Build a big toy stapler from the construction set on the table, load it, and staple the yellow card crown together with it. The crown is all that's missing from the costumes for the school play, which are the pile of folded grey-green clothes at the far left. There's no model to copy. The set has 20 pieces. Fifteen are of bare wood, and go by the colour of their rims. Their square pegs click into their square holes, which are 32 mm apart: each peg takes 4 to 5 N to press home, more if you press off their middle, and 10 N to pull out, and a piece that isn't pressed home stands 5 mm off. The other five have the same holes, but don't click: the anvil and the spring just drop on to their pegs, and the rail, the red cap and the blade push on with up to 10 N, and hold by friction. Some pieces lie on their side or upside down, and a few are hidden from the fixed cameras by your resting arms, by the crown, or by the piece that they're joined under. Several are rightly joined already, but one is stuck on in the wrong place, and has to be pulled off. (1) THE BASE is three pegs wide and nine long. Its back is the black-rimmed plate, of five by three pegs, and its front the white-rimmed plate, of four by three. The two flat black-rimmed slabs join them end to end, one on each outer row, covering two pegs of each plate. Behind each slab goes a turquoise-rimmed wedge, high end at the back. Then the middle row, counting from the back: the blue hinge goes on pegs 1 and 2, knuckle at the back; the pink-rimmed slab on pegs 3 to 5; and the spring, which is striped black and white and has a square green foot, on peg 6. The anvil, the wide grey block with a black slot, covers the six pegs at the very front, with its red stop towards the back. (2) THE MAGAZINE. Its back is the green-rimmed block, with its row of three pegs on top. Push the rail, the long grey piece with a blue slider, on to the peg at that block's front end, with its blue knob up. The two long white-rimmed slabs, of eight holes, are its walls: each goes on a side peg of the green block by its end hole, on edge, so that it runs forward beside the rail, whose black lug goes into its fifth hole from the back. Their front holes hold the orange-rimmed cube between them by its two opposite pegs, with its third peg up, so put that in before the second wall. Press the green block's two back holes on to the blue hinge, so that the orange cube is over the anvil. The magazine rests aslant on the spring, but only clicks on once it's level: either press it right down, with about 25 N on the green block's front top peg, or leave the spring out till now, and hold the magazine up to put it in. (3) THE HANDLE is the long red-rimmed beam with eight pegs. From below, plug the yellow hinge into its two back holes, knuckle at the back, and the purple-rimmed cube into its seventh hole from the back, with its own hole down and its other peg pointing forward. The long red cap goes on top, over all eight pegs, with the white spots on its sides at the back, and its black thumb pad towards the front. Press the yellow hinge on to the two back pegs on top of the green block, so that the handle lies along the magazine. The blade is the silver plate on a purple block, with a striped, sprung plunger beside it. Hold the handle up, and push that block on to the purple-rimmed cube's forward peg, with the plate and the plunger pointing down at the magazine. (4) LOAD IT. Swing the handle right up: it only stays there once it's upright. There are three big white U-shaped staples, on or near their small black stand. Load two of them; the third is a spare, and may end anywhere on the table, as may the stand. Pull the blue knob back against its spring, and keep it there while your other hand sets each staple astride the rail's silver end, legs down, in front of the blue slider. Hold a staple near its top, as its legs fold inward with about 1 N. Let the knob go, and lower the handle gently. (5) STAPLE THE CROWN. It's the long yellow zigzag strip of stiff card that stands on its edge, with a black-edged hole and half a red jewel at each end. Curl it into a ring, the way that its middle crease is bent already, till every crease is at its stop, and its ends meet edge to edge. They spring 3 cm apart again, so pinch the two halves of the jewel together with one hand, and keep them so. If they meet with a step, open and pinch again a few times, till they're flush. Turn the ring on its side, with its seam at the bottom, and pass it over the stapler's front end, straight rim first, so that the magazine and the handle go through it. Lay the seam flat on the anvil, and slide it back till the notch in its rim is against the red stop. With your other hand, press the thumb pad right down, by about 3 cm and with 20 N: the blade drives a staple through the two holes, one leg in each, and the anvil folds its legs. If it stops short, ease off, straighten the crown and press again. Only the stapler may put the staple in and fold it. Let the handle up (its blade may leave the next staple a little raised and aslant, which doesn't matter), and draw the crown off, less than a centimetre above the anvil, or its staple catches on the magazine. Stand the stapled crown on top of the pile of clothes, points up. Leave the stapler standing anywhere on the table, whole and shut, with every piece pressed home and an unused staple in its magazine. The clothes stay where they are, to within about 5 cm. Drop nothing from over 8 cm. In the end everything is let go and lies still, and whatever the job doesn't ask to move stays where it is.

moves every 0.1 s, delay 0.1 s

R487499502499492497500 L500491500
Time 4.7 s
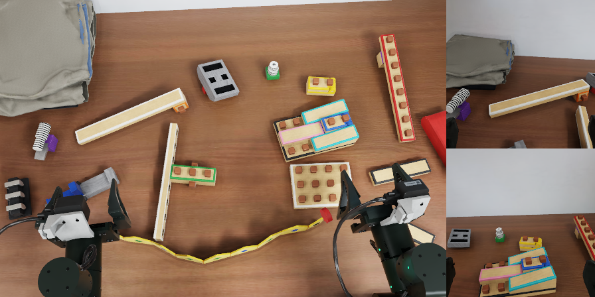C569 R564679312481505598598512519095 L441683305488511599599493513096

R474498505497485495500 L500481500
R462502507495478492500 L500481500
R456500506497475491500 L500480500
R455496505500474491500 L500486499
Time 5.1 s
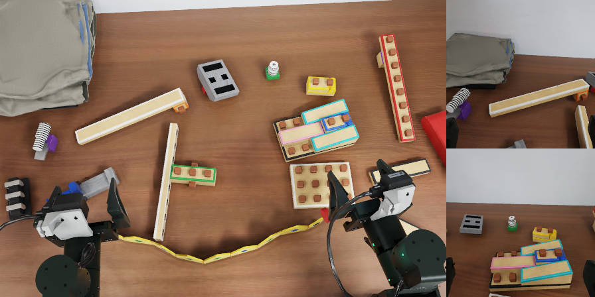C569 R557683314468513594595509530095 L441682305488513598599493513096

R454497505500473491500 L500488499
R454501505500473491460 L500488500
R454503505500472491460 L500487500
R454504505500472492481 L500490500
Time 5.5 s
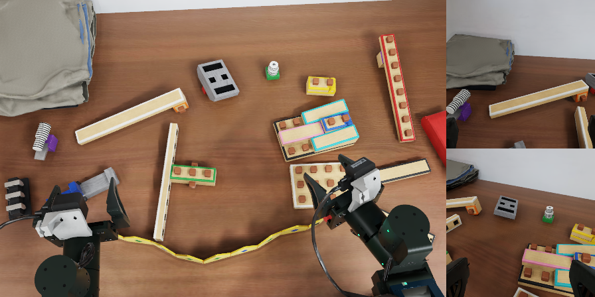C569 R544688316447522582584504553065 L441681305488513598599493513096

R454503505501472492500 L500493500
R454503506502472492500 L500497500
R454503506503472493500
R454504507503472493500
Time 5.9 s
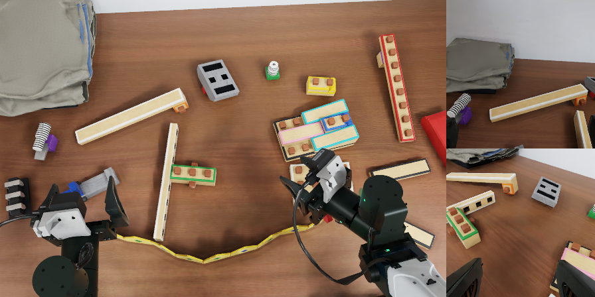C569 R531696317430534563568503574056 L441679305488512599599493513096

R454505507503472494500
R454506507503472495500
R455510506502472495500
R467504503503479497500
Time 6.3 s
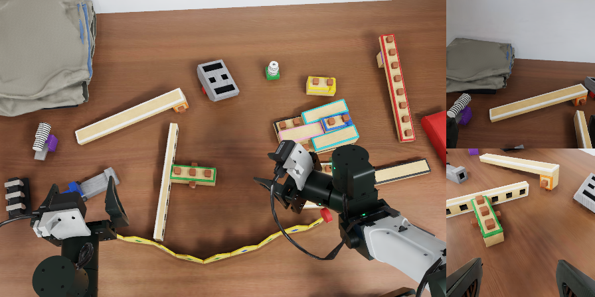C569 R518703319419543541546502589056 L441679305488512599599493513096

R470504503504480498500
R471506503504481498500
R470510504502481498500
R477504502503485500500
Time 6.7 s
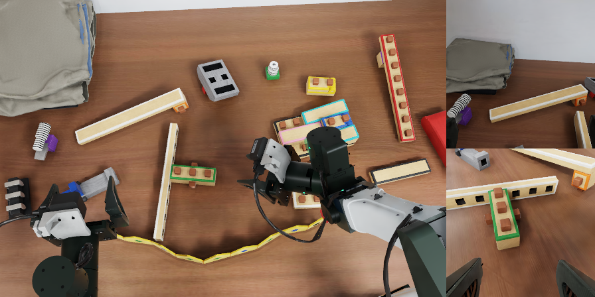C569 R510709320416548525530502595056 L441679305488511599599493513096

R480501503504487501500
R482501503503489501500
R482503502502490500500
R484502502502491501500
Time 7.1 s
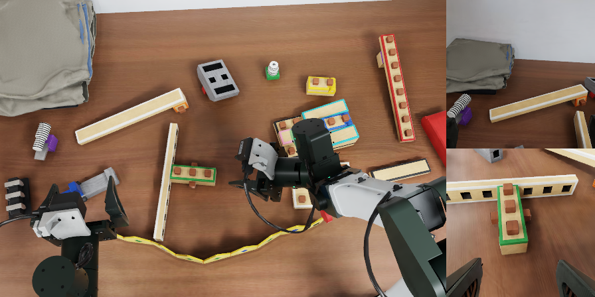C569 R506712320415550516520502598056 L441679305488511599599493513096

R485500502502492501500
R486500502502492501500
R486500502502492501500
R486500502502492501500
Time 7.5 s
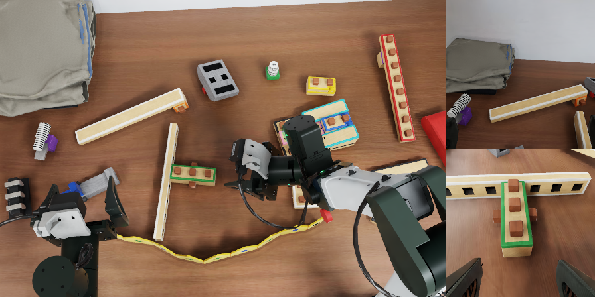C569 R503715320415551512515502599056 L441679305488511599599493513096

R487499502502493502500
R489497502502494502500
R491495501502495502500
R491494501502496503500
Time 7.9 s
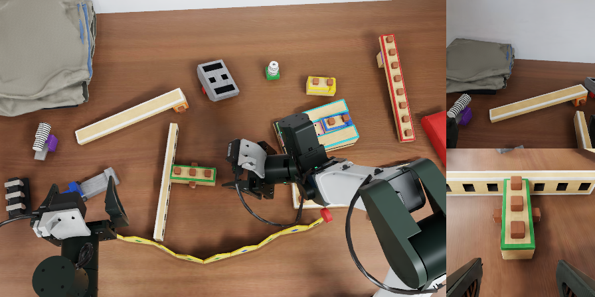C569 R502717321415552509512502599056 L441679305488511599599493513096

R492494501502496503500
R492494501501497503500
R493494502501497502500
R496496501
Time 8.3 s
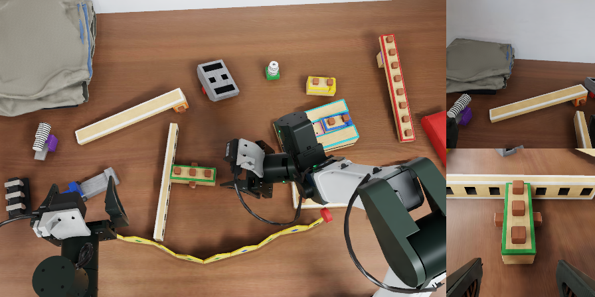C569 R501716321414551507509501600056 L441679305488511599599493513096

R498498501
hold
hold
hold
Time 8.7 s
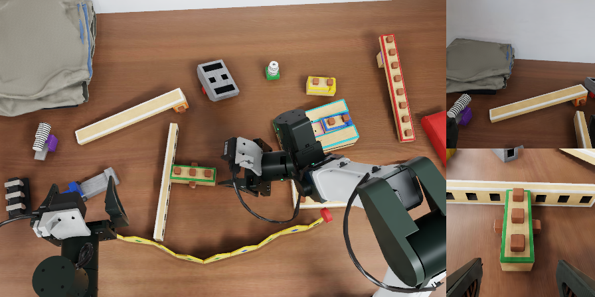C569 R500715321414550506508501600056 L441679305488511599599493513096

hold
hold
R492508501
R486514501
R484517501
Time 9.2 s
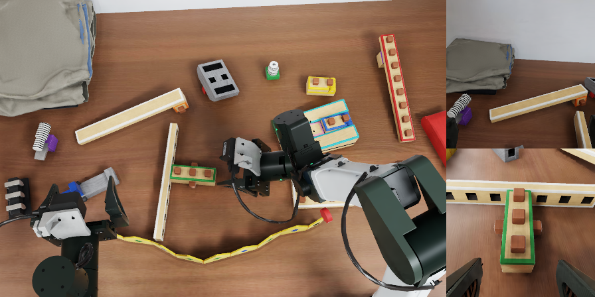C569 R498716321413550506506500600056 L441679305488511599599493513096

R488516503498503500500
R491513506499504500500
R493512505498504499500
R494510504498504499500
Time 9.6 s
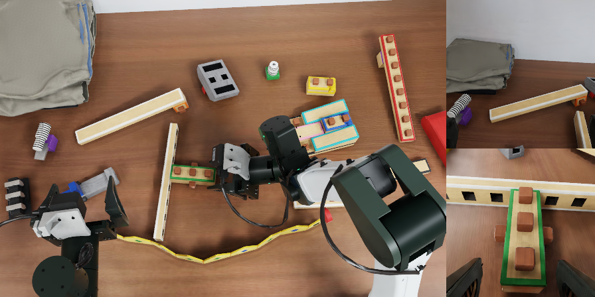C569 R493721320413549504505500600056 L441679305488511599599493513096

R495508505499504499500
R497506505499504499500
R497506505499503499500
R496506505499503499500
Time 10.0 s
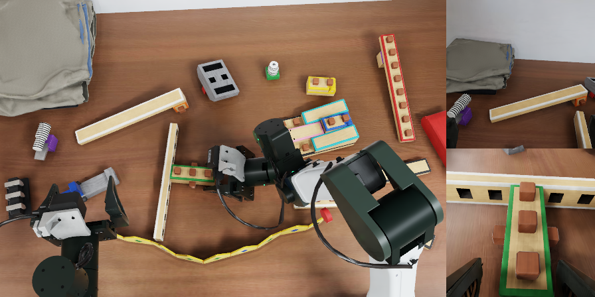C569 R492724320413549504505500600056 L441679305488511599599493513096

R495506505499503499500
R498505504499503499500
R500503504499503499500
R501501505500504499500
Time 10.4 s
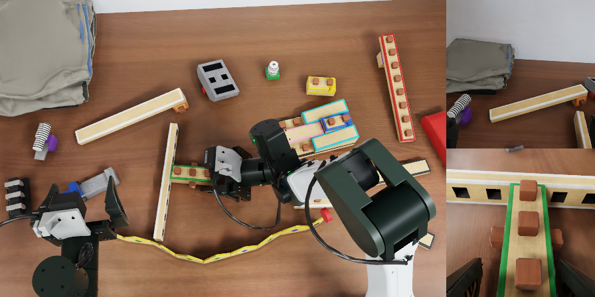C569 R490725320413550504505501600056 L441679305488511599599493513096

R501501505500504500500
R501501504500503500500
R502502503499503499500
R502503501499503499500
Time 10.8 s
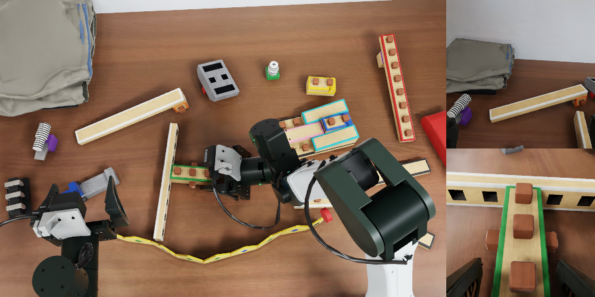C569 R490725321413549505506500600056 L441679305488511599599493513096

R502502501
R501502500
R501502498
R501502498
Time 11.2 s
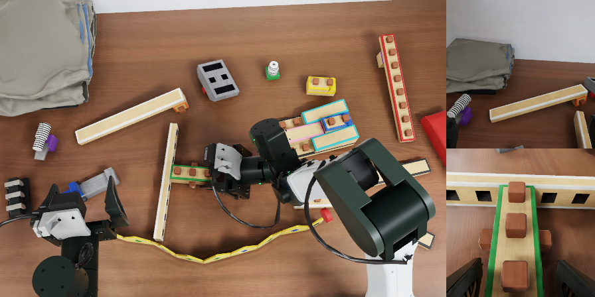C569 R490725322413549507508500600056 L441679305488511599599493513096

R501502497
R501502497
R501502497
R501502497
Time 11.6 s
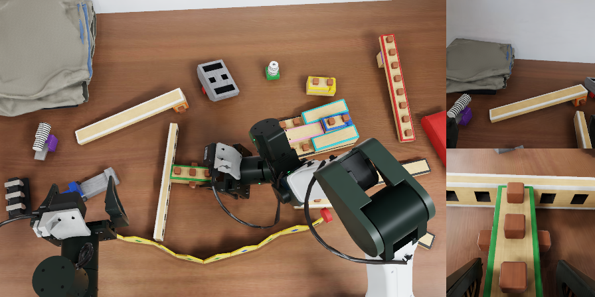C569 R490725322413549507509500600056 L441679305488511599599493513096

R501502498
R501501498
hold
hold
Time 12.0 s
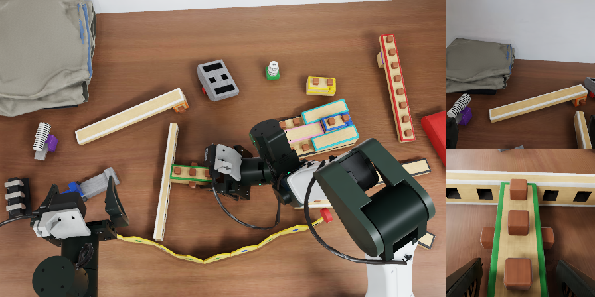C569 R490725322414550507508501600056 L441679305488511599599493513096

hold
R500499500500499500460
R500499500500499500460
R500499500500499500465
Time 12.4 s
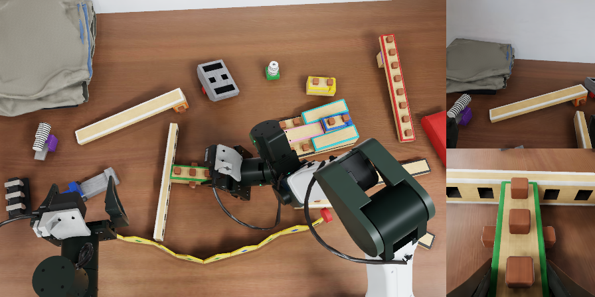C569 R490726322414550507508501600033 L441679305488511599599493513096

R500499500500499500469
R500499500500499500469
R500499501500500500469
hold
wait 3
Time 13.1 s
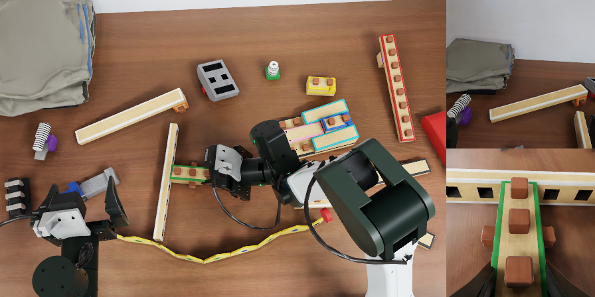C569 R490726321414550507508501600031 L441679305488511599599493513096

R499491503 L489509501498505501500
R500483504 L477517503495511501500
R499482505 L486520502494514501500
R498474507502502502490 L502519502491526500500
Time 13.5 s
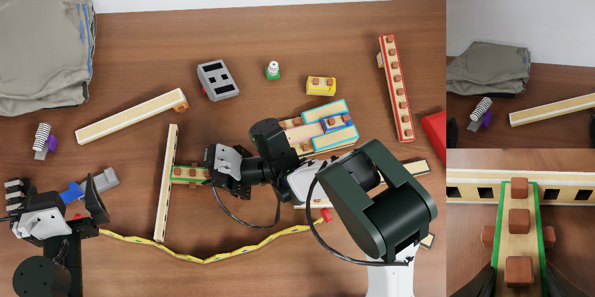C569 R490725321414552505507502600031 L431679305481512597598494520096

R497467510503503502490 L505505500493531501500
R494455511503508503490 L505494509489529504500
R490444514505512503490 L516480520490530508500
R487436513506517504490 L519476524492526512460
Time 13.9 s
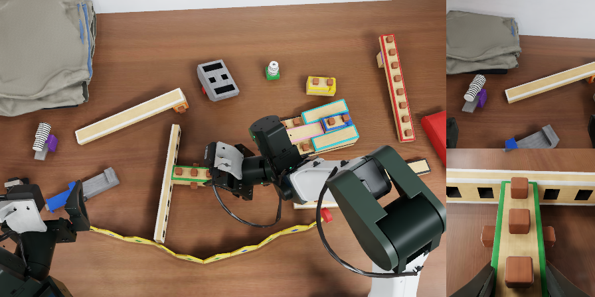C569 R491720320416554506510505599031 L427684306502529596600490501096

R486435510505519504490 L515482523493520514460
R490445509503519503490 L511490518494515512465
R493451508501523502490 L508494518492513513483
R493452509502528502490 L508497520489514513492
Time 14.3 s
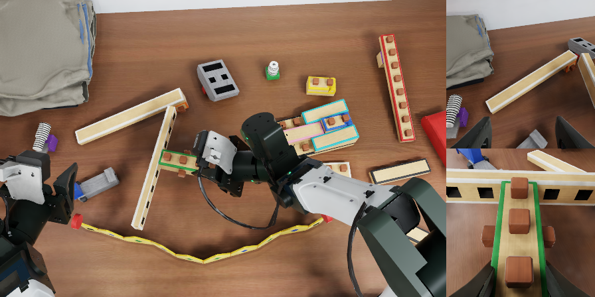C569 R487705321418554519523502597031 L431679314520541589598497480045

R490459510503531503490 L509498523488515515500
R491468512504533504490 L509498523489516516500
R494486514503535504490 L510501521490517516500
R496495516503537504490 L511503519490517516500
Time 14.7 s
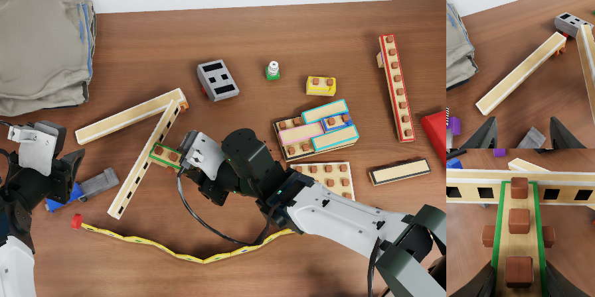C569 R482699319425556537544501590031 L435680321529557577593501463041

R499504514503537504490 L513505518491518516500
R501514513501537503490 L514505517491518515500
R503516512501538502490 L514506515491519514500
R503510512503538503490 L515507514491519514500
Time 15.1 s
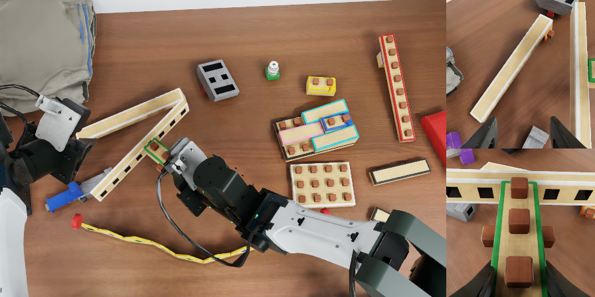C569 R479703318439556556567500574031 L440681328535571561584506446041

R499496513505538506490 L516508513492520514500
R494483516508538508490 L517509512492520513500
R492476516509538509490 L517510510492521512500
R492475515509538509490 L518510508492521512500
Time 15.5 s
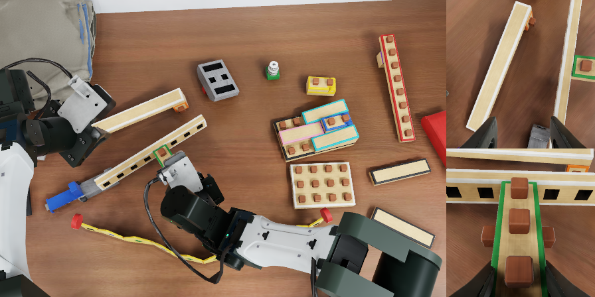C569 R478710317461560570585495552031 L446684332537582544569507428041

R496476515509530510490 L519510507492522511500
R498475515510521512490 L519510506492522511500
R501477514509515511490 L512508504495515508500
R500480512508511508490 L510508502496514507500
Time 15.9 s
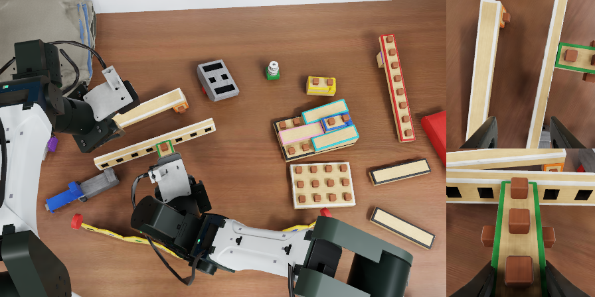C569 R477709318476558578594495532031 L452688335536589527551505414041

R498481510507508507490 L510506499495513506500
R497482510507507506490 L512507500495514506500
R497485508506505505490 L509506500496511504500
R498490505504504503490 L507505499497509503500
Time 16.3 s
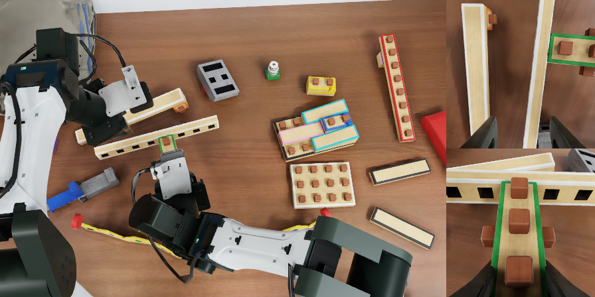C569 R477706320478554582596498527031 L455690336533592519540504408041

R500495502 L507504498497508503500
L509505498496509503500
L510506498495510503500
L510506498495510503500
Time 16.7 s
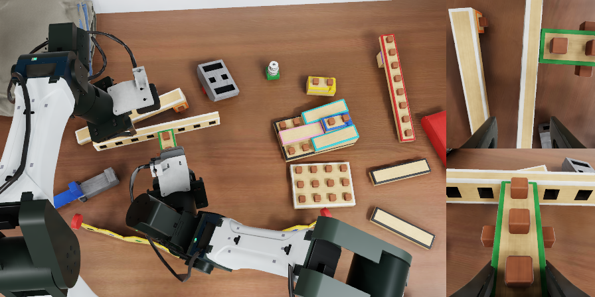C569 R476704321480551584597500524031 L457691337531594513532503405041

L507505498497508502500
L505503498498505501500
L502501497
L502501497
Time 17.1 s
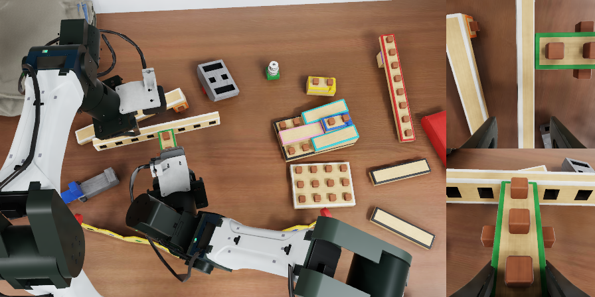C569 R476704321480550584597500524031 L459692337530595509526501403041

L503501496
L503502496
L503502497
L502501498
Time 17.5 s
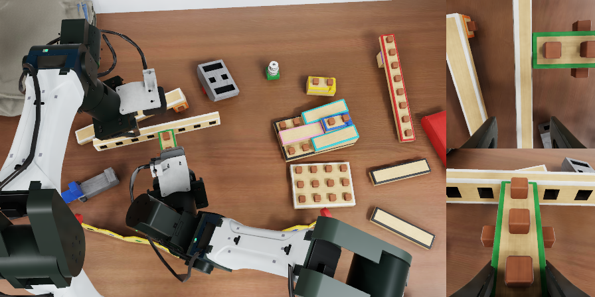C569 R477704321480551584597499524031 L459692337529595508525501403041

hold
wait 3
L505511502
L507519503
L508525501498500498500
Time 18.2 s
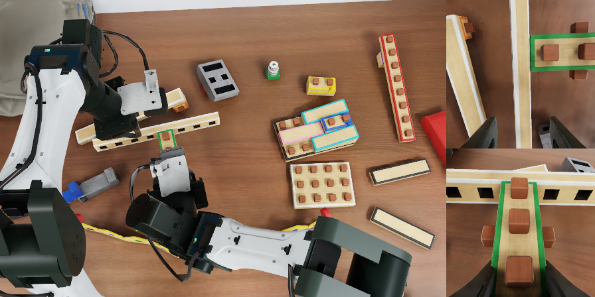C569 R476704321480551584597499524031 L460693337529595508524501403041

L507527496496499498500
L506524496496498499500
L506520495497498499500
L505517495497498499500
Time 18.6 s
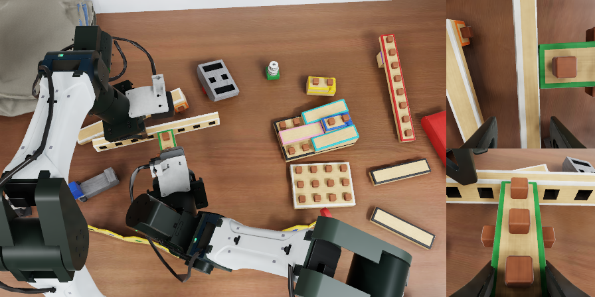C569 R476704321480551584597500524031 L462699338530595508522501403041

L504516495497498499500
L503514495497498499500
L503514495497498499500
L503515495498498499500
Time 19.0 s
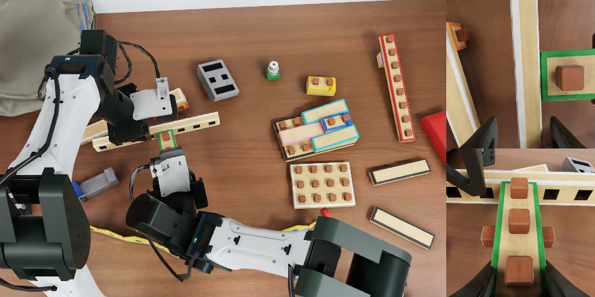C569 R476704321480551584597500524031 L463702338530595507522501402041

L504515495498498499500
L503512494497498499500
L502509494497498499500
L501508495497497499500
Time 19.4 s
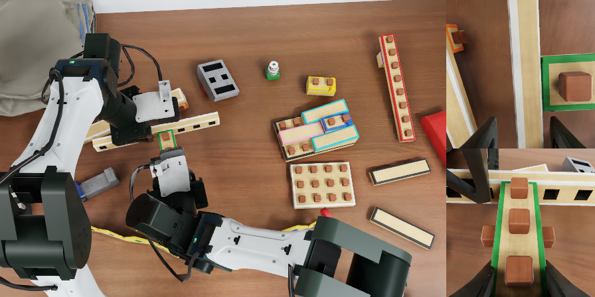C569 R476704321480551584597500524031 L464704338530595507522501402041

L501507495497497499500
L501507495497498499500
L501507495498498499500
L501506496
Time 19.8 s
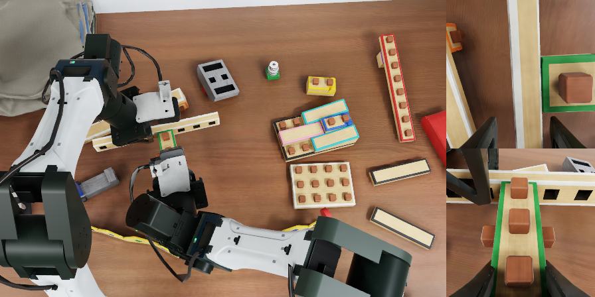C569 R476704321480551584597500524031 L464704338530595507523500403041

L501503497
hold
hold
hold
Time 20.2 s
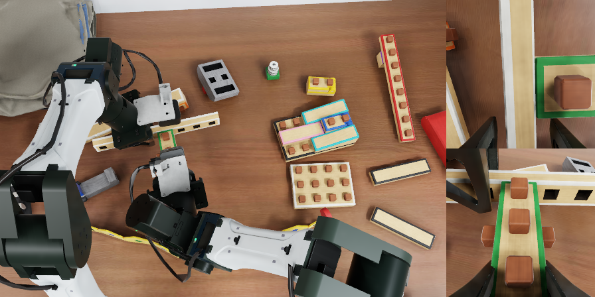C569 R476704321480551584597500524031 L464706337531595506524498403041

L499499500500500500460
L499499500500500500460
L499499500500500500484
L500499500500500500485
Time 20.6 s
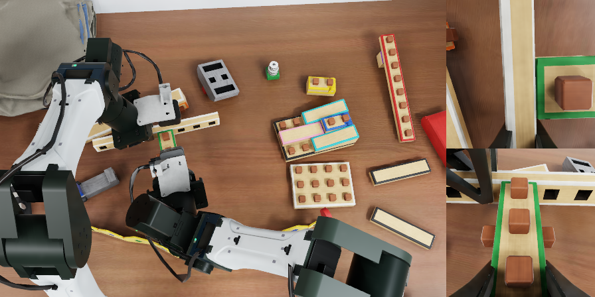C569 R476704321480551584597499524031 L464706337531595506524498403016

L500499500500500500485
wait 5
R497504494499497499490 L495497508503498501490
R495508488497496498490 L492495514506496502490
R495509488497495498490 L491495514505496503490
R494511484496494498490 L490493518507495503490
R493513481496493497490 L488491521508494504490
R492514478495492497490 L486490524509494504490
R492514479495492497490 L486490524509494504490
R491516477495492497490 L484489526510493505490
R490517474494491497490 L483488528511493505490
R490518472494490496490 L481487530512492506490
R490518473494490496490 L481487530512492505490
R490519471494490496490 L480486532512492506490
R490520469493489496490 L480485534513491506490
R490520470493489496490 L480484534513491506490
R490520470493489496490 L480485533513491506490
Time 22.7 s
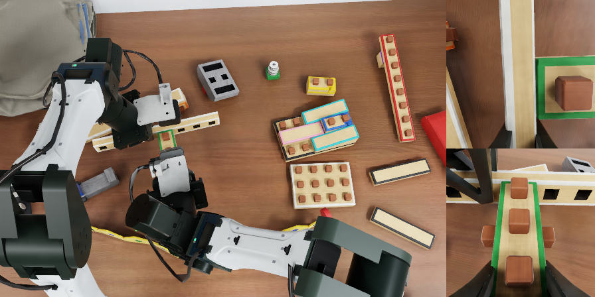C569 R476704320480551584597499524031 L464706337531595506525498403016

R490520470493489496490 L480485533513492506490
R490520470493489496490 L480485533513492506490
R490520470493489496490 L480485533513492506490
R490520470493489496490 L480484534513492506490
R490520470493489496490 L480485533513492506490
R490520470493489496490 L480485534513492506490
R489521468493489496490 L478483536514491506490
R489522466493488495490 L477482538515491506490
R488523465492488495490 L476482539516490507490
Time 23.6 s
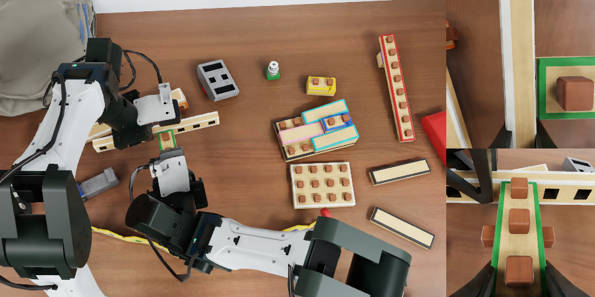C569 R476704320480551584597499524031 L463706338530595507525499403016

R489523465492488495490 L476481536514490506490
R499519482494493497490 L486488514505495504490
R507516495497498497490 L491490510504497503490
R510515498497499496490 L492490509504498503490
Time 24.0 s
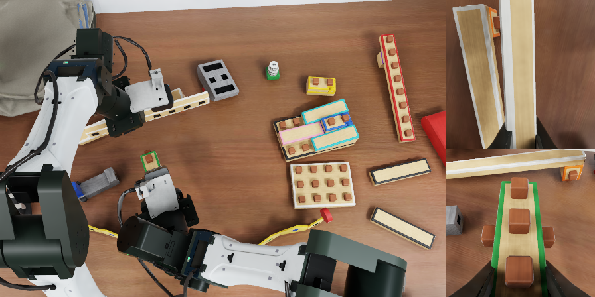C569 R470707310470556578593499536031 L459703346525595519532510406016

R511514499498500496490 L492491508504498503490
R511514499498500496490 L492491508504498503490
R511514499498500496490 L492491508504498502490
R510513499498500497490 L493491508504498502490
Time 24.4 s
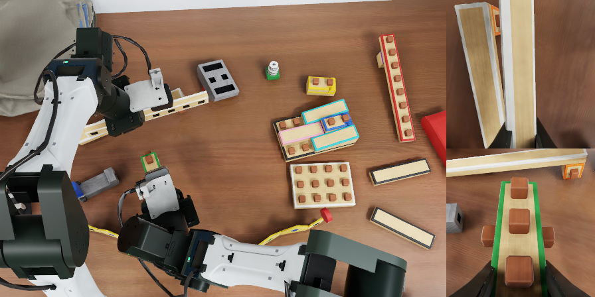C569 R470708310471556577593499536031 L458703346524595519532511406016

R507509500 L495493506503499501490
R504504502 L498495504
R502501503 L499496502
R502500502 L500497501
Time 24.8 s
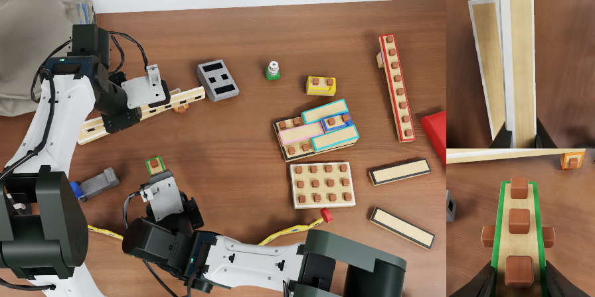C569 R472710309472558576593497537031 L457702348523595521533513407016

L500497501
L500497501
L500497501
hold
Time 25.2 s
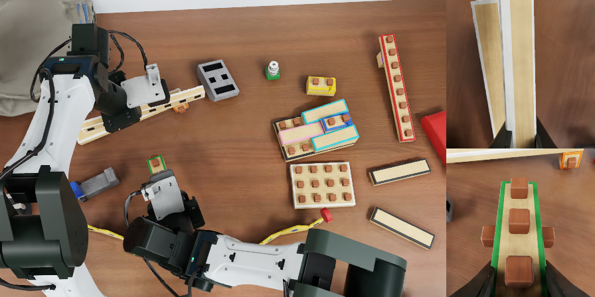C569 R473710310472558576593497536031 L457702348523595522533514407016

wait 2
R504501504500492500490
R507503507501484501490
R512504508500477499490
R509498506500473499490
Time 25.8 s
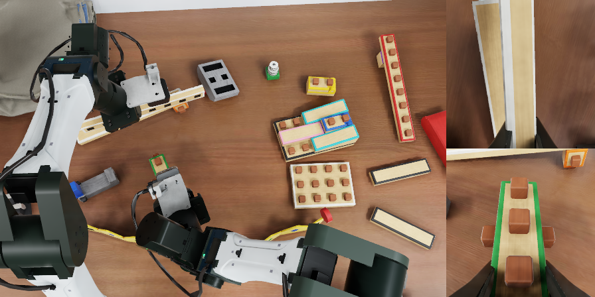C569 R475714312466558574591499542031 L457702348523595522533514407016

R502491503500470501490 L510510499498502499490
R499491501500468502490 L520521498496504497490
R499492499500468501490 L528532497493505496490
R498492497501469502490 L535544493490507495490
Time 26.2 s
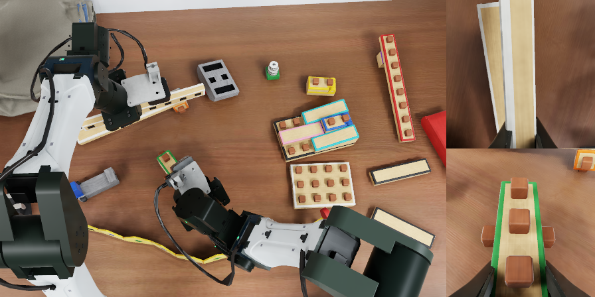C569 R481717317450559564578499562031 L458701349523594524533516407016

R494488495501473503490 L533549490488506495490
R494487495502472504490 L531552488487505494490
R496486496502471505490 L531554486486505494490
R495485496502476505490 L525548484487504495490
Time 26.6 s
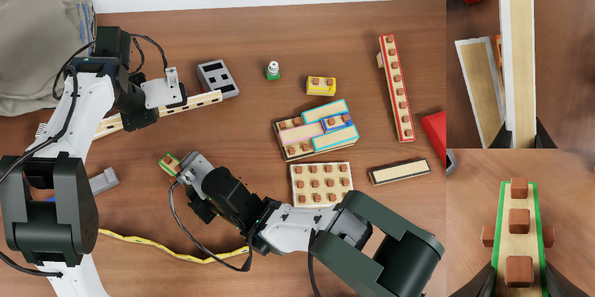C569 R483719319438560550562499578031 L466709351528594519527511404016

R496486495502475505490 L519547484488503497490
R496487494502472506490 L512545486491501498490
R500489498502469506490 L509543485491500498490
R501492498502467506490 L508542480489500499490
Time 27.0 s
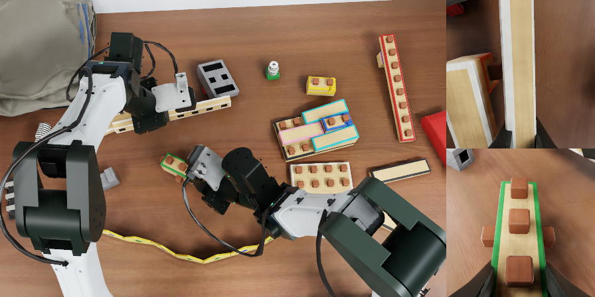C569 R486719320428559537546501589031 L470716352531594517525509404016

R498491498503466507490 L508536480489501499490
R496488500504465509490 L508532482491501499490
R496486501504465510490 L508530483491501499490
R497485503505465512490 L508529482491501499490
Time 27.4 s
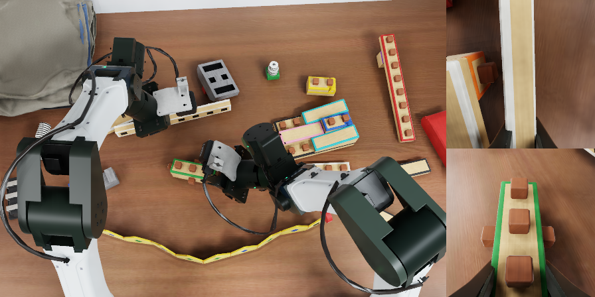C569 R492722322421560515521504598031 L470719351531594516525508403016

R494488501506471512490 L508529481490501499490
R491491500507478512490 L508528481490501499490
R489494497505484510490 L508528482490501499490
R491495498503488508490 L506523484492500499490
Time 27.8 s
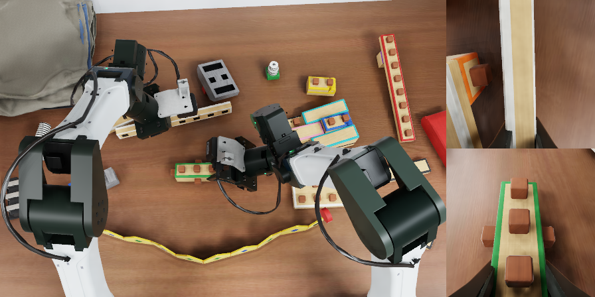C569 R493724323417555497499503600031 L471722350531594513524506403016

R492495500502491507490 L503513491495500499490
R493494501501493506490 L501503497
R493496501500495505490
R493498500500496504490
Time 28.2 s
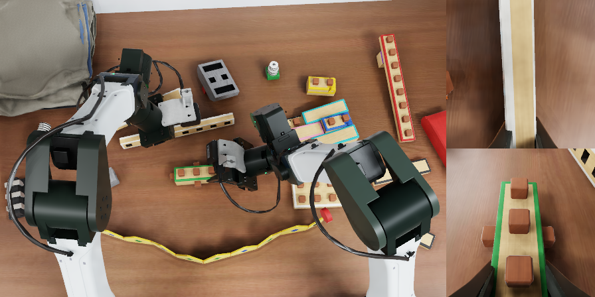C569 R493725323415553493493501600031 L472726347531595508524500403016

R494499500499497504490
R494500500499497503490
R494500500499497502490
R495500500499497502490
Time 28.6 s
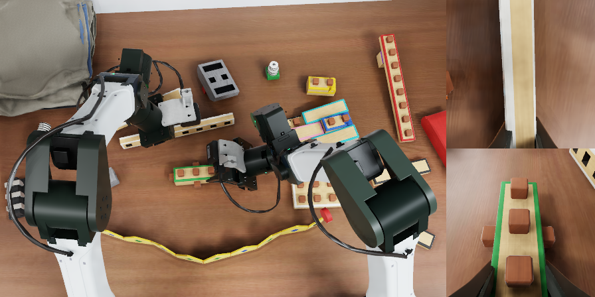C569 R492725323415551493491500600031 L472726347531595508524500403016

R495499500
R495499500
R495499500
R495499500
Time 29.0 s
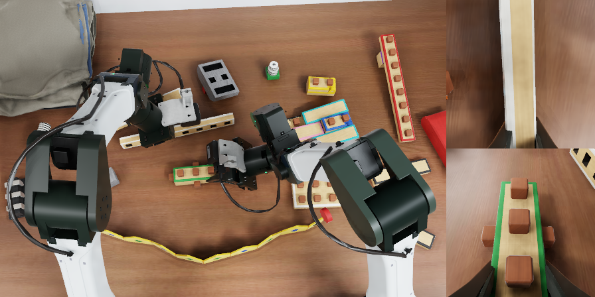C569 R492725323414551492491500600031 L472726347531595508524500403016

R496499499
R497499499
R498499499
R498499500
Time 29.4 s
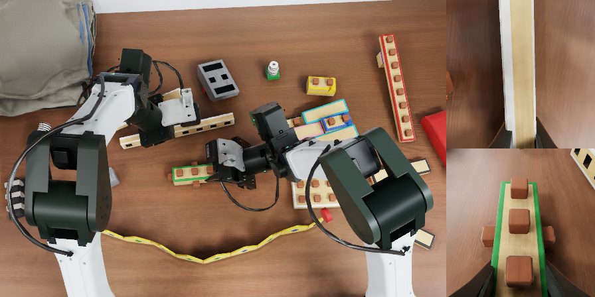C569 R491725323414550491490500599031 L472726347531595508524500403016

R499499500
hold
hold
L501500500500500499525
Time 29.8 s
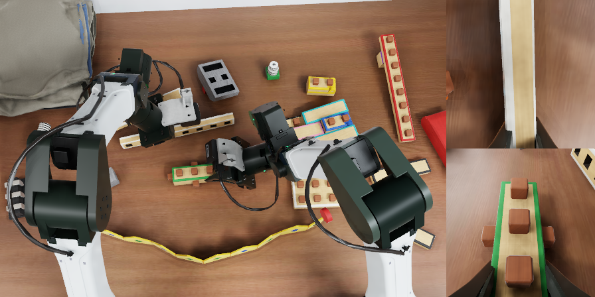C569 R491725323414550491489501599031 L472726347531595508524500403016

L501500500500500499525
L500500500501500500519
L496497502502500503500
L495497502502500504500
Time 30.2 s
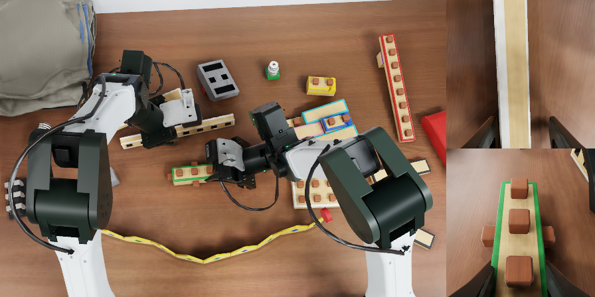C569 R491725323414550491489501599031 L473727346535593506524497403039

L495497502502500504500
L495497502502500503500
L496497502502500503500
L497496502
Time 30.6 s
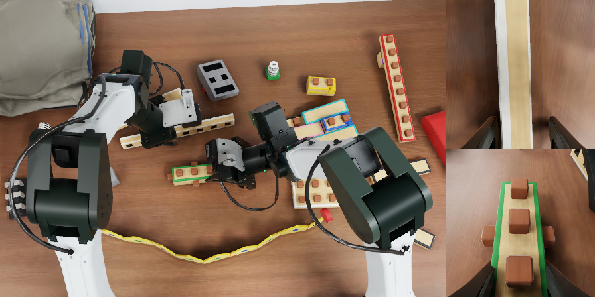C569 R491725323414550490489501599031 L473728346533594506524498403039

L498496502
L500496501
L500496501
L500496501
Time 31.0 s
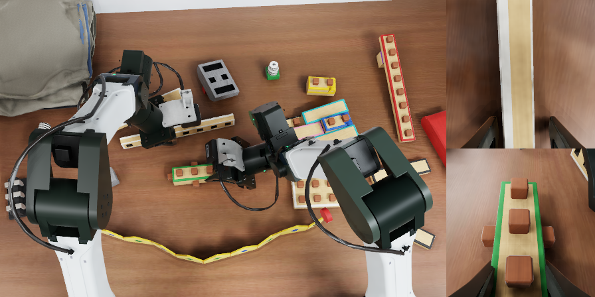C569 R491725323414550490489501599031 L472728346532595507524499403039

L501496500
L501496500
L501498500
hold
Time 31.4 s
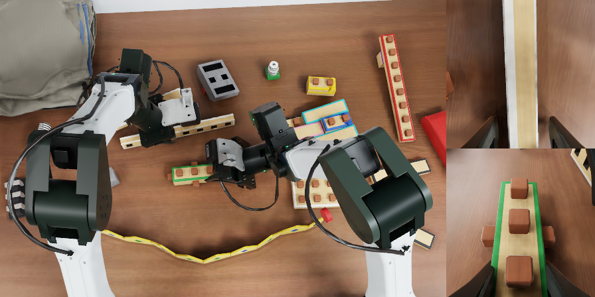C569 R491725323414550490489501599031 L472727347531595508524500403039

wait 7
L499493499
L497485498
L494475499
L492467502
L482468499504498500500
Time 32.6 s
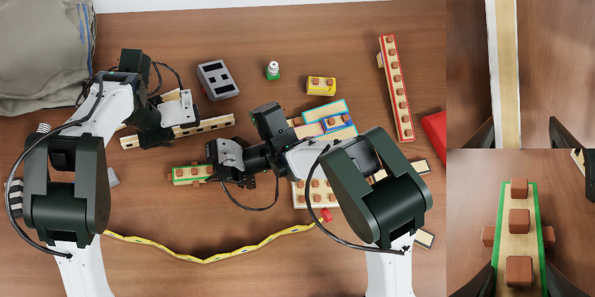C569 R491725323414550490489501599031 L471724344531595504524497403039

L471472494504495500500
L472482492503495500500
L470493482500495501500
L469500476498495502500
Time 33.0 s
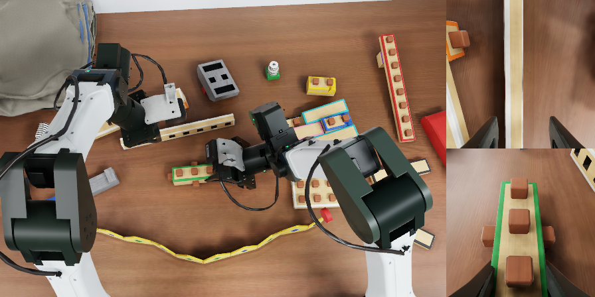C569 R491725323414550490489501599031 L465715342531595510528501404039

L465500473497495502500
L461498475499494503500
L460498475500494503500
L461500472499494504500
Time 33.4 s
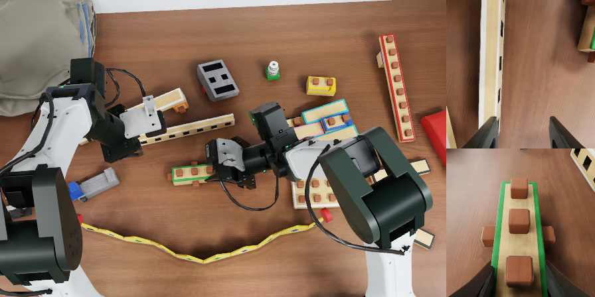C569 R491725323414550490489501599031 L455714333530595510534499406039

L461500472498494504520
L463501473498495504520
L467501477499496503510
L473502479499497503500
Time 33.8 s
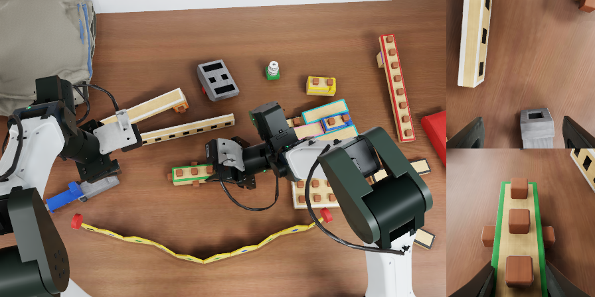C569 R491725323414550490489501599031 L443713325527596512541500409059

L483502485498499502500
L485502487498499502500
L485502488498499502500
L484502487498498502500
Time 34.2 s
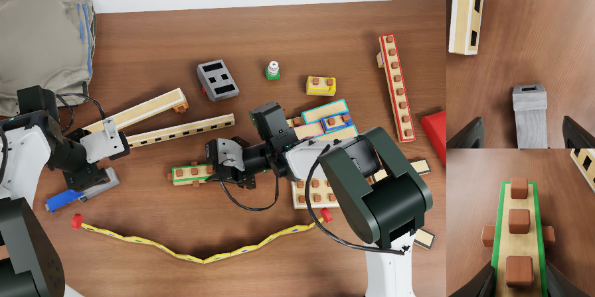C569 R491725323414550490489501599031 L438713321525596513543501410059

L486502488498498502500
L488502489498498502500
L489503489498498502500
L488502489498498502500
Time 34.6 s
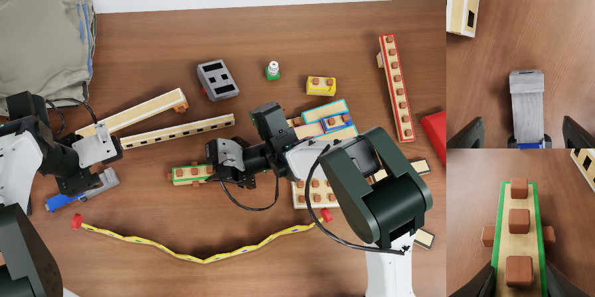C569 R491725323414550490489501599031 L435713319524596513545501411059

L488502490498498502500
L490502492
L493503493
L495503493
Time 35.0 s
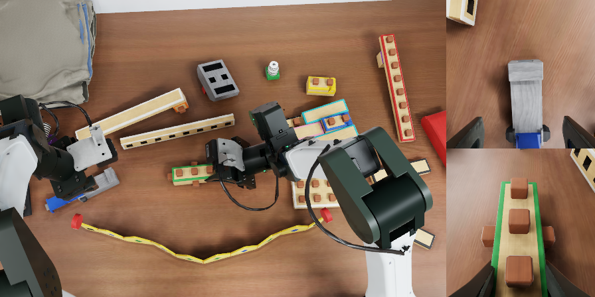C569 R491725323414550490489501599031 L433713318523596514546502411059

L495503494
L495503494
L495503494
L496502495
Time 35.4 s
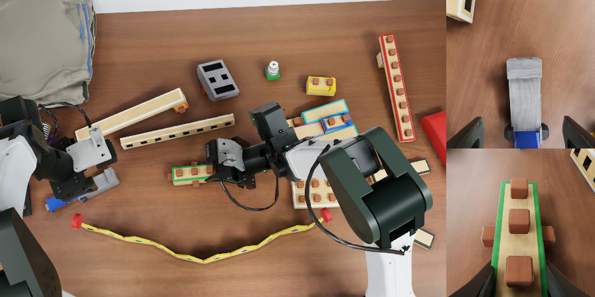C569 R491725323414550490489501599031 L433713317523596513546501411059

L498501497
hold
hold
hold
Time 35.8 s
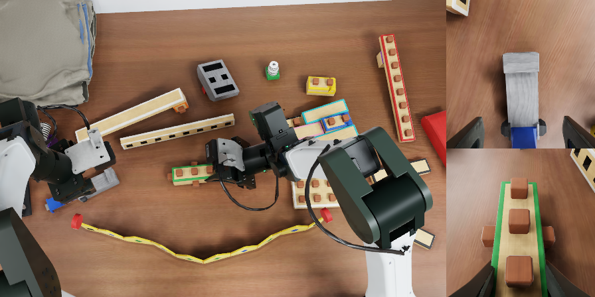C569 R491725323414550490489501599031 L432713316522597512547501411059

L502511501
L504520502500500499500
L505522502
L506523502
L506524501497500498500
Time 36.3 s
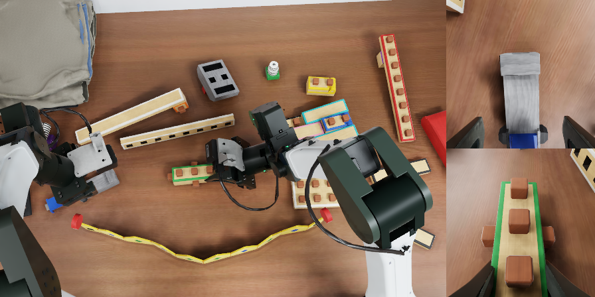C569 R491725323414550490489501599031 L432717316521597514547502412059

L506523501497500498500
L506520501497500498500
L507518501497500498500
L507516501497500498500
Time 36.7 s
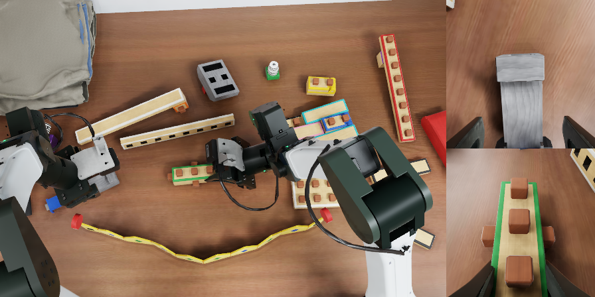C569 R491725323414550490489501599031 L432721316522597513547502412059

L507517501497500498500
L507517502
L507517501498499498500
L507514500498499498500
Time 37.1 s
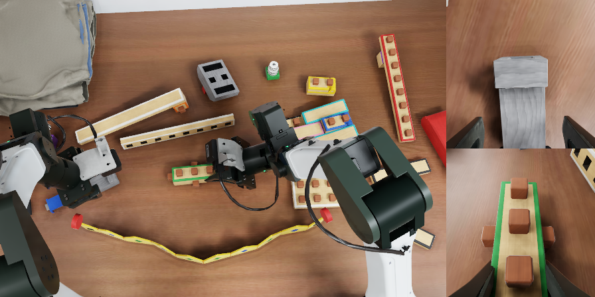C569 R491725323414550490489501599031 L432724316522597513546502411059

L507511500497499498500
L506510501497500498500
L506509502498500498500
L506508502
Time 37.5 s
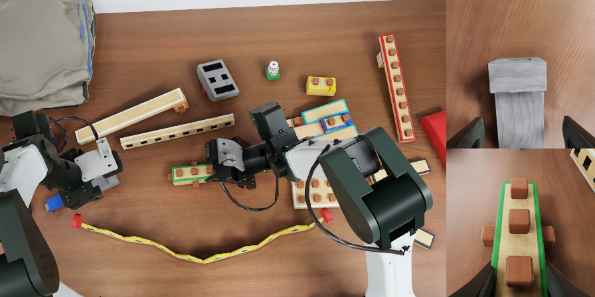C569 R491725323414550490489501599031 L433725316522597513546501411059

L506508502
L504506502
L503503502
L502501502
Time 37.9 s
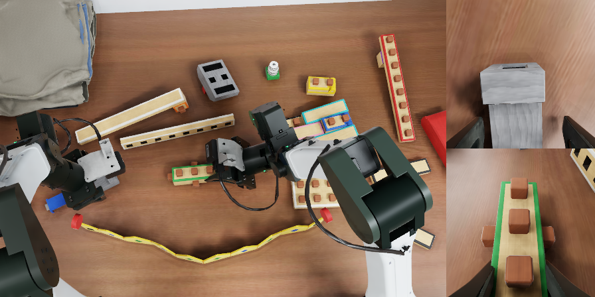C569 R491725323414550490489501599031 L434727316523597511546499411059

L501500503
L501500502
hold
hold
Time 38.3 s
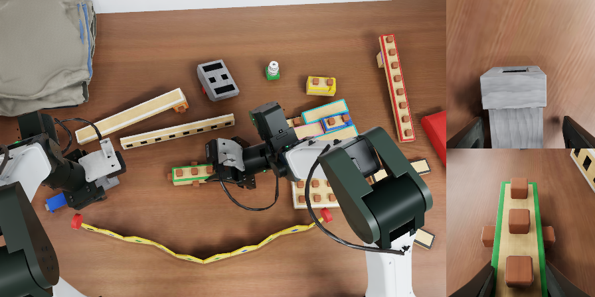C569 R491725323414550490489501599031 L434727316523597511547499412059

hold
L500499501500500500460
L499499501500500500460
L499499501500500500461
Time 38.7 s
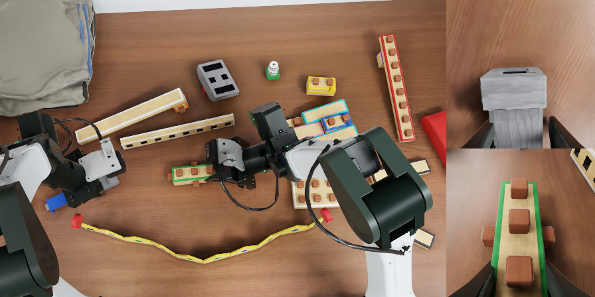C569 R491725323414550490489501599031 L434727316523597511547499412035

L499499501500500500469
L499499501500500500469
L499499501500500500469
hold
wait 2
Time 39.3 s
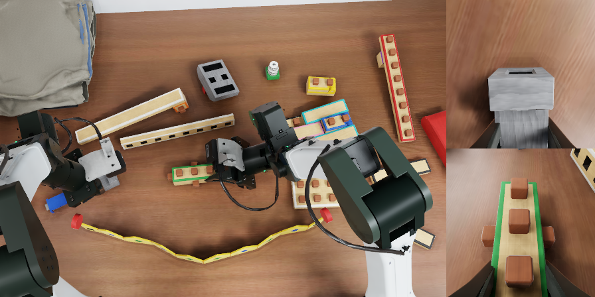C569 R491725323414550490489501599031 L434727317523597511547499412032

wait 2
L500492500
L500485500
L505478501501502501490
L510473504503505501490
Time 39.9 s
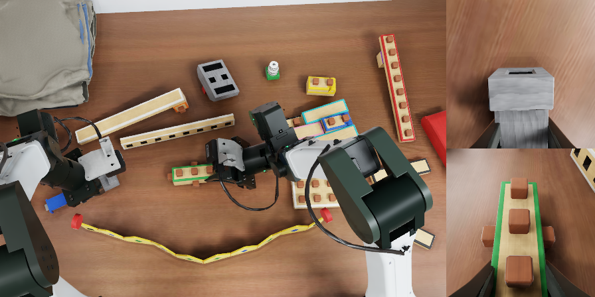C569 R491725323414550490489501599031 L434726316524597509547497412032

L524474507504511501490
L534478508505515501490
L530484506504514501490
L532486504504514501490
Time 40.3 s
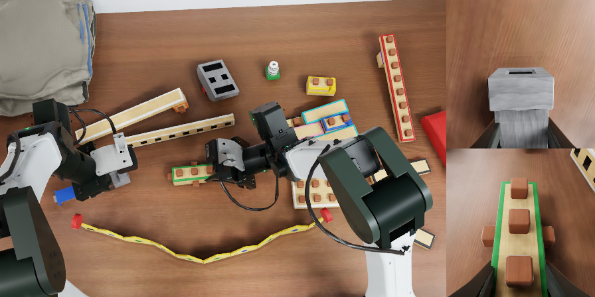C569 R491725323414550490489501599031 L443722317526597506536496407032

L531486504504515501490
L529487504504514501490
L524493504504512501490
L519499503504510500490
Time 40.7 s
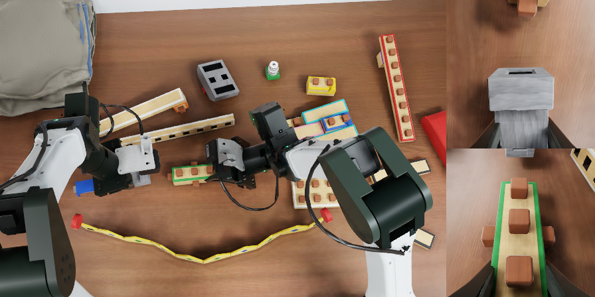C569 R491725323414550490489501599031 L453720318526596502522496403032

L516503502503509500490
L513505501502507500490
L508508498501505500490
L505510497
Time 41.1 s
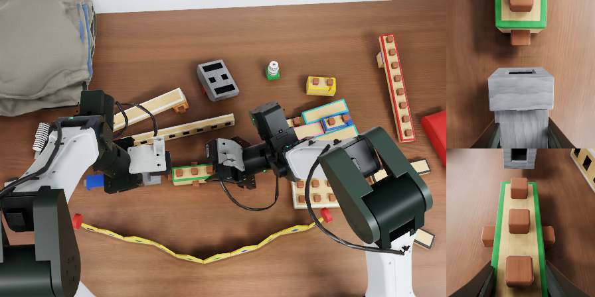C569 R491725323414550490489501599031 L458721319526596502515499401032

L503512495
L503514492
L503515490497502500490
L502515489497501500490
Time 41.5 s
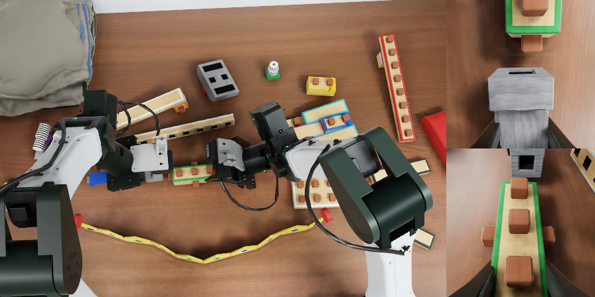C569 R491725323414550490489501599031 L459723321526596504514501401032

L502512490
L502509489
L502507490
L502506490
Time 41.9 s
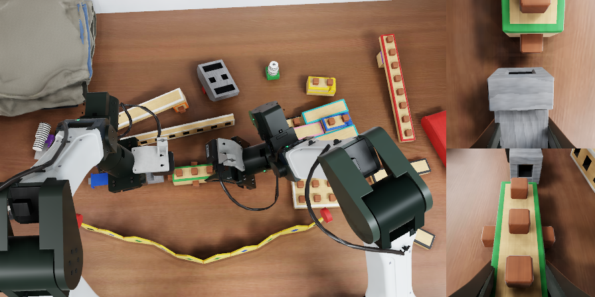C569 R491725323414550490489501599031 L459725321526596504514500401032

L502506490
L502506490
L502505492
L501502496
hold
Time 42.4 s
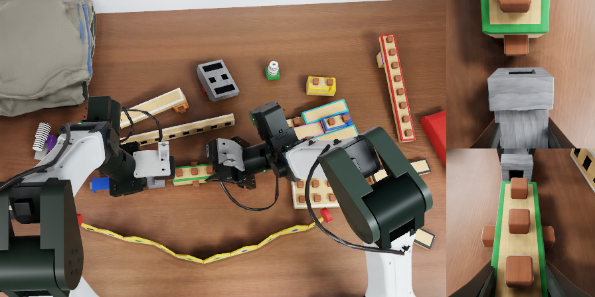C569 R491725323414550490489501599031 L459726318526596502513498401032

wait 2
L500500503501501501490
L501501506
L501500506
L501500505
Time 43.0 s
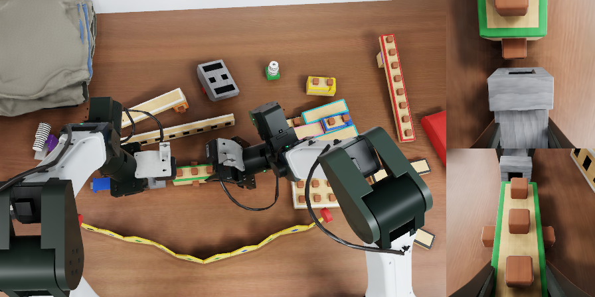C569 R491725323414550490489501599031 L460726318526596502513498401032

L501499506
L501498506
L500498506
L499498506
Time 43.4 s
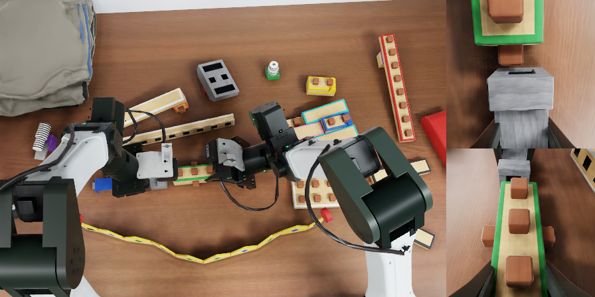C569 R491725323414550490489501599031 L460727318526596501512498401032

L499498506
L499498506
L498498506
L498498506
L498498505
L498499503
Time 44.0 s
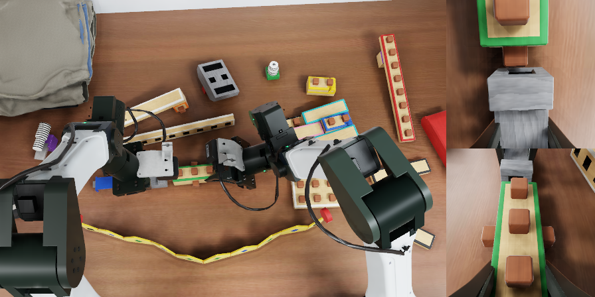C569 R491725323414550490489501599031 L461726319526596502511499401032

L499500502
hold
hold
hold
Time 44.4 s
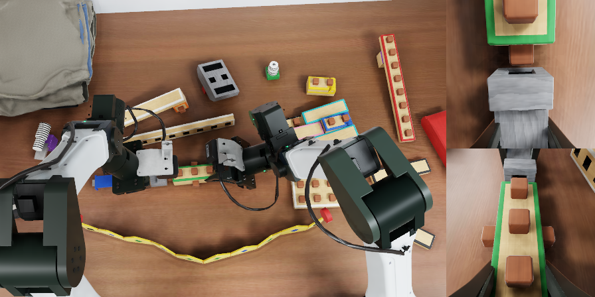C569 R491725323414550490489501599031 L460726320526597502512499401032

hold
L503500499
L506501499
L507501498
L506501497
L504501497
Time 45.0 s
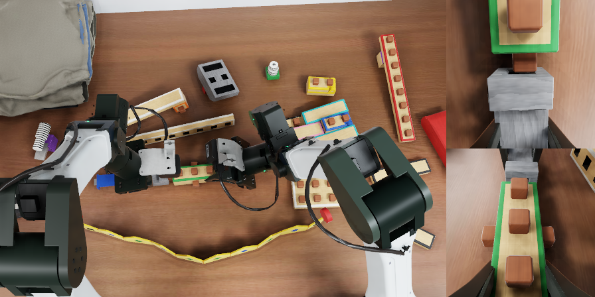C569 R491725323414550490489501599031 L461726320525597503512500401032

L505501497
L506502497
L506502497
L506502497
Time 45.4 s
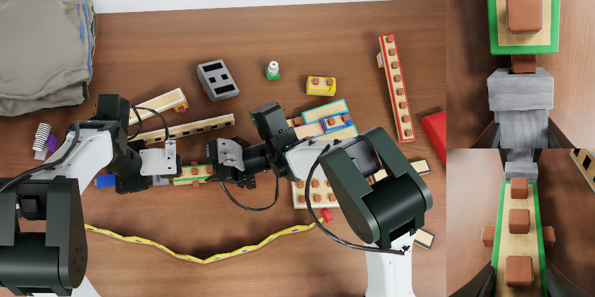C569 R491725323414550491489501599031 L461727320524597503512500401032

L506501498
L507500499500500497490
L506500499
L505499498
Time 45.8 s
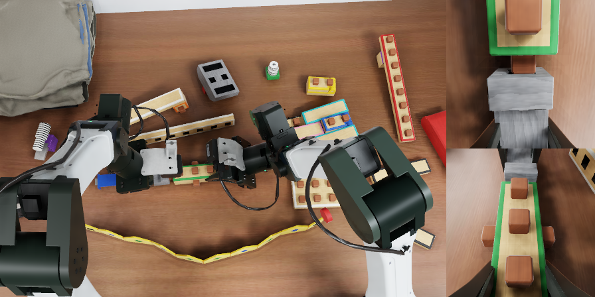C569 R492725323414550491490501599031 L462727320524597503512500401032

L505499498
L505499498
L505499498
L505499498
L505499498
L505499498
L505499498
L505499498
L504500498
L504500498
R496497497500498501490 L504501499
R492494495500497503490 L505502500500501499490
R489491492501495504490 L513500500500502496490
R486489490501494505490 L519498500500503494490
R486489489501494505490 L520498500500503493490
R483486487501492506490 L524497500500504491490
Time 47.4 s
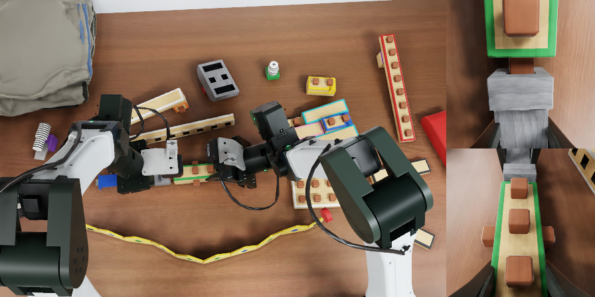C569 R492725323414550491490501599031 L462727320524597503513500401032

R481484485501491507490 L528495500500504489490
R479483484501490508490 L531494500500504487490
R481484485500491507490 L524494501501503490490
R479483483500490508490 L527493501501504488490
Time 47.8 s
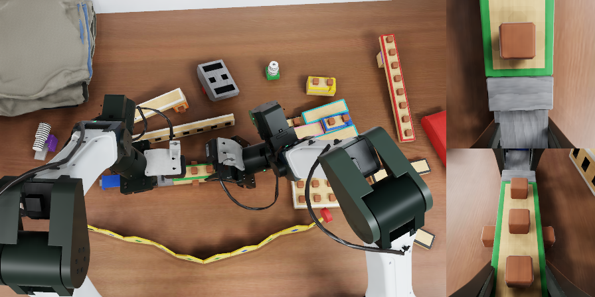C569 R491725323414550491489500599031 L464727320525597503512500401032

R477482482501489509490 L530493501501504487490
R476480480501489509490 L533492501501505486490
R474479479501488510490 L535491501501505484490
R474479479501488510490 L536491501501505484490
R474479479501488510490 L536491501501505484490
R474479479501488510490 L536491501501505484490
R474479478500488510490 L536491500501505484490
R475479478500488510490 L536491500501505484490
R475479478500488510490 L536491500500505484490
R474479478500488510490 L536491500500505484490
R474479478500488510490 L536491500501505484490
R475479478500488510490 L536491501501505484490
R475479478500488510490 L536491500500505484490
R474479478500488510490 L536491500500505484490
R483486485500492507490 L524494500500503489490
R491493493500496503490 L513497500500502494490
R497497497500498501490 L504499500500501498490
R502501501500501499490 L496501500500500502490
L497501500500500502525
L497501500500500502525
L497501500500500502521
L489503501500499505500
L486503501500499507500
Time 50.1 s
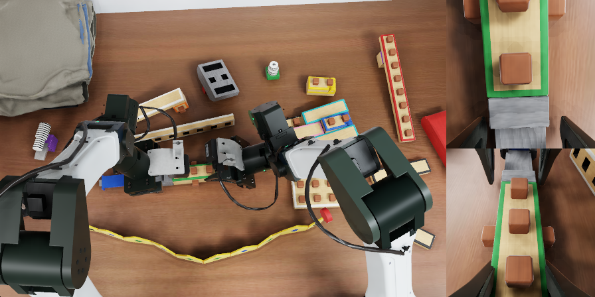C569 R491725323414550491489500599031 L467726320530595502511499401055

L485504501500499507500
L486497502501499506500
L489491502501499505500
L492486503501500503500
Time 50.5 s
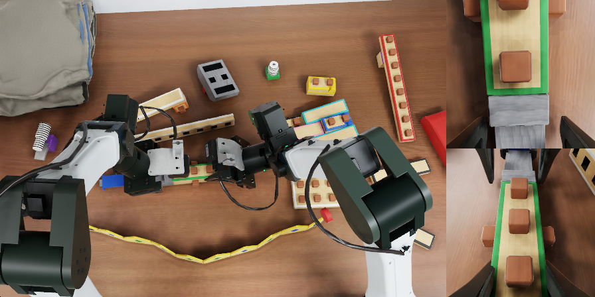C569 R491725323414550491489500599031 L467726320529596502511499401055

L493486505503500503500
L492482509505500503500
L492480509505500503500
L491479509504500503500
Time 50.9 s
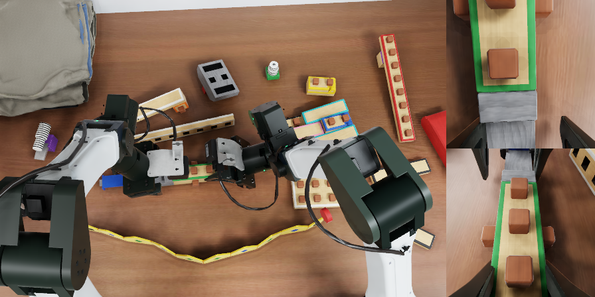C569 R491725323414550491489500599031 L466725318529596500511496401055

L490479510505500503500
L490480509505500503500
L490480509505500503500
L491483509505500503500
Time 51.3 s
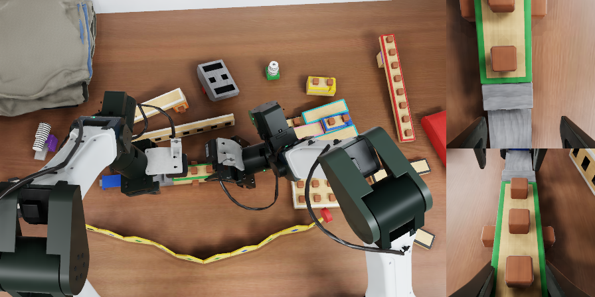C569 R491725323414550491489500599031 L466722318529596499511496401055

L491486510505500503500
L491488508505501503500
L491488508505501503500
L492488508505501503500
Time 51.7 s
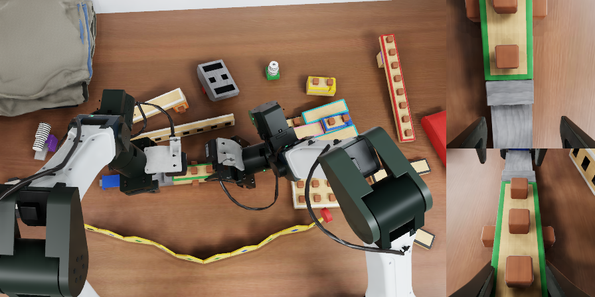C569 R491725323414550491489500599031 L466721319529596499511496401055

L492488508505500503500
L493490508504500503500
L495494504502500502500
L497499501
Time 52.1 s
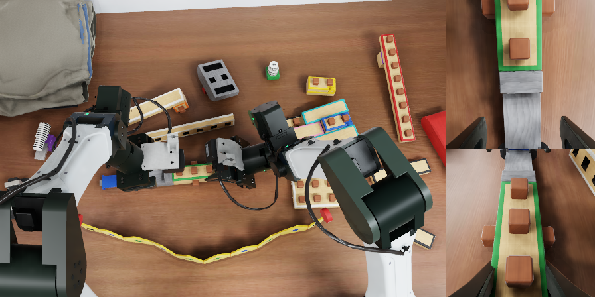C569 R491725323414550491489500599031 L464718321527596503511500401055

hold
hold
hold
hold
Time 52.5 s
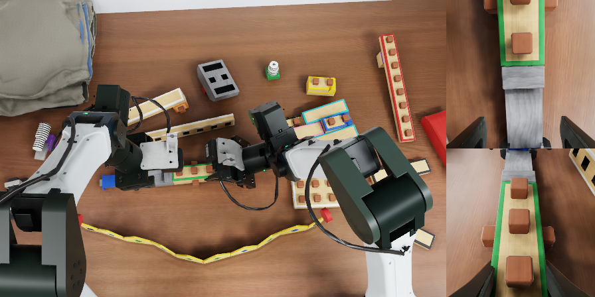C569 R491725323414550491490500599031 L464718321526596503511500401055

L506489512500499500500
L511477525500497500500
L517475538501496500500
L522485537498494500500
L524496531495493500500
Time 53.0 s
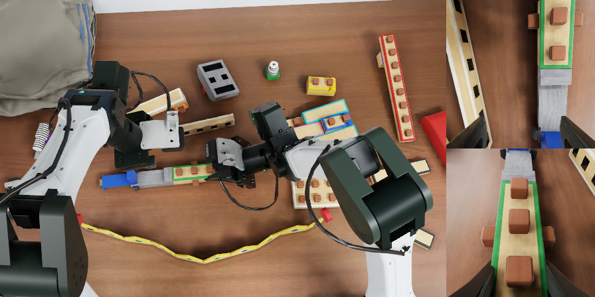C569 R491725323414550491490500599031 L466708330526596508513505401055

L517504519494494500500
L519508520495494500500
L520512520495494500500
L523514522495494500500
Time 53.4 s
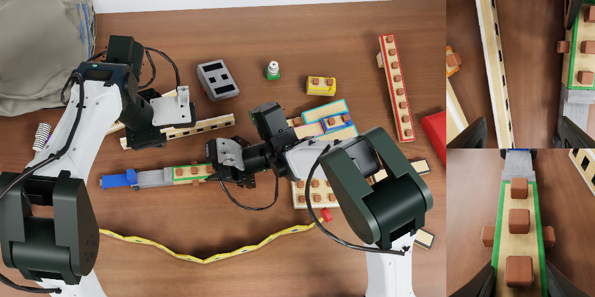C569 R491725323414550491490500599031 L471704339526596509517504402055

L520515517494495500500
L517517513495495500489
L514519510495496500489
L513520507495496501494
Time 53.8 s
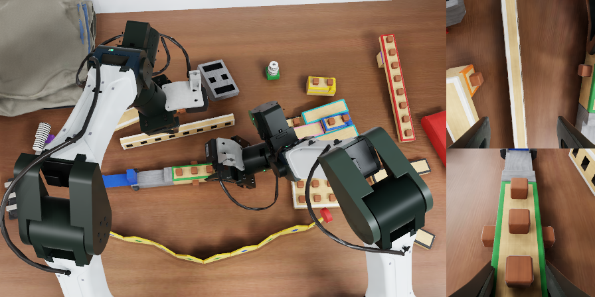C569 R491725323414550491490500599031 L476705345526596509521503402048

L512520506495497501500
L512520505496497501500
L511519504496498500500
L511520504495498500500
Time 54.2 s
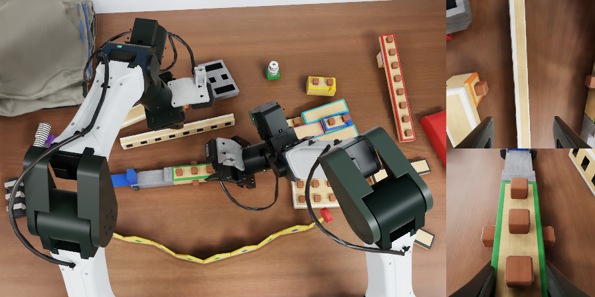C569 R491725323414550491490500599031 L478706348526596508523502403045

L511519506496498500500
L510518503496498500500
L509517500496499500500
L507516499496499500500
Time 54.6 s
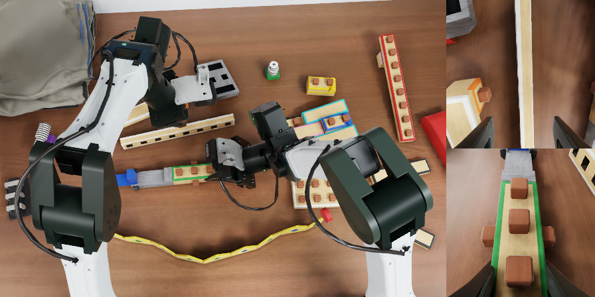C569 R491725323414550491490500599031 L479707349526596508524502403045

L507516500496499500500
L507516500496499500500
L507516499496500500500
L506514498497500500500
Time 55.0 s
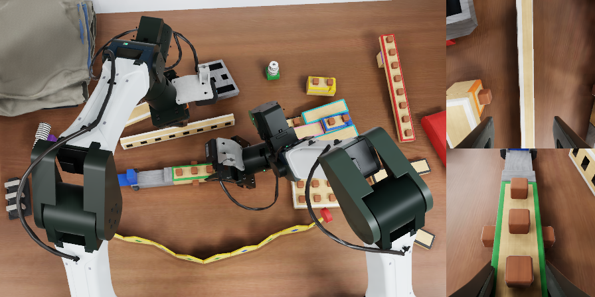C569 R491725323414550491490500599031 L479709349526596507525500403045

L504507499
L502502500
hold
hold
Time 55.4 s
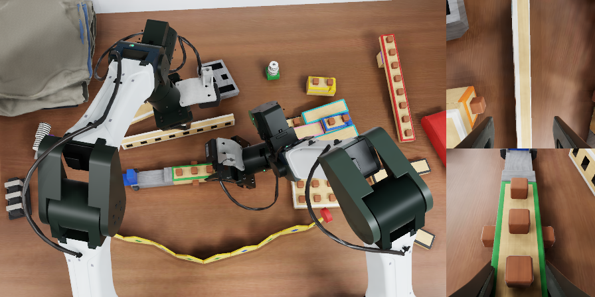C569 R491725323414550491490500599031 L481711349526597505525499403045

hold
L500502499
L500502499
L500502498
L500502498
L500502498
L500502498
L500502498
L500502498
L500502498
hold
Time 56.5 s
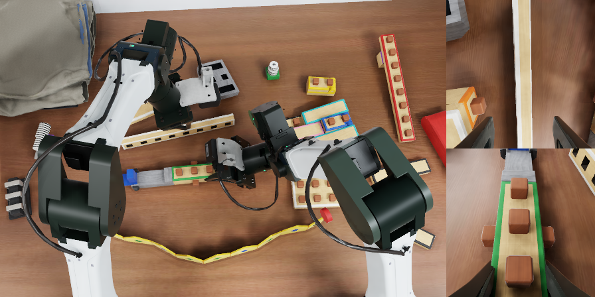C569 R491725323414550491490500599031 L481711349526596506525499403045

hold
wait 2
L503511500
L506519500
L508524498500500501500
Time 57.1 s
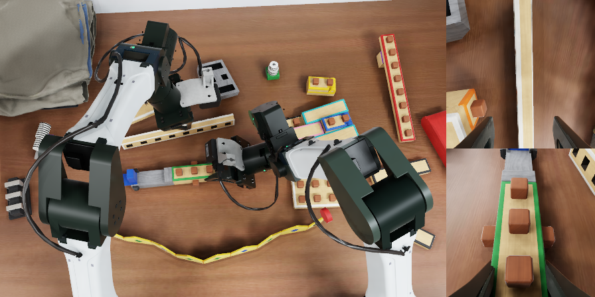C569 R491725323414550491490500599031 L481713350526596507525500403045

L507522497
L504517498
L501513500
L500511501
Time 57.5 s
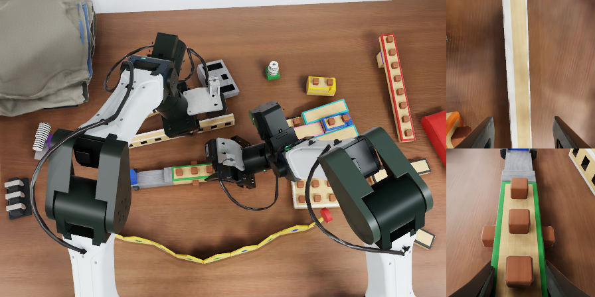C569 R491725323414550491490500599031 L484720349526596506523500403045

L500510500
L500508500
L500507500
L500508500
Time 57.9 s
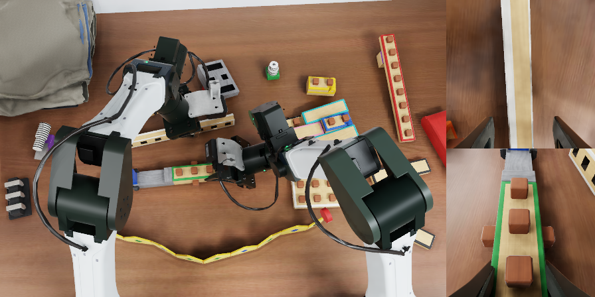C569 R491725323414550491490500599031 L484723349526596506524500403045

L500508500
L500506499
L499503500
hold
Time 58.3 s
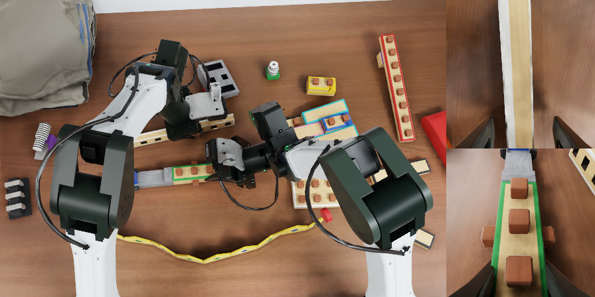C569 R491725323414550491490500599031 L484725349526596506524500403045

hold
hold
L499500501500499501460
L499500501500499501460
L499500501500499501478
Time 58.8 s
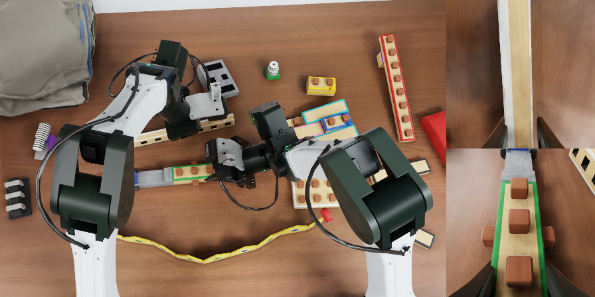C569 R491725323414550491490500599031 L484725349526596506524499403019

L499500501500499501485
L499500501500499501485
L499500501500499501485
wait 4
L499492501
L499484501
L496477502
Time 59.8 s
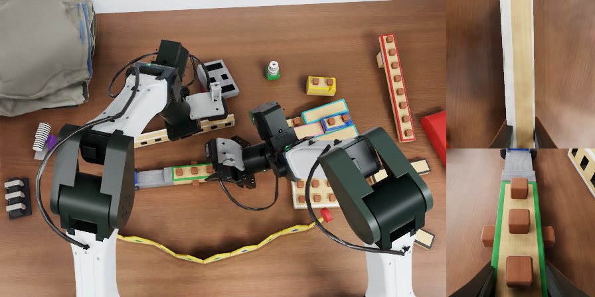C569 R491725323414550491490500599031 L484725349526596505525499403016

L494472504502501501490
L488469505503502500490
L482468507504503500490
L474466504504505500490
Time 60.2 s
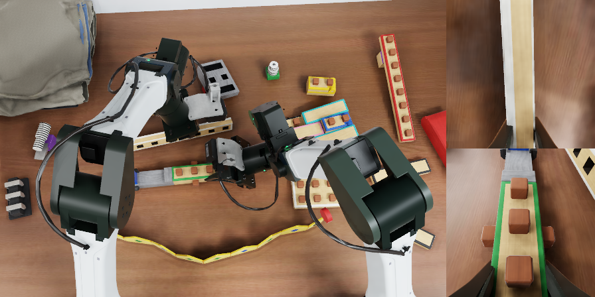C569 R491725323414550491490500599031 L482723346523597499526493404016

L465463503504505500490
L461459500505506499490
L461455499506508499490
L463454498507509499490
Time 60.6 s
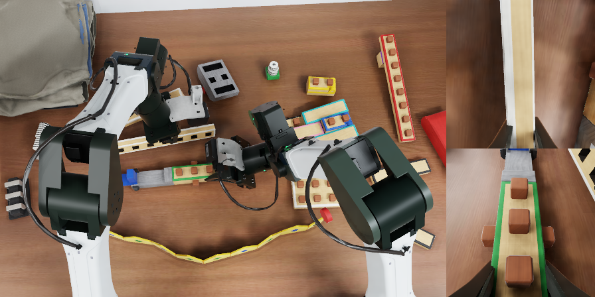C569 R491725323414550491490500599031 L472720341521597491525485404016

L477468490511511497490
L489483483515511495490
L497490478513511495490
L503497481509509495490
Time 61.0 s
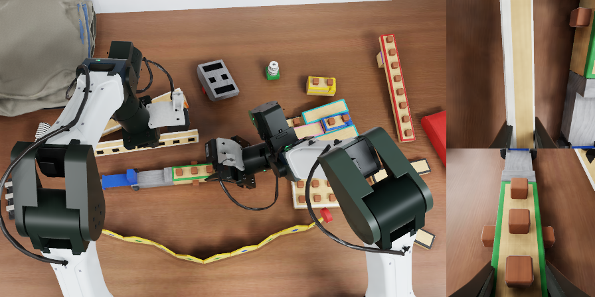C569 R491725323414550491490500599031 L464717336521598495518491402016

L506501490509506495490
L508502492508505495490
L507498493507504495490
L507491497506504495490
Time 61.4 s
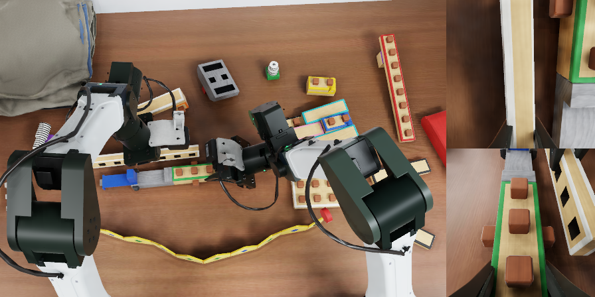C569 R491725323414550491490500599031 L465723331522597498515494401016

L507489500506504496490
L506490503507504496490
L506492502506503496490
L505494500505503497490
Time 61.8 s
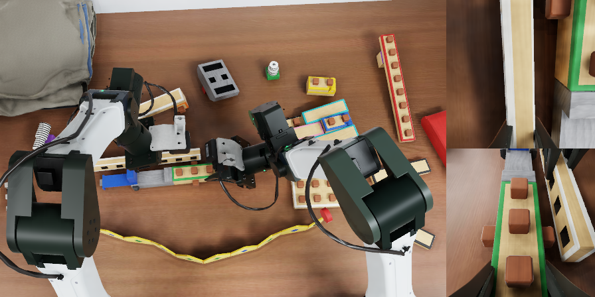C569 R491725323414550491490500599031 L465725331524597499514496401016

L504496499504503497490
L502498498503503498490
L502497498503503499490
L501497498503503499490
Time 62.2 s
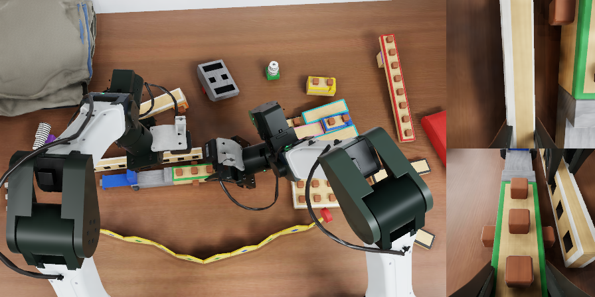C569 R491725323414550491490500599031 L466725332526597501514498401016

L501496497502503499490
L500496497502503499490
L500496497502503499490
L500496497502503499490
L501496497502503499490
L500496497502503499490
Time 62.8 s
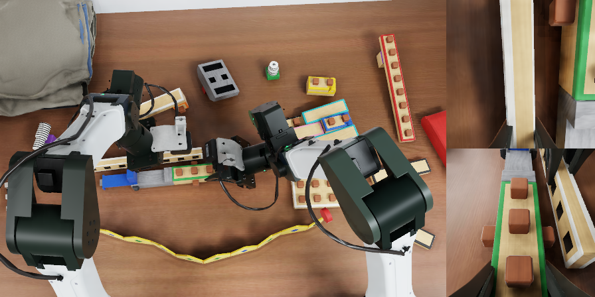C569 R491725323414550491490500599031 L466725331526597502513498401016

L501496498
L501496500
L501496502
L501496502
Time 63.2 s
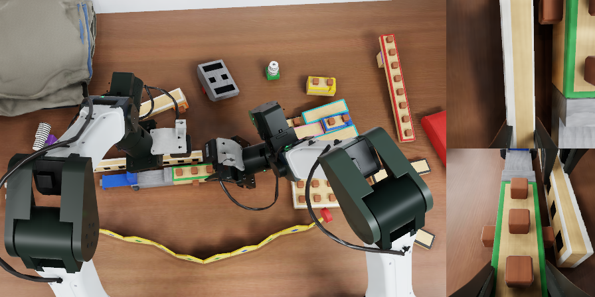C569 R491725323414550491490500599031 L466725330526597502511499401016

L501497502
L501497502
L501497502
L501497502
L501497502
L500498502
L500498502
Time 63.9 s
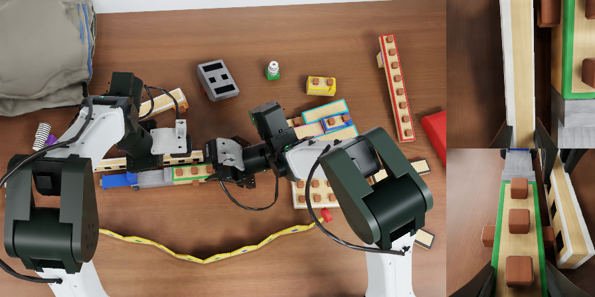C569 R491725323414550491490500599031 L467725330527596502510499401016

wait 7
L496500500500499501490
L494501499500499502490
L493501499
L494502498
L494502498
L495503498
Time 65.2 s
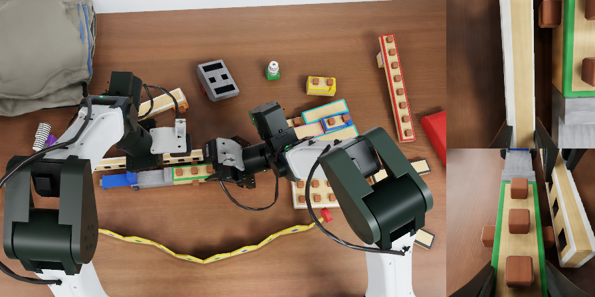C569 R491725323414550491490500599031 L467724331527596503511500401016

L495503497
L495503497
L495503497
L496503497
L497503497
L498502498
hold
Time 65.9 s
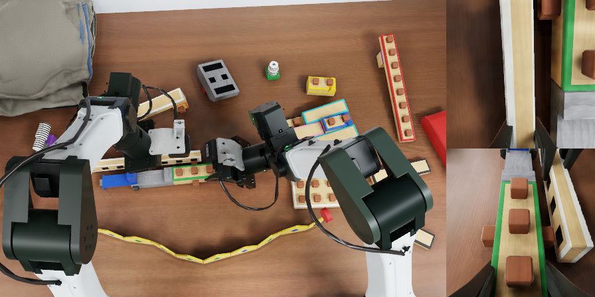C569 R491725323414550491490500599031 L466725330525597502511500401016

hold
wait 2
L502500500501501500490
L504500500
L504499500
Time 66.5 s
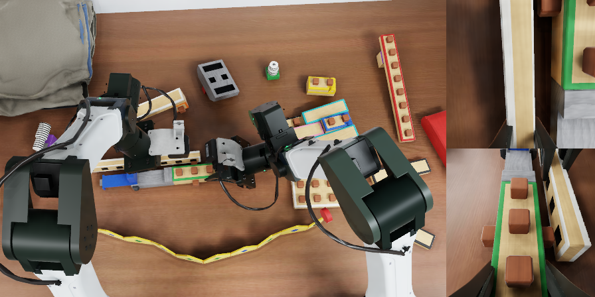C569 R491725323414550491490500599031 L465725330525597503511500401016

L503499500
L502499500
L502499500
L502499501
L502499500
L502499500
L502499500
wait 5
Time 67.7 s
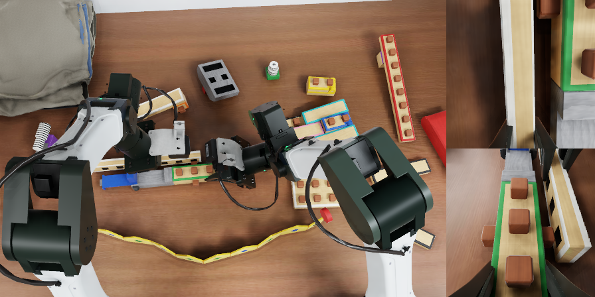C569 R491725323414550491490500599031 L466725330525597503511500401016

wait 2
L501501498499501500490
L501501495
L501502494498501499490
L501502494
L501502494
L501502494
L501502494
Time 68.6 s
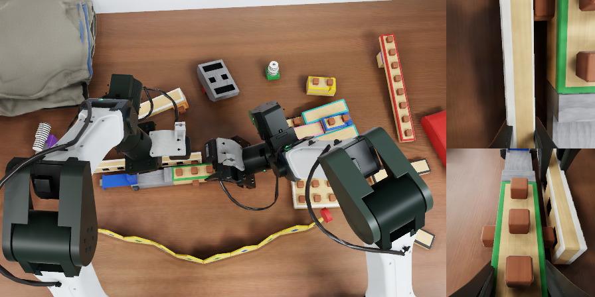C569 R491725323414550491490500599031 L466725329525597503510500401016

L501502494
L501502494
L501503494
L501503495
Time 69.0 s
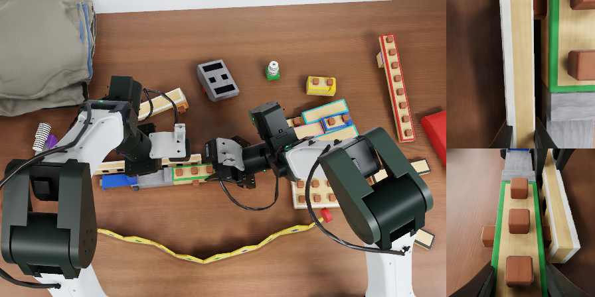C569 R491725323414550491490500599031 L466725328525597502510500401016

L501503495
L501502496
L501502496
L501502496
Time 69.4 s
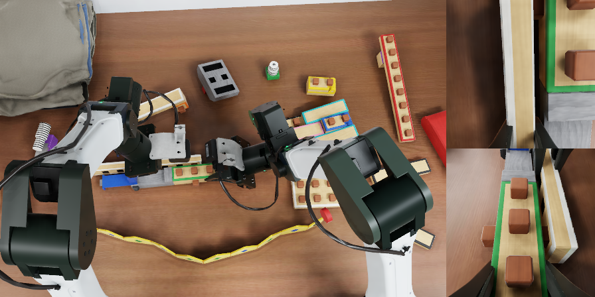C569 R491725323414550491490500599031 L466725328525597502510500401016

L501502496
L501502496
L501502496
L501502497
L501502498
L501502498
L501502498
L501502498
L501501499
hold
R500500501500500500525 L501501499500500500514
R500500501500500500525 L501501499500500500505
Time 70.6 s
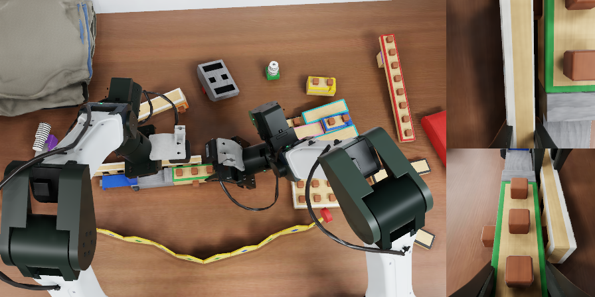C569 R491725323414550491490500599033 L466725328525597502510500401016

R499500501500500500521
L500499502
L500499503
L499499503
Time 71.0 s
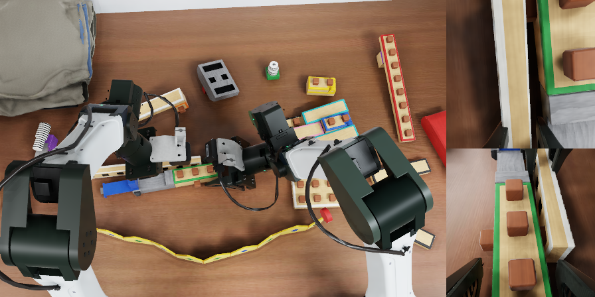C569 R491725323414550491490500599055 L466726327526597501510499401021

L499499503
R507491502 L498489504
R514481504501500501500 L496479506502500500500
R520470504 L494469507
R525461508505500503500 L493462509504500501500
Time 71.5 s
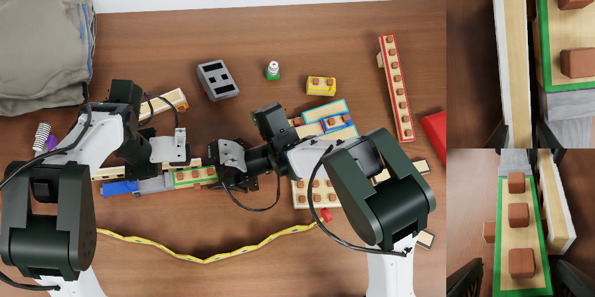C569 R494724322415552489490505599055 L466724325526597498510496401021

R517471505505499503500 L494469511505499500500
R508483504505498502500 L495480512505499500500
R502493501503498501500 L495490509504499501500
R501495502 L495492508503499501500
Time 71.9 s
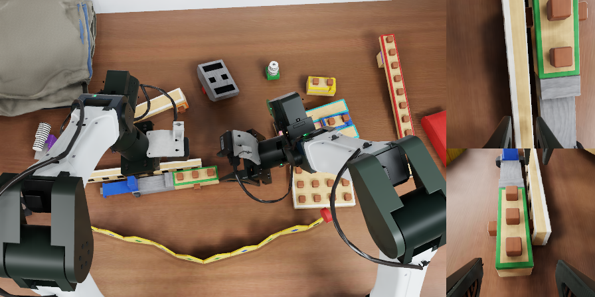C569 R499717323415551490490503599055 L466717326526597500509497400021

R500494503502499502500 L495492509503499501500
R500494503 L495492509503499500500
R500494503 L495494507
R500495503 L496496504
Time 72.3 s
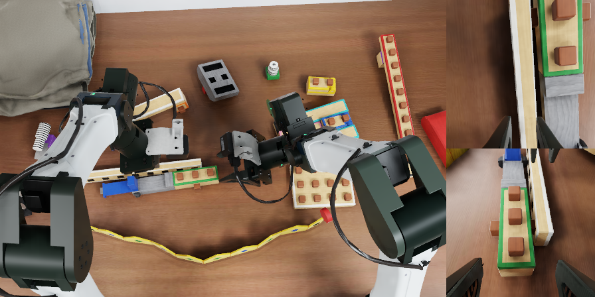C569 R499717323415551490489502599055 L466716327526597501509498400021

R500496502 L498497502
R500497501 L499497502
R500498501 L499498501
hold
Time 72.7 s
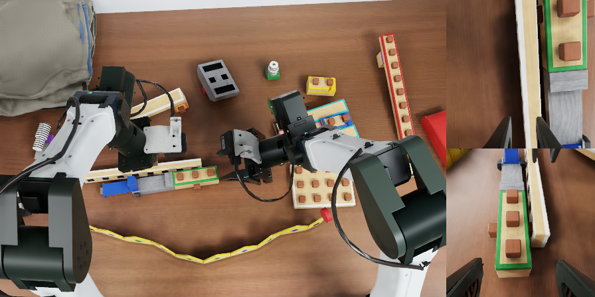C569 R499716324414550490489501599055 L465715328526597502510500400021

hold
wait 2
R511491498 L513499494500498500500
R521482496 L527497488501496500500
R518482499 L525498486500495500500
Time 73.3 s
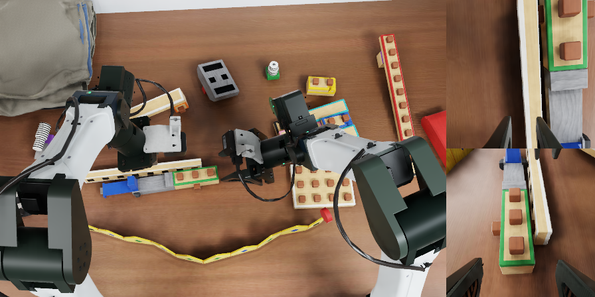C569 R501715323415551489490504599055 L466714328526597503510501401021

R517482498504499501500 L524502483497495500540
R517486493 L518507484496494500540
R519485494 L517509484496494500540
R517485497504499501500 L516508484497495500522
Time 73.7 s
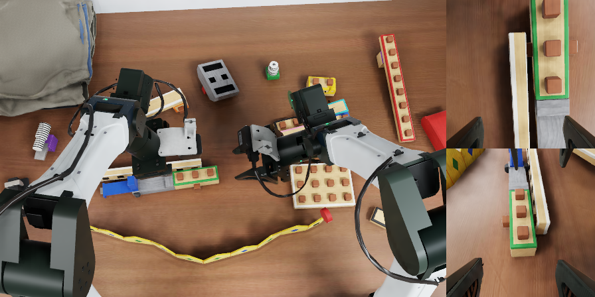C569 R508708322415551490491504599055 L473712325526596506512502401065

R511489498504498502500 L512507487497495501511
R508492498503498501500 L507508489497496501500
R507494497 L503509491497497501500
R506494498 L502509492497498501500
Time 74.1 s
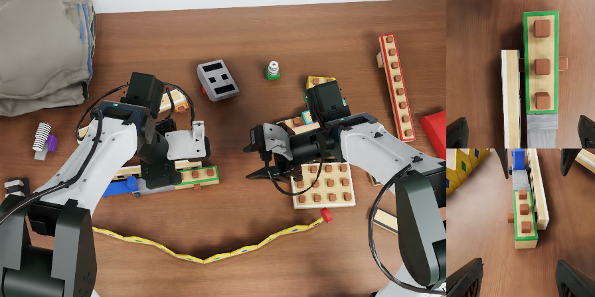C569 R513704321414551490490503599055 L476711324526596507515502401081

R506494500 L502509492497499501500
R505494500 L502509492497499501500
R506494499 L502508493
R506494499 L501505496
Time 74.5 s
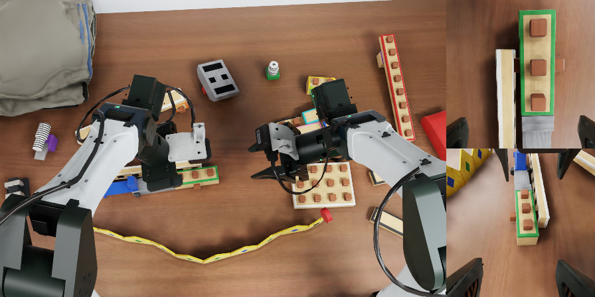C569 R515702320415551490490502599055 L477713322526597505517501401081

R503496500 L500503498
L500502499
L500502499
hold
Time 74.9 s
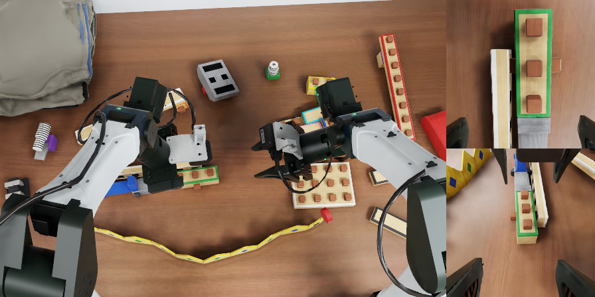C569 R516700320414551491489501599055 L477713322525597505517500401081

hold
hold
L503512501
L505521501
L506525499
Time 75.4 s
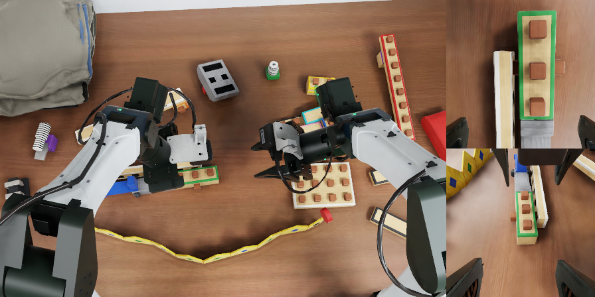C569 R516700320414551490489500599055 L478714323526596507517503401081

L504527495495500501500
L502524496496500501500
L501520497497500500500
L500518497497500500500
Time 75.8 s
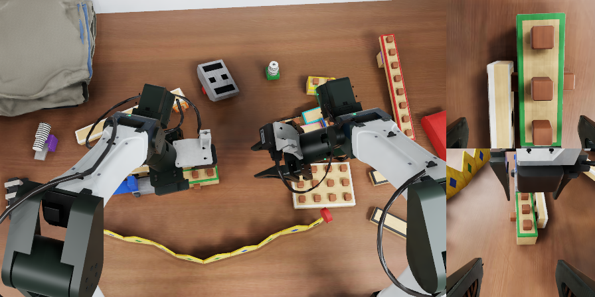C569 R516700320414550490489500599055 L479720323526596506516502401081

L501516497497500501500
L501514497497500501500
L501514497497500500500
L500515497497500500500
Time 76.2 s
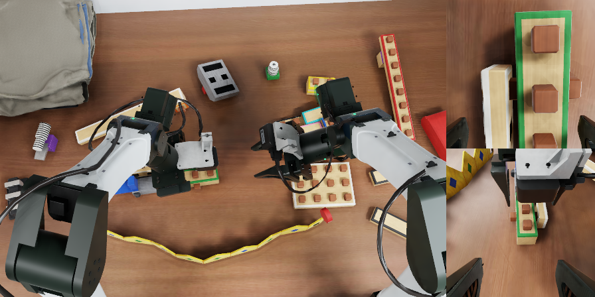C569 R516700320414550490489500599055 L480723323526596506516502401081

L500515497497500500500
L500512496497499500500
L500509496497500500500
L500507497497500500500
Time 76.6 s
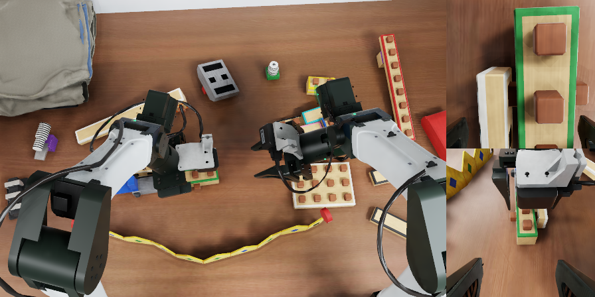C569 R516700320414550490489500599055 L480725323526596506516502401081

L500507497497500500500
L500507497
L500506497
L500505498
L501502499
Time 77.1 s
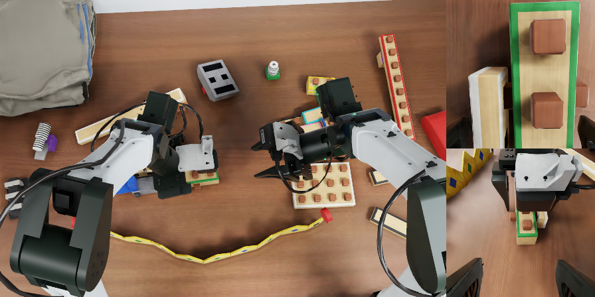C569 R516700320414550490489500599055 L480727322525597505516501401081

hold
hold
hold
L501499501500500500460
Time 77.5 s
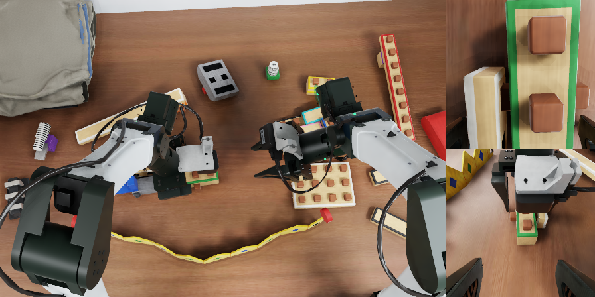C569 R516700321414550490489500599055 L480727322525597504516500401081

L501499501500500500460
L501499502500500500460
L501499502501500500460
L501499502501500500460
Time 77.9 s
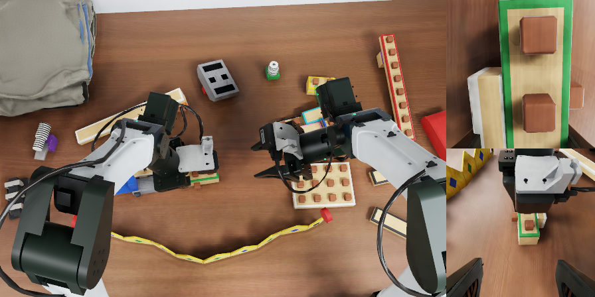C569 R516700320414550490489500599055 L480727322525597504516500401048

L500499501500500500460
hold
L501499502
L501499502
L501499502
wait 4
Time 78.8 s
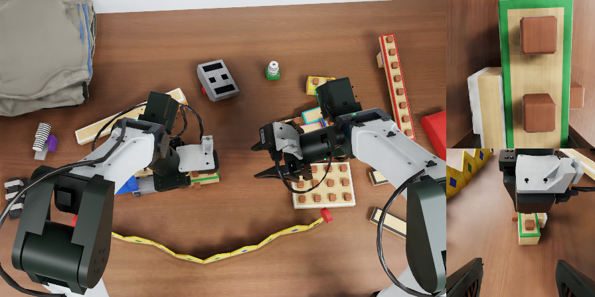C569 R516700320414551490489500599055 L480727322525597503516499401047

L500499501501500500525
L500499501501500500525
L499499500501500500521
hold
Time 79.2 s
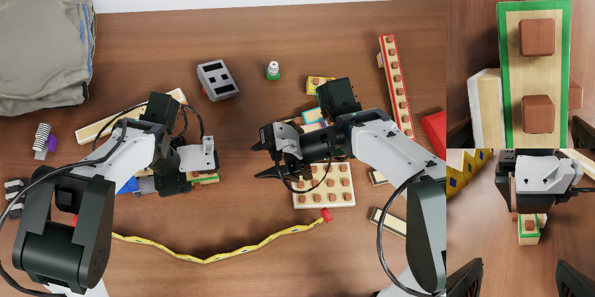C569 R516700320414551490489500599055 L480727322525597503516499401071

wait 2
L497488501
L496478501
L494465502
L494454505503500499500
L495463507504500499500
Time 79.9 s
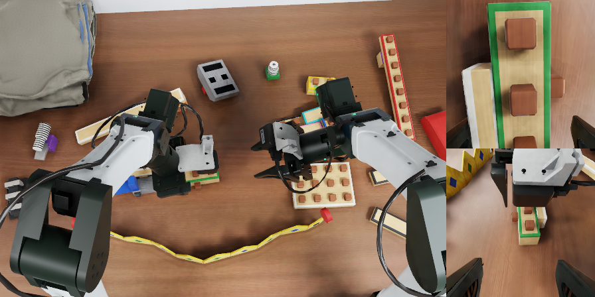C569 R516700320414551490489500599055 L479723320524597500516496401071

L496477508505500499500
L497490504503501499500
L496493501
L496493501
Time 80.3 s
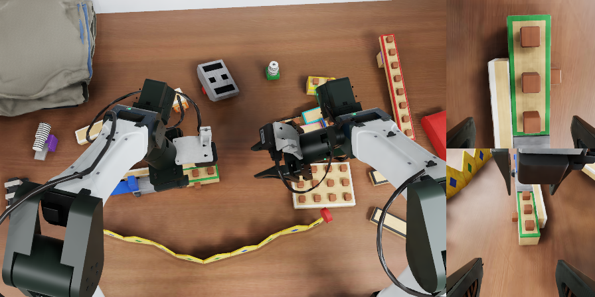C569 R516700320414551490489500599055 L479717322525597502517498401071

L497493501
L498493501
L500494501
L500496501
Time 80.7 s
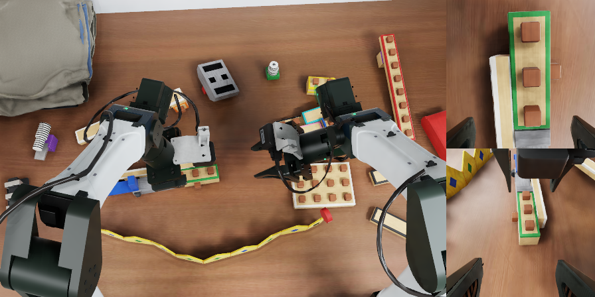C569 R516700320414551490489500599055 L478716322525597503516499401071

hold
hold
hold
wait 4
L498497513500498499500
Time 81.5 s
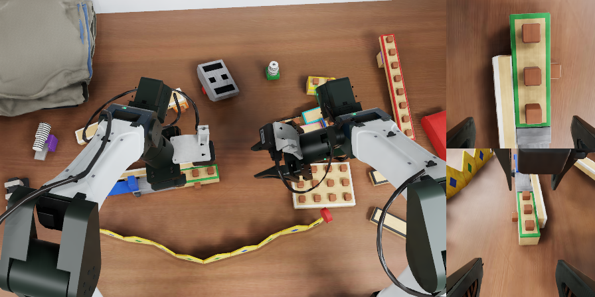C569 R516700320414551490489500599055 L478715322526597504516500401071

L496493526501496497500
L494492538501494495500
L494499538498494495500
L496506528496496496500
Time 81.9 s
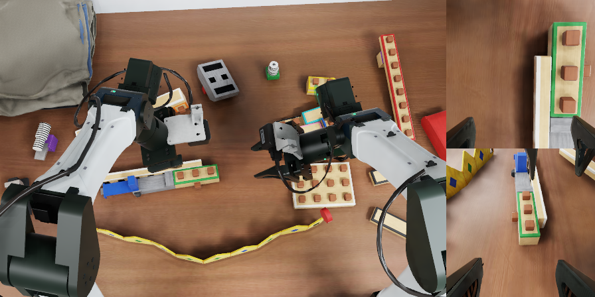C569 R516700320414551490489500599055 L476709332529595510521504402071

L498505529497496496500
L497503532498496495500
L496503533498496495500
L495505533497495495488
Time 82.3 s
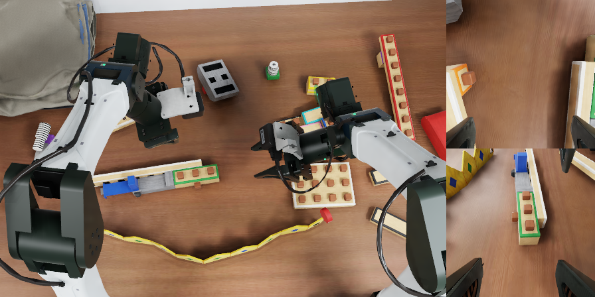C569 R516700320414551490489500599055 L474705344533594513526504403071

L497507529497496495488
L498508527497496495494
L499509521496496496500
L500512513496497497500
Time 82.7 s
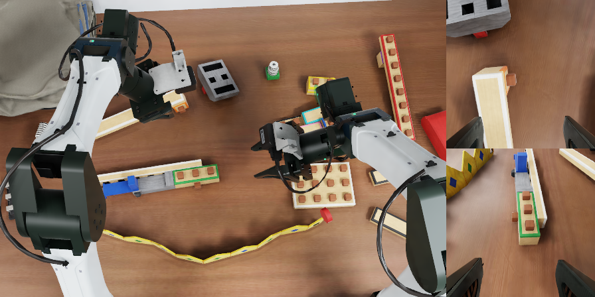C569 R516700320414551490489500599055 L472702355537592516530505405060

L501514510496497498500
L500514509495497498500
L500515510495497498500
L499516509495497498500
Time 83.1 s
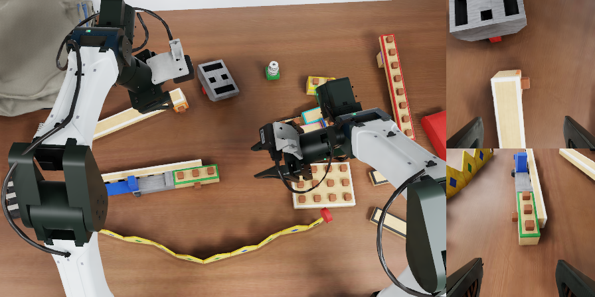C569 R516700320414551490489500599055 L472700359538591517531505405060

L500516508495497498500
L500516507495497498500
L500516507495497498500
L500517506495497499500
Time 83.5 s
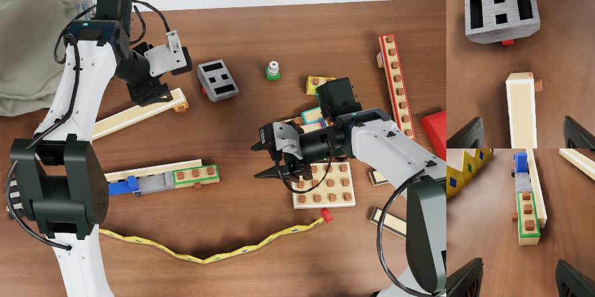C569 R516700320414551490489500599055 L471699362539590519533505406060

L500518503495498499500
L501519500494498499500
L501519499494498499500
L501519500495498499500
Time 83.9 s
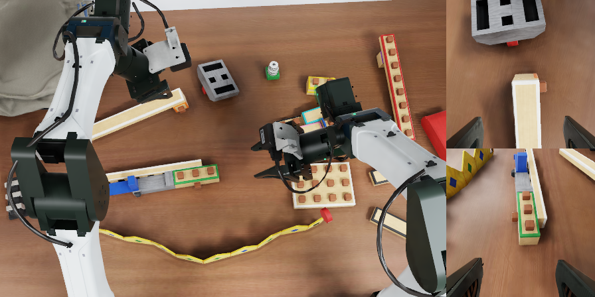C569 R516700320414551490489500599055 L471699363540590519534505406060

L501519499495499500500
L501517499495499500500
L501510500
L500503500
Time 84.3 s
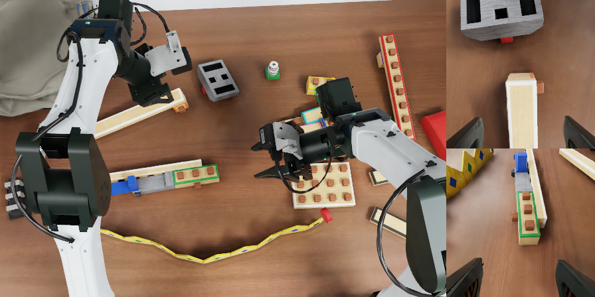C569 R516700320414551490489500599055 L471704363540590515535500406060

hold
L500498500
L500498500
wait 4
L505509501
L508518501
L509524499
L509529493496500500500
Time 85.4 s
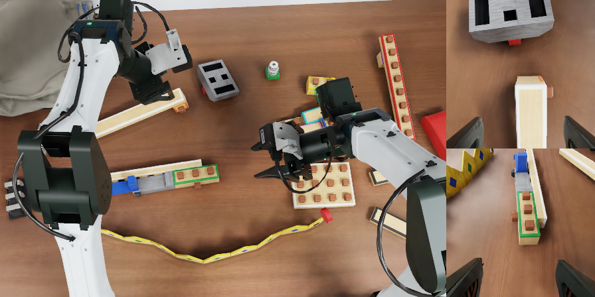C569 R516700320414551490489500599055 L471705365540590518536503407060

L510528493496501500500
L510528493495501501500
L509527492495501501500
L508526492495501501500
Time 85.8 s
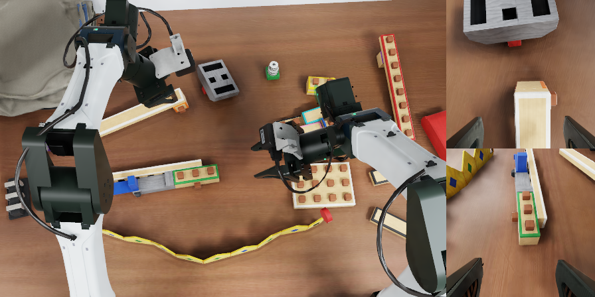C569 R516700320414551490489500599055 L473709366540590518536503407060

L506523492496501501500
L506523493496501501500
L506524492496501501500
L507524492496501501500
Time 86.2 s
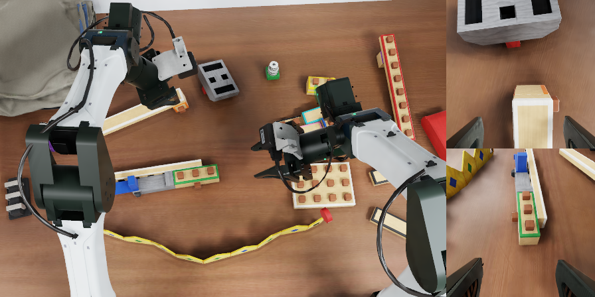C569 R516700320414551490489500599055 L473712366540590518536503407060

L506521491496501501500
L505518491496501501500
L505517491496501501500
L505516492496501501500
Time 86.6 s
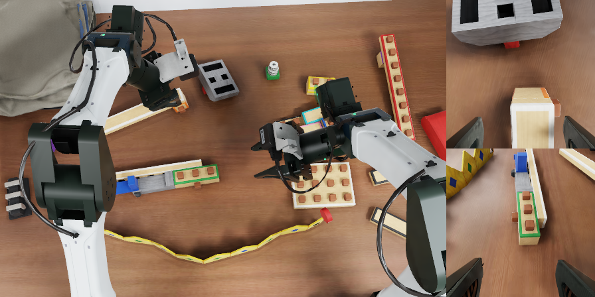C569 R516700320414551490489500599055 L474713366540590518536502407060

L504516492496501501500
L504513493496500501500
L502508496
L500503498
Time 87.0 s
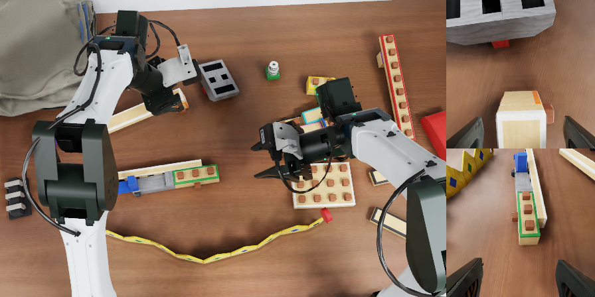C569 R516700320414551490489500599055 L475717364540590514535499406060

hold
hold
hold
hold
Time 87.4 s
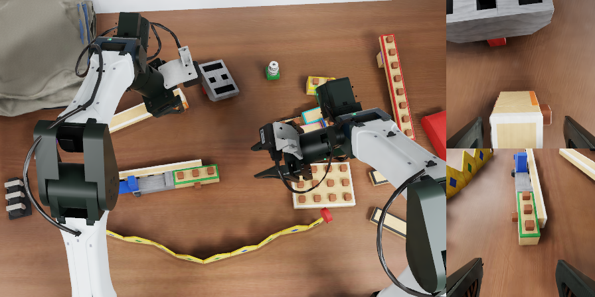C569 R516700320414551490489500599055 L475717364540591514535499406060

hold
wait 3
L500499501501500500460
L500499501501500500460
L500499500500500500461
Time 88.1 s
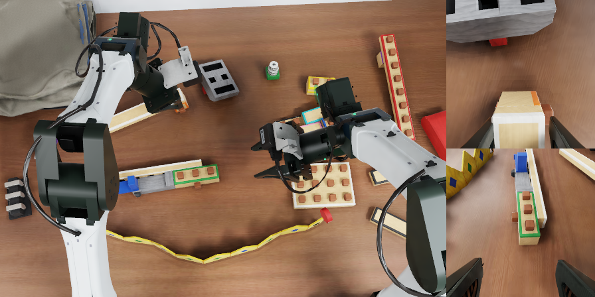C569 R516700320414551490489500599055 L475718364540591514536499407036

L500499499500501500469
L500499499500501500469
L500499499500500500469
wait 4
R493496495495507501500 L500491499
R486490491491513503500 L500483499
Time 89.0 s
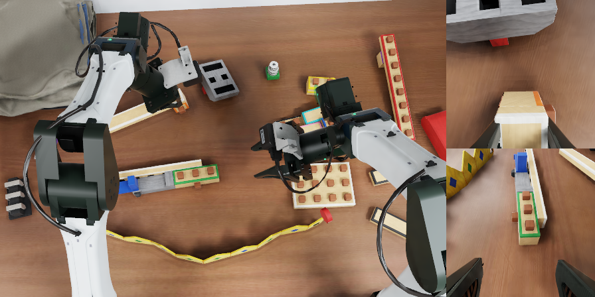C569 R516700321414550492490499599055 L475718364540591515536499407032

R483488481483518503500 L500472500501499499490
R480484474478521502500 L501461501503498497490
R482487477476521501500 L502447503506495494490
R485492479475522500500 L503434503509492491490
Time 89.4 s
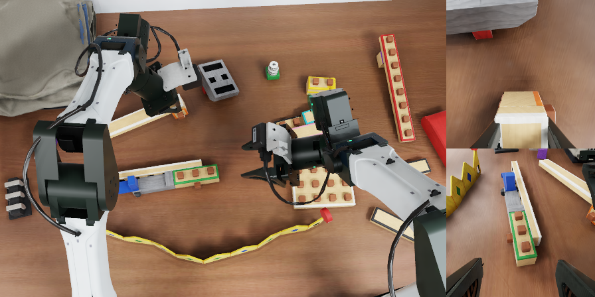C569 R509695319411545501503503600055 L475717360539591509536494407032

R490497484478520499500 L503431503509491490490
R491498485479519500484 L504434495507489488490
R491496488482519500484 L503442490505487487490
R491496488484519500492 L502449487502486487490
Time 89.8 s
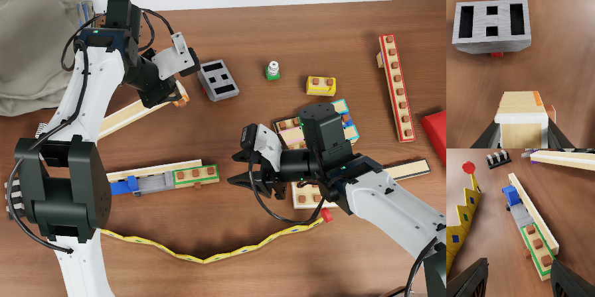C569 R504692314411544508518520596044 L477700359545588518543497410032

R490493487483521501500 L501447488504484484490
R488492487482523502500 L502445486505482482490
R487490486481525503500 L502446481504480480490
R488490488481527504500 L503448480504480479490
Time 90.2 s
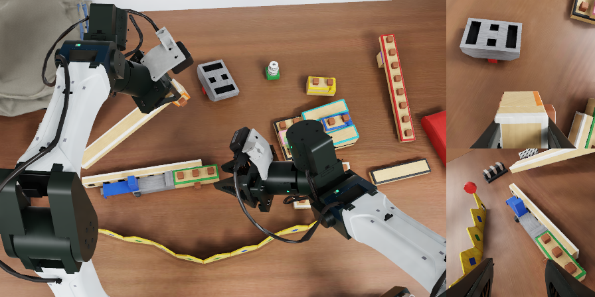C569 R498688309411543515531534589040 L477689354552581528556493417032

R489490490481528504500 L504452479503480479490
R490491492481529504500 L504455478501480479490
R490490493481530504500 L503458477500480478490
R490489494482530504500 L503459477500480478490
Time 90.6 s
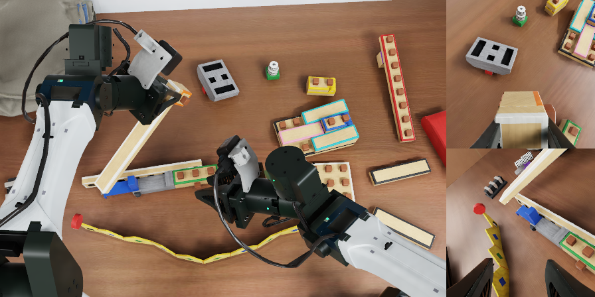C569 R491684303414544524546549574040 L479677347558570543569486429032

R497491500488524503500 L502462477500480478490
R502487509494519503500 L502465478500481479490
R504484512499513504500 L502474484499487483490
R502483509502509504500 L501482485499487484490
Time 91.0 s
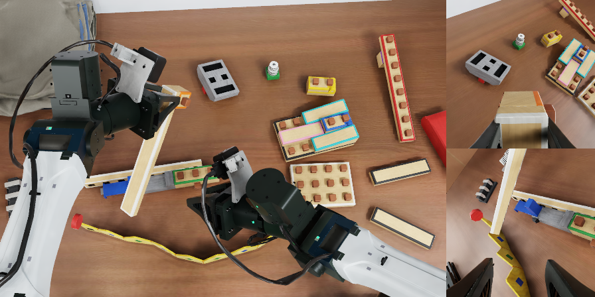C569 R489686300419549532558558557040 L479668340560557556578474443032

R501484506503506504500 L502489487500487485490
R501484505503504503500 L502492486499488486490
R500486504503503503500 L502492489500490488490
R499491503502502502500 L500493492501491490490
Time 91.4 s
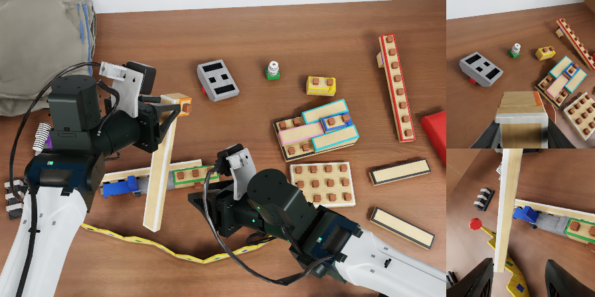C569 R490683301420547537560559554040 L480667335560549564580464452032

R500497501 L500495493501491492490
L500495494501492493490
L500494495501492493490
L499495496502492493490
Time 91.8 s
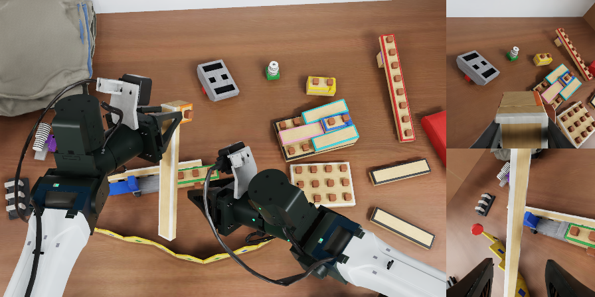C569 R490682302420546538560559553040 L480669332559545568580457459032

L499493498502494495490
L498492500502496497490
L498489502502497498490
L499489502503498499490
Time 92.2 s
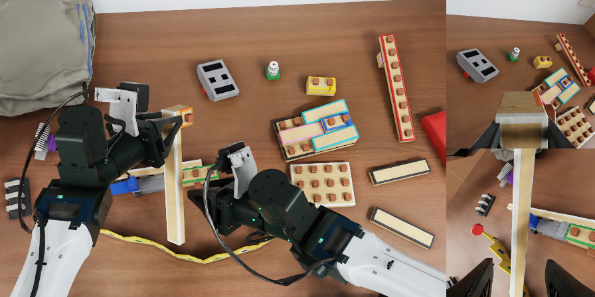C569 R490682302420546539560559553040 L480670331557543570580454463032

L499489501503499499490
L499488501504499499490
L500489501503499500490
L500493502
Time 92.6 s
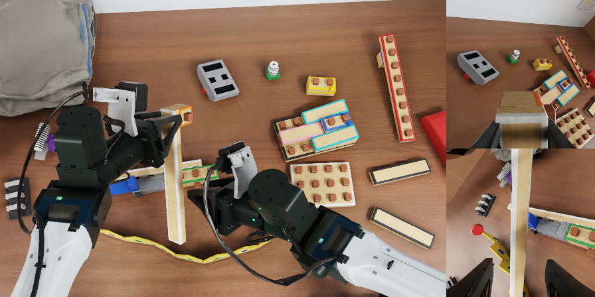C569 R490682302420546539560559553040 L480668331557542571581454463032

L500496502
L500496502
L500496502
L500496501
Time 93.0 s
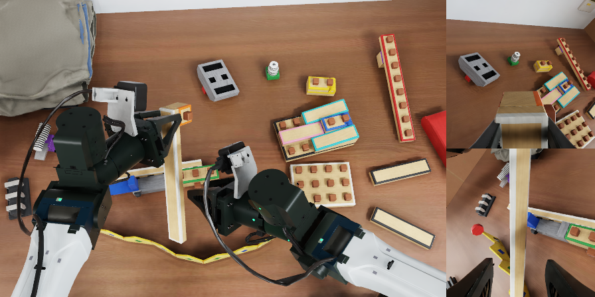C569 R490682302420546539560559553040 L480668331556541572581454463032

L500496501
L500496501
L500496501
L500498501
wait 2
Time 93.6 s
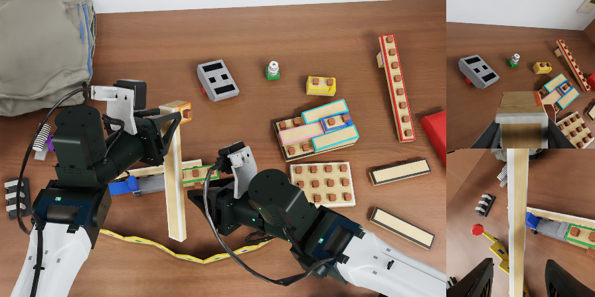C569 R490682302420546539560559554040 L480667331556541572581454463032

hold
R491505504
R483508507501499500500
R481514508
R485521507498500497500
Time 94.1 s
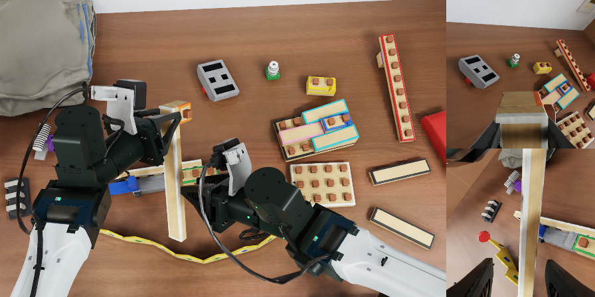C569 R486680303418542539557560556040 L480667331556541572581454463032

R488520506498500497500
R489517506498501497500
R491516505498501497500
R492516505498501497500
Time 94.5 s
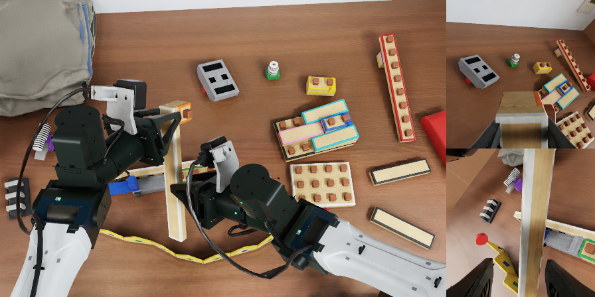C569 R482683305418543538557560556040 L480667331556541572581454463032

R495515504498501497500
R495515504498501497500
R494515504498501497500
R493515505498501497500
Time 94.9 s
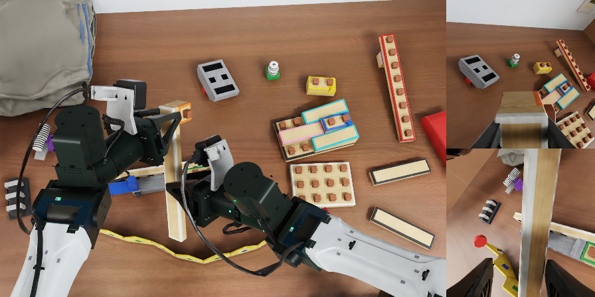C569 R480684306418543538557560556040 L480667331556541572581454463032

R496514503498501497500
R498513502498501498500
R499512502498501498500
R500513501498501497500
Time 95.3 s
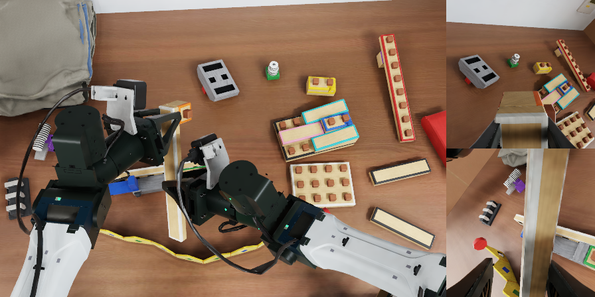C569 R478684307418542538557560557040 L480667331556541572581454463032

R501514501498501497500
R500514501498501497500
R501512501498501497500
R501508500
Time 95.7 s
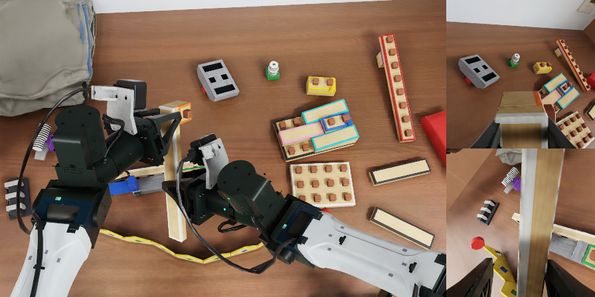C569 R478686307418544538558560556040 L480667331556541572581454463032

R501504500
R501503499
R501503499
R501502499
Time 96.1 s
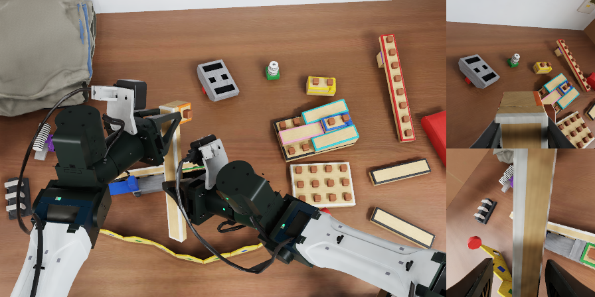C569 R478687307419545538559559555040 L480667331556541572581454463032

R501503499
R501502499
R501502500
R501502500
R500501500500500500460
R500501500500500500460
R500501500500500500485
R499500498500499500485
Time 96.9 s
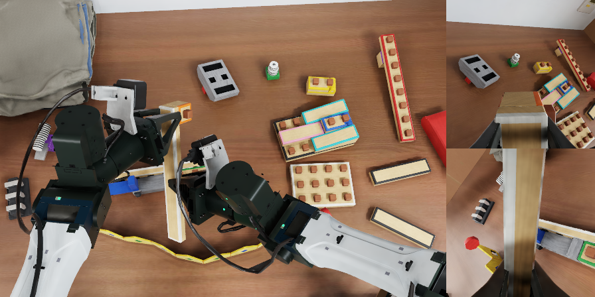C569 R478687307420546539560559554015 L480667331556541572581454463032

R499500499500499500485
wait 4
L500500500500500500525
L500500500500500500525
L500500500500500500521
R500497500
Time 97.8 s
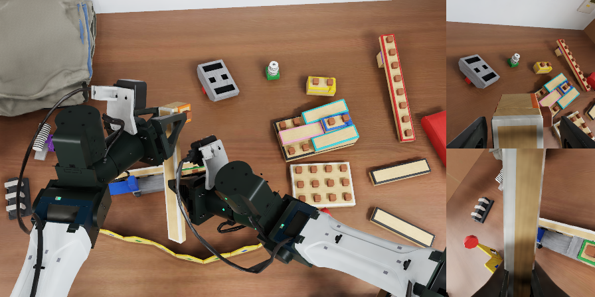C569 R478688307420546538560559554015 L480667331556541572581454463055

R500497500
R500497500
R500497500 L496497495
R500497500 L493495491
R501497500 L492493488
R500497500 L493490491
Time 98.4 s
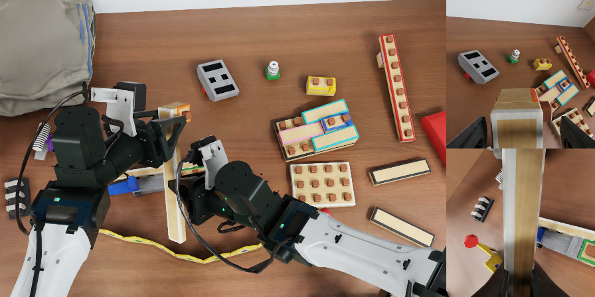C569 R478688307420546538560559554015 L479667330556542571581453464055

R500497500 L494492492
R500497500 L494495492
R500497500 L493494492
R500497500 L493493491
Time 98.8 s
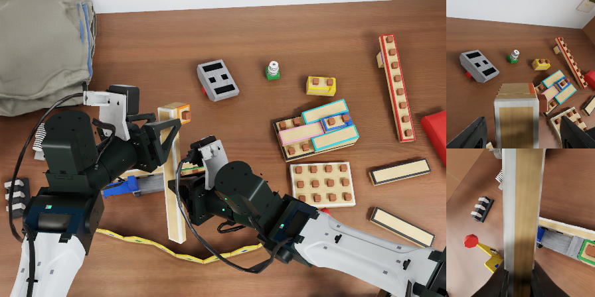C569 R478688307420546538560559554015 L477666328556542571581453464055

R501497500 L494493491
R501498500 L494493492
R501497501 L496494494
R501498500 L497496497
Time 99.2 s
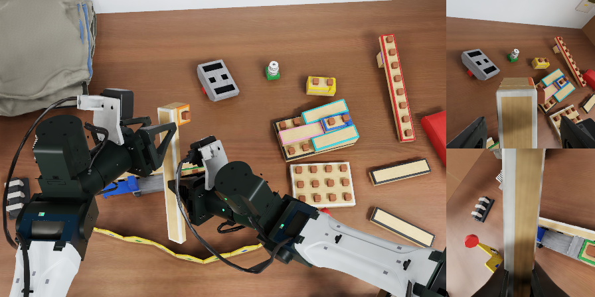C569 R478688307420546538560559554015 L476665326556542571580453464055

L498496498
L498496498
L498497498
L498497498
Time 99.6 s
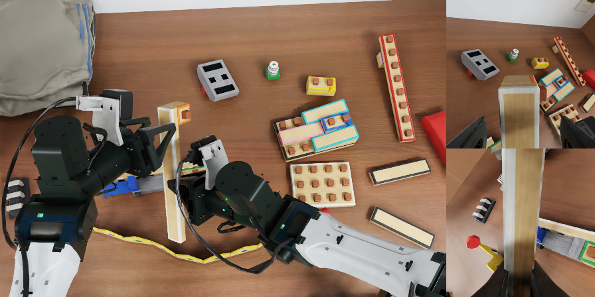C569 R478687307419545538559559555015 L476664325557541571580453463055

L498497498
L499498499
hold
hold
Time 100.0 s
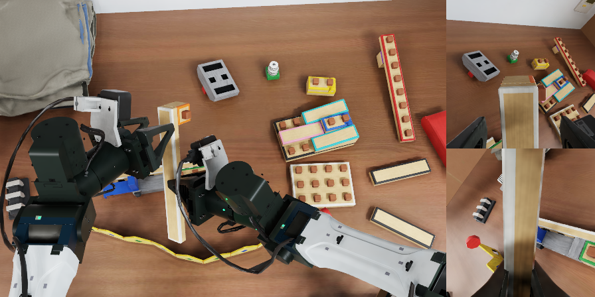C569 R478687307419545538559559555015 L475664325556541572581454463055

hold
R498506500501495495490 L495497494
R495510500502489489490 L491494488
R491511501504485486490 L485492484500499500500
R484506505507482487490 L482493482500499500500
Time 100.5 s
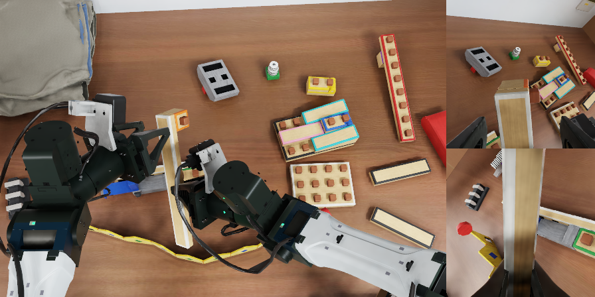C569 R479691305422553533561554557015 L473663322555542572581453465055

R486508507507483488490 L476505484496498499500
R488510508506484488490 L473515486493496499500
R489509508505486489490 L472521488492496499500
R489508508505487490490 L473524488492495498500
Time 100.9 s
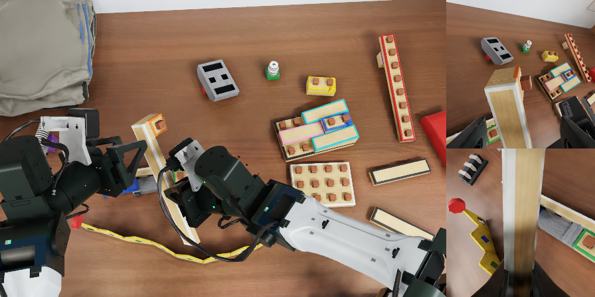C569 R476693304426564523558543570015 L463665317551547572583450474055

R490508508505487491490 L473527488491495498500
R490509508504487491490 L473532487490495498500
R490510508504487490490 L473536487488495497500
R490510508503487490490 L472540487487495497500
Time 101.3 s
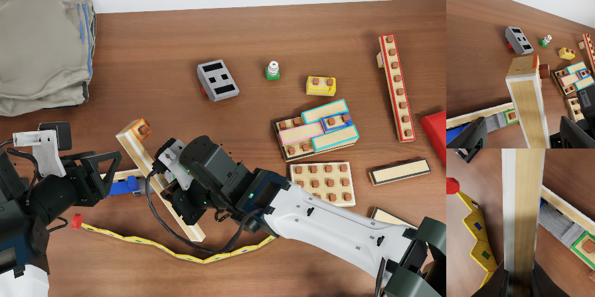C569 R474696304432571516553533578015 L452670313544552573584447487055

R490510508504487491490 L473541486487495496500
R490511507504487491490 L473540485488495496500
R490512506503487490490 L474540484488495496500
R489513506503487490490 L474541484487495496500
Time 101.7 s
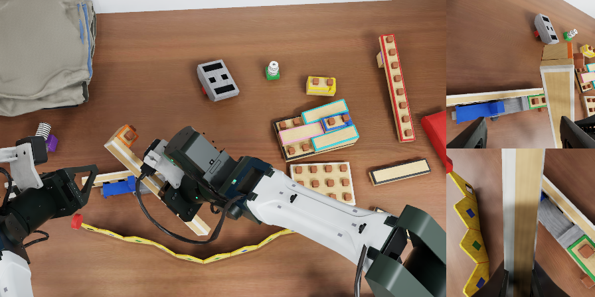C569 R473698305439579510546525585015 L440679309539560570583444502055

R489512507503487490490 L474541483487495496500
R490513507504487490490 L474540483487495496500
R489513506504487490490 L473539483487495496500
R488516505504485488490 L472538483487494497500
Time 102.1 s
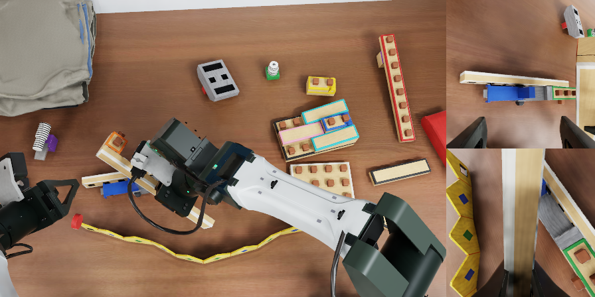C569 R472701306448585504537518591015 L430689304536566565579441517055

R487518503504484487490 L470537484487494498500
R488516503504487490490 L479527488490496499500
R489516504505486489490 L489517493493499500500
R490517504505484486490 L497509496496501500500
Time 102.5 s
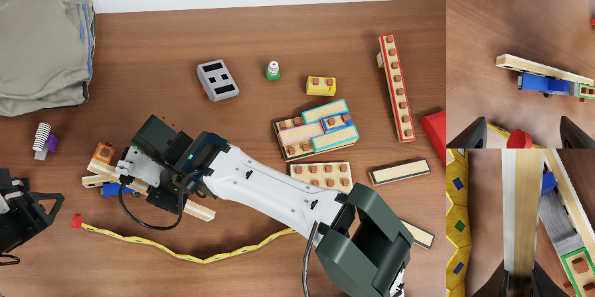C569 R470704306459591500526512596015 L422698300534572560575441528055

R488520505505482485490 L499506497
R488523504505481484490 L500507498
R489524504505481483490 L500507498497500499500
R489524505505481484490 L501507498497500499500
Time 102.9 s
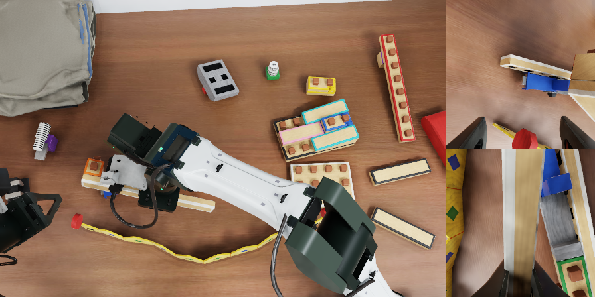C569 R468707306475597497510506599015 L421698299533573560576442528055

R489526505506481484490 L501506498
R490528505506480484490 L501504498
R493531505504485487490 L502503499
R495531505503489491490 L501502499
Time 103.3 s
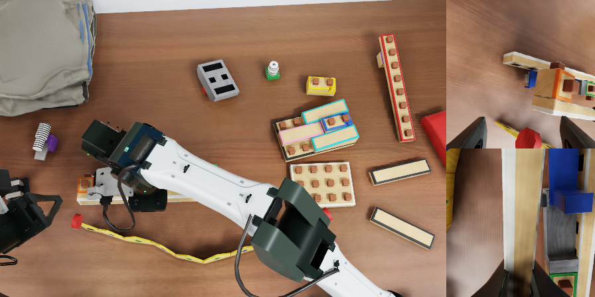C569 R465711306492600498491501600015 L421700299533574558576442529055

R499529504502494493490 L502502499
R500523503501496495490 L502501500
R500521501500498496490 L502501499
R499522500500498497490 L502501499
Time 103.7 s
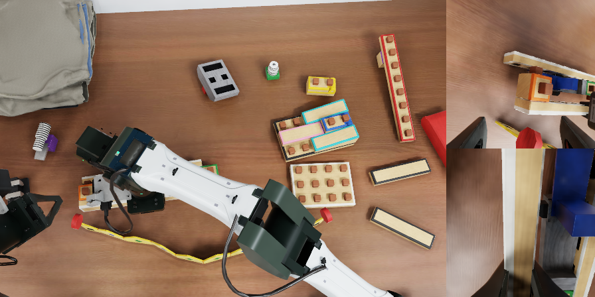C569 R465716307497600501485499599015 L421700299533574558576442530055

R499524500499499497490
R501527499499499496490
R503530498498500495490
R504530497498500495490
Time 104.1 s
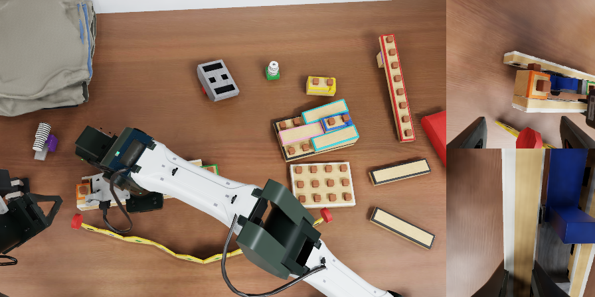C569 R463716308494600502484497599015 L421700299533574558576442530055

R506529496497500494490
R507527495497500494490
R506525495497500494490
R506525495497500494490
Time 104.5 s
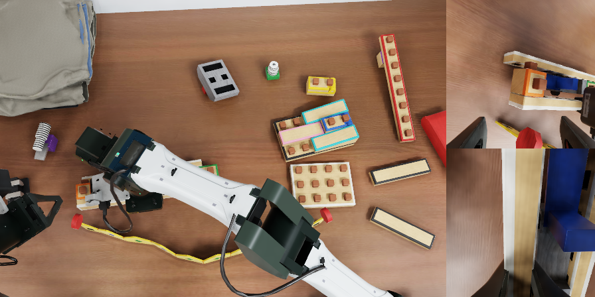C569 R463718309494600503484497599015 L421700299533574558576442530055

R506524496497500494490
R505521496498500495490
R503511497499500497490
R501502498
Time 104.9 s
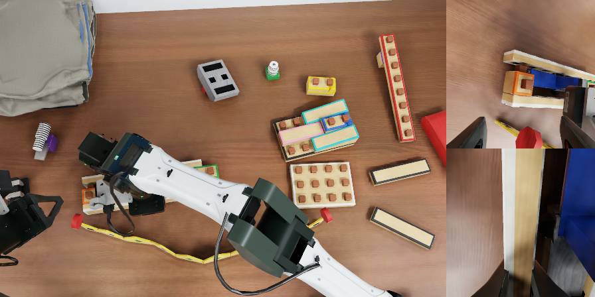C569 R464724308499600500483499599015 L421700299534574558576442530055

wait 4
R499502500
R497504500
R497505500
R498504501
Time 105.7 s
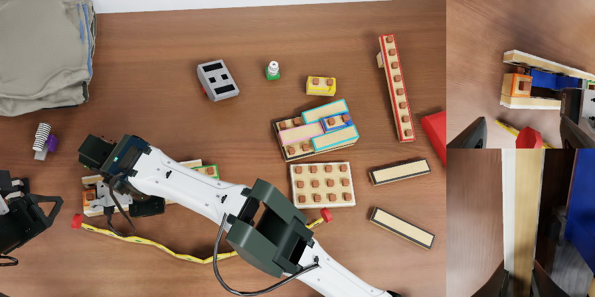C569 R464724307500600500483500599015 L421700299534574558576442530055

R499502503
R499500503
R499500503
R499500503
R499500503
R499500503
R499500503
R499500503
R499500503
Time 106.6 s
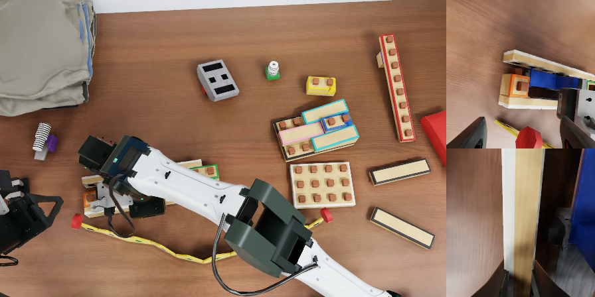C569 R464725307500600500483500599015 L421700299534574558576442530055

R500500502
hold
R498500501
R498500500499501501490
R498500500
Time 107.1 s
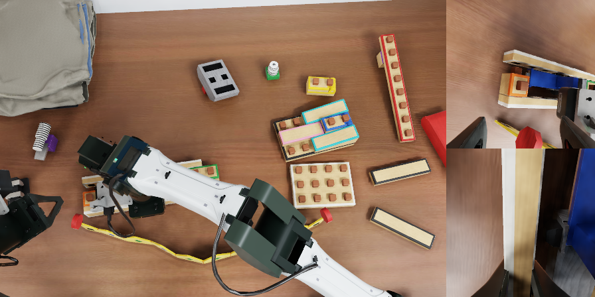C569 R464725307500600500483500599015 L421700299534574558576442530055

R498499501
R497499500
R497499500
R497499500
R497499500
R497499499
R498498499
R499498499
R499498500
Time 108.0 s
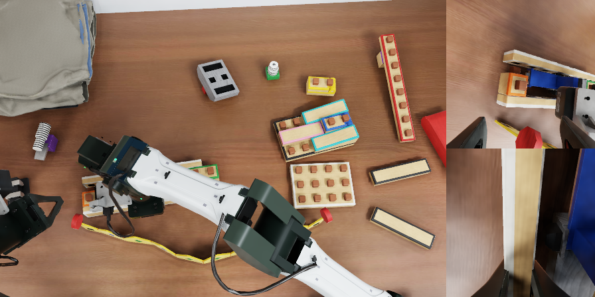C569 R463726307499600500483500599015 L421700299534574558576442530055

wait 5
R502500501501499499490
R503501501
R502500502
R502500502
R502500502
R501500502
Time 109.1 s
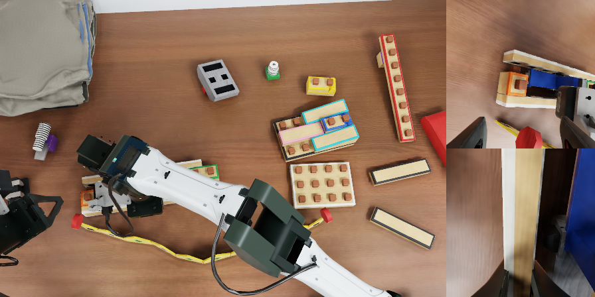C569 R463725307498600500483500599015 L421700299534574558576442530055

R502501502
R502501502
R502501502
R502500502
R502500502
R501500502
hold
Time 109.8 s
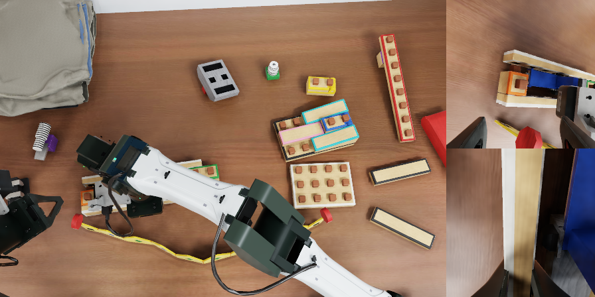C569 R463725308498600500483500599015 L421700299534574558576442530055

hold
hold
hold
hold
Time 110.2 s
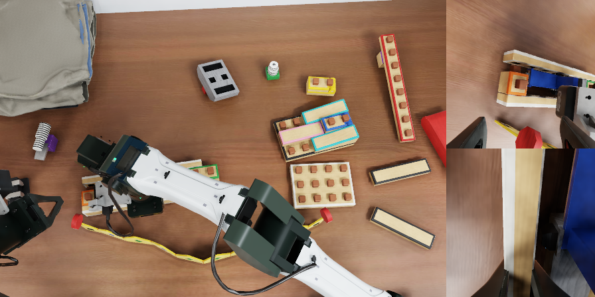C569 R463725308499600501483499598015 L421700299534574558576442530055

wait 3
R501500503501501500490
R501500506502501500490
R502500509
R503500508502501500490
R502500507
R503501505
R502501505
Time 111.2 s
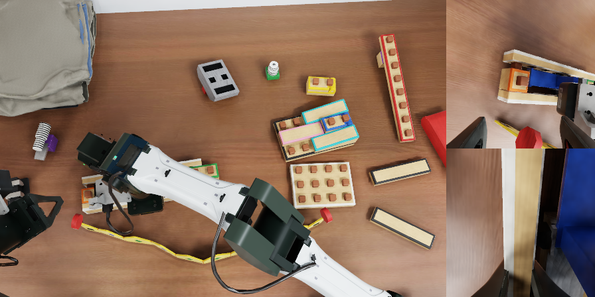C569 R463725309499600501483499599015 L421700299534574558576442530055

R502501506
R502501506
R502502507
R502501507
R501500506
R501499506
R501499505
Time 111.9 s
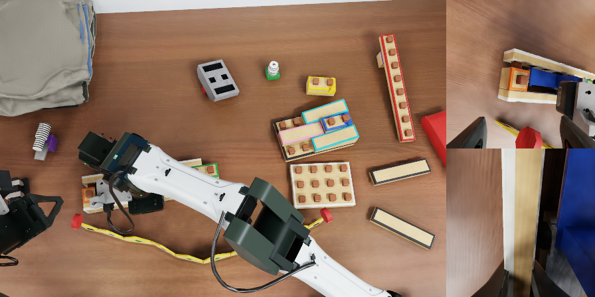C569 R463726310499600501483498598015 L421700299534574558576442530055

R501499504
R501499504
R500499503
hold
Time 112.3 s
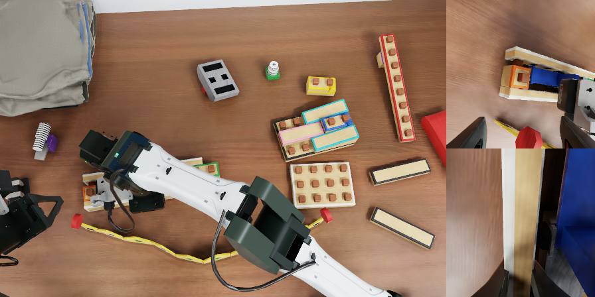C569 R464726310499600502483498599015 L421700299534574558576442530055

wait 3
R500501499
hold
R500502499
R500503499
R500503499
R500503500
R500503500
R500502501
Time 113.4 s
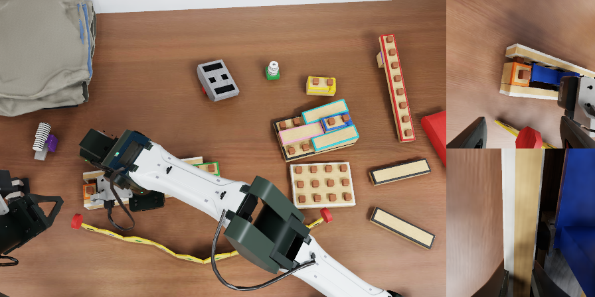C569 R463726311499600503483497599015 L421700299534574558576442530055

R500502501
R500502500
R501502499
R501502498
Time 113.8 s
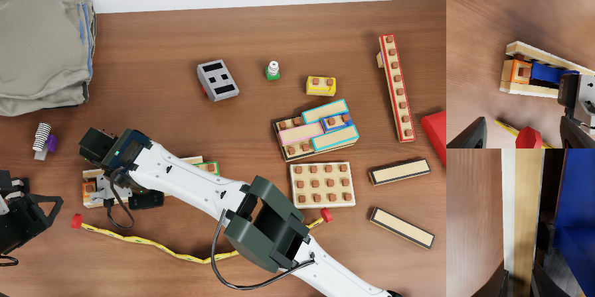C569 R463725312498600503484496599015 L421700299534574558576442530055

R501502498
R501502498
R501502499
R501502499
R501502499
R501502499
R501502500
R501502499
R501502500
R500501500
R500500500
R500500501500500500514
R499500500501500500505
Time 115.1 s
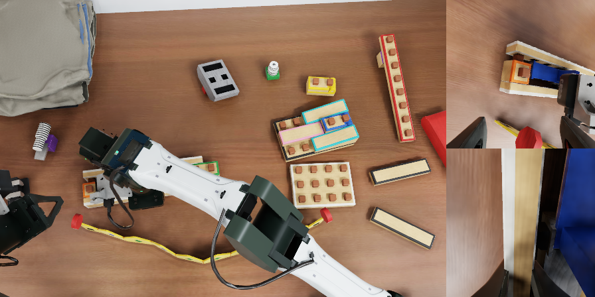C569 R463726312499600503483497599016 L421700299534574558576442530055

R500500500
hold
hold
hold
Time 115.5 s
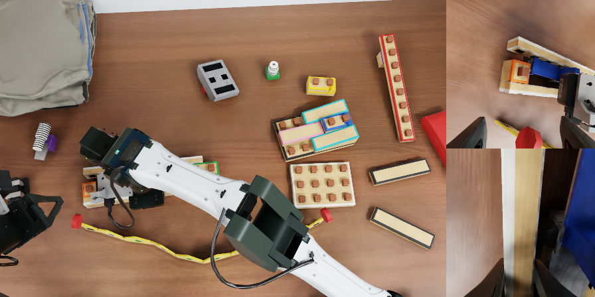C569 R463726312499600503483497599020 L421700299534574558576442530055

hold
R499489499
R498478499501500502500
R497469499501500502500
R497463499
R494469501501500503500
R494481501501500503500
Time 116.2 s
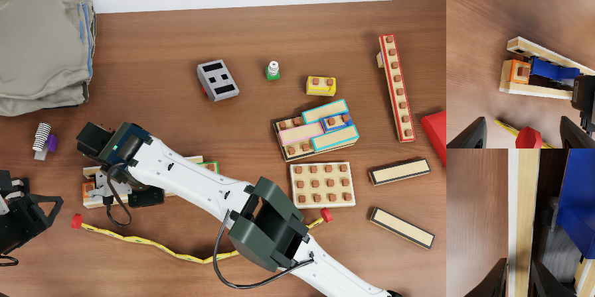C569 R464719312500600502483498599020 L421700299534574558576442530055

R495492500
R498499498
R500500498
R500500498
R499499498
R499499499
R499499499
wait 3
R499482500502500503500
R499465500504500506500
R494454504503501512500
R490443508503502518500
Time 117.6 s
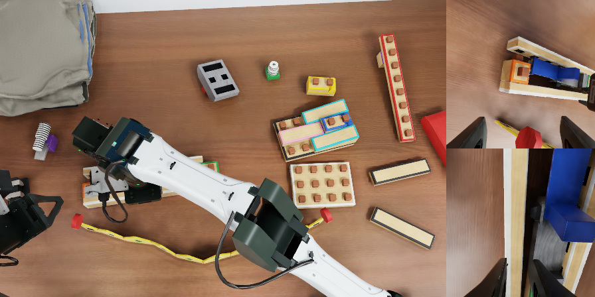C569 R463715313498600504483496599020 L421700299534574558576442530055

R484459510499503520500
R486479511496503517500
R491500509493503512500
R496505503493502507500
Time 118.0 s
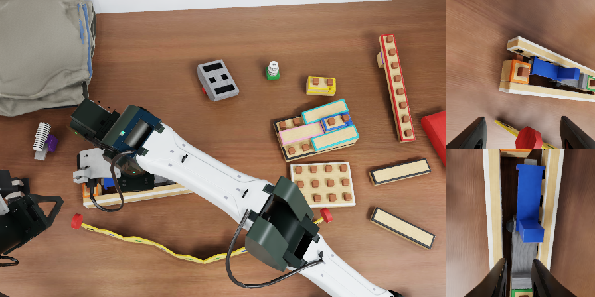C569 R457706317480598506487491599020 L421700299534574558576442530055

R498509499493501504540
R498512497494500502540
R499516499495501501540
R500518500495501500536
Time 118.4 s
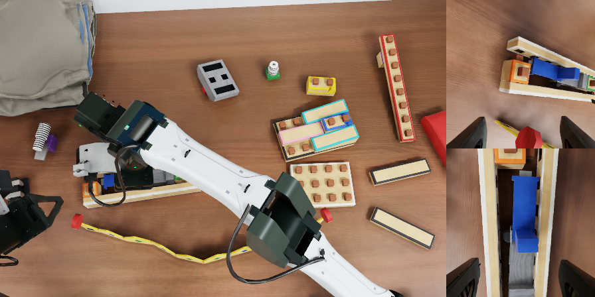C569 R455707317475597502487494599065 L421700299534574558576442530055

R502519500495501500524
R502518501495501500507
R503517501495501500500
R503517501495501499500
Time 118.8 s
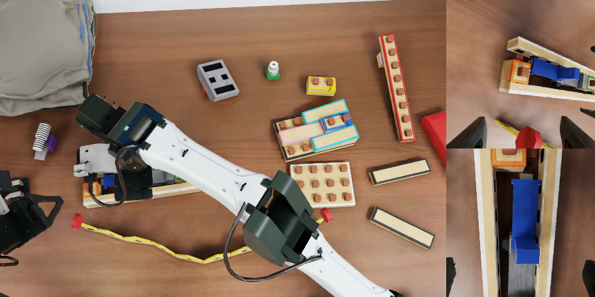C569 R454710318474597501487496599094 L421700299534574558576442530055

R503515500496501499500
R502511500497501500500
R502504500
R502503499
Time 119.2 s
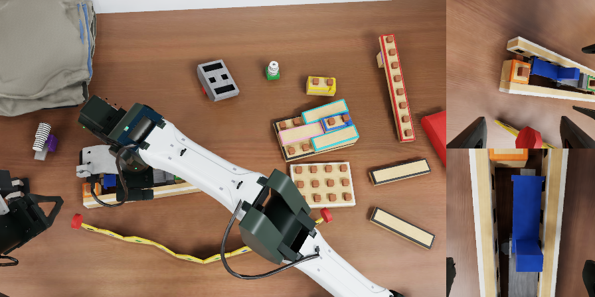C569 R454713318475597499488498599094 L421700299534574558576442530055

R504504498497501500500
R503502499497501500500
R503500500
R501498501
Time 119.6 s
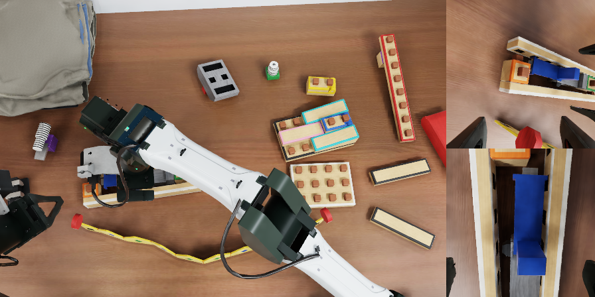C569 R455714318475597498488499599094 L421700299534574558576442530055

R501499500
hold
hold
hold
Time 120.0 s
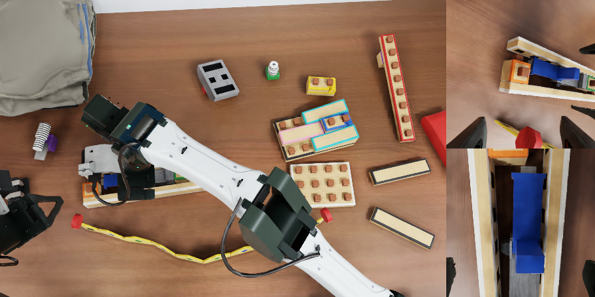C569 R455714318475597497489500599094 L421700299534574558576442530055

R497509499
R494518499
R494523498
R497526496
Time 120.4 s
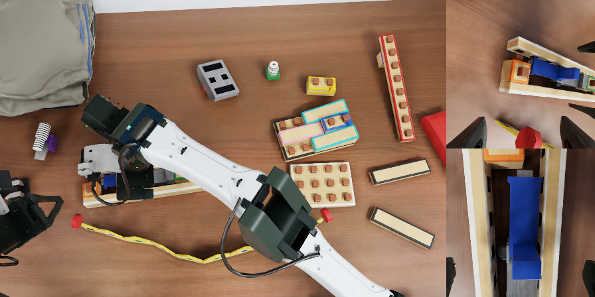C569 R454715319473596498489499599094 L421700299534574558576442530055

R498527495
R498527495
R499526495499499497500
R499524496
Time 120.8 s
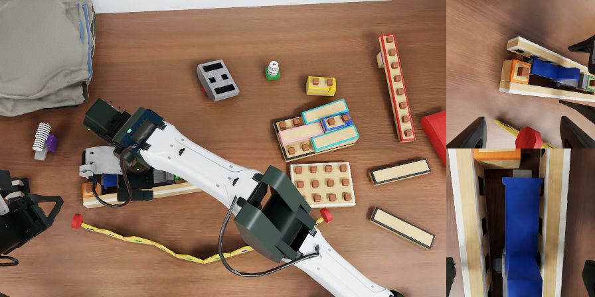C569 R453720319473596498490499599094 L421700299534574558576442530055

R499521496
R499520496
R499520496
R499521496
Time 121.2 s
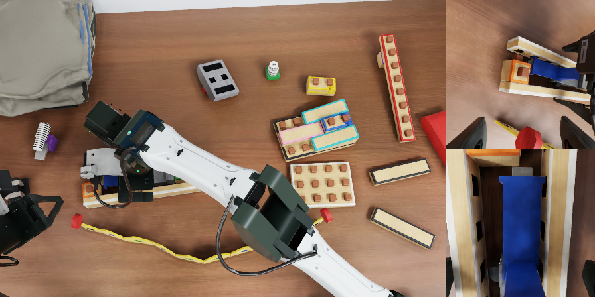C569 R453722319473596498490499599094 L421700299534574558576442530055

R500519495
R500517495
R500514495
R499513495
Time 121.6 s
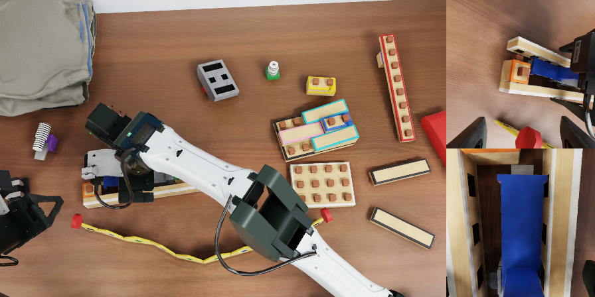C569 R453724319473596498490499599094 L421700299534574558576442530055

R499513495
R499513495
R500512495
R500508496
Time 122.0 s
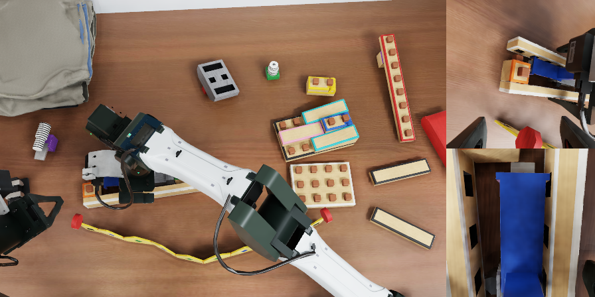C569 R453726319474597497490500599094 L421700299534574558576442530055

R499503497
hold
hold
hold
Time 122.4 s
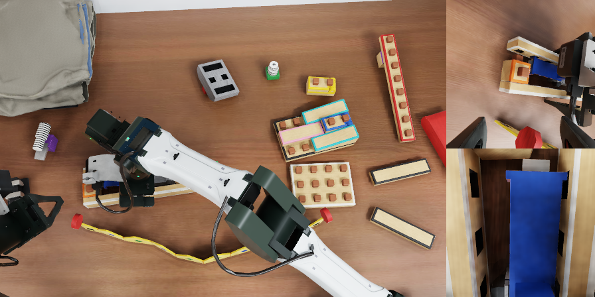C569 R453728318475597497489501599094 L421700299534574558576442530055

hold
R500499501500500500460
R500499501500500501460
R499499501500500501460
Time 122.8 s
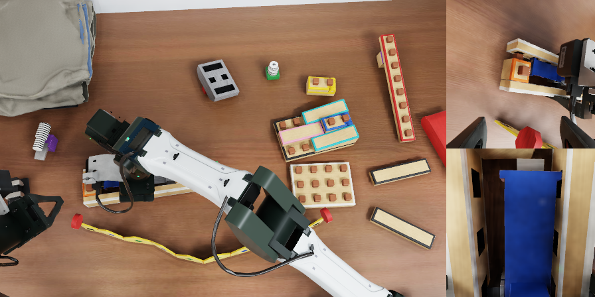C569 R453728318475597497489500599069 L421700299534574558576442530055

R500499500500500500460
R500499500500500500460
R500499500500500500460
hold
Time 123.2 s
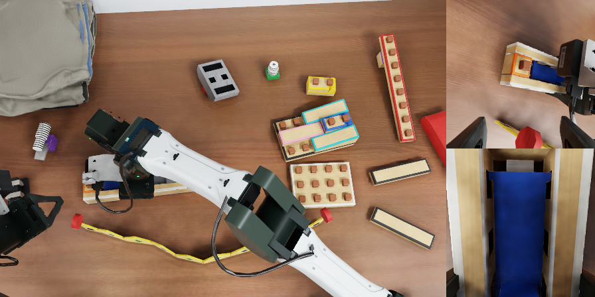C569 R453728318475597498489500599063 L421700299534574558576442530055

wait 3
R500499500500500500525
R500499500500500500525
R500499500500500500521
hold
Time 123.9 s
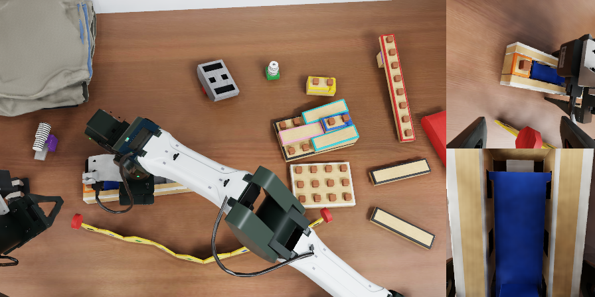C569 R453728318475597498489500599086 L421700299534574558576442530055

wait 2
R501487501500500501500
R501474502501500502500
R502462503501500502500
R501450506502500503500
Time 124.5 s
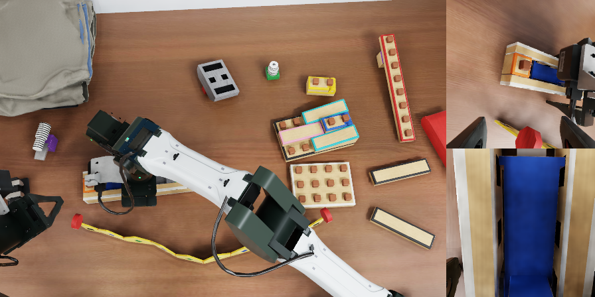C569 R455727316479598495489503599087 L421700299534574558576442530055

R496455508504500505500
R493468509504500506500
R496479506503499505500
R496480506503499505500
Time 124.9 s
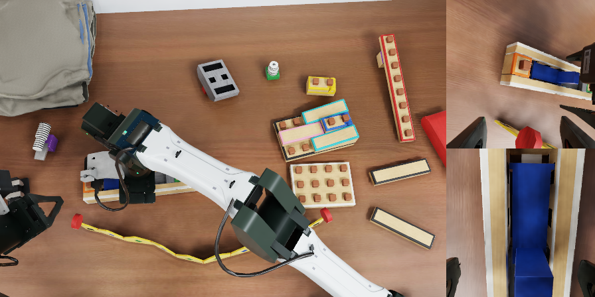C569 R455720316480598495489503599087 L421700299534574558576442530055

R496482506503499505500
R496482505503500504500
R497482504503500504500
R498483504503499504500
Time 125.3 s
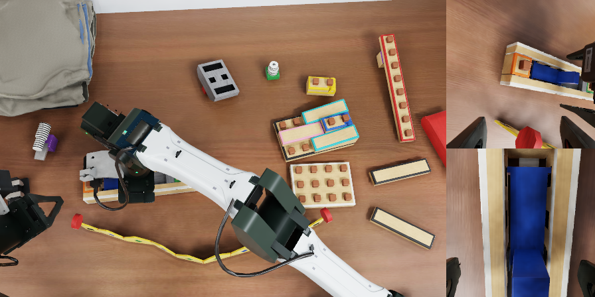C569 R455720317479598495489502599087 L421700299534574558576442530055

R498485503502500503500
R502492501
R503502500
R503505500
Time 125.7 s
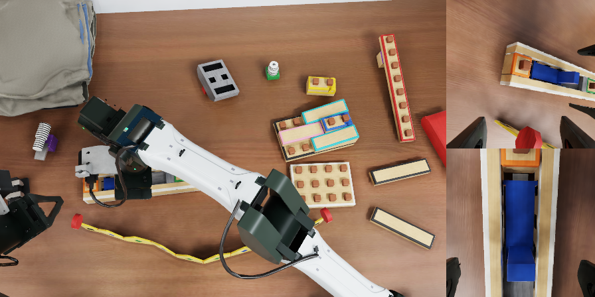C569 R453714318474597498489499599087 L421700299534574558576442530055

R502505500
R502505501
R501505501
R501504501
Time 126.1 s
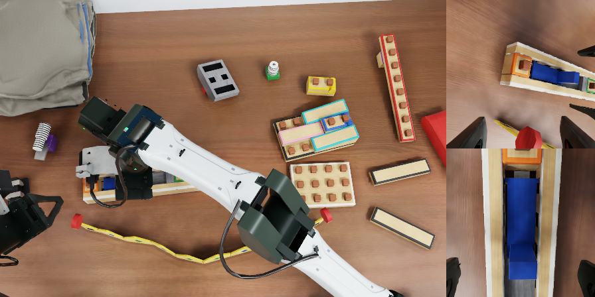C569 R454714317475597498489499599087 L421700299534574558576442530055

R500504500
R500504500
R499504500
R499504500
R499504500
R499504500
R499504500
R499504500
R500504500
R500504499
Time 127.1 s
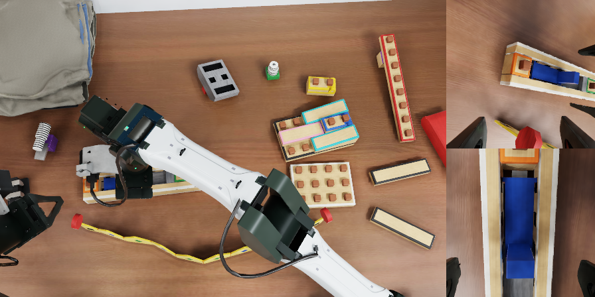C569 R454714318475597498489499599087 L421700299534574558576442530055

R500502499
hold
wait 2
R513493500499508500500
R526486501498516500500
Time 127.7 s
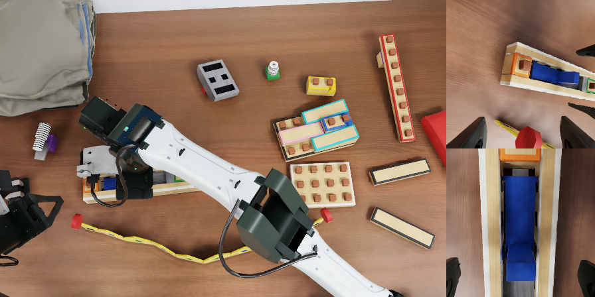C569 R454716318475597498489500599087 L421700299534574558576442530055

R539479500497523499500
R540463505499528502500
R538460507501530504500
R539467506500530503500
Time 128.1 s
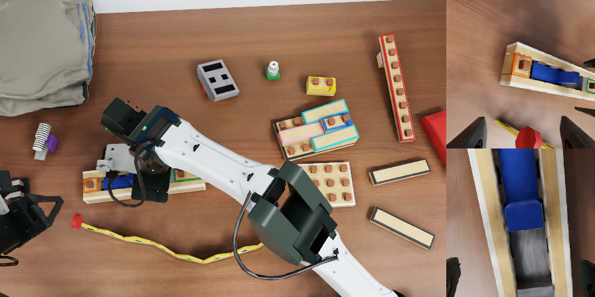C569 R465716317478598497508505600087 L421700299534574558576442530055

R542479503498530501470
R544486502498531500470
R544487502498531500485
R544485502499531500500
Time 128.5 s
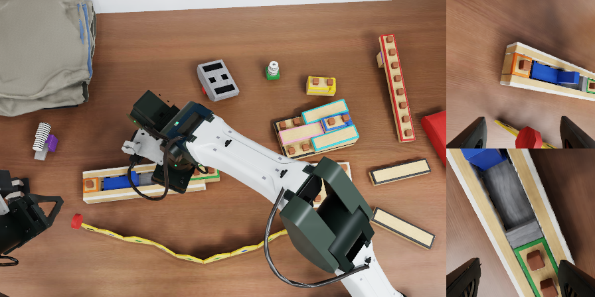C569 R477713319478598500535508593058 L421700299534574558576442530055

R543484503500531500500
R543485503500531500500
R543487502500531500500
R544488502500531500500
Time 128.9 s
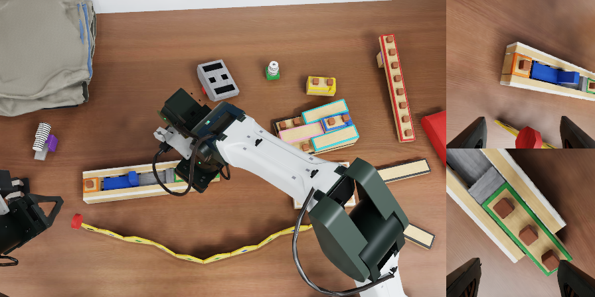C569 R490712319480598502561511579058 L421700299534574558576442530055

R544488502500531500500
R544488502500530500500
R544489502500530500500
R544490501501530500500
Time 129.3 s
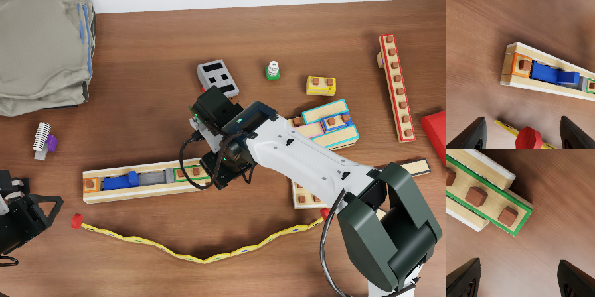C569 R503711320482598504581512558058 L421700299534574558576442530055

R544491501501530500500
R544491500500530500500
R544492501500530499500
R544492500500530499500
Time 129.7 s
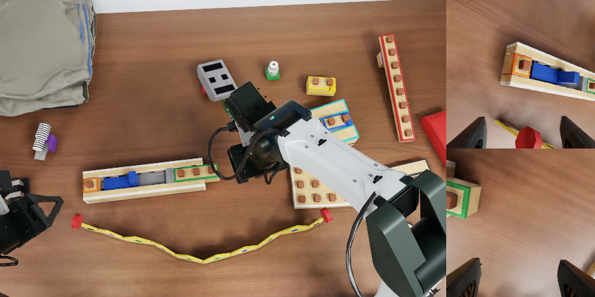C569 R516711321484599506594513532058 L421700299534574558576442530055

R545493499500530499500
R546493497500530498500
R546494497499530498500
R545495496499529498500
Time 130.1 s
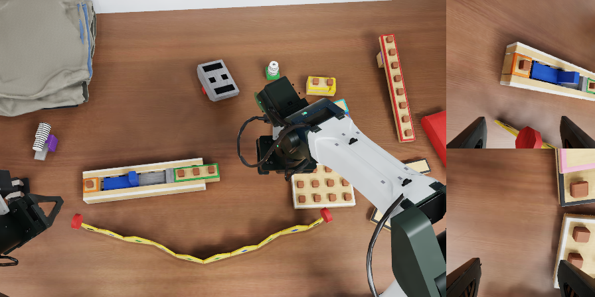C569 R529710323487599507599513504058 L421700299534574558576442530055

R545495496499529498500
R545495495499529497500
R545495495499529497500
R545496494499529497500
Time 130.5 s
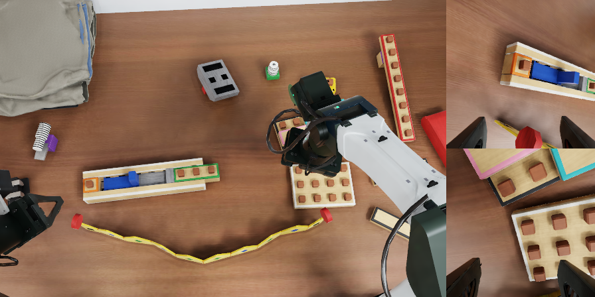C569 R542710324490599507596512475058 L421700299534574558576442530055

R545496494499529497500
R545496493498529497500
R544496493498529497500
R544496493498528497500
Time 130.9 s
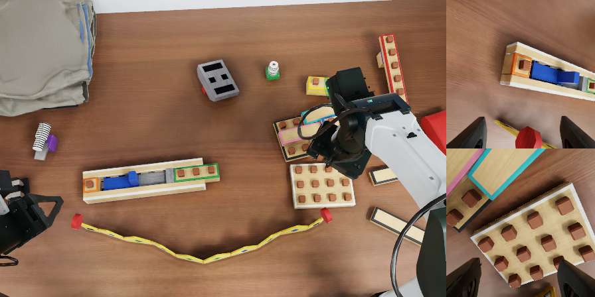C569 R555710324492600505585509448058 L421700299534574558576442530055

R543496493499528496500
R543496494499528496500
R542497494499528496500
R543497494498528496500
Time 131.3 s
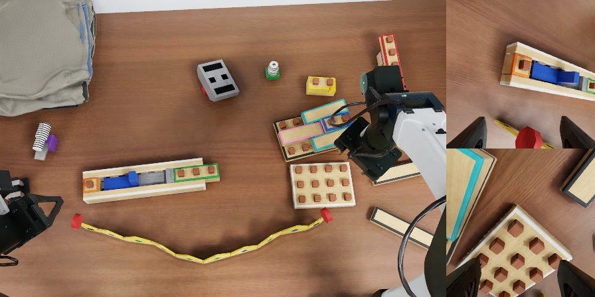C569 R568710325494600504567507426058 L421700299534574558576442530055

R540500495498527496500
R536503497498524496500
R530505499499520496500
R520503500499513496500
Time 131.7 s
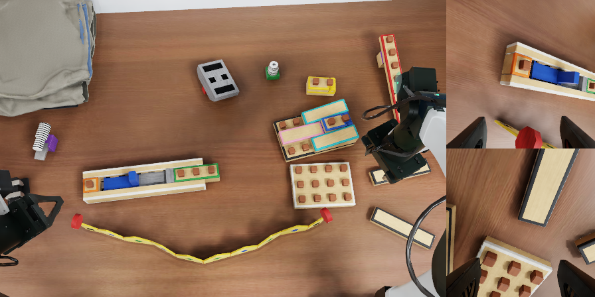C569 R580711323496600501545503411058 L421700299534574558576442530055

R517502501500511496500
R516502502500510496500
R517503502501510496500
R516502502501509496500
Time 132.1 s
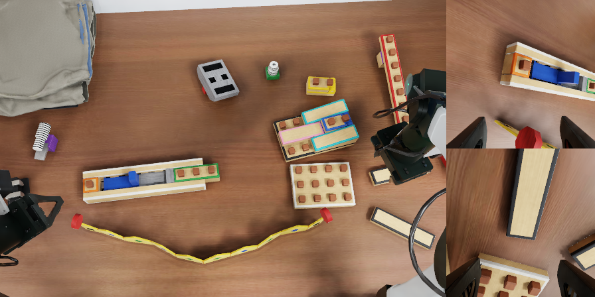C569 R584713323496600499536501407058 L421700299534574558576442530055

R515502501501509496500
R515502501500508496500
R515502501500508496500
R514502501500507496500
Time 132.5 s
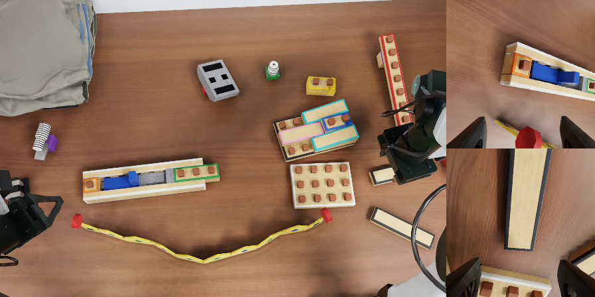C569 R587714323496600499530500405058 L421700299534574558576442530055

R511500502501506496500
R509498502502504496500
R508497502502503496500
R507497502501503496500
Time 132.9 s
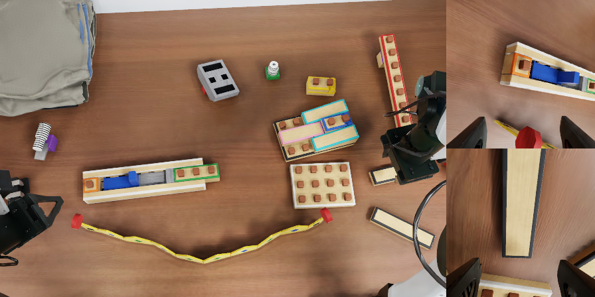C569 R588715323496600498527499404058 L421700299534574558576442530055

R507497501501503496500
R507497501501503496500
R506498501501502497500
R504498501501501497500
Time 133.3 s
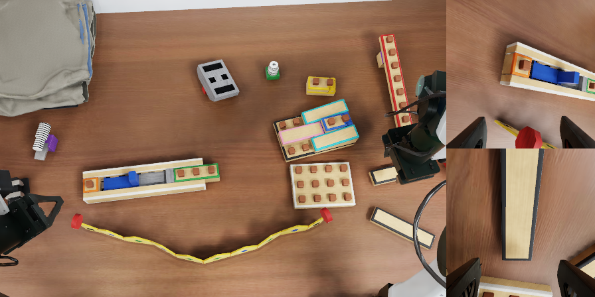C569 R589715323498600498525499403058 L421700299534574558576442530055

R503498501
R501498500
R500498500
R499498501
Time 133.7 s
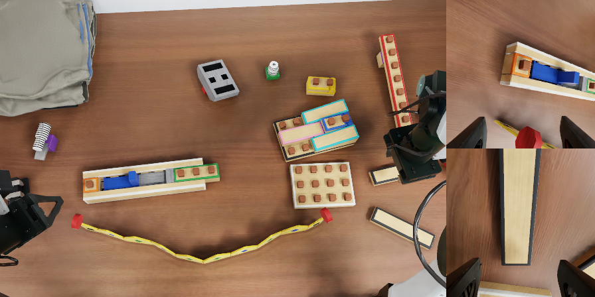C569 R590715323500600498524499403058 L421700299534574558576442530055

R499498500
R499498500
R499498500
R499498500
R499498500
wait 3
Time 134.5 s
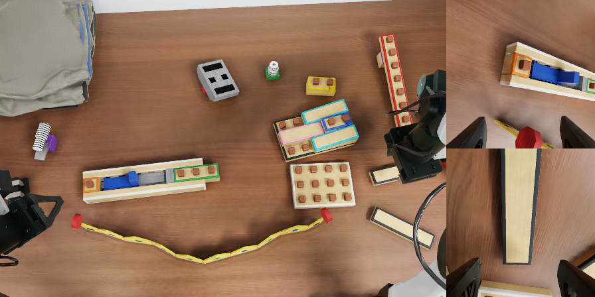C569 R590714323500600499524499403058 L421700299534574558576442530055

hold
R499511499
R500520498500501501500
R499525494
R497529487494501502500
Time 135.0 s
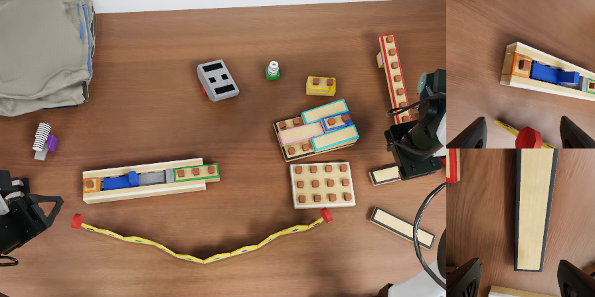C569 R591716326501600504524504403058 L421700299534574558576442530055

R497529488494501502500
R497529487493501502500
R497528486493501502500
R497526487493501502500
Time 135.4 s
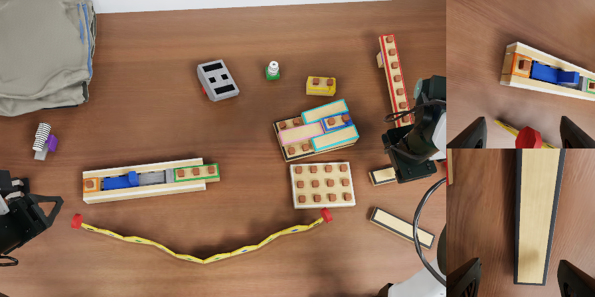C569 R591720326501600506524505403058 L421700299534574558576442530055

R497524487493501502500
R497524486493501502500
R497524486493500502500
R497524486493500502500
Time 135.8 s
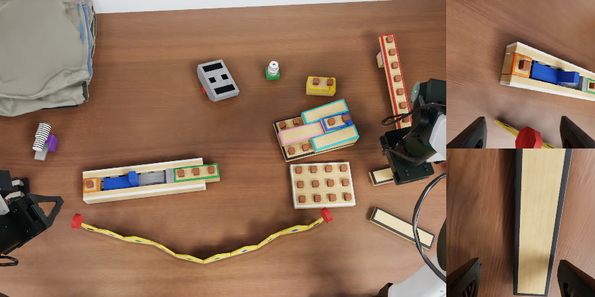C569 R591723326501600506524505403058 L421700299534574558576442530055

R497521486493500502500
R497518486493500502500
R497517487493500502500
R497517487493500502500
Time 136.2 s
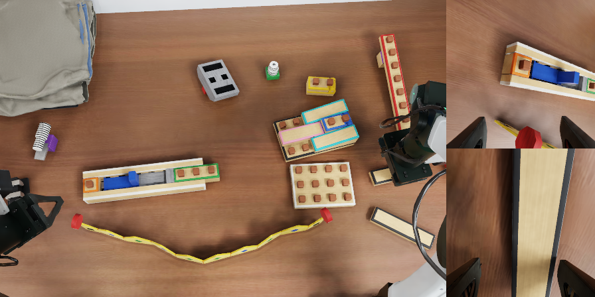C569 R591724326501600506524505403058 L421700299534574558576442530055

R497517487493500502500
R498513489494500502500
R499506494497500501500
R500502497
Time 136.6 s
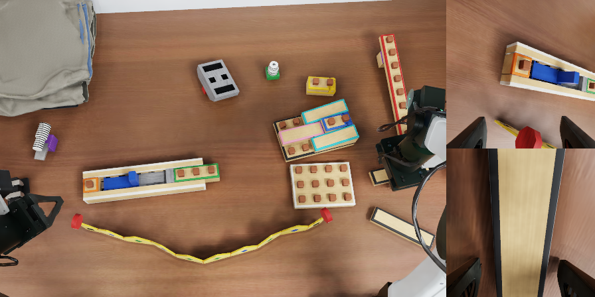C569 R590728323500600500524500403058 L421700299534574558576442530055

R500501498
hold
R500500499500500501460
R500500499500500501460
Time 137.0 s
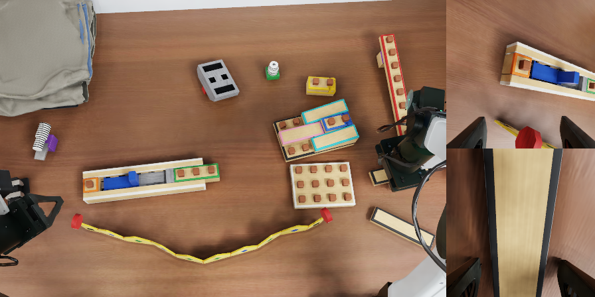C569 R590728323500600500524500403047 L421700299534574558576442530055

R500500499500500501463
R499500500500500500470
R499500500500500500470
R499500500500500500470
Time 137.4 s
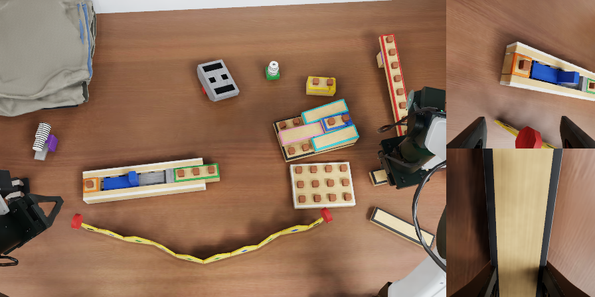C569 R590728323500600500523500403031 L421700299534574558576442530055

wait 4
R499492500
R499484500
R492476503501502500490
R485469509503503500490
R475467519507507498490
R465466528510508497490
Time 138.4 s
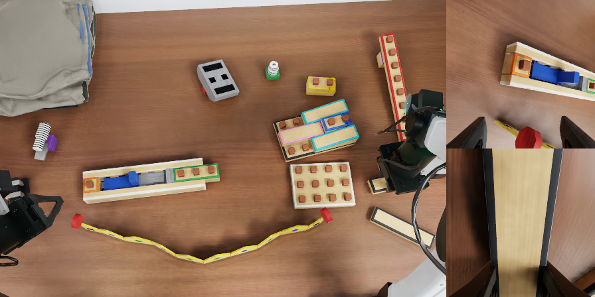C569 R587726318498600492522492403031 L421700299534574558576442530055

R465470526509510497490
R467473523508511498490
R470475521508512498490
R472475521509511498490
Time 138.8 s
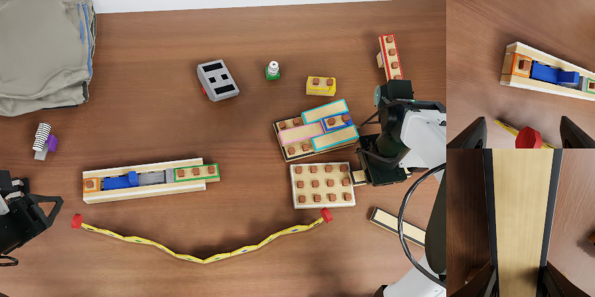C569 R576722321500600493516493402031 L421700299534574558576442530055

R475476520509509499490
R481477519509508499490
R486482518509506499490
R488487517508504499490
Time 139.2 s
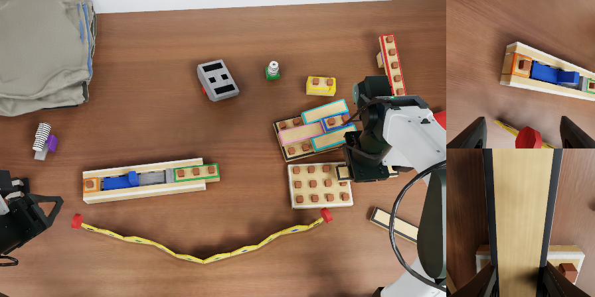C569 R569720322500600493509493401031 L421700299534574558576442530055

R490489517508503499490
R491491515507502500490
R491494515507502500490
R491496513506502499490
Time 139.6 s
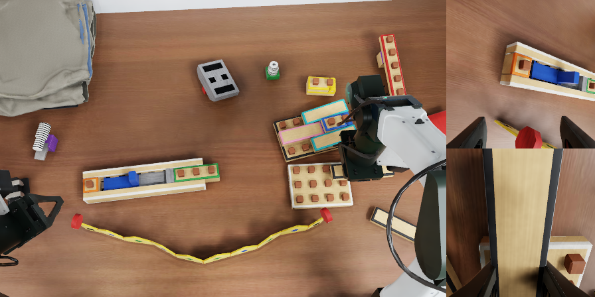C569 R567720323500600495507495400031 L421700299534574558576442530055

R490498511505501499490
R493498508504501499490
R495497507503501499490
R497497505
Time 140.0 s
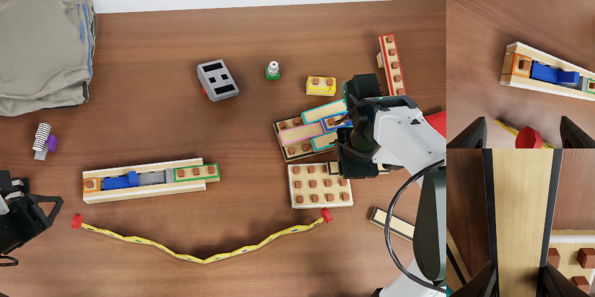C569 R565720324500600498506498400031 L421700299534574558576442530055

R497497505
R497497505
R497498505
R497497505
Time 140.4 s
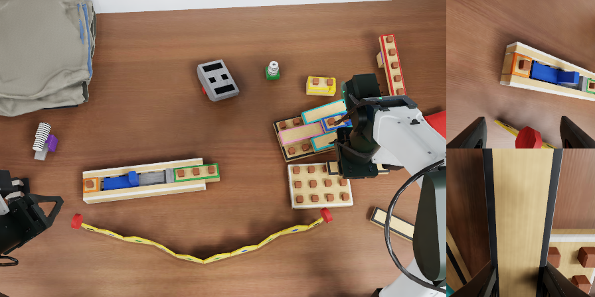C569 R565720324500600498505498400031 L421700299534574558576442530055

R499498505
R500498504
R501498504
R501498503
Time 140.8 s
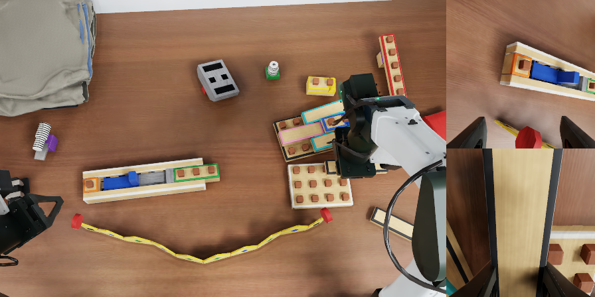C569 R564720325501600499505498400031 L421700299534574558576442530055

R501498503
R500498503
R500498503
R500498503
R500498503
R500498502
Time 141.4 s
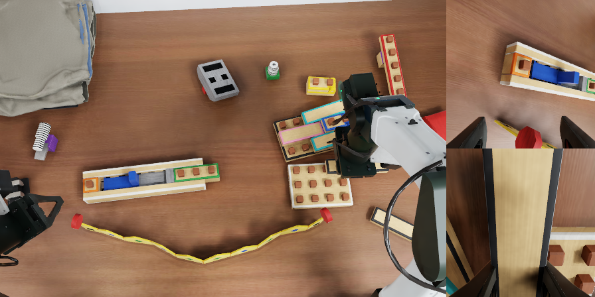C569 R565720325501600499505499400031 L421700299534574558576442530055

hold
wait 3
R497500500
R494501501500499502490
R491502502
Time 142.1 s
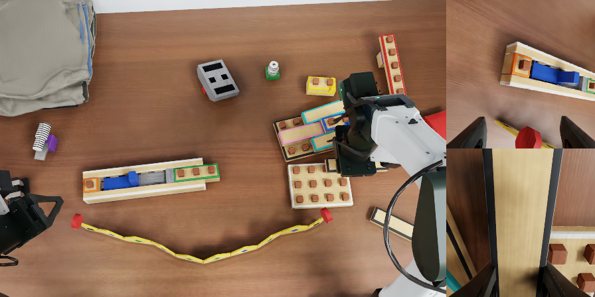C569 R564720326501600500505500400031 L421700299534574558576442530055

R492502501
R493504499
R495506496
R496506496498501502490
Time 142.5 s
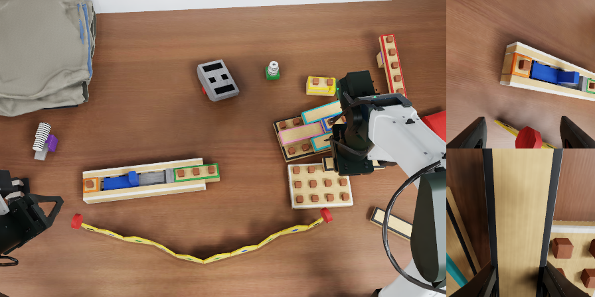C569 R563719327501600501506501400031 L421700299534574558576442530055

R497506494497501502490
R497506494497501502490
R497506494497501502490
R497506494497501502490
R497506494497501502490
R498505494498501502490
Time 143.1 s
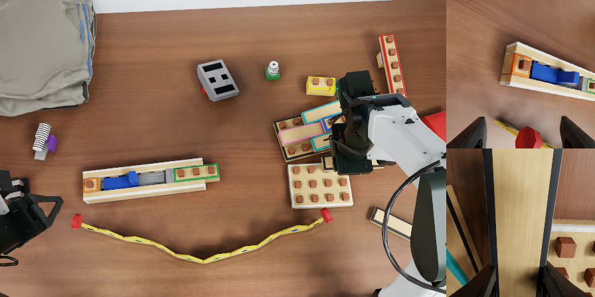C569 R563720327500600501506501400031 L421700299534574558576442530055

R499504495
R499504495
R500504495
R501503496
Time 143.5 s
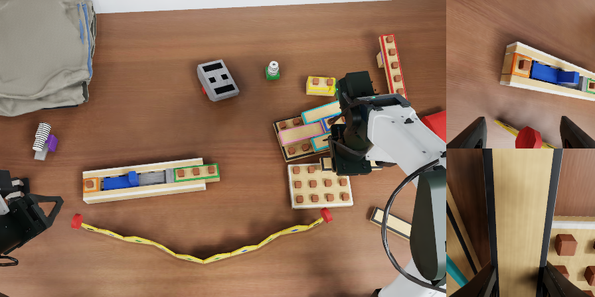C569 R562720326499600501506501400031 L421700299534574558576442530055

R501502497
hold
hold
hold
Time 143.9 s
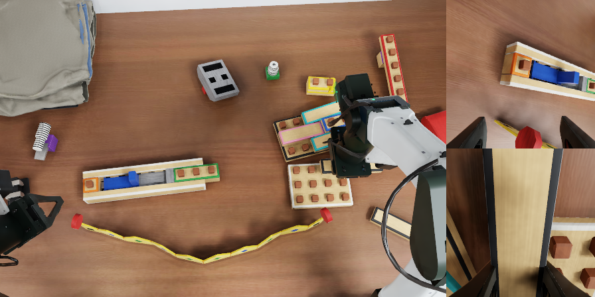C569 R562721325499600500505500400031 L421700299534574558576442530055

hold
R503498502500500499490
R504496503
R504496503
R503497504
R502496504
R502496504
R502497504
R502496504
R502497504
R502497505
R502497505
R502498504
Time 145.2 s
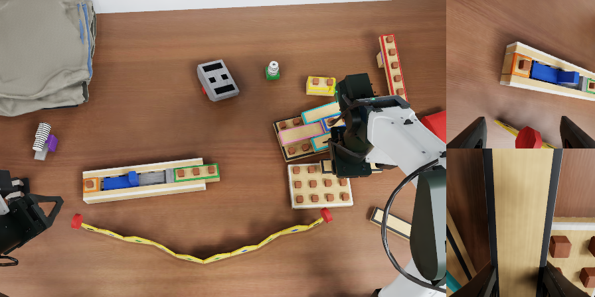C569 R562721326499600500505500400031 L421700299534574558576442530055

R502499502
R502499501
hold
hold
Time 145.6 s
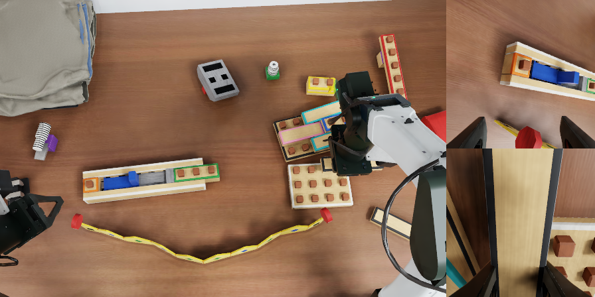C569 R562720326499600500506500400031 L421700299534574558576442530055

hold
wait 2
R500501498499501499490
R499502496
R499502498
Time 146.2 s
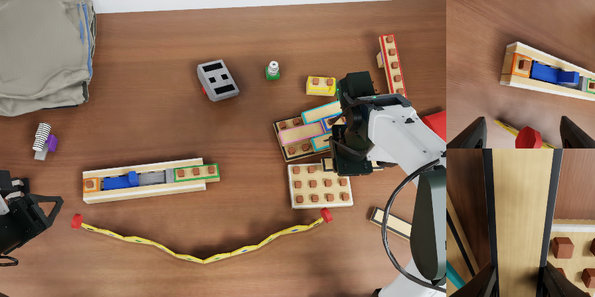C569 R563720326500600500506500400031 L421700299534574558576442530055

R499501499
R498501498
R498501499
R498501499
R498501499
R498501499
R499501499
hold
R498501498500500501490
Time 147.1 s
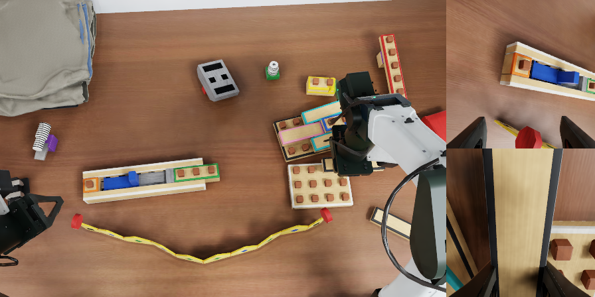C569 R563720326500600500505500400031 L421700299534574558576442530055

R497501497
R497501497
R497501496
R497501496
R497501496
R497501496
R497501496
R497501496
R498501496
R498501496
R499500497
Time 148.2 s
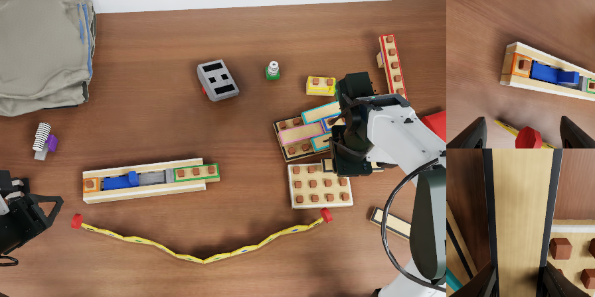C569 R563721326500600499505499400031 L421700299534574558576442530055

hold
hold
hold
hold
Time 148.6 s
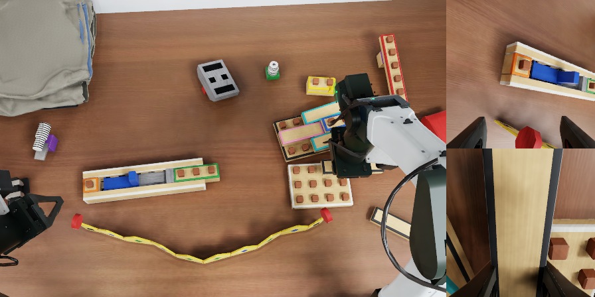C569 R562721325499600498505498400031 L421700299534574558576442530055

hold
R500501500500499501490
R500504500
R500504500
R500504501
R501504501
R501504501
R501504501
R501504501
R500504501
R500504501
R501504501
R501504501
R500499501
R500493500501499500490
R502493503
R504494506
R504494507
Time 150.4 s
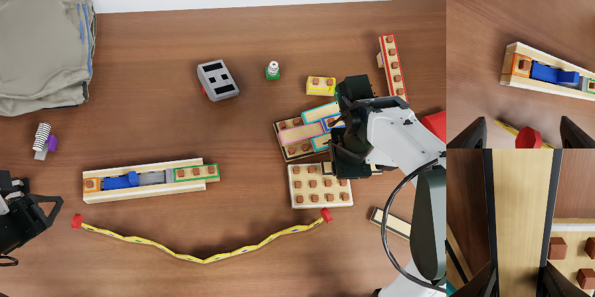C569 R562721325499600498505498400031 L421700299534574558576442530055

R501496506
R498497505
R498497504
R500498503
R500499503
R500499503
R500499503
R500499503
R500499503
R500499503
R500499503
R500499502
R500499502
R500499502
R500499502
R500499502
R500499502
R500499502
R500499502
R500499502
R500499502
R500499502
R500499502
hold
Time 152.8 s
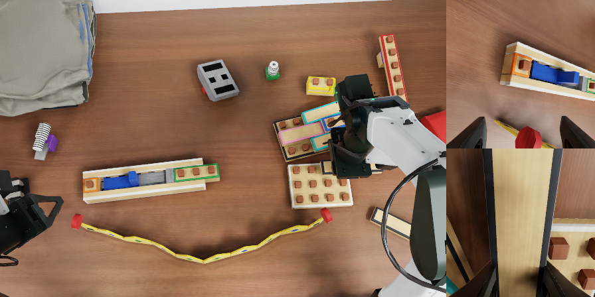C569 R562721325499600499506499400031 L421700299534574558576442530055

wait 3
R500503499
R501505497498500499490
R501506497
R501507496
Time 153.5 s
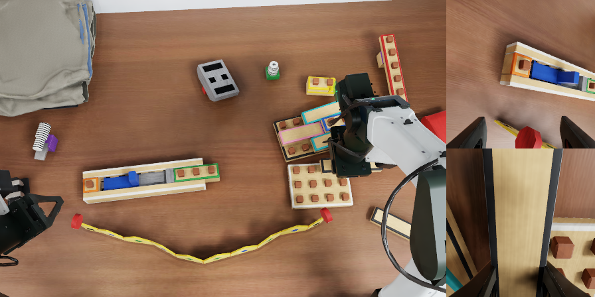C569 R562721326499600500506500400031 L421700299534574558576442530055

R501507496
R501507496
R501507496
R501507496
R501505497
R501505497
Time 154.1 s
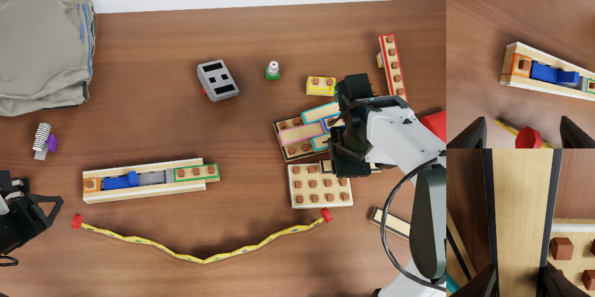C569 R562721326499600499506499400031 L421700299534574558576442530055

R501505497
R501505497
R500499498499500500490
R500493500
R502494499
R505495500500501500490
R505496500
R502497500
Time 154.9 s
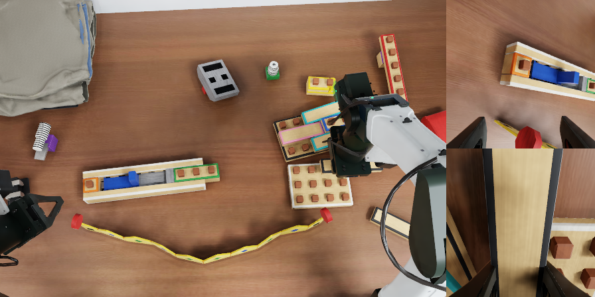C569 R562721326499600499506499400031 L421700299534574558576442530055

R498498500
R499499500
R500500500
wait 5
R501501498
R503504497
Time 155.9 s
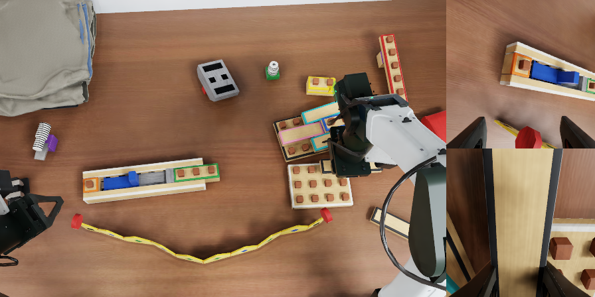C569 R562721326499600498506498400031 L421700299534574558576442530055

R503504497
R503505496
R503505494
R503505493
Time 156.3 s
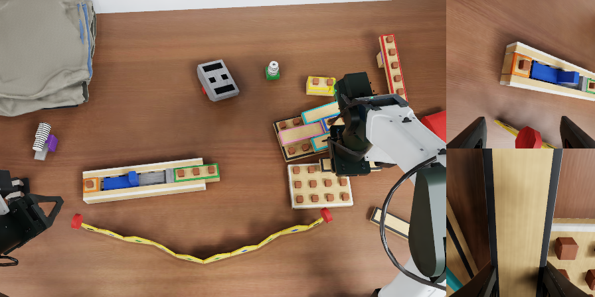C569 R562721326499600500506500400031 L421700299534574558576442530055

R503505493
R503505493
R503505493
R502505493
R502505493
R502505493
R501499497
R500493500499499500490
R502494500
R504495500
R504495501
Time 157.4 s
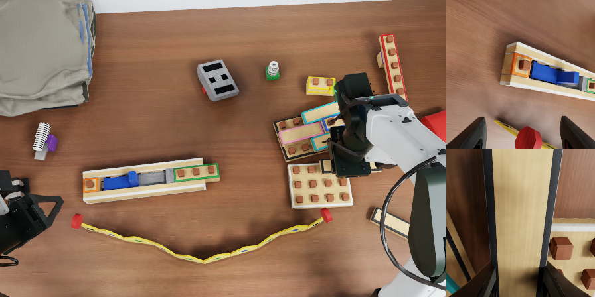C569 R562721326499600498506498400031 L421700299534574558576442530055

R501496501
R498497500
R498498499
R499499499
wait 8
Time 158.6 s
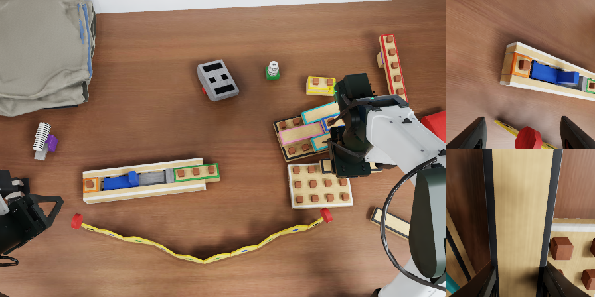C569 R562721326499600499506499400031 L421700299534574558576442530055

hold
R502501498
R503504497499500500490
R503504497
R502504497
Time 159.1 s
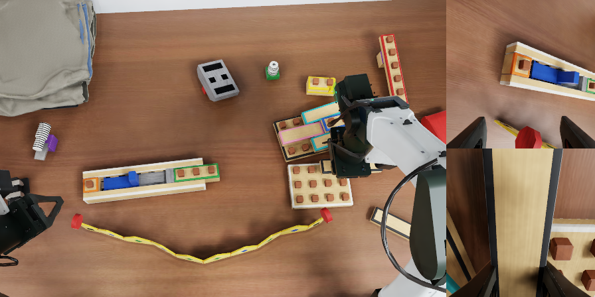C569 R562721326499600500506500400031 L421700299534574558576442530055

R502505497
R502505497
R502505497
R502505497
R502505497
R502505497
R502505497
R502505497
R502505497
R501499499
R500493500
R502493502
R504494506501501500490
R501495508
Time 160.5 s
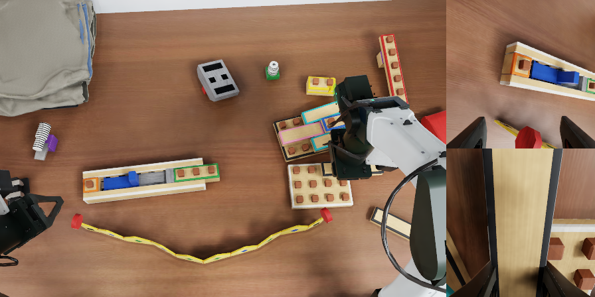C569 R562721324499600497506498400031 L421700299534574558576442530055

R498497507
R498497506
R499498505
R499499505
R499499505
R499499505
R499499505
R499499505
R499499505
R500499502
hold
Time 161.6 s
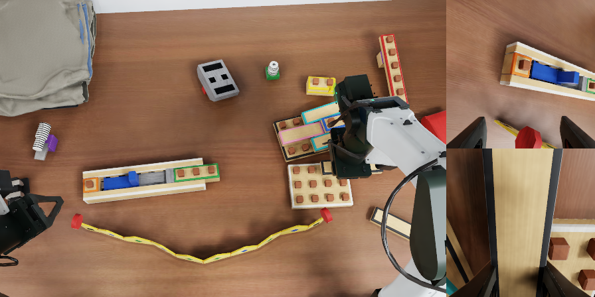C569 R562721325499600499506499400031 L421700299534574558576442530055

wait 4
R500499502
hold
R500499502
R500499502
R500499502
hold
hold
hold
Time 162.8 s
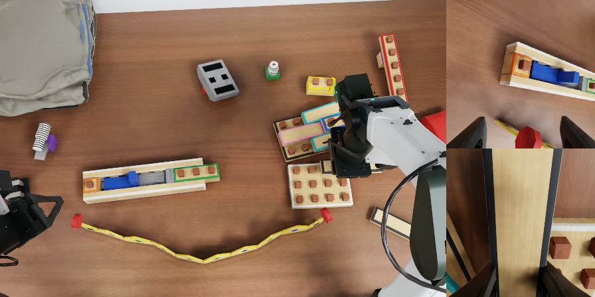C569 R562721325499600499505499400031 L421700299534574558576442530055

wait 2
R499500501499499500490
R498499501
hold
R499501498
R500502497
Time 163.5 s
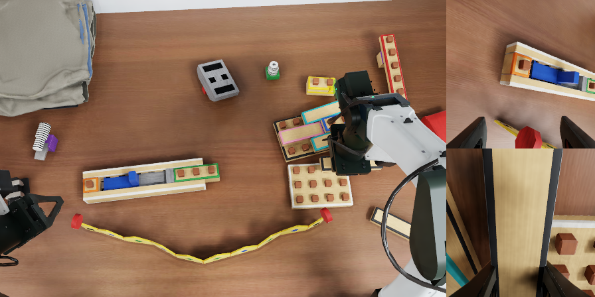C569 R562720327499600500505500400031 L421700299534574558576442530055

R500502498
R500502498
R499502498
R499502498
R500502499
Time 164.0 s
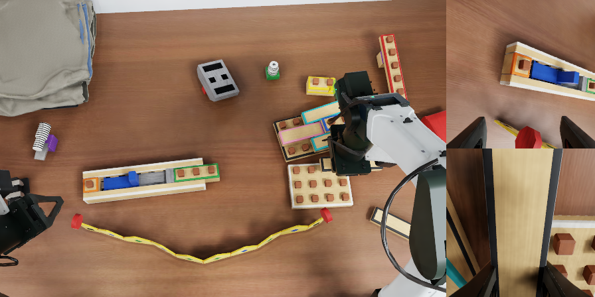C569 R562720326499600500505500400031 L421700299534574558576442530055

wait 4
R500501499
R500501498
R500501498
R500502498
R500502498
R500502497
R500501497
R500501497
R500501497
R500502497
R500502497
R500501497
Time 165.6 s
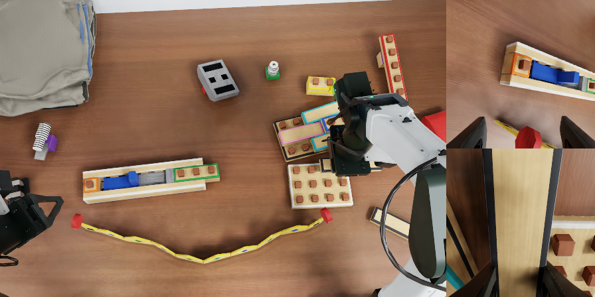C569 R562721326499600499505499400031 L421700299534574558576442530055

R500501498
hold
hold
hold
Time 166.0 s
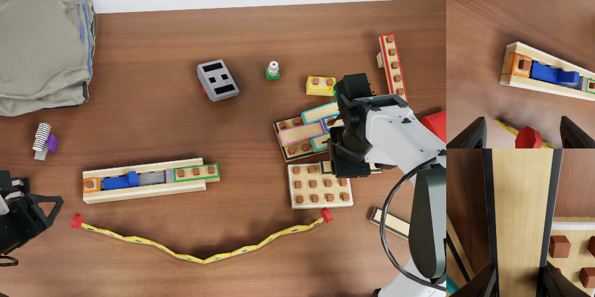C569 R562721325499600498506498400031 L421700299534574558576442530055

hold
R500502500
R500504499
R500505499
R500506499
R500506499
R500506499
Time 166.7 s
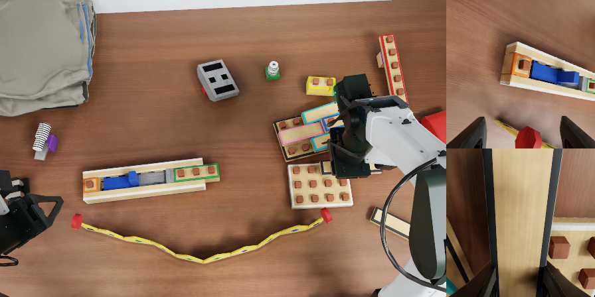C569 R562721325499600498506498400031 L421700299534574558576442530055

R500506499
R500506499
R500506499
R500506499
R500506499
R500506499
R500499499
R500493500
R502493502
R504494506
R501496507
R499497506
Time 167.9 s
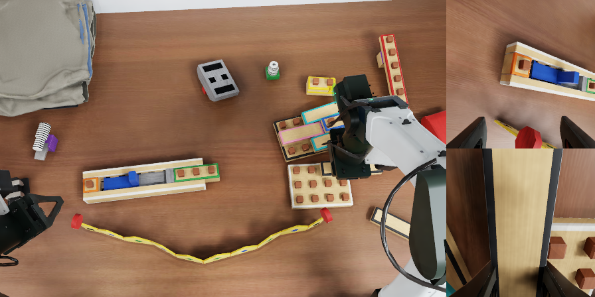C569 R562721324499600498506498400031 L421700299534574558576442530055

R499497506
R499498506
R499499505
R499499505
R499499504
R499499504
R499499504
R499499504
R499499504
R499499504
R499499504
R499499504
R499498506
R499497507
R500497505
R500498502
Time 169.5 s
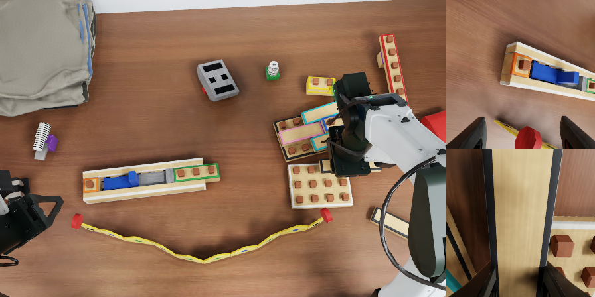C569 R562721326499600499506499400031 L421700299534574558576442530055

hold
hold
hold
hold
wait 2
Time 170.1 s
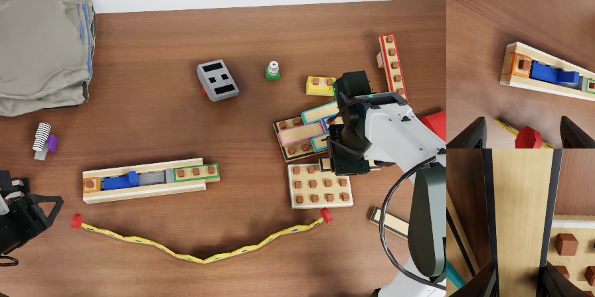C569 R561721327499600499506499400031 L421700299534574558576442530055

hold
hold
R501501498
R501501497
R500501497
R500502498
R500502498
R500501497
R501502497
R501502497
R501502497
R501501496
R501501496
R501501497
R500501497
R500501497
R501501497
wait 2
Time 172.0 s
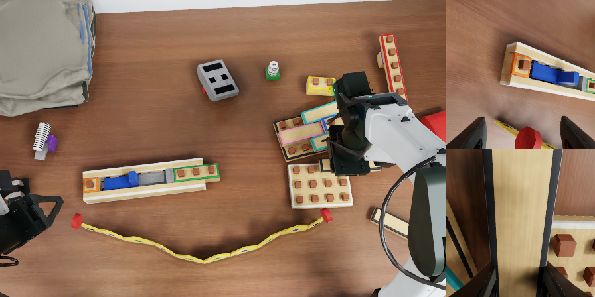C569 R561721326499600498506498400031 L421700299534574558576442530055

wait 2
R501502499500501500490
R502504498
R502503498
R502503498
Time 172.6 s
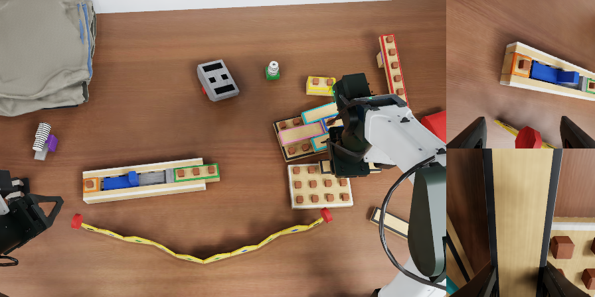C569 R562722325499600498506498400031 L421700299534574558576442530055

R501502500
hold
hold
hold
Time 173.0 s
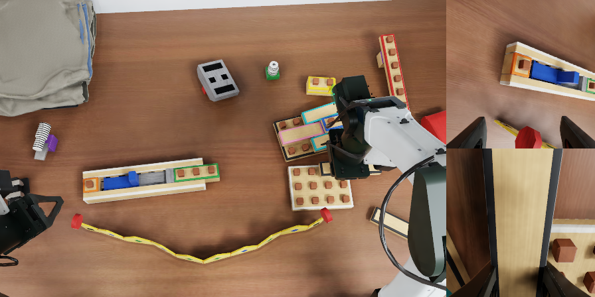C569 R562723325499600497506498400031 L421700299534574558576442530055

hold
R500501502
R500501502
R501507498499500500490
R501512493497500500490
R501512492496500499490
R502515489494500499490
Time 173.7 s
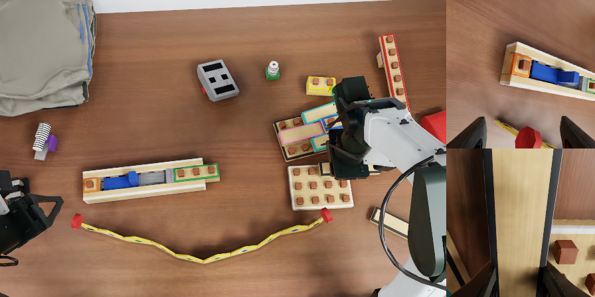C569 R562723325499600498506498400031 L421700299534574558576442530055

R502517486493500499490
R503519484492500499490
R503518484492500499490
R503520482491500499490
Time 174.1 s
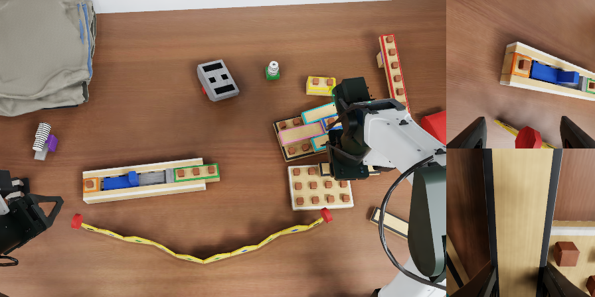C569 R562724325499600499506499400031 L421700299534574558576442530055

R503521480490500498490
R504523478489500498490
R504523477488500498490
R504523477488500498490
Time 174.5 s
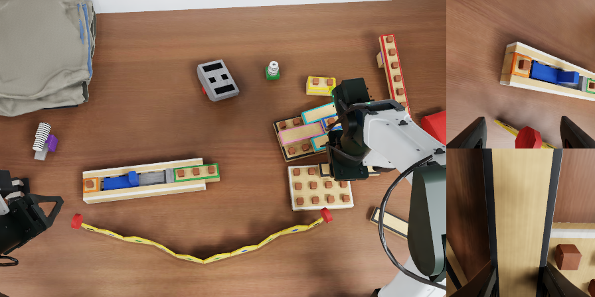C569 R562724325499600499506499400031 L421700299534574558576442530055

R504523478489500498490
R504523478489500498490
R504523478489500498490
R504523477488500498490
R504523477488500498490
R504523478489500498490
R504523478489500498490
R504523478489500498490
R504523477488500498490
R504523477488500498490
R504523478489500498490
R502516486493500499490
R501508493496500500490
R500503497498500500490
R500498502500500500490
R500491501
R500484500
R496472504
R492461512502499500490
R480447529507498501490
R468439538509496502490
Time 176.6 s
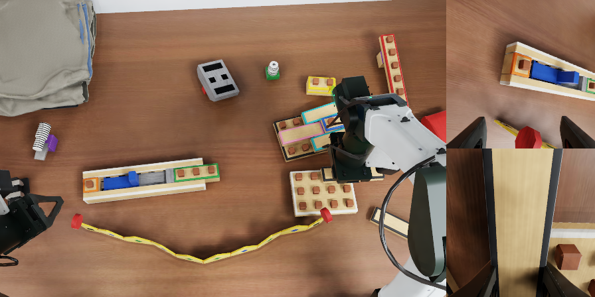C569 R562719322500600491506491401031 L421700299534574558576442530055

R461449539508495502490
R460463536506495502490
R461478530503496501490
R472489519
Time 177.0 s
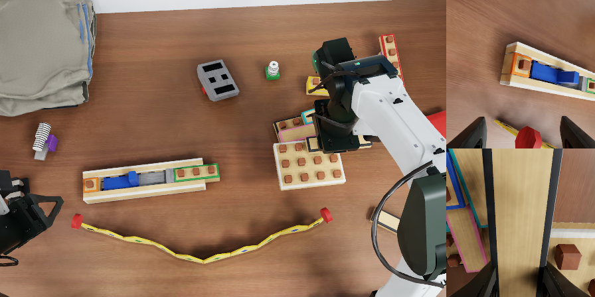C569 R551704332499600498513498401031 L421700299534574558576442530055

R470494521501497501490
R467496524501496501490
R460499529501495501490
R468499520501496501490
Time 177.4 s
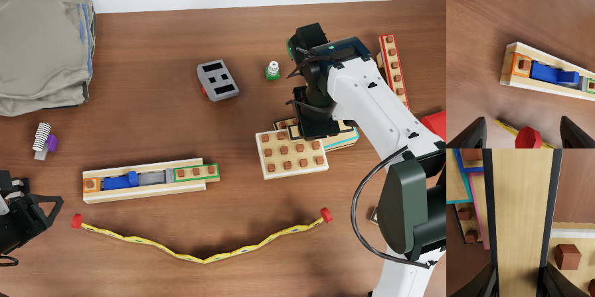C569 R541703339500600497517498401031 L421700299534574558576442530055

R471506519501497501490
R471512519501497501490
R467517521501496501490
R472515515501497501490
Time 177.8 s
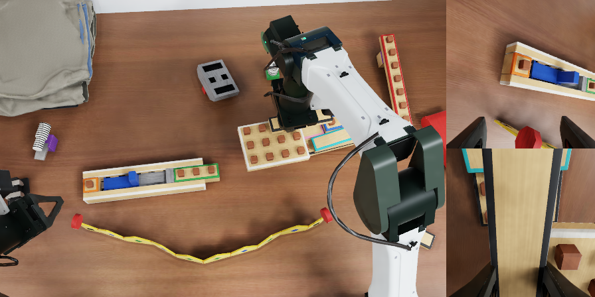C569 R533707344500600497521497402031 L421700299534574558576442530055

R477514513501498501490
R482511514502498501490
R483512514503498501490
R484512511
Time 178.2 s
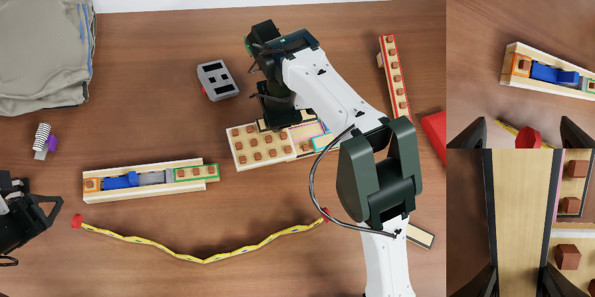C569 R528713347500600496524496403031 L421700299534574558576442530055

R486507508
R489506507
R491505508
R492506507
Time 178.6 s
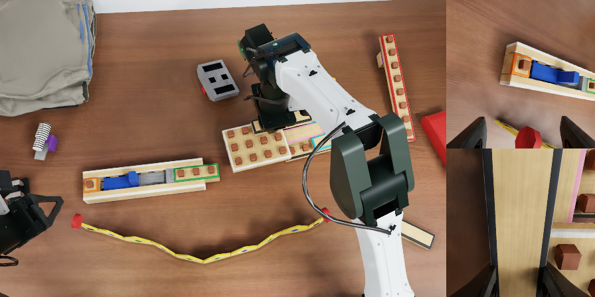C569 R525716348500600496525497403031 L421700299534574558576442530055

R493509504
R494511503
R494512502
R494512502
R494512502
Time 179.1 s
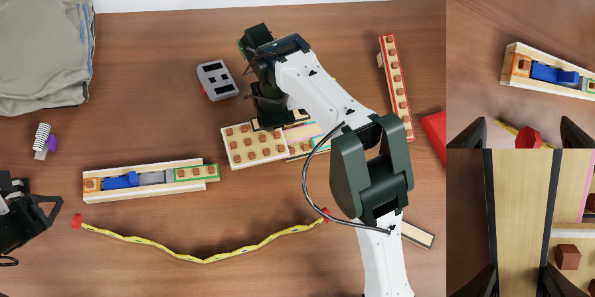C569 R525716349499600498525498403031 L421700299534574558576442530055

R494512501
R494512501
R495512501
R495512501
R494512501
R494512501
R497506502
R500500502500500500490
R496498502501499500490
R492497502
R489497502502498500490
R487498503503498500490
R488501503502498500490
R491504502
R495506502
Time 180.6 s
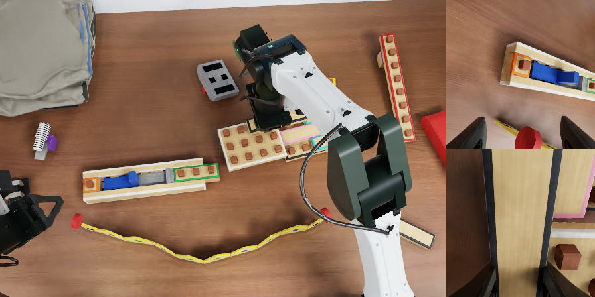C569 R523716348499600499526499403031 L421700299534574558576442530055

R496509501
R498512498
R498511498
R498509498
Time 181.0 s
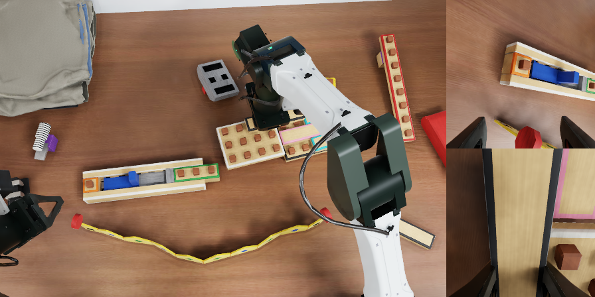C569 R522718349498600501526501404031 L421700299534574558576442530055

R498507498
R498507498
R498507498
R498507498
R498504499
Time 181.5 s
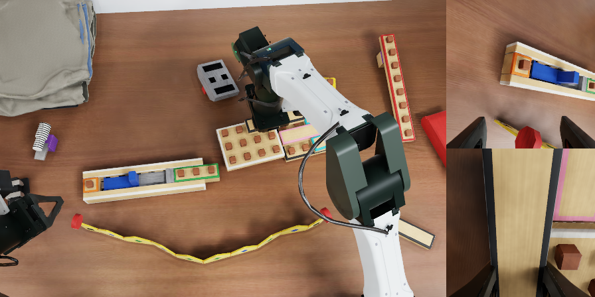C569 R522719349499600500526500403031 L421700299534574558576442530055

hold
hold
hold
hold
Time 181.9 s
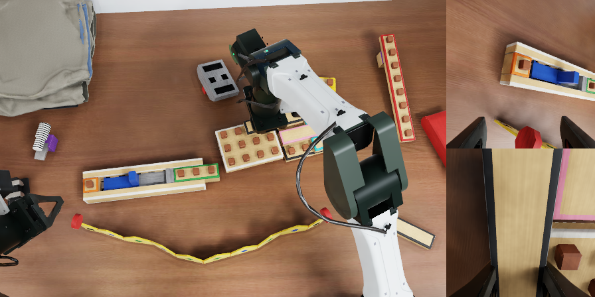C569 R522720349499600500526500404031 L421700299534574558576442530055

R503501501
R505502502
R506503501499501500490
R506504500
R505505500
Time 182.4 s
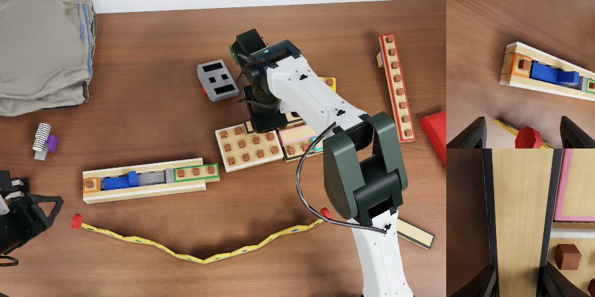C569 R522720349499600500526500404031 L421700299534574558576442530055

R504504500
R504503500
R504502500
R504502501
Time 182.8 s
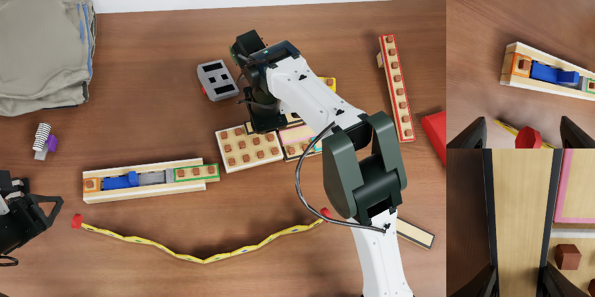C569 R522721349500600499526499404031 L421700299534574558576442530055

R504502500
R503501500
R503501501
R503500501
R502500501
hold
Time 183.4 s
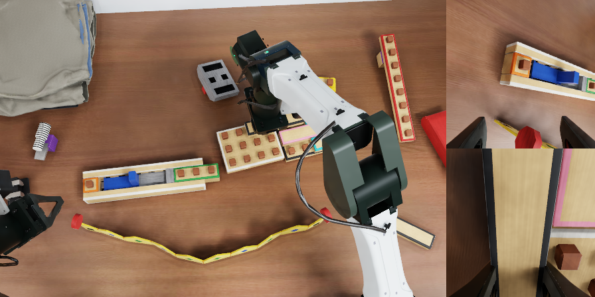C569 R523721349500600499526499403031 L421700299534574558576442530055

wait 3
R501499498
R503499497
R504499496
R505498496
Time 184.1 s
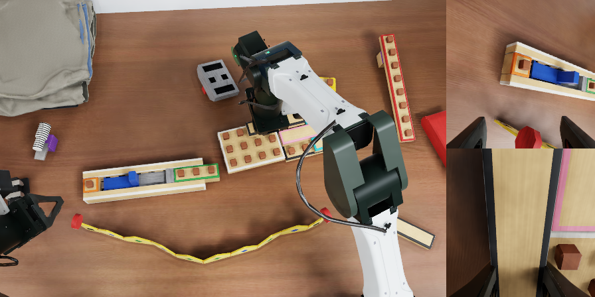C569 R523722349500600499526499403031 L421700299534574558576442530055

R505498496
R505498496
R505501496
R504504496499500500490
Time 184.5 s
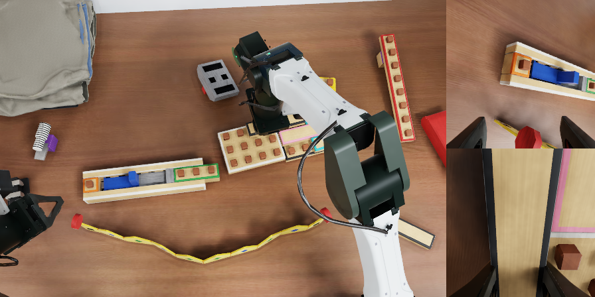C569 R523722348499600500526500404031 L421700299534574558576442530055

R503505495
R501506495498499500490
R501507494
R501506495
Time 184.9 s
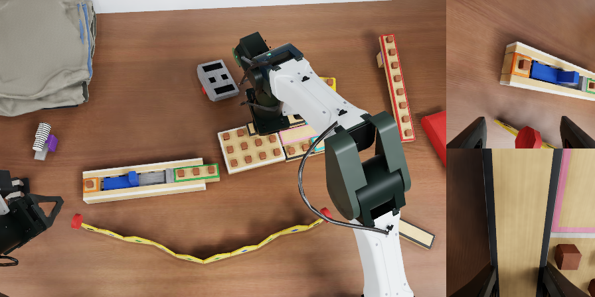C569 R523722348499600500526500404031 L421700299534574558576442530055

R502506495
R501506495
R501506495
R501506495
R501506495
R502506495
R501499498
R500492502499501501490
R496492503
R491492504501500502490
R490492504
R493493505
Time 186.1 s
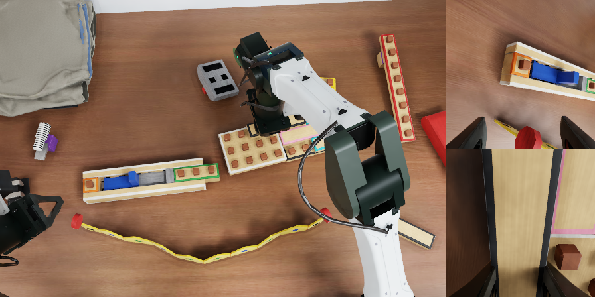C569 R524722348500600498526498404031 L421700299534574558576442530055

R496495506501500501490
R497496506
R496496506
R496496505
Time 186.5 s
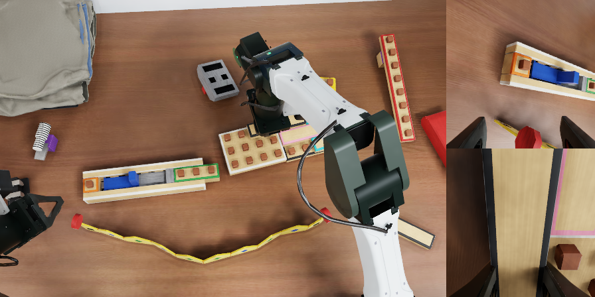C569 R524722348500600498526498404031 L421700299534574558576442530055

R496495506
R496495506
R496495505
R496494505
R496494505
R496494506
R496495505
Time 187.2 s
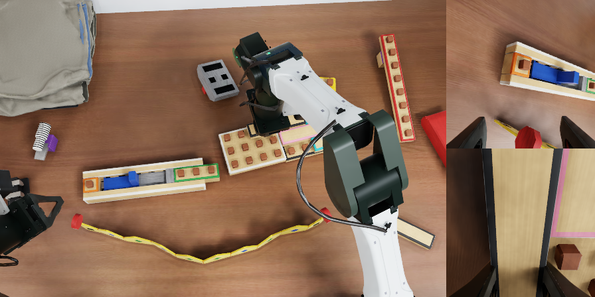C569 R524722348500600498526498404031 L421700299534574558576442530055

R497496503
R498497501
hold
hold
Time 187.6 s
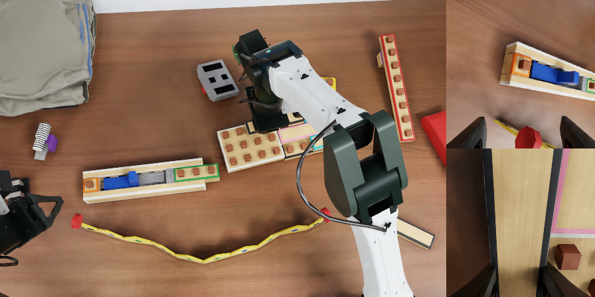C569 R523721349499600499526499404031 L421700299534574558576442530055

hold
R497498501
R495496501
R495497501
R497501499
R499504497
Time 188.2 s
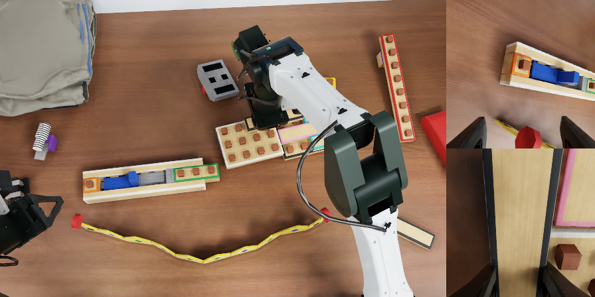C569 R522719351498600501526501404031 L421700299534574558576442530055

R500504496
R500504497
R499503497
R499503498
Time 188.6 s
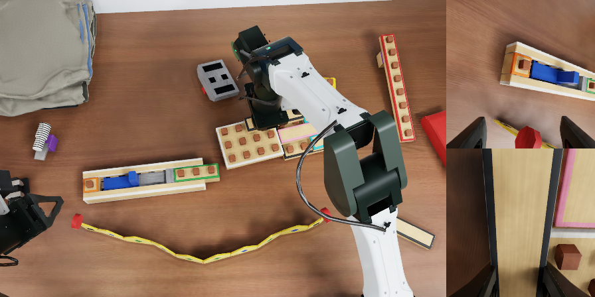C569 R522720350498600500526500403031 L421700299534574558576442530055

R499501498
hold
hold
hold
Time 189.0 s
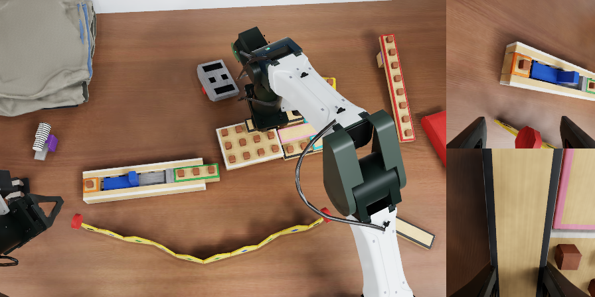C569 R522721350499600499525499403031 L421700299534574558576442530055

R499500498500501500490
R498501498
R499501498
R500502498
R501502498
R502502498
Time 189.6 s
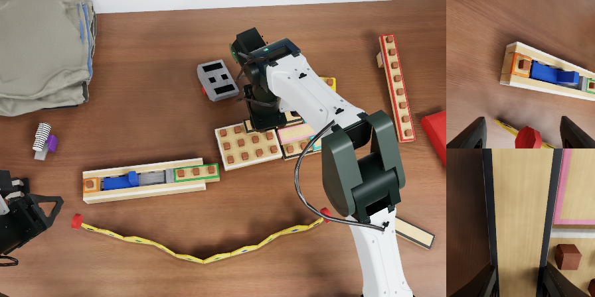C569 R522721350499600499525499403031 L421700299534574558576442530055

R502502497
R502502497
R502502497
R501501498
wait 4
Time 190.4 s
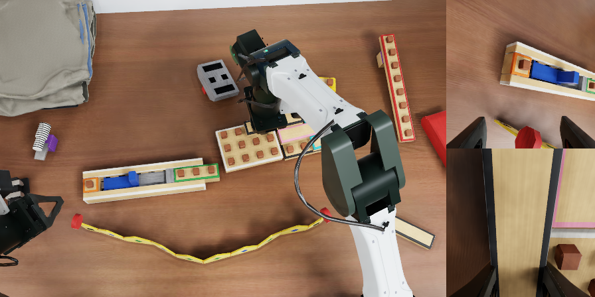C569 R522721349499600498525498403031 L421700299534574558576442530055

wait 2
R501497503
R503496505
R503497505
R502497506
R501497506
R502497506
R502496506
R502497506
R500496506
R500497505
R501499503
R502502501
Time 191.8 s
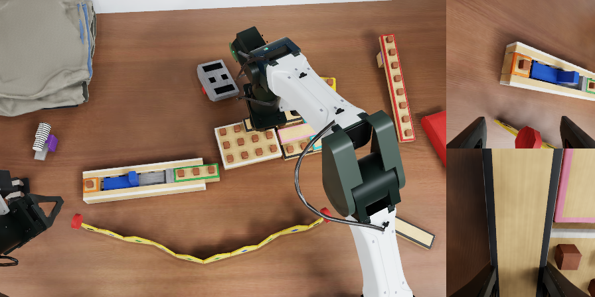C569 R521720350498600500525500403031 L421700299534574558576442530055

R502502500
R502502500
R502503501
R501503500
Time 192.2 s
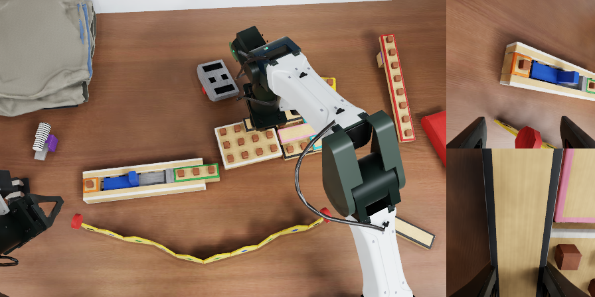C569 R522720350498600500525500403031 L421700299534574558576442530055

R501503500
hold
hold
hold
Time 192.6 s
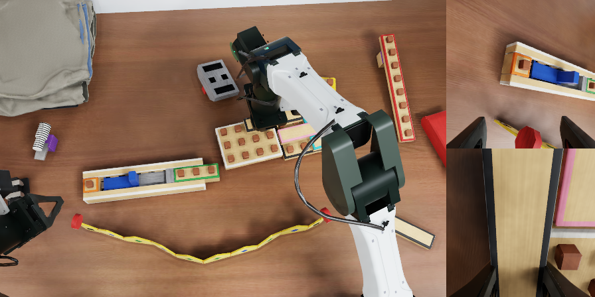C569 R522721350499600499525499403031 L421700299534574558576442530055

R499500498
R499501497
R499501497
R499502496
R499502495
R499502495
R500502495
R499502495
R500502495
R500501496
R500499498
R499498499
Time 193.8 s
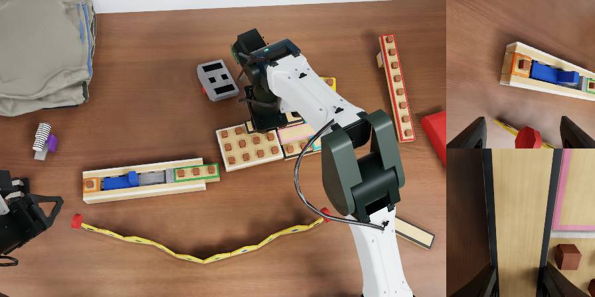C569 R522722350499600498525498403031 L421700299534574558576442530055

R500498499
R503498499
R507498499
R507498497
R506498496
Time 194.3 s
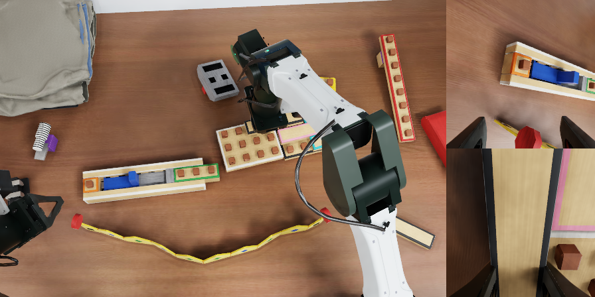C569 R522722349499600499525499403031 L421700299534574558576442530055

R505498498
R505498499
R505501498
R505504498
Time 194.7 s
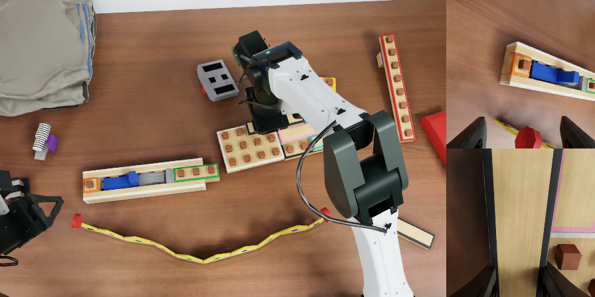C569 R523722349499600499525500403031 L421700299534574558576442530055

R503505497499499499490
R501506496
R502506497
R502506497
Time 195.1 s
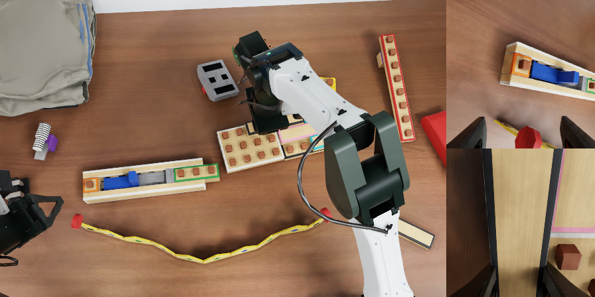C569 R523722349499600500525500403031 L421700299534574558576442530055

R502506497
R502506497
R502506497
R502506497
R502506497
R502506497
R501499499499500500490
R501492501
R497492501
R493493503
R490492507
R494495509
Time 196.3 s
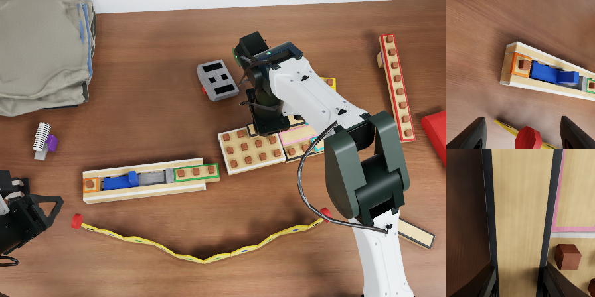C569 R523721348499600498526498403031 L421700299534574558576442530055

R497498509
R499500508
R499501507
R498502506
R497502506
R497502506
R497502506
R497502506
R497502506
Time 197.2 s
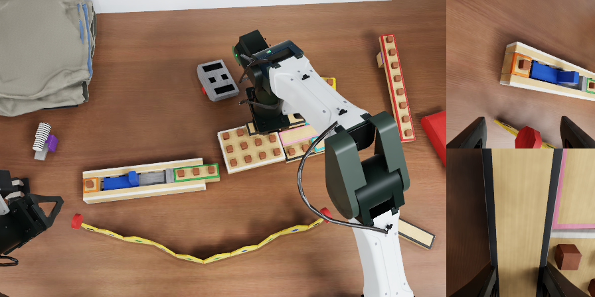C569 R523721348499600498526499403031 L421700299534574558576442530055

R497501506
R498499505
R498498504
R499498503
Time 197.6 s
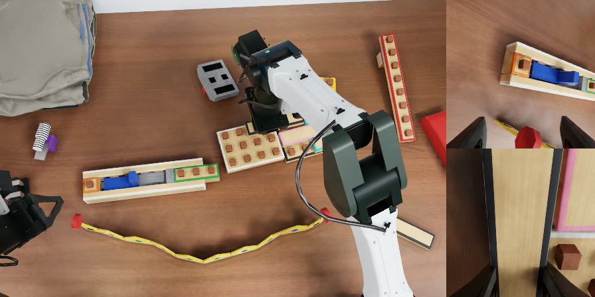C569 R523721349499600499526499403031 L421700299534574558576442530055

R499499502
hold
hold
hold
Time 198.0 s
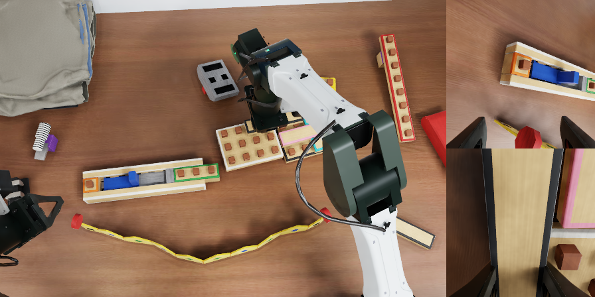C569 R522721350498600499526500403031 L421700299534574558576442530055

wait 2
R500499497
R500499494500498500490
R500499492
R501499492
R502499491
R501498491
R501498491
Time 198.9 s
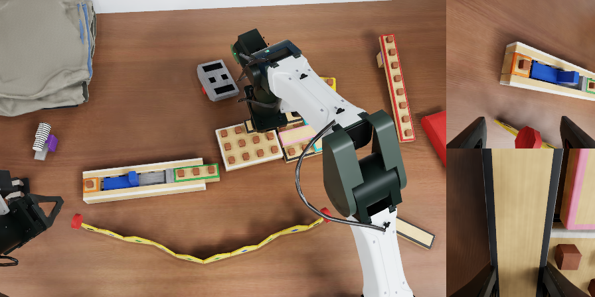C569 R522721350498600500526500403031 L421700299534574558576442530055

R502498491
R502498493
R501498495
R500498497
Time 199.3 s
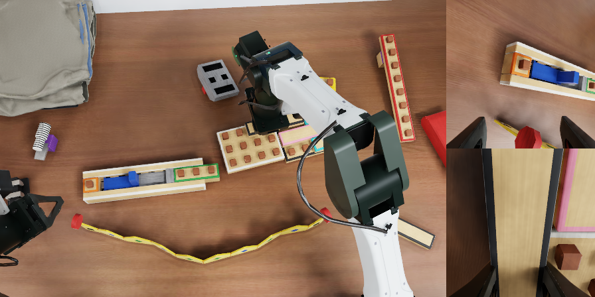C569 R523722349499600499526500404031 L421700299534574558576442530055

R500497498
R499498499
R499498500
R499498500
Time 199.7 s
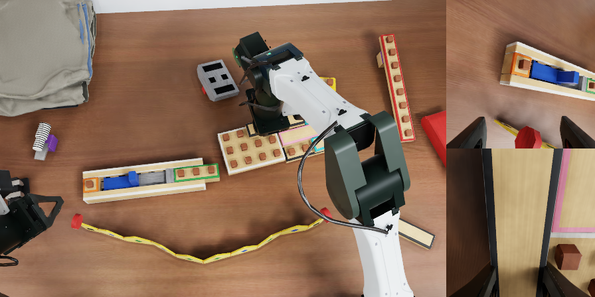C569 R523722348499600499527499404031 L421700299534574558576442530055

R499496500500499501490
R498495500500498501490
R498495501
R498495502
R498495502
R498495502
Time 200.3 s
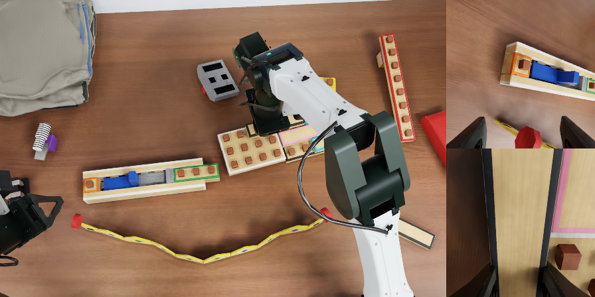C569 R523722348499600499528499404031 L421700299534574558576442530055

R498495502
R498495503
R498496503
R498496503
R498496504
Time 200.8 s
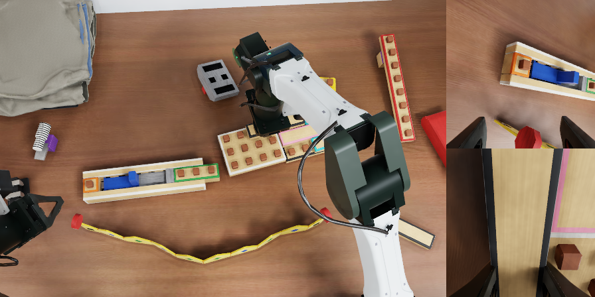C569 R523722347499600498528498404031 L421700299534574558576442530055

R498496504
R498496504
R499497503
R500497502
R500498502
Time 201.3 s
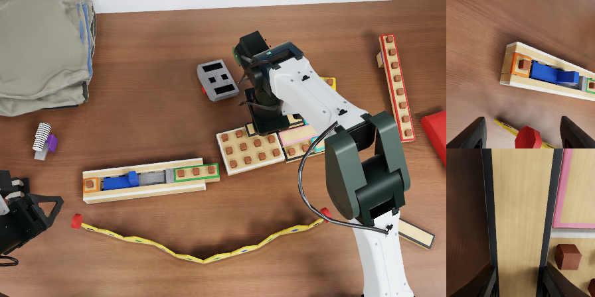C569 R522721348497600498528499404031 L421700299534574558576442530055

R500498502
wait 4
R501501499
R502501499
R502502499
R502503498
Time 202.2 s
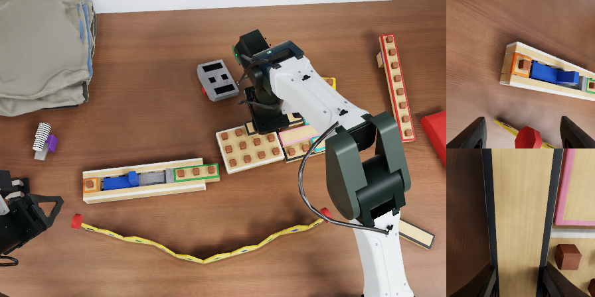C569 R522720348497600499528500404031 L421700299534574558576442530055

R502504498
R502504497
R502504497
R502504497
R502504497
R503504497
R502504497
R502503498
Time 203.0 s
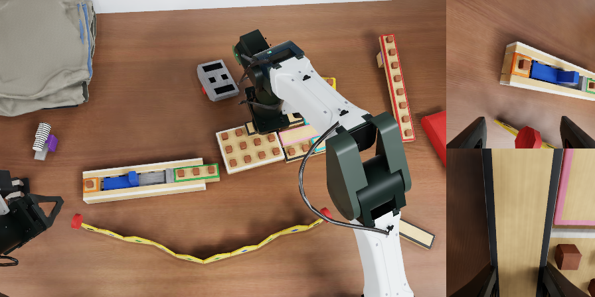C569 R522720348497600499528500404031 L421700299534574558576442530055

R501502499
hold
hold
hold
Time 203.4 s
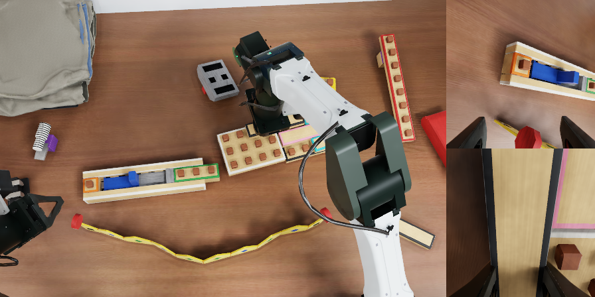C569 R523721347498600498528499404031 L421700299534574558576442530055

hold
R503501500500501499490
R507502499
R507502498
R507500498
R505499499
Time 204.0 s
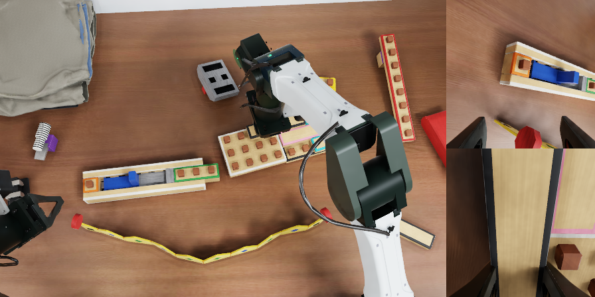C569 R523722347499600499529499404031 L421700299534574558576442530055

R504500499
R504503499
R504505499499502499490
R502506498
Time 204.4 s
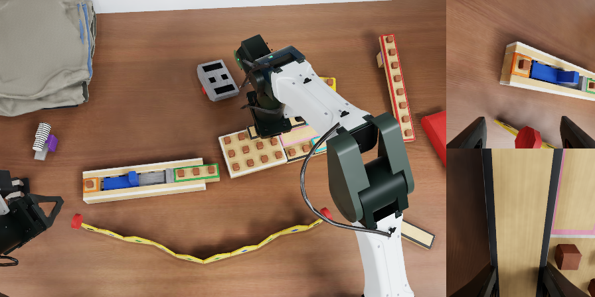C569 R524722347499600499529500404031 L421700299534574558576442530055

R500506498499501499490
R500506498
R502506498
R502505498
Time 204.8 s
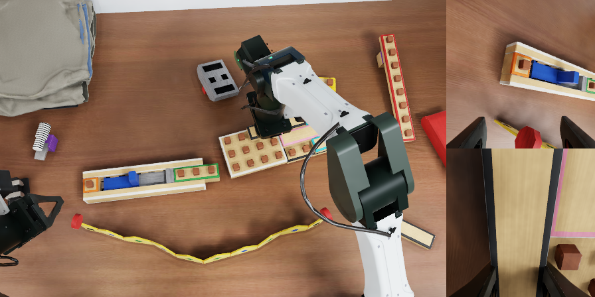C569 R524722347499600499529500404031 L421700299534574558576442530055

R502505498
R502504499
R502504498
R501504499
R502504499
R501504499
R501504499
R501504499
R501503499
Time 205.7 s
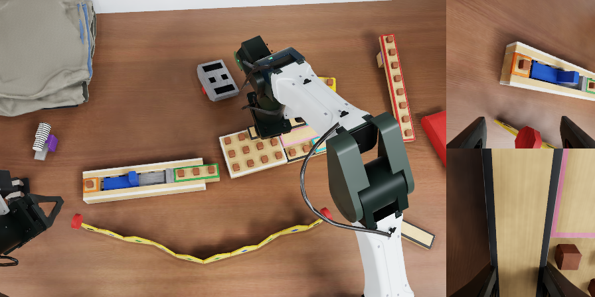C569 R524722347499600500528500404031 L421700299534574558576442530055

R501503499
R500503499
R500503500500500501490
R503513495497499499490
R505523489494499498490
R505521489494499498490
R506527486492499497490
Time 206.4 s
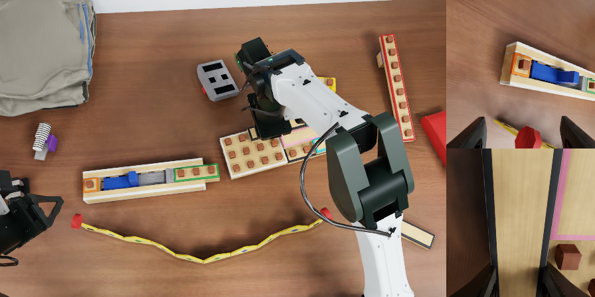C569 R524723346499600499528500404031 L421700299534574558576442530055

R507532482491499496490
R508535479489499496490
R508534479489499496490
R508537478488499496490
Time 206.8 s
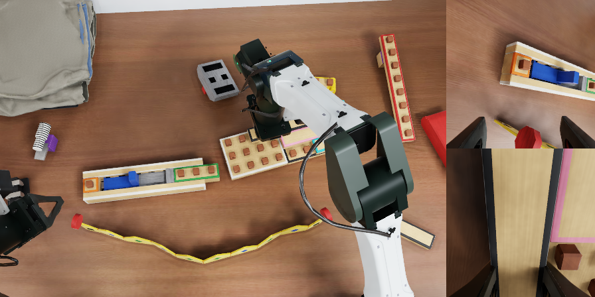C569 R524724346500600500529500404031 L421700299534574558576442530055

R509540477487499496490
R510542475486499495490
R510544474486499495490
R511547473485499495490
R512549471485499494490
R512550471484499494490
R511548472485499494490
R511548472485499495490
R512548473485499495490
R512548472484499494490
R512548471484499494490
R511548472485499494490
R512549472485499494490
R511548472485499494490
R511548472485499494490
R511548473485499494490
R513550471484500495490
R514552468483500495490
R513552468483500495490
R512551467483500496490
R511550468483500497490
R511550467482499498490
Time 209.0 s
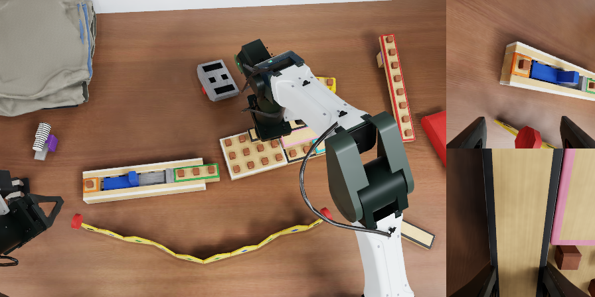C569 R524724346499600500528500404031 L421700299534574558576442530055

R511550466482499499490
R511550466482499498490
R511550466482499498490
R511550466482499498490
R512550466482499498490
R512550466482499498490
R511551466482499498490
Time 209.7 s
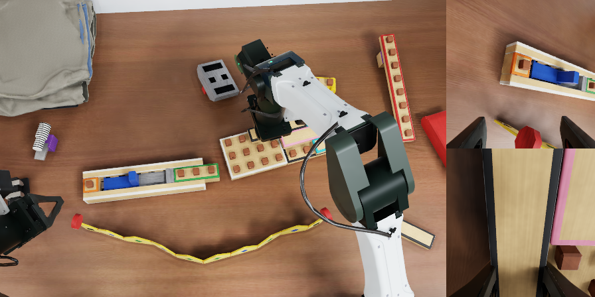C569 R524724346499600500528500404031 L421700299534574558576442530055

R511550466482499498490
R512551466481499498490
R512550466481499498490
R511550467482499498490
R511550467482499498490
R511550467482499498490
R508534477488500498490
R504518488494500499490
R502508495497500500490
R500500500500500500490
R500500499500500500514
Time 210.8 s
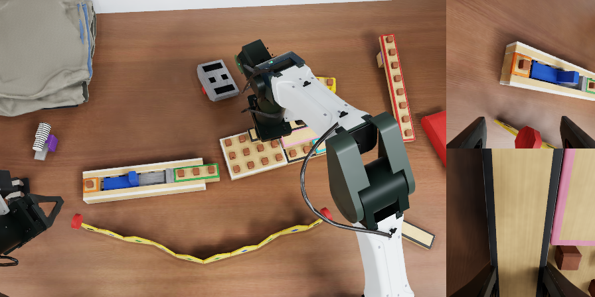C569 R524724346499600500528501404031 L421700299534574558576442530055

R500501499500500500507
R500501499499500500505
hold
hold
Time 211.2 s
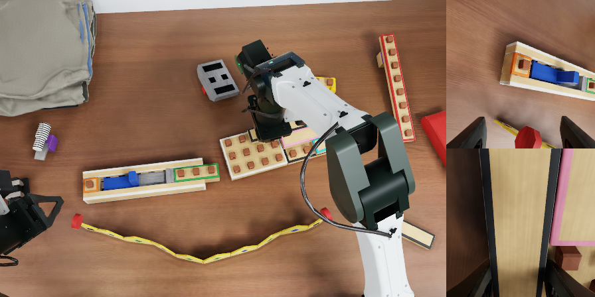C569 R524724346499600500527500404038 L421700299534574558576442530055

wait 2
R499493501
R499486501
R499477501
R498471503
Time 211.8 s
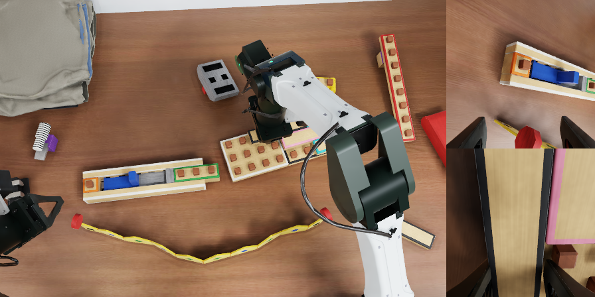C569 R525724345500600498527498404038 L421700299534574558576442530055

R497475505
R496478507504499502500
R496481508504499503500
R496481508504499503500
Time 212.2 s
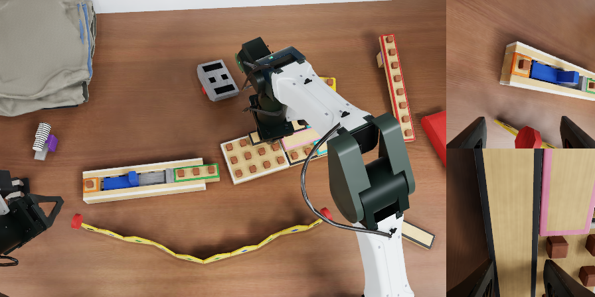C569 R525721344501600495527495404037 L421700299534574558576442530055

R496482508505499503500
R496483508505500503500
R496485507504500503500
R496486506504500502500
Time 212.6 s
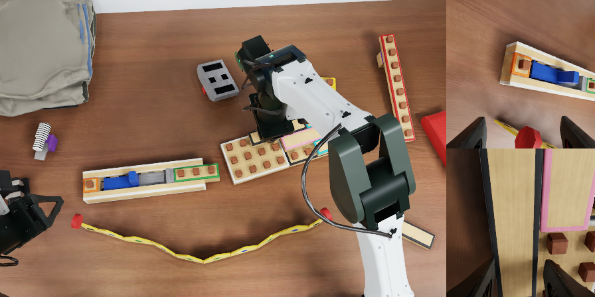C569 R525720345501600496527496404037 L421700299534574558576442530055

R498491504
R499496501
hold
hold
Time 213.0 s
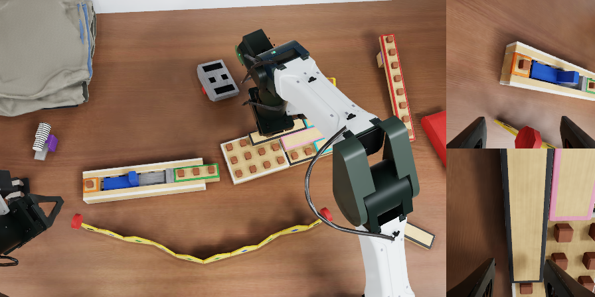C569 R524716346499600500527500404037 L421700299534574558576442530055

hold
hold
hold
hold
hold
R500502499
R500502499
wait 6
R501493499
R501484499
R504477498500495500500
R507473498502491501500
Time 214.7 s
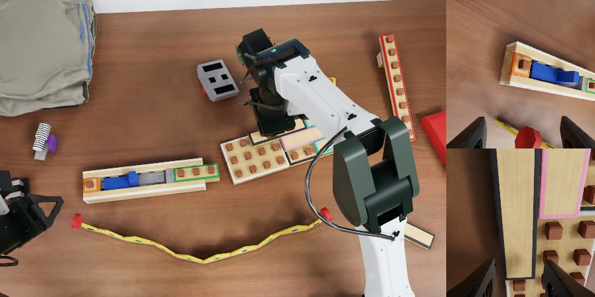C569 R525715345500600497528497404037 L421700299534574558576442530055

R514479493502483502500
R520484490503477502500
R527493483501474501500
R529501479500472500500
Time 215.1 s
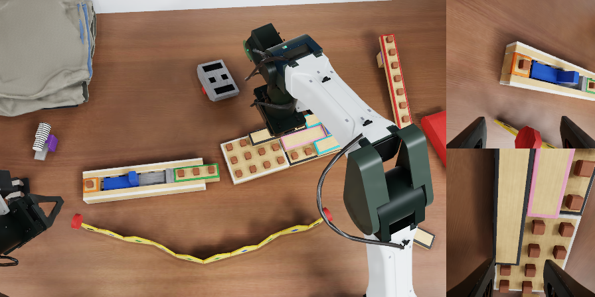C569 R528709342499600499542499409037 L421700299534574558576442530055

R529504478499470499522
R528503478499469499522
R527502479500469500511
R528503479500469500500
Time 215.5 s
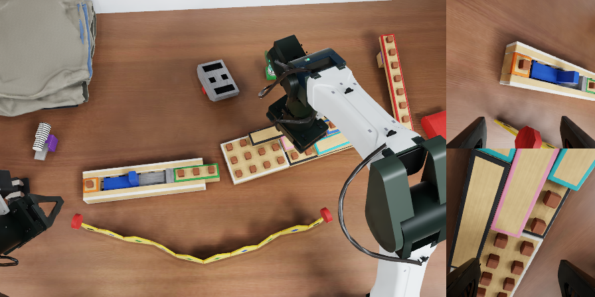C569 R537709336499600498565499424058 L421700299534574558576442530055

R528503478500469500500
R527504478500469500500
R527504478500469499500
R527504478500469499500
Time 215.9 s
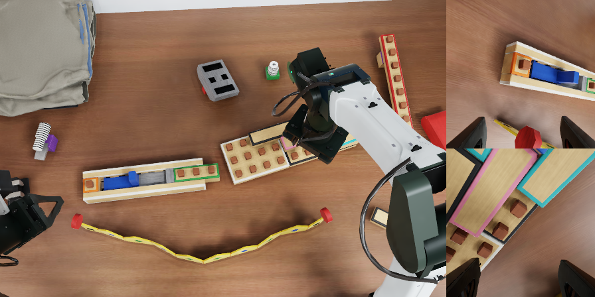C569 R545710330499600498584500445059 L421700299534574558576442530055

R527504478500469499500
R528504478500469499500
R528505478500468499500
R528506478500468499500
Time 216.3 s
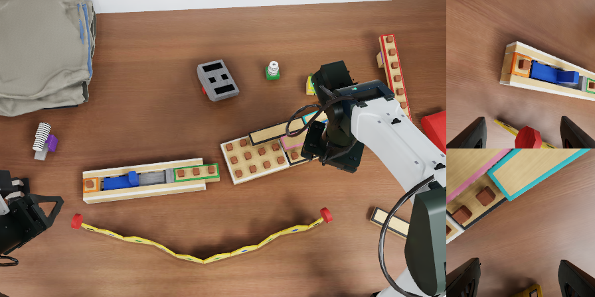C569 R553710324499600499596501471059 L421700299534574558576442530055

R527506478499468499500
R527506478499468499500
R527506478500468499500
R527506477500468499500
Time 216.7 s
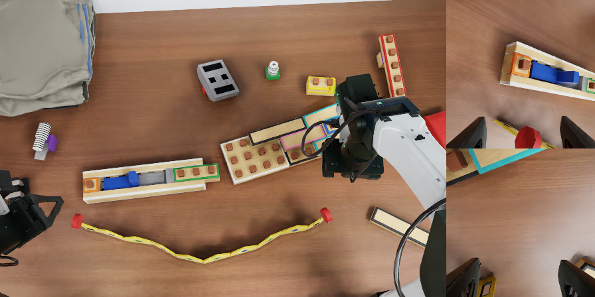C569 R561711318499600498600501499059 L421700299534574558576442530055

R527506477499468499500
R527506477499468499500
R526507477499468499500
R526507476499467499500
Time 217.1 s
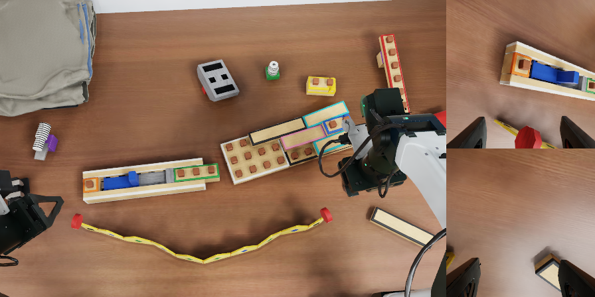C569 R570711312498600499596502527059 L421700299534574558576442530055

R526507476499467499500
R526508476499467499500
R525508476499467499500
R524508476499467499500
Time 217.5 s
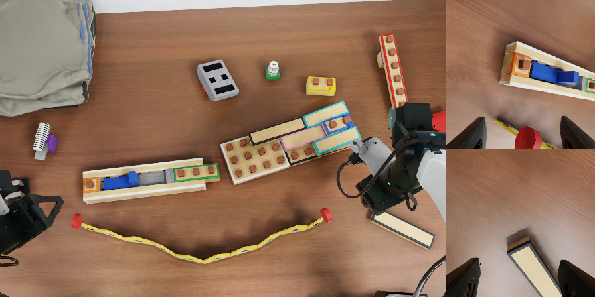C569 R578712306499600499585501553059 L421700299534574558576442530055

R522508476499468499500
R519508479499471500500
R515507481498475500500
R509507486498482500500
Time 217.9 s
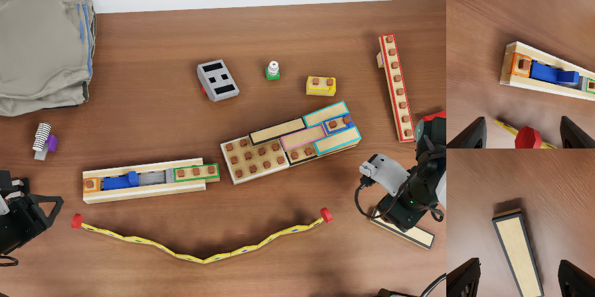C569 R586712301500600500568500574059 L421700299534574558576442530055

R507507487498485500500
R506507487498487500500
R507507487498488500500
R507507487498489500500
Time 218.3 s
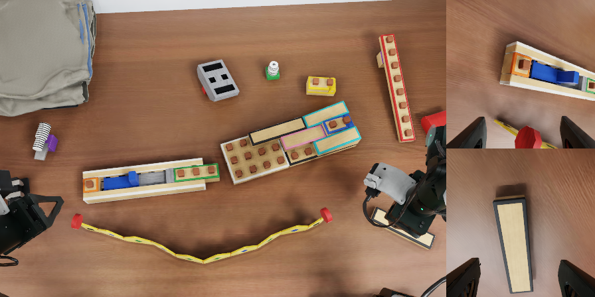C569 R588712299500600500557500582059 L421700299534574558576442530055

R507507487498490500500
R507507487498490500500
R505507488498491500500
R502507490498494500500
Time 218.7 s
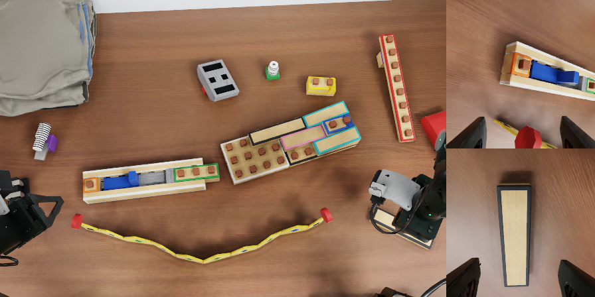C569 R591712297500600500549500587059 L421700299534574558576442530055

R500507492498496500500
R500507493
R500507492
R500507492
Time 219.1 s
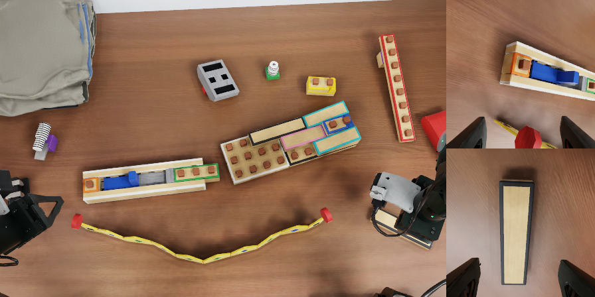C569 R591713296500600500545500589059 L421700299534574558576442530055

R500505494
R500502497
hold
hold
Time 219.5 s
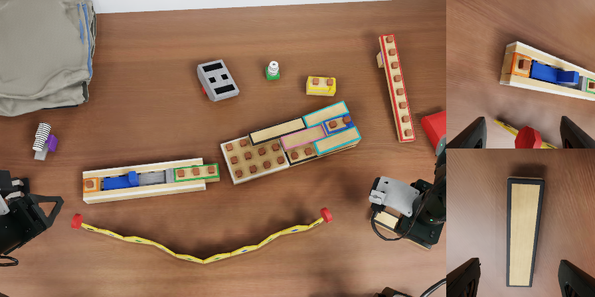C569 R591714295500600498545501589059 L421700299534574558576442530055

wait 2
R498511503500501501500
R496519506
R494523504499502502500
R493524500497502503500
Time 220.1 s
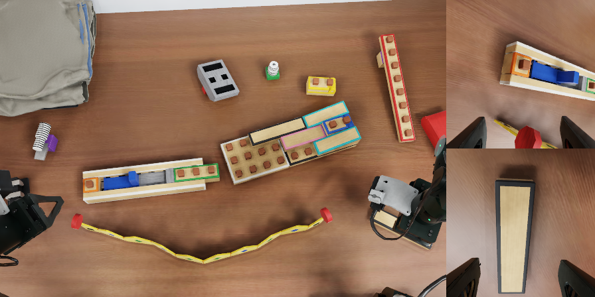C569 R592717297502600502545498589059 L421700299534574558576442530055

R493521498497502502500
R493518498497501502500
R493515498498501502500
R493513499498501502500
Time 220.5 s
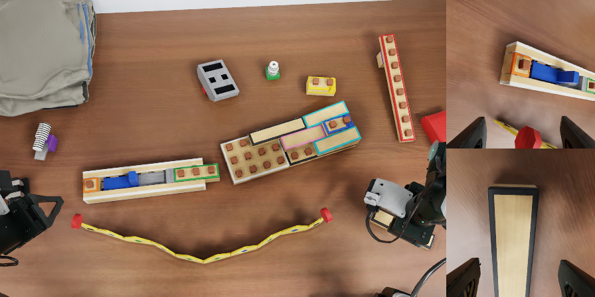C569 R592723297502600501546498589059 L421700299534574558576442530055

R493511498497501502500
R493511498497500503500
R494512499497500502500
R494511499498500502500
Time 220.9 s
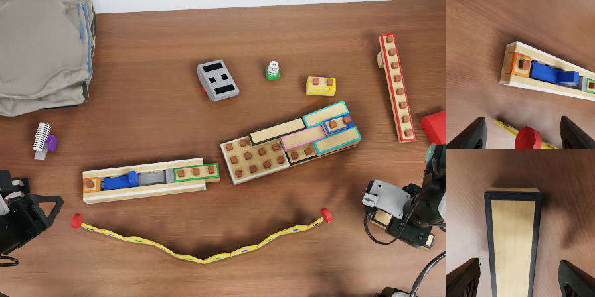C569 R592725297501600501547498588059 L421700299534574558576442530055

R493509498498500502500
R493506498498500502500
R494505498497500502500
R494504499498500502500
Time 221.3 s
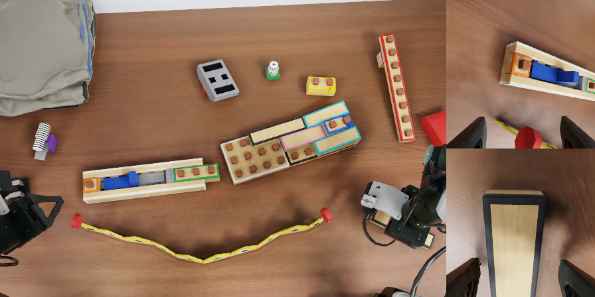C569 R592727296501600501547498588059 L421700299534574558576442530055

R494504499498500502500
R494504500498500502500
R495503500
R496502500
R498500501
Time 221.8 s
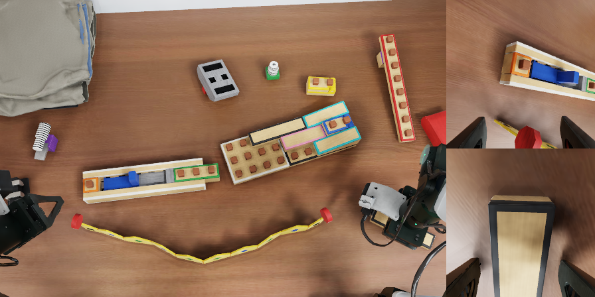C569 R591728296501600499546501589059 L421700299534574558576442530055

R498500501
hold
R499500501500500501460
R500500501500500500460
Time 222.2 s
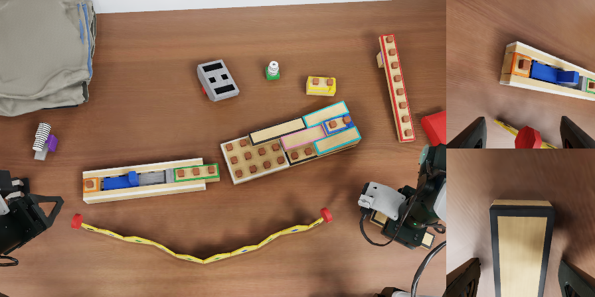C569 R590728296500600499547501588049 L421700299534574558576442530055

R500499501500500500461
R501499501500500500470
R501499501500500500470
R501499501500500500470
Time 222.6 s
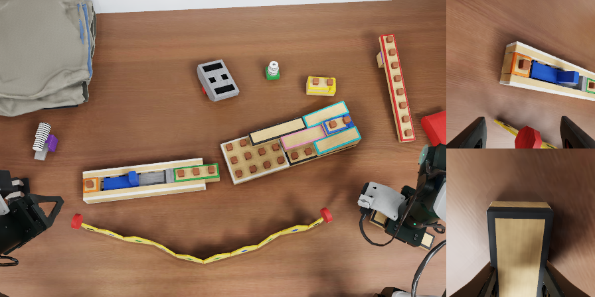C569 R590728296499600499547501588031 L421700299534574558576442530055

R501499501
R501499502
R501499502
R501499502
R501499502
R501499502
R501499502
R501499502
R501491502
R501483501
R495474506502498499490
R491467512504495499490
R481469521505492498490
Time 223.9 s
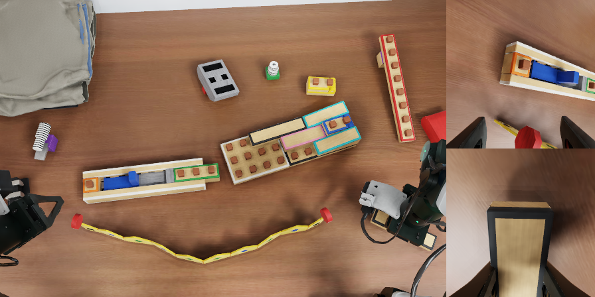C569 R589724296498600496545505589031 L421700299534574558576442530055

R474473525505490499490
R469477524503489499490
R479484515502494499490
R478490516502493500490
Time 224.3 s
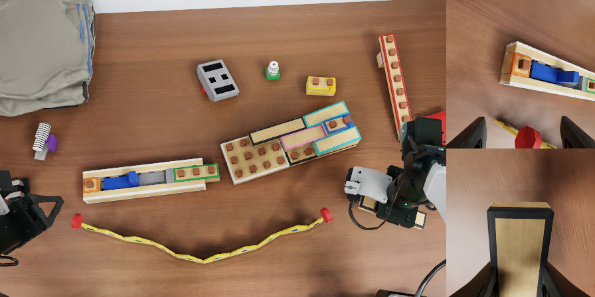C569 R580715303499600499533501595031 L421700299534574558576442530055

R473493515500492500490
R466492520500488500490
R476494514500493500490
R476495514501493500490
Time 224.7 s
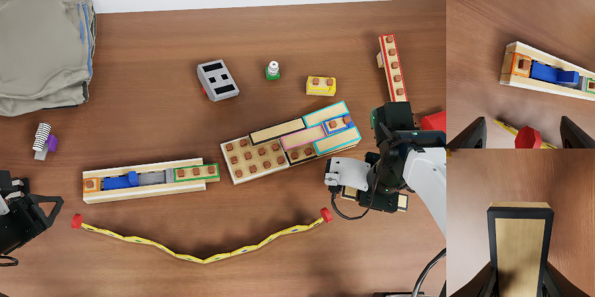C569 R571712309499600500521501598031 L421700299534574558576442530055

R472496516500491499490
R464495521500488499490
R476496514500492499490
R477496513500492500490
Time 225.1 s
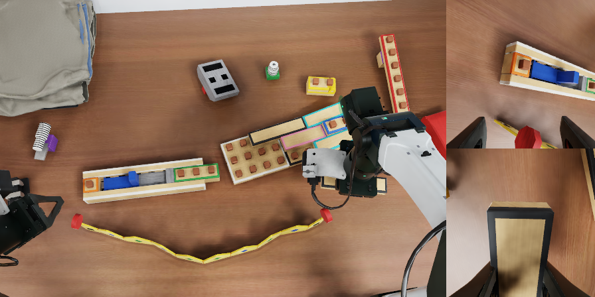C569 R561711315499600500509500600031 L421700299534574558576442530055

R473496515500490500490
R464496521501487500490
R475497514500490500490
R475499513500490499490
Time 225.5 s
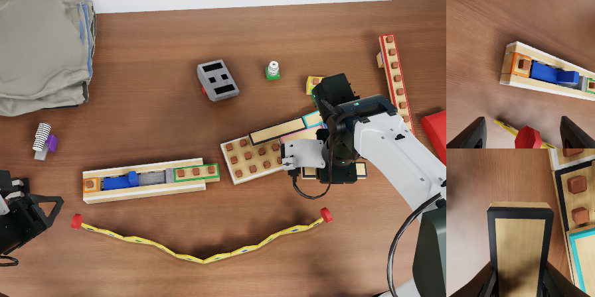C569 R551710320499600500498500600031 L421700299534574558576442530055

R472500515500488499490
R464501520500485499490
R476501513500488499490
R480505512500489499490
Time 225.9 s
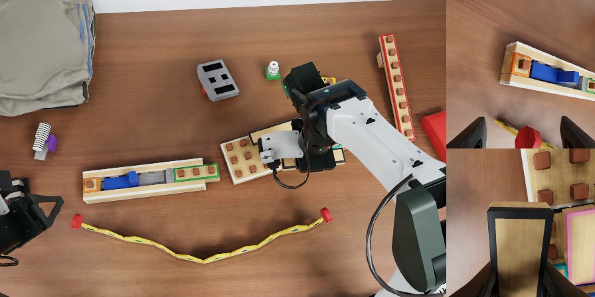C569 R541710326499600499486501599031 L421700299534574558576442530055

R481508511500490499490
R478511512500489499490
R481511509500490499490
R485508508501491500490
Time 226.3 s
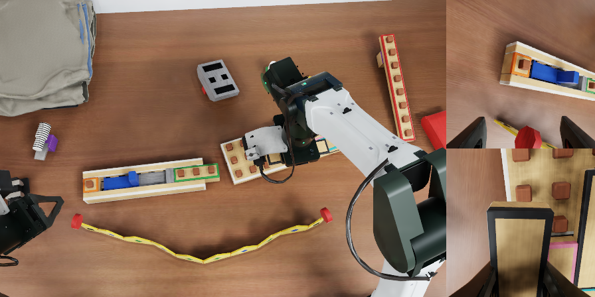C569 R534713329500600498478502597031 L421700299534574558576442530055

R491504506501494500490
R494505504501496500490
R496507503501497500490
R496509502501497500490
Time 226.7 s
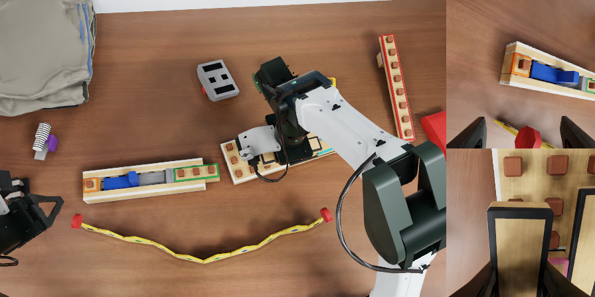C569 R532715331500600498474502596031 L421700299534574558576442530055

R497511500500497499490
R498512498500497499490
R499513497499497499490
R500512495499497499490
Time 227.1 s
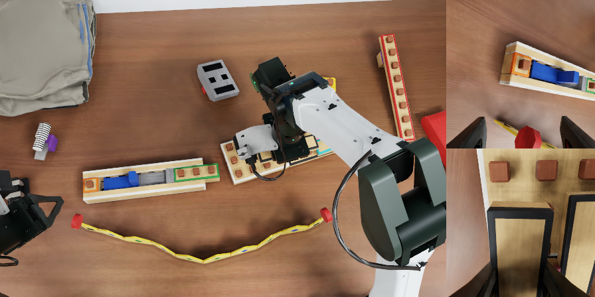C569 R530717333499600500473499596031 L421700299534574558576442530055

R501511493498497498490
R502510491497497498490
R503510490497498498490
R503509491497498498490
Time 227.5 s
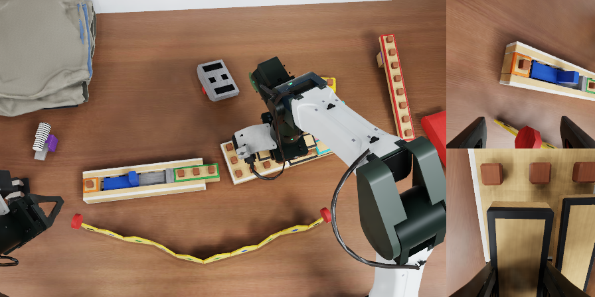C569 R530718334498600501472498596031 L421700299534574558576442530055

R503509491497498498490
R503509491497498498490
R502508492498498498490
R501505495
R501502498
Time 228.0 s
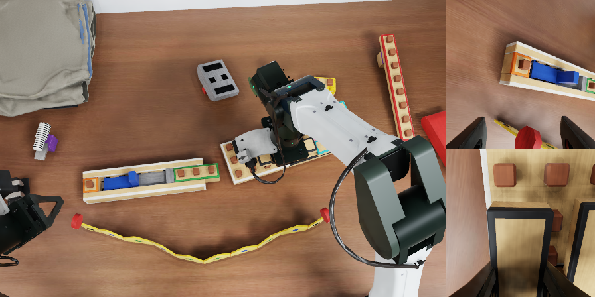C569 R530719331499600499471501596031 L421700299534574558576442530055

hold
hold
hold
hold
R502500498
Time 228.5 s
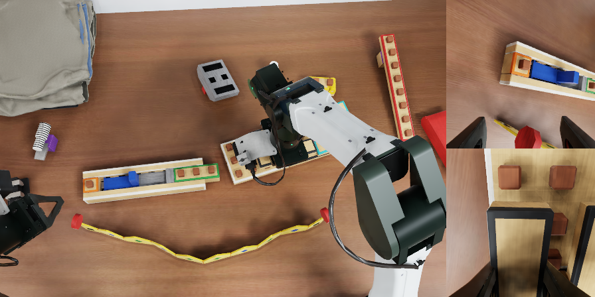C569 R531720331500600499470501596031 L421700299534574558576442530055

R503501496500499500490
R504501494500498499490
R504501494
R503502494
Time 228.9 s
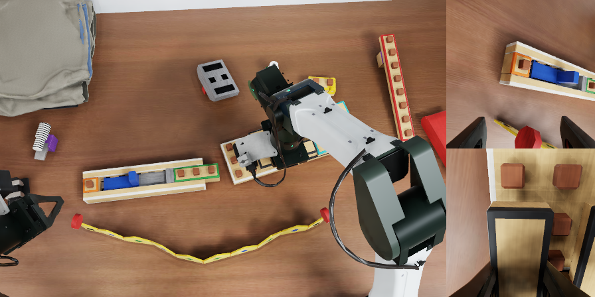C569 R531721331500600499469501595031 L421700299534574558576442530055

R503502494
R503502495
R503502495
R503502495
R503502495
R503502495
R503502495
R503502495
R503502495
R504502495
R505502495
R505502495
R505503495
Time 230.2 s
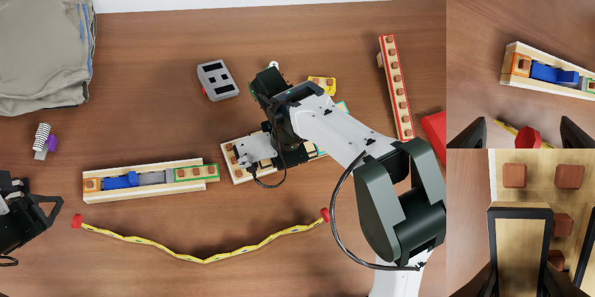C569 R531721331500600500468500595031 L421700299534574558576442530055

R505503495
R505503495
R505502495
R505502495
R505502495
R505502495
R505502495
R505502495
R505502495499501500490
R505502495
R505502495
R505503495
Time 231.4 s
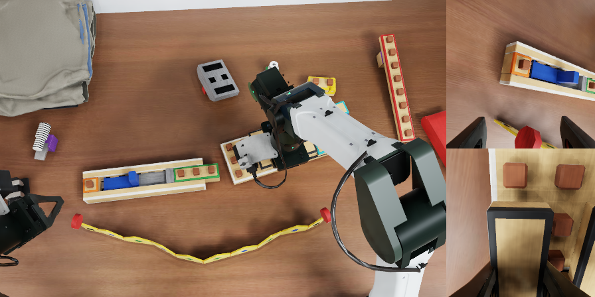C569 R531721331500600501468499595031 L421700299534574558576442530055

R505502495
R505502495
R505502495
R505502495
R505502495
R505502495
R505502495
R505502495
R505502495
R505502494
R505502494
R505503495
R505503495
R505503495
R505503495
R505503495
R505503495
R505503495
R505503495
R505503495
R507503495496501500490
R509503494495502500490
R508502497496501500490
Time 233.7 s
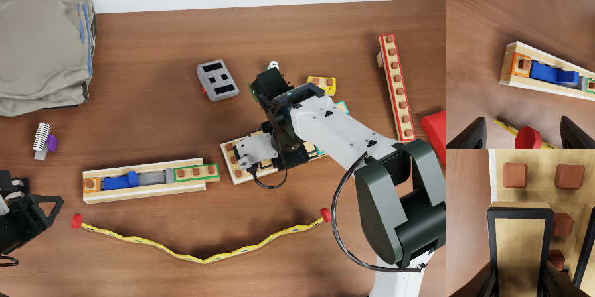C569 R531721331500600501468499595031 L421700299534574558576442530055

R506501500497501500490
R506502501497502501490
R506502501498502501490
R506504500497502500490
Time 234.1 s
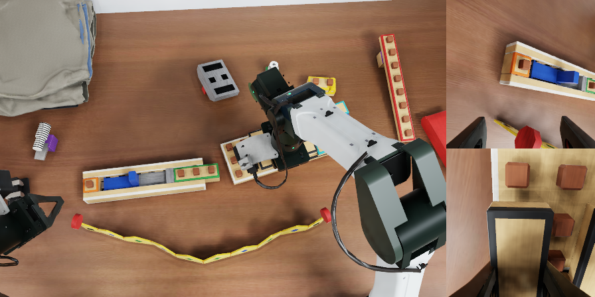C569 R531721331500600501467499594031 L421700299534574558576442530055

R507507498496502500490
R507508497496503500490
R506509496496502500490
R505511495496502500490
R505511494496502500490
R505511494496502500490
R505511494495502500490
R506511494495502500490
R506511494496502500490
R505511494496502500490
R506511494495502500490
R506511494495502500490
R503503497497502500490
R500495501498502501490
R500496498
R499497497
R499497497500501501490
R500499497
R501500497
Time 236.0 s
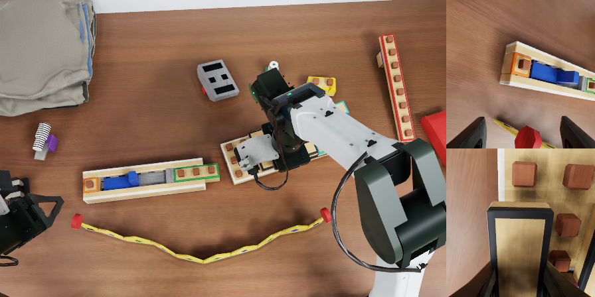C569 R532721329501600500467501594031 L421700299534574558576442530055

R500500500
R499500501
hold
hold
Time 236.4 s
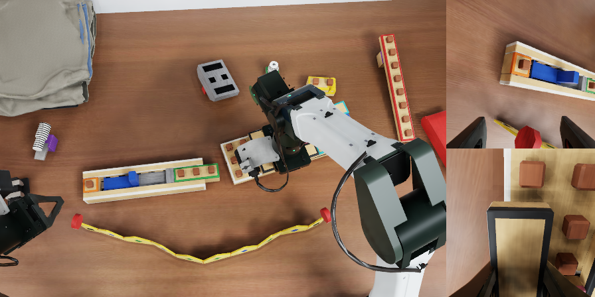C569 R532722329501600499467501594031 L421700299534574558576442530055

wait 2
R500498502500503502490
R501496504501504502490
R501496503500504502490
R500497502500503502490
R499497502500503502490
R499496502500503502490
R499496502500503502490
R499496502500503502490
R499497502500502502490
R500497502
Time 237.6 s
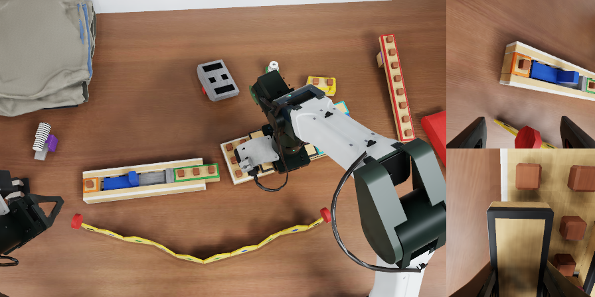C569 R531722329500600499468501595031 L421700299534574558576442530055

R500497502
R501497503
R500497503
R500497503
R499497502
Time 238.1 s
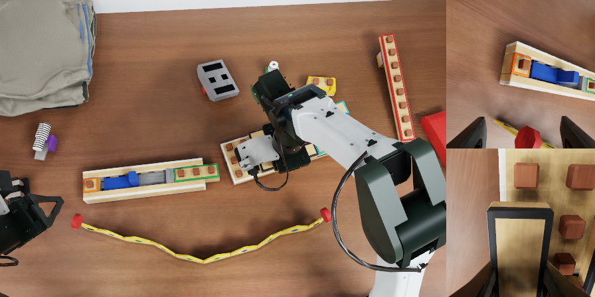C569 R532722329499600499469501595031 L421700299534574558576442530055

R499497502
R499497502
R498496502
R497495502502499500490
R497496502
R498496502
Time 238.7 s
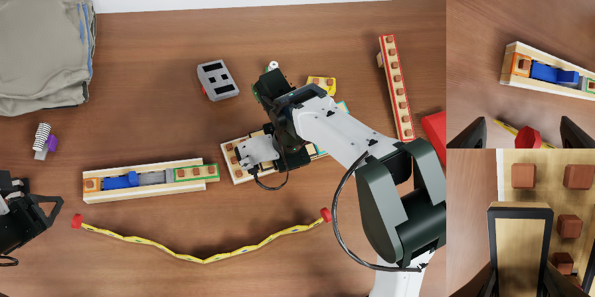C569 R531721329498600499469500595031 L421700299534574558576442530055

R498496501
R498496501
R498496501
R499496501
R499496502
R500496502
R500497502
R500498501
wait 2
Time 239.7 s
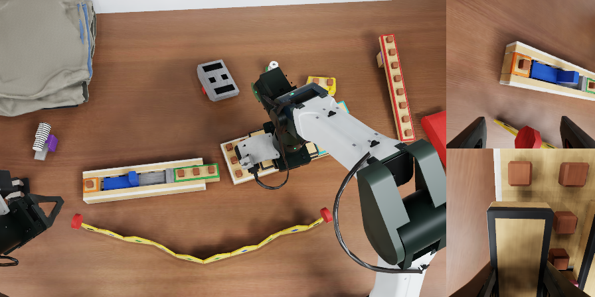C569 R531721330499600500469499595031 L421700299534574558576442530055

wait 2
R498500499
R498500497499498499490
R498501497
R499503498
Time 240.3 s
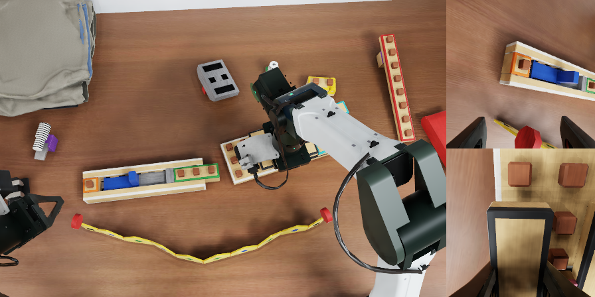C569 R531720330499600501469499595031 L421700299534574558576442530055

R501503498
R501503498
R501503498
R501503498
R501503498
R501503498
R501503498
R501503498
R501503498
R501503498
R501503498
R501503498
R501503498
R501503498
R501503498
R501502498
R501503498
R501502498
R501502498
R501502498
R501502498
R501502498
R501502499
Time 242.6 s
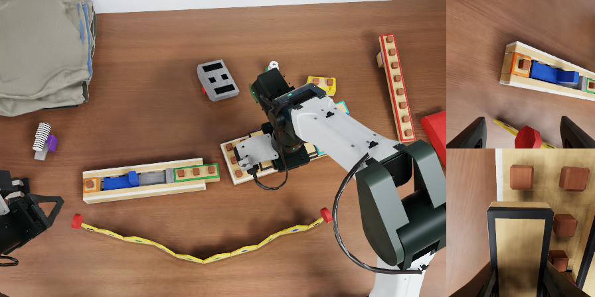C569 R531720330499600501468499595031 L421700299534574558576442530055

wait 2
R502501500
R504502499499501500490
R504502500
R503502501
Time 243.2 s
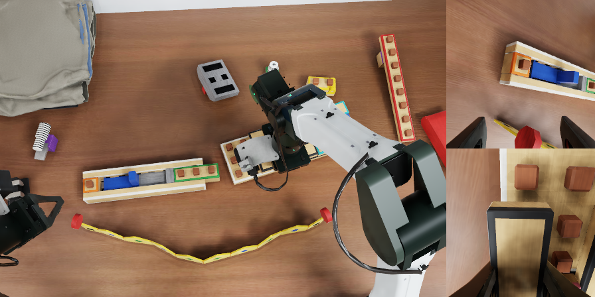C569 R531721329500600500467500595031 L421700299534574558576442530055

R502501501
R502501501
R502501501
R502501501
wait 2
R502500503500501501490
R502499505
R503499506
R503499506
R501498507
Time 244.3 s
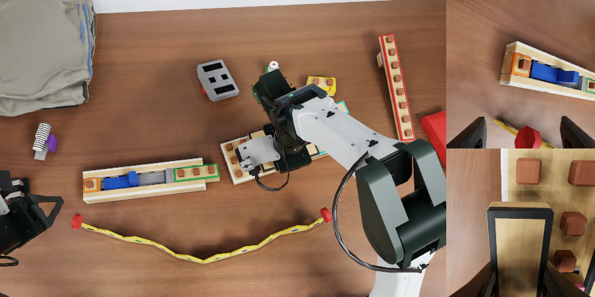C569 R532722329500600499468501595031 L421700299534574558576442530055

R499497507
R499500505
R500502504501501501490
R501504502
R499505501
R498506500500500500490
R499506499
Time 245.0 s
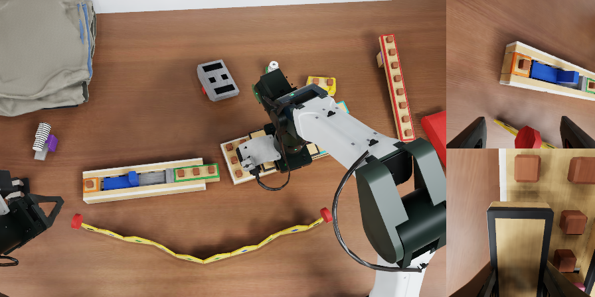C569 R532722330500600500468500595031 L421700299534574558576442530055

R499505499
R499505499
R500505499
R500505499
R500505499
R500505499
R500505499
R500498500
R500492501500500500490
R497492500
R493492500
R493492502
R494494501
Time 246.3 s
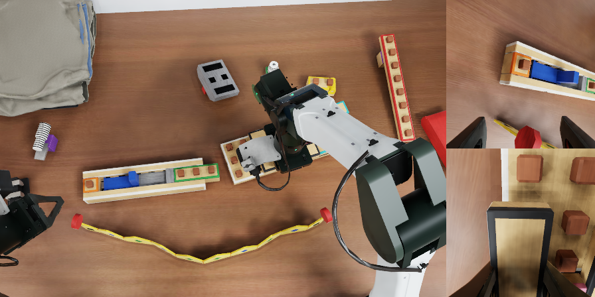C569 R532722329500600499468501595031 L421700299534574558576442530055

R495496501
R495497501
R495498500
R496498499
R496498499
R496498499
R496498499
R496498499
R496498499
R497498500
R499498501
R500498501
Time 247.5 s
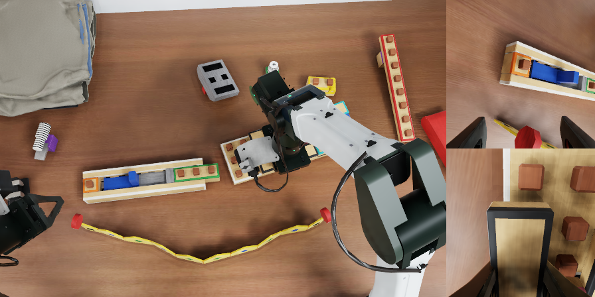C569 R532722329500600499468501595031 L421700299534574558576442530055

R500498501
R500498501
R501496503
R502495504
R502495504
R502495505
R502495505
R501495505
R501495505
R501495505
R501495505
R500495505
R499495505
R499496505
R500498503
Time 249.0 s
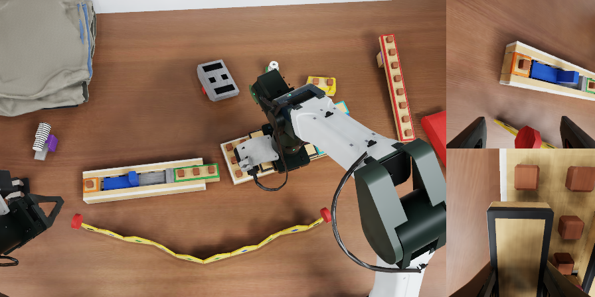C569 R531721329500600500468500595031 L421700299534574558576442530055

hold
hold
hold
R502500500
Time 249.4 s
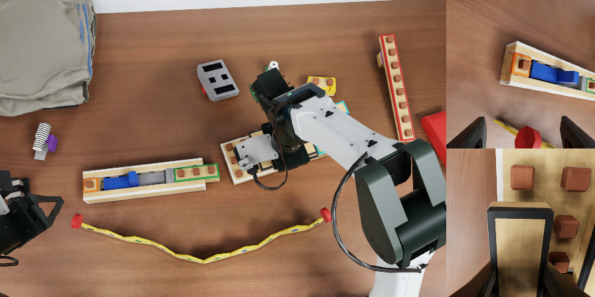C569 R531721330500600500467500595031 L421700299534574558576442530055

R503501499
R503501499
R502502497
R502502496
R501501496
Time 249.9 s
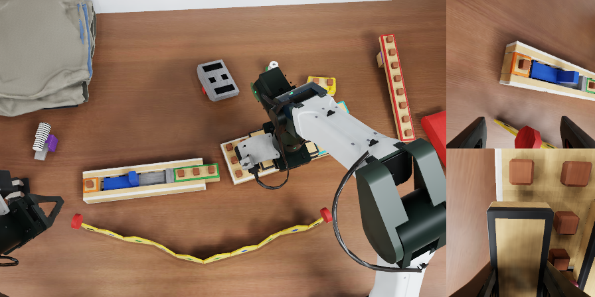C569 R532721330500600500468500595031 L421700299534574558576442530055

R501501496
R501501496
R501502496
R501502496
R501501497
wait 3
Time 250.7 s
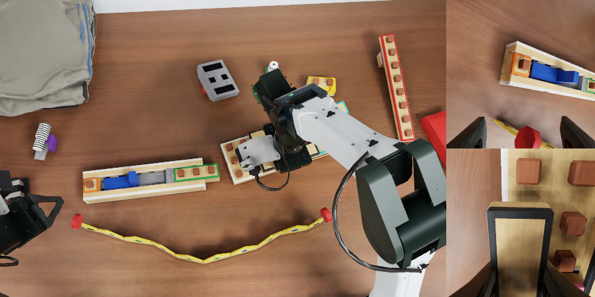C569 R532721329500600499468501595031 L421700299534574558576442530055

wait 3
R498499500
R496498500
R496498500
R497498501
R498498501
R498498501
R498498501
R498498501
R497498502
R497498503
R497498503
R497498503
R498498502
R498499501
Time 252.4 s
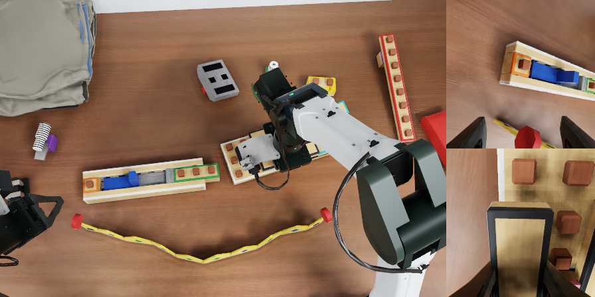C569 R532721330500600500468500595031 L421700299534574558576442530055

hold
hold
hold
hold
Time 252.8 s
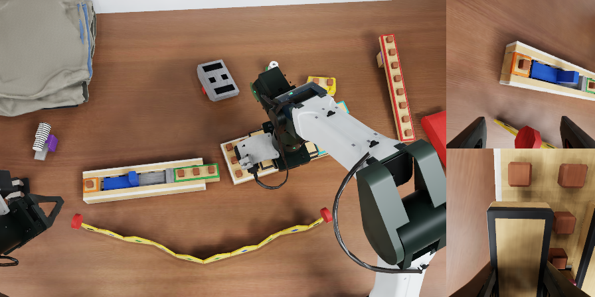C569 R531720330499600500468499595031 L421700299534574558576442530055

hold
R500502498
R500502497
R500503497
R501504497
R501504497
R502504496
R502504496
R502504496
R502504496
R502504496
R502504496
R502503496
R501502498
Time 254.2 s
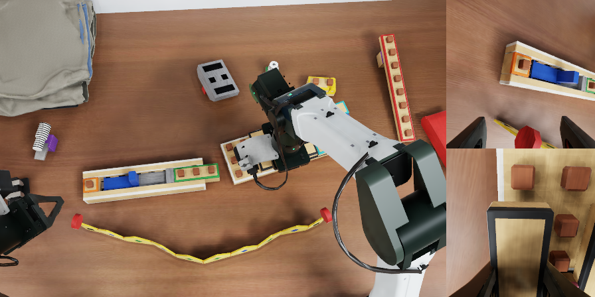C569 R531721329500600500468500595031 L421700299534574558576442530055

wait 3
R503500502
R505499504
R506499506
R506499507
R504499506
R504499507
R504502506
R505505504
R505506503
R504507501
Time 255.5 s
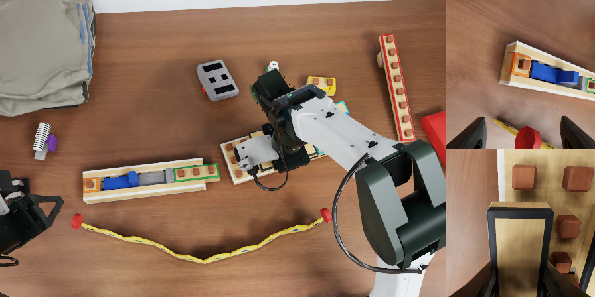C569 R531721329499600500468499595031 L421700299534574558576442530055

R504507499
R503506500
R504506500
R504505500
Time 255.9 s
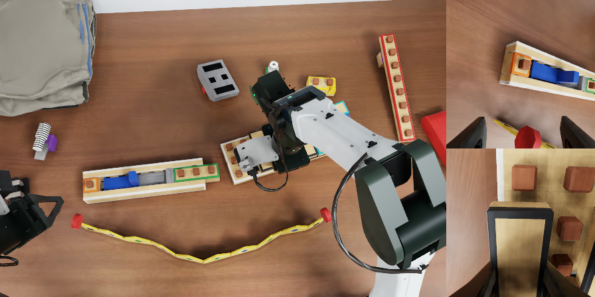C569 R531722329499600501468499595031 L421700299534574558576442530055

R504505500
R504505500
R504505500
R503505500
R503505500
R501498500
R500492500
R500493500
R500494502
R499495504
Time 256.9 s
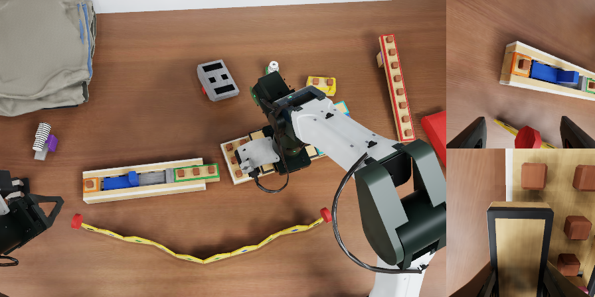C569 R532722328500600499468501595031 L421700299534574558576442530055

R499496504
R499497504
R499498503
R500498503
R500497503
R500497503
R500497503
R499497503
R499497503
R499497502
R499498502
R499497503
R498496503
R496495505
R496495505
R497497503
R498499501
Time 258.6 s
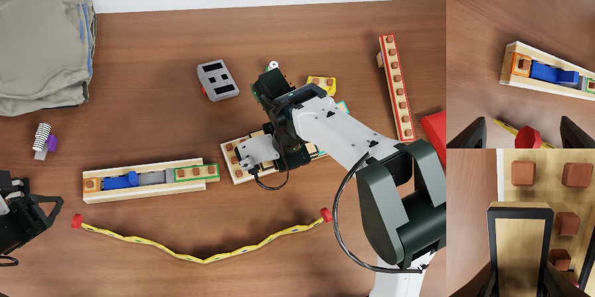C569 R532721330500600500468500595031 L421700299534574558576442530055

R498499501
R498499501
R498499501
R498499501
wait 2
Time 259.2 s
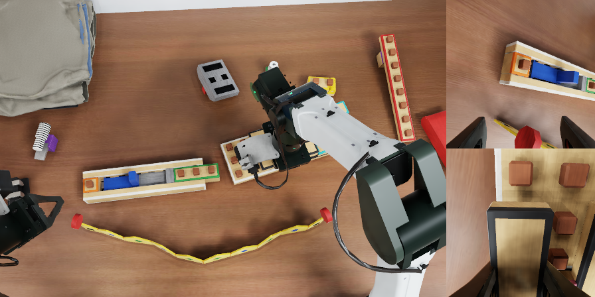C569 R531720330500600500468499595031 L421700299534574558576442530055

hold
R498501498
R497501497
R498501497
R499502497
R499502497
R500502497
R500502496
R500502496
R500502496
R500502496
R500502496
R500502496
R500502497
R499501498
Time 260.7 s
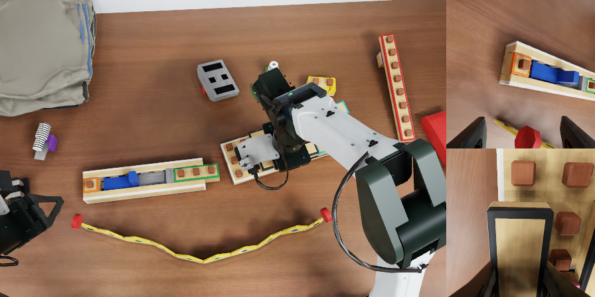C569 R532721329500600500468500595031 L421700299534574558576442530055

hold
hold
hold
hold
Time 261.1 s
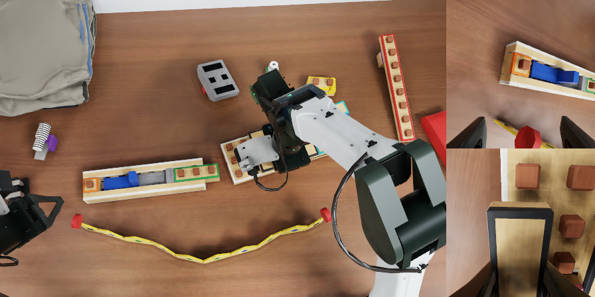C569 R531721329500600499468501595031 L421700299534574558576442530055

hold
R502498503
R504497506
R504497507
R504497509
R502497509502500501490
R502497510
R503500507
R504503506500500500490
R505504504
R504505502
R503506501499499500490
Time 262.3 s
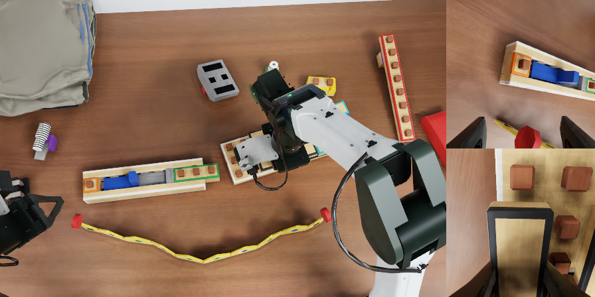C569 R531721330499600500468499595031 L421700299534574558576442530055

R503506501
R504506500
R504506500
R504506500
R504505500
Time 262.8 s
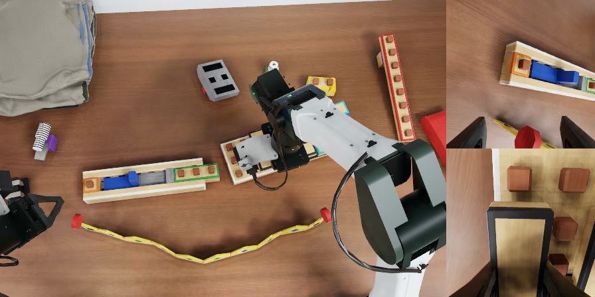C569 R531722330499600501468499595031 L421700299534574558576442530055

R504504500
R504504500
R504504500
R501497500
R498491500500500499490
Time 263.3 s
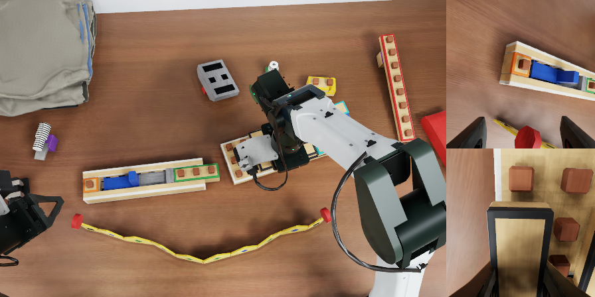C569 R531722330499600500467499594031 L421700299534574558576442530055

R500492501
R502493502501502500490
R501493504
R501494503
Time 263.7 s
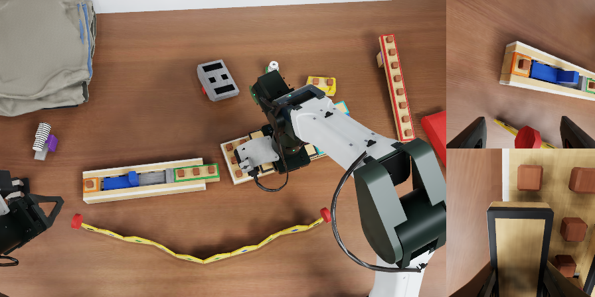C569 R531722329500600499467501594031 L421700299534574558576442530055

R500495503
R499496503
R500496502
R500496501
R500496501
R500496501
R500496501
R500497501
R500497502
R500497501
R500497502
R500497502
R500497502
R500497502
R500497502
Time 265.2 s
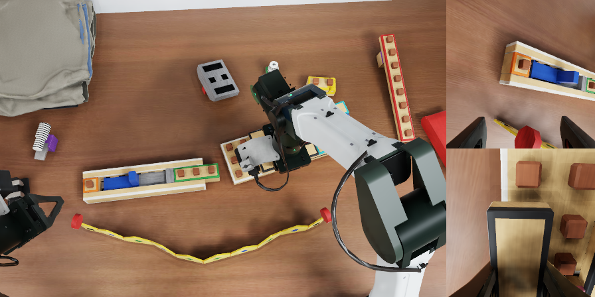C569 R532722329500600499468501595031 L421700299534574558576442530055

R500497502
R500497502
R500497502
R500497502
R500497502
R499497502
R499497502
R499497502
R499497502
R499498502
R499497502
R499498501
R499498501
R499498501
hold
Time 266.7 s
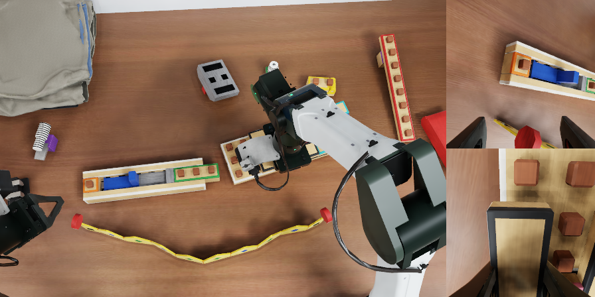C569 R532721329500600500468500595031 L421700299534574558576442530055

hold
hold
R498500499
R497499498500499500490
R497499498
R497500498
R498500499
R498500499
R498500499
R498500499
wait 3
R500499501
R502499502
R502499503
R503500503
R503502502
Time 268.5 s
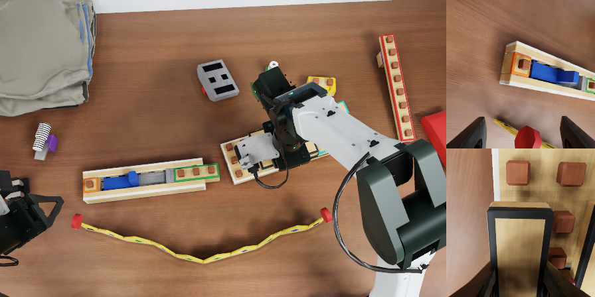C569 R531720330499600501468499595031 L421700299534574558576442530055

R502503501500499500490
R503507499
R505509496498499499490
R505511494497499499490
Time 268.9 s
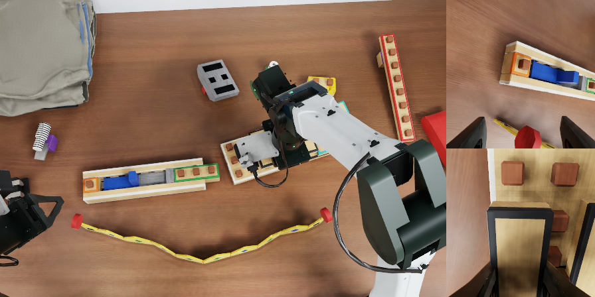C569 R531720331499600502468498595031 L421700299534574558576442530055

R504512493497499499490
R503513492497499499490
R503513491497499499490
R504513490496499498490
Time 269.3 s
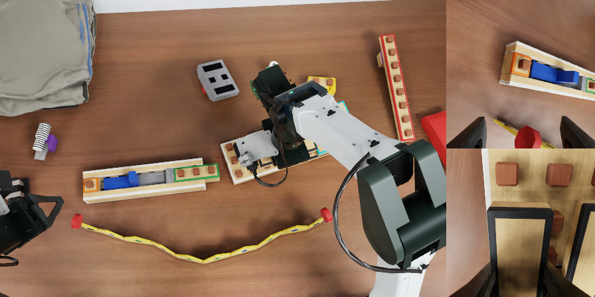C569 R531720332498600503468497595031 L421700299534574558576442530055

R505513490496499498490
R506513490495499498490
R506513490495499498490
R506513490496499498490
R505513490496499498490
R504510493497499499490
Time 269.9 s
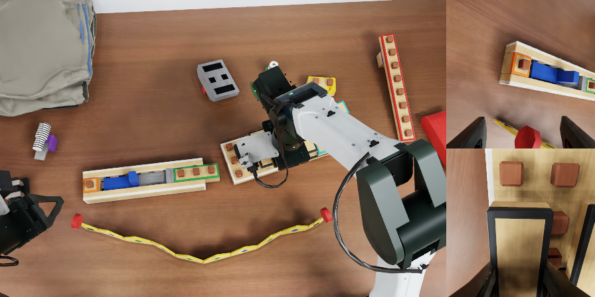C569 R531721331499600502468498595031 L421700299534574558576442530055

R503509495497499499490
R503509494497499499490
R501502497
R499495500498500500490
R498495499
R496496498500499501490
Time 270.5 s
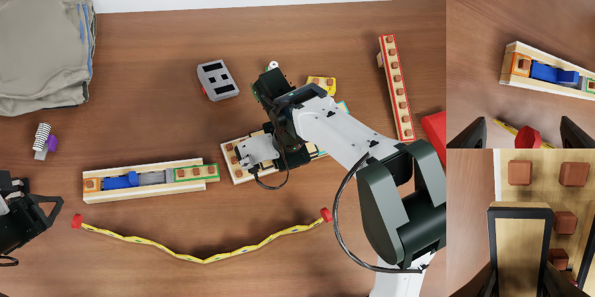C569 R532721330500600500468500595031 L421700299534574558576442530055

R495497499
R497498499
R498500498
R497500499
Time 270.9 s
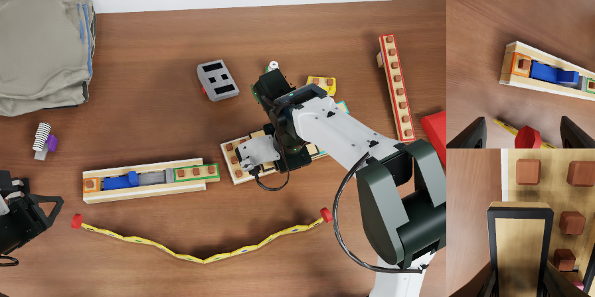C569 R532721329500600499468501595031 L421700299534574558576442530055

R497500500
R496499500
R496498500
R497498500
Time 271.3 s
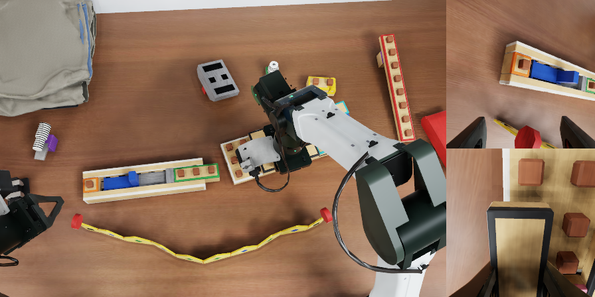C569 R532722329500600500468500595031 L421700299534574558576442530055

R496498500
R497498500
R497498500
R497498500
R497498500
R496496500
R496494501
R497495501
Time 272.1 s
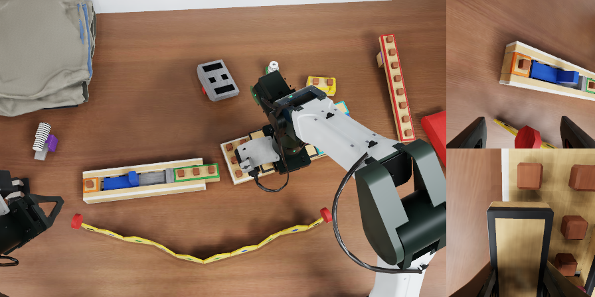C569 R531722329499600500468500595031 L421700299534574558576442530056

R498495502
R497495503
R498495502
R497495503
R497495503
R497495503
R498495504
R498495504
R499496504
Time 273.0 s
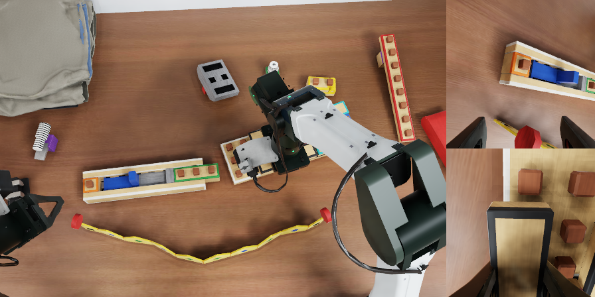C569 R531721329499600500467500594031 L421700299534574558576442530056

R500498502
hold
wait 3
R504500500499500499490
R507501500499501499490
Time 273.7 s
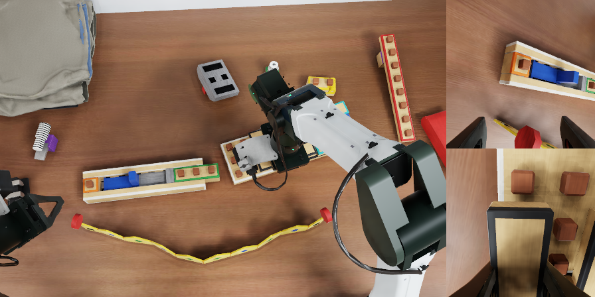C569 R530721329499600500467499595031 L421700299534574558576442530056

R507501500
R505502501
R504502501
R504503501
R504503501
R504503501
R504503501
R504503501
R504503501
R504503500
R504503500
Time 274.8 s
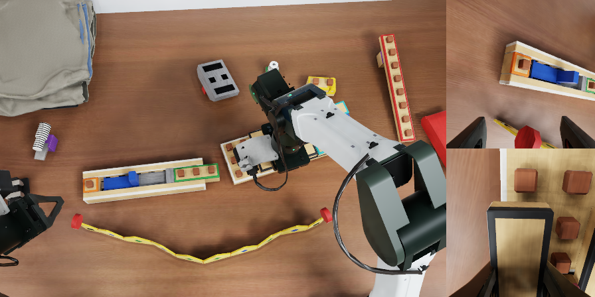C569 R531720329499600500468500595031 L421700299534574558576442530056

R503503499
R502503499
R501502499
R501503498
R501502499
R501502499
R501502499
R501502499
R501502499
R501502499
R501502499
R501502499
R501502499
R501502499
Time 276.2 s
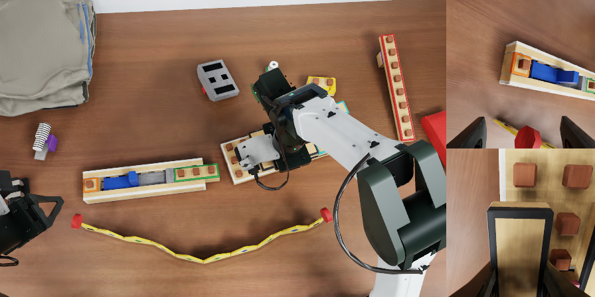C569 R532720329499600500468500595031 L421700299534574558576442530056

R501502499
R501502499
R501502499
R499501499
R497501498500499499490
R497503498
R498504498
R499504497
R498504497
R497503497
R497503497
R499503498
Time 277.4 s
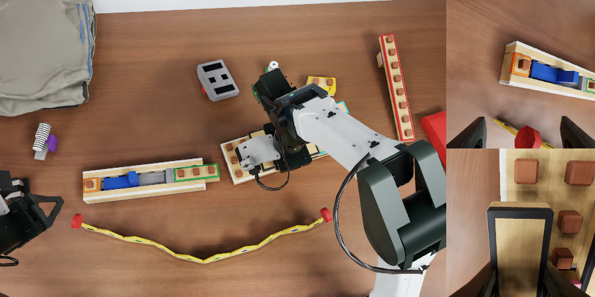C569 R532721329500600500468500595031 L421700299534574558576442530056

R498502498
R498501499
R498500499
R498500499
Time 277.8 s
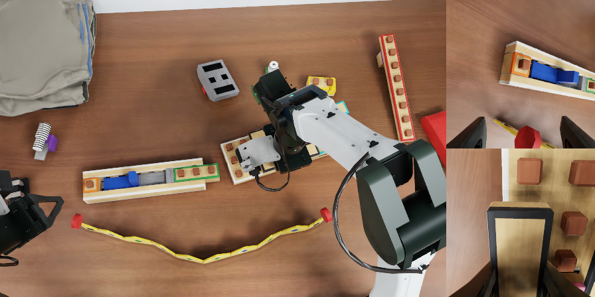C569 R532721329500600500468500595031 L421700299534574558576442530056

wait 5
R500499501
R499498501500501501490
R499498501
R499498501
R499498501
R499498501
R499498501
R499498501
R499498501
R499498501
R499498501
R499498502
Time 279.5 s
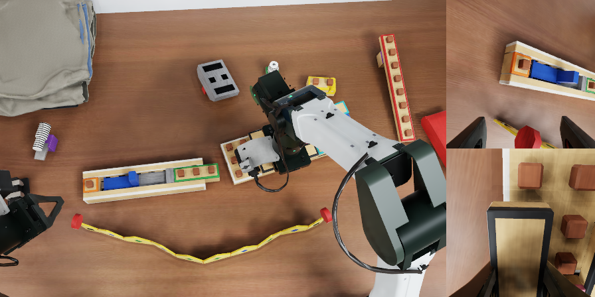C569 R532721329500600500468500595031 L421700299534574558576442530056

R499498502
R499498502
R499498502
R499498502
R500498503
R500498503
R499498503
R499499502
hold
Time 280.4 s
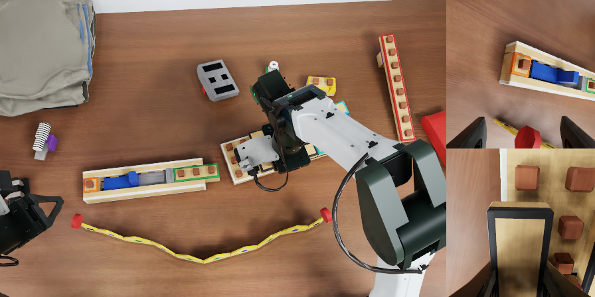C569 R531721329499600500468500595031 L421700299534574558576442530056

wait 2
R503500502
R506499504
R505500504
R506500505
R505501504
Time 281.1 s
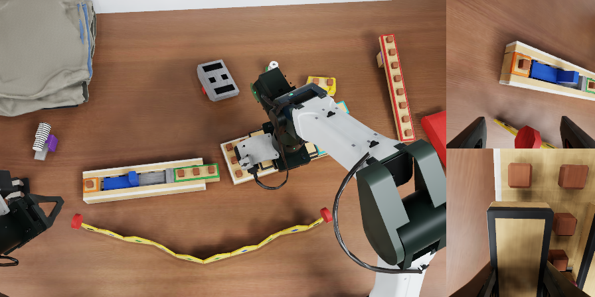C569 R531721330499600501468499595031 L421700299534574558576442530056

R504502503
R504506500
R505509497498499498490
R506511495497499498490
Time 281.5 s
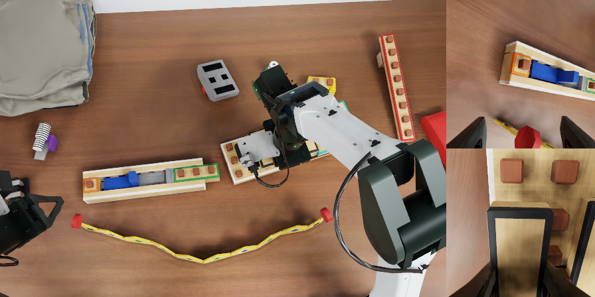C569 R531720331498600502469498595031 L421700299534574558576442530056

R505511494497499498490
R503511494497499498490
R503511494497499498490
R503511494497499498490
R504511494497499498490
R504511494497498498490
R504510494497499498490
R503510494497499498490
R503510494497499498490
R504510494497499498490
R501503496498499499490
R497496498
R498497496
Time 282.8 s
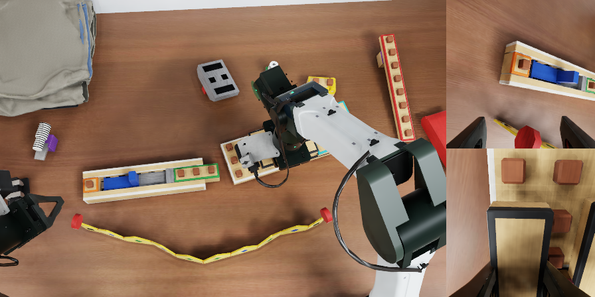C569 R531721331499600501469499595031 L421700299534574558576442530056

R498498494
R498498493
R498500493
R499502492
R499503492
R499504492
R499504492
R499504492
R499503491
R499503492
R499503492
R499504492
R499503492
R499504491
R498503492
R497502492
R497502492
R497503492
R497503492
R497503492
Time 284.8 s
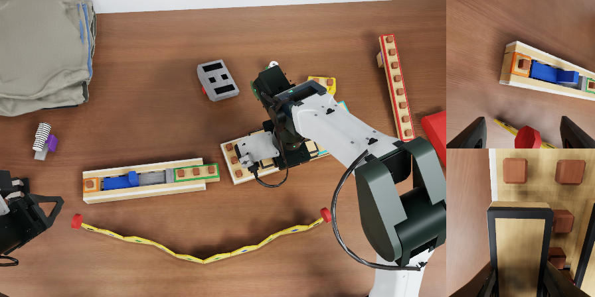C569 R532721331500600500469500595031 L421700299534574558576442530056

R498502492
R498502492
R498502492
R498502492
R497502493
R497502492
R497502492
R497502492499498501490
R497502492
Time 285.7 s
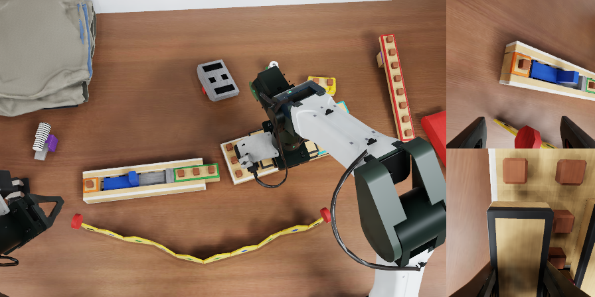C569 R532721331501600501468500595031 L421700299534574558576442530056

R497502492
R497502492
R497502492
R497502492
R497502492
R497502493
R497502492
R497502493
R497502492
R498502492
R498502492
R498502492
R498502492
R498502492
R498502492
R498502492
R498502492
R498502492
R498502492
R498502492
R498502492
R500502493
R501502493498500501490
R501502493
R501502493
R501502493
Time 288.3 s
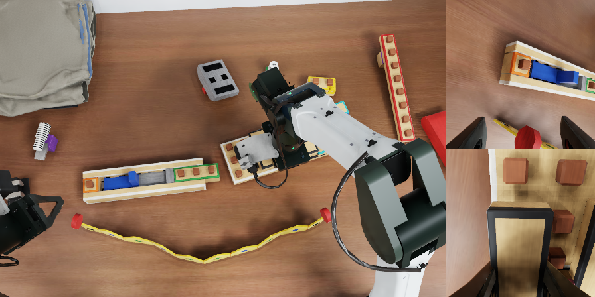C569 R532721331501600502468499595031 L421700299534574558576442530056

R501502493
R501502493
R501502493
R501502493
R501502493
R501502493
R501502493
R503502493497500502490
R505503493496500502490
R504502495496500503490
R503501497496499503490
R502501497497499503490
R502502499498499503490
R502504497497499502490
R503507494496499502490
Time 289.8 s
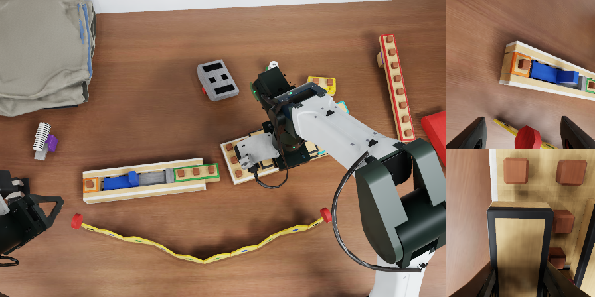C569 R532721331500600501468499595031 L421700299534574558576442530056

R504508494496499502490
R502509493496499501490
R501511492496499501490
R501511492496499501490
R502510492496499501490
R503510493496499501490
R503510493496499501490
R503510493496499501490
R503510493496499501490
R503510493496499501490
R503510493496499501490
R501503496497500501490
R500495499498500501490
R499496497
R498497496
R499497496
R500499496
R500501495
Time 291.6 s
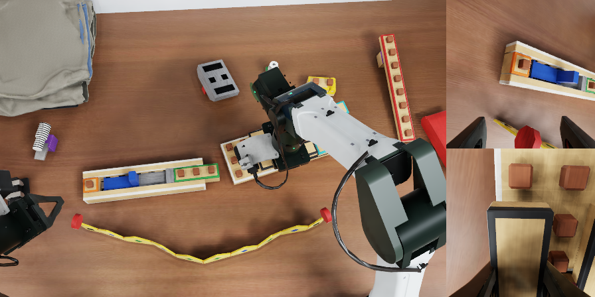C569 R531721330499600499468500595031 L421700299534574558576442530056

R500500497
R500500499
hold
hold
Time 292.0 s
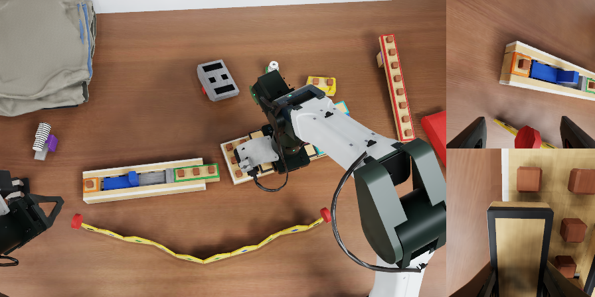C569 R531722329499600499468501595031 L421700299534574558576442530056

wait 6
R502498500
R504496502
R504496502
R504496502
R503496502
R503496502
R502496502
R501496503
R501497503
R501497503
R501497503
R500497502
R500497502
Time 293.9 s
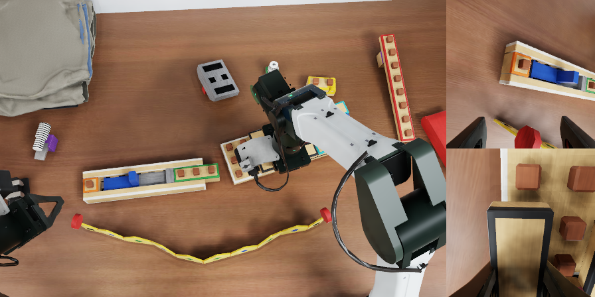C569 R531722329499600499467501595031 L421700299534574558576442530056

R499497502
R499497502
R499497501
R498496501502500500490
R498496501
R498497501
R498498500
hold
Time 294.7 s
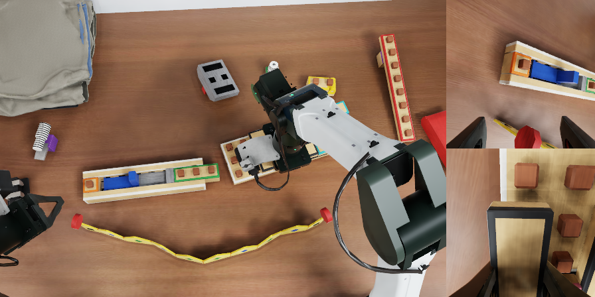C569 R531721329499600500467500595031 L421700299534574558576442530056

hold
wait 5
R501500500
R501501500
R501503499
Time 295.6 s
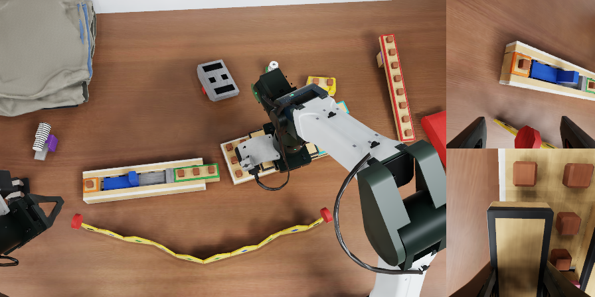C569 R532721330499600500468499595031 L421700299534574558576442530056

R501503499
R501503498
R501503498
R501503498
R501503498
R501503498
R501502498
R501502498
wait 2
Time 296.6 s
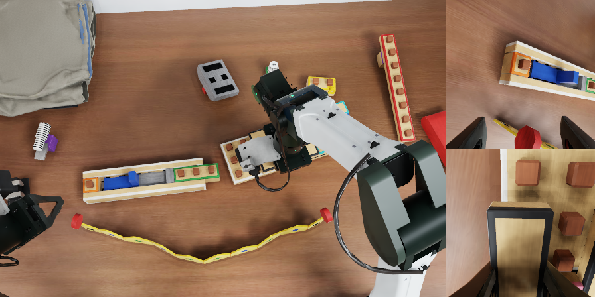C569 R532721329499600500468500595031 L421700299534574558576442530056

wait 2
R499499501
R498498501
R498498501
R498498502
R498498502
R498498502
R498498502
R498498502
R498498502
R497498503
R497498503
R498498503
R498499501
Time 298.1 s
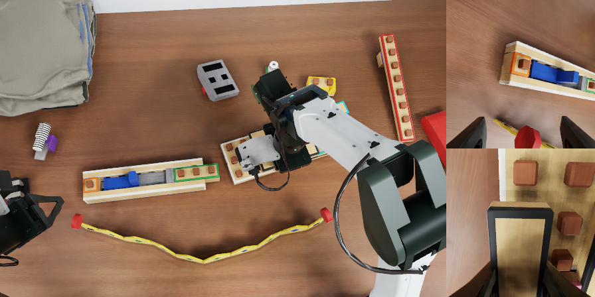C569 R532721330499600501468499595031 L421700299534574558576442530056

hold
hold
hold
hold
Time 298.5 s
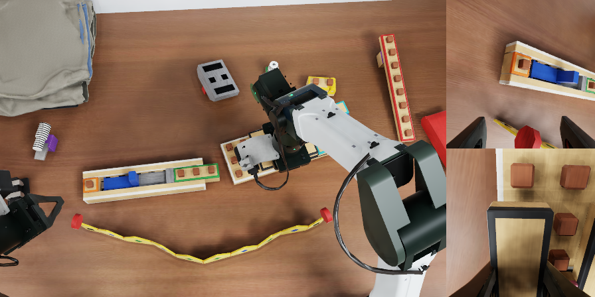C569 R531720330499600501468499595031 L421700299534574558576442530056

hold
R503501501
R505501502498500500490
R506501503
R505502505
R504505504
R505507503
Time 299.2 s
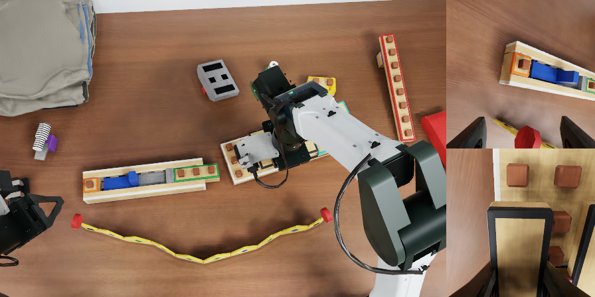C569 R531719330499600501468498595031 L421700299534574558576442530056

R506510500
R507514497497500499490
R508515496496500499490
R507516494496499499490
R506518493496499499490
R506517493496499499490
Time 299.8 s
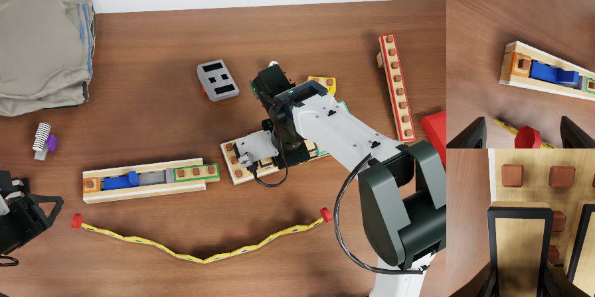C569 R530719331498600502468497595031 L421700299534574558576442530056

R507517491495499498490
R507517491495499498490
R507517491495499498490
R508517491495499498490
R508517491495499498490
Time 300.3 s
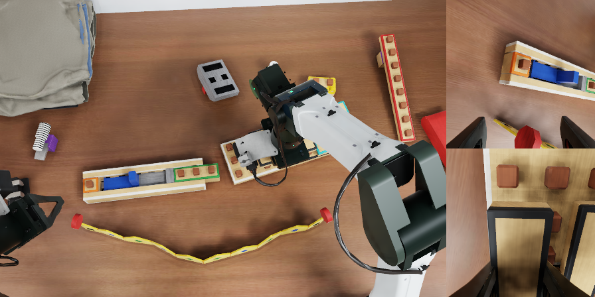C569 R530719331498600502468497595031 L421700299534574558576442530056

R507514492496499498490
R505509495497500499490
R505509495497500499490
R503502498498500499490
R500494500499501500490
R502495498
R503496497
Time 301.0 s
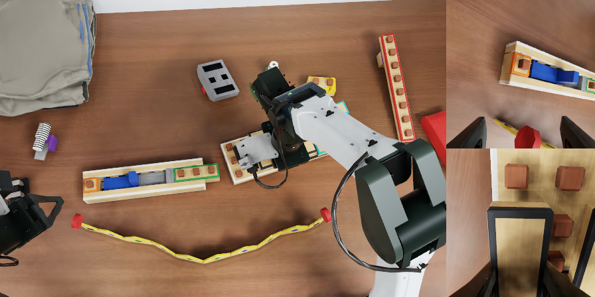C569 R531721330499600500467499594031 L421700299534574558576442530056

R502497498
R502498498
R502499499
R501499500
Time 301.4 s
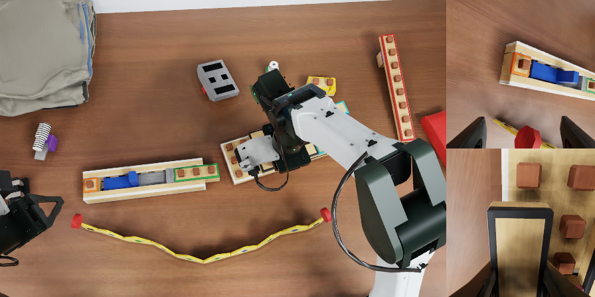C569 R532721329500600499467501594031 L421700299534574558576442530056

R501499500
R501498500
R501498500
R501498500
R501498500
R501498500
R501498500
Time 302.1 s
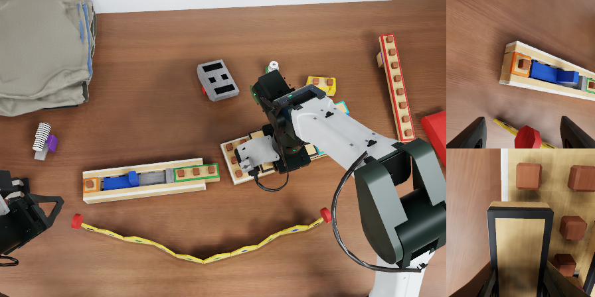C569 R532722329500600499467500594031 L421700299534574558576442530056

R501498500
R501498500
R501498500
R501498500
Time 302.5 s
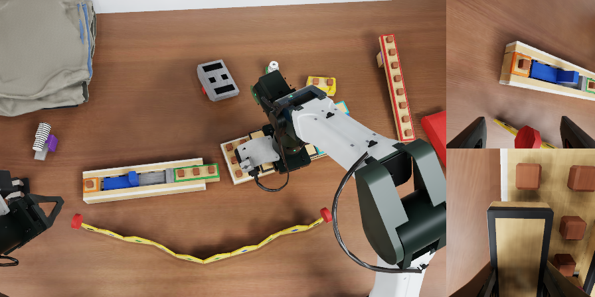C569 R532722329499600500467500595031 L421700299534574558576442530056

R501498500
R501497500
R501495500
R500494501
R499493502
R500493503
R500493505
R500493507
R499493508
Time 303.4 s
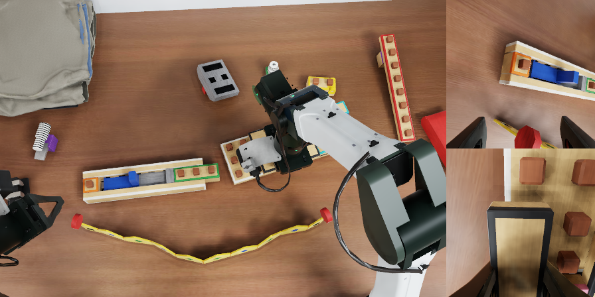C569 R532722329499600499468501595031 L421700299534574558576442530056

R498493508
R498493508
R498493508
R498493508
R498494508
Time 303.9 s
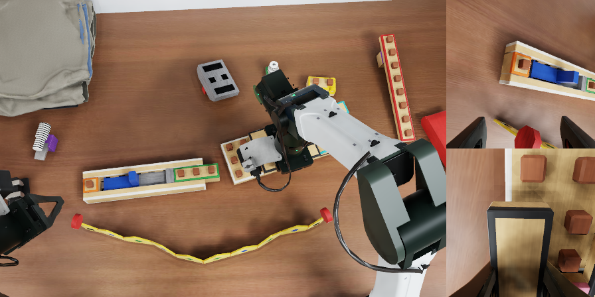C569 R533721329499600499468501595031 L421700299534574558576442530056

R497495507
R497497504
R498499502
hold
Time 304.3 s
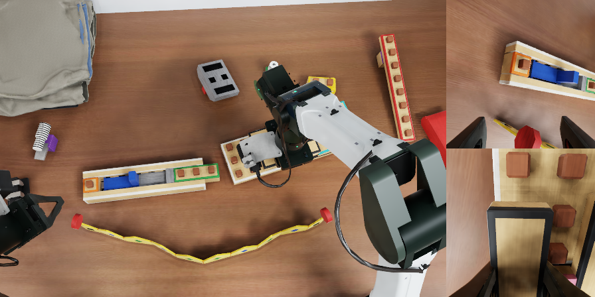C569 R532720331499600500469499595031 L421700299534574558576442530056

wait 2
R499500499
R498500497
R498501497
R498501497
R499503497
R499504496
R499505496
R499506495
R499506495
R500507495
R500507494
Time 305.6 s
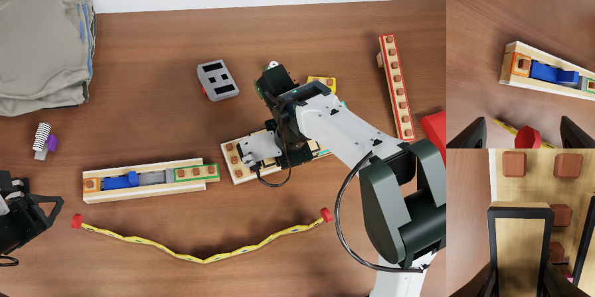C569 R532720331498600501468498595031 L421700299534574558576442530056

R500507494
R500507494
R500507493
R501507493
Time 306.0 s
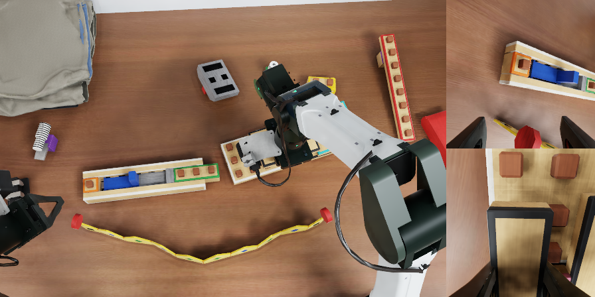C569 R532720331498600502468498595031 L421700299534574558576442530056

R501506493
R500504496
R500503497
R500502498
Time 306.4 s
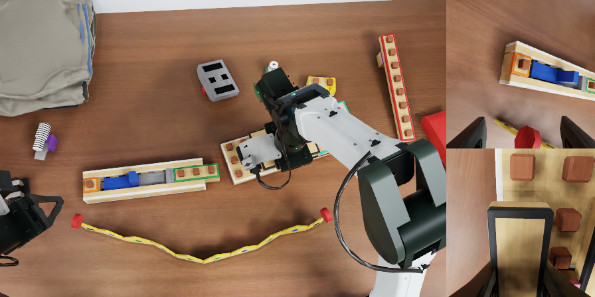C569 R532721330499600500468499595031 L421700299534574558576442530056

hold
hold
hold
R500500501
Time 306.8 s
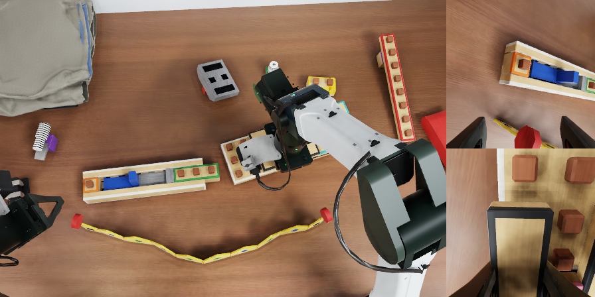C569 R532722330499600500468500595031 L421700299534574558576442530056

R500500502
R499501502
R499501503
R499502503
R499502503
R499503503
R499504503
R499505503
R500505502
R500504501
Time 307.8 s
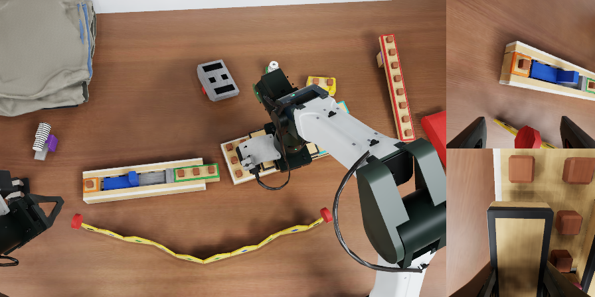C569 R532722330499600501468499595031 L421700299534574558576442530056

R500504500
R500504500
R500504500
R500503500
hold
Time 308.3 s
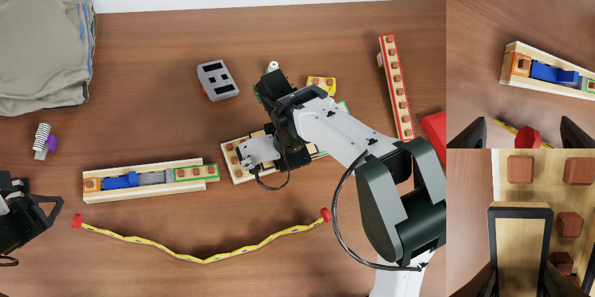C569 R532723330499600500468499595031 L421700299534574558576442530056

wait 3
R500501500
R503510494497499498490
R506518488495499497490
R506518488494499497490
R509524483492500496490
R511529479490500495490
R512532476489500494490
R512532476489500494490
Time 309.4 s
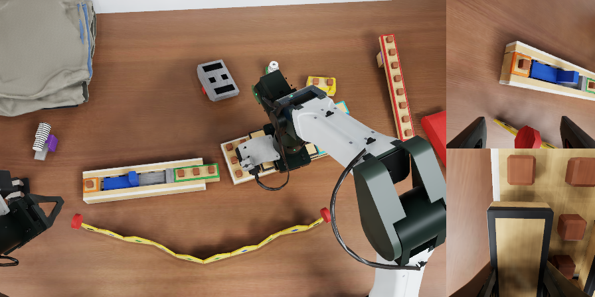C569 R532723330499600500468500595031 L421700299534574558576442530056

R514534474488500494490
R515536472487500494490
R515536471486500494490
R515536470486500494490
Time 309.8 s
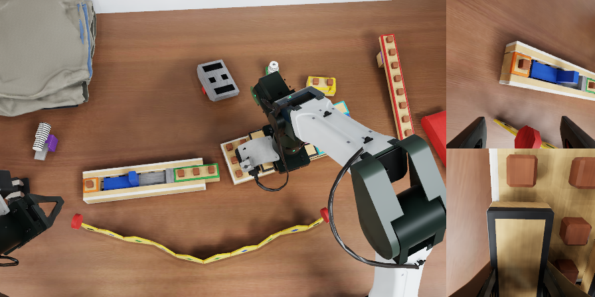C569 R532725330500600500468500595031 L421700299534574558576442530056

R516538469485500493490
R517540467484500493490
R517541466484500493490
R517540467484500493490
R517540466484500493490
R517540467484500493490
R517540467484500493490
R517540467484500493490
R517540467484500493490
R517540467485500493490
R517540467485500493490
R517540466484500493490
R517540466484500493490
R512527477489500495490
R506514488495500497490
R503506495498500498490
R501500499500500499490
R501500499500500499514
R501500499500500499505
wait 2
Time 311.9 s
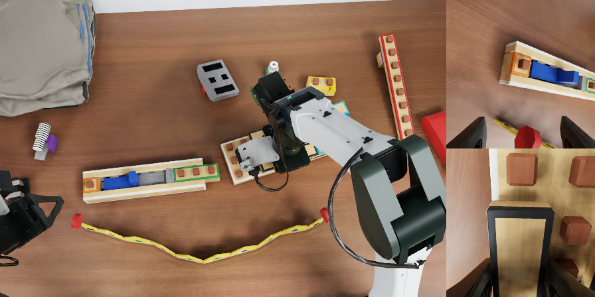C569 R532725330501600500468500595038 L421700299534574558576442530056

hold
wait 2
R500493499
R500486499
R500477500
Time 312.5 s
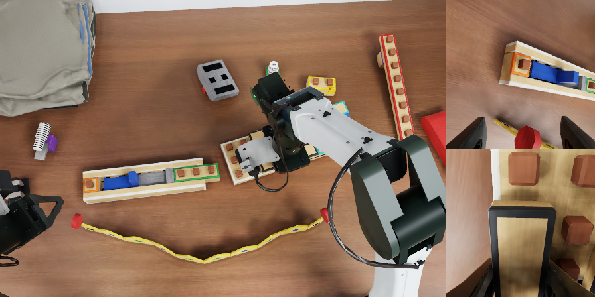C569 R533725330502600500468501595036 L421700299534574558576442530056

R499469503
R496470507503500502500
R494473512506500504500
R494477513507500504500
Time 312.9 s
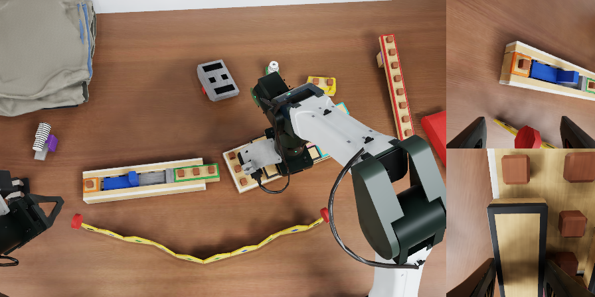C569 R534722327505600494468507595036 L421700299534574558576442530056

R494479512507500504500
R494479512507500504500
R494479512507500504500
R495482511506500504500
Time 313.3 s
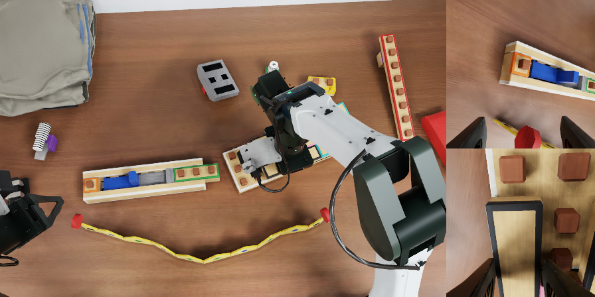C569 R534721328504600496468505595036 L421700299534574558576442530056

R497489506503500502500
R499497502
hold
hold
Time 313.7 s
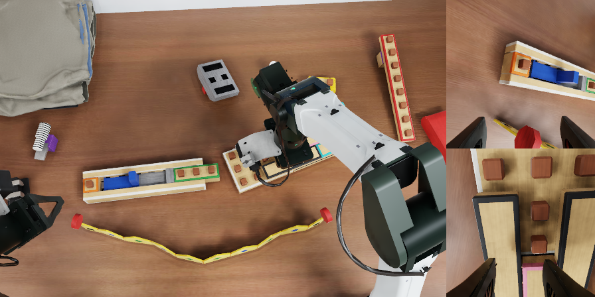C569 R532716330501600500468500595036 L421700299534574558576442530056

hold
R500492499
R500484499
R496478506500504502500
R492476512501509504500
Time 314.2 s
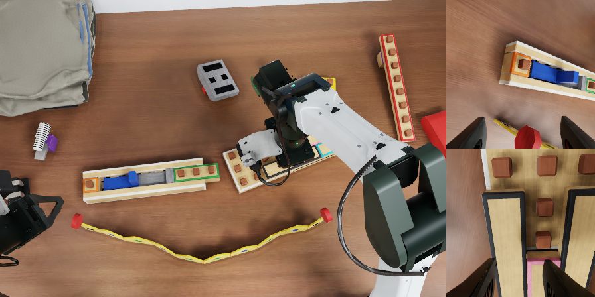C569 R533714329503600498468503595036 L421700299534574558576442530056

R487483519501516506500
R485493521499522507500
R484505521496526507500
R486514521493528506500
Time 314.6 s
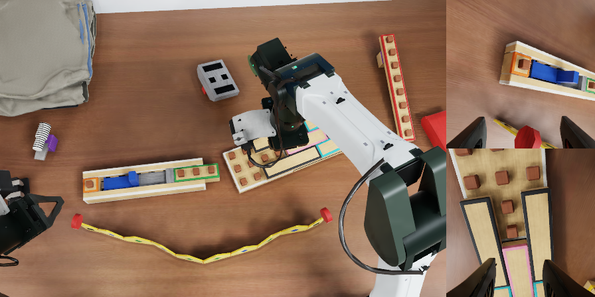C569 R527705336495600503480496598036 L421700299534574558576442530056

R488517521491530506540
R488515522492530507540
R487514523493530507534
R487515522492530507516
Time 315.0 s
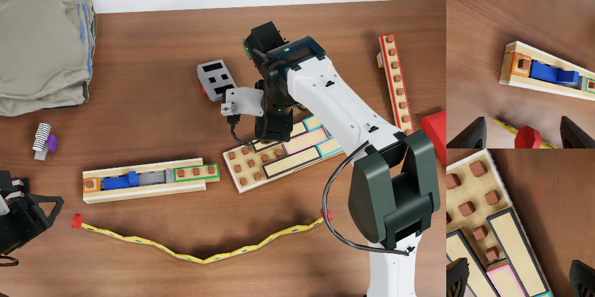C569 R522705343488599501507500600079 L421700299534574558576442530056

R487516523492531507508
R487517523492531507500
R488516523492531507500
R488516522491530507500
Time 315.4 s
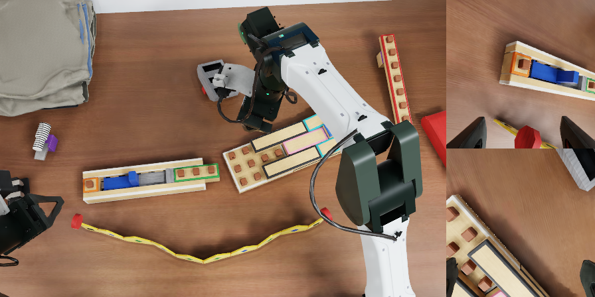C569 R516706351481598502533504594090 L421700299534574558576442530056

R488517523491530507500
R488518523491531507500
R488519523491531508500
R488518523491531508500
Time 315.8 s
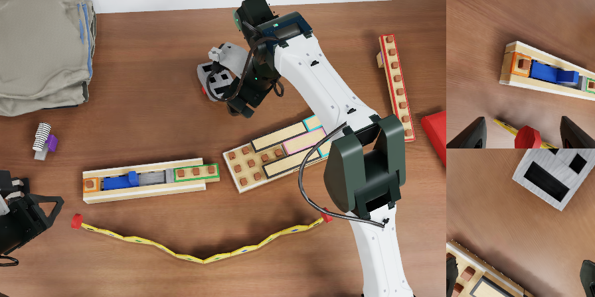C569 R511706359474596505557511581090 L421700299534574558576442530056

R490518522491529507500
R492518520492526506500
R495519516492522505500
R498520510493516503500
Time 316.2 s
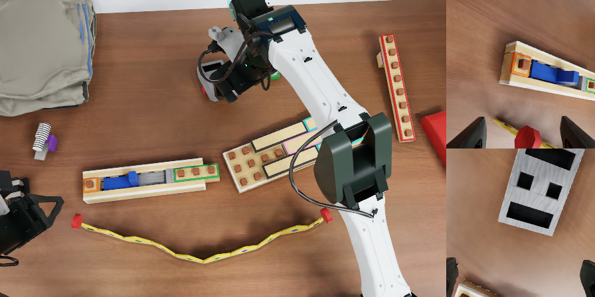C569 R506706366468594509574519564090 L421700299534574558576442530056

R500520509493514502500
R500519508494512502500
R499520509494511502500
R499520509494511502500
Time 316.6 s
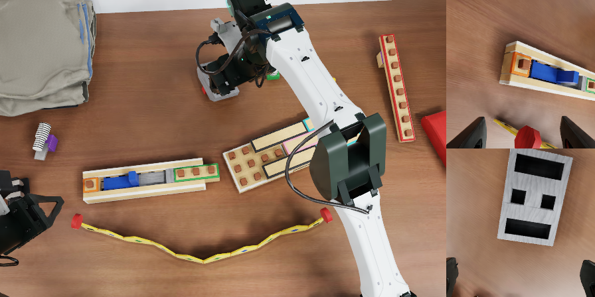C569 R504706369466593511581523554090 L421700299534574558576442530056

R499521509494511502500
R499521508494511502500
R501521506495509501500
R502520503495506500500
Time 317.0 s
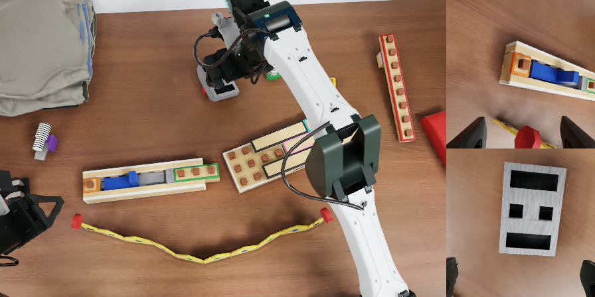C569 R502706371464593513585526546090 L421700299534574558576442530056

R503520502495504499500
R503520502496502499500
R503521502496502499500
R504522501496502499500
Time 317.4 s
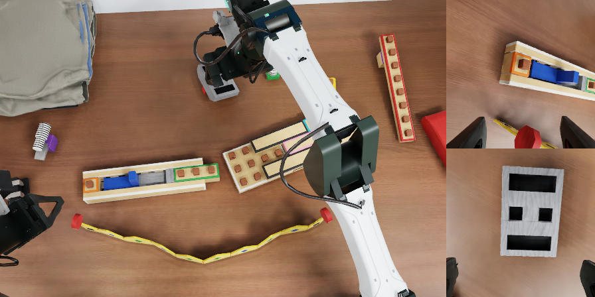C569 R502706372464593513586527544090 L421700299534574558576442530056

R504519501497502499500
R504512501
R504509498
R503506498
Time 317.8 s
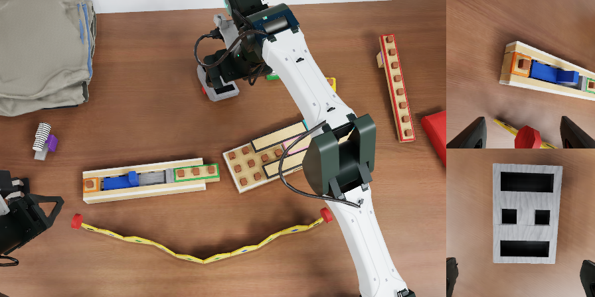C569 R502710373465593512586527542090 L421700299534574558576442530056

R501505497
R500502499
hold
hold
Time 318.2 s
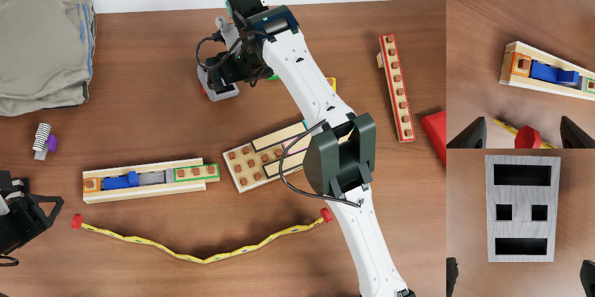C569 R503712372466593510587527541090 L421700299534574558576442530056

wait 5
R499510500
R498518499
R500520494
R497506496
R494496500503500501500
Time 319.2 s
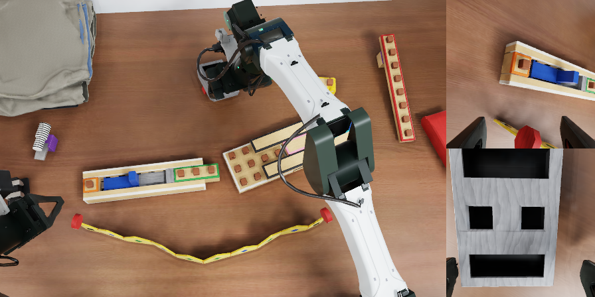C569 R503722372467594508587527541090 L421700299534574558576442530056

R493493501503499501500
R495494499
R494494500
R495495500
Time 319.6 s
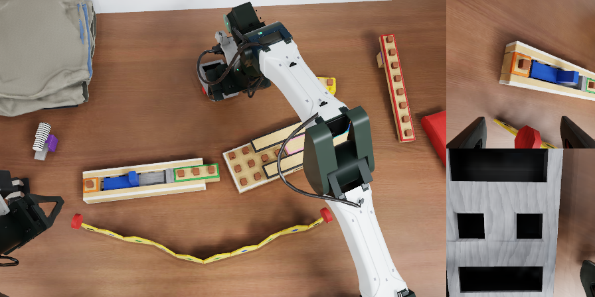C569 R503724372466594510587528541090 L421700299534574558576442530056

R495498498
R494501498
R494502497
R494500497
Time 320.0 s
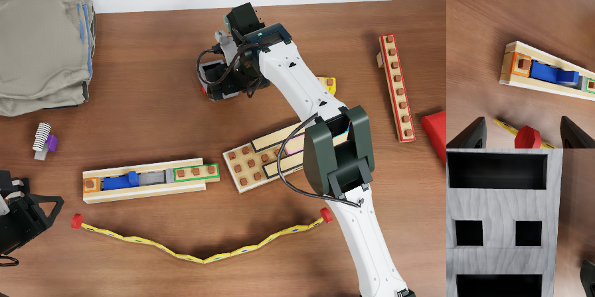C569 R503725373465593511587528541090 L421700299534574558576442530056

R494500496
R495500496
R494500496
R495500496
R495500495
R495500496
R496500497
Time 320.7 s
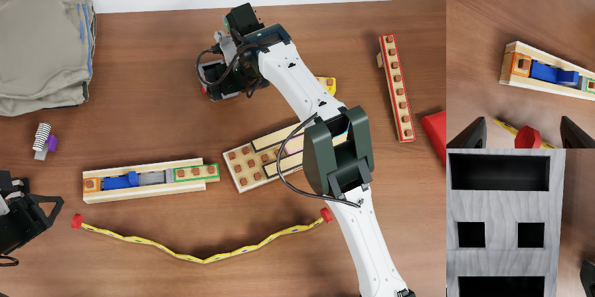C569 R502725373465593511587527541090 L421700299534574558576442530056

R497498498
R497498499500500500460
R497498498500500500460
R499499499500500500460
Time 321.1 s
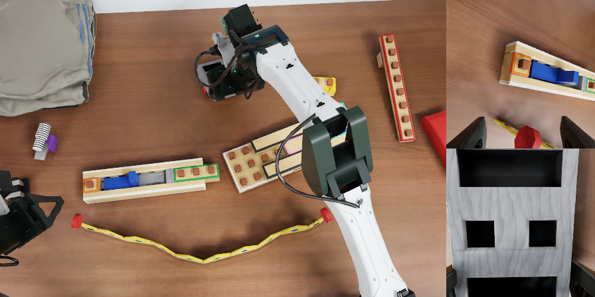C569 R501725372465593511587528541067 L421700299534574558576442530056

R501499501501500500460
R501499501501500500460
R501499500500500500460
hold
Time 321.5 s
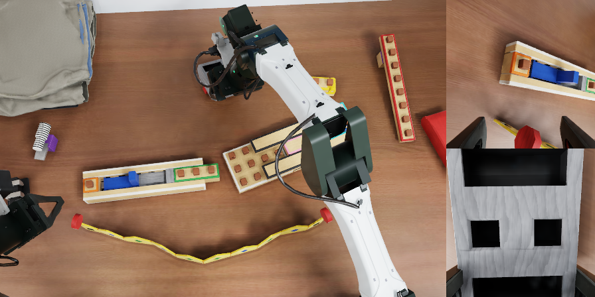C569 R501725372465593511587528541064 L421700299534574558576442530056

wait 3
R501492500 L513496507500501495500
R501485500 L526492514500502490500
R501482501 L530491515500502489500
R500474501501501503490 L533488517500501486500
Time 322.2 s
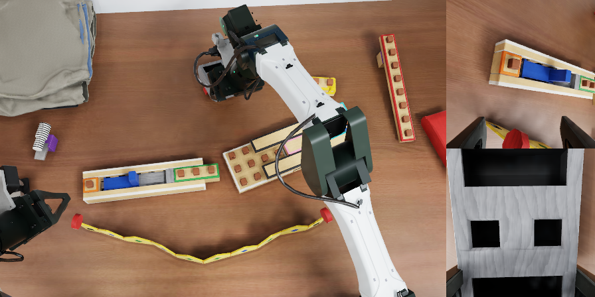C569 R501725371466594509587528541064 L426699301539573556574439528056

R499468502501503507490 L535486519500501485500
R500462500501504510490 L536485521500501484500
R501457495499505515490 L537484522500500484500
R501452493498506518490 L538483522500500483500
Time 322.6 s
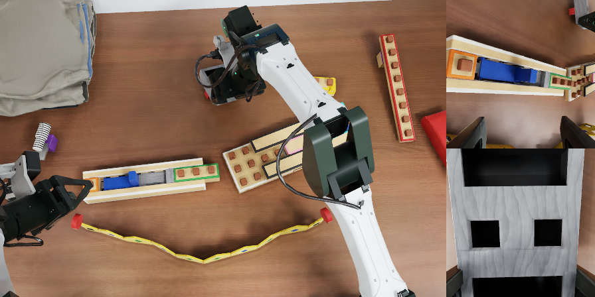C569 R502724368465594505587530538064 L437697307550568554567430525056

R503449494498507520490 L538483520499500482500
R505449495498508521490 L539483519498501481531
R505451494497508521490 L540484519497501481531
R504452491496508521490 L542484519496501480516
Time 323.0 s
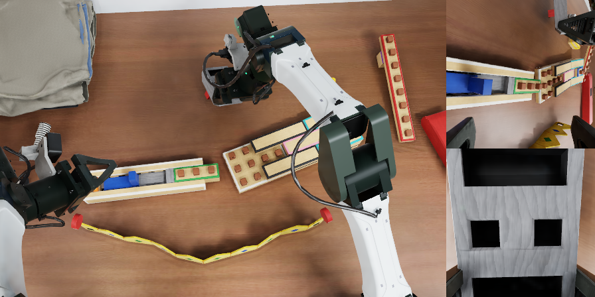C569 R503717363453588503584544531064 L449692314561559553558421521078

R503453490496507521490 L542486518494501480500
R503453489496507521490 L542489516492502479500
R504452490496507522490 L542491514491502479500
R504452490496507522490 L542492514491502479500
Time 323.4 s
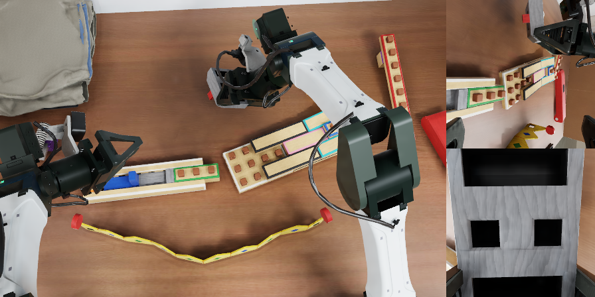C569 R504711358440580501578559520064 L461686322571547552546413516087

R504452490495507522490 L543492512490502479500
R504452489495507522490 L542495511487503479500
R504452489495507522490 L542496509486503479500
R505452488495507522490 L541496510486504480500
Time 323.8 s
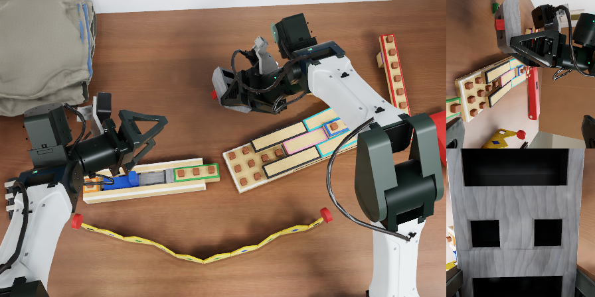C569 R506704354428569501569572510064 L474681330581533549532406511087

R505453488495507522490 L541497509485504480500
R506453487495507521490 L540498509484504481500
R506454486494506521490 L540499509483504481500
R506455486494506521490 L539500509483505482500
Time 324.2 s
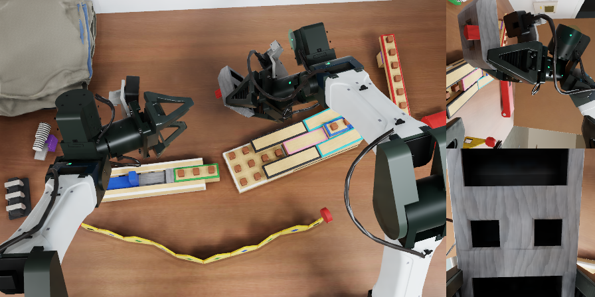C569 R507698349418557503557582499064 L488676336588518544516402509087

R508453484493506523490 L539501510483505483500
R509452480491506524490 L537500512484504484500
R509456483492504521490 L528499512486503487500
R509457481491504520490 L514498511488500492500
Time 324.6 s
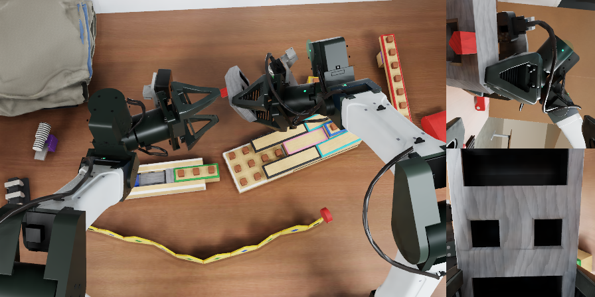C569 R509690344409541507541591490064 L501675338593505536500401515087

R508460482492503520490 L504498510492498496500
R509462481490503519490 L501496508496497498500
R508468486491501514490 L501497508499497499500
R508472488491501512490 L501497508
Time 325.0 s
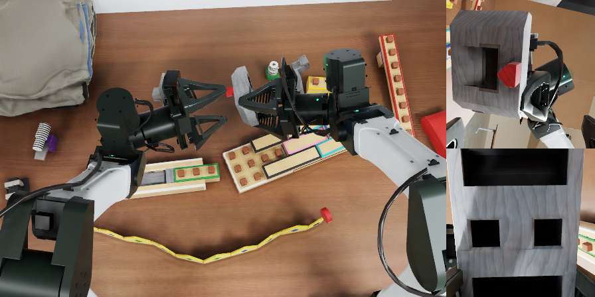C569 R510683340404526510524596484064 L503675339594504534496403524087

R508474490494501511490 L502497507
R509474490495501510490 L502497506
R508475491495501509490 L501499504
R508476493496501508490 L500500503
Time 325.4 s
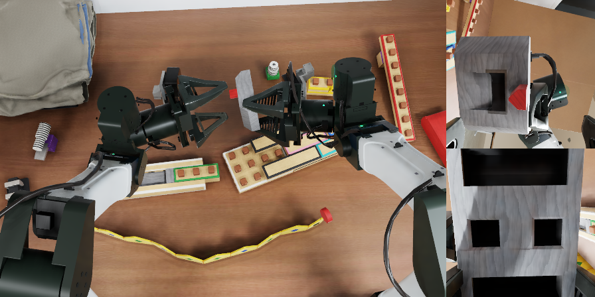C569 R511679337402518511515596477064 L503674340593504536495403523087

R508478493497501508490
R508479494497501508490
R508481495497501506490
R507484497497500504490
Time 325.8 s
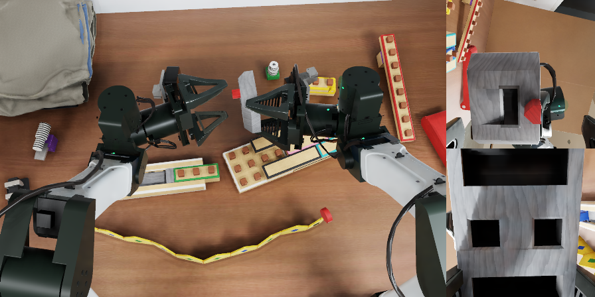C569 R512676334402512513508596473064 L503674341593504536495403523087

R507484499
R506484500503500502490
R506484501504500502490
R506484501505500502490
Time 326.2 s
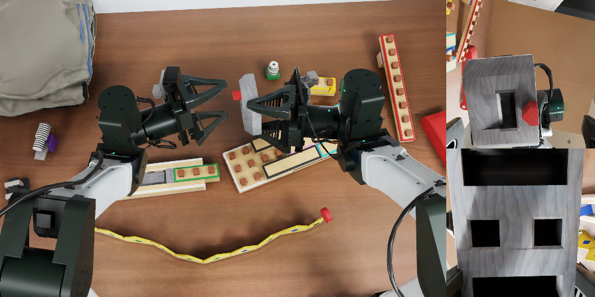C569 R512676334401511512507595468064 L503674341593504536495403523087

R506485501505500502490
R505488500505500501490
R503492500
R501496500
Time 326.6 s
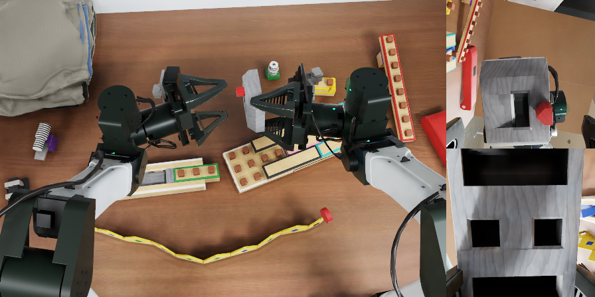C569 R513673334401509513505596471064 L503674341593504536495403523087

hold
hold
hold
L510501502499501499500
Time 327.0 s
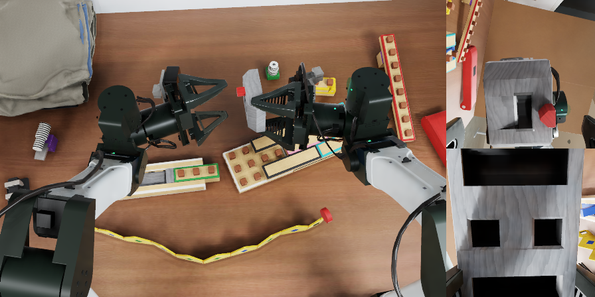C569 R513672334401509513505596472064 L503674341593504536495403523087

R500499502 L519501504
R500499502 L520502504
R500499502 L517502505
R500499502 L512500507
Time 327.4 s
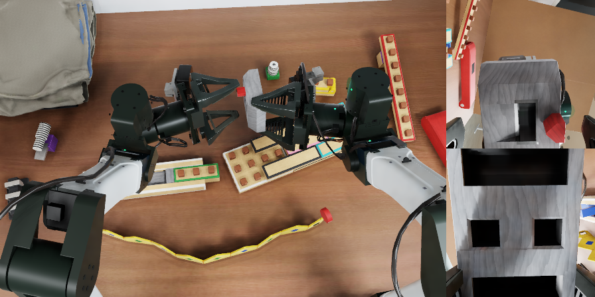C569 R514673334401509513505596472064 L509674342594503534495403524087

R500499501 L511500507
R500499501 L509501506
L508501506
L506501505
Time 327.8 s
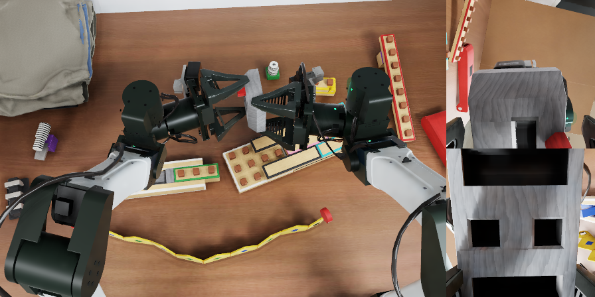C569 R514673334401509513505596473064 L513674343594503534494403523087

L506501504499499499500
L507502504
L507503503
L504502502
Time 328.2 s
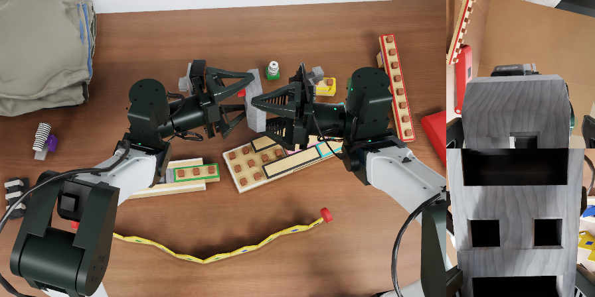C569 R514673334401509513505596473064 L515674345594502535494403524087

L501500502
hold
hold
hold
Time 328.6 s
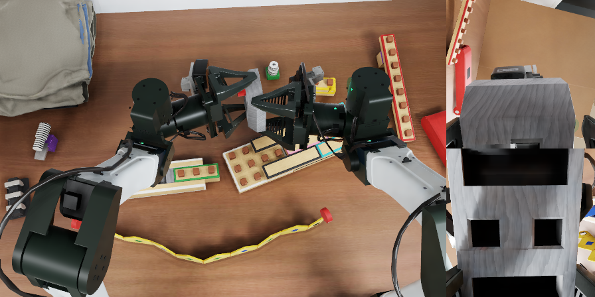C569 R514672334401509513505596473064 L516674345594502535493403524087

hold
L500501500500500500460
L500500500500500500460
L500500500500500500460
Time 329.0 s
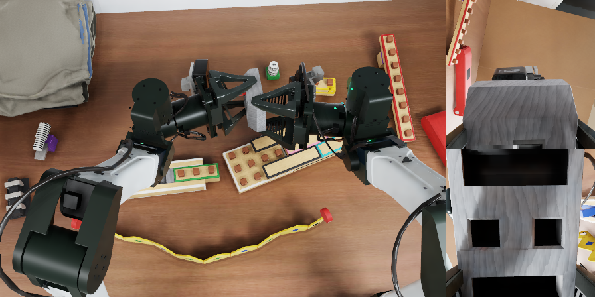C569 R514672334401509513505596473064 L516674345594502535493403524065

L500500500500500500460
L500500500500500500460
L500500500500500500460
hold
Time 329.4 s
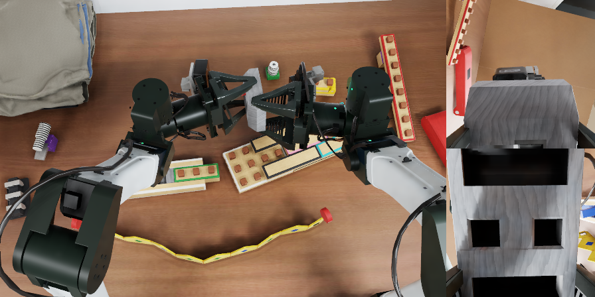C569 R514672334401509513505596473064 L516675345594502535493403524064

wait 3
R500500501499500500525
R500500501499500500525
R500500500499500500520
R500503499 L500498499
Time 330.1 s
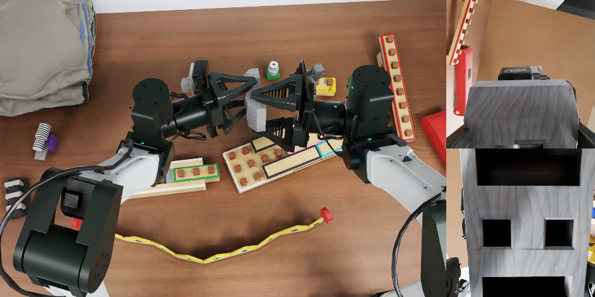C569 R514671334401509513505596474087 L516675345594503535493403525064

R500504499 L500498499
R500504499 L500498499
R507502498 L500498499
R513502497 L500498499
R515499496 L500498499
R510497494503498500500 L500498499
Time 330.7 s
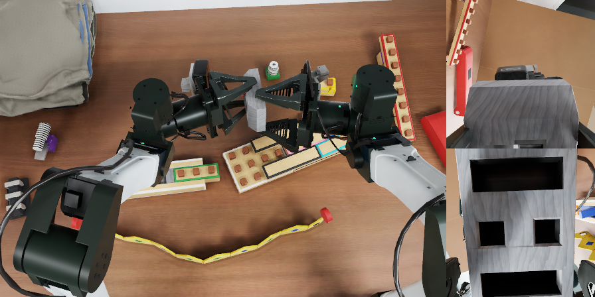C569 R516672335402510515505595470087 L516675345594503535494403525064

R507498492504497500500 L500498499
R507499493504497500500 L500498499
R508499494504497500500 L500498499
R508498494504497500500 L500498499
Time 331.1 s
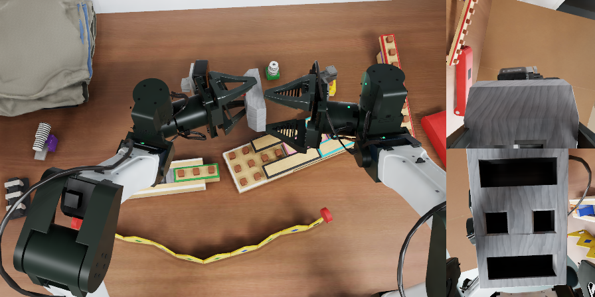C569 R520672334402510515506595470087 L516675345594503535494403525064

R508497495504497501500 L500498499
R506495495505497501500
R504495496504497501500
R501496496504497501500
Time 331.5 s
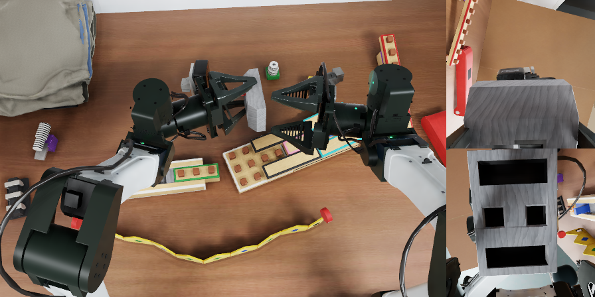C569 R522672334402510514506595470087 L516675345594503535494403525064

R500496497504497501500
R499496497504498500500
R499496498504498500500
R499496498504498500500
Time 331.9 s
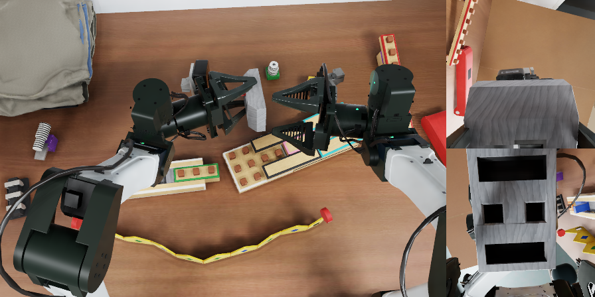C569 R523672333401510514506595470087 L516675345594503535494403525064

R499496499503498501500
R499497498
hold
hold
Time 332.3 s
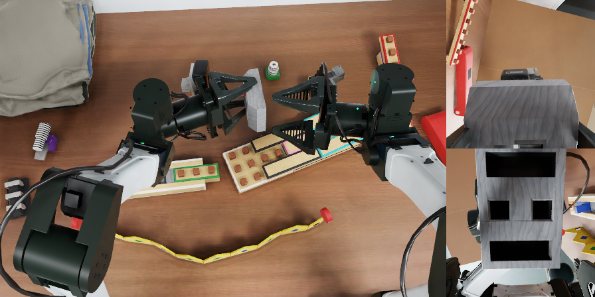C569 R522671333401509512506596473087 L516675345594503535494403525064

hold
hold
hold
hold
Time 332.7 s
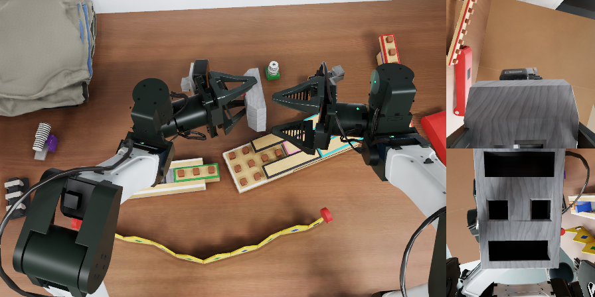C569 R522671333401509512506596474087 L516675345594503535493403524064

hold
R509501499 L499508498499499508490
R518500498 L498515496498499516490
R527498501503503496500 L498514496502499522490
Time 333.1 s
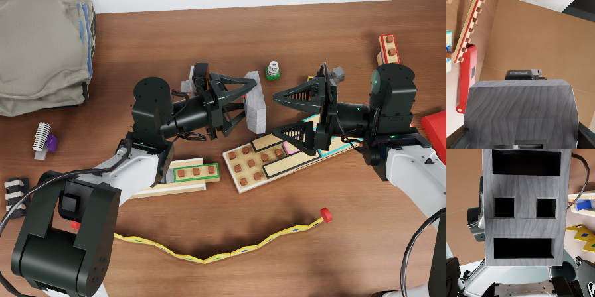C569 R524672332401510512505595469087 L516678344593510535498405532064

R530493505509505493500 L499507499509500523490
R527491510518508487500 L500503504513501524490
R524493515521510481500 L499504506513501524490
R524501515518511477500 L498507505511501525490
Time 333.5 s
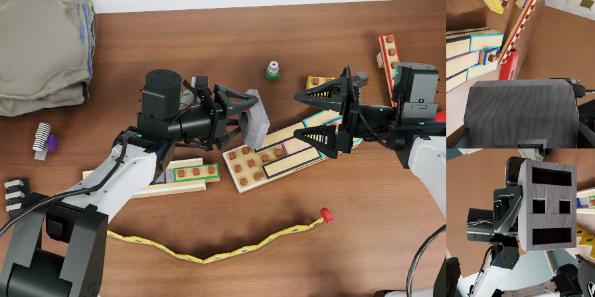C569 R533671333403517518509593464087 L515686340587536533522411540064

R527508516514512474500 L498509505509501526490
R530515514512512472500 L498509504509501526490
R532519512510511471500 L497509505508501525490
R535521508508510470500 L495510505507501525490
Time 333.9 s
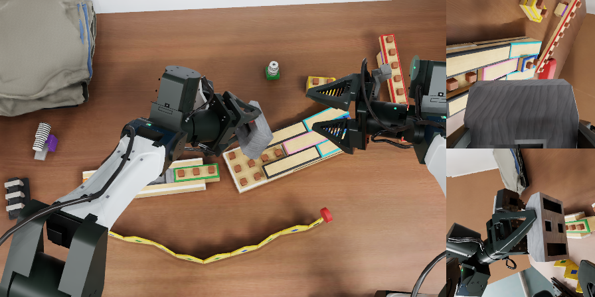C569 R540672335412535531526592471087 L514692337574559531546421540064

R537522505506509469500 L495511506506501526490
R539521501505507468500 L495514506504501526490
R541520499504505468500 L494519505503501527490
R543519496503504468500 L494525505501500527490
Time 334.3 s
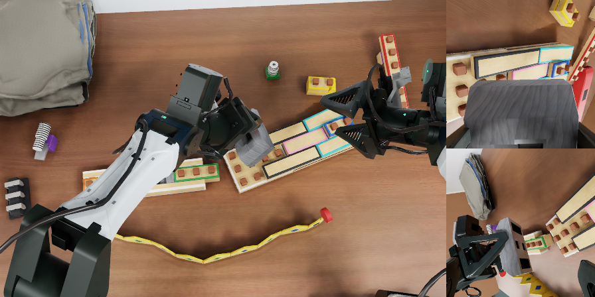C569 R550678335427556539547583469087 L513694335557576530566435538064

R544518492501502468500 L493531504499500528490
R544517487499501467500 L492532504498499529490
R545515485498499467500 L492530504499499529490
R545513482496498468500 L492528504499499529490
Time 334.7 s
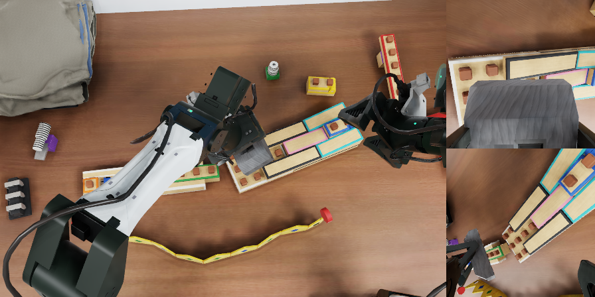C569 R561682331447575540567566466087 L512700332535590527581457539064

R546512480495497468500 L491528504499499529490
R546511476493495469500 L490529504499499529490
R546510473492494469500 L490529503499499529490
R535507482494495477500 L491523505500498521490
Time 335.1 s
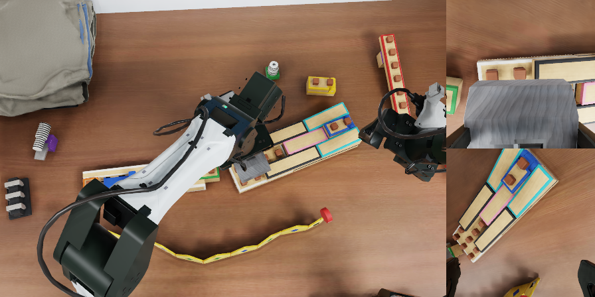C569 R573686323469589534583542464087 L511707330509597523591482539064

R531507483494495479500 L494526506501498515490
R529509481492495481500 L495527506501497511490
R528509479492495482500 L496531503500498510490
R523508483493496485500 L498528502499498508490
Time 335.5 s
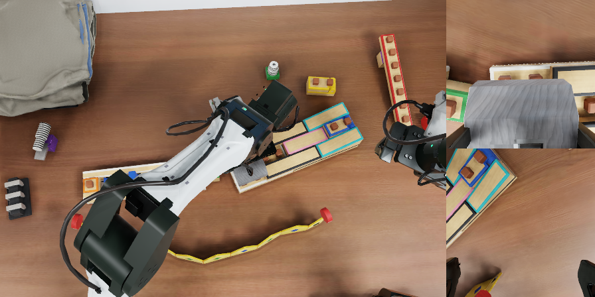C569 R581687318485595528591525466087 L510711330496597524592494539064

R519509483492496487500 L496522501498498506490
R516511482491496489500 L494519501498498506490
R516511482491497490500 L494517501498499505490
R514511483492497491500 L494517501498499505490
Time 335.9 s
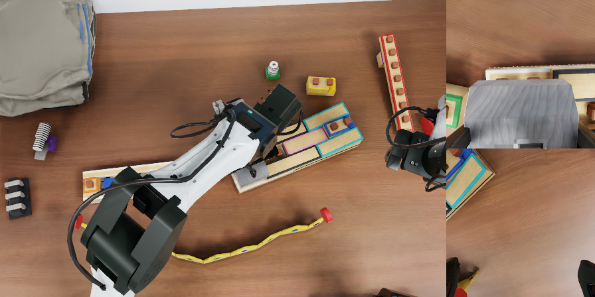C569 R585687315494597525594514468087 L511713330494597525592495539064

R512512483492497492500 L495517501498499505490
R511513482492497493500 L495514501498499504490
R511514481491498494500 L497508501
R510514481491498494500 L499501502
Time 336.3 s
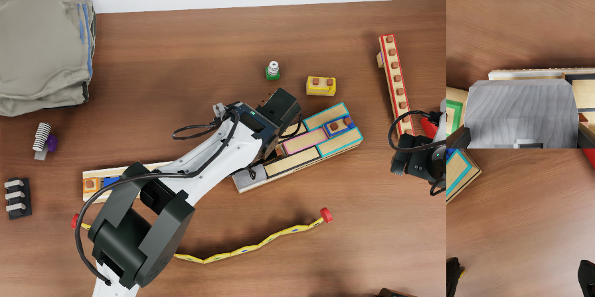C569 R588687313500597523595508470087 L510717330491597523592500540064

R508513483491498495500 L499499502
R506512485492498496500
R504512487493499497500
R504512488493499498500
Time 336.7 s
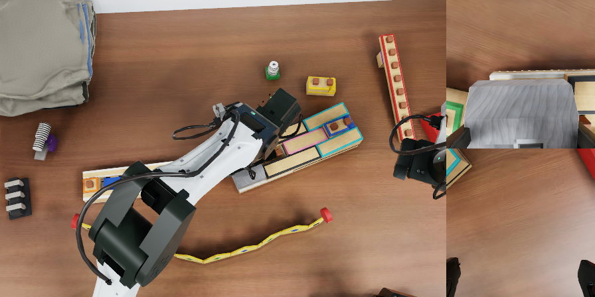C569 R590688312503598521595504470087 L510718330490597523592500540064

R503512488493499498500
R503511489494499498500
R503510491495500499500
R502506495496500499500
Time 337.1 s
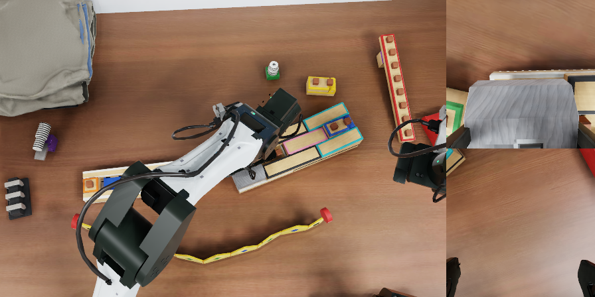C569 R590690310504598518596502471087 L510718330490597523592500540064

R501503497
R500503499
R499502500
R499502501
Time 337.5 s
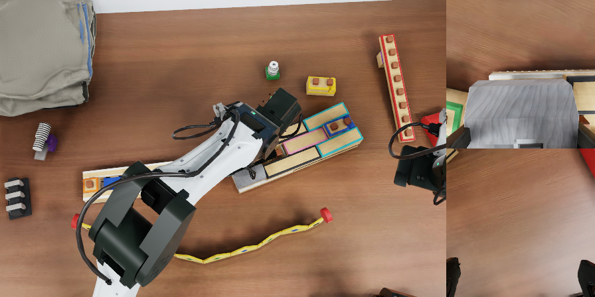C569 R591690309505599516596500471087 L510717330490597523592500540064

R499502501
R499502501
hold
hold
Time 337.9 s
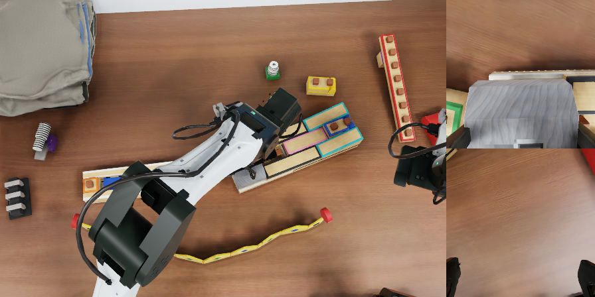C569 R591691309505599515596500471087 L510718330490597523592500540064

hold
L501502500
L502503500
L502505500
L501505500
L500504500
L499503500
L499503499
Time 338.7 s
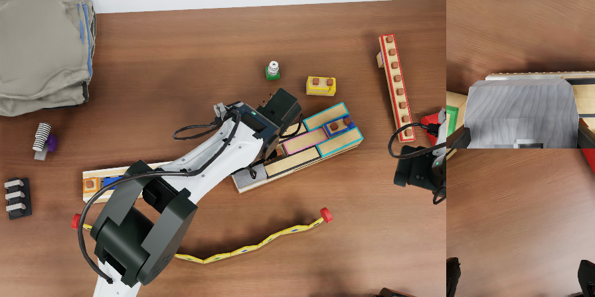C569 R591691309505599515596500471087 L510718331490597524592499540064

L500503499
L500503499
L499503499
L499501499
hold
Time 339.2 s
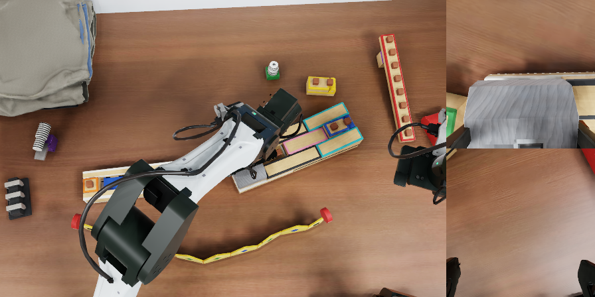C569 R591691309505599515596500471087 L510719331490597523592500540064

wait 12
L500501499
hold
L501501498
L501502498
L501503499
L501504499
L501505499
L501506499
L502505500
L502504500
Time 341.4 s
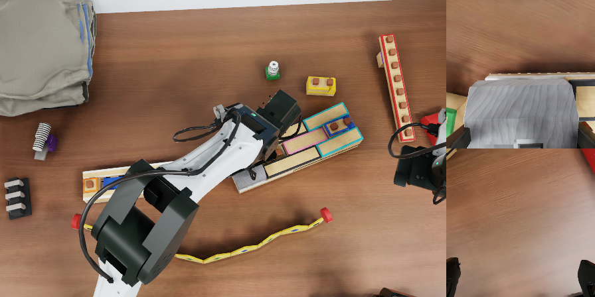C569 R591691309505599515596500471087 L510720331490597523592500540064

L502504500
L502504500
L501504500
L501503499
L501503499
L501503499
L501502499
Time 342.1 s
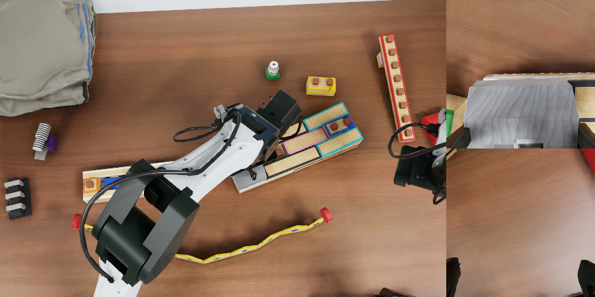C569 R591691309505599515596500471087 L510720331491597523592499540064

L500502500
hold
hold
L499500500500500501514
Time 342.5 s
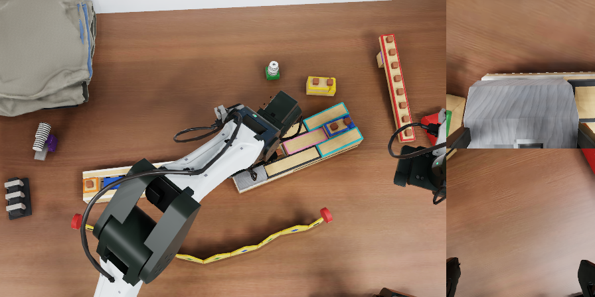C569 R591691309505599515596500471087 L510720331490597523592499540064

L500500500500500501505
hold
hold
hold
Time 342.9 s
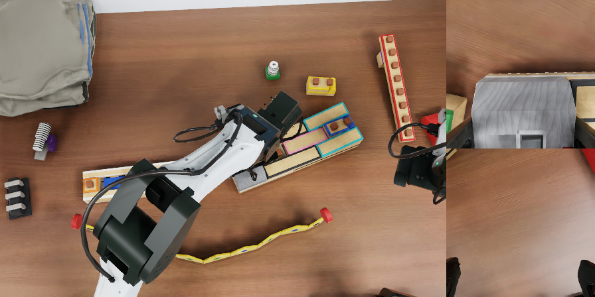C569 R591691309505599515596500471087 L510720330490597523592500540069

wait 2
L502488500500500499500
L504476499501500498500
L505464498
L506454496502500497500
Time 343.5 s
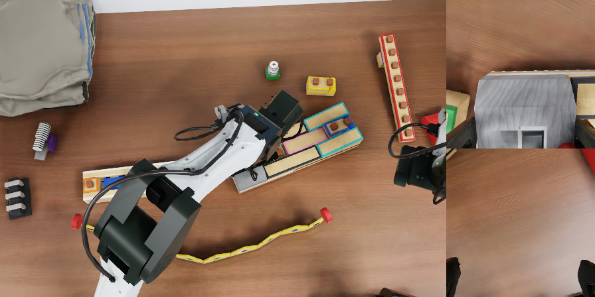C569 R591691309505599515596500471087 L510719330488597522592502540068

L506459499503500497500
L505465502505500495500
L505472504505499495500
L503473504505499495500
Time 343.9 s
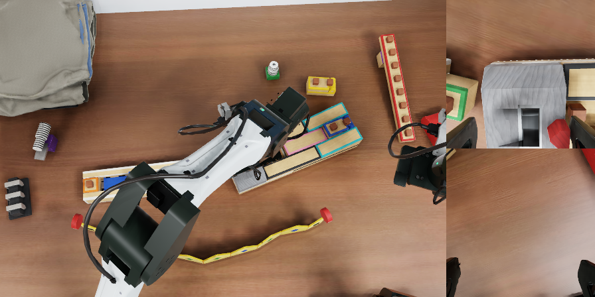C569 R591691309505599515596500471087 L511715328487597519592505539068

L504473504505499495500
L504474505506500495500
L504476504505500495500
L503482503504500496500
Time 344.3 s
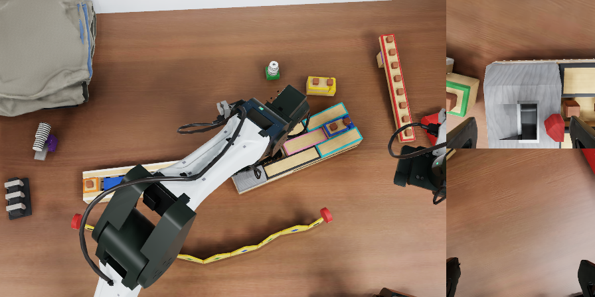C569 R591691309505599515596500471087 L511712329488597521592502540068

L501492502
hold
L499503499
L499503499
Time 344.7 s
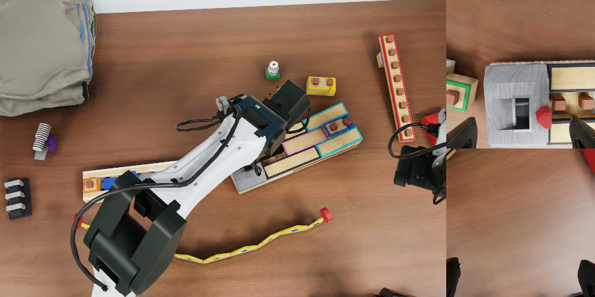C569 R591691309505599515596500471087 L512708329491597524592498540068

L499503499
L499503499
L499503499
L499503499
L499503499
L499502499
L499502499
L499502499
L499502499
L499502499
L499502499
L499502499
L499502499
R491503511502498500500 L490495496
R482506523504496500500 L482487493
R479507523503497500500 L482482493
R477508524502498500500 L479472495
R476507527503498500500 L475470495
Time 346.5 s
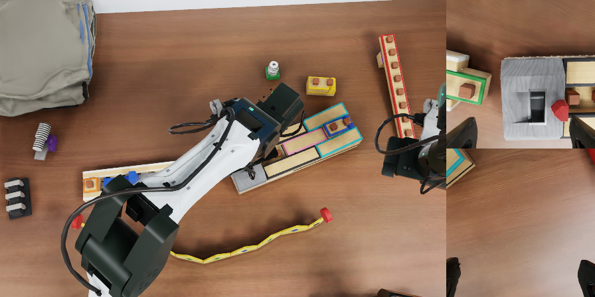C569 R586693316504598520597501476087 L508706327490597523591500540068

R474507532504498499500 L471471492
R483502523503500499500 L480479495
R484499526504500499500 L484482496
R482498532506499498500 L485485495
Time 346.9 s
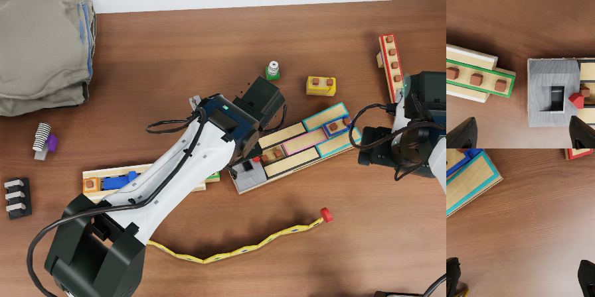C569 R578697323502598521598502480087 L501698324491597524591498541068

R476500539507497498500 L482484494
R482499527505499499500 L486486497
R483498527505499499465 L493490499
R481497532506499499465 L496496500
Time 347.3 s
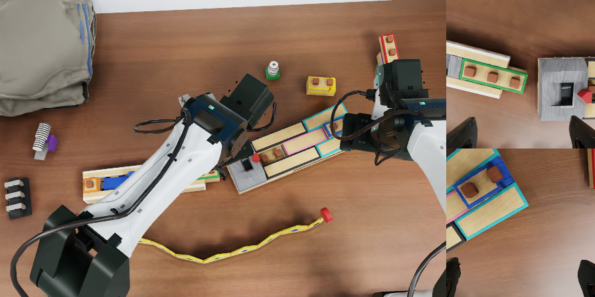C569 R571699332502597525599502484078 L497694323491597524591498541068

R474499539507497499483 L497498500
R481499527505498499500 L497498500
R482499527505499498500 L497498500
R480499532506498498500 L497498500
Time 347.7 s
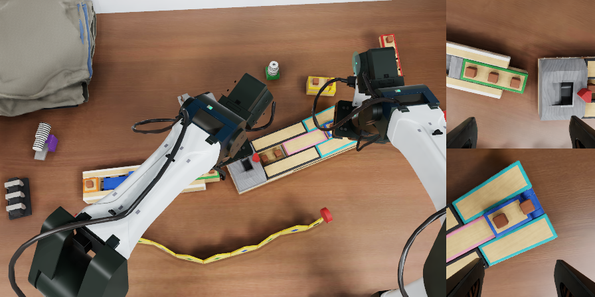C569 R564702340501596529599503489053 L496694323491597524592498540068

R474500539507497498500 L498498500
R481500527505498499500 L499497500
R481499527505498499500
R479498532506498499500
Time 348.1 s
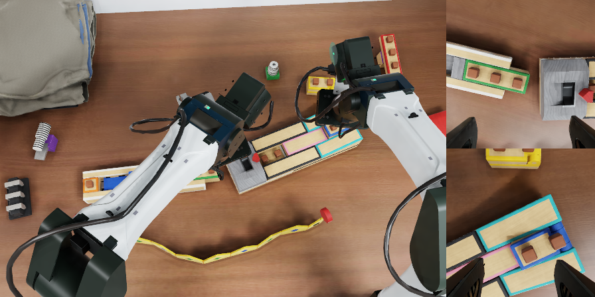C569 R557704349500594533600502493053 L496693323491597524592498540068

R473500539507497499500
R480500527505498499500
R480500527505498499500
R478499532506498499500
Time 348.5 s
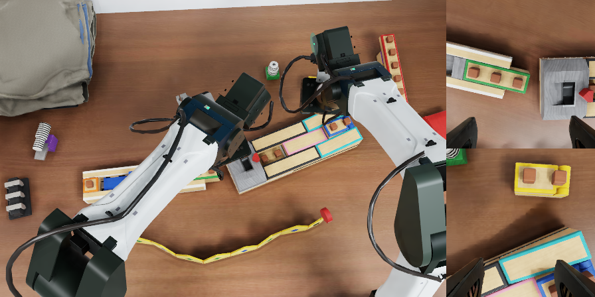C569 R550706358499593537600502497053 L496693323491597524592498540068

R472500539507497499500
R478500527505498499500
R479501527505498499500
R479499530506498499500
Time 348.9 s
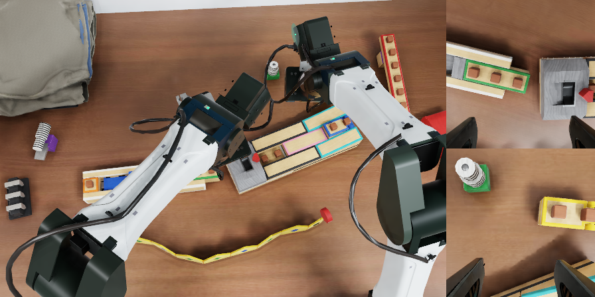C569 R543708367497591541600502501053 L496693323491597524592498540068

R477500533506497499500
R478501527505497498500
R485499518504498498500
R488497516504498498500
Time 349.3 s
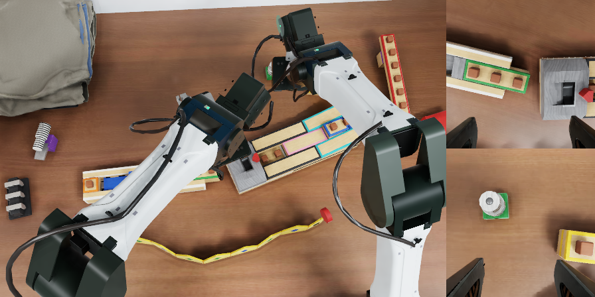C569 R537710375496590544600502504053 L496693323491597524592498540068

R489496517504498499500
R488497517504498499500
R488498514504498499500
R488498513503498498500
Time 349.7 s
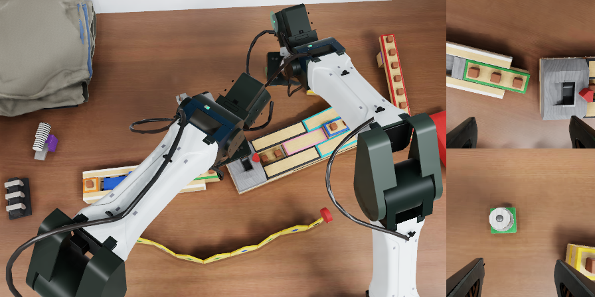C569 R535711378496589546600502505053 L496693323491597524592498540068

R489497513503498498500
R490497512503498498500
R491499510502498498500
R493499508502498498500
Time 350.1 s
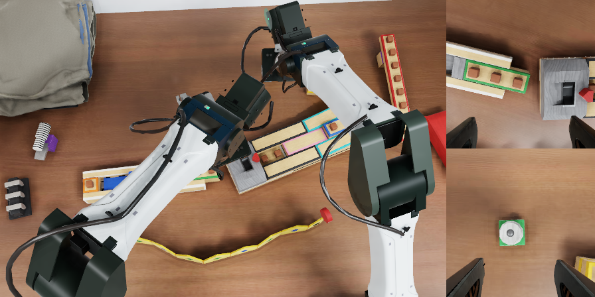C569 R532711381495588548600502506053 L496693323491597524592498540068

R494498506502498498500
R495497504502498498500
R495497504
R495497504
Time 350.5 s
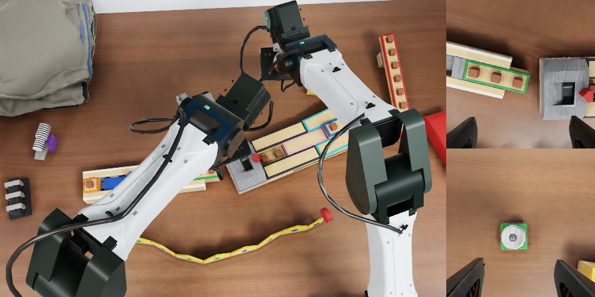C569 R532712382495588548600502507053 L496693323491597524592498540068

R495497504
R496497504
R498498503
R500499502
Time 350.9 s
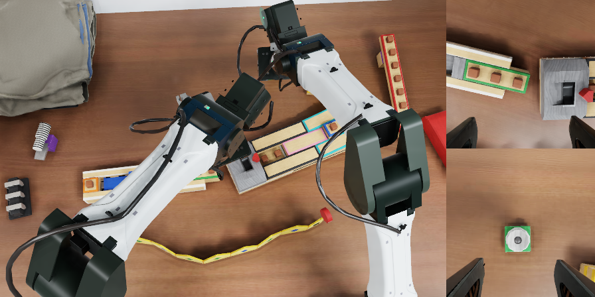C569 R530711383496587549600500508053 L496693323491597524592498540068

hold
hold
hold
R501509505
R502517509
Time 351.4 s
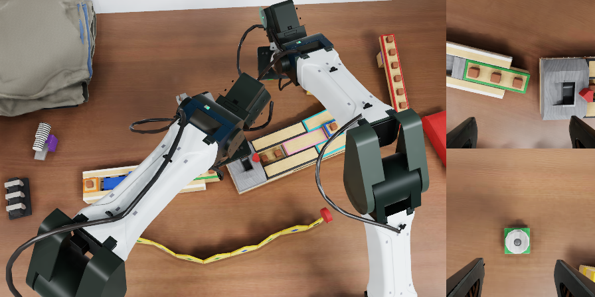C569 R530711383496587550600500508053 L496693323491597524592498540068

R504520508
R505521505
R504515505
R504511506
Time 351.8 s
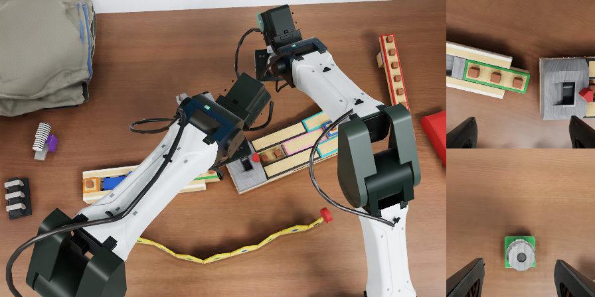C569 R529717385496587549600499509053 L496693323491597524592498540068

R504509505
R504509504
R504507503
R504507503
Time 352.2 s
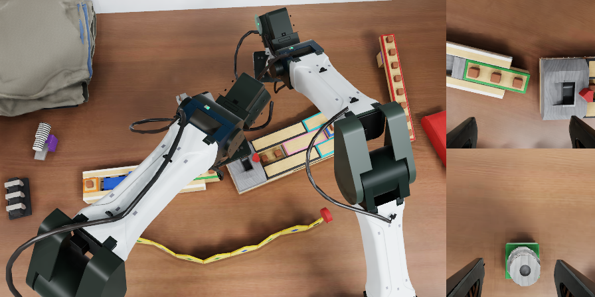C569 R529721387496587549600499509053 L496693323491597524592498540068

R504507504
R505507504
R505505503
R505503502
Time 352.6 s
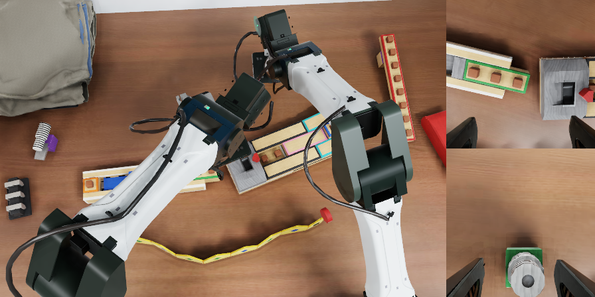C569 R529723387496587550600499510053 L496693323491597524592498540068

R505500502
R506500501
R506500501
R506501501
R505500501
R505500501
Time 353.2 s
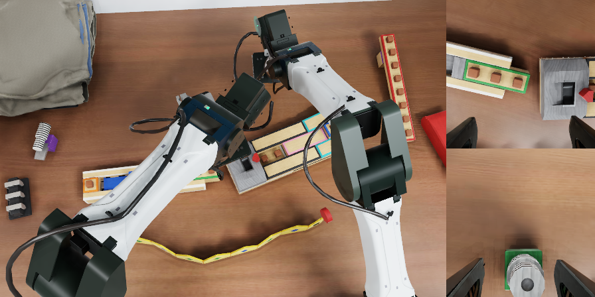C569 R529723388496587550600499509053 L496693323491597524592498540068

R502500500
hold
hold
R499500499500501500460
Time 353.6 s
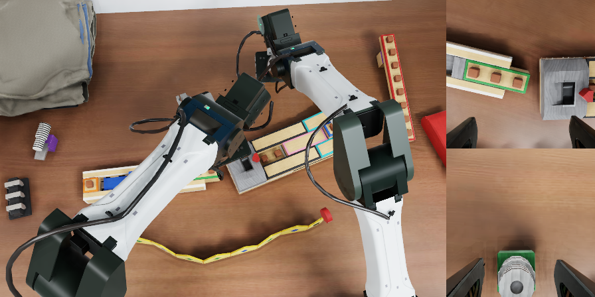C569 R530723388496587549600500509053 L496693323491597524592498540068

R499500499500501500460
R500500499500501500468
R500500499500501500477
R500500499500501500477
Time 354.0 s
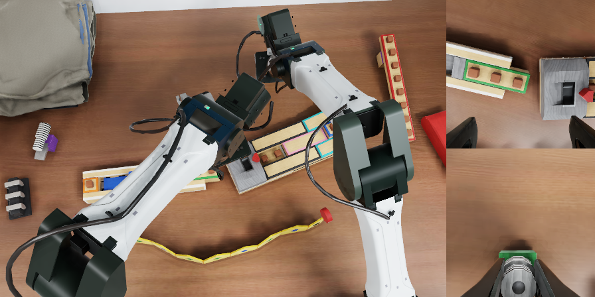C569 R530723388496587549600500509023 L496693323491597524592498540068

R500500499500500500477
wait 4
R500492499
R500484499
R500476489500499500490
R499469481501497500490
R500467468502494501490
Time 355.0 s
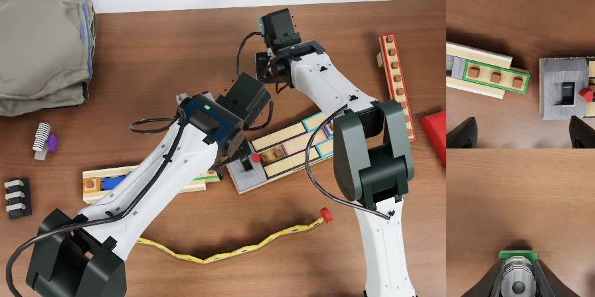C569 R531723386496588547600499509023 L496693323491597524592498540068

R499466462503492501490
R496468459503490501490
R493476469502491501490
R492480467502490501490
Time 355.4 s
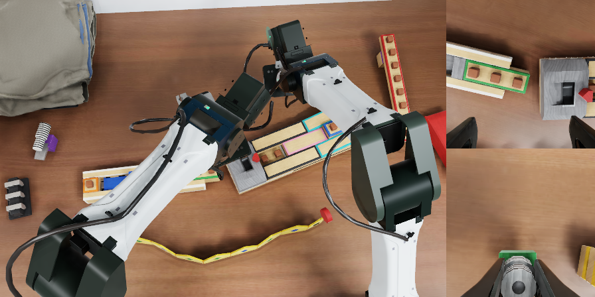C569 R533717375495588547599499512023 L496693323491597524592498540068

R492483462502489501490
R494482454501488500490
R492480467502490501490
R492480468503490501490
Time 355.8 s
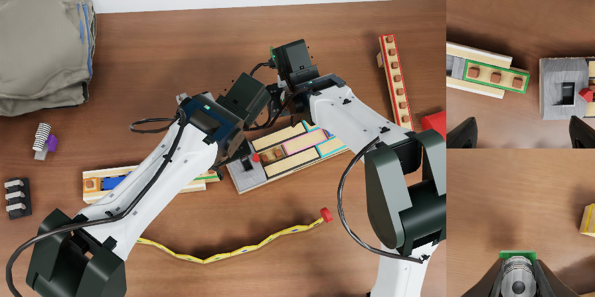C569 R534715363492589546598499519023 L496693323491597524592498540068

R493483463503489501490
R495486456501488501490
R494485458502488501490
R493486463502489501490
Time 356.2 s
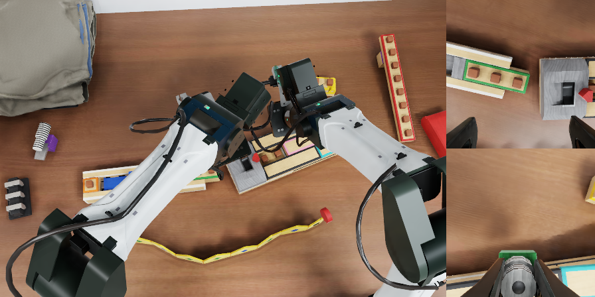C569 R534713352488588545597499526023 L496693323491597524592498540068

R493488467502490501490
R494490472502491501490
R495491478501493501490
R494496484501494501490
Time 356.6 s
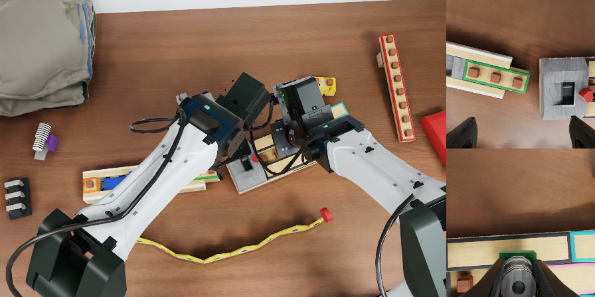C569 R534711342485588545595499532023 L496693323491597524592498540068

R493500487501494501490
R494504487501495501490
R494503488501495501490
R494502489501495501490
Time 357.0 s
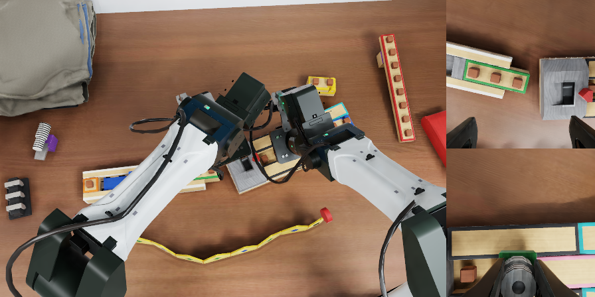C569 R533712340484588545594500534023 L496693323491597524592498540068

R494501490501495501490
R494501489501495501490
R494499491501496500490
R494496492501496500490
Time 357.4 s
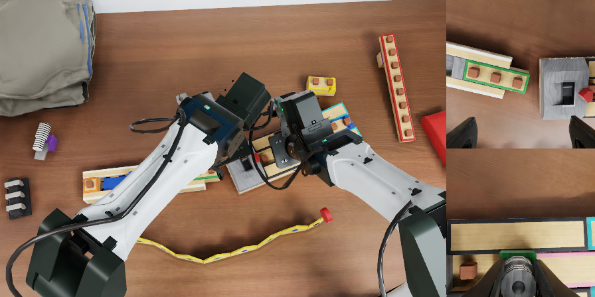C569 R533715338483588544594500535023 L496693323491597524592498540068

R495494494502496501490
R496494495502497501490
R497495495502497501490
R497494495502497501490
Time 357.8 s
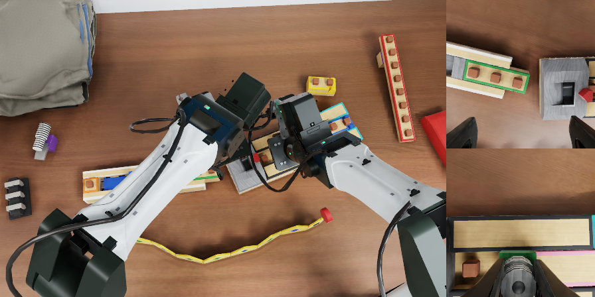C569 R532715337483588544593500536023 L496693323491597524592498540068

R497495496501497500490
R497497498
R498499498
hold
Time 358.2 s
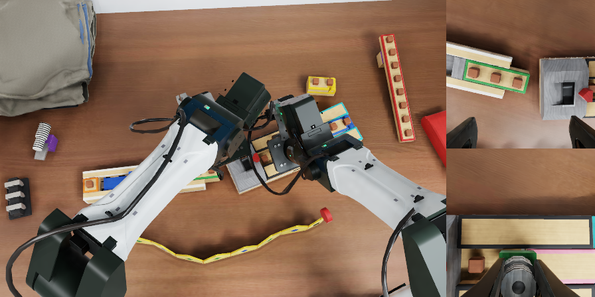C569 R532714337482587545593500538023 L496693323491597524592498540068

hold
hold
hold
hold
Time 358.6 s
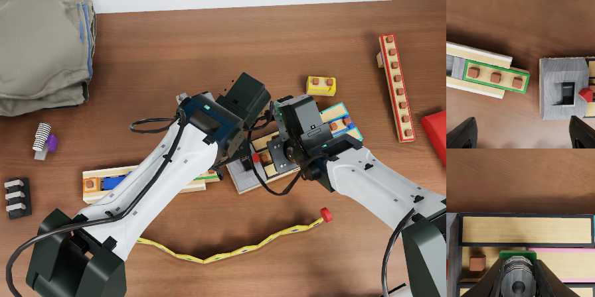C569 R532714336482587545592500538023 L496693323491597524592498540068

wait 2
R498501500
R495502499
R495503498
R497505499
R499505500
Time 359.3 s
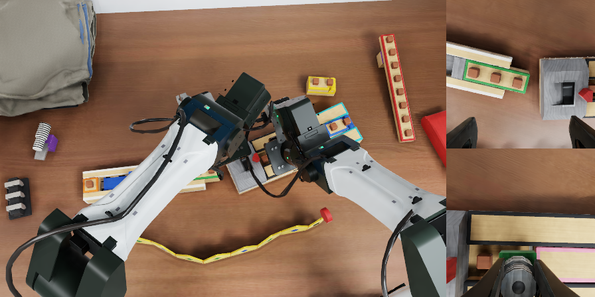C569 R530714335481587544592500540023 L496693323491597524592498540068

R501505500
R502506499
R502506499
R502506499
R502506500
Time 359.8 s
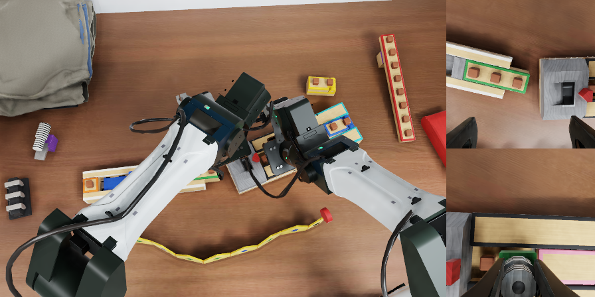C569 R529714335480587545591500541023 L496693323491597524592498540068

R502505499
R502504500
R502504499
R502504500
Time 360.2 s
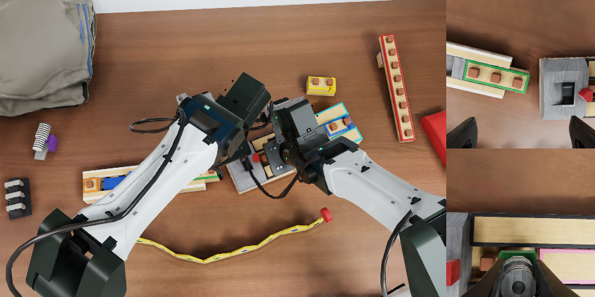C569 R529714335480587545592500539023 L496693323491597524592498540068

R501504500
R501503500
R501503500
R501503500
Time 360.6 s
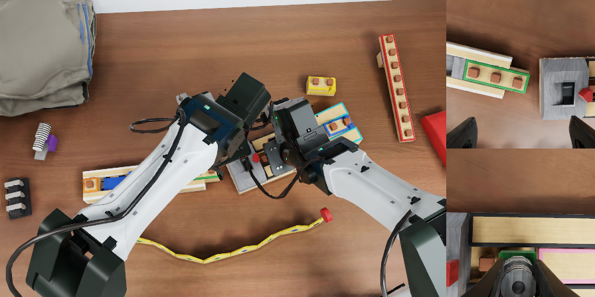C569 R530714335481587545592500539023 L496693323491597524592498540068

hold
hold
hold
hold
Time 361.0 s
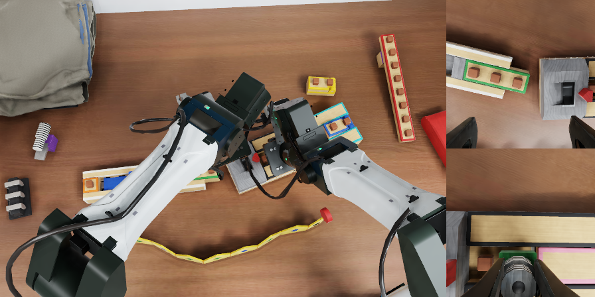C569 R530715335481588545592500539023 L496693323491597524592498540068

R501500501
R502500502
R502499502
R502499502
R502499502
R501499502
R501499502
R501499502
R500498502
R500498502
R500498502
R500499501
R500498502
R500498502
R500499501
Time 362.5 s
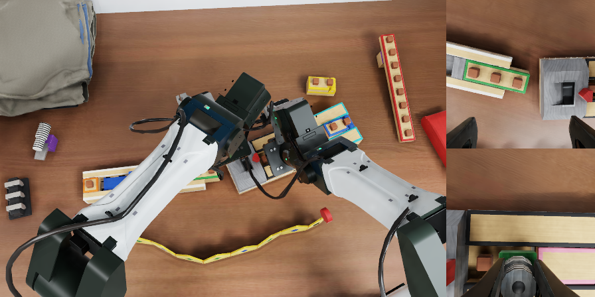C569 R530715335481588545592500539023 L496693323491597524592498540068

R500498501
R500498501
hold
hold
hold
hold
hold
R499499501
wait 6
R499500502501499501490
R499502502
R500504501
R501507499
R501509497
R502512496
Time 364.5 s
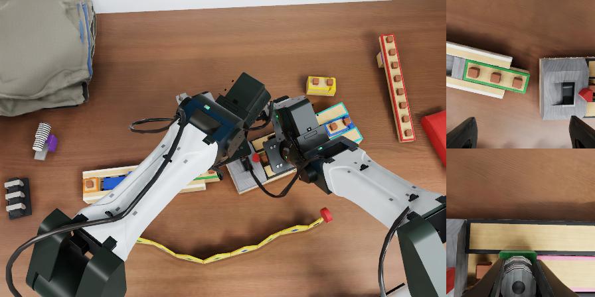C569 R530714337480586547592500539023 L496693323491597524592498540068

R502511495
R503510494
R503509493
R503509494
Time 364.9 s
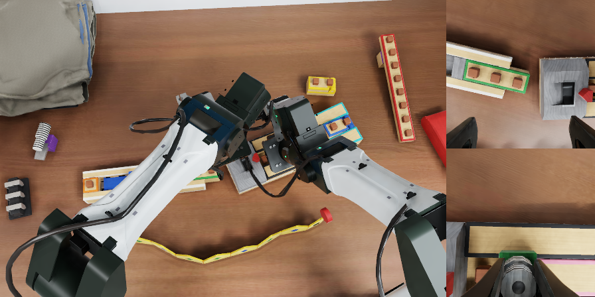C569 R529715338480586547592500540023 L496693323491597524592498540068

R503509494
R503509493
R503509494
R503508494
R503507494
R503507494
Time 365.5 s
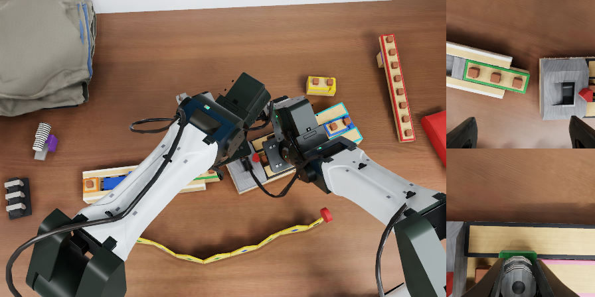C569 R529715338479586547592500540023 L496693323491597524592498540068

R503507494
R503506494497500499490
R503504494496501498490
R504504492496501498490
R505504491496501498490
R505503490496501499490
R506503488496501499490
R506503488496501499490
R506503489497501499490
R505503490497501499490
R506504489497501498490
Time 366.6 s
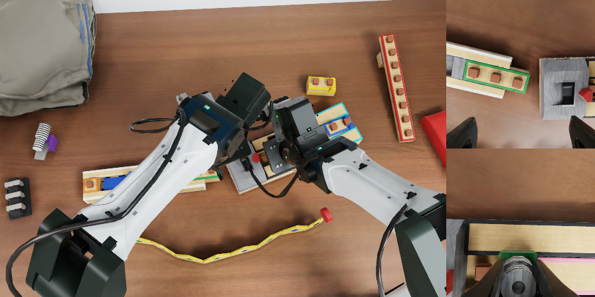C569 R529715337480586546592500540023 L496693323491597524592498540068

R506504489496501498490
R505504489497501498490
R504503492
R501500497
R500498499
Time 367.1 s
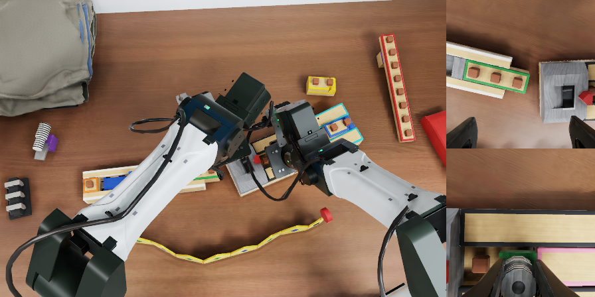C569 R531717334481588543592500540023 L496693323491597524592498540068

R500498499
hold
hold
R499498501
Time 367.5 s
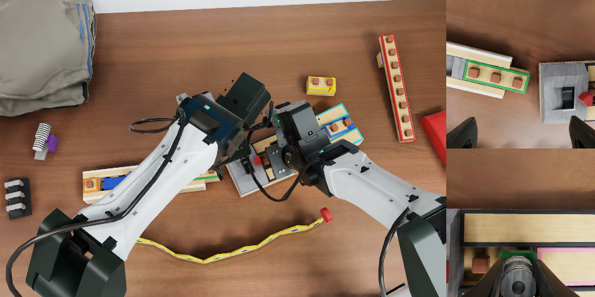C569 R531717334481588543592500540023 L496693323491597524592498540068

R500498501
R500498501
R499500502
R499501503501500501490
R499502503
R499502502
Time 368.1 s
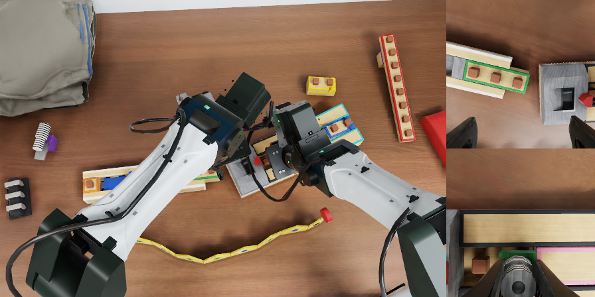C569 R531717334481588543592500539023 L496693323491597524592498540068

R498501502
R498501502
R498501502
R498501502
R498501502
R499501502
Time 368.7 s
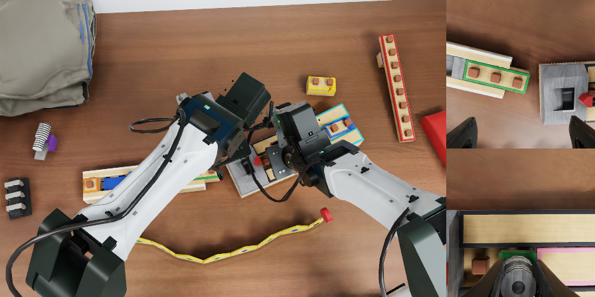C569 R531717334481588544592501539023 L496693323491597524592498540068

R499501502
R498502502501498500490
R498503502
R498503501
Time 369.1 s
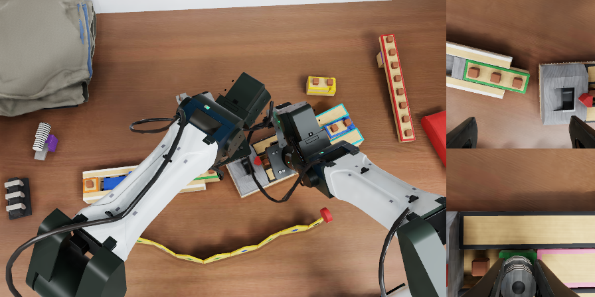C569 R531717334481588544592501539023 L496693323491597524592498540068

R499504500
R499504500
R499504500
R500504500
R500504501
R500504501
R500503500
R499501500500498500490
R499499500
R499499500500497500490
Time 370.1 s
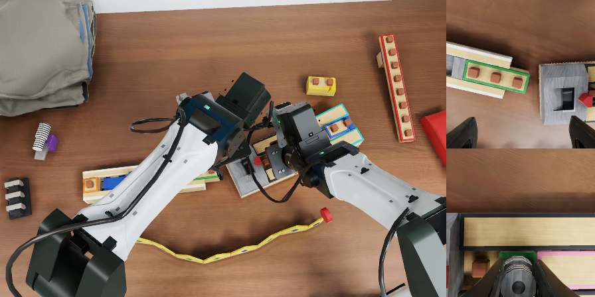C569 R531717334480587545592500540023 L496693323491597524592498540068

R499499500
R500499499
hold
hold
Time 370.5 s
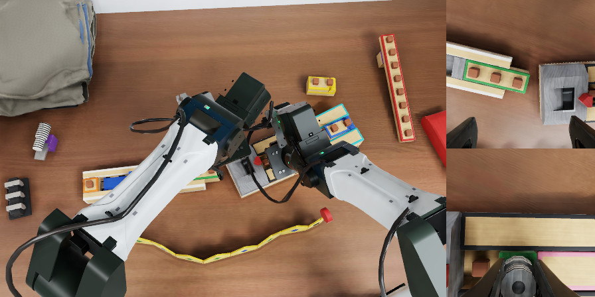C569 R531717334480587545591500541023 L496693323491597524592498540068

hold
hold
hold
hold
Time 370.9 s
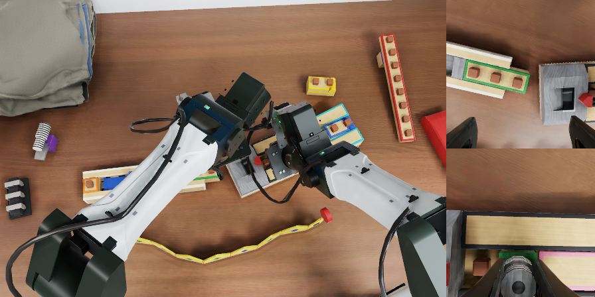C569 R531717334479587544591500542023 L496693323491597524592498540068

hold
R500499500
R501500499
R501501499
R501502499
R501503499
R501504499
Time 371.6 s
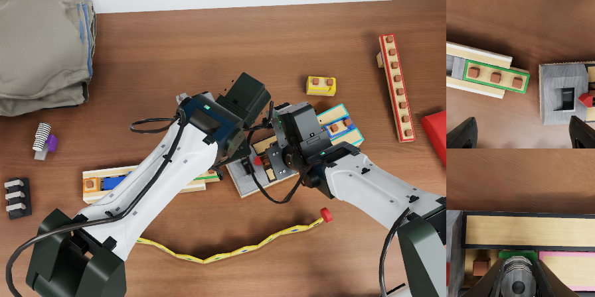C569 R531717334479587544591500542023 L496693323491597524592498540068

R501505499
R501505499
R501505499
R501505499
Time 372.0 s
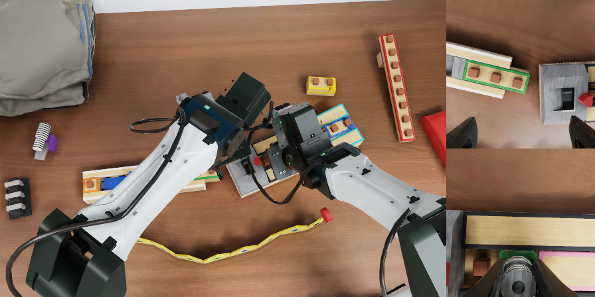C569 R531717334479587545591501542023 L496693323491597524592498540068

R501505499
R501505499
R501505499
R501505499
R501505499
R501505499
R503507496498501498490
R504508494497501498490
R504508494497501498490
R505510493497501497490
R505511492496501497490
R504510493497501497490
R503510495497501498490
R503508496498501498490
R502507498499501498490
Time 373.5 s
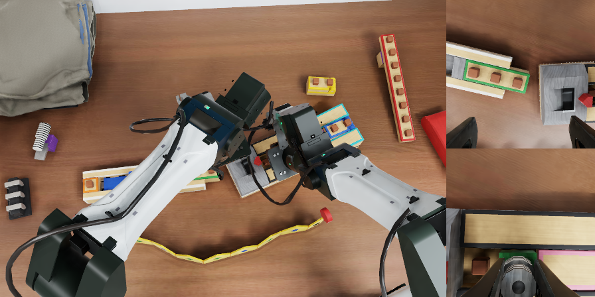C569 R531717334479587545591501542023 L496693323491597524592498540068

R502507498
R502507498
R502506498
R502507498
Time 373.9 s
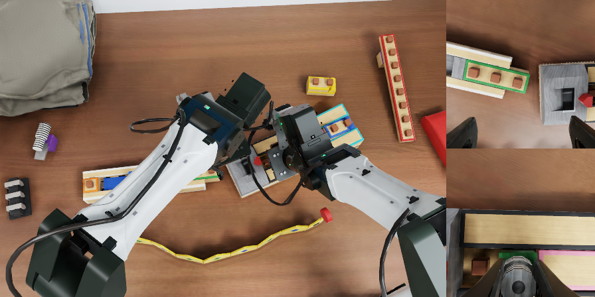C569 R531718334479587545591501542023 L496693323491597524592498540068

R501505498
R501504498
R502503498
R502503498
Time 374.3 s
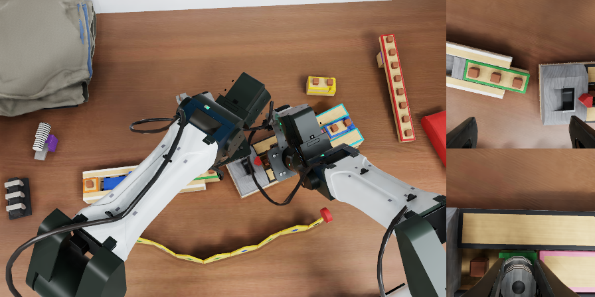C569 R531719334479587544591500542023 L496693323491597524592498540068

R502502499
R502502499
R502501499
R501500500
R500499501
R500499501500500500525
R500498502500500500525
R499498502501500500520
R496494505
R497494505
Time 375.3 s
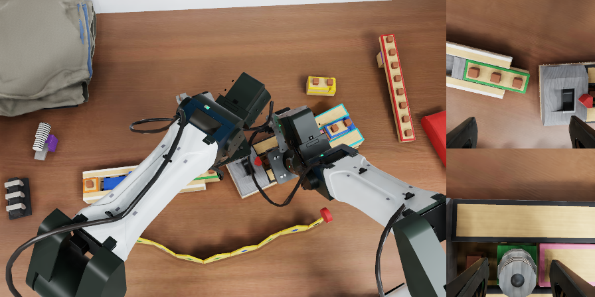C569 R532720333481589542591500541046 L496693323491597524592498540068

R498494505
R498485503503500501500
R498476501503499502500
R500467497502499502500
R499458497503499503500
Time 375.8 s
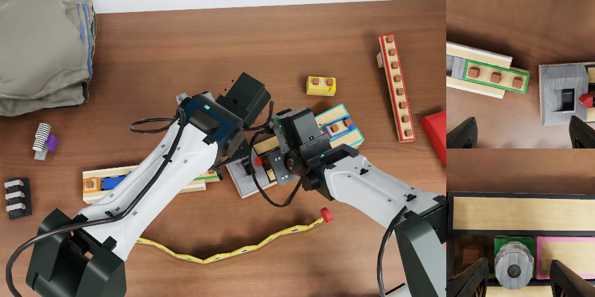C569 R533720331483590540591499541047 L496693323491597524592498540068

R495461504506499504500
R492467511508499505500
R492476511506499504500
R493479510505499504500
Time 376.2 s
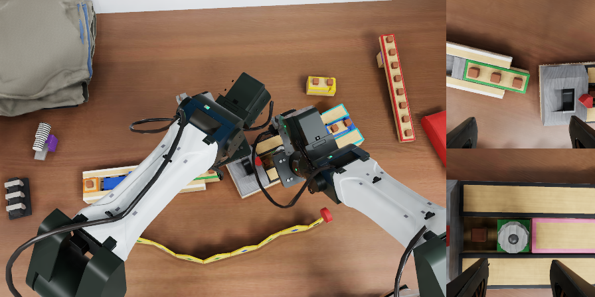C569 R535715328484590540591499541047 L496693323491597524592498540068

R493479510505499504500
R492479510506499504500
R493482508505499504500
R495488505503499503500
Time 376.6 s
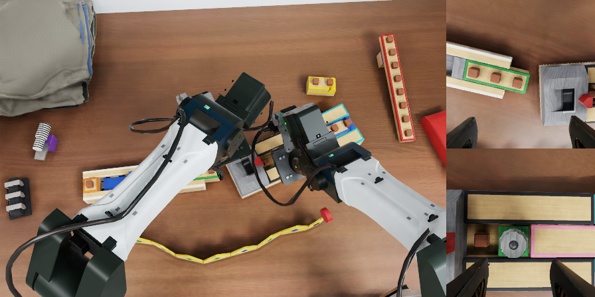C569 R534712330482589542591499541047 L496693323491597524592498540068

R497495502
R498499500
hold
hold
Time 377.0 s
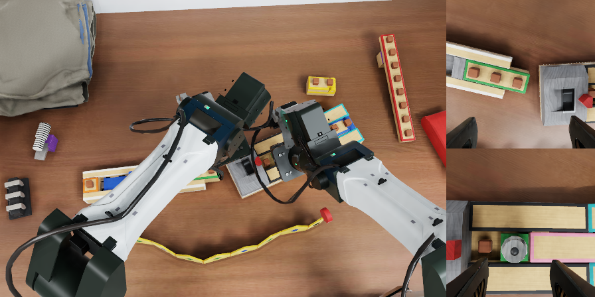C569 R533710331481588544591499541047 L496693323491597524592498540068

hold
hold
hold
R502493497 L487496495503502501500
R503486493 L473491491506505502500
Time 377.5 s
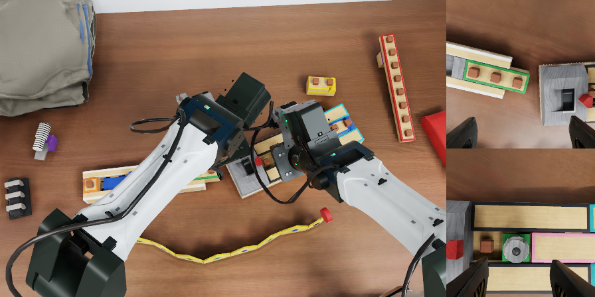C569 R533709331480588544591500541047 L495693323491597524592498540068

R503486493 L472491490506505503500
R497487495500497499500 L468488492508506504500
R493489494499494497500 L465491491508508505500
R491491493498492497500 L461493488507508506500
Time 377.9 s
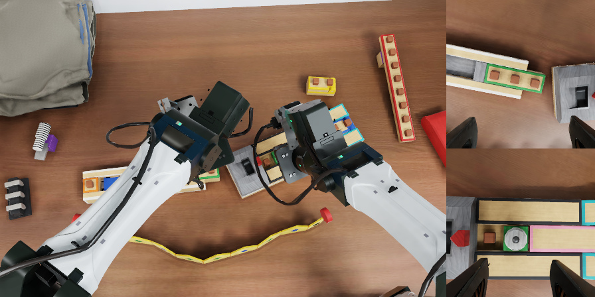C569 R534705328480588543591500542047 L487689319492595531593496536068

R483494495498488496500 L460489489509509505500
R477498497498485494500 L460489488509509505500
R475503497497484494500 L462492488508509506500
R476512496495483492500 L462493488508510507500
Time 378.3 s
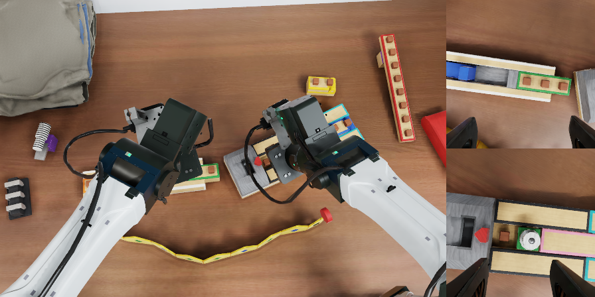C569 R528701327478589541586497552047 L474684315493591541595494529068

R477516495494482491500 L462494487508510507500
R476515496494482491500 L463495487507510507500
R475514496495482491540 L465494486507511506500
R475515496495482491540 L466495486507512506500
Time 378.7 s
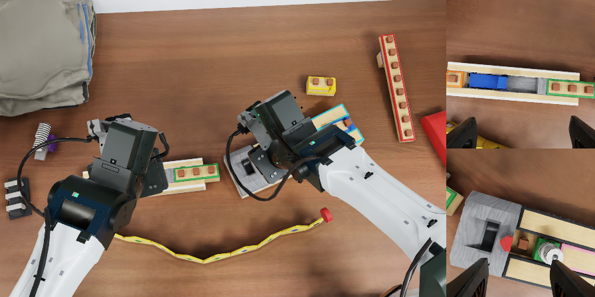C569 R521702327478592534576494565057 L461680311491585552597495524068

R476516495495482492524 L470497486506513506500
R473517495494480491506 L472496487506514505500
R469518494493477489500 L473497488506515505500
R465518494493475489500 L485501492503513504500
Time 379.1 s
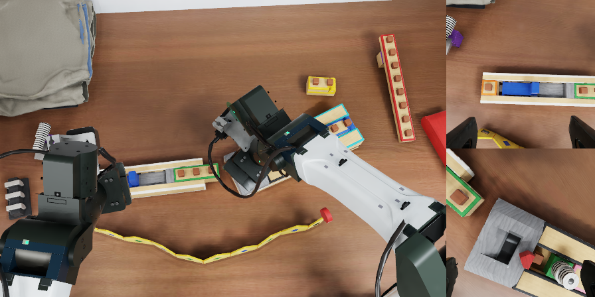C569 R513703326480594527562491578091 L447675306490579561598499519068

R464519494493474489500 L500504497500512502500
R465519494493474489500 L508508501498510500500
R465520495493474489500 L506509501498506499500
R465521494493473489500 L505509501498504499500
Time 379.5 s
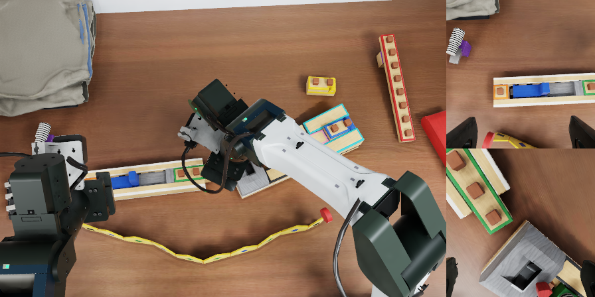C569 R501705325484597516540491591091 L444673304492576564599501511068

R465521493494473489500 L504509501498503499500
R477519493495481492500 L503507501
R479519493495482493500 L502504501
R482519494495483492500 L501502501
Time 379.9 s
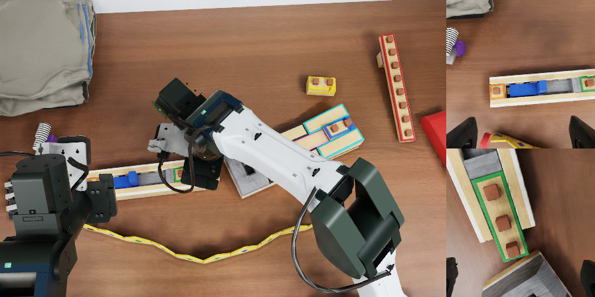C569 R491707324489599509517493598091 L445675304495577564600500508068

R480520495495483492500
R486521493495487493500
R489520494496489493500
R491519495496490493500
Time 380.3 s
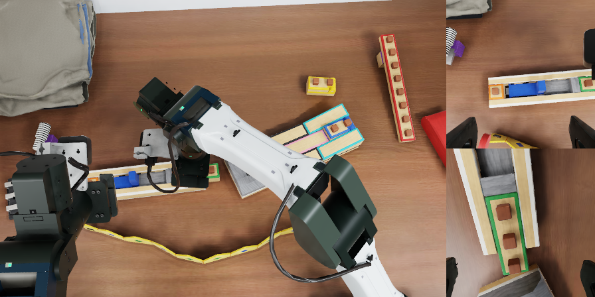C569 R485708324493600506504495600091 L446675305495577564600500507068

R490519495496490494500
R491521494496491493500
R493521493496491493500
R493521494496491493500
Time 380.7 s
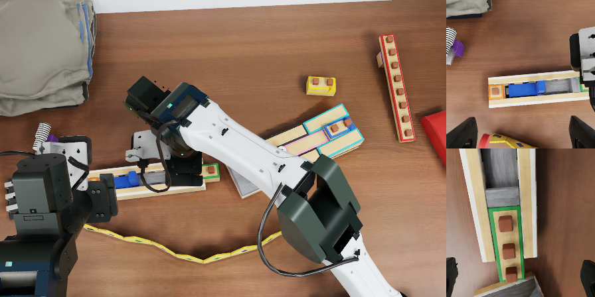C569 R482708324495600504496496600091 L446675305495577564600500507068

R493521494496491493500
R495521495497494494500
R498521495497496495500
R501519494497497495500
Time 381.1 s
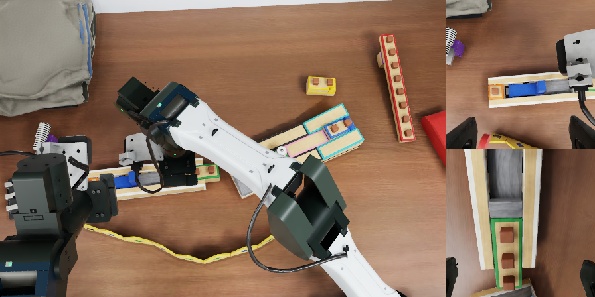C569 R479709324496600503490497599091 L446675305495577564600500507068

R502518495497497495500
R502519495497498495500
R502519495497498495500
R503517495498498495500
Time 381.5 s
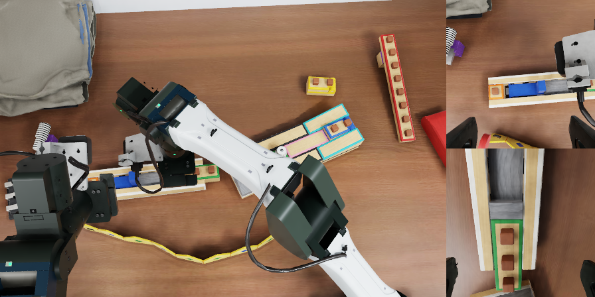C569 R479710323497600502489498599091 L446675305495577564600500507068

R502510496499499497500
R501503498
R502502499
R503502500
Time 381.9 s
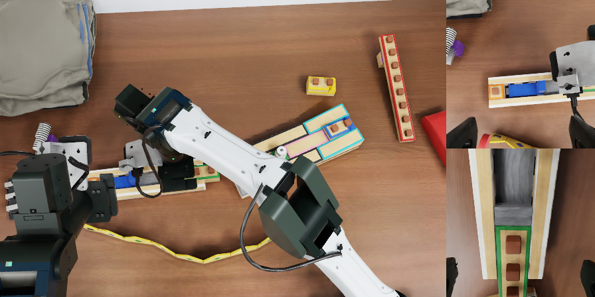C569 R479713322499600501487499599091 L446675305495577564600500507068

R502502500
R502502499
R503502499
R502502499
R502501499
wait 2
R500511499
R501520499
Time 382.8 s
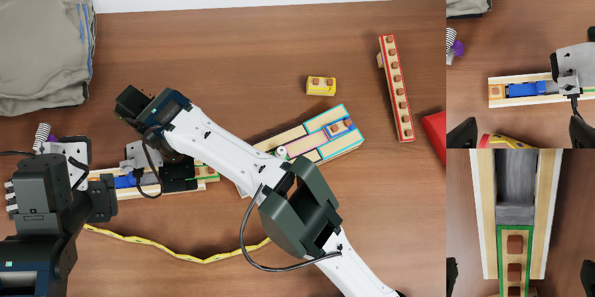C569 R479714322500600500487500599091 L446675305495577564600500507068

R501522498
R500517499
R498513500
R498511500
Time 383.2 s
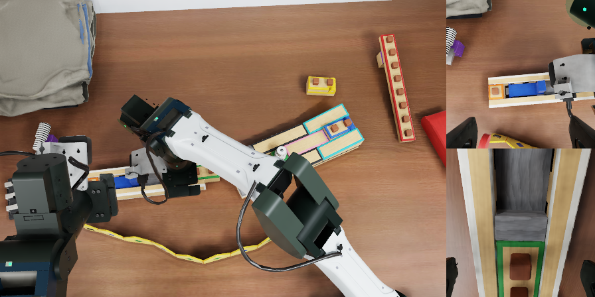C569 R480722321501600499487501599091 L446675305495577564600500507068

R498509501
R498509501
R498508501
R499510500
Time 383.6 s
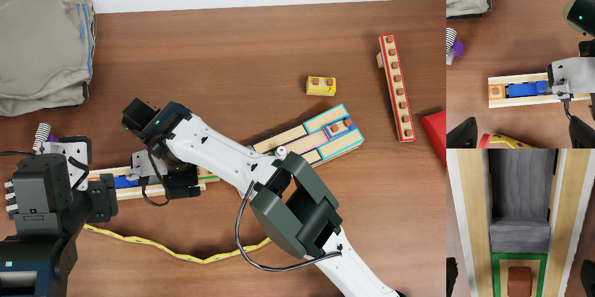C569 R480724321501600500487500599091 L446675305495577564600500507068

R499511500
R499512500
R499509500
R500507499
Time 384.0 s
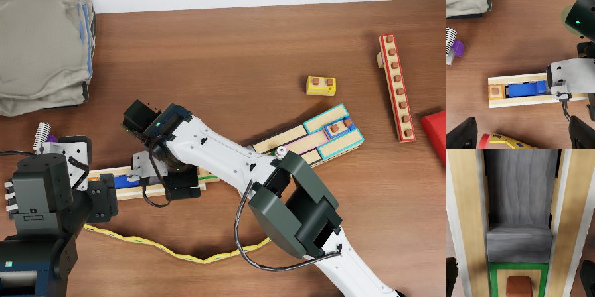C569 R480726321500600500487500599091 L446675305495577564600500507068

R499506500
R499505500
R498504500
R499504500
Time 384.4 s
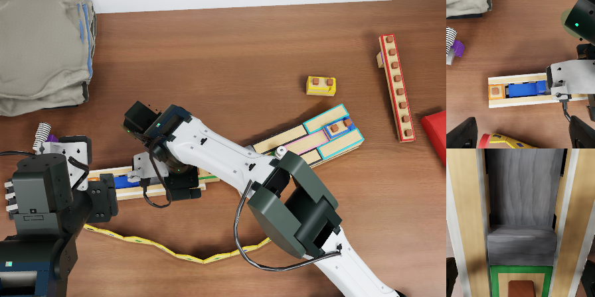C569 R480726321500600500487500599091 L446675305495577564600500507068

R499504500
R499503500
hold
hold
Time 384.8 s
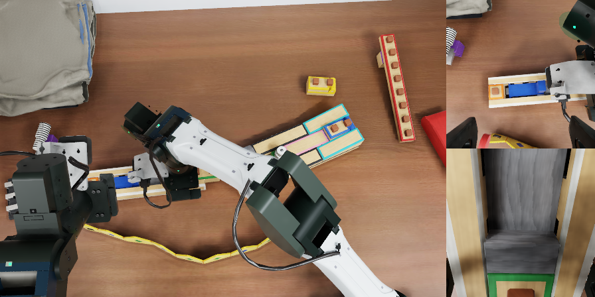C569 R480728321501600500487501599091 L446675305495577564600500507068

R498498501
R498498501
R499498501
R499498501
R499498500
R499498500
R499498500
R499498500
R500498500
R500498501
R500498500
R500498501
R500498501
R500498501
hold
R500498501500500500460
R500498500500500500460
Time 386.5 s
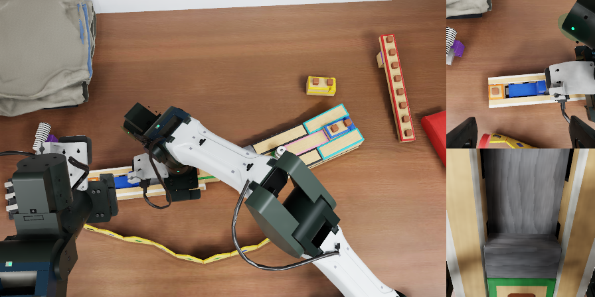C569 R480728321501600500487501599081 L446675305495577564600500507068

R500498500500500500460
R500498500500500500460
R500498500500500500460
R499498501500500500460
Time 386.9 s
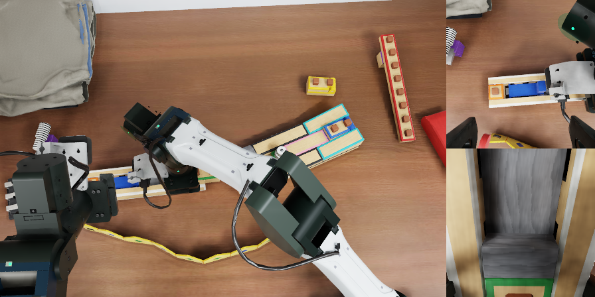C569 R480728321501600500487500599063 L446675305495577564600500507068

R499498501
R498498501
R499499501
R498498501
R499498501
R499499501
R498499501
R498499501
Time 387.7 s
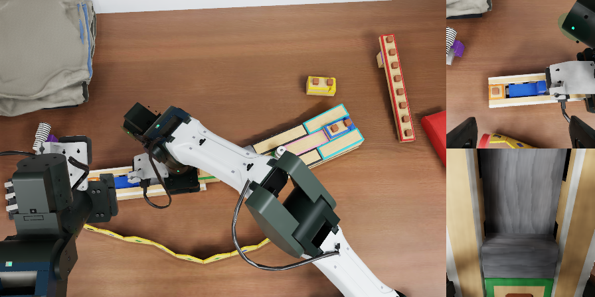C569 R480728321501600500487500599063 L446675305495577564600500507068

R498499501
hold
hold
hold
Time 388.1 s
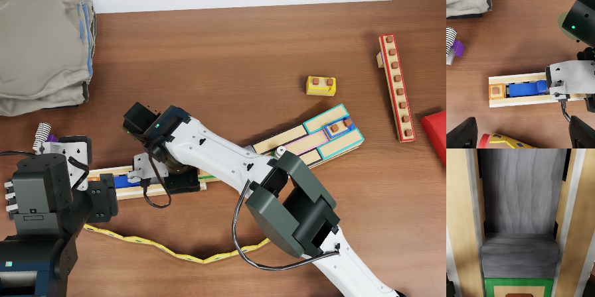C569 R480727322502600500487500599063 L446675305495577564600500507068

R499492499
R499484499
R498472500
R497463501
R507458507501498503490
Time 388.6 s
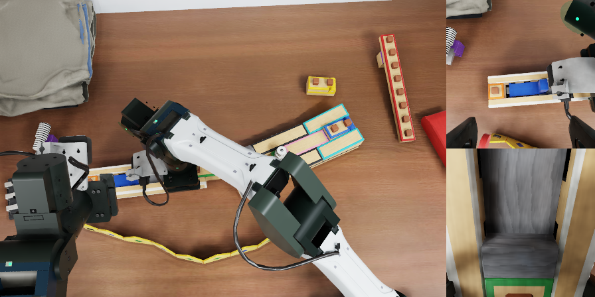C569 R481722321503600499487501599063 L446675305495577564600500507068

R518456513501497504490
R530461516501495504490
R537459524503494506490
R542461525503494506490
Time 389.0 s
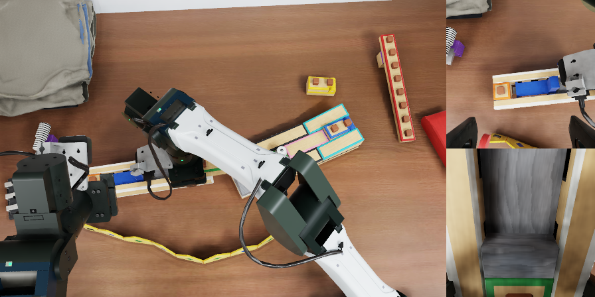C569 R486716323505600497485504599063 L446675305495577564600500507068

R532472515502494504490
R532481511501493503490
R536486510500492503490
R541483511500491503490
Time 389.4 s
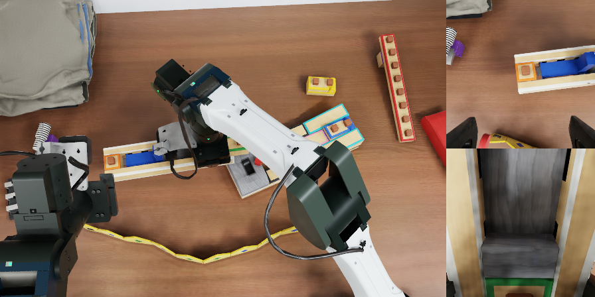C569 R496710330503600499483502598063 L446675305495577564600500507068

R534481512501493503490
R534479513501493504490
R536481511501492504490
R541482511500491503490
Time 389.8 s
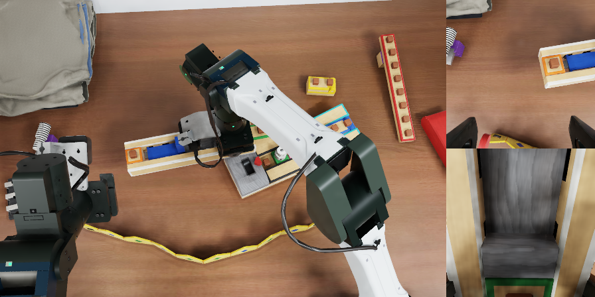C569 R506708335502600498478502598063 L446675305495577564600500507068

R534483509501493503490
R535482509501492503490
R537482508500491503490
R541482510500490503490
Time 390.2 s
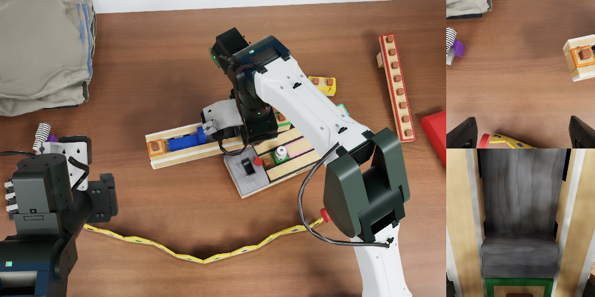C569 R517706341502600499474502596063 L446675305495577564600500507068

R535483507500493503490
R535482507501492504490
R535480508501492504490
R539479510501491504490
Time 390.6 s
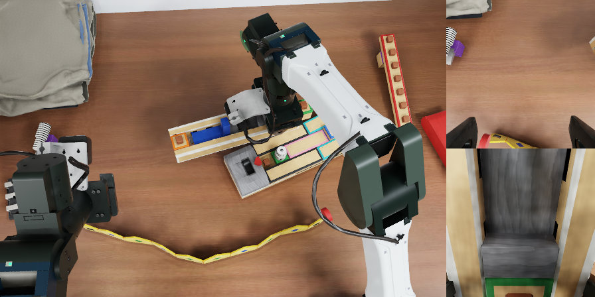C569 R528705346501600498469502595063 L446675305495577564600500507068

R533480508502492504490
R532481513503492504490
R530482512503491504490
R530484513503492505490
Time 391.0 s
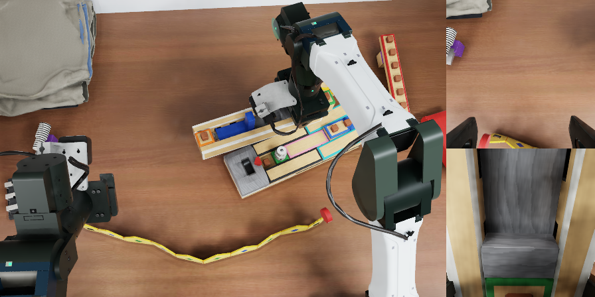C569 R539703349501600497465504594063 L446675305495577564600500507068

R529489511502493504490
R519491505501494503490
R509499501500495503490
R503506498500496503490
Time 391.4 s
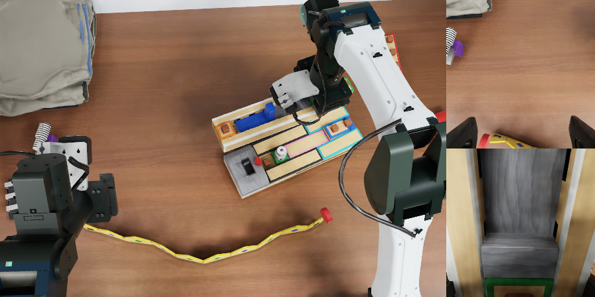C569 R548701354500600499461501592063 L446675305495577564600500507068

R502510497499497503490
R502513494498498503490
R503514491497498502490
R504514491497499502490
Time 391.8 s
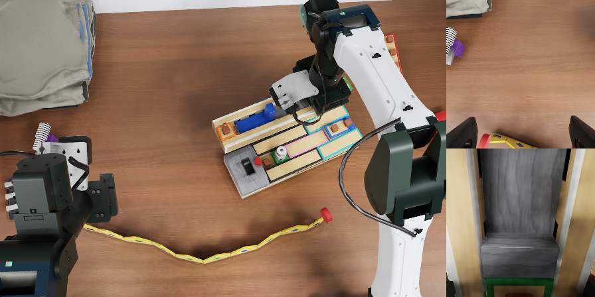C569 R547703355499600501459499591063 L446675305495577564600500507068

R504512491497499502490
R504511492497499502490
R504509492497499502490
R504507491497499502490
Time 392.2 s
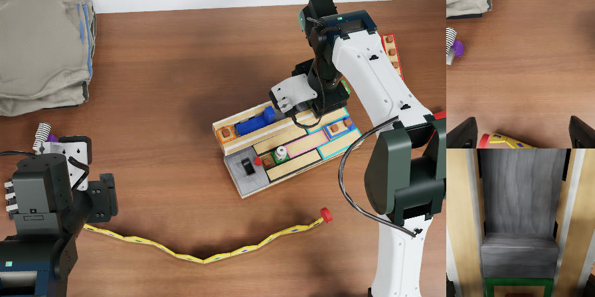C569 R547706355499600501459499591063 L446675305495577564600500507068

R504506491497499502490
R504505491497499502490
R504504492497499502490
R504504492497499502490
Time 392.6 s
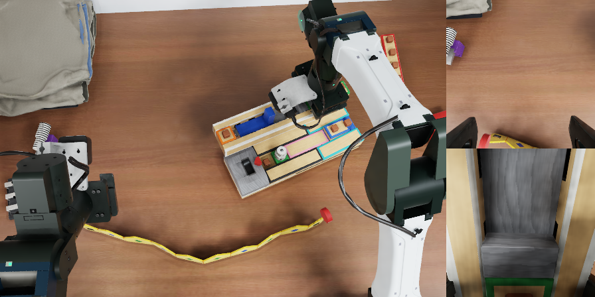C569 R547706354499600500459499591063 L446675305495577564600500507068

R503502494
R502499496
R501497498
R500496500
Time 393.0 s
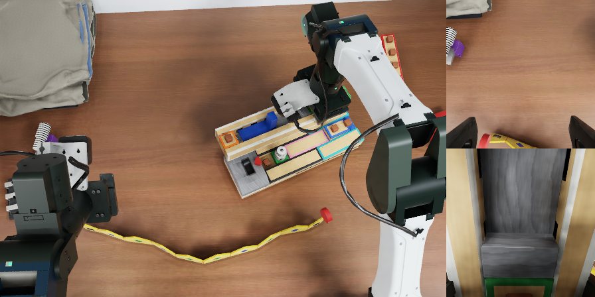C569 R548708353498600497458502591063 L446675305495577564600500507068

R500495501
R500495501
R500495501
R500495501
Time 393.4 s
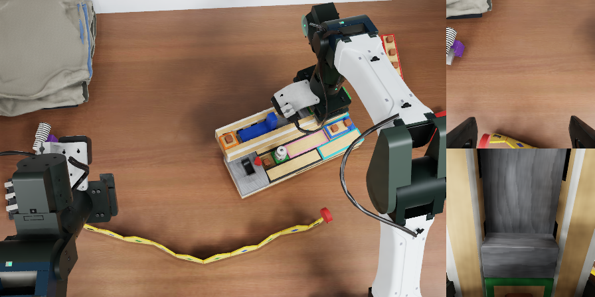C569 R548708352498600497458502591063 L446675305495577564600500507068

R500496501
hold
hold
hold
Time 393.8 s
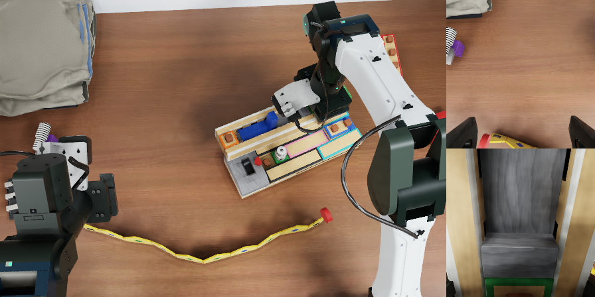C569 R548707352497600498458501591063 L446675305495577564600500507068

R504503493
R508505486
R510506482
R508505485
R506505488
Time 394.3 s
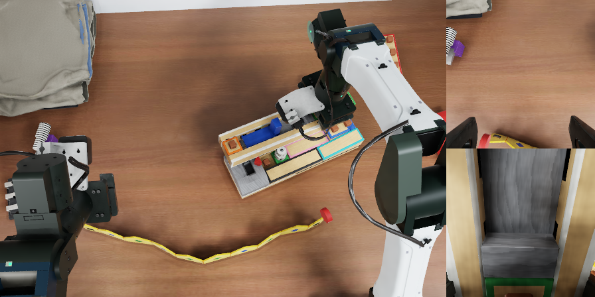C569 R550708349497600499459500591063 L446675305495577564600500507068

R505506489
R505506489
R505506491
R505506491
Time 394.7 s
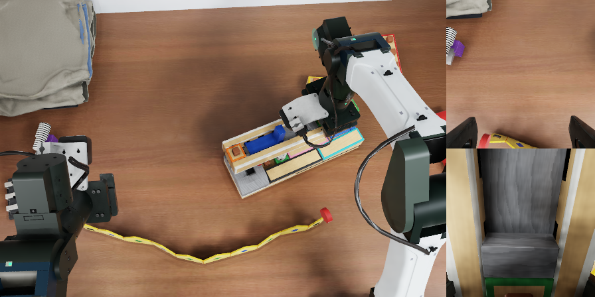C569 R552709346497600499459500591063 L446675305495577564600500507068

R505506491
R504505492
R502504495
R501504497
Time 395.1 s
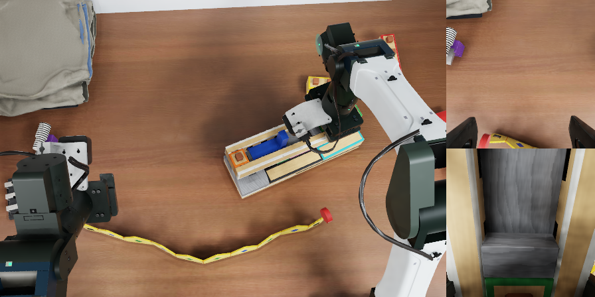C569 R553710343497600499459500591063 L446675305495577564600500507068

R501504498
R501504498
R501503498
R500503499
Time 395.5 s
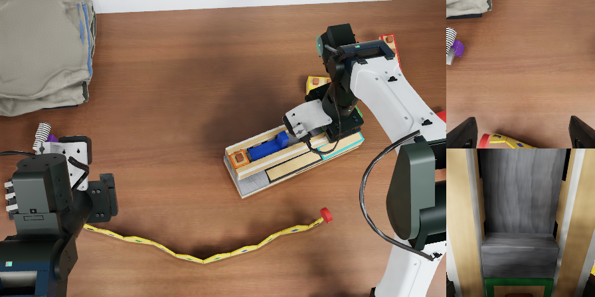C569 R553710343497600499458500591063 L446675305495577564600500507068

R500502499
R500502499
R500502499
hold
hold
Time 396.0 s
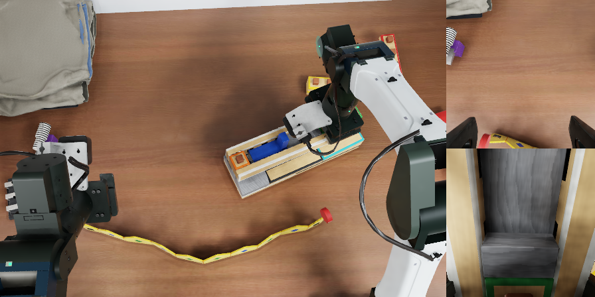C569 R554710343497600498458501591063 L446675305495577564600500507068

hold
R501502501500500501490
R503503501
R503505500
R502506499
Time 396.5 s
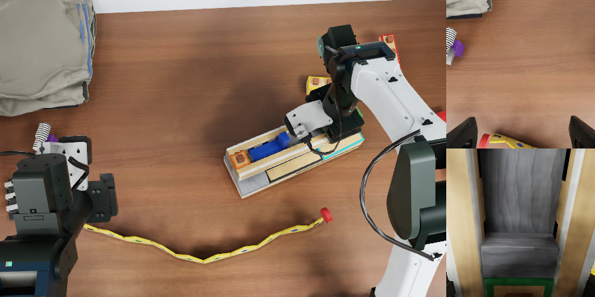C569 R554711343497600499458500591063 L446675305495577564600500507068

R500504499
R500503499
R500502499
R500502499
R499502499
R499502499
R499502499
R500502499
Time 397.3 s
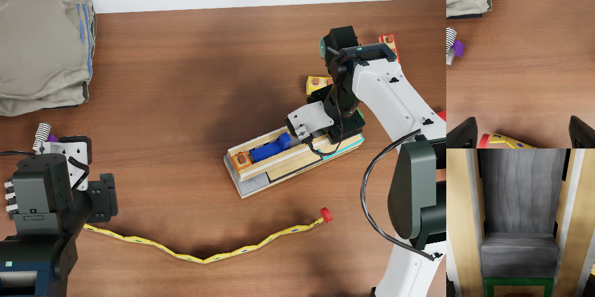C569 R554712343497600499458500591063 L446675305495577564600500507068

hold
R501503499
R501503499
R500504498
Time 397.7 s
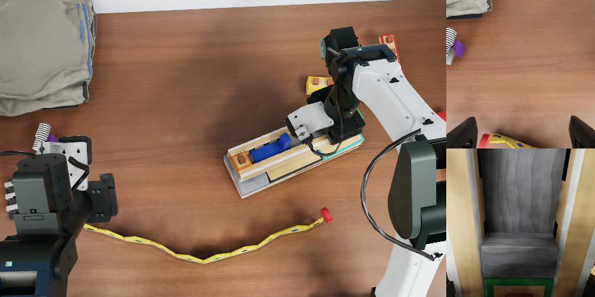C569 R555712343496600498458500591063 L446675305495577564600500507068

R500504499
R500504499
R500504499
R500504499
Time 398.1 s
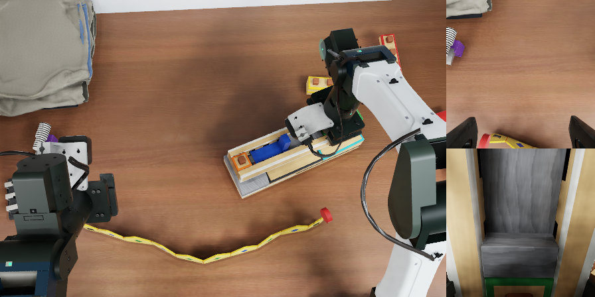C569 R554713343496600499458499591063 L446675305495577564600500507068

R501503499
R501502499
R501502499
R501502499
R501502499
R501502499
R501502499
R501502499
R501502499
R501502499
R501502499
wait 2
R501503500500500497490
R501504501502500494490
R502514495499500493490
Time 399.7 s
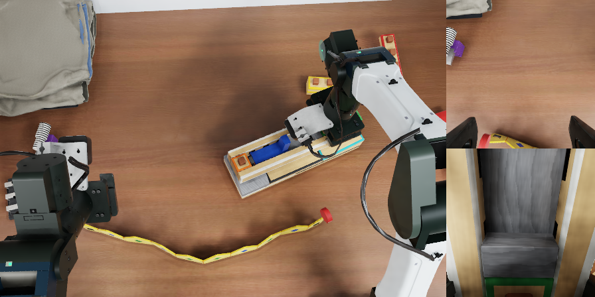C569 R554714343496600499458499591063 L446675305495577564600500507068

R504522489495501493490
R505530483492501493490
R506535478489501492490
R506535477488501492490
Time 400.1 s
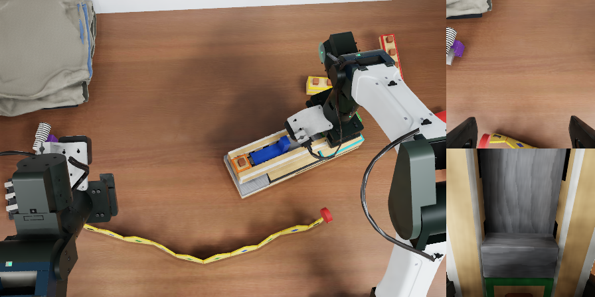C569 R554715343496600500458498591063 L446675305495577564600500507068

R507539474486500492490
R507543472485500492490
R507545471484500492490
R507547470483500492490
R507547469483500492490
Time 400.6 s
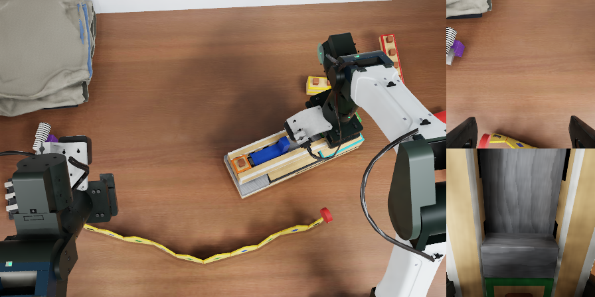C569 R554715343497600500458498591063 L446675305495577564600500507068

R507547471486500494490
R506547472488500495490
R507546471487500495490
R505546470485500496490
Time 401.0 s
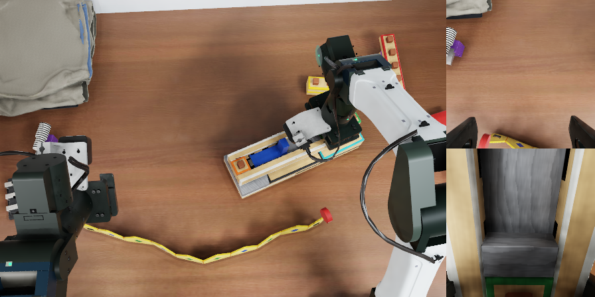C569 R554716343498600502458497591063 L446675305495577564600500507068

R506544468480500493490
R507542465474500491490
R508543467475500491490
R508542468479500492490
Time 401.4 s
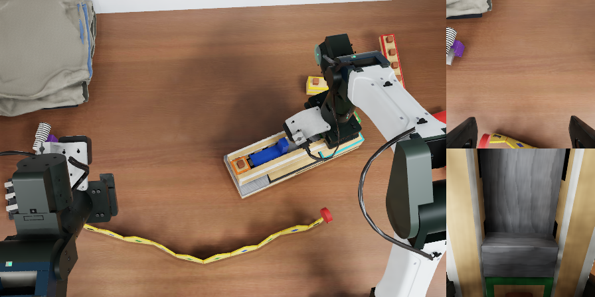C569 R554716343499600499458501591063 L446675305495577564600500507068

R508543469484500494490
R507545470486500495490
R507544469486500495490
R506544469485500495490
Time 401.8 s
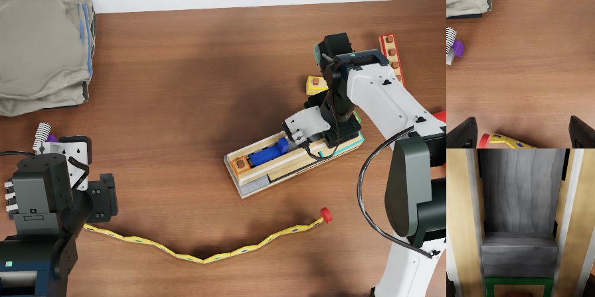C569 R554716343499600499458501591063 L446675305495577564600500507068

R507544468484500495490
R507544468483500494490
R506544468483500494490
R506544469483500494490
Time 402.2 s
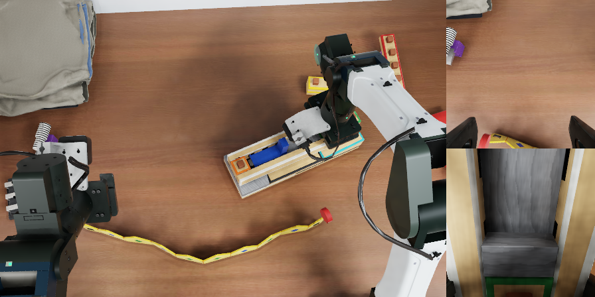C569 R554716343499600500458500591063 L446675305495577564600500507068

R507544469484500494490
R507544470484500495490
R505530479489500496490
R502515488494500498490
R501507495498500499490
R500500500500500500490
R500500499500500499525
R500501499500500499525
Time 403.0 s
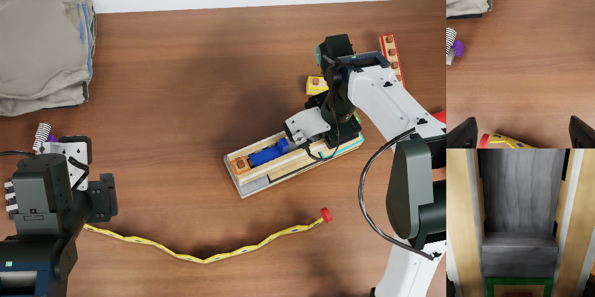C569 R554716343498600500458499591064 L446675305495577564600500507068

R500501499500500499521
hold
hold
hold
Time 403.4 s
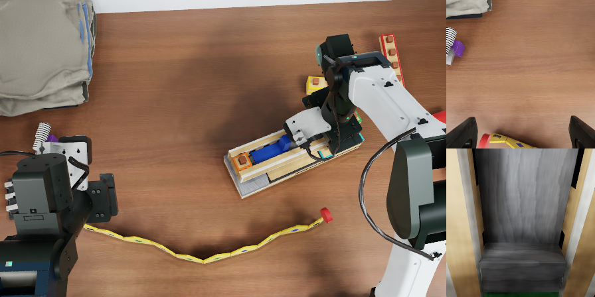C569 R555716343498600500458500591087 L446675305495577564600500507068

R500491499
R501482499
R501471500
R499460506503500500500
R498463511505500500500
R497471513506500501500
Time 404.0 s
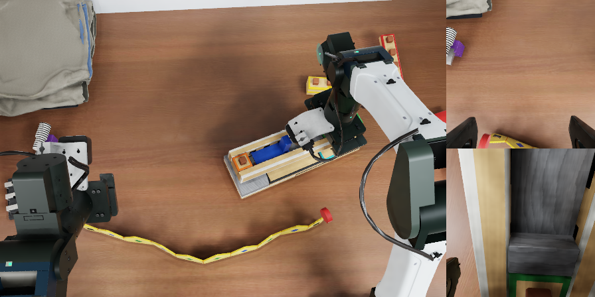C569 R556712339500600493459506591087 L446675305495577564600500507068

R498480512507500501500
R498485510506500501500
R498486509505500500500
R498486509505500500500
R499487509505500500500
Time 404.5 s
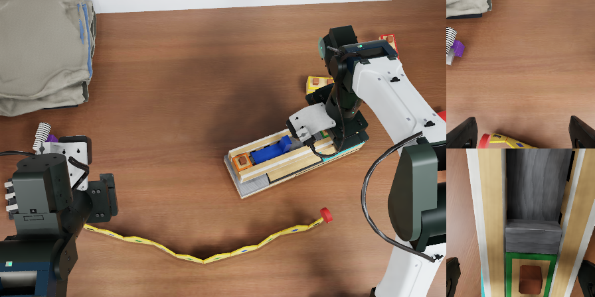C569 R555709340500600495459504591087 L446675305495577564600500507068

R499490506504500500500
R499495503
hold
hold
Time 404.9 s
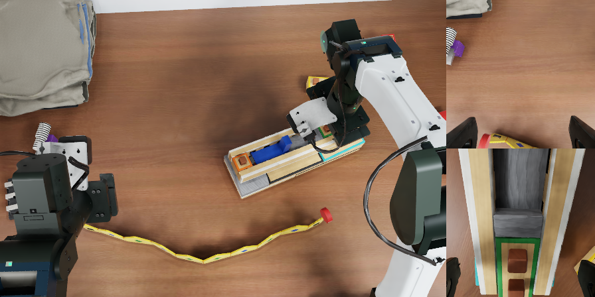C569 R555706342499600499459501591087 L446675305495577564600500507068

hold
R499492500
R499483500
R499478504500504501500
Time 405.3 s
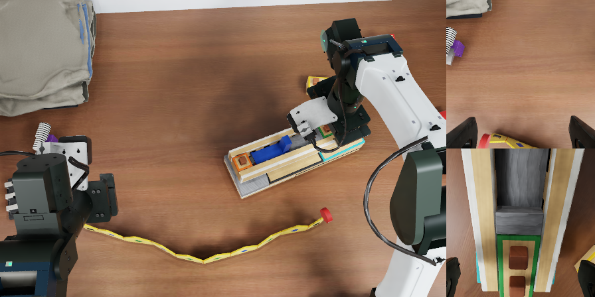C569 R555704342500600499459501591087 L446675305495577564600500507068

R499476507501508501500
R500484510502515502500
R500494512502521503500
R501502511500526504500
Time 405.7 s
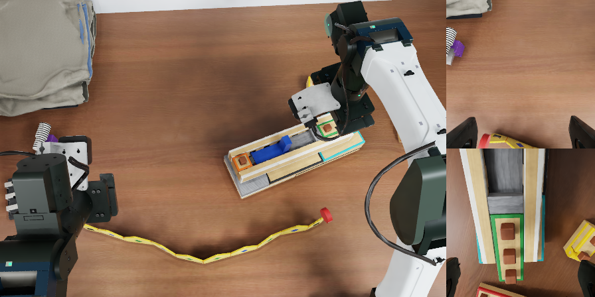C569 R555695345499600502466498594087 L446675305495577564600500507068

R501505512500528505500
R501508513499529505500
R503511512498530506500
R503514514498530506500
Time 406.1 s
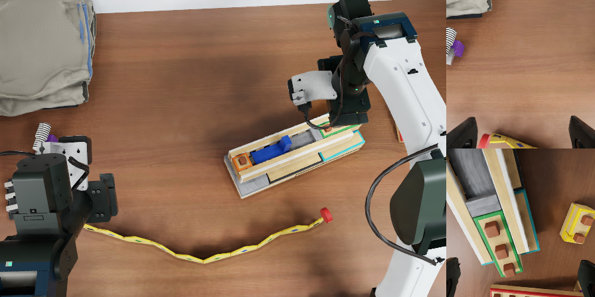C569 R554692348497600507490493599087 L446675305495577564600500507068

R503517515497530506500
R503519516497530506500
R503521516498531506500
R504521515498531506500
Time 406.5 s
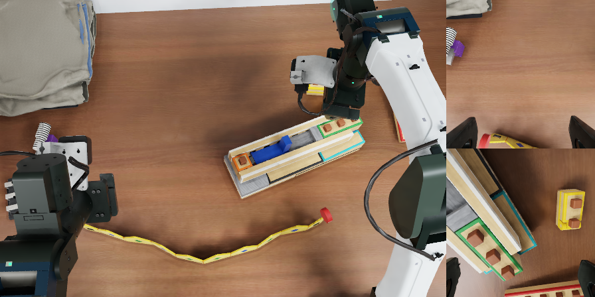C569 R555692353496599511518490598087 L446675305495577564600500507068

R504522514497531506500
R504524515497531506500
R504524516498531506500
R504524515498530506500
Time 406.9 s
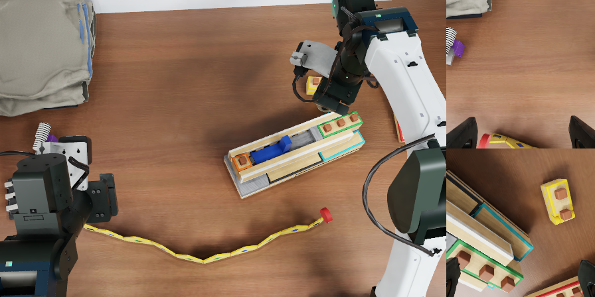C569 R555694357495599515546489588087 L446675305495577564600500507068

R505523515498530506500
R506524515498531506500
R506525515498531506500
R507527515497531505500
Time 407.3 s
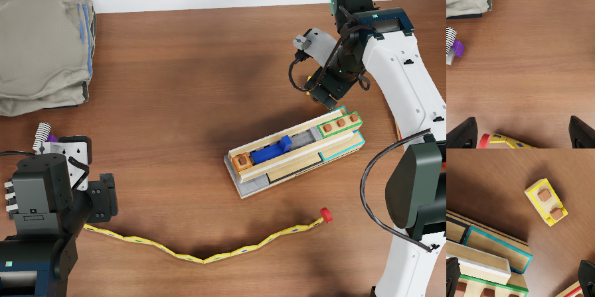C569 R554696362494598519569490572087 L446675305495577564600500507068

R508528515497531505500
R509530516498531504500
R509530516498531504500
R509531515498531504500
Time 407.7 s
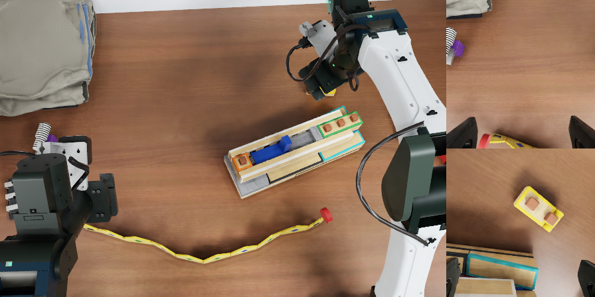C569 R554700366494597522586493550087 L446675305495577564600500507068

R509533515498531504500
R509532514498529504500
R509531511498526503500
R509528510498523502500
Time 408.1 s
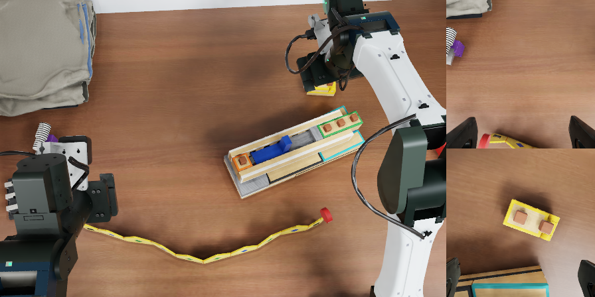C569 R554704371496597525597497525087 L446675305495577564600500507068

R508524507497516501500
R508525506497514501500
R507524507498513501500
R507525507498514501500
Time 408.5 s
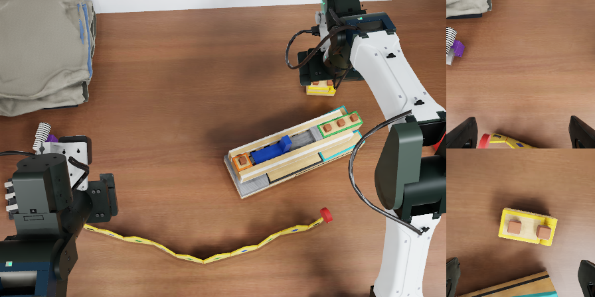C569 R555706373498596526600499509087 L446675305495577564600500507068

R507527507497514501500
R507526506497513500500
R506523504497509500500
R506520503498506499500
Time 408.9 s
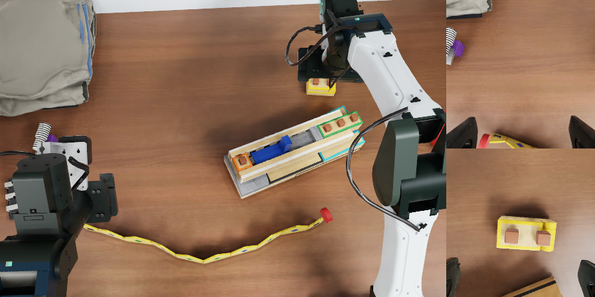C569 R555709374500596527600501497087 L446675305495577564600500507068

R506519503498503499500
R506519502497502499500
R505519500497502499500
R505517500497501499500
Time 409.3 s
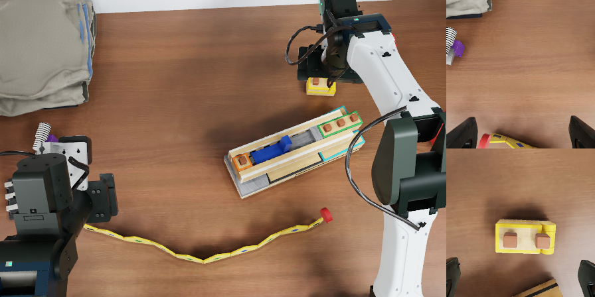C569 R556710375500596527600501495087 L446675305495577564600500507068

R504511500
R504506499
R503502500
R503500500
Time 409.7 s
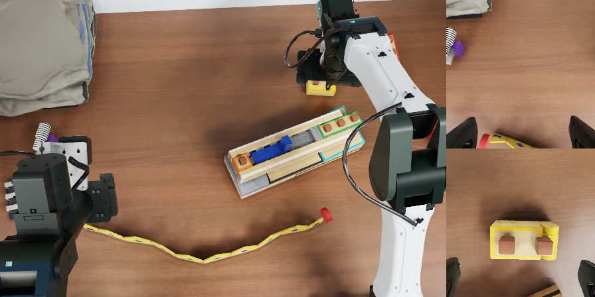C569 R556714375501597525600500494087 L446675305495577564600500507068

hold
hold
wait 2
R503511503
R506519505500501500500
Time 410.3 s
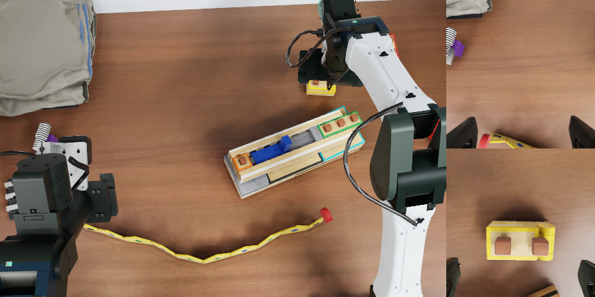C569 R557714375501597525600500493087 L446675305495577564600500507068

R508526504
R506522498
R503521496497500500500
R500520495497499500500
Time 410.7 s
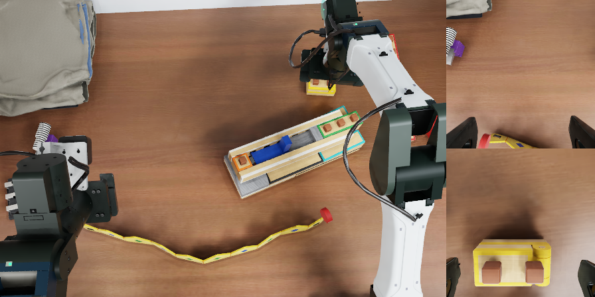C569 R559718379502596527600501491087 L446675305495577564600500507068

R500522494496499500500
R500524492495499500500
R500522492496499500500
R500518492497499500500
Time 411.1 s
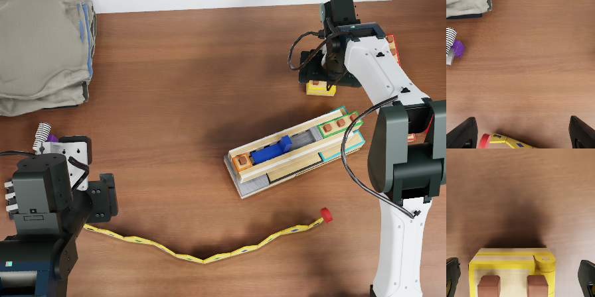C569 R559721380502596528600501491087 L446675305495577564600500507068

R500517492496499500500
R500518492496499500500
R500519493496499500500
R500515493497499500500
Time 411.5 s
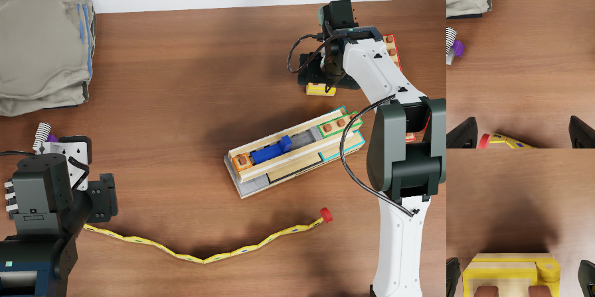C569 R559724380502596527600501491087 L446675305495577564600500507068

R501512492497499500500
R501510492497499500500
R501510491497499500500
R500510491497499500500
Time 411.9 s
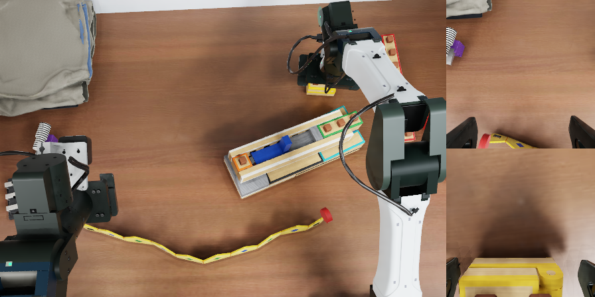C569 R559725380502596528600501491087 L446675305495577564600500507068

R500509491496499500500
R500506494
R499503496
R499503497
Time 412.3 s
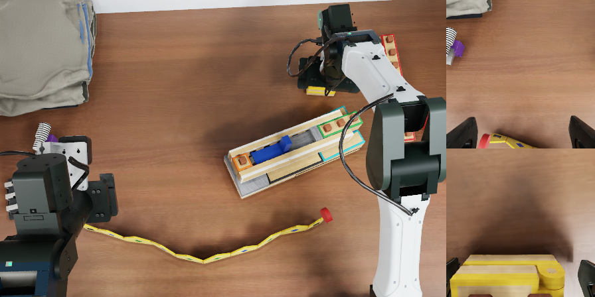C569 R559727379502597526600500492087 L446675305495577564600500507068

R499503497
R499503498
R499502498
hold
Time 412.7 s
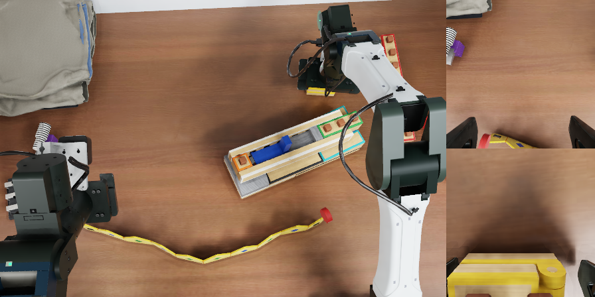C569 R559727378502597525600500492087 L446675305495577564600500507068

hold
hold
R500500500500500500460
R500499500501500500460
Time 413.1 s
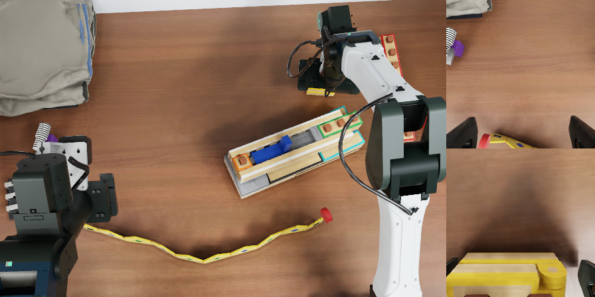C569 R559728378502597524600500492077 L446675305495577564600500507068

R500500500501500500460
R500500500500500500460
R500500500500500500460
R500500500500500500460
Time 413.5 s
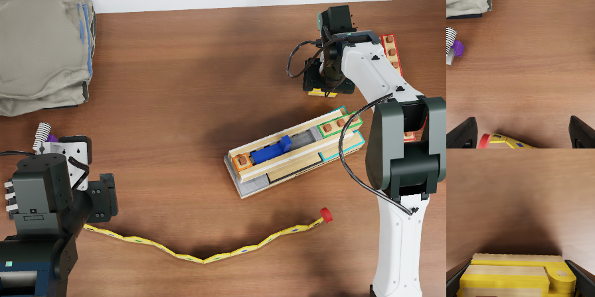C569 R559728378502597524600500492063 L446675305495577564600500507068

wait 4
R500491500
R500482500
R501468496501497500490
R501455495503495501490
R502437485505488502490
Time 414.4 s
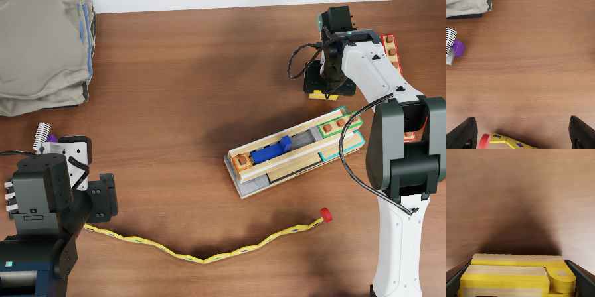C569 R559727375502598519600499493063 L446675305495577564600500507068

R504421478508482504490
R503430486509485504490
R502435483510482504490
R501447470506478504490
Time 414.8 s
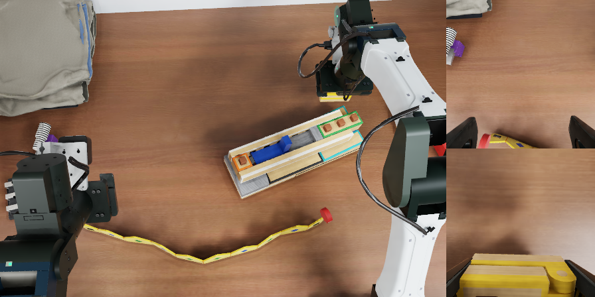C569 R562712367497598519600501506063 L446675305495577564600500507068

R501457462504476504490
R501460471506478505490
R500466478507481505490
R498473482506484504490
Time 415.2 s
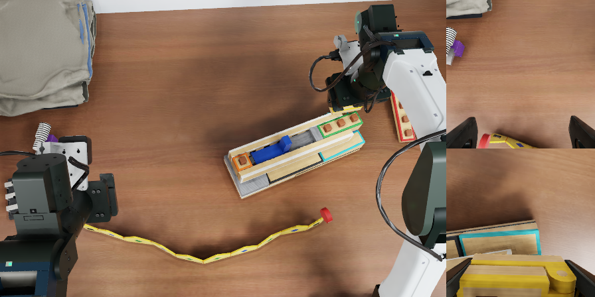C569 R564704355490598517597505526063 L446675305495577564600500507068

R497478490506489503490
R497483494506492502490
R498487497506495502490
R499489498506496502490
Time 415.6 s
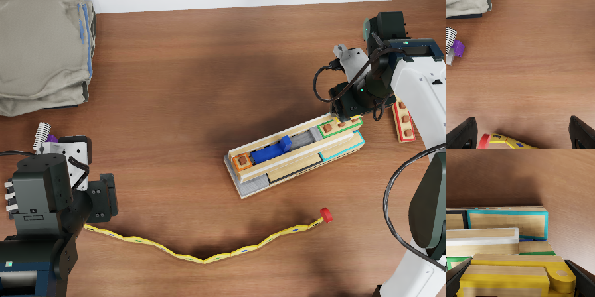C569 R564703350486598514593508536063 L446675305495577564600500507068

R500488500507497502490
R500488500507497502490
R500491499506497502490
R501493498505497502490
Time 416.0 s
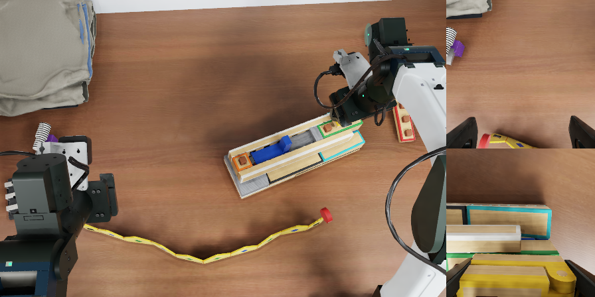C569 R564704349485598516592508539063 L446675305495577564600500507068

R501493498504498501490
R501493498
R500493499
R500493499
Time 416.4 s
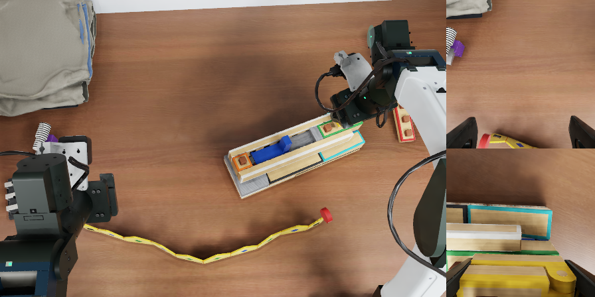C569 R564704349484597517591508541063 L446675305495577564600500507068

R500493499
R500493499
R500493499
R500494501
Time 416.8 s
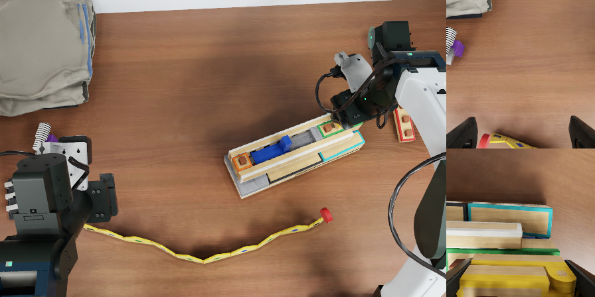C569 R564704349484597517591508541063 L446675305495577564600500507068

R500494502
R500494503
R500494503
R500494503
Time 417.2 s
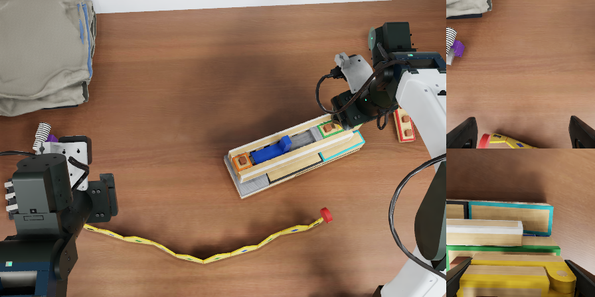C569 R564704348484597518591508541063 L446675305495577564600500507068

R499496503
R499497502
R499498502
R499498501
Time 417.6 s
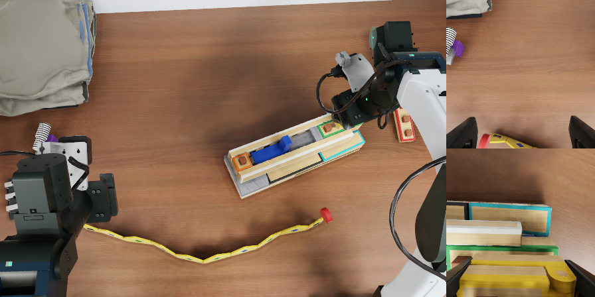C569 R564703349483597519591508541063 L446675305495577564600500507068

R499498501
R499498501
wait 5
R501500501
R502501501
R503502501
R503503501
R503503500
R503504499
R502504499
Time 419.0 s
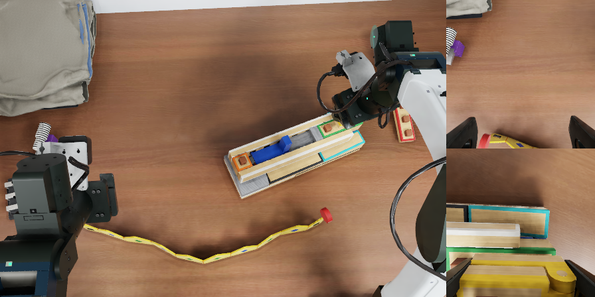C569 R565703349483597520591507541063 L446675305495577564600500507068

R502504498
R502504498
R502504498
R502504498
R501504498
R500504498
R500504498
R500503498
R500503498
R500503499
R500502499
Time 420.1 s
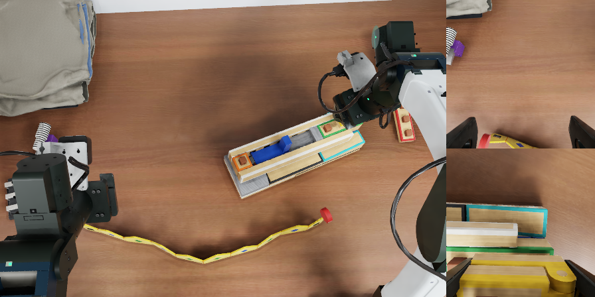C569 R565703349483597520591507541063 L446675305495577564600500507068

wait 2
R500502499500500501490
R501503498
R501503498
hold
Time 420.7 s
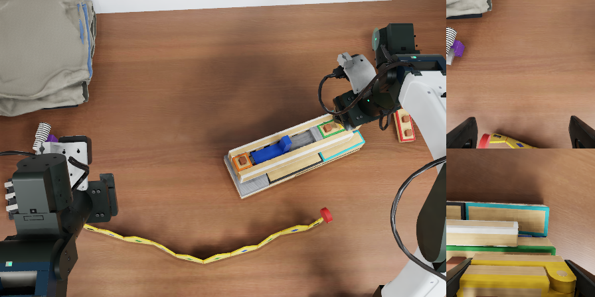C569 R565704349483597519591508541063 L446675305495577564600500507068

hold
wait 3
R501501499
R501502498
R501502498
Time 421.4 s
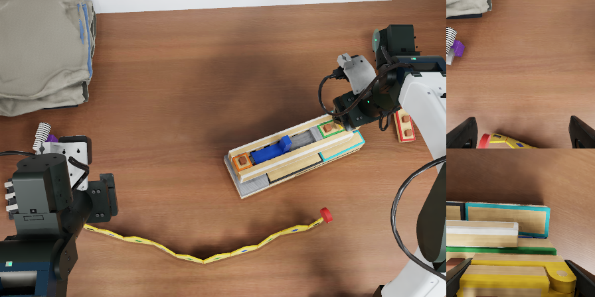C569 R565705349482596520591508541063 L446675305495577564600500507068

R501501499
hold
R501500499
R501500499
R501500499
R501499499
R501499499
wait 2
R501501499
R501502500
R501512493496500498490
R502521488493500498490
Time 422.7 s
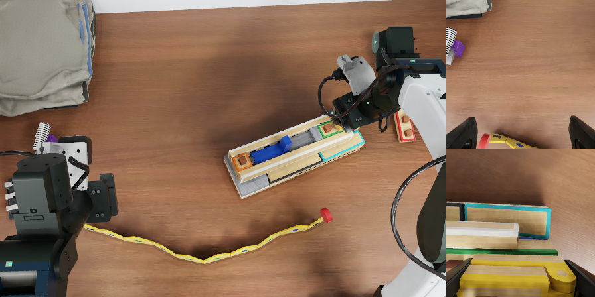C569 R565706348482596520591508541063 L446675305495577564600500507068

R502522488493500498490
R502528483490500498490
R502532479487500497490
R502535478486500497490
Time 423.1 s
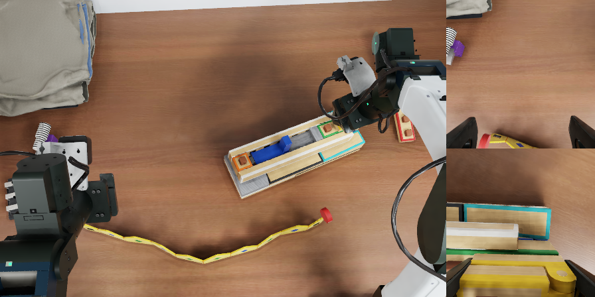C569 R565706349482596521591508541063 L446675305495577564600500507068

R502535478486500497490
R502538475485500497490
R502540474484500497490
R502542472483500497490
R503543471482500496490
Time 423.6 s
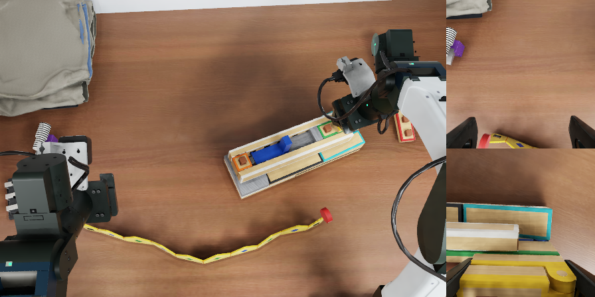C569 R565707348482596521591508541063 L446675305495577564600500507068

R503545470481500496490
R502547468480499496490
R502547468480499496490
R502547468480499496490
R502547469481499496490
R502547469481499496490
R503546470481500496490
R502545470481499496490
R502545470481499496490
R502545470481499496490
R503546470481500496490
R503546470481500496490
R502546470481499496490
R502531480487500497490
R501516490493500498490
R500508494496500499490
R500499500500500500490
R500500500500500500514
R500500500499500499507
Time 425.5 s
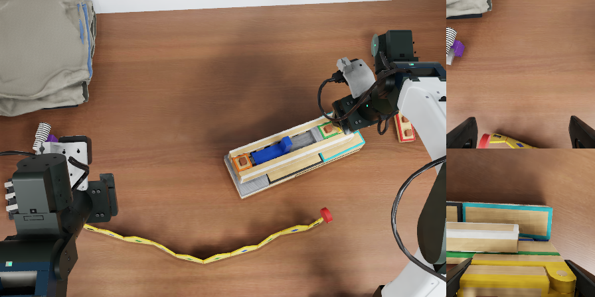C569 R565707348482596521591508541063 L446675305495577564600500507068

R501501499499500499505
hold
hold
hold
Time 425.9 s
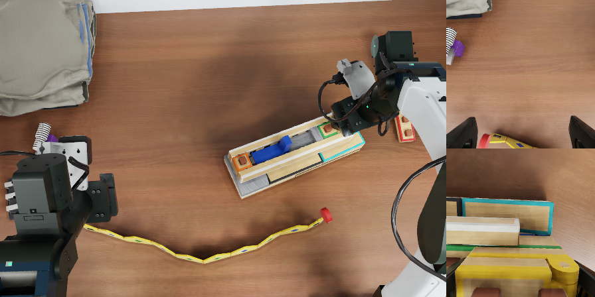C569 R565707347483597519591508541070 L446675305495577564600500507068

hold
R501493501
R502486499
R503475499
R504464503
R504456507505499500500
R504454508505499500500
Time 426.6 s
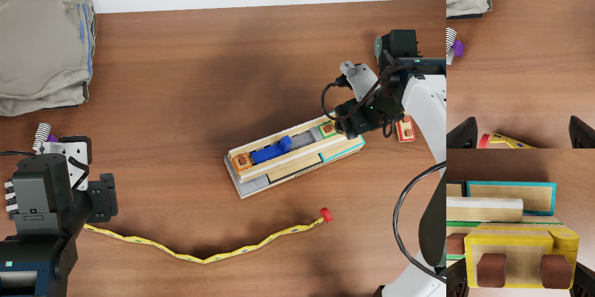C569 R567703343484598514591510540070 L446675305495577564600500507068

R503467508505499500500
R501479509506500501500
R501487507504500501500
R500489507504500501500
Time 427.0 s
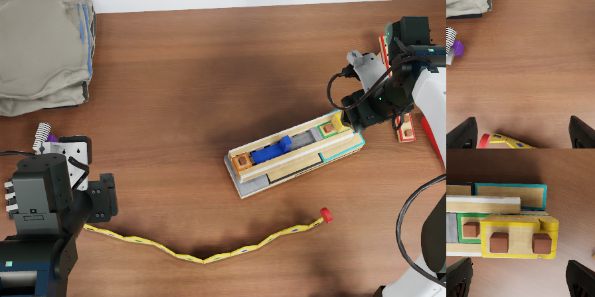C569 R567696344484598515591509540070 L446675305495577564600500507068

R500489507504500501500
R499489507504499501500
R499490506503499501500
R499492504
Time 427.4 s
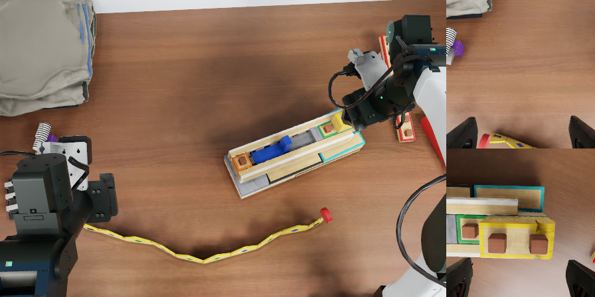C569 R568695345484597516591508540070 L446675305495577564600500507068

R499496502
hold
hold
hold
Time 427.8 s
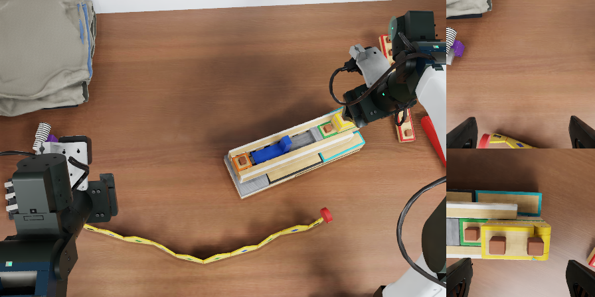C569 R568693345483597518591508541070 L446675305495577564600500507068

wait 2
R514489503499504498500
R527478506499507497500
R539485512500510496500
R544504513498511495500
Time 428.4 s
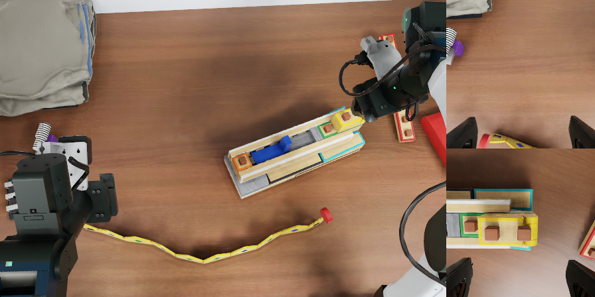C569 R572686346484597520593508537070 L446675305495577564600500507068

R542521509494510495500
R540533507492509495500
R538538507493509495500
R537540508494509495500
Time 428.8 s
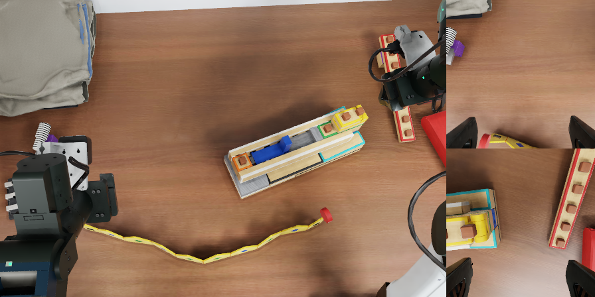C569 R585687350489597521597505526070 L446675305495577564600500507068

R533545506494508496490
R527549502493507496490
R521550498492505497495
R515551493490505498500
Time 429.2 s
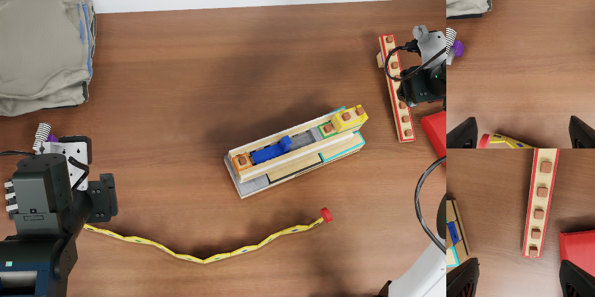C569 R596694355495597524598501518060 L446675305495577564600500507068

R510543491490503499500
R508540491491503499500
R507537492492503499500
R507538491492503500500
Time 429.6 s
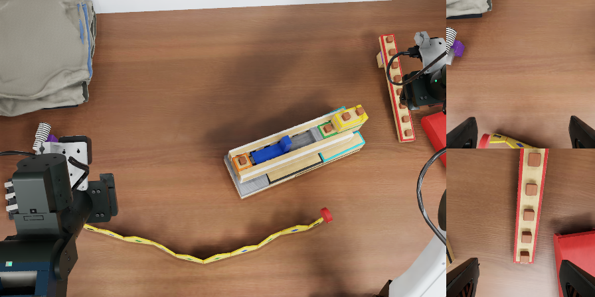C569 R599700356497597523599500516060 L446675305495577564600500507068

R506539490491503500500
R505538490491503500500
R504537490492502500500
R504536489492502500500
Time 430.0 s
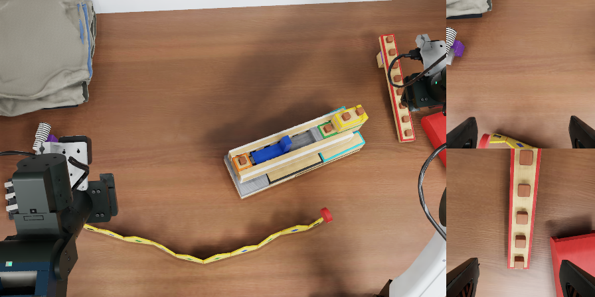C569 R601703356497597523599499514060 L446675305495577564600500507068

R505536489492503500500
R503534489491503500500
R501531488491502500500
R501529488492502500500
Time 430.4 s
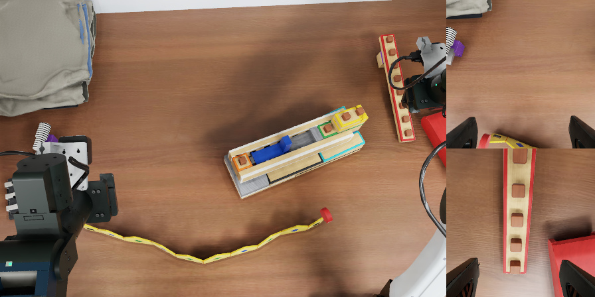C569 R602705356498597523599499513060 L446675305495577564600500507068

R500527489492502500500
R500527489492502500500
R500527489492502500500
R500523490493502500500
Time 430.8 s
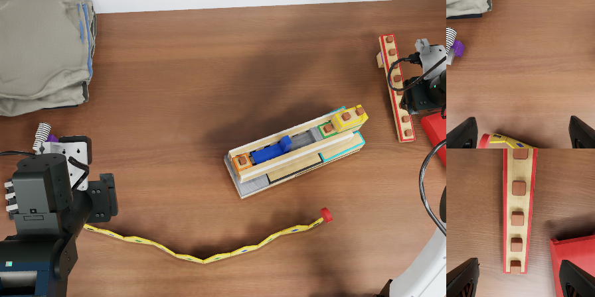C569 R602708356498598521599500513060 L446675305495577564600500507068

R500514494496501500500
R500504498
hold
hold
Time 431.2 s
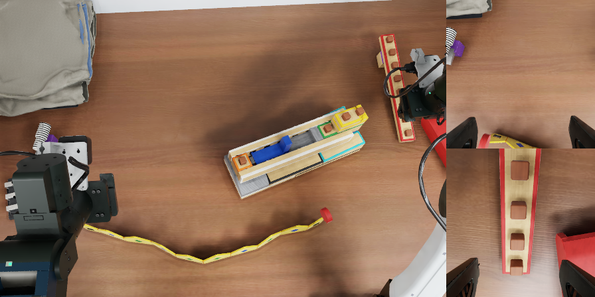C569 R602713353498599516599500512060 L446675305495577564600500507068

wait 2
R498510502
R497519503
R496524502
R496525499497500501500
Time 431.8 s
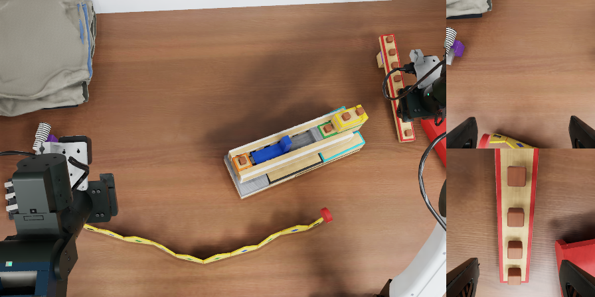C569 R603715355499598518599499512060 L446675305495577564600500507068

R497521499
R498517500
R498513501
R497512501
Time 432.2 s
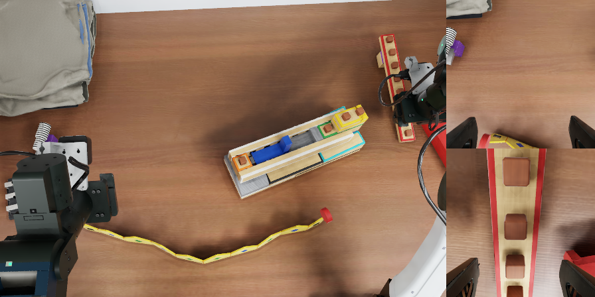C569 R603722355498599516599500511060 L446675305495577564600500507068

R497511500
R497511500
R497512500
R497511500
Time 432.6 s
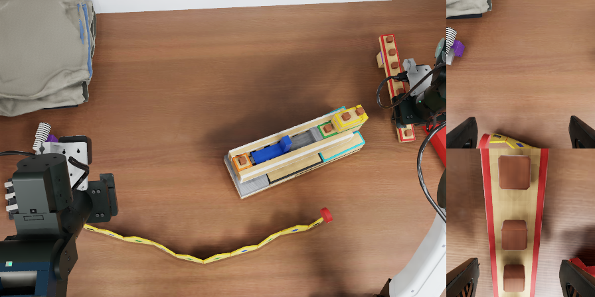C569 R603724355498599517599500511060 L446675305495577564600500507068

R497509499
R497506499
R497504500
R497503500
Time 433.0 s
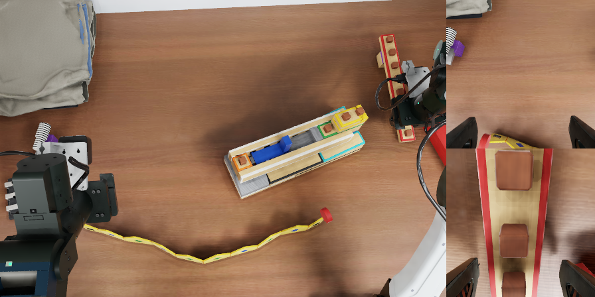C569 R603726355498599516599500511060 L446675305495577564600500507068

R497503500
R497503500
R497502500
R497501501
R497500501
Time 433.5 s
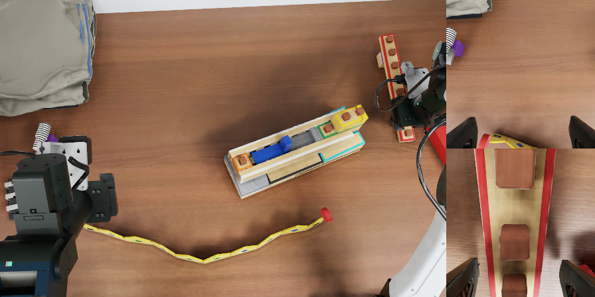C569 R603727355498599515599500511060 L446675305495577564600500507068

hold
hold
hold
hold
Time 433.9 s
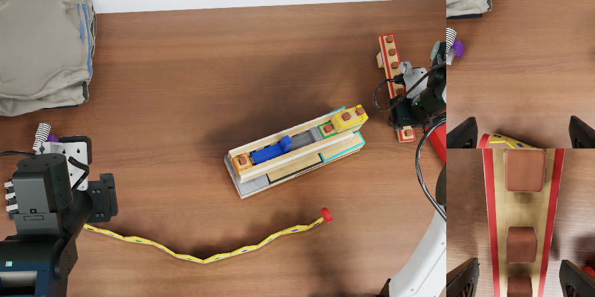C569 R602727355498599515599500511060 L446675305495577564600500507068

R500500500500500500460
R500500500500500500460
R500500500500500500460
R500500500500500500469
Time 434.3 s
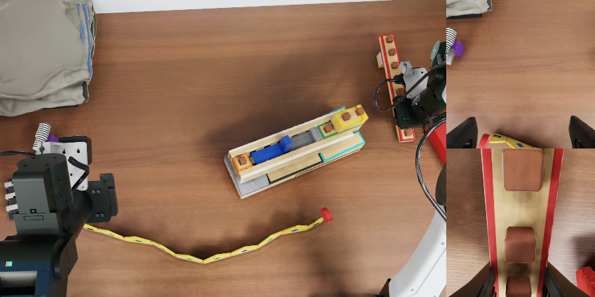C569 R602727355498599515599500511031 L446675305495577564600500507068

R500500500500500500469
R500500500500500500469
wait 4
R500491500
R500483500
R497471500500495499490
R494461501501490499490
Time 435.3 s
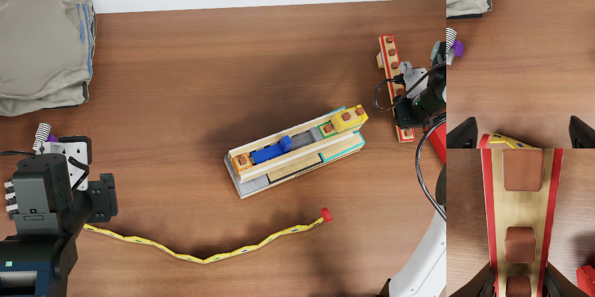C569 R602726354498599514599501511031 L446675305495577564600500507068

R490454504503482498490
R487449507506475498490
R485445512509471497490
R485441515511470497490
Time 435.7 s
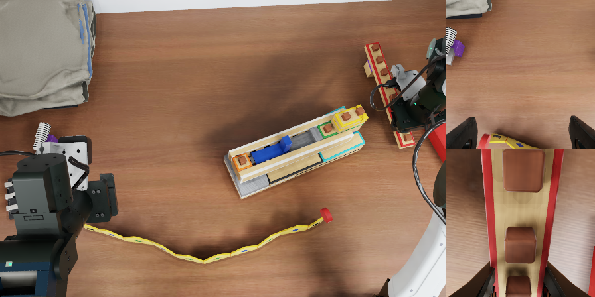C569 R598722349495600504597504525031 L446675305495577564600500507068

R485442515512470498490
R484445513511469499490
R483449511510469499490
R482451510510469500490
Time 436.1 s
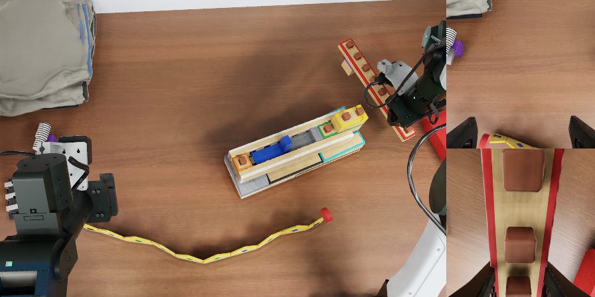C569 R593713349494600503586503550031 L446675305495577564600500507068

R481453510511469500490
R481453509511469501490
R481453509511469501490
R480453508511469501490
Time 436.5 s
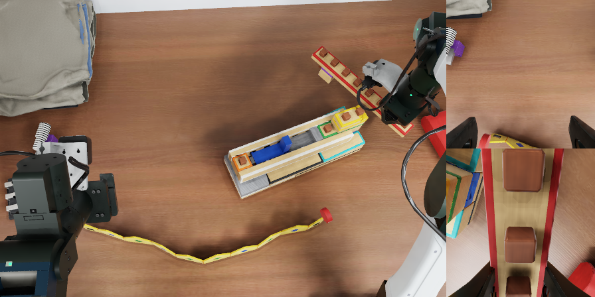C569 R587707349493600500569504573031 L446675305495577564600500507068

R480454508511469501490
R479454507510469502490
R476454504509468503490
R472456502508467503490
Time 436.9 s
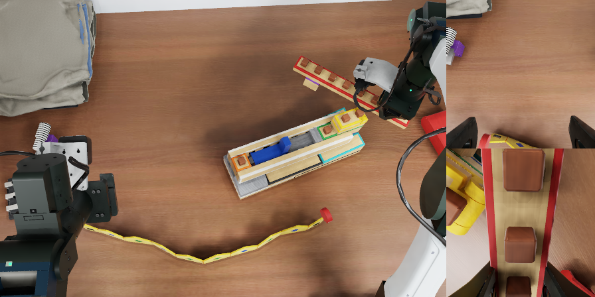C569 R583702349494600499547504588031 L446675305495577564600500507068

R473458504509467503490
R475459501507468503490
R476462502508468503490
R479465504509469503490
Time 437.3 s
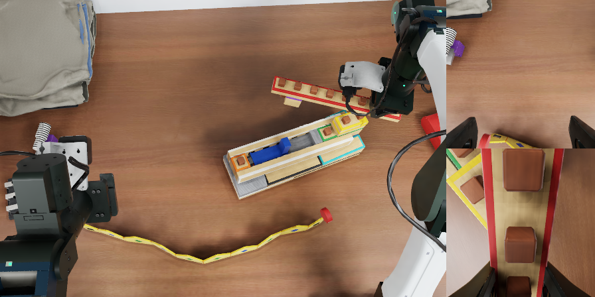C569 R575695347493600496518505598031 L446675305495577564600500507068

R479471502507470503490
R479473501507470503490
R479477501506469503490
R479480500505469503490
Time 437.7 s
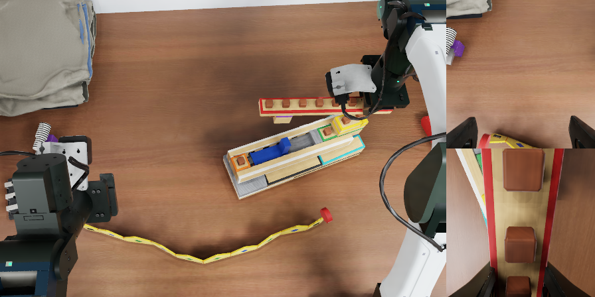C569 R569692346494600495490504599031 L446675305495577564600500507068

R483488501505474503490
R486496502505480502490
R490501500504485502490
R493501497502490502490
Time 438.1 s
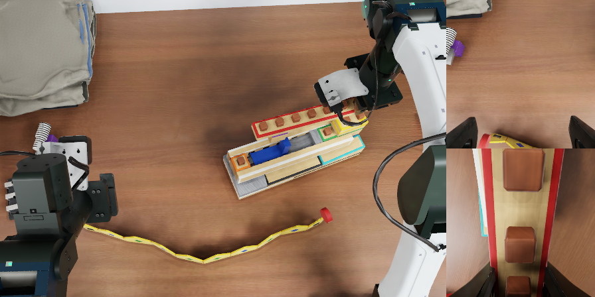C569 R564691346494600495467502595031 L446675305495577564600500507068

R496499496502493502490
R497498498503496502490
R497498498503497502490
R498496498503497502490
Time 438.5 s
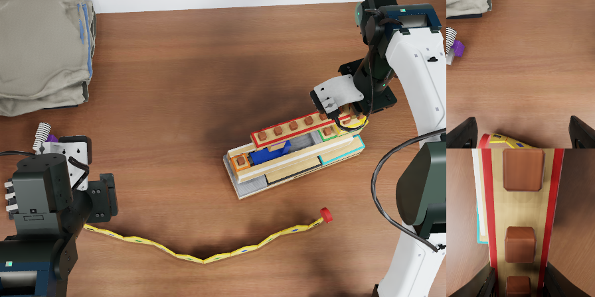C569 R564695346494600494463503593031 L446675305495577564600500507068

R497495498503497502490
R498495498503497502490
R498492498503497502490
R498492498503497502490
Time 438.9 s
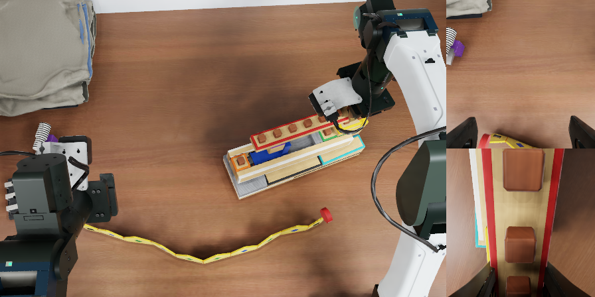C569 R563697346494600494463503593031 L446675305495577564600500507068

R498492498503497502490
R498492498503497502490
R498492498503497502490
R498492498502497502490
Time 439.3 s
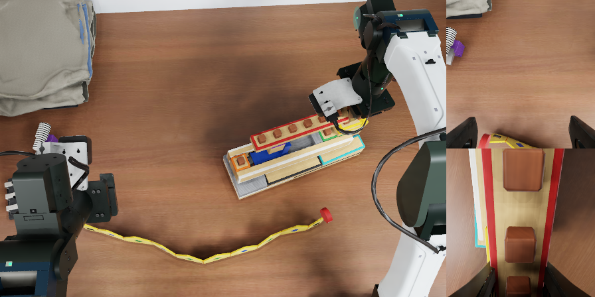C569 R563697346494600495463502593031 L446675305495577564600500507068

R498492498502498501490
R498492499
R498492499
R498493500
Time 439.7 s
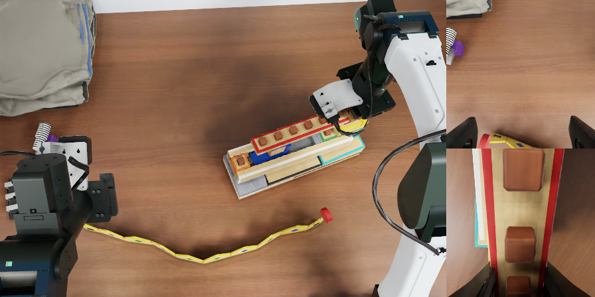C569 R563697346494600495461502592031 L446675305495577564600500507068

R498494501
R498497501
hold
hold
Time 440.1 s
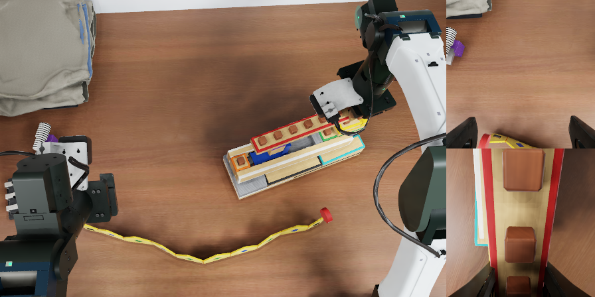C569 R563696346493600497460500592031 L446675305495577564600500507068

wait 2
R500500498500502500490
R500501496500504500490
R500502494500504500490
R500504493500503500490
R500504495
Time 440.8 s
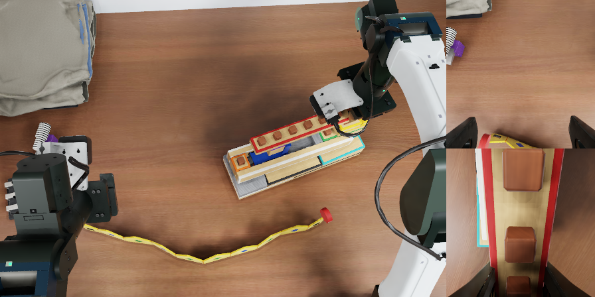C569 R563695345493600498462500592031 L446675305495577564600500507068

R500504496
R500503498
R500503498
R500502498
R500502498
R500502498
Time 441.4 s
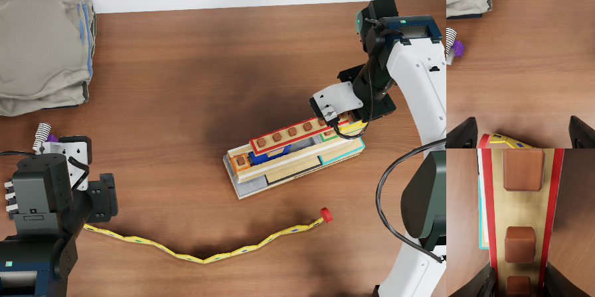C569 R563696344493600497462500593031 L446675305495577564600500507068

hold
hold
hold
hold
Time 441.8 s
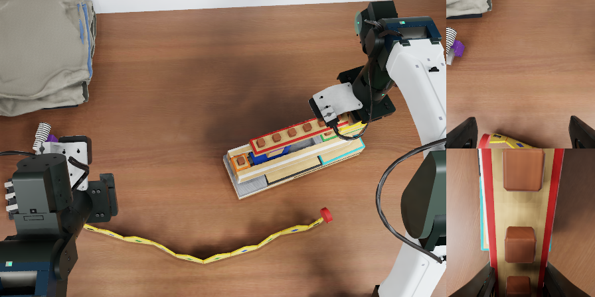C569 R563696343493600497463500593031 L446675305495577564600500507068

R500501499
R500502498
R500503498
R500503499
R499504500
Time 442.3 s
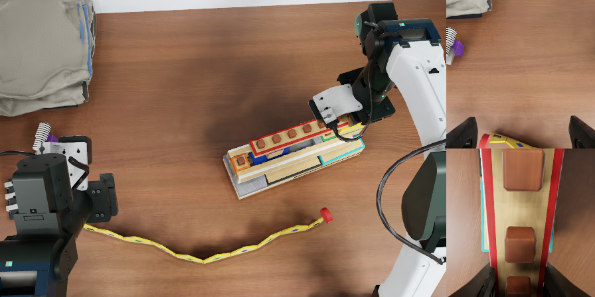C569 R563697343493600497463500593031 L446675305495577564600500507068

R499504500
R500503500
hold
hold
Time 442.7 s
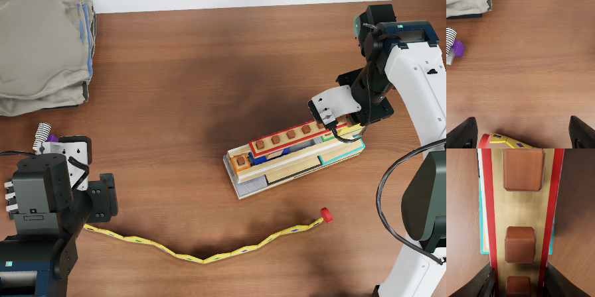C569 R563698343493600497463500593031 L446675305495577564600500507068

hold
R500502500
R501503500501500499490
R500511497498500499490
R500517493495500499490
R500517493495500499490
R500521491493500498490
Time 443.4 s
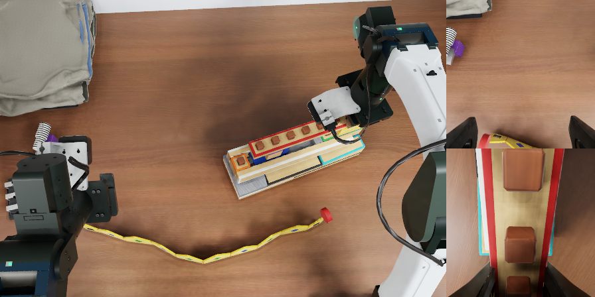C569 R563699343493600498463499593031 L446675305495577564600500507068

R500525489491500498490
R500528487489499498490
R500528487489499499490
R500529487489499499490
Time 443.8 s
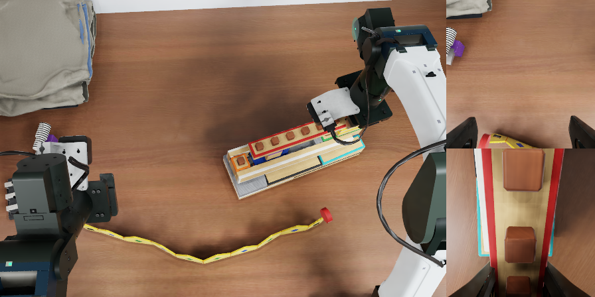C569 R562699343493600499463499593031 L446675305495577564600500507068

R500532486488499499490
R500534484486499499490
R499534484486499499490
R499537483485499499490
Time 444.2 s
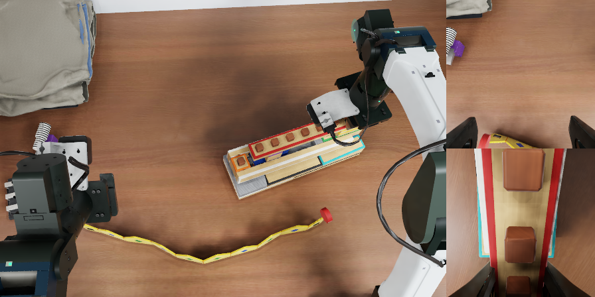C569 R563700343494600498463499593031 L446675305495577564600500507068

R499537483485499499490
R499537483485499499490
R499537483485499499490
R499537483485499499490
R499537483485499499490
R499537483485499499490
R499537483485499499490
R499537483485499499490
R499537483485499499490
R499537483485499499490
R499537483485499499490
R499525489490500499490
R500513494495500499490
R500505498498500500490
R501498501501500500490
R500498501501500500525
R500499500500500500525
R501499499500500500521
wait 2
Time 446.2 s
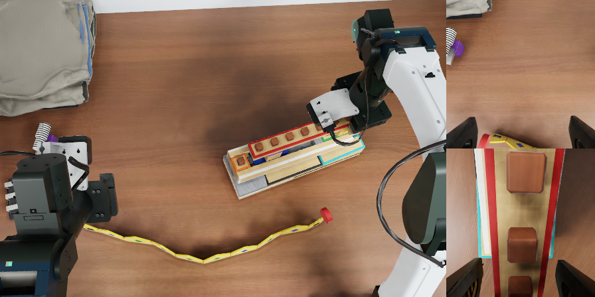C569 R562700343493600499463499593055 L446675305495577564600500507068

hold
R502494499
R502487499
R502478501
R502470506502500499500
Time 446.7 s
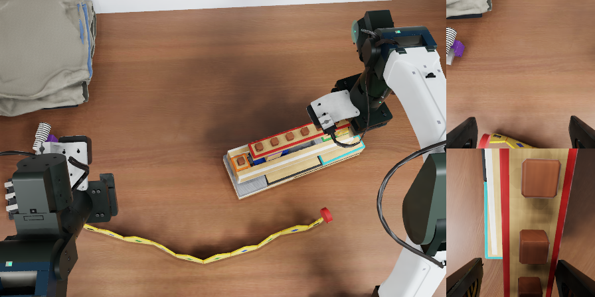C569 R562699341493600496463501593055 L446675305495577564600500507068

R502475510503500499500
R502485510504500499500
R502494508
R502496506
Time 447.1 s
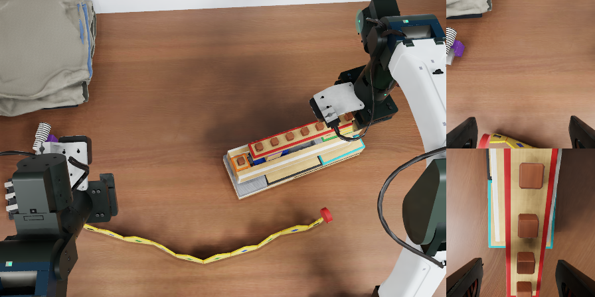C569 R562693341493600497463501593055 L446675305495577564600500507068

R502496506
R502496506
R502496506
R502498504
R502500502
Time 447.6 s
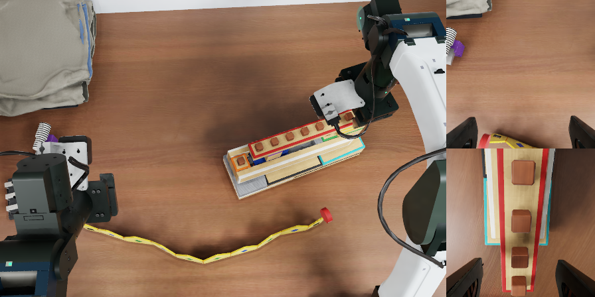C569 R562691343493600499463498593055 L446675305495577564600500507068

R502502500
R501502500
R501503500
R501503500
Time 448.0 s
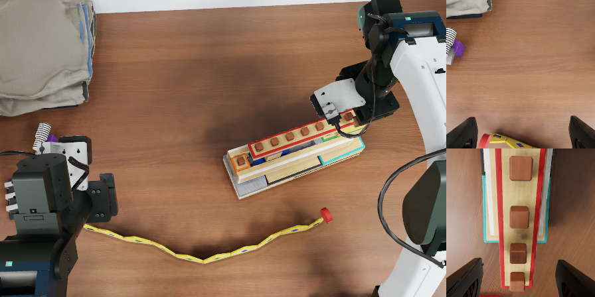C569 R563691343494600499463498593055 L446675305495577564600500507068

R500503500
R500502500
R500502500
R500502500
R500503500
R500503500
R500502500
R500502500
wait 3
R511498500499506499500 L488503508499502500500
R521495501498513498500 L476505517497503501500
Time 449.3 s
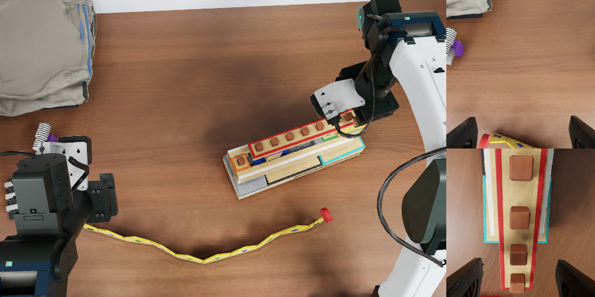C569 R563691343494600499464499593055 L445675305495577564600500508068

R522494502498514497500 L476506519497505501500
R526495503499517496500 L478502523498509501500
R525497502499517496500 L476497526499511500500
R526498501498518496500 L472493530500511501500
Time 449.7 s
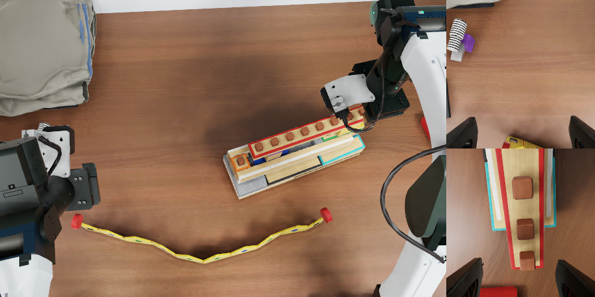C569 R569690343496600497475502597055 L435681310494582557600501509068

R520498500499514497500 L481494523501511501500
R520500500499514497500 L481495523501511501500
R522502499499515497500 L476495525502510501500
R526504499498517496500 L469497529501510500500
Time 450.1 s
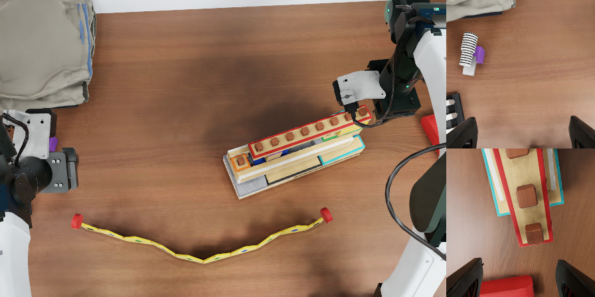C569 R575690343499600496489504599055 L426681317498584555600501502068

R521503499498514497500 L479497522501508500500
R521504498498514497539 L480500522501509501491
R522503497499515497539 L477504523501509501491
R526504497499517496518 L469510526500508500500
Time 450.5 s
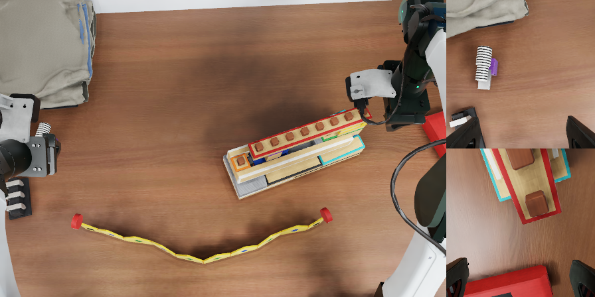C569 R581691343501600493502507600084 L418683323501585552600500497062

R520504497499514497500 L478507520501507500500
R520506496498514496500 L484512517502506500500
R521507495498515496500 L486518517503506501500
R526508494498517496500 L483528517501505500500
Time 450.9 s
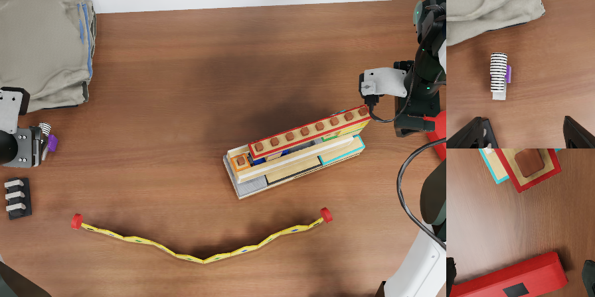C569 R587692343503600492516507598093 L410689329503586551600501492060

R521507495498514497500 L488525510500504499500
R520508493497514497500 L491528507500504499500
R521509493497515497500 L493532507501504499500
R524509492497517496500 L494545504498504497500
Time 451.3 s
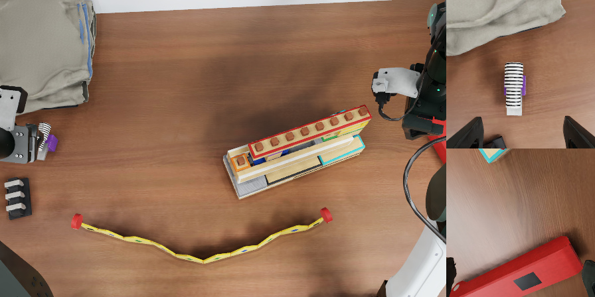C569 R593694341504599490530508595093 L405696334502585552599503490060

R520507493498513497500 L499541499496503496500
R524508491498516496500 L498539499497503497500
R528510488497520495500 L496538503499503498500
R524510489497517496500 L497533500498503497500
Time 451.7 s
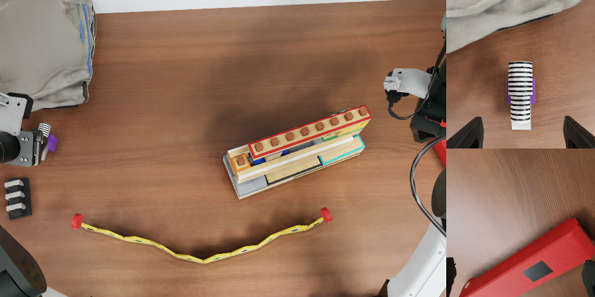C569 R600695340506599488543509590093 L402707336503586551599503488060

R527512486496519495500 L502525495497502496500
R529513485496521495500 L504511496499502497500
R534515481496525494500 L503505498
R537517478495527493500 L503505497
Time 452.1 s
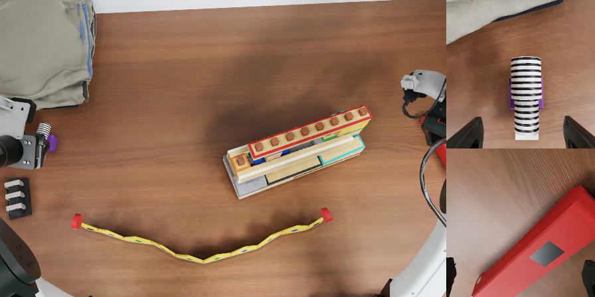C569 R609697337508599485560508580093 L401713336505587549599502487060

R535518476494527493500 L503506497
R534519475494527493500 L503506498
R531521475495525493500 L503505498
R527522476495523494500 L502503499
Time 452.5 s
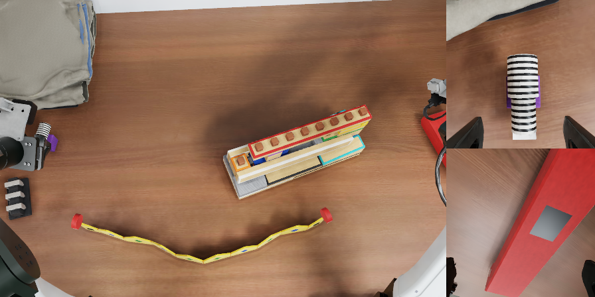C569 R621701332509597479579505561093 L402714335506586550599501486060

R521520478495519495500 L501502499
R513516483496513497500
R509515485496511497500
R508514486496509498500
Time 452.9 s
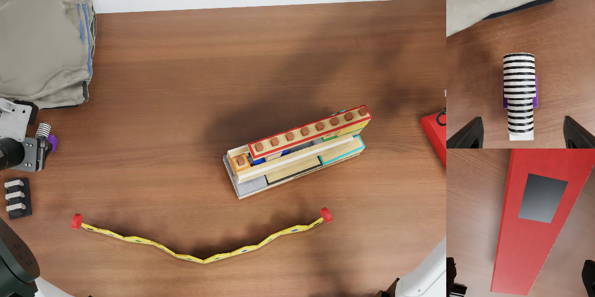C569 R627705328510596476589502546093 L402714335507586550599500485060

R508515485496509498500
R508514485496508498500
R507513486497508499500
R507512487497507499500
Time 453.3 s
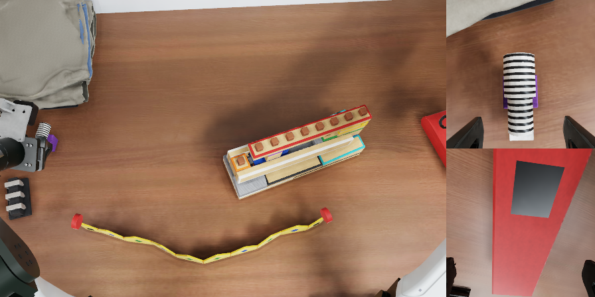C569 R630707326510596474592501540093 L402714335507586550599500485060

R506513487497507499500
R506513487496507499500
R503511488496505499500
R502509490497504499500
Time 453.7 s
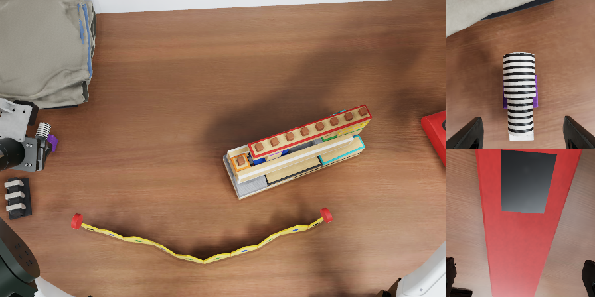C569 R632709324510596473594500535093 L402714335507586550599500485060

R501507491498503500500
R501506492498502500500
R501506492498502500500
R500506492498502500500
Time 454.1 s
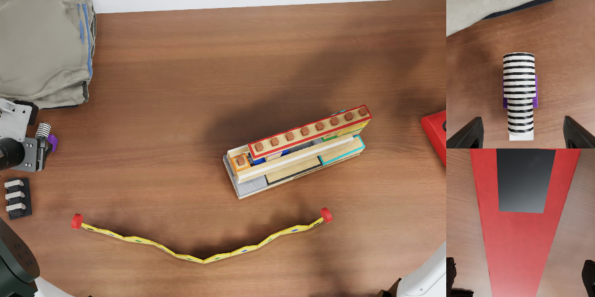C569 R632710324510595472594500534093 L402714335507587550599500485060

R500504493
R501502496
hold
hold
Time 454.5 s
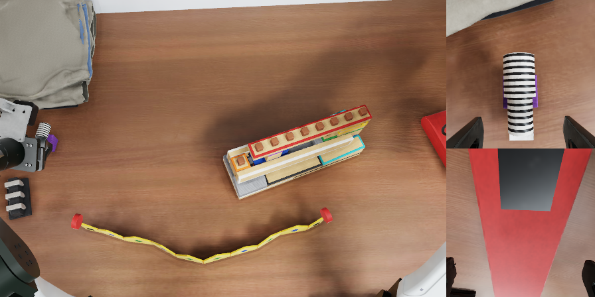C569 R632711322510595470595501532093 L402714335507587550599500485060

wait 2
R502509498 L501510505
R504517496 L502518508
R504519493 L504522507
R503517493 L505521505
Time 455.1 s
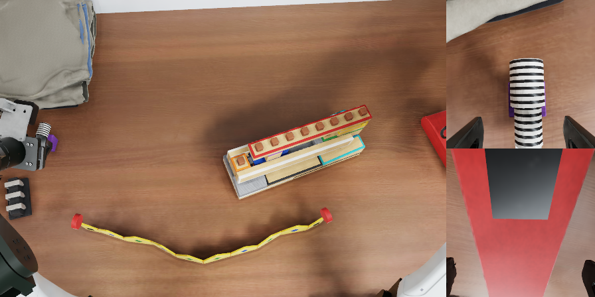C569 R633715321510595471595499531093 L401718337507586551599501485060

R501516495 L505516506
R500515496 L506512506
R499514496 L506511505
R499513496498498502500 L505509505
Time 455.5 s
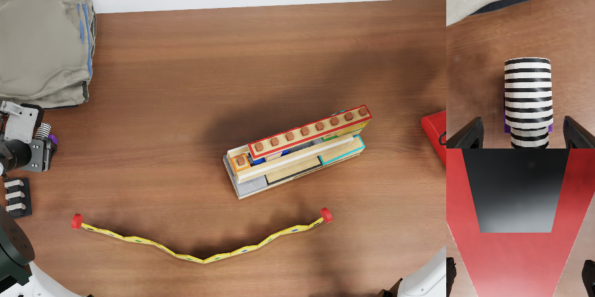C569 R634719320511595472595498530093 L401723338507586550599501485060

R499512496498498502500 L505508504
R500512497498498502500 L505507504
R500512497498498502500 L505508504
R499512497498498502500 L505508504
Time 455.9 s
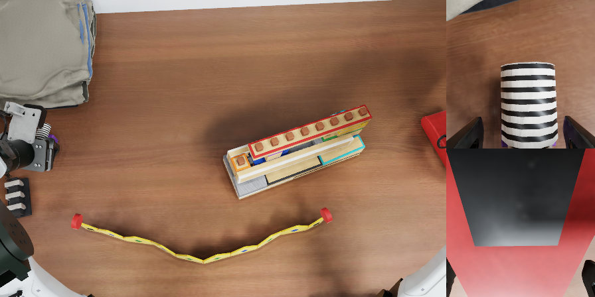C569 R634722320510595472596498530093 L402726339507586550599501486060

R499510497498498502500 L505506503
R499507498498498502500 L504503502
R499505499498497501500 L504501502
R499504499499497501500 L504500502
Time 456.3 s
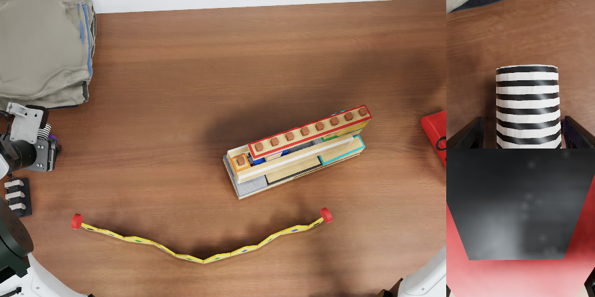C569 R634723319510595471596499529093 L402727339507586550599500486060

R499504499499498501500 L504500502
R499504499499498502500 L504500502
R499503500 L503500502
R499503500
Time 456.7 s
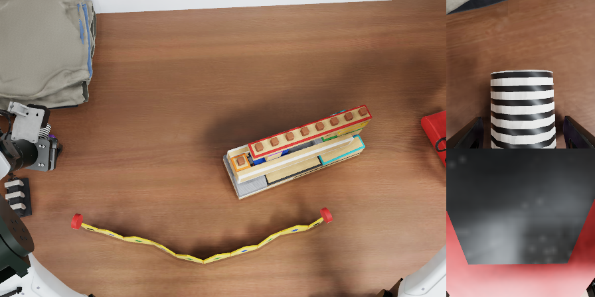C569 R634724319510595471595499530093 L403727340507586550599500485060

hold
hold
R500500501500500500460 L500500500500500500460
R500500501500500500460 L500500500500500500460
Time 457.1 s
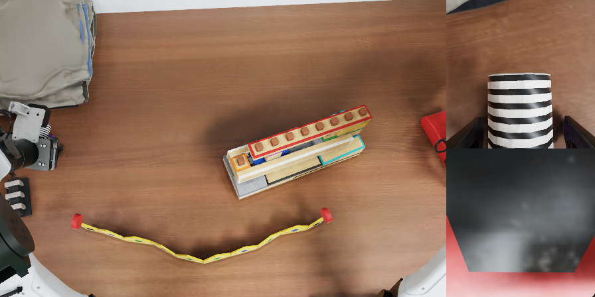C569 R634725319510595470595500531083 L403727340507587550599500486050

R500499501500500500460 L500500501500500500461
R500499502500500500460 L500500500500500500469
R501500502501500500460 L500500500500501500469
R501500502501500500460 L500500500500501500469
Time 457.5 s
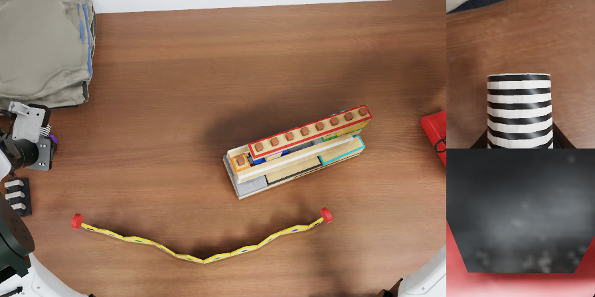C569 R634725319510595470595500531066 L403727340507587549599500486031

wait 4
R501491501 L500491501
R501482501 L500483501
R500469503502499498490 L507473502503502499490
R500459506505498496490 L514464502506504499490
R496449509509496494490 L525457503510507498490
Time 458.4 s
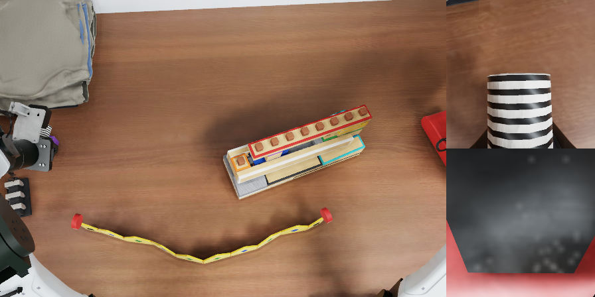C569 R633722318508594468595503532066 L404727338509588546599497486031

R493438513514494491490 L534455505514510497490
R491433514516493490490 L541459502515511495490
R489448510512493493490 L531469501512509496490
R481461509508490496490 L532469501512509495490
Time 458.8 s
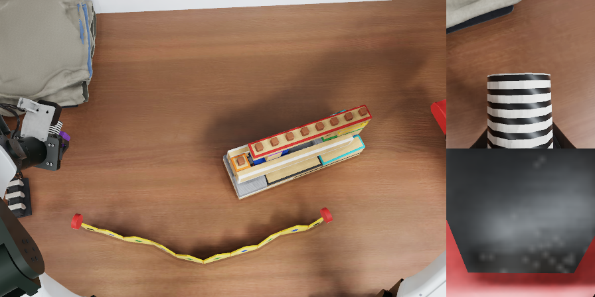C569 R633708320516596479594493535066 L414718338516584552597495477031

R475468509505487498490 L534467501513510495490
R469465512505484497490 L542463500515511494490
R475468509506487497490 L531467501513509496490
R476472509506487498490 L531468500513509495490
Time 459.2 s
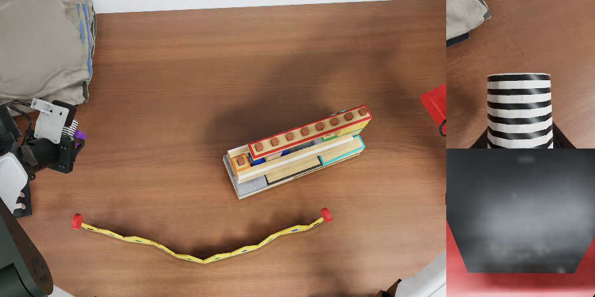C569 R627701324520597484589489545066 L424713338526578557594492468031

R474476509504486499490 L534468499513509494490
R468477511503483499490 L543466497514511493490
R474479508503487499490 L533469499512509495490
R476477508504487499490 L532469498511508494490
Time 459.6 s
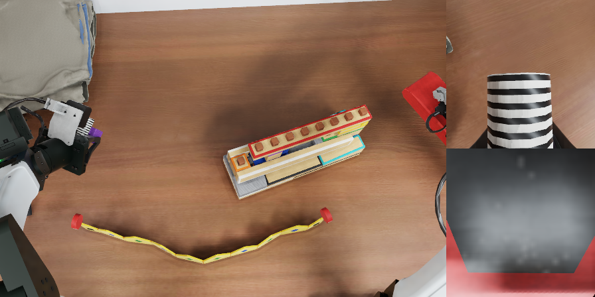C569 R621697328521597489581489557066 L435708337534571561591492458031

R475476508504486499490 L535469497512509493490
R469474512504483499490 L542467495513510492490
R475474510505487498490 L532471496511508493490
R476473510506487498490 L532471495510508493490
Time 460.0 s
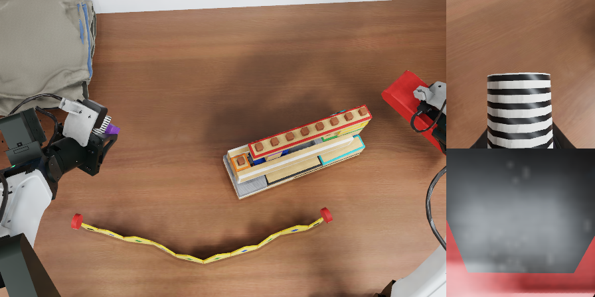C569 R613696330521597490573491568066 L445702337543564564586492449031

R475471511507486498490 L535470495511508493490
R470469513507483498490 L543467494512510492490
R476471510507487498490 L531472494509508493490
R477471509506487499490 L531473493508508492490
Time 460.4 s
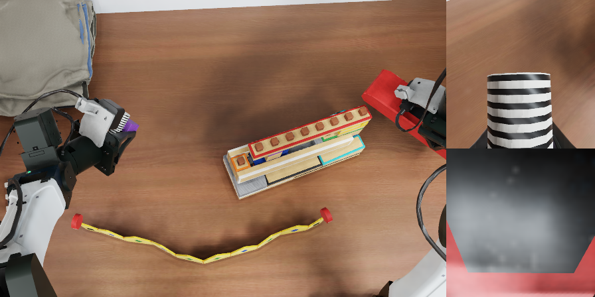C569 R606694333522597493563491577066 L456696337552555565580494441031

R475471508506486499490 L534472492510508492490
R468470510507483499490 L542468491511511491490
R474473507507486499490 L531473491508508492490
R475471506507487500490 L530474491508508492490
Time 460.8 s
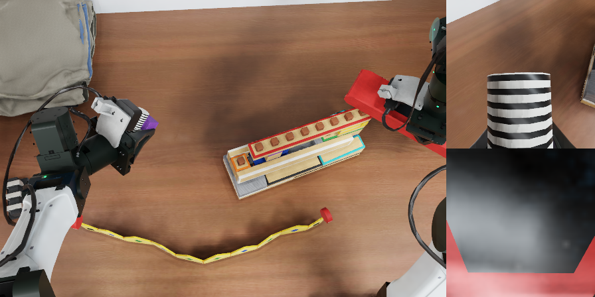C569 R599692335523597496551491585066 L466691336561547564574495433031

R474471505506486500490 L533473490509508492490
R467470506507483500490 L540470488510510492490
R473473505507486500490 L529475489507508493490
R470471503507485500490 L528476490506508493490
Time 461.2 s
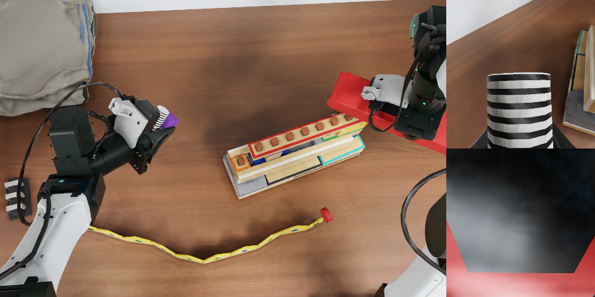C569 R591689337523597499539492592066 L477685335569537562567498426031

R466469502506482500490 L532474490508508492490
R468470502507483500490 L529476490507508493490
R464468501507481501490 L517484491503505495490
R461468499507479501490 L505488493501502497490
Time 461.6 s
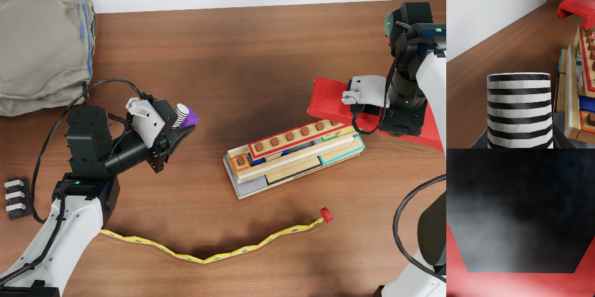C569 R582686338522598503523492597066 L486680334576530558561500421031

R467471499507483501490 L502489495502501497490
R464471498506481501490 L502489495502501498490
R463471496505480501490 L502489495502501498490
R469473496506483501490 L502489495502501498490
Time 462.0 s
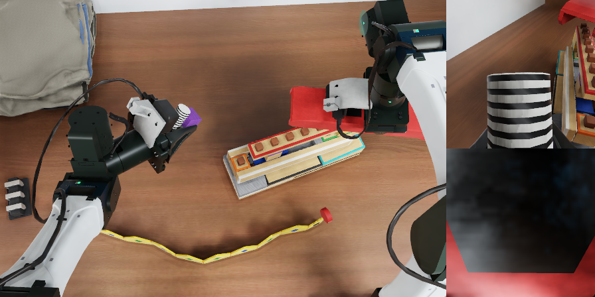C569 R572683338521598507505492600066 L486680334576529558561499421031

R465478497504481501490 L502491495
R462482496503480501490 L501494496
R468483497503484501490 L501498498
R468495499500484501490
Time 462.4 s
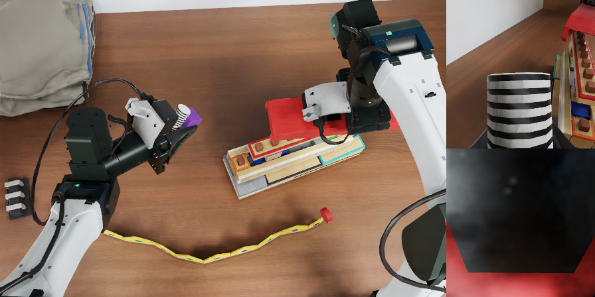C569 R561681337519598511486492599066 L487678333577527558560499420031

R470504501497485500490
R470509502495485499490
R473514500495488499490
R480513499497491500490
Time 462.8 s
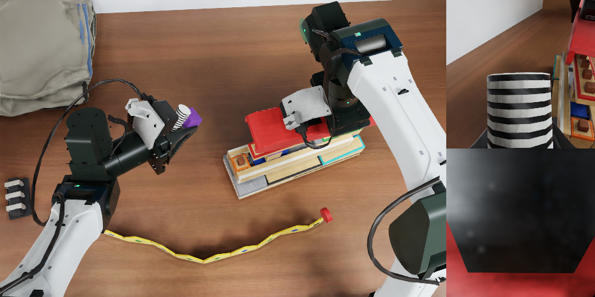C569 R553684338518598508471497596066 L487678333577527558560499420031

R484511499499494500490
R486511498499495500490
R489513495498496500490
R492514493498497500490
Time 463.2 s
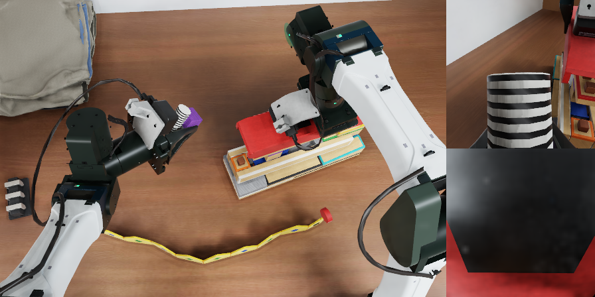C569 R549687339518598508466498594066 L487678333577527558560499420031

R494513492498498500490
R494512491
R493510491
R493510492
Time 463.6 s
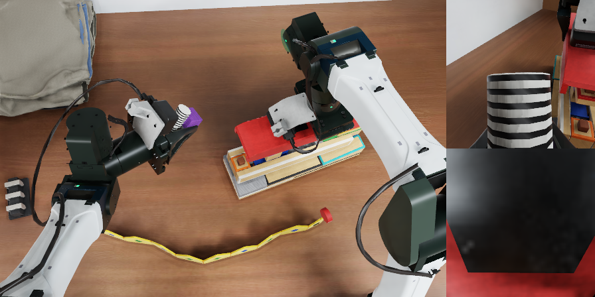C569 R549691339518598508466499594066 L487678333577527558560499420031

R493508492
R494506492
R494503492
R494502493
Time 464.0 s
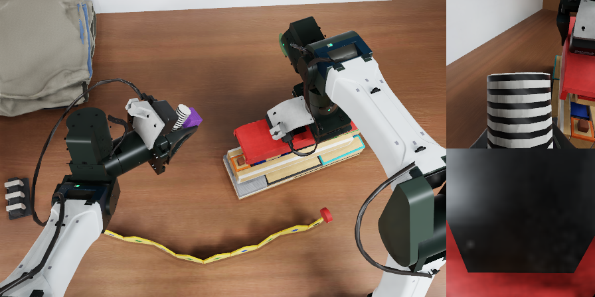C569 R548693339519598507465499594066 L487678333577527558560499420031

R495502493
R495502493
R496501494
R497498497
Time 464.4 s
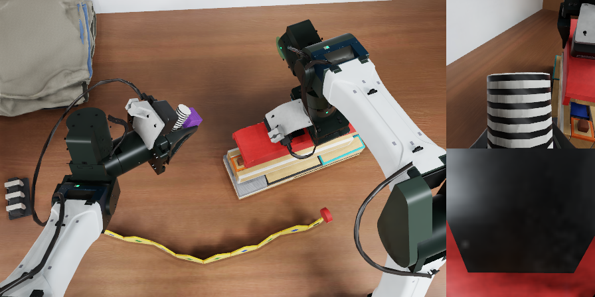C569 R547694337519598506464501593066 L487678333577527558560499420031

R499497499
R500496500
R500496500
R500496500
R500496500
R500496500
R500496500
R500496500
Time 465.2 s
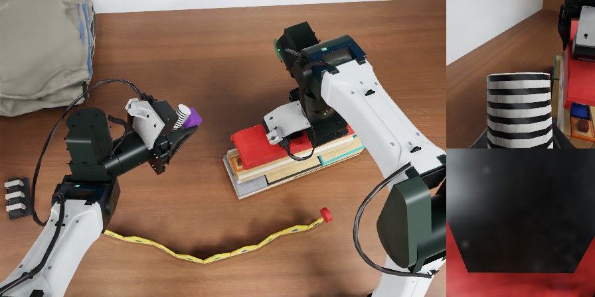C569 R547695337519598506464501593066 L487678333577527558560499420031

R500497500
hold
hold
hold
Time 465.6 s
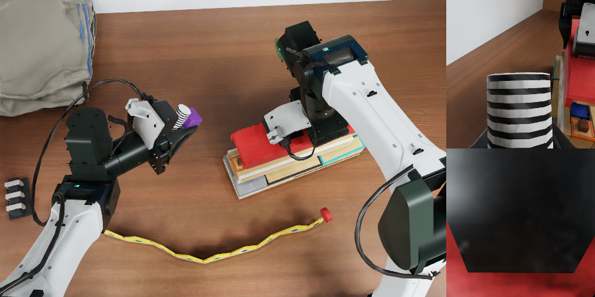C569 R547694337518598507464500593066 L487678333577527558560499420031

hold
R498501499500499500490
R496502498499498500490
R496503498
R497504498
R498504499
R499504499
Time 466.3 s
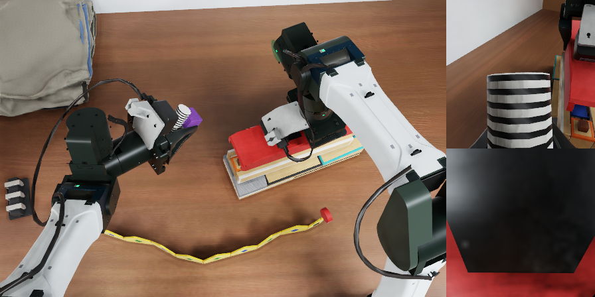C569 R546694336518598507463501593066 L487678333577527558560499420031

R499503500
R500503500
R500503500
R500503500
R500502500
hold
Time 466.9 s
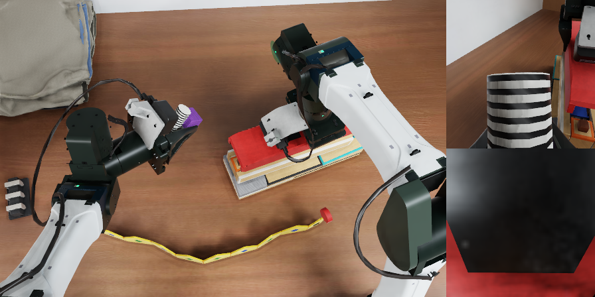C569 R545694336518598507463501593066 L487678333577527558560499420031

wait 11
R500503499
R499504499
R499505498
R499505498
R500505498
R500505499
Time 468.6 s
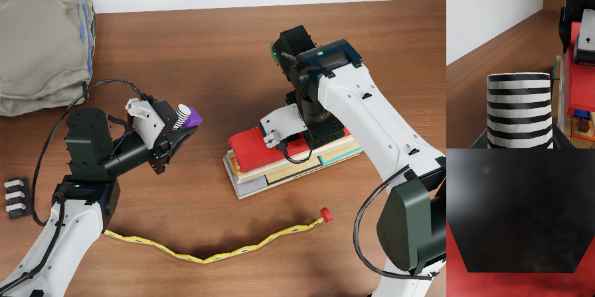C569 R545696336518598507463501593066 L487678333577527558560499420031

R500503499
R500502499
R500502499
R500502499
R500502499
R500502499
hold
R500502499
R499512496498501500490
R498521494496501500490
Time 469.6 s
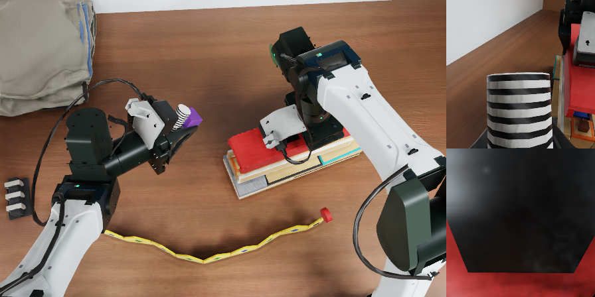C569 R545696336518598507463500593066 L487678333577527558560499420031

R498521494495500500490
R498526491492500501490
R497530488489500502490
R497534485487501503490
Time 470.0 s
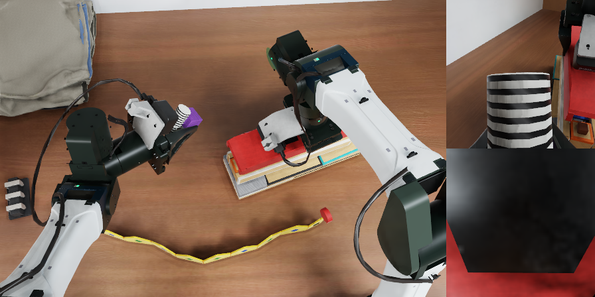C569 R545697336519598509463499593066 L487678333577527558560499420031

R496537483485500503490
R495539481484500503490
R495538482484500504490
R494539481483500504490
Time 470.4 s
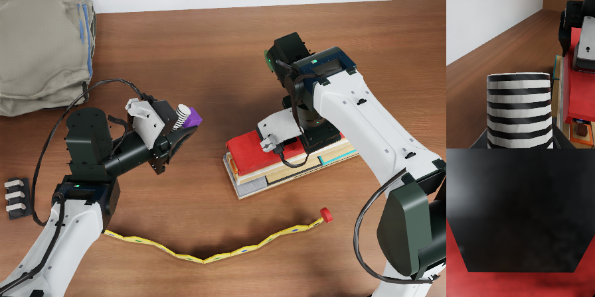C569 R544697336520598510462498593066 L487678333577527558560499420031

R494541480482500505490
R493543479481500505490
R493546477480500505490
R493546477480500505490
R494545477480500505490
R495544478480500505490
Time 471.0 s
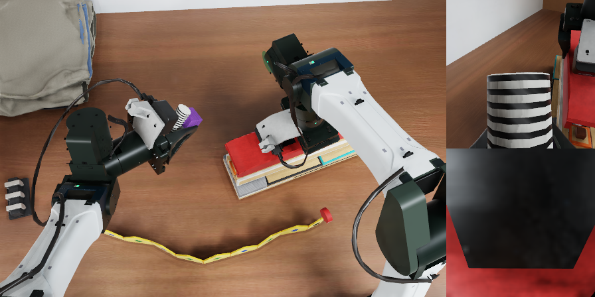C569 R544698336520598509462499593066 L487678333577527558560499420031

R495542478481500505490
R496542478481500505490
R496542478481500505490
R496542478481500504490
R496542478481500505490
R496542479481500505490
R496542478481500505490
R496542478481500504490
R496545476480501503490
R497548473480501503490
R498551472480501500490
R500554470480501498490
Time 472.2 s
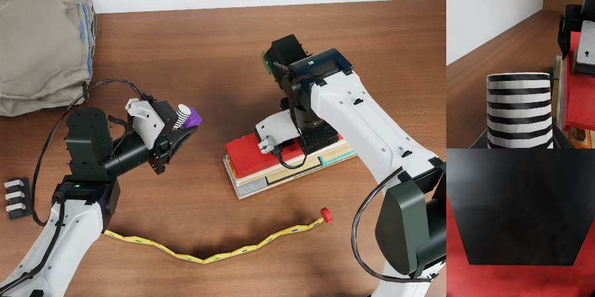C569 R543698336519598509462499593066 L487678333577527558560499420031

R502555470479501497490
R503554470479502497490
R500500500500500500490
R500500500500500500490
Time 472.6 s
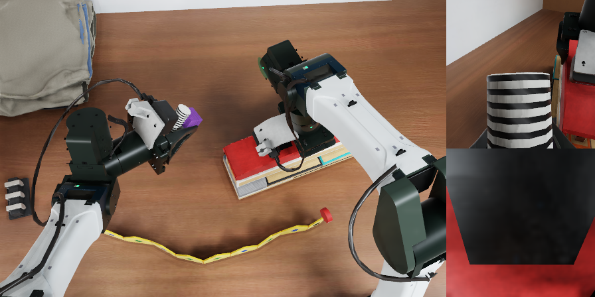C569 R543701335521597509463499593066 L487678333577527558560499420031

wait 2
R501498500499500502490
R502495500498500504490
R504492501497500508490
R503488502496500511490
R502486503495500513490
R501485503495500514490
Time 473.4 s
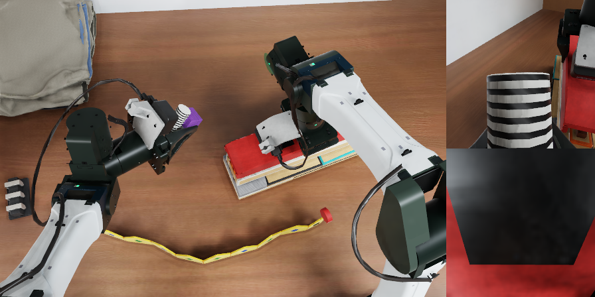C569 R544700336517598507463499593066 L487678333577527558560499420032

R501483503494500516490
R500481502493500518490
R502478503493500520490
R503478504493499521490
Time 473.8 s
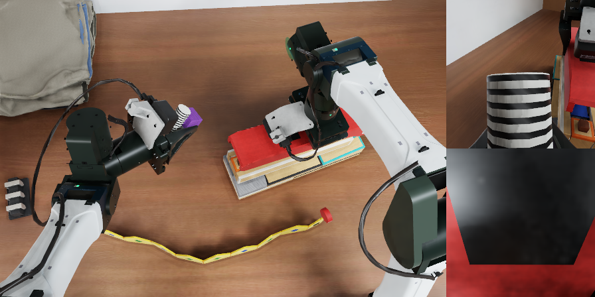C569 R545696336503600501464500593066 L487678333577527558560499420032

R504478505493499521490
R504479505493499521490
R505481505494499519490
R505482505495499518490
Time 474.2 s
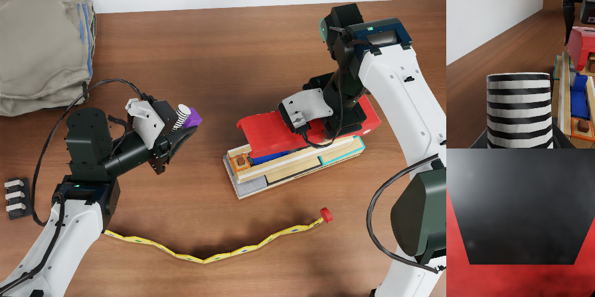C569 R547690337484598493464501593066 L487678333577527558560499420032

R504485505496499515490
R504488505496499513490
R502491504498499509490
R500494504499500507490
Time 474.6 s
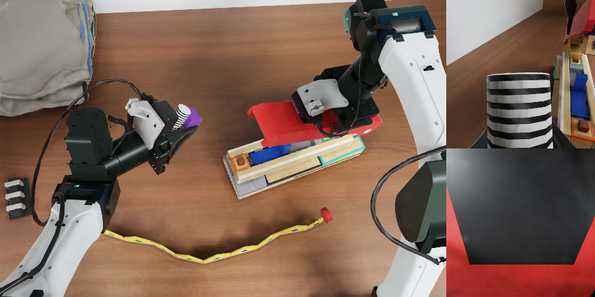C569 R549687337472595488463501593066 L487678333577527558560499420032

R500495503499500505490
R500496503499500505490
R499496503499500504490
R499496503500500504490
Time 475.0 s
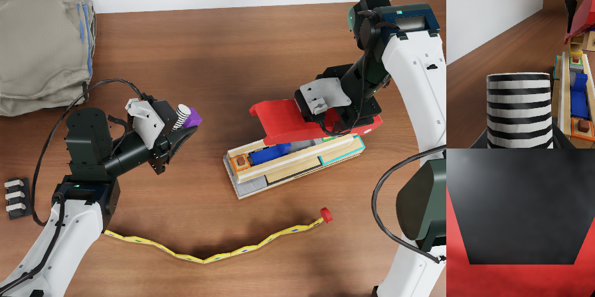C569 R549686337470595488463501593066 L487678333577527558560499420032

R499497503500500503490
R499497502
R498498502
R498499502
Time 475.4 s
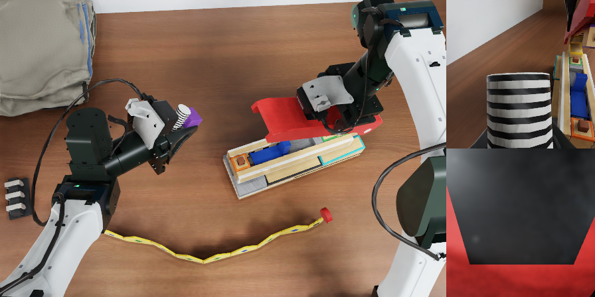C569 R549686338468594487464501593066 L487678333577527558560499420032

R498499501
R498499501
R498499501
R499499501
hold
hold
R499499501
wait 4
L504496486502503498490
L508493472503505495490
L511491464504507494490
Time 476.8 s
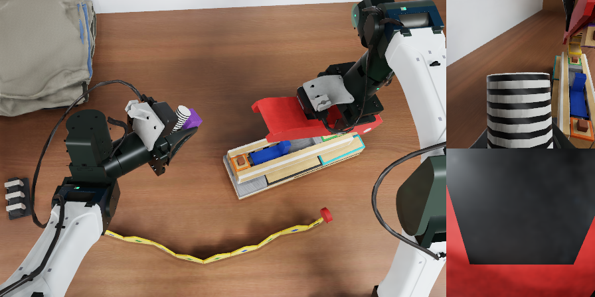C569 R549686338468594487463501593066 L487677331577526558560500420032

L523489469503511491490
L533489475502513490490
L533494480499513490490
L535500491496511491490
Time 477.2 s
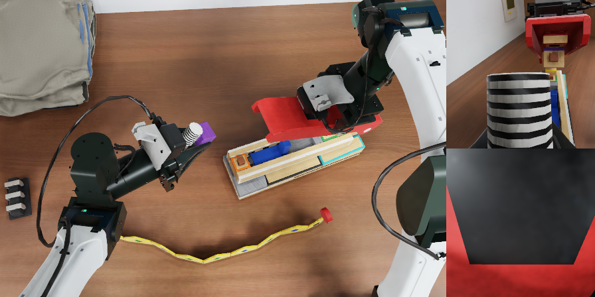C569 R549686338468594487463501593066 L495670322585513552551506414032

L537505503494509492490
L539507510492509493490
L526503512493504495490
L523498515496502496490
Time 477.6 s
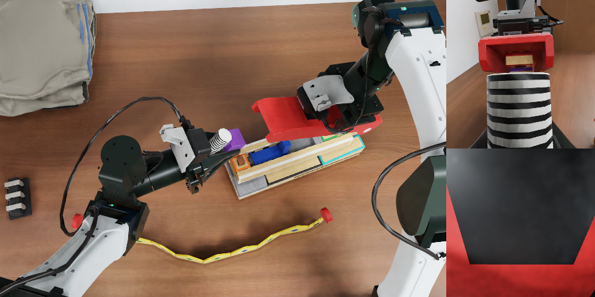C569 R549686338468594487463501593066 L508671320592506540540502408032

L523497515498501496490
L524500515498501497490
L518502514498500497490
L514501514
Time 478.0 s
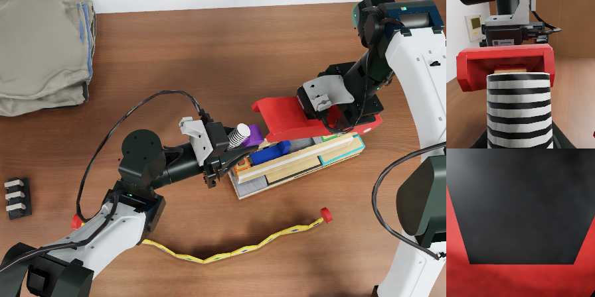C569 R549686338468594487463501593066 L515671322593503536536501407032

L512502514498498499490
L511503513498498499490
L510502513
L509503513
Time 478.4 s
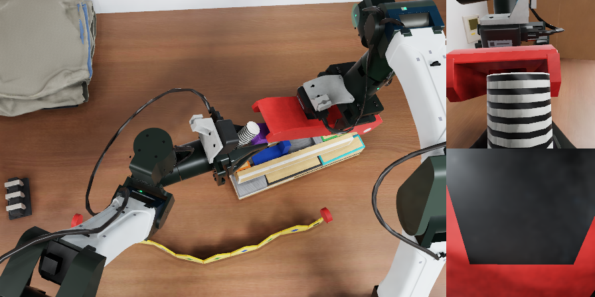C569 R549686338468594487463501593066 L519672323594502535535500406032

L509503513
L509502513
L507502511
L504500510
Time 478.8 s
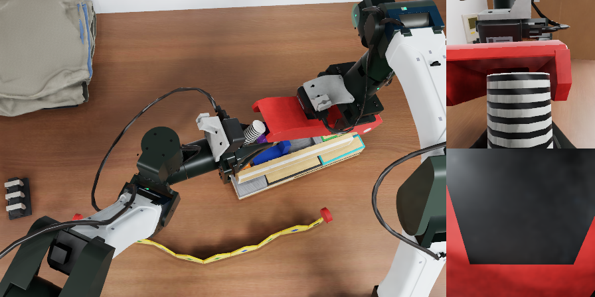C569 R549686338468594487463501593066 L521674325594503535535500406032

L503500510
L503499509
L503499509
L502499509
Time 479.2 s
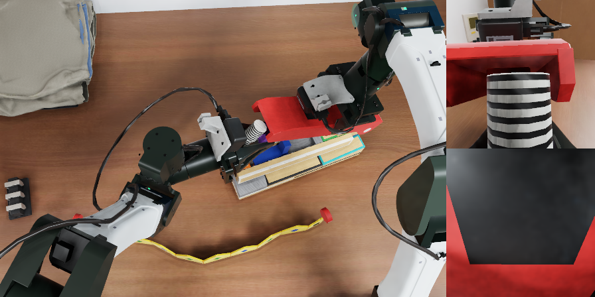C569 R549686338468594487463501593066 L522674325593502536536499407032

L501500507
L501500504
L500500502
hold
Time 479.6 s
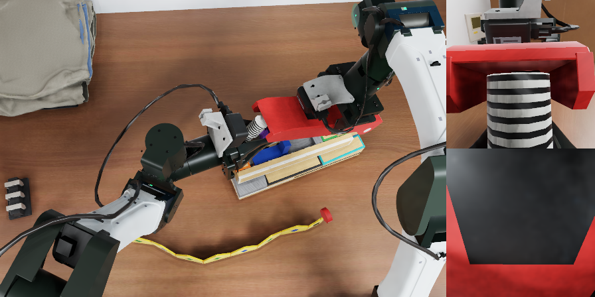C569 R549686338468594487463501593066 L522674327593502537537499407032

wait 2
L501499502
L502498503
L503499503
L503501502
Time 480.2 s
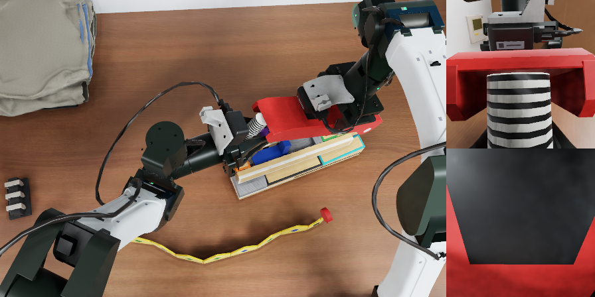C569 R549686338468594487463500593066 L522673328593502537537499407032

L503502501
L503502501
L502502500
hold
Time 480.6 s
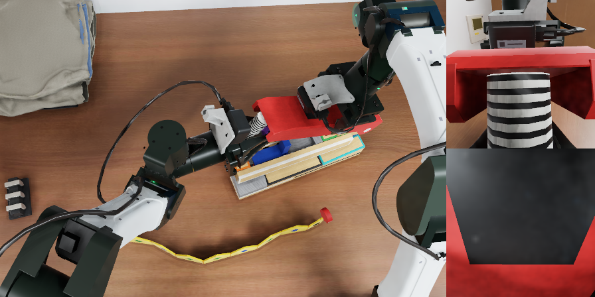C569 R549686338468594487464500593066 L523673328593502537537499407032

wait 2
L502501498
L503502497499500501490
L504502498
L505503498
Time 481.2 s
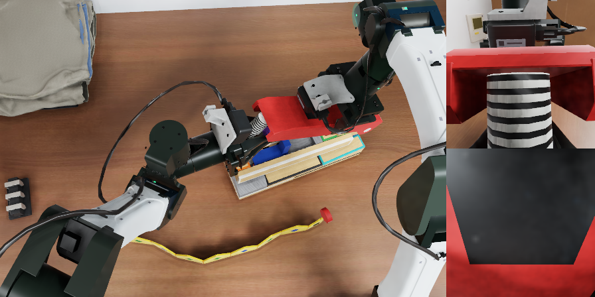C569 R549686338467594487464500593066 L524674328593502537537499407032

L503503500
L503503501
L502502501
hold
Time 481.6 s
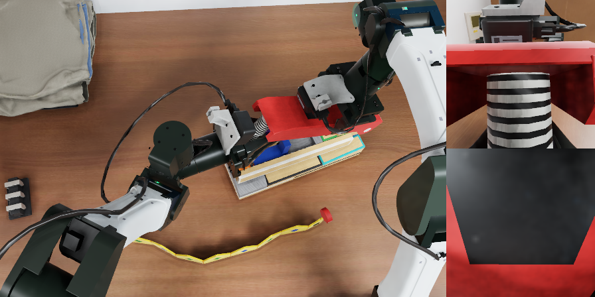C569 R549686338467594487464500593066 L525674328593503537537498407032

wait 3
L501501500
L501500501501501501490
hold
hold
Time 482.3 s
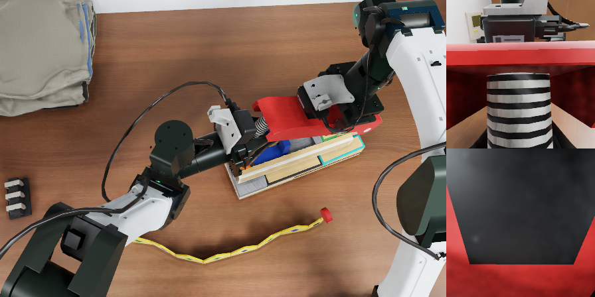C569 R549686338467594487464500593066 L525675328593503537538498407032

hold
hold
hold
hold
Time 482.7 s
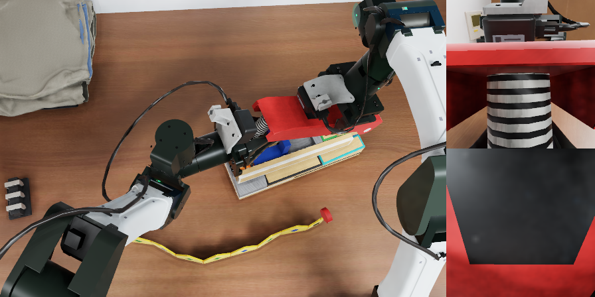C569 R549686338467594487464500593066 L525675329593503537537498407032

hold
hold
R492496498500499504490 L501500501501500499490
R484492496500499507490 L502501501
R477488495500498510490 L506508500499501500490
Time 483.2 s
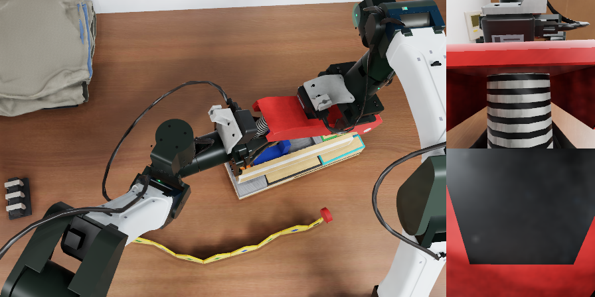C569 R549686338467594487464500593066 L525675329593503537537499407032

R471485493500498513490 L508513498497501501490
R470484493500498514490 L508514498496501501490
R468483492500497515490 L508518495495501502490
R466482492500497516490 L508520493494502502490
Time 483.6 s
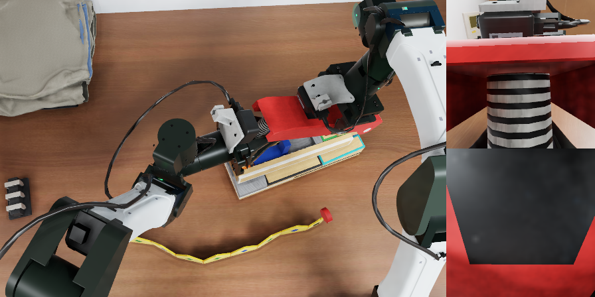C569 R549686338467594487464500593066 L526675329593503536536499407032

R465481491500497516490 L508522492493502503490
R465481491500497516490 L508522492493502503490
R465481492500497516490 L508525491492502503490
R465481492500497516490 L509527491492502504490
R465481492500497516490 L510530489491503504490
R465481492500497516490 L511533488490503505490
R465481492500497516490 L511534488490503505490
R465481491500497516490 L511533488490503505490
R464481492500497516490 L511532488490503504490
R464481491500497516490 L511531488490503504490
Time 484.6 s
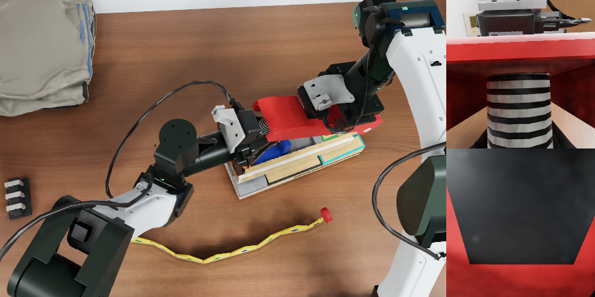C569 R549686338468594487464500593066 L527676329593503536536500407032

R464481491500497516490 L511532488490503505490
R464481491500497516490 L511532488490503505490
R464481491500497516490 L511531488490503504490
R464481491499497516490 L511531487490504504490
R464481491499497516490 L511531487490504504490
R464480491500497517490 L510531488490503505490
R464481491500497517490 L510531488490503505490
R476487494500498511490 L507521492494502503490
R488493496500499506490 L503510496497501501490
R496498498500500502490 L501504498498501501490
R504502500500500498490 L499500500500500500490
R504502500
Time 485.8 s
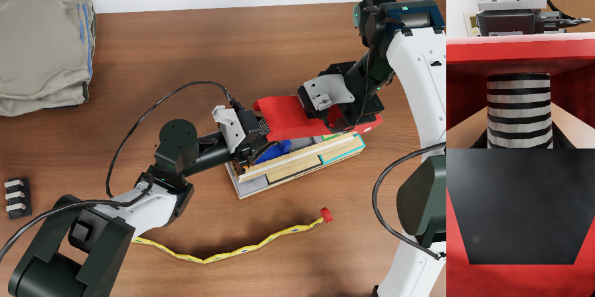C569 R549686338468594487464500593066 L527676329593503537537500407032

R503502500 L499500499500500500525
R503502499 L499500499500500500525
R503502499 L499500500500500500521
R503502499
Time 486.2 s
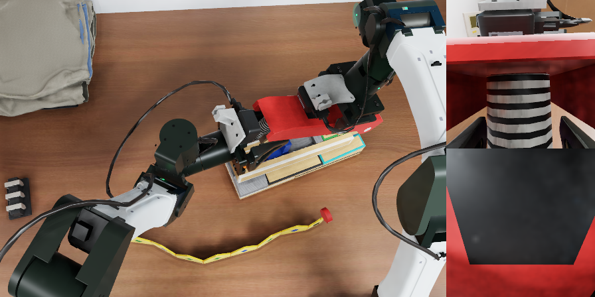C569 R549686338468594487464500593066 L527676329593503537537500407055

R502502499
R502502499
R503502499 L492502496
R503502499 L487504494498500501500
R502502499 L486504492
R502502499 L484503490
R502502499 L485500489
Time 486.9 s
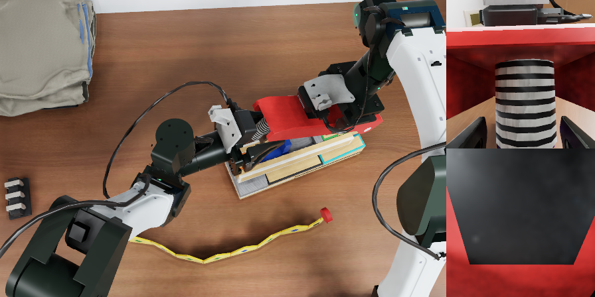C569 R549686338468594487464500593066 L525676329593504536537499407055

R502502499 L485500490
R502502499 L486501490
R502502499 L487502490
R502501499 L488502489
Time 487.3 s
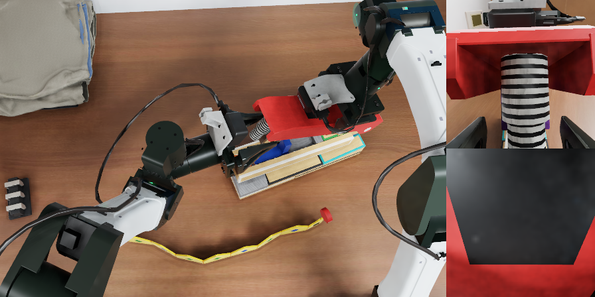C569 R549686338468594487464500593066 L521676328593503537537499407055

R502501499 L488502490
R501501499 L490502491
L493503493
L495503493
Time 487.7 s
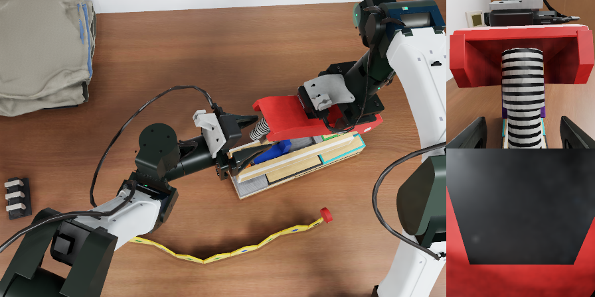C569 R549686338468594487464500593066 L519676327593503536536499407055

R502501499 L495503493
R502501500 L495503494
L495503494
L496501496
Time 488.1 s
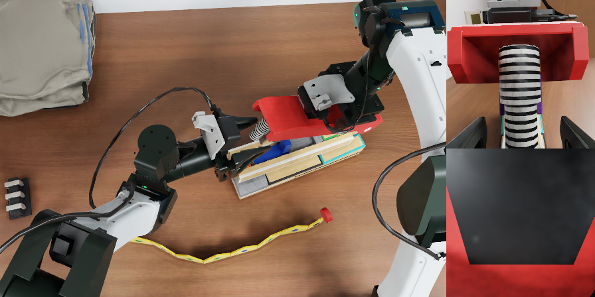C569 R549686338468594487464500593066 L519676326593503536536499407055

L498501497
hold
hold
hold
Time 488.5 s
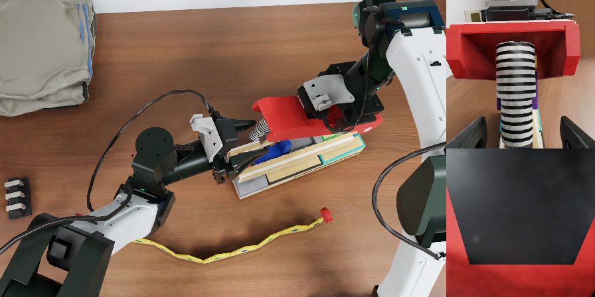C569 R549686338468594487463500593066 L518676325593504536536499407055

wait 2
L492499497
L485499495
L477497492
L474495489
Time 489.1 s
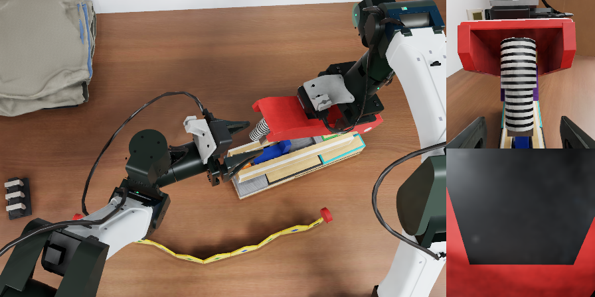C569 R549686338468594487463500593066 L515676324593504537537498407055

L472488483
L472482479501503501500
L473478477502503501500
L475478474503503501500
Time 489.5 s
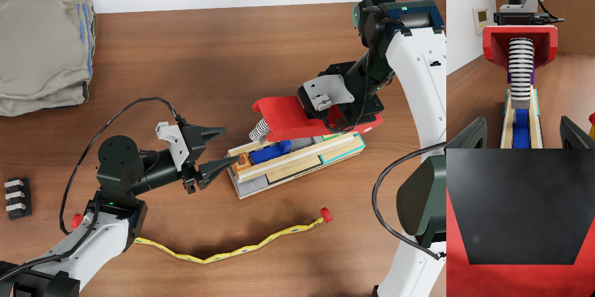C569 R549686338468594487463500593066 L504672320592505538539497408055

L476481470502503501500
L476482469502503500500
L479484466503503500535
L481488463502504500535
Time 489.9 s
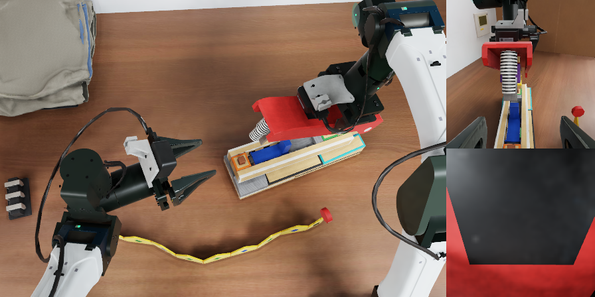C569 R549686338468594487463500593066 L495665310592506539539498408064

L483490461502504500517
L490493474502504500500
L496492481502504500500
L498491485
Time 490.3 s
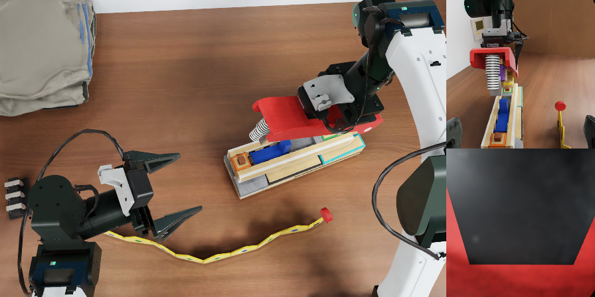C569 R549686338468594487463500593066 L489661299592505538538500408089

L506492504
L514489522504501500500
L520491537
L523497543497497500500
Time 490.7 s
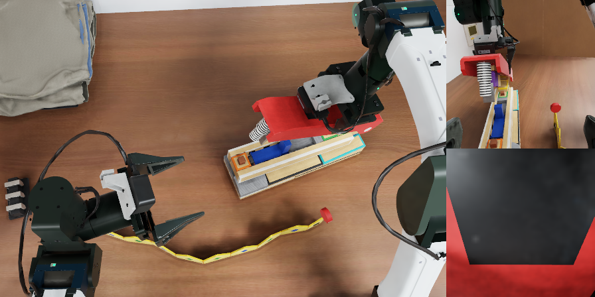C569 R549686338468594487463500593066 L492659299594504534534504406089

L526497544497496500500
L527498544498496499500
L530499542499495498500
L529502538498495498500
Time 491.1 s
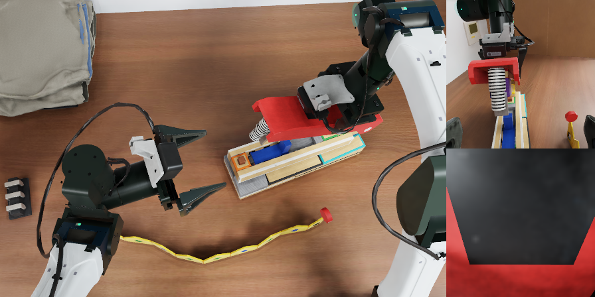C569 R549686338468594487463500593066 L500661311594504534533503406089

L527504533497495498500
L523501530498495498500
L515498523498496499500
L514498519498497499500
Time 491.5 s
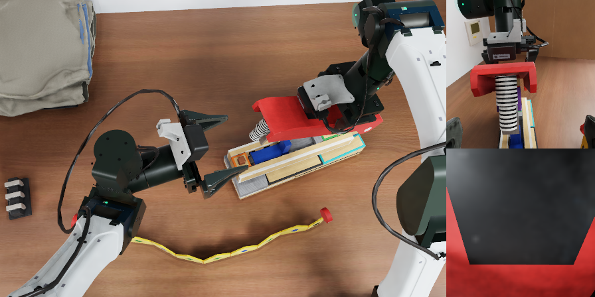C569 R549686338468594487463500593066 L508664318594504535535501406089

L514497517499497498500
L515500516
L514500515499498498500
L513498515
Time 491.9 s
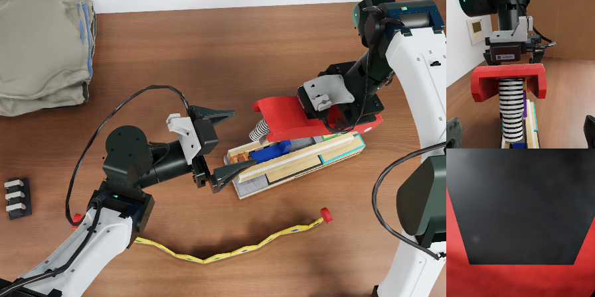C569 R549686338468594487463500593066 L511665320593504536536501407089

L512498514
L512498513
L512498513
L511497512
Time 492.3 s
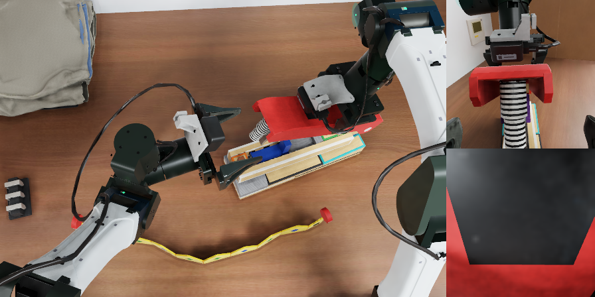C569 R549686338468594487463500593066 L513666322593504536536501407089

L508497511
L506496510
L506495509
L506495509
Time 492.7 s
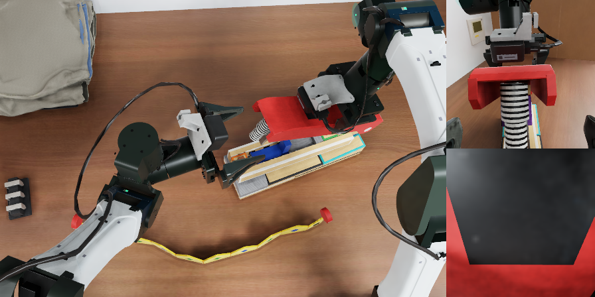C569 R549686338468594487463500593066 L514667323593504536536501407089

L506495509
L504497507
L502499504
L501500502
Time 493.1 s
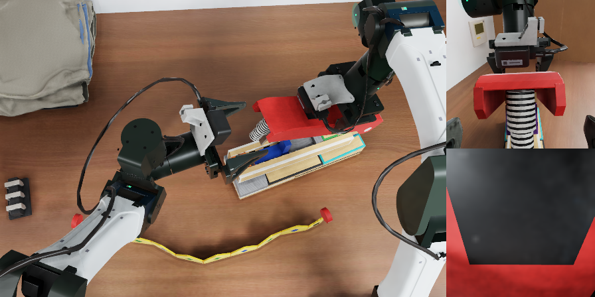C569 R549686338468594487463500593066 L515666325593503537537500407089

hold
hold
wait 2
L508500502
L515499504
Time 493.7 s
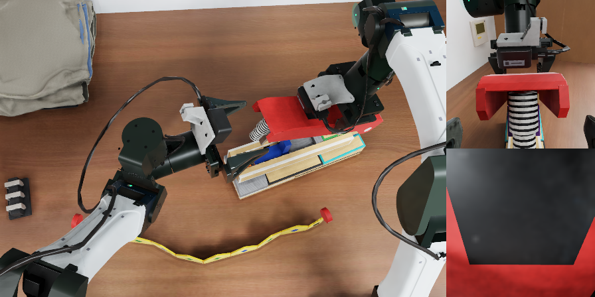C569 R549686338468594487463500593066 L516666325593503537537500407089

L512500504
L510500505
L510500506
L511500506
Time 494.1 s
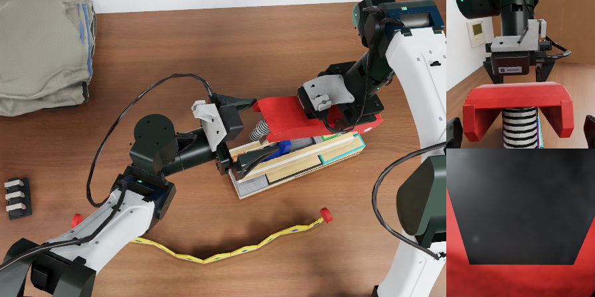C569 R549686338468594487463500593066 L520665326593503536536500407089

L509500506
L508500505
L506500504
L506501504
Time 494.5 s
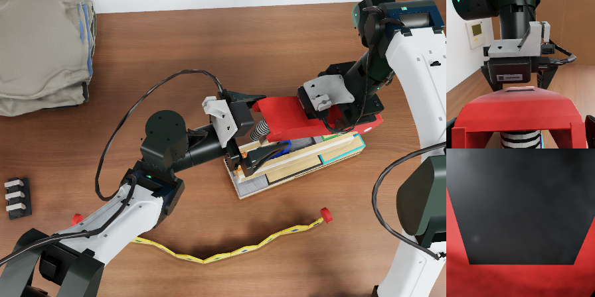C569 R549686338468594487463500593066 L524665328593503536536500407089

L506501504
L506501504
L503501502
L501500502
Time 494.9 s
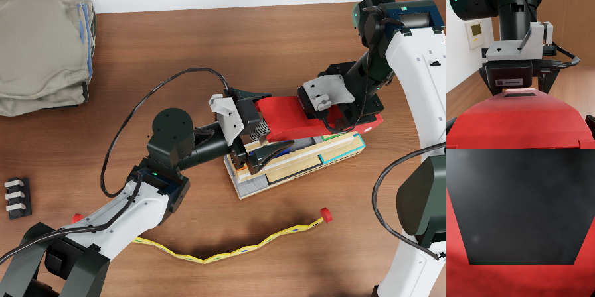C569 R549686338468594487463500593066 L526666329593503536536500407089

hold
hold
hold
hold
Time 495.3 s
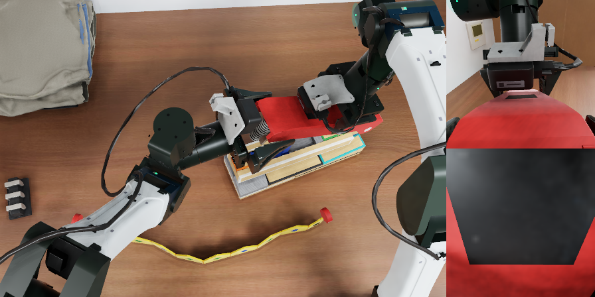C569 R549686338468594487463500593066 L526665329593503537537500407089

L500501500499500500460
L500501500499500500460
L500501500500500500460
L500501500500500500460
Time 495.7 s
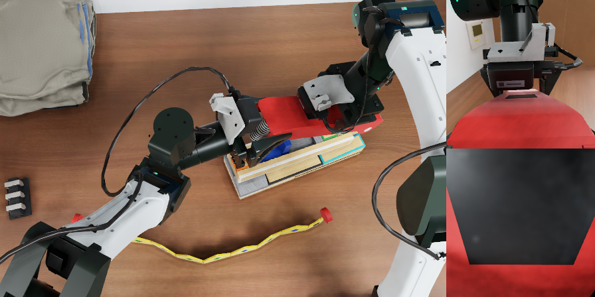C569 R549686338468594487463500593066 L526665329593503537537500407066

L500501500500500500460
L500501500500500500460
hold
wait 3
R499500500500500500525
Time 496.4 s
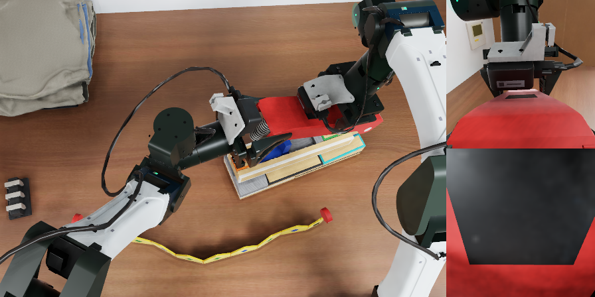C569 R549686338468594487463500593066 L526665329593503537537500407066

R499500500500500500525
R499500499500500501520
R495497499500501503500
R494496499500501504500
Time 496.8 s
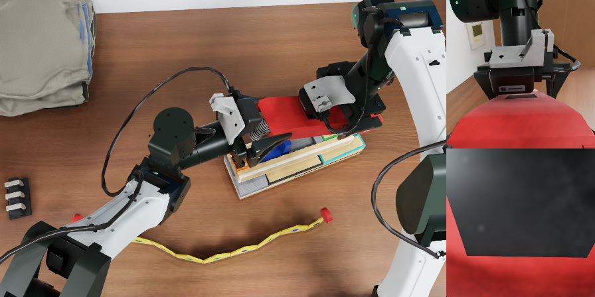C569 R551687338472595487463502593089 L526665329593503537537500407066

R494496499500501504500
R494497499500501504500
R495497499500501503500
R497497499
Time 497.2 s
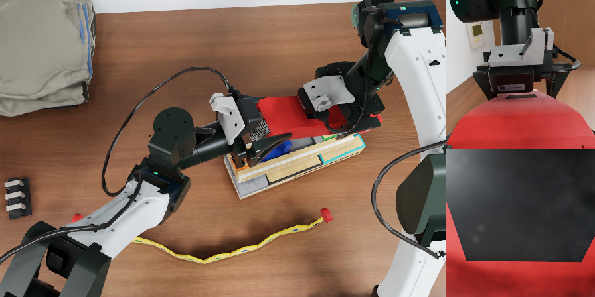C569 R550687338470595487463501593089 L526665329593503537537500407066

R498498499
hold
hold
hold
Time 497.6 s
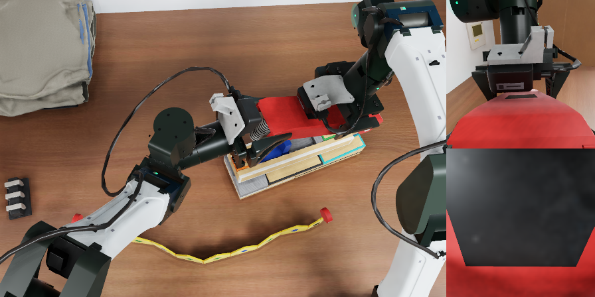C569 R549686338469594487463501593089 L526665329593503537537500407066

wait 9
R503492499502500500500
R505485500504501501500
R505479499507501501500
R505476499508501501500
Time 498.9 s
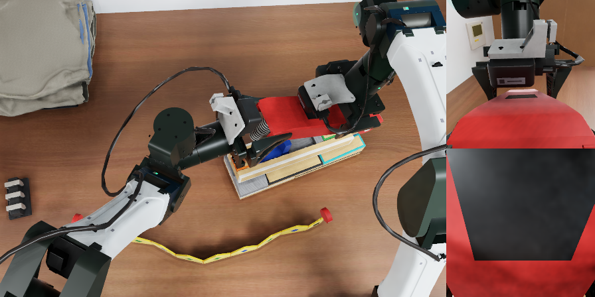C569 R550684338469594489464499593089 L526665329593503537537500407066

R503473497509501501500
R503473497509500501500
R503473495509500501500
R503473494509500501500
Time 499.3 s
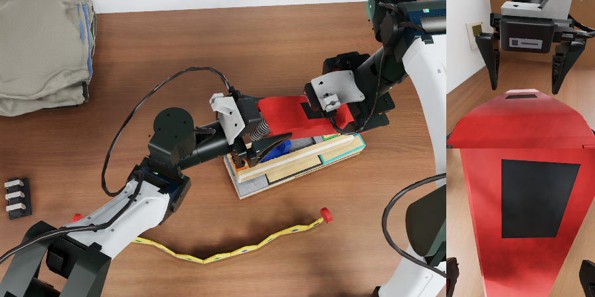C569 R550675337467595499464488593089 L526665329593503537537500407066

R505485492506508503500
R508498491503516505500
R510509490499523506500
R509512489497526507500
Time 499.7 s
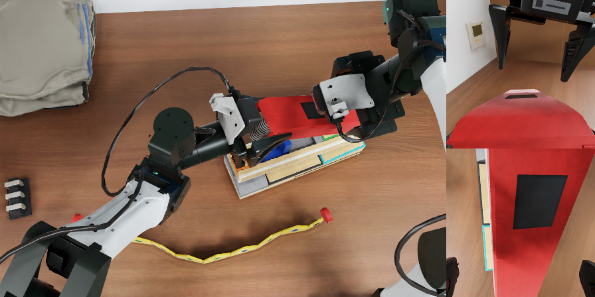C569 R552670334466593511473479594089 L526665329593503537537500407066

R508511489497527508500
R508510489498528509500
R508510489498528509500
R508511489497528510500
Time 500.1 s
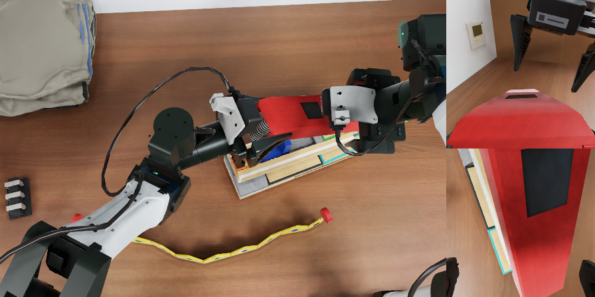C569 R555673331464591522499476597089 L526665329593503537537500407066

R508511489497528510500
R508512490497528510500
R508512489497528510500
R509512490496528510500
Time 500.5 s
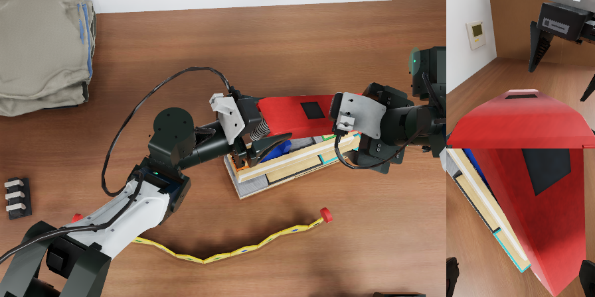C569 R557676327464587534527475593089 L526665329593503537537500407066

R510513490496528510500
R510513491497529509500
R511514490497529509500
R513514490497530508500
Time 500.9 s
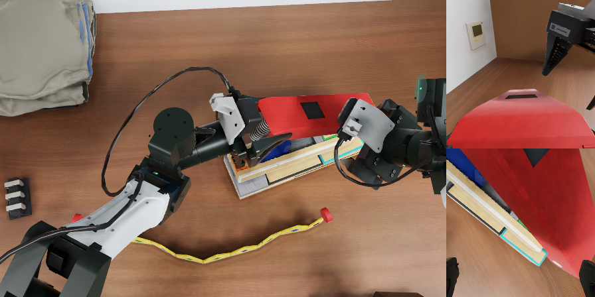C569 R559679323465583544553479582089 L526665329593503537537500407066

R514514491497530508500
R514515491496530508500
R515515491497530508500
R515515491497530508500
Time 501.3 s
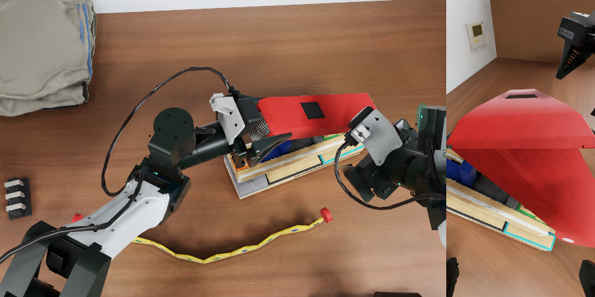C569 R562682319472580553575484565089 L526665329593503537537500407066

R514515491497530508500
R514515492498530508500
R512511496497522505500
R510511496497520504500
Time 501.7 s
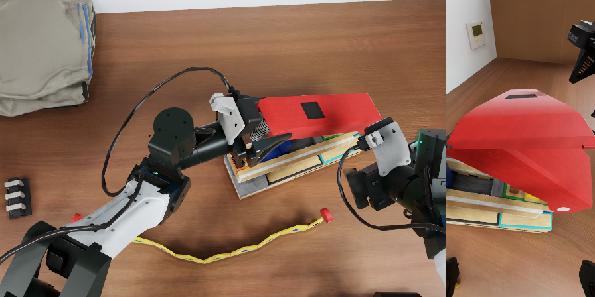C569 R566685316481578560591491541089 L526665329593503537537500407066

R508510496498518504500
R508511495499518504500
R507508498499513502500
R507508498498513502500
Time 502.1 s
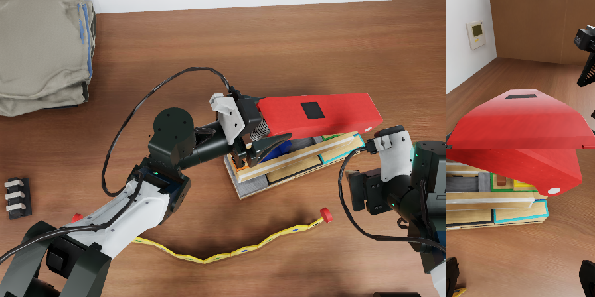C569 R568687314487577562597496525089 L526665329593503537537500407066

R507508497498513502500
R507509496499514502500
R507508497499514502500
R506507499499511501500
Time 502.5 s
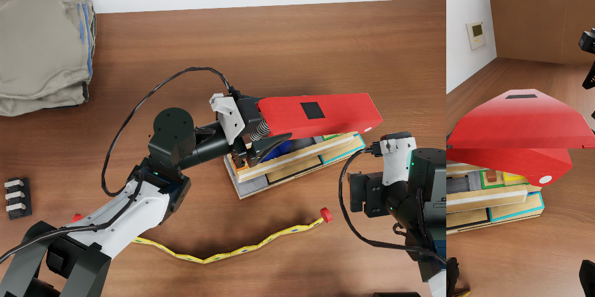C569 R569689312491577564599500514089 L526665329593503537537500407066

R505505501498507500500
R504504502498504499500
R502504502498502498500
R502504502498502498500
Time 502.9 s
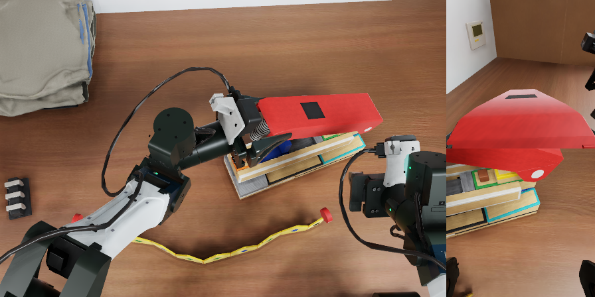C569 R570689312494576564600502507089 L526665329593503537537500407066

R502504502
R502504502
R501502502
hold
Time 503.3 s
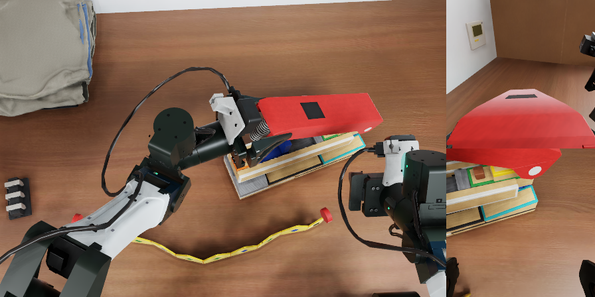C569 R570690312496578563600501506089 L526665329593503537537500407066

hold
hold
hold
L502496501500500500507
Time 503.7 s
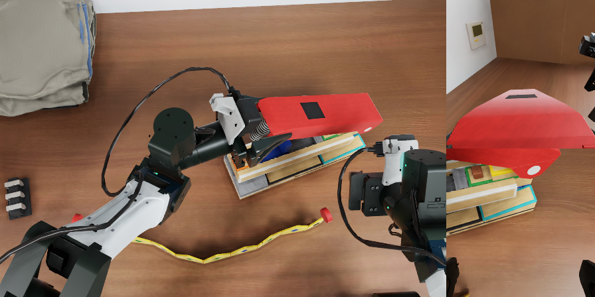C569 R570690312496578563600500505089 L526665329593503537537500407066

L505492502
L508487503
L511483504
L515477506
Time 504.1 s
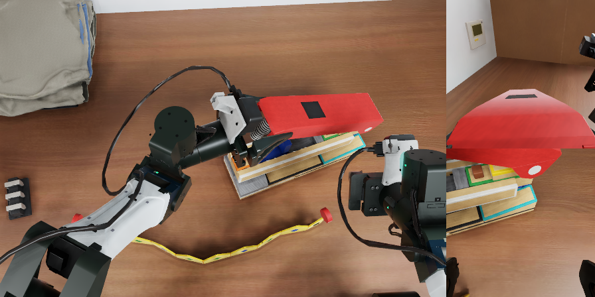C569 R570690312496578563600500506089 L527665329593503537537500407066

L517474506502500498500
L520468507502500497500
L523465509503500497500
L528463511503500497500
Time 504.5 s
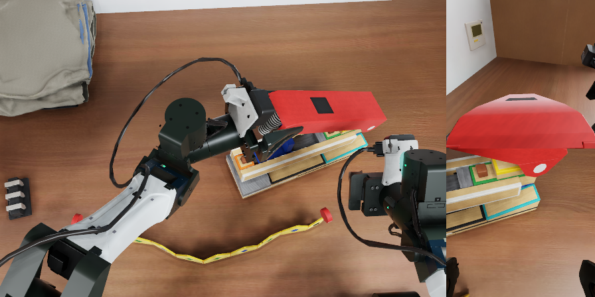C569 R570690312496578563600500506089 L531661331593505537537500407066

L531463512502501497500
L534463514502500497500
L536464515502500497500
L539467515502500497500
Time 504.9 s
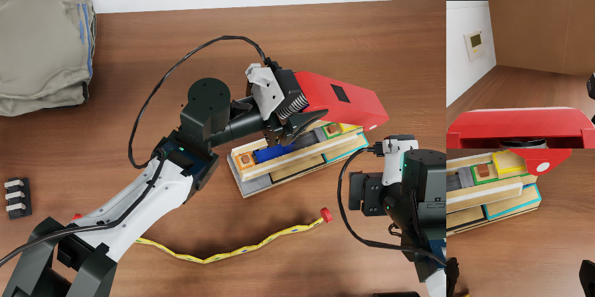C569 R570690312496578563600500506089 L540653335593503537537500407066

L540470516502500497500
L529478512
L529482512500500503500
L533482514498500507500
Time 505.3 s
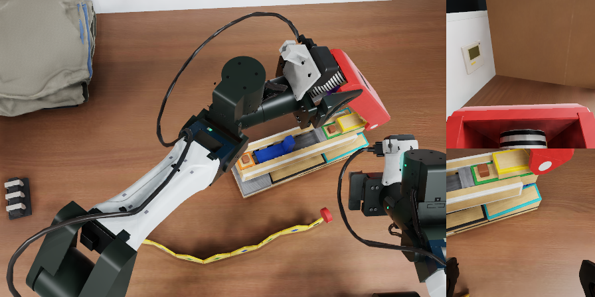C569 R570690312496578563600500506089 L551646339593503537537500407066

L529485511499500506500
L531487511499500506500
L534489514498500509500
L539489515499500506514
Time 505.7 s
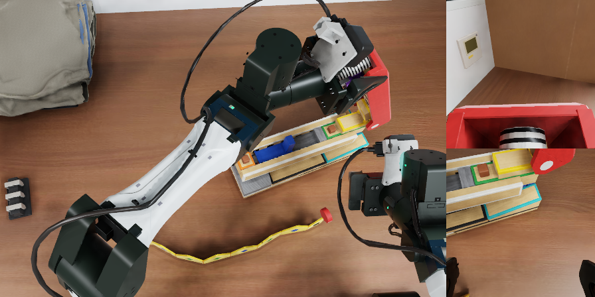C569 R570690312496578563600500506089 L560642343592514537537499407066

L539491515501500502514
L532493514503500498508
L528494512503500496500
L519501509501500497500
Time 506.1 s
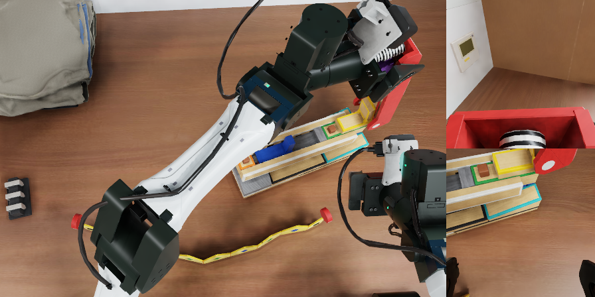C569 R570690312496578563600500506089 L572639347592516536537501407079

L518506508500500498500
L517509509499500498500
L516511508
L515514508498500499500
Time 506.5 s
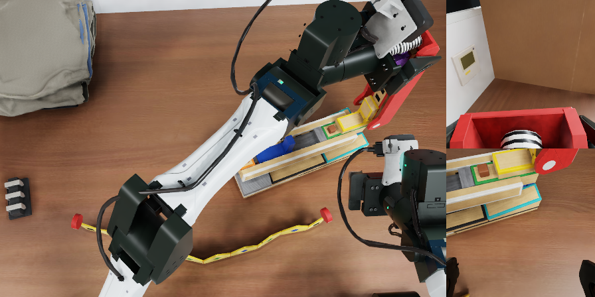C569 R570690312496578563600500506089 L577636349592510537537503407079

L514516508
L514518508
L512520507497500501500
L512521507497500501500
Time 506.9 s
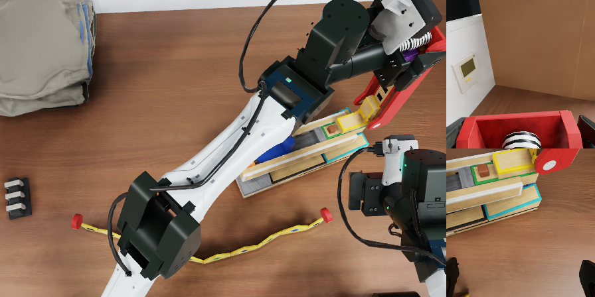C569 R570690312496578563600500506089 L579635350593507537537504407079

L513523508496500501500
L514524508496500501500
L512525507496500502500
L509526506495500503500
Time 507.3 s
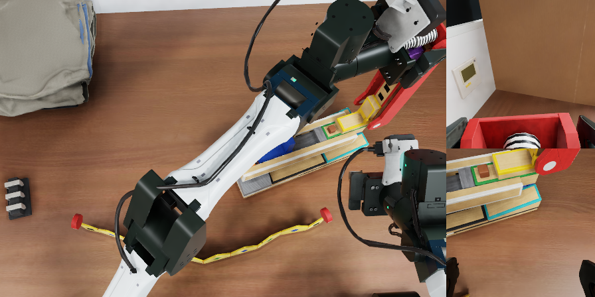C569 R570690312496578563600500506089 L581634351593504537537504407079

L508527506495500503500
L508527505495500503500
L508527505495501504500
L507527505495501504500
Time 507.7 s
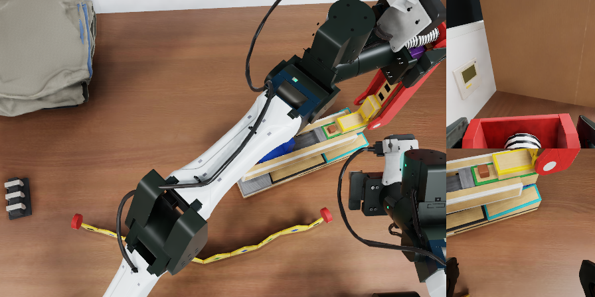C569 R570690312496578563600500506089 L582634351593503538537504407079

L506526504496501504500
L506527504496501504500
L505527504495501504500
L504520503497501503500
L502513502498500502500
L501508501499500501500
L500503501500500501500
L500501501500500500508
L500498500500500500508
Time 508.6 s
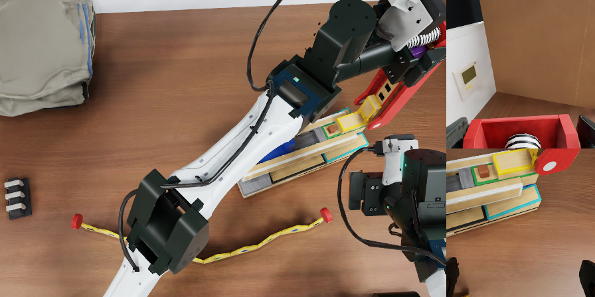C569 R570690312496578563600500506089 L582634351593503538538504407081

L498498499500501500505
L495497497
L492498495
L489498494
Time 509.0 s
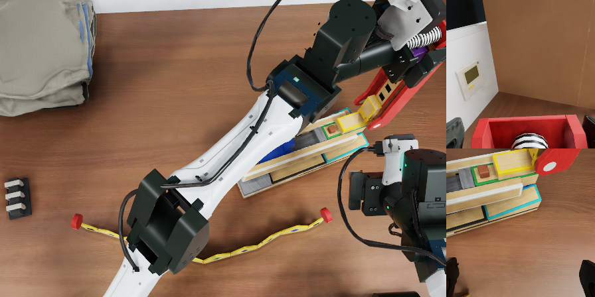C569 R570690312496578563600500506089 L582633352592502539539504408087

L489498494
L488498494
L488497493
L487497492
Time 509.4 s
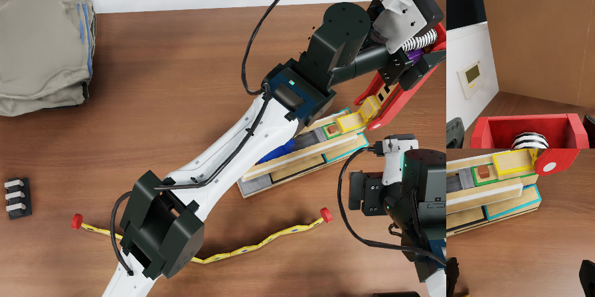C569 R570690312496578563600500506089 L580634351592502539539504408087

L488496492
L491495493
L493494494
L495494494
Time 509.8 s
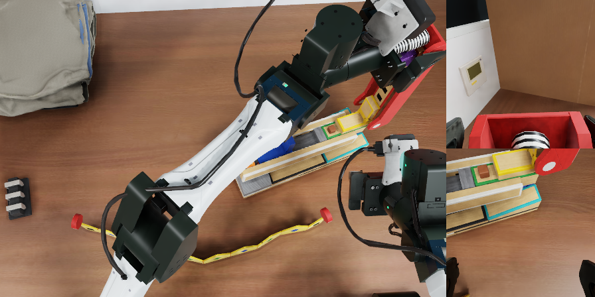C569 R570690312496578563600500506089 L578634351592503540540504408087

L495494494
L495494494
L495494494
L496493494
L497493495
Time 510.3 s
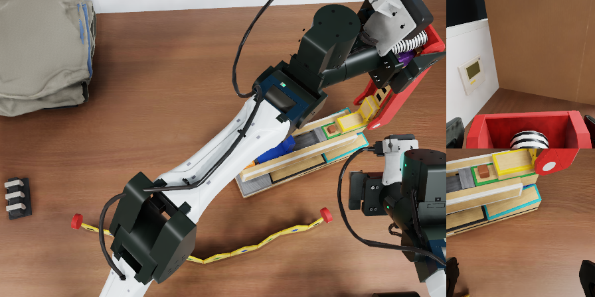C569 R570690312496578563600500506089 L577635350592503539539503408087

L498493497
L498493498
L498493499
L498493499
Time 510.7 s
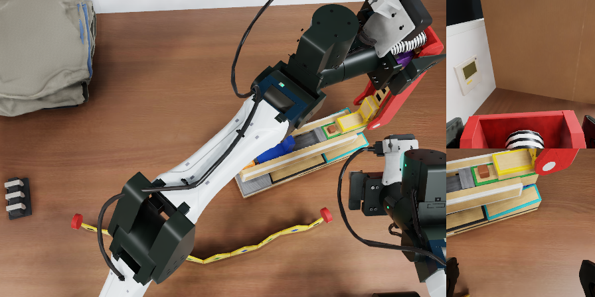C569 R570690312496578563600500506089 L577635349593504537537503407087

L498493499
L498493500
L498494500
L499494500
L499494499
L499494500
L499494500
L499494500
L499495500
L499495500
L499495500
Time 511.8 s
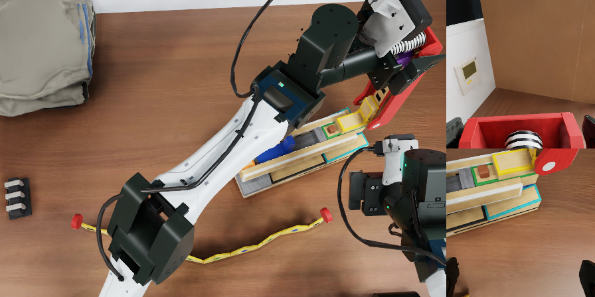C569 R570690312496578563600500506089 L577634349593504537537503407087

L499497500
L500498501
hold
hold
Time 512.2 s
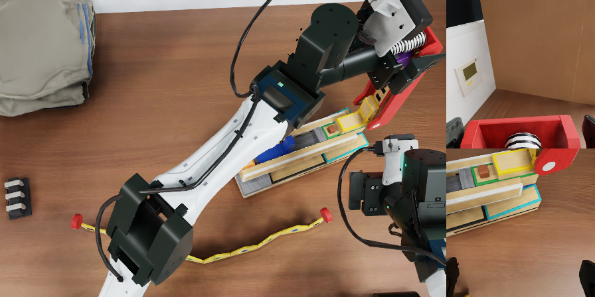C569 R570690312496578563600500506089 L576634349593503537537503407087

hold
L502498501
L505497502501500499500
L509494504501500498500
L514493507501500497500
L519501509500500497500
L524517512498500499500
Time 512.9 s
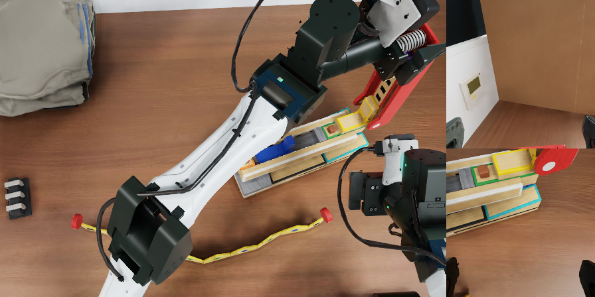C569 R570690312496578563600500506089 L576624349593496537537507407087

L524531512495501502500
L522532512495500502500
L520526511496500501500
L519520509496500500500
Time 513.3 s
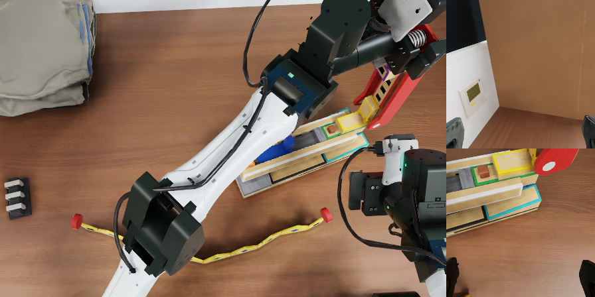C569 R570690312496578563600500506089 L580624351593494537537507407087

L517521508496500501500
L517524508496500501500
L518526510496500501500
L517528509495500502500
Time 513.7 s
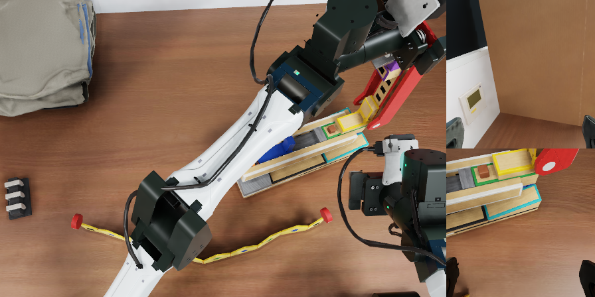C569 R570690312496578563600500506089 L582622351593491537537507408087

L516529509495500502500
L516528508495501502500
L514527507496501502500
L513528506495501503500
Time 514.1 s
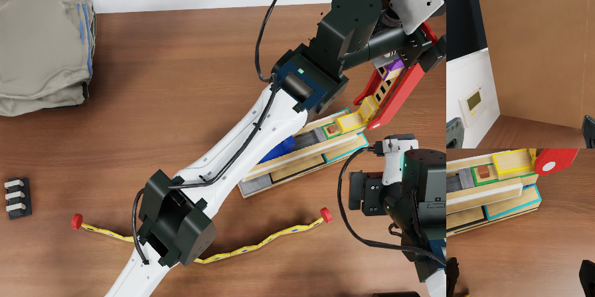C569 R570690312496578563600500506089 L584622352592490537538507408087

L513529506495501503500
L513528506496501503500
L513528505496501503500
L511527505496500503500
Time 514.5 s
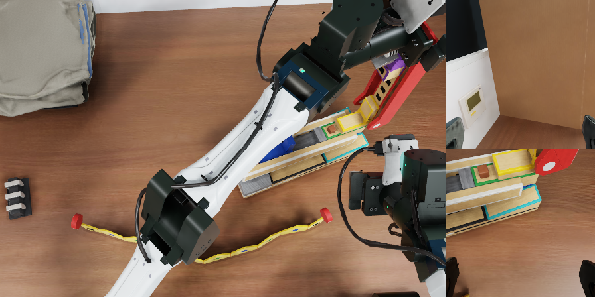C569 R570690312496578563600500506089 L585623353593491537537506408087

L507520503496500502500
L507520503497500502500
L507520502497500502500
L506519502497500503500
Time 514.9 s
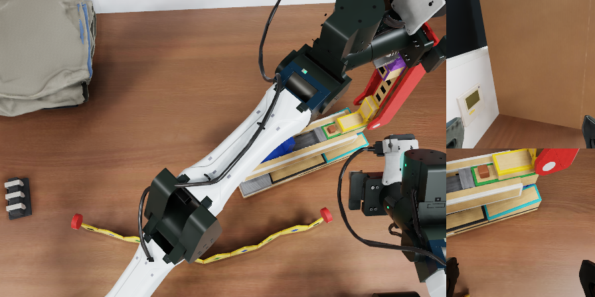C569 R570690312496578563600500506089 L585623353592490537538505408087

L506519502497501503500
L505519502497501503500
L505519502497501503500
R505495510508496501500 L505519502497501503500
R510489520515492502500 L505519502497501503500
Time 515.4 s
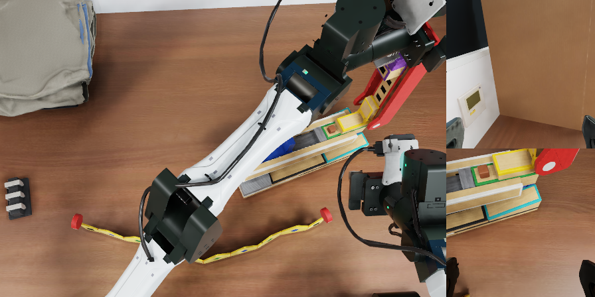C569 R570689313496577564600500506089 L585623354592490538538505408087

R513490523518488502500 L505519502498501503500
R510499519516485502500 L505519502498501504500
R505504518516482502500 L505519502497501504500
R502505519515481503500 L505519502498501503500
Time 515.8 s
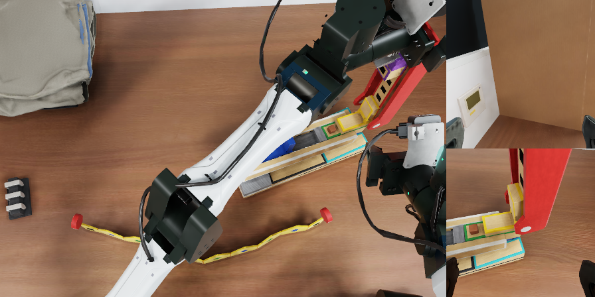C569 R577680325491556582599499511089 L585623354592490538538505408087

R502506518515481503482 L505517502498501503500
R502505517515481503482 L505519502497501504500
R500508516514482503491 L505519502498501504500
R498511514511483504500 L505517502498501503500
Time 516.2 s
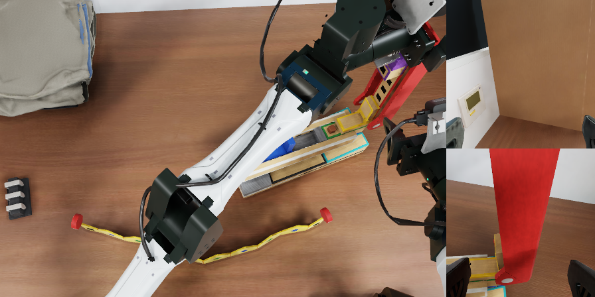C569 R581674336479533592597494524072 L585623354592490538538505408087

R496515510507486504500 L504517502498501503500
R493519506501490504500 L504518502498501503500
R491520504498494504500 L505519502498501504500
R492519504497497503500 L505519502497501504500
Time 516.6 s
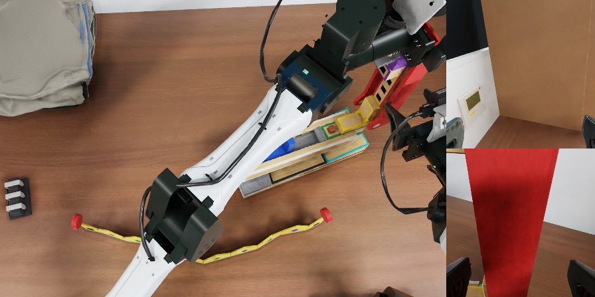C569 R582673342468521592593491535072 L585623354592490538538505408087

R493517504497498503500 L505519502497501504500
R492517503496499503500 L504517502498501503500
R494515504496500503500 L504517502498501503500
R496513504496501502500 L504518502498501503500
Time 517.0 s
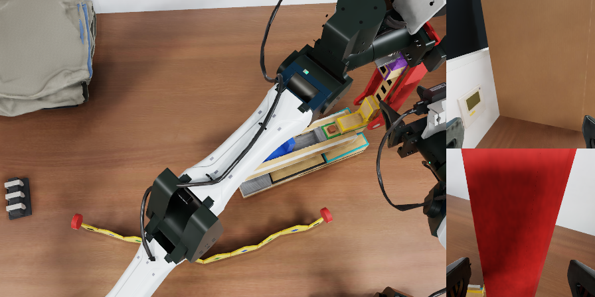C569 R580675345465521591592491537072 L586623354592490538538505408087

R498512505497501502500 L504519502497501504500
R499509504498501502500 L504519502497501504500
R500507503498501502500 L504519502497501504500
R500505501498501502500 L504518502498501503500
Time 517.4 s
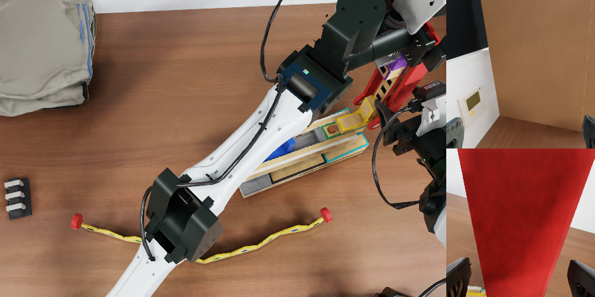C569 R579677346464522591592492538072 L586623354592490538538505408087

R500504500 L504517502498501503500
R500503500 L504520502497501504500
R500503500 L504519502497501504500
R500503500 L504519502497501504500
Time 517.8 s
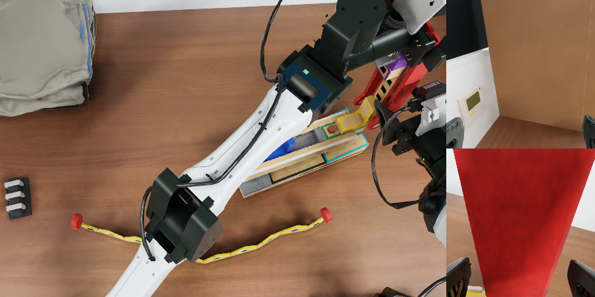C569 R579678346465522591592493538072 L586623354592490538538505408087

R500503500 L504519502497501504500
R500503500 L504518501498501503500
R500502499 L504518502498501503500
L504520502497501504500
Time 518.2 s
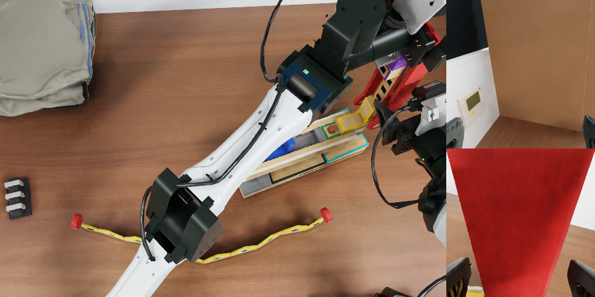C569 R579678347465522591593494537072 L586623354592490538538505408087

L504519502497501504500
L504519502497501504500
L504519502497501504500
L504518502498501503500
R502501500 L503512501
R503500501 L501509501499500502500
R506500502 L500502500
R508500503 L498498499500500500500
R508498503 L496493497
R510495504 L495489495
R511493504 L493486494501500499500
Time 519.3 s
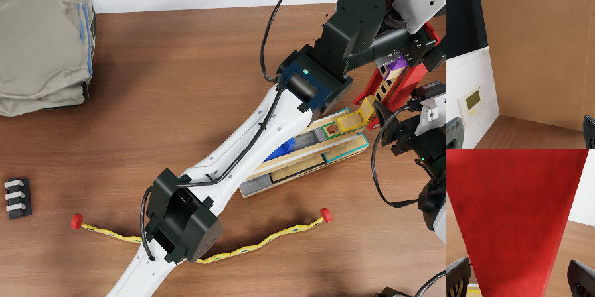C569 R579679347465524591593495537072 L586623354592490538538505408087

R510494504 L492483492
R509495504501499501500 L492483492
R509496504500499503500 L492483492
R510497504499499506500 L492483493
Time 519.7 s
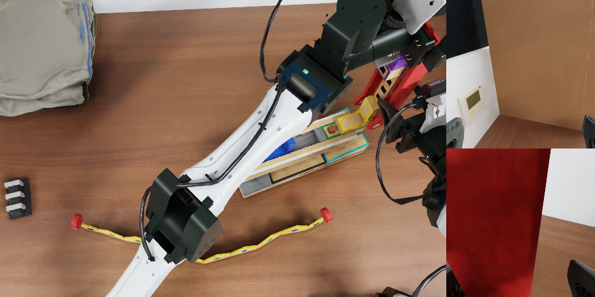C569 R581679348465523591593496537072 L585623354592490538539505408087

R511497504499499508500 L492483492
R511497504498499509500 L492483492
R511496504498500508500 L492483493
R513496504499501507500 L494483493
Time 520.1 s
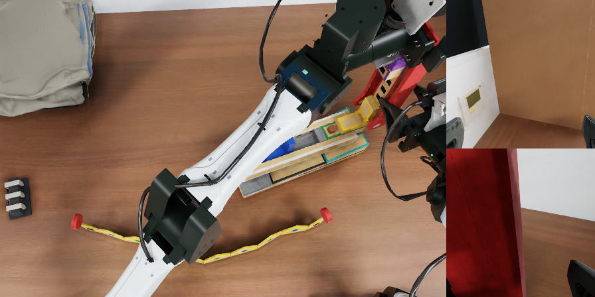C569 R582680348460523589592504540072 L585624353592491538539504408087

R515496504499502506500 L494483494503500498500
R516496504499503505500 L494483495503500498500
R515495504500503504500 L494483497503500498500
R512495503500503502500 L494482498503500497500
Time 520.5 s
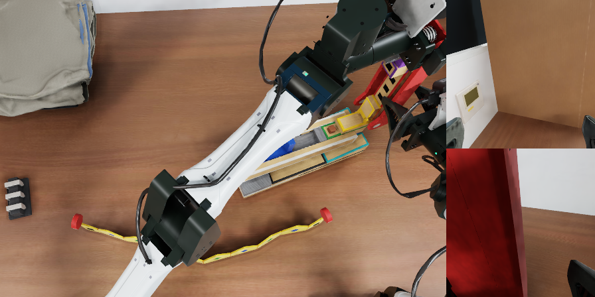C569 R583681349459523588591511539072 L585624352592492538538504408087

R509495503 L494483498503500497500
R508494503 L494483498503500497500
R508494503 L495485499503500498500
R507496502 L497490499
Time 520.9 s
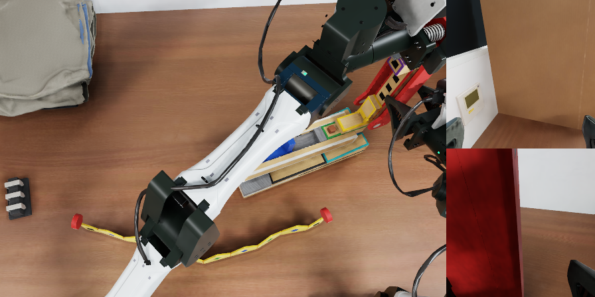C569 R585680350460523589592512538072 L585622352592491538538504408087

R503499500 L499495500
R503499500 L500498500
R503499500 L500498500
R503499500 L500498500
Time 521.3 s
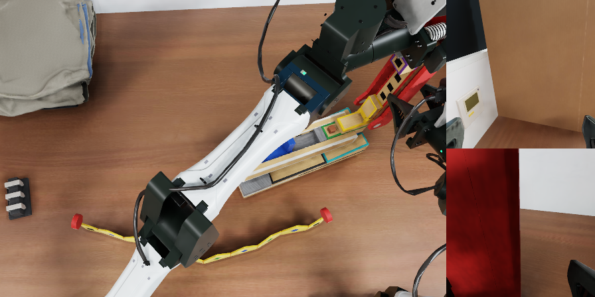C569 R585680350460523589592513538072 L584620351592490537538505408087

R503499500
R503499501
R502499501
R502499501
L501502501
hold
L500502501
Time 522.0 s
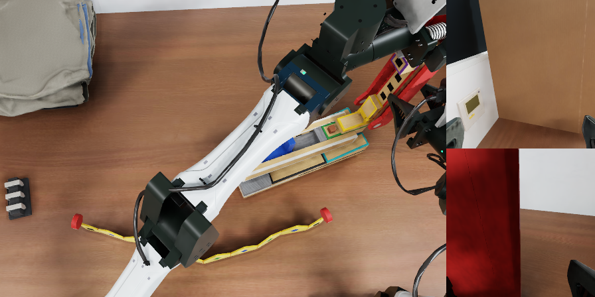C569 R585680350460523589591513538072 L584619351592489537538506408087

L501504501
L501504501
L501504501
L501504501
L501504501
L501504501
L501504501
L501504501
L501504501
R499500499 L494494497500500500500
R498500499 L487483493501500499500
R495499498 L480481489500499501500
R493499497 L473475486499499501500
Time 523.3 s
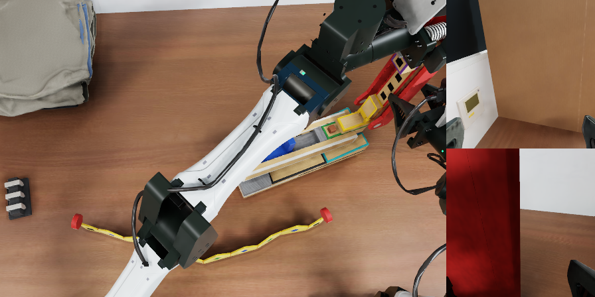C569 R586680350460522589592513538072 L584619350592490537538505407087

R491499496 L469479486498498502500
R489499495 L469489489496498503500
R488499495 L478499494496498504500
R488500494 L484508497495498504500
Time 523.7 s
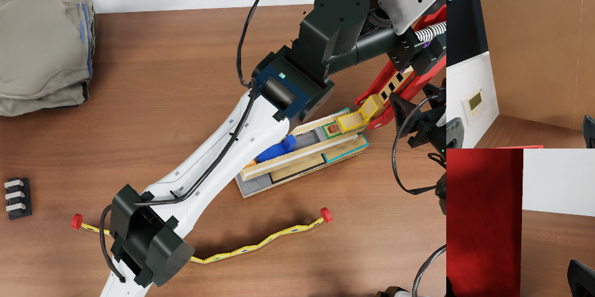C569 R586679350462522590592512537072 L575613345592492538539505408087

R487502493 L487513497495499505500
R486502493 L487513497495499505500
R486503493 L486506497497498503500
R486504492 L486502497498498502500
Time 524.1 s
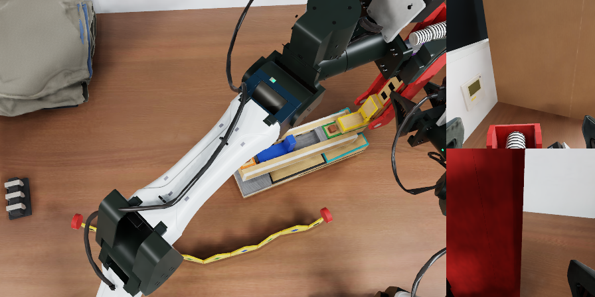C569 R586678350463522590593511536072 L573617344592498539539502408087

R486505492 L487501497498499502500
R487505492 L487502498498498502500
R486506492499497501500 L487505498497498502500
R486506492499497501500 L489504498498499502500
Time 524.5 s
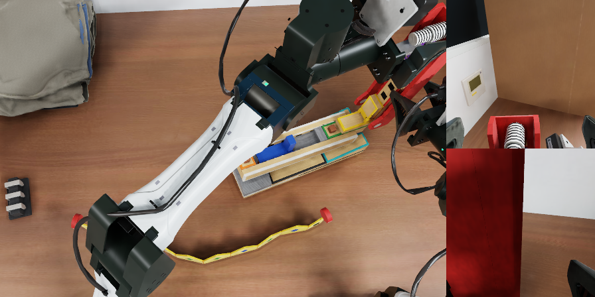C569 R586678350463522590593511536072 L570618343592500540540501408087

R489506493 L491502500
R491506495 L493500500
R492504497 L494500500
R494502498 L494500499
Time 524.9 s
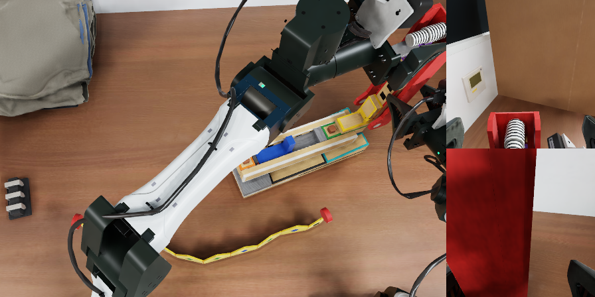C569 R584679349463523590593512535072 L569619343592501540540501408087

R496500499 L494500499
R497500499 L495499499
R498500499 L497499500
R498500499
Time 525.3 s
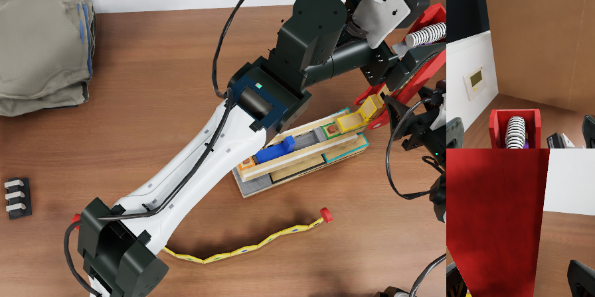C569 R583679348462523590592512536072 L568618343591502540540500409087

hold
L500502501
hold
hold
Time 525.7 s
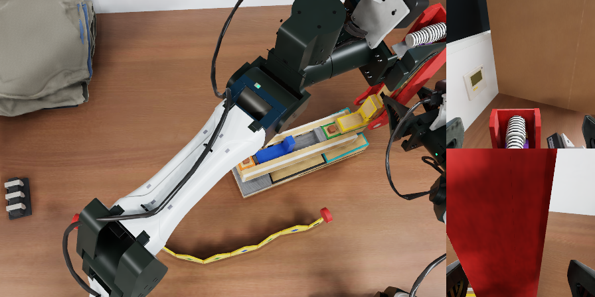C569 R583679348461523589592512537072 L568619343591502540540500409087

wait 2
R504498492 L493494508500498501500
R507496484 L485487516499496502500
R507497479500500501500 L475477523501494502500
R508500478499500501500 L470470527503493500500
R506504478 L471479527503493501500
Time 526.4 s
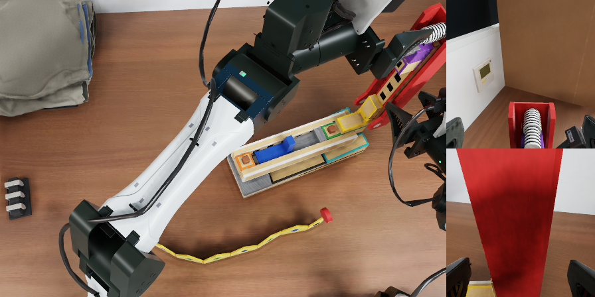C569 R583678344460522589592514538072 L561615347589507545545499411087

R496513480495496503500 L472493528501493503500
R487520481493494505500 L472502528500493503500
R480527481491493507500 L471508529500493504500
R485519486494495505500 L480507521500495503500
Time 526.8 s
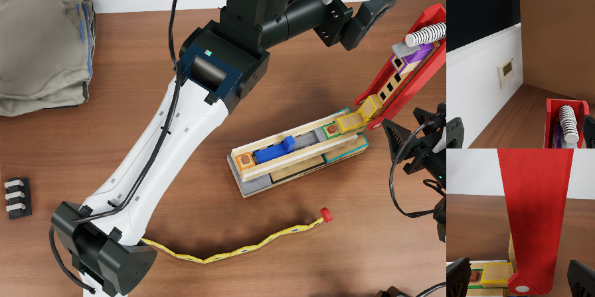C569 R581683337456526586589521540072 L549612355585510552553501415087

R484516489493494505500 L479508518500495503472
R479516490492493506500 L476509518500495503472
R474519489490492507500 L468512520499494504486
R481515491493494505500 L474509515499495503500
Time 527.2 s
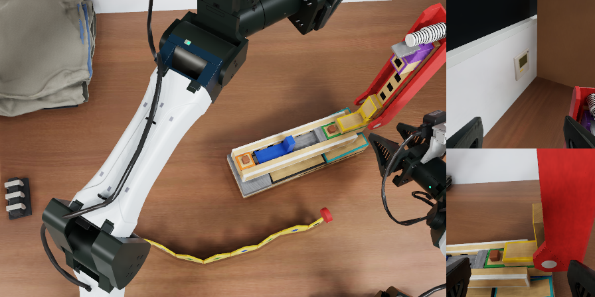C569 R575689332449531580585530543072 L540615362581513558558502419060

R482513493491495505466 L473506511500495502500
R480513494489495505466 L471506510500495503500
R477514494487494506484 L466508512500494503500
R486508498491496504500 L473505511500495502500
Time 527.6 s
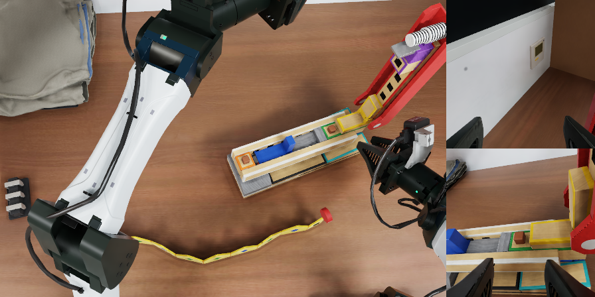C569 R567694329441536572580540545039 L530619367576517563564503423060

R488507500490498502500 L473508510500495503500
R487508501488498501500 L471509509499495503500
R484508502486498501500 L464511510499494503500
R492502507491499499500 L472507508499495502500
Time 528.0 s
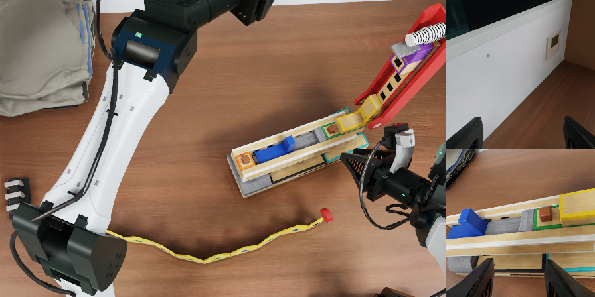C569 R560698325435543563575550543039 L519622371571521568569504427060

R493503506490500498500 L473508506499496503500
R492505503488500497500 L471510505499495503500
R488507501486499497500 L464513506499494503500
R494504505491500497500 L471509506499495502500
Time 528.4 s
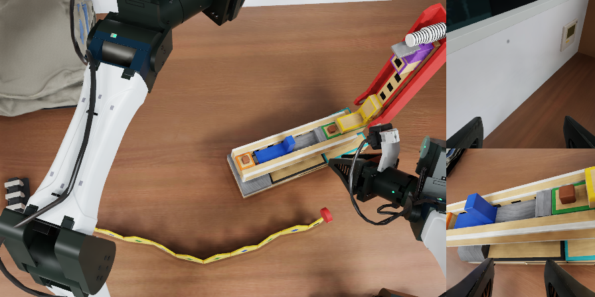C569 R555701322433552554574555539039 L508626374565524572573504432060

R495503506491500495500 L472507505499496502500
R494504504489500493500 L470509503499495503500
R492505503488499492500 L463512503498494503500
R497503507492501493500 L472509502499495502500
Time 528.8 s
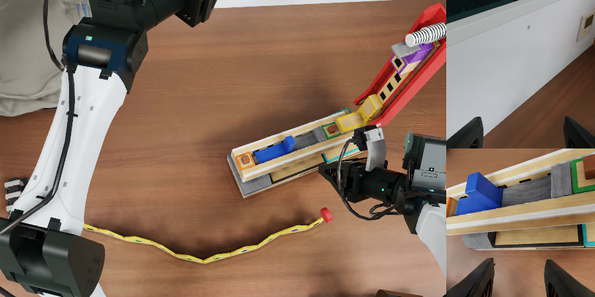C569 R550703319434561544575557534039 L496629375559528576578505437060

R499502508493501491500 L473510501499496502500
R499501508492501488500 L471512499498496503500
R497501509492500486500 L463513500498494503500
R501500511495502488500 L471509500499495502500
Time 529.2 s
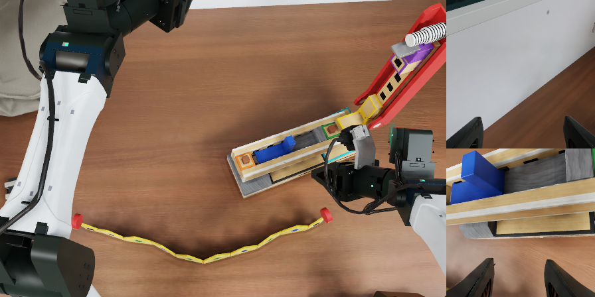C569 R547705317438570536579553531039 L485633376553531579582505442060

R502499513497502487500 L473510498499496502500
R502497513497502485500 L471513497498495502500
R500494515497501483500 L464514496497494503500
R502495516498502486500 L472510498498495502500
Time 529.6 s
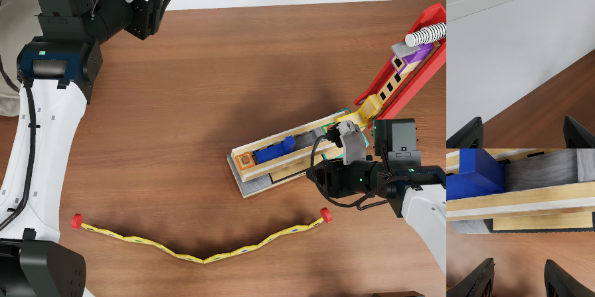C569 R546705318447579531584544531039 L473637375547535581585506448060

R502492519500502486500 L473510496498496502500
R500490520501502484500 L471514494498496502500
R497486522503501482500 L464516492497494502500
R499489520503502486500 L473512494498495502500
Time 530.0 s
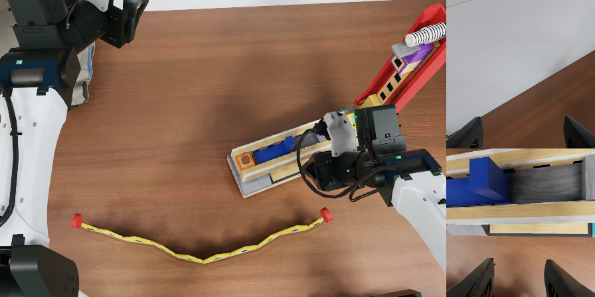C569 R544703320458586529589533533039 L462641373541538583588506454060

R499487521504503486500 L475512493498496502500
R496485522505503486500 L473514490497496502500
R491480526507501485500 L465517488497494502500
R496484523505502488500 L474513492498495502500
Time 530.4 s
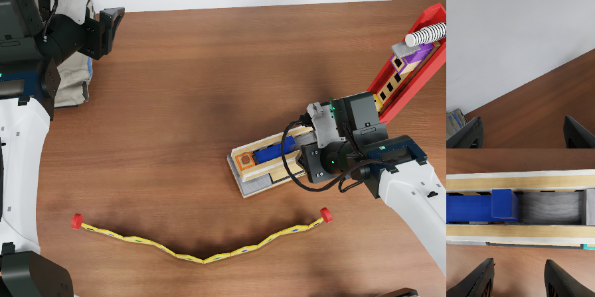C569 R540698323468589532591520536039 L452645370534541584591507460060

R496487520504502491500 L476513490498496501500
R495489517503502493500 L474514488497495501500
R490487517502501494500 L466517485496494502500
R493489516502501495500 L475512490498496502500
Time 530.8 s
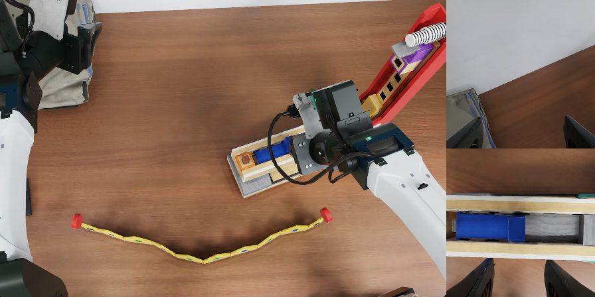C569 R537695327474590534592512538039 L441650365527545585594507466060

R497493514502502496500 L477514488498496501500
R501497511501503497500 L476517485497496501500
R502498510501503498500 L470518482496494501500
R501497510501502498500 L478512487498496501500
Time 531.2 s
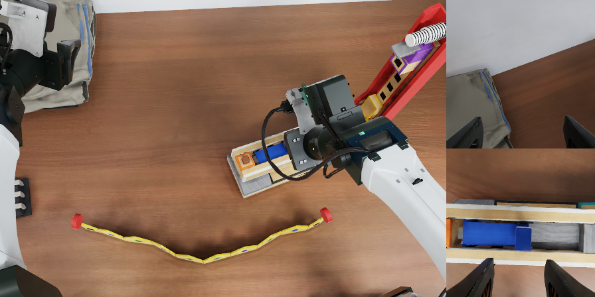C569 R535693328475590535592510539039 L432655360521548585596507473060

R501497509 L480514485497496501500
R501498507 L478517482497495500500
R501499504 L472520478496494500500
R501499502 L480515484497496500500
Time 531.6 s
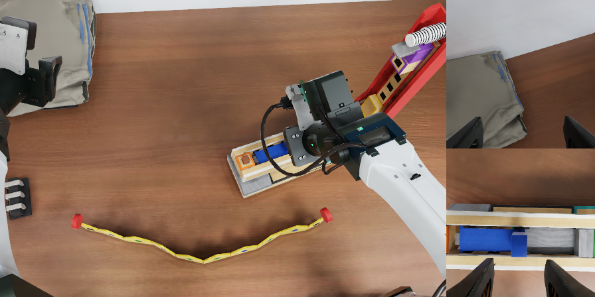C569 R535693330477590536592508538039 L423659354514551585598507479060

L482515483497496500500
L481518479496496500500
L476521474495494500500
L482516482497496500500
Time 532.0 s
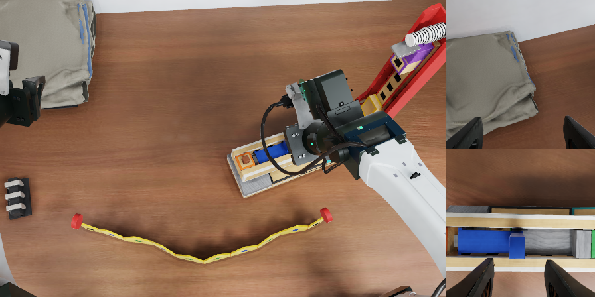C569 R536692330478590536592508537039 L415664346508555583599506486060

L485517481497496500500
L484519478497495499500
L479522472496494499500
L485515480497496499500
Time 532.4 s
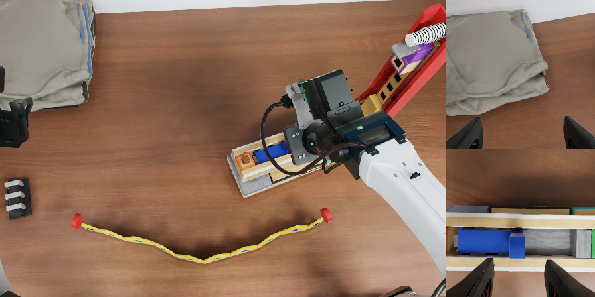C569 R536692330478590536592508537039 L408670338502558581600506493060

L487516480497496499500
L488519476497495499500
L484523470496494499500
L489517478497496499500
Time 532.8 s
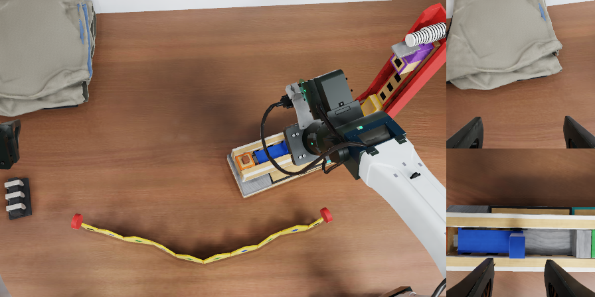C569 R536692330478590536592508537039 L402675329496561579600505501060

L490517478497496499500
L492521474496495498500
L489525468496494497500
L493519477497496498500
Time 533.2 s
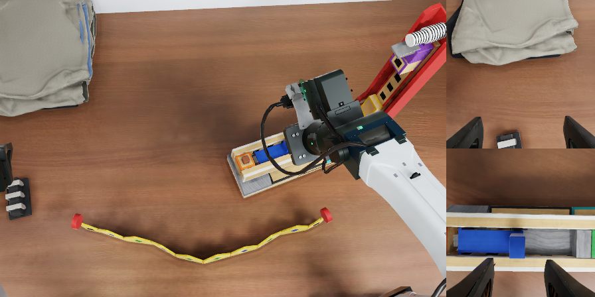C569 R536692330478590536592508537039 L398681319491564576600504508060

L495521478497496498500
L496524476497496497500
L494529471496494497500
L495522480498496498500
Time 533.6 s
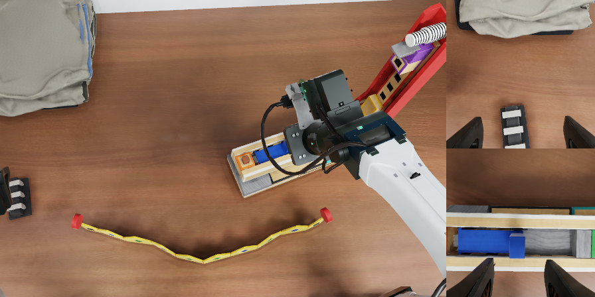C569 R536692330478590536592508537039 L396688310487567573599502516060

L497524484499497499500
L497527485499497499500
L499532484498497497500
L500529487498498497500
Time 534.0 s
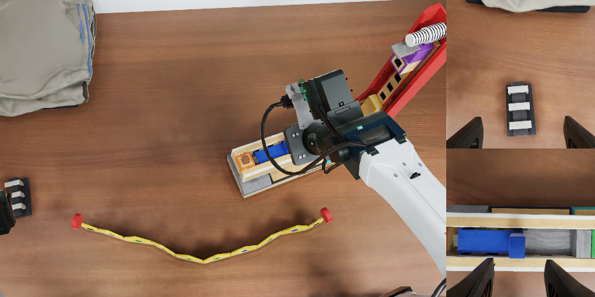C569 R536692330478590536592508537039 L394696302483569570598502522060

L500519493
L501518495499500498500
L501518495500500498500
L503520495499499497500
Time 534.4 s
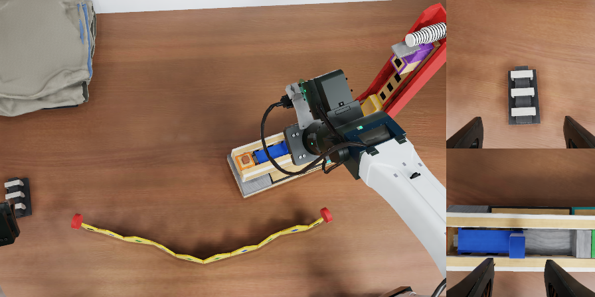C569 R536692330478590536592508537039 L394701299481570569597502524060

L503519496499499496500
L502517497499500497500
L501516496499499497500
L502517497499500496500
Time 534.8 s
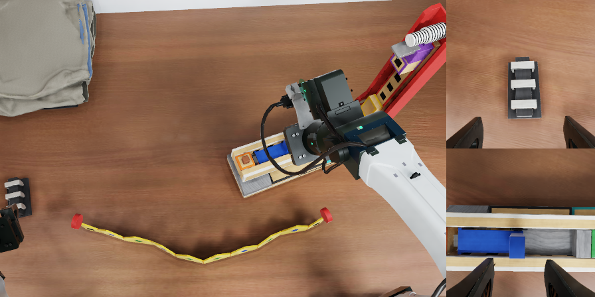C569 R536692330478590536592508537039 L394704297480570569597502526060

L503517497499500496500
L502515498499500497500
L503512499499500497500
L502509500499501497500
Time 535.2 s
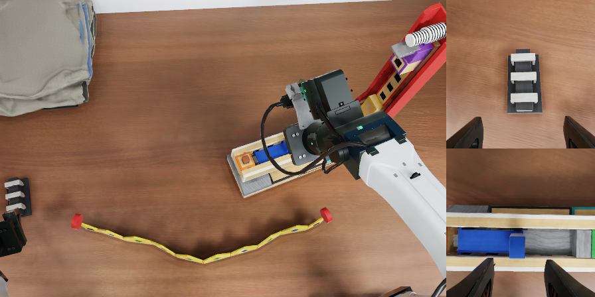C569 R536692330478590536592508537039 L394707296480570568596502526060

L501509501500501497500
L501508501500501497500
L502508501500500497500
L502506501
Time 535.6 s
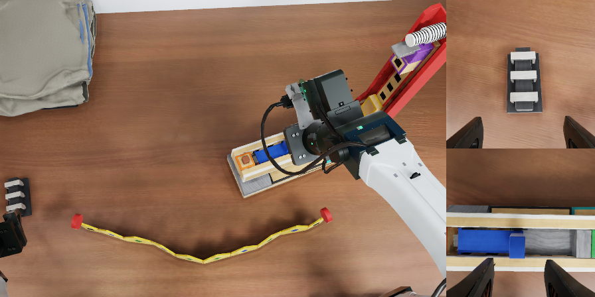C569 R536692330478590536592508537039 L394708296481571568597501526060

L501504501
L501502501
hold
hold
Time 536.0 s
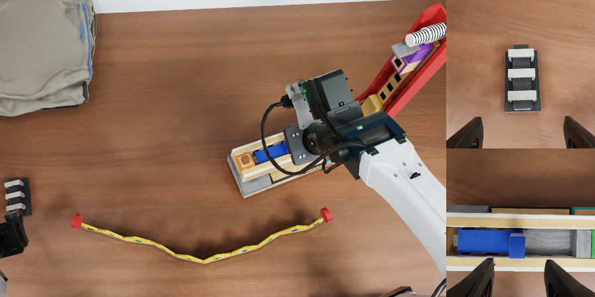C569 R536692330478590536592508537039 L395709296482571568597500526060

hold
L499509506
L498517511500501499500
L500522511499500497500
L502521509498500497500
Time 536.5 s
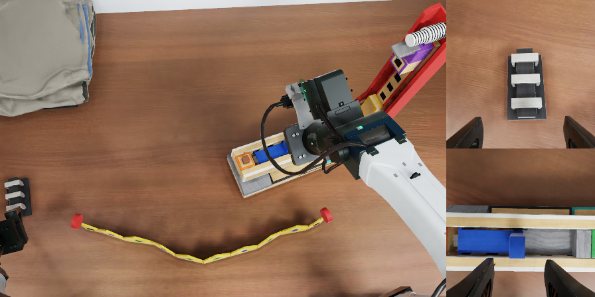C569 R536692330478590536592508537039 L393712298481570569597501525060

L500516507
L499513505
L499512504
L499511503
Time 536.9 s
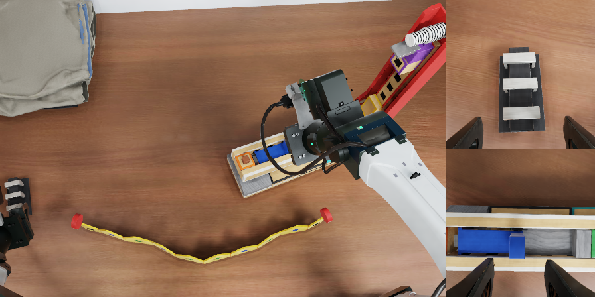C569 R536692330478590536592508537039 L393717301483570570597499524060

L499509502
L499509502
L498509503
L498509503
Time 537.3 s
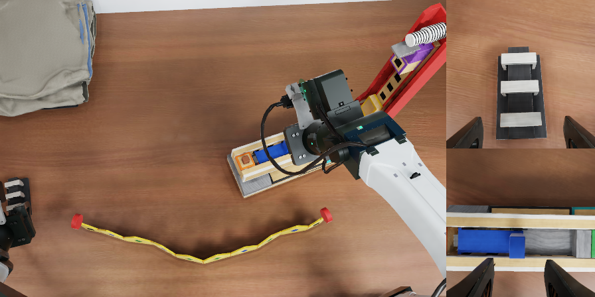C569 R536692330478590536592508537039 L393719302483570570597499525060

L499507501
L499504500
L499502499
L499502499
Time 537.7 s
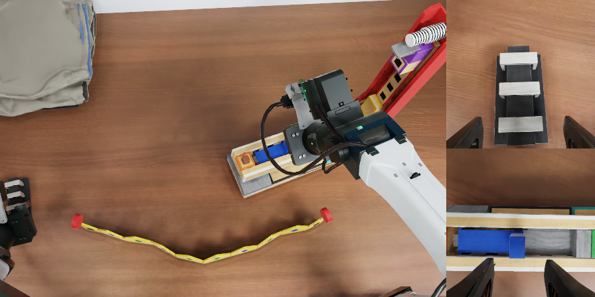C569 R536692330478590536592508537039 L393720303483570569597498525060

L499502499
hold
hold
L500500500500500500460
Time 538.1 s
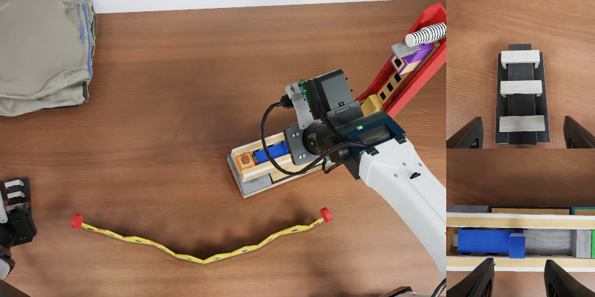C569 R536692330478590536592508537039 L393721303482571568597499526060

L500500500500500500460
L500500500500500500461
L500500500500500500470
L500500500500500500470
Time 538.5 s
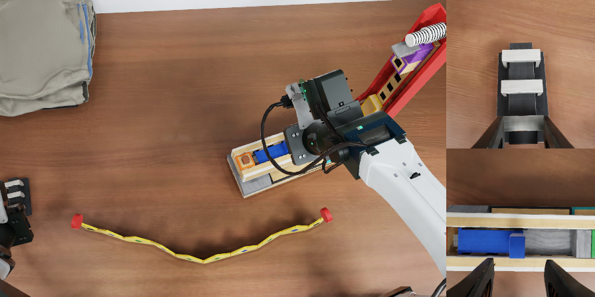C569 R536692330478590536592508537039 L393721303482571568597499526031

L500500500500500500470
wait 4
R498508501
R497516502
R498516501
R499522497497500499500
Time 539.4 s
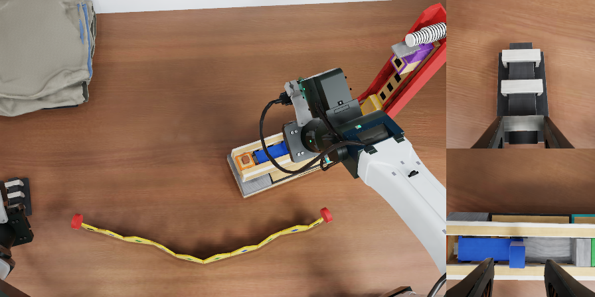C569 R535693332477589539592508538039 L393721303482571568597499526031

R499525495496500498500
R499526495496500498500
R500525493496500498500
R500522493497500499500
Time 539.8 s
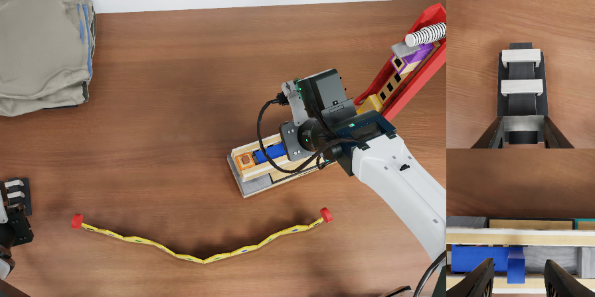C569 R534696334477589538592508538039 L393721303482571568597499526031

R500519492497500499500
R500520492497500499500
R499521493497500499500
R500521492496500498500
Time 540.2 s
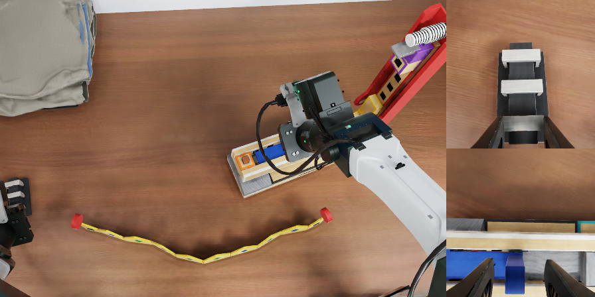C569 R534699335477589539592508538039 L393721303482571568597499526031

R500518491496500498500
R500515491497500499500
R500513491
R501513491497500499500
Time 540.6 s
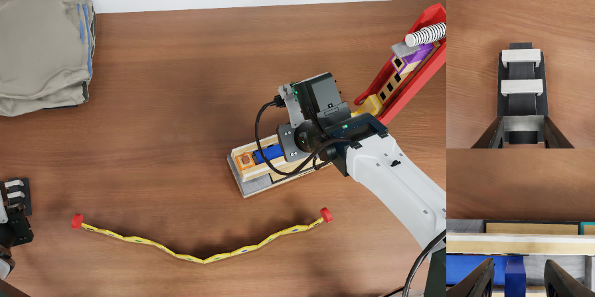C569 R533700335477589538592508538039 L393721303482571568597499526031

R501512491497500499500
R501512491497500499500
R500510492
R500505496
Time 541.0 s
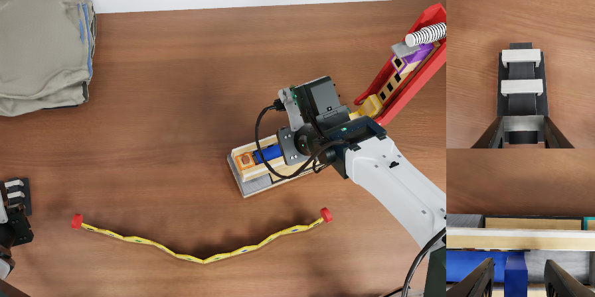C569 R534703333477590537592508538039 L393721303482571568597499526031

R500502499
hold
R500501500500500500461
R501501499500500500461
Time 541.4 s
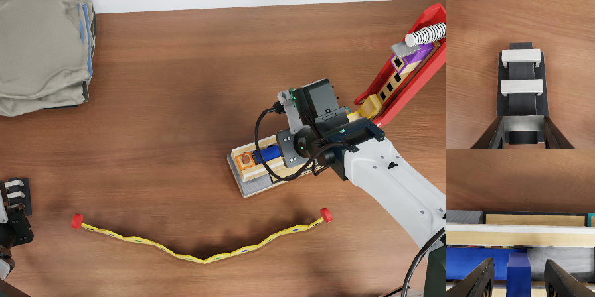C569 R534703333477590536592508538026 L393721303482571568597499526031

R501501499500500499486
R501501499500500500487
R501501499500500500487
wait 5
R503501500
R506501502
R512502504
R517502506
R523503508
R525503509
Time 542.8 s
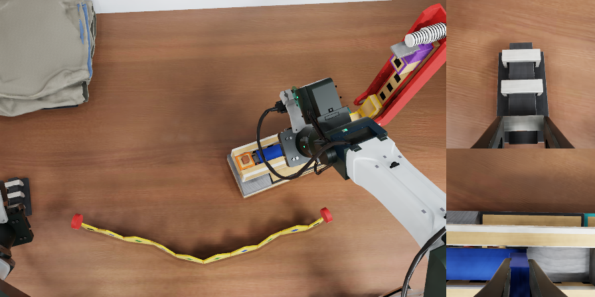C569 R535703333477590536592508538014 L393721303482571568597499526031

R523503508
R520502507
R518502506
R517502506
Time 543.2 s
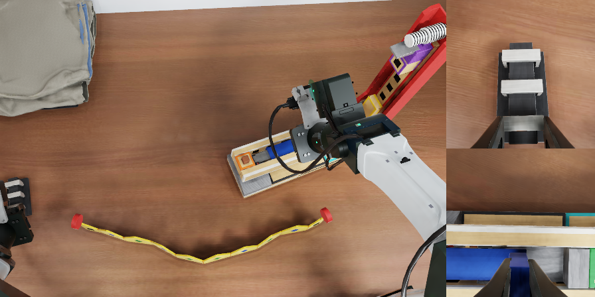C569 R540704335477590536592509538014 L393721303482571568597499526031

R516502506
R514502505
R514502505
R515502506
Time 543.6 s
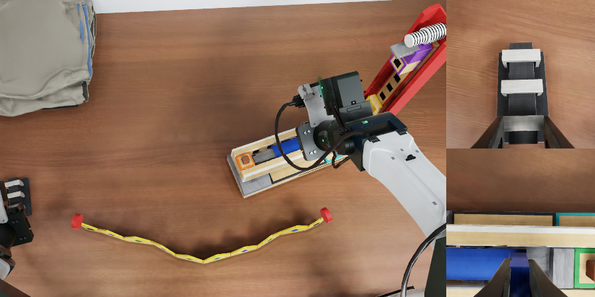C569 R543704336477590536592508538014 L393721303482571568597499526031

R513502505
R510501504
R508501503
R508501503
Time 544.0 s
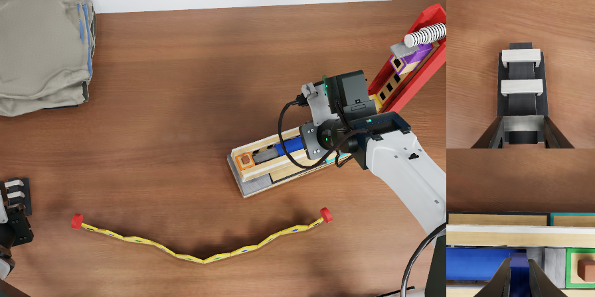C569 R544704337477590536592508538014 L393721303482571568597499526031

R508501503
R508501503
R507501503
R504501502
R502501501
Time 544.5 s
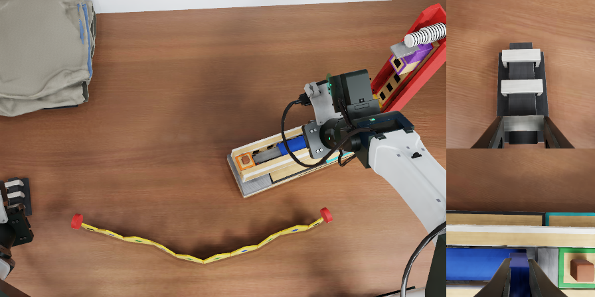C569 R546704338477590537592508538014 L393721303482571568597499526031

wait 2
L500491500
L500482500
L500471501
L496461504502501503490
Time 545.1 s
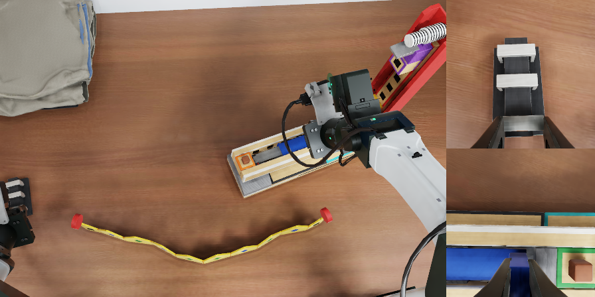C569 R546704338477590537592508538014 L395721301485574566596497526031

L503449510504505505490
L513443514505509506490
L524449516505512507490
L528457516505514507490
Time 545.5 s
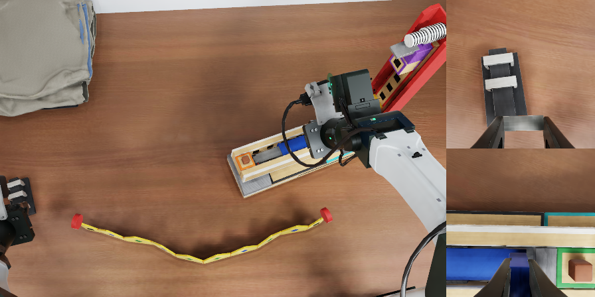C569 R546704338477590537592508538014 L400711302489575565598495522031

L531464515504514505490
L521471512504511505490
L522473513505511505490
L528476512504513505490
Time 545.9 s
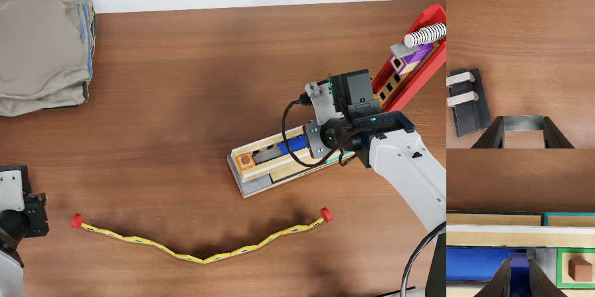C569 R546704338477590537592508538014 L411704305497575567600496508031

L536476513504515505490
L526479510504512505490
L526482509503511504490
L530485508502512503490
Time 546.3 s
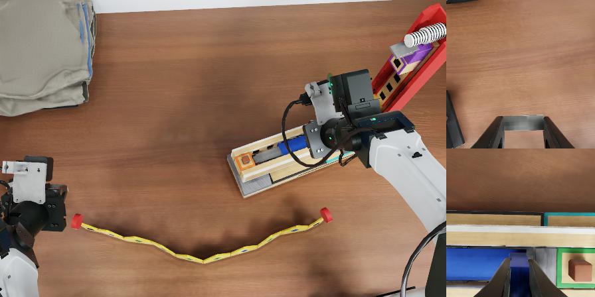C569 R546704338477590537592508538014 L423701308506574567600497493031

L537484509502514503490
L526484508503510503490
L527484508503509503490
L530484508502510502490
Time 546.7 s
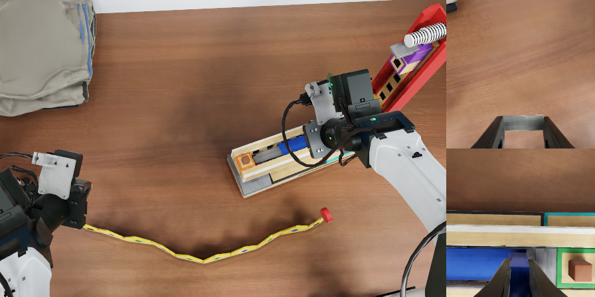C569 R546704338477590537592508538014 L435699310516574565597499478031

L537483509502512502490
L526484509503508502490
L525481510504508502490
L529479512504509502490
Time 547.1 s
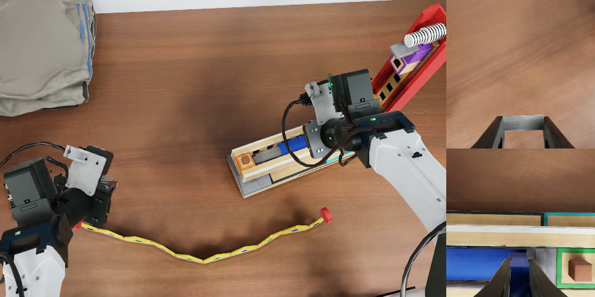C569 R546704338477590537592508538014 L447699311525576561593498464031

L536478513504511501490
L526480512503508501490
L526483512502507501490
L530483513502509501490
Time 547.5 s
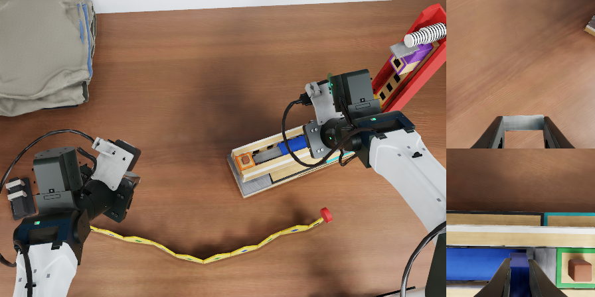C569 R546704338477590537592508538014 L459697313533575557587499451031

L537483513502511501490
L527483512503508500490
L527483513503508500490
L532481514504509500490
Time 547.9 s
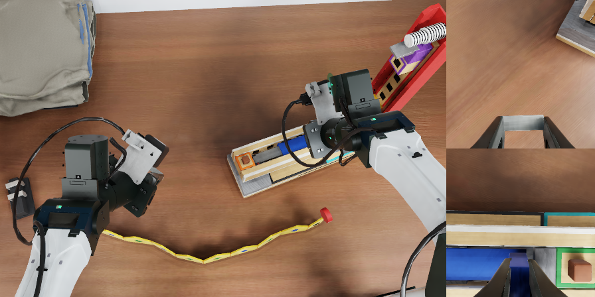C569 R546704338477590537592508538014 L470696315539577551580499440031

L539480516504512500490
L529482514504508500490
L529482514503508500490
L534482514503510500490
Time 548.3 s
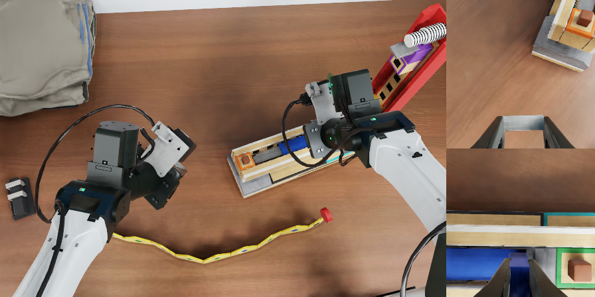C569 R546704338477590537592508538014 L481694317545577545571499430031

L541481515503513499490
L531484512503509499490
L532485511503510499490
L536485511503512499490
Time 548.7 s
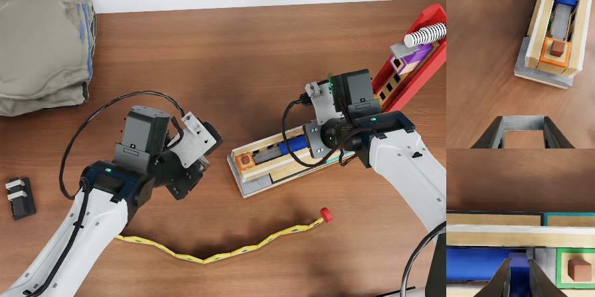C569 R546704338477590537592508538014 L492693319550577539563499422031

L543485512503514499490
L534486510503512499490
L534491508502512498490
L533494508502512498490
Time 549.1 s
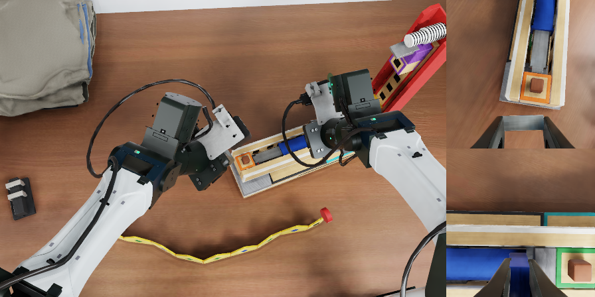C569 R546704338477590537592508538014 L504692322554578533553499415031

L534497508502513498490
L531495508503511498490
L522491507504508497490
L519490508504506497490
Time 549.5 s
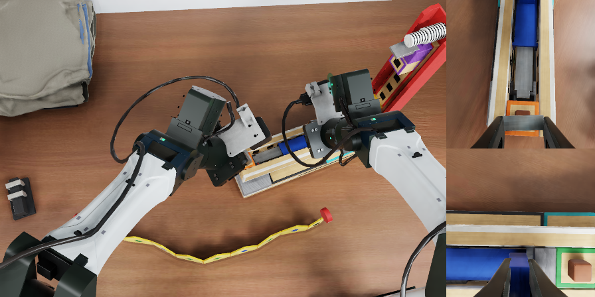C569 R546704338477590537592508538014 L512696323556579525544498410031

L516492509504505497490
L516494509504504497490
L514495508503504497490
L513494507503503497490
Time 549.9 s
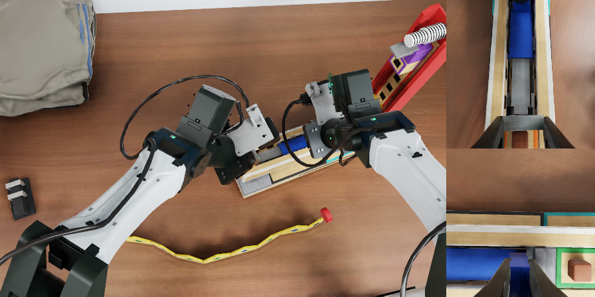C569 R546704338477590537592508538014 L516697324557578524541498409031

L513493508503503497490
L514493508503503497490
L513493508503503498490
L511491507503502498490
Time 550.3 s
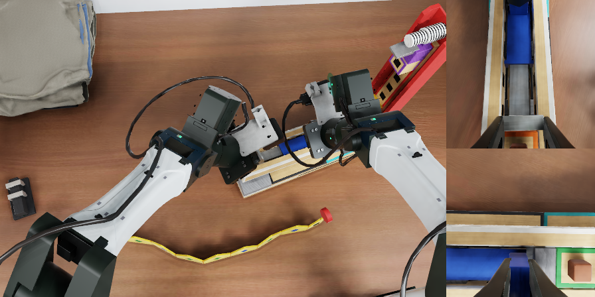C569 R546704338477590537592508538014 L518699325558578524540498408031

L508490506503502498490
L507490506503502498490
L506490506502502498490
L506490506502501498490
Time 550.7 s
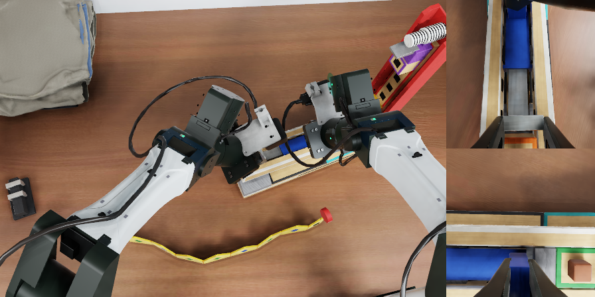C569 R546704338477590537592508538014 L519699325558578524539499408031

L505492504502501498490
L503495501
L502497501
L501497501
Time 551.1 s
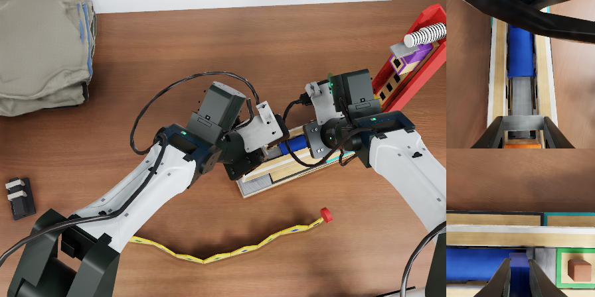C569 R546704338477590537592508538014 L520697326559577524539499408031

L501498501
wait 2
L500501500
L500502501
L500503500
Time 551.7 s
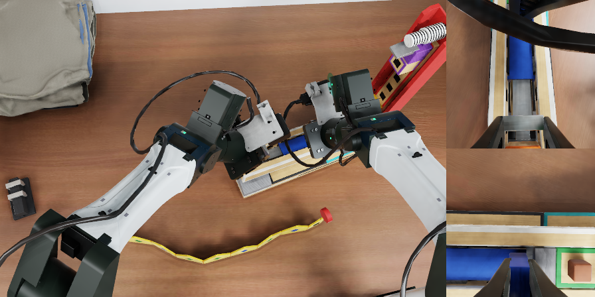C569 R546704338477590537592508538014 L521697326560576525538500408031

L500505500
L499506499
L499507498
L498506498
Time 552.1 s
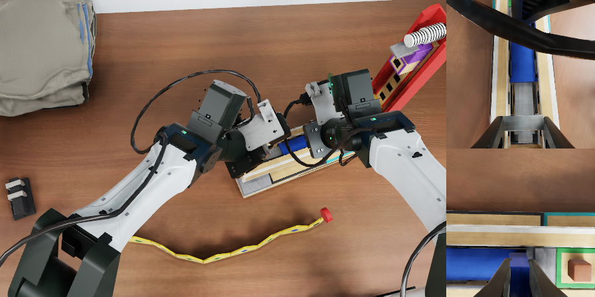C569 R546704338477590537592508538014 L521697327560576525538500408031

L498507497
L498507497
L498507497
L498507497
L498506497
L498505497
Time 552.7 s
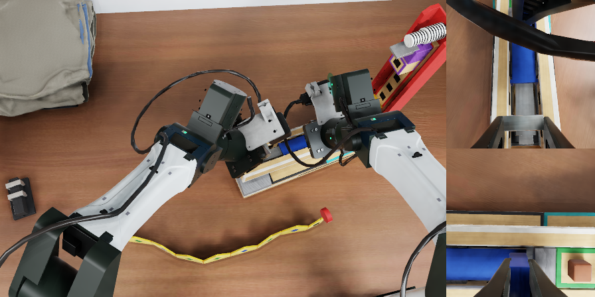C569 R546704338477590537592508538014 L521697327560576525538500408031

L498505497
L498504498
L499502499
hold
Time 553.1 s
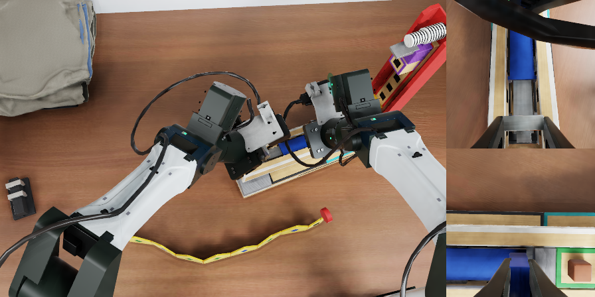C569 R546704338477590537592508538014 L521698327560576525538500408031

hold
L499501499
L500501498
hold
L500499499
hold
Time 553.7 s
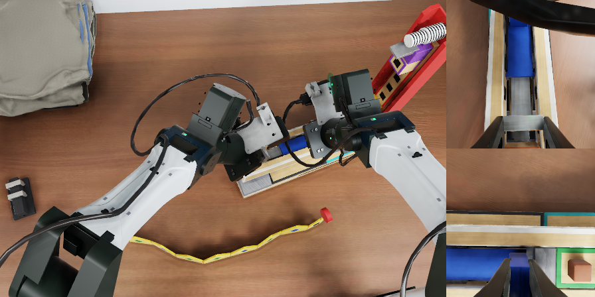C569 R546704338477590537592508538014 L521699326559577524538499408031

L501499500
L501498500
hold
hold
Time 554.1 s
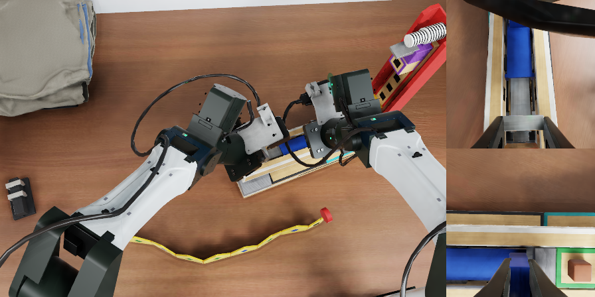C569 R546704338477590537592508538014 L521699326559577524538500408031

hold
hold
hold
hold
L500498501
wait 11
L500498501
L500498502
L500497502
L500497503500501500490
L500497503
L500496503
L501495504
L501495504
L501496503
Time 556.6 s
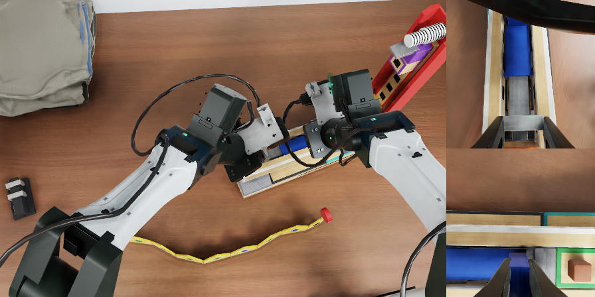C569 R546704338477590537592509538014 L521699326559577524538499408031

hold
hold
hold
hold
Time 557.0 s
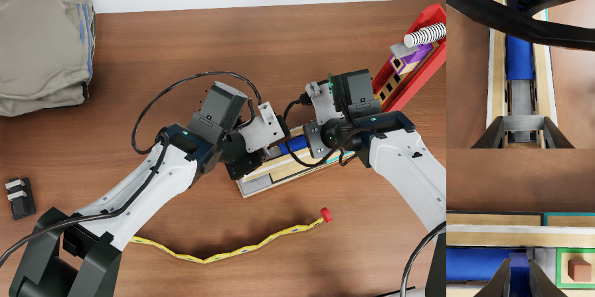C569 R546704338477590537592509538014 L521698326559577524537500407031

hold
hold
hold
L499504500
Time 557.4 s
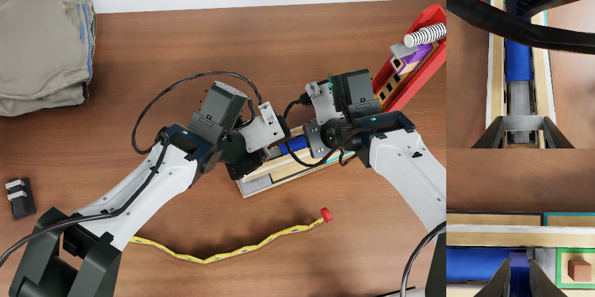C569 R546704338477590537592509538014 L521698326560576524537500407031

L499506501
L499508501
L498510500500499501490
L498512500
L497514499
L496515497498499502490
L495516496497499502490
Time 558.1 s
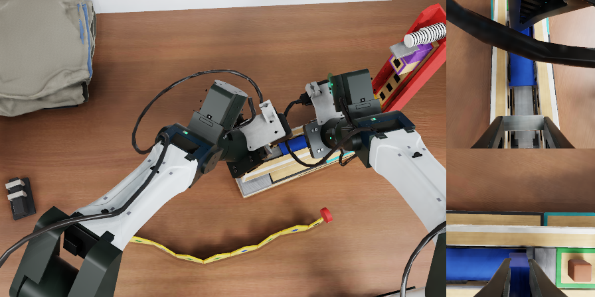C569 R546704338477590537592509538014 L522697327561575525537501407031

L495516496497499502490
L495515496497499502490
L495515496497499502490
L495513496498499502490
L497508498
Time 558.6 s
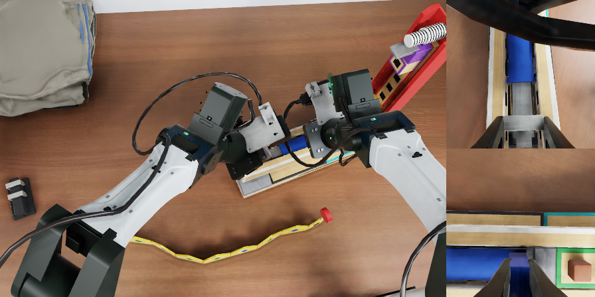C569 R546704338477590537592509538014 L521699327560576524537500407031

L498503499
L499502499
hold
hold
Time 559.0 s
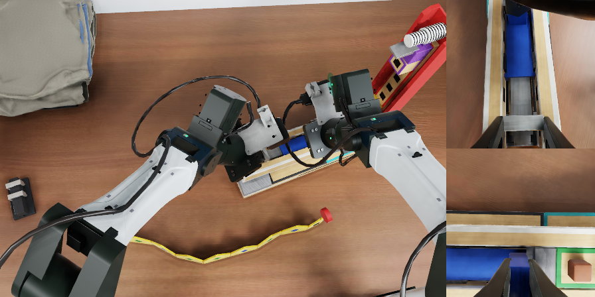C569 R546704338477590537592509538014 L521701326560577524537500407031

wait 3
L501500500
L501501500
L500502500
L500503500
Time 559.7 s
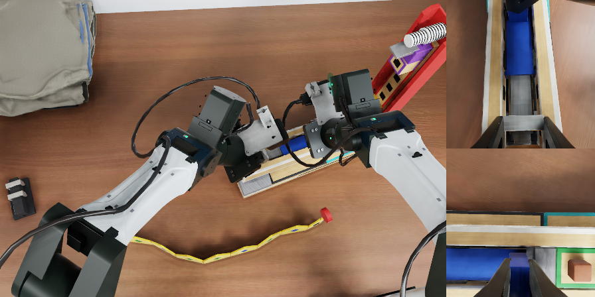C569 R546704338477590537592509538014 L521701326559577524538500407031

hold
hold
L500501500499500500514
L500501500499500500510
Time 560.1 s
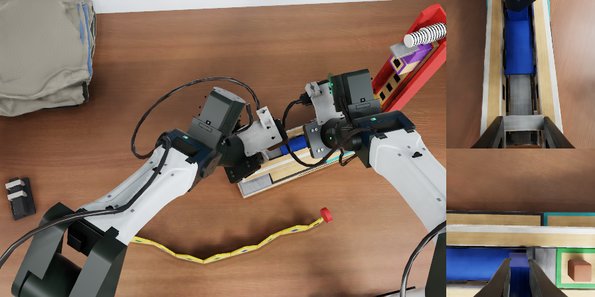C569 R546704338477590537592509538014 L521702326559577524538500407031

L501501500500500500508
L501501500
hold
hold
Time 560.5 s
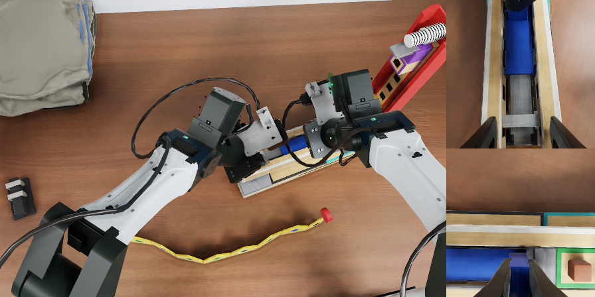C569 R546704338477590537592509538014 L521702326559577524538500407040

L498495500
L495489499
L492480497
L490469498
L492467501503500498500
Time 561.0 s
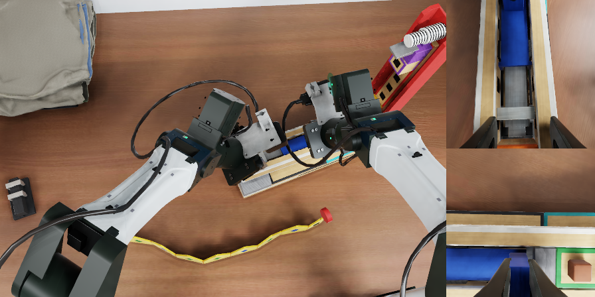C569 R546704338477590536592509538014 L519703324557579521538497407040

L498469506505500496500
L502471508506501496500
L503474506506501496500
L503474507506501496500
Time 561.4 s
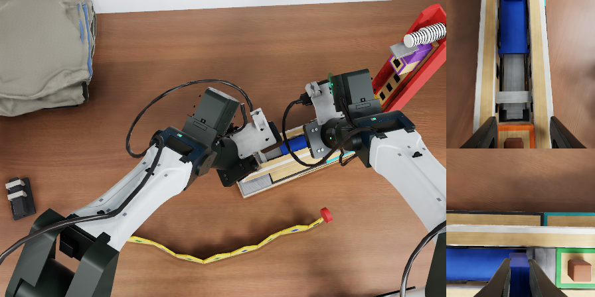C569 R546704338477590536592509538014 L517701323556580520539496408040

L503474506506501496500
L503477506506501496500
L502485503503501497500
L501495500
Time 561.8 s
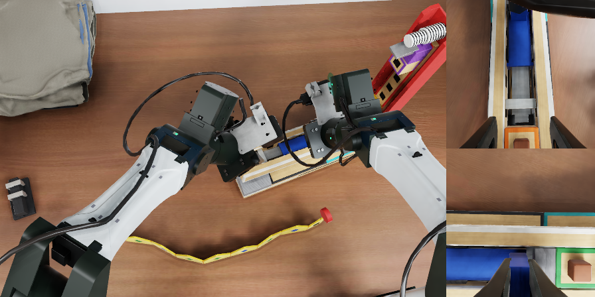C569 R546704338477590536592509538014 L517695325559577524538500408040

hold
L500502499
hold
hold
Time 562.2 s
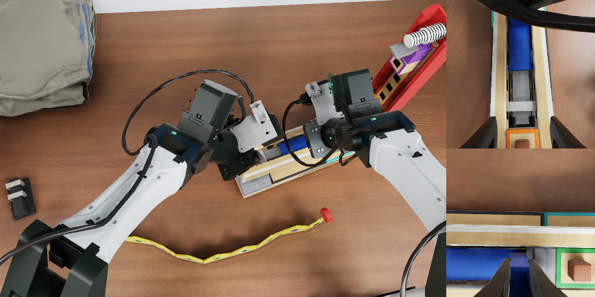C569 R546704338477590536592509538014 L518694325560576524538500407040

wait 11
L486496498500495501519
L472490495500490500519
L468487494501488500510
L463491493501486500500
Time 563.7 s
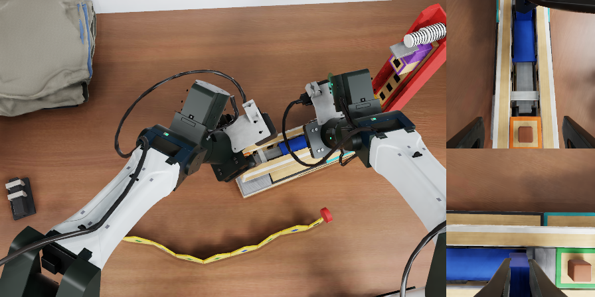C569 R546704338477590536592509538014 L513692325559576527542500409059

L459499492500484501500
L454506491499482502500
L454507492500481501500
L454507493500481501500
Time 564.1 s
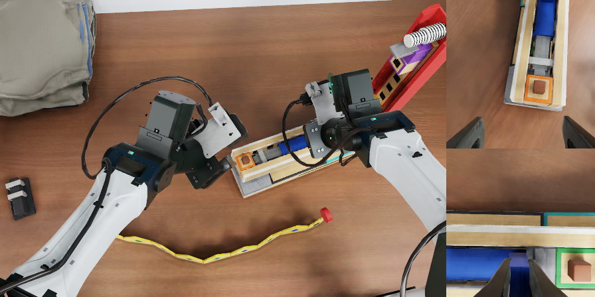C569 R546704338477590536592509538014 L501690322555575536555500416059

L455509493500481501500
L455510493500481501500
L454511492500481501500
L455511492500482501500
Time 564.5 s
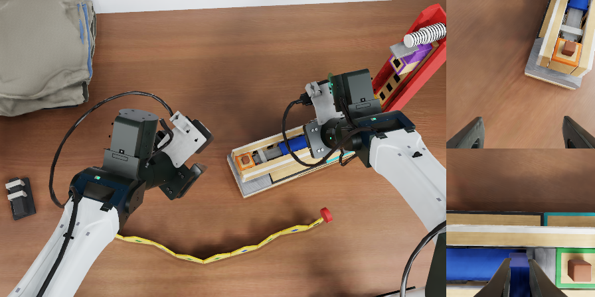C569 R546704338477590536592509538014 L486691320547575546569501428059

L455511492500482500500
L456511492500482500500
L457511492500483500500
L457511491500483501500
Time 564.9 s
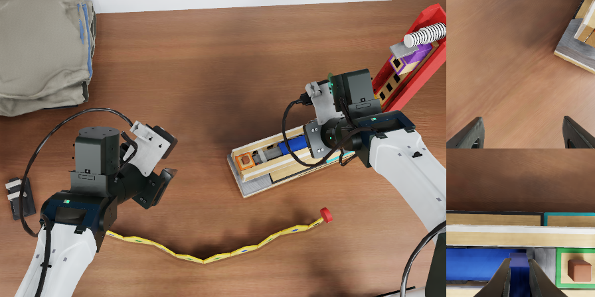C569 R546704338477590536592509538014 L471692318538574555582501442059

L456512491500483501500
L458513490500483500500
L458514489499484500500
L459513489499484500500
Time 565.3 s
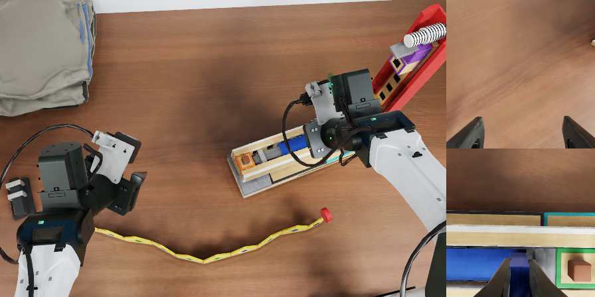C569 R546704338477590536592509538014 L456694315526573563592501460059

L461511490500485500500
L462512489500486500500
L462512489500487500500
L463512490500487500500
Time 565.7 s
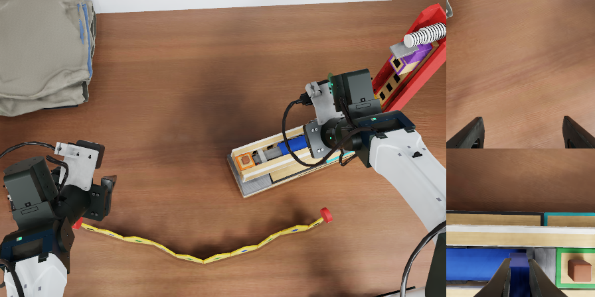C569 R546704338477590536592509538014 L441696313513573567598501479059

L463511490501487500500
L463512490501487500500
L464513490500487499500
L464515489499488498500
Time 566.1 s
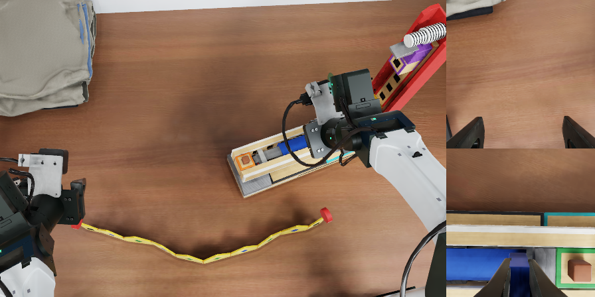C569 R546704338477590536592509538014 L426697310500571570600502498059

L464517489499487498500
L464516489499487498500
L466518489499487498500
L468521490499488498500
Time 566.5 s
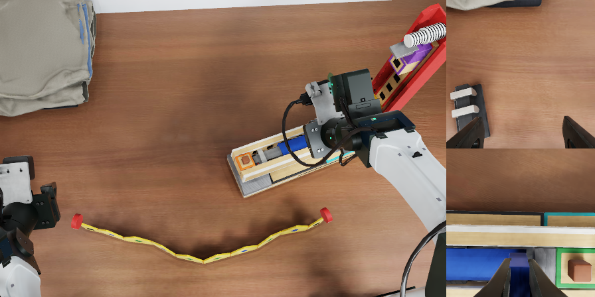C569 R546704338477590536592509538014 L412699307488570570599502515059

L472521491499489498500
L479521491498491497500
L485521491498493496500
L489520493498494497500
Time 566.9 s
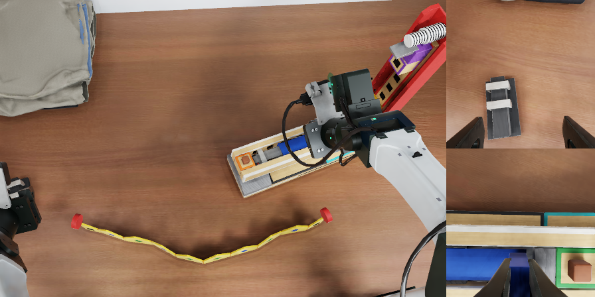C569 R546704338477590536592509538014 L401702305479570569596503527059

L492519494499495497500
L495519494499495496500
L497518494498495496500
L498517495498496496500
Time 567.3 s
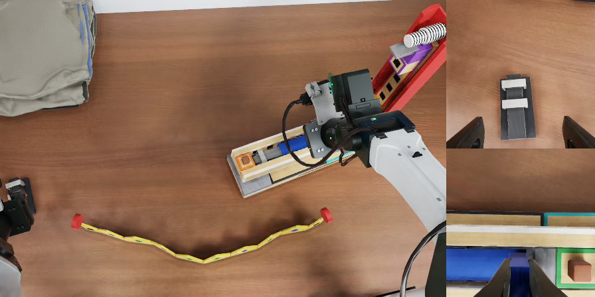C569 R546704338477590536592509538014 L397704304476569568595503531059

L497517495498496497500
L496517494498495497500
L498516494498496497500
L500515494498496497500
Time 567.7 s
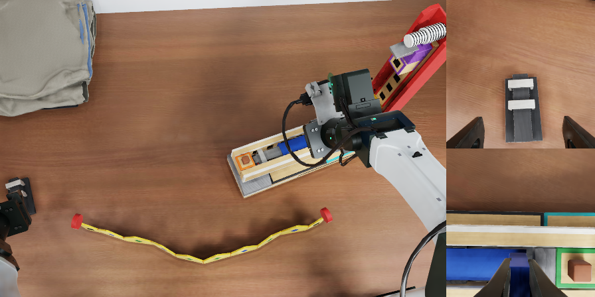C569 R546704338477590536592509538014 L395706304475569568594502533059

L502514494498497497500
L503513494498497497500
L503512495498498497500
L503512495498498497500
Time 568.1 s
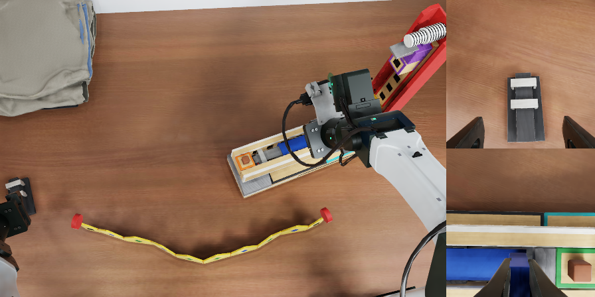C569 R546704338477590536592509538014 L394706304474569567594502534059

L503512495498498497500
L503510496498498498500
L502506498
L500502499
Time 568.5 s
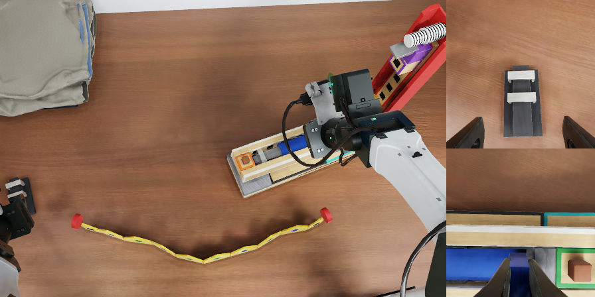C569 R546704338477590536592509538014 L395709303475571566593500536059

hold
hold
hold
L500510506500501500500
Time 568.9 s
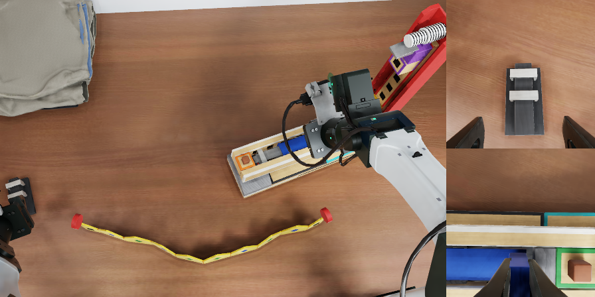C569 R546704338477590536592509538014 L395709302474571565593500537059

L499517511500502499500
L501521511499502498500
L502519509
L501514508
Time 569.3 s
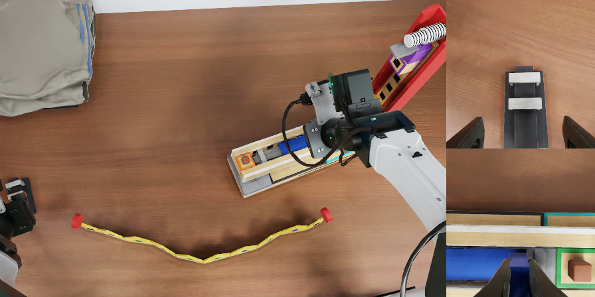C569 R546704338477590536592509538014 L393714305475571566593500536059

L501512507
L501510506
L500509506
L501507505
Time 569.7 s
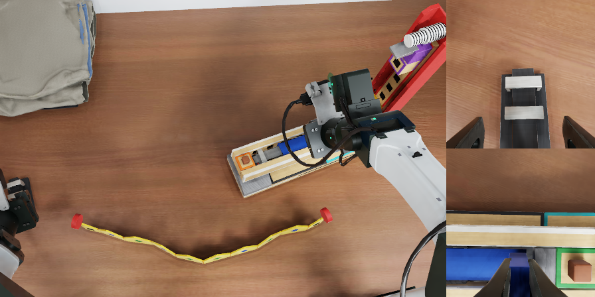C569 R546704338477590536592509538014 L393718307475571566593500536059

L500506505
L499504506
L498504507
L498501506
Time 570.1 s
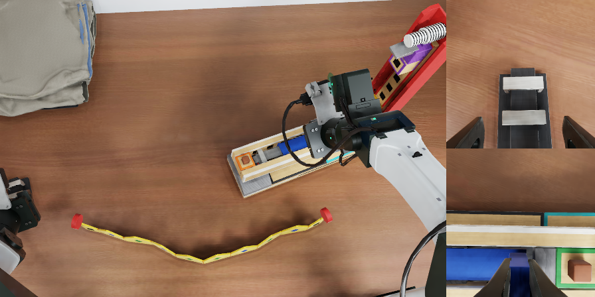C569 R546704338477590536592509538014 L393721308475572565593499536059

L498497506
L497495506
L497495506502501502500
L497495506502501502500
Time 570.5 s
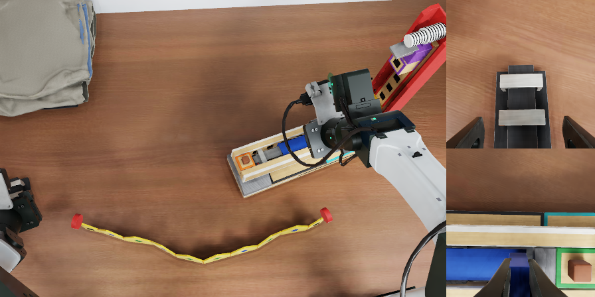C569 R546704338477590536592509538014 L393722308476572565593499536059

L498496505
L499497504
L498496504
L498496503
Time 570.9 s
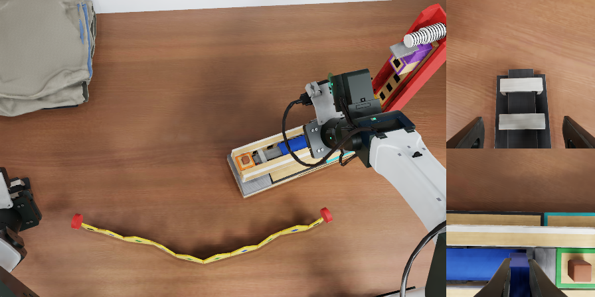C569 R546704338477590536592509538014 L393721309475572565593500536059

L498496503
L498497502
L498497502
L499498501
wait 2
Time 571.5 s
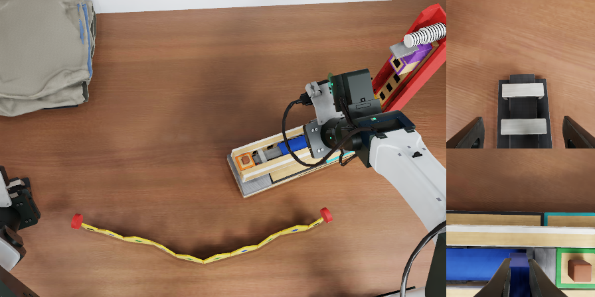C569 R546704338477590536592509538014 L392721309475571566593500536059

hold
L500499500500501500460
L500499500500501500460
L500499500500500500461
L501500500500500500470
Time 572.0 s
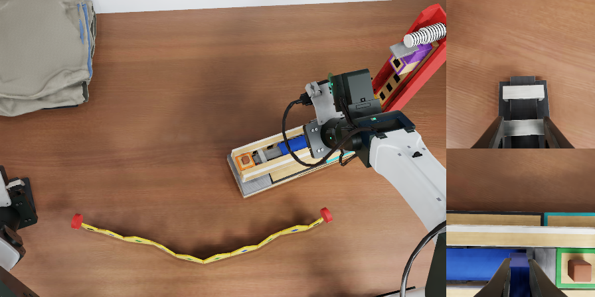C569 R546704338477590536592509538014 L392720310475571566594500535031

L501501499500500500470
L501501499500500500470
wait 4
L501492499
L501483499
L501472500
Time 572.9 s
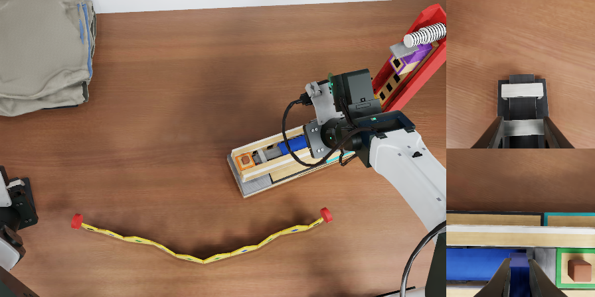C569 R546704338477590536592509538014 L393721309476572565594499535031

L497461504502501503490
L511453508503506504490
L526451511503511504490
L536458512503515504490
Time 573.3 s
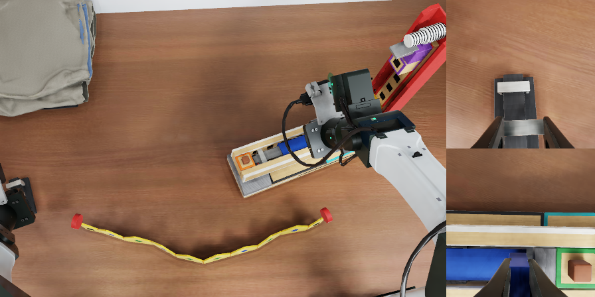C569 R546704338477590536592509538014 L397712308479574564594498533031

L536466513503515504490
L537474511502515503490
L528481508502511503490
L528482508502512503490
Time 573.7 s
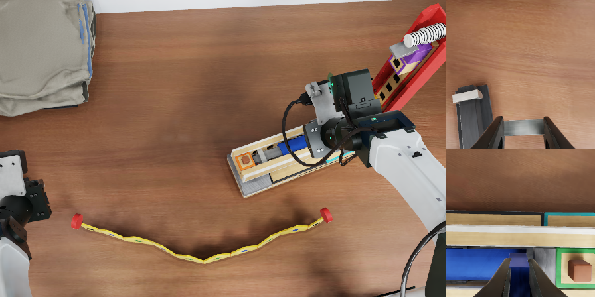C569 R546704338477590536592509538014 L410704311489573567598498517031

L533485508501513503490
L540486508501515502490
L529486507502512503490
L529488506502511502490
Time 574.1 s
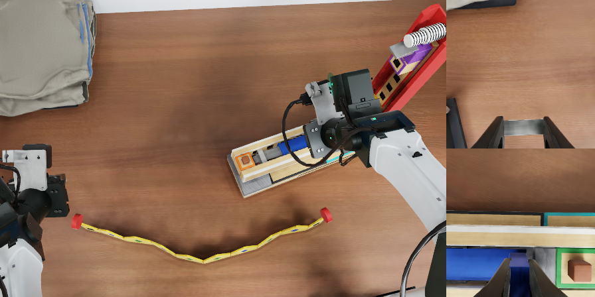C569 R546704338477590536592509538014 L421701314499573568600499502031

L534489506501513502490
L541489506501515502490
L530490504501511502490
L529489505501510502490
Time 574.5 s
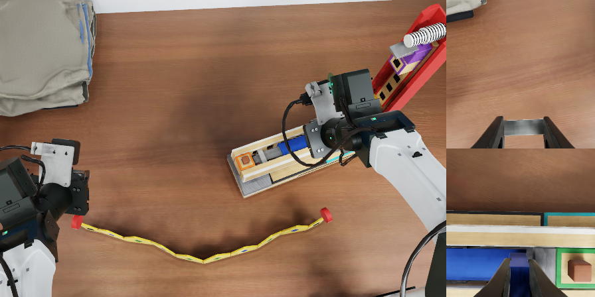C569 R546704338477590536592509538014 L434699315510573568599499487031

L533489505500511502490
L538487507501513502490
L526487506502508502490
L526487506501508502490
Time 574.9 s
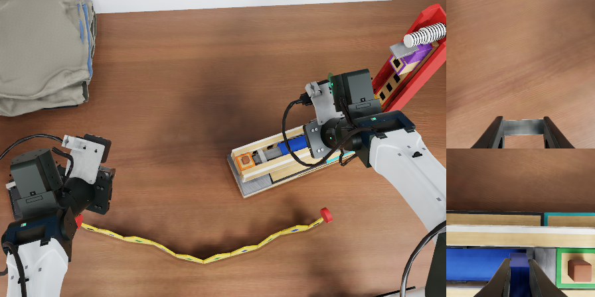C569 R546704338477590536592509538014 L446698317520574565595500470031

L531488506501509502490
L537486508501511501490
L527490507500507501490
L527492507499507501490
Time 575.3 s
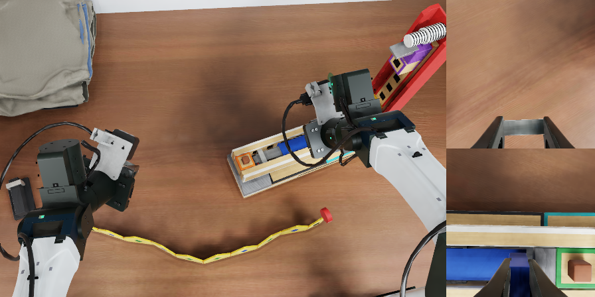C569 R546704338477590536592509538014 L458695318529573562590501457031

L531493506499509501490
L537492507499511501490
L527493506499508501490
L528493506499508501490
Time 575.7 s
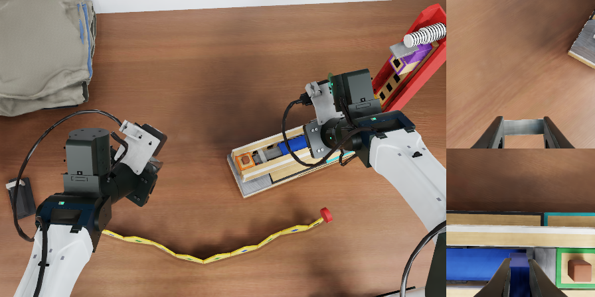C569 R546704338477590536592509538014 L470693320537573557583501444031

L532493507499509501490
L539492507499511501490
L528493506499508501490
L529493506499508501490
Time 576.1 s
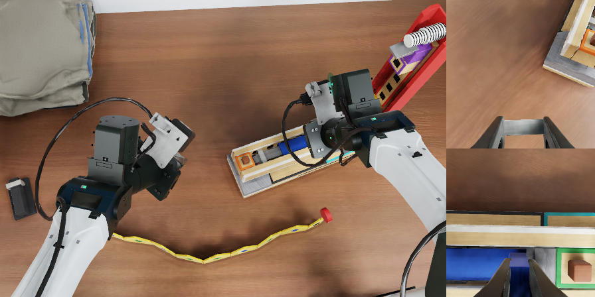C569 R546704338477590536592509538014 L482692321544574551575501434031

L533493507499510501490
L541492508500513501490
L530494506500510501490
L532494504500511501490
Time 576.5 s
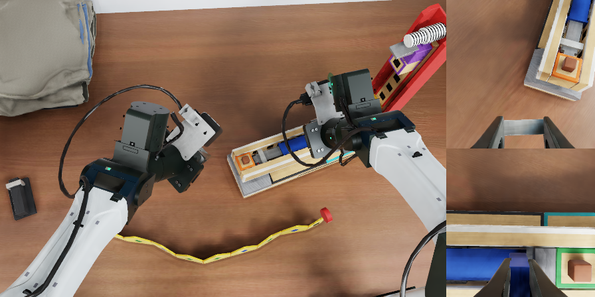C569 R546704338477590536592509538014 L493690323550575544566500425031

L536495504500512501490
L544494505500515501490
L533496504500512501490
L533500504500512500490
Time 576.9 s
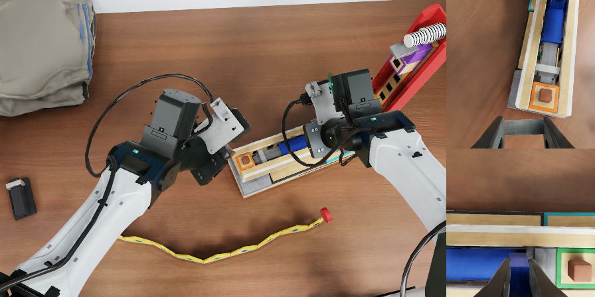C569 R546704338477590536592509538014 L505690325554575537556500417031

L533504504500512500490
L535507503499513500490
L531506502500511500490
L520501502501508500490
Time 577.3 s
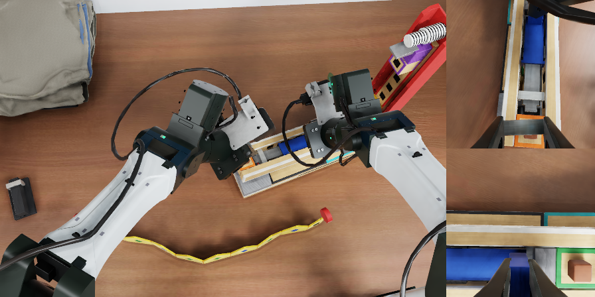C569 R546704338477590536592509538014 L515692326558576529546499411031

L516501503501505500490
L514503505501504500490
L515506505501503500490
L513506504
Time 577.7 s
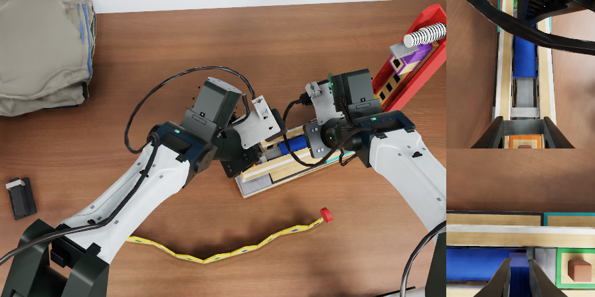C569 R546704338477590536592509538014 L519693327559576526541499409031

L512504504
L511503504501502499490
L510503505
L510504505
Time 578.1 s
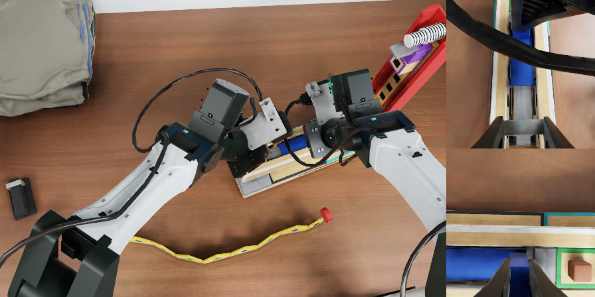C569 R546704338477590536592509538014 L522696327560576525539500408031

L509501504
L507500503
L505498503
L505498503
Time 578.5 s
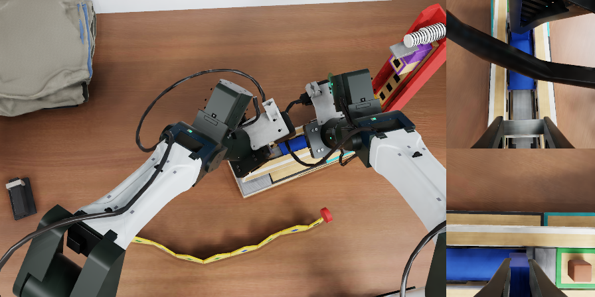C569 R546704338477590536592509538014 L523697327560576525539500408031

L505498503
L505498503
L504499502
L502500501
hold
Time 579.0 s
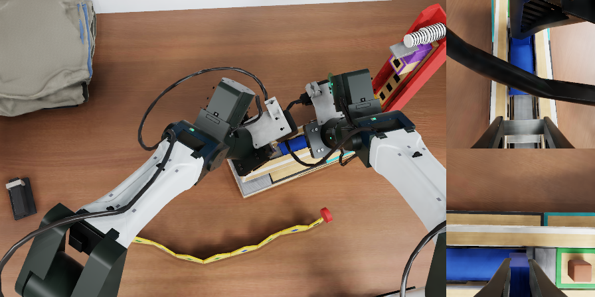C569 R546704338477590536592509538014 L524696328560576525538500408031

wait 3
L501501500
L501502499499500501490
L500503499
L499504499
L498505498
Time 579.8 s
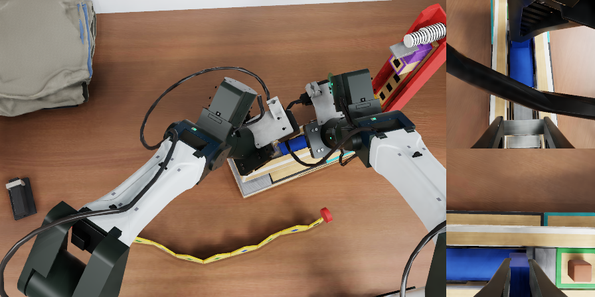C569 R546704338477590536592509538014 L525697328561575525538500407031

L498505498
L498505498
L498505498
L498505498
L498505498
L498505498
L498505498
L498505498
L498505498
L498504498
L498504499
L498503499
L498502499
L499501499
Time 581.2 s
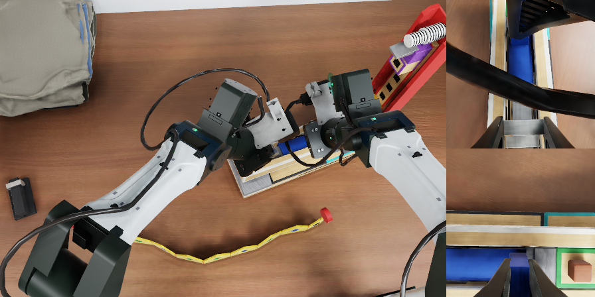C569 R546704338477590536592509538014 L525698328560576525538500408031

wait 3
L499501500
L499503500
L499504500
L499504501
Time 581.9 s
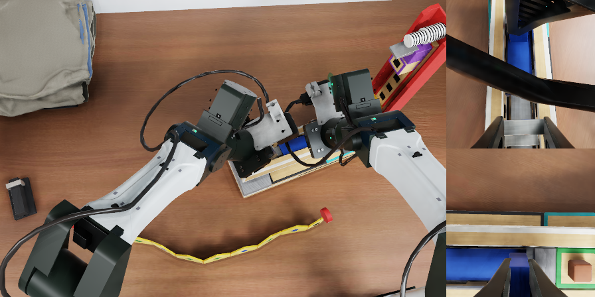C569 R546704338477590536592509538014 L525699328560576524538500408031

L499505501
L499505501
L499504501
L499502501
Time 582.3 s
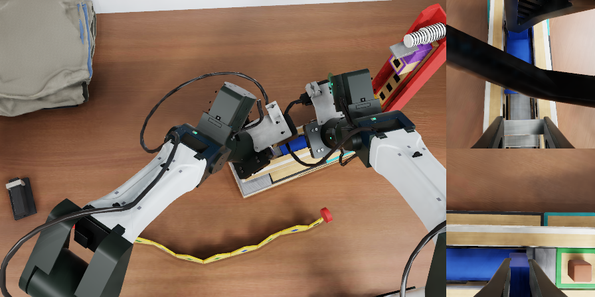C569 R546704338477590536592509538014 L525700327560576524538500408031

L499502501
L499502501
L499502501
hold
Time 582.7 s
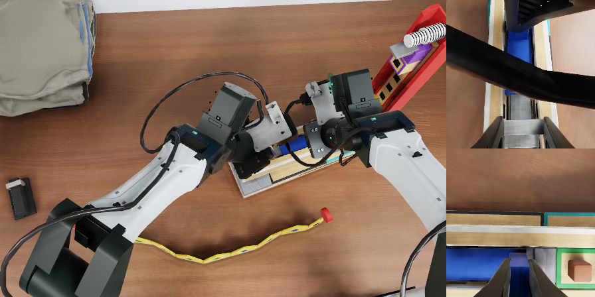C569 R546704338477590536592509538014 L525700328560576525538500408031

L500504500
L500506499
L499507499
L499506499
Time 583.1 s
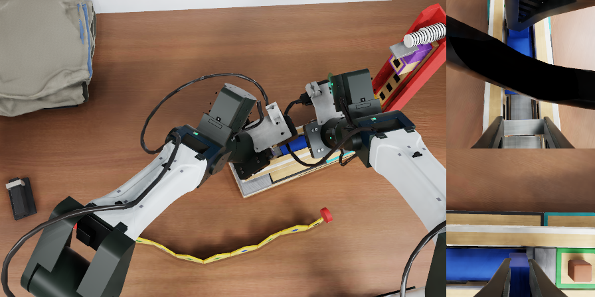C569 R546704338477590536592509538014 L525701328560576525538500408031

L500503499
hold
L500500499500501499514
L500500499500501499510
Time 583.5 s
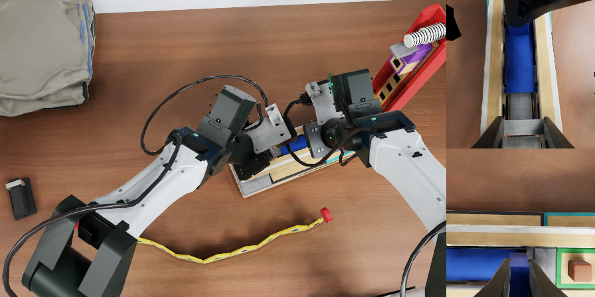C569 R546704338477590536592509538014 L525702328560576525538500408031

L500500499500501499508
L501498500
L501498500
hold
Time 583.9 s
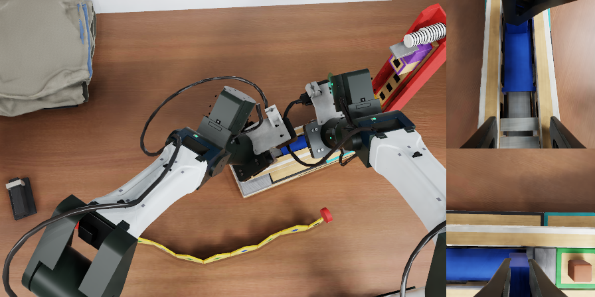C569 R546704338476590536592509538014 L525703327560576524538500408040

L497493499
L495488499
L491479497
L489468497
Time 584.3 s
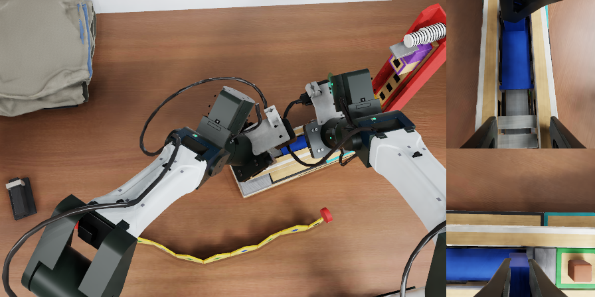C569 R546704338477590536592509538014 L524703326560577523537498407040

L492467500504500498500
L498469505506500497500
L502474506506500497500
L502477505505500497500
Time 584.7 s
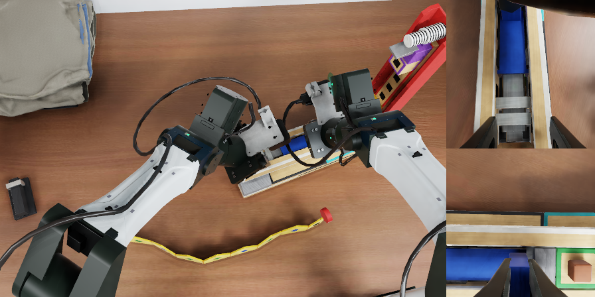C569 R546704338477590536592509538014 L521701325559578521537497407040

L502477506505500497500
L502477506505500497500
L502478506505499497500
L502484505503499498500
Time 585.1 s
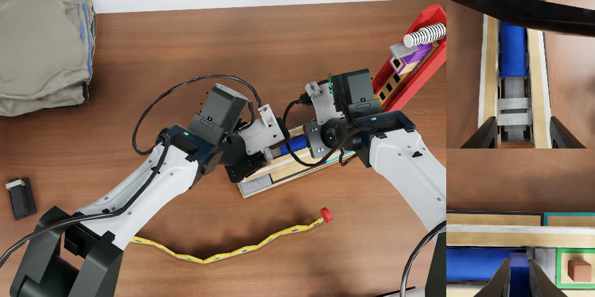C569 R546704338477590536592509538014 L521698325560577523537498407040

L501493502
hold
L499503500
L499502500
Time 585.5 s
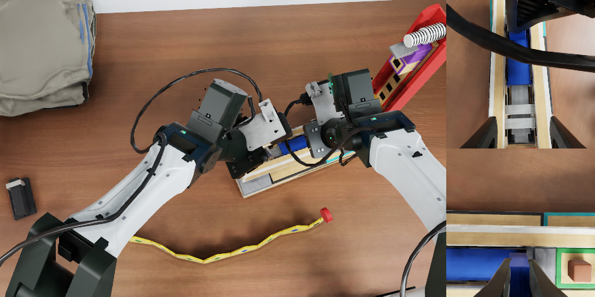C569 R546704338476590536592509538014 L522694326561575525537500407040

L499502500
L500502500
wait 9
L490495496
R499500500 L480489492
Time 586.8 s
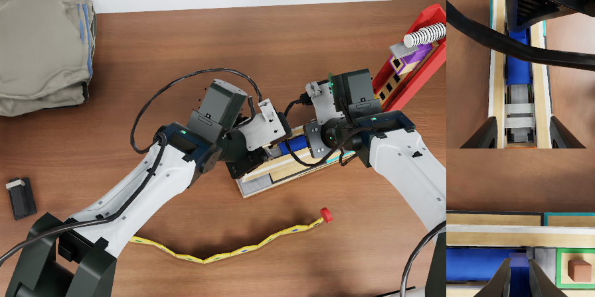C569 R546704338476590536592509538014 L521695326561576524538499407040

R497500499 L472482489
R494499498 L470476487503502499500
R491499497 L472481483502504499500
R489499496 L476488482501504499500
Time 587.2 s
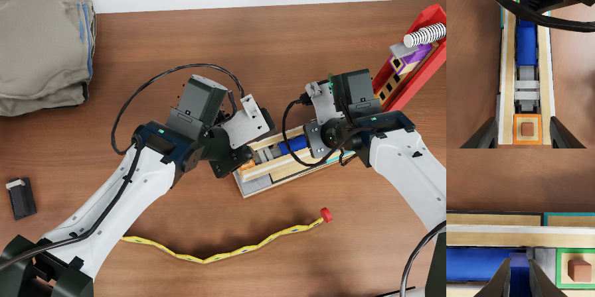C569 R546704338476590536592509538014 L513688325559576527541500409040

R488499496 L481494483500504499500
R489499496 L485496484499504499500
R490499496 L487498485499504500500
R491498496 L489499487499504500500
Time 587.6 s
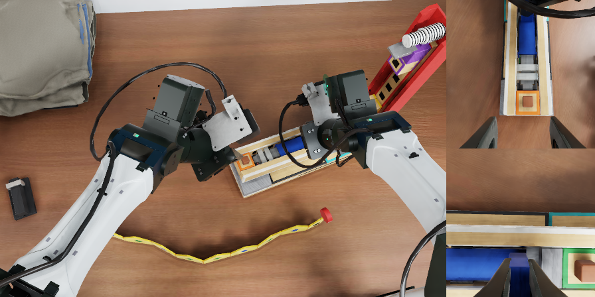C569 R544705337477590536592508538014 L506684322559576527541501409040

R491498497 L491499488500504499500
R491498497 L492499489500504499500
R491498497 L493499488499504499500
R491498497 L493500488499504499500
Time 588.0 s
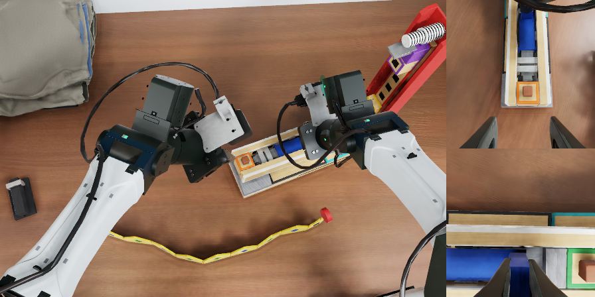C569 R544705337477590536592508538014 L503682321559576527541501409040

R491498496 L496500490500503499500
R490498496 L498501491500503499500
R491498496 L499502491499503499500
R492498497 L499504492499503499500
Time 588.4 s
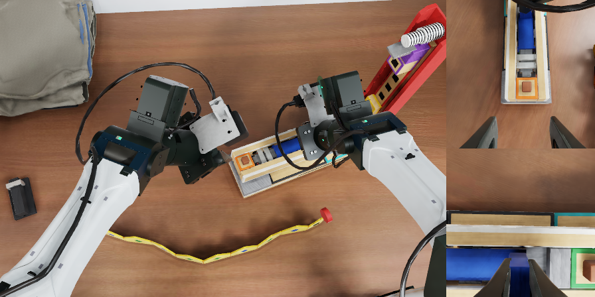C569 R543705337478591536592508538014 L502681320559576527540501408040

R493498497 L500504492499503499500
R493498497 L500504492499503499500
R493498497 L500504493
R493498497 L500502495
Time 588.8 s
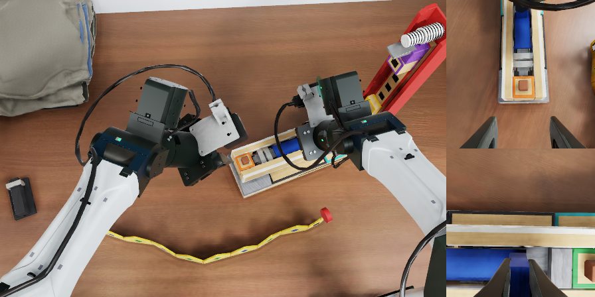C569 R543705337478591536592508538014 L502682319560576526539500408040

R493498497 L500501497
R493498497
R493498497
R497499498
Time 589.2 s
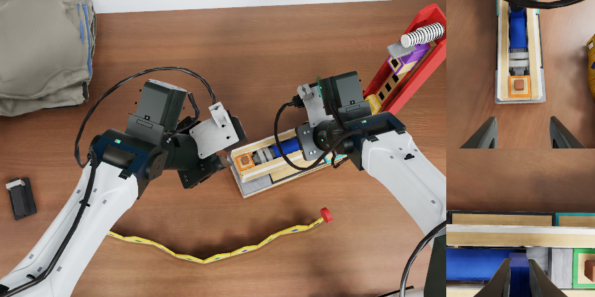C569 R543705336478591536592508538014 L502682318561576525538500407040

R500500500
R500500499500500500515
R498500499500500500515
R498500499500500500512
R498498499
R499497500
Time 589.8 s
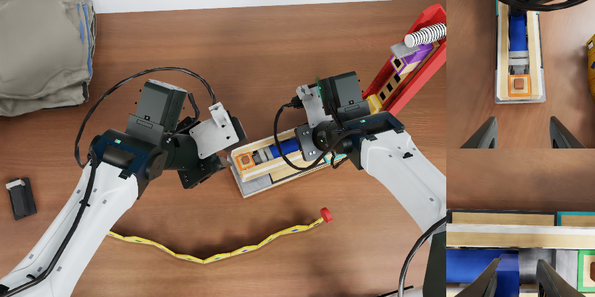C569 R542705336477591535592508538027 L502682318561576524538500407040

R499497500
R500487498
R502476497502500500500
R504465495
R504451499506500501500
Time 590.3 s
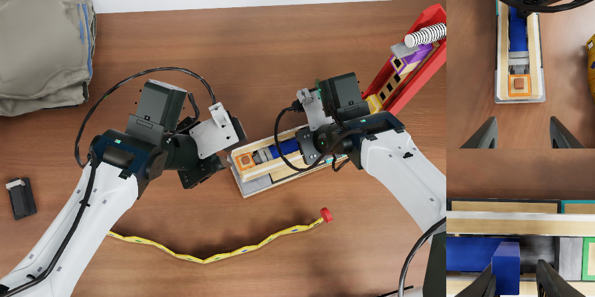C569 R543706333478593530592509538027 L502682318561576524538500407040

R503455504508500501500
R501464510509501502500
R499476508507500502500
R498482506505500502500
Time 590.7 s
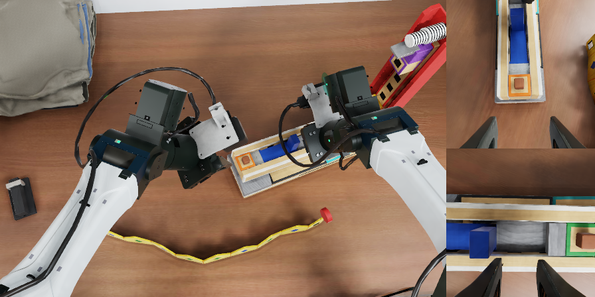C569 R544699332479593531592508538027 L502682318561576524538500407040

R498481507506500502500
R498481507506500503500
R498483505505500502500
R498487504504500502500
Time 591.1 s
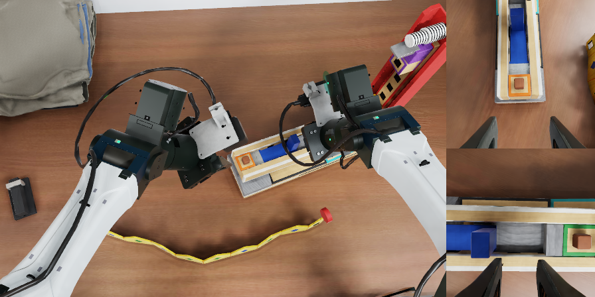C569 R545696333479592534592507538027 L502682318561576524538500407040

R499494502
hold
hold
hold
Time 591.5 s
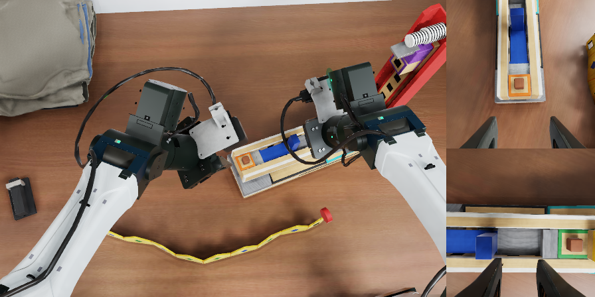C569 R544694334478591536592507538027 L502682318561576524538500407040

R501494497
R503487494
R505480489501502500500
R506476488503504500500
R509484483503510500500 L512493506502500496500
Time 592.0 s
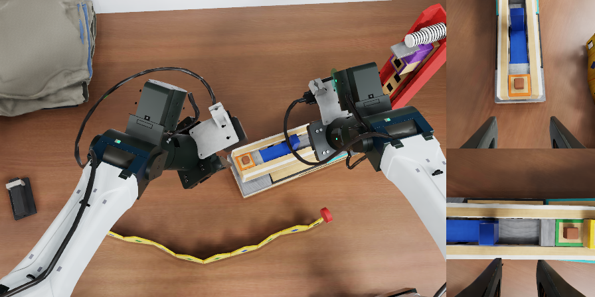C569 R546690331479591536592507537027 L502682318561576524538500407040

R511493480503515499500 L524485510503500492500
R510503479501516498500 L527483511503500492500
R511515476498517498500 L534480511501500490500
R510519475497517497500 L540475516502500488500
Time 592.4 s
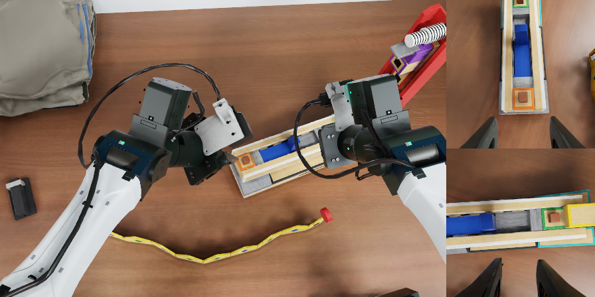C569 R549683326483588545596505527027 L506679320564572528538502408040

R511519474498518497500 L544472519503500486500
R511517475500518497500 L544472517502500486500
R512517476500519498500 L544473516501501487500
R513517477500519498500 L544473516501501487500
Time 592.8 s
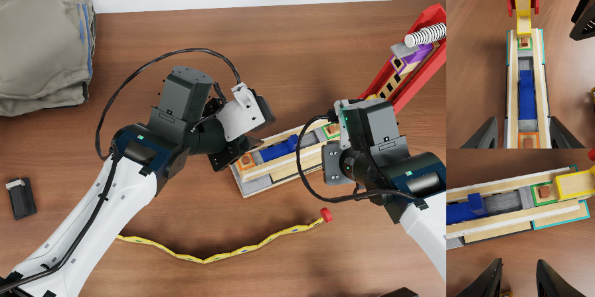C569 R552685319491587548599504513027 L517672326572562532539503408040

R513517477500520497500 L544472516502501486540
R514518476500520497500 L544473515501500486540
R515518476500520497500 L544474515501500487532
R516518476501520497500 L544474515501501487513
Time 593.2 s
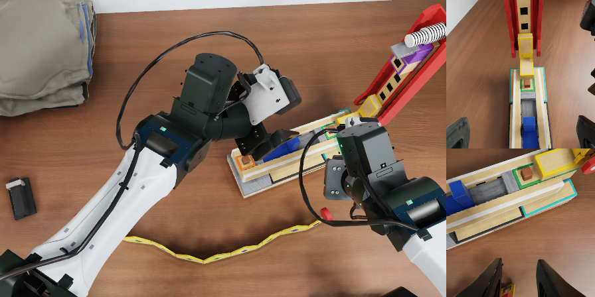C569 R555686313499585552600503497027 L529664331579550535539504408082

R516517477501520496500 L544474516501501487506
R516517477501520496500 L543474516501500487500
R517516478501520496500 L544474515501500487500
R517516477502521496500 L544475515502500488500
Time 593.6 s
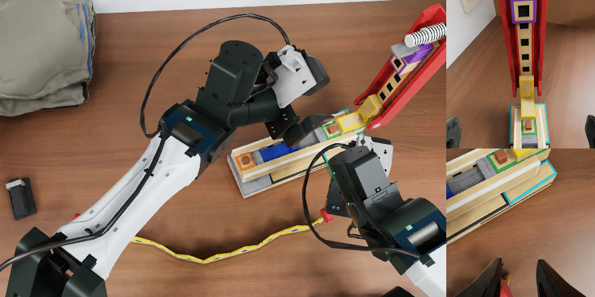C569 R558688307508584553598503481027 L541656336585537537539503408091

R517515478503521496500 L543476516502500488500
R514513485502516496500 L543476517502499488500
R511511492502512497500 L540478516501499488500
R508510496500507497500 L536481515501499490500
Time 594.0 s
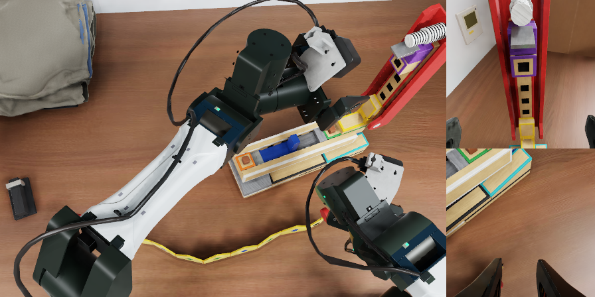C569 R561689301517583554594503466027 L554648341590524537538502407091

R507511495499504496500 L531484513501499491500
R506512495498502496500 L527487511501499492500
R506512495498502495500 L524489509500499494500
R504509496498501496500 L521492508500499495500
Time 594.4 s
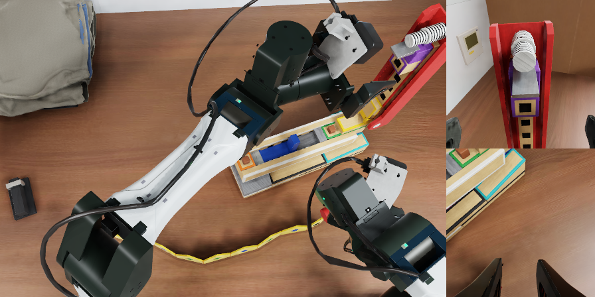C569 R562690301519582554593503462027 L561643344591516537538501407091

R502505498 L519492507501499495500
R501504499 L518493507501499496500
R501503499 L518494506500499496500
L517495506501500496500
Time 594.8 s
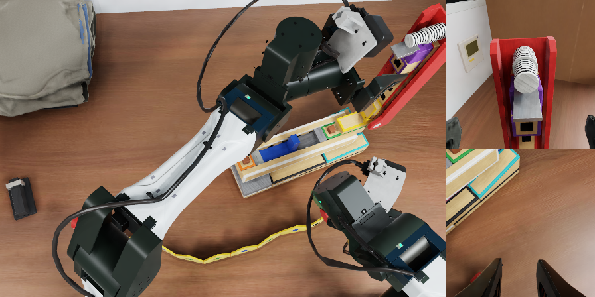C569 R563691300522582553592500461027 L565640345592512538538501408091

L517495506501500496500
L515497505500500497500
L513498503
L512498502
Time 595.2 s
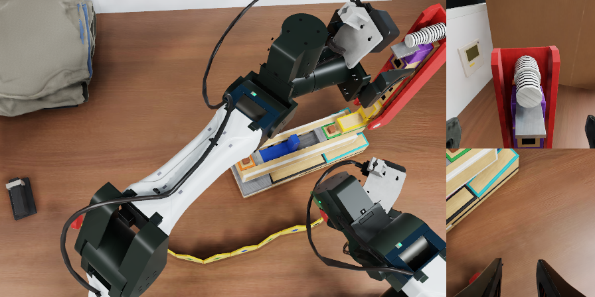C569 R563692300522582552592500461027 L567639346592510538538501407091

L511499503
L511500503
L508502502
L505501501
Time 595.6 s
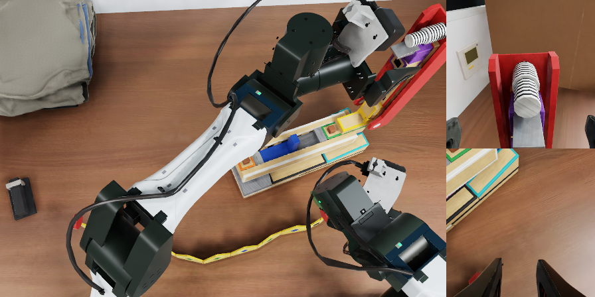C569 R563692300522582552592500461027 L569639347592509538538500407091

L502498501
L500497501
hold
hold
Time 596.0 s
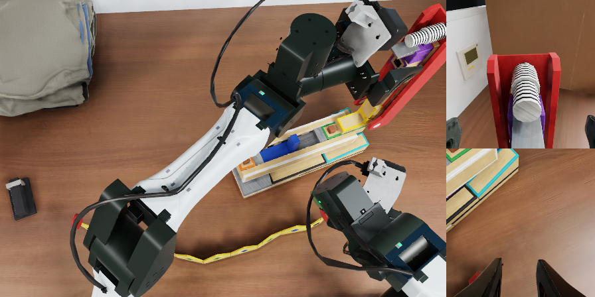C569 R563692300522582552592500461027 L569639347592509538538500408091

hold
L511500503
L519500505501499499500
L522503505
L520507504
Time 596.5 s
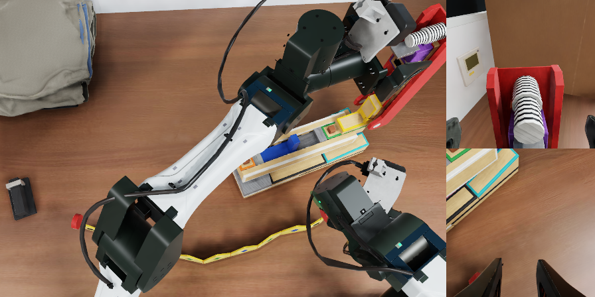C569 R563692300522582552592500461027 L573637348592506538538501408091

L515506506
L511503506
L509503505
L509503504
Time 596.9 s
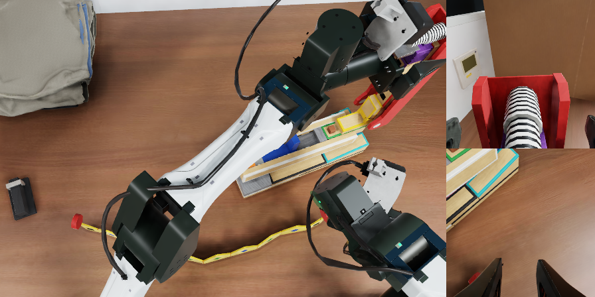C569 R563692300522582552592499462027 L579638350592506539539501408091

L507505503
L507506502
L507506502
L508505502
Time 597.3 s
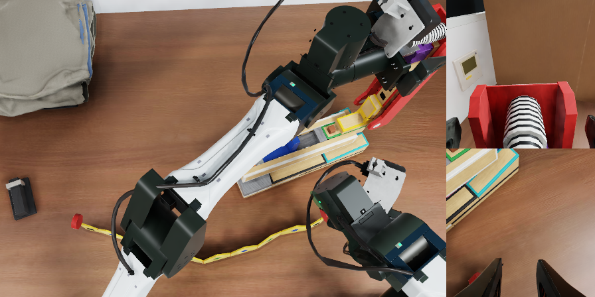C569 R563692300522582552592499462027 L581638351592506539539501408091

L506505501
L503505501
L501505500
L500505500
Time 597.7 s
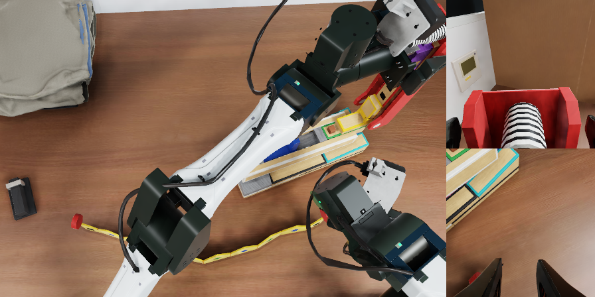C569 R563692300522582552592500462027 L582638352592506539539501408091

L500505500
L500505500
L500505500
L500503500
L500503500
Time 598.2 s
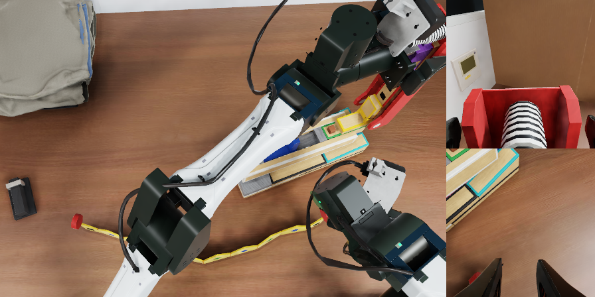C569 R563692300522582552592500462027 L582639352592507539539501408091

L500503500
L500502500
L500502500
L500502500
L500502500
L500502500
L500502500
L500502500
hold
L500502500
L500502500
hold
L500502500
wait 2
L500502500
hold
L500501500499500500460
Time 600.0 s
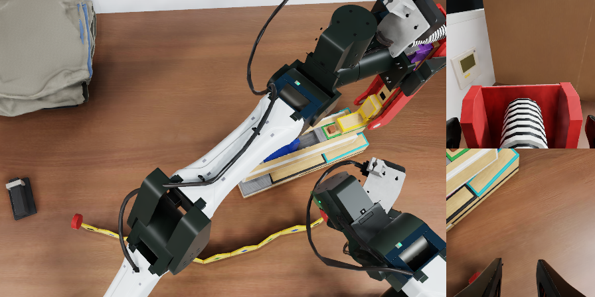C569 R563692300522582552592500462027 L582639352592507539539501408091

L500500500500500500460
L500500500500500500460
L500500500500500500460
L500500500500500500460
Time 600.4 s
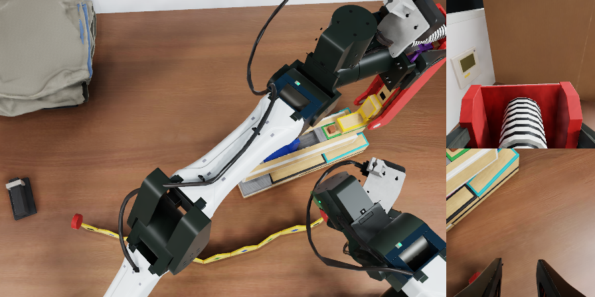C569 R563692300522582552592500462027 L582639352592507539539500408066

L500500500500500500460
hold
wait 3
L496496498500500500507
L491492496501500500500
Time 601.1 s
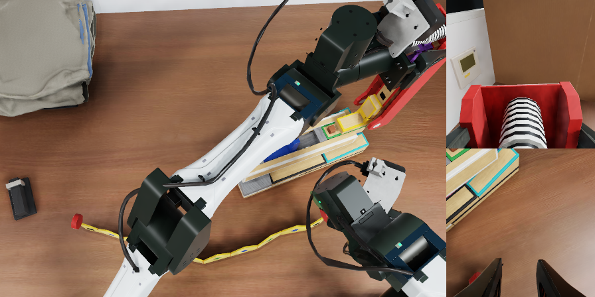C569 R563692300522582552592500462027 L582639352592507539539500408066

L487492494
L484491493500500501500
L482492493500500502500
L480492492500500503500
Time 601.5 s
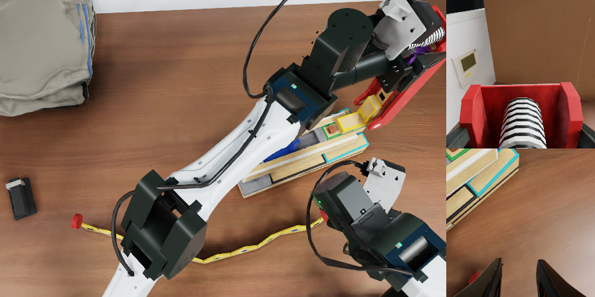C569 R563692300522582552592500462027 L581639350592508539539500408067

L476493491500500503500
L474493490500501504500
L470495488499501504500
L468495486499501505500
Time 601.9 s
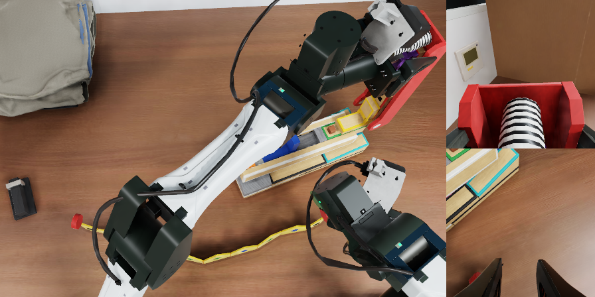C569 R563692300522582552592500462027 L575639348591511540540500408066

L464498485499501505500
L462499484499502505500
L459503483499502506500
L458505482499502507500
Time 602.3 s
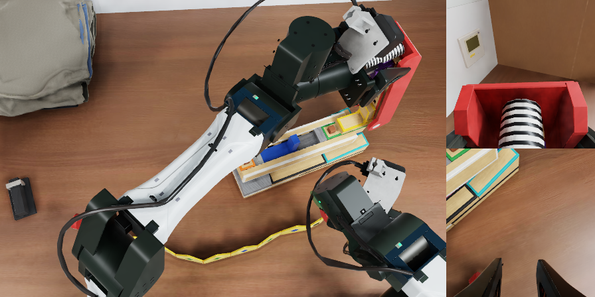C569 R563692300522582552592500462027 L565641344590517540541500409066

L458509481499502507500
L458511481500502507500
L468507485501502505500
L470509485501502505500
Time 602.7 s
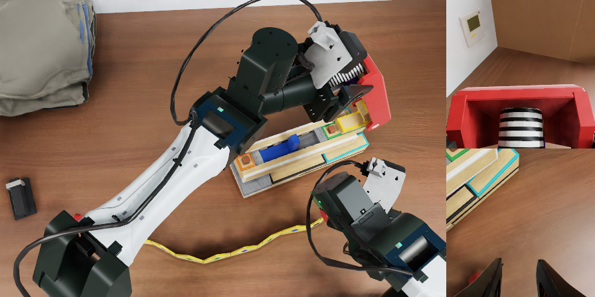C569 R563692300522582552592500462027 L552646339588525539541499409066

L468512485501502506500
L471511486501502505500
L471514486501502505500
L469518486501502506500
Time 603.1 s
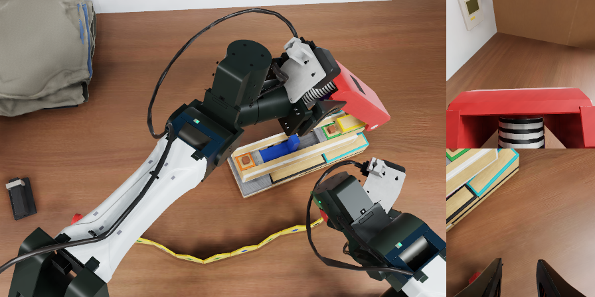C569 R563692300522582552592500462027 L544651335587531538541499409066

L473515487501502505500
L473518488501502506500
L473521488501502506500
L477517489501502505500
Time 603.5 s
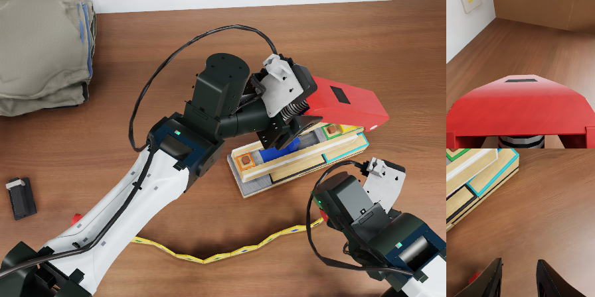C569 R563692300522582552592500462027 L535659332585537537540498408066

L478520490501502505500
L477524490501501506500
L482519491501501505500
L484520493501501505500
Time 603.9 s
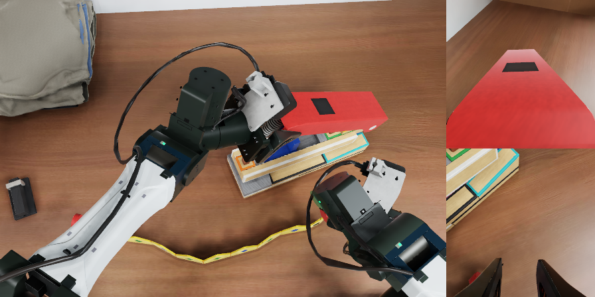C569 R563692300522582552592500462027 L529667329583543535540498408066

L483524494501501505500
L482529493501501506500
L484529494501501506500
L490515497502501504500
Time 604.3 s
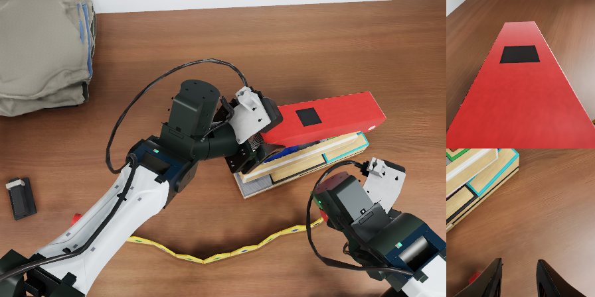C569 R563692300522582552592500462027 L523677327581549534540497408066

L492511498502501503500
L493512498502501503500
L493512498502501502500
L494512498501501502500
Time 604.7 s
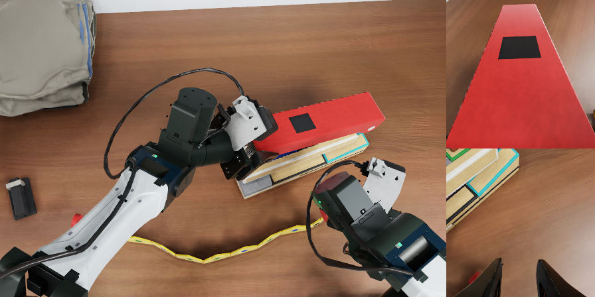C569 R563692300522582552592500462027 L522682326579551533540499408066

L494512498
L494511499501501502500
L494511499
L494510499500501503500
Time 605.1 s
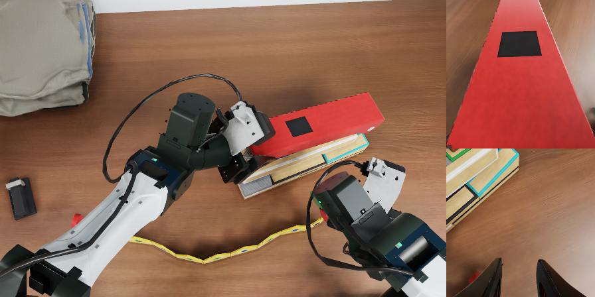C569 R563692300522582552592500462027 L521685325578552533540499408066

L495509499
L495509499
L495512498
L495511498
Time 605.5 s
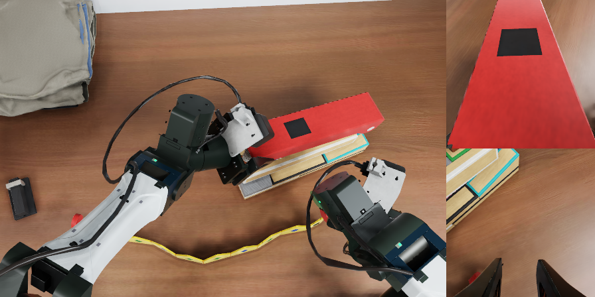C569 R563692300522582552592500462027 L520687325578553533540500408066

L496508499
L497504499
L497503499
L497502500
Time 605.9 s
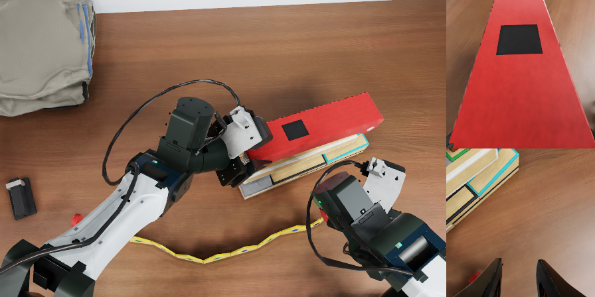C569 R563692300522582552592500462027 L519689325577554533540499408066

L497501500
L498500499
hold
hold
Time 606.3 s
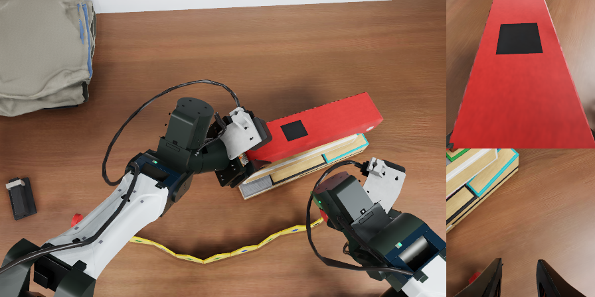C569 R563692300522582552592500462027 L519690325577555533540500408066

L499498500
L500498500
L500498500
L500497500
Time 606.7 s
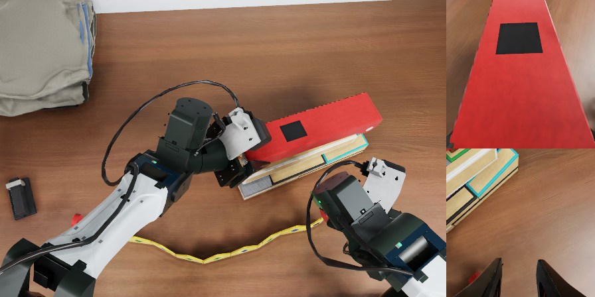C569 R563692300522582552592500462027 L519690325577555533539500408066

L500497500
L500499500500500500490
hold
L500500500500500500525
L500500500500500500525
L501499501500500500516
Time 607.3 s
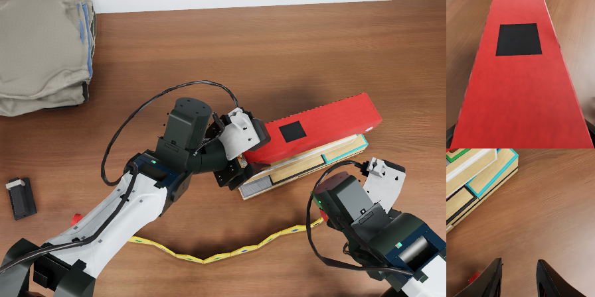C569 R563692300522582552592500462027 L518690324577555532539500408082

L501499501
L501498501
L501498502
L501498502
L501498502
L501498501
L501498502
L501498502
L501498502
L501498502
L501498501
L501498502
L501498502
L500498502
L500499502
L500499501
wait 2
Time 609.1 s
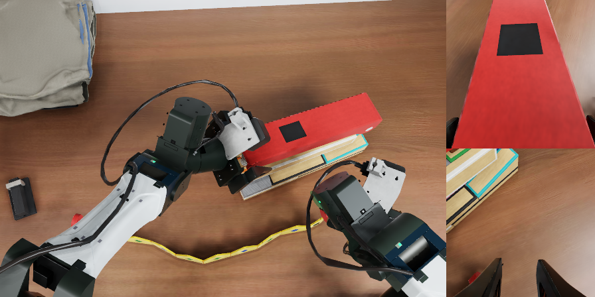C569 R563692300522582552592500462027 L518690325577555533539500408090

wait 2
R490497498498507502500 L493496497
R480494496496514503500 L487491494
R469495498499521505500 L479483491
R464498502504526506500 L474473490504500498500
R466508499508529505500 L471473486504497497500
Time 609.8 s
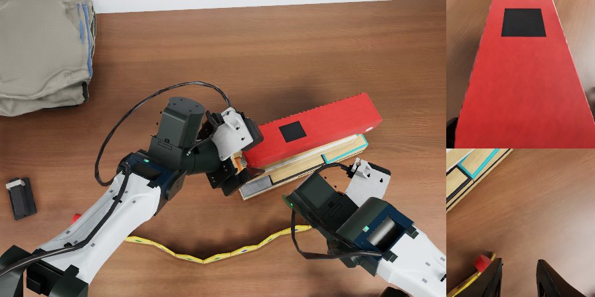C569 R557694297529586541589492455027 L514690323575558532542497409090

R467516497510530504500 L470480483503493498500
R476512499510524504500 L477492483500494499500
R480515499512522504500 L477504483496488500500
R480519498513519503500 L474511485494482500500
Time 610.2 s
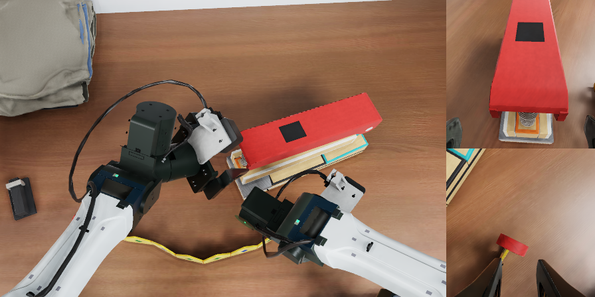C569 R549701294540585535576491436027 L506681320574555539547500412090

R483514499510514502500 L470515485492476500500
R490506502508510502500 L470513489493473499500
R495498504507506503500 L471515490493471499460
R495497505505503503500 L471517491493471499460
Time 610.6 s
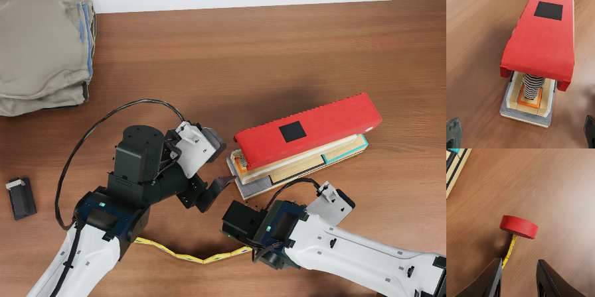C569 R546706292544583535567495426027 L498683316564557551565495424080

R495497504504502502500 L471517491493471499460
R495497504504501501500 L470517491492470499475
R495497504503500501500 L470518490492470500486
R495498504 L470519490492470500500
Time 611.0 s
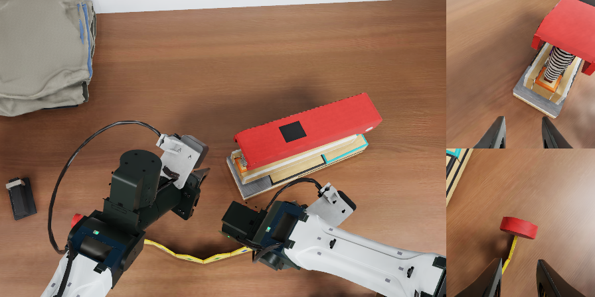C569 R546706292544582536566498425027 L491685313549560563583490445028

R496498503 L469519490493469500500
R498498501 L467519490493469500500
R499499500 L466518490494469500500
L466518491495469500500
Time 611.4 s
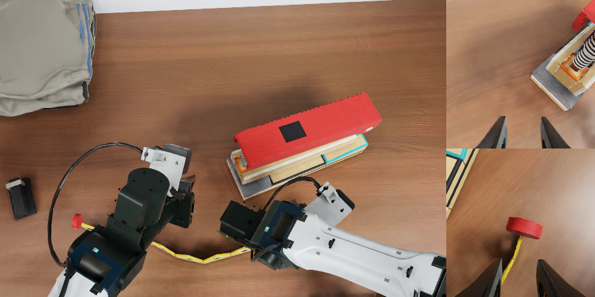C569 R545705293544582537566499425027 L484689310531565569595487471027

L467517490495469500500
L466517489495468500500
L466516490496468500500
L467513491497468499500
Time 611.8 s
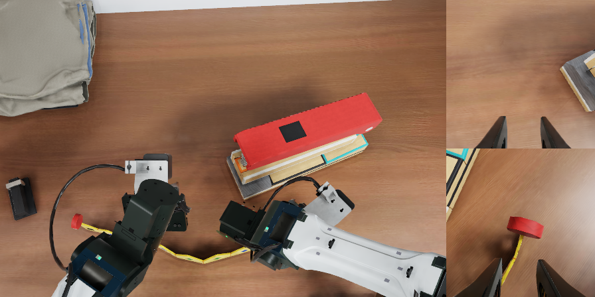C569 R545705293544582537566499425027 L476693307510571570599486499027

L467512491497468499500
L469510491498469500500
L471506493499469499500
L473502495501470499500
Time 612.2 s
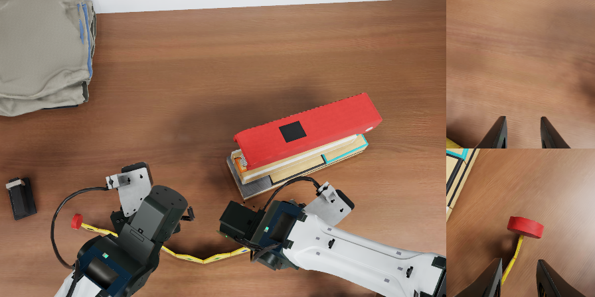C569 R545705293544582538566499425027 L466698302489576564595489529027

L473501495501470499500
L473502494501470499500
L473503494501470499500
L472503494501469499500
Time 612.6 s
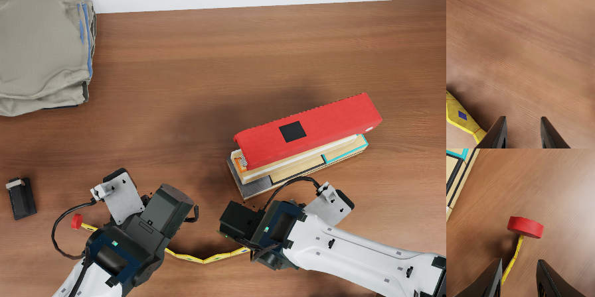C569 R545705293544582538566499425027 L459700299471579554583493555027

L472503494501469500500
L472503493501470500500
L473504493501471500500
L473504492501471500500
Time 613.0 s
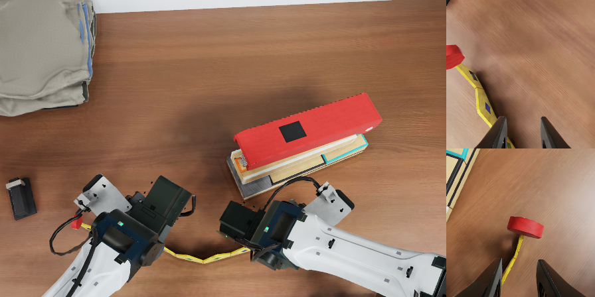C569 R545705293544582538566499425027 L452702296457581540563495577027

L475504492500473501500
L478504493500476501500
L482503495501480501500
L488502496501487501500
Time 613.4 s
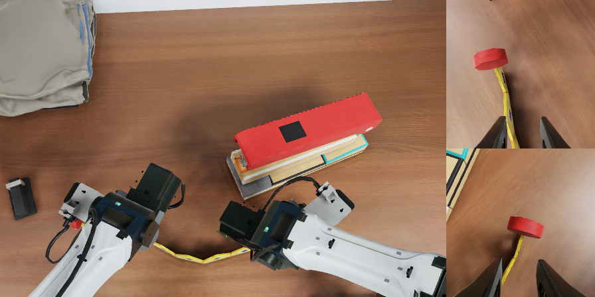C569 R545705293544582538566499425027 L445704293449582524540498592027

L489501496501489501500
L489502496500490501500
L489502495499490501500
L489503495498490501500
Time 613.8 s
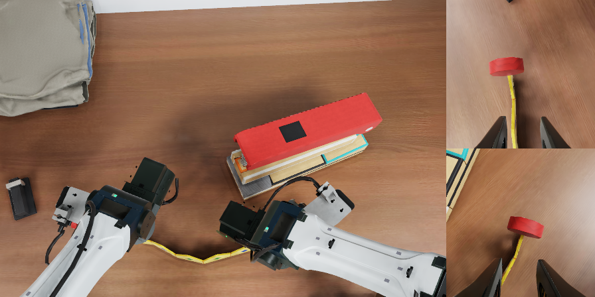C569 R545705293544582538566499425027 L442705292446582518529498596027

L489503494498490501500
L491503495499492501500
L494502496499495500500
L496501497500497500500
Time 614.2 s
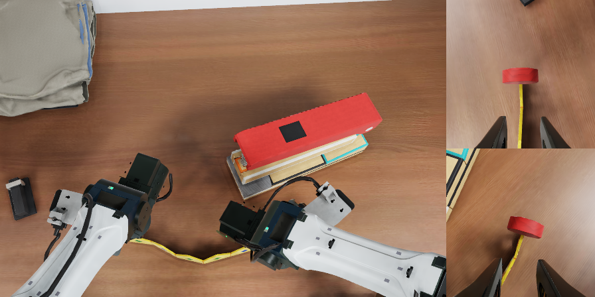C569 R545705293544582538566499425027 L439705291445582512520500598027

L497501497
L497501497
L497501497
L497501497
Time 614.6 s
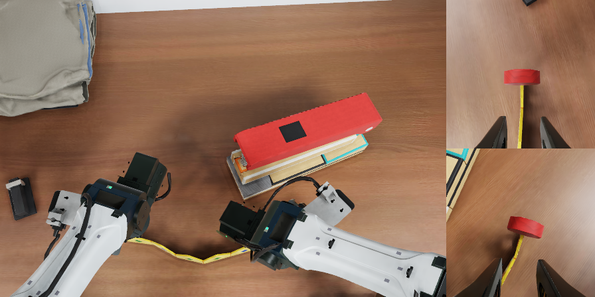C569 R545705293544582538566499425027 L439706291445583511519499598027

L498501498
L498501498
L499501498
L499500498
L499501498
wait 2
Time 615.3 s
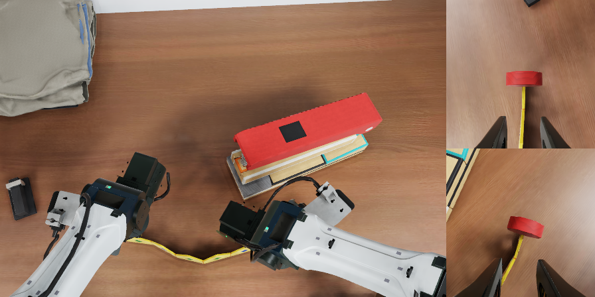C569 R545705293544582537566499425027 L439706291445583511518499598027

hold
hold
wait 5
R504509503500502500500 L496508502500502501500
R507517505500503500500 L493516504500504501500
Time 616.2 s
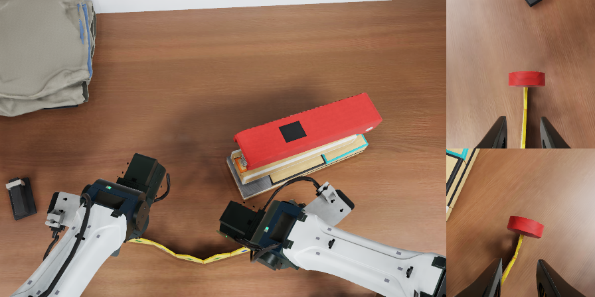C569 R544705293543582538566500425027 L438706290444582510518500598027

R512520503499504498500 L491517503499505501500
R520522499497504495500 L491515501497505501500
R521521498496504495500 L492513501496504501500
R519519498496503495500 L493511501496503501500
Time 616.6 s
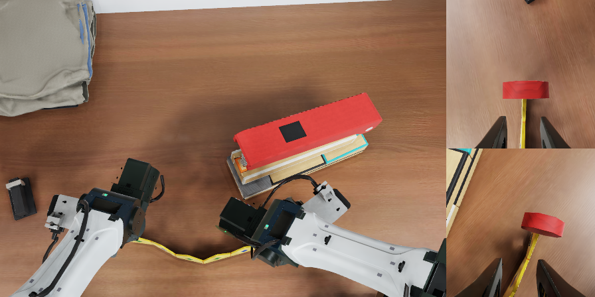C569 R543709296541583539564504423027 L436711291445582513519498598027

R518517498496503495500 L494511501497503501500
R517516497497503495500 L495510501497503501500
R517513496497502495500 L496507500497502501500
R517513496497502495500 L496507500497502501500
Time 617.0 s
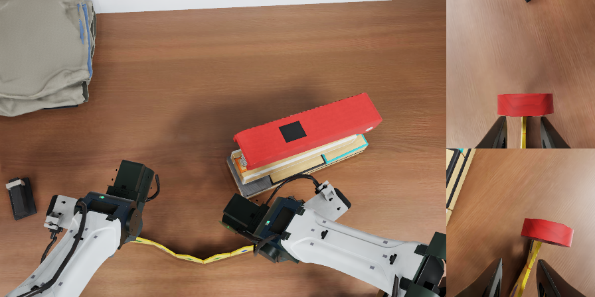C569 R544713297541583538563504422027 L435714291445582513520498598027

R517513496497502495500 L496508501
R517513497497503495500 L496508500
R517511496497502495500 L497506500497502500500
R516509495497502495500 L498503500
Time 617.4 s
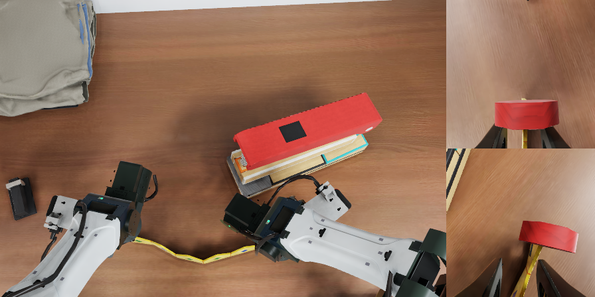C569 R545715297542583537562504421027 L434716292444582513521499598027

R515508495497501495500 L498502500
R515507495497501495500 L499502500
R515507495497501495500 L500502501
R515507495497501495500 L500502501
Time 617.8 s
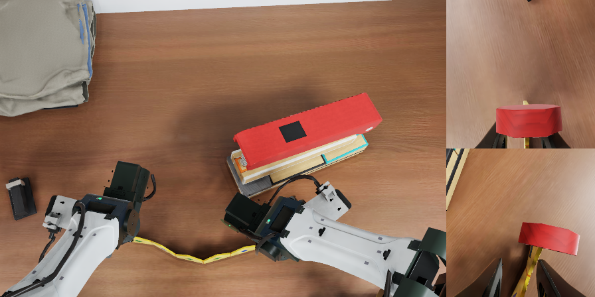C569 R546715297542583537562503421027 L433717291444582512521500598027

R511505497498501496500
R506502498
R503501500
hold
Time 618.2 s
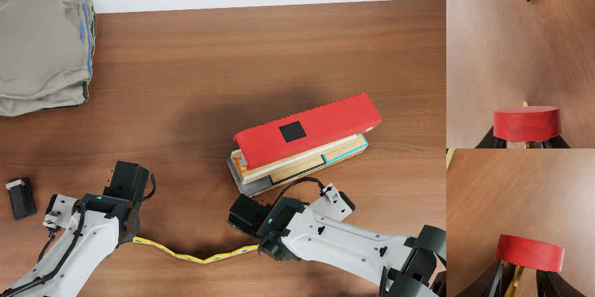C569 R548717296545582534561500421027 L433717292444582512522501597027

hold
hold
hold
R501500500500500500472 L501500500501499500473
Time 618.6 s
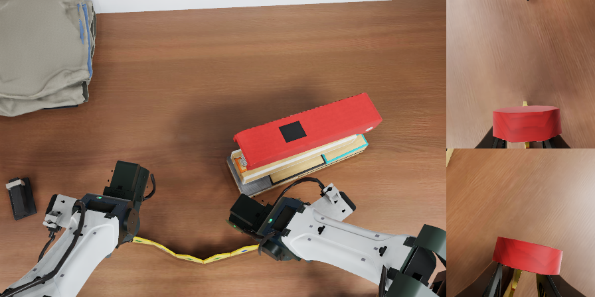C569 R549717296545582534561500421027 L433717292444582512522501597027

R500500500500500500472 L501500500501499500473
R500500500500500500492 L500500500500500500492
hold
hold
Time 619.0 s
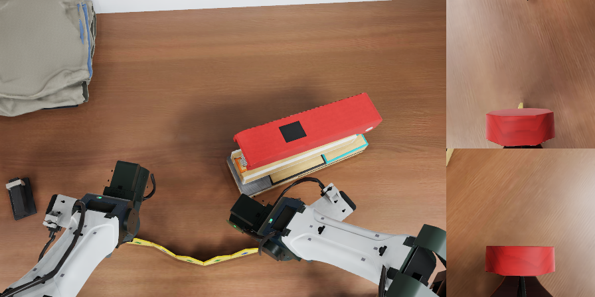C569 R549717296546582534561499421002 L433717292445582512522501597003

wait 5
R498499499500498500498 L499499502500502500498
R496499497500495500498 L498498504500503500498
R492498495500491501498 L496498507500506500498
R489497494500487500498 L495497508501508500498
R484496492500481500498 L494497510500512500498
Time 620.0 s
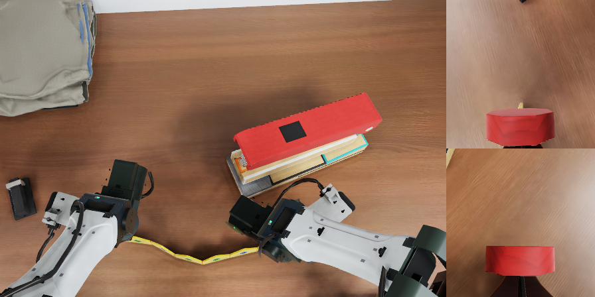C569 R548717295545582536563499422002 L432717293445582514525501597003

R479497492500477500498 L494496511500515501498
R476497493499474500498 L494496511499517501498
R474497493499473499498 L494497510499518501498
R473497494498472499498 L494498509498518501498
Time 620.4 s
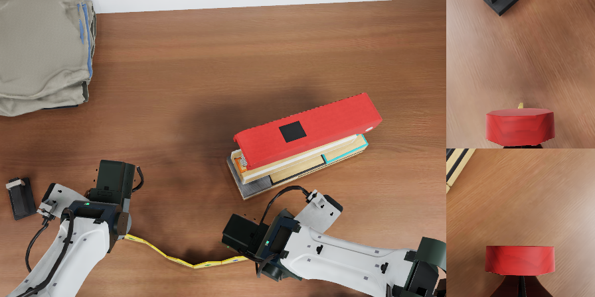C569 R542717294537581546577501437002 L430717297447582522537499593003

R472497494498472499498 L495498509498518501498
R471498495497471499498 L495499507498518501498
R470498495497471499498 L496498506498519501498
R469498496497471499498 L496499505498519501498
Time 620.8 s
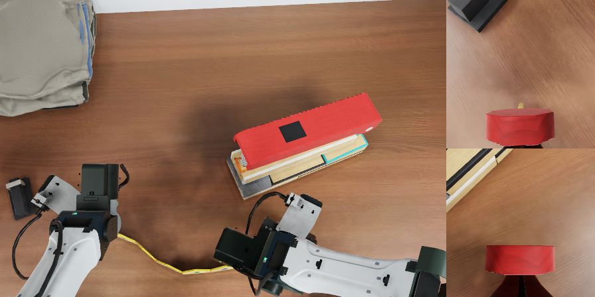C569 R534717294524581554591501458002 L428717300451582530551499586003

R468498496497471498498 L497499505498519500498
R468498496497470498498 L498500505498519500498
R468498496497470498498 L499500505498519500498
R470498498498470498498 L500500505498520500498
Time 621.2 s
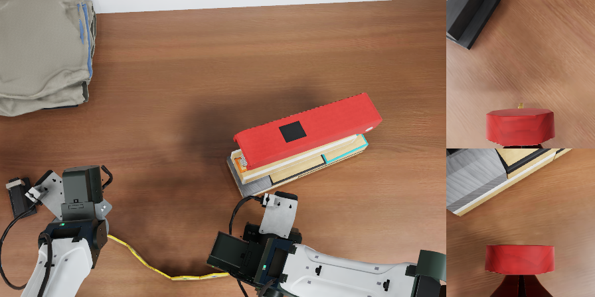C569 R524717295510581558598501483002 L425717302455582537563500578003

R469498498498469498498 L500500504499520500498
R469498499498469497498 L501500503499520500498
R470499499498469497498 L502500502499520500498
R470499501498470497498 L502500502499520500498
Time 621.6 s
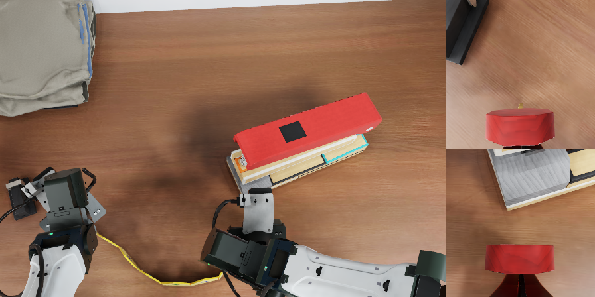C569 R515717296494581559599500510002 L423717303461582543574500567003

R471500503498470497498 L503500502499519500498
R472501504498471497498 L504500502499519500498
R471501505499470497498 L504500502500519500498
R470500505499469497498 L504500501500519500498
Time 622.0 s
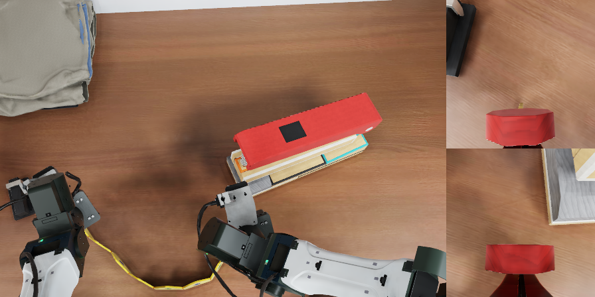C569 R506717298479581554594501535002 L422717303468582547583501556003

R469501505499468496498 L505500500500519500498
R467501505499467496498 L506500500500520500498
R467501504499467497498 L506499500500519500498
R468502504499466497498 L507498499501519501498
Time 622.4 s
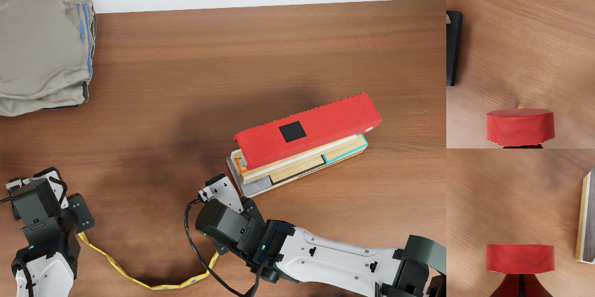C569 R498717301467581548583501556002 L422717302475583551590501543003

R469502503499466497498 L507498499501519501498
R470502503500466497498 L508498498501519501498
R471502502500466497498 L509498498501519501498
R473502501500466498498 L510498497501518501498
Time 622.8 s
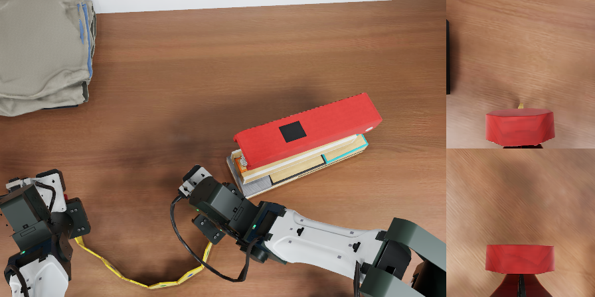C569 R490717305456582537565501576002 L422717302483583554595500530003

R474502502500466498498 L511498498501518500498
R475502502500466498498 L512498497501518500498
R476502502500466498498 L513498497501518501498
R477501501501466499498 L514497497502518501498
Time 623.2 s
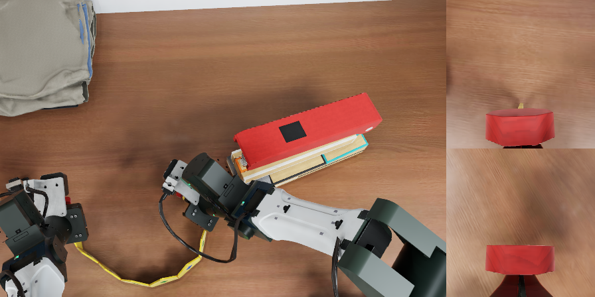C569 R482717308448582524543501590002 L424717301490583555599500517003

R478501501501467499498 L514498497501518501498
R479501501501467500498 L515498496501518501498
R480502501501468500498 L516498496502518501498
R481502501501468501498 L517497496502518502498
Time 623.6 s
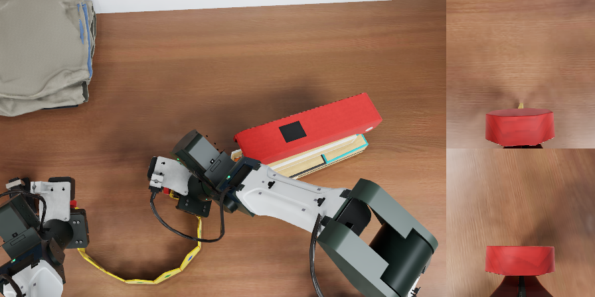C569 R476717310444582508516501599002 L427717299498583556600500504003

R481502502501469501498 L519497496502518501498
R482502502502469501498 L520497496502517501498
R483501502502469502498 L521497496502517501498
R484502502502470502498 L522497496503517501498
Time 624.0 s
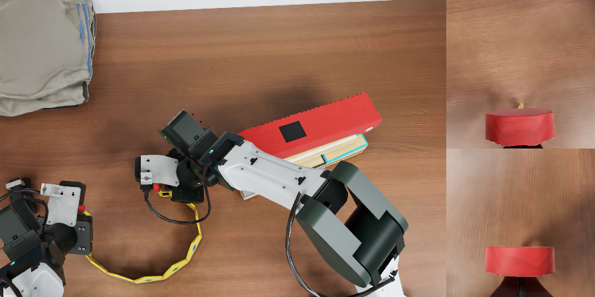C569 R470717312444583491488503599002 L431717297506583555600499491003

R485502503503470503498 L524497497503517502498
R486502503503471503498 L525497497503517502498
R487502502502472503498 L525497497503516502498
R488501501502474503498 L523497497503515501498
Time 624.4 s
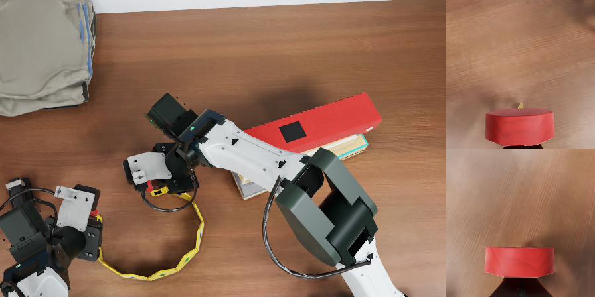C569 R466717313449583476462503592002 L437717296513583554597499478003

R489502501503477504498 L521497498503513502498
R492502501503484504498 L515497500503510502498
R493502500502486504498 L513497499503509502498
R494502500501487502498 L512498499502507501498
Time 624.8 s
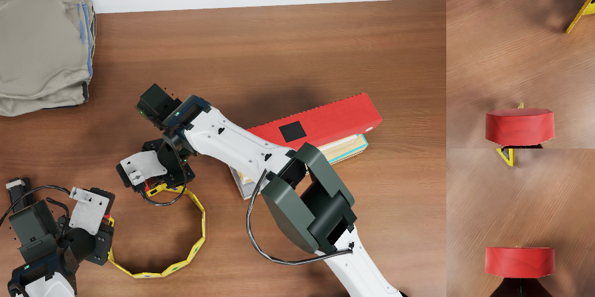C569 R464717313454582467445502583002 L443717295519583553595499468003

R493502500501488502498 L512498499502507501498
R493500501502489503498 L511498499502506501498
R493497500502489504498 L510498499501505501498
R493497500501491504498 L509498499501505501498
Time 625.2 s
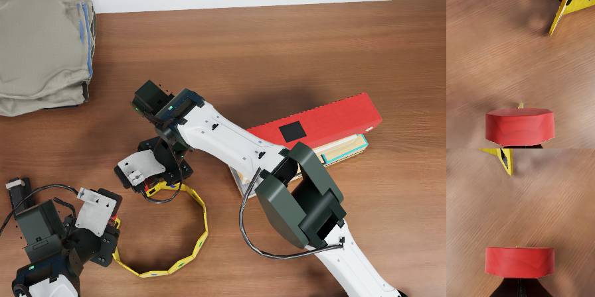C569 R463717313457583463437502578002 L446717294522583552593499463003

R493498500501492504498 L507500499501504500498
R493499499501493503498 L506501499501503500498
R494499499501493503498 L506501499501503500498
R494499499501494504498 L505500499501503501498
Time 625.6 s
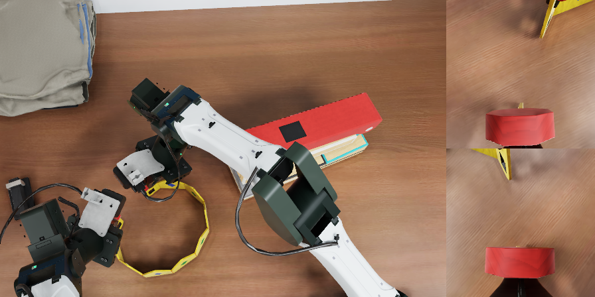C569 R463717313459583461434502575002 L447717294523583552592499461003

R494499499501495504498 L504500498501503501498
R494499499501495504498 L504500498501503501498
R495499498501495503498 L503500499501503501498
R496499499501496503498 L503500499501503501498
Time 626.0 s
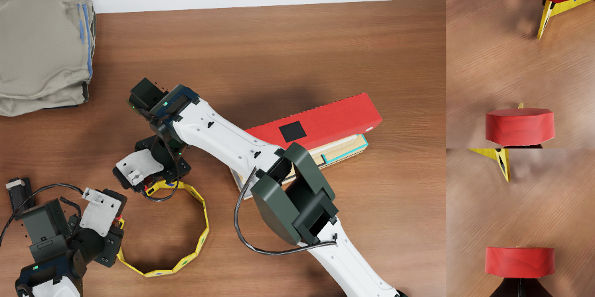C569 R462717313459583461433501574002 L448717294523582552592499461003

R497499499501497503498 L503500499
R498499499501497502498 L502501499
hold
hold
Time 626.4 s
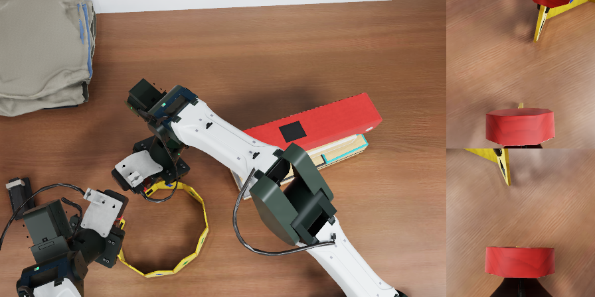C569 R462717312459582460431501572002 L448717294523582552592500460002

hold
hold
hold
hold
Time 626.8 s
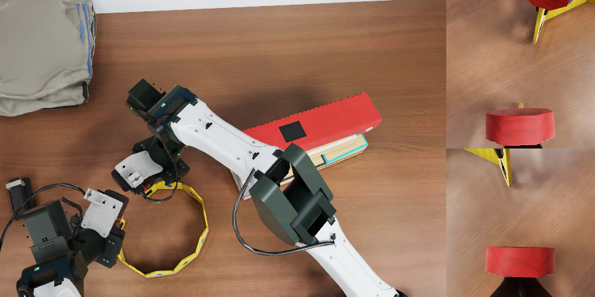C569 R462717312459582460430500572002 L448717294523582552591500460002

R499499501500501501498 L501501500
R498500500 L501501501500499500498
R498500500500503501498 L501501502
R497500499500503500498 L500501502499497500498
R498500499499503500540 L499501502499497500540
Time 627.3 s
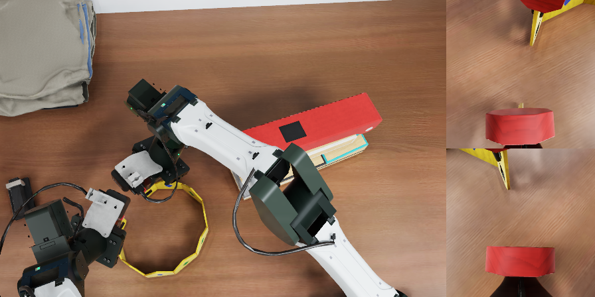C569 R462717312459582460430500572002 L449717295524582552591500458002

R498499499500503500540 L497500502499496500540
R501500496498503498532 L497500501499495499532
R503500495496505497510 L498500500498495498510
R503500494496505496500 L498501500498495498505
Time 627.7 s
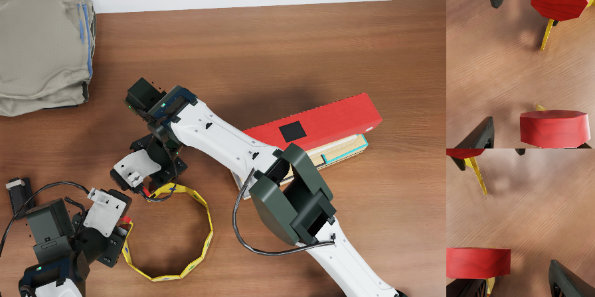C569 R460717314456582462429495570047 L449717295523582553590502457047

R504500494496505496500 L498500500498495498500
R504500494496505496500 L498500501499495499500
R503499495497505497500 L498499501499496499500
R505490498497504497500 L497490498
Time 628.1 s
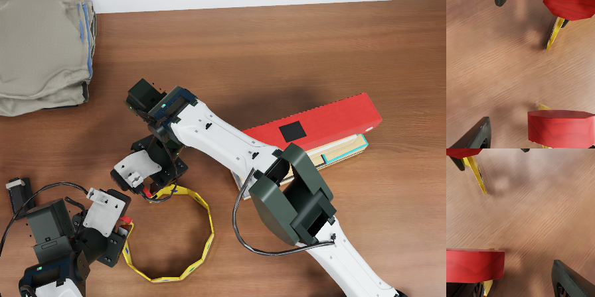C569 R460718313457582461430497571049 L449717295522582553591501459049

R507480502498502498500 L496481495
R506470506 L495471496
R501462515504501504500 L492463502506501502500
R501460518505501505500 L491458506508502503500
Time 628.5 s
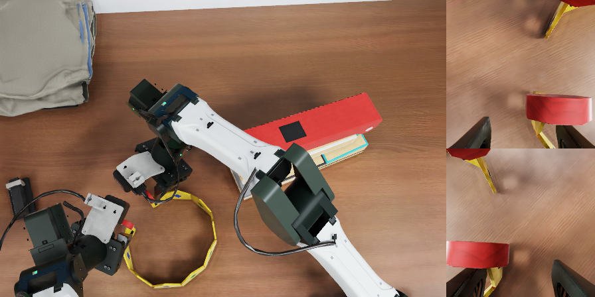C569 R464715311461582458431505573049 L449715289523585546593495462049

R503460516504501504500 L491457505509503502500
R499467514505500505500 L494466507509503502500
R496478511505499505500 L496475510509504502500
R497488507504499504500 L499483510507504501500
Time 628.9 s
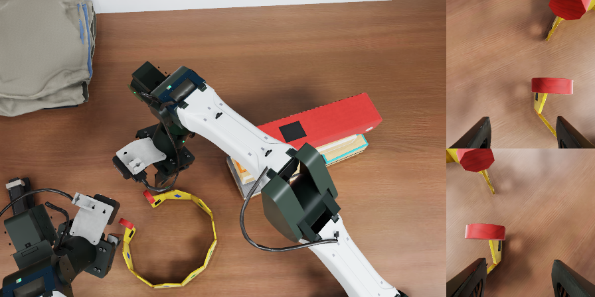C569 R465707314460582459433503574049 L447708288522585548593497463049

R497489506503499504500 L499484509507503501500
R498490506503499503500 L499485509506502501500
R498490505503499503500 L499485509506502501500
R497491506503500503500 L499488507505502501500
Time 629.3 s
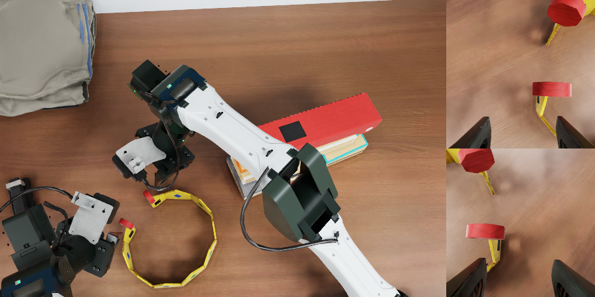C569 R465705315459582460432502573049 L447706289522584550592499462049

R499495504 L500493504504501500500
R499495503 L500496502
R499496501 L500498501
R499496501
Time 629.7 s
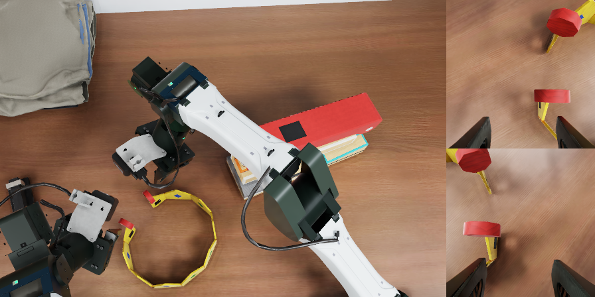C569 R465705316458582461432500573049 L447704290523582552592500461049

R500498500
R500497500
R500497500
R500498500
R500498500
R500498500
R500498500
R500498500
R500498500
R500498500
hold
hold
R500498500
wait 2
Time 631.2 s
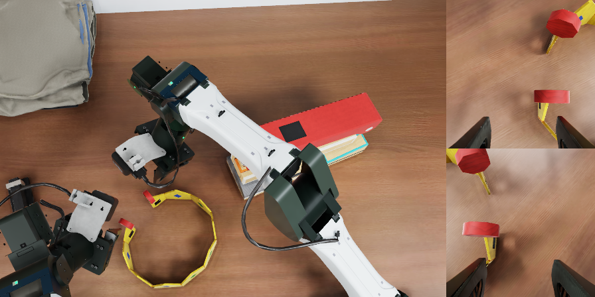C569 R465704316458582461432500573049 L447704290523582553592500461049

hold
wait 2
R510491505502503498500 L498494496
R520481510504506496500 L496488492
R522479511504506496500 L497488492
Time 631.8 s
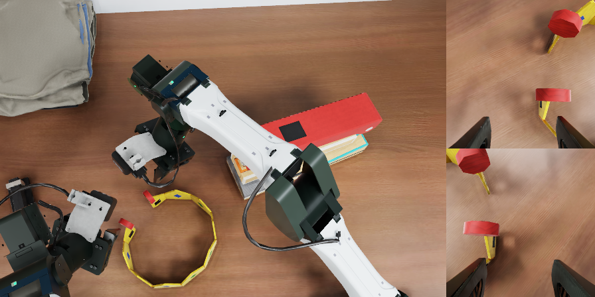C569 R465702316457582463433498574049 L446703290522582553593500462049

R527478511504508494500 L500488494500505502500
R531483509503510492500 L502489493499508504500
R534486508502511490500 L502489493498509505500
R537485508503512490500 L502494495498511507500
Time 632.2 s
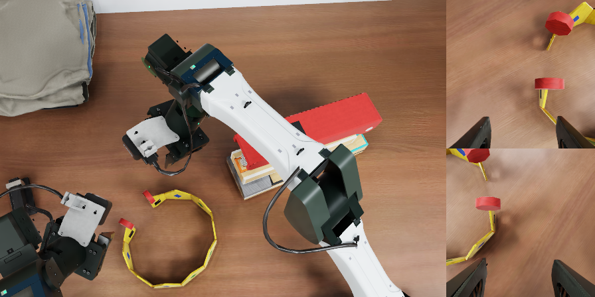C569 R473691321456586473438493578049 L446697288521582553591503459049

R538485508503512490500 L503499498497513509500
R538486506503512490500 L505504498495514510500
R540488506503513490460 L506506498494514511500
R542491505502514489460 L504507498493513512500
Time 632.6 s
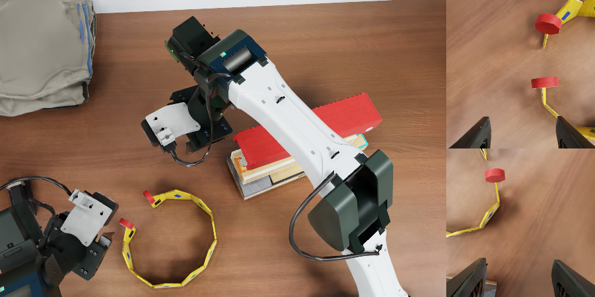C569 R484682325458589483447491584039 L447695288520584550585510448049

R543493505501514488471 L503506498494512512500
R544496505501514487489 L502506499494513513540
R545499505501515487500 L502506499494513514540
R542502503501514487500 L501506499494513513525
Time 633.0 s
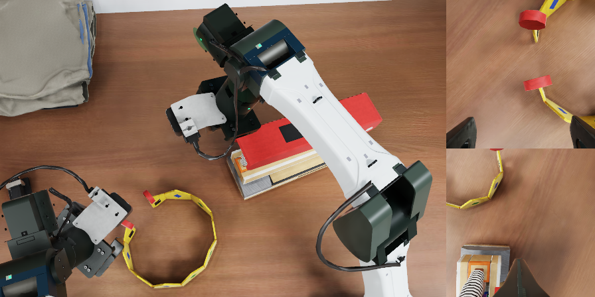C569 R497676327464593493458491590000 L449696288517588544575517436079

R544502502501515487500 L500506500495512513507
R545502500500515486500 L501505500495513514500
R543503500500514487500 L501505500495513513500
R544503500500514487500 L500504501495513514500
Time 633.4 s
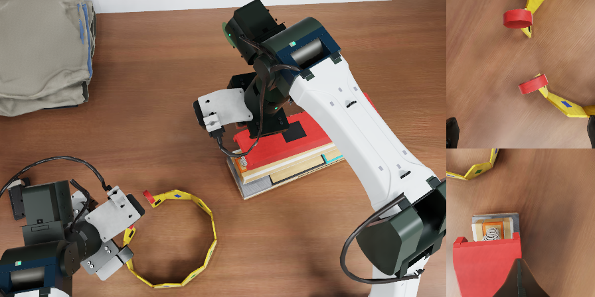C569 R510673328473596501470491595000 L451696289513591539563523425094

R546503498500515486500 L500505501495513514500
R543503497500515487500 L501505500496513514500
R544508499499515486500 L501505500495514515500
R546514500497516484500 L501504501495516517500
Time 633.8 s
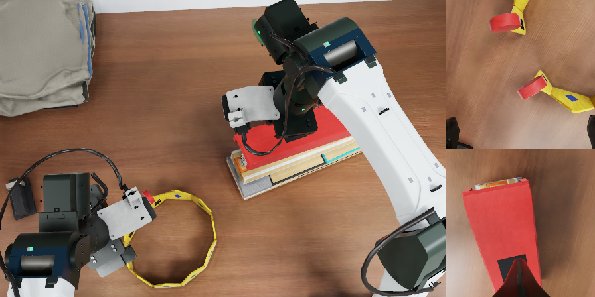C569 R523670328483598507482490598000 L452697290507594534548527417094

R536516500496513486500 L499504501496512514500
R519528506493508488500 L499504500496513515500
R505536509490504490500 L500504500495513515500
R501537508489503492500 L500503500496512513500
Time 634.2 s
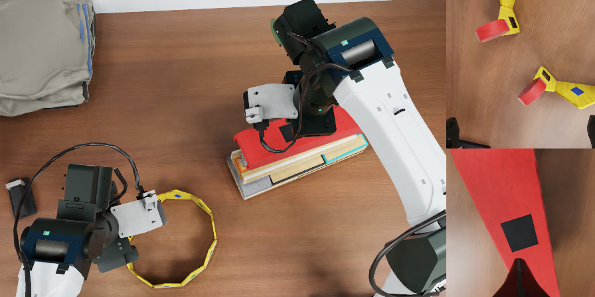C569 R532671329493599508491491599000 L454698291500595530532528410094

R500533507490502493500 L499504499495513515500
R501521505494502495500 L500504500495516517500
R501514504496502496500 L501503501495519519500
R502514504497502496500 L501503502495519520500
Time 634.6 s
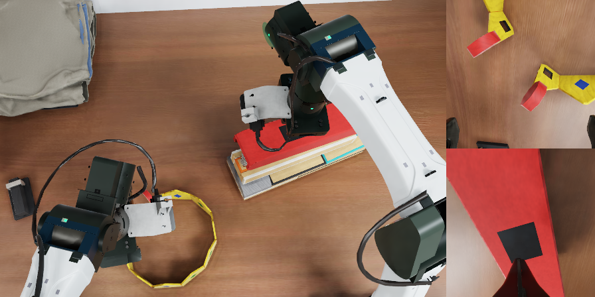C569 R532677330497600502492497600000 L456698292493596527514528405094

R501514504497502496500 L500503502495519520500
R501514503496502496500 L500503503495520521500
R501513503496501497500 L499502502495520521500
R500509503498501498500 L500501503496520521500
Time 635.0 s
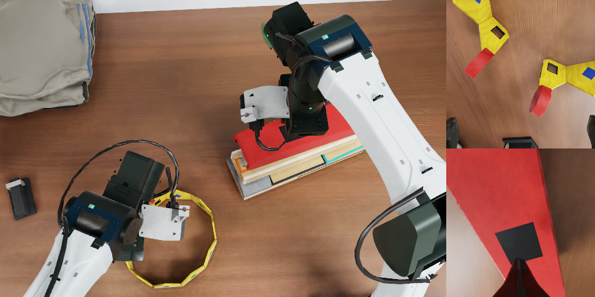C569 R532679330499600501493499600000 L458699294483595526489524404094

R500502502 L500501503496520521500
L500501504496521521500
L497501502497515517500
L497501502497515517500
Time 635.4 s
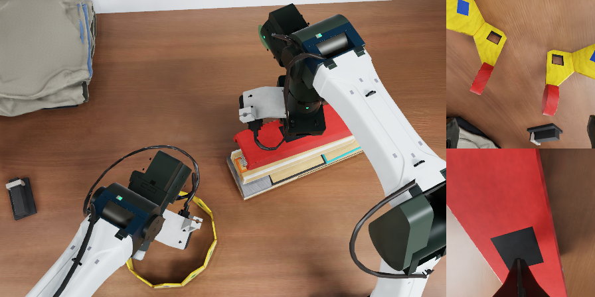C569 R533680331500600499494501600000 L461699296473592527466517407094

L499500502496516518500
L499501502496513515500
L499501503497514516500
L500500503497516517500
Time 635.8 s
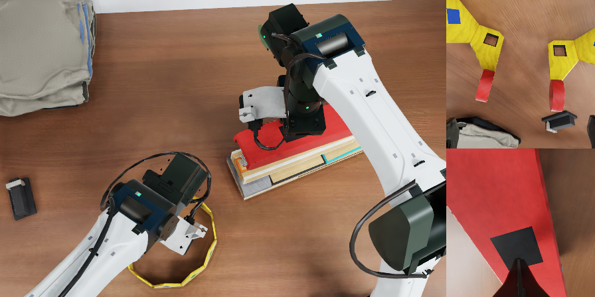C569 R533680331500600500494500600000 L462699297466590529452510413094

L499500502497514515500
L496500501498509511500
L495499500499505508500
L496500499499503507500
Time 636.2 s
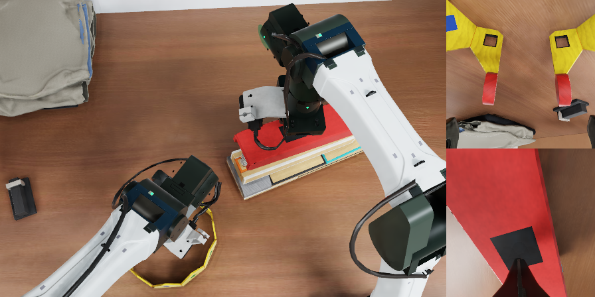C569 R533680331500600500494500600000 L463699298462587531442504418094

L497500498499503506500
L496501498499502506500
L497501499499501504500
L497501499
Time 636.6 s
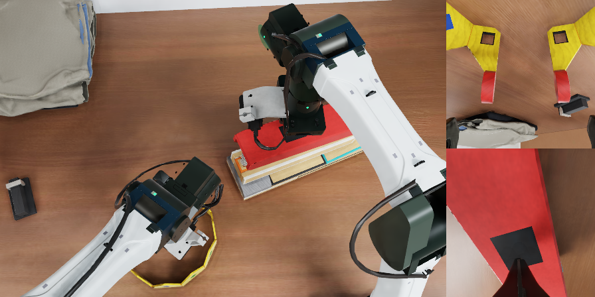C569 R533680331500600500494500600000 L462699298459586531441501419094

L498501499
hold
hold
hold
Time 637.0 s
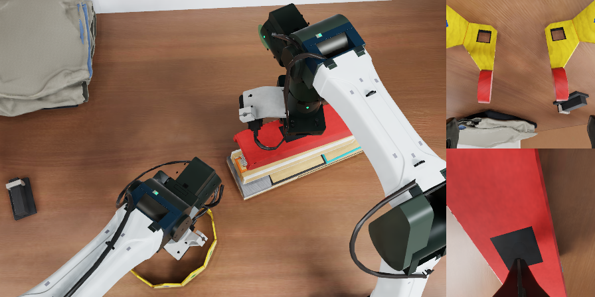C569 R533680331500600500494500600000 L462699298458585531440500420094

L497508500
L493514502
L492515500
L490517498
L491518499
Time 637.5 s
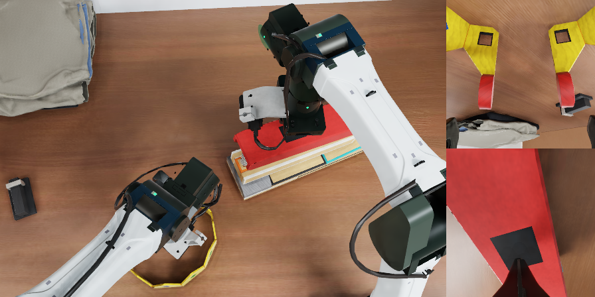C569 R533680331500600500494500600000 L461701299459585532439501420094

L490519499
L490517498
L491515497
L492513497498500502500
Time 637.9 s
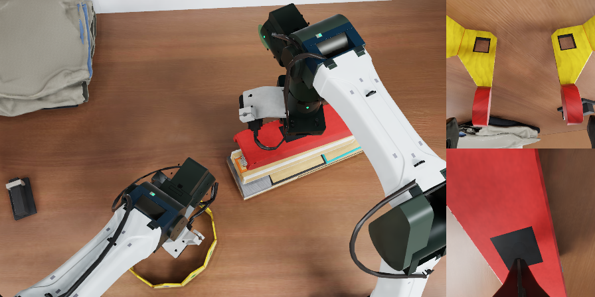C569 R533680331500600500494500600000 L460705300459585532439501421094

L492514497
L492514498
L492513498
L492510497
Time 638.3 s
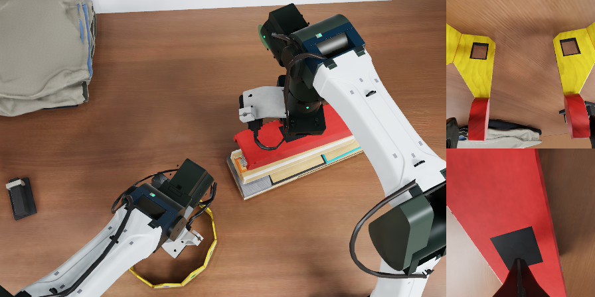C569 R533680331500600500494500600000 L460707300458585533439500421094

L493508496
L494507496
L494506497
L494506497
L494506497
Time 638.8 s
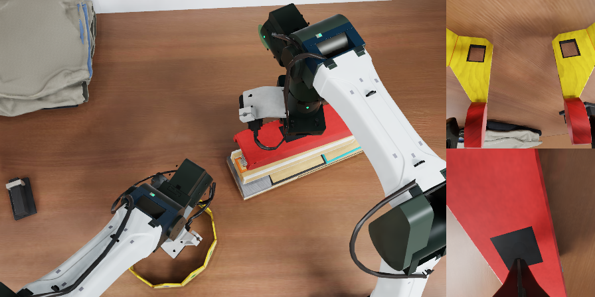C569 R533680331500600500494500600000 L459708300458585532438499421094

L496505497
L498503498
L499502499
hold
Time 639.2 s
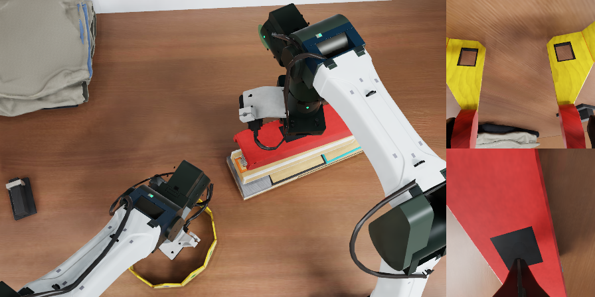C569 R533680331500600500494500600000 L458709299457585531439498421094

hold
hold
L500500500501499499460
L500500500500500499460
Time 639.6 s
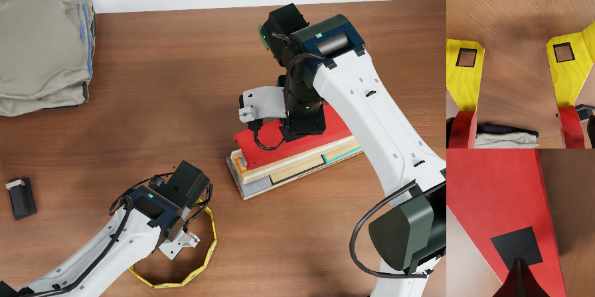C569 R533680331500600500494500600000 L458710299457585531439498421085

L500500500500500500460
L500499500500500500460
L501499500500500500460
L501499500500500500474
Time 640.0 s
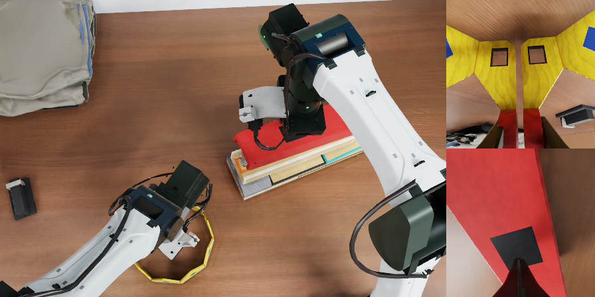C569 R533680331500600500494500600000 L458710299457585531440499420023

L501500500500500500481
L501499500500500499481
L501499500500500500481
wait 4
R500500500499507501500 L501491501
R500500500498514502500 L501483501
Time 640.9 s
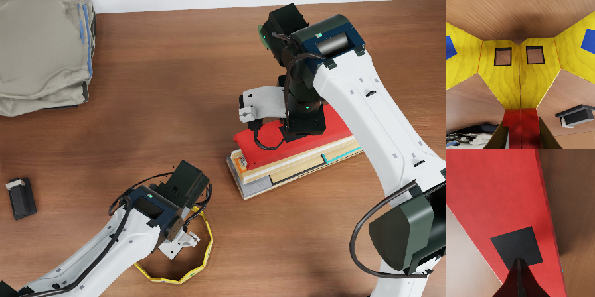C569 R533680331500600500494500600000 L457710299457585531440498420020

R499500501498521503500 L503472503501498495490
R500501501497525503500 L508464508503496489490
R500502500496527504500 L513461510503492481490
R499502500496528504500 L515463509501490477490
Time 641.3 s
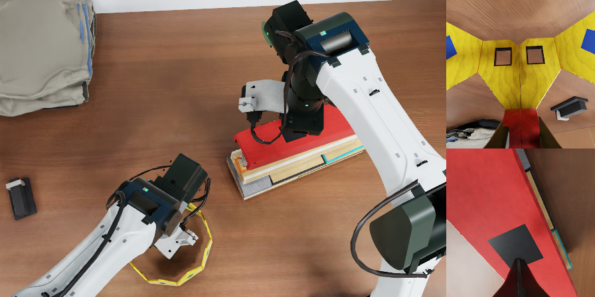C569 R533679331497600499511501599000 L457703299458587527441497419020

R499503500495528504500 L517467507500489474490
R499503500495528504500 L519468506500489473490
R499503500496521503500 L520470505499489472490
R499503500497513501500 L520472504499488471490
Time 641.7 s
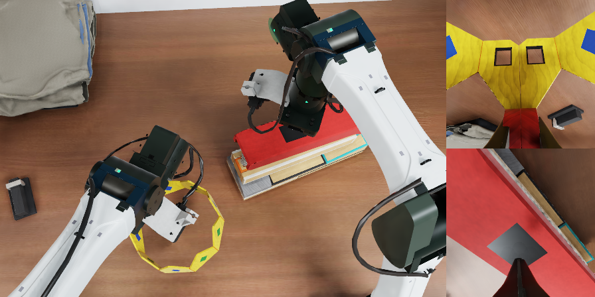C569 R533679331493600498535505593000 L460693301474594522452507413020

R499503499498507500500 L521477504499488471490
R499503500498504500500 L522481504500489471490
R499503500498503500500 L522486504499489471490
R499503500 L522489503499489470490
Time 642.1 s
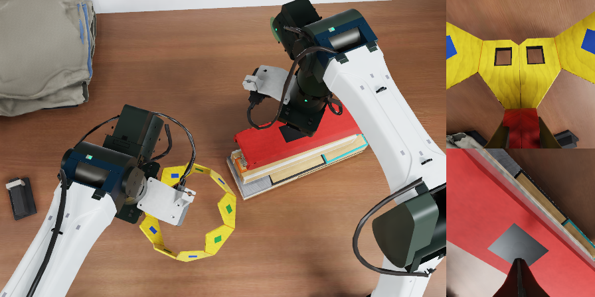C569 R533679331492600497542506591000 L463689303495598518467515407020

R499504500 L523491504499489470490
R500505500 L524492506500489470490
R500505500 L524495504499489470490
R500504500 L523499502498489470490
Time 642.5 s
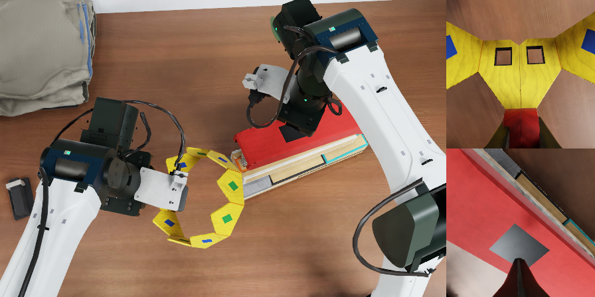C569 R532679331492600497544506590000 L467688305517597517483520403020

R500504500 L523503500497489470490
R500504500 L523504500497489470490
R500504500 L523508500497489470490
R500504500 L522511500496489469490
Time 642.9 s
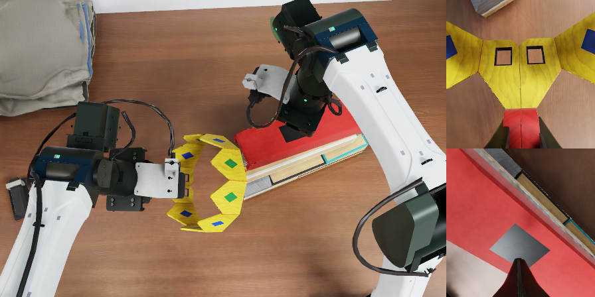C569 R532679331492600497544506590000 L471692308538590520501521402020

R500503500 L522516500496489469490
R500502500 L522521500495489469490
L521526498494490469490
L520530495491490469490
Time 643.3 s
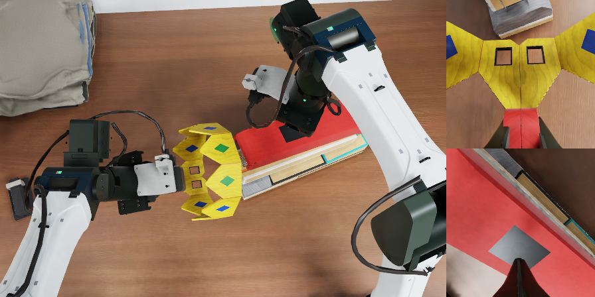C569 R532680331492600496544507590000 L475700311557577528519521404020

L520529492490491470490
L519524491491493473490
L517518491491494476490
L513509491492497482490
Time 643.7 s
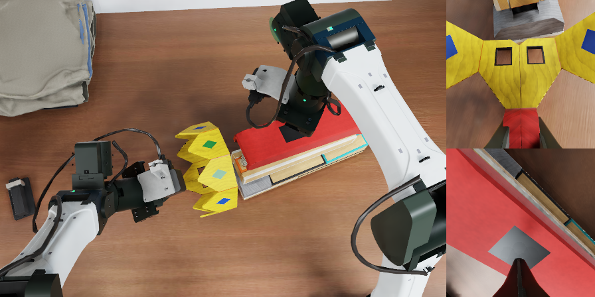C569 R532680331492600496544507590000 L479711312570563534532514406020

L513504492493498486490
L514501496496499489490
L514502497496500491490
L514504494495501492490
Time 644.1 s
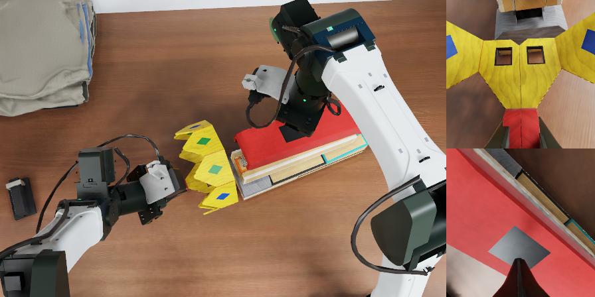C569 R532680331492600496544507590000 L481714313574557535538508408020

L514503494496501493490
L514503494496501493490
L514503495496502494490
L512504494496502494490
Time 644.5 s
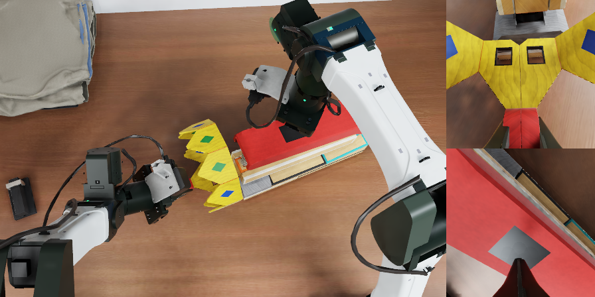C569 R532680331492600496544507590000 L484716314575555536539506408020

L509501494497502495490
L507500493497502495490
L507498493498502496490
L507498493499502496490
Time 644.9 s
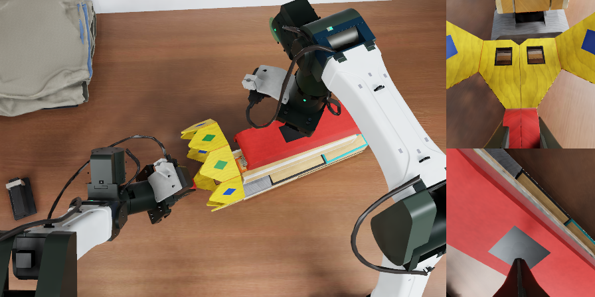C569 R532680331492600496544507590000 L485717314576555535540504408020

L506498493499502496490
L505498494499502496490
L505497495499502497490
L504497497500502498490
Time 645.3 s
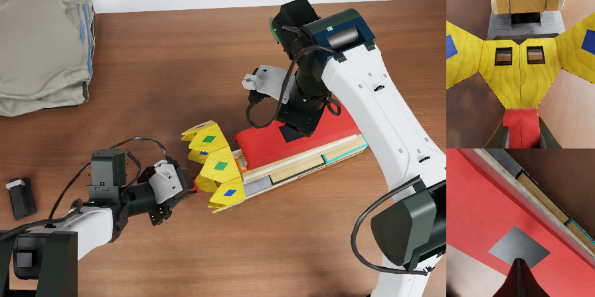C569 R532680331492600496544507590000 L486717313577554534539502408020

L503498498
hold
hold
hold
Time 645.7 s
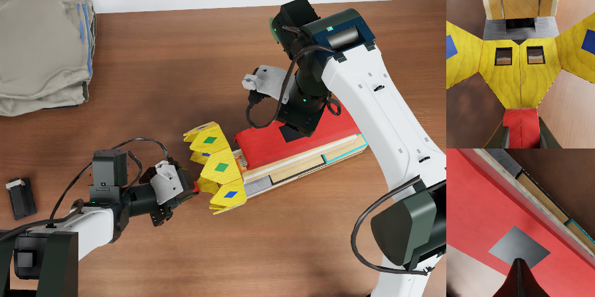C569 R532680331492600496544507590000 L487716312578553533538501407020

hold
L504500499
L508500499500500499490
L510500502
L509500505
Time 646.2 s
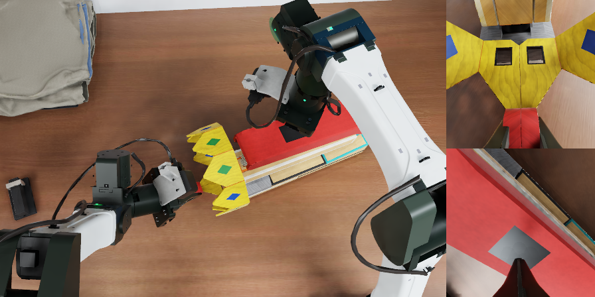C569 R532680331492600496544507590000 L489716312579551532537502407020

L508502506
L507504508498497502490
L507504509499497502490
L507503510500497502490
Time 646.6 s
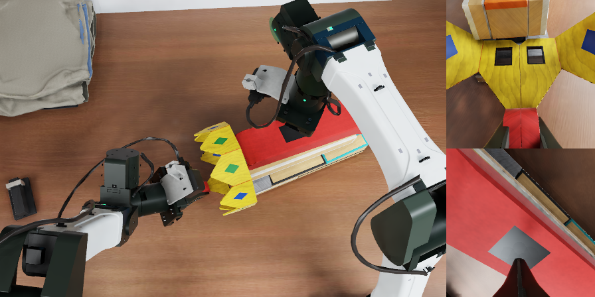C569 R532680331492600496544507590000 L493716312580551531536501407020

L506503510499497502490
L507502511499497502490
L507501512
L507500515501497501490
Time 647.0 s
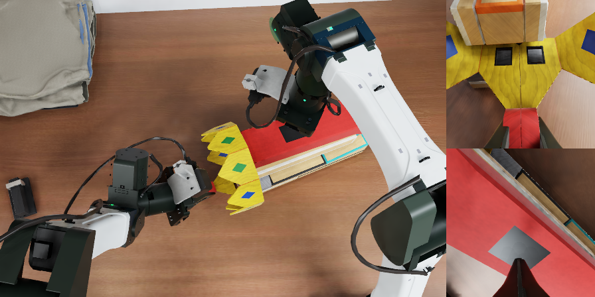C569 R532680331492600496544507590000 L496716312580551531536500407020

L507499516501497501490
L507499516501497501490
L505498516502497502490
L505498516502497502490
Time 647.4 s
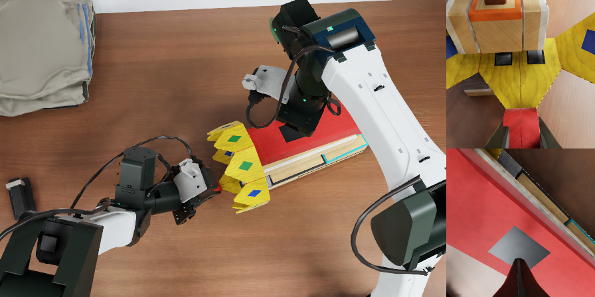C569 R532680331492600496544507590000 L499717313580551530536499407020

L506498517503497502490
L505498516502497502490
L502499514502497502490
L500498514502497502490
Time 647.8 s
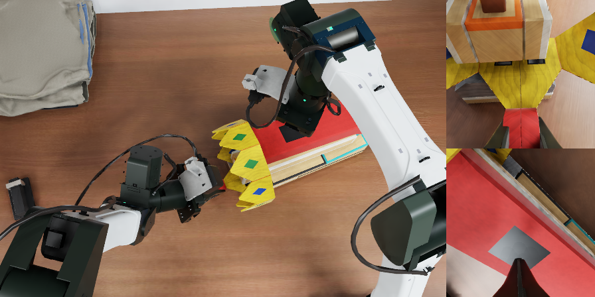C569 R532680331492600496544507590000 L501717314580551530536499407020

L499498514502497502490
L499498513502498501490
L499498513502498501490
L499499510
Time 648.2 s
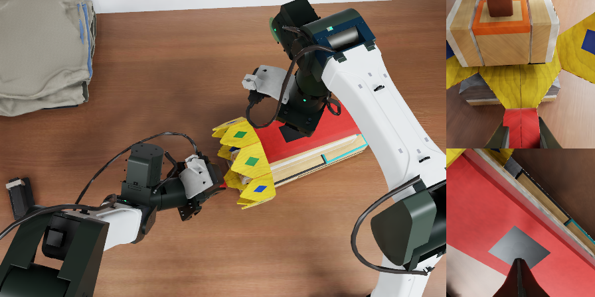C569 R532680331492600496544507590000 L501717315580551531537500407020

L499500506
L499500504
L499500502
hold
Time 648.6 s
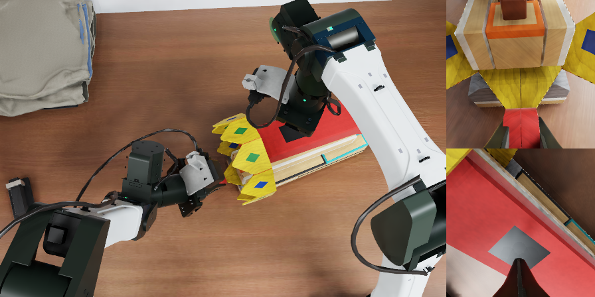C569 R532680331492600496544507590000 L501717317579552533538501407020

hold
hold
L501503499
L502507499499500501490
L501506499
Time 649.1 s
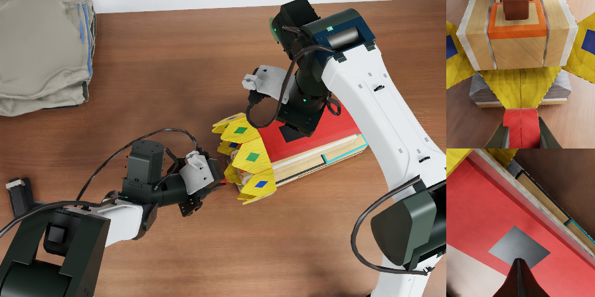C569 R532680331492600496544507590000 L501717317579552533538501407020

L501505499
L502503500
L504503501
L505501502501500499490
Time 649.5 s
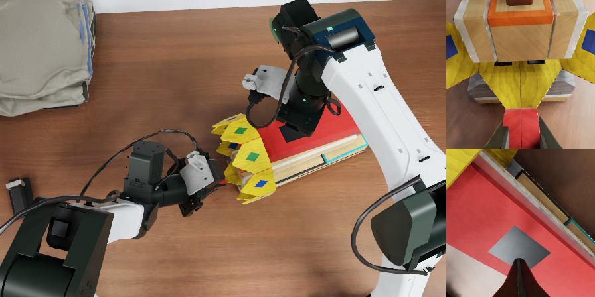C569 R532680331492600496544507590000 L500719317578553533538500408020

L506501502
L505501501
L505501500
L505501500
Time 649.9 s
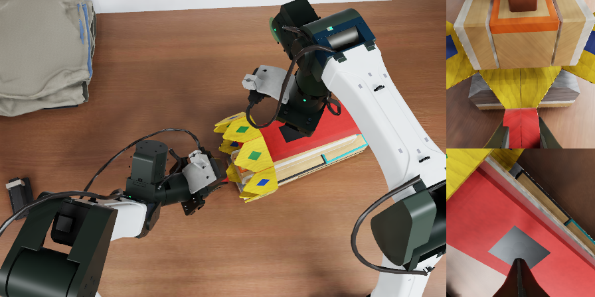C569 R532680331492600496544507590000 L502719318579552533539501408020

L504501500
L503501500
L502501499
hold
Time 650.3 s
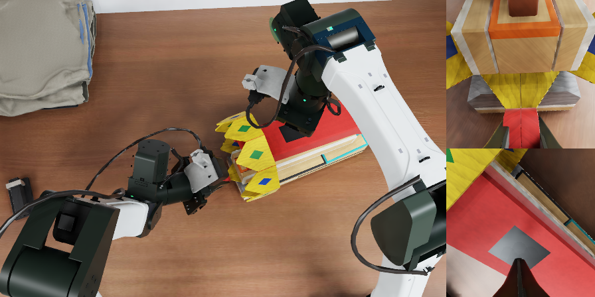C569 R532680331492600496544507590000 L503719319579552533539501408020

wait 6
L501501498
L501501497
L501501497
L500501497
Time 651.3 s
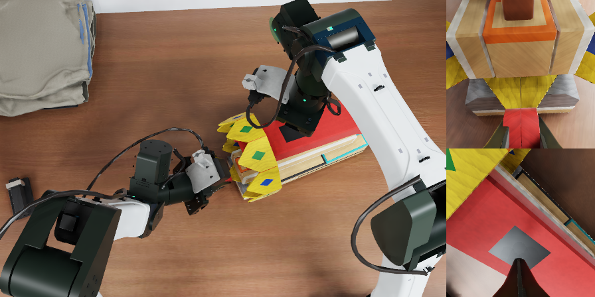C569 R532680331492600496544507590000 L503719319579552533538501408020

L500501496
L500501496
L499501497
L500501497
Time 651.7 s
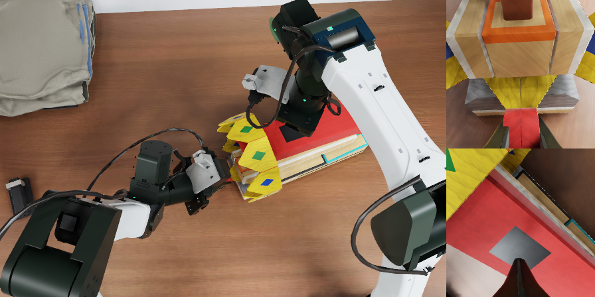C569 R532680331492600496544507590000 L503719319579552534539501408020

L500501497
L500501497
L499501497
L499501497
L500501497
L500501497
L499501497
L500501498
L500500498
L500500498
L500500498
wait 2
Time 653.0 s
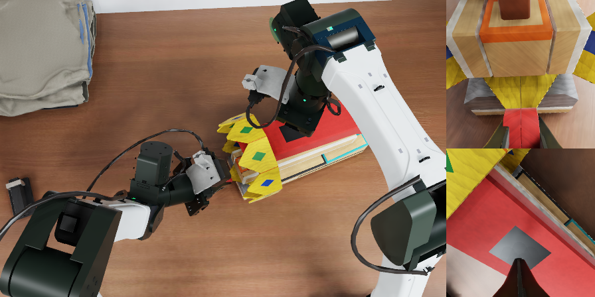C569 R532680331492600496544507590000 L503719318578552534539501408020

hold
R500504499
R500508499
R500511498
R499510499
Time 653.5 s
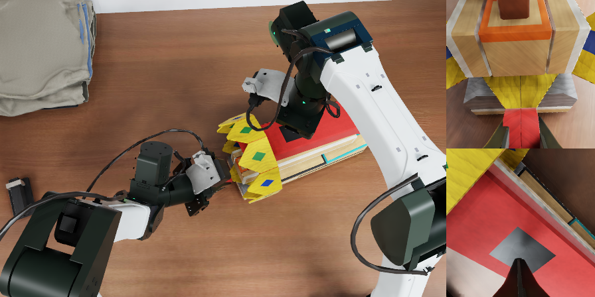C569 R533682331493600494544508590000 L503719318578552534539501408020

R500509499500500500500
R500507498
R501509498500500499500
R502512497
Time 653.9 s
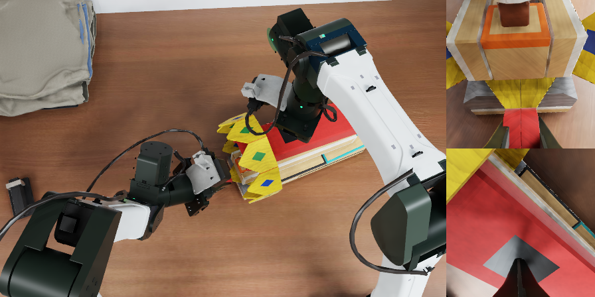C569 R532686330493599493544510589000 L503719318578552534539501408020

R502511497499500498500
R503507497
R503507497
R503510497499500497500
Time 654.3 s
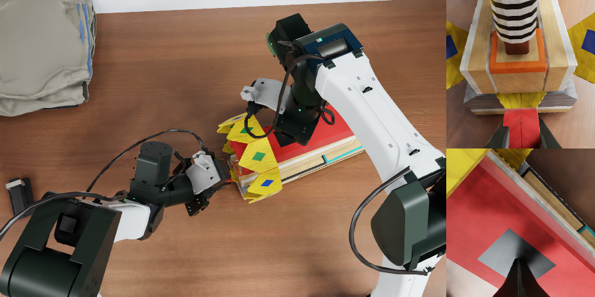C569 R532689330492599492544511589000 L503719318578552534539501408020

R504512496498500496500
R504514496497500496500
R505516495497500496500
R505516495497500496500
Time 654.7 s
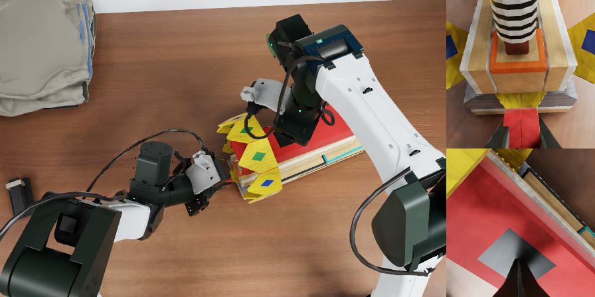C569 R532689330492599492544511589000 L503719318578552534539501408020

R505516495497500495500
R504516495496500495500
R505515495496500495500
R505515496496500495500
R505515496496500495500
R505515496496500495500
R505515496496500495500
R506524494495500494500
R507532492493500493500
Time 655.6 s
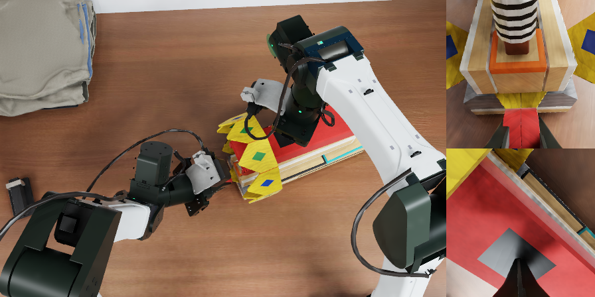C569 R532689330492599493544510589000 L503719318578552534539501408020

R508540489491500492500
R510545487490500490500
R511544488490500489500
R513546487489500489500
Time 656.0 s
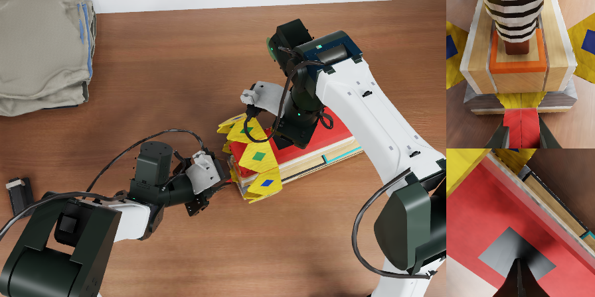C569 R531692330490599493544511589000 L503719318578552534539501408020

R514547486489500488500
R515548485488500487500
R516551484487500487500
R516553484486500486500
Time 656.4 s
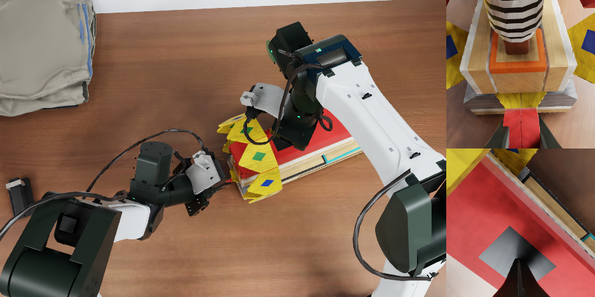C569 R531692330490599494543510589000 L503719318578552534539501408020

R516553483486500486500
R517554482485500486500
R518556481485500485500
R518556481484500485500
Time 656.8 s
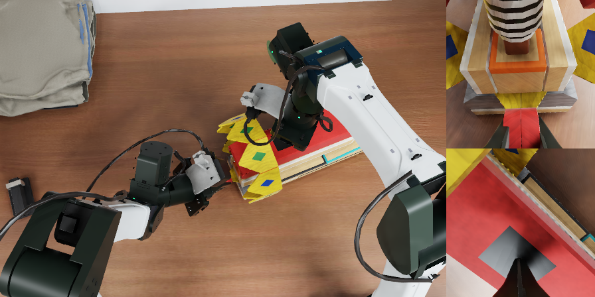C569 R531692330489599495543509590000 L503719318578552534539501408020

R518556481484500485500
R517556481484500485500
R518556481484500485500
R518556481484500485500
R518556481484500485500
R518556481484500485500
R518556481484500485500
R518556481484500485500
R518556481484500485500
R518556481484500485500
R512536487490500490500
R505517494495500496500
R504505499498500496500
R502493503501500497500
R503487504
R504481504
R502476506
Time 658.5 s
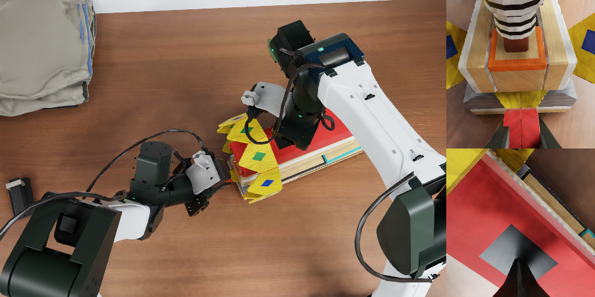C569 R532690329491599494544509590000 L503719318579552534539501408020

R500472506
R498465508504500501500
R497460508507500502500
R497469509507500503500
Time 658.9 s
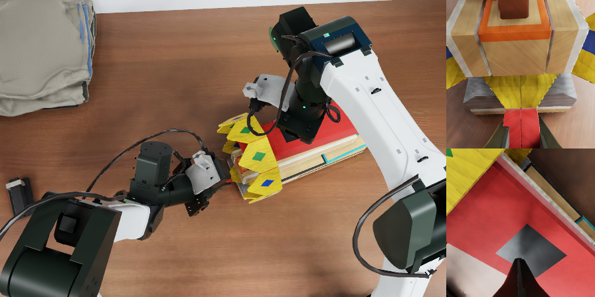C569 R533681329493600493544509589000 L503719318579552534539501408020

R498482508506500502500
R499491505504500501500
R499492505503500501500
R499492504503500501500
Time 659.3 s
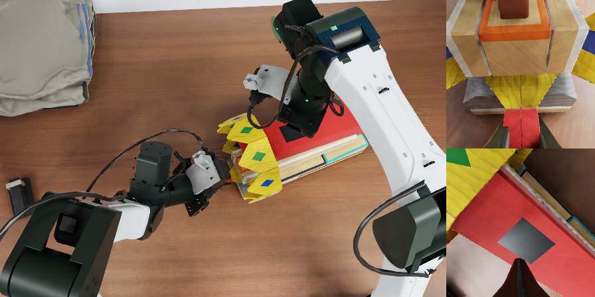C569 R533677330492600496544507590000 L503719318579552534539501408020

R499492505503500501500
R499494504
R500496503
hold
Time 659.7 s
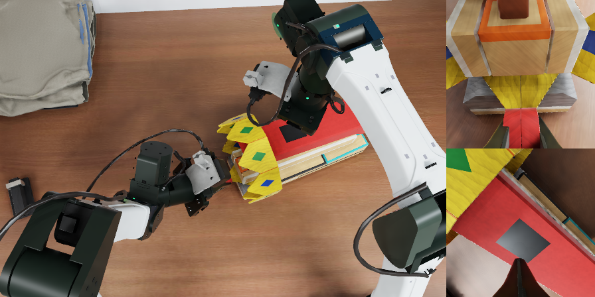C569 R532675331491600498544506590000 L503719318579552534539501408020

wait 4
L500498501
L500496501
L498496500
L497495500
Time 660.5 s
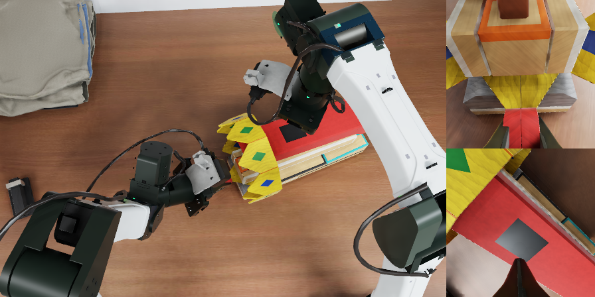C569 R532675331491600498544506590000 L503719318579552534539501408020

L495495500
L494495499
L491496498
L488496498
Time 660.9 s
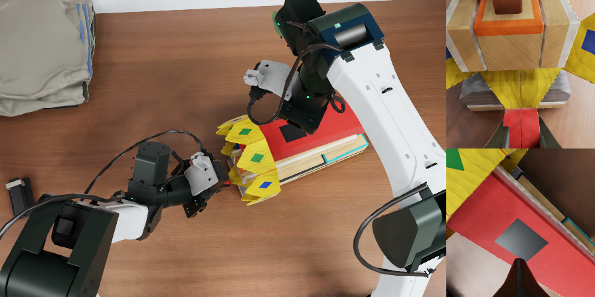C569 R532675331491600498544505590000 L502719317579552532538499407020

L486496498
L486496498
L485498499
L485498500502498501490
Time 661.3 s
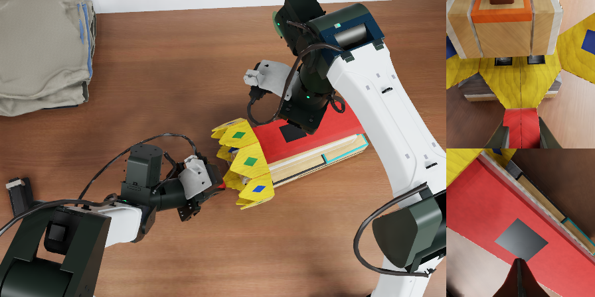C569 R532675331491600498544505590000 L500718314580551530536498407020

L484498500502497502490
L483498501503497502490
L482497503504496503490
L482498505504496503490
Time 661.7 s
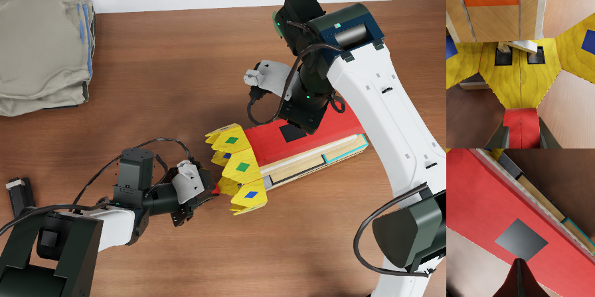C569 R532675331491600498544505590000 L497718312581551528535496406020

L481498505504496503490
L481498506504496503490
L482497506504496503490
L483496507505496503490
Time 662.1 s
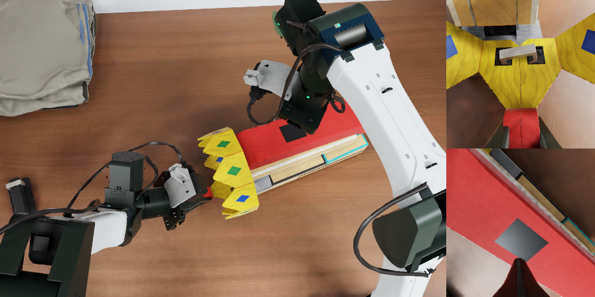C569 R532675331491600498544505590000 L493719310581551528535496406020

L485496508505496503490
L485496508505496503490
L486495508505496503490
L486493509506496502490
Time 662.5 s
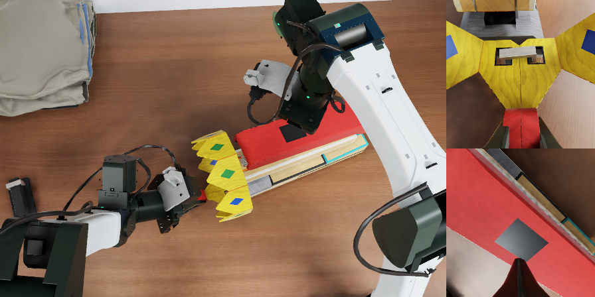C569 R532675331491600498544505590000 L490720308581552528535495407020

L489493510506497502490
L492493510505497502490
L494493510505497502490
L494493511505497501490
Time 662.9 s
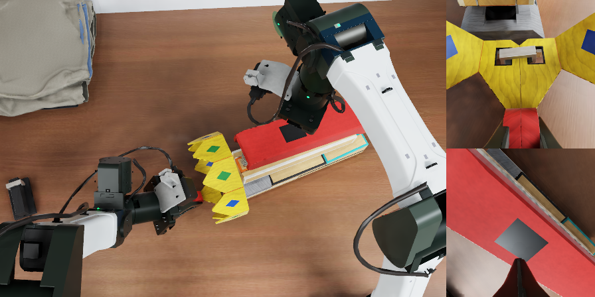C569 R532675331491600498544505590000 L489720308580552528536496407020

L494493511505497501490
L494494511504496502490
L495494510504497502490
L496496508503497502490
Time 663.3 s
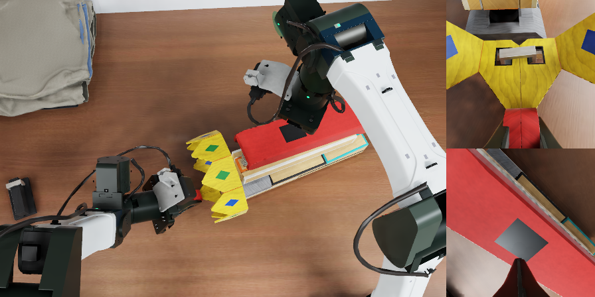C569 R532675331491600498544505590000 L488718309580552530536498407020

L496499507502498501490
L497500505
L499500503
L500500502
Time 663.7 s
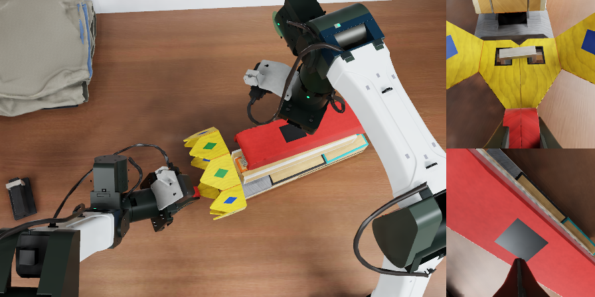C569 R532675331491600498544505590000 L487718310579552532538500407020

hold
hold
hold
hold
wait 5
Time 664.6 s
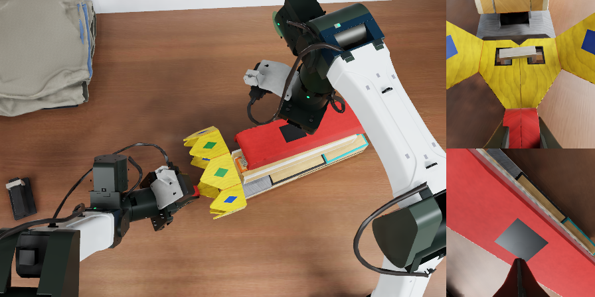C569 R532675331491600498544505590000 L487718310579552533538501407020

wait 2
R500494495505504504500 L492499496
R501488490510508509500 L484497493
R503483481512511512500 L476494492497499506490
R504475476513514515500 L475487495498499511490
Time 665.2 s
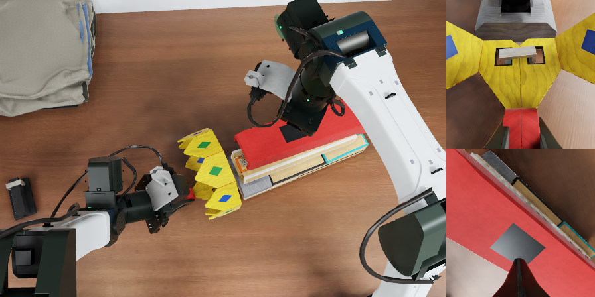C569 R532676331487599505546502589000 L484719308578555531540494409020

R502481475514515516500 L474484502499499517490
R501493476512515517500 L472487505498498521490
R502505474510515516540 L471492504496498523490
R503511474509515516540 L469494502494497525490
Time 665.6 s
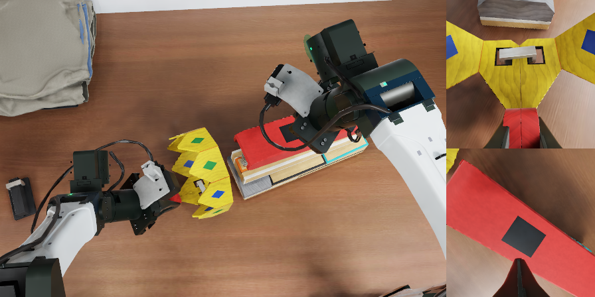C569 R533670327474593527557493582008 L477715306569568525543489410020

R503516473509515516540 L468494501493497525490
R503519474509514517521 L467493500492497526490
R502525474508514517512 L467493499491497526490
R501531473508513517500 L467493498491497526490
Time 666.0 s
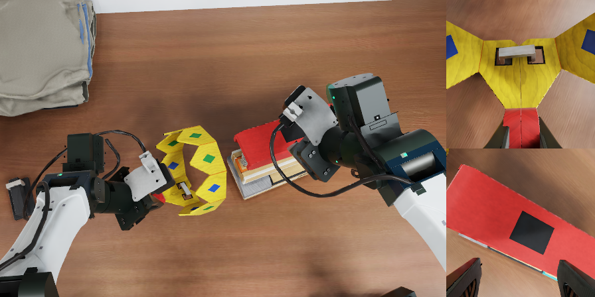C569 R535674322464582545569490572058 L468713305551585517548488413020

R502538474507513516500 L469494497491496525490
R502543475506512515500 L470495496490496524490
R501537479503510511500 L476498496491496519490
R502539480503510511500 L475499496490496520490
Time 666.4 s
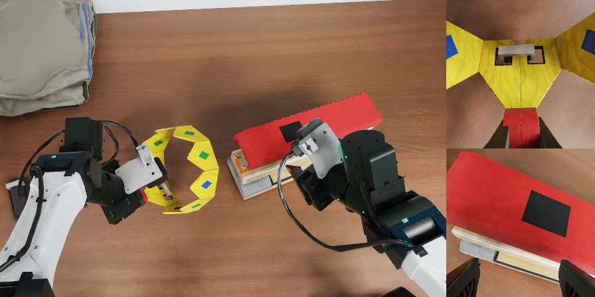C569 R536684316457568560578494562059 L460709305530595509553491416020

R502540483507510512500 L473498494487496522490
R503533484503508508500 L479498495491497517490
R504523487498506504500 L476497496491496519490
R501509494499504503500 L474495493489495521490
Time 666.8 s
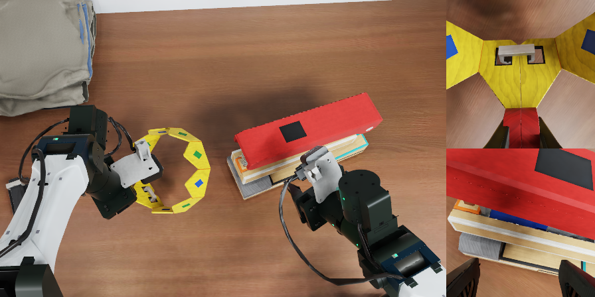C569 R536694312456560567583498556059 L453708303514599499557491418020

R500505495500502502500 L470494494487495524490
R500506494 L468494495487495525490
R499507494 L466493495487495527490
R499505495 L466492494487495528490
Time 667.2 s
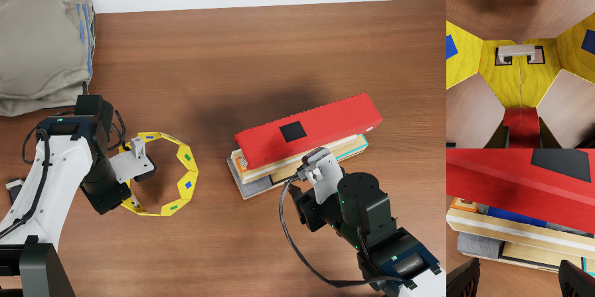C569 R537695312457560568584499554059 L446706302495599484562491422020

R500503497 L465491495487496528490
L466491495488496527490
L473493497491498522490
L480500498495499516490
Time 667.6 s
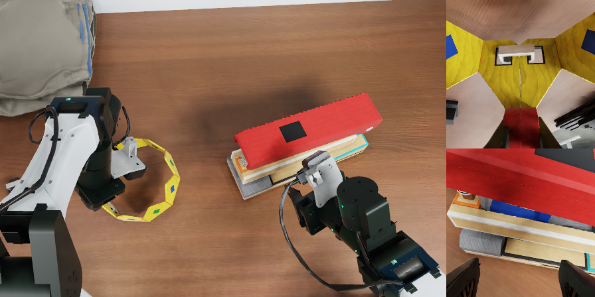C569 R536696311457560568584500554059 L438704300476592469568493427020

L486505498497500512490
L489508497497501510490
L491509496496501508490
L492510493495501507490
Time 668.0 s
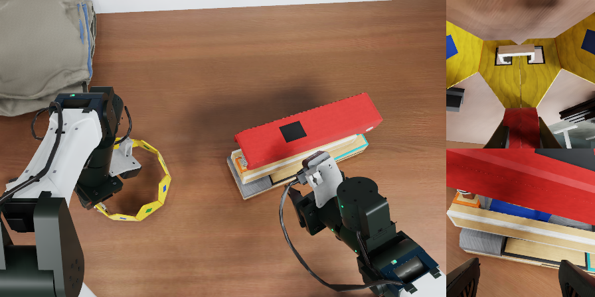C569 R537696311457560568584500554059 L435705301469589468569498428020

L493508492495501506490
L493508491495501506490
L494508490495501506490
L494509490495501505490
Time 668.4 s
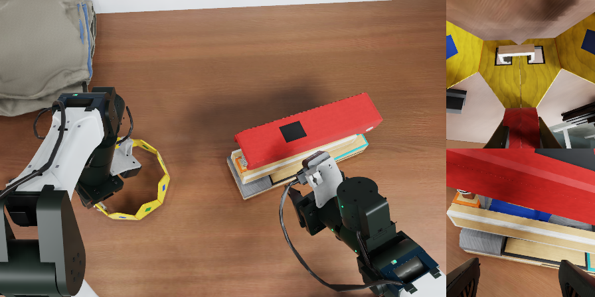C569 R537696311457560568584500554059 L435707302467589467570499428020

L494509489495502505490
L494507489495502505490
L494505489495502505490
L495504489495502505490
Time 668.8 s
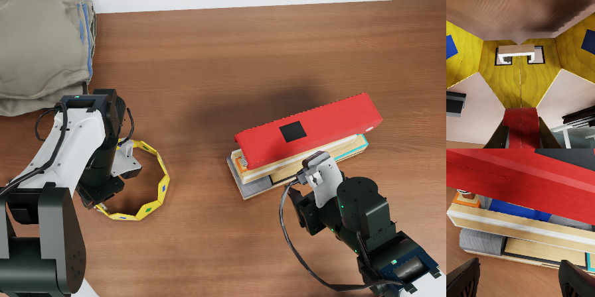C569 R537696311457560568584500554059 L435708302467589467570500428020

L495504490495502504490
L495504489495502504490
L495504490495502504490
L496503492496502504490
L497501495498501503490
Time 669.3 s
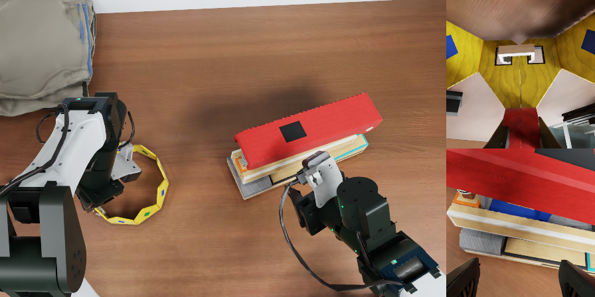C569 R537696311457560568584500554059 L434709300465587465569499428020

L498500497
L499500498
hold
hold
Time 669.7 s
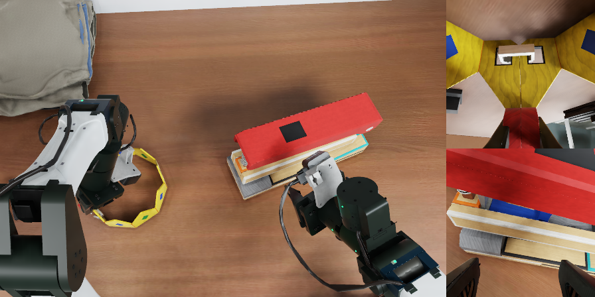C569 R537696311457560568584500554059 L433710300463586464568499427020

L500500499500500500521
L500500499500500500521
L500499500500500500517
hold
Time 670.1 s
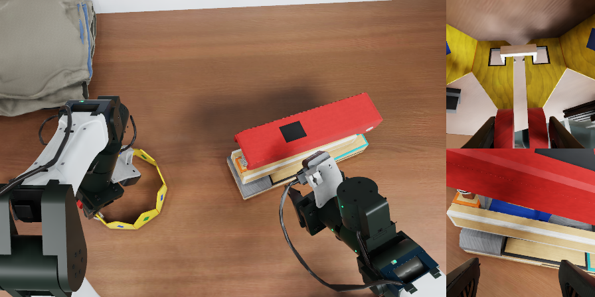C569 R537696311457560568584500554059 L433710299463585464569499427039

hold
hold
L502499502505499495500
L503500504509499491500
L504499503513499486500
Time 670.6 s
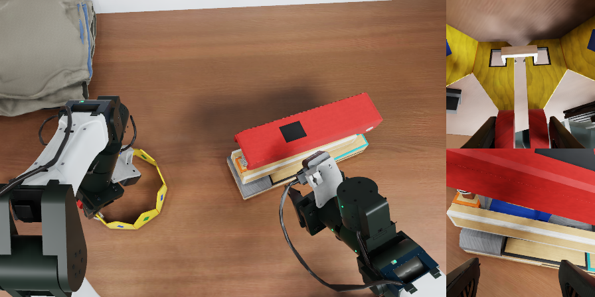C569 R537696311457560568584500554059 L433710300463586466569500427039

L503497501515500482500
L504496500515501480500
L506497499515503479500
L507499500515504479500
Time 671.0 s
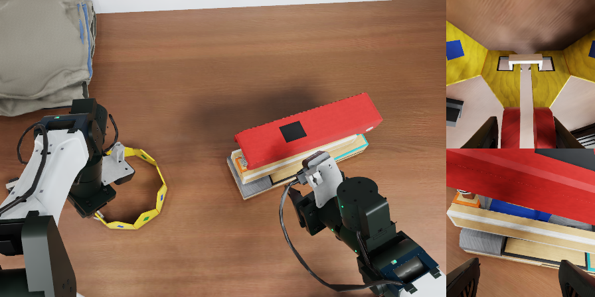C569 R537696311457560568584500554059 L433710300476595479571503430039

L508499500515504479500
L508498501515504479500
L509498502516505479500
L510497503517505479500
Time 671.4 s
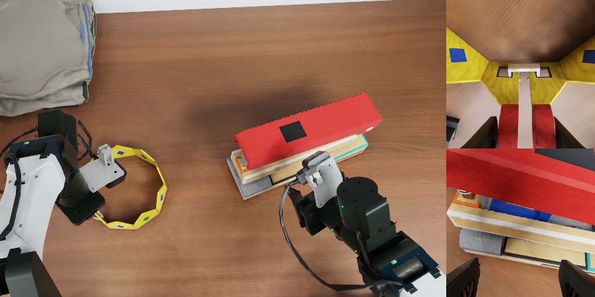C569 R537696311457560568584500554059 L433711299493600494572501430039

L510497503518505479500
L510496504518505479500
L511495504519505479500
L511495506519506479500
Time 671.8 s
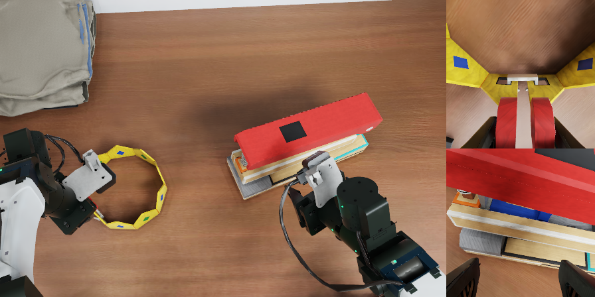C569 R537696311457560568584500554059 L433711299510599510572500431039

L511494506520506479500
L511493507521506479500
L511492507522506480500
L511490508518505485500
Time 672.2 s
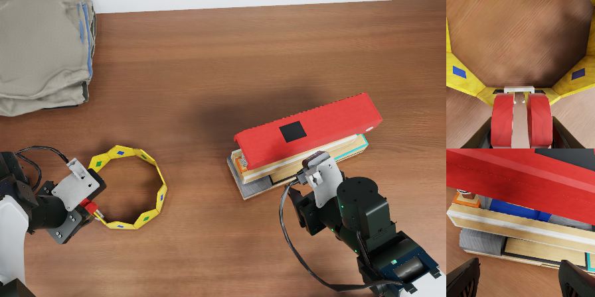C569 R537696311457560568584500554059 L433712299528593525572496431039

L510490508514505491500
L508491508510504495500
L505492506508503497500
L503492505507502497500
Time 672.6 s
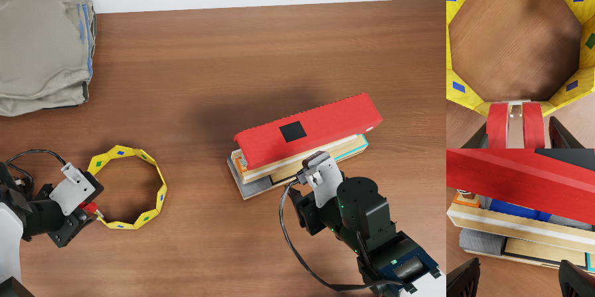C569 R537696311457560568584500554059 L435712300536588531570496429039

L502493505507502498500
L502494504505501498500
L502497502503501499500
hold
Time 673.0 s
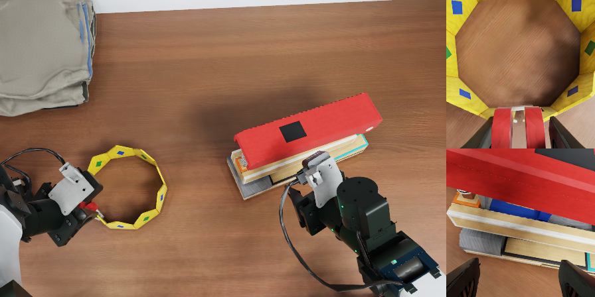C569 R537696311457560568584500554059 L436710301538585535569499428039

hold
hold
hold
L499500500500500500460
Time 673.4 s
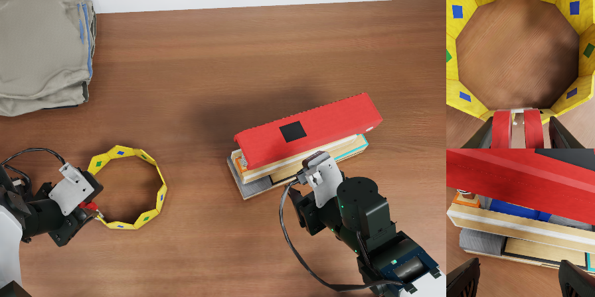C569 R537696311457560568584500554059 L436710301539585536569499427039

L499500500500500500461
L500500500499500500481
L500500500499500500481
L500500500499500500481
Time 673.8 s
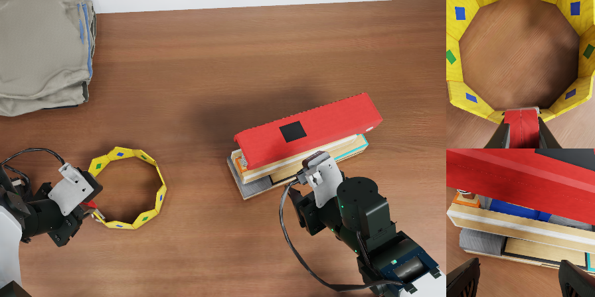C569 R537696311457560568584500554059 L436710301539585536569499427020

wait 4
L499492501
L499483501
L497472503501499501490
L494463508503498503490
L490447518505495503490
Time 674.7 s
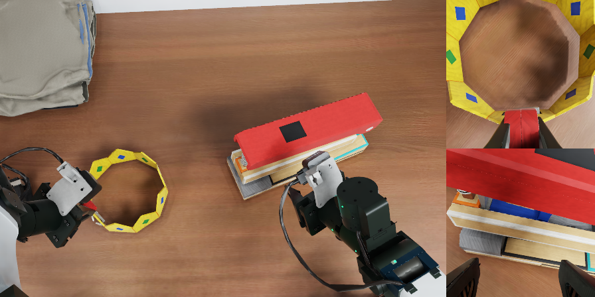C569 R537696311457560568584500554059 L437706300540585533569496428020

L487437524504492503490
L485432530504488502490
L485432531503486502490
L484449534501483500490
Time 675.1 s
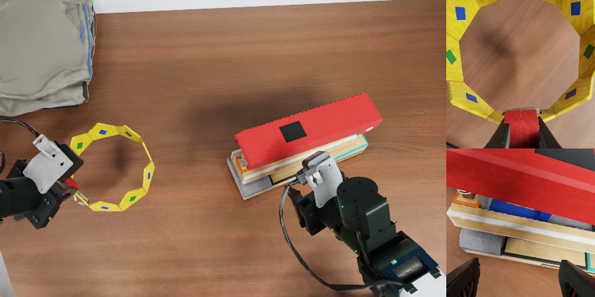C569 R537696311457560568584500554059 L432686306535585539574500432020

L482467537500481499490
L483482534497481498490
L481490536498479498490
L478492541499478499490
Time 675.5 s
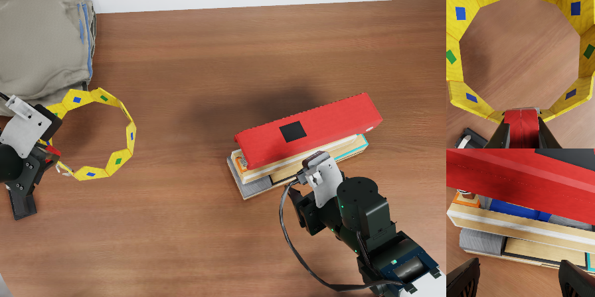C569 R537696311457560568584500554059 L427675317528585544583501445020

L480496537499479499490
L480498537499479498490
L479498538499478499490
L480496537500480499490
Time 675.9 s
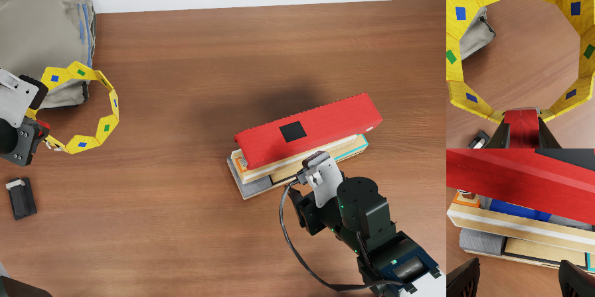C569 R537696311457560568584500554059 L421675328520585549592500462020

L479497538499479499490
L478497540500478499490
L479497539501479500490
L478498538500479500490
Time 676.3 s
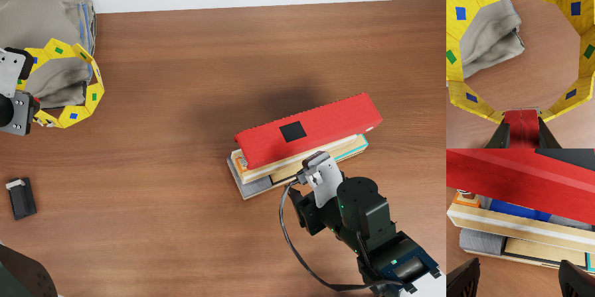C569 R537696311457560568584500554059 L415675340511585551598499479020

L477497539500478500490
L477497538501479501490
L477498539501478501490
L477498541501477501490
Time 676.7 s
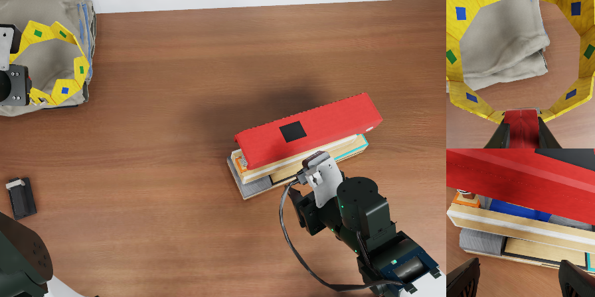C569 R537696311457560568584500554059 L409675351502586552600499498020

L478498538501479501490
L479501535501479501490
L480502531501480501490
L481502529501482501490
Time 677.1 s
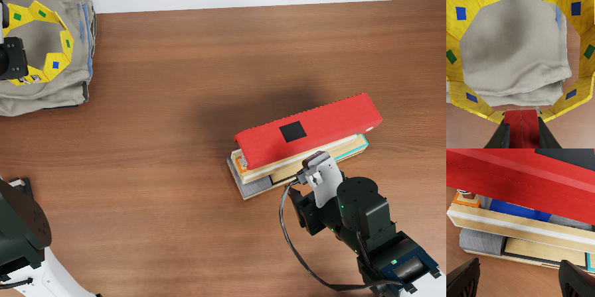C569 R537696311457560568584500554059 L403676363492585552599499516020

L484502524500484501490
L488501516500488501490
L491503512501491501490
L493505510501493502490
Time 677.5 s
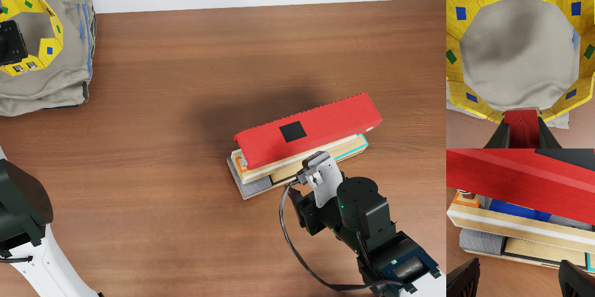C569 R537696311457560568584500554059 L400677369487586550596498528020

L493507510501494502490
L494508511501495502490
L494508510501495502490
L494508510501495502490
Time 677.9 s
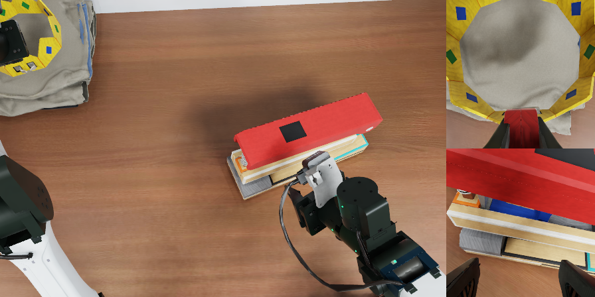C569 R537696311457560568584500554059 L398679371485586549595498532020

L495509510501495502490
L496509508500496502490
L497508506500497502490
L497507505499497502490
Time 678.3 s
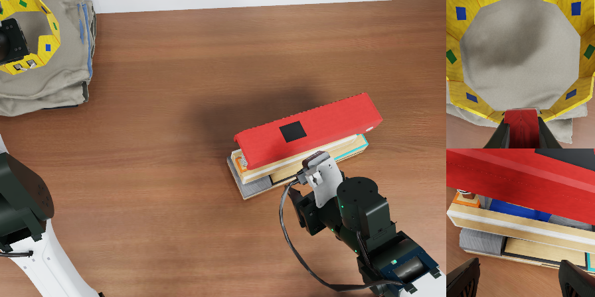C569 R537696311457560568584500554059 L398680372484585550594498534020

L497506504499497502490
L498506503
L498505503
L498504503
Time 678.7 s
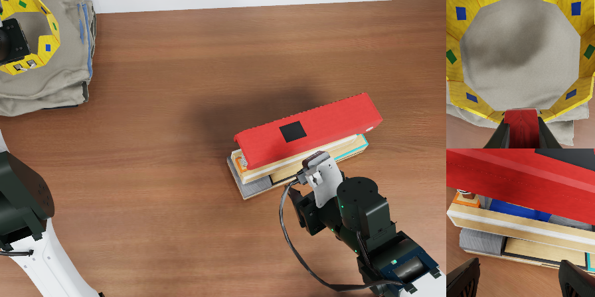C569 R537696311457560568584500554059 L398681373483585550594499535020

L498502503
L498499502
L498497502
L499495502
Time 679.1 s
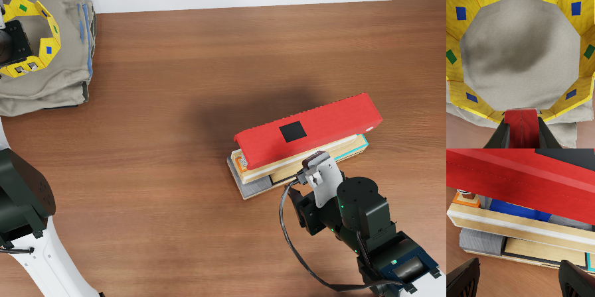C569 R537696311457560568584500554059 L397683373481586548593500537020

L500496502
L500497501
hold
hold
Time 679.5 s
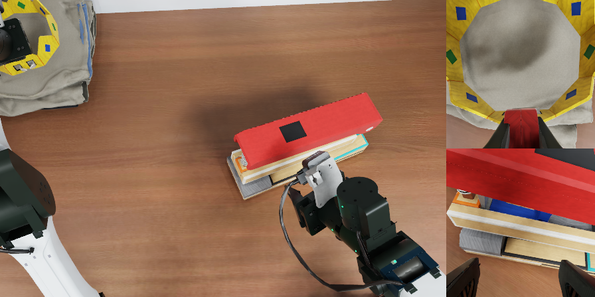C569 R537696311457560568584500554059 L397682373481585549593500537020

hold
L501502500
L501505500
L501507499
L502513496
L503517495497501498490
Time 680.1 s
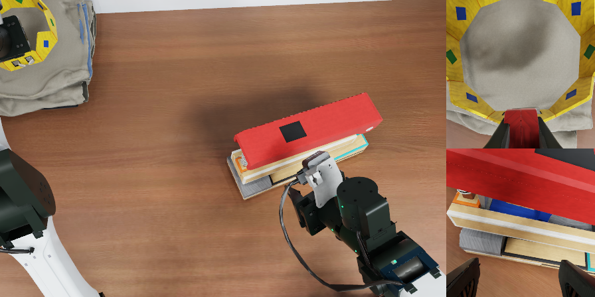C569 R537696311457560568584500554059 L396681375480583551593500537020

L503516493497501498490
L503513494
L503514493
L503511493
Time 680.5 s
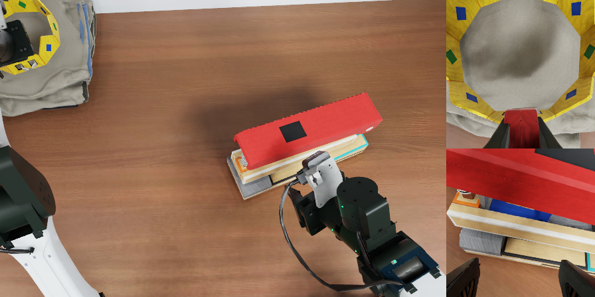C569 R537696311457560568584500554059 L396685375480584551593500537020

L503510493
L502508493
L502507494
L503508493
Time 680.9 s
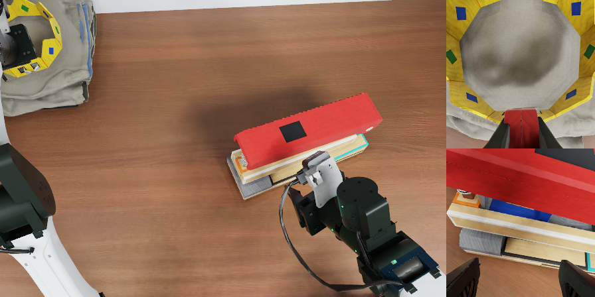C569 R537696311457560568584500554059 L396688375480584550593500537020

L503508493
L503507493
L503507492
L503506493
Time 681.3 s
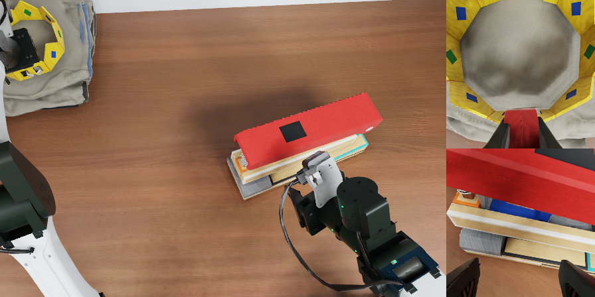C569 R537696311457560568584500554059 L396691375480584550593500537020

L503506492
L503507491
L504508491
L504508490
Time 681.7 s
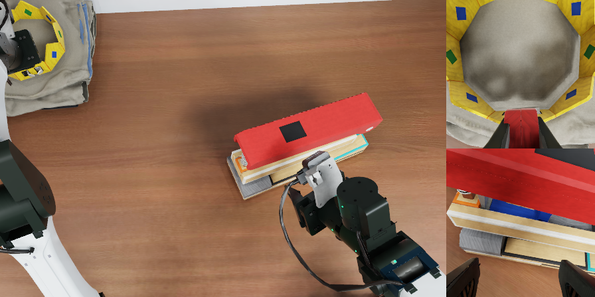C569 R537696311457560568584500554059 L396693376480584551593500537020

L500500500500500500490
hold
hold
hold
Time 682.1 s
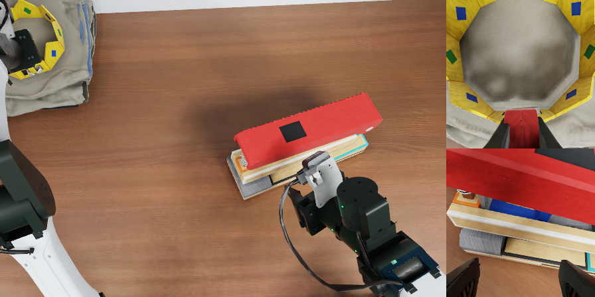C569 R537696311457560568584500554059 L396693376479583552593500537020

L501502499
L501502499500500499526
L501502499500500500526
L501502499499500500520
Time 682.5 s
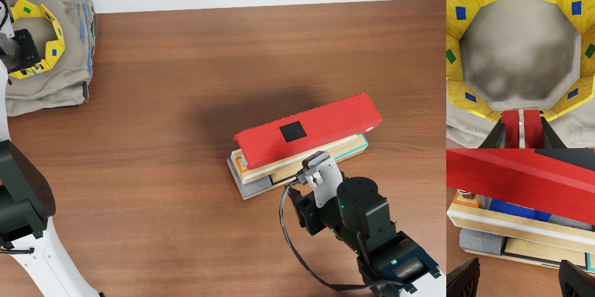C569 R537696311457560568584500554059 L396693376479583552593500537034

L501502499
L501502499
L500502499
L501493496
L502485494
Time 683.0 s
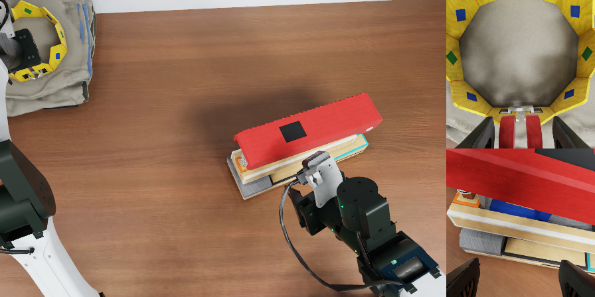C569 R537696311457560568584500554059 L396693376480583551593500537044

L502475494
L502466495
L502461494504500501500
L502457494504500501500
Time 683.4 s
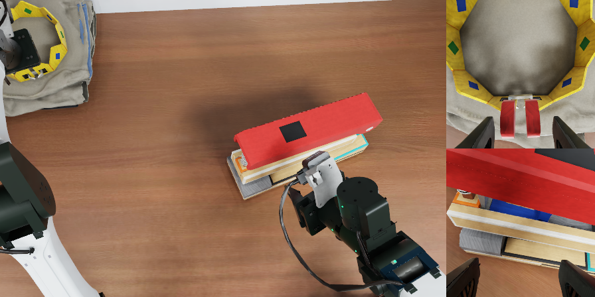C569 R537696311457560568584500554059 L397691374481586548593500536044

L502460496505500501500
L500464499507500502500
L500473498505500502500
L500476497505500502500
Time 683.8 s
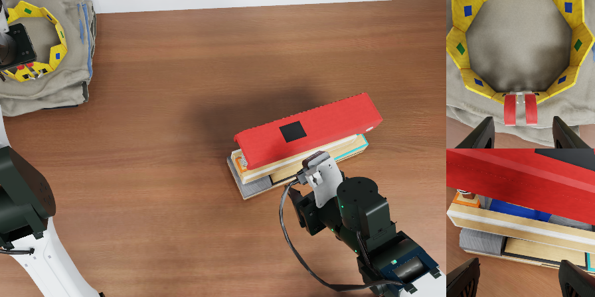C569 R537696311457560568584500554059 L397686373481586548593500537044

L500476498505500502500
L500476497505500502500
L500480498504500502500
L500488498
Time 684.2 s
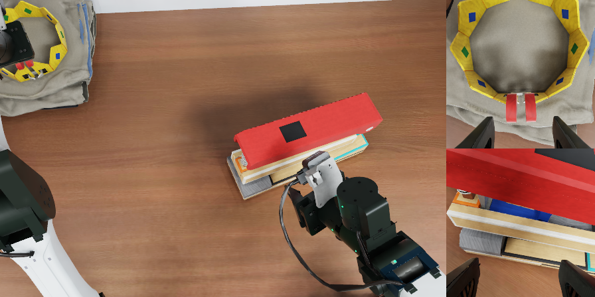C569 R537696311457560568584500554059 L397682373480584550593500537044

hold
L500506500
L500507500
L501507500
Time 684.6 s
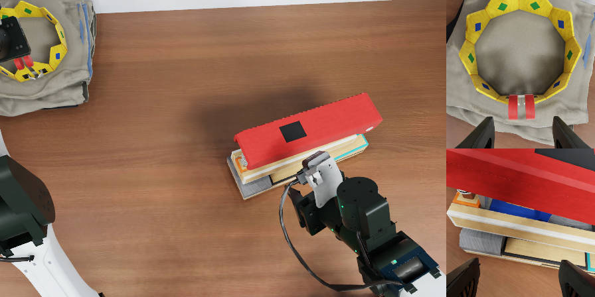C569 R537696311457560568584500554059 L397678373479582553593500537044

L501507499
L501506499
L501505500
L500503501
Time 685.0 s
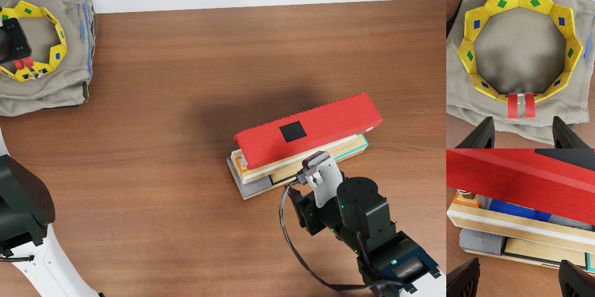C569 R537696311457560568584500554059 L398679373480583552593500537044

L500503501
L500503501
L500503500
L500502500
L500503500
L500502500
L500502500
L500502500
L500502500
L501496496
L503489492
L508491478497499498500
L512492465495499497500
L511489467496499498500
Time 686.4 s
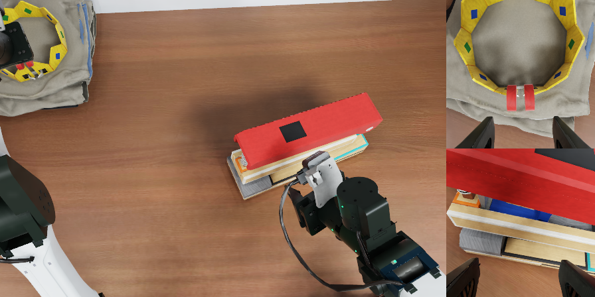C569 R537696311457560568584500554059 L399682369481586548593500536044

L510485466498499499500
L511489463497499499500
L513495458495498498500
L508493470498498498500
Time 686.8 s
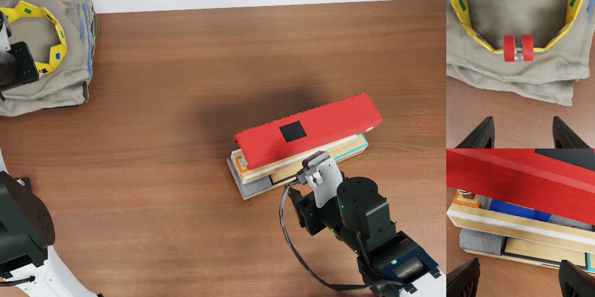C569 R537696311457560568584500554059 L404683358484590541593500536044

L508494469498498498500
L509497465496498498500
L511498458495497497500
L506494470498497498500
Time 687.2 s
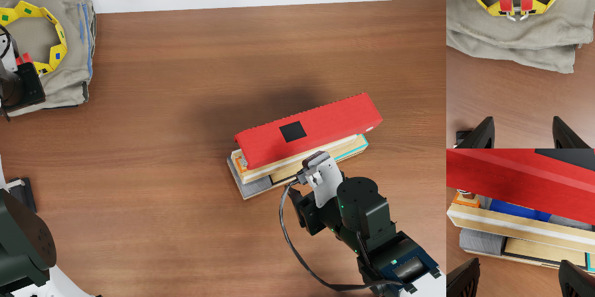C569 R537696311457560568584500554059 L408685347486593535593500536044

L507495469498497498525
L508498465496497498525
L511501457494497497513
L506497470497497498500
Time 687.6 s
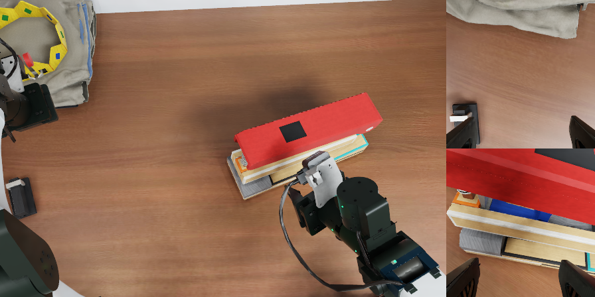C569 R537696311457560568584500554059 L412688336489595528593500536069

L506498469497497498500
L507500467496496498500
L508501463495496498500
L505499469497496498500
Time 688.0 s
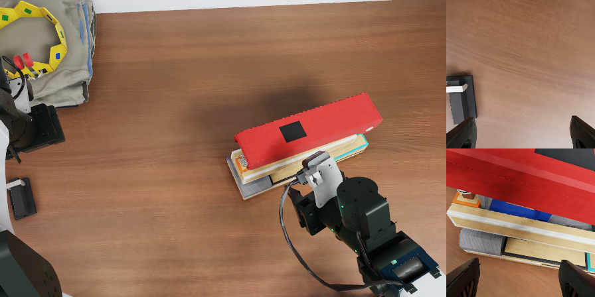C569 R537696311457560568584500554059 L416690326492597522593500536069

L501496480499496499500
L501497482499497499500
L501498482498497499500
L501498481498497499500
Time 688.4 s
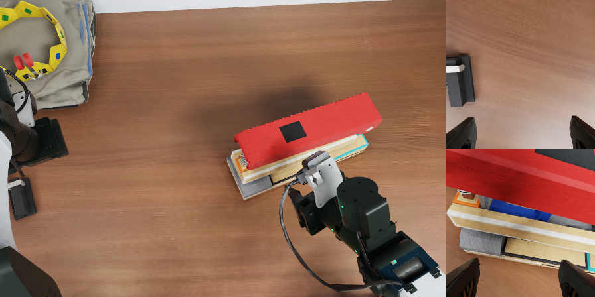C569 R537696311457560568584500554059 L418691320493598519593500537069

L500496484499497499500
L500496485499497499500
L500496486500497500500
L500497486500497500500
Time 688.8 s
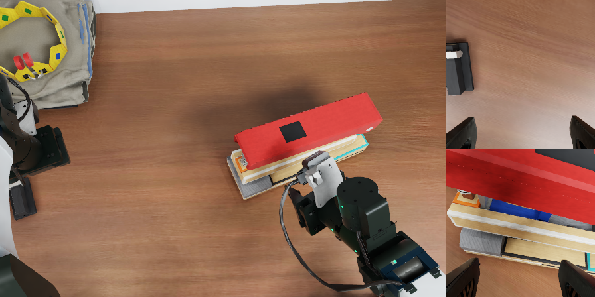C569 R537696311457560568584500554059 L419692316494599516593500537069

L500497486499497500500
L499496489500497499500
L499496491500497500500
L498495493501497500500
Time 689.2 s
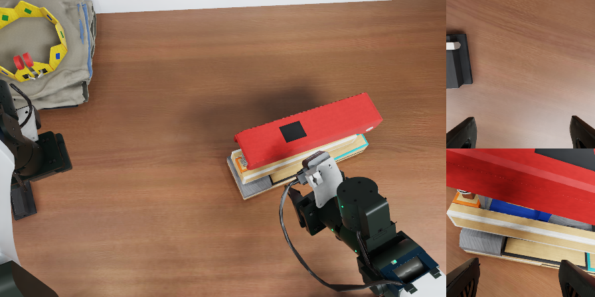C569 R537696311457560568584500554059 L420692314494599515593500538069

L498494494
L498494495
L498495495
L498496496
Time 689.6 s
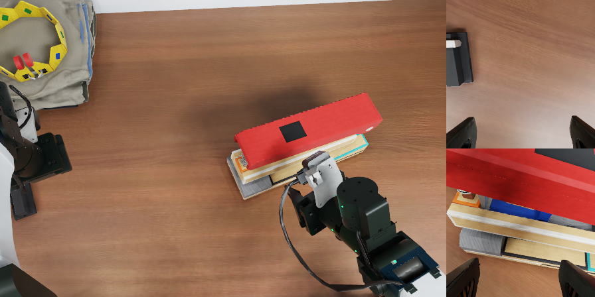C569 R537696311457560568584500554059 L420692313494599515592500538069

L499498497
hold
hold
hold
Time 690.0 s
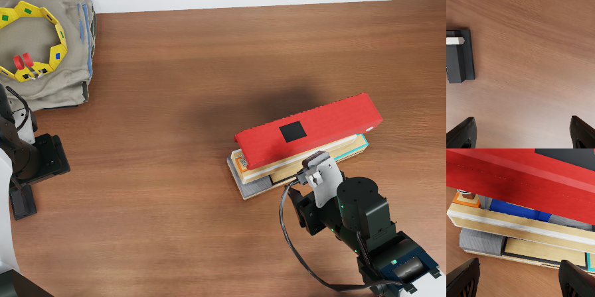C569 R537696311457560568584500554059 L420691312494599515592500540069

hold
hold
hold
hold
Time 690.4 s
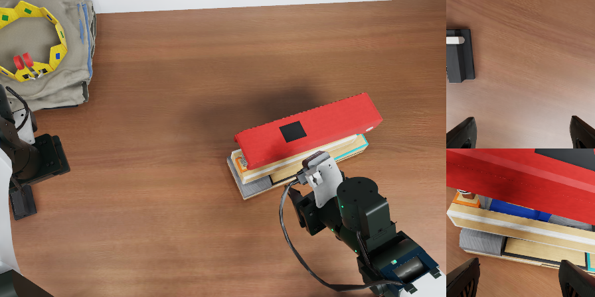C569 R537696311457560568584500554059 L420691312494599515592499540069

hold
hold
hold
hold
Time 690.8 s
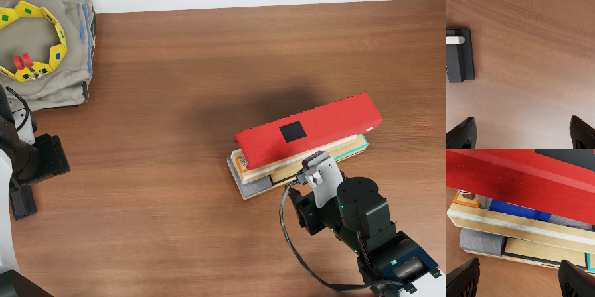C569 R537696311457560568584500554059 L420691312494599515592499540069

hold
hold
hold
hold
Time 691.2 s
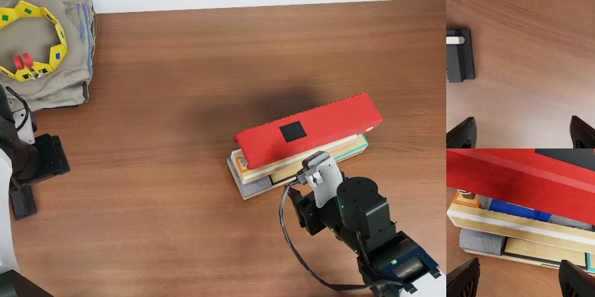C569 R537696311457560568584500554059 L420691312494599515592499540069

done
